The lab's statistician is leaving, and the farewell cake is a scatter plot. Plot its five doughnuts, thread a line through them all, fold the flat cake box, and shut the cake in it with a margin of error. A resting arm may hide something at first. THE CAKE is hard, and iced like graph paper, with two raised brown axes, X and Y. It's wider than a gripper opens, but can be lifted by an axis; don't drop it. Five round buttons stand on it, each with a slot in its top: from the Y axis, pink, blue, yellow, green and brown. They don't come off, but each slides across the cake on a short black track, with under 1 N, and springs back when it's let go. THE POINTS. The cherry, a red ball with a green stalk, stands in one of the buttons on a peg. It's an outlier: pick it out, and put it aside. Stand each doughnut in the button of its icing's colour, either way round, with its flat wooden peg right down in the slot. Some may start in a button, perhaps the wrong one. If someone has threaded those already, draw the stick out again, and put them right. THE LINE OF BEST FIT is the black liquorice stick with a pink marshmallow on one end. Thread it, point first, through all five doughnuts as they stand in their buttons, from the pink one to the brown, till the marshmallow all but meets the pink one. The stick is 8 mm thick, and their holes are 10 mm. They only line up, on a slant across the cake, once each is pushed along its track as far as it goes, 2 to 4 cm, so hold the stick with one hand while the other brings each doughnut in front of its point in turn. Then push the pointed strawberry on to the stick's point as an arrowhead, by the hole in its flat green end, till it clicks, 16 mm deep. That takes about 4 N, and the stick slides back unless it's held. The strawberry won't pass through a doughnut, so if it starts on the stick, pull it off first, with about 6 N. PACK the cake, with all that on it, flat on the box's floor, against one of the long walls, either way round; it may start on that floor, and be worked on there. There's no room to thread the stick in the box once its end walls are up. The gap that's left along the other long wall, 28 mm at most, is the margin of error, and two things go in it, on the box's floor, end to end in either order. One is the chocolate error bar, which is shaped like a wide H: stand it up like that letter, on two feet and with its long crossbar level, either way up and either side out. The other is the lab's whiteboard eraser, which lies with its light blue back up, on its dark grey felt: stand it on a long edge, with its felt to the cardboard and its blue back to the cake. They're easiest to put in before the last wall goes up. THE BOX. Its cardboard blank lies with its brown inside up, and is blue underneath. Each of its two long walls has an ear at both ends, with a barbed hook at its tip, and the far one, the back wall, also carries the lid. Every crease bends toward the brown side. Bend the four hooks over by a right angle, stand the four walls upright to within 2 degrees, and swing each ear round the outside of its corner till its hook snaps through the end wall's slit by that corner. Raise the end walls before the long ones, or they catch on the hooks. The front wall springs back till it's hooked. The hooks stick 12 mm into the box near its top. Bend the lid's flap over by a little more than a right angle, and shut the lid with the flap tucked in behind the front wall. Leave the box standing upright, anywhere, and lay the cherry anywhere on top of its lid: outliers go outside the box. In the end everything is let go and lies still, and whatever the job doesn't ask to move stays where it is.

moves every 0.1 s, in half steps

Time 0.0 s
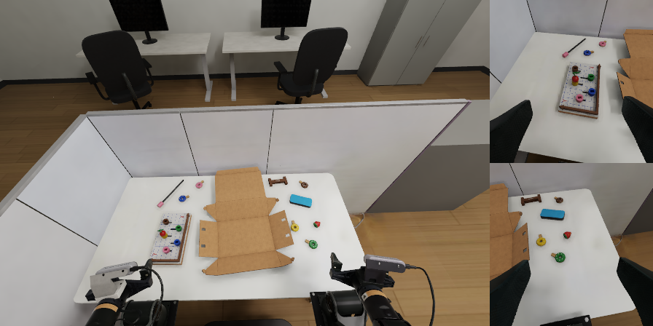C549 R577669297511557582599501486100 L407666294489553584598494517101

L506510522502500499460
L512522544504502500460
L515536565503504498460
L517544576501506497478
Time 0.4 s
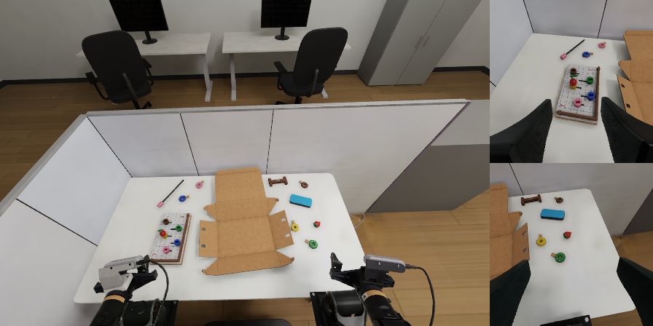C549 R577669297511557582599501486100 L408669299489552585598493516053

L516546579501506497491
L512530556
L508532553500504496500
L506542557496502493500
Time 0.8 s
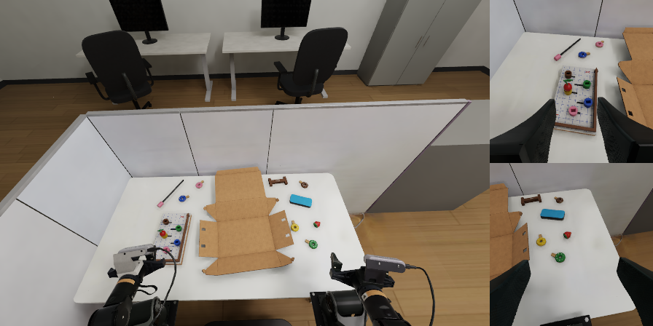C549 R577669297511557582599501486100 L410676309492553584599493514045

L504556565493502492500
L502540547
L500542547495498496500
L496552549491496496500
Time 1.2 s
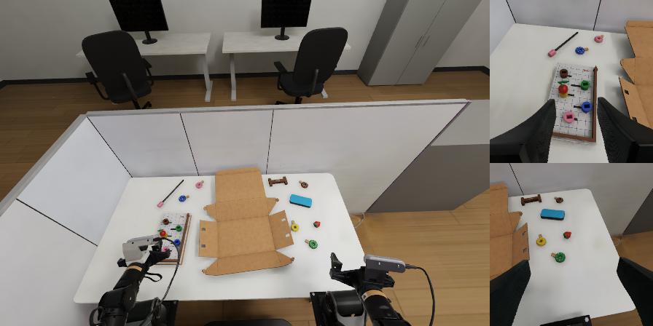C549 R577669297511557582599501486100 L410684317495557582599490513045

L492564553489494497500
L496544540493496500500
L493546535494496501500
L489552532490494503500
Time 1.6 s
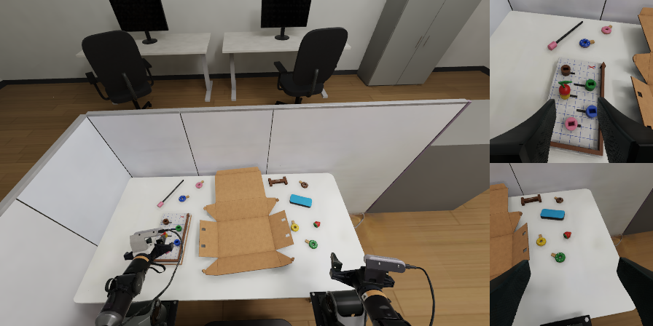C549 R577669297511557582599501486100 L408694325493563578598491516045

L487556529490494503500
L485548525492492502500
L488536519493492504500
L488530514494492506500
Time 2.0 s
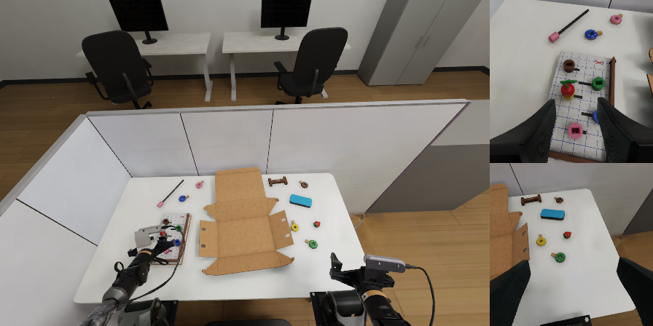C549 R577669297511557582599501486100 L406701328491566574598492519045

L489528509495494508500
L490524506495496508500
L490522503496496505500
L492522502496496505500
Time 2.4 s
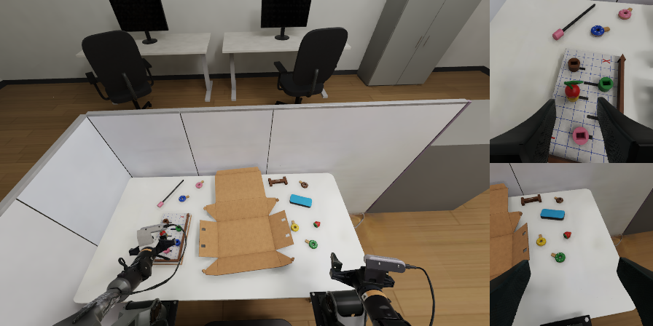C549 R577669297511557582599501486100 L405704330487568573598496521045

L492522502496496505500
L492522502496498505500
L494518501
L497512499
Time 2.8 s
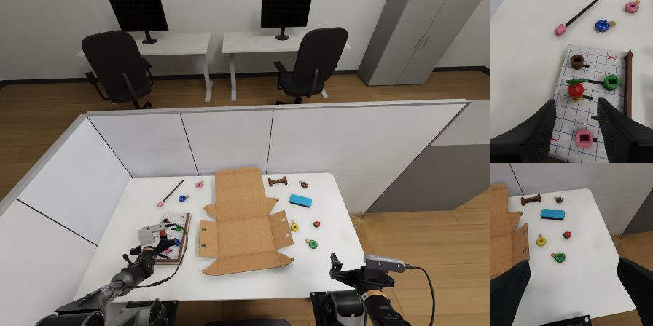C549 R577669297511557582599501486100 L404707331485569571598499522045

L499508498
L498508497
L498508497
L498508497
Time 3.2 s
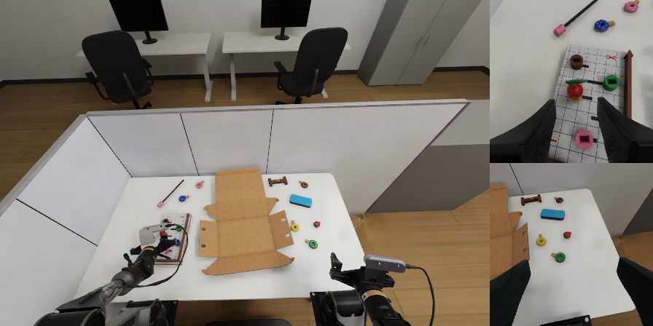C549 R577669297511557582599501486100 L404707331485569571598499521045

L498508497
L498506497
L498506497
L498506497
L498506497
L500506496
L500506496
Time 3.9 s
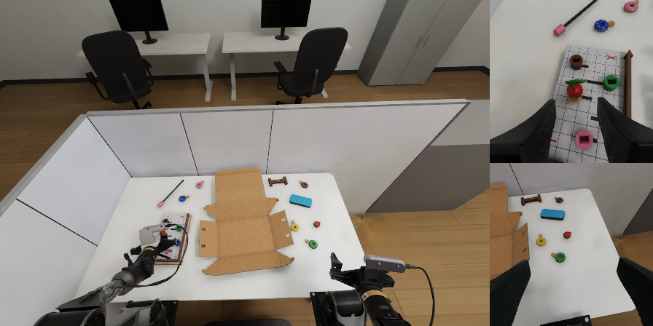C549 R577669297511557582599501486100 L404708331485569571598499521045

L498506497
L497506495
L498506497
L498506497
L498506497
L498506497
L500506496
L500506496
L498506497
L498506497
L499504498
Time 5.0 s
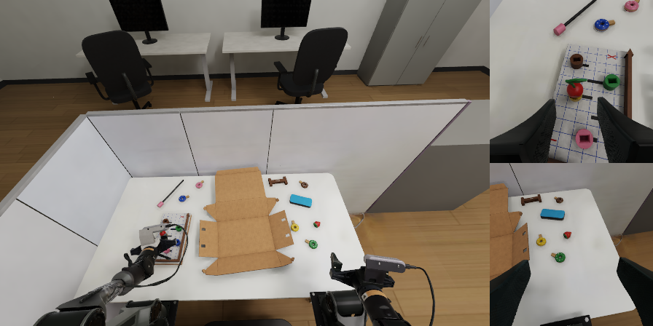C549 R577669297511557582599501486100 L404708331485569571598499521045

L499504498
L499504498
L496520509
L493532520497498499500
L494530525
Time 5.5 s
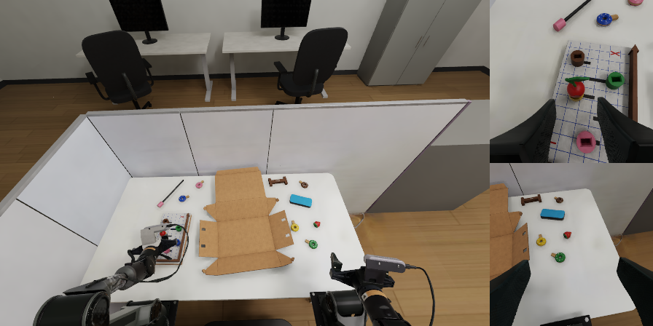C549 R577669297511557582599501486100 L403712332485571569598500521045

L495524526
L494516529
L494512529
L495508524
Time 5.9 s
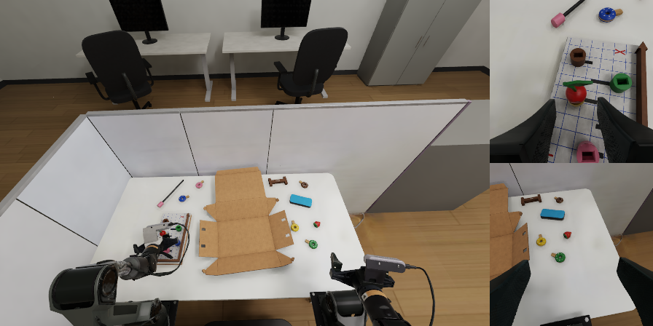C549 R577669297511557582599501486100 L403716334485571569598500521045

L496506521
L496506521
L496508521
L494508522
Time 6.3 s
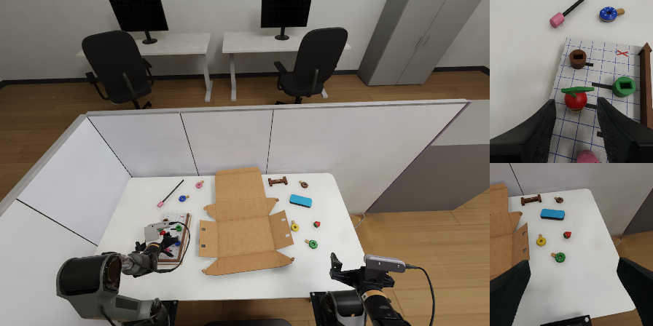C549 R577669297511557582599501486100 L402717336485571569598500521045

L495506519
L496500516
L497498511
L498498508
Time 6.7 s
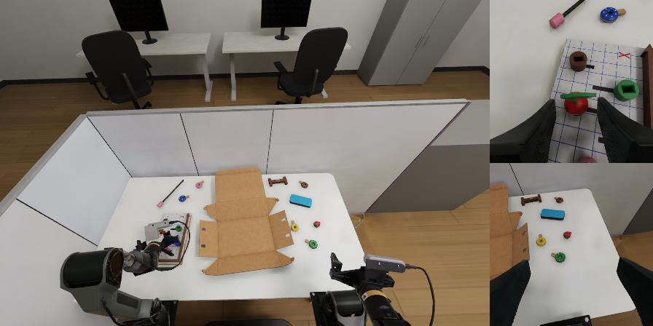C549 R577669297511557582599501486100 L402718338485571569598500521045

L498498508
L498498508502498499460
L498498508502498499460
L498498508502498499472
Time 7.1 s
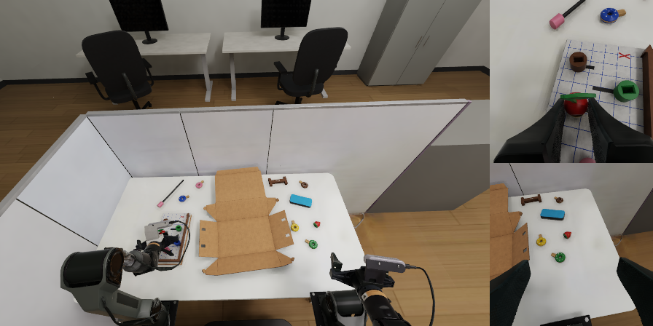C549 R577669297511557582599501486100 L402718338485571569598500521025

L499498505502498499476
L499498505502498499476
L499498505502498499476
L499498505
L499498505
L499498505
L497498506
L497498506
L497498506
L499498505
L499498505
L498498504
L498498504
L498498504
L499498503
L499498503
L499498503
L498498504
L498498504
L499498503
L500498504
L500498504
L498498504
L498498504
L498498504
L500498504
L500498504
L499498503
L498474504
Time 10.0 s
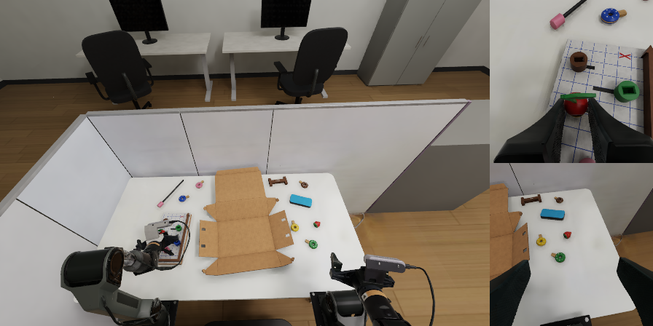C549 R577669297511557582599501486100 L402718338485571569598499522025

L498450504
L496438500499498498490
L492440498496498498490
L483462487489492493490
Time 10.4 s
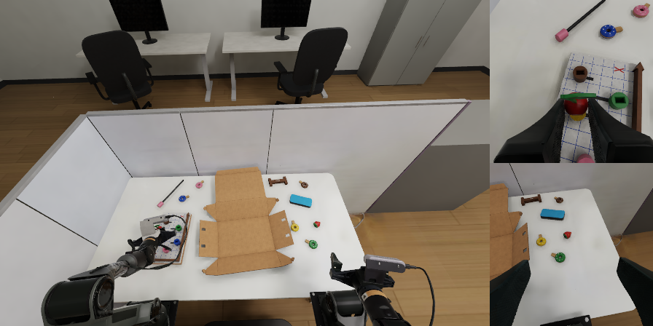C549 R577669297511557582599501486100 L401710339484570569597498524025

L475482478481488488490
L465504472474482483490
L461514470469480479490
L458520469465480476490
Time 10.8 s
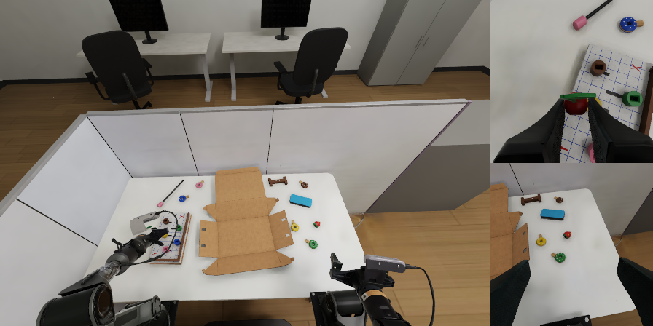C549 R577669297511557582599501486100 L394709335485581557593492535025

L459526466461478477490
L457530463457478479490
L456530461457478479490
L459528462457480479490
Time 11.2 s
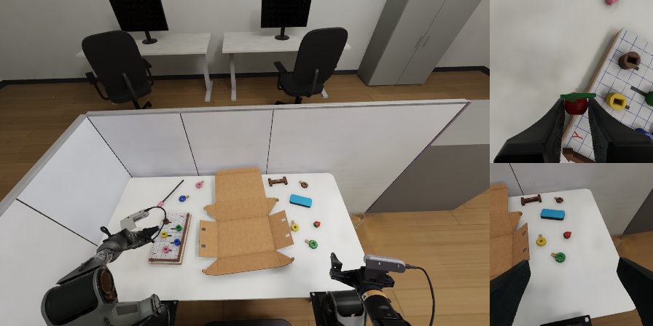C549 R577669297511557582599501486100 L386713331489592537587491549025

L459528462456480477490
L460526461455482478490
L460526461454484481490
L466526462458486483490
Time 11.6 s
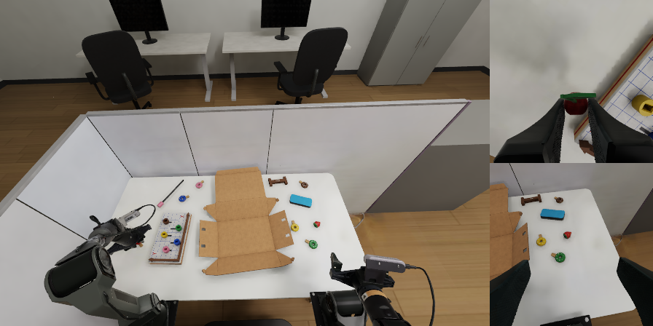C549 R577669297511557582599501486100 L379717327496599517580493559025

L471526466461488486490
L484518472473492490490
L492520479482494492490
L496520481487496494490
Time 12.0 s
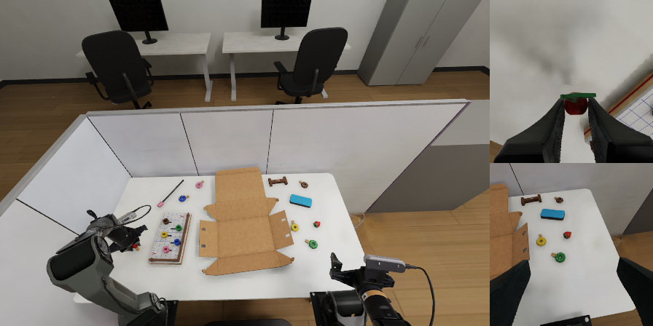C549 R577669297511557582599501486100 L375721324501600501576498565025

L495522484488498495490
L499520487491500496490
L501518490494500497490
L502516492
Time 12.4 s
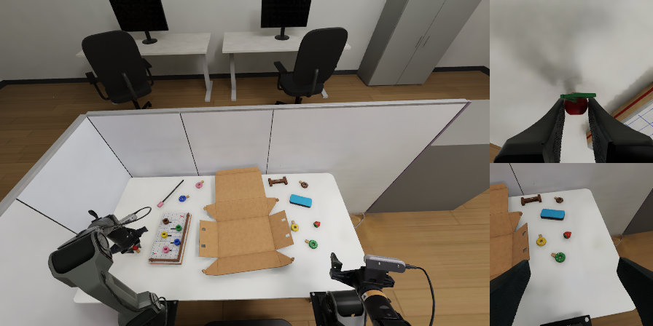C549 R577669297511557582599501486100 L374724323503600498576499565025

L500516493
L500516493
L500510493
L502506492
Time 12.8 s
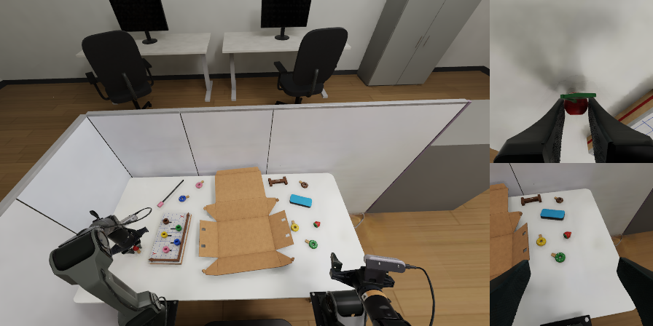C549 R577669297511557582599501486100 L374726324503600497576499565025

L503504489
L503504489
L503504489
L503504489
L504504491
L504504491
L504504491
L504502491
L504502491
L504502491
L504502491
L504502491
L505502492
L503502494
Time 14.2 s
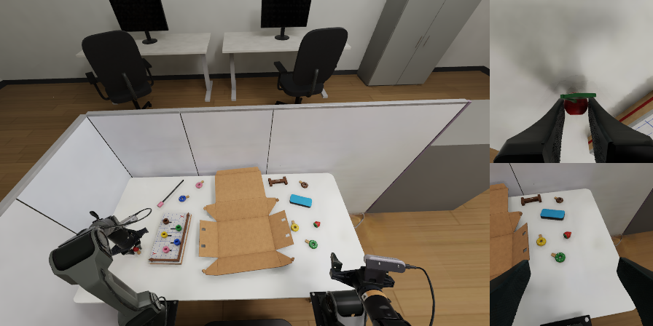C549 R577669297511557582599501486100 L374726323504600497576499566025

L502500496
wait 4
L502500499498500501516
L502500499500500500516
L502500499500500500512
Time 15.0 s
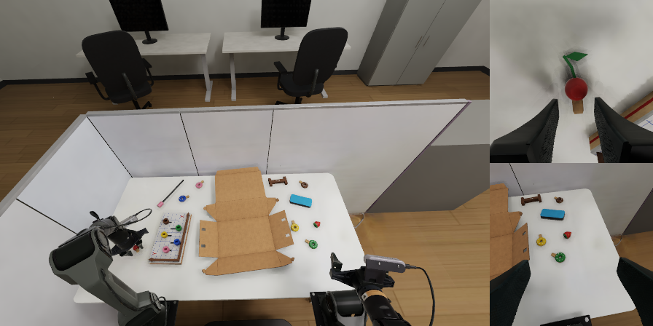C549 R577669297511557582599501486100 L374726322504600496576500565039

hold
hold
hold
L500484500
L500470500
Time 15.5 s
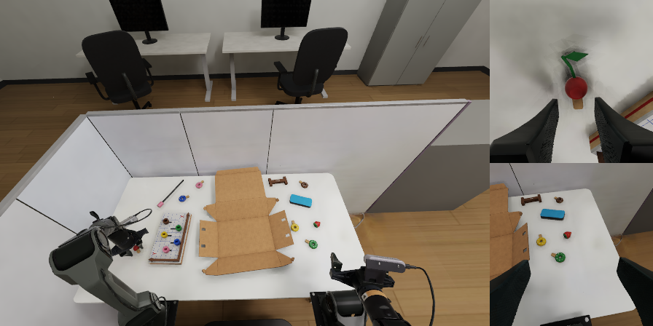C549 R577669297511557582599501486100 L374726322504600496576500565039

L513456506503506501500
L529446513504512502500
L551450523506522503483
L570460528506530503483
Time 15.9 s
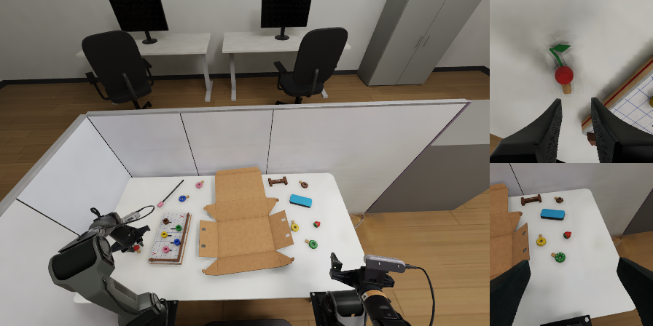C549 R577669297511557582599501486100 L380719324502600498581499559027

L555476518505524501492
L558484515503524501500
L569486518505528501500
L567488519505526501500
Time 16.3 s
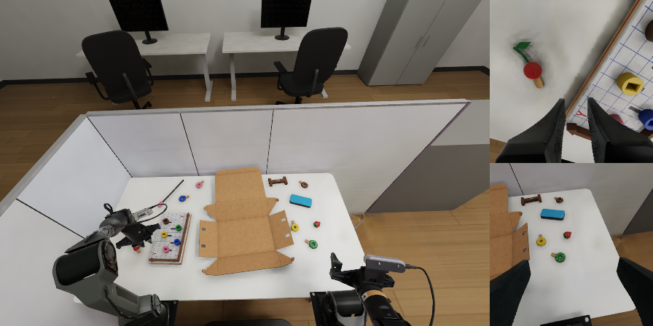C549 R577669297511557582599501486100 L390717327501600500589499546023

L569488522506528503500
L574486523508530502500
L565486524508526502500
L566486526508528502500
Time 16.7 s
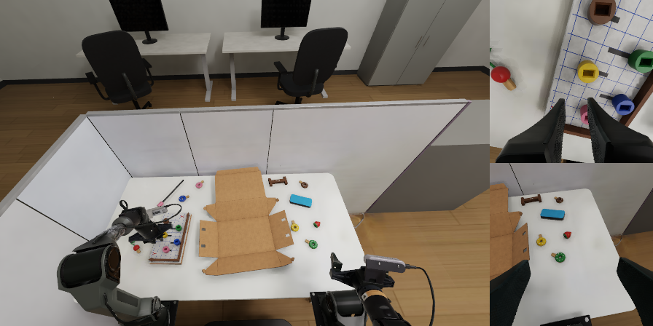C549 R577669297511557582599501486100 L402715330501600501595498531023

L573486529511530503500
L565486527510526501500
L560486527510524501500
L554486524508522502500
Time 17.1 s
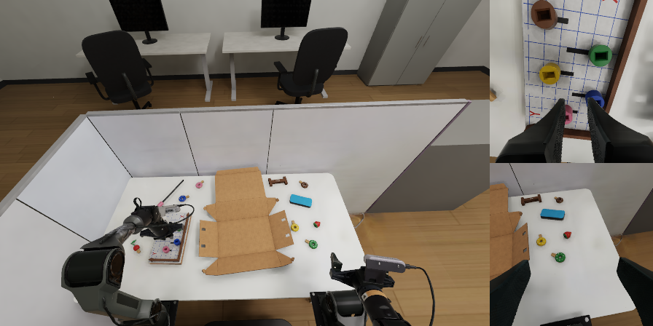C549 R577669297511557582599501486100 L411714332501600503599498517023

L550486526510520501500
L544484527510516501500
L534486526510512501500
L529486525510508501500
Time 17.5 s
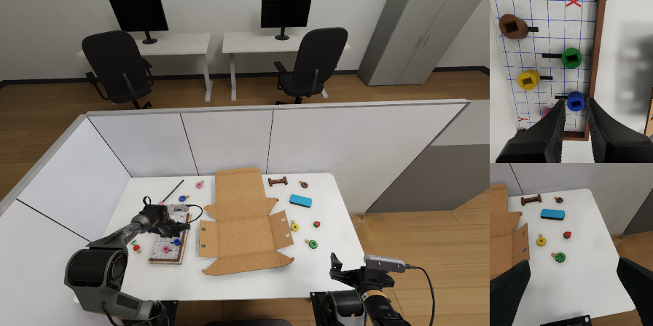C549 R577669297511557582599501486100 L419714334501600505600499506023

L523488523507508500500
L523488523507508500500
L522488522507508500500
L523490519507508500500
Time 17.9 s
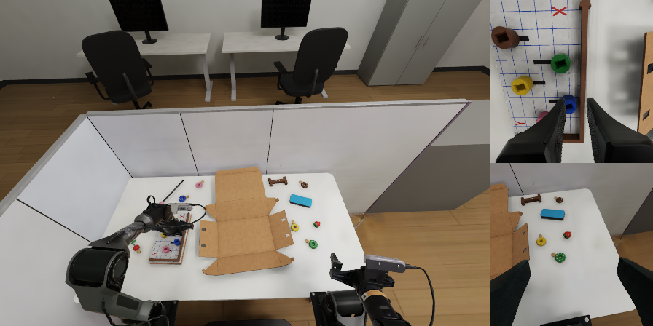C549 R577669297511557582599501486100 L421713335500600507600500501023

L520492518506506499500
L517492518506504499500
L513492518
L509494515
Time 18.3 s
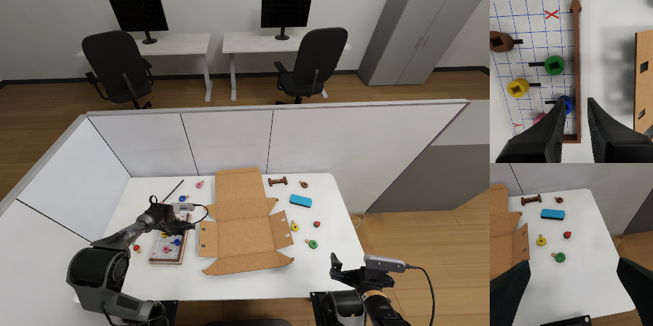C549 R577669297511557582599501486100 L423712336500600508600500499023

L507494517
L506494515
L506494515
L506494515
L506494515
L506494515
L504496511
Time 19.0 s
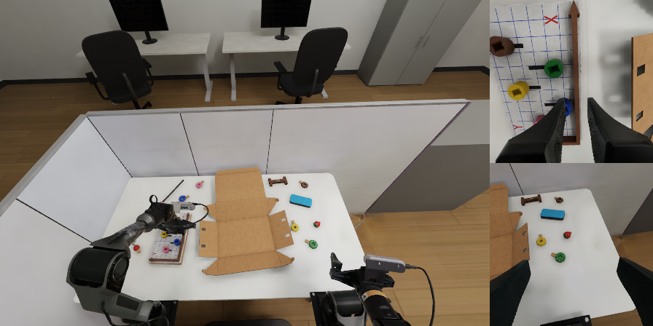C549 R577669297511557582599501486100 L424712337501600509600499498023

L504498507
L502500503
hold
L501520506
L502536511
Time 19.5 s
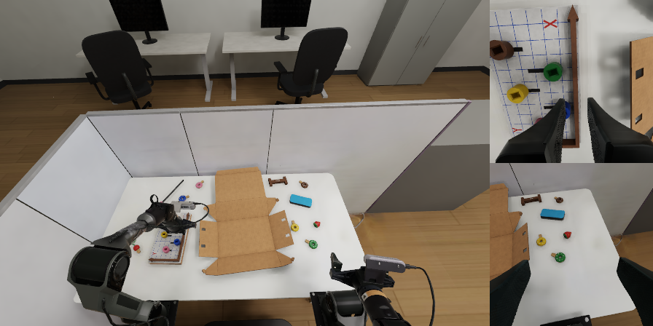C549 R577669297511557582599501486100 L424713338501599510600499498023

L501538509
L499538503
L498536497
L497532495
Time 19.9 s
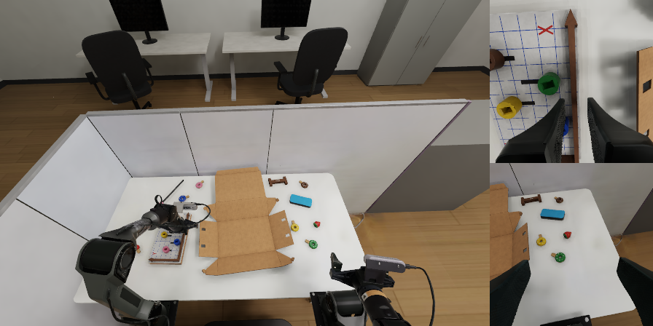C549 R577669297511557582599501486100 L425718340501599511600499498023

L499524494
L498522492
L498522492
L498524492
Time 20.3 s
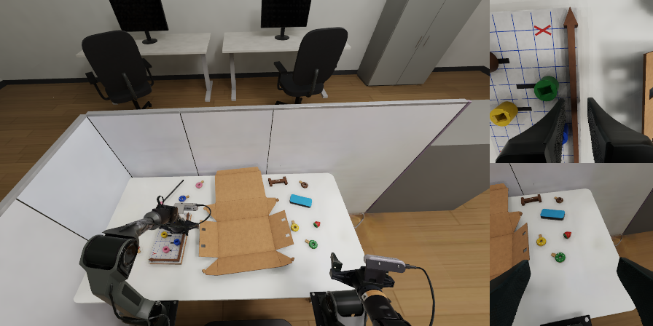C549 R577669297511557582599501486100 L425721341501599511600499498023

L498526492
L497522490
L497516490
L497510490
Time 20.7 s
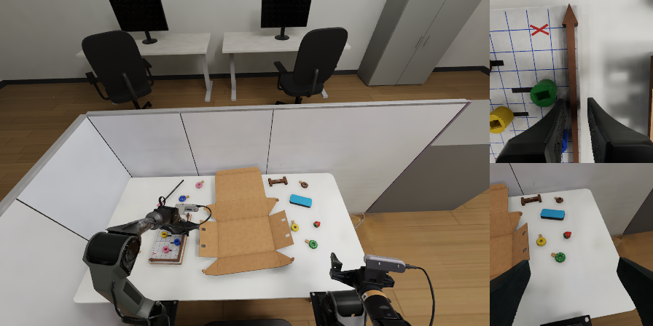C549 R577669297511557582599501486100 L425723341501599511600499498023

L497508490
L496506489
L497506490498500501477
L497506490498500501477
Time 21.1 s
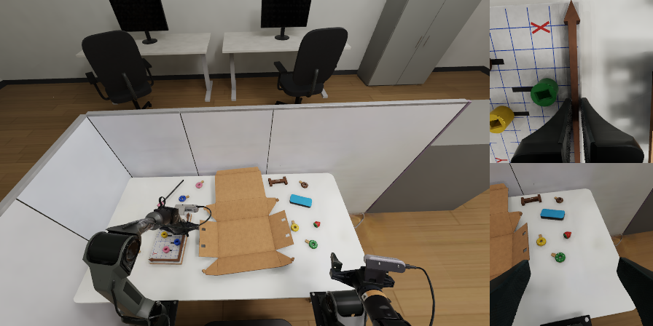C549 R577669297511557582599501486100 L425724340501599511600499498008

L498504492498500501492
L498504492498500501494
L498504492497498499494
L499504494497498499494
L498504492
L498504492
L498504492
L498504492
L498504492
L499504494
L499504494
L499504494
L499504494
L499504494
L499504494
L499504494
L500504493
R497518511490492492460 L500478504503502501494
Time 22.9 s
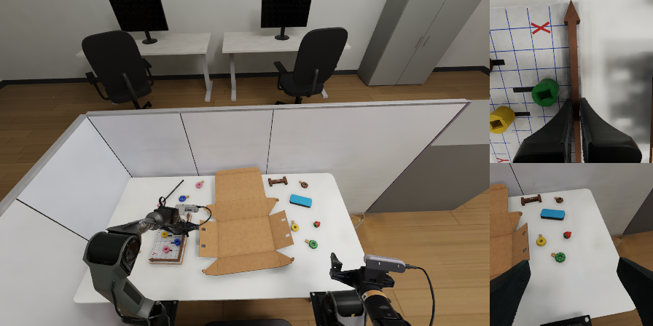C549 R577670297511557581599500486093 L425724341501599511600499497007

R496536521478486483460 L499454514507504500494
R494548529470480476471 L498426513507502500494
R493548532469478474490 L499400517508502502494
R495530524481484483500 L500412523510502501494
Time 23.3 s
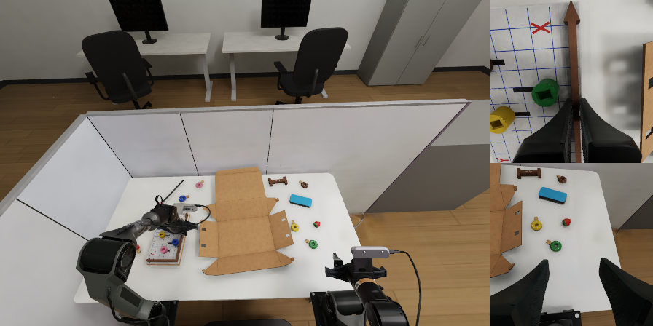C549 R576677300511568572599487497057 L424717339500600508600500498007

R494530522480484486500 L508414525513508502494
R494534525473482486500 L515412521513514502494
R496542528466478483500 L536412518514526501494
R494542529465476484500 L552418513513536499494
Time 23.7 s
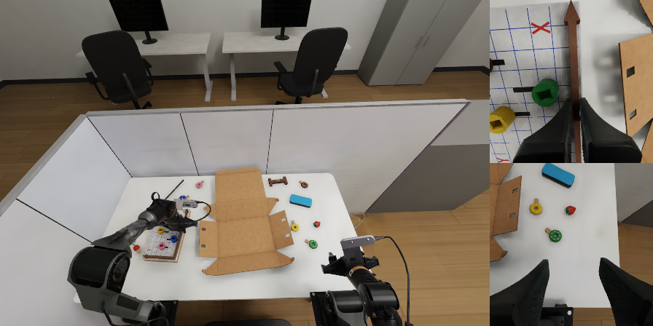C549 R575683304510579561598480510057 L427708338500600509600501491007

R493544527466476485500 L571432509513546499494
R494542529466474485500 L582438505513550499494
R499528522478482490500 L562448510513538499494
R499526522479480492500 L564450511513536499494
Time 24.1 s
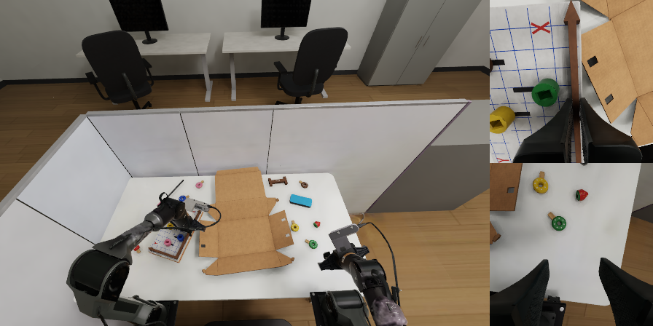C549 R574690307509588547594477525057 L437705336502600509595500470007

R495528524477480493500 L572450508512538497494
R494522522481482495500 L566452510512534497494
R496524525483482494500 L571454507512536497494
R496528528481478495500 L581456503512538497494
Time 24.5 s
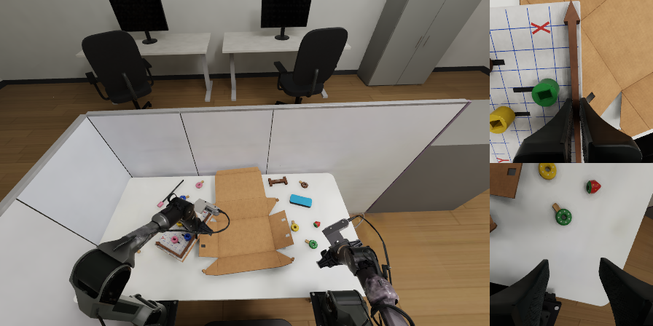C549 R574695309508594534590478539057 L447702334504600509588500452007

R495524526484480496500 L575460505512534497494
R494526529482478497500 L577464505512536497494
R495532531480476498500 L584466504511540496494
R494530529485478498500 L576466504511536496494
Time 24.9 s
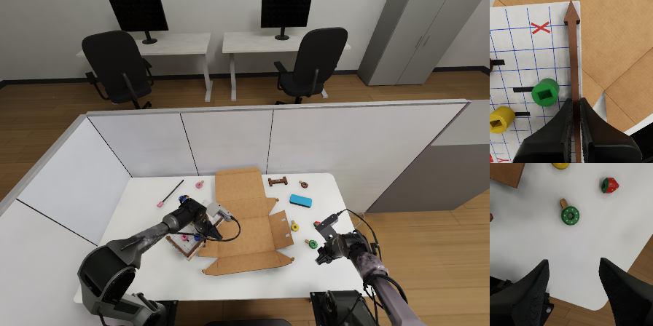C549 R573700312506597524584482551057 L457701332506599509578501438007

R494534529485476498500 L583466502511538496494
R493538532483474499500 L588468499511538496494
R495532531486476499500 L580470501511536496494
R494538534486472499500 L584472501510538494494
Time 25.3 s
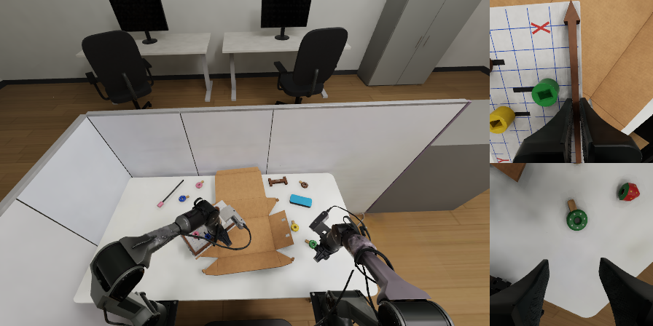C549 R572708316504599513575488566057 L470701329507599508563501422007

R494544536486470499500 L590472498510540494494
R495538531488474500500 L580472501510534494494
R493542535489470502500 L583474499510538494494
R492550537488466503500 L590476498510542494494
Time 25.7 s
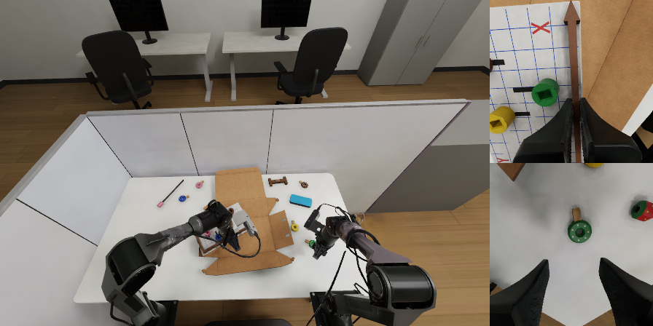C549 R571715321503600504562495578057 L482703326508599506546501411007

R493540532492472502500 L574474500510536494494
R494536529495476503500 L578474498511538491494
R496534528497478502500 L584478497511542491494
R499524522497486502500 L585486498511544491494
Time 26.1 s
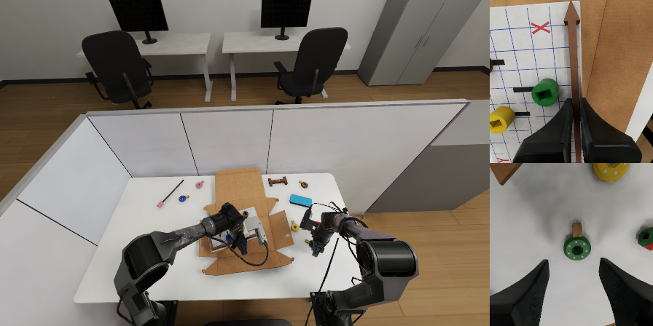C549 R569721325501600500550499586057 L492706324509599504527502404007

R499512514498494501500 L579492500511540491494
R500502507 L557482506510526489494
R500500504 L545486513510516489494
L540488516511510487494
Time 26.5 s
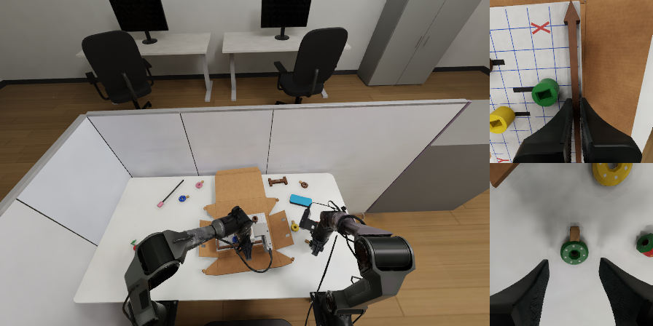C549 R569722326501600500549500587057 L497710322508600502514501401007

L538492517511508487494
L535490516511508487494
L529490513510506489494
L526488512508506490494
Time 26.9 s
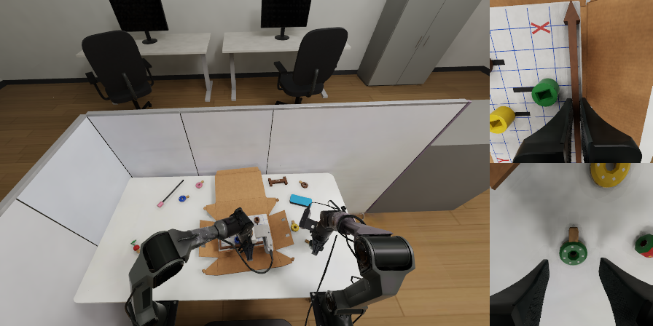C549 R569722326501600500549500587057 L498714323510600503513501401007

L526486512508504490494
L526484512510504489494
L526484512510504489494
L526482512510504489494
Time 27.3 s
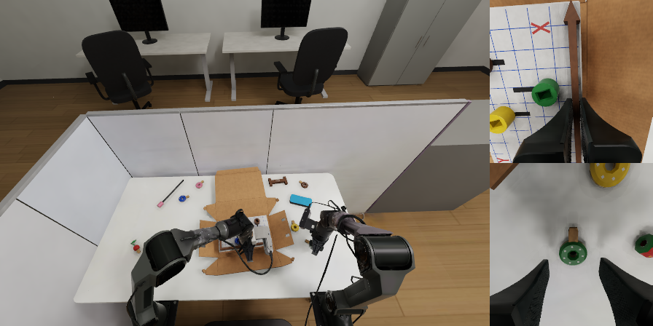C549 R569722326501600500549500587057 L498717322510600503512501401007

L526476512510504489494
L524470514508504490494
L525468515508504490494
L525468515510504489494
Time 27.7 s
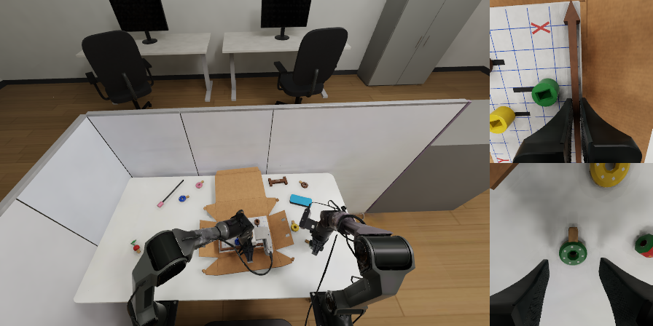C549 R569722326501600500549500587057 L498718322509600502512501401007

L525466515510504489494
L525466515510504489494
L525466515510504489494
L525464515510504489494
L525466515510504489494
L525466515510504489494
L525466515510504489494
L525466515510504489494
L524466514510504489494
L524466514508504490494
L521470511507502491494
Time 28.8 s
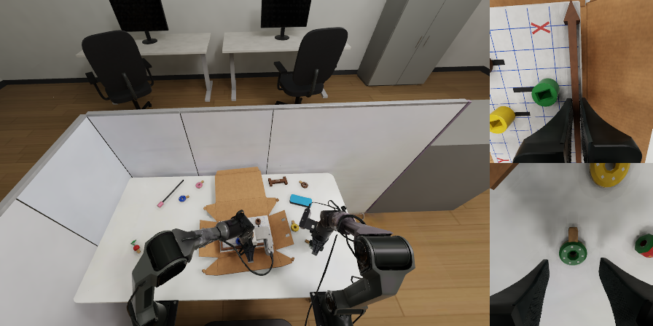C549 R569722326501600500549500587057 L500717323511599503512502401007

L516472511507502491494
L513474511506502494494
L513474511506502494494
L513476511506502494494
L513476511506502494494
L513476511506502494494
L513476511506502494494
L513476511506502494494
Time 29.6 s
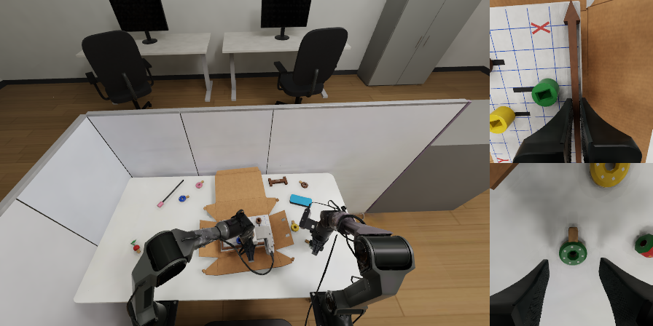C549 R569722326501600500549500587057 L500716323512599504511503401007

L511478507504502495494
L508486505
L503494501
hold
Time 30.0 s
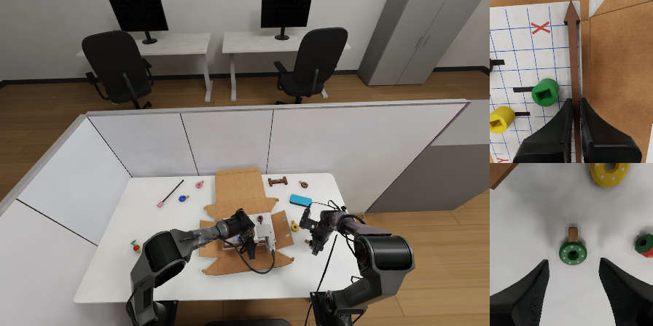C549 R569722326501600500549500587057 L502714324514599506511504401007

L501504497
L504510495497500502494
L506516494
L506522494494502501494
L503528494495502503494
L501530495
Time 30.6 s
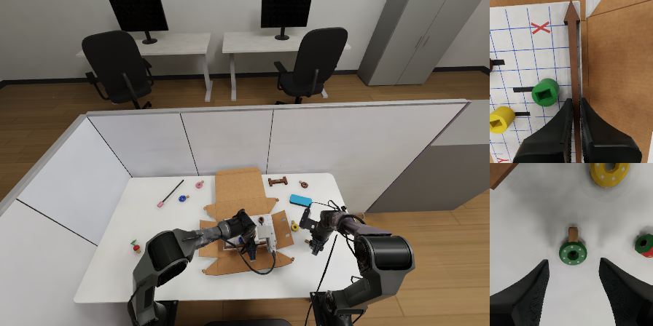C549 R569722326501600500549500587057 L503716323513599504509503400007

L501528497
L502528499
L496530493495498503494
L490530487493498504494
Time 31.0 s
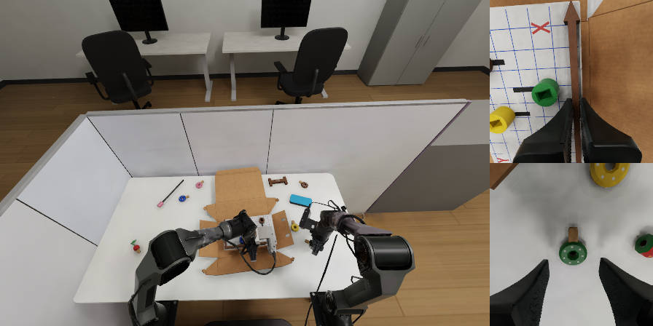C549 R569722326501600500549500587057 L503718324514599505509503400007

L485530483492498507494
L486526485492498507494
L486526485492498507494
L484526484492498507494
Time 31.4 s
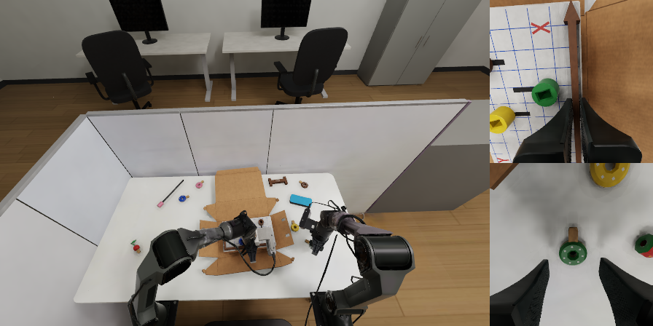C549 R569722326501600500549500587057 L502720323512599503509502400007

L482528481491498508494
L482528481491498508494
L484524484492498507494
L485520486494498506494
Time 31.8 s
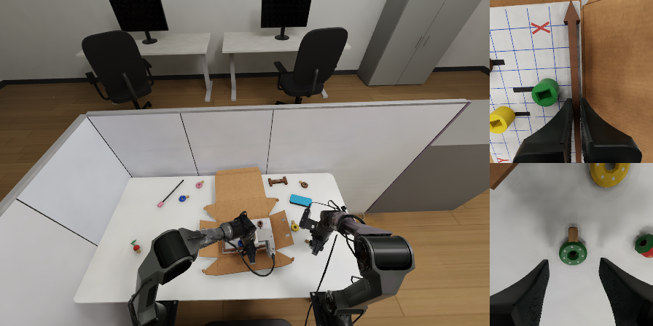C549 R569722326501600500549500587057 L501722322511599501510500400007

L487518489494498506494
L488516488494498506494
L489516490493498504494
L489516490493498504494
L489516490494498506494
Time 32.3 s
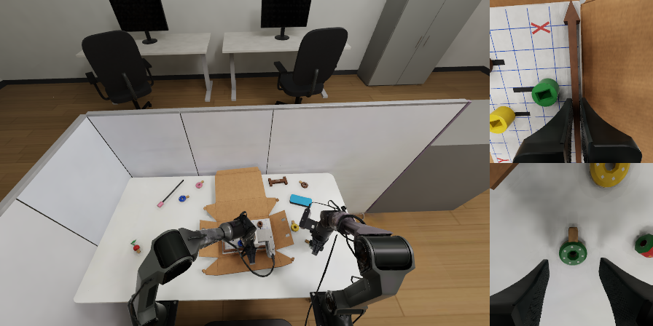C549 R569722326501600500549500587057 L501722321511599501510500400007

L488516491496498505494
L488514491496498505494
L488514491496498505494
L488514491496498505494
L489514493496498505494
L489514493496498505494
L489514493496498505494
L488514491496498505494
L488514491496498505494
L489514493496498505494
L491512493
L491512493
L491512493
L491510493
L491510493
L491510493
L491510493
L491510493
L491510493
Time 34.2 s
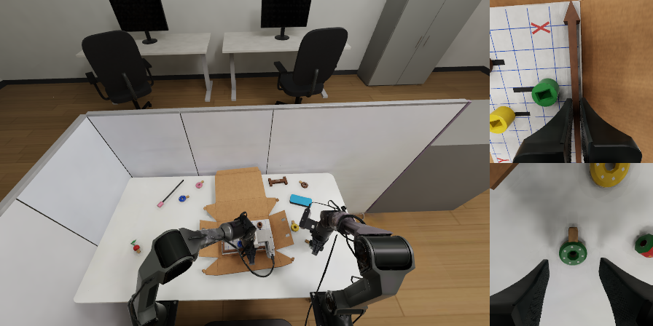C549 R569722326501600500549500587057 L501723321510599500510499400007

L492508495
L492508495
L487508494
L481508491
L479508492
L481510491
L485512495
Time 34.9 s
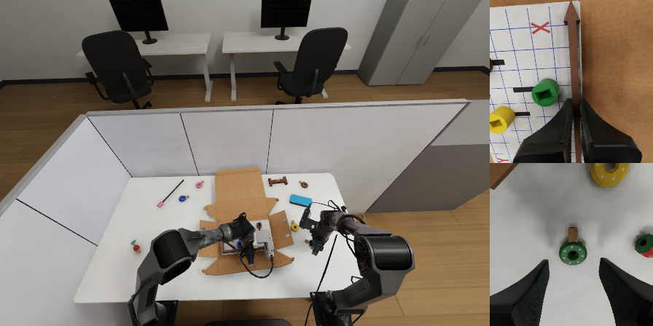C549 R569722326501600500549500587057 L500723321511599501509500400007

L487514494
L485516495496496505494
L485516495496496505494
L484516493496496505494
L485516495496496505494
L485516495496496505494
L485516495496496505494
L484516493496496505494
L484516493496496505494
L487516494496496505494
L487516494496496505494
L487516494496496505494
L487516494496496505494
L487516494496496505494
L487514494
L489514493
L489514493497498502514
L489514493497498502512
L489512493498498504508
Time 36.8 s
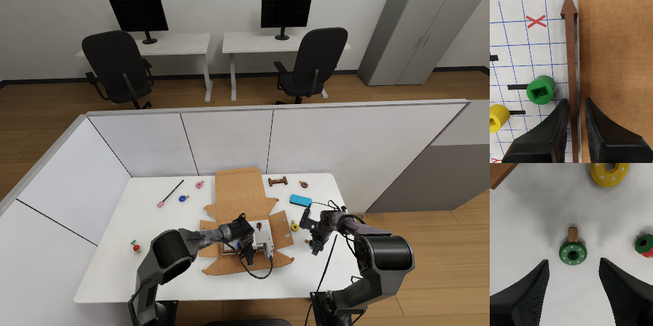C549 R569722326501600500549500587057 L499724320510599500511499401017

L496508498
L496508498
L495508499
R500520500 L493494500
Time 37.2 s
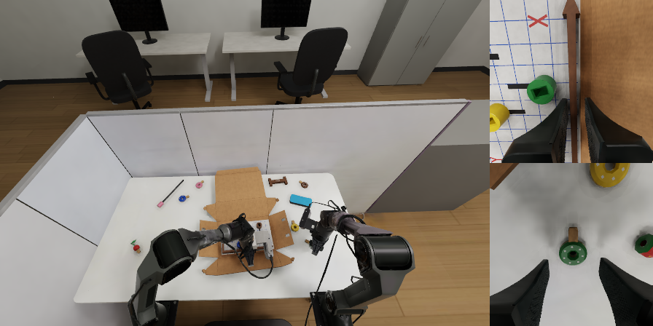C549 R569722326501600500549500587057 L499724320510599500512499401017

R498540501502502499500 L493480500
R498548501 L488456500
R499546498 L489432504503504501500
R499530498 L487420513513502495539
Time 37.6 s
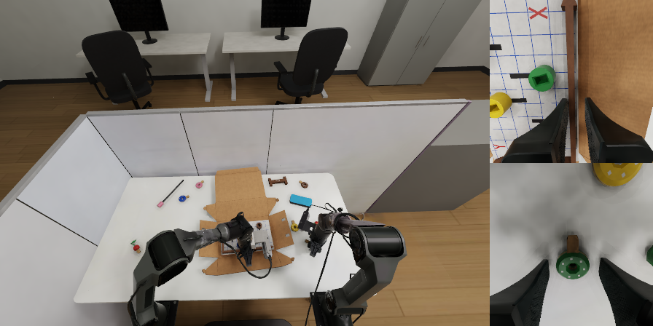C549 R569729327501600500550500586057 L497719319508600499512498401025

R499516498 L485420523521500492538
R498506497 L474432534531498486523
R500504496 L464444542537496485505
R499504494 L455452554542492480500
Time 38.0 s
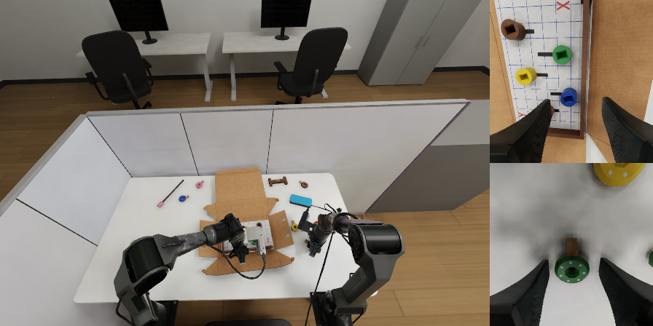C549 R569730327501600500550499586057 L490710323512598513515512402055

R500504496 L452456564543490479500
R500504496 L467464554534494482500
R499504494 L467466554531492482500
R499504494 L459468557530490480500
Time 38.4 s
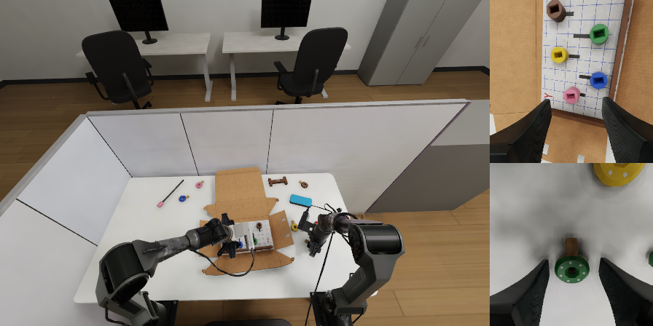C549 R569730327501600500550499586057 L483707330517594529522525406056

R499504494 L456468559530490480500
R499504494 L451470562527488479500
R500504496 L450470565525488480500
R500504496 L445472565525486480500
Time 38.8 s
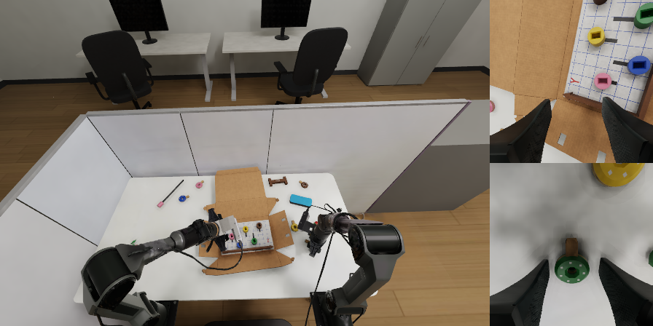C549 R569730327501600501551499586057 L471706339522587544535535413056

R500504496 L467474547520492486500
R500504496 L469476546517492485500
R500504496 L462478553518490483500
R500504496 L448478561519488482500
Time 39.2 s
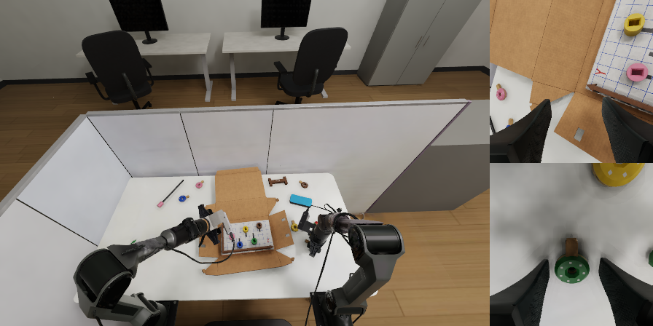C549 R569730327501600501551499586057 L464705346523583550543538418056

R500504496 L463478547517492485500
R500504496498498501460 L466480548515492486500
R500504496498500501460 L459484552514490485500
R499502491498500501460 L447488559513488483500
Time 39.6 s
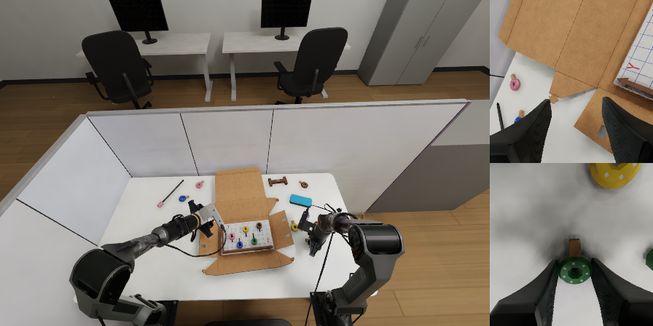C549 R569730328501600502550498586037 L453704354525577558554539425056

R499502491497500499464 L462492546512492488500
R499504491497500499464 L464496545509494488500
R498504489496500500464 L457500549510494485500
R498502489 L446502558510490482500
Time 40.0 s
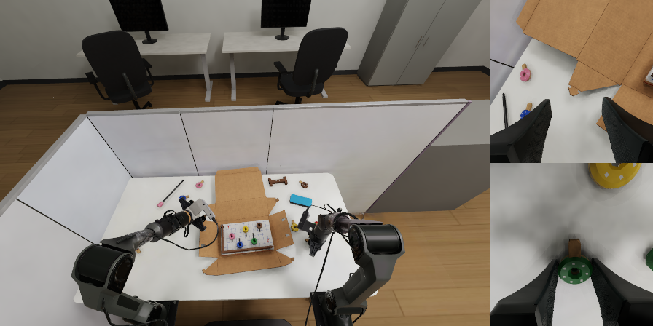C549 R569730328501600502550498586037 L444706361526574562562536431056

R499502491 L462496546508494486500
R499504491 L464496549510496485500
R499502491 L459496559510496482500
R499502491 L449498567511494479500
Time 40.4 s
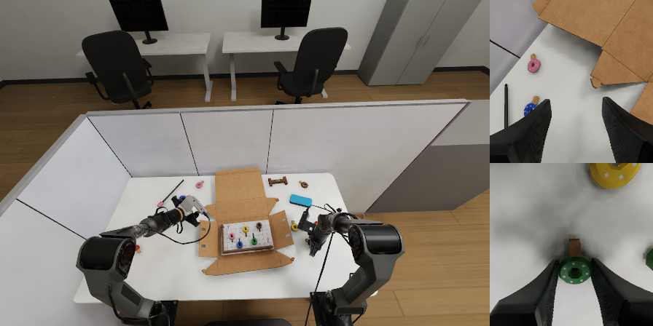C549 R569730328501600502550498586037 L435709367528571564570531435056

R499502491 L464492554509496483500
R499502491 L464494554509500481500
R499502491 L457500558510502478500
R499502494 L447504564511502475500
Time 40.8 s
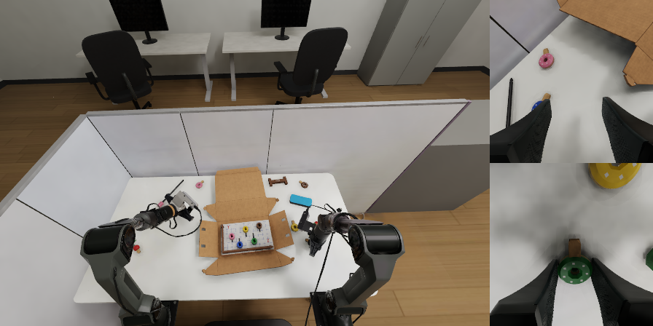C549 R569730328501600502550498586037 L427712375534567566575523438056

R499502494 L464498549509502483500
R499502494 L467500547508506479500
R499502494 L466504548507508477500
R499502494 L461506548509510476500
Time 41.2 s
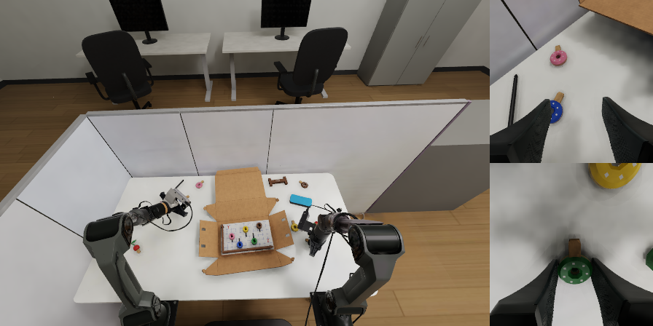C549 R569730328501600502550498586037 L420716381542562567578513438056

R499502494 L470500539508508482500
R499502494 L480498533509510483500
R500502496 L483498531508510486500
R500502496 L486498527508512486500
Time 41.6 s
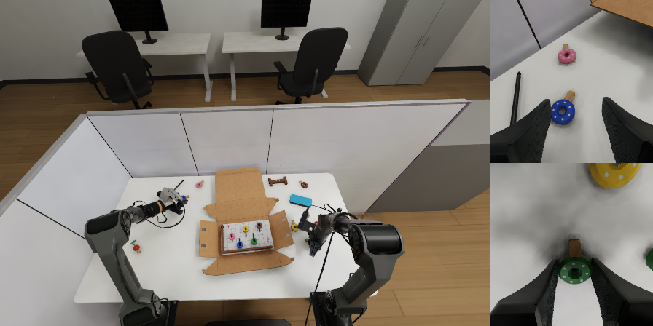C549 R569730328501600502550498586037 L415719385550557566577506436056

R500502496 L486496524507510489500
R500502496 L487494522508510490500
R500502496 L489492521508508490500
R500502496 L491492519507508491500
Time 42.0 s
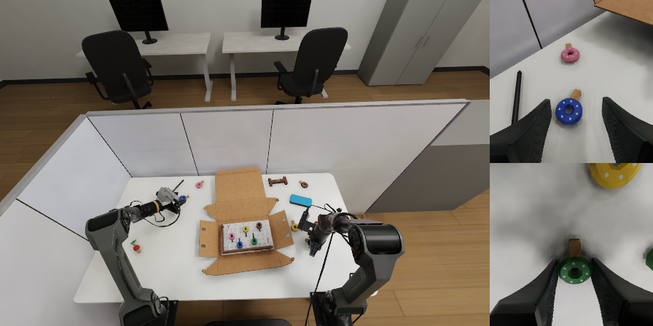C549 R569730328501600502550498586037 L413721387555553564575501434056

R500502496 L492490518508508493500
R500502496 L494490517507506496500
R500502496 L496490516507506496500
R500502496 L496488514508506498500
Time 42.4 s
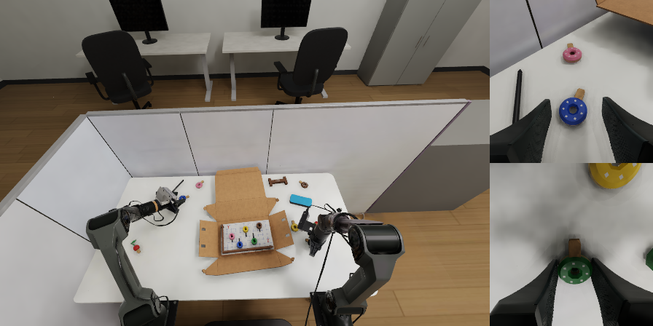C549 R569730328501600502550498586037 L412722388558551563574498433056

L498486513509506499500
L499484510507504500500
R500502496 L500484512508504502500
L500484512508504502500
L499484510508504502500
R500502496 L499484510508504502500
R500502496 L500484512508504502500
L500484512508504502500
R501502497 L499484510508504502500
R501502497 L499484510508504502500
R500502496 L500484512508504502500
R500502496 L500484512508504502500
L500484512508504502500
R500502496 L500484512508504502500
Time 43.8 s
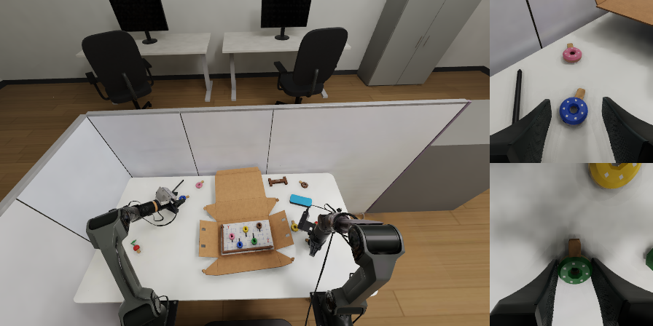C549 R569730328501600502550498586037 L412722388559551563574498433056

L500482512508504502500
L500486507505504501500
L500492504
R500502496 L499492503
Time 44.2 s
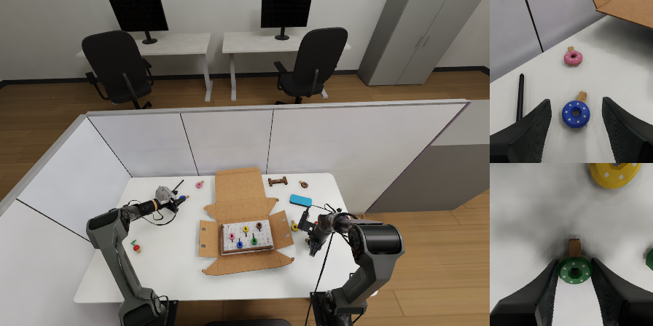C549 R569730328501600502550498586037 L412721389559550563573499432056

R500502496 L499492503
R501502497 L499494503
L499494503
R500502496 L498494504
L499494503
L499494503
R502492499500502500490 L499494503
R501484502500506500490 L499494503
R502480511500518500490 L499494503
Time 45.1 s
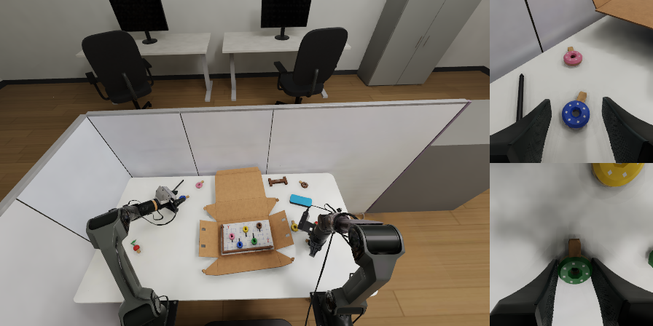C549 R569730326501600500552500586037 L412721389560550563573499432056

R503478524501530502490 L499494503
R503478545505540501490 L499494503
R504478558509544499490 L499496503
R506482561511548498490
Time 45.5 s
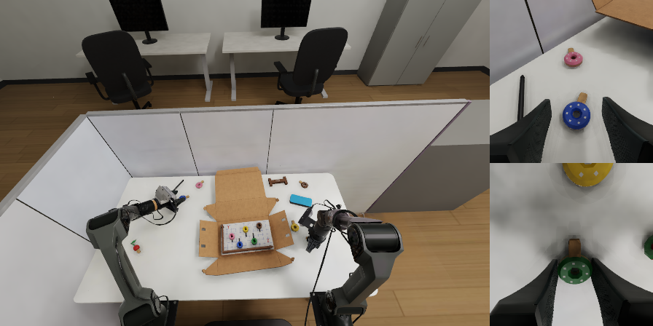C549 R569729329500600497568502573037 L412720389560549563573500431056

R507482559511544498490
R506484550509532499490
R506486545509526499490
R507490543509522499490
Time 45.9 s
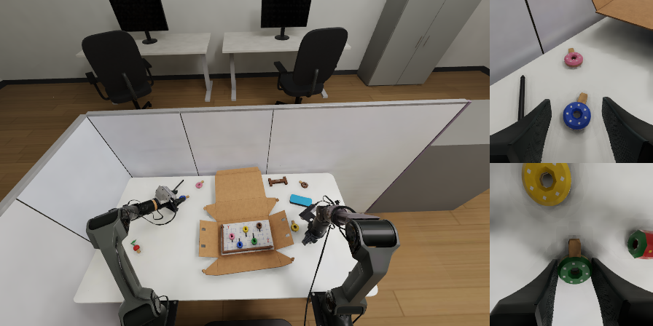C549 R569729333500600496580502559037 L412720389560549563573500431056

R507490543511522498490
R507494540511518498490
R506496538512514500490
R508500537512510500490
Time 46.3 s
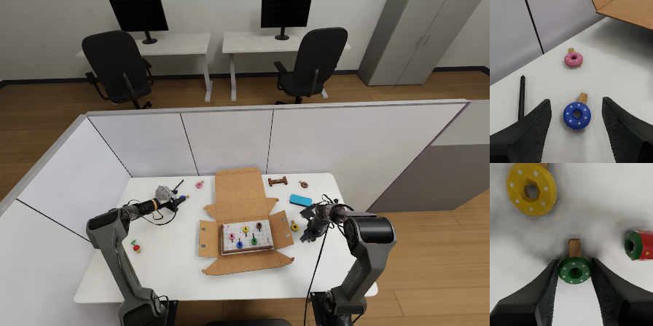C549 R569730334500600496585502552037 L412720389560549563573500431056

R508496537513508499490
R506496534511506498490
R508496533511504498490
R507496531511502498490
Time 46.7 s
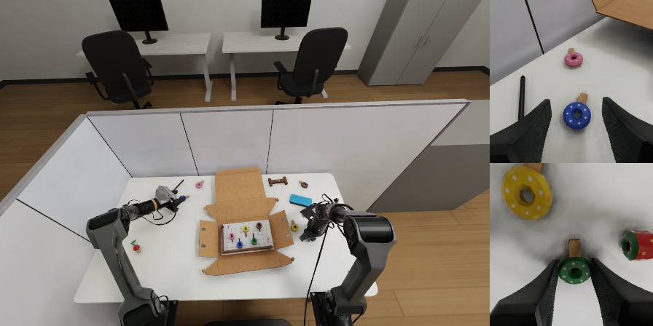C549 R570730335500600496587502549037 L412720389560549563573500431056

R507496531511500498490
R507496531511500498490
R507496531511500498490
R507496531511500498490
R507496531511500498490
R507496531511500498516
R506496529511500498516
R506496529511500498513
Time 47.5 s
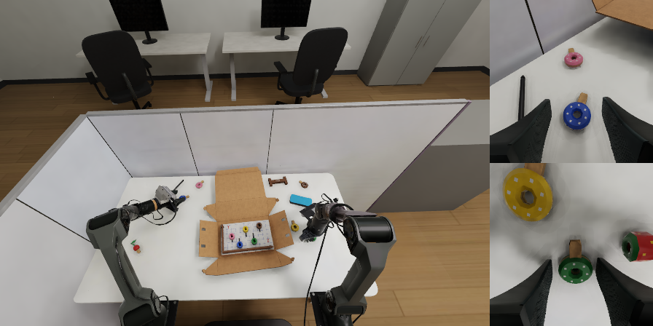C549 R569730335500600496587502549050 L412720389560549563573500431056

R500500500500500500500
R500500500500500500500
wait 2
R502488503502500499505
R501478502502500499505
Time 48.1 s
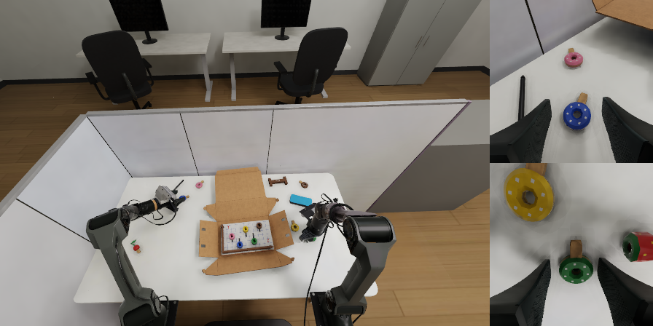C549 R569730335500600495587502550055 L412720389560549563573500431056

R502464503508496498500
R502450508513494495500
R503446512524488493500
R503450512532484491500
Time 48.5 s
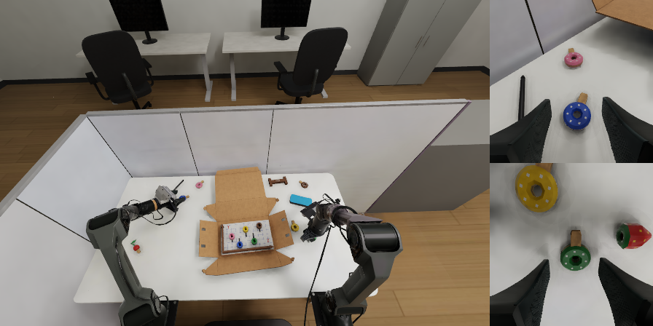C549 R570725334503600499585498552056 L412720389560549563573500431056

R504458514538480489500
R502462522545478490500
R502462527550478491500
R500462528553478494500
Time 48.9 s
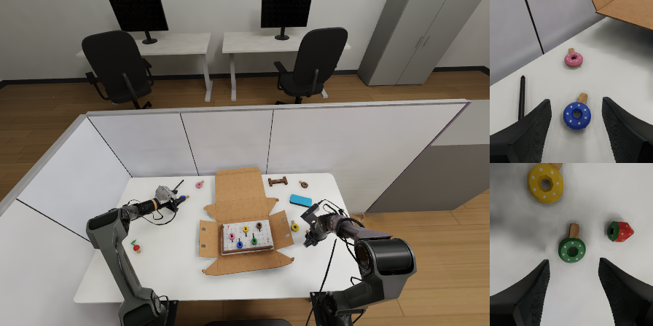C549 R570721333507598519578483560056 L412720389560549563573500431056

R498464529555480498500
R498464532555482502500
R497468530554484510500
R498468529551486516500
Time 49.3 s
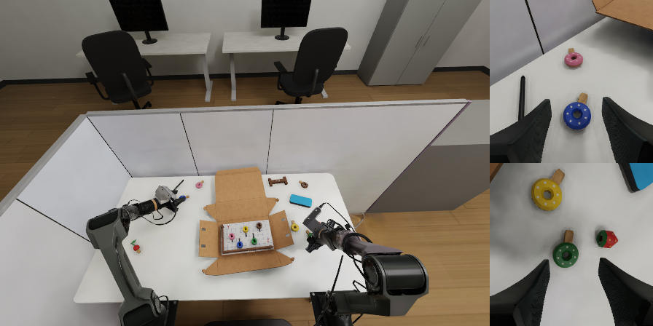C549 R570720334504592540573470562056 L412720389560549563573500431056

R498472529547490524500
R493476527543492533500
R488484523537496539500
R490492522529500541500
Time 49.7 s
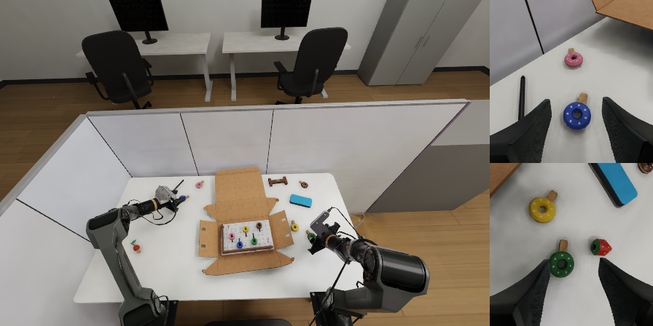C549 R571719336488580558577471556056 L412720389560549563573500431056

R493494520523504542500
R492494518519504544500
R493490516514502531500
R495490515512502532500
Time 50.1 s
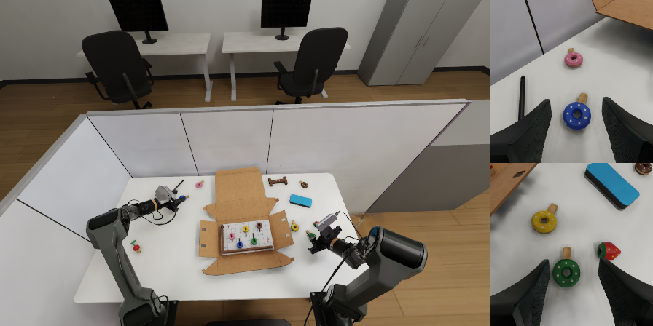C549 R570721336473573563584486552056 L412720389560549563573500431056

R498494515511504535500
R499492517511506531500
R501486518512504521500
R504482519511502510500
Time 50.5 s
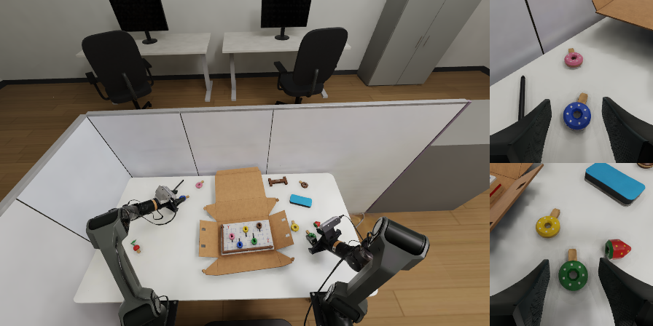C549 R569723336464567565587500549056 L412720389560549563573500431056

R506482518511500503500
R506482518510498501500
R505482516509498499500
R505482516509500499500
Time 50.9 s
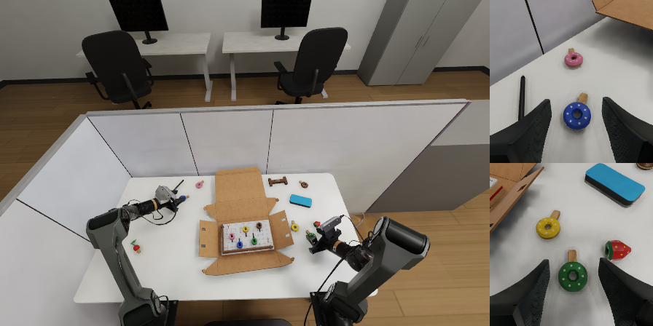C549 R569723337463566565587501549056 L412720389560549563573500431056

R505484516509500499500
R505484516509500499500
R505484516509500499500
R506482518509500499500
R506482518509500499500
R506482518509500499500
R505482516511500498500
R505482516510500497500
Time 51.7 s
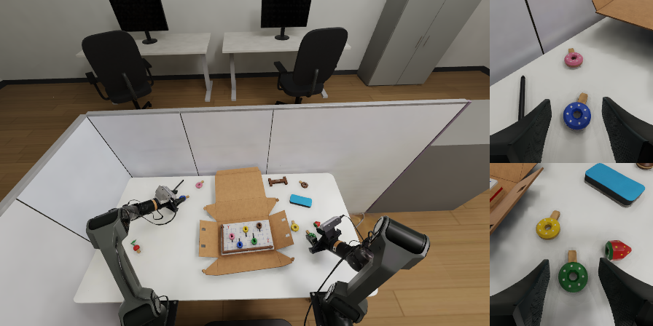C549 R569723337463566565587502549056 L412720389560549563573500431056

R505484516510500497500
R504484514508498498500
R505484513508498498500
R504484514509500499500
R505484516508500498500
R506484515508500498500
R504484514509500499500
R506484515508500498500
R506484515508500498500
R506484515509500499500
R506484515508500498500
R506484515508500498500
R506494510511500498500
R504504507511500498500
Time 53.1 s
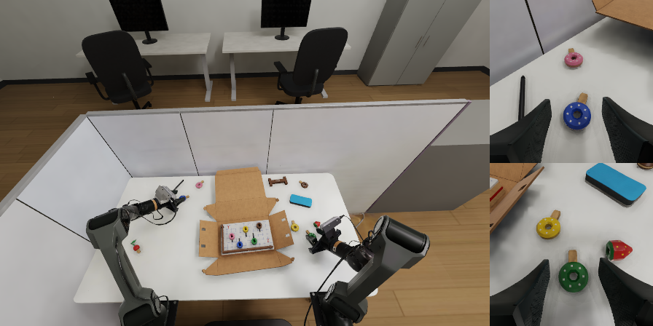C549 R569723337462566565587501549056 L412720389560549563573500431056

R505506504510500497500
R507502508510502497500
R505502509510502497500
R504502511510502497500
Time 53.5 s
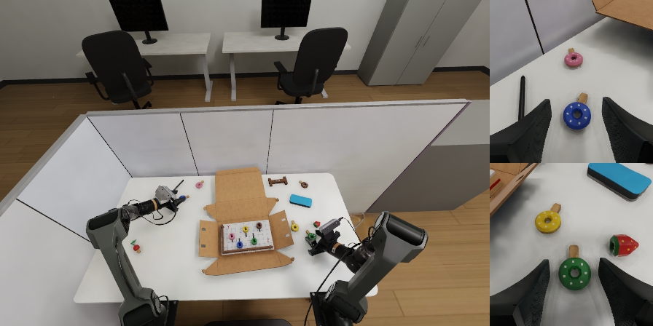C549 R569727336462565566587501549056 L412720389560549563573500431056

R505502513508502498500
R504502514508502498500
R501498513509500499500
R504492514510500497500
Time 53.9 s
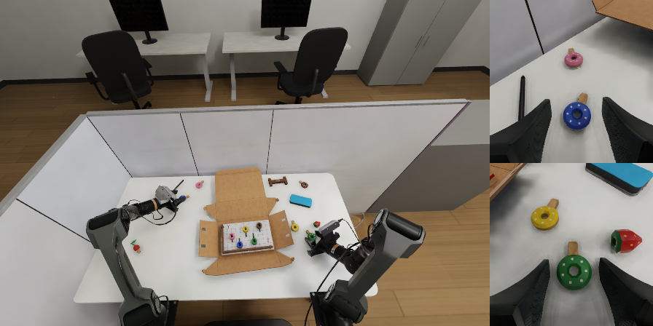C549 R569729336463565566588501548056 L412720389560549563573500431056

R503488512508500498500
R504488511508500498500
R504488511506500499500
R504488511506500499460
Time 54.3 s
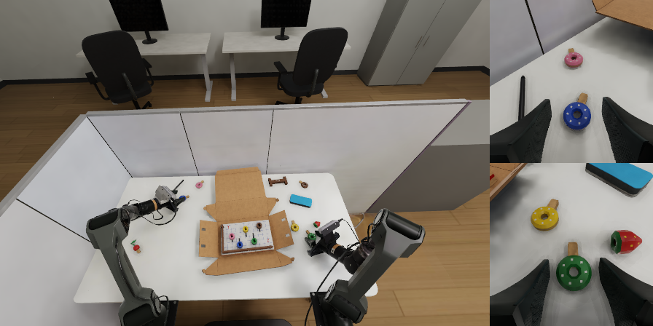C549 R569729336463565567588500548056 L412720389560549563573500431056

R502488511506500499460
R502488511506500499460
R502488511506500499464
R504488511506500499464
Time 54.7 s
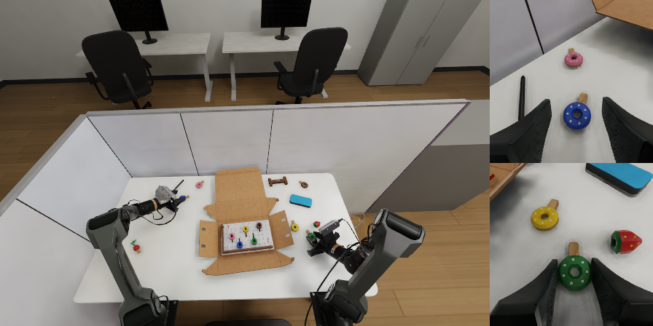C549 R569729336463565567588500548037 L412720389560549563573500431056

R504488511506500499464
R504488511506500499490
R502490511506500499490
R502488511508500498490
R502488511506500499490
R503488510505500497490
R503488510506500499490
R504490511506500499490
R504488511505500497490
R503488510505500497490
R503490510506500499490
R503490510506500499490
R504488511505500497490
R503488510505500497490
R503488510506500499490
R504488511505500497490
R504488511505500497490
R503490510506500499490
R506490510507500496490
R504488511505500497490
R503488510506500499490
R504490511506500499490
R504488511505500497490
R503488510506500499490
R504490511506500499490
R504488511505500497490
R504486511505500497490
R504482511506500499490
R503464512507502496490
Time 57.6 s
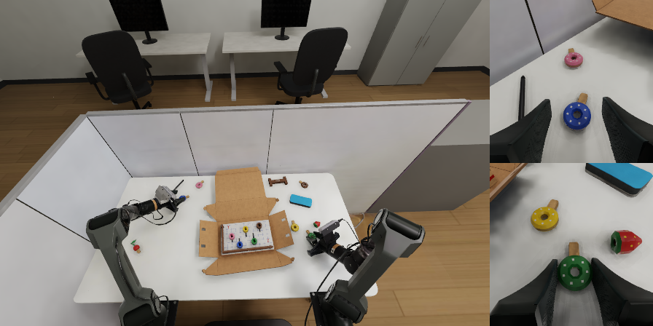C549 R569729336463565567588500548037 L412720389560549563573500431056

R500446512508502493490
R479428508503506489490
R463418504499510487490
R439414499498518492490
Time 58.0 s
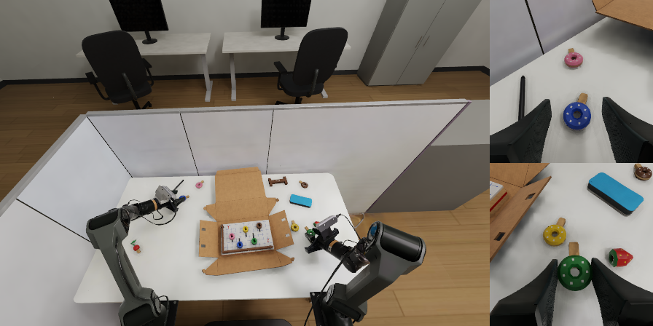C549 R564718336469567567588494547037 L412720389560549563573500431056

R430414500496528500490
R420420499492532514490
R416424499489534525490
R418434500485532534490
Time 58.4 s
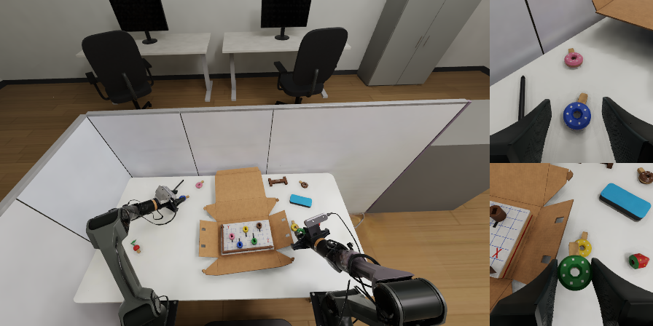C549 R551708334476572565594501534037 L412720389560549563573500431056

R419440501481532539490
R423448504477530539490
R426454504476528538490
R433458505475528536490
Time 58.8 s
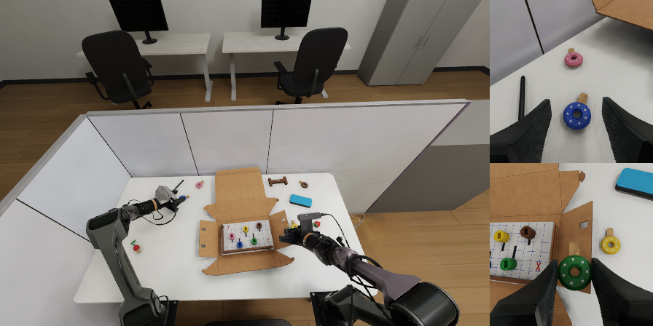C549 R540703333473577557596522516037 L412720389560549563573500431056

R435462504473528532490
R439468503471528529490
R443474501470528527490
R445476502470528527490
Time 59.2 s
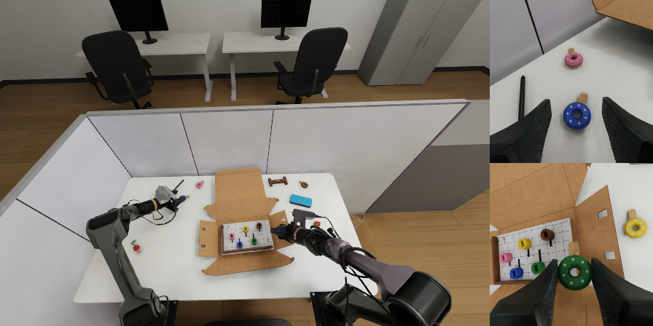C549 R531701332470583547593536495037 L412720389560549563573500431056

R447478501467526527490
R448480503469526526490
R450480502468526524490
R452482501467526522490
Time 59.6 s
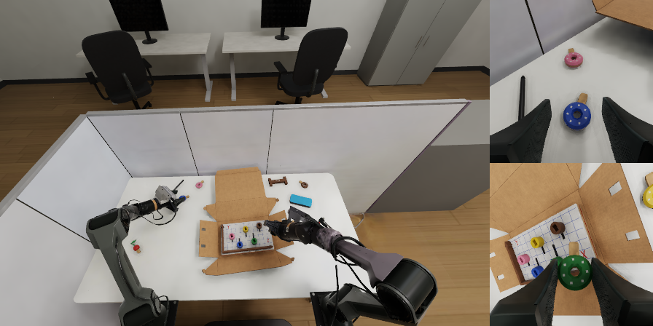C549 R524701332467588533586542472037 L412720389560549563573500431056

R454482501467526522490
R454482501467526522490
R457484502467526522490
R460486503466528520490
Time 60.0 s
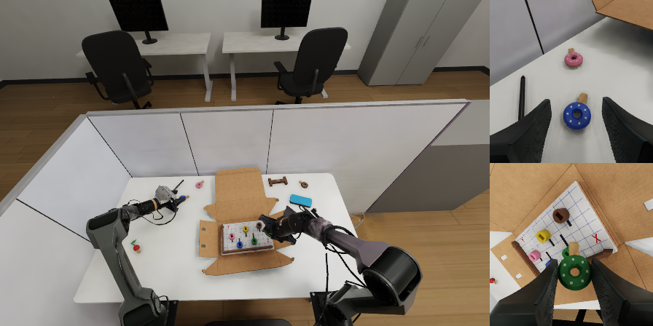C549 R518702330463591520578542453037 L412720389560549563573500431056

R464486505463528520490
R465486504463528520490
R468486505463528520490
R468488505465528519490
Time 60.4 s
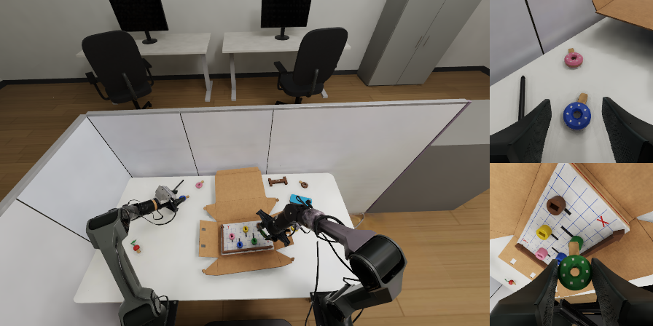C549 R513704330458590504564533431037 L412720389560549563573500431056

R470488504465528519490
R473488505462528518490
R473488505462528518490
R475488505462526518490
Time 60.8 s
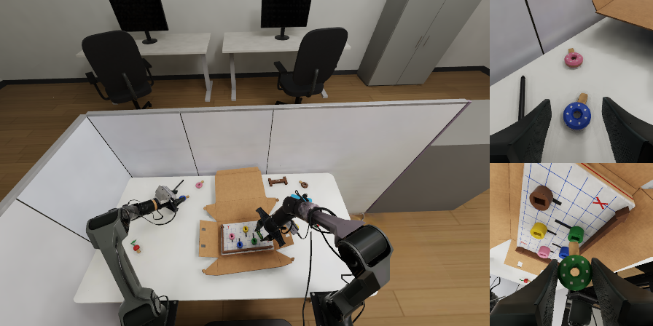C549 R509705329451587490550519416037 L412720389560549563573500431056

R476490507464526517490
R479494508468524517490
R482496508473520514490
R486494508483514510490
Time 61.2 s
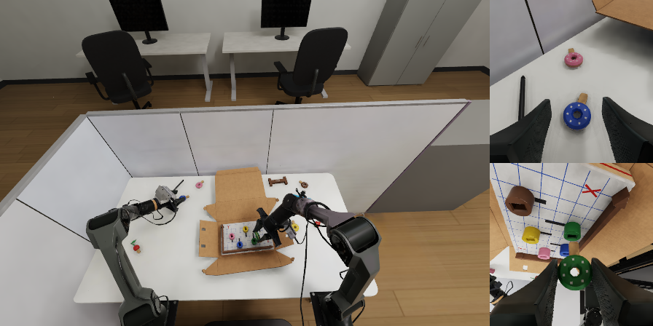C549 R507708328444581480539503408037 L412720389560549563573500431056

R489492509491510508490
R490494511495506508490
R491496512497506506490
R493496511500504507490
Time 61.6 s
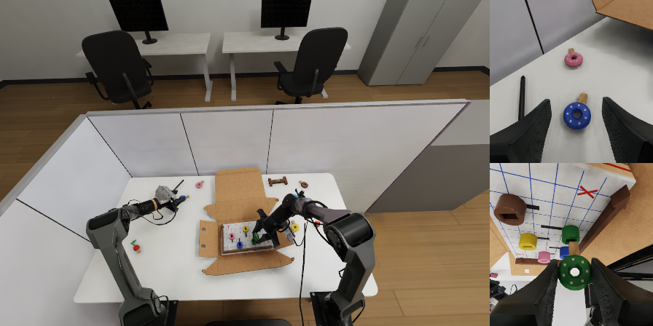C549 R506711328443579477535498406037 L412720389560549563573500431056

R493490511501504506490
R494486510503502505490
R496484509505502504490
R496484509505502504490
R497484511505502504490
R497484511505502504490
R496484509
R496484509
R496484509
R496486509
R496484509
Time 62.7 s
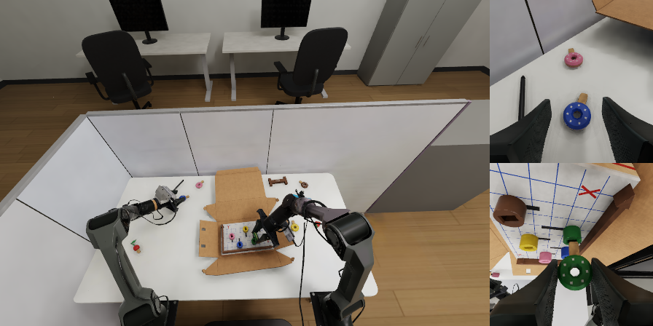C549 R506711328441578477534498406037 L412720389560549563573500431056

R498486508
R498486508
R498486508
R498486508
R498486508
R497488506
R499490505
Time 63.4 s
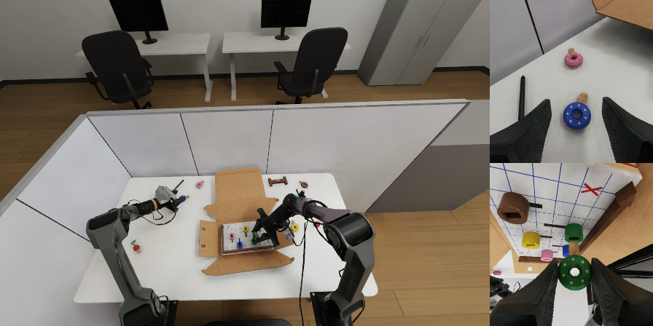C549 R505710329441577478533499406037 L412720389560549563573500431056

R498494504
R499496503
R499496503
R499496503
R499496503
R499496503
R499496503
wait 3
R496504500
R495512499499500498490
R495516499
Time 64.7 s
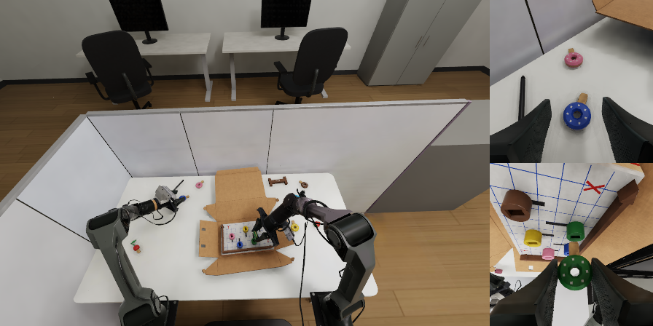C549 R505709329440577479533500406037 L412720389560549563573500431056

R495520499
R497522499
R497520499
R498518497
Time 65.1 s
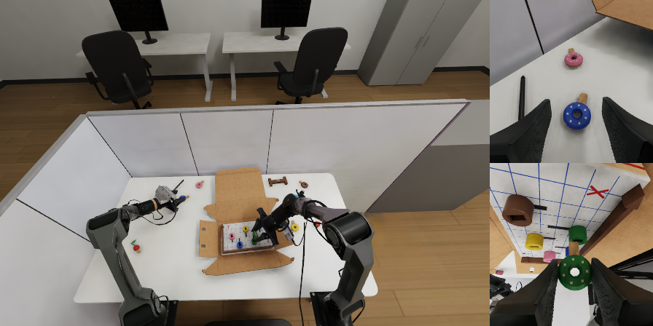C549 R505711330440577479533500406037 L412720389560549563573500431056

R497514495
R496514493
R494512494
R493514492
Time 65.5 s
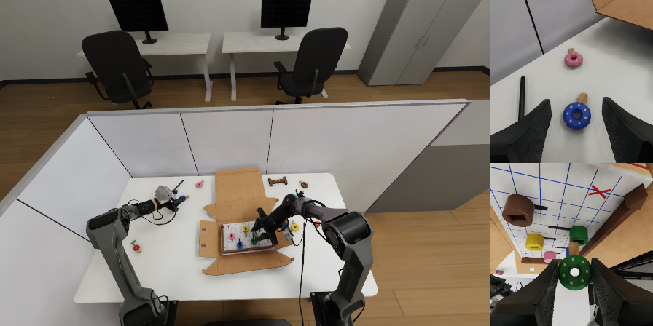C549 R505711330440577479533500406037 L412720389560549563573500431056

R495514491
R496512493
R496512493
R495512491
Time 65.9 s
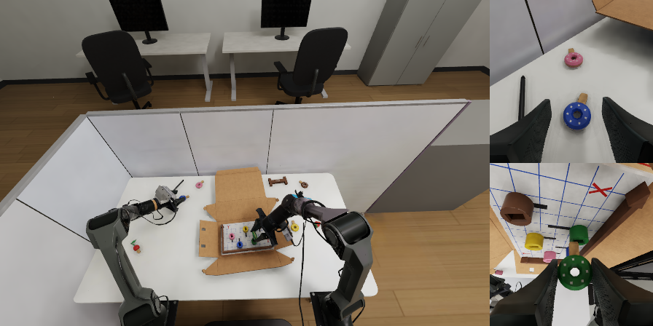C549 R504711330440577480533501406037 L412720389560549563573500431056

R493512492
R496516493
R500520496
R502524496
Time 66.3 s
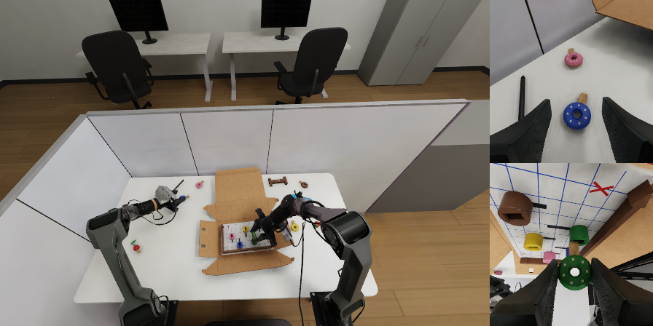C549 R504712329440577479533501406037 L412720389560549563573500431056

R504526495
R504526495
R503530494
R505528492495502496490
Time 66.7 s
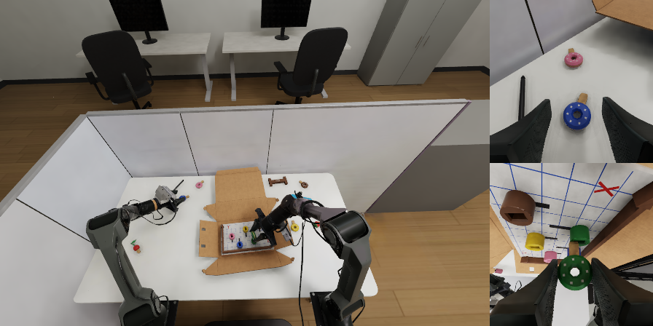C549 R503712330439576480533502406037 L412720389560549563573500431056

R506528490495502496490
R506528490496500493490
R506528490496500493490
R506528490496500493490
R508528490496500493490
R508528490496500493490
R507528491496500493490
R506528490496500493490
R508528490496500493490
R508528490496500493490
R508528490496500493490
R506528490496500493490
R506528490496500493490
R506526490496500493490
R507526489494500494490
R507512489494500494490
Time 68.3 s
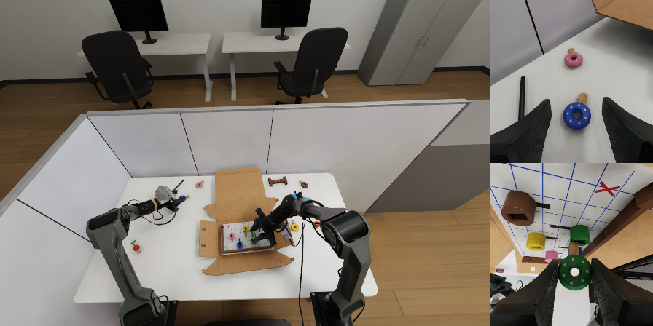C549 R503712330438576480533502406037 L412720389560549563573500431056

R507498489496500493490
R506488490497500495490
R507478491
R505478492
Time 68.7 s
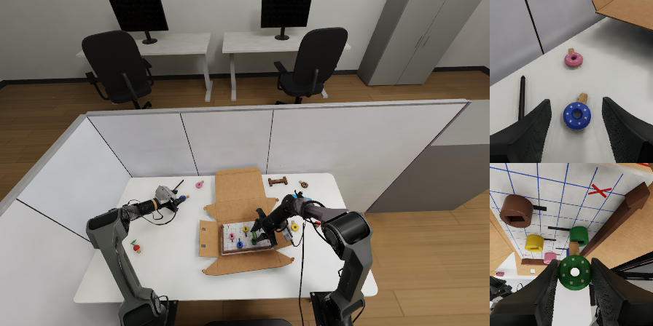C549 R504711330440578480532500405037 L412720389560549563573500431056

R500482493
R497488495
R498490497
R498490497
R498490497
R498492497
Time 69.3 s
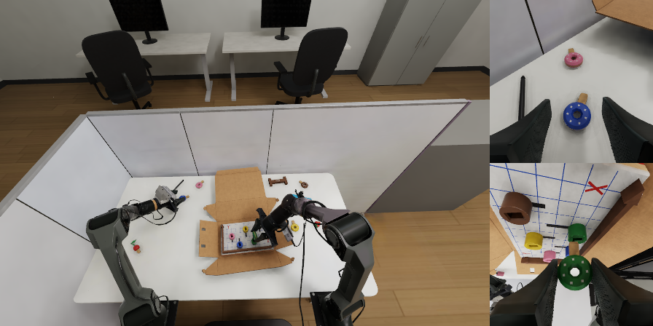C549 R504711329441578480532500405037 L412720389560549563573500431056

R498492497
R498492497
R498494497
R498494497
R498494497
R498494497
R498494497
R497496499
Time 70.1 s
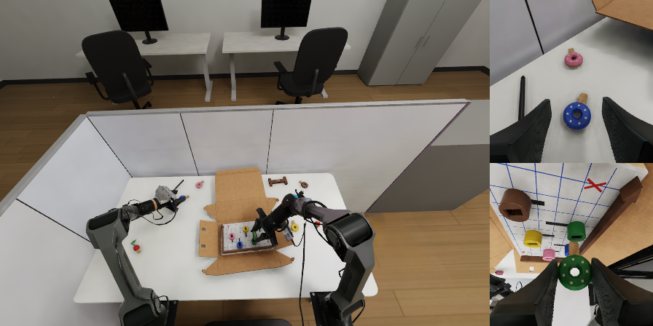C549 R504710329441578479532500405037 L412720389560549563573500431056

R497498499
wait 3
R501506497497500499490
R502512496
R503516498
R503520498
R503522498
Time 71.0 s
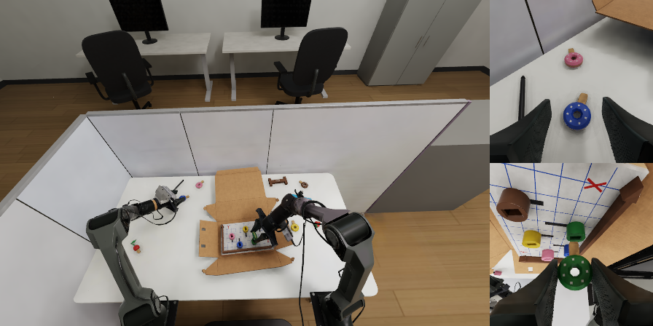C549 R504710329441578478533499406037 L412720389560549563573500431056

R502520499
R499518498
R499516498
R499514498
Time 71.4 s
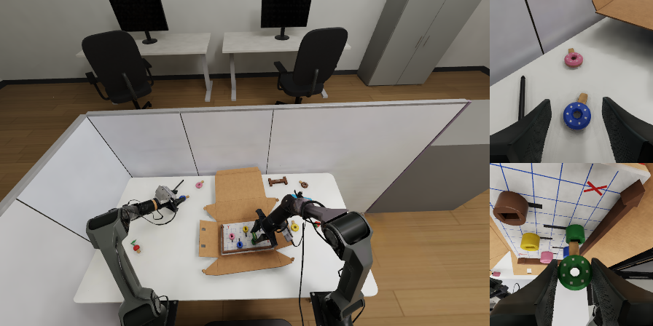C549 R504711328441578478534499406037 L412720389560549563573500431056

R499512498
R497512499
R497512499
R497512499
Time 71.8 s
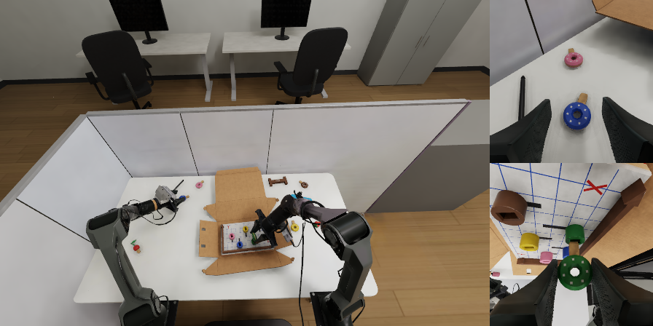C549 R504712328441578478534499406037 L412720389560549563573500431056

R496512500
R496512500
R496512500
R498514501
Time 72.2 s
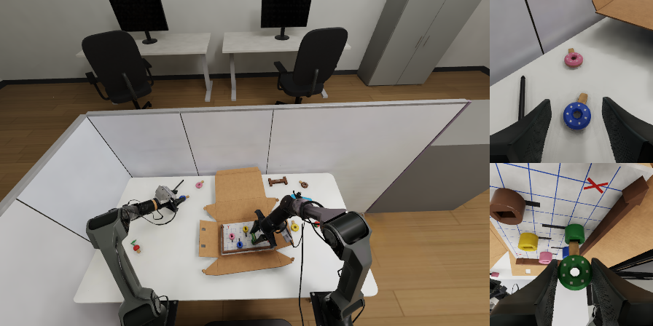C549 R503712328441578478534499406037 L412720389560549563573500431056

R501518502
R504520502
R505524501
R505526501
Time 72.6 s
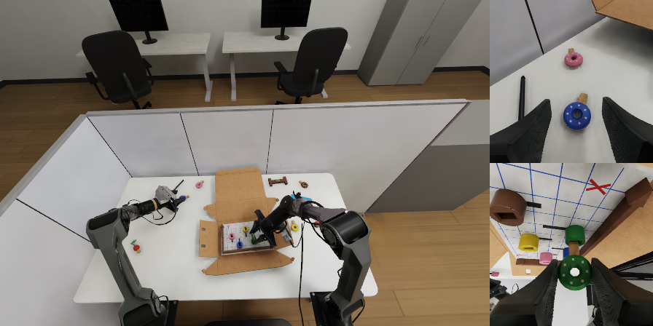C549 R503713328440577478534500406037 L412720389560549563573500431056

R504528500
R504528500
R505526497
R505526497
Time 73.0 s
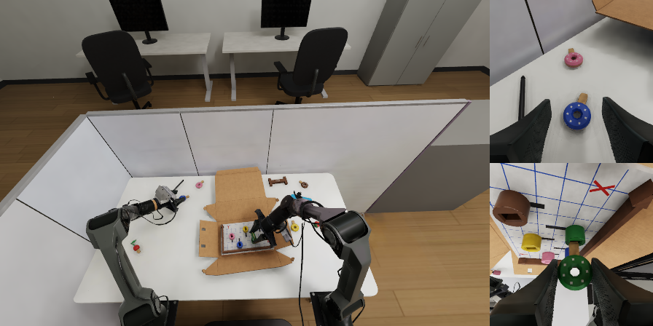C549 R503713329440577479534501406037 L412720389560549563573500431056

R505528497497502495490
R505528497
R505526497
R505526497
R505526497
R505514497
R505500497
R505488497
R504476495
R502476499
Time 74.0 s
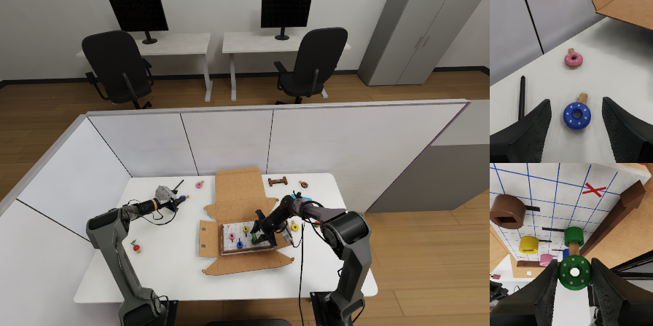C549 R504712328442578478533498406037 L412720389560549563573500431056

R500478500
R498486501
R500488500
R498490501
R498490501
R498490501
R498490501
R498490501
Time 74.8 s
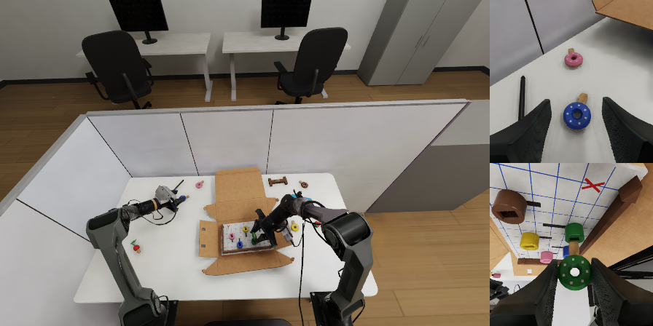C549 R504711328442578478533498406037 L412720389560549563573500431056

R498490501
R500494500
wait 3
R503504501
R506508503499502503490
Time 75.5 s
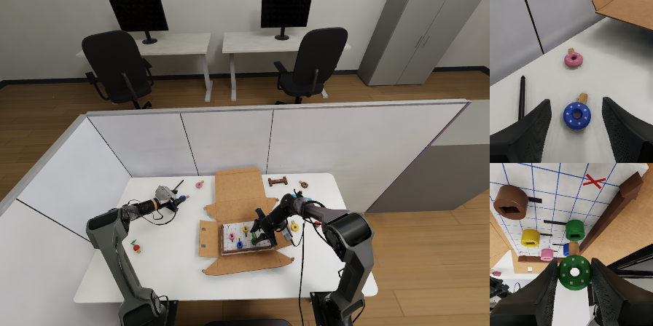C549 R504710328441578478533499406037 L412720389560549563573500431056

R506514503
R505518501
R503520501
R503520501
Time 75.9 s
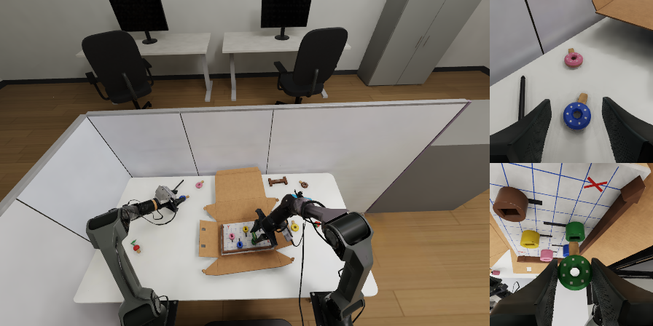C549 R504711328441577478534499406037 L412720389560549563573500431056

R503518501
R501516502
R501514502
R500512500
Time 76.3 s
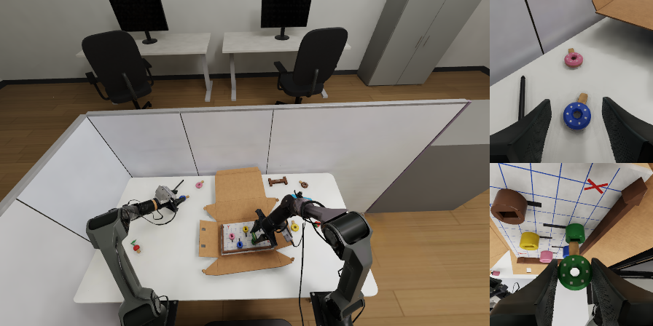C549 R504711328440577478534499406037 L412720389560549563573500431056

R498512501
R497512499
R497512499
R497512499
R497512499
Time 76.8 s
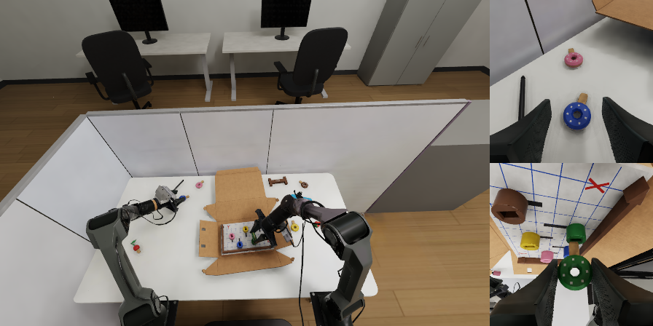C549 R503712328440577478533499406037 L412720389560549563573500431056

R497514499
R499516498
R500518500
R503522501
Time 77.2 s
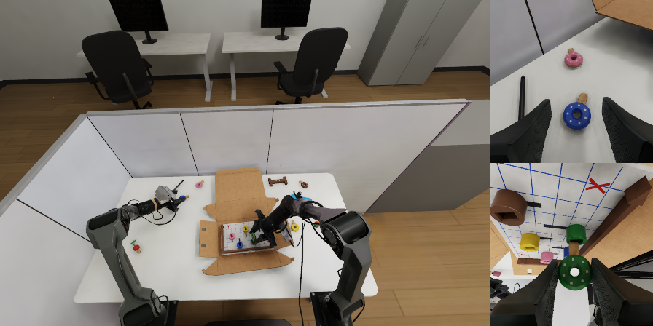C549 R503712328440577478533499406037 L412720389560549563573500431056

R505524501
R505528501
R504530500
R506530499
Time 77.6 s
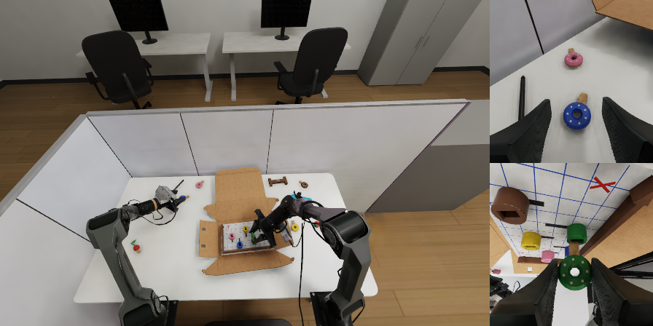C549 R503712329439576479534501406037 L412720389560549563573500431056

R506530499
R508530498497502495490
R508530498497502495490
R508528498497502495490
R507530496497502495490
R507530496497502495490
R507530496497502495490
R507516496497502495490
R509502495497502495490
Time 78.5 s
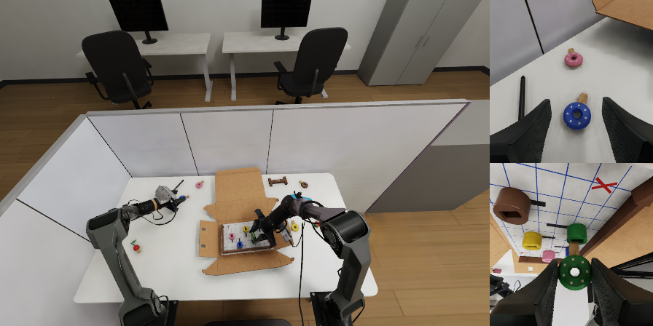C549 R503712329439576479533501406037 L412720389560549563573500431056

R509492495497502495490
R508480493
R504482495
R501488497
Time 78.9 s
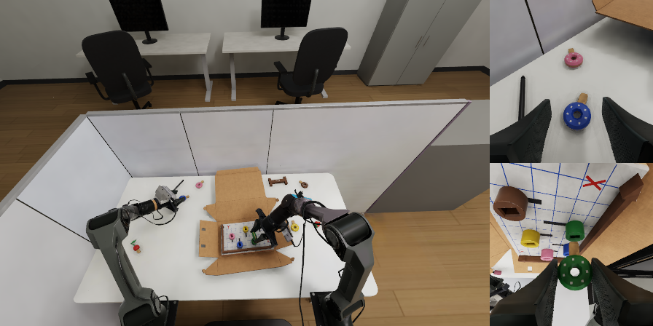C549 R504710328440577478533499406037 L412720389560549563573500431056

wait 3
R503504498
R506510499499502498490
R506514499
R505518497
R505520497
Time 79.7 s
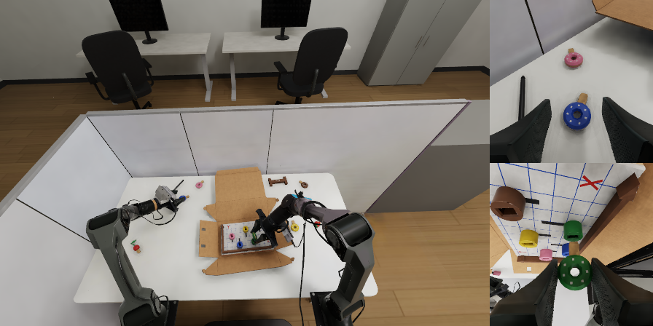C549 R504710328441577478533498406037 L412720389560549563573500431056

R504522500
R503520501
R500516500
R497514499
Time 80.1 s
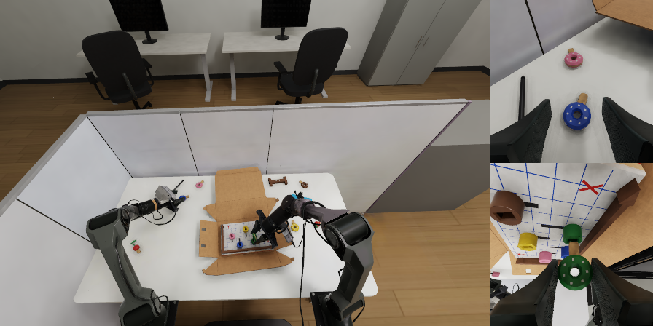C549 R504711328441578478533499406037 L412720389560549563573500431056

R497514499
R497514499
R497514499
R497512499
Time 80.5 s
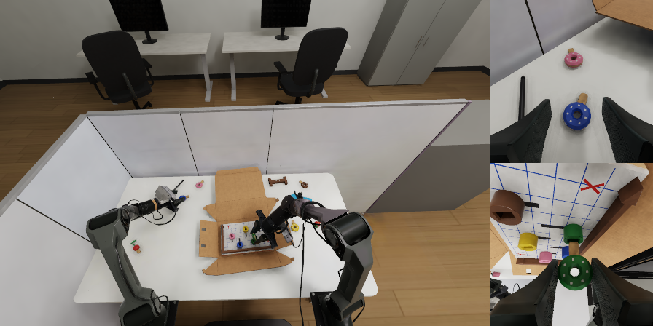C549 R504712328441578478533499406037 L412720389560549563573500431056

R497512499
R497512499
R497512499
R498516501
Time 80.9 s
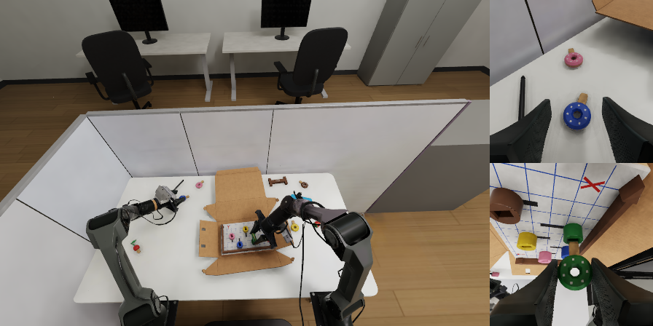C549 R503712327441578478533499406037 L412720389560549563573500431056

R501520502
R503522501
R505524501
R505524501
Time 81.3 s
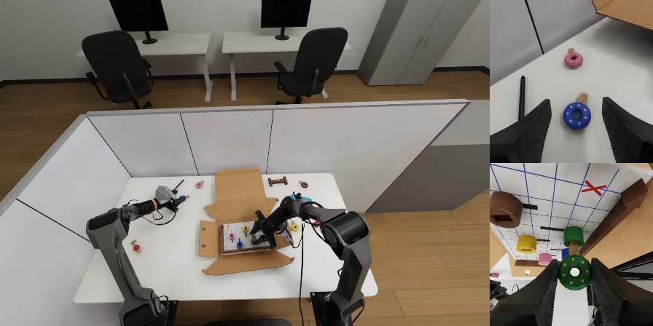C549 R503713328441578478533499406037 L412720389560549563573500431056

R504526500
R503524498
R503520498
R503520498
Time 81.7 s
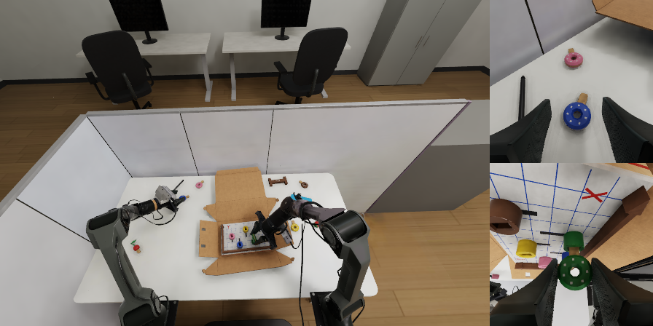C549 R504714328441577478533499406037 L412720389560549563573500431056

R503514501
R503514501
R503512501
R503512501
R503512501
R503512501
R503512501
R502512499
R502510499
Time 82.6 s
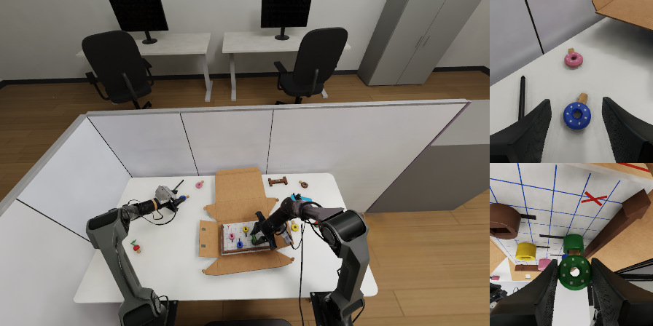C549 R504715328441577478533498405037 L412720389560549563573500431056

R502506499
R502506499
R502506499
R502504499
R502504499
R502504499
R502504499
R502504499
R500504500
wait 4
R502502499500500500514
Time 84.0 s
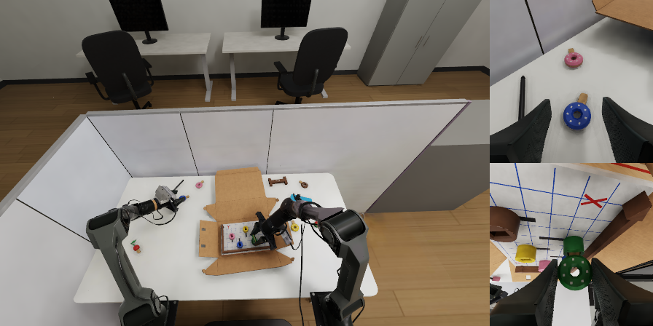C549 R504716328441578478532498405037 L412720389560549563573500431056

R502502499500500500512
R500500500500500500509
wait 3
R501490502 L502520503
R504480502 L507538508502498499500
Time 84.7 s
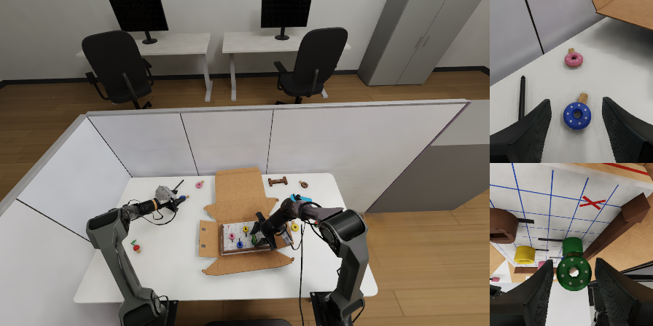C549 R504716327441578478532498405047 L412721390560549564573500431056

R508464502504498500500 L508550509
R512446505509494499500 L511552510
R512442505517488497509 L511536507
R512444505522484494509 L508520505
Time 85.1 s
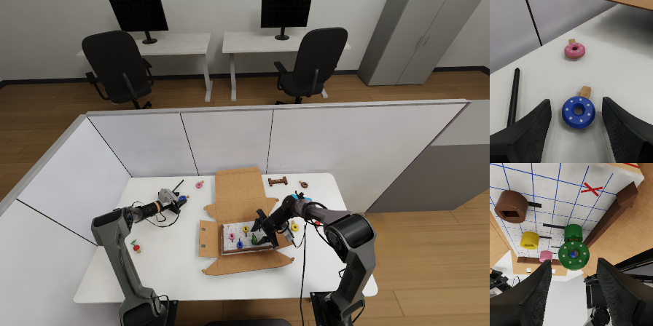C549 R505710328442579481535503406053 L413727391559548564573501432056

R512454505530480492500 L505512504
R509460504536476490500 L504510502
R508466505542474489500 L505510501
R510470508546472487500 L504510500
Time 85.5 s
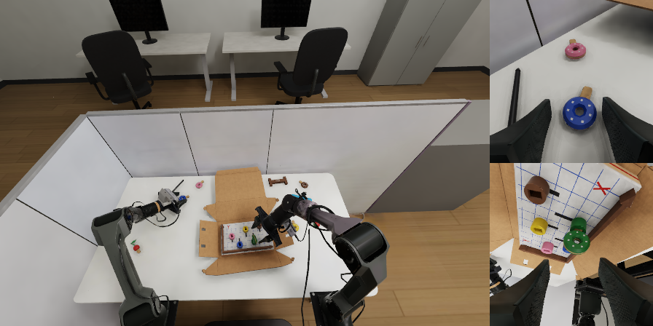C549 R507704329448585490547518413056 L412727391559548565573501432056

R512474509546472487500 L504510500
R516476507546472487500 L504510500
R517478509547472486500 L504510500
R518476510547472486500 L504510500
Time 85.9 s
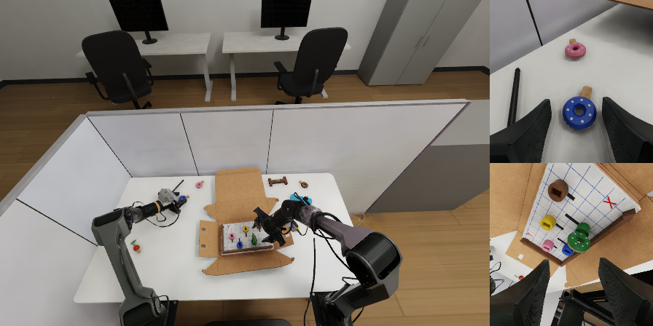C549 R509700329455589502561532428056 L412727391559548565573501432056

R520476514547472486500 L504508500
R523476515547472486500 L504506500
R523476515547472486500 L503504501500500500460
R525476515547472486500 L500502500500500500460
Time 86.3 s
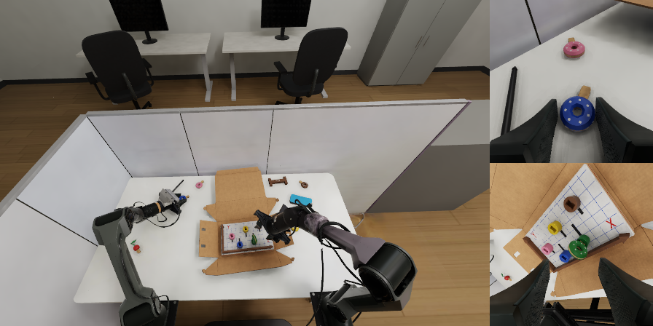C549 R512698330461590517573542447056 L413728391559548564574500432039

R526476517547472486500 L500502500500500500460
R526476517547470486500 L500500500500500500464
R527478519547470486500 L500500500500500500464
R529478518547472486500 L500500500500500500464
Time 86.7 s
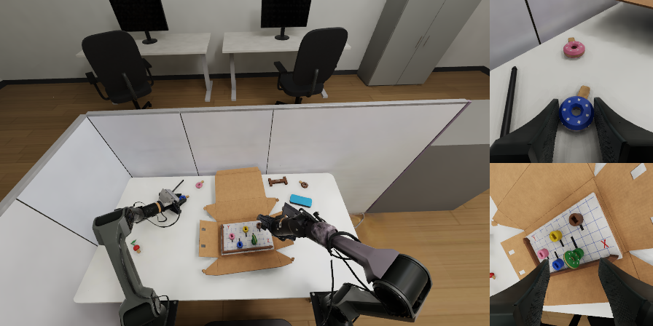C549 R517696332463588530582546466056 L413728391559548564574500432037

R532480518546472484500
R533480520547472481500
R536482521547470481500
R536484521546470480500
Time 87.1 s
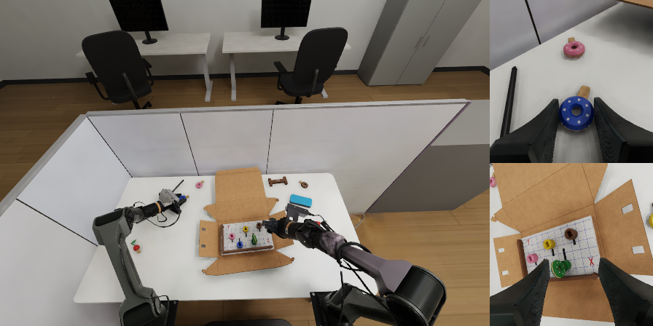C549 R523695334466582546591541493056 L413728391559548564574500432037

R538486521545470478500
R543488526545472478500
R548492525544472476500
R549496524543472475500
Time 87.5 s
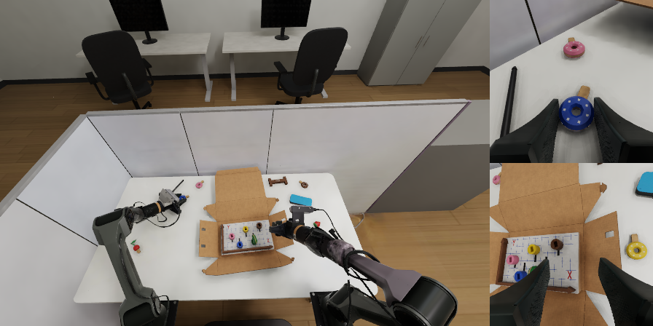C549 R531695336468576557595529514056 L413728391559548564574500432037

R543498521535474477500
R535500519527478479500
R528500516522480482500
R527500514520480483500
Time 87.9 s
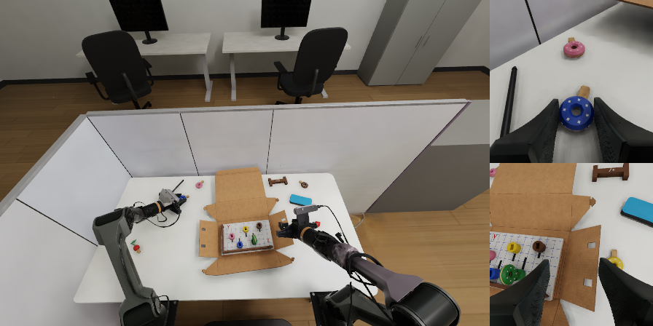C549 R538697339470571564595515528056 L413728391559548564574500432037

R539514519520474479500
R553528522520468472500
R553544520514462473500
R551552516511458475500
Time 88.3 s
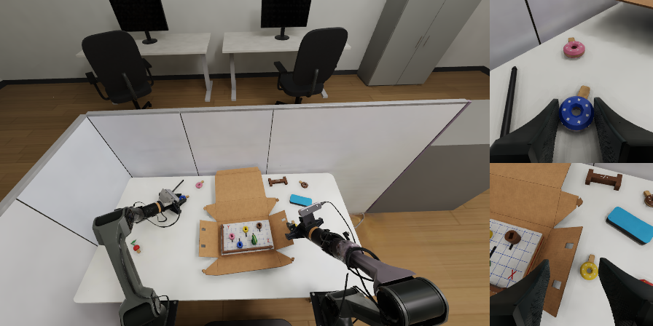C549 R546702342471570565592501540056 L413728391559548564574500432037

R532536511507466484500
R523536507504464491500
R521538508501466495500
R521536511502466496500
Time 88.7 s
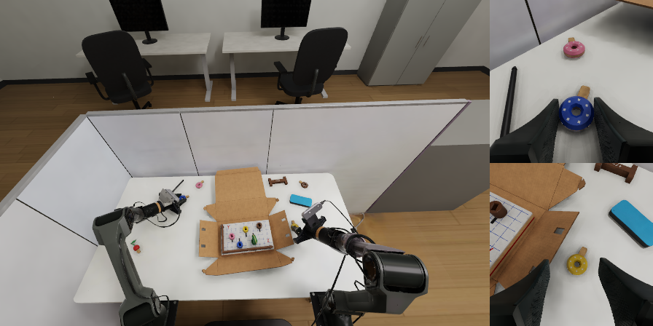C549 R552711343463573558582495558056 L413728391559548564574500432037

R513528511504466500500
R508522509504470502500
R504518507502474503500
R502514508502478503500
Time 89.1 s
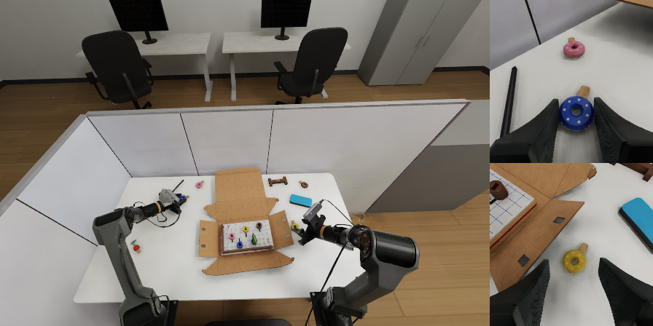C549 R554716343454572552573497569056 L413728391559548564574500432037

R502510508502480503500
R501506506504484502500
R500506504502486503500
R500508504502484503500
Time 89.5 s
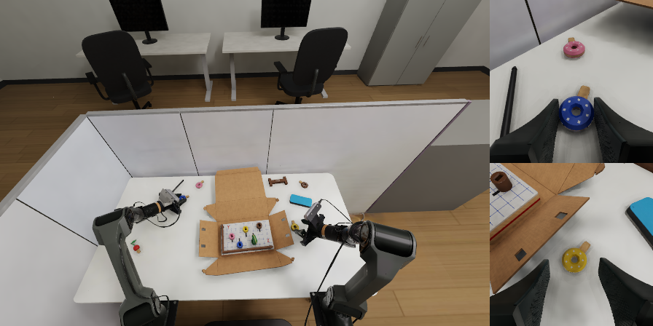C549 R555719344449572547567499574056 L413728391559548564574500432037

R501508506502484503500
R500504504504488502500
R500498504504492502500
R500494504503496501500
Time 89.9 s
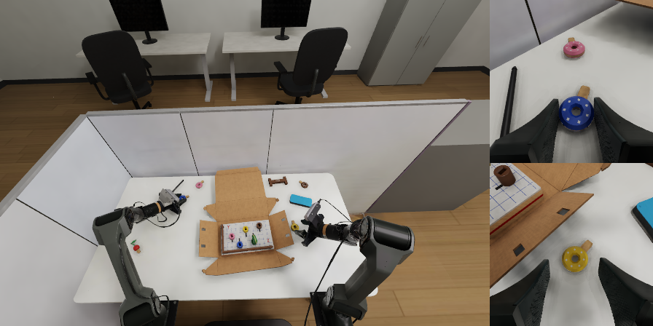C549 R555720344446571545564500577056 L413728391559548564574500432037

R500492507
R499494505
R500494504
R500494504
R499494505
R499494505
R500494504
R500494504
R499494505
R499494505
R500494504
R500494504
R499494505
R499494505
R500494504
R500494504
R500494504
R499494505
R499494505
R500494504
R499494503
R499494503
R500494504 L500494500
R500494504 L500488500
R500494504 L502472496497496499490
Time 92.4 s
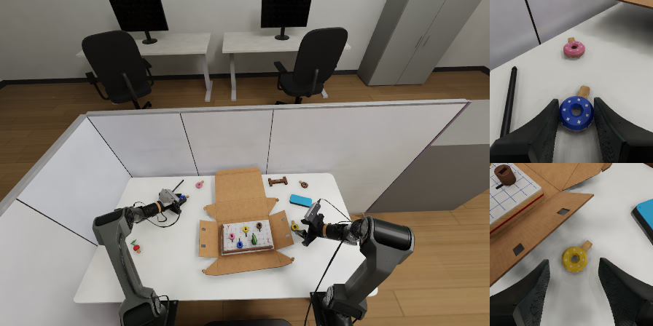C549 R555720344446572544563500578056 L413728391559548564574500432037

R500494504 L504458495495492499490
R500494504 L513454487487484494490
R499494503 L517460481482476490490
R499496503 L524470474477468488490
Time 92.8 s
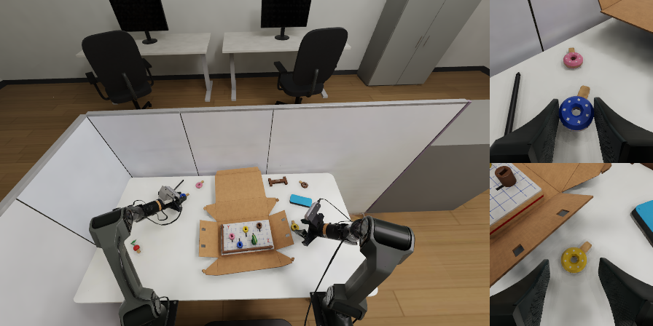C549 R555720344446571544563499578056 L415721389555551566579494439037

L526474473473462486490
L528476469472460484490
L531478466474458483490
L533478462474456483490
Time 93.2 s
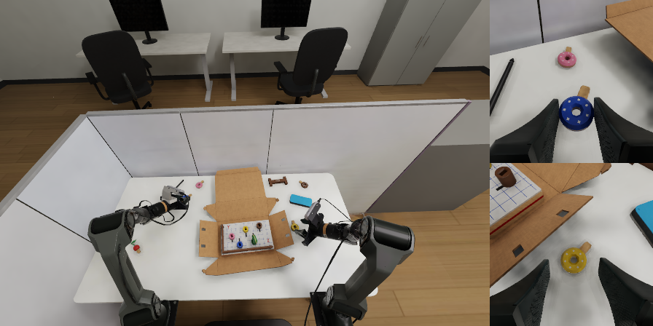C549 R555720344445571544563499578056 L421717384545557569589480459037

L537478460474456483490
L539478456473458481490
L541478455473458481490
L543478451474458480490
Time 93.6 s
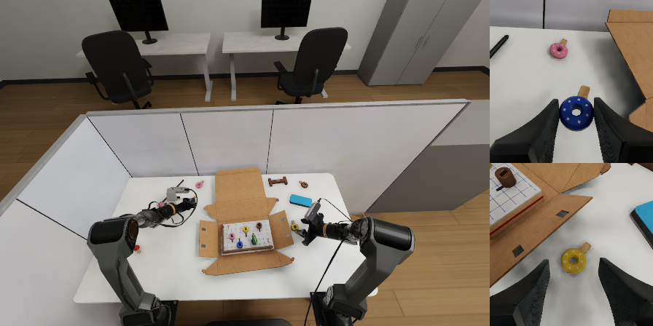C549 R555720344445571545563499578056 L427714379536562569593469480037

L546480447473458479490
L548480444472458477490
L550480443474458476490
L550482443473460474490
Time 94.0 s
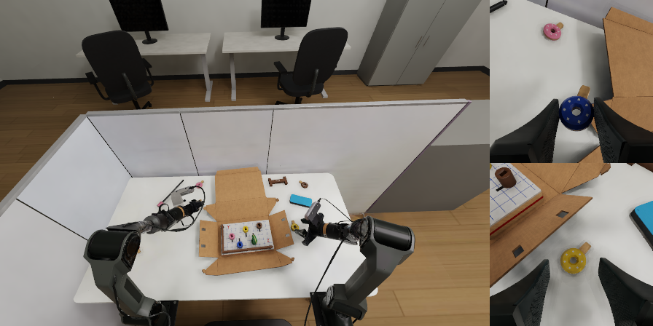C549 R555720344445571545563499578056 L437711371528568567590457506037

L549484441472460472490
L549486441471460471490
L550488440469462472490
L549488441469464472490
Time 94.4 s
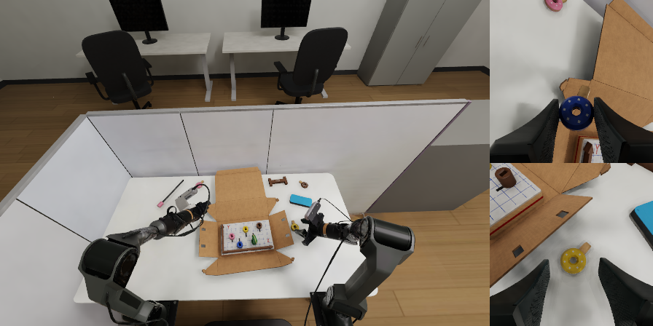C549 R555720344445571545563499578056 L446708362526574562579447530037

L547490442469464472490
L546490447469466472490
L545488450469466472490
L545486455470468473490
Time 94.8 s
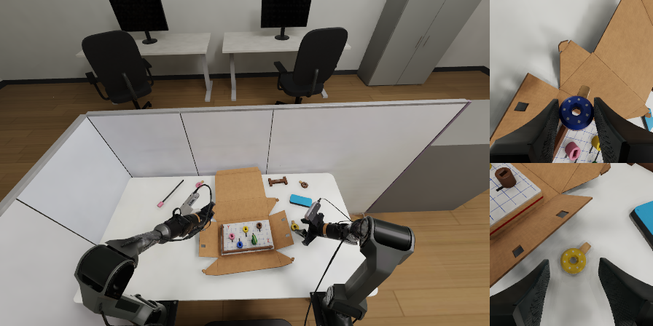C549 R555720344445571545563499578056 L455707351526581552560444557037

L544484457470468473490
L544486460468468473490
L544488460466468474490
L541488459467470475490
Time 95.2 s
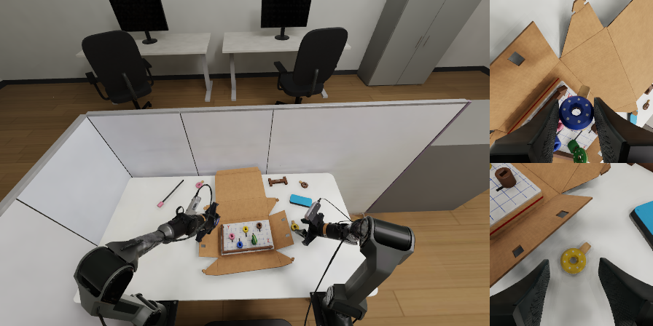C549 R555720344445571545563499578056 L463706345530586542541449575037

L539490460467470475490
L538490461465470476490
L537492464464472479490
L537494464463472480490
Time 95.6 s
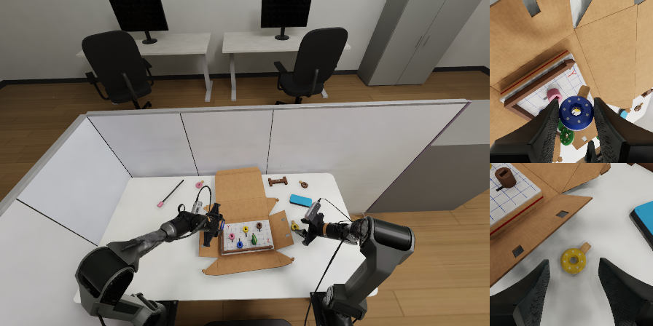C549 R555720344445571545563499578056 L470705339535588531522460589037

L535498465461472481490
L532502465459472482490
L531504463459472482490
L532504465458472483490
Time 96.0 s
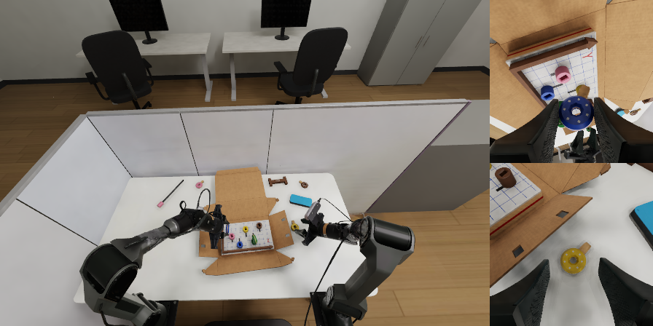C549 R555720344445571545563499578056 L476704334541589519504478597037

L531504466458472483490
L529504467456474484490
L527504468454474485490
L524502470454472485490
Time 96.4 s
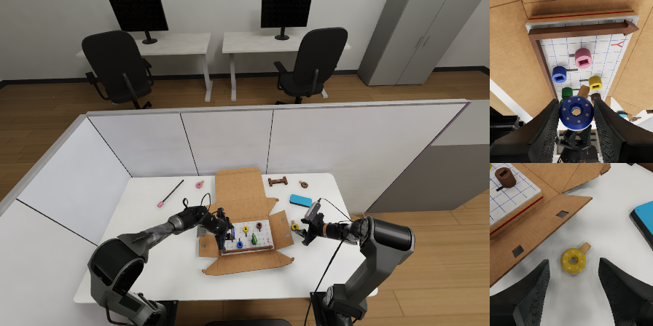C549 R555720344445571545563499578056 L481704329547588507490497599037

L522502471452472486490
L520504474455474487490
L519508477455474487490
L514512480464480491490
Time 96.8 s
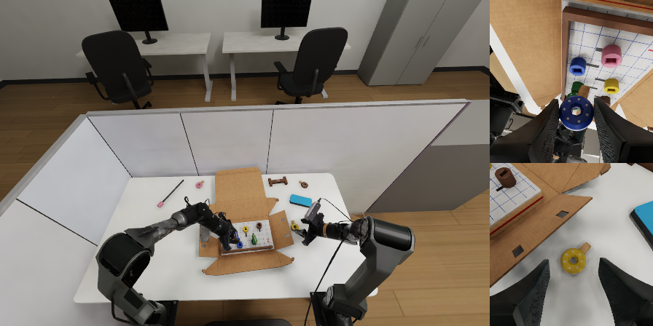C549 R555720344445571545563499578056 L486705325554584493476524594037

L510514485473484493490
L506514490478488494490
L502512492482492497490
L499514491486494499490
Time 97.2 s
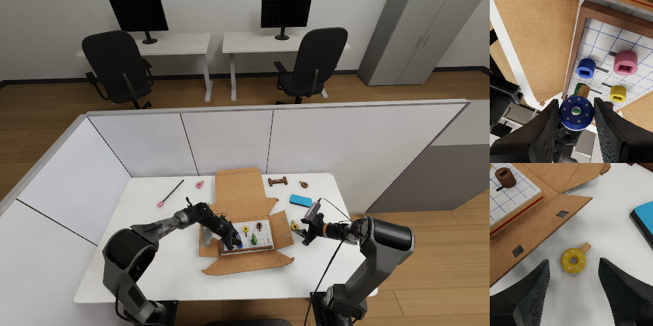C549 R555720344445571545563499578056 L487707324557581488471533590037

L498516492490496499490
L499516494490496499490
L496512493493498500490
L494510494
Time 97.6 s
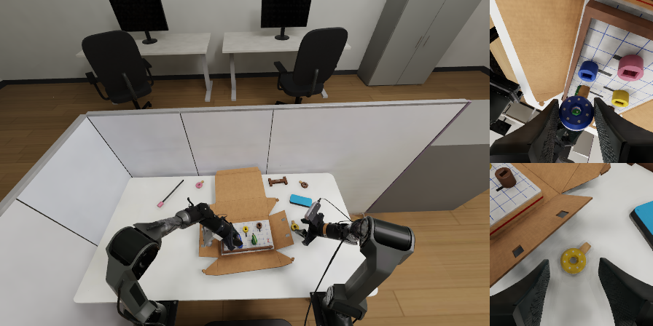C549 R555720344445571545563499578056 L488709323558580487470536588037

L492506495
L492506495
L492506495
L492506495
L492508495
L494506494
L496504493
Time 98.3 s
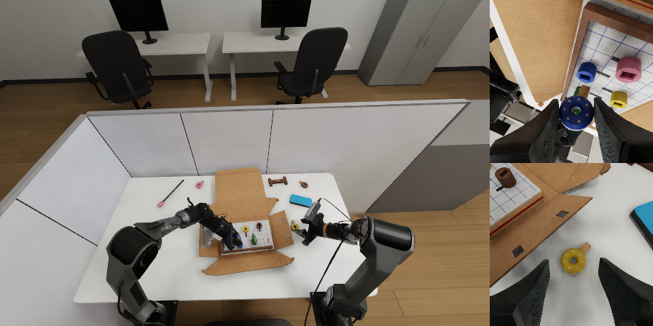C549 R555720344445571545563499578056 L488709323558581487469537588037

L496504493
L496502493
L496502493
L496502493
L496504493
L496504493
L497502495
L499502494
L499502494
L499502494
L499500494
L499500494
L500500496
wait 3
L499506494497500502490
L500514488496498505490
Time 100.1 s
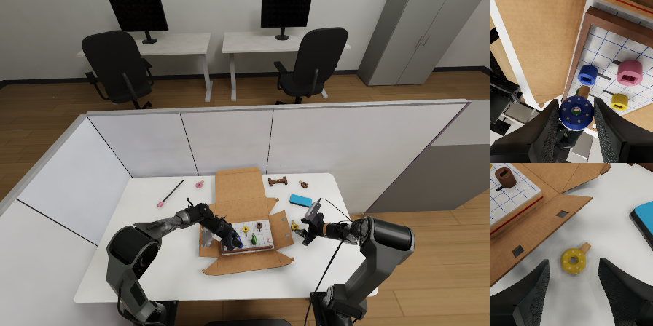C549 R555720344445571545563499578056 L487710323557581486469538587037

L499516491
L499518494
L500516500
L501514502
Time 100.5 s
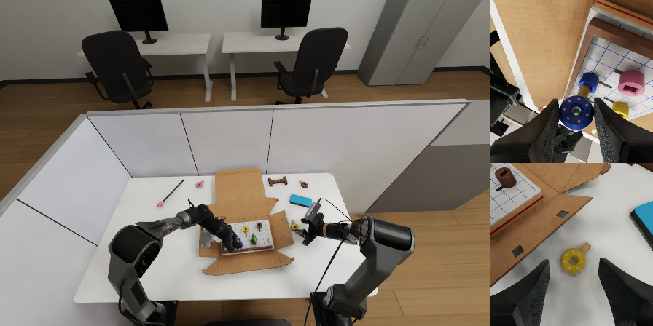C549 R555720344445571545563499578056 L487712322556581484468539586037

L503512501
L503512501
L503512501
L503512501
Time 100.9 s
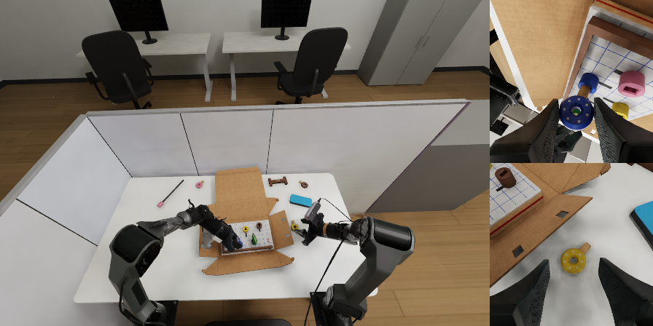C549 R555720344445571545563499578056 L487712322557581485468539586037

L503510501
L503512501
L505512501
L505512501
L506512503
L508512502
L509512504
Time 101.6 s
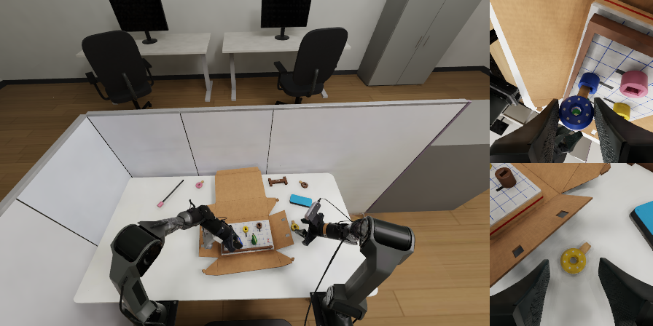C549 R555720344445571545563499578056 L488713322557581485467539586037

L506510503
L504510502
L503512501
L500516500
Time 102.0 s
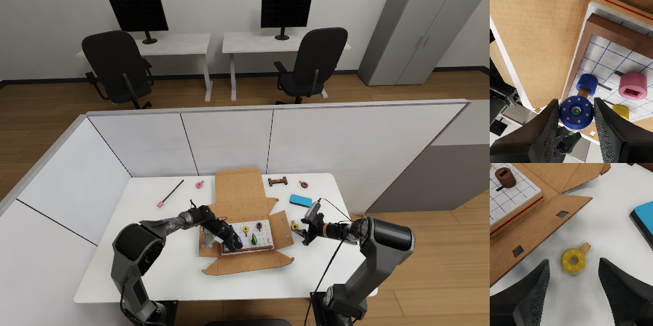C549 R555720344445571545563499578056 L488714322557581485467539586037

L497518499
L497518499
L497518499
L497514499
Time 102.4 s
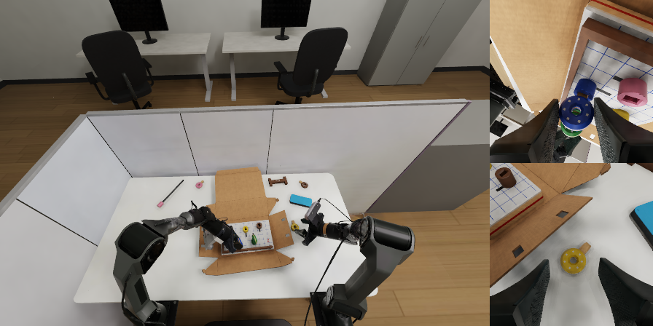C549 R555720344445571545563499578056 L488716322557581485468539586037

L497510499
L497506499
L497506499
L497506499
L497506499
L497506499
L497506499
L499506498
L499506498
L498504501501500502514
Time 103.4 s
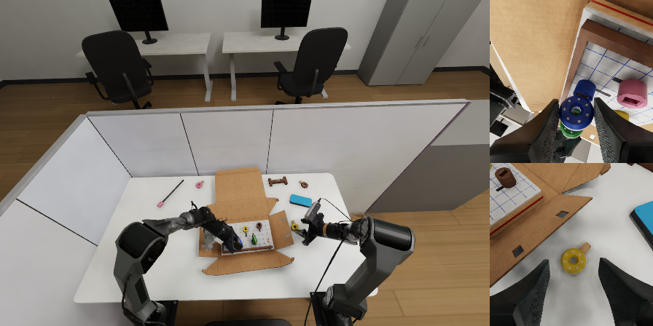C549 R555720344445571545563499578056 L488716322557581485468538586037

L500504500501500502512
L499506498501500502509
L500500500
L503498501
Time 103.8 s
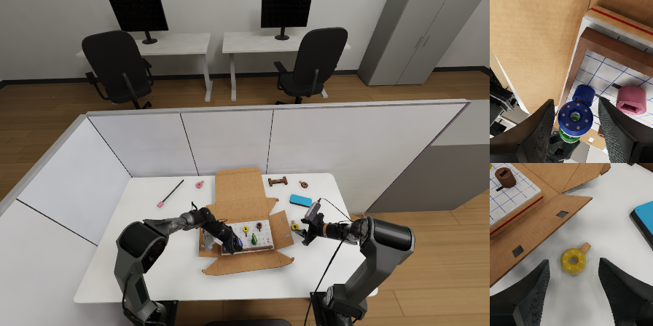C549 R555720344445571545563499578056 L487718322556582485467539586047

L504496502
R494514506 L502486503
R488528512 L499478503
R487536513 L496460505504504500500
R486536515 L492444507507506500500
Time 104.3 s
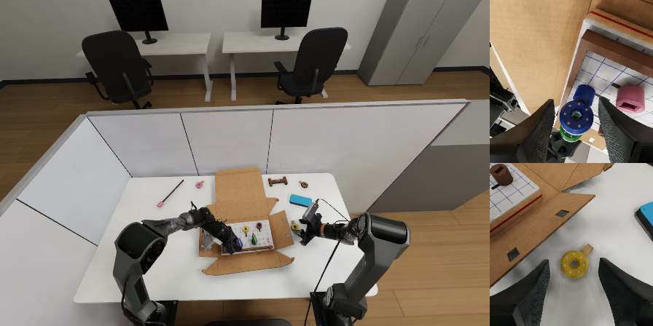C549 R553723345445571544563500578056 L486716321555582485467538587047

R488532514 L491438512514510501509
R488530514 L491438519523514503509
R493522509 L491448524533520504500
R499514505 L490456527538522505500
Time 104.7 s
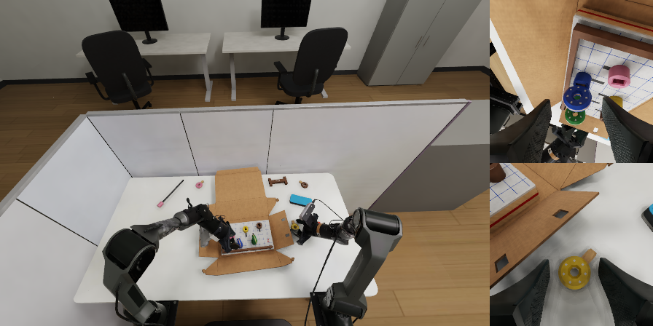C549 R551726347445571545563499578056 L484710323551585490473528592056

R501510502 L491464528544526507500
R500508500 L492468533546528507500
R500508500 L489470537549530508500
R502508499 L485472537548530511500
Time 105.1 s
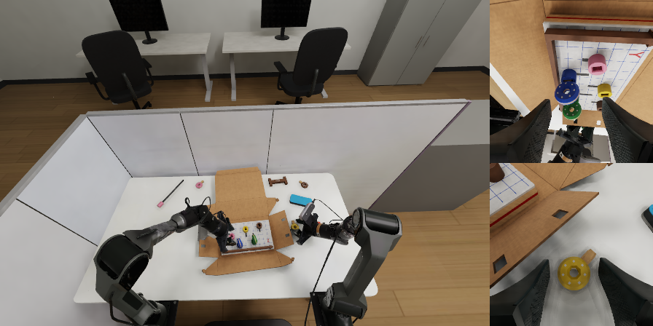C549 R551727347445570545563499578056 L481707327546589501487506599056

R502508499 L481472539548530511500
R502508499 L480474540548528514500
R500508500 L479474543548528514500
R500508500 L478474545548528514500
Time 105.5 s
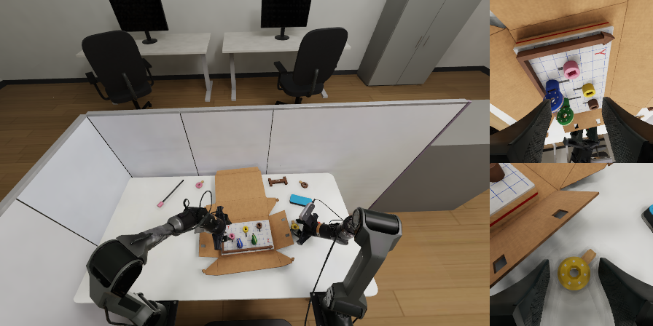C549 R551727347445570545563499578056 L477705333540590515502483598056

R500508500 L477474548546530515500
R502508499 L477472551547530516500
R502508499500500500460 L474472555547528516500
R502506499500500500460 L470474560545528517500
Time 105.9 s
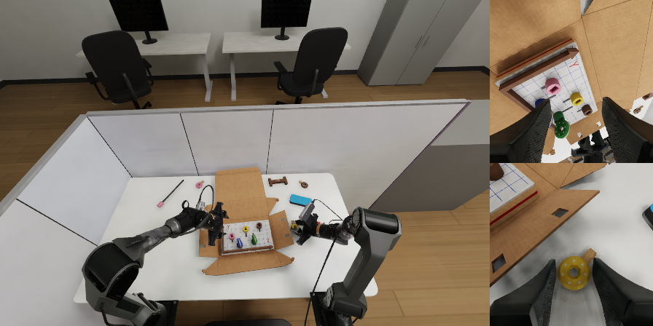C549 R551727347445571545562499578042 L473705339536590527518465592056

R500504500500500500460 L468474563545528517500
R500502500500500500465 L464474565544528520500
R500502500500500500465 L464476568545528522500
R500502500500500500465 L463476571544528523500
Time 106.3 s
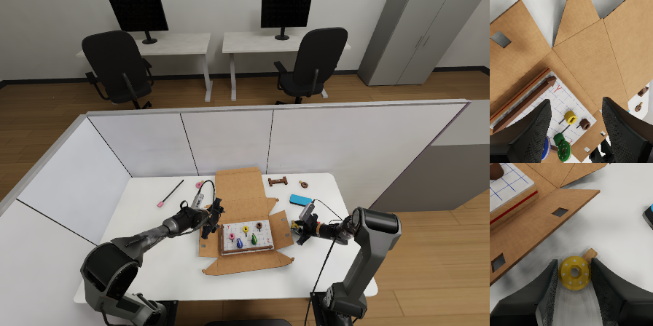C549 R551727347445571545562499578036 L466704349530586542538449577056

L460480575542528524500
L459484576540530525500
L459490576538530529500
L457492577538532529500
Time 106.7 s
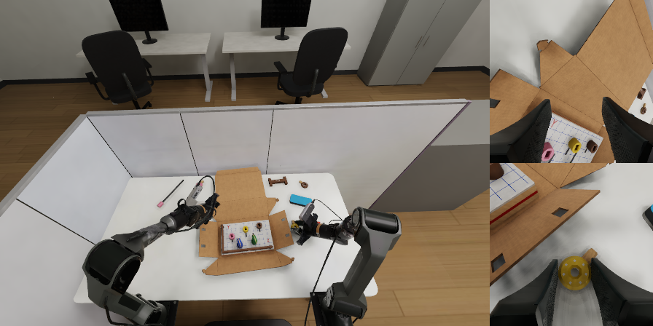C549 R551727347445571545562499578036 L460703358526581552554443562056

L457494577536532530500
L457492581536532530500
L458494583535534528500
L460492586535536528500
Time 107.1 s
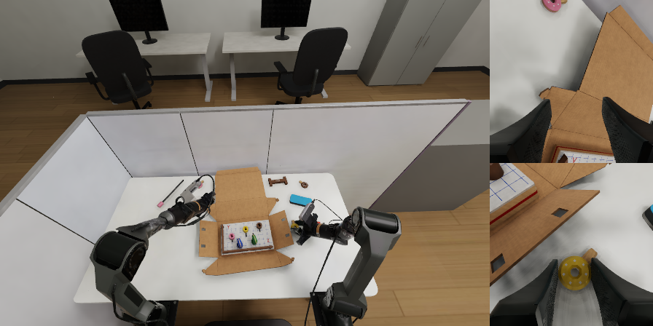C549 R551727347445570545562499578036 L450707370522576561574446541056

L461490588535538528500
L461490588535538528500
L462494585533538529500
L464496584533540529500
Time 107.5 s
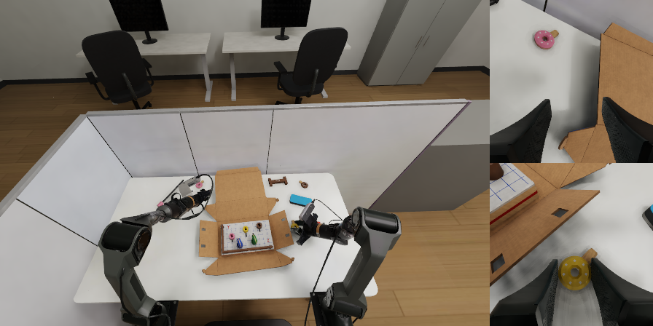C549 R551727347445570545562499578036 L442710382523571567588455517056

L465496581532540527500
L467496578531542526500
L471498573530542524500
L473500567530542524500
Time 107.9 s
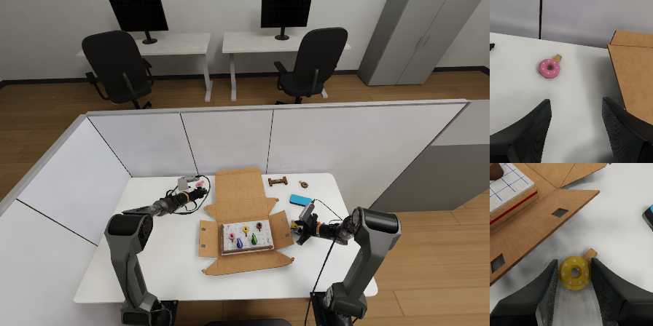C549 R551727347445570545562499578036 L436715392528566570594467493056

L475500564530542524500
L476498558528542523500
L489490544522530517500
L492488537521530516500
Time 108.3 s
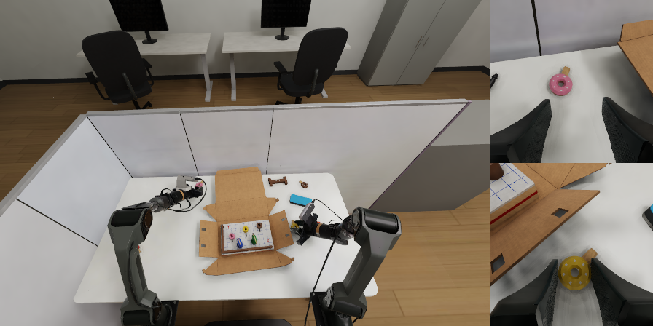C549 R551727347445570545562499578036 L431718399534563570594479473056

L491490536522528513500
L493490535522528513500
L491488531519526512500
L494486529518524510500
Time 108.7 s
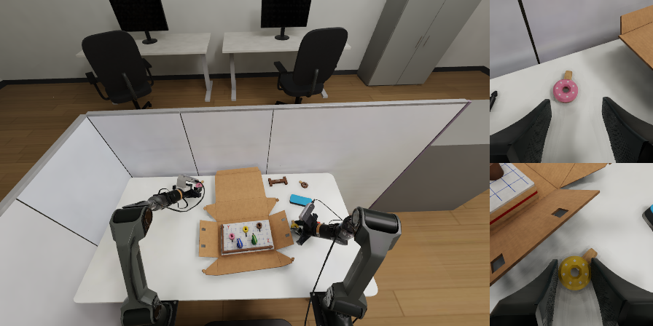C549 R551727347445570545562499578036 L430721402540560569590488458056

L496486528518524510500
L496486525517522509500
L496484521514518508500
L496482521514516508500
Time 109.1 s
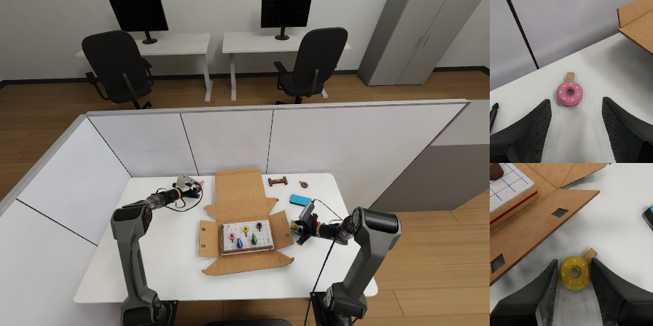C549 R551727347445570545562499578036 L429723404545559567585494448056

L496484521516516507500
L498482520512514505500
L499480517511508503500
L499476514508504502500
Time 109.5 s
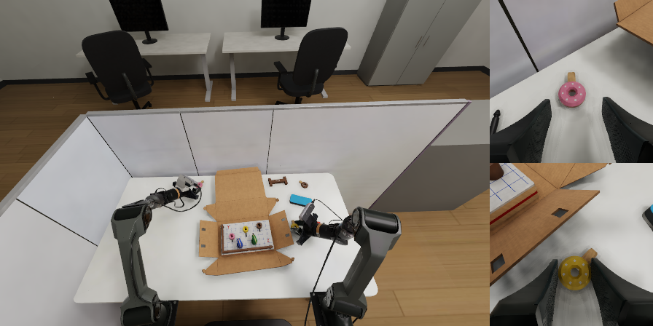C549 R551727347445570545562499578036 L429724405547558566582498443056

L501474513507502500500
L501474513506502499500
L499474514507502500500
L501474513507502500500
L500474516508502498500
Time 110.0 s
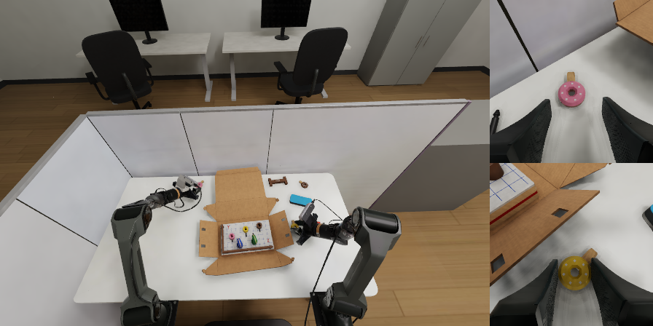C549 R551727347445570545562499578036 L429724405547559566582498443056

L500474516509502499500
L499474514509502499500
L499474514507502500500
L499474514506500499500
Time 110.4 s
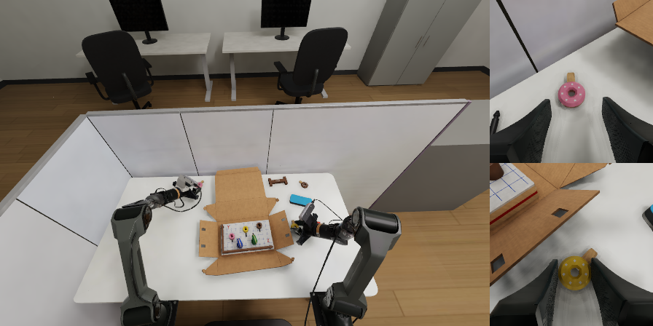C549 R551727347445570545562499578036 L429724405547558566582499443056

L499476514506500499500
L499476514506502499500
L499474514506502499500
L499474514506500499500
L499476514506500499500
L499476514506500499500
L499476514506500499500
L499476514506500499500
L499476514506500499500
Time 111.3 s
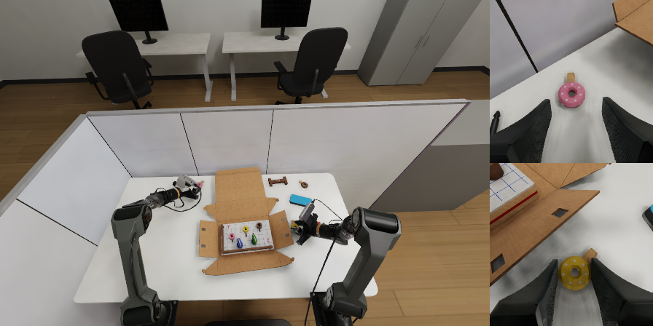C549 R551727347445570545562499578036 L429723405547558566582499442056

L499476514506500499500
L500478512506500499500
L500482507
L500486504
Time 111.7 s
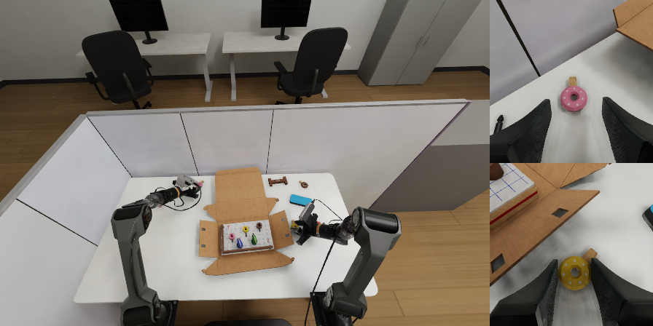C549 R551727347445570545562499578036 L429722406548557567582499442056

L500488504
L500488504
R500486500 L500488504
R500472500 L500488504
R521452511500508500490 L500488504
R538434524501516502490 L500488504
R557436538503524501490 L500488504
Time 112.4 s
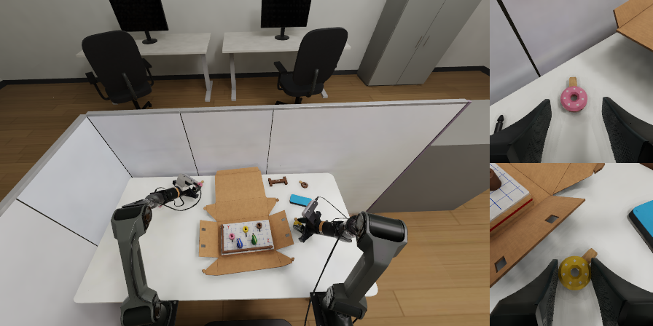C549 R555722349448571547566500575036 L429722406548557567582499443056

R568446544503526501490 L500488504
R563458539503522501490 L499490503
R566468540503522501490 L499492503
R569474543504524500490 L499494503
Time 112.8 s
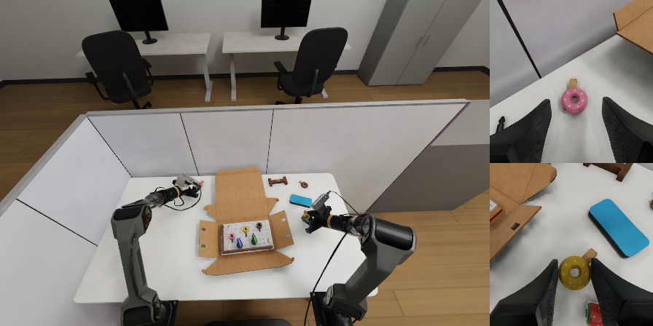C549 R566717356454571554576500565036 L429722407548557567582499443056

R572478543504524500490 L499494503
R573490545503526501490 L500494500
R575500544501526502490 L500496500
R568504541500524500490
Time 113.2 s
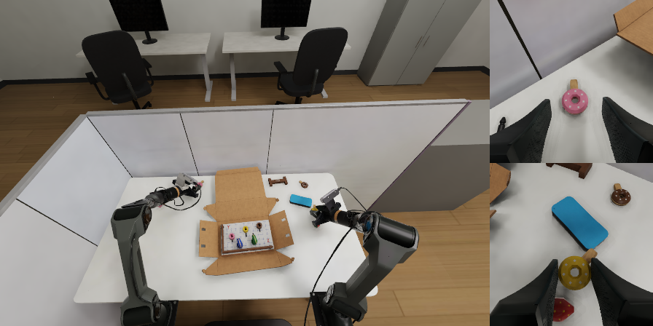C549 R577717363463571560584499554036 L429721407548556567582499443056

R562510538503524501490
R553512534503522501490
R545512529503518501490
R531502521504512500490
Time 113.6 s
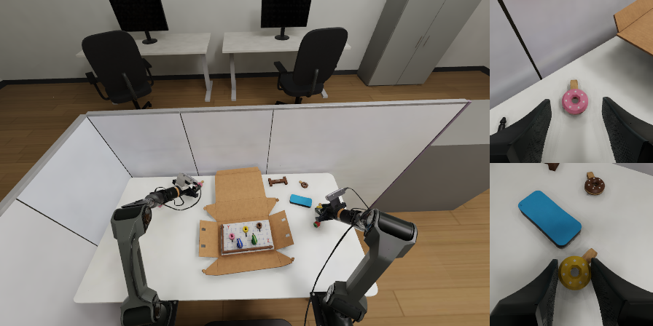C549 R585721367469572562589500545036 L429721407548556568582499443056

R522504517504508500490
R518506515504506500490
R515508514504506500490
R513502511504506500490
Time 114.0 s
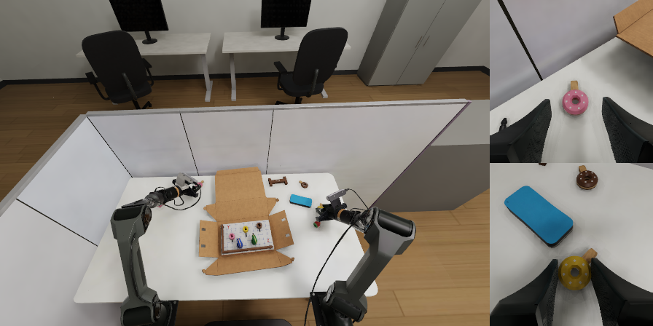C549 R587724369471571564591500542036 L429721407548556568582500443056

R511500510504504500490
R508502509
R507504508
R505504509
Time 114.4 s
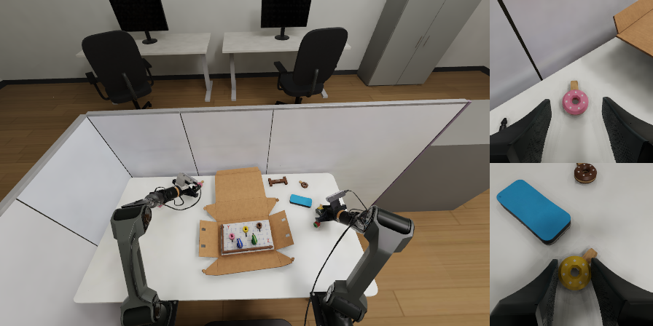C549 R588727369471572564591500541036 L429721407548556568582500443056

R505498509
R504492507
R503492505
R503492505
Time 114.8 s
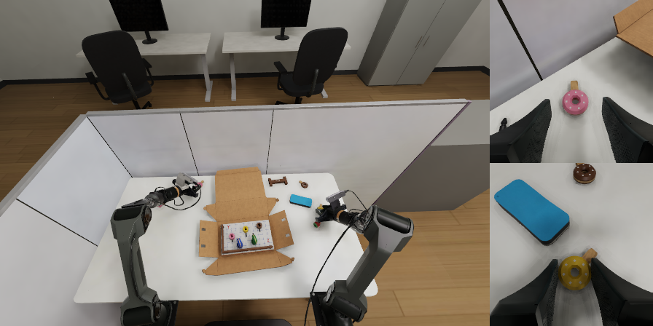C549 R588727369472571564591499541036 L429721407548556568582500443056

R503492505
R503492505
R503492505
R503492505
R503492505
R503492505
R503492505
R502492503
R502494503
R502494503
R499494503
R499494503
R499494503
R499494503
R499494503
R499494503
R499494503
R499494503
R499494503
R498496501
R498496501
R498496501
R498496501502500499516
R498496501502500499516
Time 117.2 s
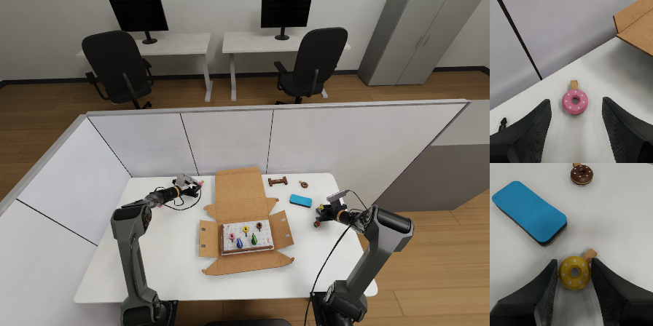C549 R589727370472571565592499540044 L429721407548556568582499443056

R498496501502500499513
R497498499
R497498499
R496498498
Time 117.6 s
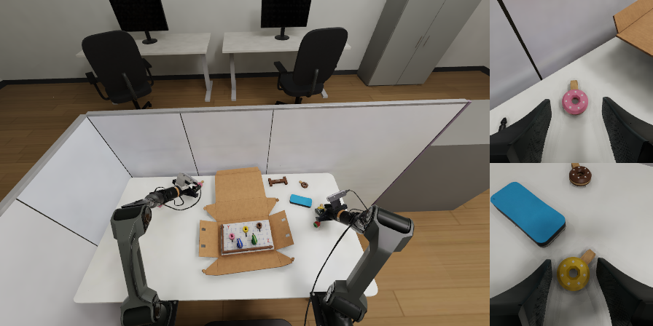C549 R589727370473570566592498540051 L429721407548556568582499443056

R496498498
R497484495
R498470489
R499460487500506500500
R500462484501514502500
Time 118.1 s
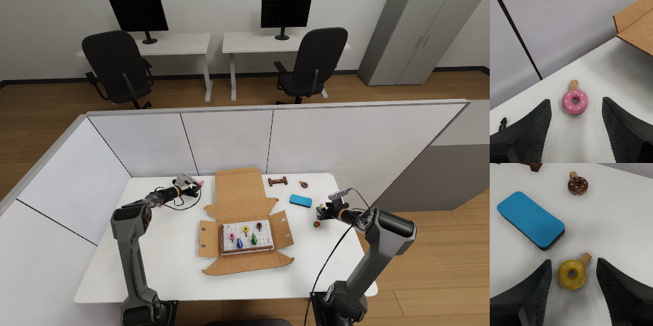C549 R589722370474569567592498538051 L429721407548556568582499443056

R499476487501526502505
R499488491501536502505
R500496496503542501500
R498500497504544500500
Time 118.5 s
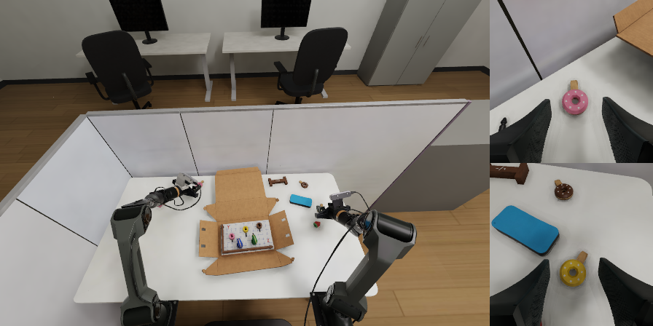C549 R590719369487567573598499519056 L429721407548556568582499443056

R499502498505546501500
R501504497505546501500
R501502497505546501500
R499500498507546500500
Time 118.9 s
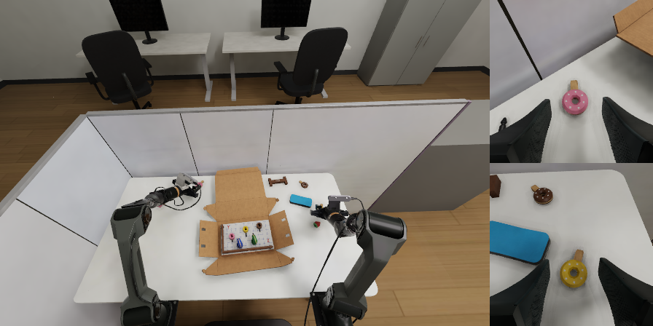C549 R590720369506565575600499492056 L429721407548556568582499443056

R499498498506532499500
R498498497503516498500
R497502495
R492504495
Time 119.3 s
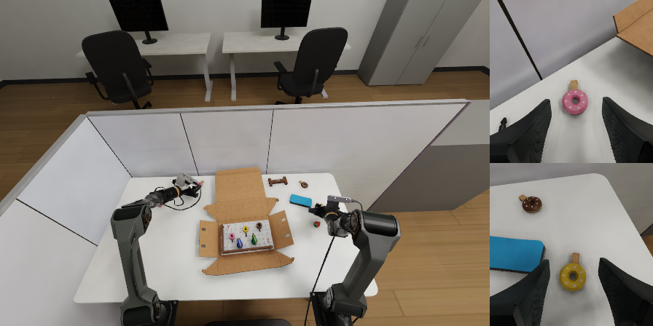C549 R590719369515563576598499481056 L429721407548556568582499443056

R492504495
R492504495
R492504495
R490506494
R490506494
R492504495
R494504497
R494504497
R494504497
R494504497
R494504497
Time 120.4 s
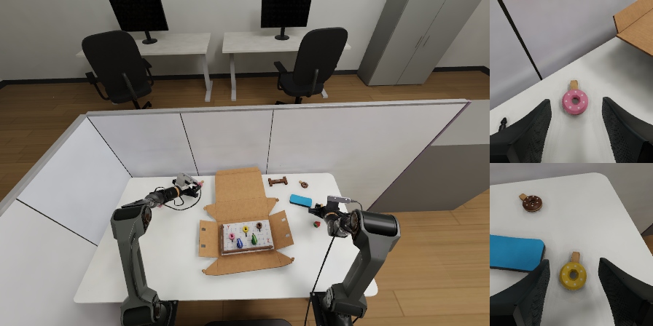C549 R590720369515563576598499481056 L429721407548556568582499443056

R495502496
R496502498
hold
hold
R501512502
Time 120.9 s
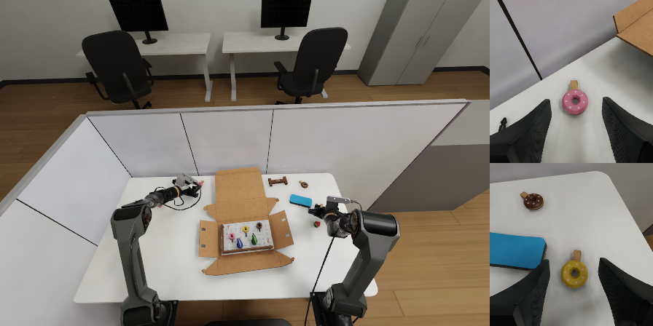C549 R590720369515564576598499482056 L429721407548556568582499443056

R500522504
R500526504
R501522506501498502500
R502516508
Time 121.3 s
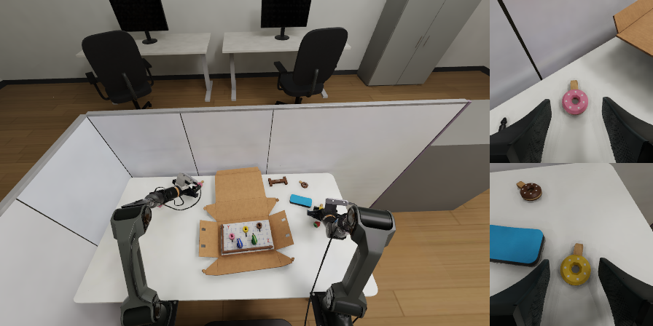C549 R589725368514565575598499482056 L429721407548556568582499443056

R502512511
R505510513
R505510513
R506506510
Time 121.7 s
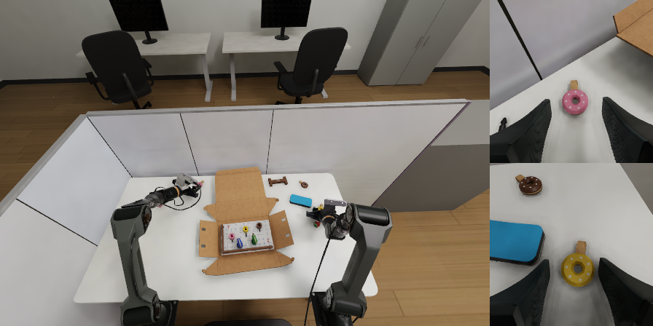C549 R589728369513565575599499484056 L429721407548556568582499443056

R505502509
R505496509
R505494509
R505494509
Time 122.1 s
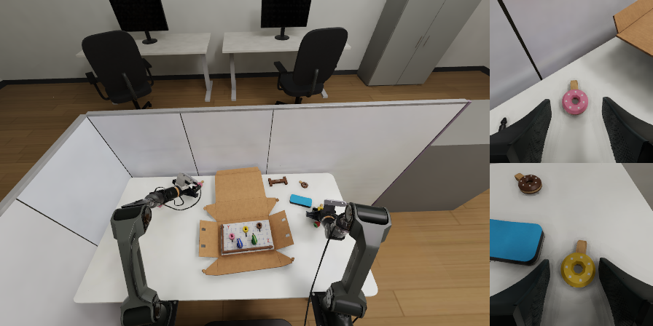C549 R589729369513565575599499484056 L429721407548556568582499443056

R505494509503502501460
R505494509503502501460
R505496504503500501460
R505498504500500500465
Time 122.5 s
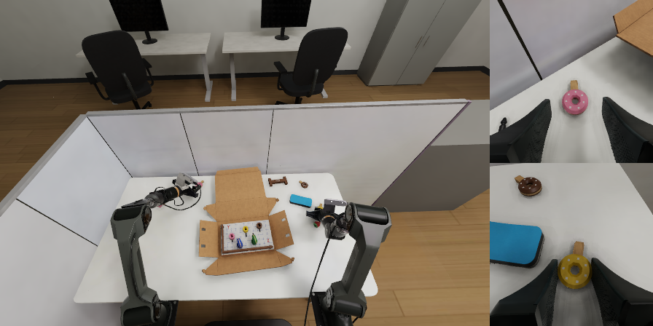C549 R589728370513564575599499484037 L429721407548556568582499443056

R504498502500502500465
R502498503500500500465
hold
hold
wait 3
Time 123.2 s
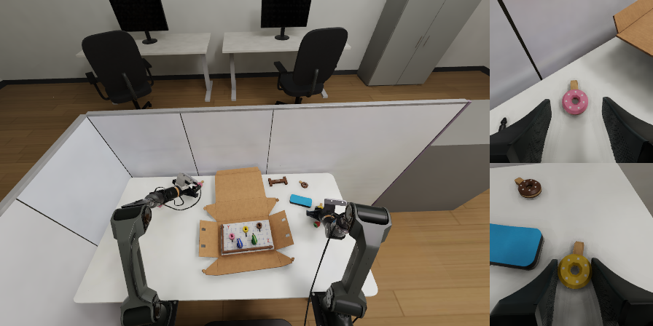C549 R589728370514564576599499484037 L429721407548556568582499443056

hold
hold
hold
R500496500
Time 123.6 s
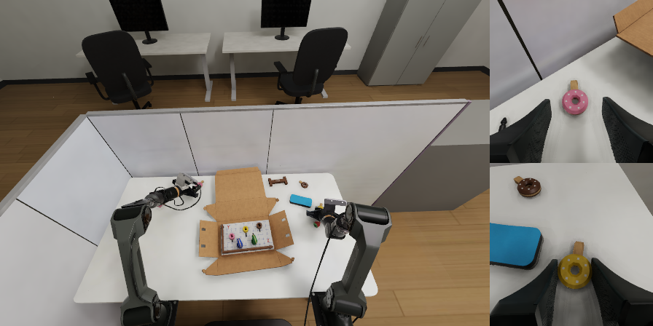C549 R589728370513564575599499484037 L429721407548556568582499443056

R500492500
R495474499499502503490
R489458497500504504490
R466448490498508515490
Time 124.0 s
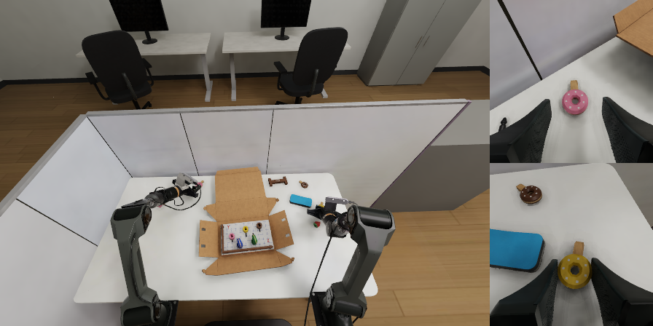C549 R590725370514564575599499483037 L429721407548556568582499443056

R443448483493510523490
R425458472489514532490
R421468468485516534490
R431480469486514531490
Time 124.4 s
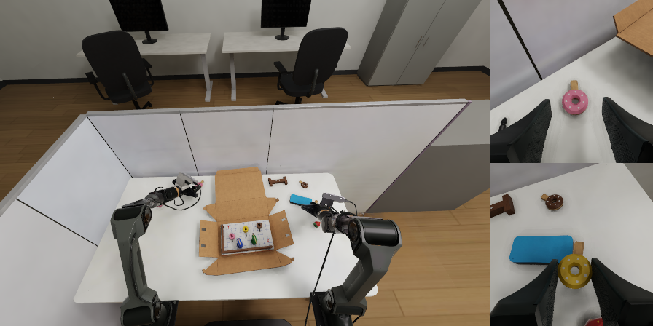C549 R580716368509569572596512476037 L429721407548556568582499443056

R429482470486512531490
R424480470487512533490
R428480473488510530490
R422480474487510533490
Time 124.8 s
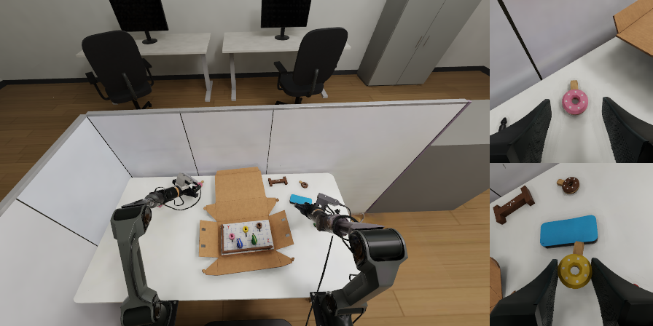C549 R567712363500575566591528468037 L429721407548556568582499443056

R418478476487510533490
R424478478488508530490
R421480477486508531490
R418480476483508534490
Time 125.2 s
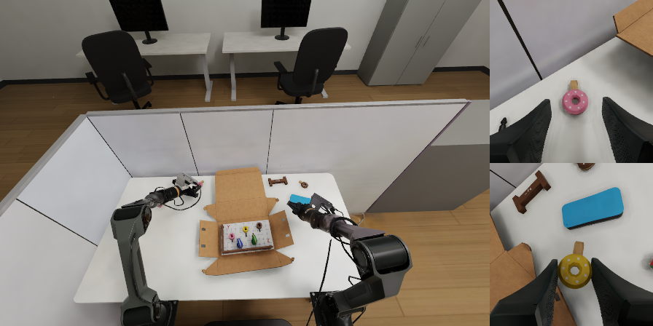C549 R555709360490579560583540461037 L429721407548556568582499443056

R425482479485508530490
R423484476481506530490
R417484475479508531490
R431486478482504525490
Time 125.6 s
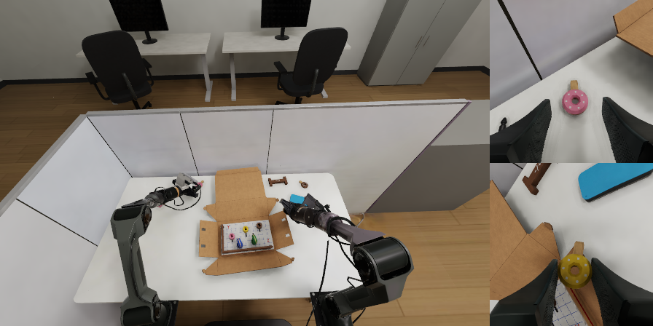C549 R542707356479583552574548453037 L429721407548556568582499443056

R427488476479504527490
R422488474475504529490
R434490479479506524490
R429494475476506526490
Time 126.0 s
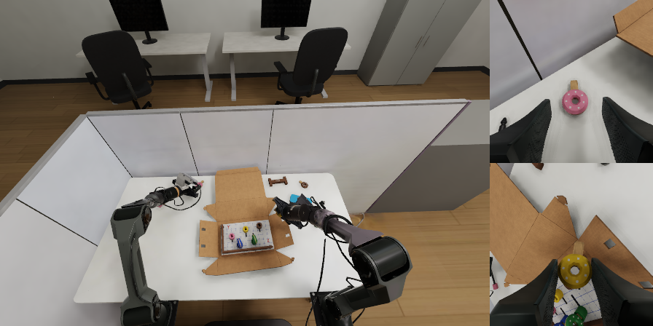C549 R532704353470584544565552445037 L429721407548556568582499443056

R424498473470506527490
R440500477474504522490
R435500476469504523490
R427500471466506525490
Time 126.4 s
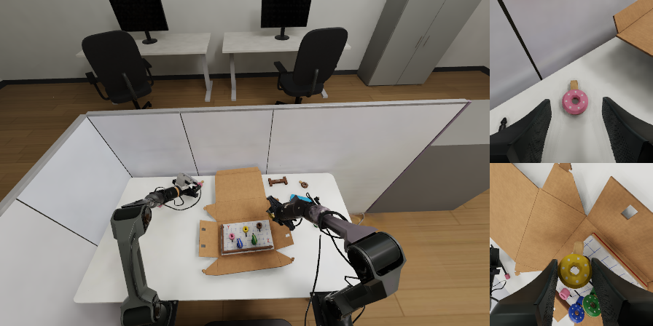C549 R524704351461586535558552437037 L429721407548556568582499443056

R416502468459508529490
R415502467455508529490
R418502467454508528490
R421502468454508528490
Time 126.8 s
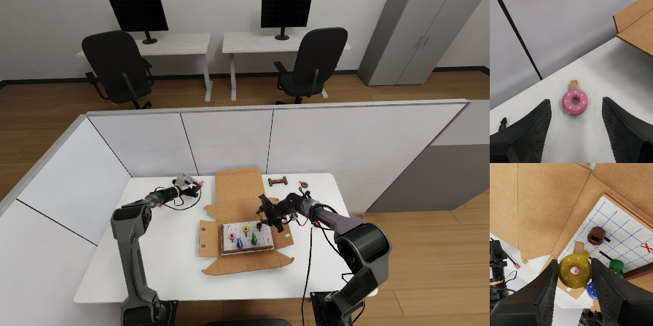C549 R510704348449584517546543422037 L429721407548556568582499443056

R445502474467504519490
R451504476468504517490
R452504477468504517490
R457504479470504516490
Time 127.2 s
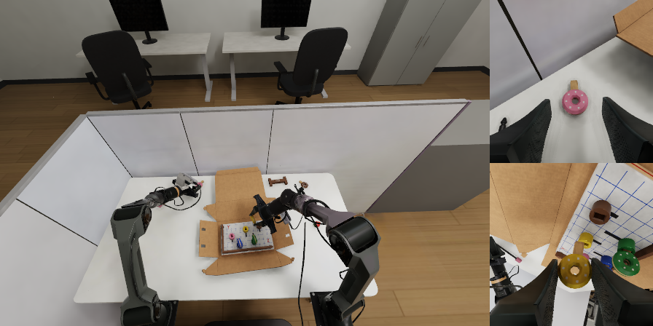C549 R504704346443582506540534415037 L429721407548556568582499443056

R462508479473504514490
R465512481477502512490
R469512483478502511490
R475510485482502508490
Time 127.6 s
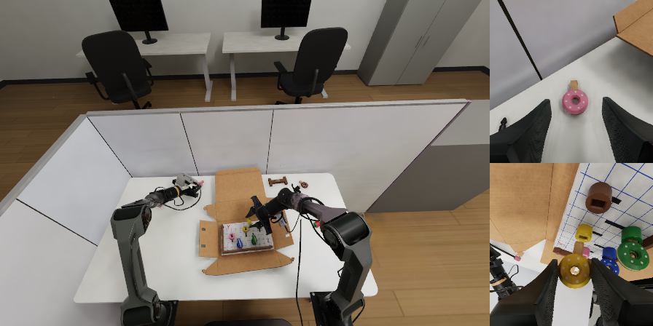C549 R499707344438579497536525410037 L429721407548556568582499443056

R480510486487500505490
R483512487489500504490
R483514487491500505490
R483514487491500505490
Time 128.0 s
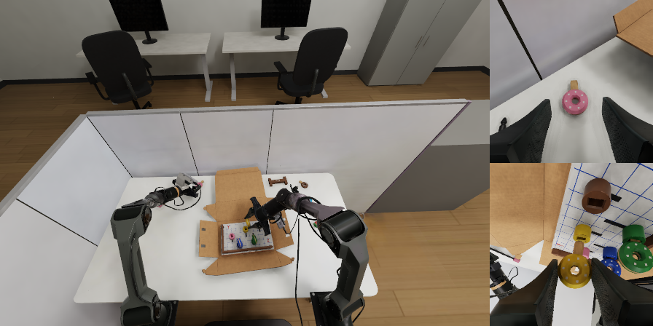C549 R498709343437578495534521409037 L429721407548556568582499443056

R486510488493498504490
R489508490495498503490
R489504490
R489500490
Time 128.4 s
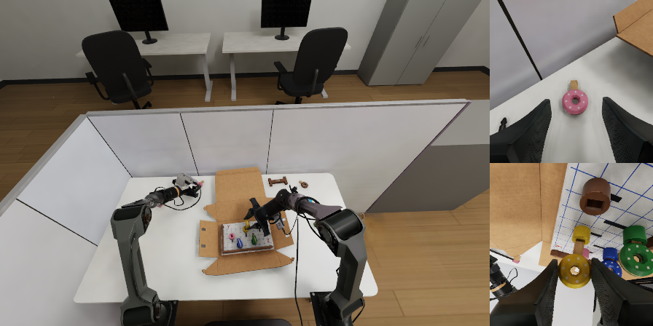C549 R497710343437577494534520408037 L429721407548556568582499443056

R490500492
R490500492
R490500492
R492500491
R492500491
R492500491
R492500491
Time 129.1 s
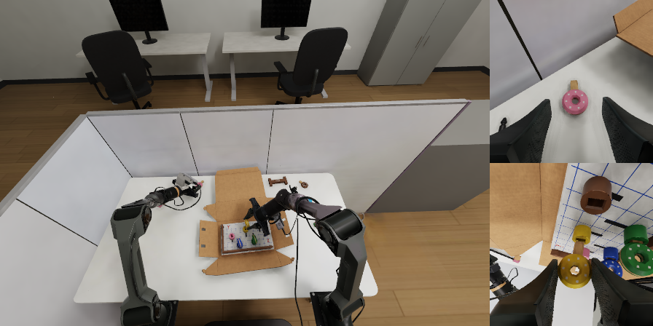C549 R497710343436577494534520408037 L429721407548556568582499443056

R492500491
R495500491
R495500491
R495500491
R495500491
R495500491
R496500493
R497502495
R498502497
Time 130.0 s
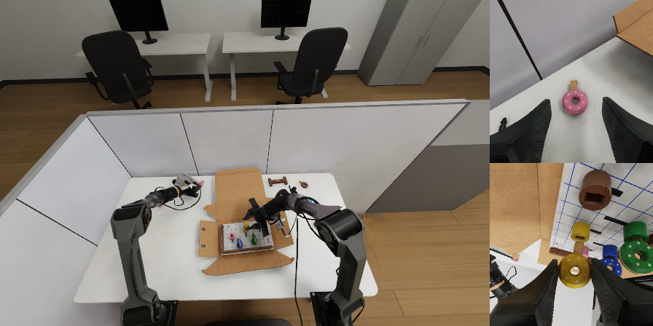C549 R496710342436576493534520408037 L429721407548556568582499443056

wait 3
R496504498
R495508496502498499490
R496512498
R500514500
R502516503
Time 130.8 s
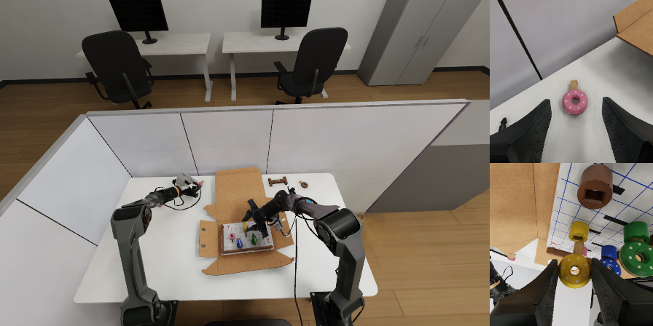C549 R495710341436576491536520409037 L429721407548556568582499443056

R502516503
R504514502
R504514502
R504512502
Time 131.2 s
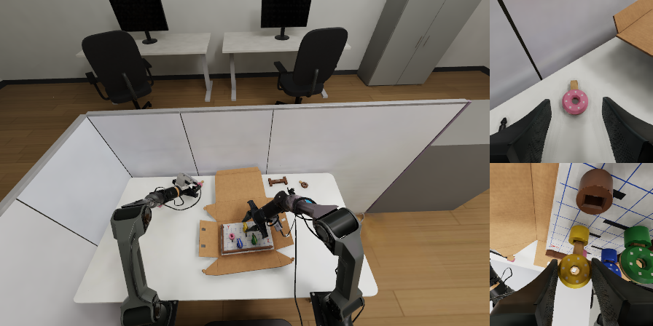C549 R495712341436576492536520409037 L429721407548556568582499443056

R502510503
R501508502
R501506502
R500506500
R498506501
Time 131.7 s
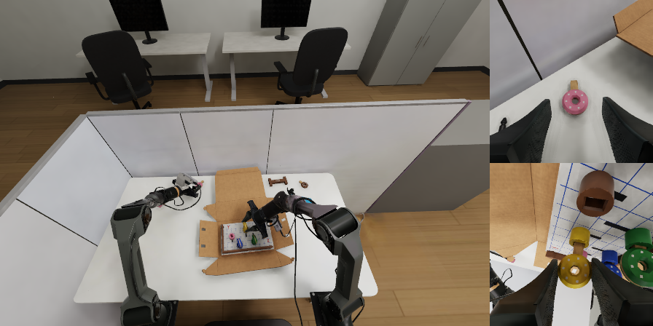C549 R495713341436576492536520409037 L429721407548556568582499443056

R497506499
R496506498
R496506498
R495506496
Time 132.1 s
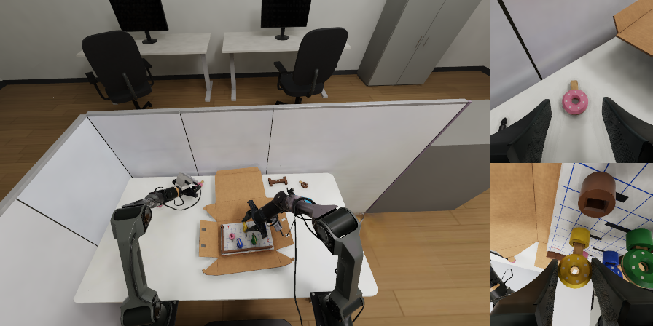C549 R495713342436576492536521409037 L429721407548556568582499443056

R496510498
R498512497
R499516498
R502520499
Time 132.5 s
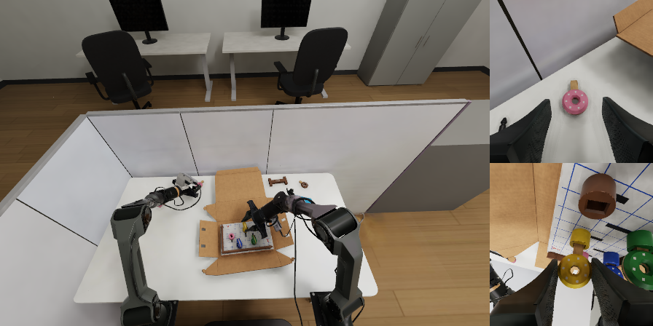C549 R494713342436576493535521409037 L429721407548556568582499443056

R503522498
R503522498
R503514501
R503510501
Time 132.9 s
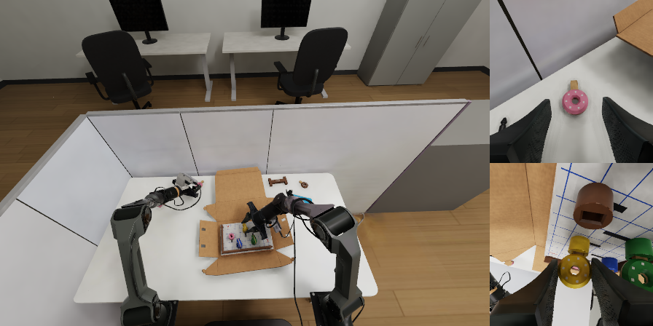C549 R494716341436576492536521409037 L429721407548556568582499443056

R503506501
R503506501
R503506501
R503506501
R503506501
R503506501
R502506499
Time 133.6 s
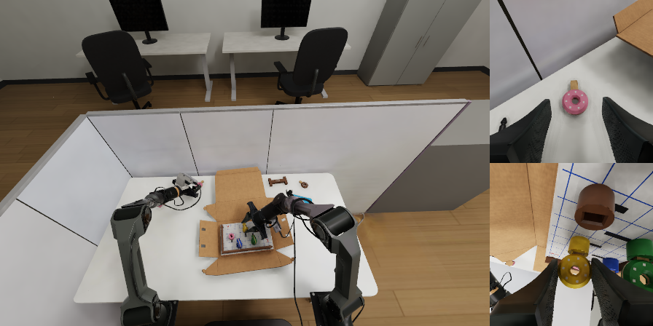C549 R494716342436576493535521409037 L429721407548556568582499443056

R502506499
R502504499
R502504496
R502506496
R502506496
R502504496
R502504496
R502504496
R503504498
R502506496
R501504497
R502504496
R503504498
R503504498
R501504497
R501504497
R503504498501500497514
R502504496501500497512
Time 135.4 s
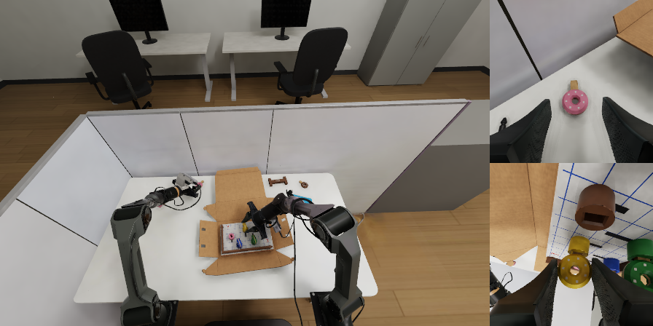C549 R494716342436576493535521409042 L429721407548556568582499443056

R501504497499500498509
R501502502
hold
R500496504
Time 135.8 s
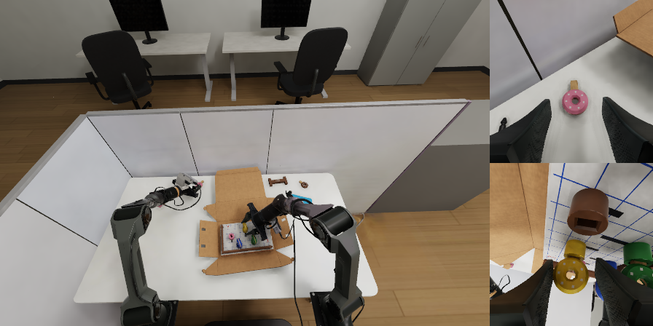C549 R495717341436577492535520408047 L429721407548556568582499443056

R505480504 L505512509500498500500
R509464504 L509526520500496500500
R518448510506496499500 L510534524
R526438512512490497500 L514540524498496501500
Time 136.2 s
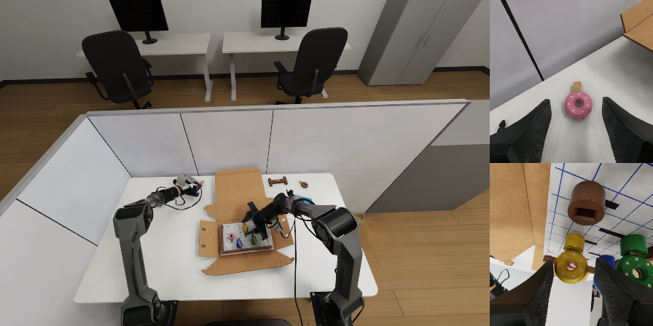C549 R496714341437577492536520409047 L429723409547555569583499444056

R536444525520484495509 L516536523
R543454533526478494509 L516532523
R550468540532474491500 L512524516
R554474545538470489500 L508518509
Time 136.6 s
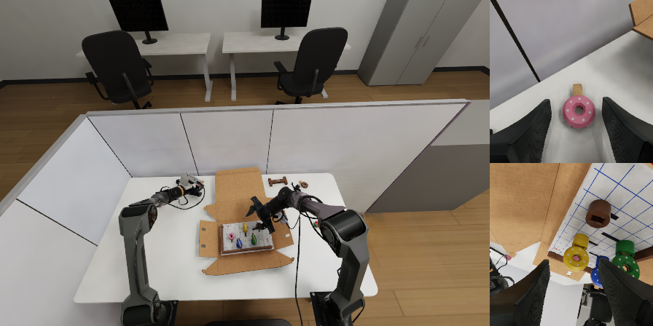C549 R502709345441581495547530417056 L431727412546556569583499445056

R559478549540468488500 L503512505
R561480552542466489500 L503510505
R565480555542466489500 L503508505
R566482556541466487500 L502510503
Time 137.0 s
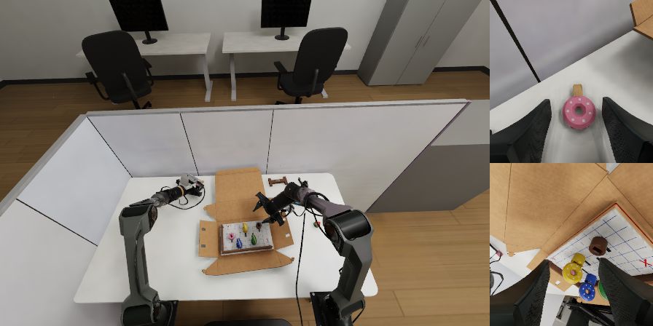C549 R510708352445584501561540432056 L431727412546556569583499445056

R569482557541466487500 L504510502
R570482559541466487500 L504510502
R572486559541466487500 L504510502
R573488561541466487500 L504510502
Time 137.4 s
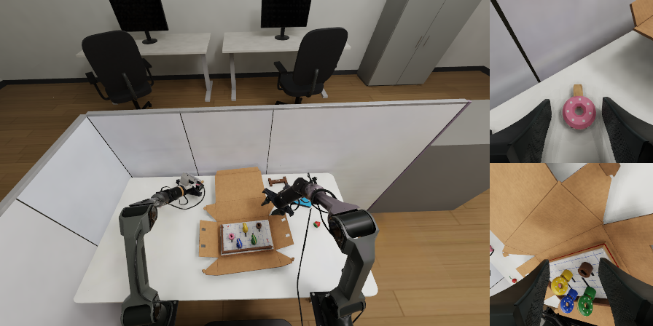C549 R522707361449586510575549456056 L431727412546556569583499445056

R575492565541468487500 L504510502
R576496566541468487500 L502508503
R576498566541468487500 L502506503500500500460
R577498568543468486500 L501502502500500500460
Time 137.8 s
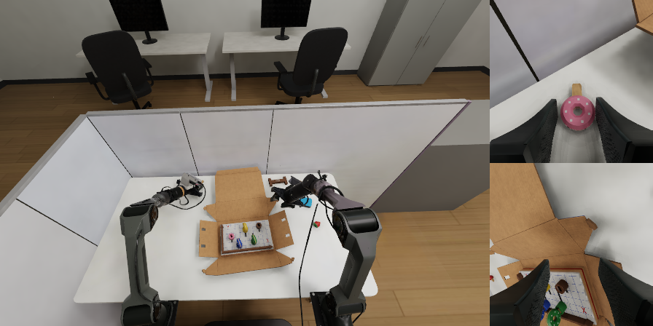C549 R533708370451586517584551482056 L431728412546556569583499445039

R576496569543470486500 L500502500500500500460
R576496569544470488500 L500502500500500500464
R576498569542470489500 L500502500500500500464
R576500569541470487500 L500502500500500500464
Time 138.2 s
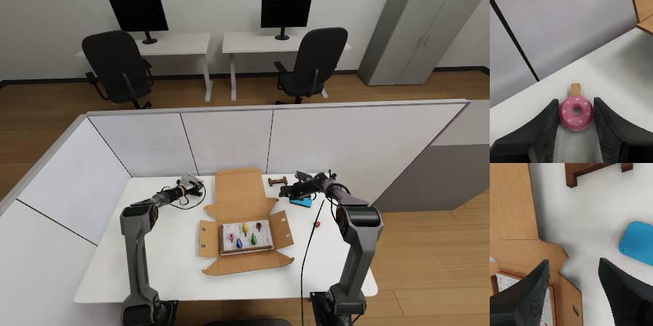C549 R544710379452584526587548508056 L431728412546556569584499445037

R575500567541470487500
R574500566543470486500
R574502566543470486500
R573502564543470486500
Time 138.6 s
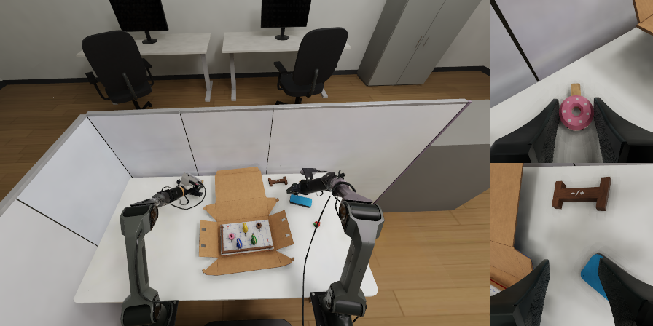C549 R555713388451580534586539533056 L431728412546556569584499445037

R570502563541470487500
R568502560542470489500
R566502556542470489500
R560502550540470488500
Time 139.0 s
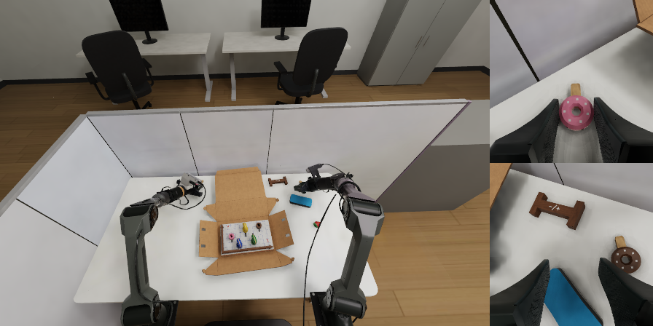C549 R566717397449574543581525553056 L431728412546556569584499445037

R540496537528478493500
R534494531526480494500
R531492528525480495500
R533492529525480495500
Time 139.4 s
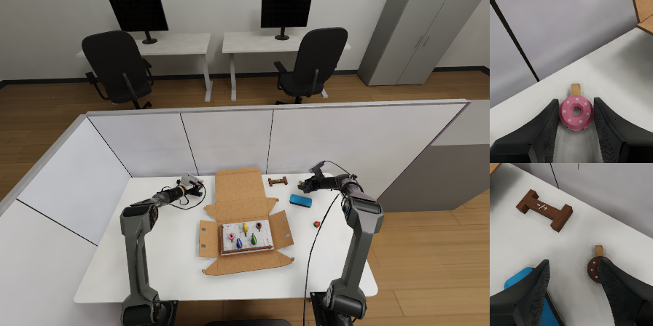C549 R570719401447571546576515564056 L431728412546556569584499445037

R527490521519486496500
R522488517517488497500
R519488517517490497500
R519488517517490497500
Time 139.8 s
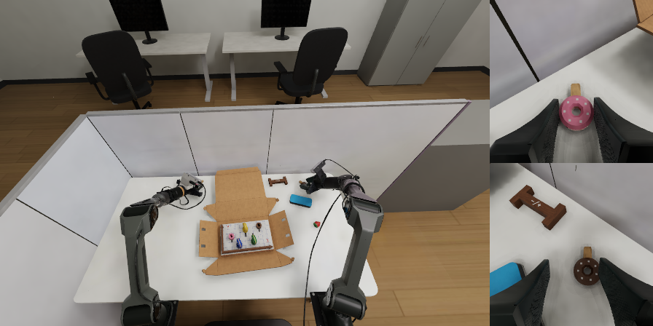C549 R574721404445568548570507571056 L431728412546556569584499445037

R519488517515490498500
R519486517515490498500
R519486517514490496500
R517486513512492497500
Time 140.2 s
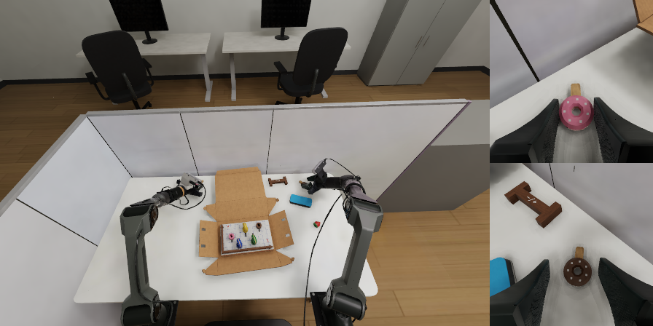C549 R576722406444566549567502574056 L431728412546556569584499445037

R512484509509494499500
R509482507507496500500
R508482505
R508482505
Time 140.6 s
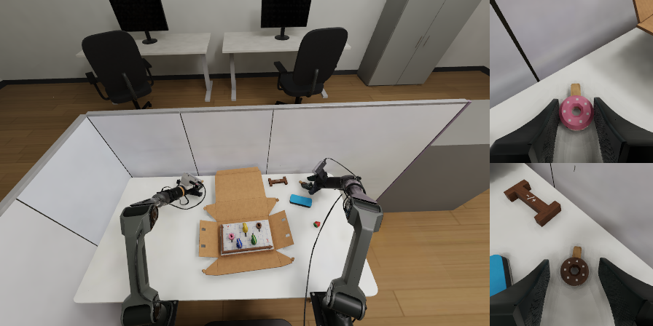C549 R576722406443565550565500576056 L431728412546556569584499445037

R508482505
R508482505
R508482505
R508484505
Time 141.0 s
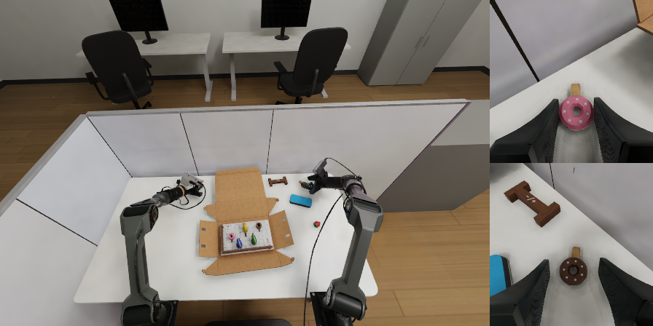C549 R577721406443565550565499576056 L431728412546556569584499445037

R505486504
R504488502
R504488502
R504488502
R504488502
R504488502
R504488502
R504490502
R502490503
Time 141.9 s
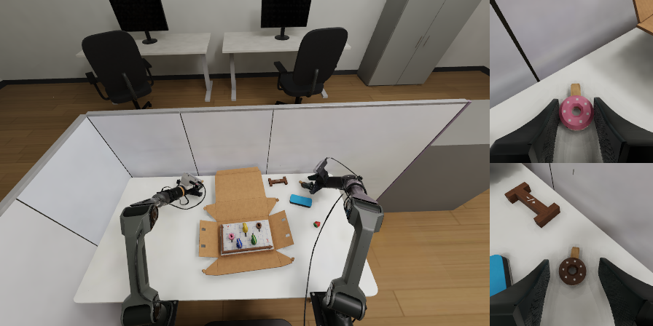C549 R577721406442564550565499576056 L431728412546556569584499445037

R502492503
R501494502
R501494502
R501496502
R501496502
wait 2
L502484499
L502468499
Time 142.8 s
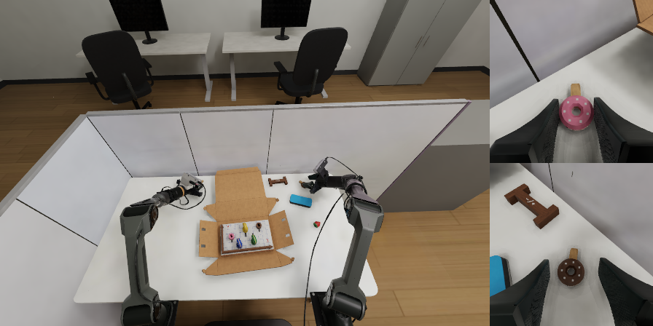C549 R577720407442564551565499576056 L431728412546556569584499445037

L503452494497490495490
L506438490494482490490
L511436484490474483490
L516442479487466478490
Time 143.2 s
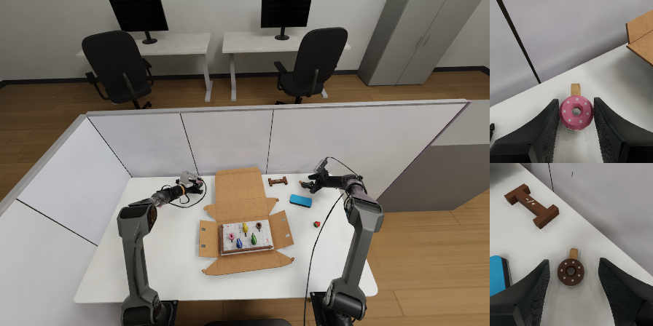C549 R577720407442564551565499576056 L433722410542557570588492453037

L518448471485462474490
L517452466484460472490
L521452462483460471490
L522450459483460471490
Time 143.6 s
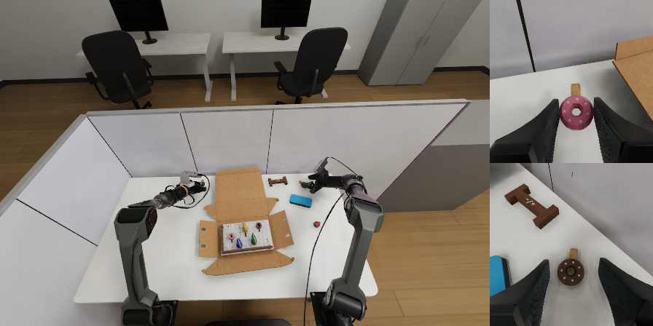C549 R577720407442564551565499576056 L436716404535559573594475475037

L525450452483460471490
L527452447483460471490
L531454442482462469490
L533454438481462467490
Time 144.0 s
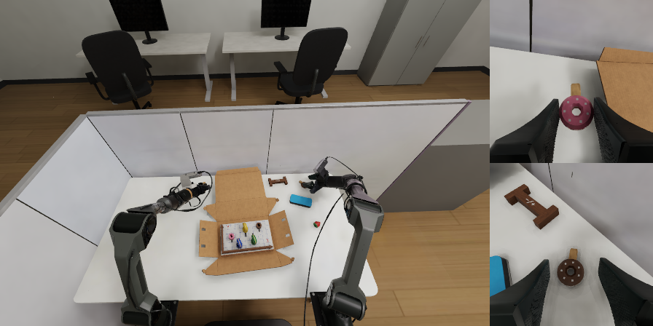C549 R577720407442564551565499576056 L441711395529562573591459498037

L536456435480464466490
L538458431480464466490
L532466439483470471490
L526472450486476476490
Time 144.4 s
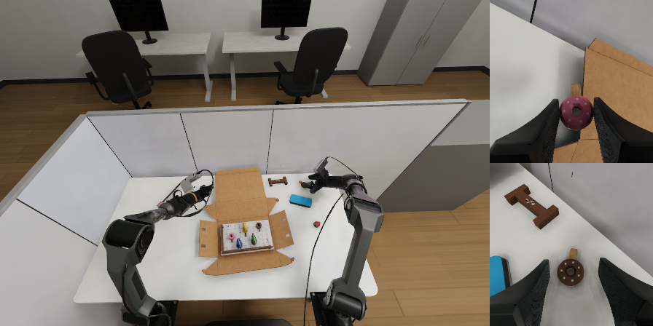C549 R577720407442564551565499576056 L447706386527565571583447518037

L520476456488480479490
L519476458489482481490
L527474447484478477490
L536474435480474470490
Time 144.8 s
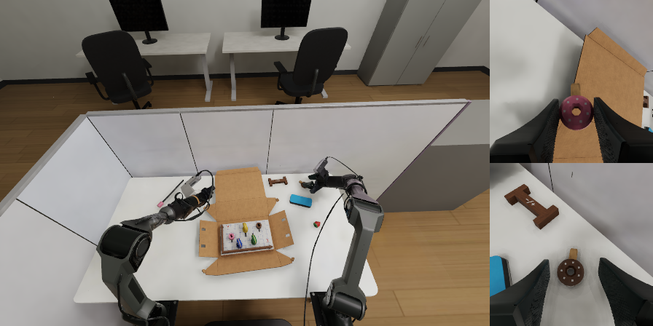C549 R577720407442564551565499576056 L452704378526569568572439533037

L540474425475472466490
L541478424474470464490
L540482425472472465490
L538484426472472465490
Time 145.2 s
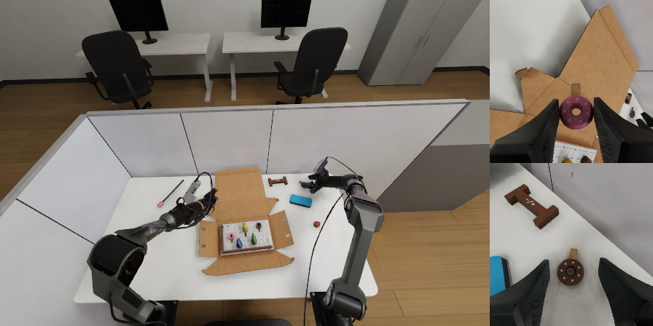C549 R577720407442564551565499576056 L458702367529573562555434551037

L536488427471474466490
L535490430469474467490
L533492434467474468490
L534494436467476468490
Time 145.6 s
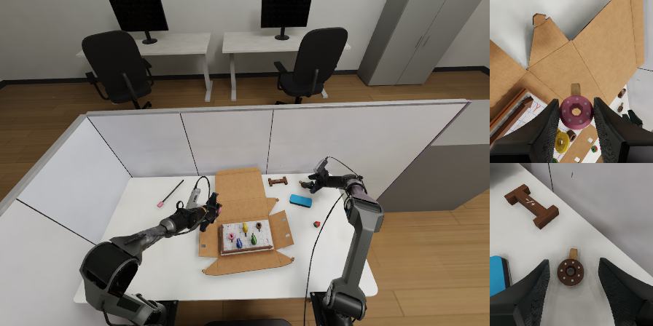C549 R577720407442564551565499576056 L465701355534578553532437571037

L531496438467474468490
L530498440467474471490
L527500444465474472490
L526502445465474472490
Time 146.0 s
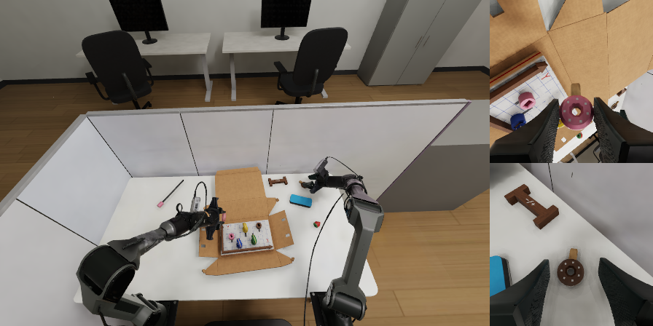C549 R577720407442564551565499576056 L470702348539581544514447584037

L523504449464476475490
L523504452464476475490
L520504456462474476490
L519506458462472476490
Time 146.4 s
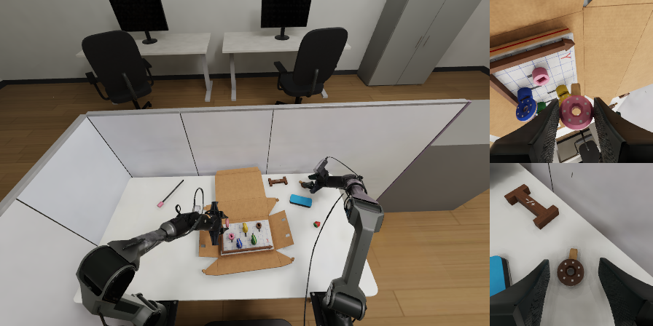C549 R577720407442564551565499576056 L475703340546583533493466594037

L516510460461472477490
L515514463459472478490
L511522468461474481490
L507524473466476485490
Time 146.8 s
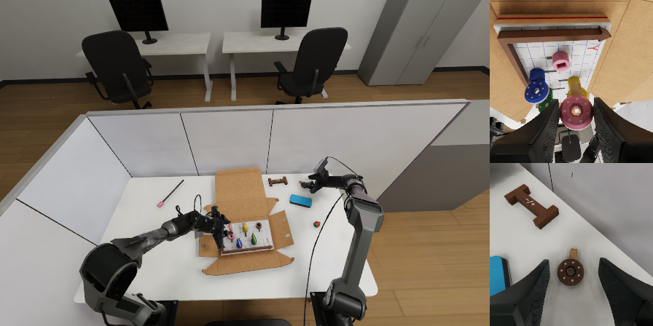C549 R577720407442564551565499576056 L479705335551582524476487596037

L500520481475482489490
L498518485484488493490
L496518489491492496490
L496520489492496498490
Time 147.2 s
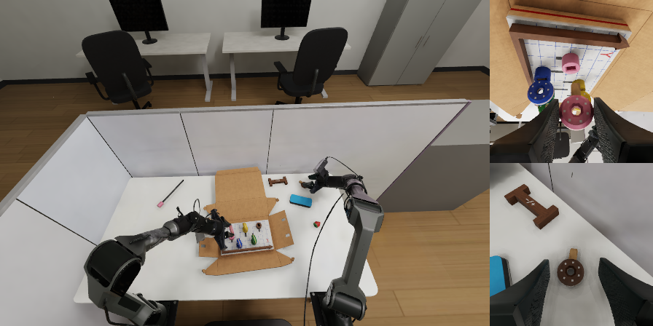C549 R577720407442564551565499576056 L479708333553582521469496595037

L495520491495498499490
L496520493495498499490
L494516494
L494510497
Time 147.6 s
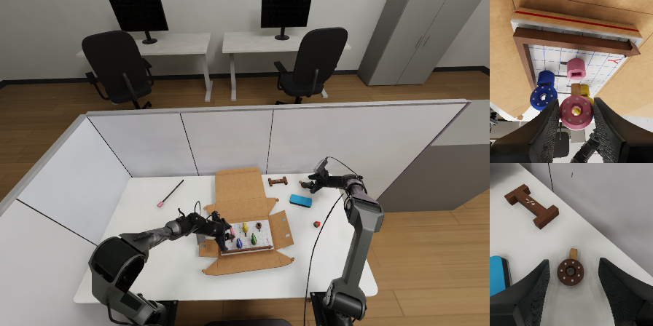C549 R577720407442564551565499576056 L480710332554582519468499595037

L492506498
L492504498
L492504498
L492504498
L492504498
L492504498
L492504498
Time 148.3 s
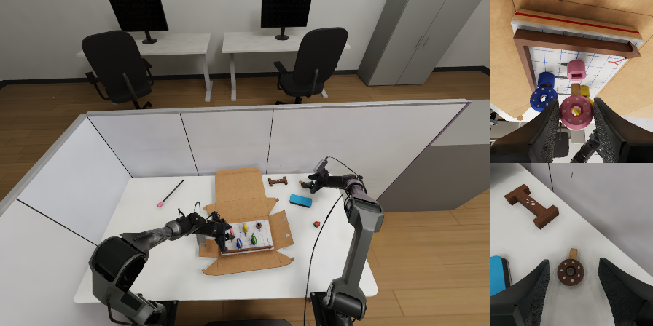C549 R577720407442564551565499576056 L480711332554582519468499595037

L493502500
L495502499
L495502499
L495500499
L495500499
L495500499
L495500499
L495502499
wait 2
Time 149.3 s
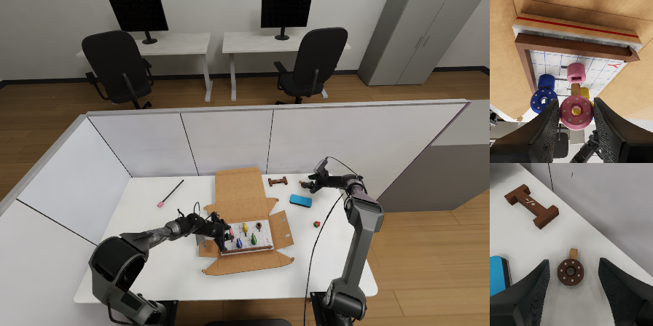C549 R577720407442564551565499576056 L479711332554582518468500595037

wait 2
L495500499498498501490
L490502499495498503490
L493506500
L496508500
L500508500
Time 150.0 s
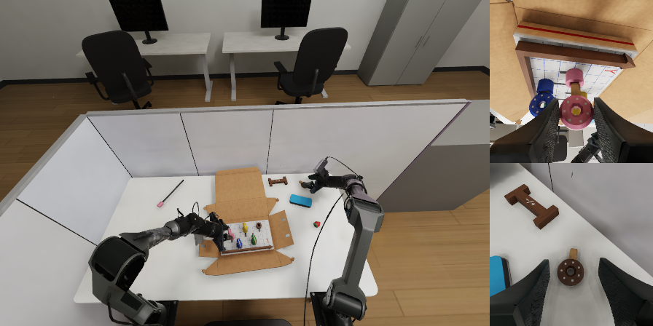C549 R577720407442564551565499576056 L477712332552583518467500594037

L502512499
L502512499
L502512499
L501510497
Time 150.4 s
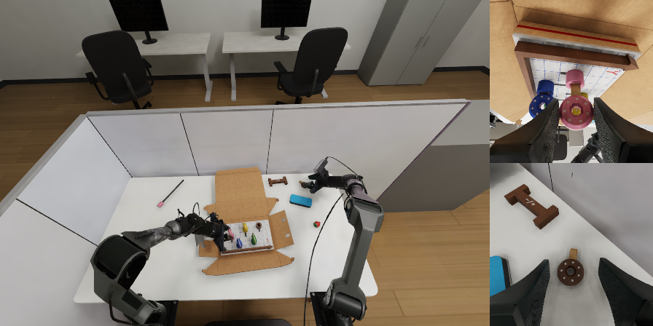C549 R577720407442564551565499576056 L478713332553583518467501594037

L501510497
L502508499
L503508498
L503508498
L503508501
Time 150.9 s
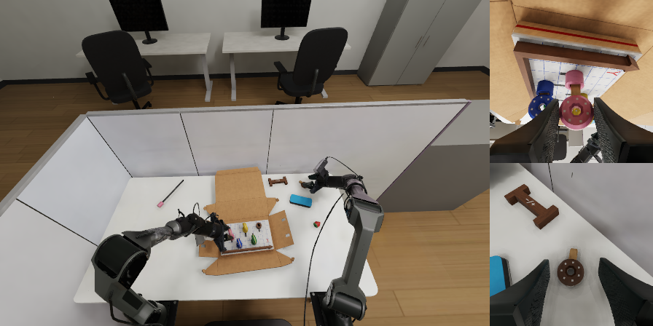C549 R577720407442564551565499576056 L478713332553583518467501594037

L504508500
L505506501
L506506503
L506506503
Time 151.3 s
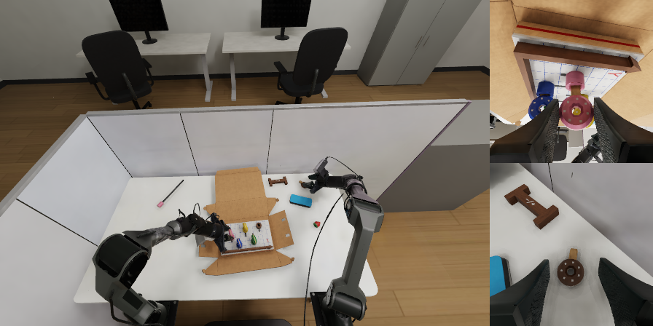C549 R577720407442564551565499576056 L478714332553583517467501594037

L504508502
L504510502
L501512502
L498514501
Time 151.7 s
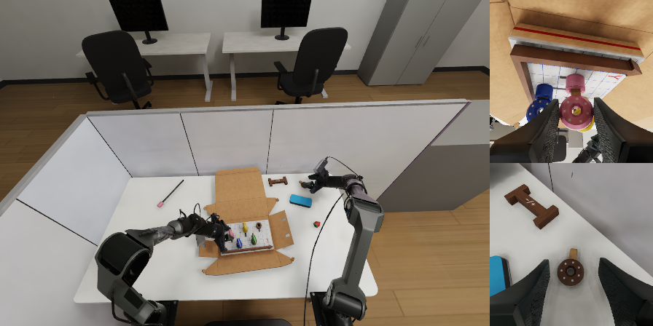C549 R577720407442564551565499576056 L478715333552583517466501594037

L499516498
L499516498
L502512499
L502506499
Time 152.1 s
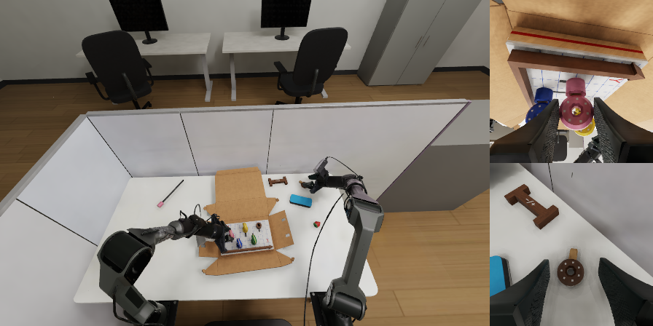C549 R577720407442564551565499576056 L478717333553583518467501594037

L499506498
L499506498
L499506498
L501506497
L501506497
L499506498
L499506498
L499506498
L499506498
L499506498
L501506497
L501506497
L499506498
L499506498
L499506498
L501506497
L501506497
L499506498
L499506498
L499506498
L501506497
L501506497
L499506498
L499506498498500501514
L499506498498500501512
L501506497498500501509
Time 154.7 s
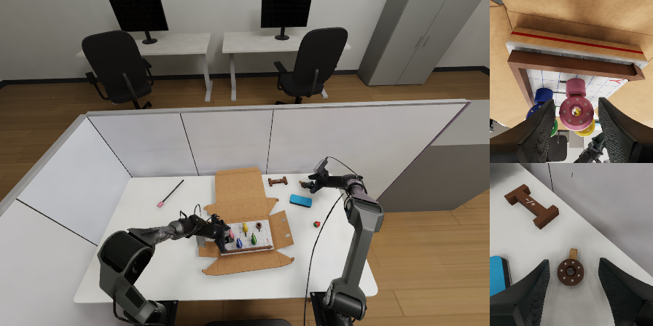C549 R577720407442564551565499576056 L478717333553583518467501594047

L502504499
L500504500
L500504500
R494518501 L496488498
R488538503 L494472497
R486548504 L484456500502504503500
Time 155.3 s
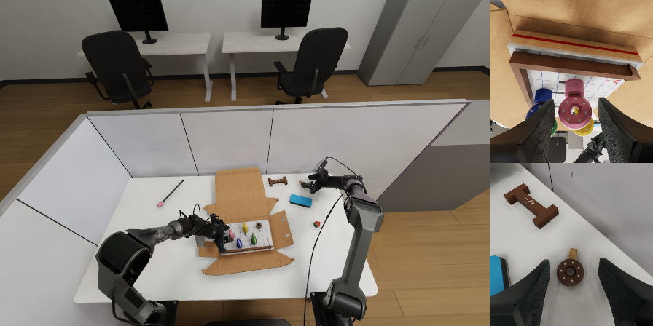C549 R577721407442564551565498576056 L477715332551584518467500594047

R487556505 L480444502505512504500
R488544503 L472450512509524507491
R489528502 L466460518512532509491
R492516502 L457472521517540513495
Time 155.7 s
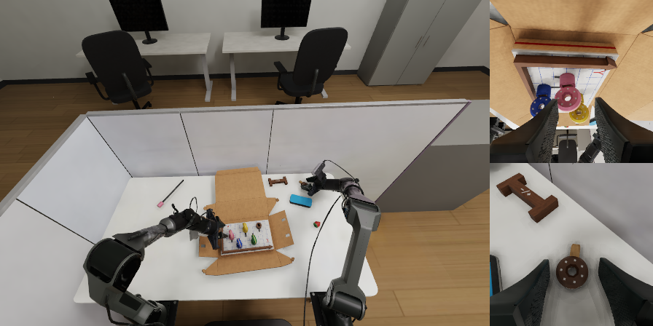C549 R576726407442564551565499576056 L471710334549586516478495597039

R495512503 L452478524520544514500
R496512500 L448482526521548516500
R496512500 L446484530521548516500
R494512501 L444488531521550516500
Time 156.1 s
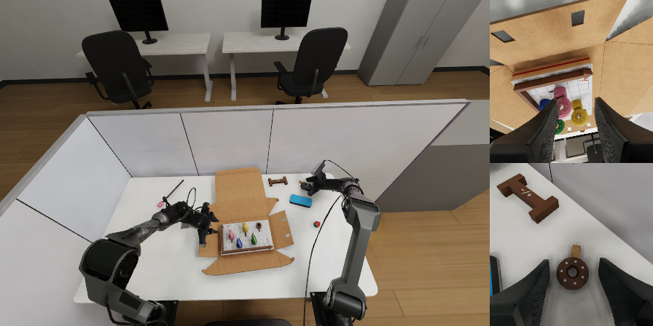C549 R576726407442564551565499576056 L462707339546588514502483599039

R494512501 L439492531519550517500
R496512500 L437496531517550518500
R496512500 L435498532517548518500
R496512500 L433500533517548518500
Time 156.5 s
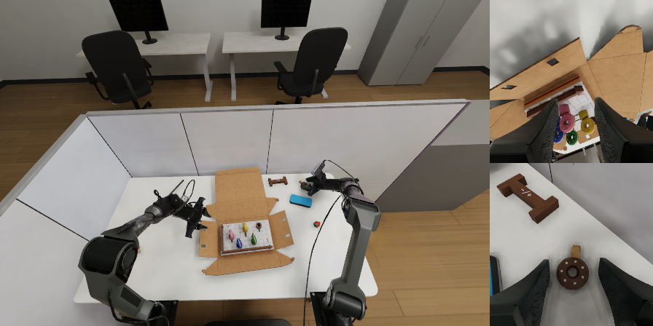C549 R576726407442564551565499576056 L451707345541590512529475592039

R494512501 L432502534517548518500
R494512501497498499460 L430502535517550518500
R496512500497500499460 L428502536517550518500
R496510500498500501460 L428504536517550518500
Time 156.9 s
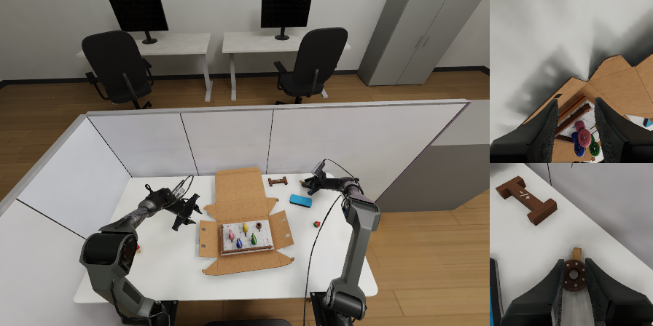C549 R576726408442563551565498576014 L439708351536593511554470579039

R497516495497500499478 L426506537517548518500
R497516495497500499495 L426506537517548518500
R495516496 L427506538517548518500
R495516496 L427508538520548518500
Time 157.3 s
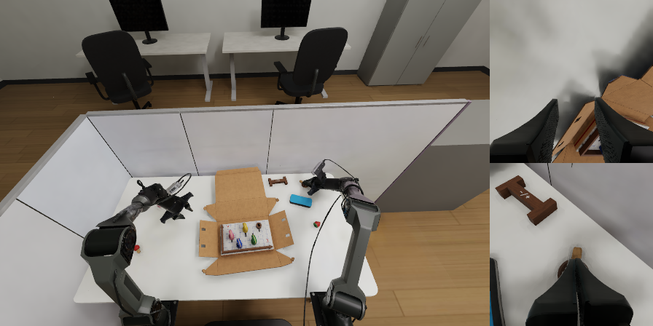C549 R576726408442563551565498576000 L427709357530595513574468559039

R495516496 L427510538520548518500
R495516496 L427510538520548518500
R495516496 L426510539517548518500
R497514495 L427512541518548519500
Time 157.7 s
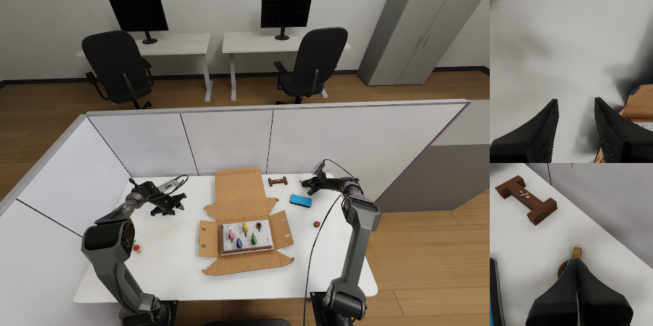C549 R576726408442563551565498576000 L417711362526595514588470538039

R498514497 L427512541520548518500
R498514497 L430514539520548518500
R498514497 L429514542520548518500
R498512497 L430512544520546518500
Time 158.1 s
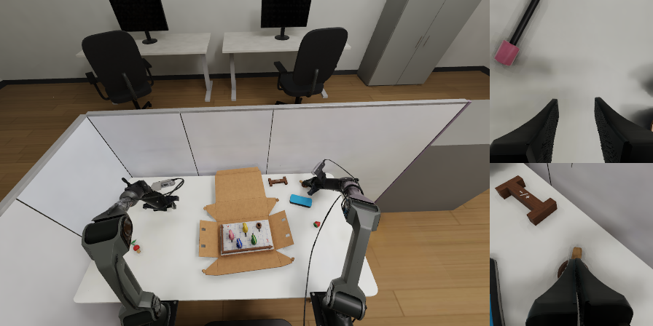C549 R576726408442563552565498576000 L406714367522596517596476511039

R498512497 L432514542522546517500
R498514497 L434514541523546519500
R498514497 L440514540522544517500
R498512497 L461506532516530511500
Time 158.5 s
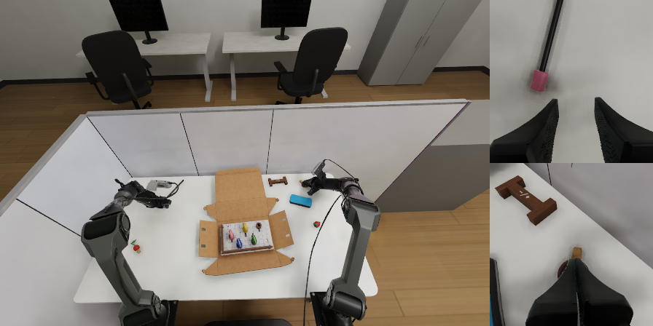C549 R576726408442563552565498576000 L394718373518596523597486481039

R498512497 L466504529515528510500
R498514497 L468504528515526510500
R498512497 L470504527515526510500
R498512497 L476500521511518507500
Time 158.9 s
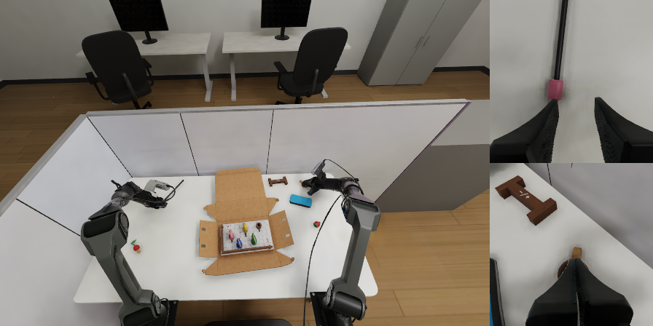C549 R576726408442563552565498576000 L390720375518595526594491467039

R498514497 L480500521510514508500
R498514497 L482498520509514507500
R498512497 L482500520510514506500
R498512497 L481500518510514506500
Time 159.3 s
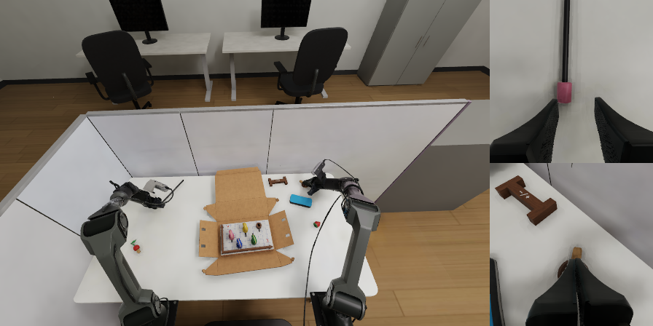C549 R576726408442563552565498576000 L387721377517595528591496458039

R498512497 L482500520510514506500
R498514497 L482500520509514507500
R498514497 L487498517508508505500
R498512497 L492494514506504503500
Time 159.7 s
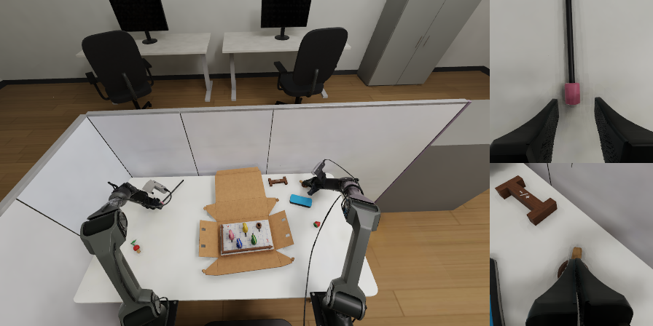C549 R576726408442563552565498576000 L385722378517594529588499452039

R498512497 L495494512
R498512497 L497494511
R498512497 L496494509
R498512497 L498494508
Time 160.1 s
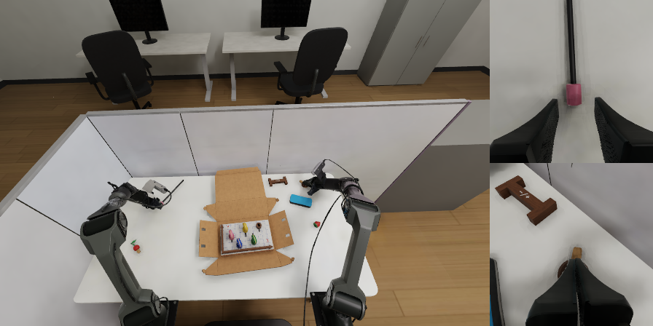C549 R576726408442563552565498576000 L385722379517594530587500451039

R498512497 L498494508
R498510497 L498494508
R497510495 L498494508
R497510495 L498494508
R497510495 L498494508
R497510495 L497496506
R497510495 L499498505
R497510495
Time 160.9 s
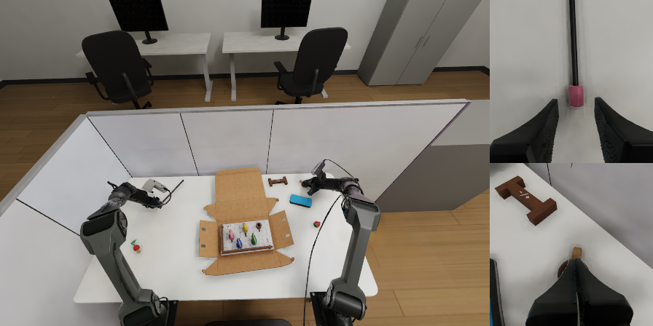C549 R576726408442563552565498576000 L384721380516594531588501452039

R497510495
R497510495497498499540
R497510495497498499540
R500510496497500499540
R507510496497502499525
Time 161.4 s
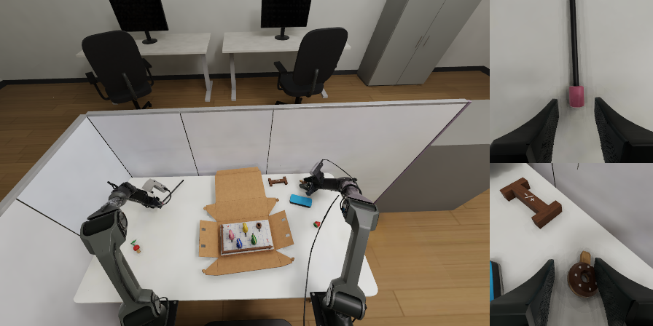C549 R574726408441563550564499577045 L384721380516594531588501452039

R510508497497502499511
R510504497
R509492499
R507488500
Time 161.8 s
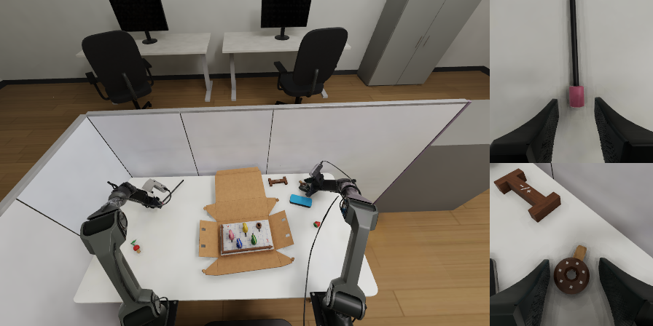C549 R574729408442564550565499576055 L384721380516594531588501452039

R507488500
R511474498
R513458495
R517446493
R518432492
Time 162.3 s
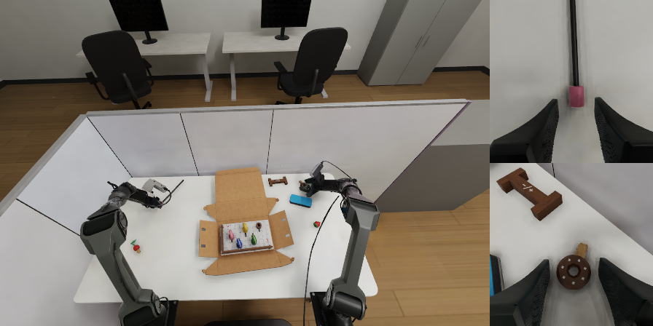C549 R575727406443566549565500576056 L384721380516594531588501452039

R517438497
R512450500
R507462500
R505468501
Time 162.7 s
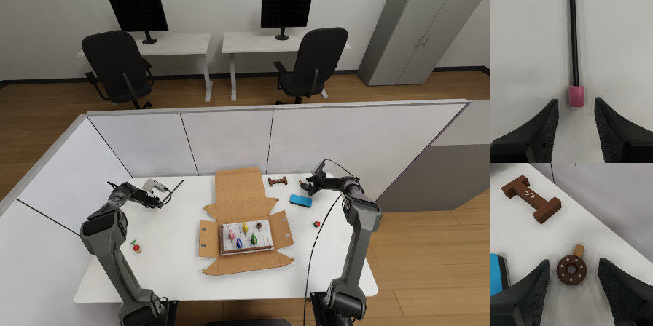C549 R576724406443566549565500576056 L384721380516594531588501452039

R505468501
R505466501
R505466501
R505468501
R505468501
R507466500
R505466501
R505466501
R506466503
R506466503
R506466503
R506466503
R506466503
R506470503
R506472503
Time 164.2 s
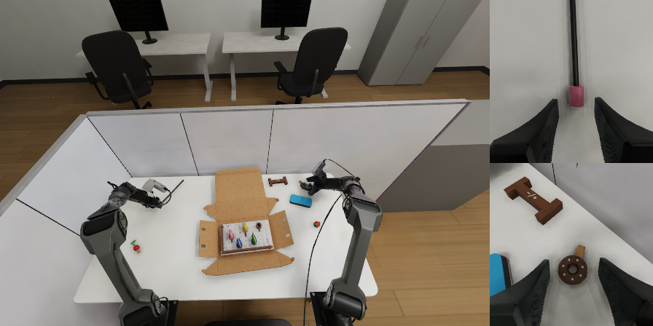C549 R576724406442565549565500576056 L384721380516594531588501452039

R506474503
R506476503
R506476503
R506476503
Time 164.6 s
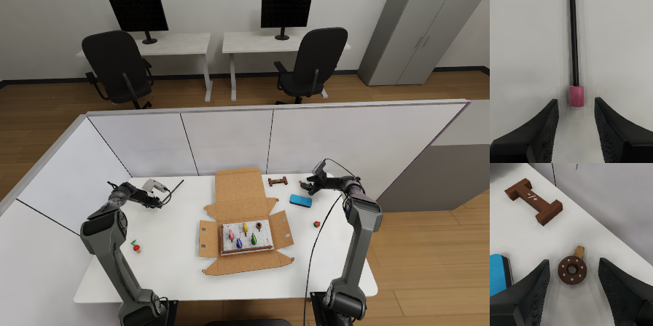C549 R576723406442565549565500576056 L384721380516594531588501452039

R506480503
R505482504
R505484504
R502486503
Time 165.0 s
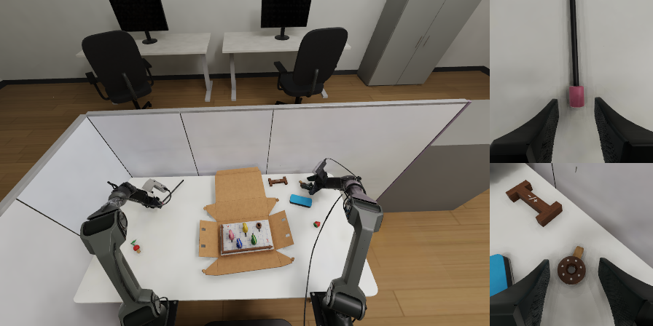C549 R576722406442565550565500576056 L384721380516594531588501452039

R502488503
R504486502498504492500
R504482502493508483500
R504480502488516472500
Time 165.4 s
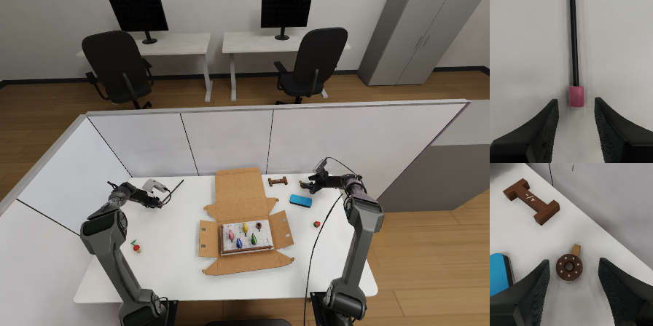C549 R577721406445567549566499575056 L384721380516594531588501452039

R502482503486522464500
R499484503488526460500
R501486502492528458500
R504486502498530462500
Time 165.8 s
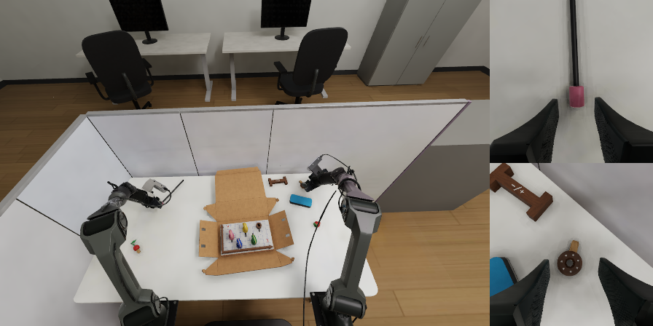C549 R577718405469582548574489567056 L384721380516594531588501452039

R508484505505530462500
R509482507515530466500
R510480508520530467500
R508480509531528477500
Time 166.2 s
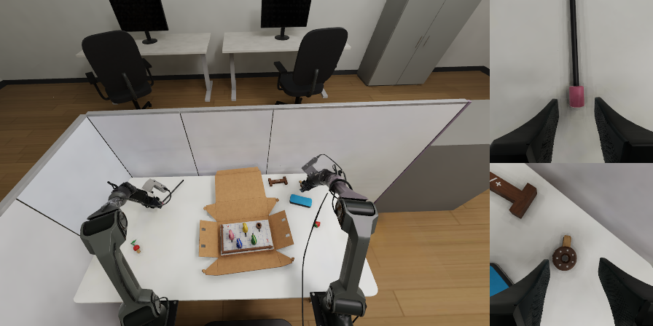C549 R577717404493583555580471553056 L384721380516594531588501452039

R507480512537524485500
R501484513535520496500
R501484513524512502500
R500484512515504502500
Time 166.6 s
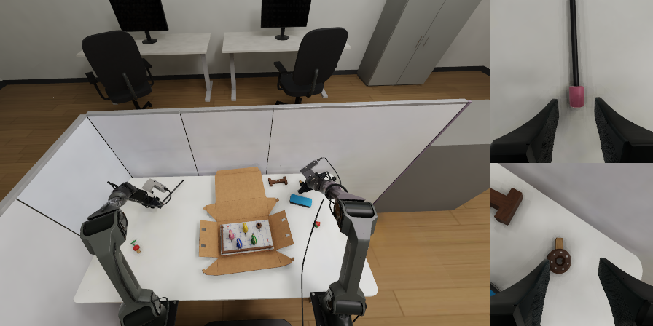C549 R577717405502576565583462542056 L384721380516594531588501452039

R499484510514498504500
R498488508510498506500
R500490507511500510500
R503490505510502508500
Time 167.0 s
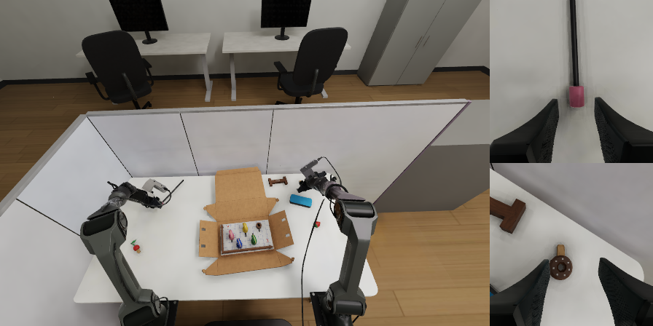C549 R576716406499574568584464541056 L384721380516594531588501452039

R506494503508502505500
R504496500
R504496500
R504496500
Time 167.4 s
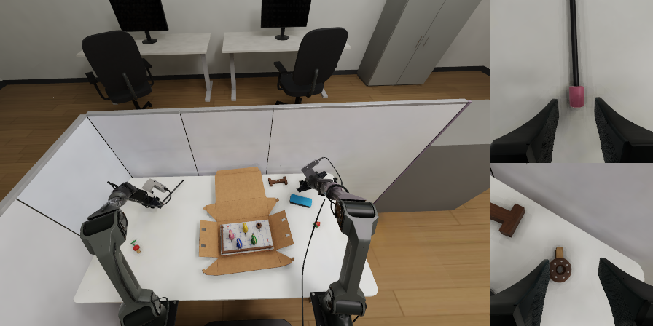C549 R576715406498572570585464539056 L384721380516594531588501452039

R507496500
R507496500
R507496500
R508498498
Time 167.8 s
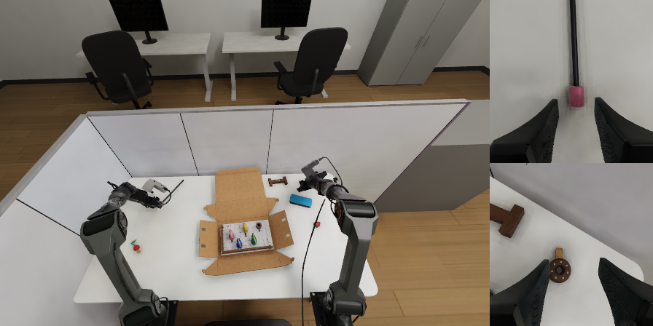C549 R576715407498571570585464539056 L384721380516594531588501452039

R508498498
R506498499
R507496500
R507496500
R507496500
R507496500
R507496500
R507496500
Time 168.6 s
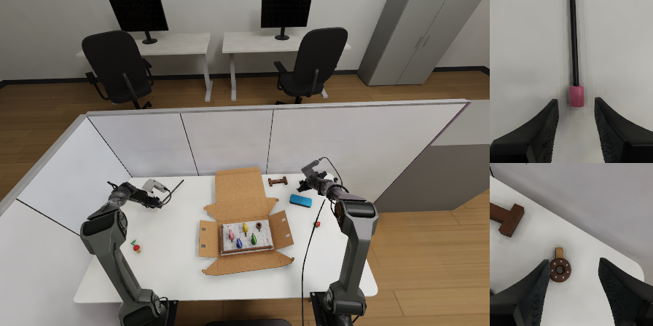C549 R576715406498571570585464539056 L384721380516594531588501452039

R504496500
hold
hold
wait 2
R500510500496496514500
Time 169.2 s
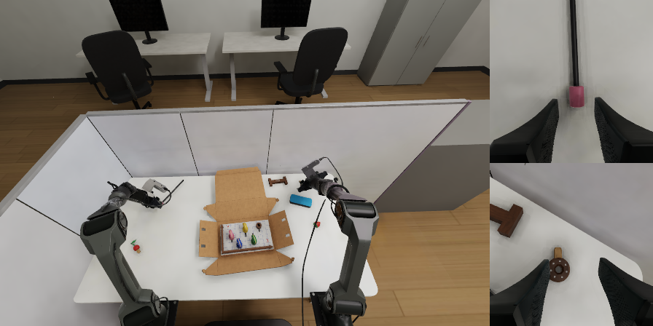C549 R577715406498571570585465539056 L384721380516594531588501452039

R497520499495492526500
R494530501492488537500
R487536501489482541500
R484538500490480538500
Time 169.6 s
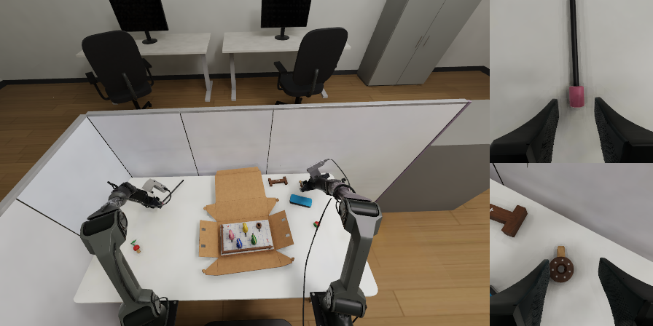C549 R578718407482572567588482543056 L384721380516594531588501452039

R483538499492478537500
R484534500493482527500
R485530502495486519500
R485526502498490513500
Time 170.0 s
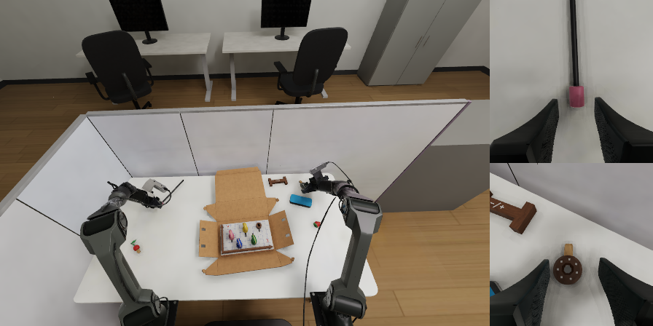C549 R577723407467570563587496550056 L384721380516594531588501452039

R487518501498494508500
R489516502499496505500
R491516505
R491518505
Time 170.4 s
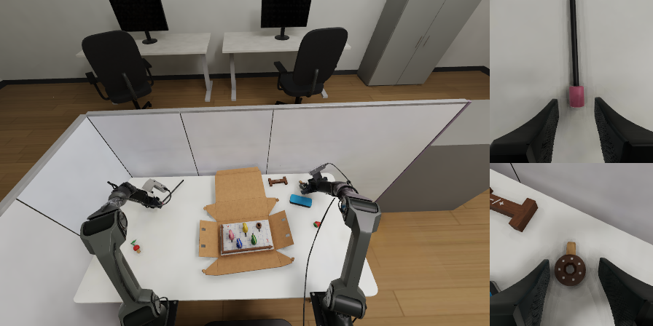C549 R576726407465570562586498551056 L384721380516594531588501452039

R490520506
R491514505
R490508503
R490504503
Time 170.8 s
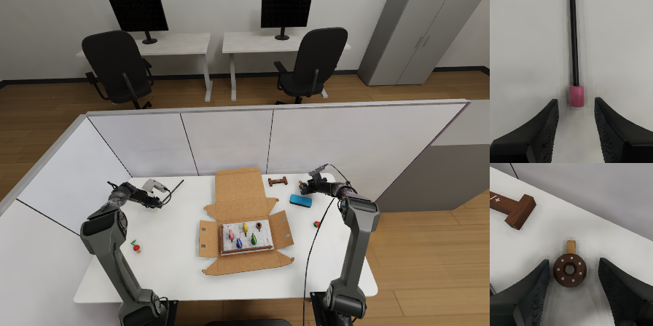C549 R576728407465570562586498551056 L384721380516594531588501452039

R490504503
R490504503
R490504503
R490504503
R489504502
R491504501
R491504501
R491502501
R491502501
R491502501
R491502501
R491502501
R491502501
R491502501
R491502501
R491502501
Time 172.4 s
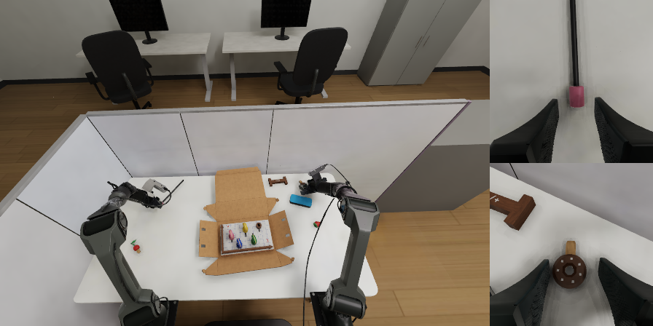C549 R576728407465570562586498551056 L384721380516594531588501452039

R491502501
R494500501
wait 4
R493500500
R490500499
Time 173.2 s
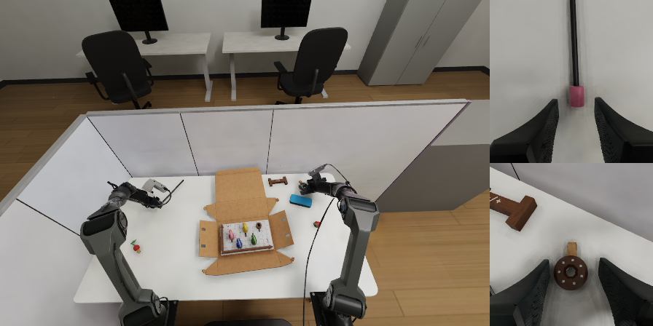C549 R576728407464570562586499551056 L384721380516594531588501452039

R493502500500500500460
R495502499500500500460
R499502498500500500460
R501502497499500498465
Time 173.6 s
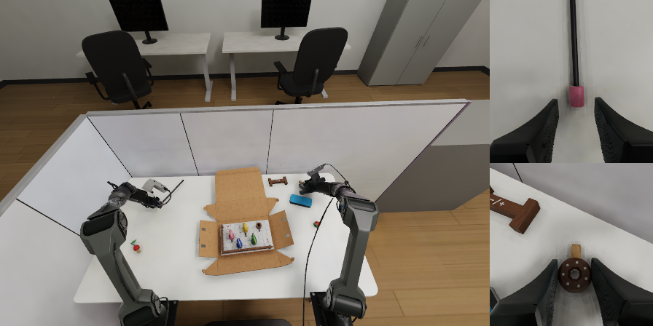C549 R574728408463569562585499552037 L384721380516594531588501452039

R501502497499500498465
R501502497500500500465
R502504496
R501502497
R500504496
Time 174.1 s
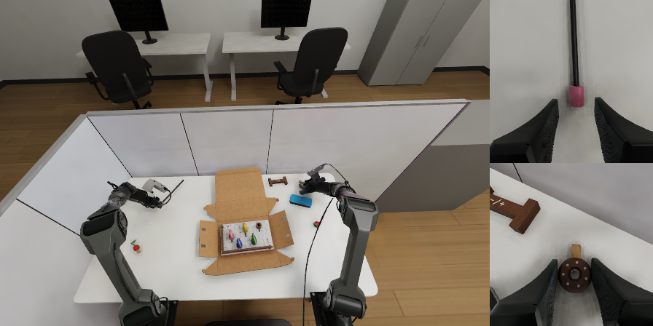C549 R574728408463569562585498552037 L384721380516594531588501452039

R500504496
R500504496
R500504496
R500504496
R500504496
R500504496
R500504496
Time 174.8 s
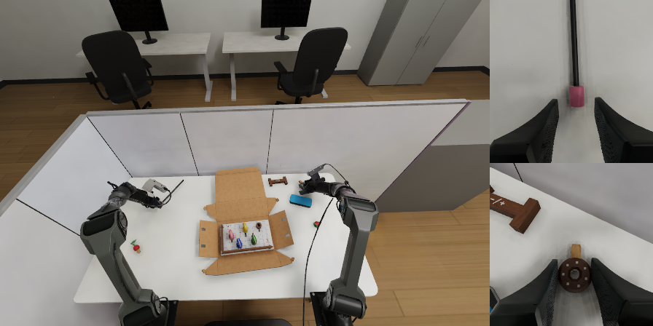C549 R574728408463569562585498552037 L384721380516594531588501452039

hold
hold
R499486498
R500470496497502499490
R491456489490508503490
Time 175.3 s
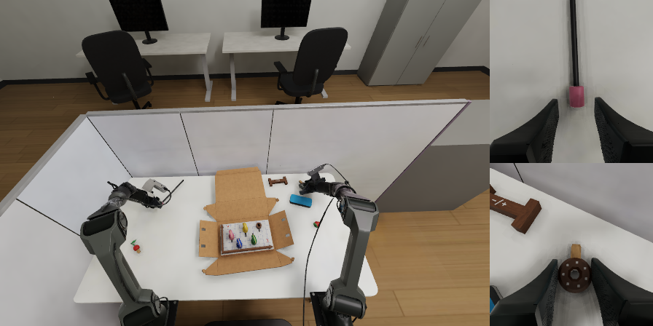C549 R574726407463570561586500551037 L384721380516594531588501452039

R484444484484512505490
R474450476476520510490
R466458469469526511490
R460468461465530511490
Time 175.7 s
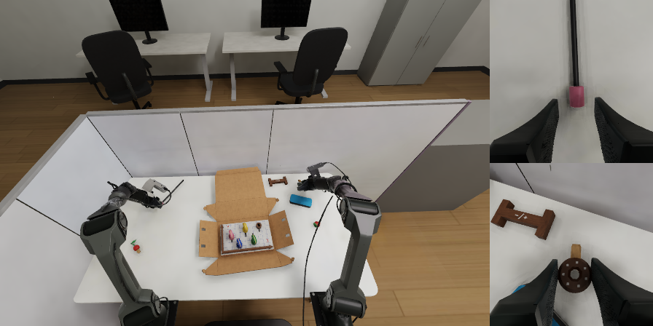C549 R569719403465576554590512541037 L384721380516594531588501452039

R461470458465532511490
R458470457465532511490
R456470454464532514490
R453470451464532514490
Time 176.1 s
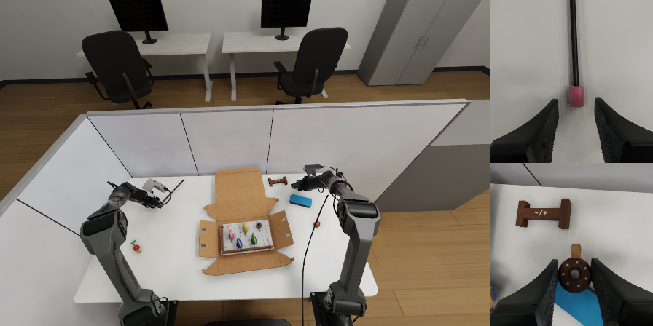C549 R562715395467584543594526520037 L384721380516594531588501452039

R452470450464532514490
R451472448463532512490
R449472449463532512490
R448474447465532511490
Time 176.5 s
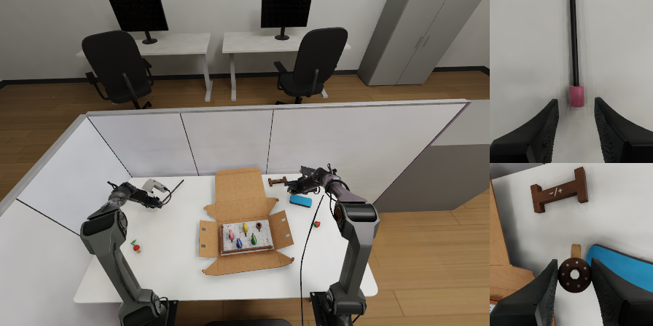C549 R552712385467590528593536496037 L384721380516594531588501452039

R446472448466532513490
R447472450466532513490
R446476448466532513490
R443478448466532513490
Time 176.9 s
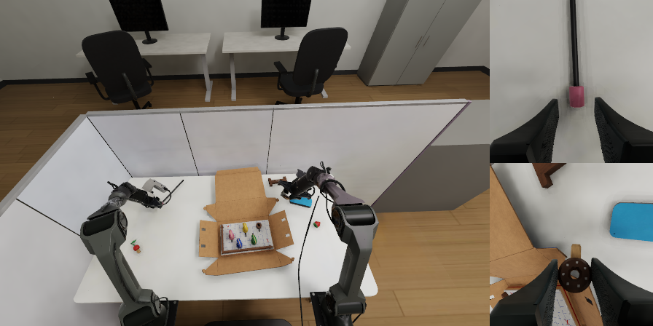C549 R544709378464592517588540475037 L384721380516594531588501452039

R443480448466532513490
R442482446464532514490
R445484447464532514490
R441486447464534514490
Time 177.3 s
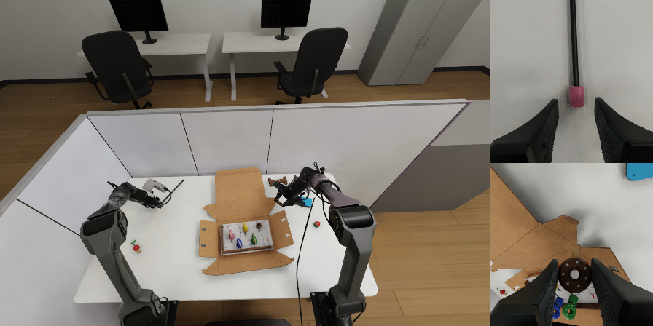C549 R534707367458591503578537450037 L384721380516594531588501452039

R442486449464534514490
R442488449464534517490
R443488450464534517490
R445490454464534517490
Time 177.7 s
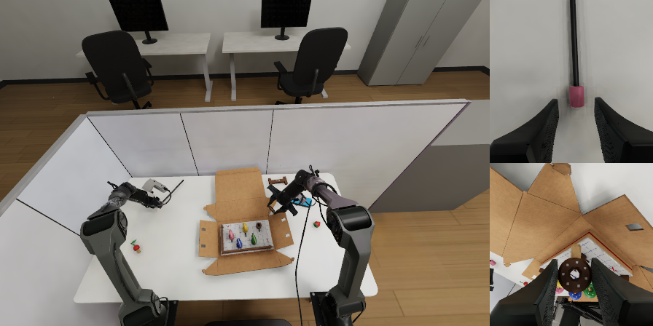C549 R524706358450586492564530429037 L384721380516594531588501452039

R446492455465532516490
R447494457464532514490
R452494461467532515490
R466494474476524510490
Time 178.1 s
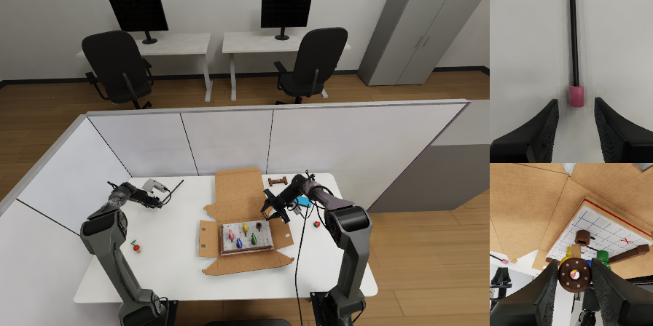C549 R516706350442580484549519415037 L384721380516594531588501452039

R473498481480520509490
R476502484482518508490
R479506484482516508490
R485506490487512505490
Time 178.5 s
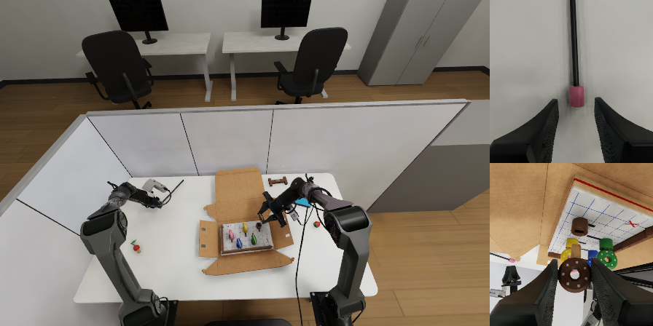C549 R513706347437576482541513410037 L384721380516594531588501452039

R490510494492508502490
R494514497494506501490
R494518497496506500490
R495522499496506500490
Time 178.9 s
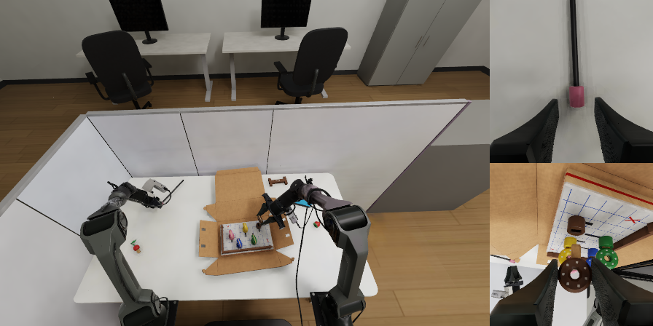C549 R512707346435574481538509408037 L384721380516594531588501452039

R494522501496506500490
R495518503
R498512504
R500508504
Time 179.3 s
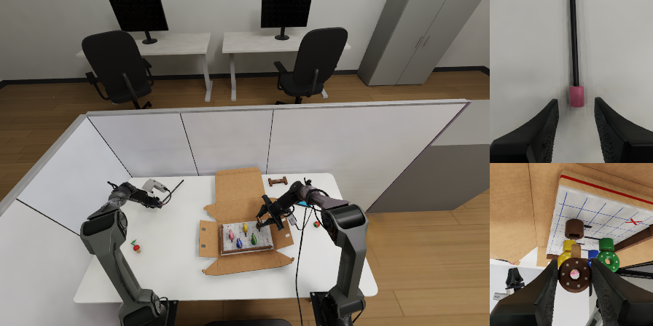C549 R511710345434573480536507407037 L384721380516594531588501452039

R500506504
R500506504
R501506506
R501506506
R500506504
R500506504
R501506506
R501506506
R501504506
R501504506
R500504507
R500504507
R501504506
R501506506
R501504506
R501504506
R501506506
R500506507
R500504507
R501504506
R501504506
R500504507
R501504506
R503510510503504498490
R505516513505506497490
R504518511505504497490
R503518510
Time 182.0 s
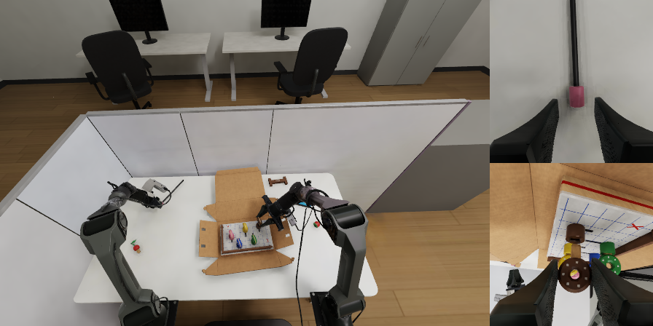C549 R511711346434573481536508407037 L384721380516594531588501452039

R502518508
R501516506
R501516506
R501514506
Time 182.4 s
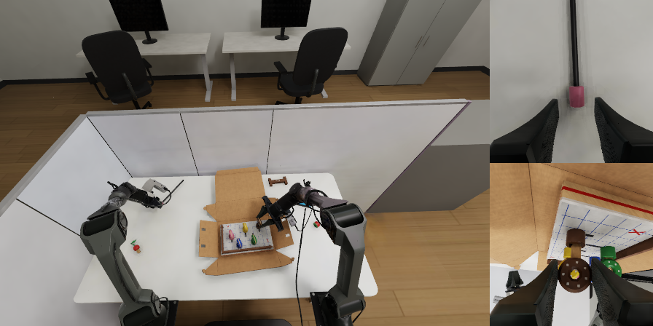C549 R511713346435573481536509407037 L384721380516594531588501452039

R500512504
R500510504
R500510504
R499510505
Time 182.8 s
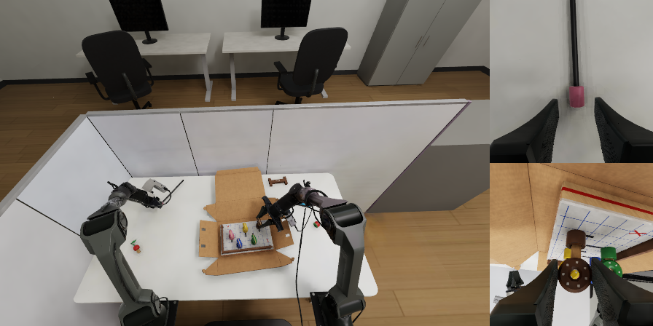C549 R511713346434573482536509407037 L384721380516594531588501452039

R499508505
R498508504
R498508504
R498508504
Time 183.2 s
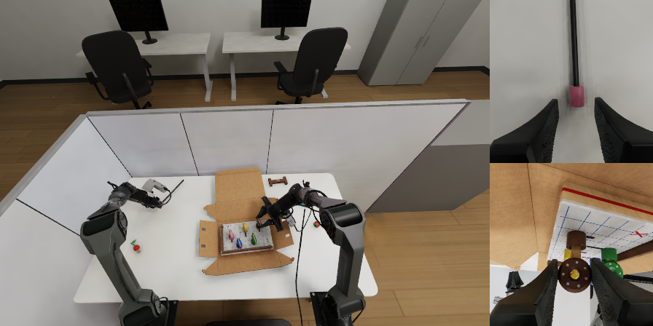C549 R510714346434573482536509407037 L384721380516594531588501452039

R498506504
R497506502
R498510504
R500514504
R503518505
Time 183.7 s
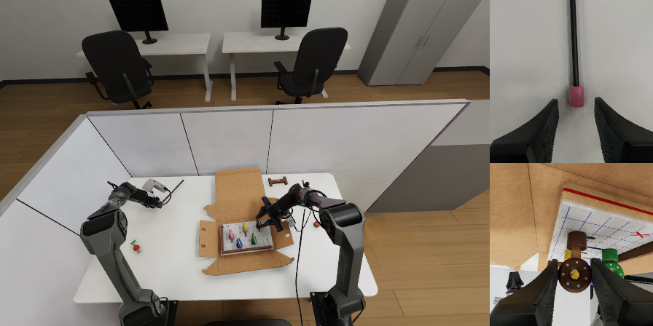C549 R510714346435573482535509407037 L384721380516594531588501452039

R503520505
R503524505
R503526505
R503526505
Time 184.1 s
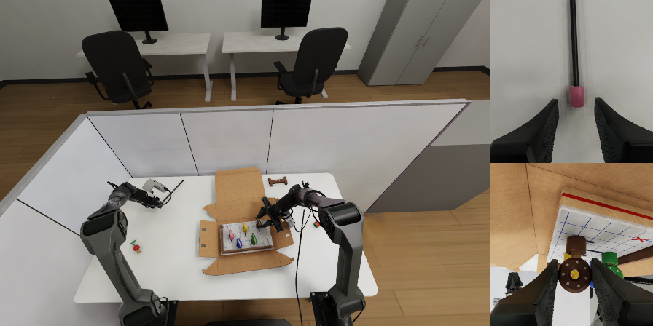C549 R510716346434573482536509407037 L384721380516594531588501452039

R503518505
R501508506
R501508506
R503508505
R503506505
R503506505
R500506504
R502506503
R503508505
R503508505
R503506505
R502506503
R500506504
R503508505
R503506505
R503506505
R500506504
R502506503
R503508505
R503508505
R503506505
R503506505
R502508503
R500506504
R503506505501502497514
R503506505501502497512
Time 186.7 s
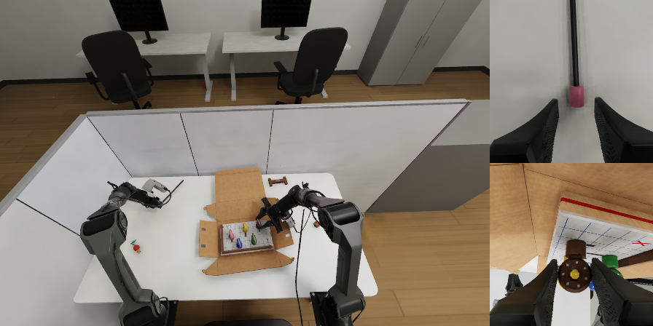C549 R510717346434573482535509407042 L384721380516594531588501452039

R503508505501502497509
R502506503
R502504503
R502504503
R505488504
R510474506
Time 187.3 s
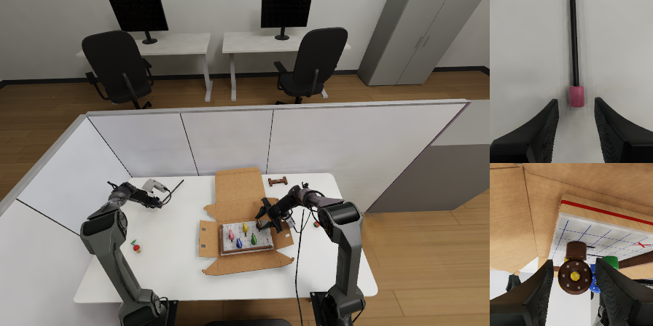C549 R511717346435574482535508407047 L384721380516594531588501452039

R517458506506498499500
R522444506511492498500
R527450507520482498500
R529462506527476495500
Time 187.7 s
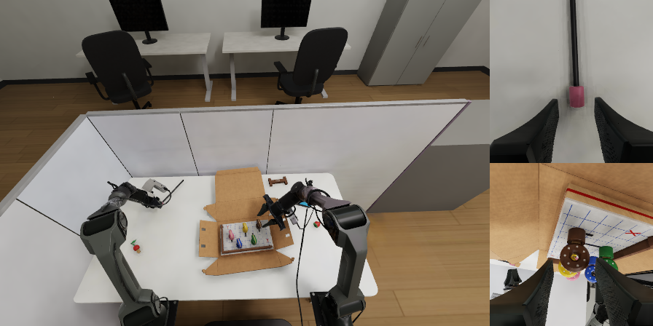C549 R513710347436575483540514409047 L384721380516594531588501452039

R533476504534470494500
R535484505535466493500
R539490503537464492500
R540494502536464490500
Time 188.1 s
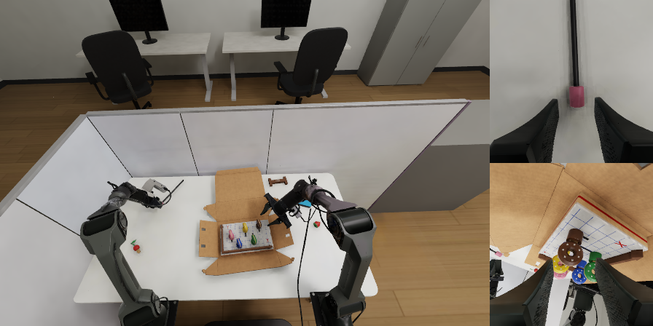C549 R518708347441579486556528422047 L384721380516594531588501452039

R541496503536464490500
R544496507536464490500
R546496507538464489500
R546496507538464489500
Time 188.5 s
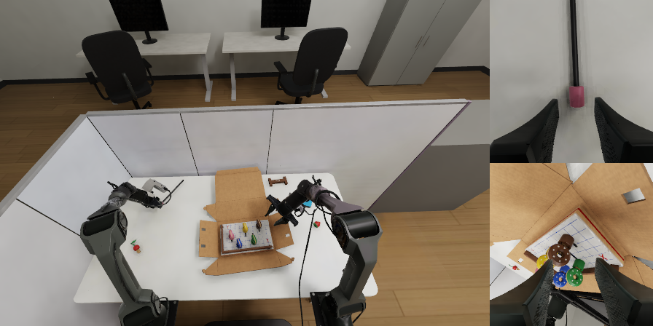C549 R523708347445583488570538439047 L384721380516594531588501452039

R549496508537462488500
R549498508535462489500
R552498509534462487500
R552500509533460485500
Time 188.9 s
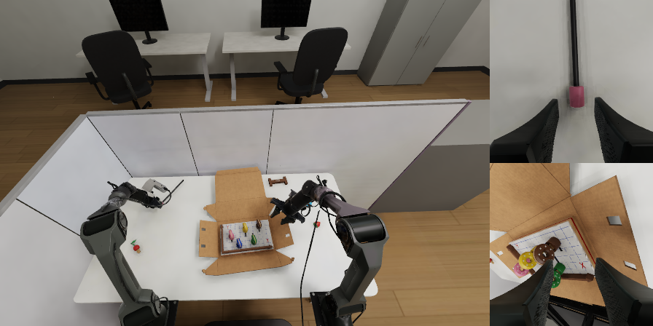C549 R530708347452587493583543466047 L384721380516594531588501452039

R552500509533460485500
R553500508533460485500
R555502507530460484500
R556502509529458483500
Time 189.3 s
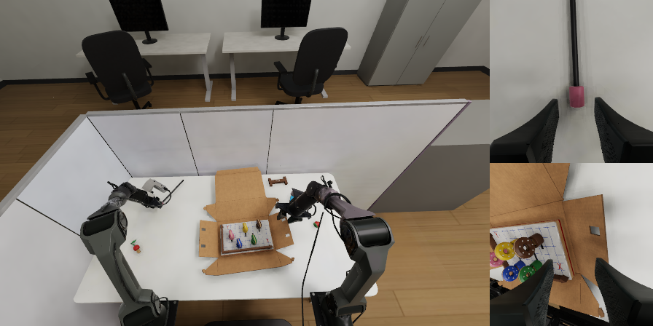C549 R537708347458591496591541492047 L384721380516594531588501452039

R557502510528458484500
R557504510528458484500
R556504509527456482500
R556506509527456482500
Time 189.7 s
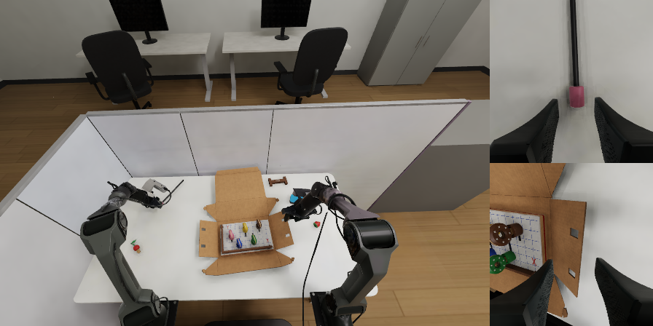C549 R545709347465594498592534519047 L384721380516594531588501452039

R558506508524456481500
R558506508521456481500
R556508509519454482500
R556508509519454482500
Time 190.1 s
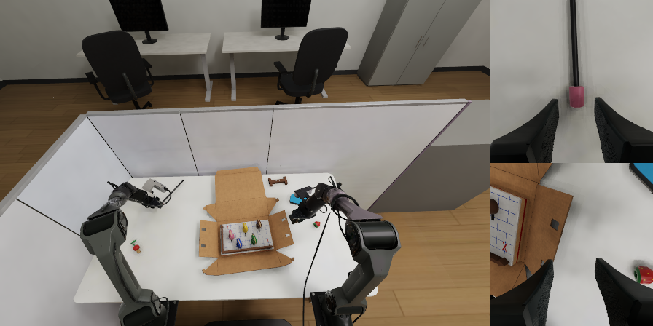C549 R553711348473596500586524545047 L384721380516594531588501452039

R556510509518454483500
R555512507517454481500
R555512507514452480500
R555514507512452481500
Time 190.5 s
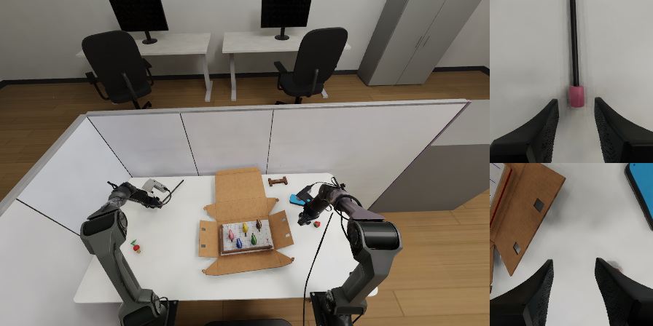C549 R560713348481598501573513568047 L384721380516594531588501452039

R552516506510452482500
R551518507509452483500
R550518505506452483500
R549518504506452483500
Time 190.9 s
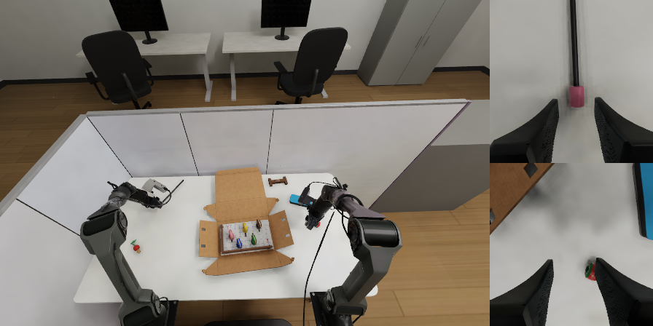C549 R566715348487599501555507583047 L384721380516594531588501452039

R546516507506452483500
R545516508505452485500
R532512507503466489500
R529510506504470491500
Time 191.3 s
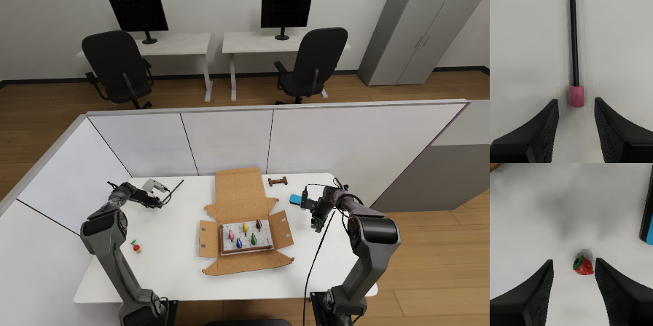C549 R572718347493600499531503595047 L384721380516594531588501452039

R528508509504472491500
R528508509504470491500
R523506507502478492500
R521506508502478492500
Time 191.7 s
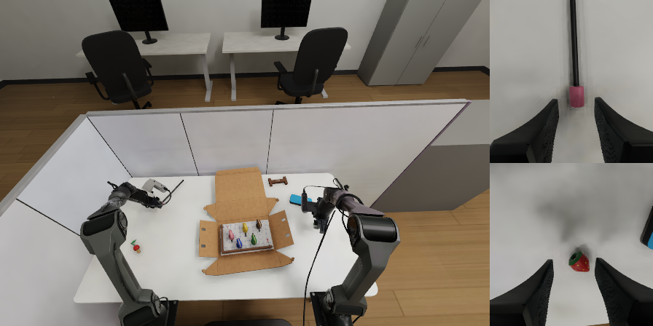C549 R574720347496600499519502598047 L384721380516594531588501452039

R522506510502478492500
R525506511504474491500
R525504511505476492500
R519502512503484494500
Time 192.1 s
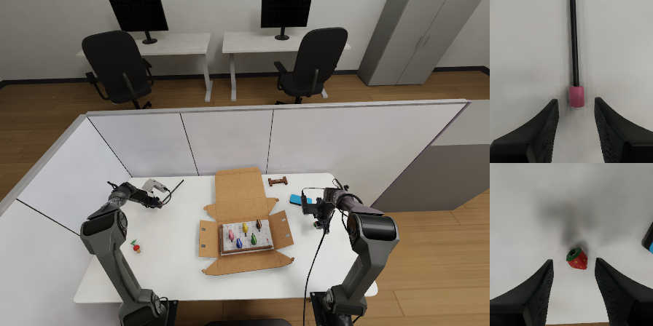C549 R576721347499600498506502600047 L384721380516594531588501452039

R514502508502492496500
R510500508
R510498508
R510498508
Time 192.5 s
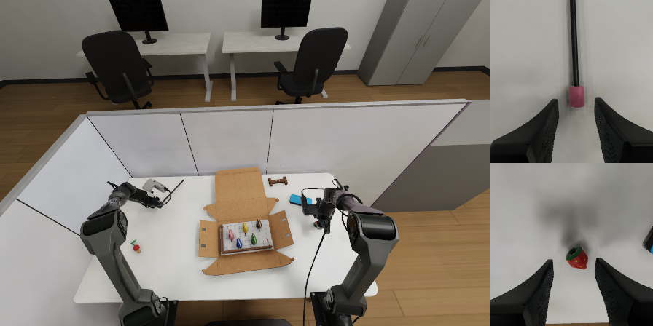C549 R577721347499600498503502600047 L384721380516594531588501452039

R510498508
R508498509
R508498509
R508498509
R508498509
R508498509
R507498508
R506498506
R505498504
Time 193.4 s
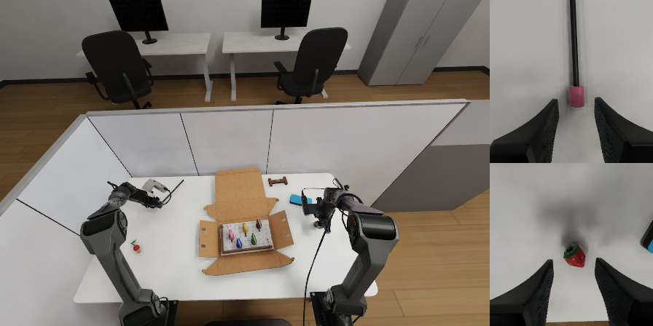C549 R578721348500600499503501600047 L384721380516594531588501452039

R504498502
hold
R503514501502504499500
R504524502502508499500
R503530501500510500500
R502528496498510501500
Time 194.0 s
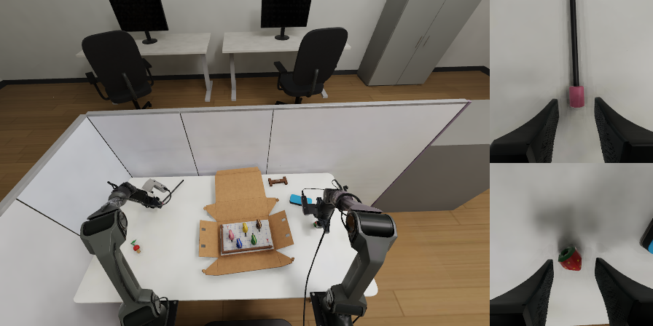C549 R578724349500600500505500600047 L384721380516594531588501452039

R501524495498508501500
R500522496
R500522496
R499522494
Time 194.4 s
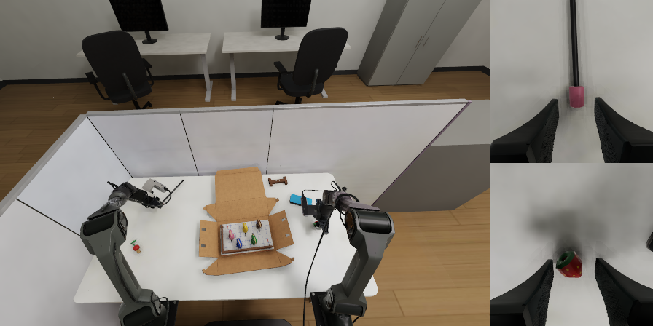C549 R579727350500600500507500600047 L384721380516594531588501452039

R499520494
R499512494
R499508494
R500504493
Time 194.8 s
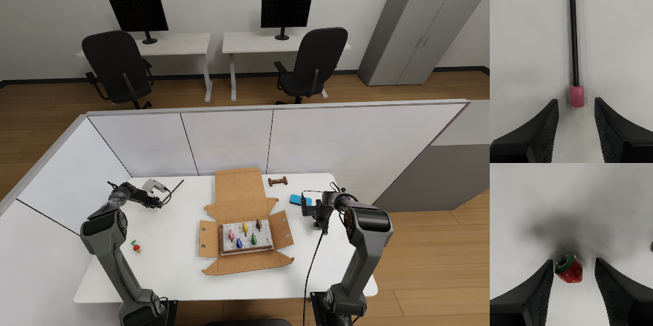C549 R579729350500600500507499600047 L384721380516594531588501452039

R499504494
R499504491497504499460
R498504492497504499460
R498504492498502501468
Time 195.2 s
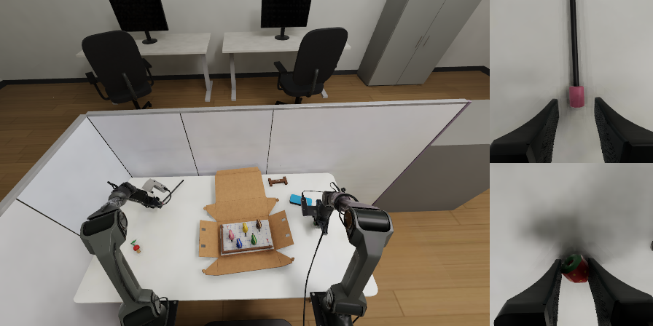C549 R579729350501600500508500600029 L384721380516594531588501452039

R498504492498502501473
R498504492498500501473
R498504492498502501473
R498504492
R498504492
R498504492
R498504492
R498504492
R499502494
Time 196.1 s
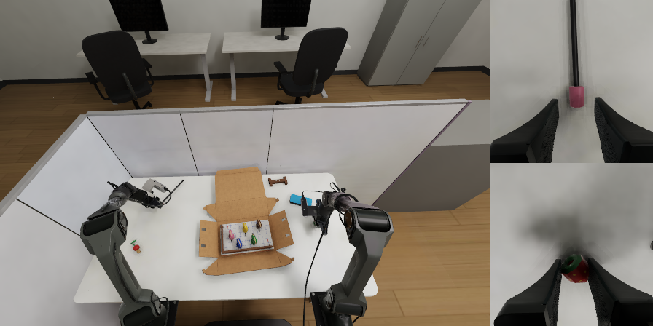C549 R579729350501600501509499600029 L384721380516594531588501452039

R499502494
R499502494
R499502494
R499502494
R499502494
R500502496
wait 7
R499492498500504500490
R497482499500508500490
R495482503500522500490
R492478510500534500490
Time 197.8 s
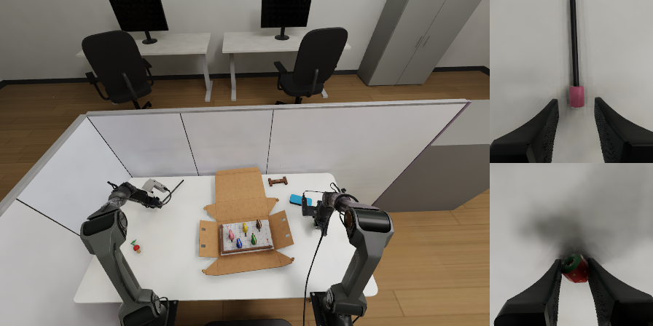C549 R579729348500600499517501599029 L384721380516594531588501452039

R489478521503544501490
R489478528504548500490
R487478533507548500490
R486482531507548500490
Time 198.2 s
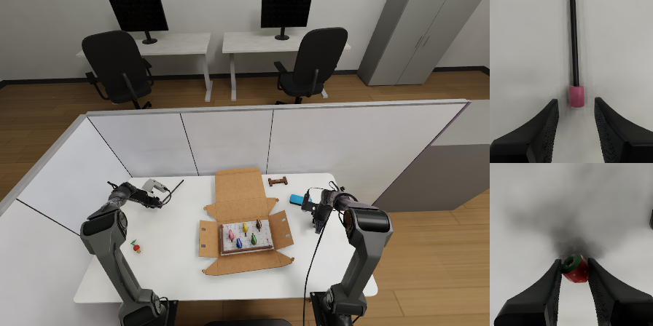C549 R577728349500600498540502592029 L384721380516594531588501452039

R486484531507548500490
R486484531506550499490
R484484532504550500490
R486484531505550501490
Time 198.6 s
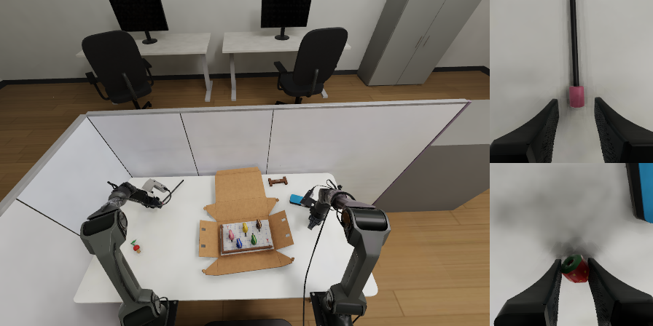C549 R576727352500600498564501577029 L384721380516594531588501452039

R486484531507550500490
R486486531507550500490
R485488530506546499490
R485490530504542500490
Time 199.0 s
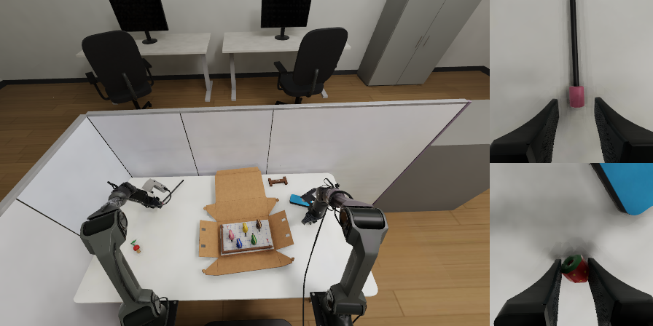C549 R574728354500600499585501552029 L384721380516594531588501452039

R490494527504530500490
R494500525506520499490
R495502524506512499490
R495498524506506499490
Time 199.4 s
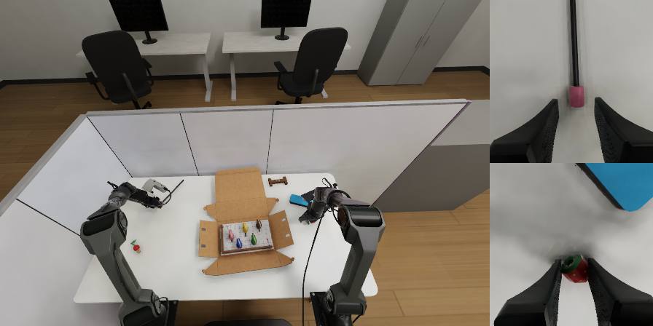C549 R573729354500600497591501541029 L384721380516594531588501452039

R497494523508502498490
R497494523508498498490
R497494523506498499490
R497494523506496499490
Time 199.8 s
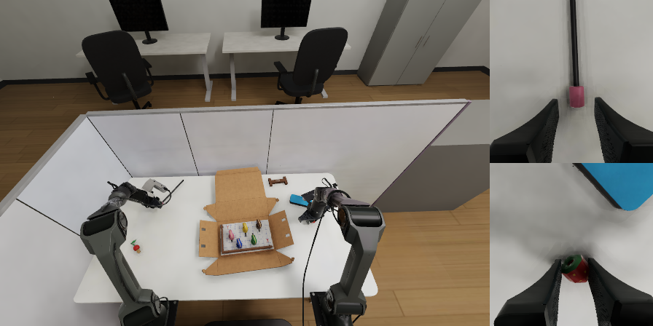C549 R573729354500600497592501539029 L384721380516594531588501452039

R497494523508496498490
R497494523508496498490
R497494523506498499490
R497494523506496499490
R497494523508496498490
R496494521506496499490
R496494521506498499490
R496494521506496499490
R496494521506496499490
R496494521506496499490
R496494521506498499490
R496494521506498499490
R499494517506498499490
R499494517506498499490
R499494517506498499490
R499494517506498499490
R499494517506498499490
R499494517506498499490
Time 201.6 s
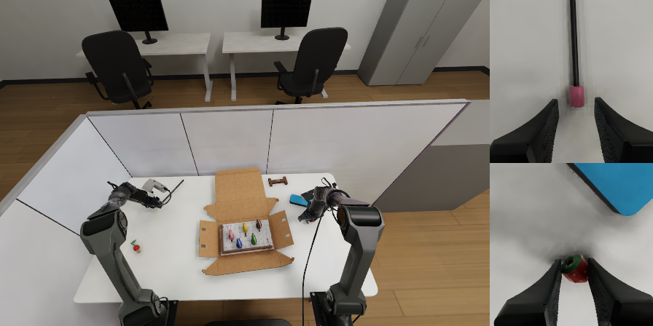C549 R573729355500600498592501540029 L384721380516594531588501452039

R499494514506498499490
R501496509
R501496506
R501496502500500500516
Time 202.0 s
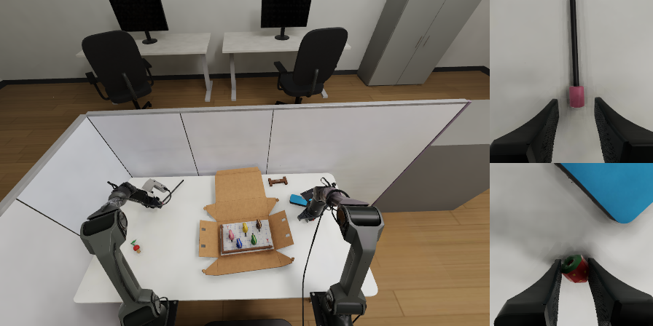C549 R572729357500600500592500540029 L384721380516594531588501452039

R503496501500500500516
R501496502500500500513
R500496500
R500494500
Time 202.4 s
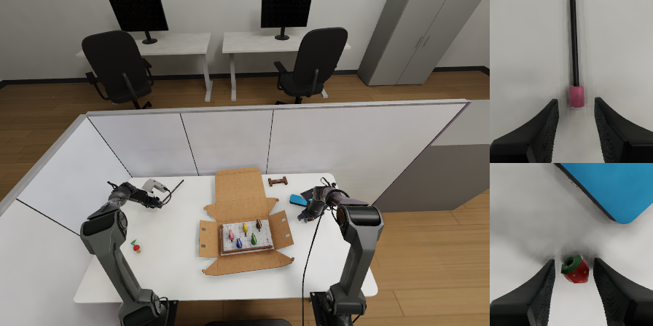C549 R572729357500600500592500540043 L384721380516594531588501452039

R502494499
R502494499
R502480499
R502464499
R502452499503494501500
R502444499505486504500
R501454497509476507500
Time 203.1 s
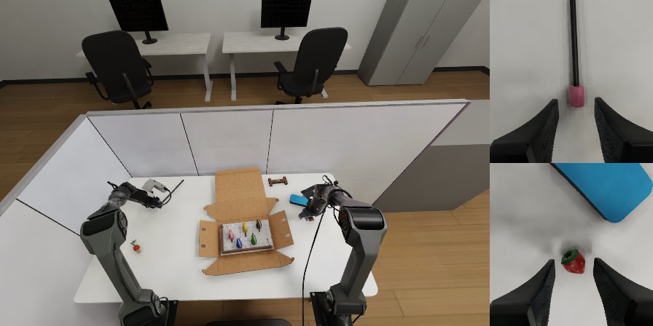C549 R572724358500600503589499545043 L384721380516594531588501452039

R498466497511470510500
R500480496513464513500
R499490491514462515500
R500492496516460516500
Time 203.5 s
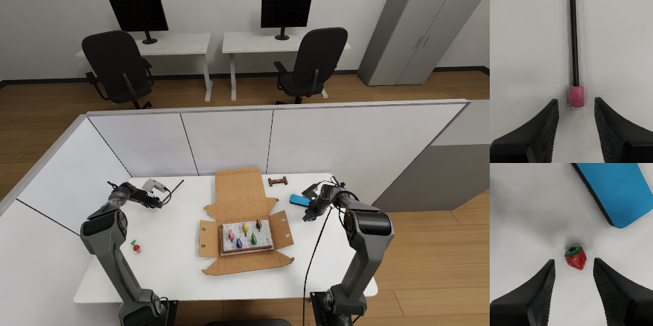C549 R572722357491599507579503562043 L384721380516594531588501452039

R499492498519460517500
R498492501521458516500
R498492501520458514500
R498490501520460514500
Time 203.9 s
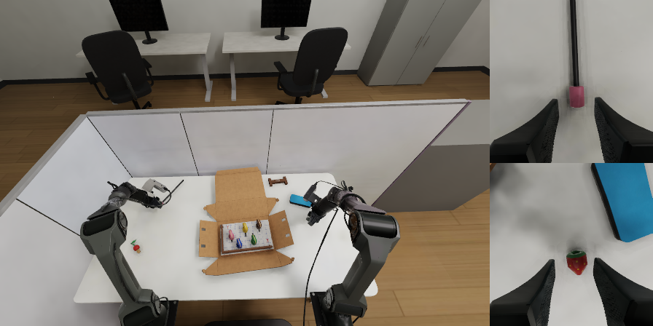C549 R571722357479597513562502579043 L384721380516594531588501452039

R499490498518460515500
R499492498513472511500
R498494497507486508500
R496496493500496504500
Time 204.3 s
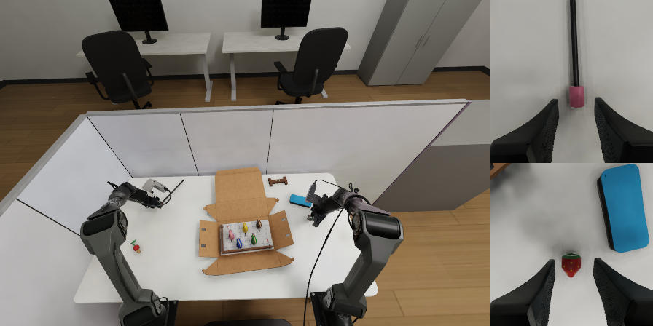C549 R572721358473595518550497587043 L384721380516594531588501452039

R497498490
R497498490
R497498490
R497498490
R497498490
R497498490
R497498490
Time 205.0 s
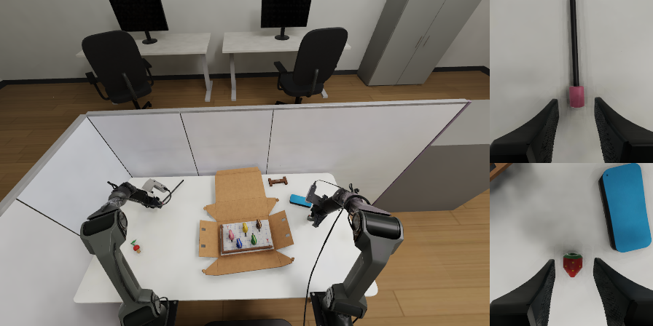C549 R571721357472595517550499587043 L384721380516594531588501452039

R499498494
R499496498
R500496500
R500496500
R500496500
R498496501
R498496501
hold
R500496500
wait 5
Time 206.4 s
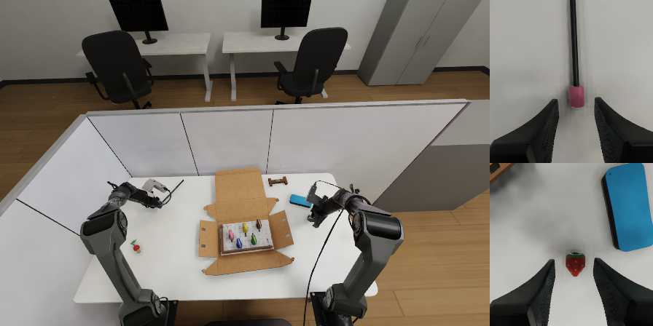C549 R571721357472594517550500587043 L384721380516594531588501452039

hold
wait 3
R499512503501502502500 L500512500
R500524504 L500524500
R501530506500504500500 L500530500
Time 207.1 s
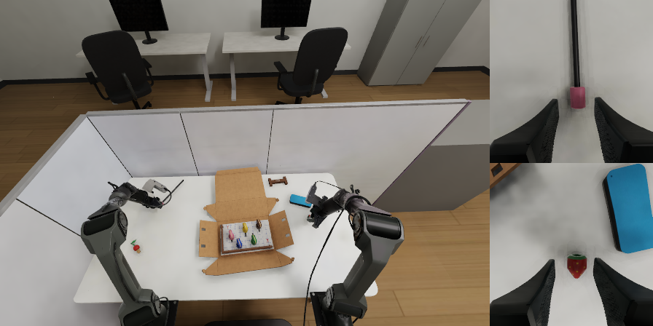C549 R571722356470594517550500587043 L384723380516593532587501452039

R501532506 L502530499
R503530505 L503528498
R501526506 L505526497
R500526504 L505526497
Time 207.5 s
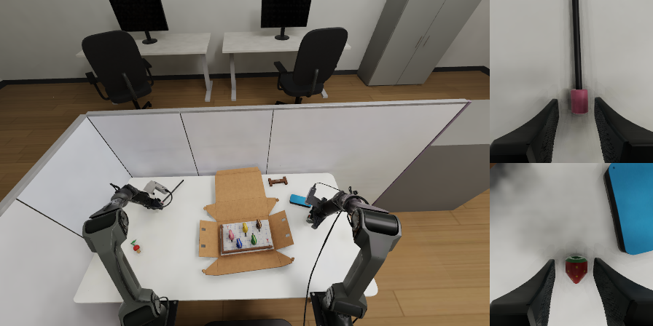C549 R571725357470594517551501586043 L384726381516593532588502452039

R500526504 L502526496
R498524504 L502524496
R499518503 L504516495
R499514503 L503512494
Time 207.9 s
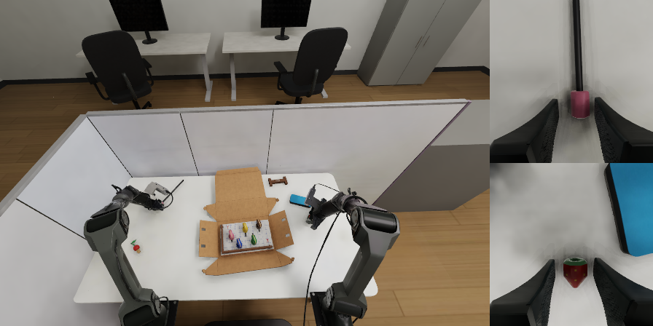C549 R571727357471594518552500586043 L384728381516593532588502452039

R499510503 L504508495
R498510501 L504508495
R498508501502502499460 L504508495497500499462
R498510501500500500460 L504508495497500499462
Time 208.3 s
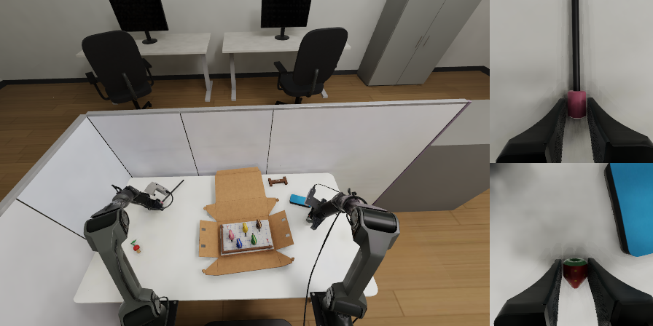C549 R571728357471594518552500585027 L384728381516593532588501452021

R499508503499500498472 L504508495497500499478
R499508503501500497476 L504506495497500499482
R499508503501500497476 L504506495497500499482
R502508503501500497476 L504506495497500499482
R501508502 L504508495
R499508503 L504506495
R499508503 L504506495
R498508501 L502506496
R499508503 L504506495
R499508503 L504506495
R500508500 L502506496
R501508502 L504506495
R499508503 L504506495
R498508501 L502506496
R498508501 L502506496
R499508503 L504506495
R501508502 L504506495
R500508500 L504506495
R499508503 L504506495
R499508503 L502506496
R498508501 L502506496
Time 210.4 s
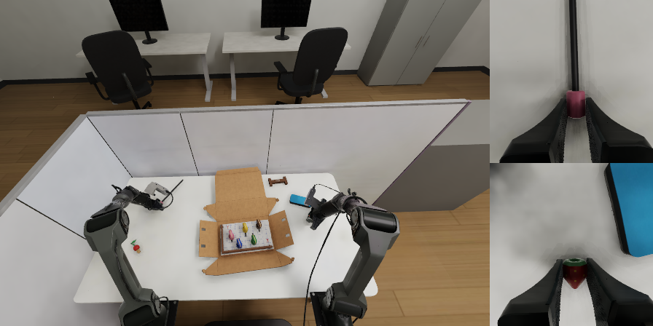C549 R571728357470594518552500585025 L384728381516593532588501452019

R499508503 L502506496
R501508502 L502506496
R500508500 L502506496
R498508501 L502506496
R499508503 L502506496
R498508501 L502506496
R498508501 L502506496
R501508502 L502506496
R500492500 L502490496
R498476501 L504474495
R488448503502492499490 L515454475499508498490
R475424501502484499490 L527434456502516499490
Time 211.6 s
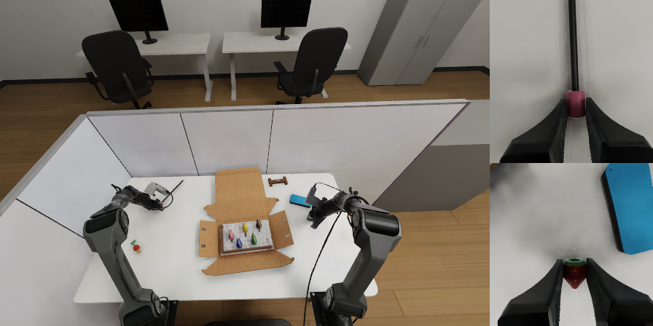C549 R570723357470594518551499586025 L385726378517594530587500451019

R459420501503478501490 L540432442502522499490
R447428501503476501490 L544438437504526500490
R443438499503476501490 L547448437503524498490
R436446498502478499490 L548456436503524498490
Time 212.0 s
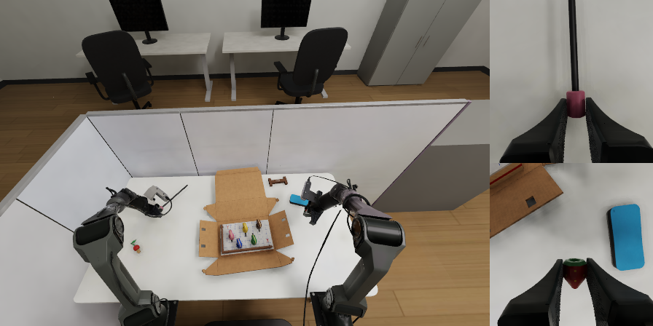C549 R562711357467593516540498592025 L391719367520594527580500440019

R432452499503480498490 L550460435503522498490
R427456499503482498490 L551462433504524500490
R450468502503488498490 L538470454504516500490
R448472503504488500490 L538472454506516499490
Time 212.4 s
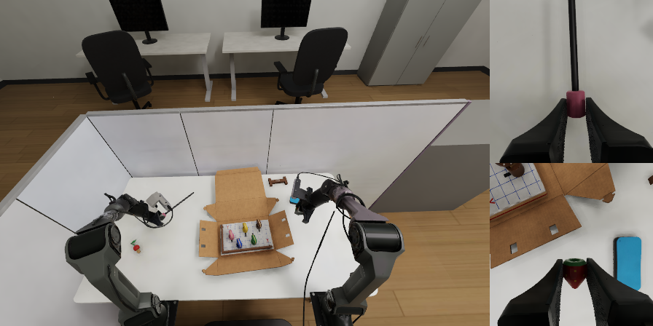C549 R551705356465593514531497595025 L398715356523594524573499432019

R439472503504488500490 L543474447505516497490
R428468503504486500490 L548472436505520497490
R444474503502490499490 L536476455504516500490
R443478501502490499490 L537478453503516498490
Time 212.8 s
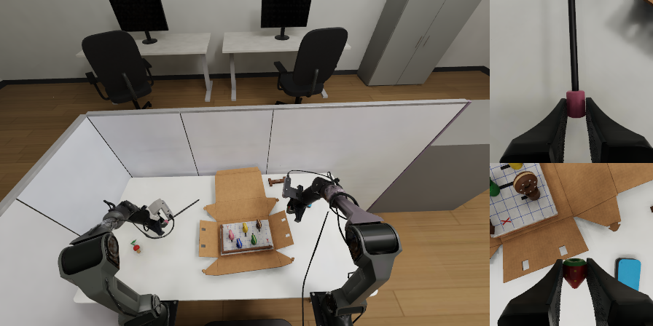C549 R542701356463592512524497597025 L404713348526594522567499426019

R434478502503488498490 L544480444503516498490
R422476502504486500490 L550482431503520498490
R441480502504490500490 L540484450503516498490
R441484502503492498490 L540488450503516498490
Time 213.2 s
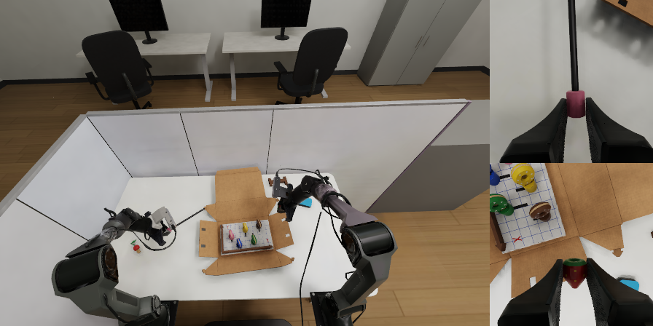C549 R530698355462592511517495598025 L411711337528594519559499420019

R434486502503490498490 L544488444503518498490
R420486503503488498490 L550490431503522498490
R439492503502490499490 L538490450503516498490
R438496502502490499490 L539494452503516498490
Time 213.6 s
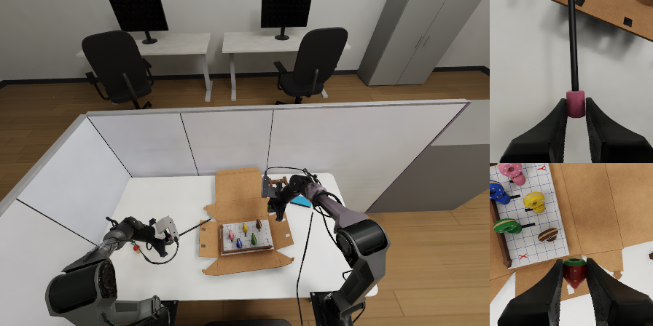C549 R519695355462592510511494599025 L417711327529594516551499414019

R429498502502490499490 L544498444504520495490
R416496503502488499490 L551500433504524495490
R409498500503486501490 L549502441503522498490
R409502500503486501490 L547504454503518498490
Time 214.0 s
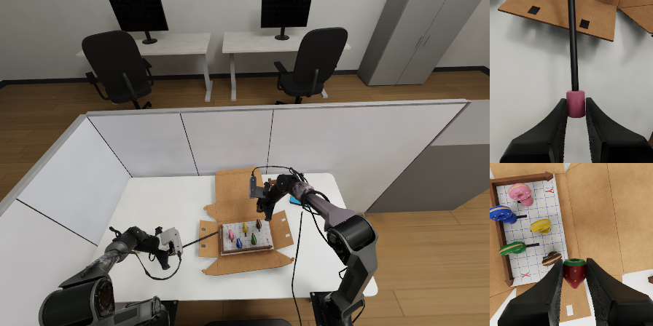C549 R506694354460591508504493600025 L424712317532594512540498408019

R409504500504486500490 L540506462503516498490
R409506500503486498490 L534508480506510499490
R409510500504486500490 L529508494506506499490
R409512500504484500490 L527508503506502499490
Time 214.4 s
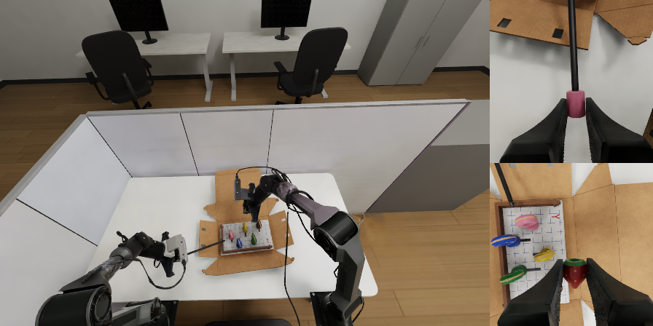C549 R494695353459591506496492600025 L429714312533594510534498406019

R411518499504484500490 L517504506
R411522499504482500490 L510500506
R414524500504482500490 L505500504
R421530500504480500490 L504500502
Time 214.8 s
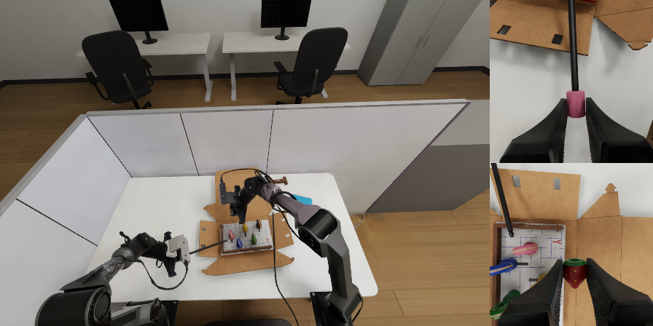C549 R478699353459591502485491598025 L431714313533594511533500406019

R430532500505482501490 L504500502
R442532500505482501490
R452528501505484501490
R459520501505488501490
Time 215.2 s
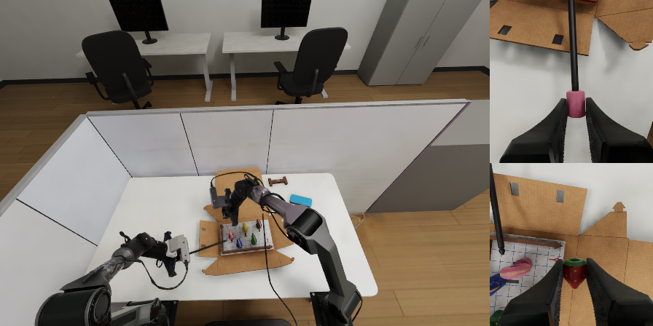C549 R470705352459591499476490597026 L431714313533594512533500406019

R465516500504490502490
R472516500504490502490
R477516500503490501490
R478516499503490501490
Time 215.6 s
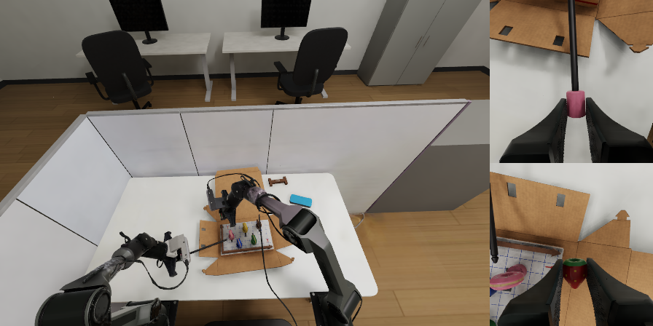C549 R467707352458591498472489595026 L432714313534593512534500406019

R480514498504492502490
R480514498504492502490
R481512500504492502490
R482510501
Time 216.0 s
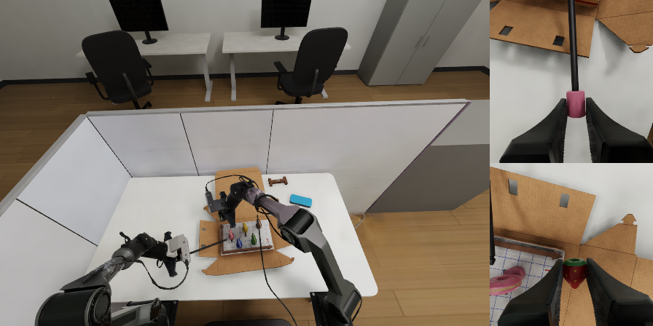C549 R466710352459591496468489594026 L432714313534593512535500406019

R483504503
R485498502
R485496502
R487498501
R487498501
R488498503
R488498503
R488498503
R488498503
R488498503
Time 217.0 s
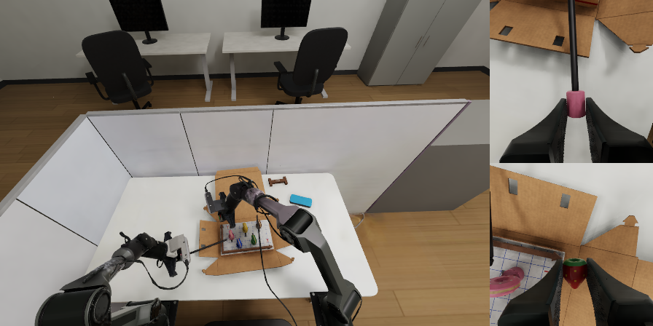C549 R466711352459591496466489593025 L432714313534593512535500406019

R488498503
R490498503
R495500503
hold
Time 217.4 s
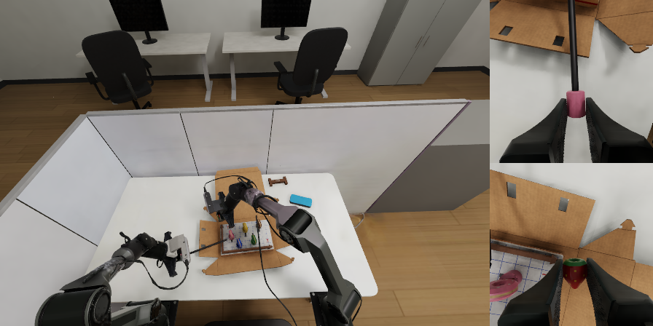C549 R464710352458591497466488593025 L432714313534593512535500406019

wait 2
R512508493496502498490 L500498500
R527514482491502493490
R542524468489502490490 L503498501501502497490
R549522464488502488490
R544514469489502490490
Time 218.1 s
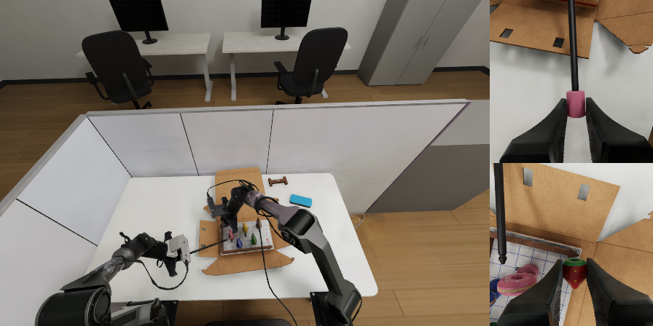C549 R469714347462592492466494594025 L432714313534593513533500406019

R533508473494502494490 L502498499
R526502473
R518500475498502497490
R511498484 L502498499
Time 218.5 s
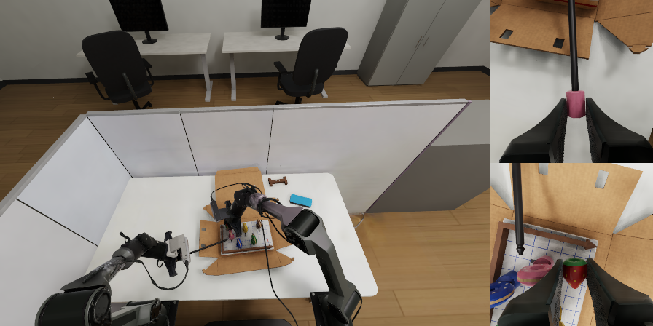C549 R473716342465593490466498594025 L432714313535593513533500406019

R508498486
R506498483
R507498480
R506496478
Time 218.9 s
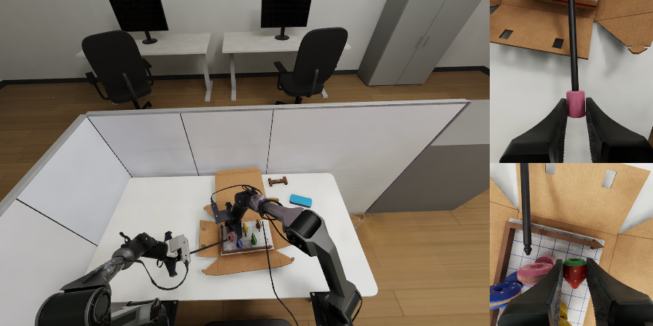C549 R474716340466593490466498594025 L432714313535593512533500406019

R504496479
R502496485
R503496489
R503498494
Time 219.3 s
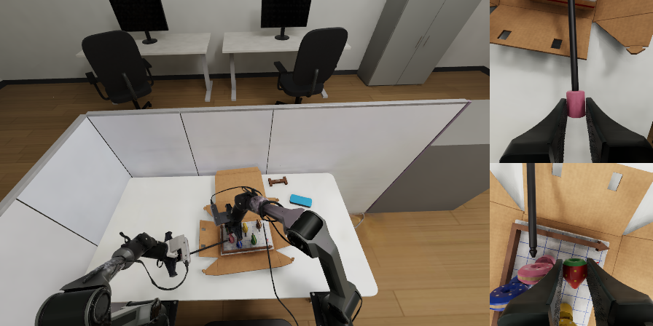C549 R474716339466593490466497594025 L432714313535593512533500406019

R504498495
R504498495
R504498495
R504498495
R504498495
R502498496
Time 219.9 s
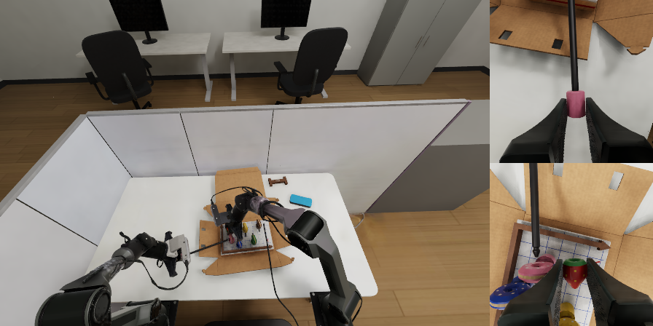C549 R474715338466593490466498594025 L432714313535593512533500406020

hold
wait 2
L501500502501500497490
L503498505
L506498506
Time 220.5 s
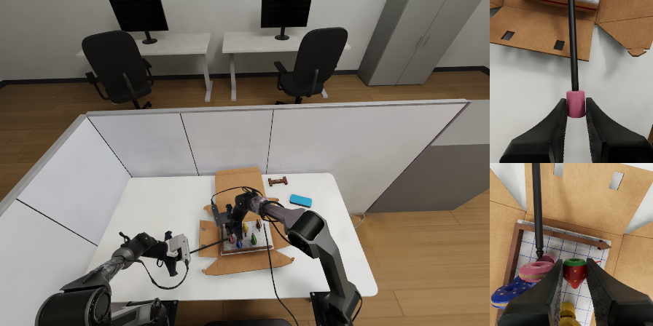C549 R475715338466593490467498594025 L433714314536592513534500406020

L508500505
L511502503
L515504502
L517504506
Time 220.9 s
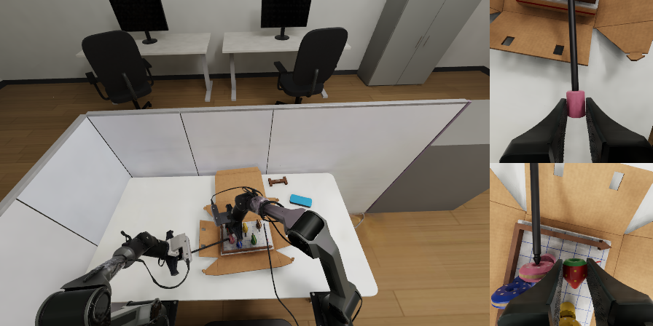C549 R475715338466593490467498594025 L434713314537592512533499406020

L519502509
R501480502 L521502511
R502460503 L523502512500498504490
R508442493 L523502512
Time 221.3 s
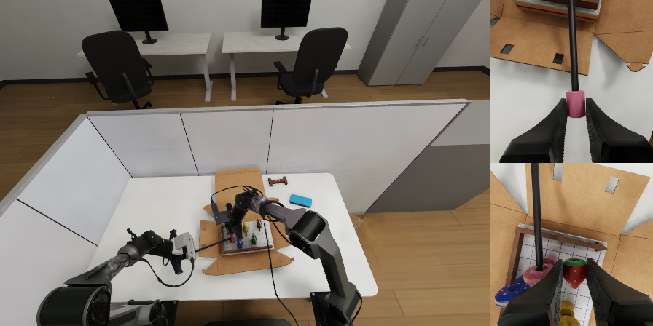C549 R474712338465593490468498595025 L438714315536593512534499406020

R517430485 L524500509
R530450461500500500490 L516500507
R541474441 L509500507
R540494442 L503502505
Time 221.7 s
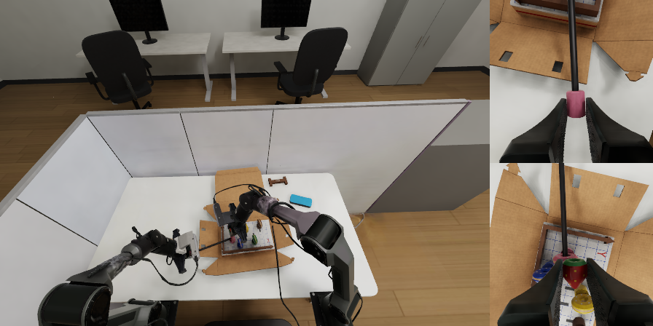C549 R479704331465593489467498594025 L440714315535593511535498406020

R535502442 L501502506
R536502439 L501502506
R537502436 L500502504
R533514438500500500490 L500502504
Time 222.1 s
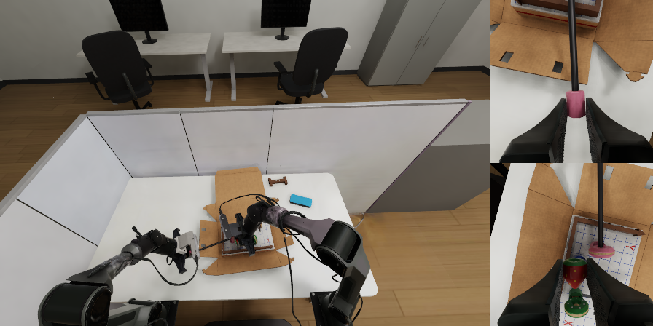C549 R486704319466593489467499595025 L440714315535593511534498406020

R531526442 L500502504
R521546464 L500502504
R510558485 L500502504
R501542502
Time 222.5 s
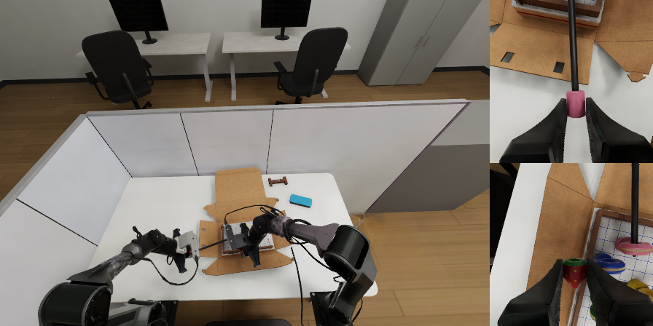C549 R490710313465593489468499595025 L440714316535593512534499406020

R498536515
R498532524
R498526532
R497514539
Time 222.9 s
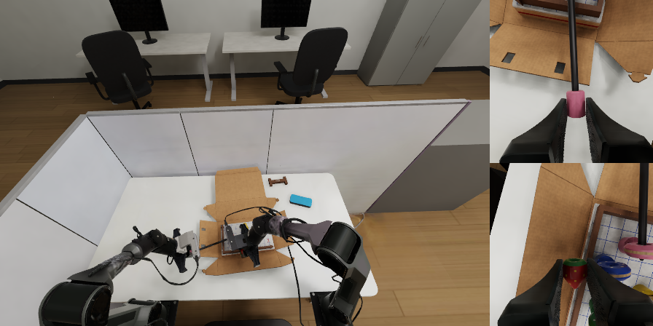C549 R490714315466593489467499594025 L440714316535593512534499406020

R496506540
R497502527
R499504522
R501504521
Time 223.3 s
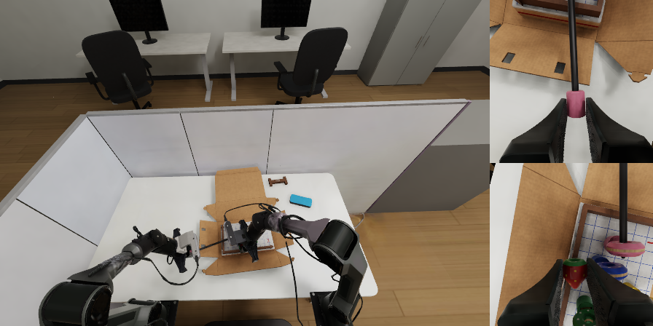C549 R488714319464593490468498595025 L440714316535593512534499406020

R500504523
R501504525
R501506525
R502506520
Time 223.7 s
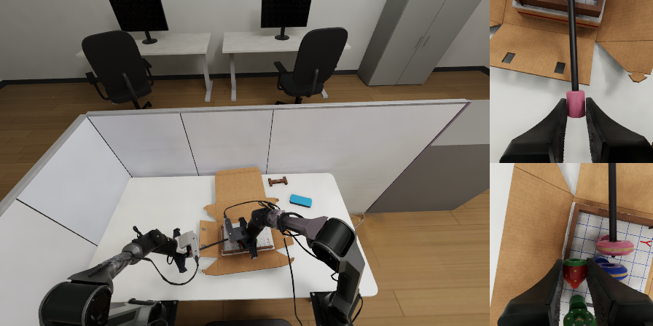C549 R488714322464593490469498595025 L440714316535593512534500406020

R504506514
R505506509
R505506509
R505506509
R505506509
R505506509
R505506509
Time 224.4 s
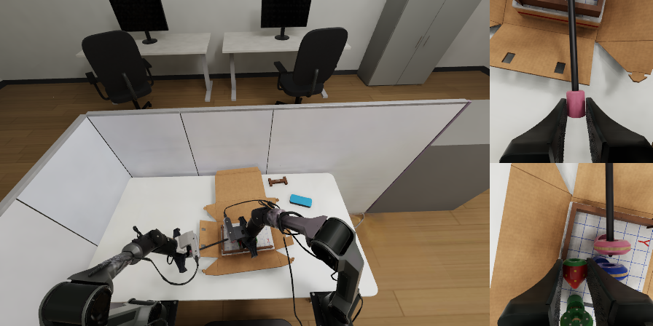C549 R488714323464593490468498595025 L440714316535593512534500406020

R504504507
R502504503
hold
hold
L502500499499500503490
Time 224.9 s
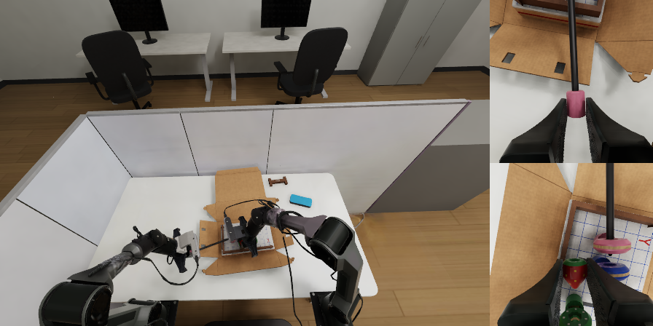C549 R488715323465593489468499595025 L440714316535593512534500406020

L504500500
L507500500
L505500501
L506500503
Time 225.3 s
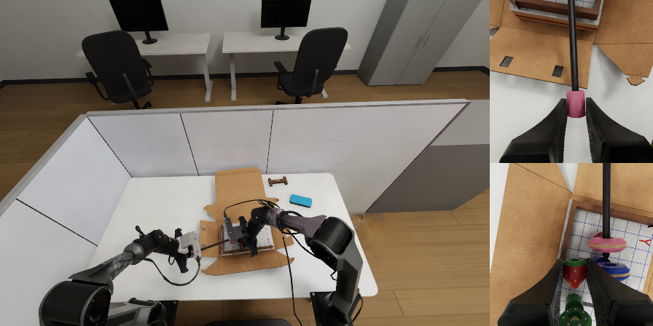C549 R488715323465593489467499594025 L442714316534593512533500406020

L506500503
L508500505
L510500506
R503480498 L514500508
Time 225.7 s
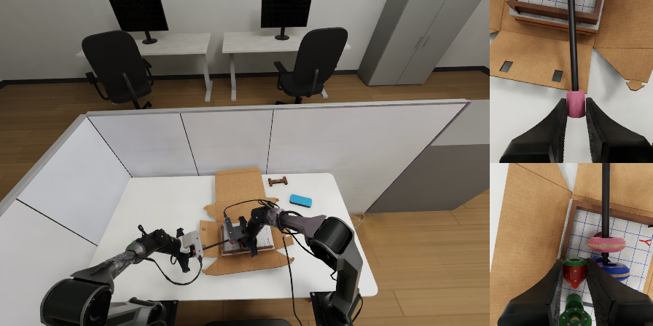C549 R488715323465593489467499594025 L443714316534593512533500406020

R506462494502498499490 L518500510
R510442508502504499490 L528500511
R512428521501510502490 L535500512
R512442548499520503490 L524500509
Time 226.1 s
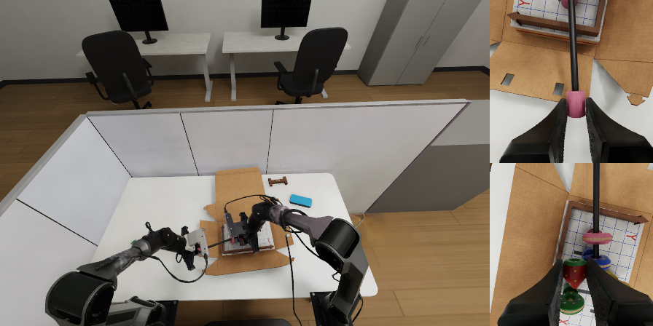C549 R490707326465593491469498595025 L448714318534593511533499406020

R512462567499528503490 L512500505
R511478566498526501490
R510492568497528499490
R510498571497528499490
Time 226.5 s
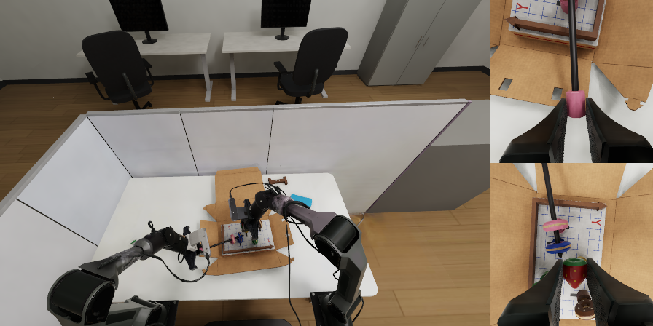C549 R491704339463593497483496599025 L449714318534593511533499406019

R511498573497530499490
R511508573496530500490
R510518571496528500490
R506540545497520499490
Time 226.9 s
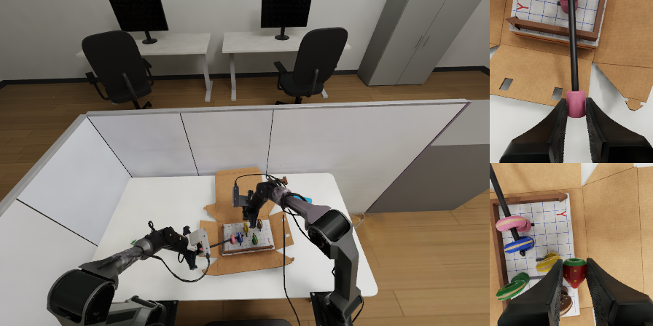C549 R493705351463593502498497600025 L449714318534593511533499406019

R502556522497512499490
R499542505498506501490
R498534492
R497528479
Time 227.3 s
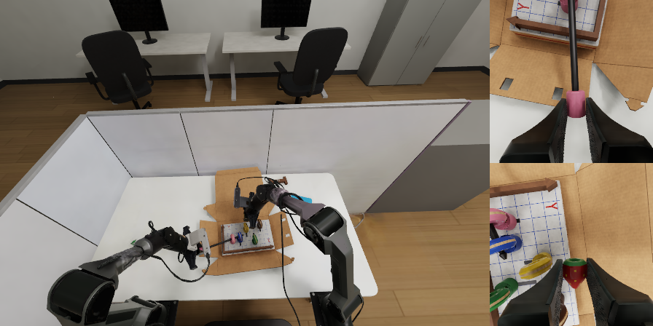C549 R494713353465594502502499600025 L449714318534593511533499406019

R498520469
R496510465
R494498466
R491490477
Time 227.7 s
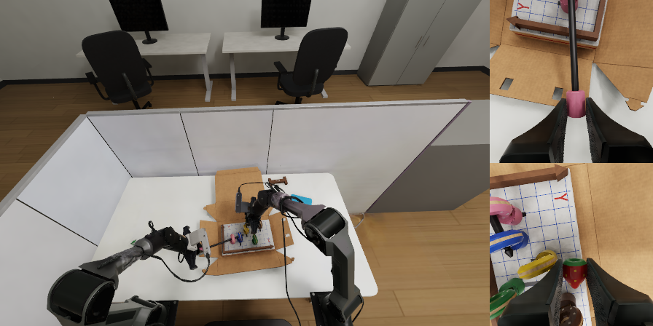C549 R495717349466594502503499600025 L449714318534593511533499406019

R491490480
R491492477
R492492475
R491492473
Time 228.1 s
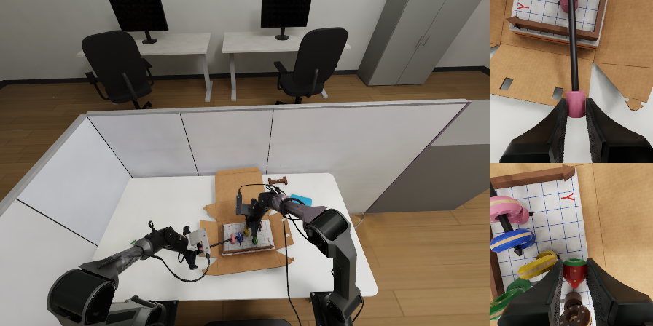C549 R496716347465594502503499600025 L449714318534593511533499406019

R492492475
R492492479
R491492485
R491492489
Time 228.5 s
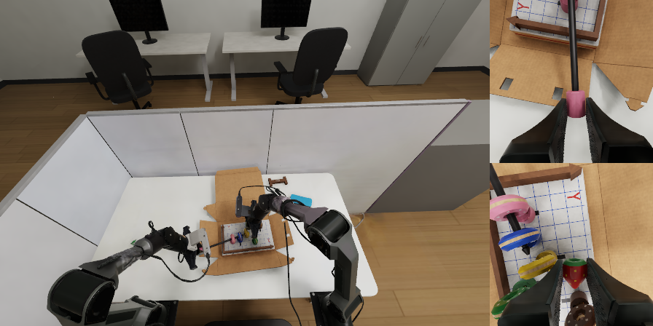C549 R496716345465594502503499600025 L449714318534593511533499406019

R491492489
R491492489
R491492489
R491492489
R491492489
R493494492
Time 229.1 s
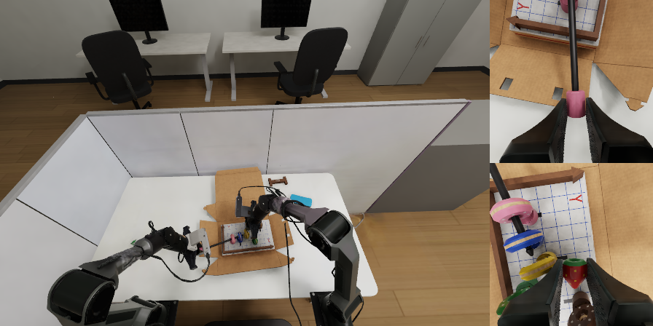C549 R495716344464593502503499600025 L449714318534593511533499406019

R495496496
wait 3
L502500503
L505500504
L508500505
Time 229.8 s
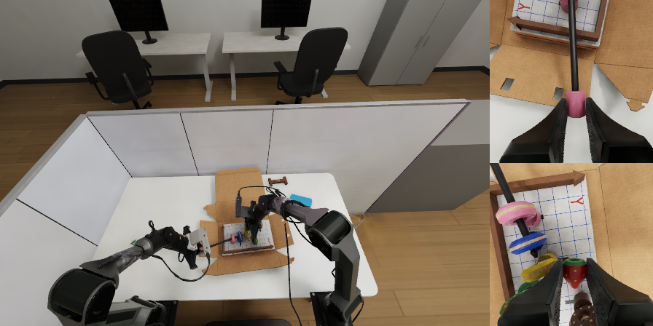C549 R495715343464593502503499600025 L449714318534593511534499406019

L509500504
L514500504
L516500504
L519500505502500499490
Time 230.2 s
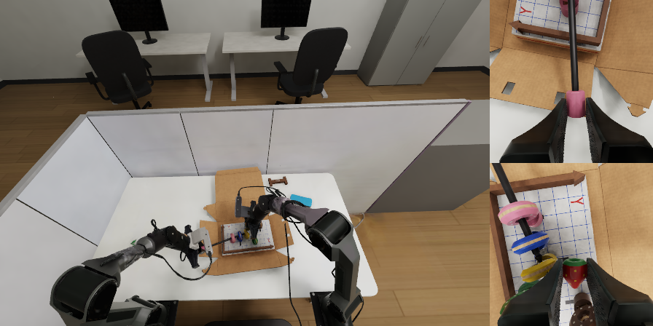C549 R495715343464593502503499600025 L451714319534593511534499406019

L522500506
R499480503 L531500509
R499458505 L540500513501500497490
R503440494500496500490 L530498512
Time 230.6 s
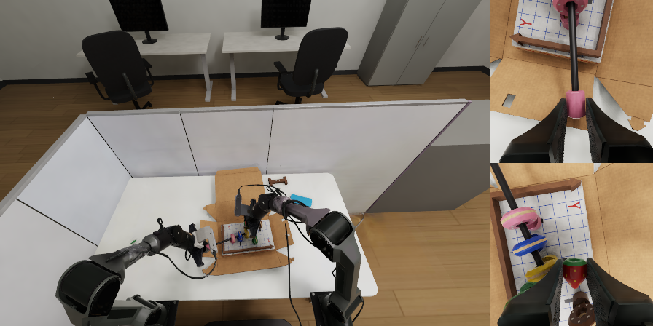C549 R494712344463593503504498600025 L455714321534593512534500406019

R510430482502488499490 L517498506
R523452456502478499490 L510498501
R532474437501472497490 L507498500
R536494427500468496490 L506498499
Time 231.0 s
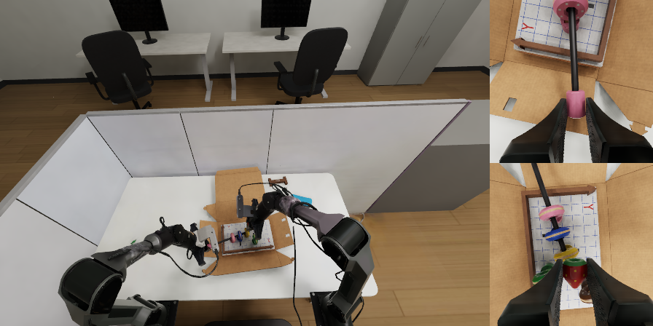C549 R497704337463593500494497600025 L456714321534593512534500406019

R537502422500468496490 L506498499
R536504420501466497490 L506498499
R535506419499466498490 L506498499
R532522428499468498490 L506498499
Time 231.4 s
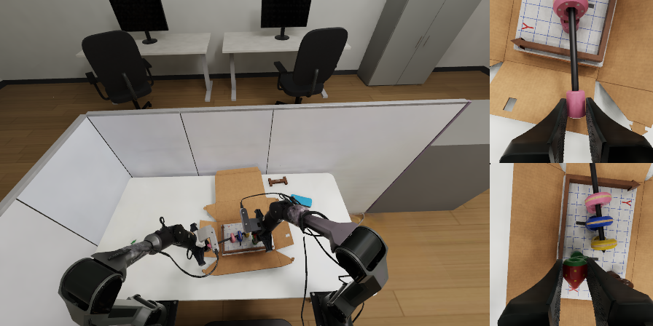C549 R503704324464593494477497597025 L456714321534593512534500406020

R528536434499472498490 L506498499
R517554462499482498490 L506498499
R508562490502490499490 L504498500
R501544506
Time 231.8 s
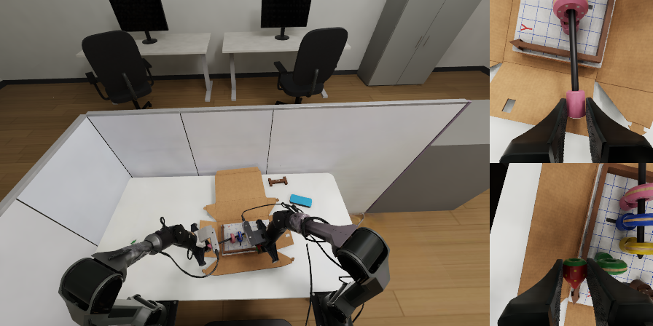C549 R506711317465593489467498594025 L456714321534593512534499406020

R499532522
R498522532
R498514540
R498506543
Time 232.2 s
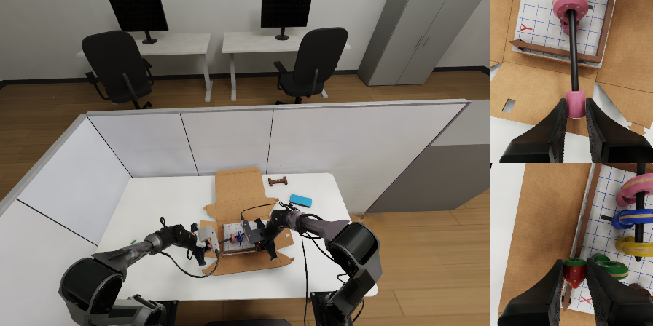C549 R505715321465593490467497594025 L456714321535593512534499406019

R500502539
R501504525
R502504520
R504504519
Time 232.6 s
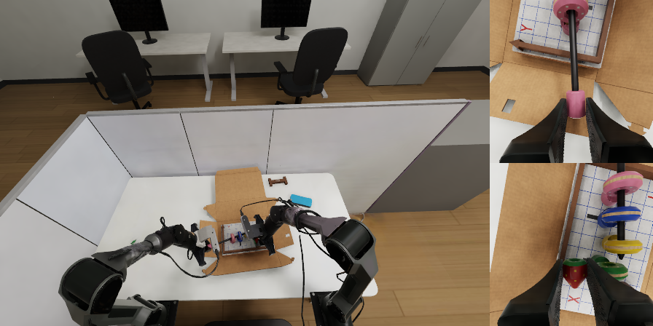C549 R505714324464593491468497595025 L456714321535593512534499406019

R504504523
R505504525
R505504525
R505504520
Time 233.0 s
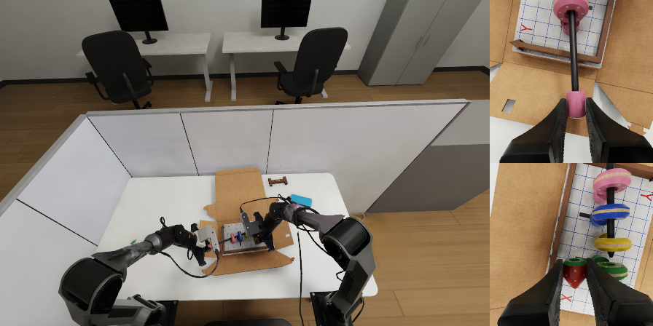C549 R504714327464593490468497595025 L457714321535593512534499406020

R505504513
R505506509
R507506508
R507504508
R507504508
R507506508
R507504508
R507504508
R507506508
R507504508
R507504508
R507506508
R507504508
R507504508
R507506508
R507504508
R507504508
R507506508
R507506508
R507504508
R507504508
R507506508
R507504508
R507504508
R507506508
R507504508 L504500500
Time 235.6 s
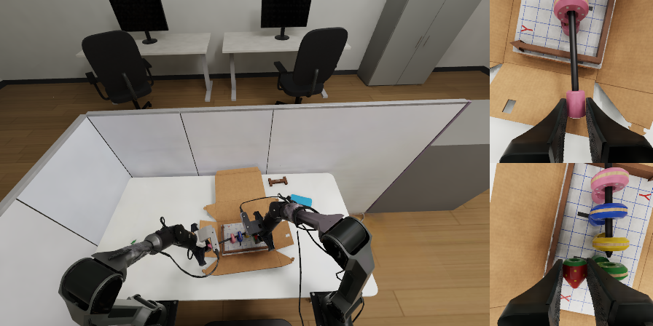C549 R504714328465593490467498594025 L457714321535593512534499406020

R507504508 L508500498
R507506508 L511500498
R507506508 L511500503
R507504508 L511500507
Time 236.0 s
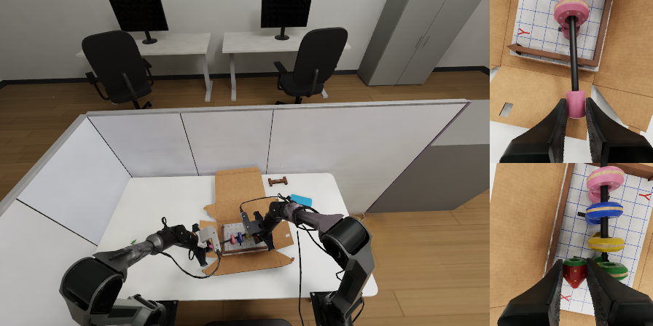C549 R504714328465593490467498594025 L458714321535593511534499406020

R507504508 L514500508
R506506506 L517500509
R506506506 L521500511
R507504508 L528500516
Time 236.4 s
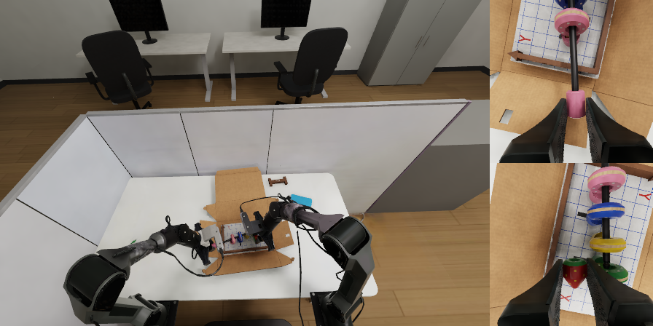C549 R504714328465593490467498594025 L461714322535593511535498406020

R507504508 L535500519
R508484505 L527500514
R508464502 L514500508
R512444512500506500490 L503500505
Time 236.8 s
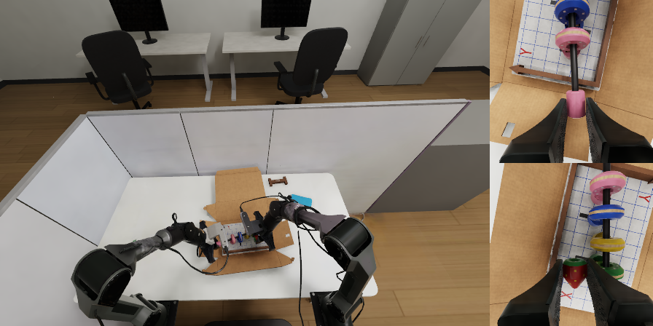C549 R505712327465593489467498594025 L465714323535593511534498406020

R513432522500512500490 L500500504
R516450551500526500490 L500500504
R522470573499536498490 L500500504
R520490558499528498490 L499500505
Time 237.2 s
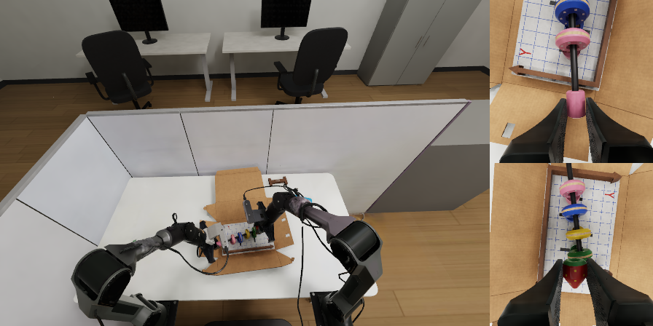C549 R505703334462593495478497598025 L465714323535593511533499406020

R518500561498528497490 L499500505
R518504570496532498490 L499500505
R518504561496528498490 L499500505
R519504568499532498490 L499500505
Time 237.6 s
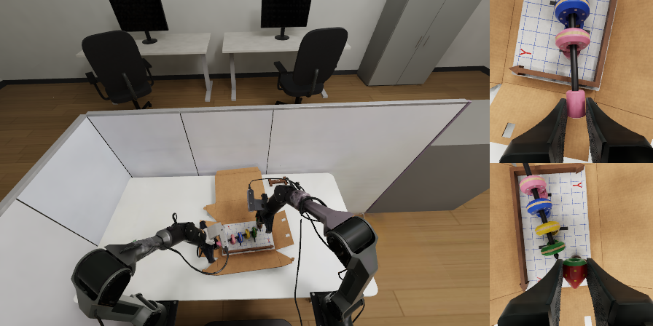C549 R507703345462592501497498600025 L465714323535593511533499406020

R520506577499536498490 L500500504
R516506563499528498490 L500502504
R516522555499524498490 L500502504
R515536549501520497490
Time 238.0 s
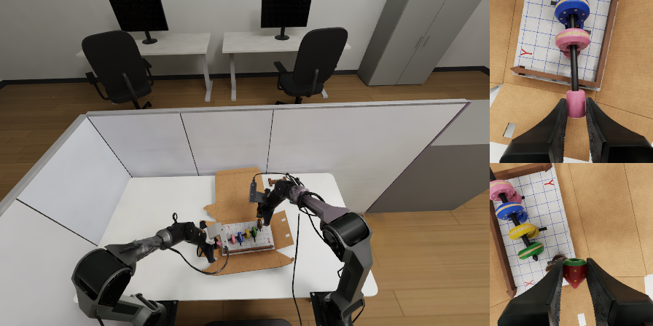C549 R509704352462593505511500599025 L465714323535593511533499406020

R512554537501514497490
R511558522501510497490
R509548511
R509536495
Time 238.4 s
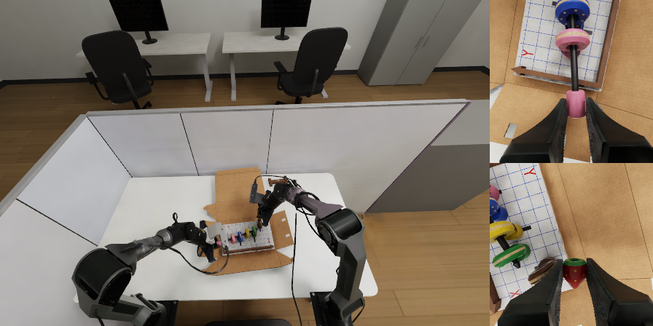C549 R510712355464593507518499598025 L465714324535593512533500406020

R508526486
R507520484
R505510485
R504502486
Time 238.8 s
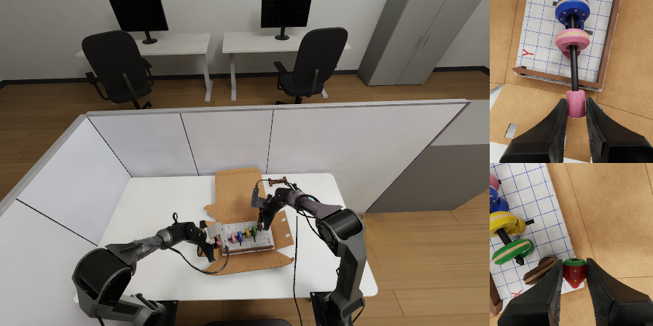C549 R511715352465593507519500598025 L465714324535593512534500406020

R502500487
R502500487
R502500485
R503500489
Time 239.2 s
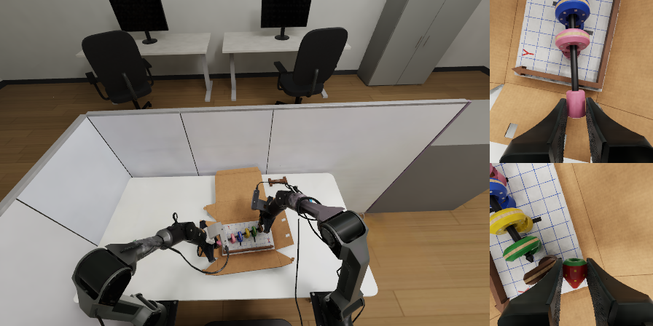C549 R511715350464593507519500598025 L465714324535593512534500406020

R501500495
hold
hold
hold
L502500499
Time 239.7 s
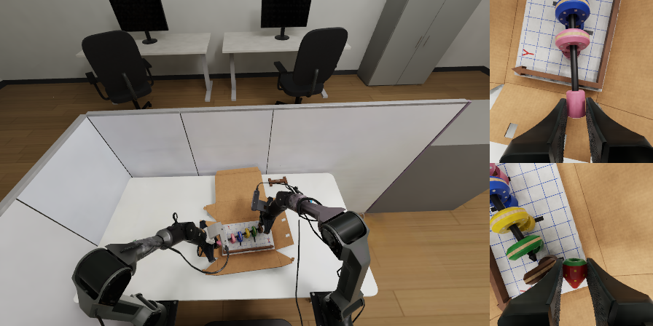C549 R511715349464593508519499598025 L465714324535593512534499406020

L503500501
L505500501
L508500502
L511500503
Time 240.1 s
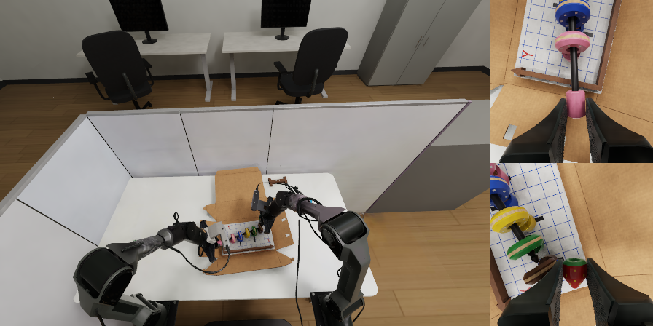C549 R511715349464593508518499598025 L466714324535593512535499406020

L512500505
L517500506502502499490
L521500508
L529498510
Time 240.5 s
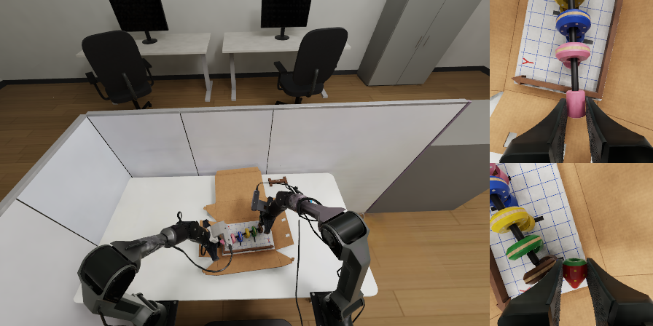C549 R511715349464593508518499598025 L469714325535593512534499406020

L536498514
L539498514
L540496516
R509500511500498500490 L527498510
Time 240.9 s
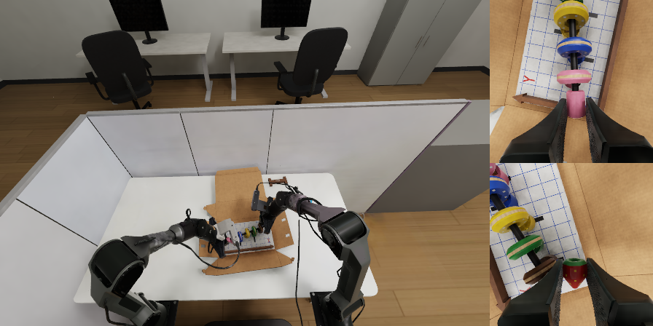C549 R511715349464593508518499598025 L475714327535593512534499406020

R518500522502496499490 L512498505
R525500527502484499490 L503498501
R531500528501474497490
R529504518499464498490
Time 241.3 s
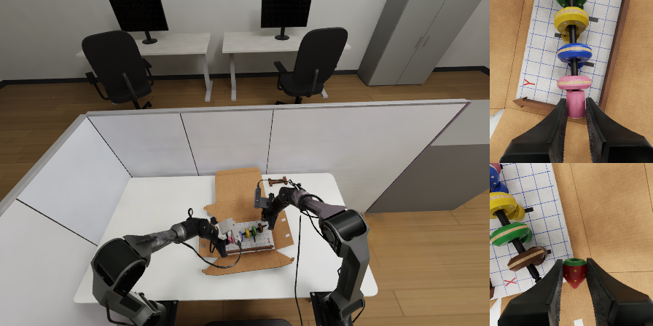C549 R514714353464593508511496599025 L476714328535593512535499406020

R527504510498458497490
R525504506498454497490
R524504505496452498490
R526504496496454498490
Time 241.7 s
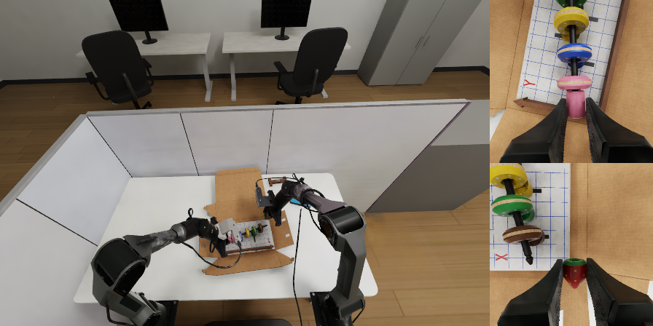C549 R518714355463593498484496599025 L476714328535593512534499406020

R526504489498458497490
R522506475498468497490
R517506466498480497490
R515504463496488498490
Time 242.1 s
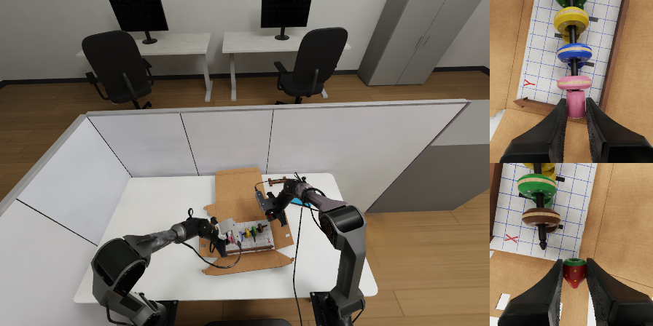C549 R520715351465593492469497595025 L476714328535593512534499406020

R514502469496492498490
R509500476499494498490
R507500480
R505500481
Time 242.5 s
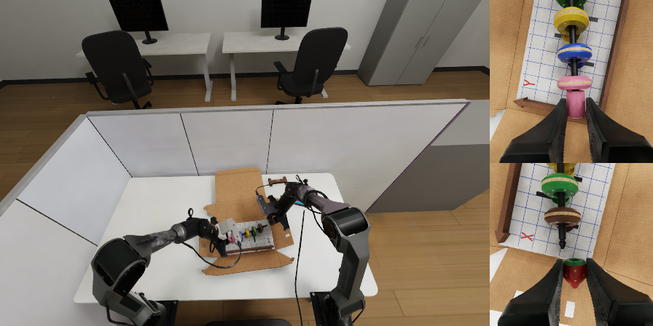C549 R522715347465593490466498594025 L476714328535593512534499406020

R503500482
R503500482
R502500487
R500500493
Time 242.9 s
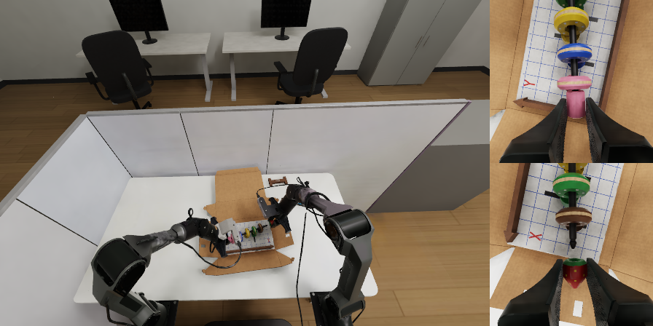C549 R523715345466593490466498594025 L476714328535593512534499406020

hold
hold
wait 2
R494500497
R491500496
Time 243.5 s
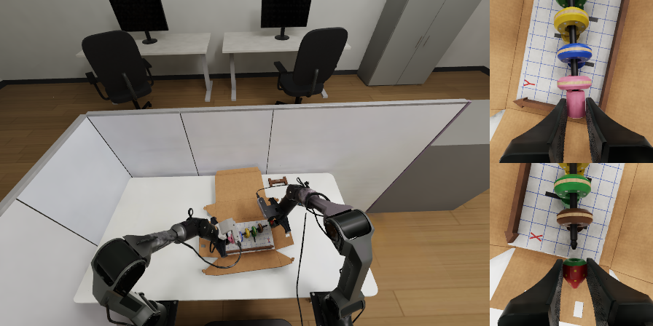C549 R523715345466593490466497594025 L476714328535593512534499406020

R490500494
R490500494
R488500495
R486500496
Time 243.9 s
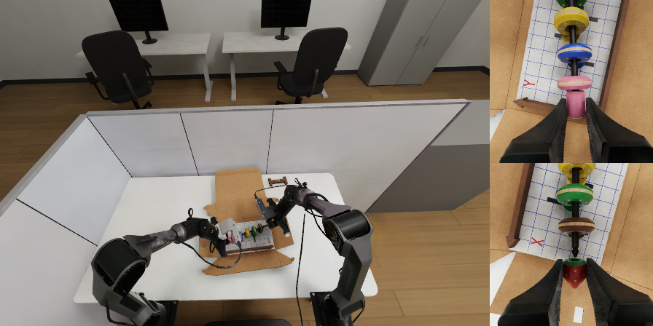C549 R520715343466593490464497593025 L476714328535593512534499406020

R484500496
R483500494
R482498492 L503496505502498499490
R484498493497504502490 L505494509503498498490
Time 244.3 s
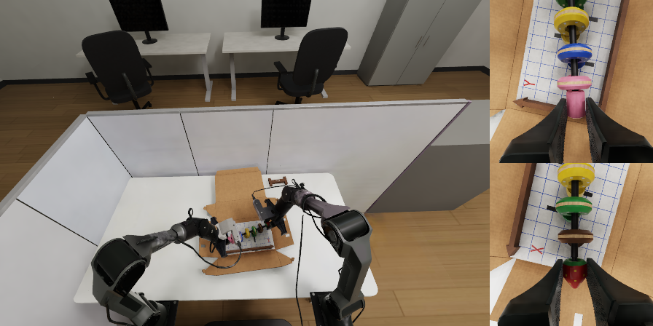C549 R518714343466593490464497593025 L476714328535593512534499406020

R483500491495504503490 L510490513505496497490
R482500490495504503490 L512488516507496496490
R479500489493504504490 L514486520508496493490
R478502487493502504490 L515486521508496493490
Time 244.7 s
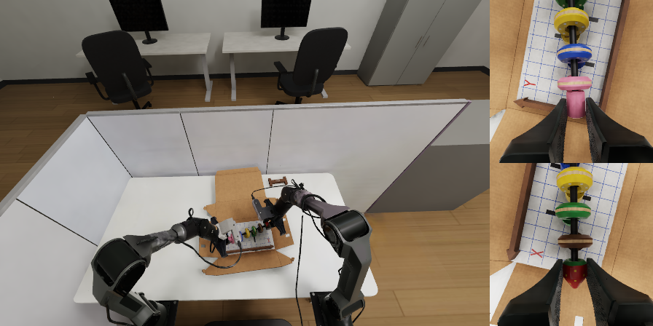C549 R517714343465593490466497594025 L476714328535593512534499406020

R477500485494502506490 L517482525509494492490
R474500483492502507490 L519480528511494491490
R475500485491502505490 L518482527511494491490
R479500484493502504490 L518482527511494491490
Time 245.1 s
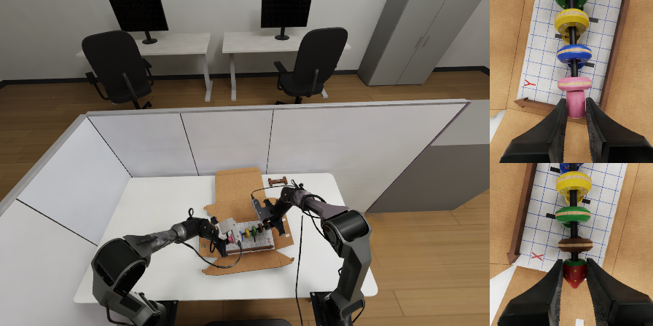C549 R516714342464593490467497594025 L476714328535593512534499406020

R479500484493502504490 L518482527509494492490
R480500486493500504490 L518482527509494492490
R479500484493500504490 L518482527511494491490
R479500484493500504490 L518482527511494491490
R479500484493500504490 L518482527511494491490
R479500484493500504490 L518482527509494492490
R484502489495500503490 L512488521508496493490
R487504489496500500490 L509496515507496496490
R489506493497500499490 L505500513505496497490
R489506493 L507498512505496497490
R490506492 L503502510
R492508495499498498490 L501508506503498498490
R495510496 L499510503502498499490
R497510495500496496490 L496514498500500500490
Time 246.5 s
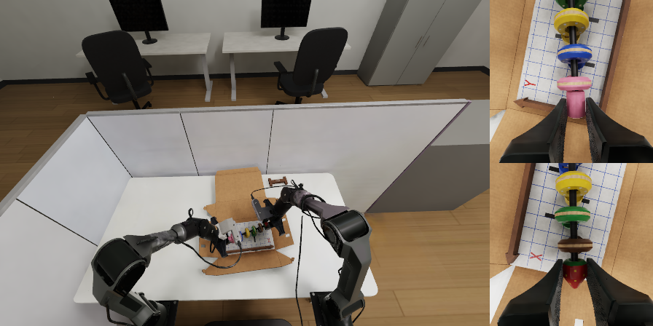C549 R516714342464593491467496594025 L476714328535593513535500406020

R498510497 L496514498
R498510497 L495514499
R498508497 L496512500
R498508497 L496512500
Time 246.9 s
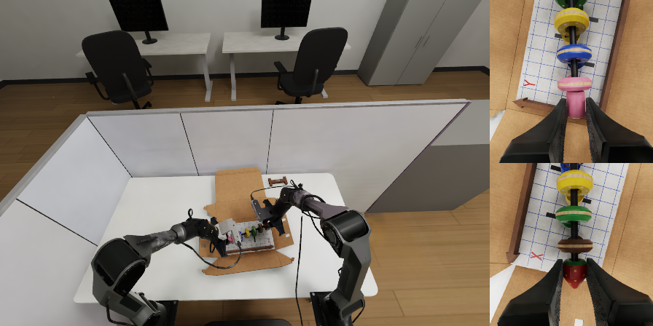C549 R516714342465593491465496594025 L476715328536593513534500406020

R498508497 L497512499
R496508498 L496512498
R498508497 L497512499
R498508497 L497512499
R497508499 L497512499
R499508498 L497512499
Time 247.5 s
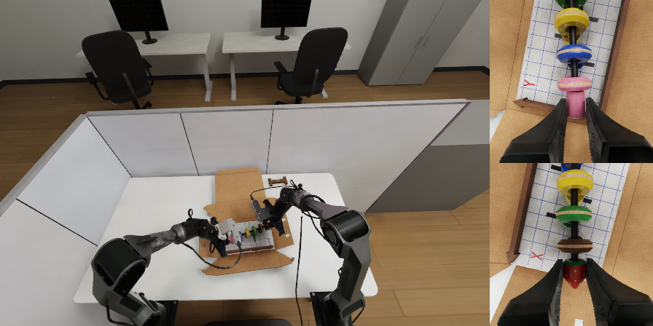C549 R516714342465593491465496594025 L476715328536593513534500406020

R498508497 L497512499
R496508498 L497510499
R498508497 L496510498
R498508497 L496508498
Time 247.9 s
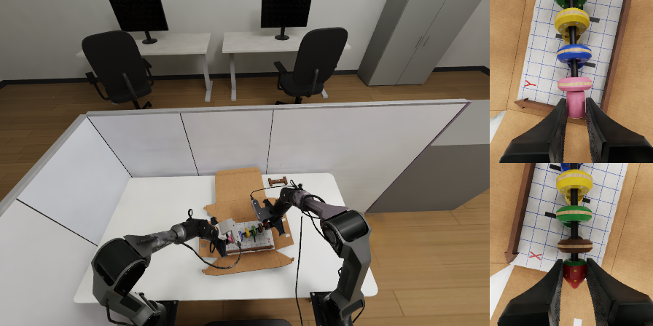C549 R516714343465593491465496594025 L476715328536592513534500406020

R498508497 L496508498
R498508497497500499514 L496510498497500502514
R498508497497500499512 L496510498497500502512
R497508495497500499509 L496508498497498502509
R499506498 L496502498
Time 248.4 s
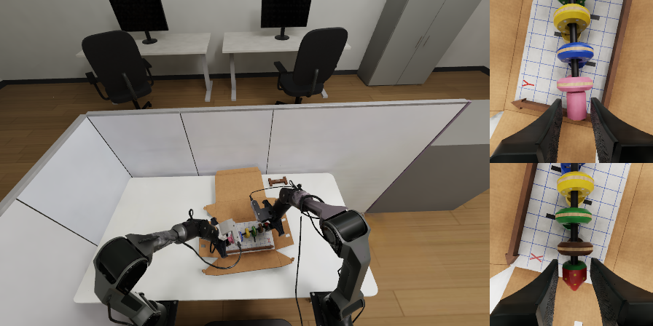C549 R515715342466593491464496593036 L476716328535593513534500406030

R502506499
R502506499
R504490500 L496484498
R504474500 L495468496
R505452501497506499500 L484446496498496501500
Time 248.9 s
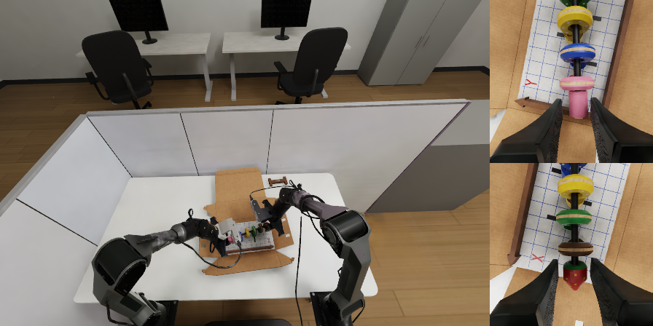C549 R515713342465593490465497594036 L475714328535593513535500406030

R509434507499508498500 L474428495498492501500
R511434514500518500500 L450432497497482502500
R514444520498526501500 L428442501496472505500
R512464516497522499500 L440462501496474505500
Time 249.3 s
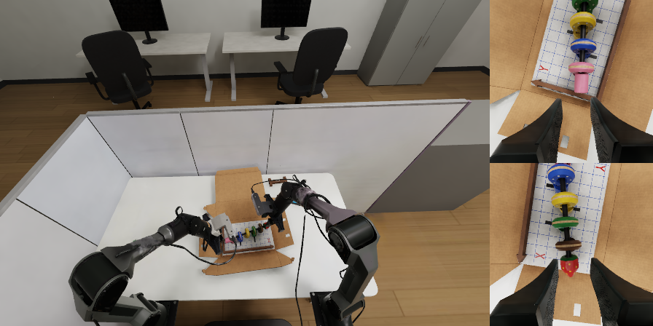C549 R515704344464593494474496596036 L469704328534593516543500410030

R514474524497526499500 L432474499496472505500
R516478530497530499500 L418480495494468506500
R516480530499532498500 L420484494494468506500
R515480537500534500500 L415482494492466507500
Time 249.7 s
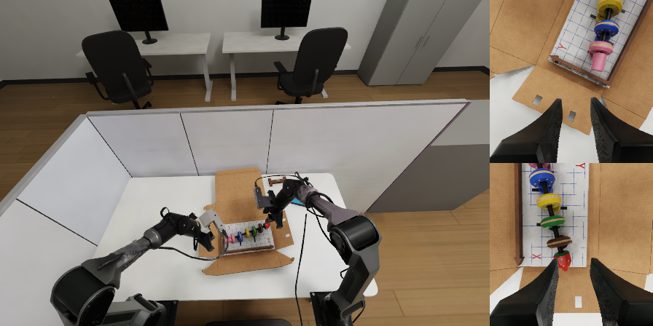C549 R516701347464593497489498599036 L458700329529594520557500418030

R518480545500536500500 L411482495492462507500
R518480545501534502500 L417482493491466505500
R519484552502536499500 L414482493491464505500
R519488556502538499500 L411482490492464507500
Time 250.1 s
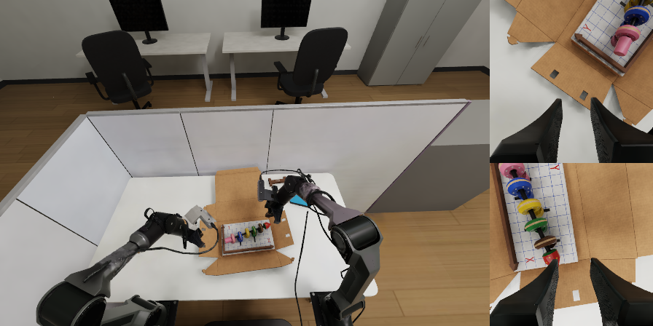C549 R518699353463593504507499600036 L446696330523595523572499431030

R518492554502534499500 L418484491494466506500
R520496558500536500500 L415484490494466506500
R521500559500538500500 L412482489492464507500
R520500558500534500500 L419482490491466505500
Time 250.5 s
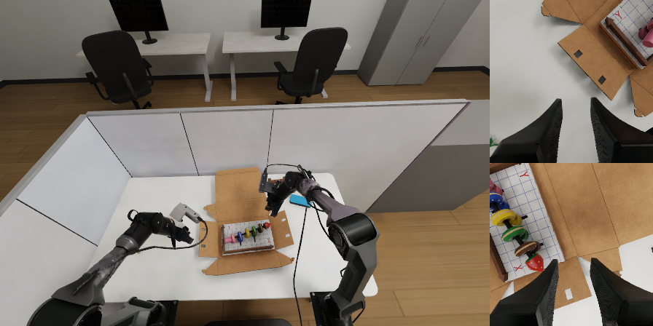C549 R519698361465593510526499597036 L433694329517596524584499446030

R523502566500538500500 L428482492493468504500
R526504575500544500500 L432478496496470505500
R528510583500550500500 L451482496498480504500
R529514588500552500500 L472486496499488503500
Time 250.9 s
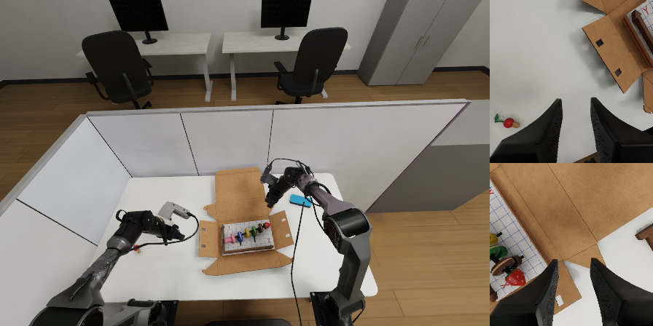C549 R521699371468593517547501588036 L424692329512596524591499457030

R530518589502552499500 L485490495
R530520587502552499500 L489492497
R530524587503552501500 L491492496
R531526584501552502500 L491492496
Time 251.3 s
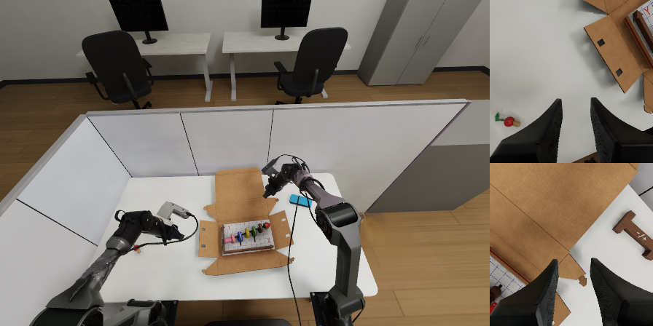C549 R524704384474593524570501572036 L424692329512596524591499458030

R530530582501552502500 L491492496
R531532579502552499500 L491492496
R530534575502552499500 L491492496
R528534567502550499500 L491494496
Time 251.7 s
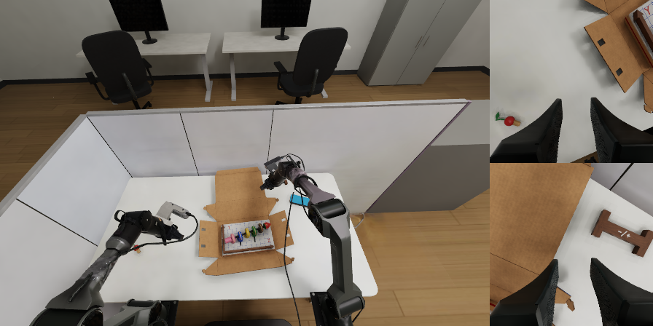C549 R527710395482594529587501550036 L423692329512596524591499458030

R522522550503536501500 L494494497
R520520542503532501500 L495496499
R516518539504530500500 L497496499
R515518537504530500500 L497498499
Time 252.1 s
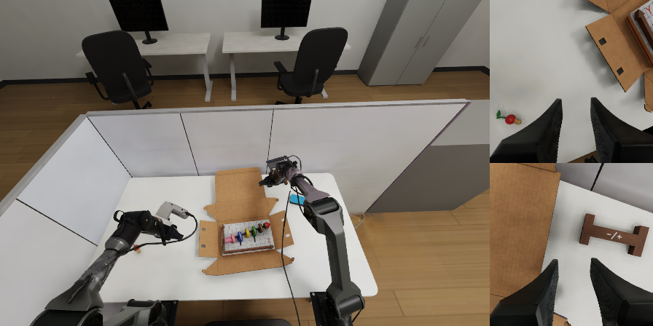C549 R529714400487594532594501535036 L423691329511596524591499459030

R516514530504524500500
R513510525504520500500
R510508524504516500500 L497498499
R507506524503516498500
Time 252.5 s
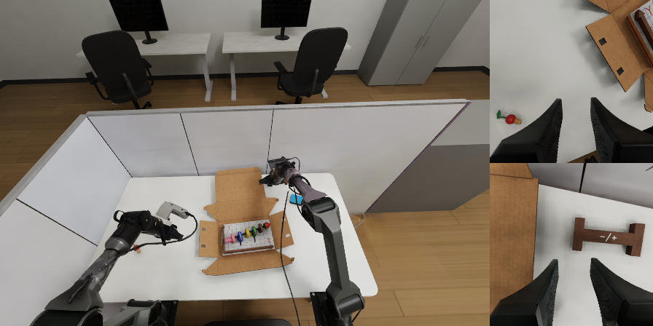C549 R531718403491594533597501523036 L423691329511596524591500459030

R509508523503518498500
R509510520502518499500
R512510516502516499500
R512506512501512497500
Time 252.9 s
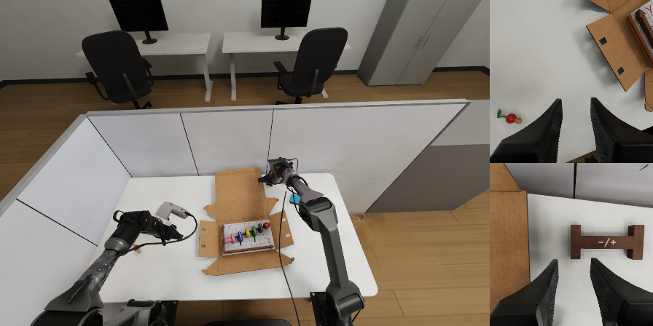C549 R531720406494594535599501513036 L423691329511596524591500459030

R510502508501506497500
R509498507
R508496505
R508498505
R508496505
R509496504
R509498504
R508498505
R508498505
R508496505
R508496505
R508498505
R508498505
R509498504
R509498504
R508498505
R508498505
R508496505
R508496505
R509498504
R508498505
R508498505
R508496505
R509498504
R508512505
R506522503
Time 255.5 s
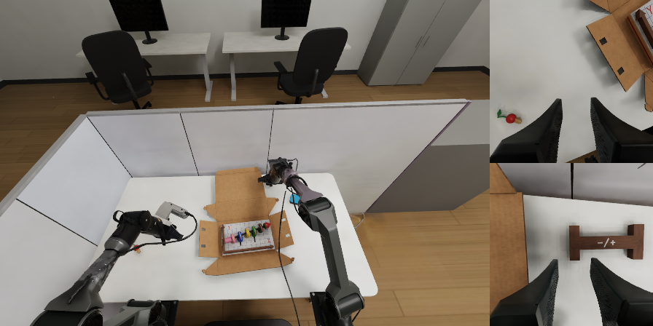C549 R531721406495594535599501511036 L423691329511596524591500459030

R506530503
R506530503
R508520505
R507514508
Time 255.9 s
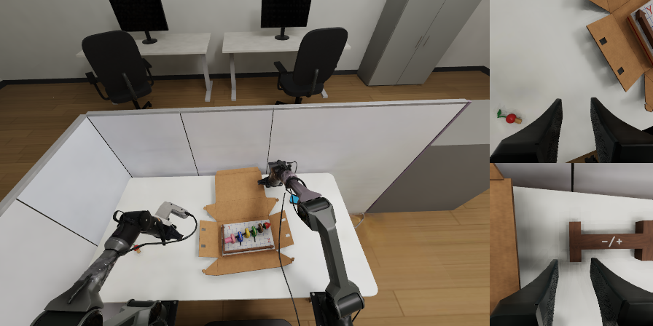C549 R531725405495594534599501512036 L423691329511596524591500459030

R507514508
R507516508
R508520509
R507520508
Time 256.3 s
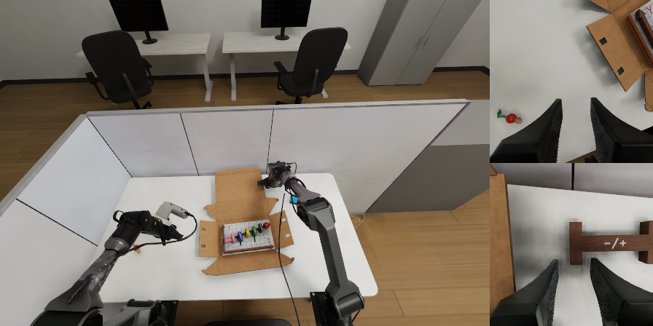C549 R531727406495594534599501512036 L423691329511596524591500459030

R507514508
R507506508
R507502508
R507500508
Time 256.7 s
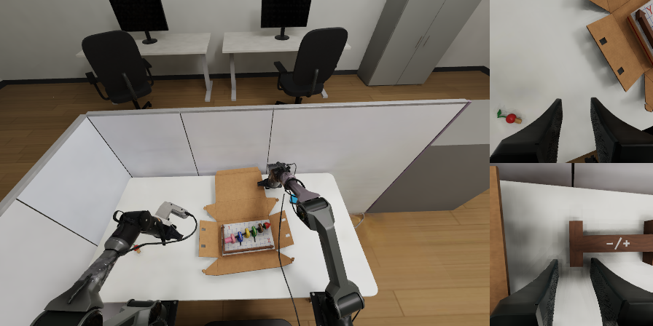C549 R531729406495594534599501512036 L423691329511596524591500459030

R507500508503500498464
R507498508503500498464
R507500508503500498479
R509500507502500496488
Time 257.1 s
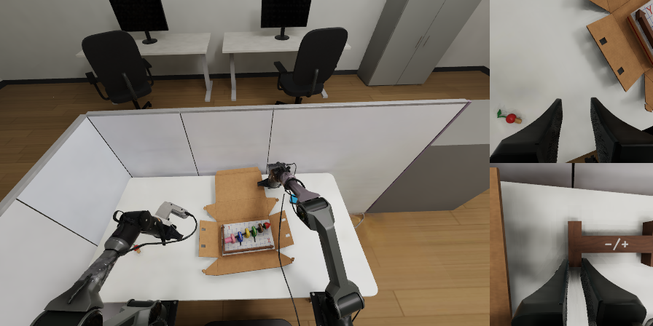C549 R531729406495594534599501512013 L423691329511596524591500459030

R509500507502500496488
R508500505502500499488
R508500505
R508500505
R506500506
R506500506
R506500506
R506500506
R505500504
R505500504
R503500505
R505500504
R505500504
R505500504
R505500504
R503500505
R503500505
R504500502
R504500502
R504500502
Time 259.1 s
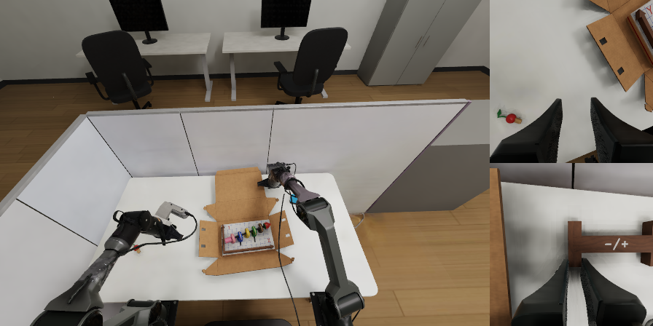C549 R531729406495594535599500512013 L423691329511596524591500459030

R504500502
R504500502
R504500502
R504500502
R504500502
hold
R504500502
R506484503
R511468503
R507438496
R502406492503500498490
R481388479505500501490
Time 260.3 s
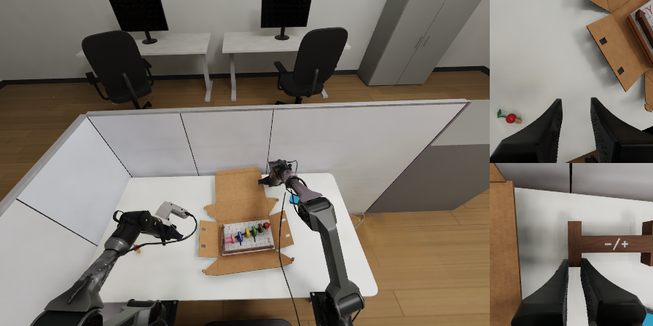C549 R531721405496594535599500512013 L423691329511596524591500459030

R457386467508500502490
R441410456
R436434447
R439450448502500499490
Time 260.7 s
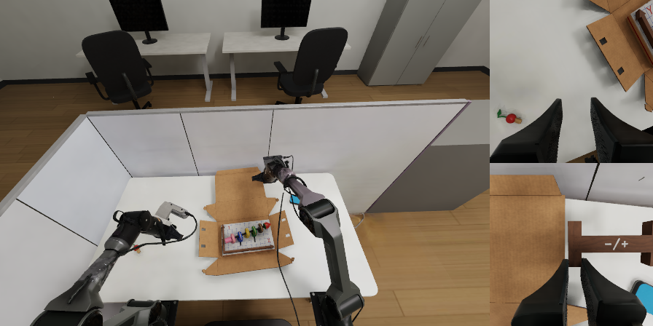C549 R521706399494592538599501513013 L423691329511596524591500459030

R464466463
R462470464
R455470459
R448468452503504498490
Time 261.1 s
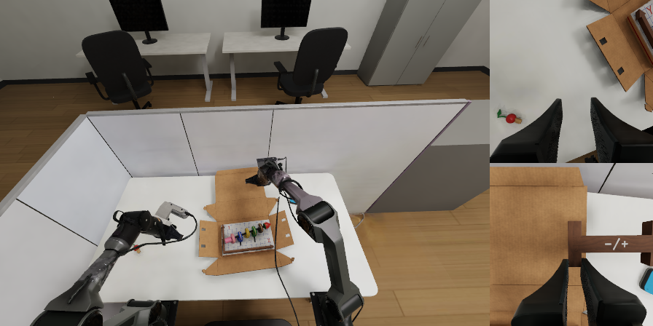C549 R514702393494592539599501513013 L423691329511596524591500459030

R456474461
R454476462
R449480458
R445480451503502498490
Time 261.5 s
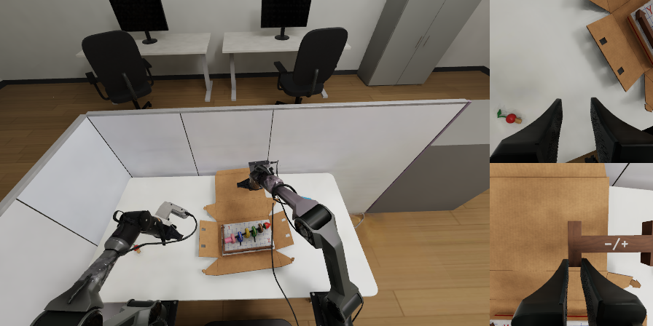C549 R504700386495591541599500512013 L423691329511596524591500459030

R459482462
R456486461
R451490457502502499490
R445492451503502498490
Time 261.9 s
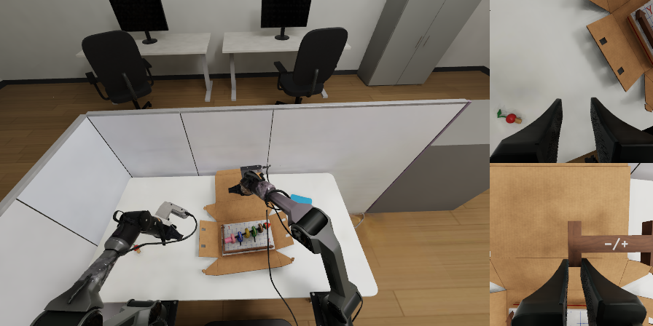C549 R495699379494591542599500513013 L423691329511596524591500459030

R458492460
R456496461
R452500459504502500490
R446506453
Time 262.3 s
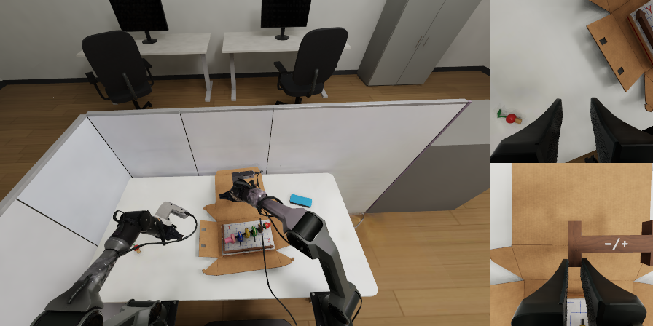C549 R486699372494590544599501513013 L423691329511596524591500459030

R460508463
R458518464
R454526462502500496490
R448530459505502497490
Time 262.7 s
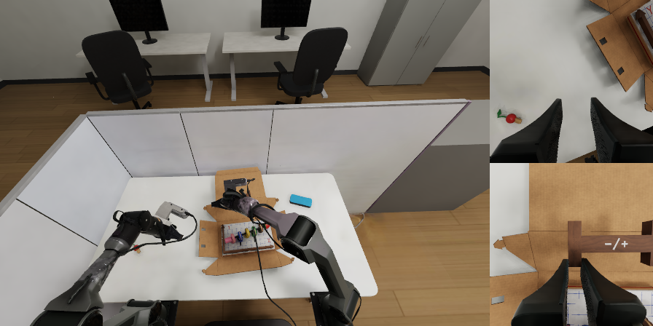C549 R479702366494590544599501513013 L423691329511596524591500459030

R458518469
R460526472
R461534477505502501490
R462540479505502501490
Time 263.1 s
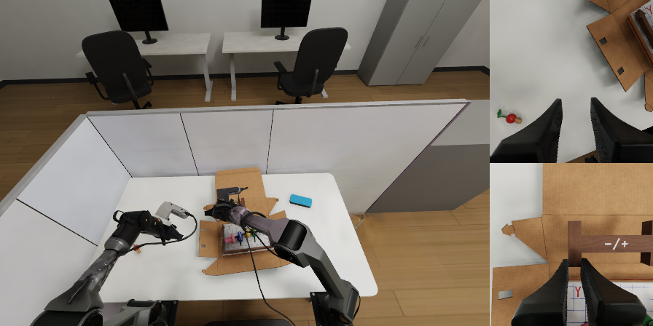C549 R471709359495589546599500512013 L423691329511596524591500459030

R470528485505502501490
R479528489
R485528495504500500490
R489530497
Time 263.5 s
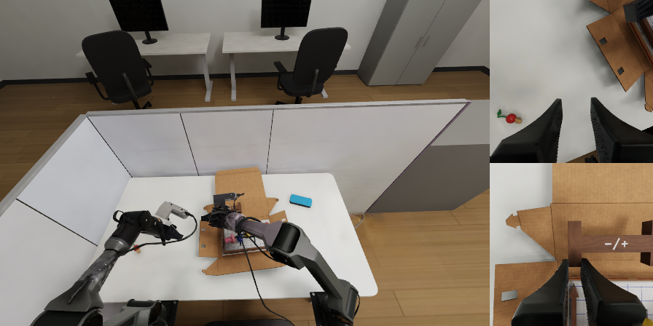C549 R467714357494588547599501512013 L423691329511596524591500459030

R491530496
R494522497
R497516499
R498514501504500500490
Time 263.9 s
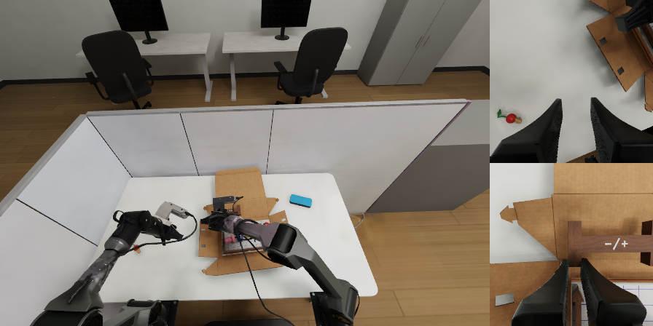C549 R466718356494588547599501512013 L423691329511596524591500459030

R499516503
R499518503
R499518503
R501514502
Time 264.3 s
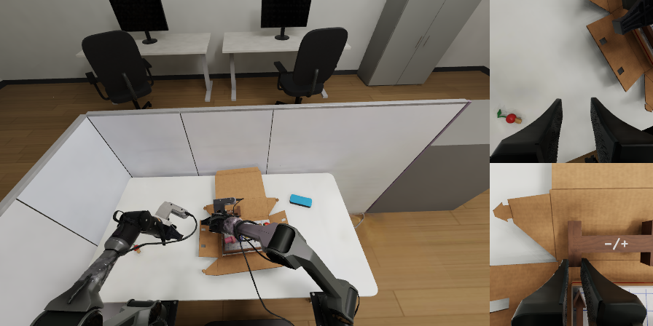C549 R466721356493587548599501512013 L423691329511596524591500459030

R501508502
hold
hold
hold
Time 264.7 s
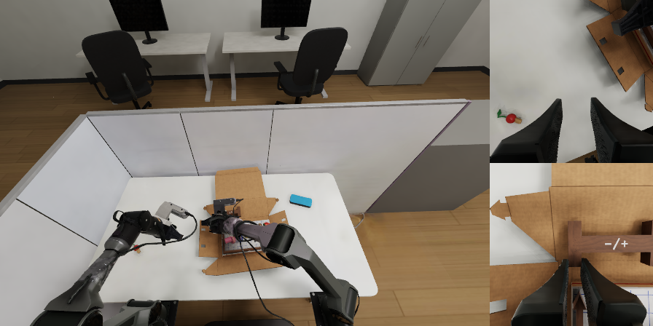C549 R466722356493587548599501512013 L423691329511596524591500459030

R501498502502500499514
R501498502502500499512
R500500500502500499508
hold
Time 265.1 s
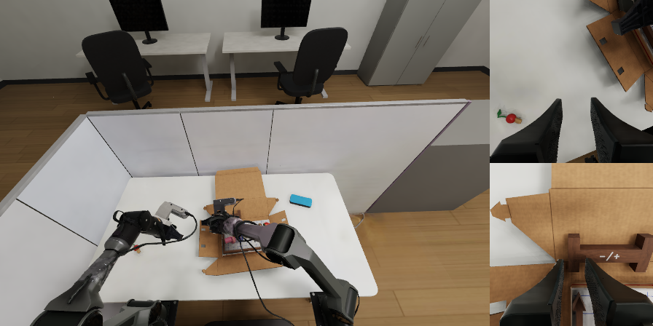C549 R466722356494587549599501512024 L423691329511596524591500459030

hold
hold
R502486496
R503470494
R509452492498504501500
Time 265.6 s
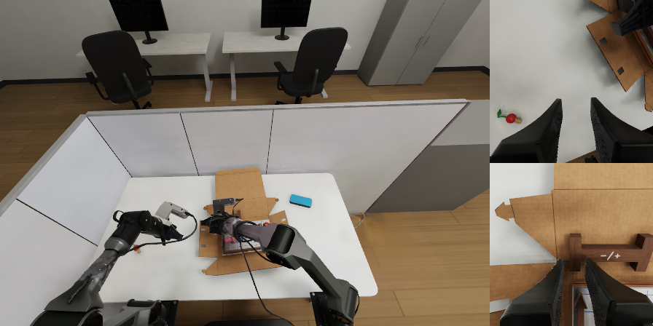C549 R466720356493587549599501512024 L423691329511596524591500459030

R515436491496510505500
R527438495491522508540
R539448500487530510540
R552460506485538514532
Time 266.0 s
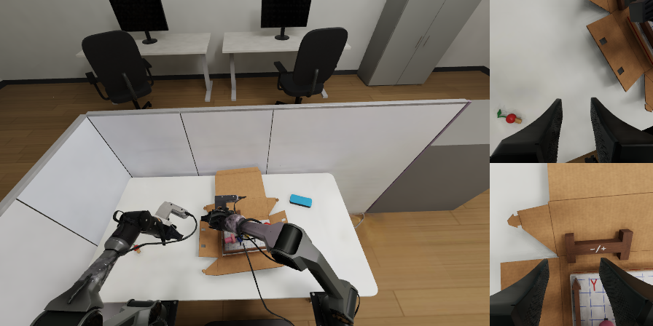C549 R469711355494588547600505503062 L423691329511596524591500459030

R562464514483544519513
R574470519483546519500
R579474520483546519500
R584478520482546517500
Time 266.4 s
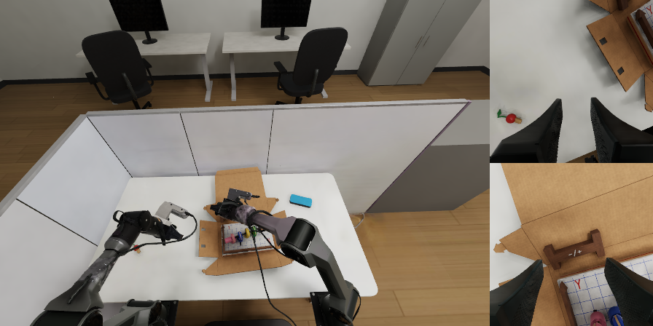C549 R480707358495591541596515478070 L423691329511596524591500459030

R587478521483544519500
R562484514488532514500
R564486513488530514500
R570488517486532515500
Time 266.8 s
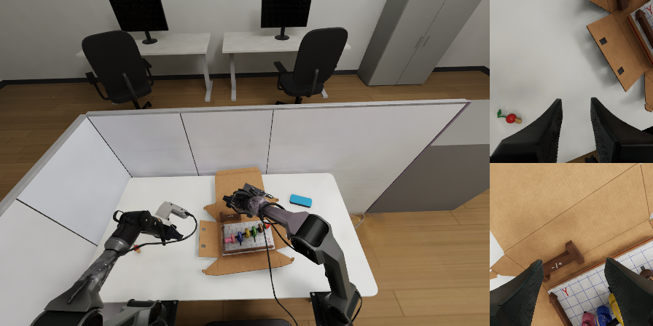C549 R492705361497593535589519458070 L423691329511596524591500459030

R557490510489526513500
R564488518490530515500
R570490519489532516500
R559490516490528515500
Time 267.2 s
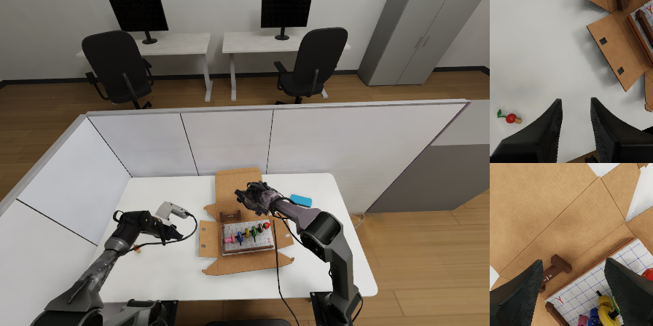C549 R503704364496595530579521443070 L423691329511596524591500459030

R565492520490530515500
R571494521489530516500
R564494518490528515500
R570496519490528515500
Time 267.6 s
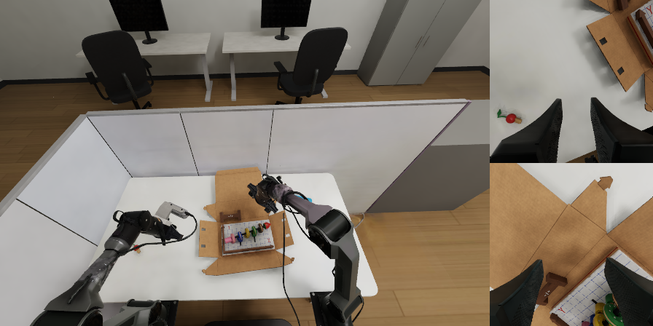C549 R514704367494597525567523429070 L423691329511596524591500459030

R572498520491530517500
R564498518493526516500
R567500519491528517500
R571502521491530517500
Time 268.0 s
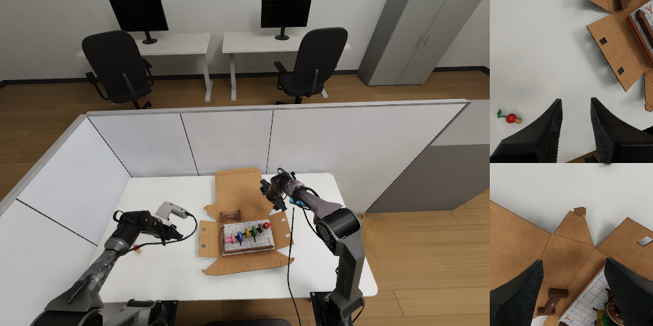C549 R526705370491597522553523418070 L423691329511596524591500459030

R561502520492526514500
R565504520490526515500
R570508519489528516500
R560508515490526515500
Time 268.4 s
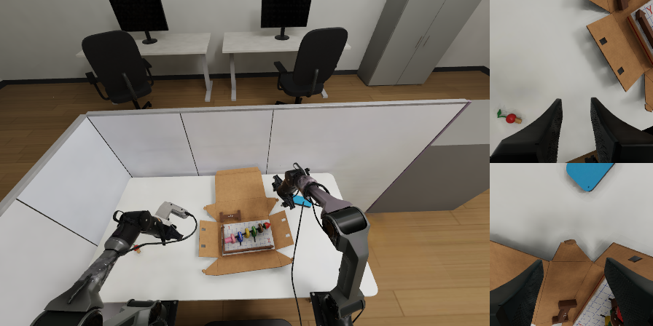C549 R537707373487597520537523410070 L423691329511596524591500459030

R560514515489528516500
R566516517487530517500
R553514515489524513500
R558516515488528514500
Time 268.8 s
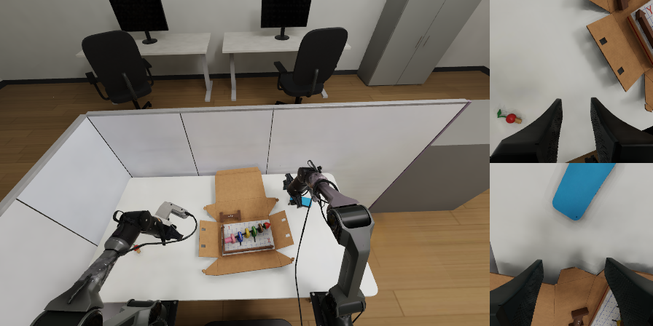C549 R548710376484597517520520404070 L423691329511596524591500459030

R561518517487532517500
R547514512490526515500
R549516513489530516500
R549518515487532517500
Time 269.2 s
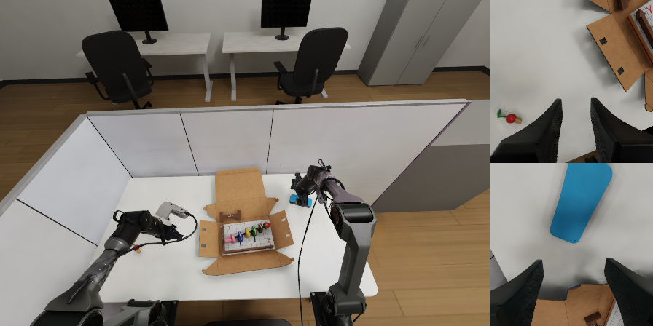C549 R557713379480597514504516401070 L423691329511596524591500459030

R538514513489526516500
R536514509489526516500
R530514508490526515500
R528514509490526515500
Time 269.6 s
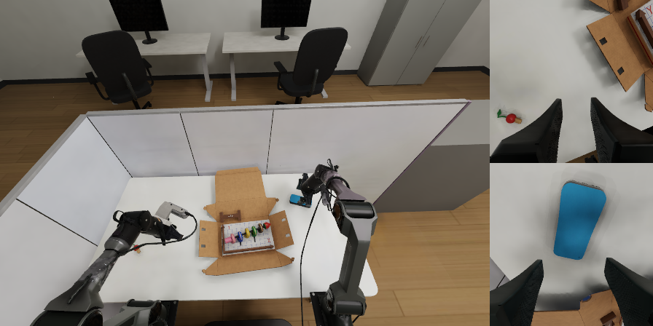C549 R562716380476596513491511401070 L423691329511596524591500459030

R522510506493520511500
R516508504493518511500
R512506505493516511500
R512506505493518511500
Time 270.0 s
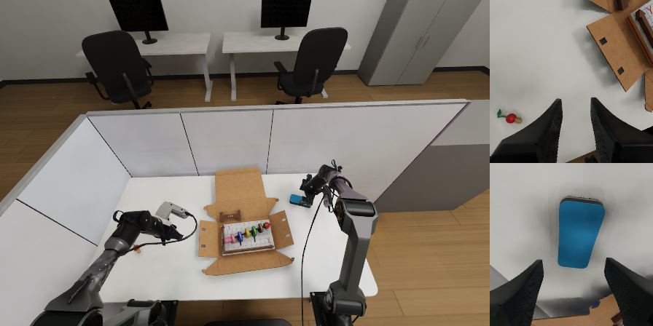C549 R566719381473596512480506402070 L423691329511596524591500459030

R512506505494516510500
R511506503494516510500
R512504505494516510500
R508502502496512509500
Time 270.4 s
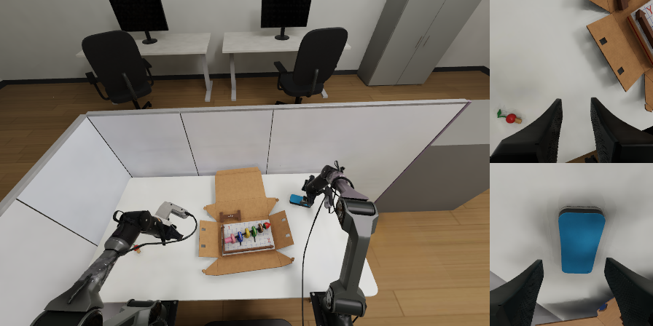C549 R569721382471595512472503404070 L423691329511596524591500459030

R504498502497508506500
R498496501497504506500
R498496501499504505500
R497496499499502505500
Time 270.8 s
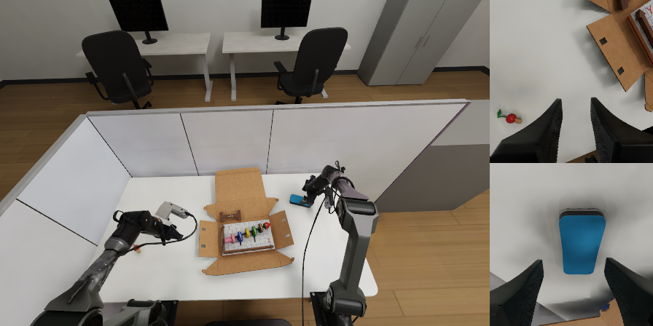C549 R569721382470595512470502404070 L423691329511596524591500459030

R499496498
R499496498
R499496498
R499496498
R499496498
hold
R494510497
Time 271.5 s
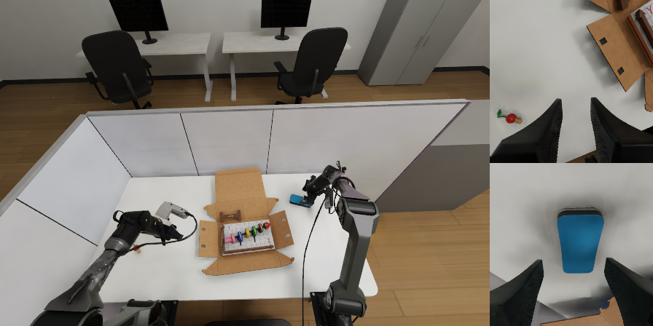C549 R569721382469594511469501405070 L423691329511596524591500459030

R491520496
R490526494
R490528494
R492524498
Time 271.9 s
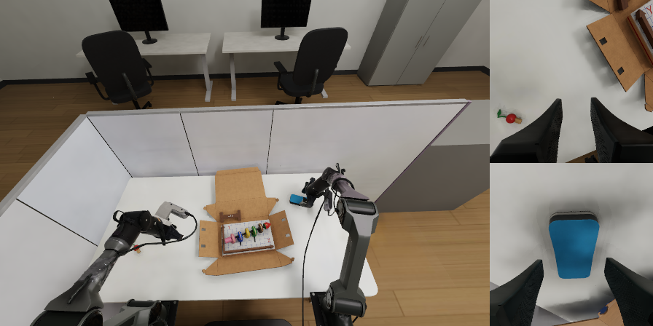C549 R568724380468594510469500405070 L423691329511596524591500459030

R491522501
R492522502
R492524502
R491520501
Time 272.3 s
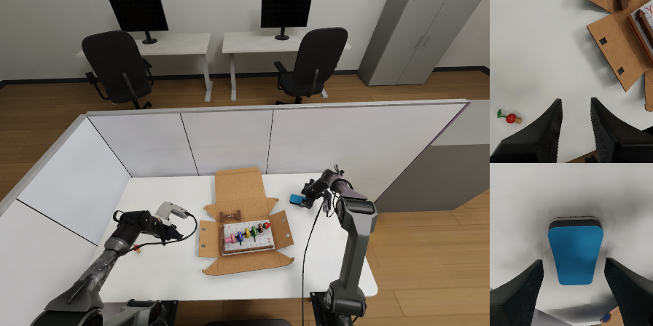C549 R568726380468594511468500405070 L423691329511596524591500459030

R493514500
R494510501
R496506500
R496506500
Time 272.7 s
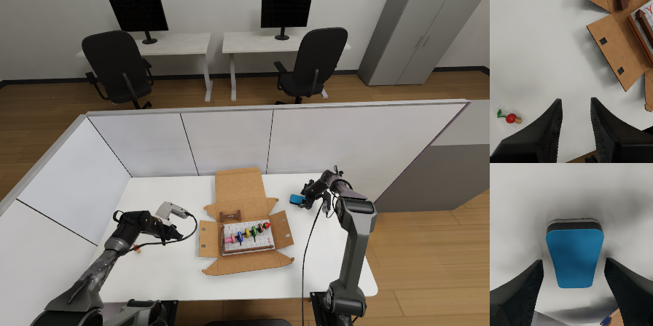C549 R568727380468594511468500405070 L423691329511596524591500459030

R496504500502500499460
R496504500500500500460
R496504500500500500460
R495504503502500499460
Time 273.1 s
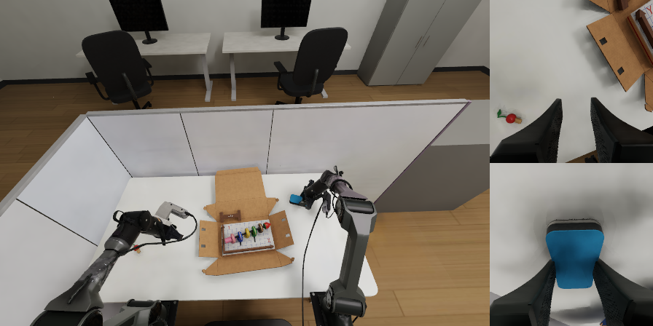C549 R568727380468594511468500405042 L423691329511596524591500459030

R495504503502500499460
R495504503502500499460
R495504503
R495504503
R496504500
R497504499
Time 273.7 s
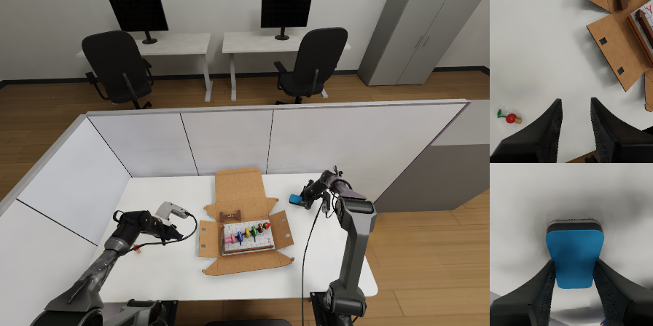C549 R567728380468594511468500405042 L423691329511596524591500459030

hold
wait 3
R498486497
R498470497
R491436496502496499490
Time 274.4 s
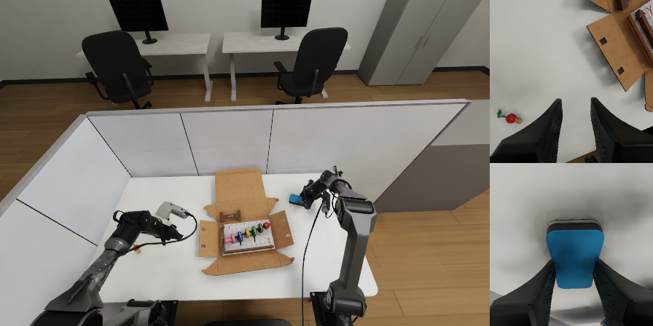C549 R567726380468594511468501405042 L423691329511596524591500459030

R485406495502492499490
R467388492506484499490
R451382487508480498490
R428392480508480498490
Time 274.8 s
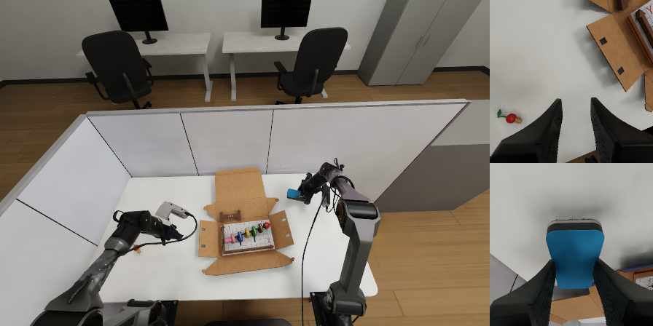C549 R560711379467594512475503403042 L423691329511596524591500459030

R411402476508480498490
R409426475505482497490
R416446476505484497490
R424458478505486497490
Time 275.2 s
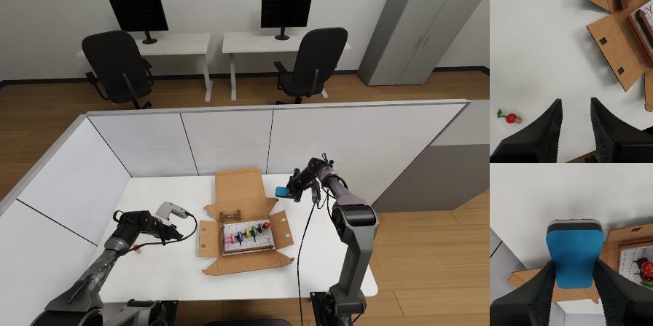C549 R546701376466593512484506401042 L423691329511596524591500459030

R453470484503492498490
R453480484503492498490
R443486483503492498490
R430486481505490497490
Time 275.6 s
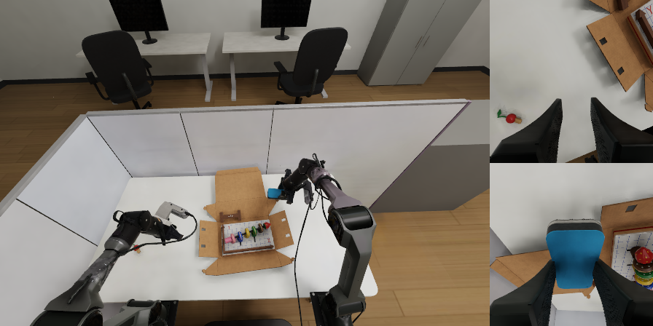C549 R534698373465593510491507401042 L423691329511596524591500459030

R448486487505492497490
R449494488508492498490
R444502489508490498490
R435510488510490497490
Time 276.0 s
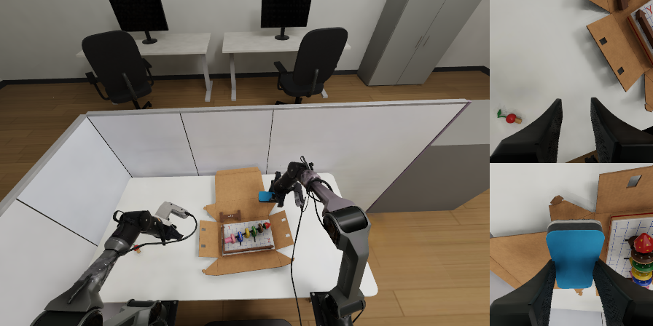C549 R525698370465593509496509400042 L423691329511596524591500459030

R428522485508486498490
R432538487508486498490
R443546490508486498490
R455554494508488498490
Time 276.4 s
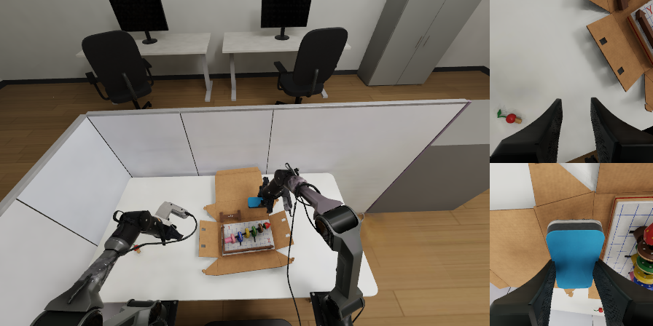C549 R512705366465593510505512401042 L423691329511596524591500459030

R466554497509488499490
R474550499507490500490
R483542503504492500490
R489534504504494500490
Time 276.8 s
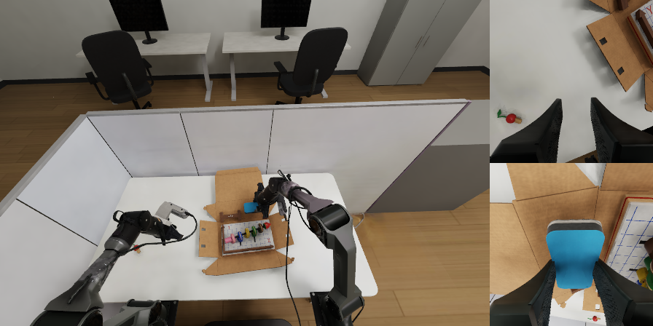C549 R508713365465593510510514401042 L423691329511596524591500459030

R492526507
R496518505
R496514505
R498514504
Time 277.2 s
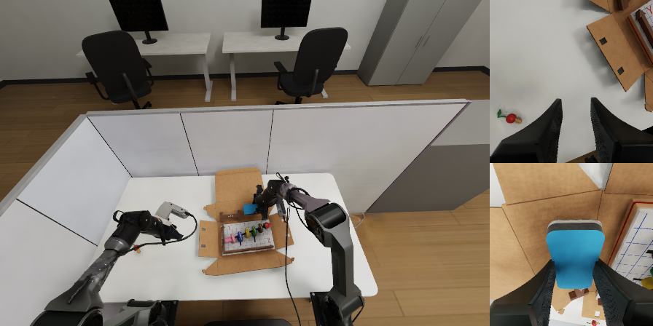C549 R507718366465593510511515402042 L423691329511596524591500459030

R498514504
R498516504
R498516504
R498510504
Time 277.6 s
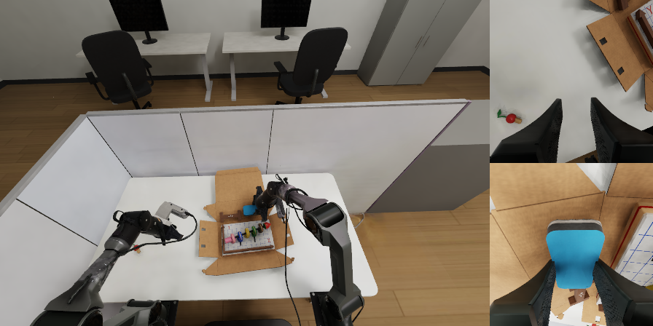C549 R507721366465593511511515402042 L423691329511596524591500459030

R498502504
hold
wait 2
R499500503503498501514
R499500503503498501512
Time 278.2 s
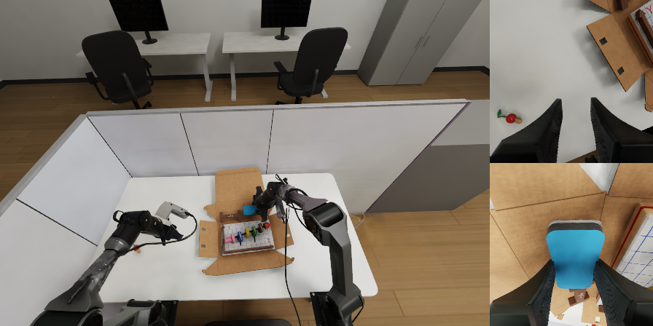C549 R507721366465593511511516402048 L423691329511596524591500459030

R499500503502500499509
hold
hold
hold
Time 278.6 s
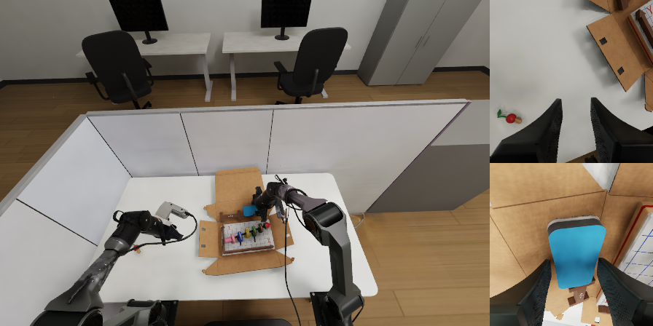C549 R506721366465593511512516402052 L423691329511596524591500459030

R505482501 L506510518498494501470
R507466500 L511522535498488501470
R509450499503496501500 L518536557497480502485
R509436499506492499500 L523546570498476504500
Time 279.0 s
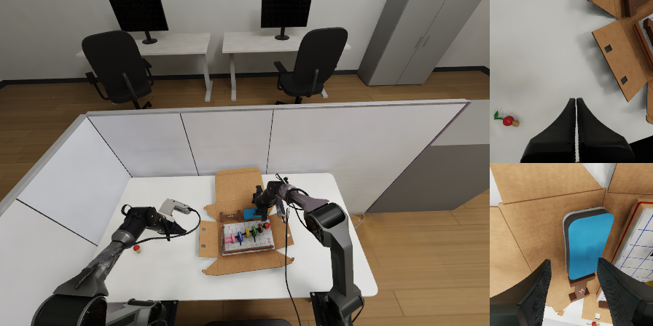C549 R507718366465593512512517402052 L424694334508597523594500466000

R509438499508490498500 L525544569499476503500
R510442501511484496460 L526544571499474503500
R511446503515478494460 L527546573499474503500
R511452503515476494463 L525544569499476503500
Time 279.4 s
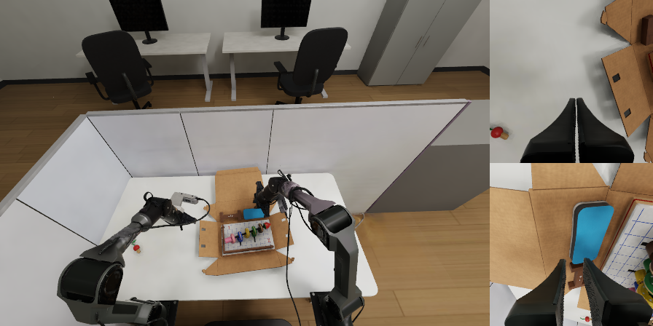C549 R508710366465593514520522404011 L428702345503598522598501481000

R515452505518474492481 L525546569498476504500
R518452508520472491500 L526546571498476504500
R518456508520472491500 L524544565499476503500
R521456508522470489500 L526546564499476503500
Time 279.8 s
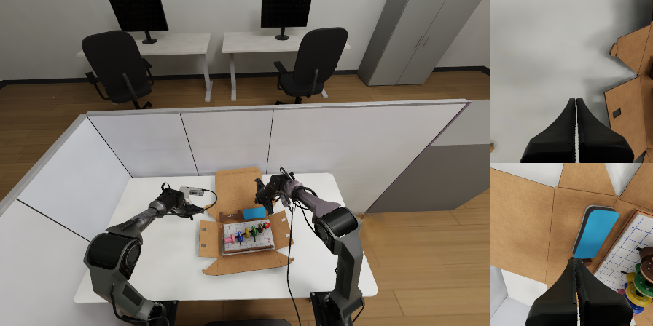C549 R509704367467592518534530411000 L431709356498598520600503495000

R525456511522468487500 L528550567498476504500
R527462510521472488500 L526546559498480504500
R536464514520470483500 L522552552497480502500
R545462517524468481500 L520560549495480503500
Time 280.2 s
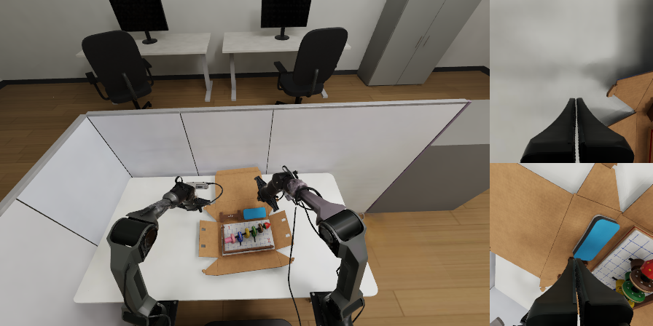C549 R513699369469592523550536421000 L434716367495598520600504507000

R539470514519476484500 L515548533495486503500
R543474518518474483500 L511544514497492502500
R551478519517470478500 L505542501
R560484523519464473500 L504532500
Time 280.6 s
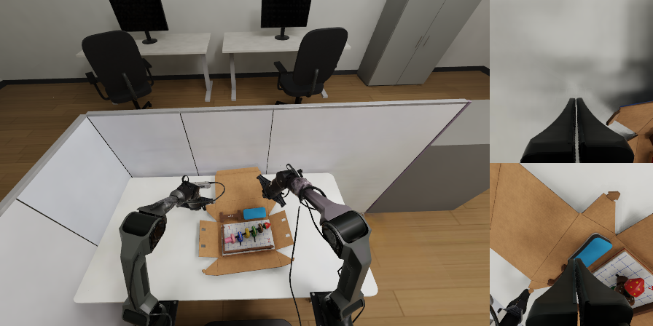C549 R519697371474593526565537434000 L435722370493598518599505513000

R566486526519460470500 L504520500
R567496527516460468500 L505514497
R567504527513460467500 L505512497
R565516527508460467500 L505510497
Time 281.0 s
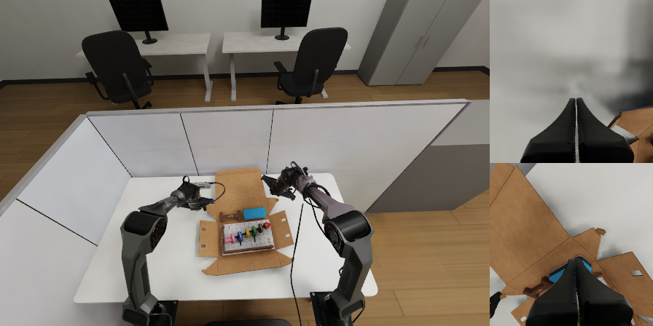C549 R528697376483594529583530454000 L435723370493598518599505513000

R563528523504460467500 L504512495
R557538522501460467500 L504512495
R553544520498458466500 L504512495
R548548518495458468500 L504512495
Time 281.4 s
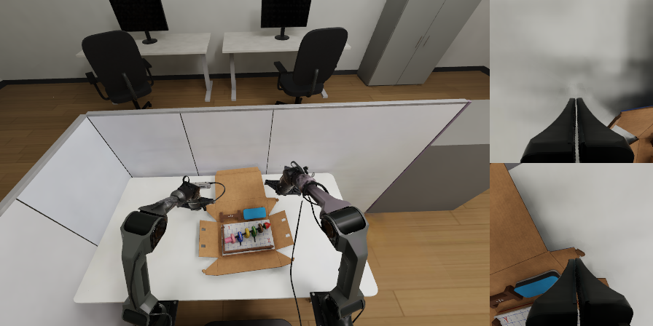C549 R536704379492596527595515474000 L435723370493598518599505513000

R544550516493458469500 L504512495
R538550513493458472500 L504510495
R531550509493458472500 L502508496
R523530507495470480500 L501504497
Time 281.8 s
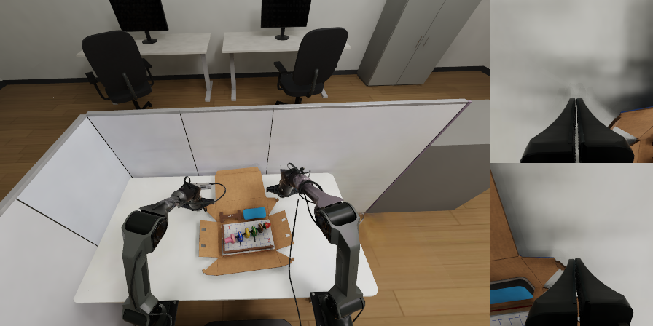C549 R540713380500598521600501497000 L436724370493598518599505512000

R517526506496478486500
R512524505497482488500
R510526506498484489500
R509524507499486491500
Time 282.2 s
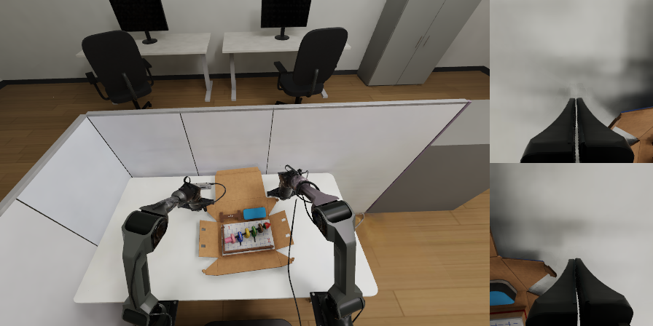C549 R542719380504598518600495506000 L436724370493598518599505512000

R505518509501490495500
R505514509501492497500
R505512509
R504514507
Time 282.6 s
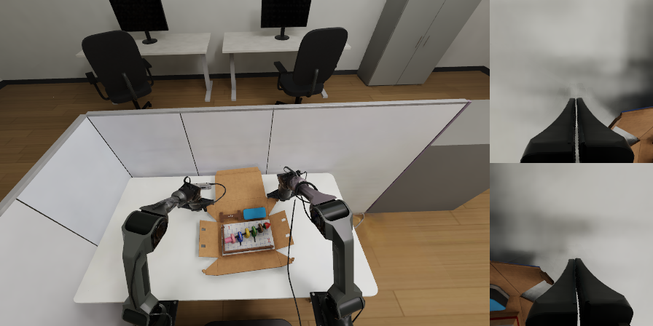C549 R542722380505598518599493510000 L436724370493598518599505512000

R502514508
R502508508
R503504505
R505500504
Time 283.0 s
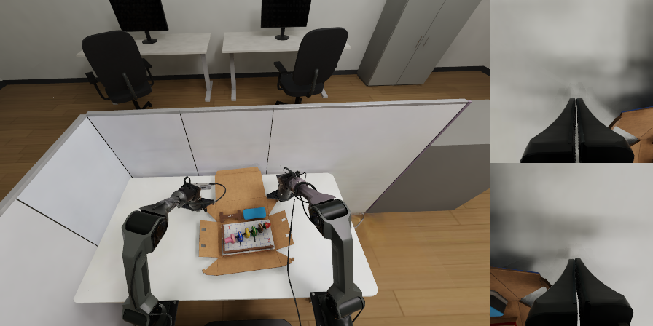C549 R542724381504598518599494510000 L436724370493598517599505512000

R505498504
R504498502
R505498501
R505498501
R505498501
R505498504
R505498504
R504498502
R505498504
R505498504
R504498502
R504498502
R504498502
R505498504
R504498502
R504498502
R504498502
R504498502
R504498502
R504498502
R504498502
R504498502
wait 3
R488496495502500499500 L514498496
R475492489 L527498495501502502500
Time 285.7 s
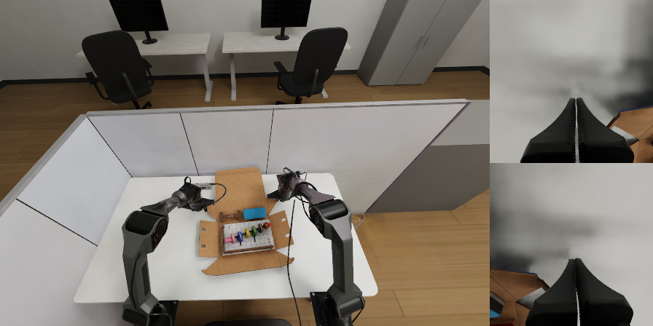C549 R542724381505598518599493511000 L437724370493598518599505512000

R467490487 L534494494
R461486486 L531490493
R461488488 L526488496
R462490490 L524488497
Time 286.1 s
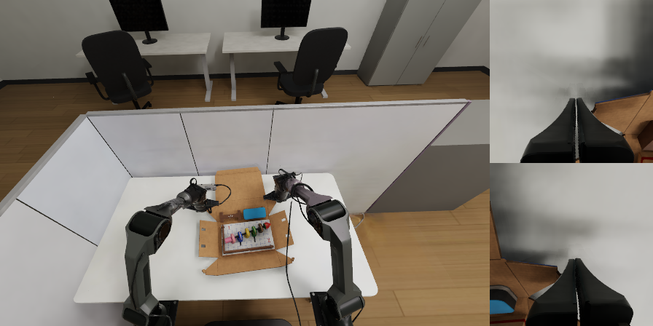C549 R537723379506598519599492512000 L442724368492598518599506511000

R472492491 L527488503
R481492495 L531490505
R489494497 L522492506
R488494495 L516494504
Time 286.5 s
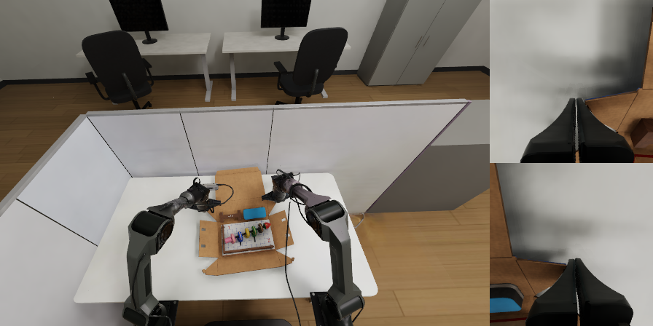C549 R536722379506598519599492511000 L444723368491598517599507512000

R488494495 L516494504
R489494497 L516494504
R509490495 L516494504
R530488492 L516494504
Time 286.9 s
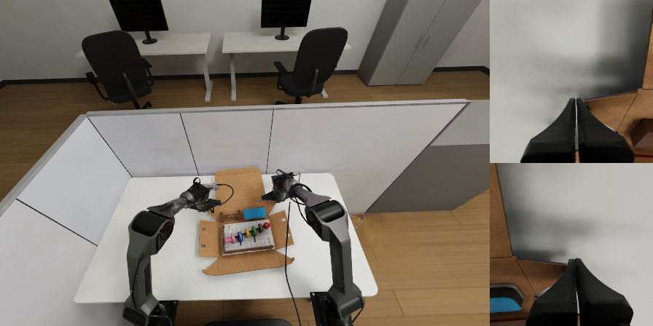C549 R536722379506598519599492511000 L444723368491598517599507512000

R552486478500500504500 L495490499
R565488468500502512500 L469490491
R554494450500502523500 L446488472500500493500
R536502435499500533500 L430486456500500488500
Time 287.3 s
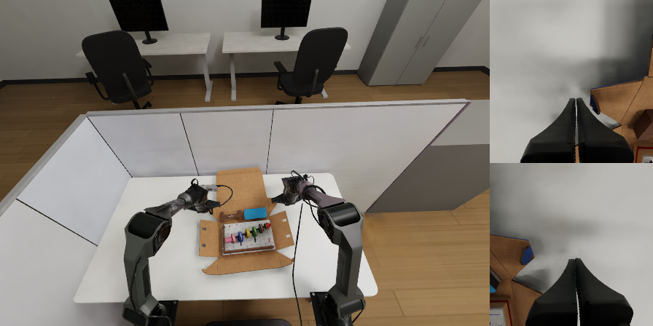C549 R547721372499598518599498511000 L442722365494598518599505510000

R515506424498498540500 L439492443501498478500
R504510421499498545500 L459498434503500470500
R497504444500500535500 L476498452504500475500
R498504445502500534500 L488502449503500473500
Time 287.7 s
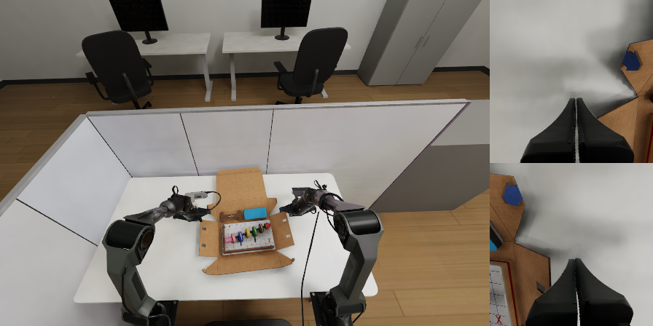C549 R549723359478596516597521512000 L437723355508598517599491510000

R500504437501500537500 L495502440503500466500
R498504445501500532500 L493502446503500470500
R491504450499500531500 L495504440504500467500
R486504448499500531500 L497504432504498463500
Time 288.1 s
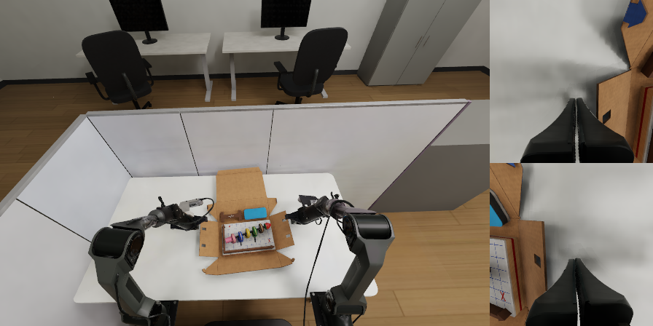C549 R550724351462591516592536511000 L438724345526595517596472509000

R486502457499500526500 L497504444503500470500
R471500463499500522500 L502504448504500472500
R458500472500500519500 L510504446505498469500
R455482478499500514500 L523504452504500472500
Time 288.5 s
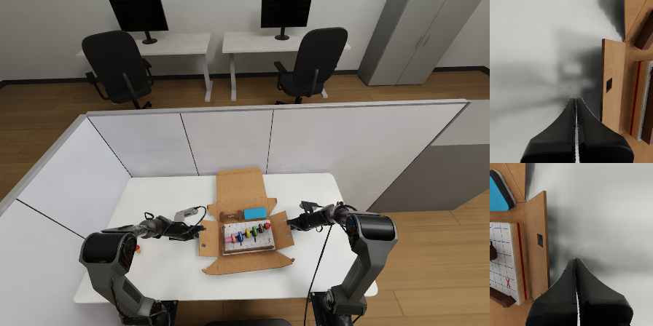C549 R548725345454587517589545511000 L440726336541589519590457509000

R455462487499500510500 L533502466504500479500
R453450491500500507500 L535482484502498487500
R452450489497500506500 L532464488499498491500
R446454488497498506500 L533454492
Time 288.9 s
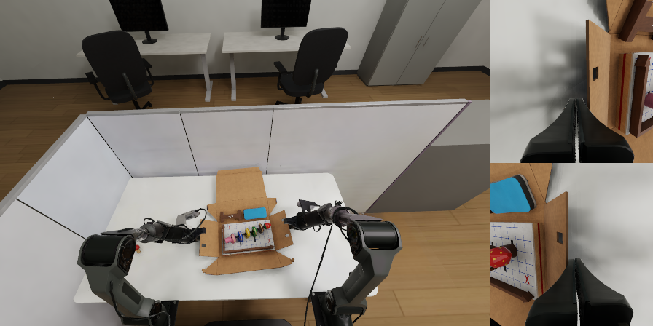C549 R544720345453587518589545510000 L444725334546587521587452508000

R438456486497498506500 L538450494
R431460485495498508500 L546450496
R425464484495496508500 L552452497
R425474484495496508500 L555458498
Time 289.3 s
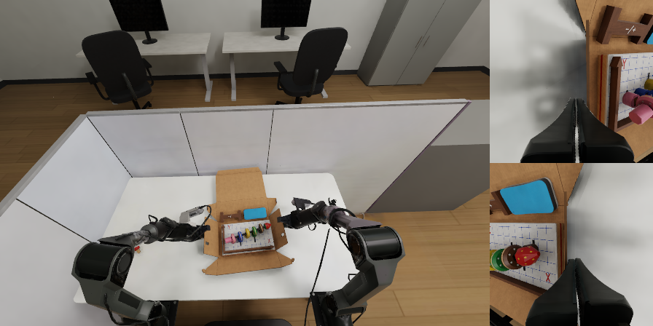C549 R535714344453587519588545510000 L451718335545587521587452509000

R428480485495496508500 L557462499
R434486486495498508500 L556470500
R439488487497498506500 L554478501
R453490488497498506500 L549482501
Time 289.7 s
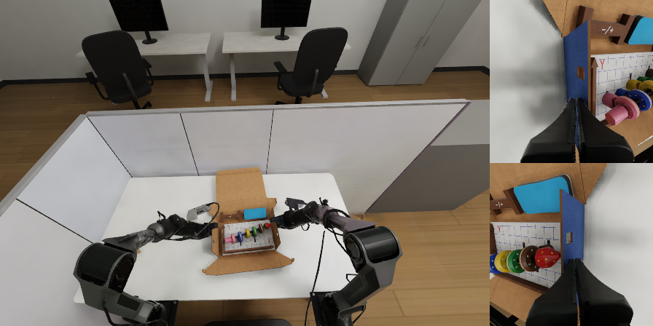C549 R529713343453586519588546510000 L459714335546586521587451509000

R463490489497498506500 L548484502
R471490490497498506500 L535488500
R473490490497496506500 L522490498
R475490489497496506500 L513490499
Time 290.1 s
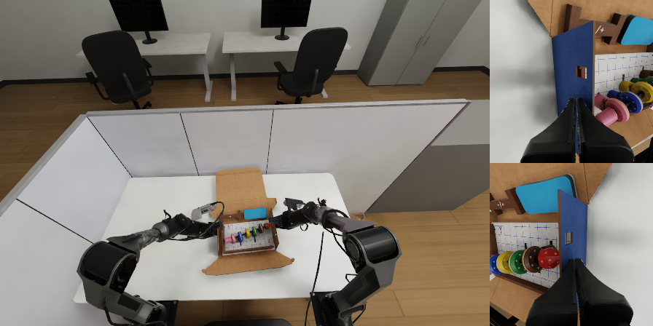C549 R528713343454587519589545510000 L463714335546586521587451510000

R475490489497496506500 L511490498
R497486490495496508500 L511490498
R519482489497496506500 L511490498
R542476480497496502500 L492486495
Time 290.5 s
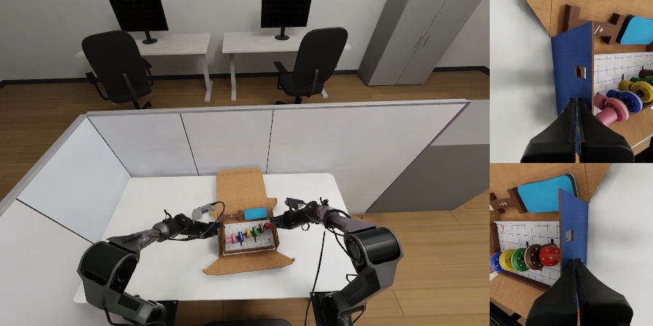C549 R530712343452586518588547510000 L463714335546586521587451509000

R563476477498498497500 L471486490
R553484476497498495500 L466486490
R544488460495498487500 L445490477500500504500
R538490447495498480500 L427496464498500508500
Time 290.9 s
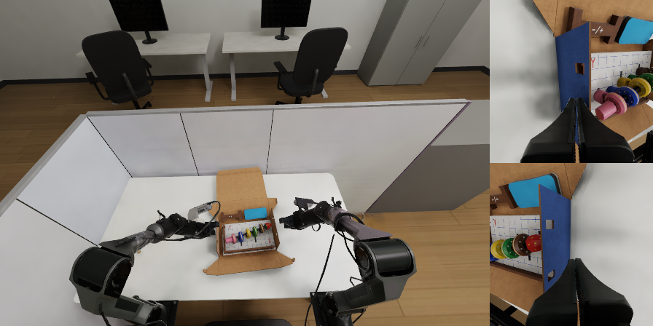C549 R539708340457588519590541511000 L459711334547586521586450509000

R529492450496500481500 L433500465498500508500
R524504439495500475500 L444510452496500516500
R522512427496500470500 L451516441496500525500
R519512433497502472500 L460516445495498524500
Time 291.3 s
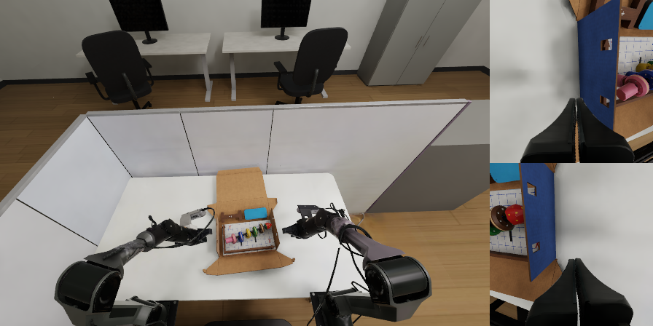C549 R543708331469594517595530512000 L452711328542589519590456508000

R522522436499502470500 L467522440498496529500
R522532436501502469500 L472524437501496532500
R521532441502502471500 L474524441501494532500
R520540444502504471500 L473526439499494533500
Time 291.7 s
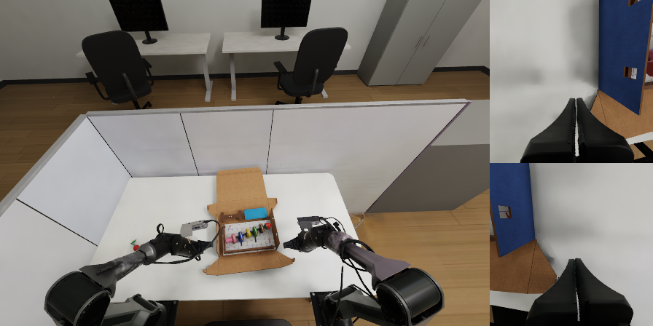C549 R548713318489598516599509512000 L448715316524596517596475509000

R520548447502504471500 L475526438500494535500
R517546455504504475500 L475524443501494532500
R512538470501504483500 L473524446501494530500
R508532482500504488500 L471524452499494526500
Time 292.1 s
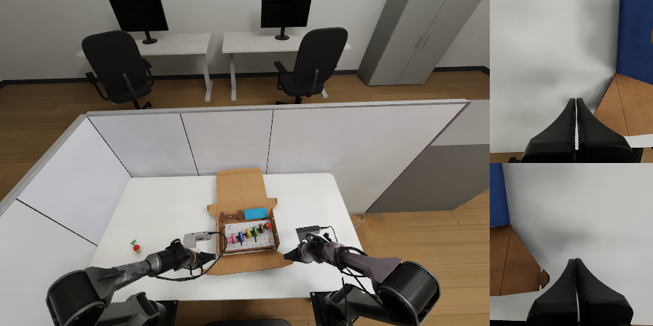C549 R551720312502598519599495511000 L447718307508598518599490510000

R505526488499502494500 L473522458500496523500
R503522489 L474520464499496522500
R503518489498500497500 L474520469498496520500
R501514490 L473516479496496516500
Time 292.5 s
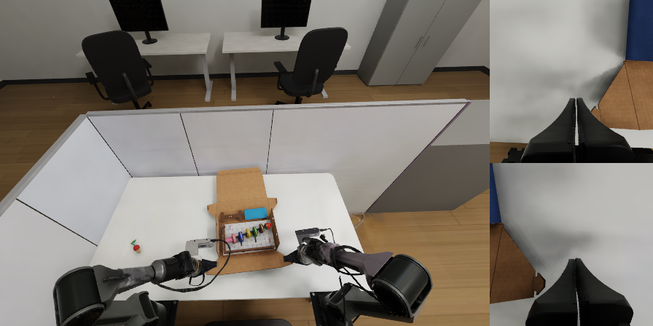C549 R552722312504598519599493511000 L447720302500598519599498511000

R502510492 L474518483496498514500
R502508492 L475520485498498513500
R502506492 L476522484498498513500
R502506492 L477522485497498511500
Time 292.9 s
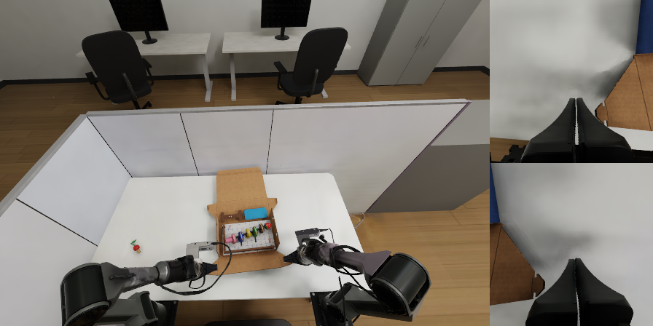C549 R552723312505598520599493511000 L446722300496598518599502511000

R502506492 L478522487499498510500
R502506492 L481516491498500508500
R502504492 L483512494499500505500
R502504492 L484508496
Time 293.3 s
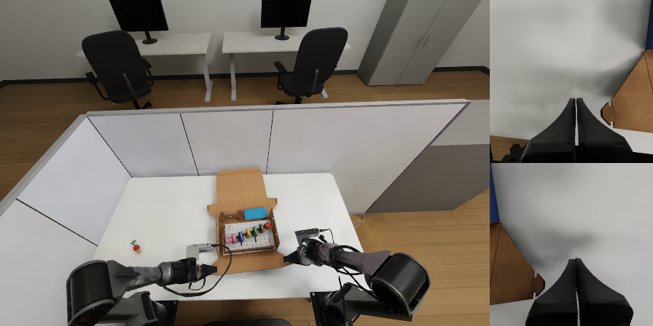C549 R552723311505598520599493511000 L445724299493598518599505512000

R500504493 L484508496
R501504495 L484508496
R503504494 L484508496
R503504494 L484506496
R501504495 L484506496
R501504495 L484506496
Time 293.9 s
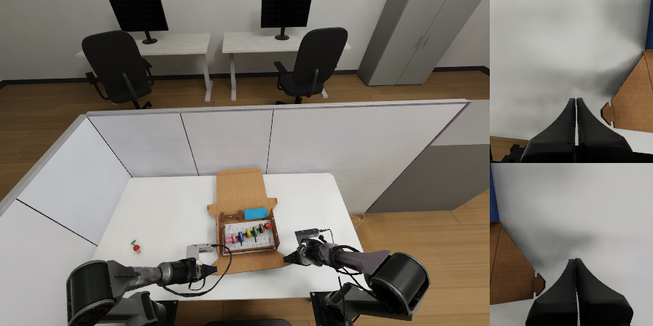C549 R551723311505598519599493511000 L445724299493598518599505511000

R501502495 L484506496
R502502496 L484508496
R502502496 L487506498
R502502496 L491504501
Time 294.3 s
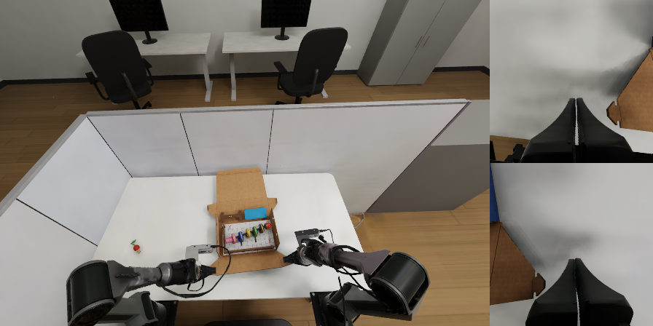C549 R551723311505598519599493511000 L444724298492598517599506511000

R501502495 L494502501
R501502495 L494502501
R502502496 L494502501
R502502496 L495502499
R502502496 L496502500
R502502496 L494502501
R501502495 L494502501
R502502496 L494502501
R502502496 L496502500
R502502496 L495502499
R502502496 L496502500
R502502496 L494502501
R488502491499504498500 L509502504
R475500485 L524502505
R468496489 L531498509
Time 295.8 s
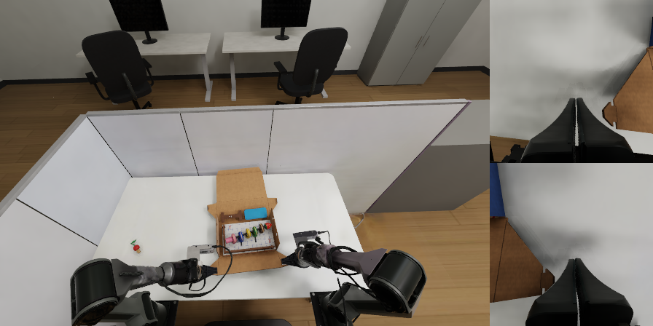C549 R549724309505598519599493511000 L446725299492598517599506510000

R470490497 L536492514
R470488504 L530490512
R471488506 L526490508
R468492505 L527494507
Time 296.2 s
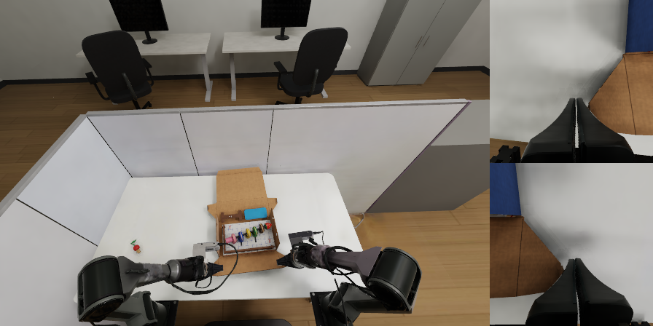C549 R544723309506598519599492511000 L451723300493598518599506510000

R469494502 L528496504
R478496502 L521498504
R481494504 L518496503
R485494506 L514496504
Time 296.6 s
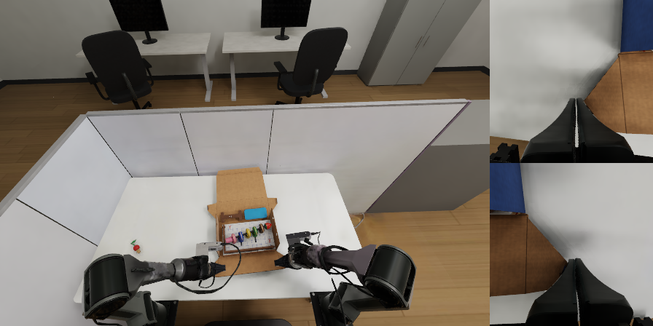C549 R543723308508598518599490510000 L452723300490598517599508510000

R486494508 L512496505
R486494508 L512498505
R486494508 L514498504
R499494505 L502498499
R513496502 L487498494
R518500475500502504500 L483502468
R523504449 L484504445
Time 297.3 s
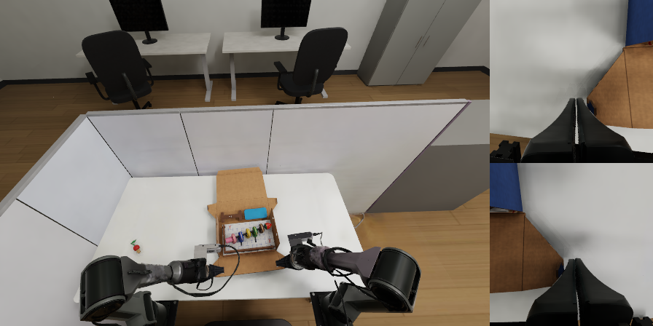C549 R544722308507598518599491510000 L451723298491598517599508510000

R520506439 L492504440
R510506443 L500504444
R486508464500500504540 L523506468500500496540
R464510482500496507540 L541508487499504491540
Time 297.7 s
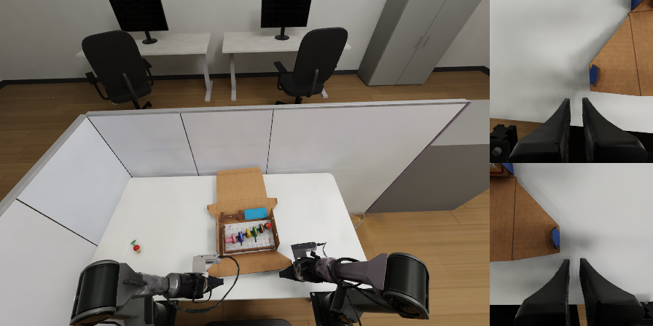C549 R545724298506598518599492510021 L452725289492598517599507509022

R468506493501496506540 L534508498500502493540
R463506496501494506536 L539508503500504493535
R462506499501494506522 L540508504500504493522
R461506500501494506509 L541506506500506493508
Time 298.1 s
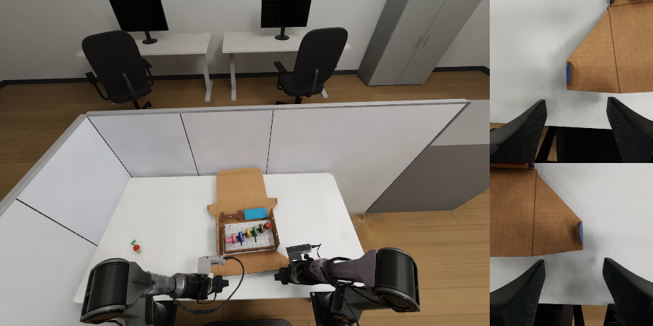C549 R540725297503598518599495513067 L457726289495598517600504506067

R470504501500496504500 L531504505501504495500
R473502502500496504500 L526502505
R478502502 L525502506501502497500
R477502500500496504500 L525502506500502496500
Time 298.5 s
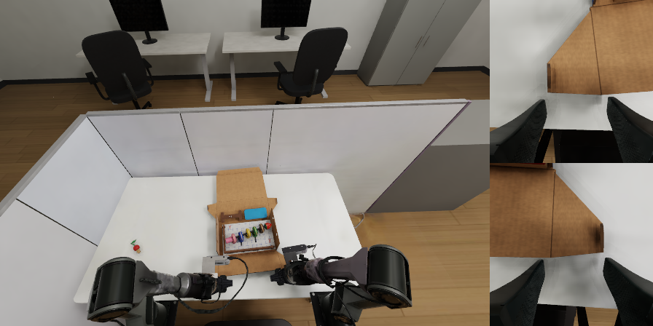C549 R536726296501598517599496514067 L461727289497598517600502505067

R478502502 L525504504
R478502502500496504500 L525504504501504495500
R478502502500496504500 L526504505501504495500
R482502501 L522502506
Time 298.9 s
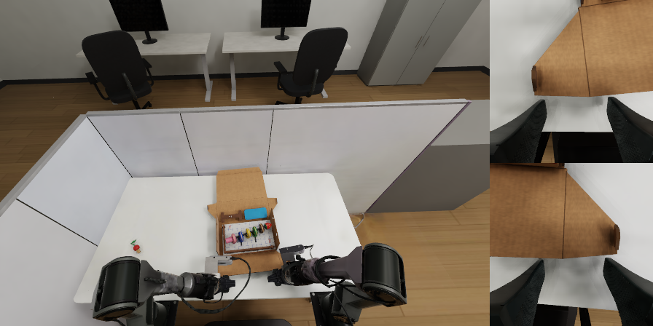C549 R534727296499599517599498516067 L463728289499598517600501503067

R487500501 L515500505
R492500502 L509498504
R495498503 L508498502
R495498503 L508498502
R495498503 L506498503
R495498503 L508498505
R495498503 L508498505
R497500502 L508498505
L508498505
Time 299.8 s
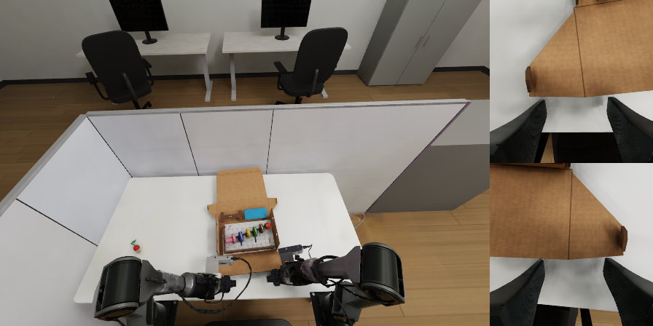C549 R533727296499599517599499516067 L464728289499598517600500503067

L508498505
L505500504
hold
hold
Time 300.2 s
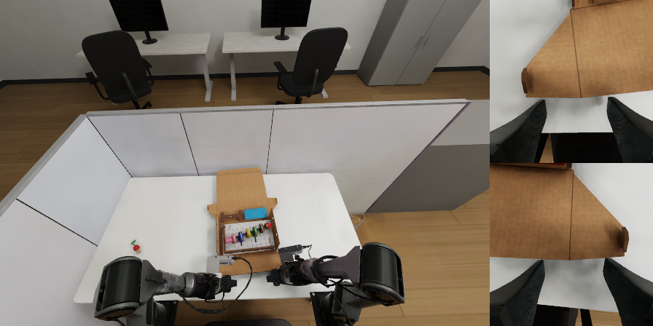C549 R533727296498598517599499517067 L465728290500598518600500502067

hold
R498504508 L501506509
R498506515 L503510517
R496484528 L501486530
R496458537503498501500 L500460535
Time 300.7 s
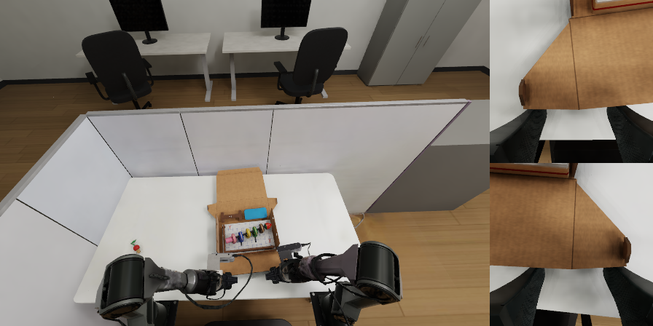C549 R531726299497598518598499518067 L466728293501598518600499503067

R495446547 L497446546
R501444553 L491442552
R501450560 L489450560
R501456564 L488456563
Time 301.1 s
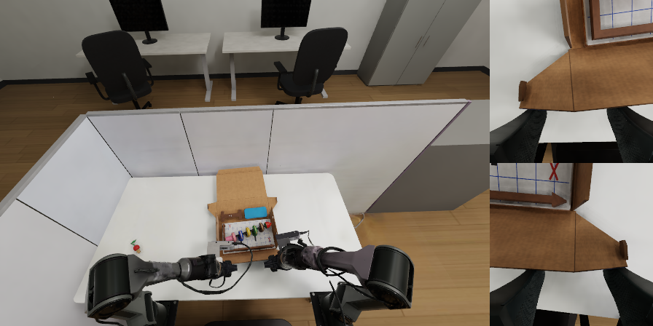C549 R530719307497598518598500518067 L466720301501598518600498502067

R499468573500500500500 L486468571500504500500
R499476580500496500500 L486476578
R500488556 L489484556
R501494537499480498500 L494492536501520502500
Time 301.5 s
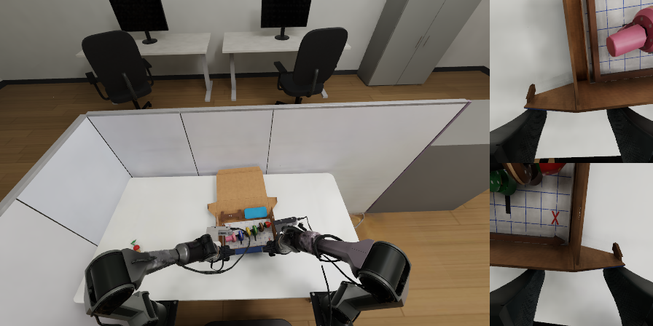C549 R529715320496598519598500520067 L464716314502598519600498500067

R498498524499466498500 L498498524499536503500
R496498521499462498500 L502498520499542503500
R494496517500464500500 L503498517500538500500
R492494514503468501500 L508498514501534497500
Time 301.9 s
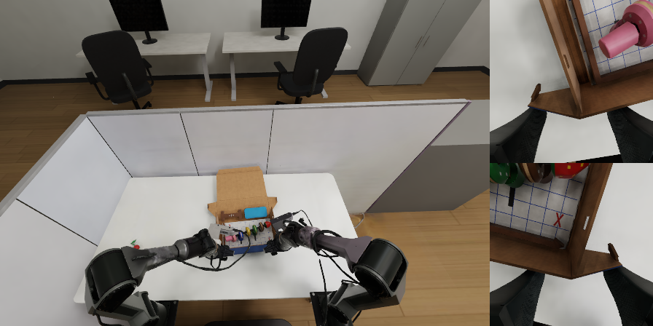C549 R529715322495599516592498539067 L463716316503598517598500480067

R490494515503470501500 L509498515501532497500
R489494516503470501493 L511496514501532497493
R489494516502470503493 L513496513502530496493
R489494516502470503500 L513496513502530496500
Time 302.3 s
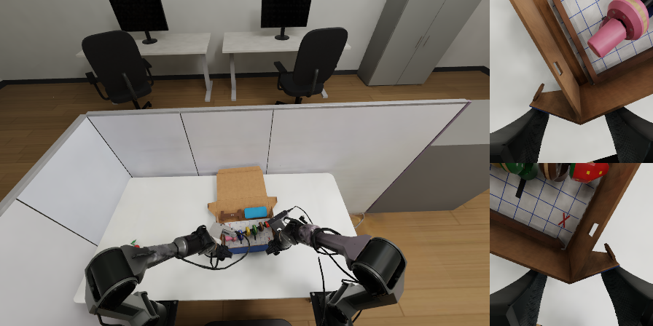C549 R529715323493599515584498554061 L463716317506599515593500464061

R488494514502470503500 L514496515502530496500
R486494515504470502494 L515496514502532496494
R485494514504468502494 L515494514504532495494
R483492515504468502500 L518494515504532495500
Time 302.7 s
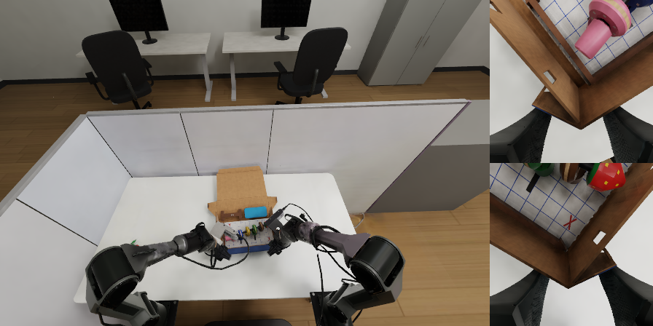C549 R528716324491599513573497568056 L464716318508599514586501448056

R482492513502468503500 L518494515504532495500
R481492511502472503494 L521494516504532495494
R481492511503472505494 L523494515504530495494
R480494509503474505500 L524494514504528495500
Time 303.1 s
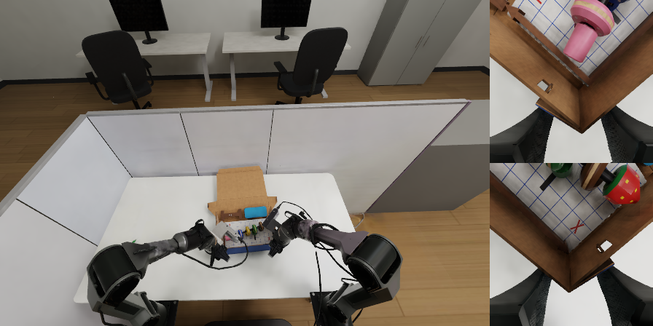C549 R527716325489599511561498579051 L465717319509599512576501435051

R477494509502474503500 L526494512503528494500
R469492507502482503500 L535492512503520494500
R461490505503490505500 L545492513505512492500
R465492504504496507500 L538490510505506492500
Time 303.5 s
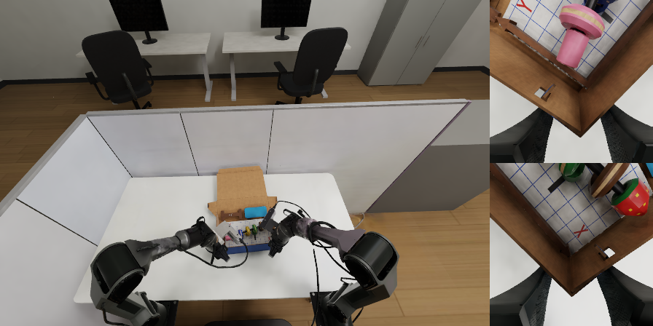C549 R526716325490599509555498583050 L466717320509599510571501429051

R470492504504496507500 L536490509507506491500
R472492503504494507500 L536490509507506491500
R472492503504494507500 L536490509506506490500
R472492503504494507500 L536490509506506490500
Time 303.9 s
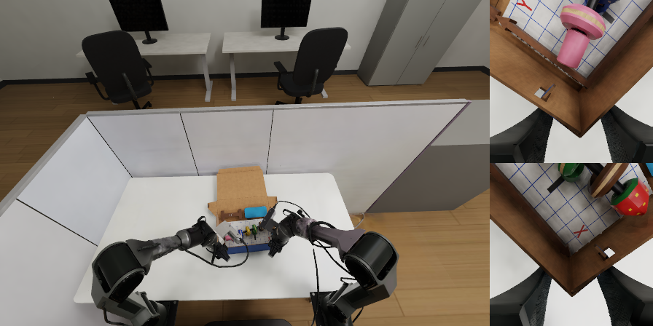C549 R526716325490599510555498583050 L466717320508599510571501430051

R472492503504494507500 L536490509507506489500
R486492504504496507500 L522492506507504489500
R498492504504498507500 L511492503507504489500
R504492502504498507500 L503492501507502489500
R506492503504500507500 L501492502507502491500
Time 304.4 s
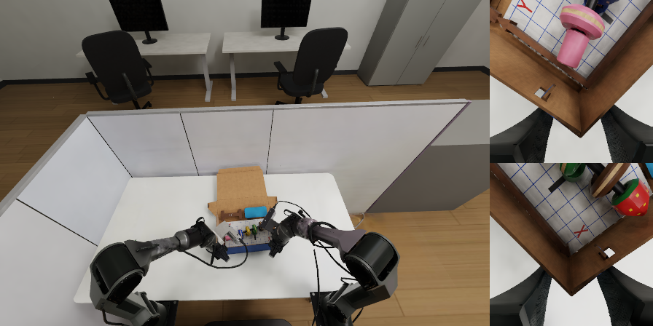C549 R526716325488599510554498584050 L466717320510599511571500429051

R509492499503506505500 L496492498505496492500
R513494499502510503500 L491492496503492494500
R517494497500512504500 L487492494502490496500
R517494497500514504500 L486494492501488497500
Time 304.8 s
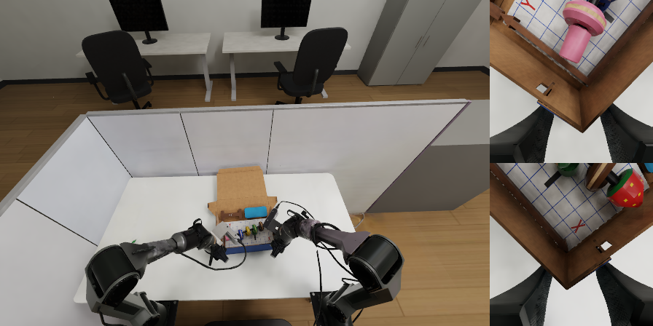C549 R528715325488599511556498583050 L465716319512598512573500431050

R519496496502514503500 L485496490501488497500
R514496496502512503500 L483496491501490497500
R510496497501508502500 L487496494501494497500
R504494500501506502500 L492496495
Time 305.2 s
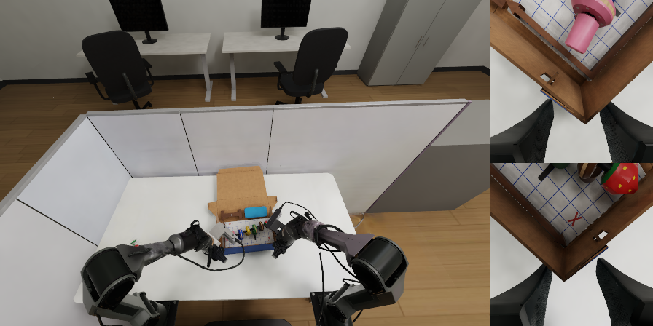C549 R530715324488599511560498580050 L463716319512599513575499434050

R503494501 L496496498
R503494501 L496496498
R503494501 L496496498
R503496501 L498496497
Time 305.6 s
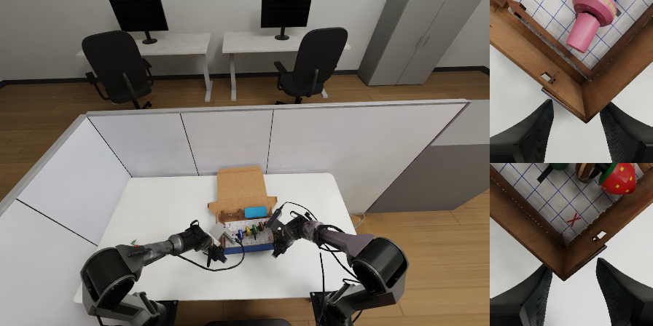C549 R530715324488599512561498579050 L463716319512598513576499434050

R504498500 L498496497
L498496497
L498496497
L496496498
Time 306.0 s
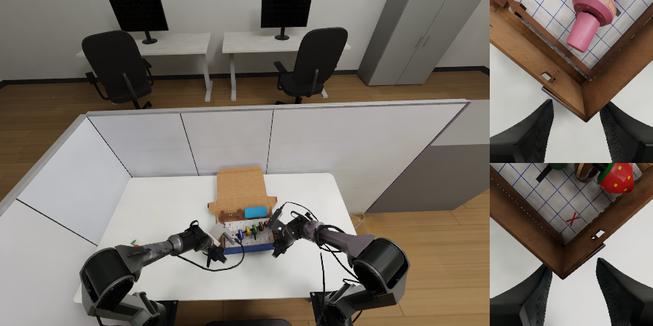C549 R530715324488599512562498579050 L463716318512598513576499434050

L497496499
hold
hold
hold
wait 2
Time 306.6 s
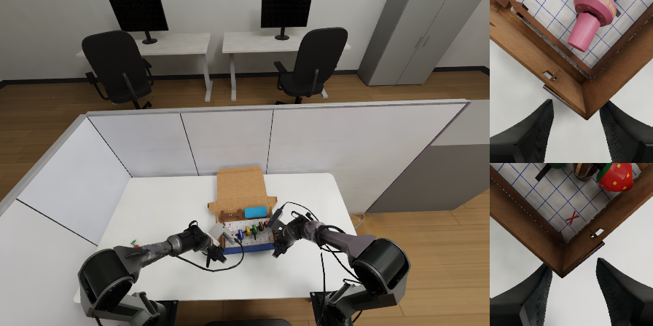C549 R530715324488599512562498579050 L463716318512598513576499435050

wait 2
R503484501 L502484499
R507470500 L502468499
R509444507500500507500 L502458499502508499500
R509426515500500512500 L504454500502516496500
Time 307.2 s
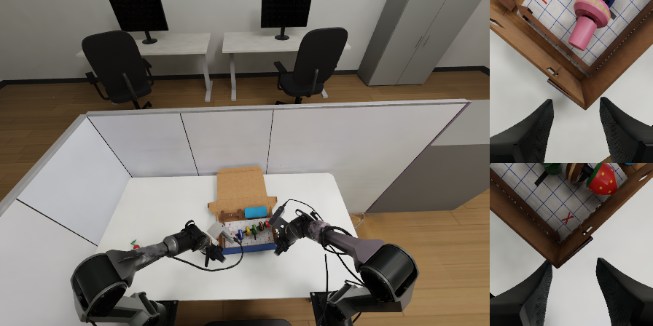C549 R532709325486598513563498578050 L462711318514598514575499434050

R504442511499500510500 L507466500501516497500
R497446527500500516500 L510476501502522496476
R496446544500502523500 L510484501503530494476
R495452543500500523500 L510486501503528494489
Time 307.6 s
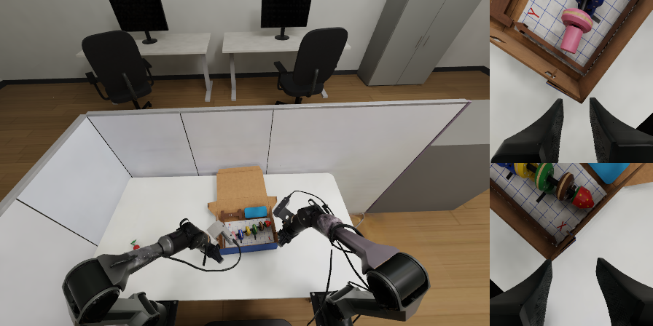C549 R532700331477596515564504576050 L463708318518597513565498424027

R490460554501500525460 L510490501505530492500
R489468564501500525460 L512492500505530492500
R490474573500500523466 L512492500505532492500
R489484576500498523484 L511494498505534492500
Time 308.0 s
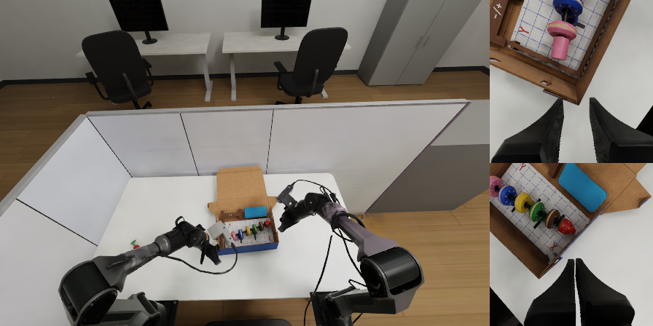C549 R532695342464592517565512575001 L465707318524596512552497415027

R489492579500498523500 L509494499505534492500
R488496582499498522500 L509496499506534490500
R487502584499498522500 L511496498506534490500
R487508584499498522500 L511494498504534491500
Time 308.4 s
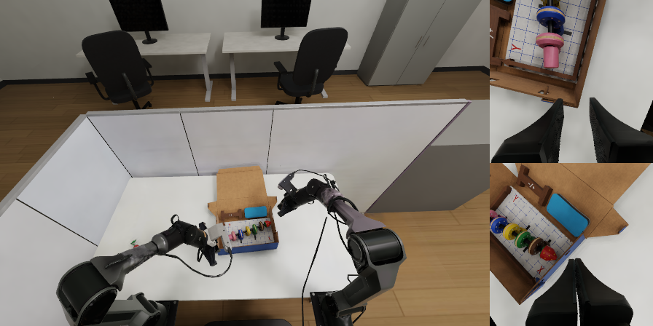C549 R531695357454587519565518574000 L467706318532594509535498406027

R487512580499498522500 L511494498505534492500
R489516579501500521500 L510494497505534492500
R489520579502500522500 L511496496502534492500
R489522579501498521500 L510496494502534492500
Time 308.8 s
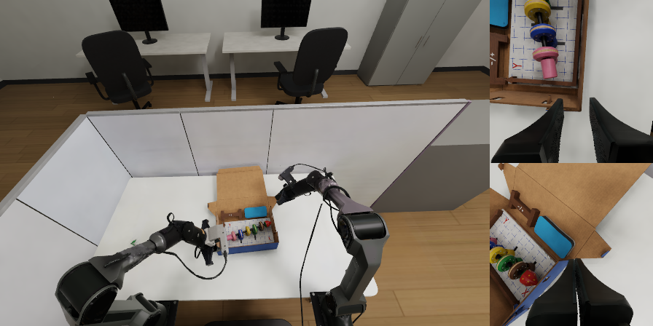C549 R530698369447582520564524573000 L468705319537592508520501402027

R488526577502498522500 L510498494500524496500
R487530575502498522500 L509500495498514497500
R487532573502498522500 L505502497496504500500
R486538571500498523500 L503502498
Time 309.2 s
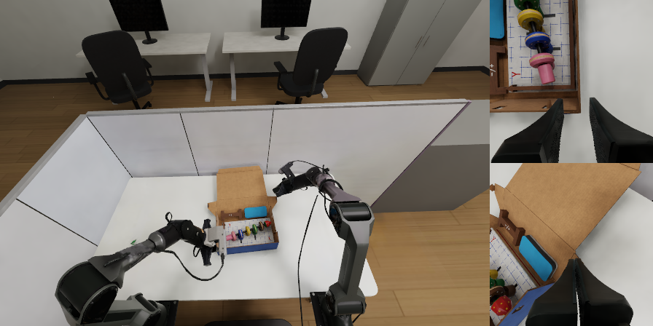C549 R530705384437575522562530572000 L469704318540591506510502401027

R488542570500498523500 L503502498
R488544565503498524500 L503502498
R488546558503500524500 L503502498
R489544548503498524500 L503504498
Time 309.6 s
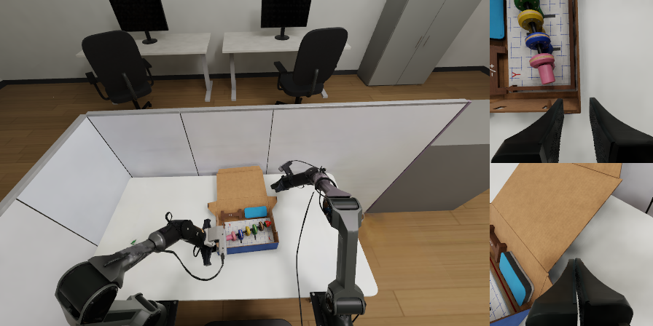C549 R529714396430567524560537571000 L469704318540591506510502401027

R488538539502498522500 L503504498
R488530530502498520500 L501502497
R490520522503498517500
R489516513504496514500
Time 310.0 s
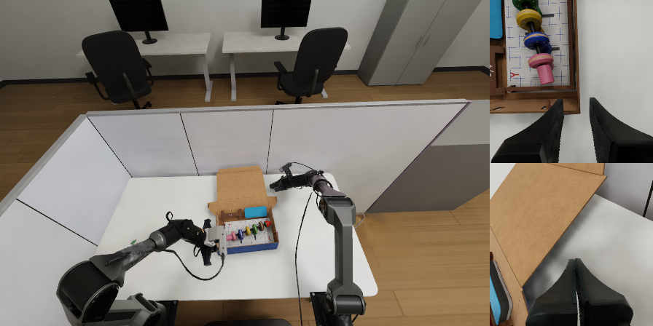C549 R529721401425561525558542570000 L469704318540592505510501401027

R490512511503496512500
R490510506503496512500
R491510505503496512500
R490508503503496512500
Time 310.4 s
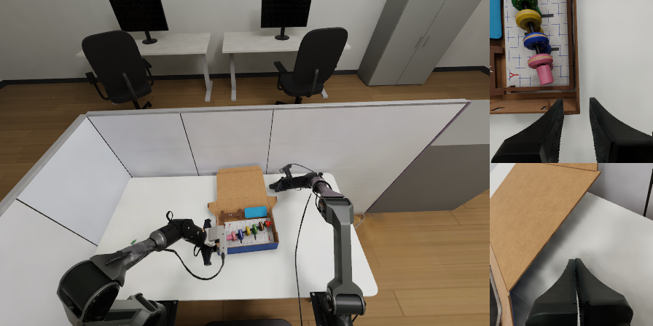C549 R528724402423558526556543570000 L469704318540592505510501401027

R491508505502496511500
R491508505502498511500
R492502502502496508500
R492498498502496508500
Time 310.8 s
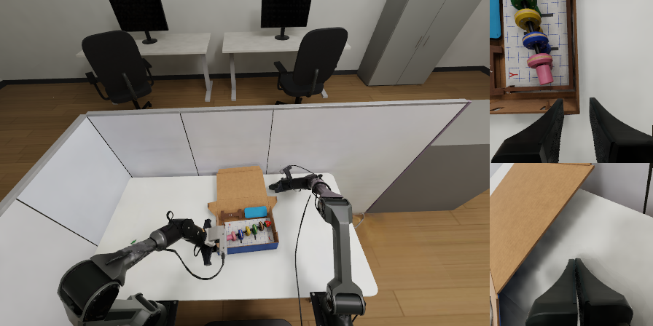C549 R528727403421555527555545570000 L469704318540592504510500400027

R492492498501496506500
R492492498501496506500
R492492498500496504500
R492492498500496504500
R492494498500496504500
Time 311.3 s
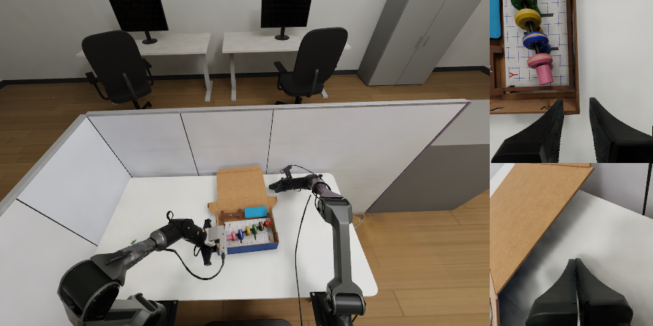C549 R528726403421555527555545570000 L469704318540592504510500400027

R492494495500496504500
R492494495500496504500
R492494495500496504500
R492494495500496504500
R492494495500496504500
R494496497
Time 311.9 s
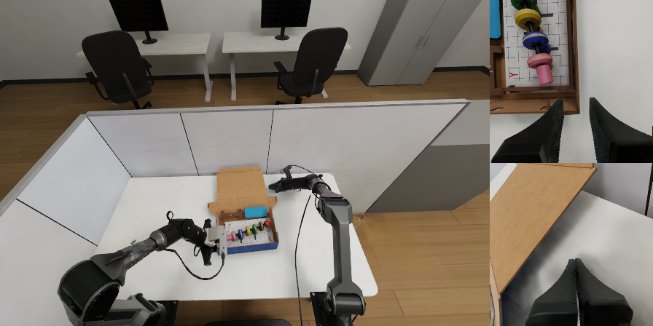C549 R528726403420554526554546571000 L469704318540592504510500400027

R495498499
hold
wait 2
R481498504 L509518499
R467498508 L518536499
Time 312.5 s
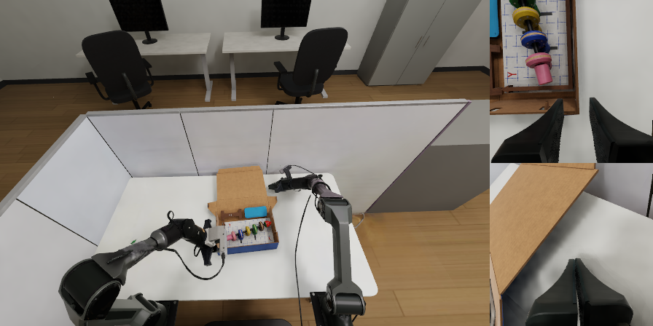C549 R527726403419553526553546571000 L469706318539592503510499401027

R457498509501500502500 L524548497
R448500510 L527552498
R449502512 L519536496
R450502513500504500500 L510520497
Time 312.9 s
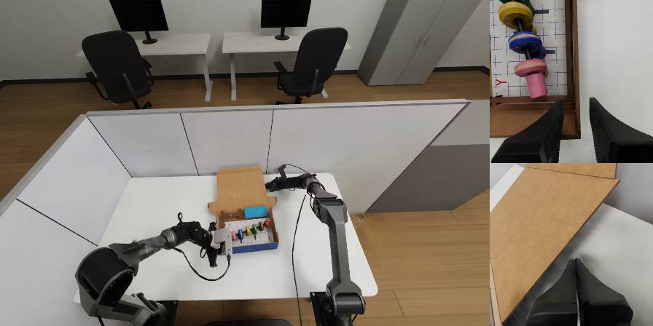C549 R521725404419552525552546572000 L473712318539592503511499401027

R468502509 L502508496502502499473
R483502507 L500506496500502500473
R494502506 L499506494500502500488
R496502505 L500506496
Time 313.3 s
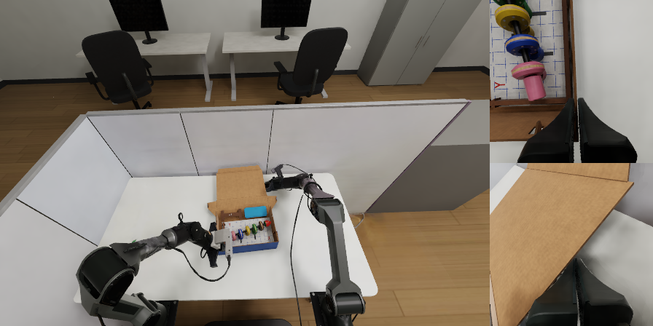C549 R517726405419552526552546572000 L473712318539592503509499400003

R498502504 L500506496
R498502504 L498506497
R490480499495502508500 L498506497
R484458493491502517500 L498506497
R477438485486502524500 L498506497
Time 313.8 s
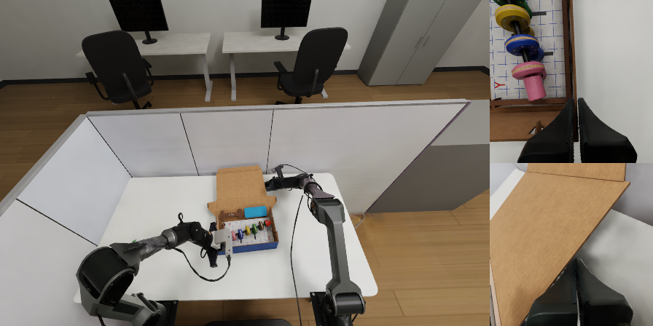C549 R517725405417550526552550569000 L473712318540592503509499400003

R471420475484502528500 L498506497
R471404466483502526500 L500504496
R469396460484502524500 L500506496
R473396451484500521500 L500506496
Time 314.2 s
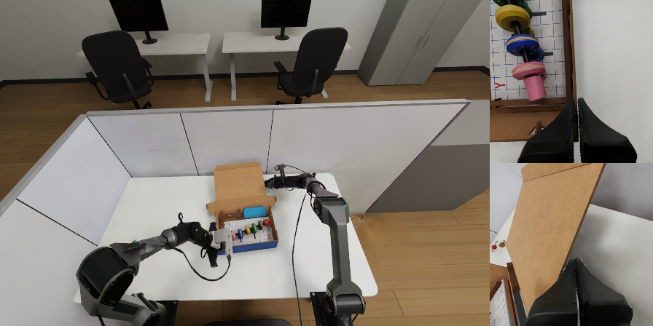C549 R516715401414544525549562561000 L473712318540592504511499401003

R475400445484498516500 L499504494
R478406439486498515500 L499504494
R478410436487500513500 L499506494
R481418432488500512500 L499506494
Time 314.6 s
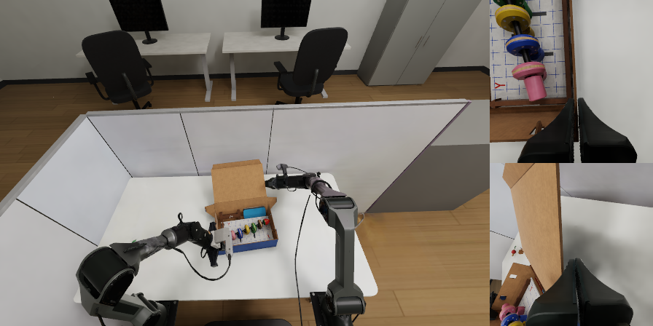C549 R516704393413542525549570553000 L473712319540592504512499401003

R480422431493500511500 L500506493
R478438448496498509500 L500506493501506502499
R476446452498496508500 L499506491501506502499
R475448450499494510500 L499506491501506502499
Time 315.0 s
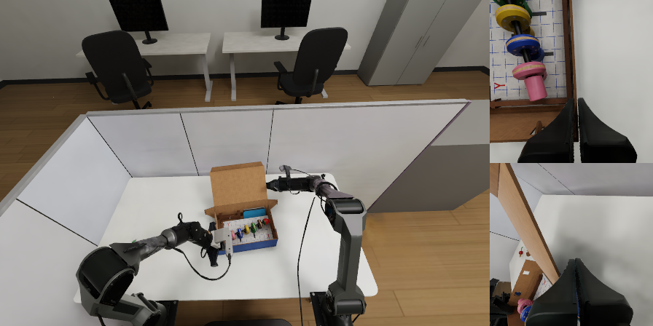C549 R517699386413543526550572548000 L473712319540592504513499401003

R472452454499492510500 L499506491501506502499
R471454455501490509500 L499506491501506502499
R471456455501490509500 L499506491501506502499
R470456453501490509500 L499506491501506502499
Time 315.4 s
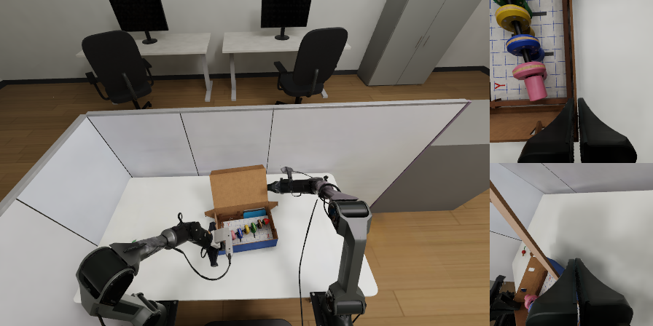C549 R518697382414543527551573547000 L473712319540592504513499401003

R469458460501488509500 L499506491501506502499
R469460463502488508500 L499506491501506502499
R468462461501488509500 L499504491501506502499
R467462457501488509500 L499506491501506502499
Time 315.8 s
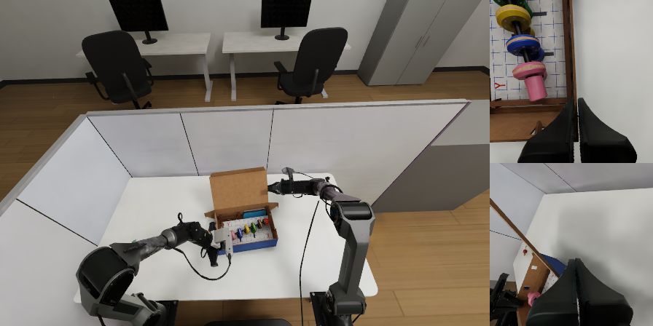C549 R518695381414543527551573546000 L473712319540592504513499401003

R466462455501488509500 L499506491501506502499
R465462456501486509500 L499506491501506502499
R464464463502486511500 L499506491501506502499
R465466468502486511500 L499506491501506502499
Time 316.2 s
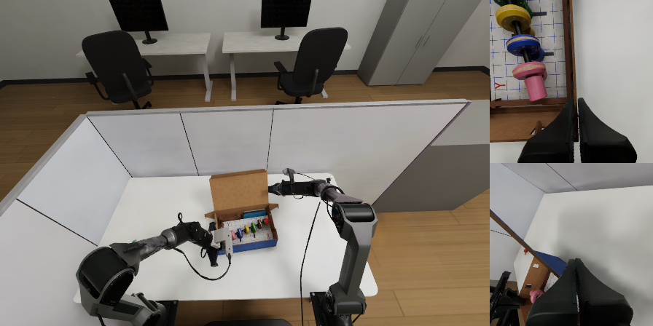C549 R519695379414543528551573546000 L473712319540592504513499401003

R465468468502486511500 L499506491501506502499
R465468468502486511500 L499506491501506502499
R465468468501486509500 L499506491501506502499
R465468468501486509500 L499506491501506502499
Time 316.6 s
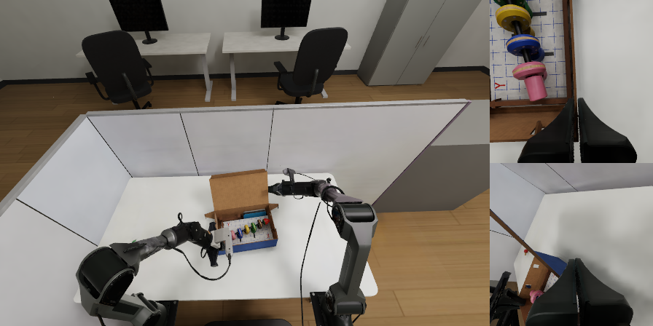C549 R519694379414543528551573546000 L473712319540592504513499401003

R463468469501486509500 L499506491501506502499
R463468469501486509500 L499506491501506502499
R465470468501486509500 L499506491501506502499
R465470468501486509500 L499506491501506502499
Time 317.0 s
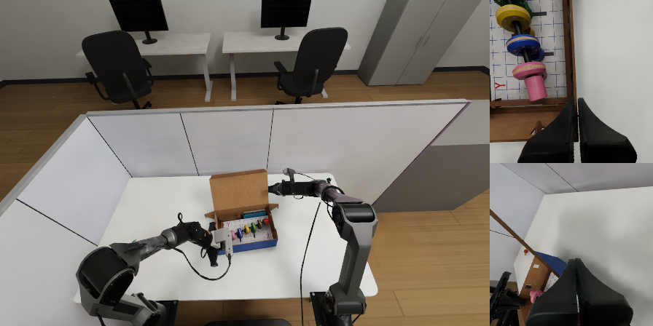C549 R519694379414543528551573546000 L473712319540592504513499401003

R463470469501486509500 L499506491501506502499
R463470469501486509500 L500506493501506502499
R463470469501486509500 L500506493501506502499
R463470469501486509500 L499504491501506502499
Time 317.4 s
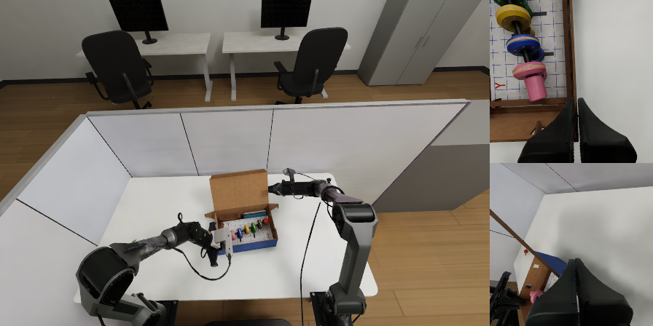C549 R519694378414543528551572546000 L473712319540592504513499401003

R463470469501486509500 L499504491501506502499
R466472469501486509500 L499506491501506502499
R464474470501486509500 L500506493501506502499
R464474470501486509500 L500506493501506502499
R461470486502486508500 L500506493501506502499
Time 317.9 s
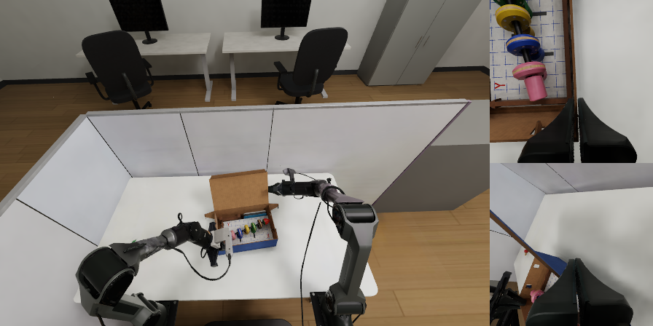C549 R519694378414543528551572546000 L473712319540592504513499401003

R457468502502484508500 L500506493501506502499
R451462527506484506500 L500504496
R452464545505484501500 L499504498501506502499
R461462532506484499500 L501504502504506502499
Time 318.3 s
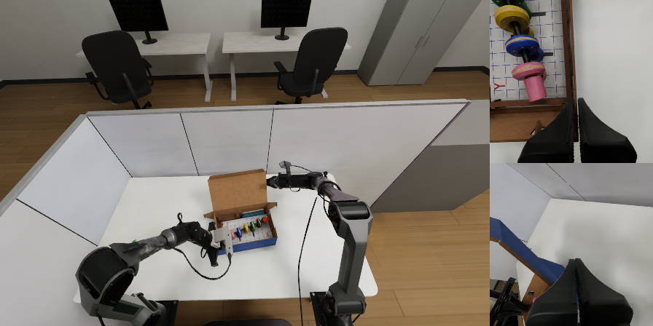C549 R514688385412540526547571552000 L473712319540592504515498401003

R471458515508486493500 L500504504504504502499
R486452485510488489500 L500504507
R496442465512490488500 L500504507
R500438444513490490500 L500504507
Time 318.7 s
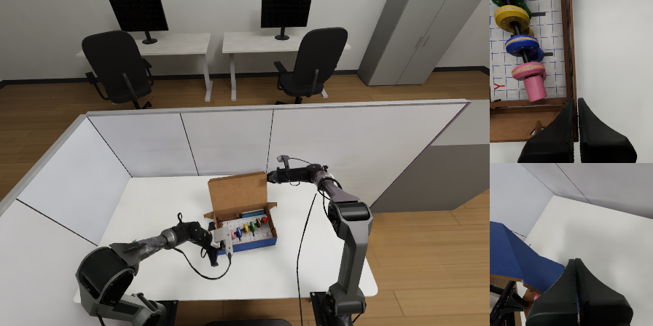C549 R513680385413543524548565559000 L473712319540592504515498401003

R499442428513492490500 L500504507
R500458418509492492500 L500504507
R502470413509492492500 L501504506
R503488410508492493500 L501504506
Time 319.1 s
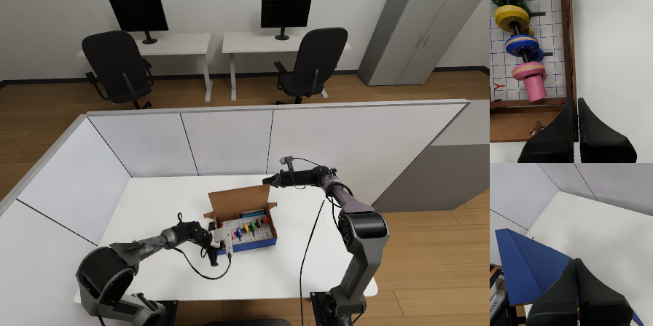C549 R515672372414545524549559564000 L473712319540592504515498401003

R503500407506492494500 L501504506
R501508420504492495500 L501504506
R501508434502492496500 L501504506
R498506462 L501504506
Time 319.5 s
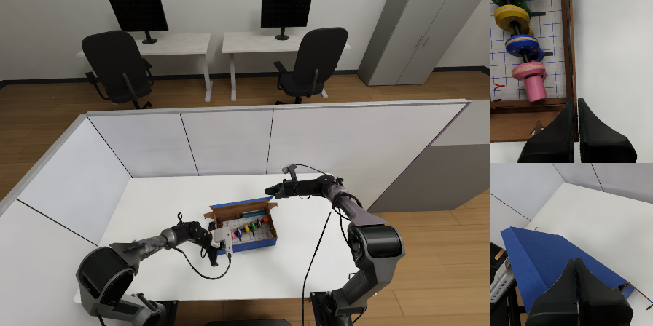C549 R516671361414546522548556568000 L473712319540592504515498401003

R497506479 L501504506
R498508489 L501504506503502501523
R503512498 L501504506503502501523
R504512500 L501502506503502501514
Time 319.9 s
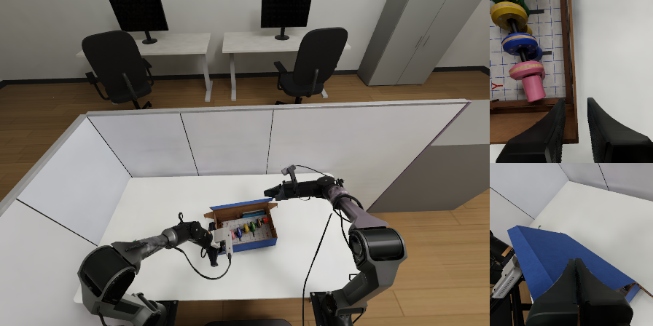C549 R515671359413545521546556569000 L472713319539592503514498401023

R504512500 L501498506
R504512500 L501498506
R504512500 L501498506
R504514500 L501498506
R504512500 L501498506
R503512501 L500494507
R504512502 L499490505
R504512502 L491470505505498497500
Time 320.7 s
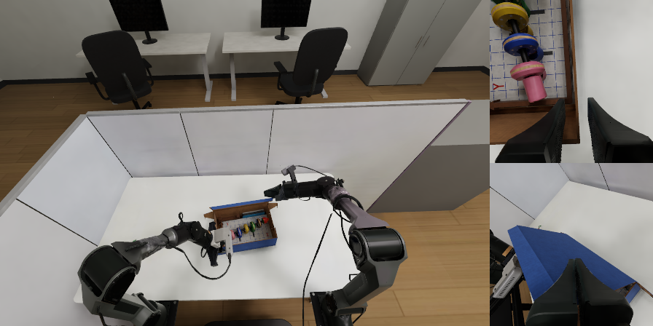C549 R515671358413545521546556569000 L472713319539592504513499401023

R504512502 L488452503507496496500
R504512502 L490434503514490489500
R504512502 L494428501519484484500
R504510502 L501428502523480477476
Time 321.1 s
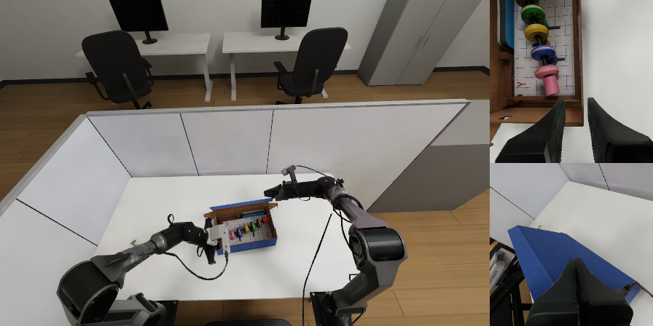C549 R515671358413545521546556569000 L471703321544588515518507402017

R504510502 L506432503526478473476
R503510501 L519426509528476469491
R503510501 L529420513529478467500
R503510501 L534416517528478465500
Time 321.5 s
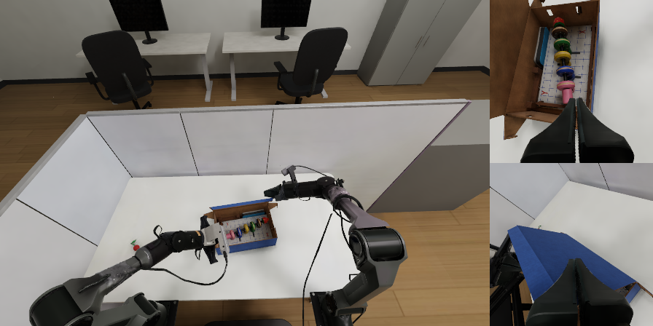C549 R515671358413545521546556569000 L475691323555576534531519407000

R503510501 L536416518526480466500
R504508502 L527436514520484474500
R504508502 L530438515515484475500
R504504502 L535432516516484472500
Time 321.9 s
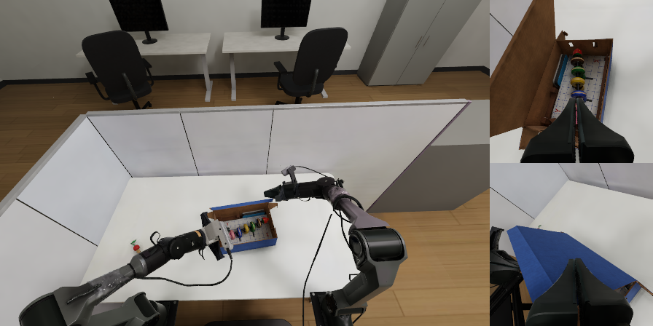C549 R515671358413545521546556569000 L480681326561564547542524412000

R502504503 L535430516516486472500
R502504503 L541420522518484471500
R504504502 L546416526517482469500
R504504502 L549416527514482469500
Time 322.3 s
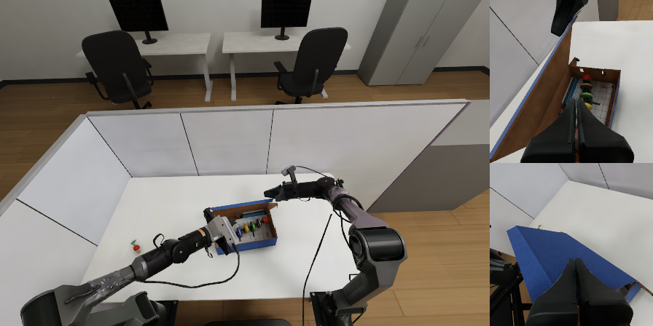C549 R515671358413545521546556569000 L487670329566549556552524418000

R502504503 L552422529510478471500
R502504503 L553428531510478473500
R504504502 L548436530507478477500
R504504502 L552440532505474474500
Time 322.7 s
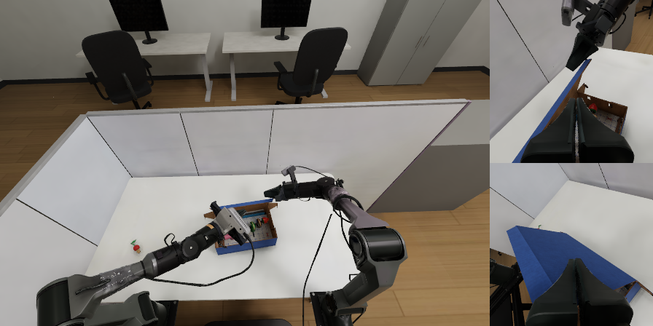C549 R515671358413545521546556569000 L496659334565536566564519426000

R502504503 L557442534505472474500
R502504503 L546454526505476476500
R504504502 L546464526502472476500
R504504502 L552468529498466473500
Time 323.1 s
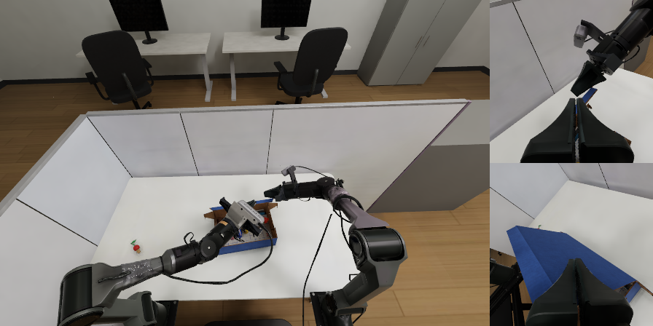C549 R515671358413545521546556569000 L505652339559527576576513437000

R502504503 L538478521498474480500
R502504503 L530490519496470481500
R504504502 L529500518497466483500
R504504502 L523500512498474485500
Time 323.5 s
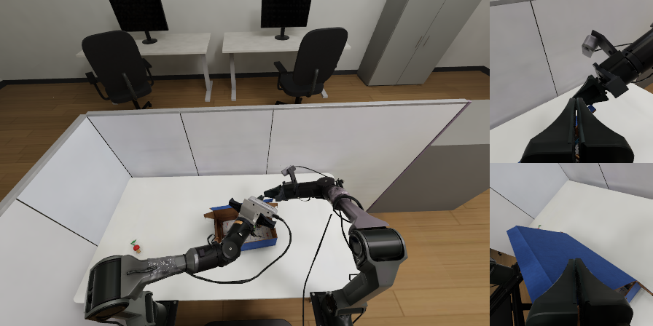C549 R515671358413545521546556569000 L511652343547524585587505450000

R502504503 L514508512498476489500
R502504503 L509512511497478490500
R504504502 L509514511497478490500
R504504502 L506510506498484492500
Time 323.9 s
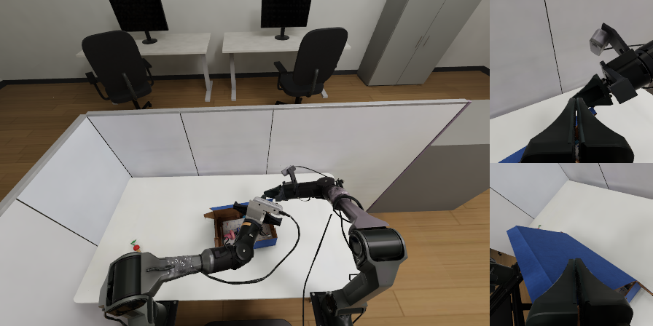C549 R515671358413545521546556569000 L512656345537524590592502461000

R502504503 L505506504499488494500
R502504503 L503504505500492496500
R504504502 L503504505500492496500
R504504502 L503506505500492496500
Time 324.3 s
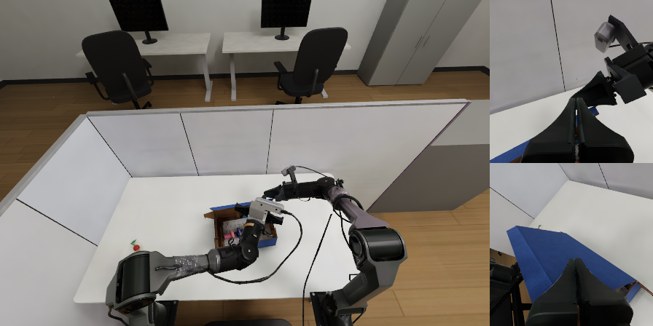C549 R515671358413545521546556569000 L513658347533525591594501466000

R504504502 L501506506500492496500
R502504503 L502502503500494496500
R502504503 L503496501501496495500
R502504503 L502492499
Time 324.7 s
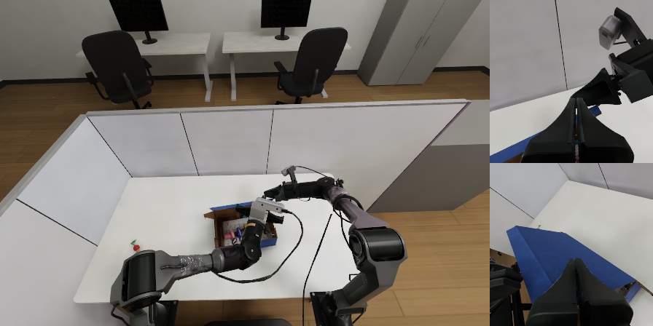C549 R515671358413545521546556569000 L512660347530525592595501469000

R504504502 L502490496
R501504502 L502490496
L502490496
R501502502 L502490496
R503502501 L502490496
L502490496
L502490496
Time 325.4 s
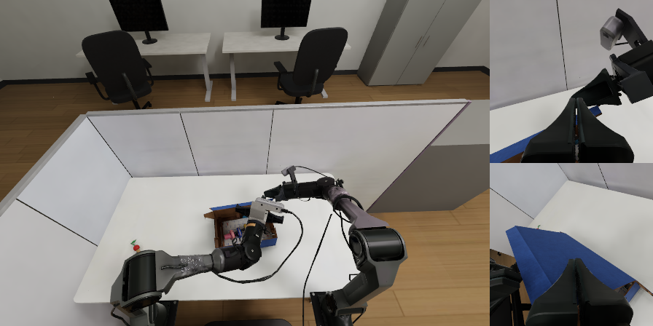C549 R515671358414546521546556569000 L512660347529525592595500470000

L503490498
L503492498
L502492499
L502494499
L502494499
L502494499
L500494500
L500494500
L500494500
L500496500
L500496500
L500496500
L500496500
L500496500
L500496500
L500496500
L500500500
L500506500
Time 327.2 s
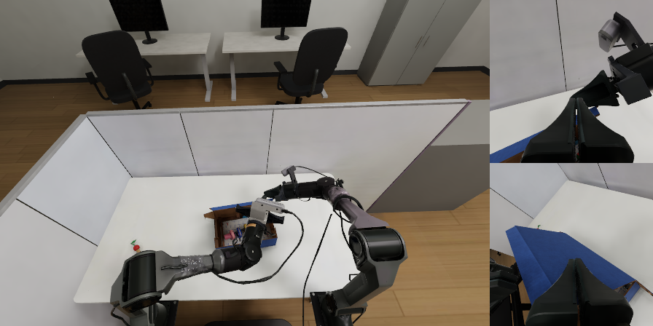C549 R515671358414546521546556569000 L513659347530524592595499469000

L498526497
L497546495
L498560492498498504500
L499564494
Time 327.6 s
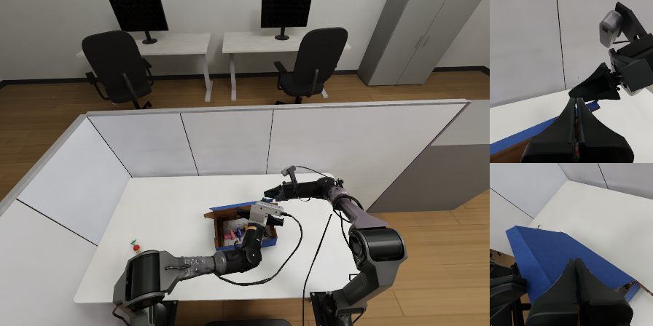C549 R515671358414546521546556569000 L513663347530523593595497470000

L499560494
L497558495
L496566498
L496572500494500506500
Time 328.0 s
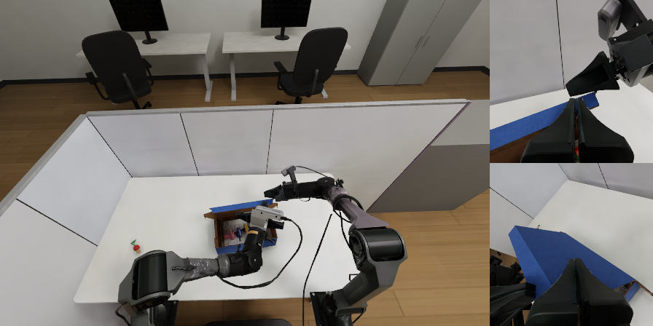C549 R515672358414546521546556569000 L514668346530521593595497470000

L493564509494500506500
L490552515494500506500
L491542519495500508500
L488542523493498509500
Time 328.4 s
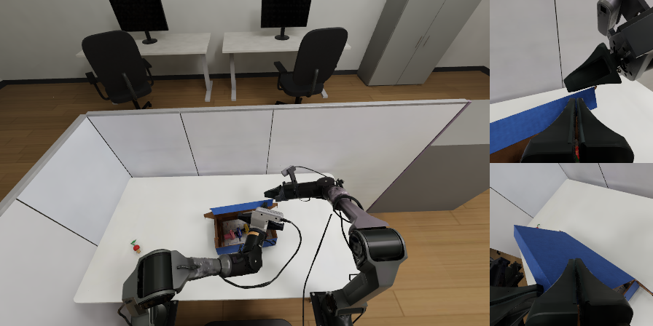C549 R515672358414546521546556569000 L514670346531520593595496469000

L488542519493498509500
L487540517492498507500
L486540511492498507500
L485540506492498507500
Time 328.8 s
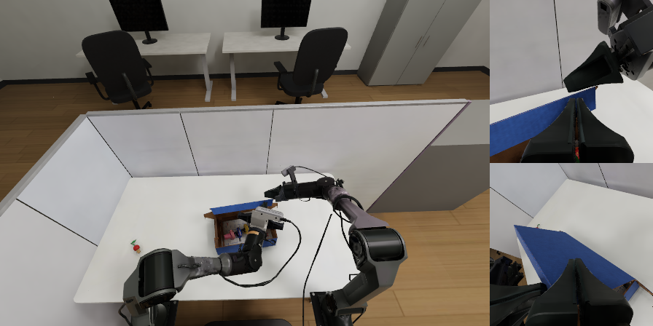C549 R515672358414546521547556569000 L514671347532520593595497468000

L484542489492496507500
L481546472492496507500
L472548461492496507500
L470542453492496507500
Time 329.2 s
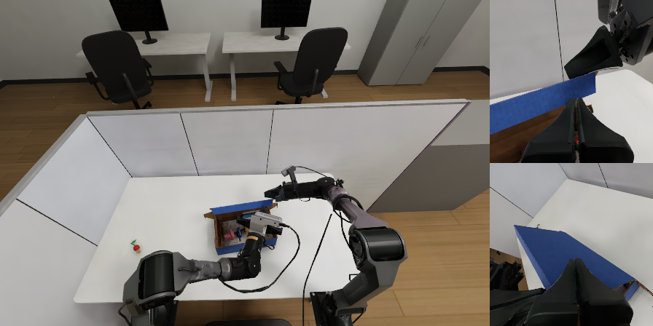C549 R515672358414546521547556569000 L512675343531523592595498469000

L453526456495498503500
L439506460496498498500
L433480470495502487500
L439460476493508481500
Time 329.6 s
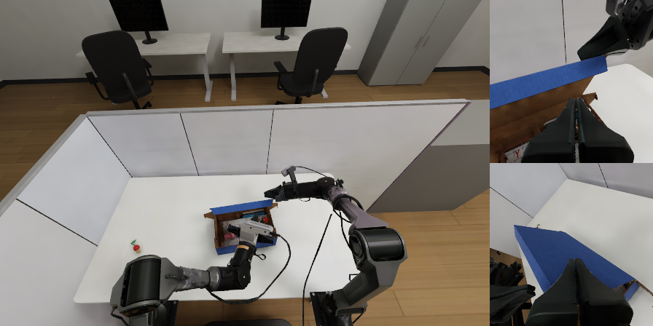C549 R515672358414546521547556569000 L504674336532524592595494468000

L452438489492514470500
L465428500489518465500
L463422515488520463500
L456418524488520463500
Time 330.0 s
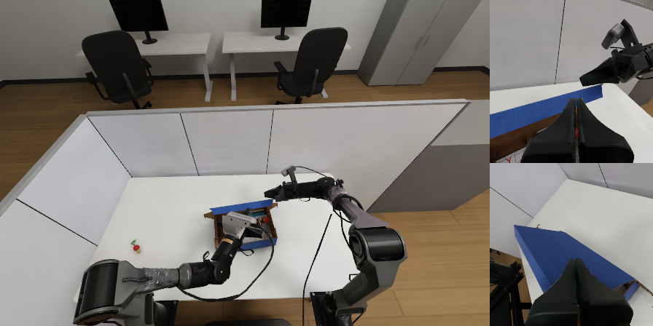C549 R515672358414546521547556569000 L498660337545519587588473460000

L439428534485516467500
L425438542484514472500
L422468544481508483500
L424492540480504493500
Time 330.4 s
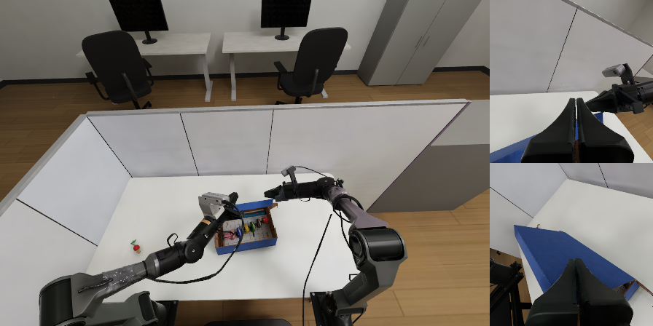C549 R515672358414546521547556569000 L487648344552516584580456458000

L429510537478502499500
L431524536476498503500
L432534538474496506500
L434536537474494506500
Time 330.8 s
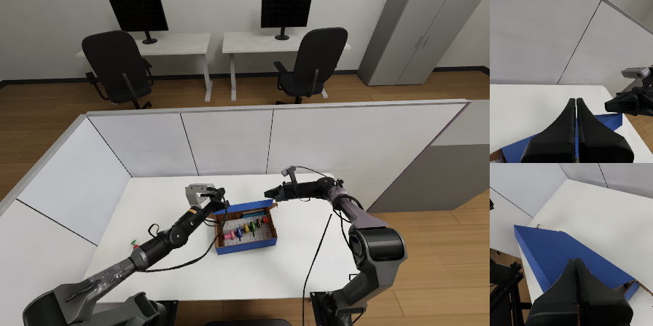C549 R515672358414546521547556569000 L475651351551527582580452466000

L439544534473494509500
L442554532471494510500
L450558530469496511500
L454570528466494513500
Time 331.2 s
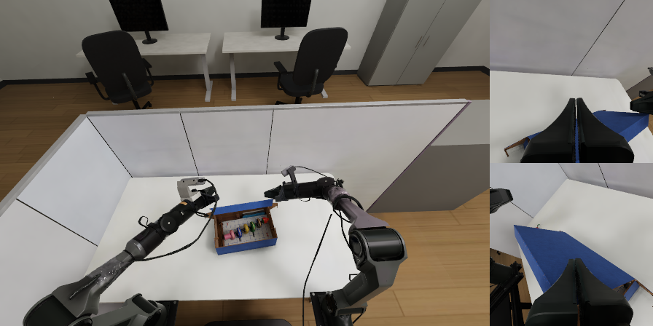C549 R515672358414546521547556569000 L464659357546541578584452476000

L456578524462492514500
L459574522463492512500
L458580520462492514500
L460584519462494514500
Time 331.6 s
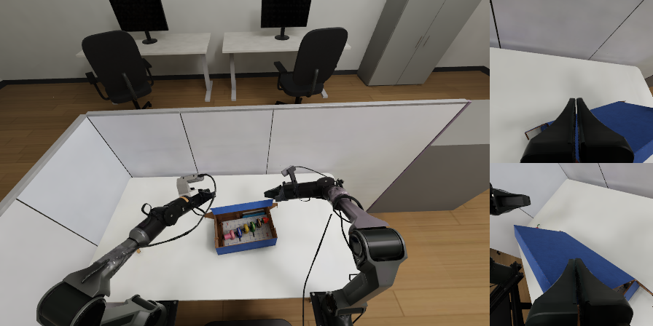C549 R515672358414546521547556569000 L458670361540559570588455488000

L467574515466494513500
L468578512465494511500
L468582512462494514500
L473574509467496510500
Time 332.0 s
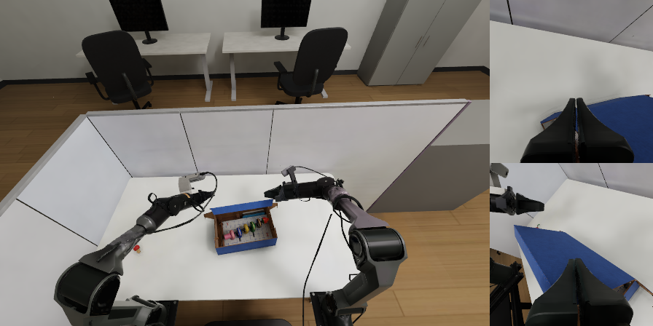C549 R515672358414546521547556569000 L453682364533574559592460498000

L474578506465496511500
L475584505462496514500
L479572503467496510500
L479576501465496511500
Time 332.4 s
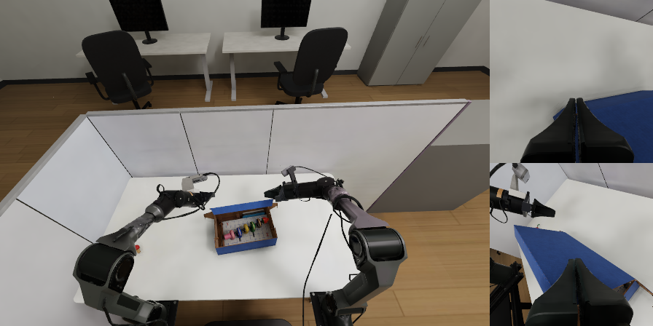C549 R515672358414546521547556569000 L450694365527585545594467506000

L483576499466498513500
L485570498469498511500
L485564495474498511500
L488554495479498508500
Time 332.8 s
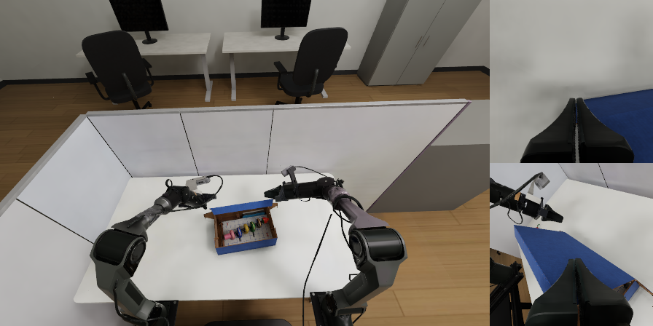C549 R515672358414546521547556569000 L448704365521592533596475510000

L491546496482498506500
L492540495486498504500
L494534494488498503500
L493526492489498502500
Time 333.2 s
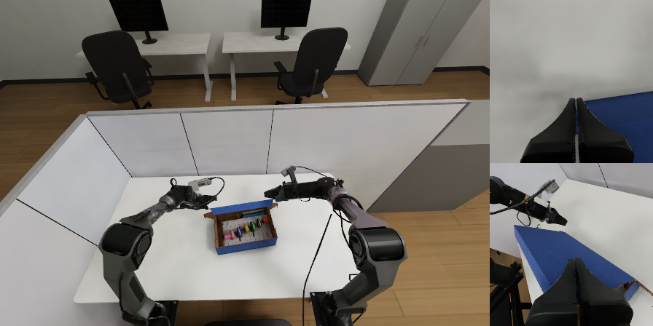C549 R515672358414546521547556569000 L448709366519594528597477512000

L494524494492498502500
L494524494494498501500
L492526495494498501500
L494526497
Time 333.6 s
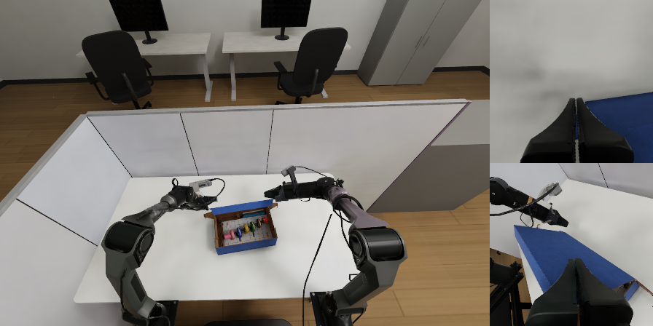C549 R515672358414546521547556569000 L448712365518595526597479512000

L494522497
L495518496
L494514494
L494514494
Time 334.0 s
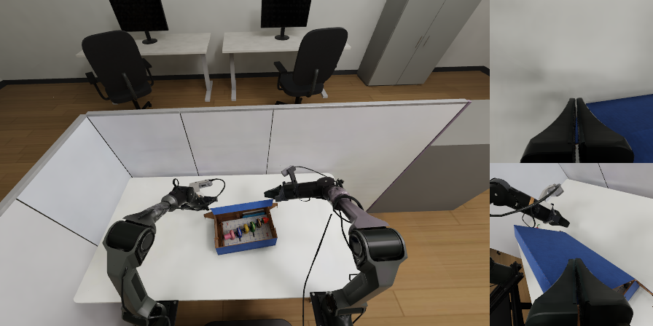C549 R515672358414546521547556569000 L448712366518595526597479512000

L493514492
L493514492
L493514492
L493514492
L493514492
L493514492
L496512493
L497508495
L498502497
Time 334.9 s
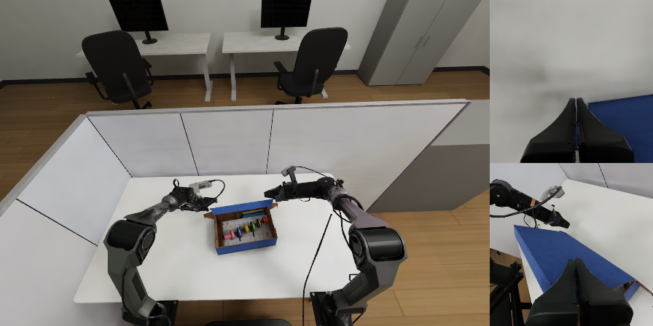C549 R515672358414546521547556569000 L447714365517595525597479513000

L501502497
hold
R501514486504498484500
R501528469509496469500
R502540457514494457500
R502548445514492450500
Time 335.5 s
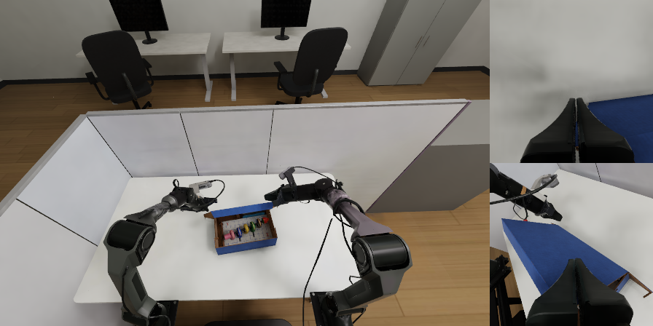C549 R515675355421557523553544572000 L447714365517595525597479513000

R504550444513492448500
R505550446513492448500
R507554445509492448500
R509556444506494448500
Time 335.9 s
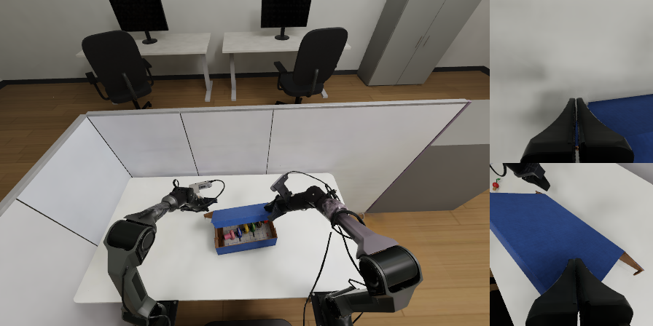C549 R515682347440575526559521578000 L447714365517595525597479513000

R510558443503494450500
R510560443499496452500
R511564447495496456500
R510568450492498458500
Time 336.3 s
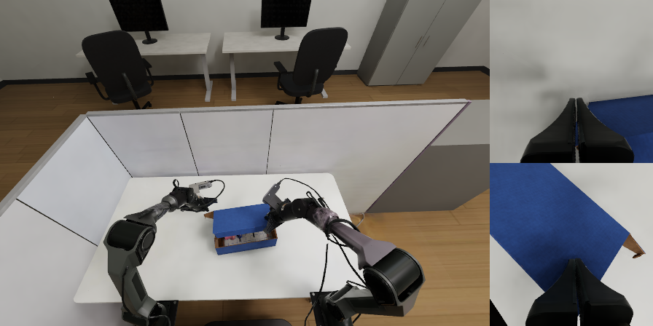C549 R516690340459587527561504579000 L447714365517595525597479513000

R510572454489498465500
R509574460484498470500
R511558468487500478500
R510552473488500484500
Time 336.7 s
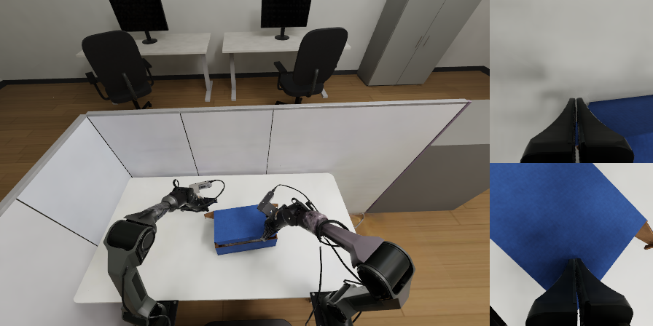C549 R516698336471593524560498580000 L447714365517595525597479513000

R509548476488500488500
R508550479488500488500
R509540481489500490500
R509536481490500492500
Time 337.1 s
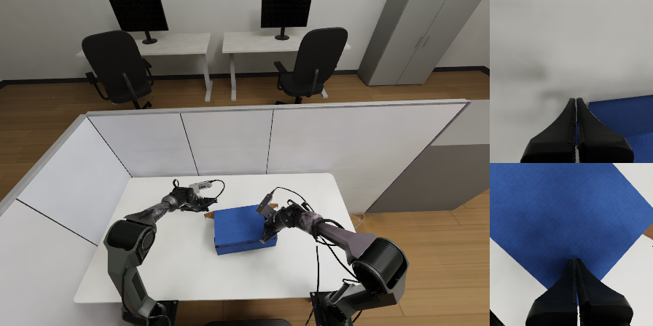C549 R516701336474594522560498580000 L447714365517595525597479513000

R509536481490500492500
R508542479489500490500
R510548478489500490500
R509552476488500488500
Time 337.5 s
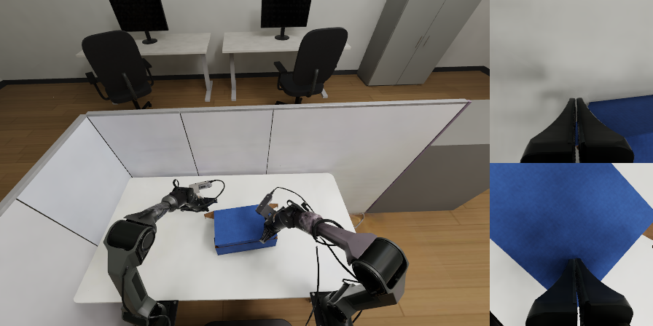C549 R516701336474594523560497580000 L447714365517595525597479513000

R509552476488500488500
R512548477488500488500
R514546476487500489500
R514546473487498489500
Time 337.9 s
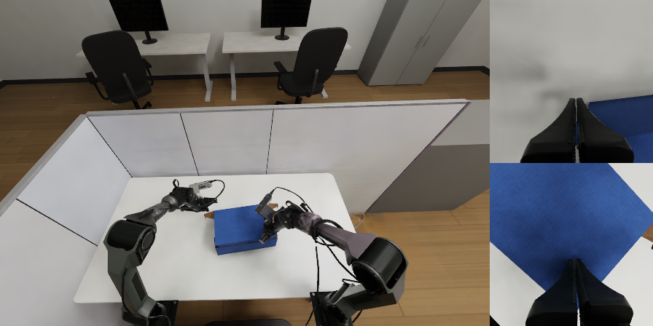C549 R515701336474593524560496580000 L447714365517595525597479513000

R514546473487498489500
R514546473487500489500
R514546473487500489500
R514546473487500489500
R514546473487500489500
R512530474487500489500 L500482500
R511514472487500489500 L500466500
R508498482485502490500 L507432491503504501500
R505484492485502490500 L514400489506510503500
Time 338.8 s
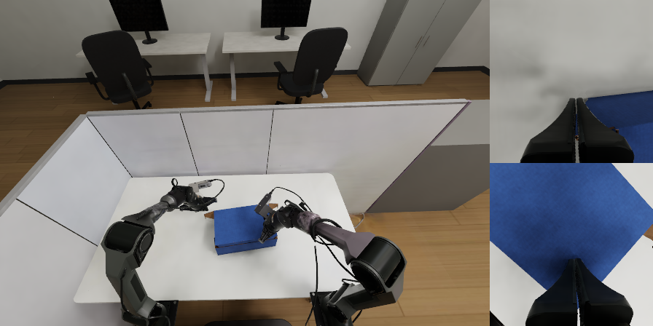C549 R515701336476595521561497580000 L447710364517595524597479513000

R501488518489502493500 L524396479509514504500
R495492550495502496500 L537406469510516506500
R488494570 L542418461510514506500
R489496572 L548430455510514506500
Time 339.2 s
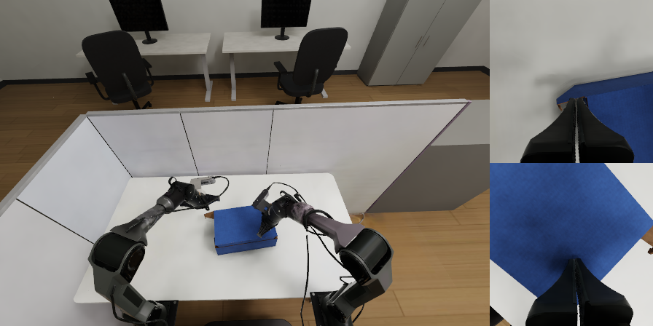C549 R514702341480597516560499580000 L453696359518594528598481503000

R491498563 L552440451510512506500
R491500559 L553448445510512506500
R493498544 L536464455505508504500
R496502528 L538472454505508504500
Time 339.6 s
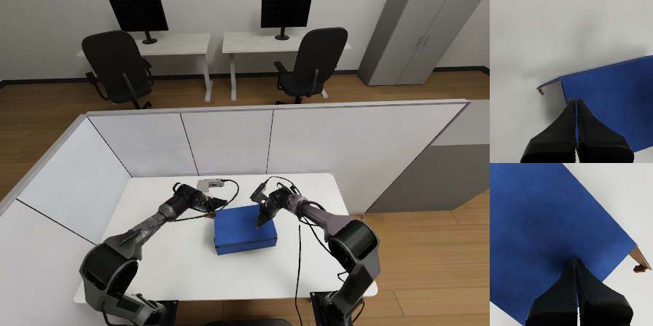C549 R513703349480597516560499580000 L462689352518593531598483495000

R499508517 L546476447506508506500
R499512514 L554476438506510506500
R499512514 L539480452505506504500
R500518512 L539484452505506504500
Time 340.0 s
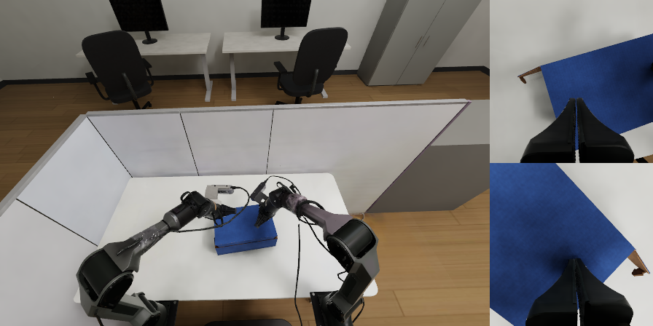C549 R513703350479596517560499580000 L470686344518593533598485489000

R501526509 L546488447508508505500
R502532508 L555490440508510505500
R503532505 L538490454506506503500
R506530499 L538496454506506503500
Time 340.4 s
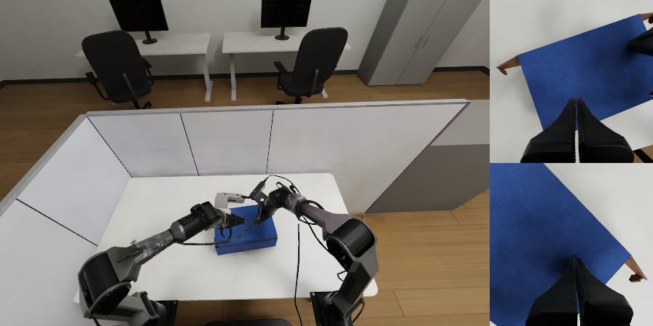C549 R511704352478595520560498580000 L479686335518592534598487483000

R509530495 L543502451508506505500
R509530495495502496500 L554506442509508507500
R508530493495502496500 L540504458508506505500
R509530492495502496500 L536518458506506506500
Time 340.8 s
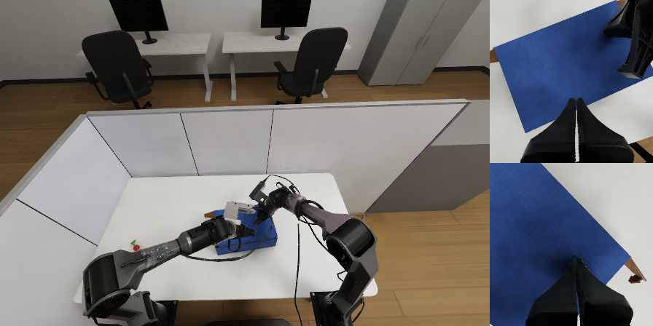C549 R511704352477595520560497580000 L487686327519591537597489477000

R509530492495502496500 L539528456507508508500
R509530492494502497500 L550536447509510507500
R510530489492502495500 L540526462508508505500
R510530489492502495500 L535532470508510502500
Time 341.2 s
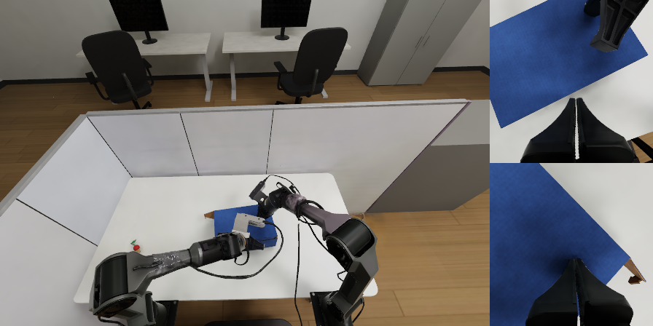C549 R511704352477595521560497580000 L494692320518590539596493472000

R510530489492502495500 L532538476509510504500
R511530491492502495500 L532544476509512504500
R510530489492502495500 L529540478508510502500
R510530489492502495500 L518522487507506500500
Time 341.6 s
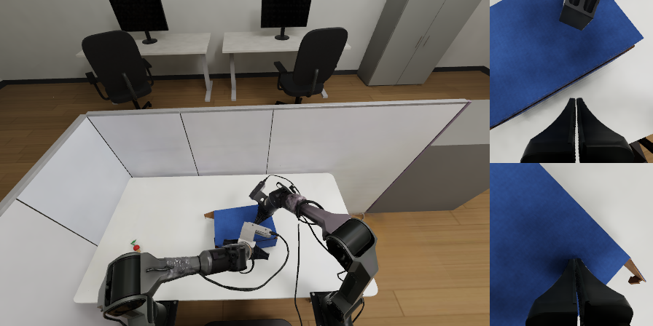C549 R511704352477595521560497580000 L498699316518589541594496466000

R510530489492502495500 L511518496505504501500
R511530491492502495500 L508520502
R511530491492502495500 L506522503504504502500
R510530489492502495500 L506522503
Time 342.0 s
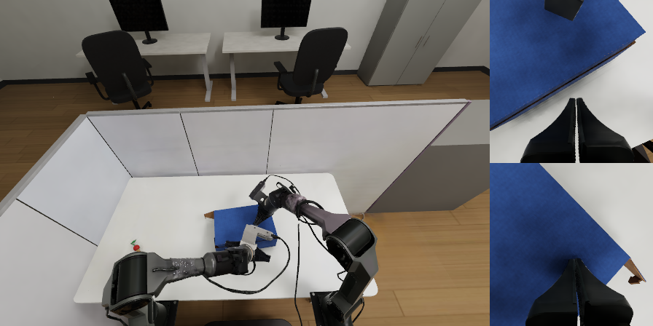C549 R511704352477595521560497580000 L500702316518589542593497464000

R510530489492502495500 L506518503504504500500
R511530491492502495500 L505516504
R510530489492502495500 L505516504504504500500
R510530489492502495500 L504516502
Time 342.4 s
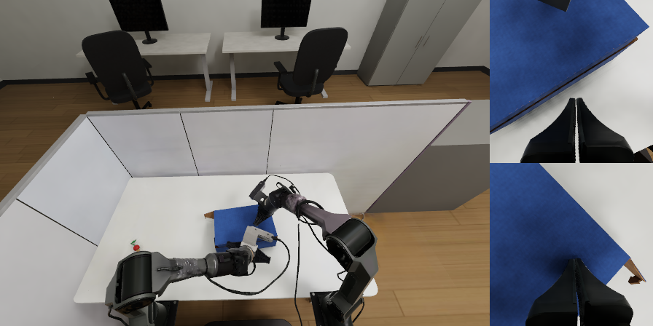C549 R511704352477595521560497580000 L500705316520588543593498462000

R510530489492502495500 L504510502
R510530489492502495500 L501504502
R511530491492502495500
R510530489492502495500
R510530489492502495500
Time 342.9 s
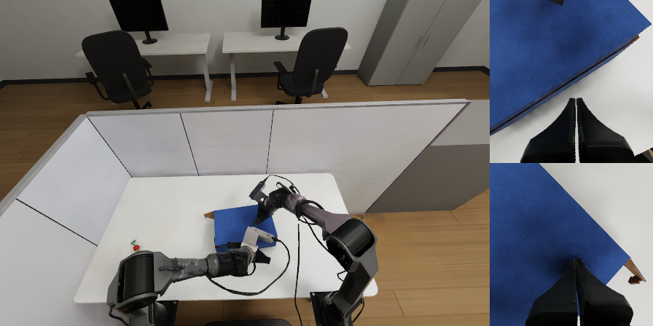C549 R511704352477595521560497580000 L501706316520588543592498462000

R510530489492502495500
R510530489492502495500
R511530491492502495500
R510530489492502495500
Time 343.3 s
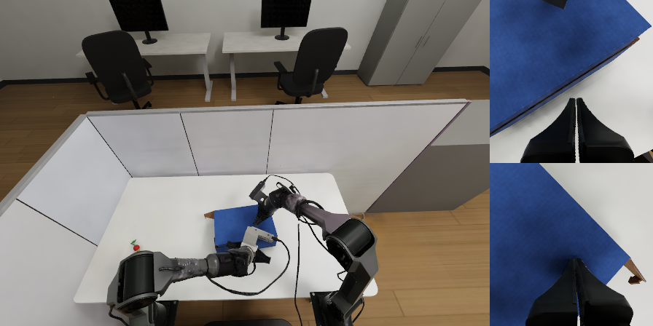C549 R511704352477595521560497580000 L501706317520588543592498462000

R510530489492502495500 L500500504
R510530489492502495500 L498500513
R510530489492502495500 L498500520
R510530489492502495500 L498498524
R510530489492502495500 L499498526
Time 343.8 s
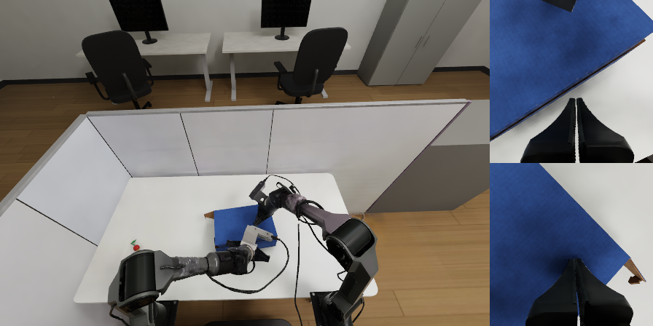C549 R511704352477595521560497580000 L500706318519588544592499462000

R510530489492502495500 L502496527
R510532489492502495500 L505494525
R510532489492502495500 L505492525
R510536489492502495500 L505492525
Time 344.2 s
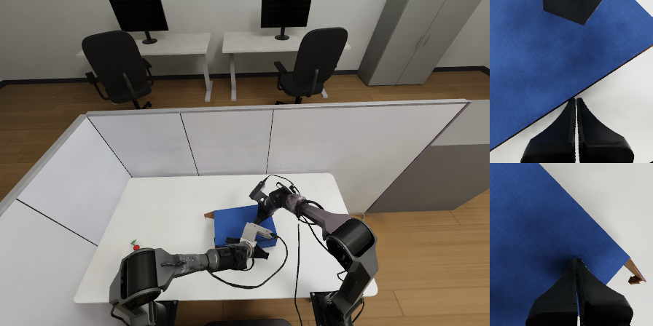C549 R511704352477595521560497580000 L499707321519588543592499461000

R511538491492502495500 L504492530
R511540491492502495500 L504490530
R510540489492502495500 L505488525
R512540488492502495500 L504488523
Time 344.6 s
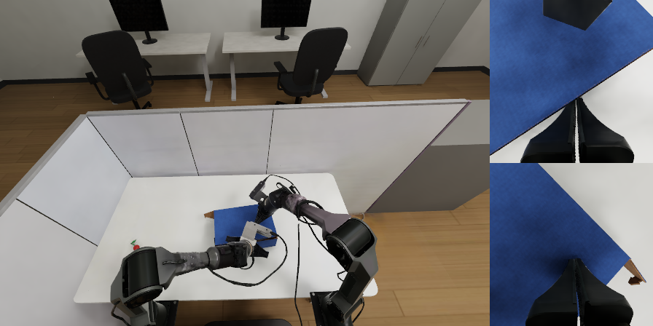C549 R511704353477595522561497579000 L499707322519589542592499461000

R511540487491502493500 L503488521
R511540487491502493500 L503486521
R512538486491502493500 L503486521
R512540486491502493500 L506486510
R512540486491502493500 L507486500
R512538486490500494500 L508486490
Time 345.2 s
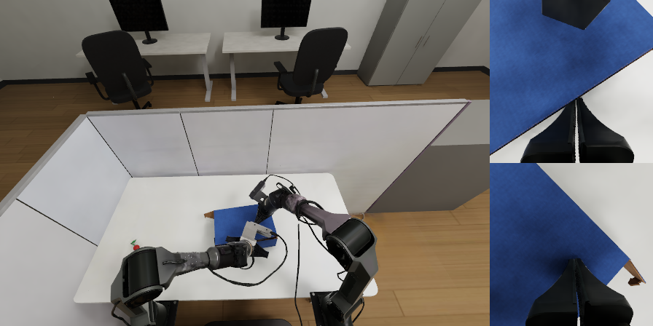C549 R511704353476595522561496579000 L500707322519589542592499461000

R512538486490500494500 L507488484
R512538486490502494500 L506488478
R512540486491502493500 L502490480
R512540486491502493500 L498490485
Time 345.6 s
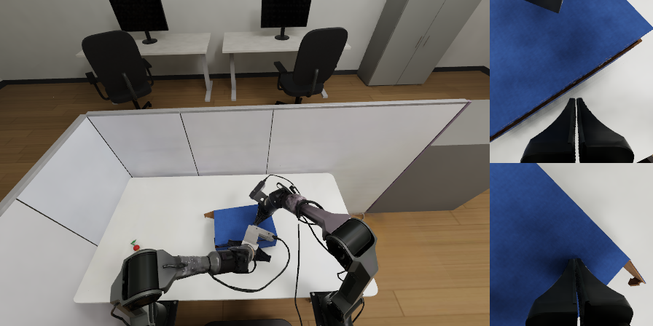C549 R511704353476595522560496580000 L501707318520588542592498461000

R512538486490502494500 L497488488
R511538484490502494500 L497488488
R511538484490502494500 L498488485
R512538486490502492500 L497488488
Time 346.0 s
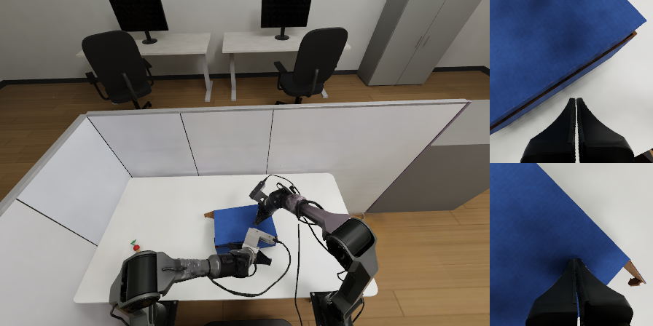C549 R511704353476595522560496580000 L502707316520588543592498461000

R512538486491502493500 L497490495
R512538486490502494500 L496490500
R512538486490502494500 L497488502
R511538484490502494500 L497488502
R512538486490502492500 L497490502
R512538486491502493500 L497488502
R512538486490502494500 L497488502
R512538486490502494500 L497488502
R511538484490502494500 L497488502
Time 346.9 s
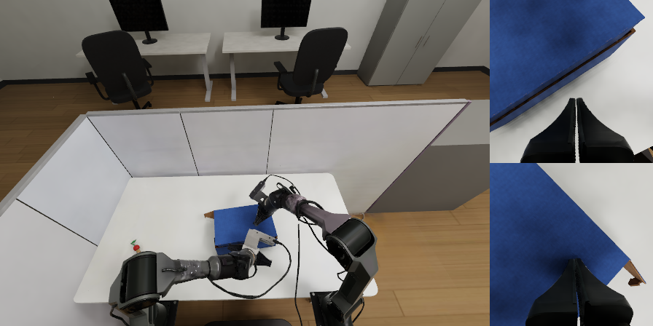C549 R511704353476595522561496580000 L502707315520588543592498461000

R512538486490502492500 L497488502
R512538486490502492500 L498492501
R512538486490502494500 L498496501
R512538486490502494500
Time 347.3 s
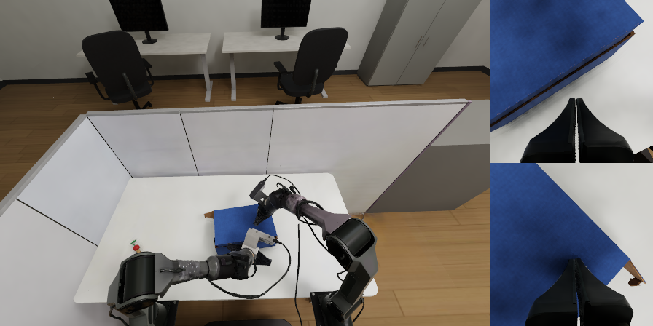C549 R511704353476595522561497579000 L501706315520588543592498461000

R511538484491502493500
R512524486490502492500 L487492494
R513508483489502493500 L474486488
R515492470489502493500 L459466489497496499500
R516474460491500493500 L452450494495492499500
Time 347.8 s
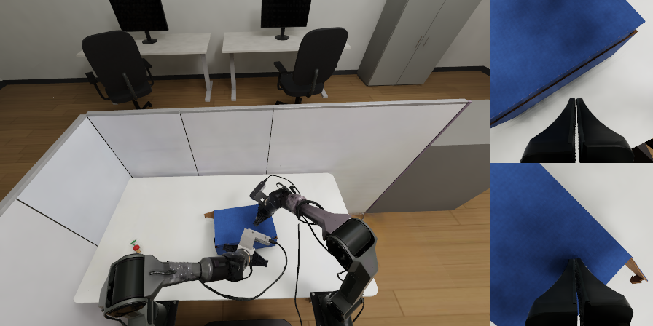C549 R511704352477595521561498579000 L498703314521588544592497462000

R518474440494500494500 L449440512492488498500
R514474429 L449440528489484497500
R508478439 L455450534490486499500
R506484448 L460454542491486496500
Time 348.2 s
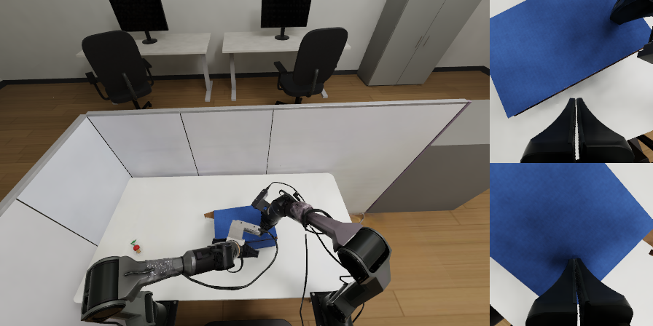C549 R514702339481597515560500580000 L488693317517590541595495471000

R506488455 L458456551491488493500
R505490457 L457458558491488493500
R501496474505502504500 L453466563491488493500
R498502489505502504500 L452474564491488493500
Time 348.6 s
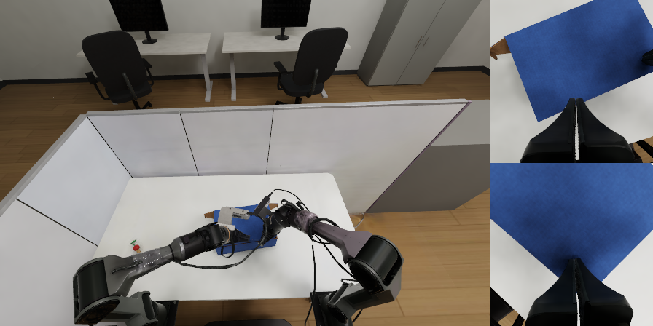C549 R516702331481597515561500580000 L480688326516591537597491479000

R497508499505502504500 L451478566491490493500
R497516499 L451484566493490492500
R497522499 L450490569493490492500
R497526499 L450496569493490492500
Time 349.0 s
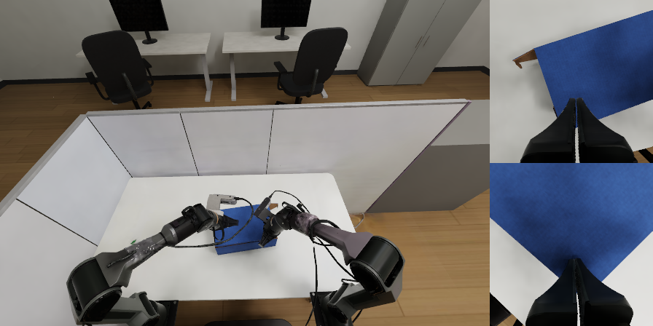C549 R516703331480596517561499579000 L471686335516593534598489485000

R497530499 L451504571493490492500
R497532499 L453516570494490494500
R497532499 L453520570494490494500
R497524499 L457526572496490493500
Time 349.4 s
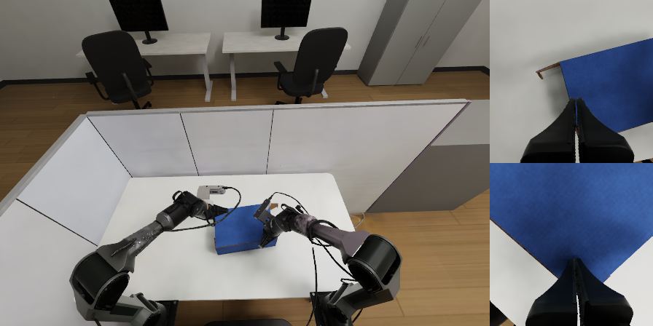C549 R515706331479596518561499579000 L460689346515594531599486494000

R499522498 L458532574495490491500
R500522496 L459536573495490491500
R500522496 L462546569495488491500
R500522496 L464554565495486491500
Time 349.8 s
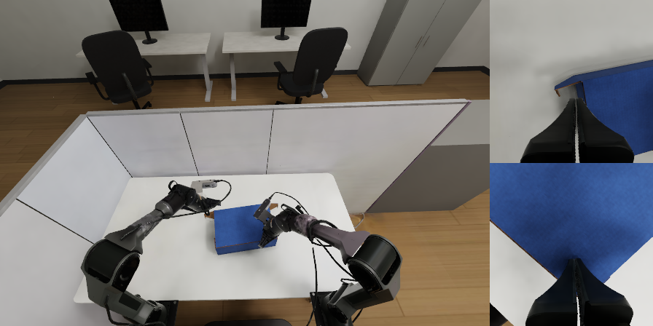C549 R515706332479596518561498579000 L452696355516595526599483501000

R500522496 L468554561498486492500
R501522495 L476554549498488492500
R501522495 L484550540500490493500
R501522495 L490544534500492493500
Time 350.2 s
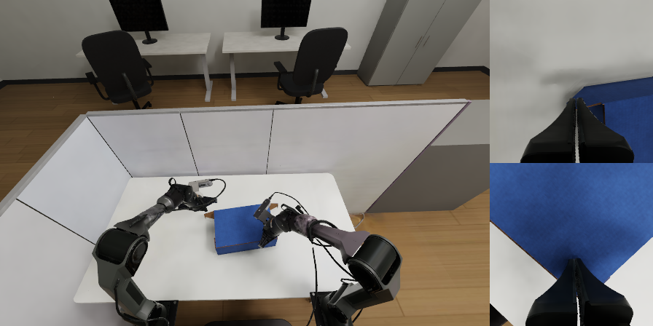C549 R515706332478596519561498579000 L448704360516596524598481508000

R501522495 L494538529501492495500
R501522495 L494534522500494496500
R501522495 L495524519501496497500
R501522495 L496522516
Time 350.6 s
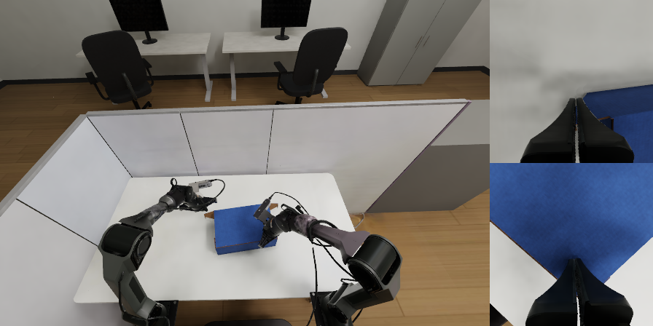C549 R515706332478596519561498579000 L447710362517596523597480511000

R501522495 L499520514
R501522495 L499522514
R501522495 L497524511
R501522495 L498526508
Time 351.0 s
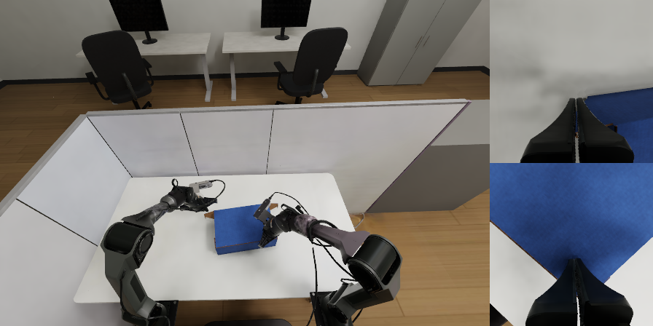C549 R515706332478596519561498579000 L447712363517596524597480511000

R501522495 L498522508
R501522495 L498516508
R501522495 L498512508
R501522495 L497510506
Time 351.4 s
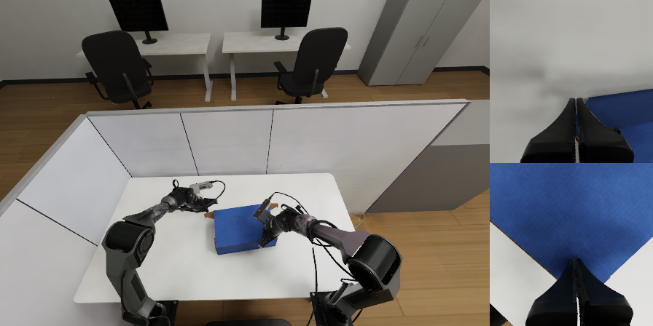C549 R515706332478596519561498579000 L448713363517596524597480511000

R501522495 L497508506
R501522495 L497508506
R501522495 L498508508
R501522495 L498508508
R501522495 L498508508
R501522495 L498508508
R501522495 L498508508
R501522495 L497506506
R501522495 L499502505
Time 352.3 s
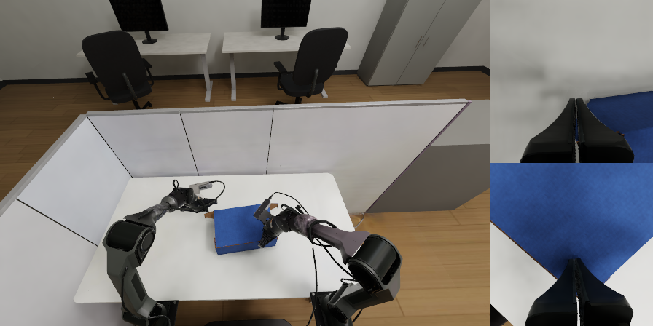C549 R515706332478596519561498579000 L447714364518595524597479511000

R501522495
R501522495
R501522495
R501506495 L500502500499498498500
R501490495 L501502497
R504464500497506499500
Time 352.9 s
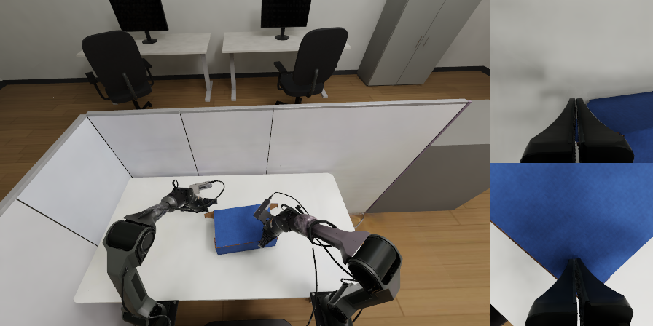C549 R515706331479596518561499579000 L447714364518595524597478512000

R506436506496512500500
R502432511498514504500
R506424529500520507500
R514422543500528507500
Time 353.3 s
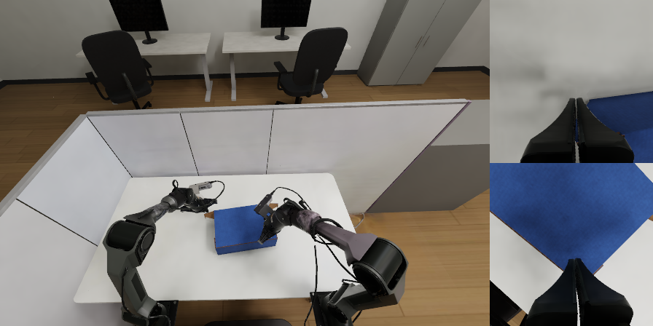C549 R516697333480597516566501575000 L447714364518595524597478512000

R516424546500530507500
R519434556498532508500
R524444567496532509500
R527452573496532509500
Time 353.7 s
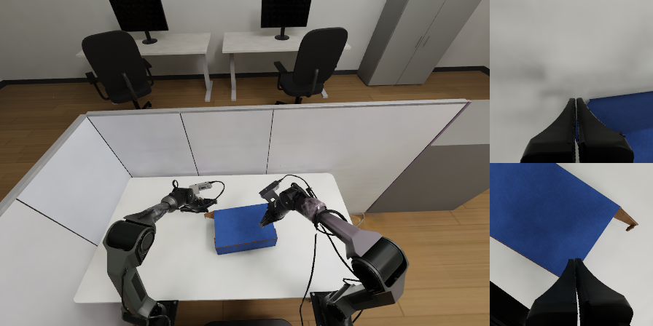C549 R519688342480596517577505563000 L447715364518595524597478512000

R528472579496532509500
R529486580495532508500
R530494582495532508500
R529508580495532508500
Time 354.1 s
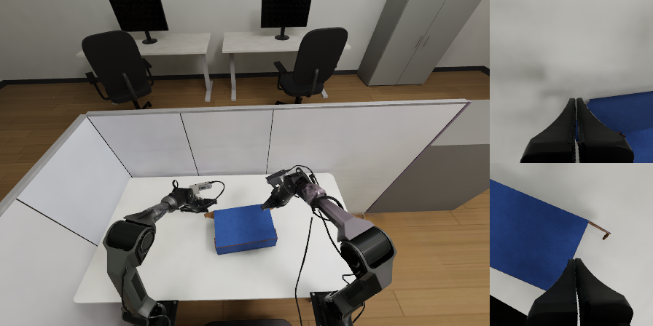C549 R524687355479596517586510549000 L447715364518595524597478512000

R528520579496532509500
R527528577496532509500
R523538575499532510500
R520546569501532509500
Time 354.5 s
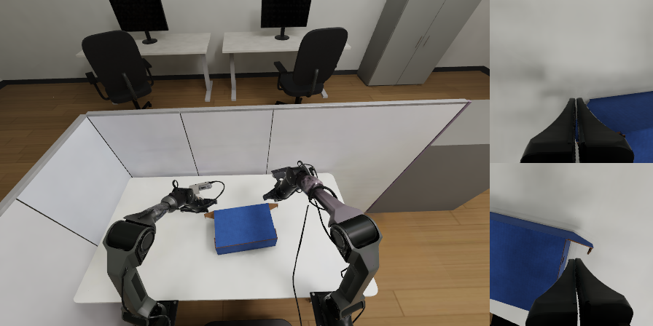C549 R528695365479597515593514534000 L447715364518595524597478512000

R517550564501532509500
R513548553502528508500
R509542543504524507500
R506534534504520507500
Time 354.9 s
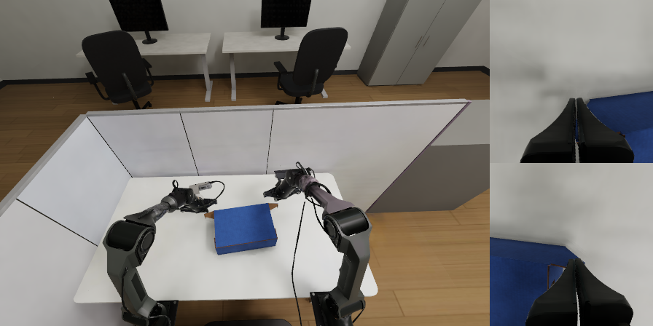C549 R530705372479596517596518521000 L447715364518595524597478512000

R506528526503516505500
R506524522503514505500
R506514518504512502500
R504510514504510502500
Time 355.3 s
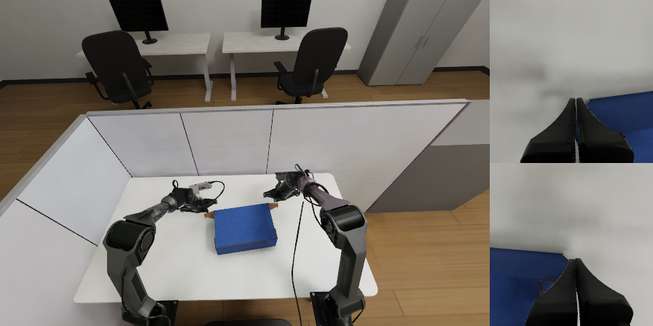C549 R531710373478596517597519516000 L447715364518595524597478512000

R504508511504508502500
R504510511504506502500
R504512511504504502500
R503512512505504501500
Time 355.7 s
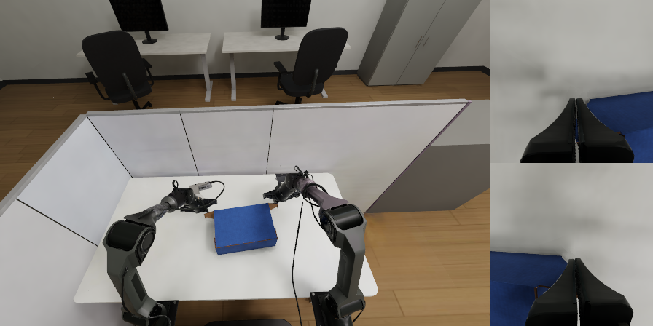C549 R531713373478596517597520514000 L447715364518595524597478512000

R504506511
R504500511
R503496512
R502494511
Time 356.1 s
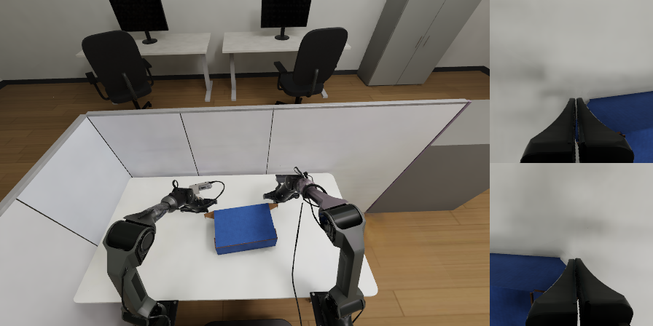C549 R531714373478596518597519514000 L447715364518595524597478512000

R502494511
R502492511
R503492510
R502492511
R503492510
R503492510
R502492511
R502492511
R503492510
R502492511
R502492511
R502492511
R502492511
R503492510
R503492510
R502494508
R501494506
R501494506
R501494506
R501494506
R503494505
R502494503
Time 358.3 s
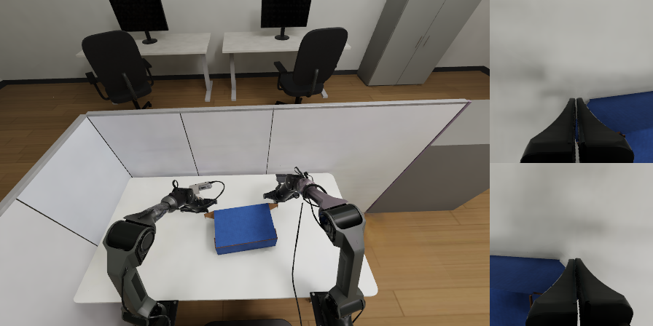C549 R531714374478596519597519514000 L447715364518595524597478512000

R500494504
R499496503
R499496503
R504496486 L502500485500498500500
R505496469500502500500 L506500466
R505496457 L506500455
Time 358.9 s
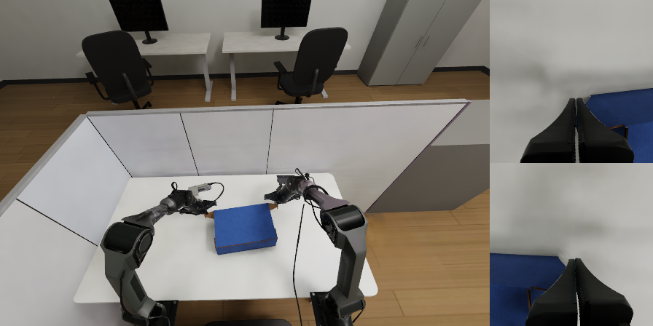C549 R532714372478596520597519513000 L447715361518595524597478514000

R504498451 L511500452
R494500447 L518502452
R486502445 L525504452
R474502448 L535506456
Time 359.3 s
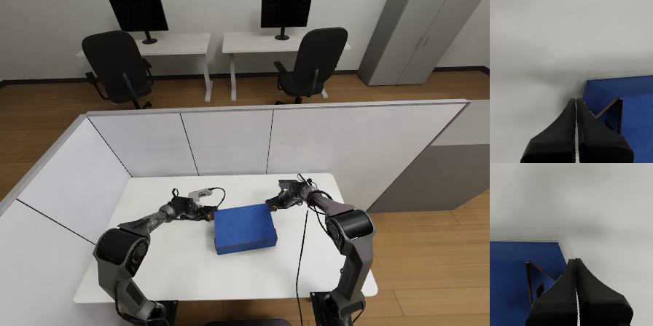C549 R532713365478595521597519513000 L450714354519595525596477514000

R467502452 L539506460
R459502462 L545506471
R454498469 L550504478
R449498477 L555500491
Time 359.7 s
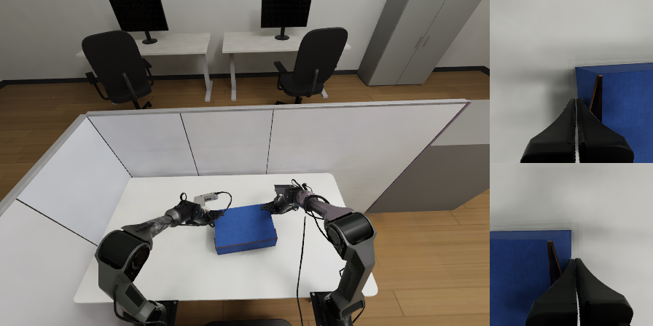C549 R527714359478596520597520512000 L456715349518595524597478514000

R448498482 L557500499500500500500
R459498485 L546500503
R471498490 L532500502
R471498490 L533500504
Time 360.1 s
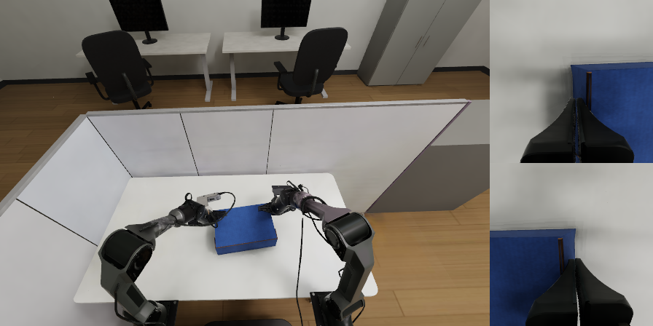C549 R525714359480596521598517511000 L458715349516596524597480515000

R469496491498496504500 L534500503
R485496490499496503500 L519498500
R498494492 L506498499
R507494491 L498498497
R507494491 L498498497
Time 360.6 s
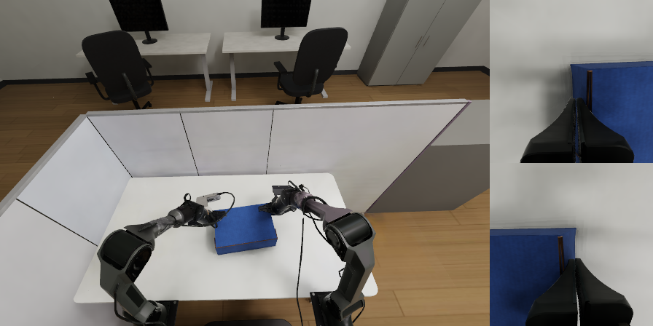C549 R525714358480596520598518512000 L458715348517596524597479515000

R510496494 L491496496
R514496496 L487496498
R519496496 L485496498
R519496496 L483498499
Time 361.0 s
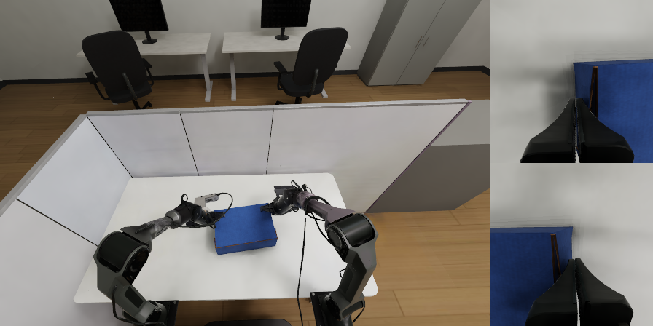C549 R527713358479596520597519512000 L456714348518595524597478514000

R519496496 L482498497
R519496496 L482498497
R513496495 L487500498
R509496495 L493500500
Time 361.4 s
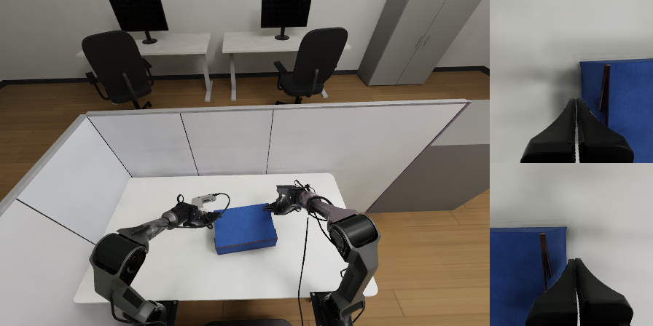C549 R530713358478595521597519512000 L453714347518595524597478514000

R503498494
R503498494
R503498494
R503498494
R500498493
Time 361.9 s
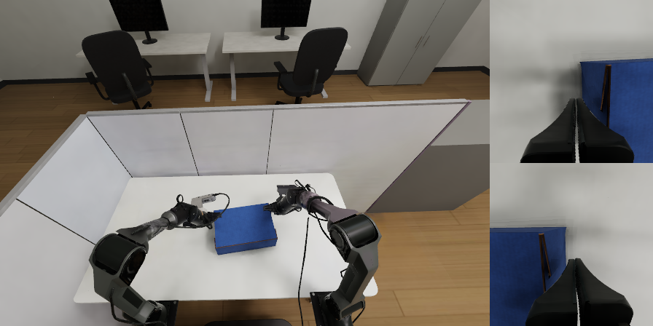C549 R530713359478595521597519512000 L453714347518595524597478514000

R500498493
R501498495
R501500495
R500500493
R501500495
R501500495
R501498495
R501498495
R501498495
R501500495
R501500495
R500500496
R500500496
R500500496
R500500496
R500500496
R500500496
hold
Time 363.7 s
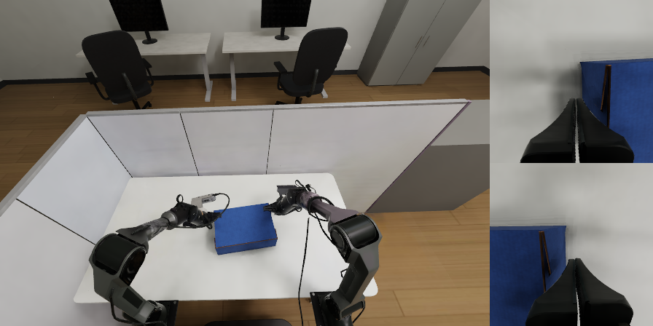C549 R530713358478596520597519513000 L453714347518595524597478514000

hold
hold
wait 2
R512492500 L487490498
R523482503 L475480496
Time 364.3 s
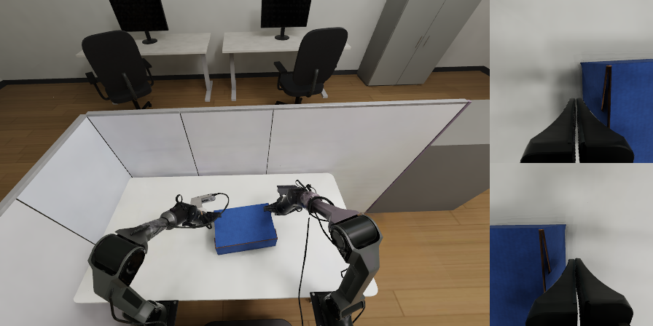C549 R530712358478596520597519513000 L453713347518595525597478514000

R539472491501496497500 L450476490497494502500
R549464480501492495500 L432478480491490505500
R545468478503490494500 L435484476489488504500
R544470469504488491500 L430490472489486504540
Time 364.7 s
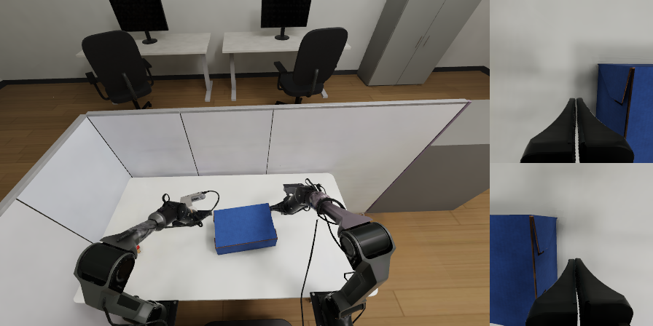C549 R537706355479596520597518516000 L442709346516596525596479520006

R548472463505484488500 L423496471487484505540
R552470458505482488500 L417498470486482504532
R554468454504482486500 L417500470486484504512
R555468451505482485500 L416502468488484503500
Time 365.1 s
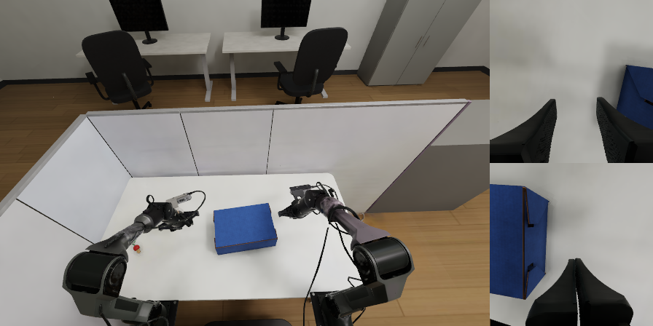C549 R543701349482596521596513524000 L430708343512597521594482530043

R554470450505480485500 L416506468488484503500
R541480467503486489500 L444506475490490503500
R539480468503486489500 L445508474489490502500
R545476462505484488500 L435510473489488502500
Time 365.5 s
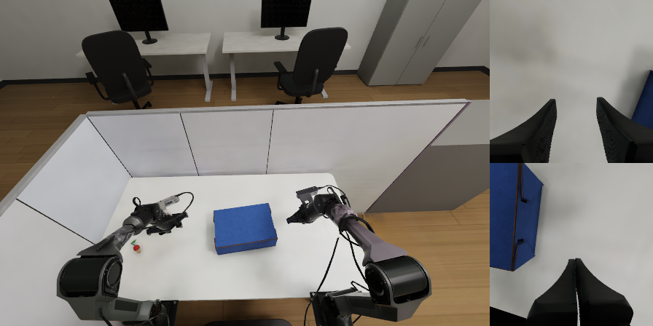C549 R550696342485596522594508532000 L419708340509598519591484539043

R551470453505482485500 L422512470488486503500
R538480466503486489500 L446510476489490502500
R530486473502490492500 L446512476489490502500
R530488475502490492500 L438518474489488502500
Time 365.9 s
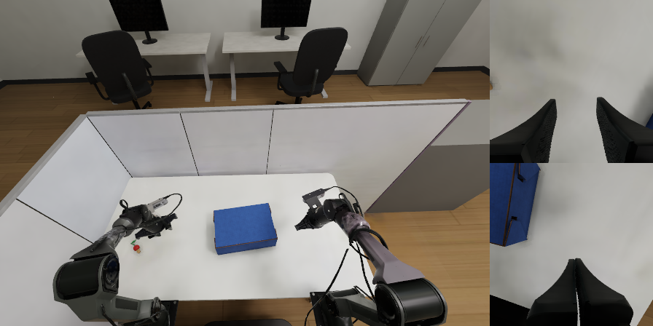C549 R557692335488597523592502540000 L406709337506598516587487547043

R533484473502490492500 L423524469488486503500
R524488481502492492500 L447522473488492503500
R515496491501494495500 L447526473487492501500
R508500498 L437530472485490502500
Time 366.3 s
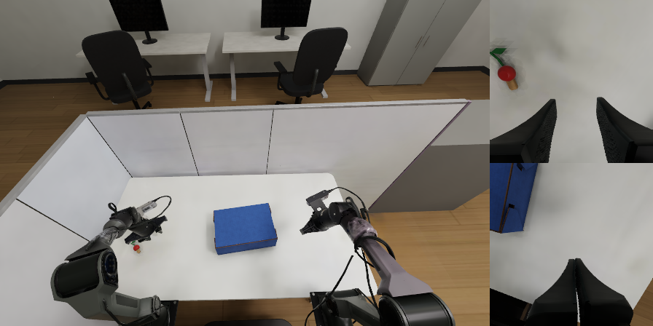C549 R559690332489596524590499544000 L396712333504599513583489555043

R507502500 L423534469485486502500
R505502501 L446524479489490502500
R505502501 L447522485490490503500
R505502501 L444522489490490503500
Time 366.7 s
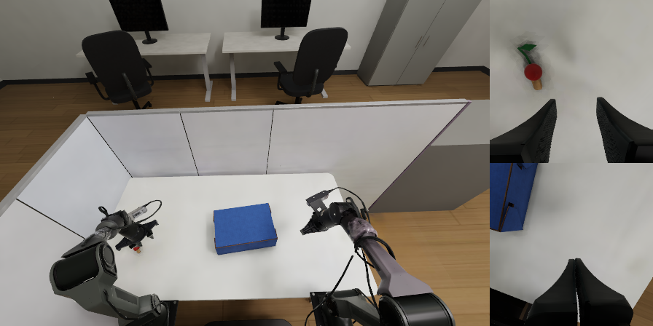C549 R560690332489597524590499544000 L386716329503600508579493562043

R504500502 L440524489492488502500
R504500502 L446522490492490502500
R504500502 L457518495495494503500
R504500502 L466516497495496503500
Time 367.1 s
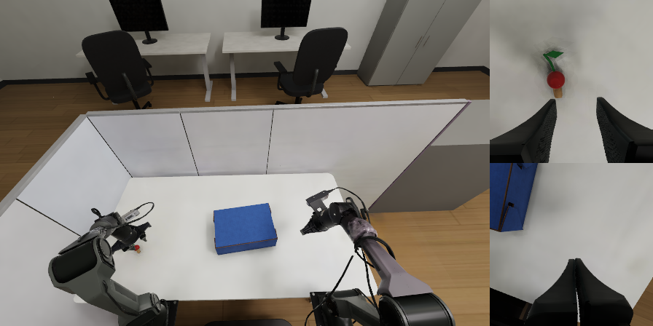C549 R560690332490597524590499544000 L379719327501600504574496567043

R504500502 L470514497495496503500
R504500502 L473512497497496502500
R504500502 L476512498497496502500
L477512500497496502500
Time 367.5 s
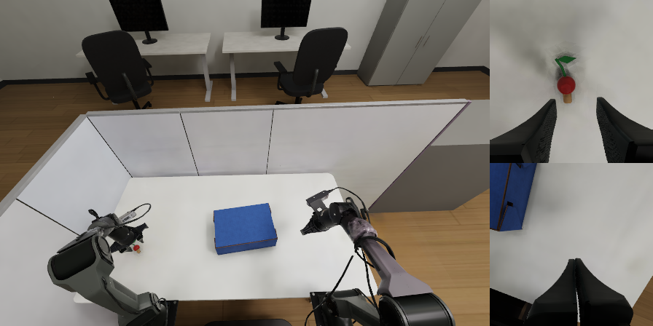C549 R560690332490597524590498544000 L375720326501600503573497569043

L478512499496496500500
L478512499496496500500
L483510499
L488506500
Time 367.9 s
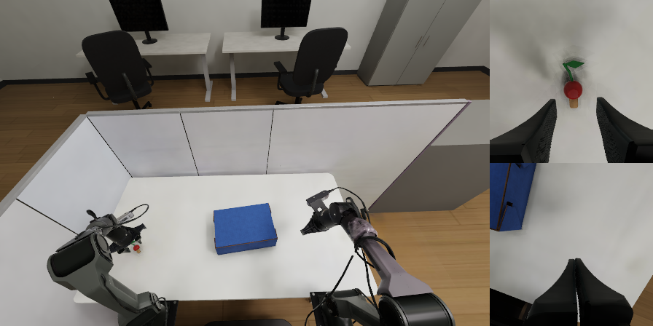C549 R560690332490597524590498544000 L373722325500600502571498570043

L492504502
L492504502
L494504501
L496504500
L496504500
L496504500
L496504500
L496504500
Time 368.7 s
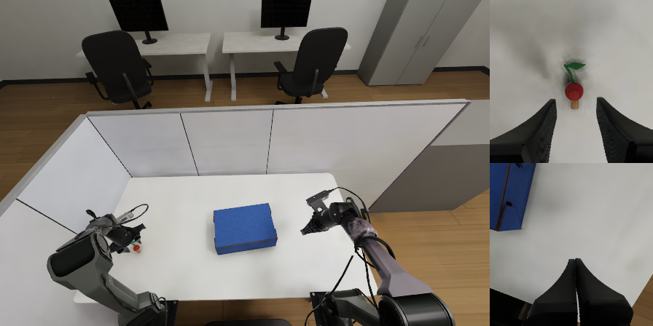C549 R560690332490597524590498544000 L372722326500600502572498570043

L496504500
hold
hold
hold
L499514498
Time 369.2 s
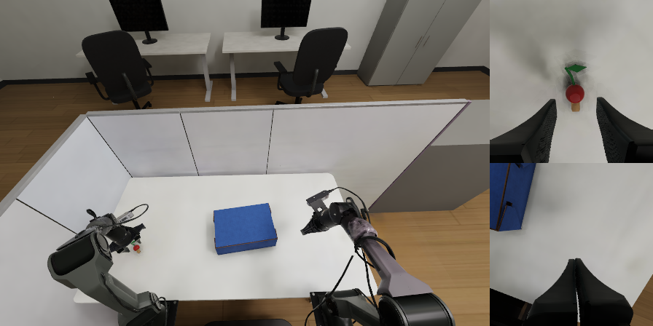C549 R560690332490597524590498544000 L372722326500600502572499570043

L497524499
L497530502
L495528503501498502500
L498524501
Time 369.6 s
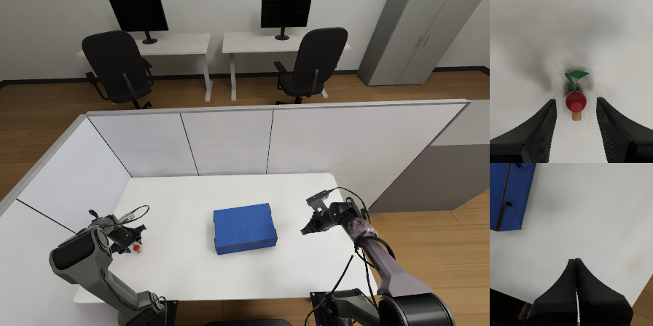C549 R560690332490597524590498544000 L371726326500600501571499570043

L499522498
L502522496
L504522495
L504520495
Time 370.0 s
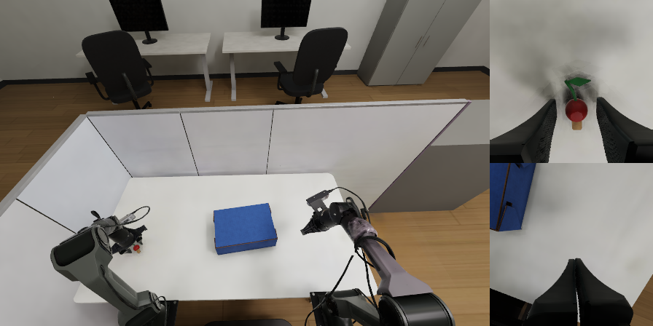C549 R560690332490597524590498544000 L371729327499600502571499570043

L505516492
L505510492
L505506492
L506506494
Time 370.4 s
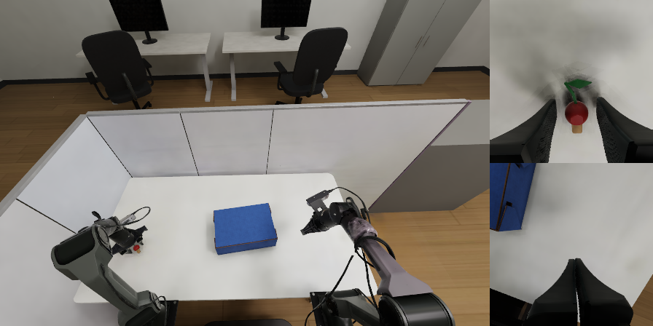C549 R560690332490597524590498544000 L371730327499600502571499570043

L506506494497500499460
L505506492497500499460
L504504495499500498472
L504504495499500498476
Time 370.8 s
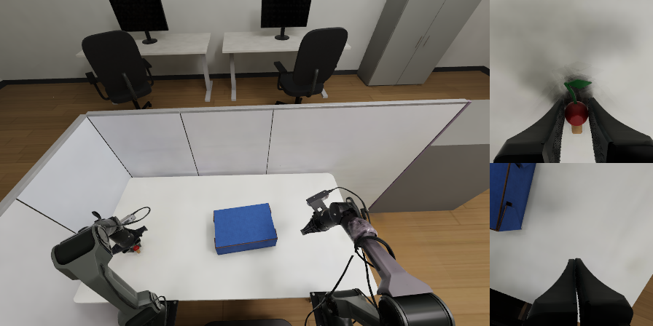C549 R560690332490597524590498544000 L371730327499600501571499571025

L504504495499500498476
L504504495499500498476
L504504495
L504504495
L504504495
L504504495
L504504495
L504504495
L504504495
L504502495
L504502495
L504502495
L504502495
L504488495
L504472495
L527452498500512500490
L544436504503522501490
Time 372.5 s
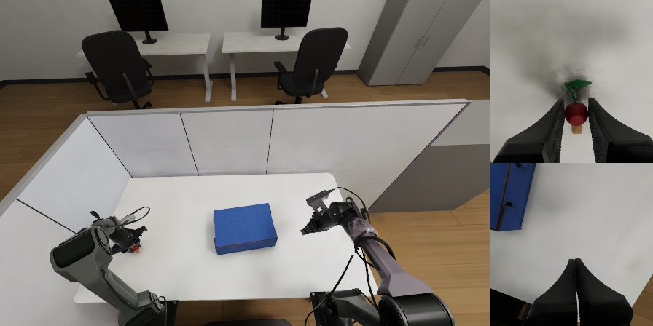C549 R560690332490597524590498544000 L372727326500600501572499569025

L563436509505530501490
L577444512505534501490
L572454511505532501490
L574458512505532501490
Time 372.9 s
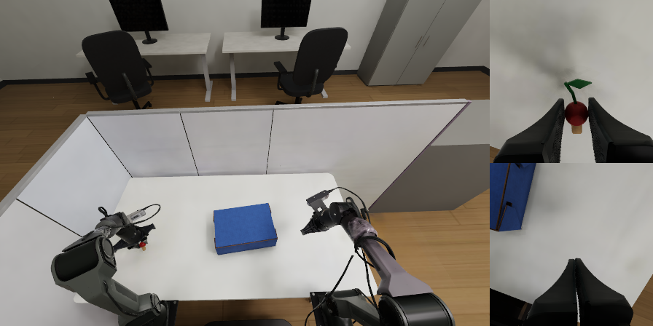C549 R560690332490597524590498544000 L383719327500600503583498555025

L577460512507532500490
L583460511506532499490
L586460512506532499490
L586460512505532501490
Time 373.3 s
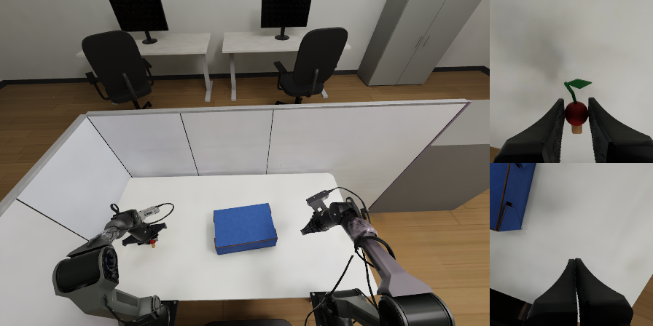C549 R560690332490597524590498544000 L396714329501600506592497539025

L588460511505532501490
L562470507504522500490
L560472507504520500490
L568470509505522501490
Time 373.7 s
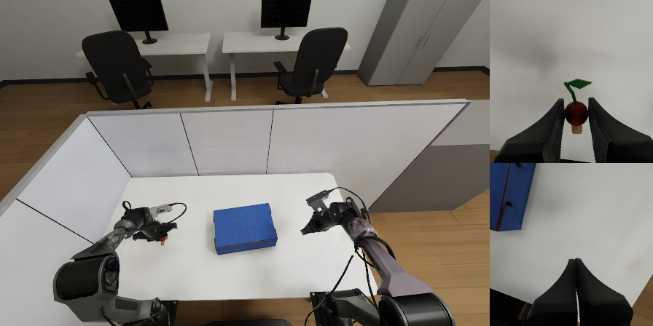C549 R560690332490597524590498544000 L408711331502600507597496525025

L583464511507526500490
L562468510505518501490
L561468513507520500490
L569466518508522502490
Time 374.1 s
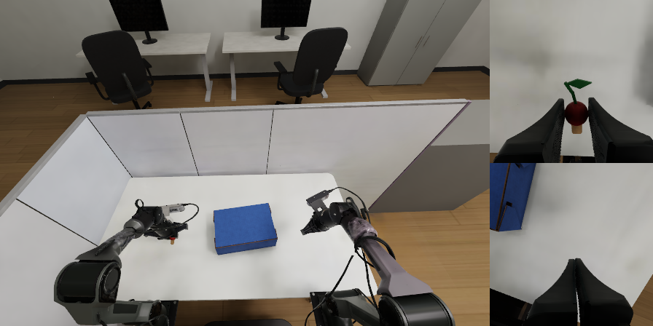C549 R560690332490597524590498544000 L419709331504600507599495513025

L581462519510526501490
L561466517510520501490
L563468516509520499490
L570468517509524499490
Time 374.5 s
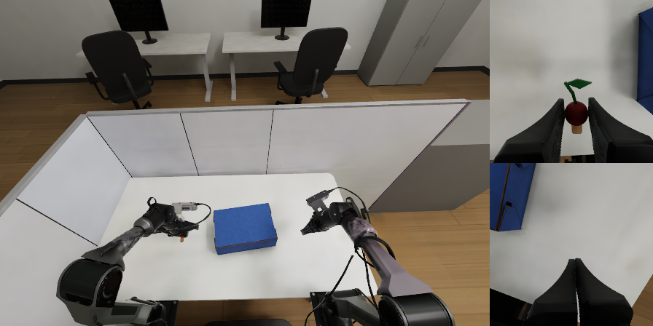C549 R560690332490597524590498544000 L431706332505599509600495499025

L584464520509528499490
L563472516507520500490
L564478513505520501490
L573478513505524501490
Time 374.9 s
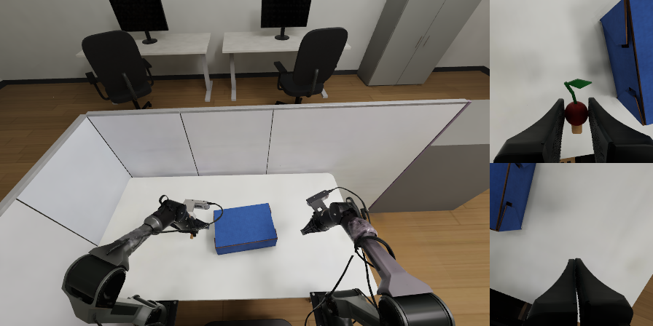C549 R560690332490597524590498544000 L441703334506599511599495488025

L585476515507528500490
L563478512507520500490
L564480513507522500490
L574480514507526500490
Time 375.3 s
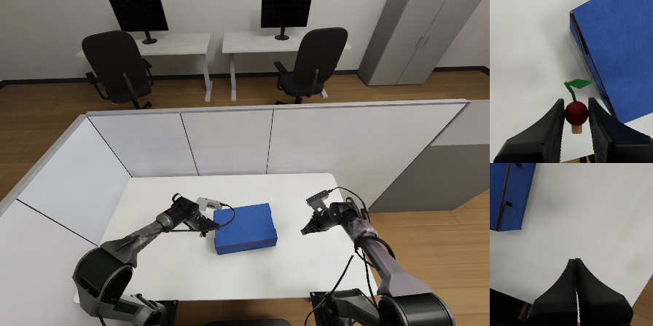C549 R560690332490597524590498544000 L453701335508599511596496473025

L585480515507530500490
L590480514507534500490
L592482513507538500490
L579482511507534500490
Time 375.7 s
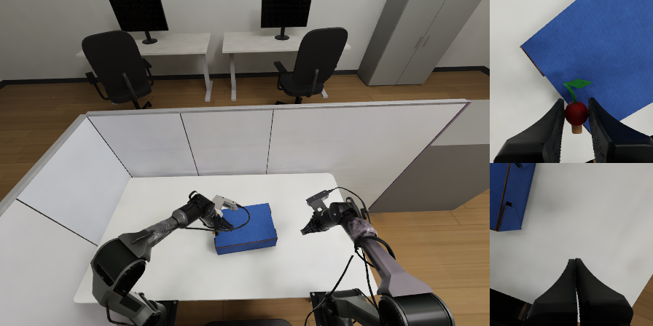C549 R560690332490597524590498544000 L467700337510599512590496456025

L572486511507532500490
L562490510507528500490
L553492508506526499490
L542498508506520499490
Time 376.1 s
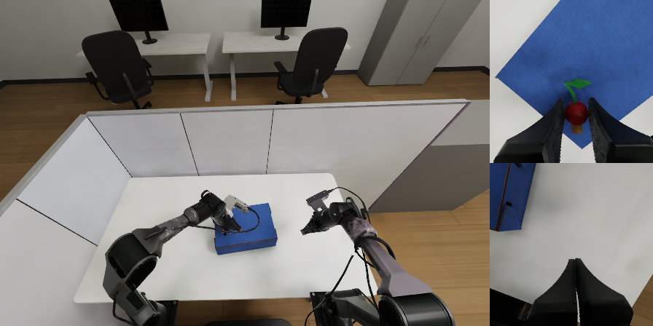C549 R560690332490597524590498544000 L475701338511599512583497445025

L534502506506516499490
L530504508506512499490
L524502509507508496490
L519500509507506496490
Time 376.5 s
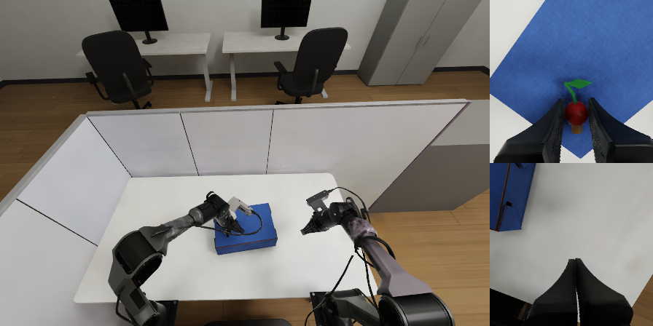C549 R560690332490597524590498544000 L478704338511599511580498440025

L515500510507504496490
L513506506505504497490
L509506504
L508500502
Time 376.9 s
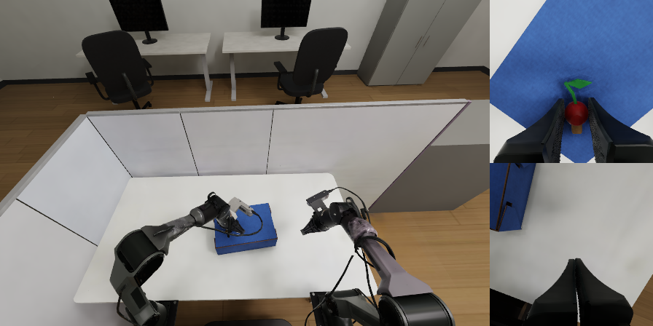C549 R560690332490597524590498544000 L479706339512599512579498439025

L508496502
L508496502
L508496502
L508496502
L508496502
L508496502
L505496501
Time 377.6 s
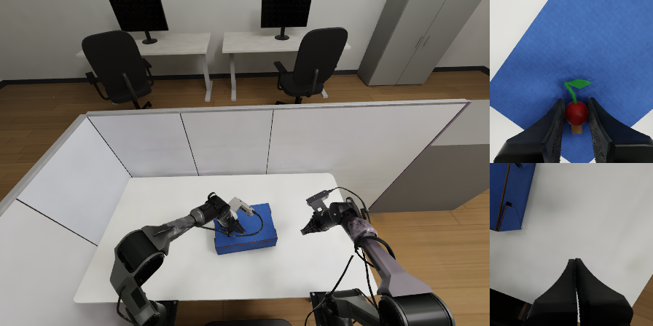C549 R560690332490597524590498544000 L480706339513598513579498438025

L503496501
hold
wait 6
L499498498500500500516
L499498498500500500516
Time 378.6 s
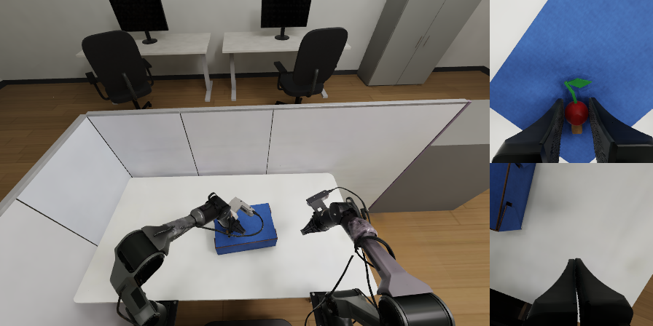C549 R560690332490597524590498544000 L480706339513598513579498438032

L500498500500500500512
hold
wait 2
L497484499
L496470498
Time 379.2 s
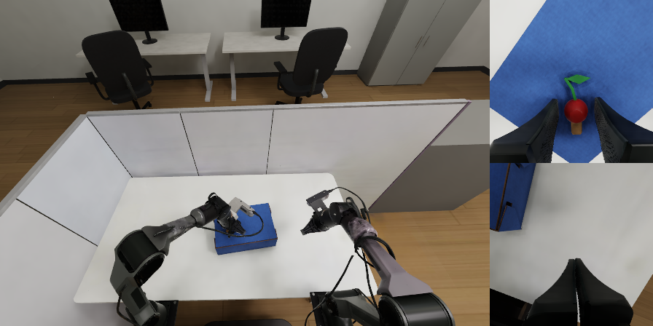C549 R560690332490597524590498544000 L480706339512598513578498438039

L482454490503498498500
L469438486509498495500
L455446478511498491500
L445464477509498492500
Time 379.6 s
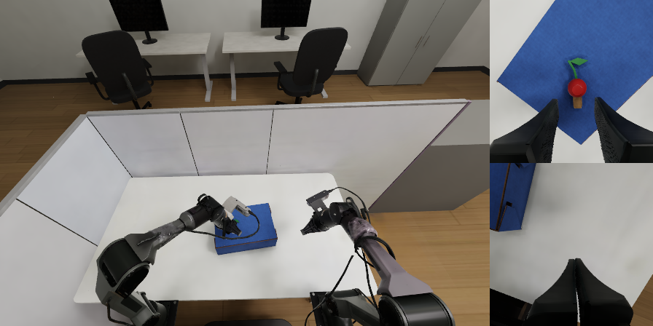C549 R560690332490597524590498544000 L476697335515597516578499438039

L448478479508500493500
L458482488508498493500
L475486494506498494500
L481490495506498494500
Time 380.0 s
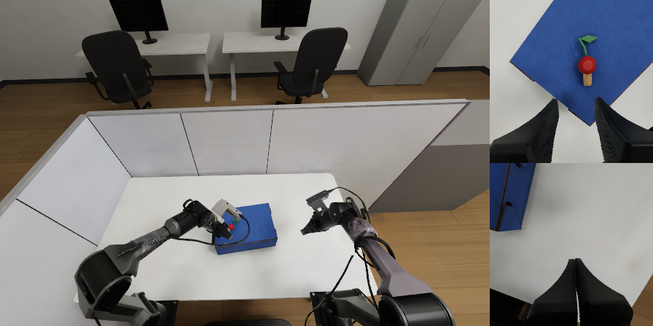C549 R560690332490597524590498544000 L469695333517597520578499437039

L484492496506498494500
L482492497505496492500
L482492497505496492500
L485490498505496492500
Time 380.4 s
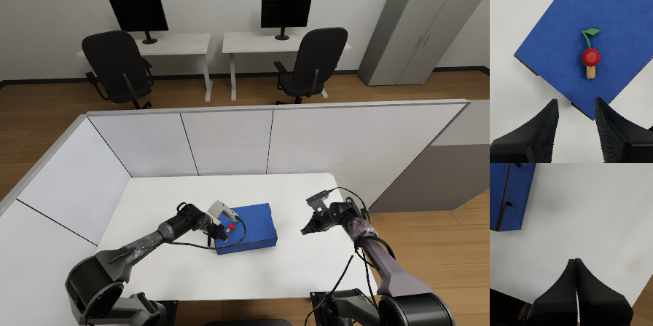C549 R560690332490597524590498544000 L466694331518596522578499437039

L485492498504498495500
L486492496504498495500
L490494499504498495500
L496494500501496495500
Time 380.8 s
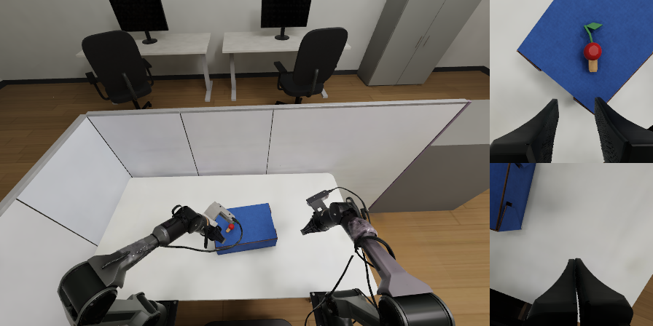C549 R560690332490597524590498544000 L464694330519595523577500436039

L498494504501496495500
L499494503
L499496503
L499496503
L499496503
L500496504
L499496503
L499496503
L499496503
L499494503
L499494503
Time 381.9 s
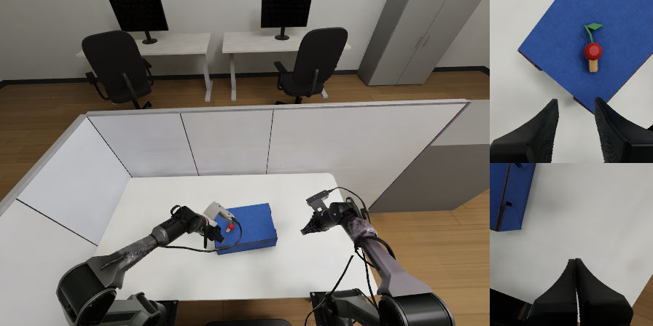C549 R560690332490597524590498544000 L464694330520595523578499437039

L499496503
L499498503
hold
hold
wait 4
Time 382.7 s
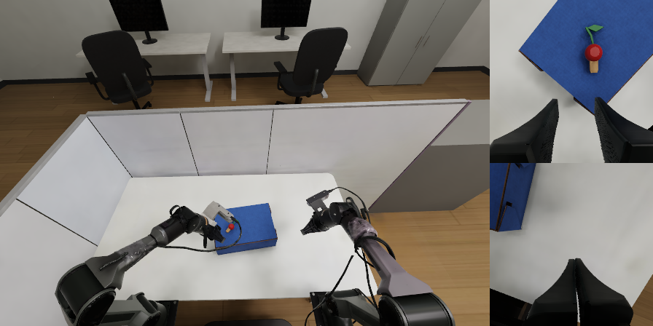C549 R560690332490597524590498544000 L464693331521595524578498438039

hold
hold
R500500500498500501540 L500500500500500500540
R500500500500500500540 L500500500500500500540
R500500500500500500540 L500500500500500500526
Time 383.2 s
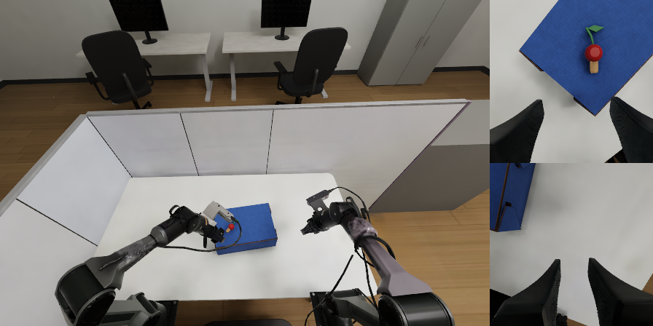C549 R560690332490597524590498544038 L464693331521595524578498438076

R499500498498500501540 L500500500500500500507
R499500498498500501535
R499500498500500500519
R499500498500500500505
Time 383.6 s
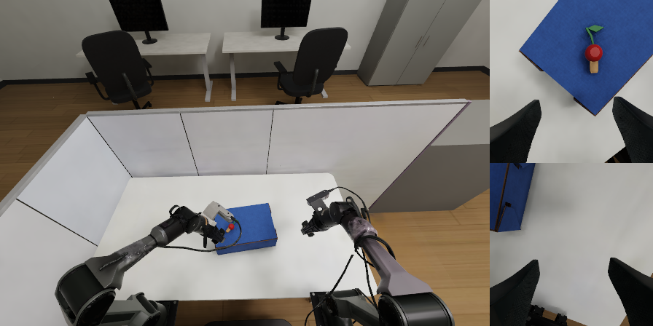C549 R560690332490597524590498544079 L464693331521595524578498438080

hold
hold
hold
hold
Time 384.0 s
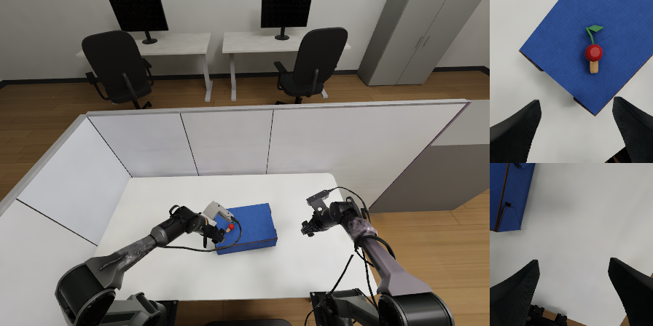C549 R560690332490597524590498544079 L464693331521595524578498438080

hold
hold
hold
hold
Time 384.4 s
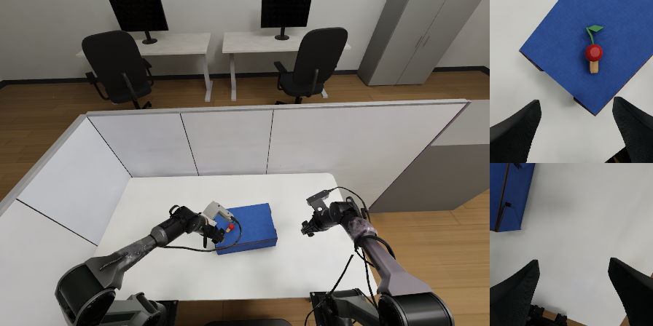C549 R560690332490597524590498544079 L464693331521595524578498438080

hold
hold
hold
hold
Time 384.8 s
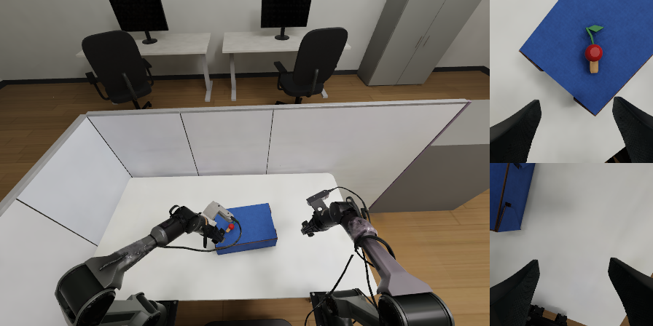C549 R560690332490597524590498544079 L464693331521595524578498438080

done
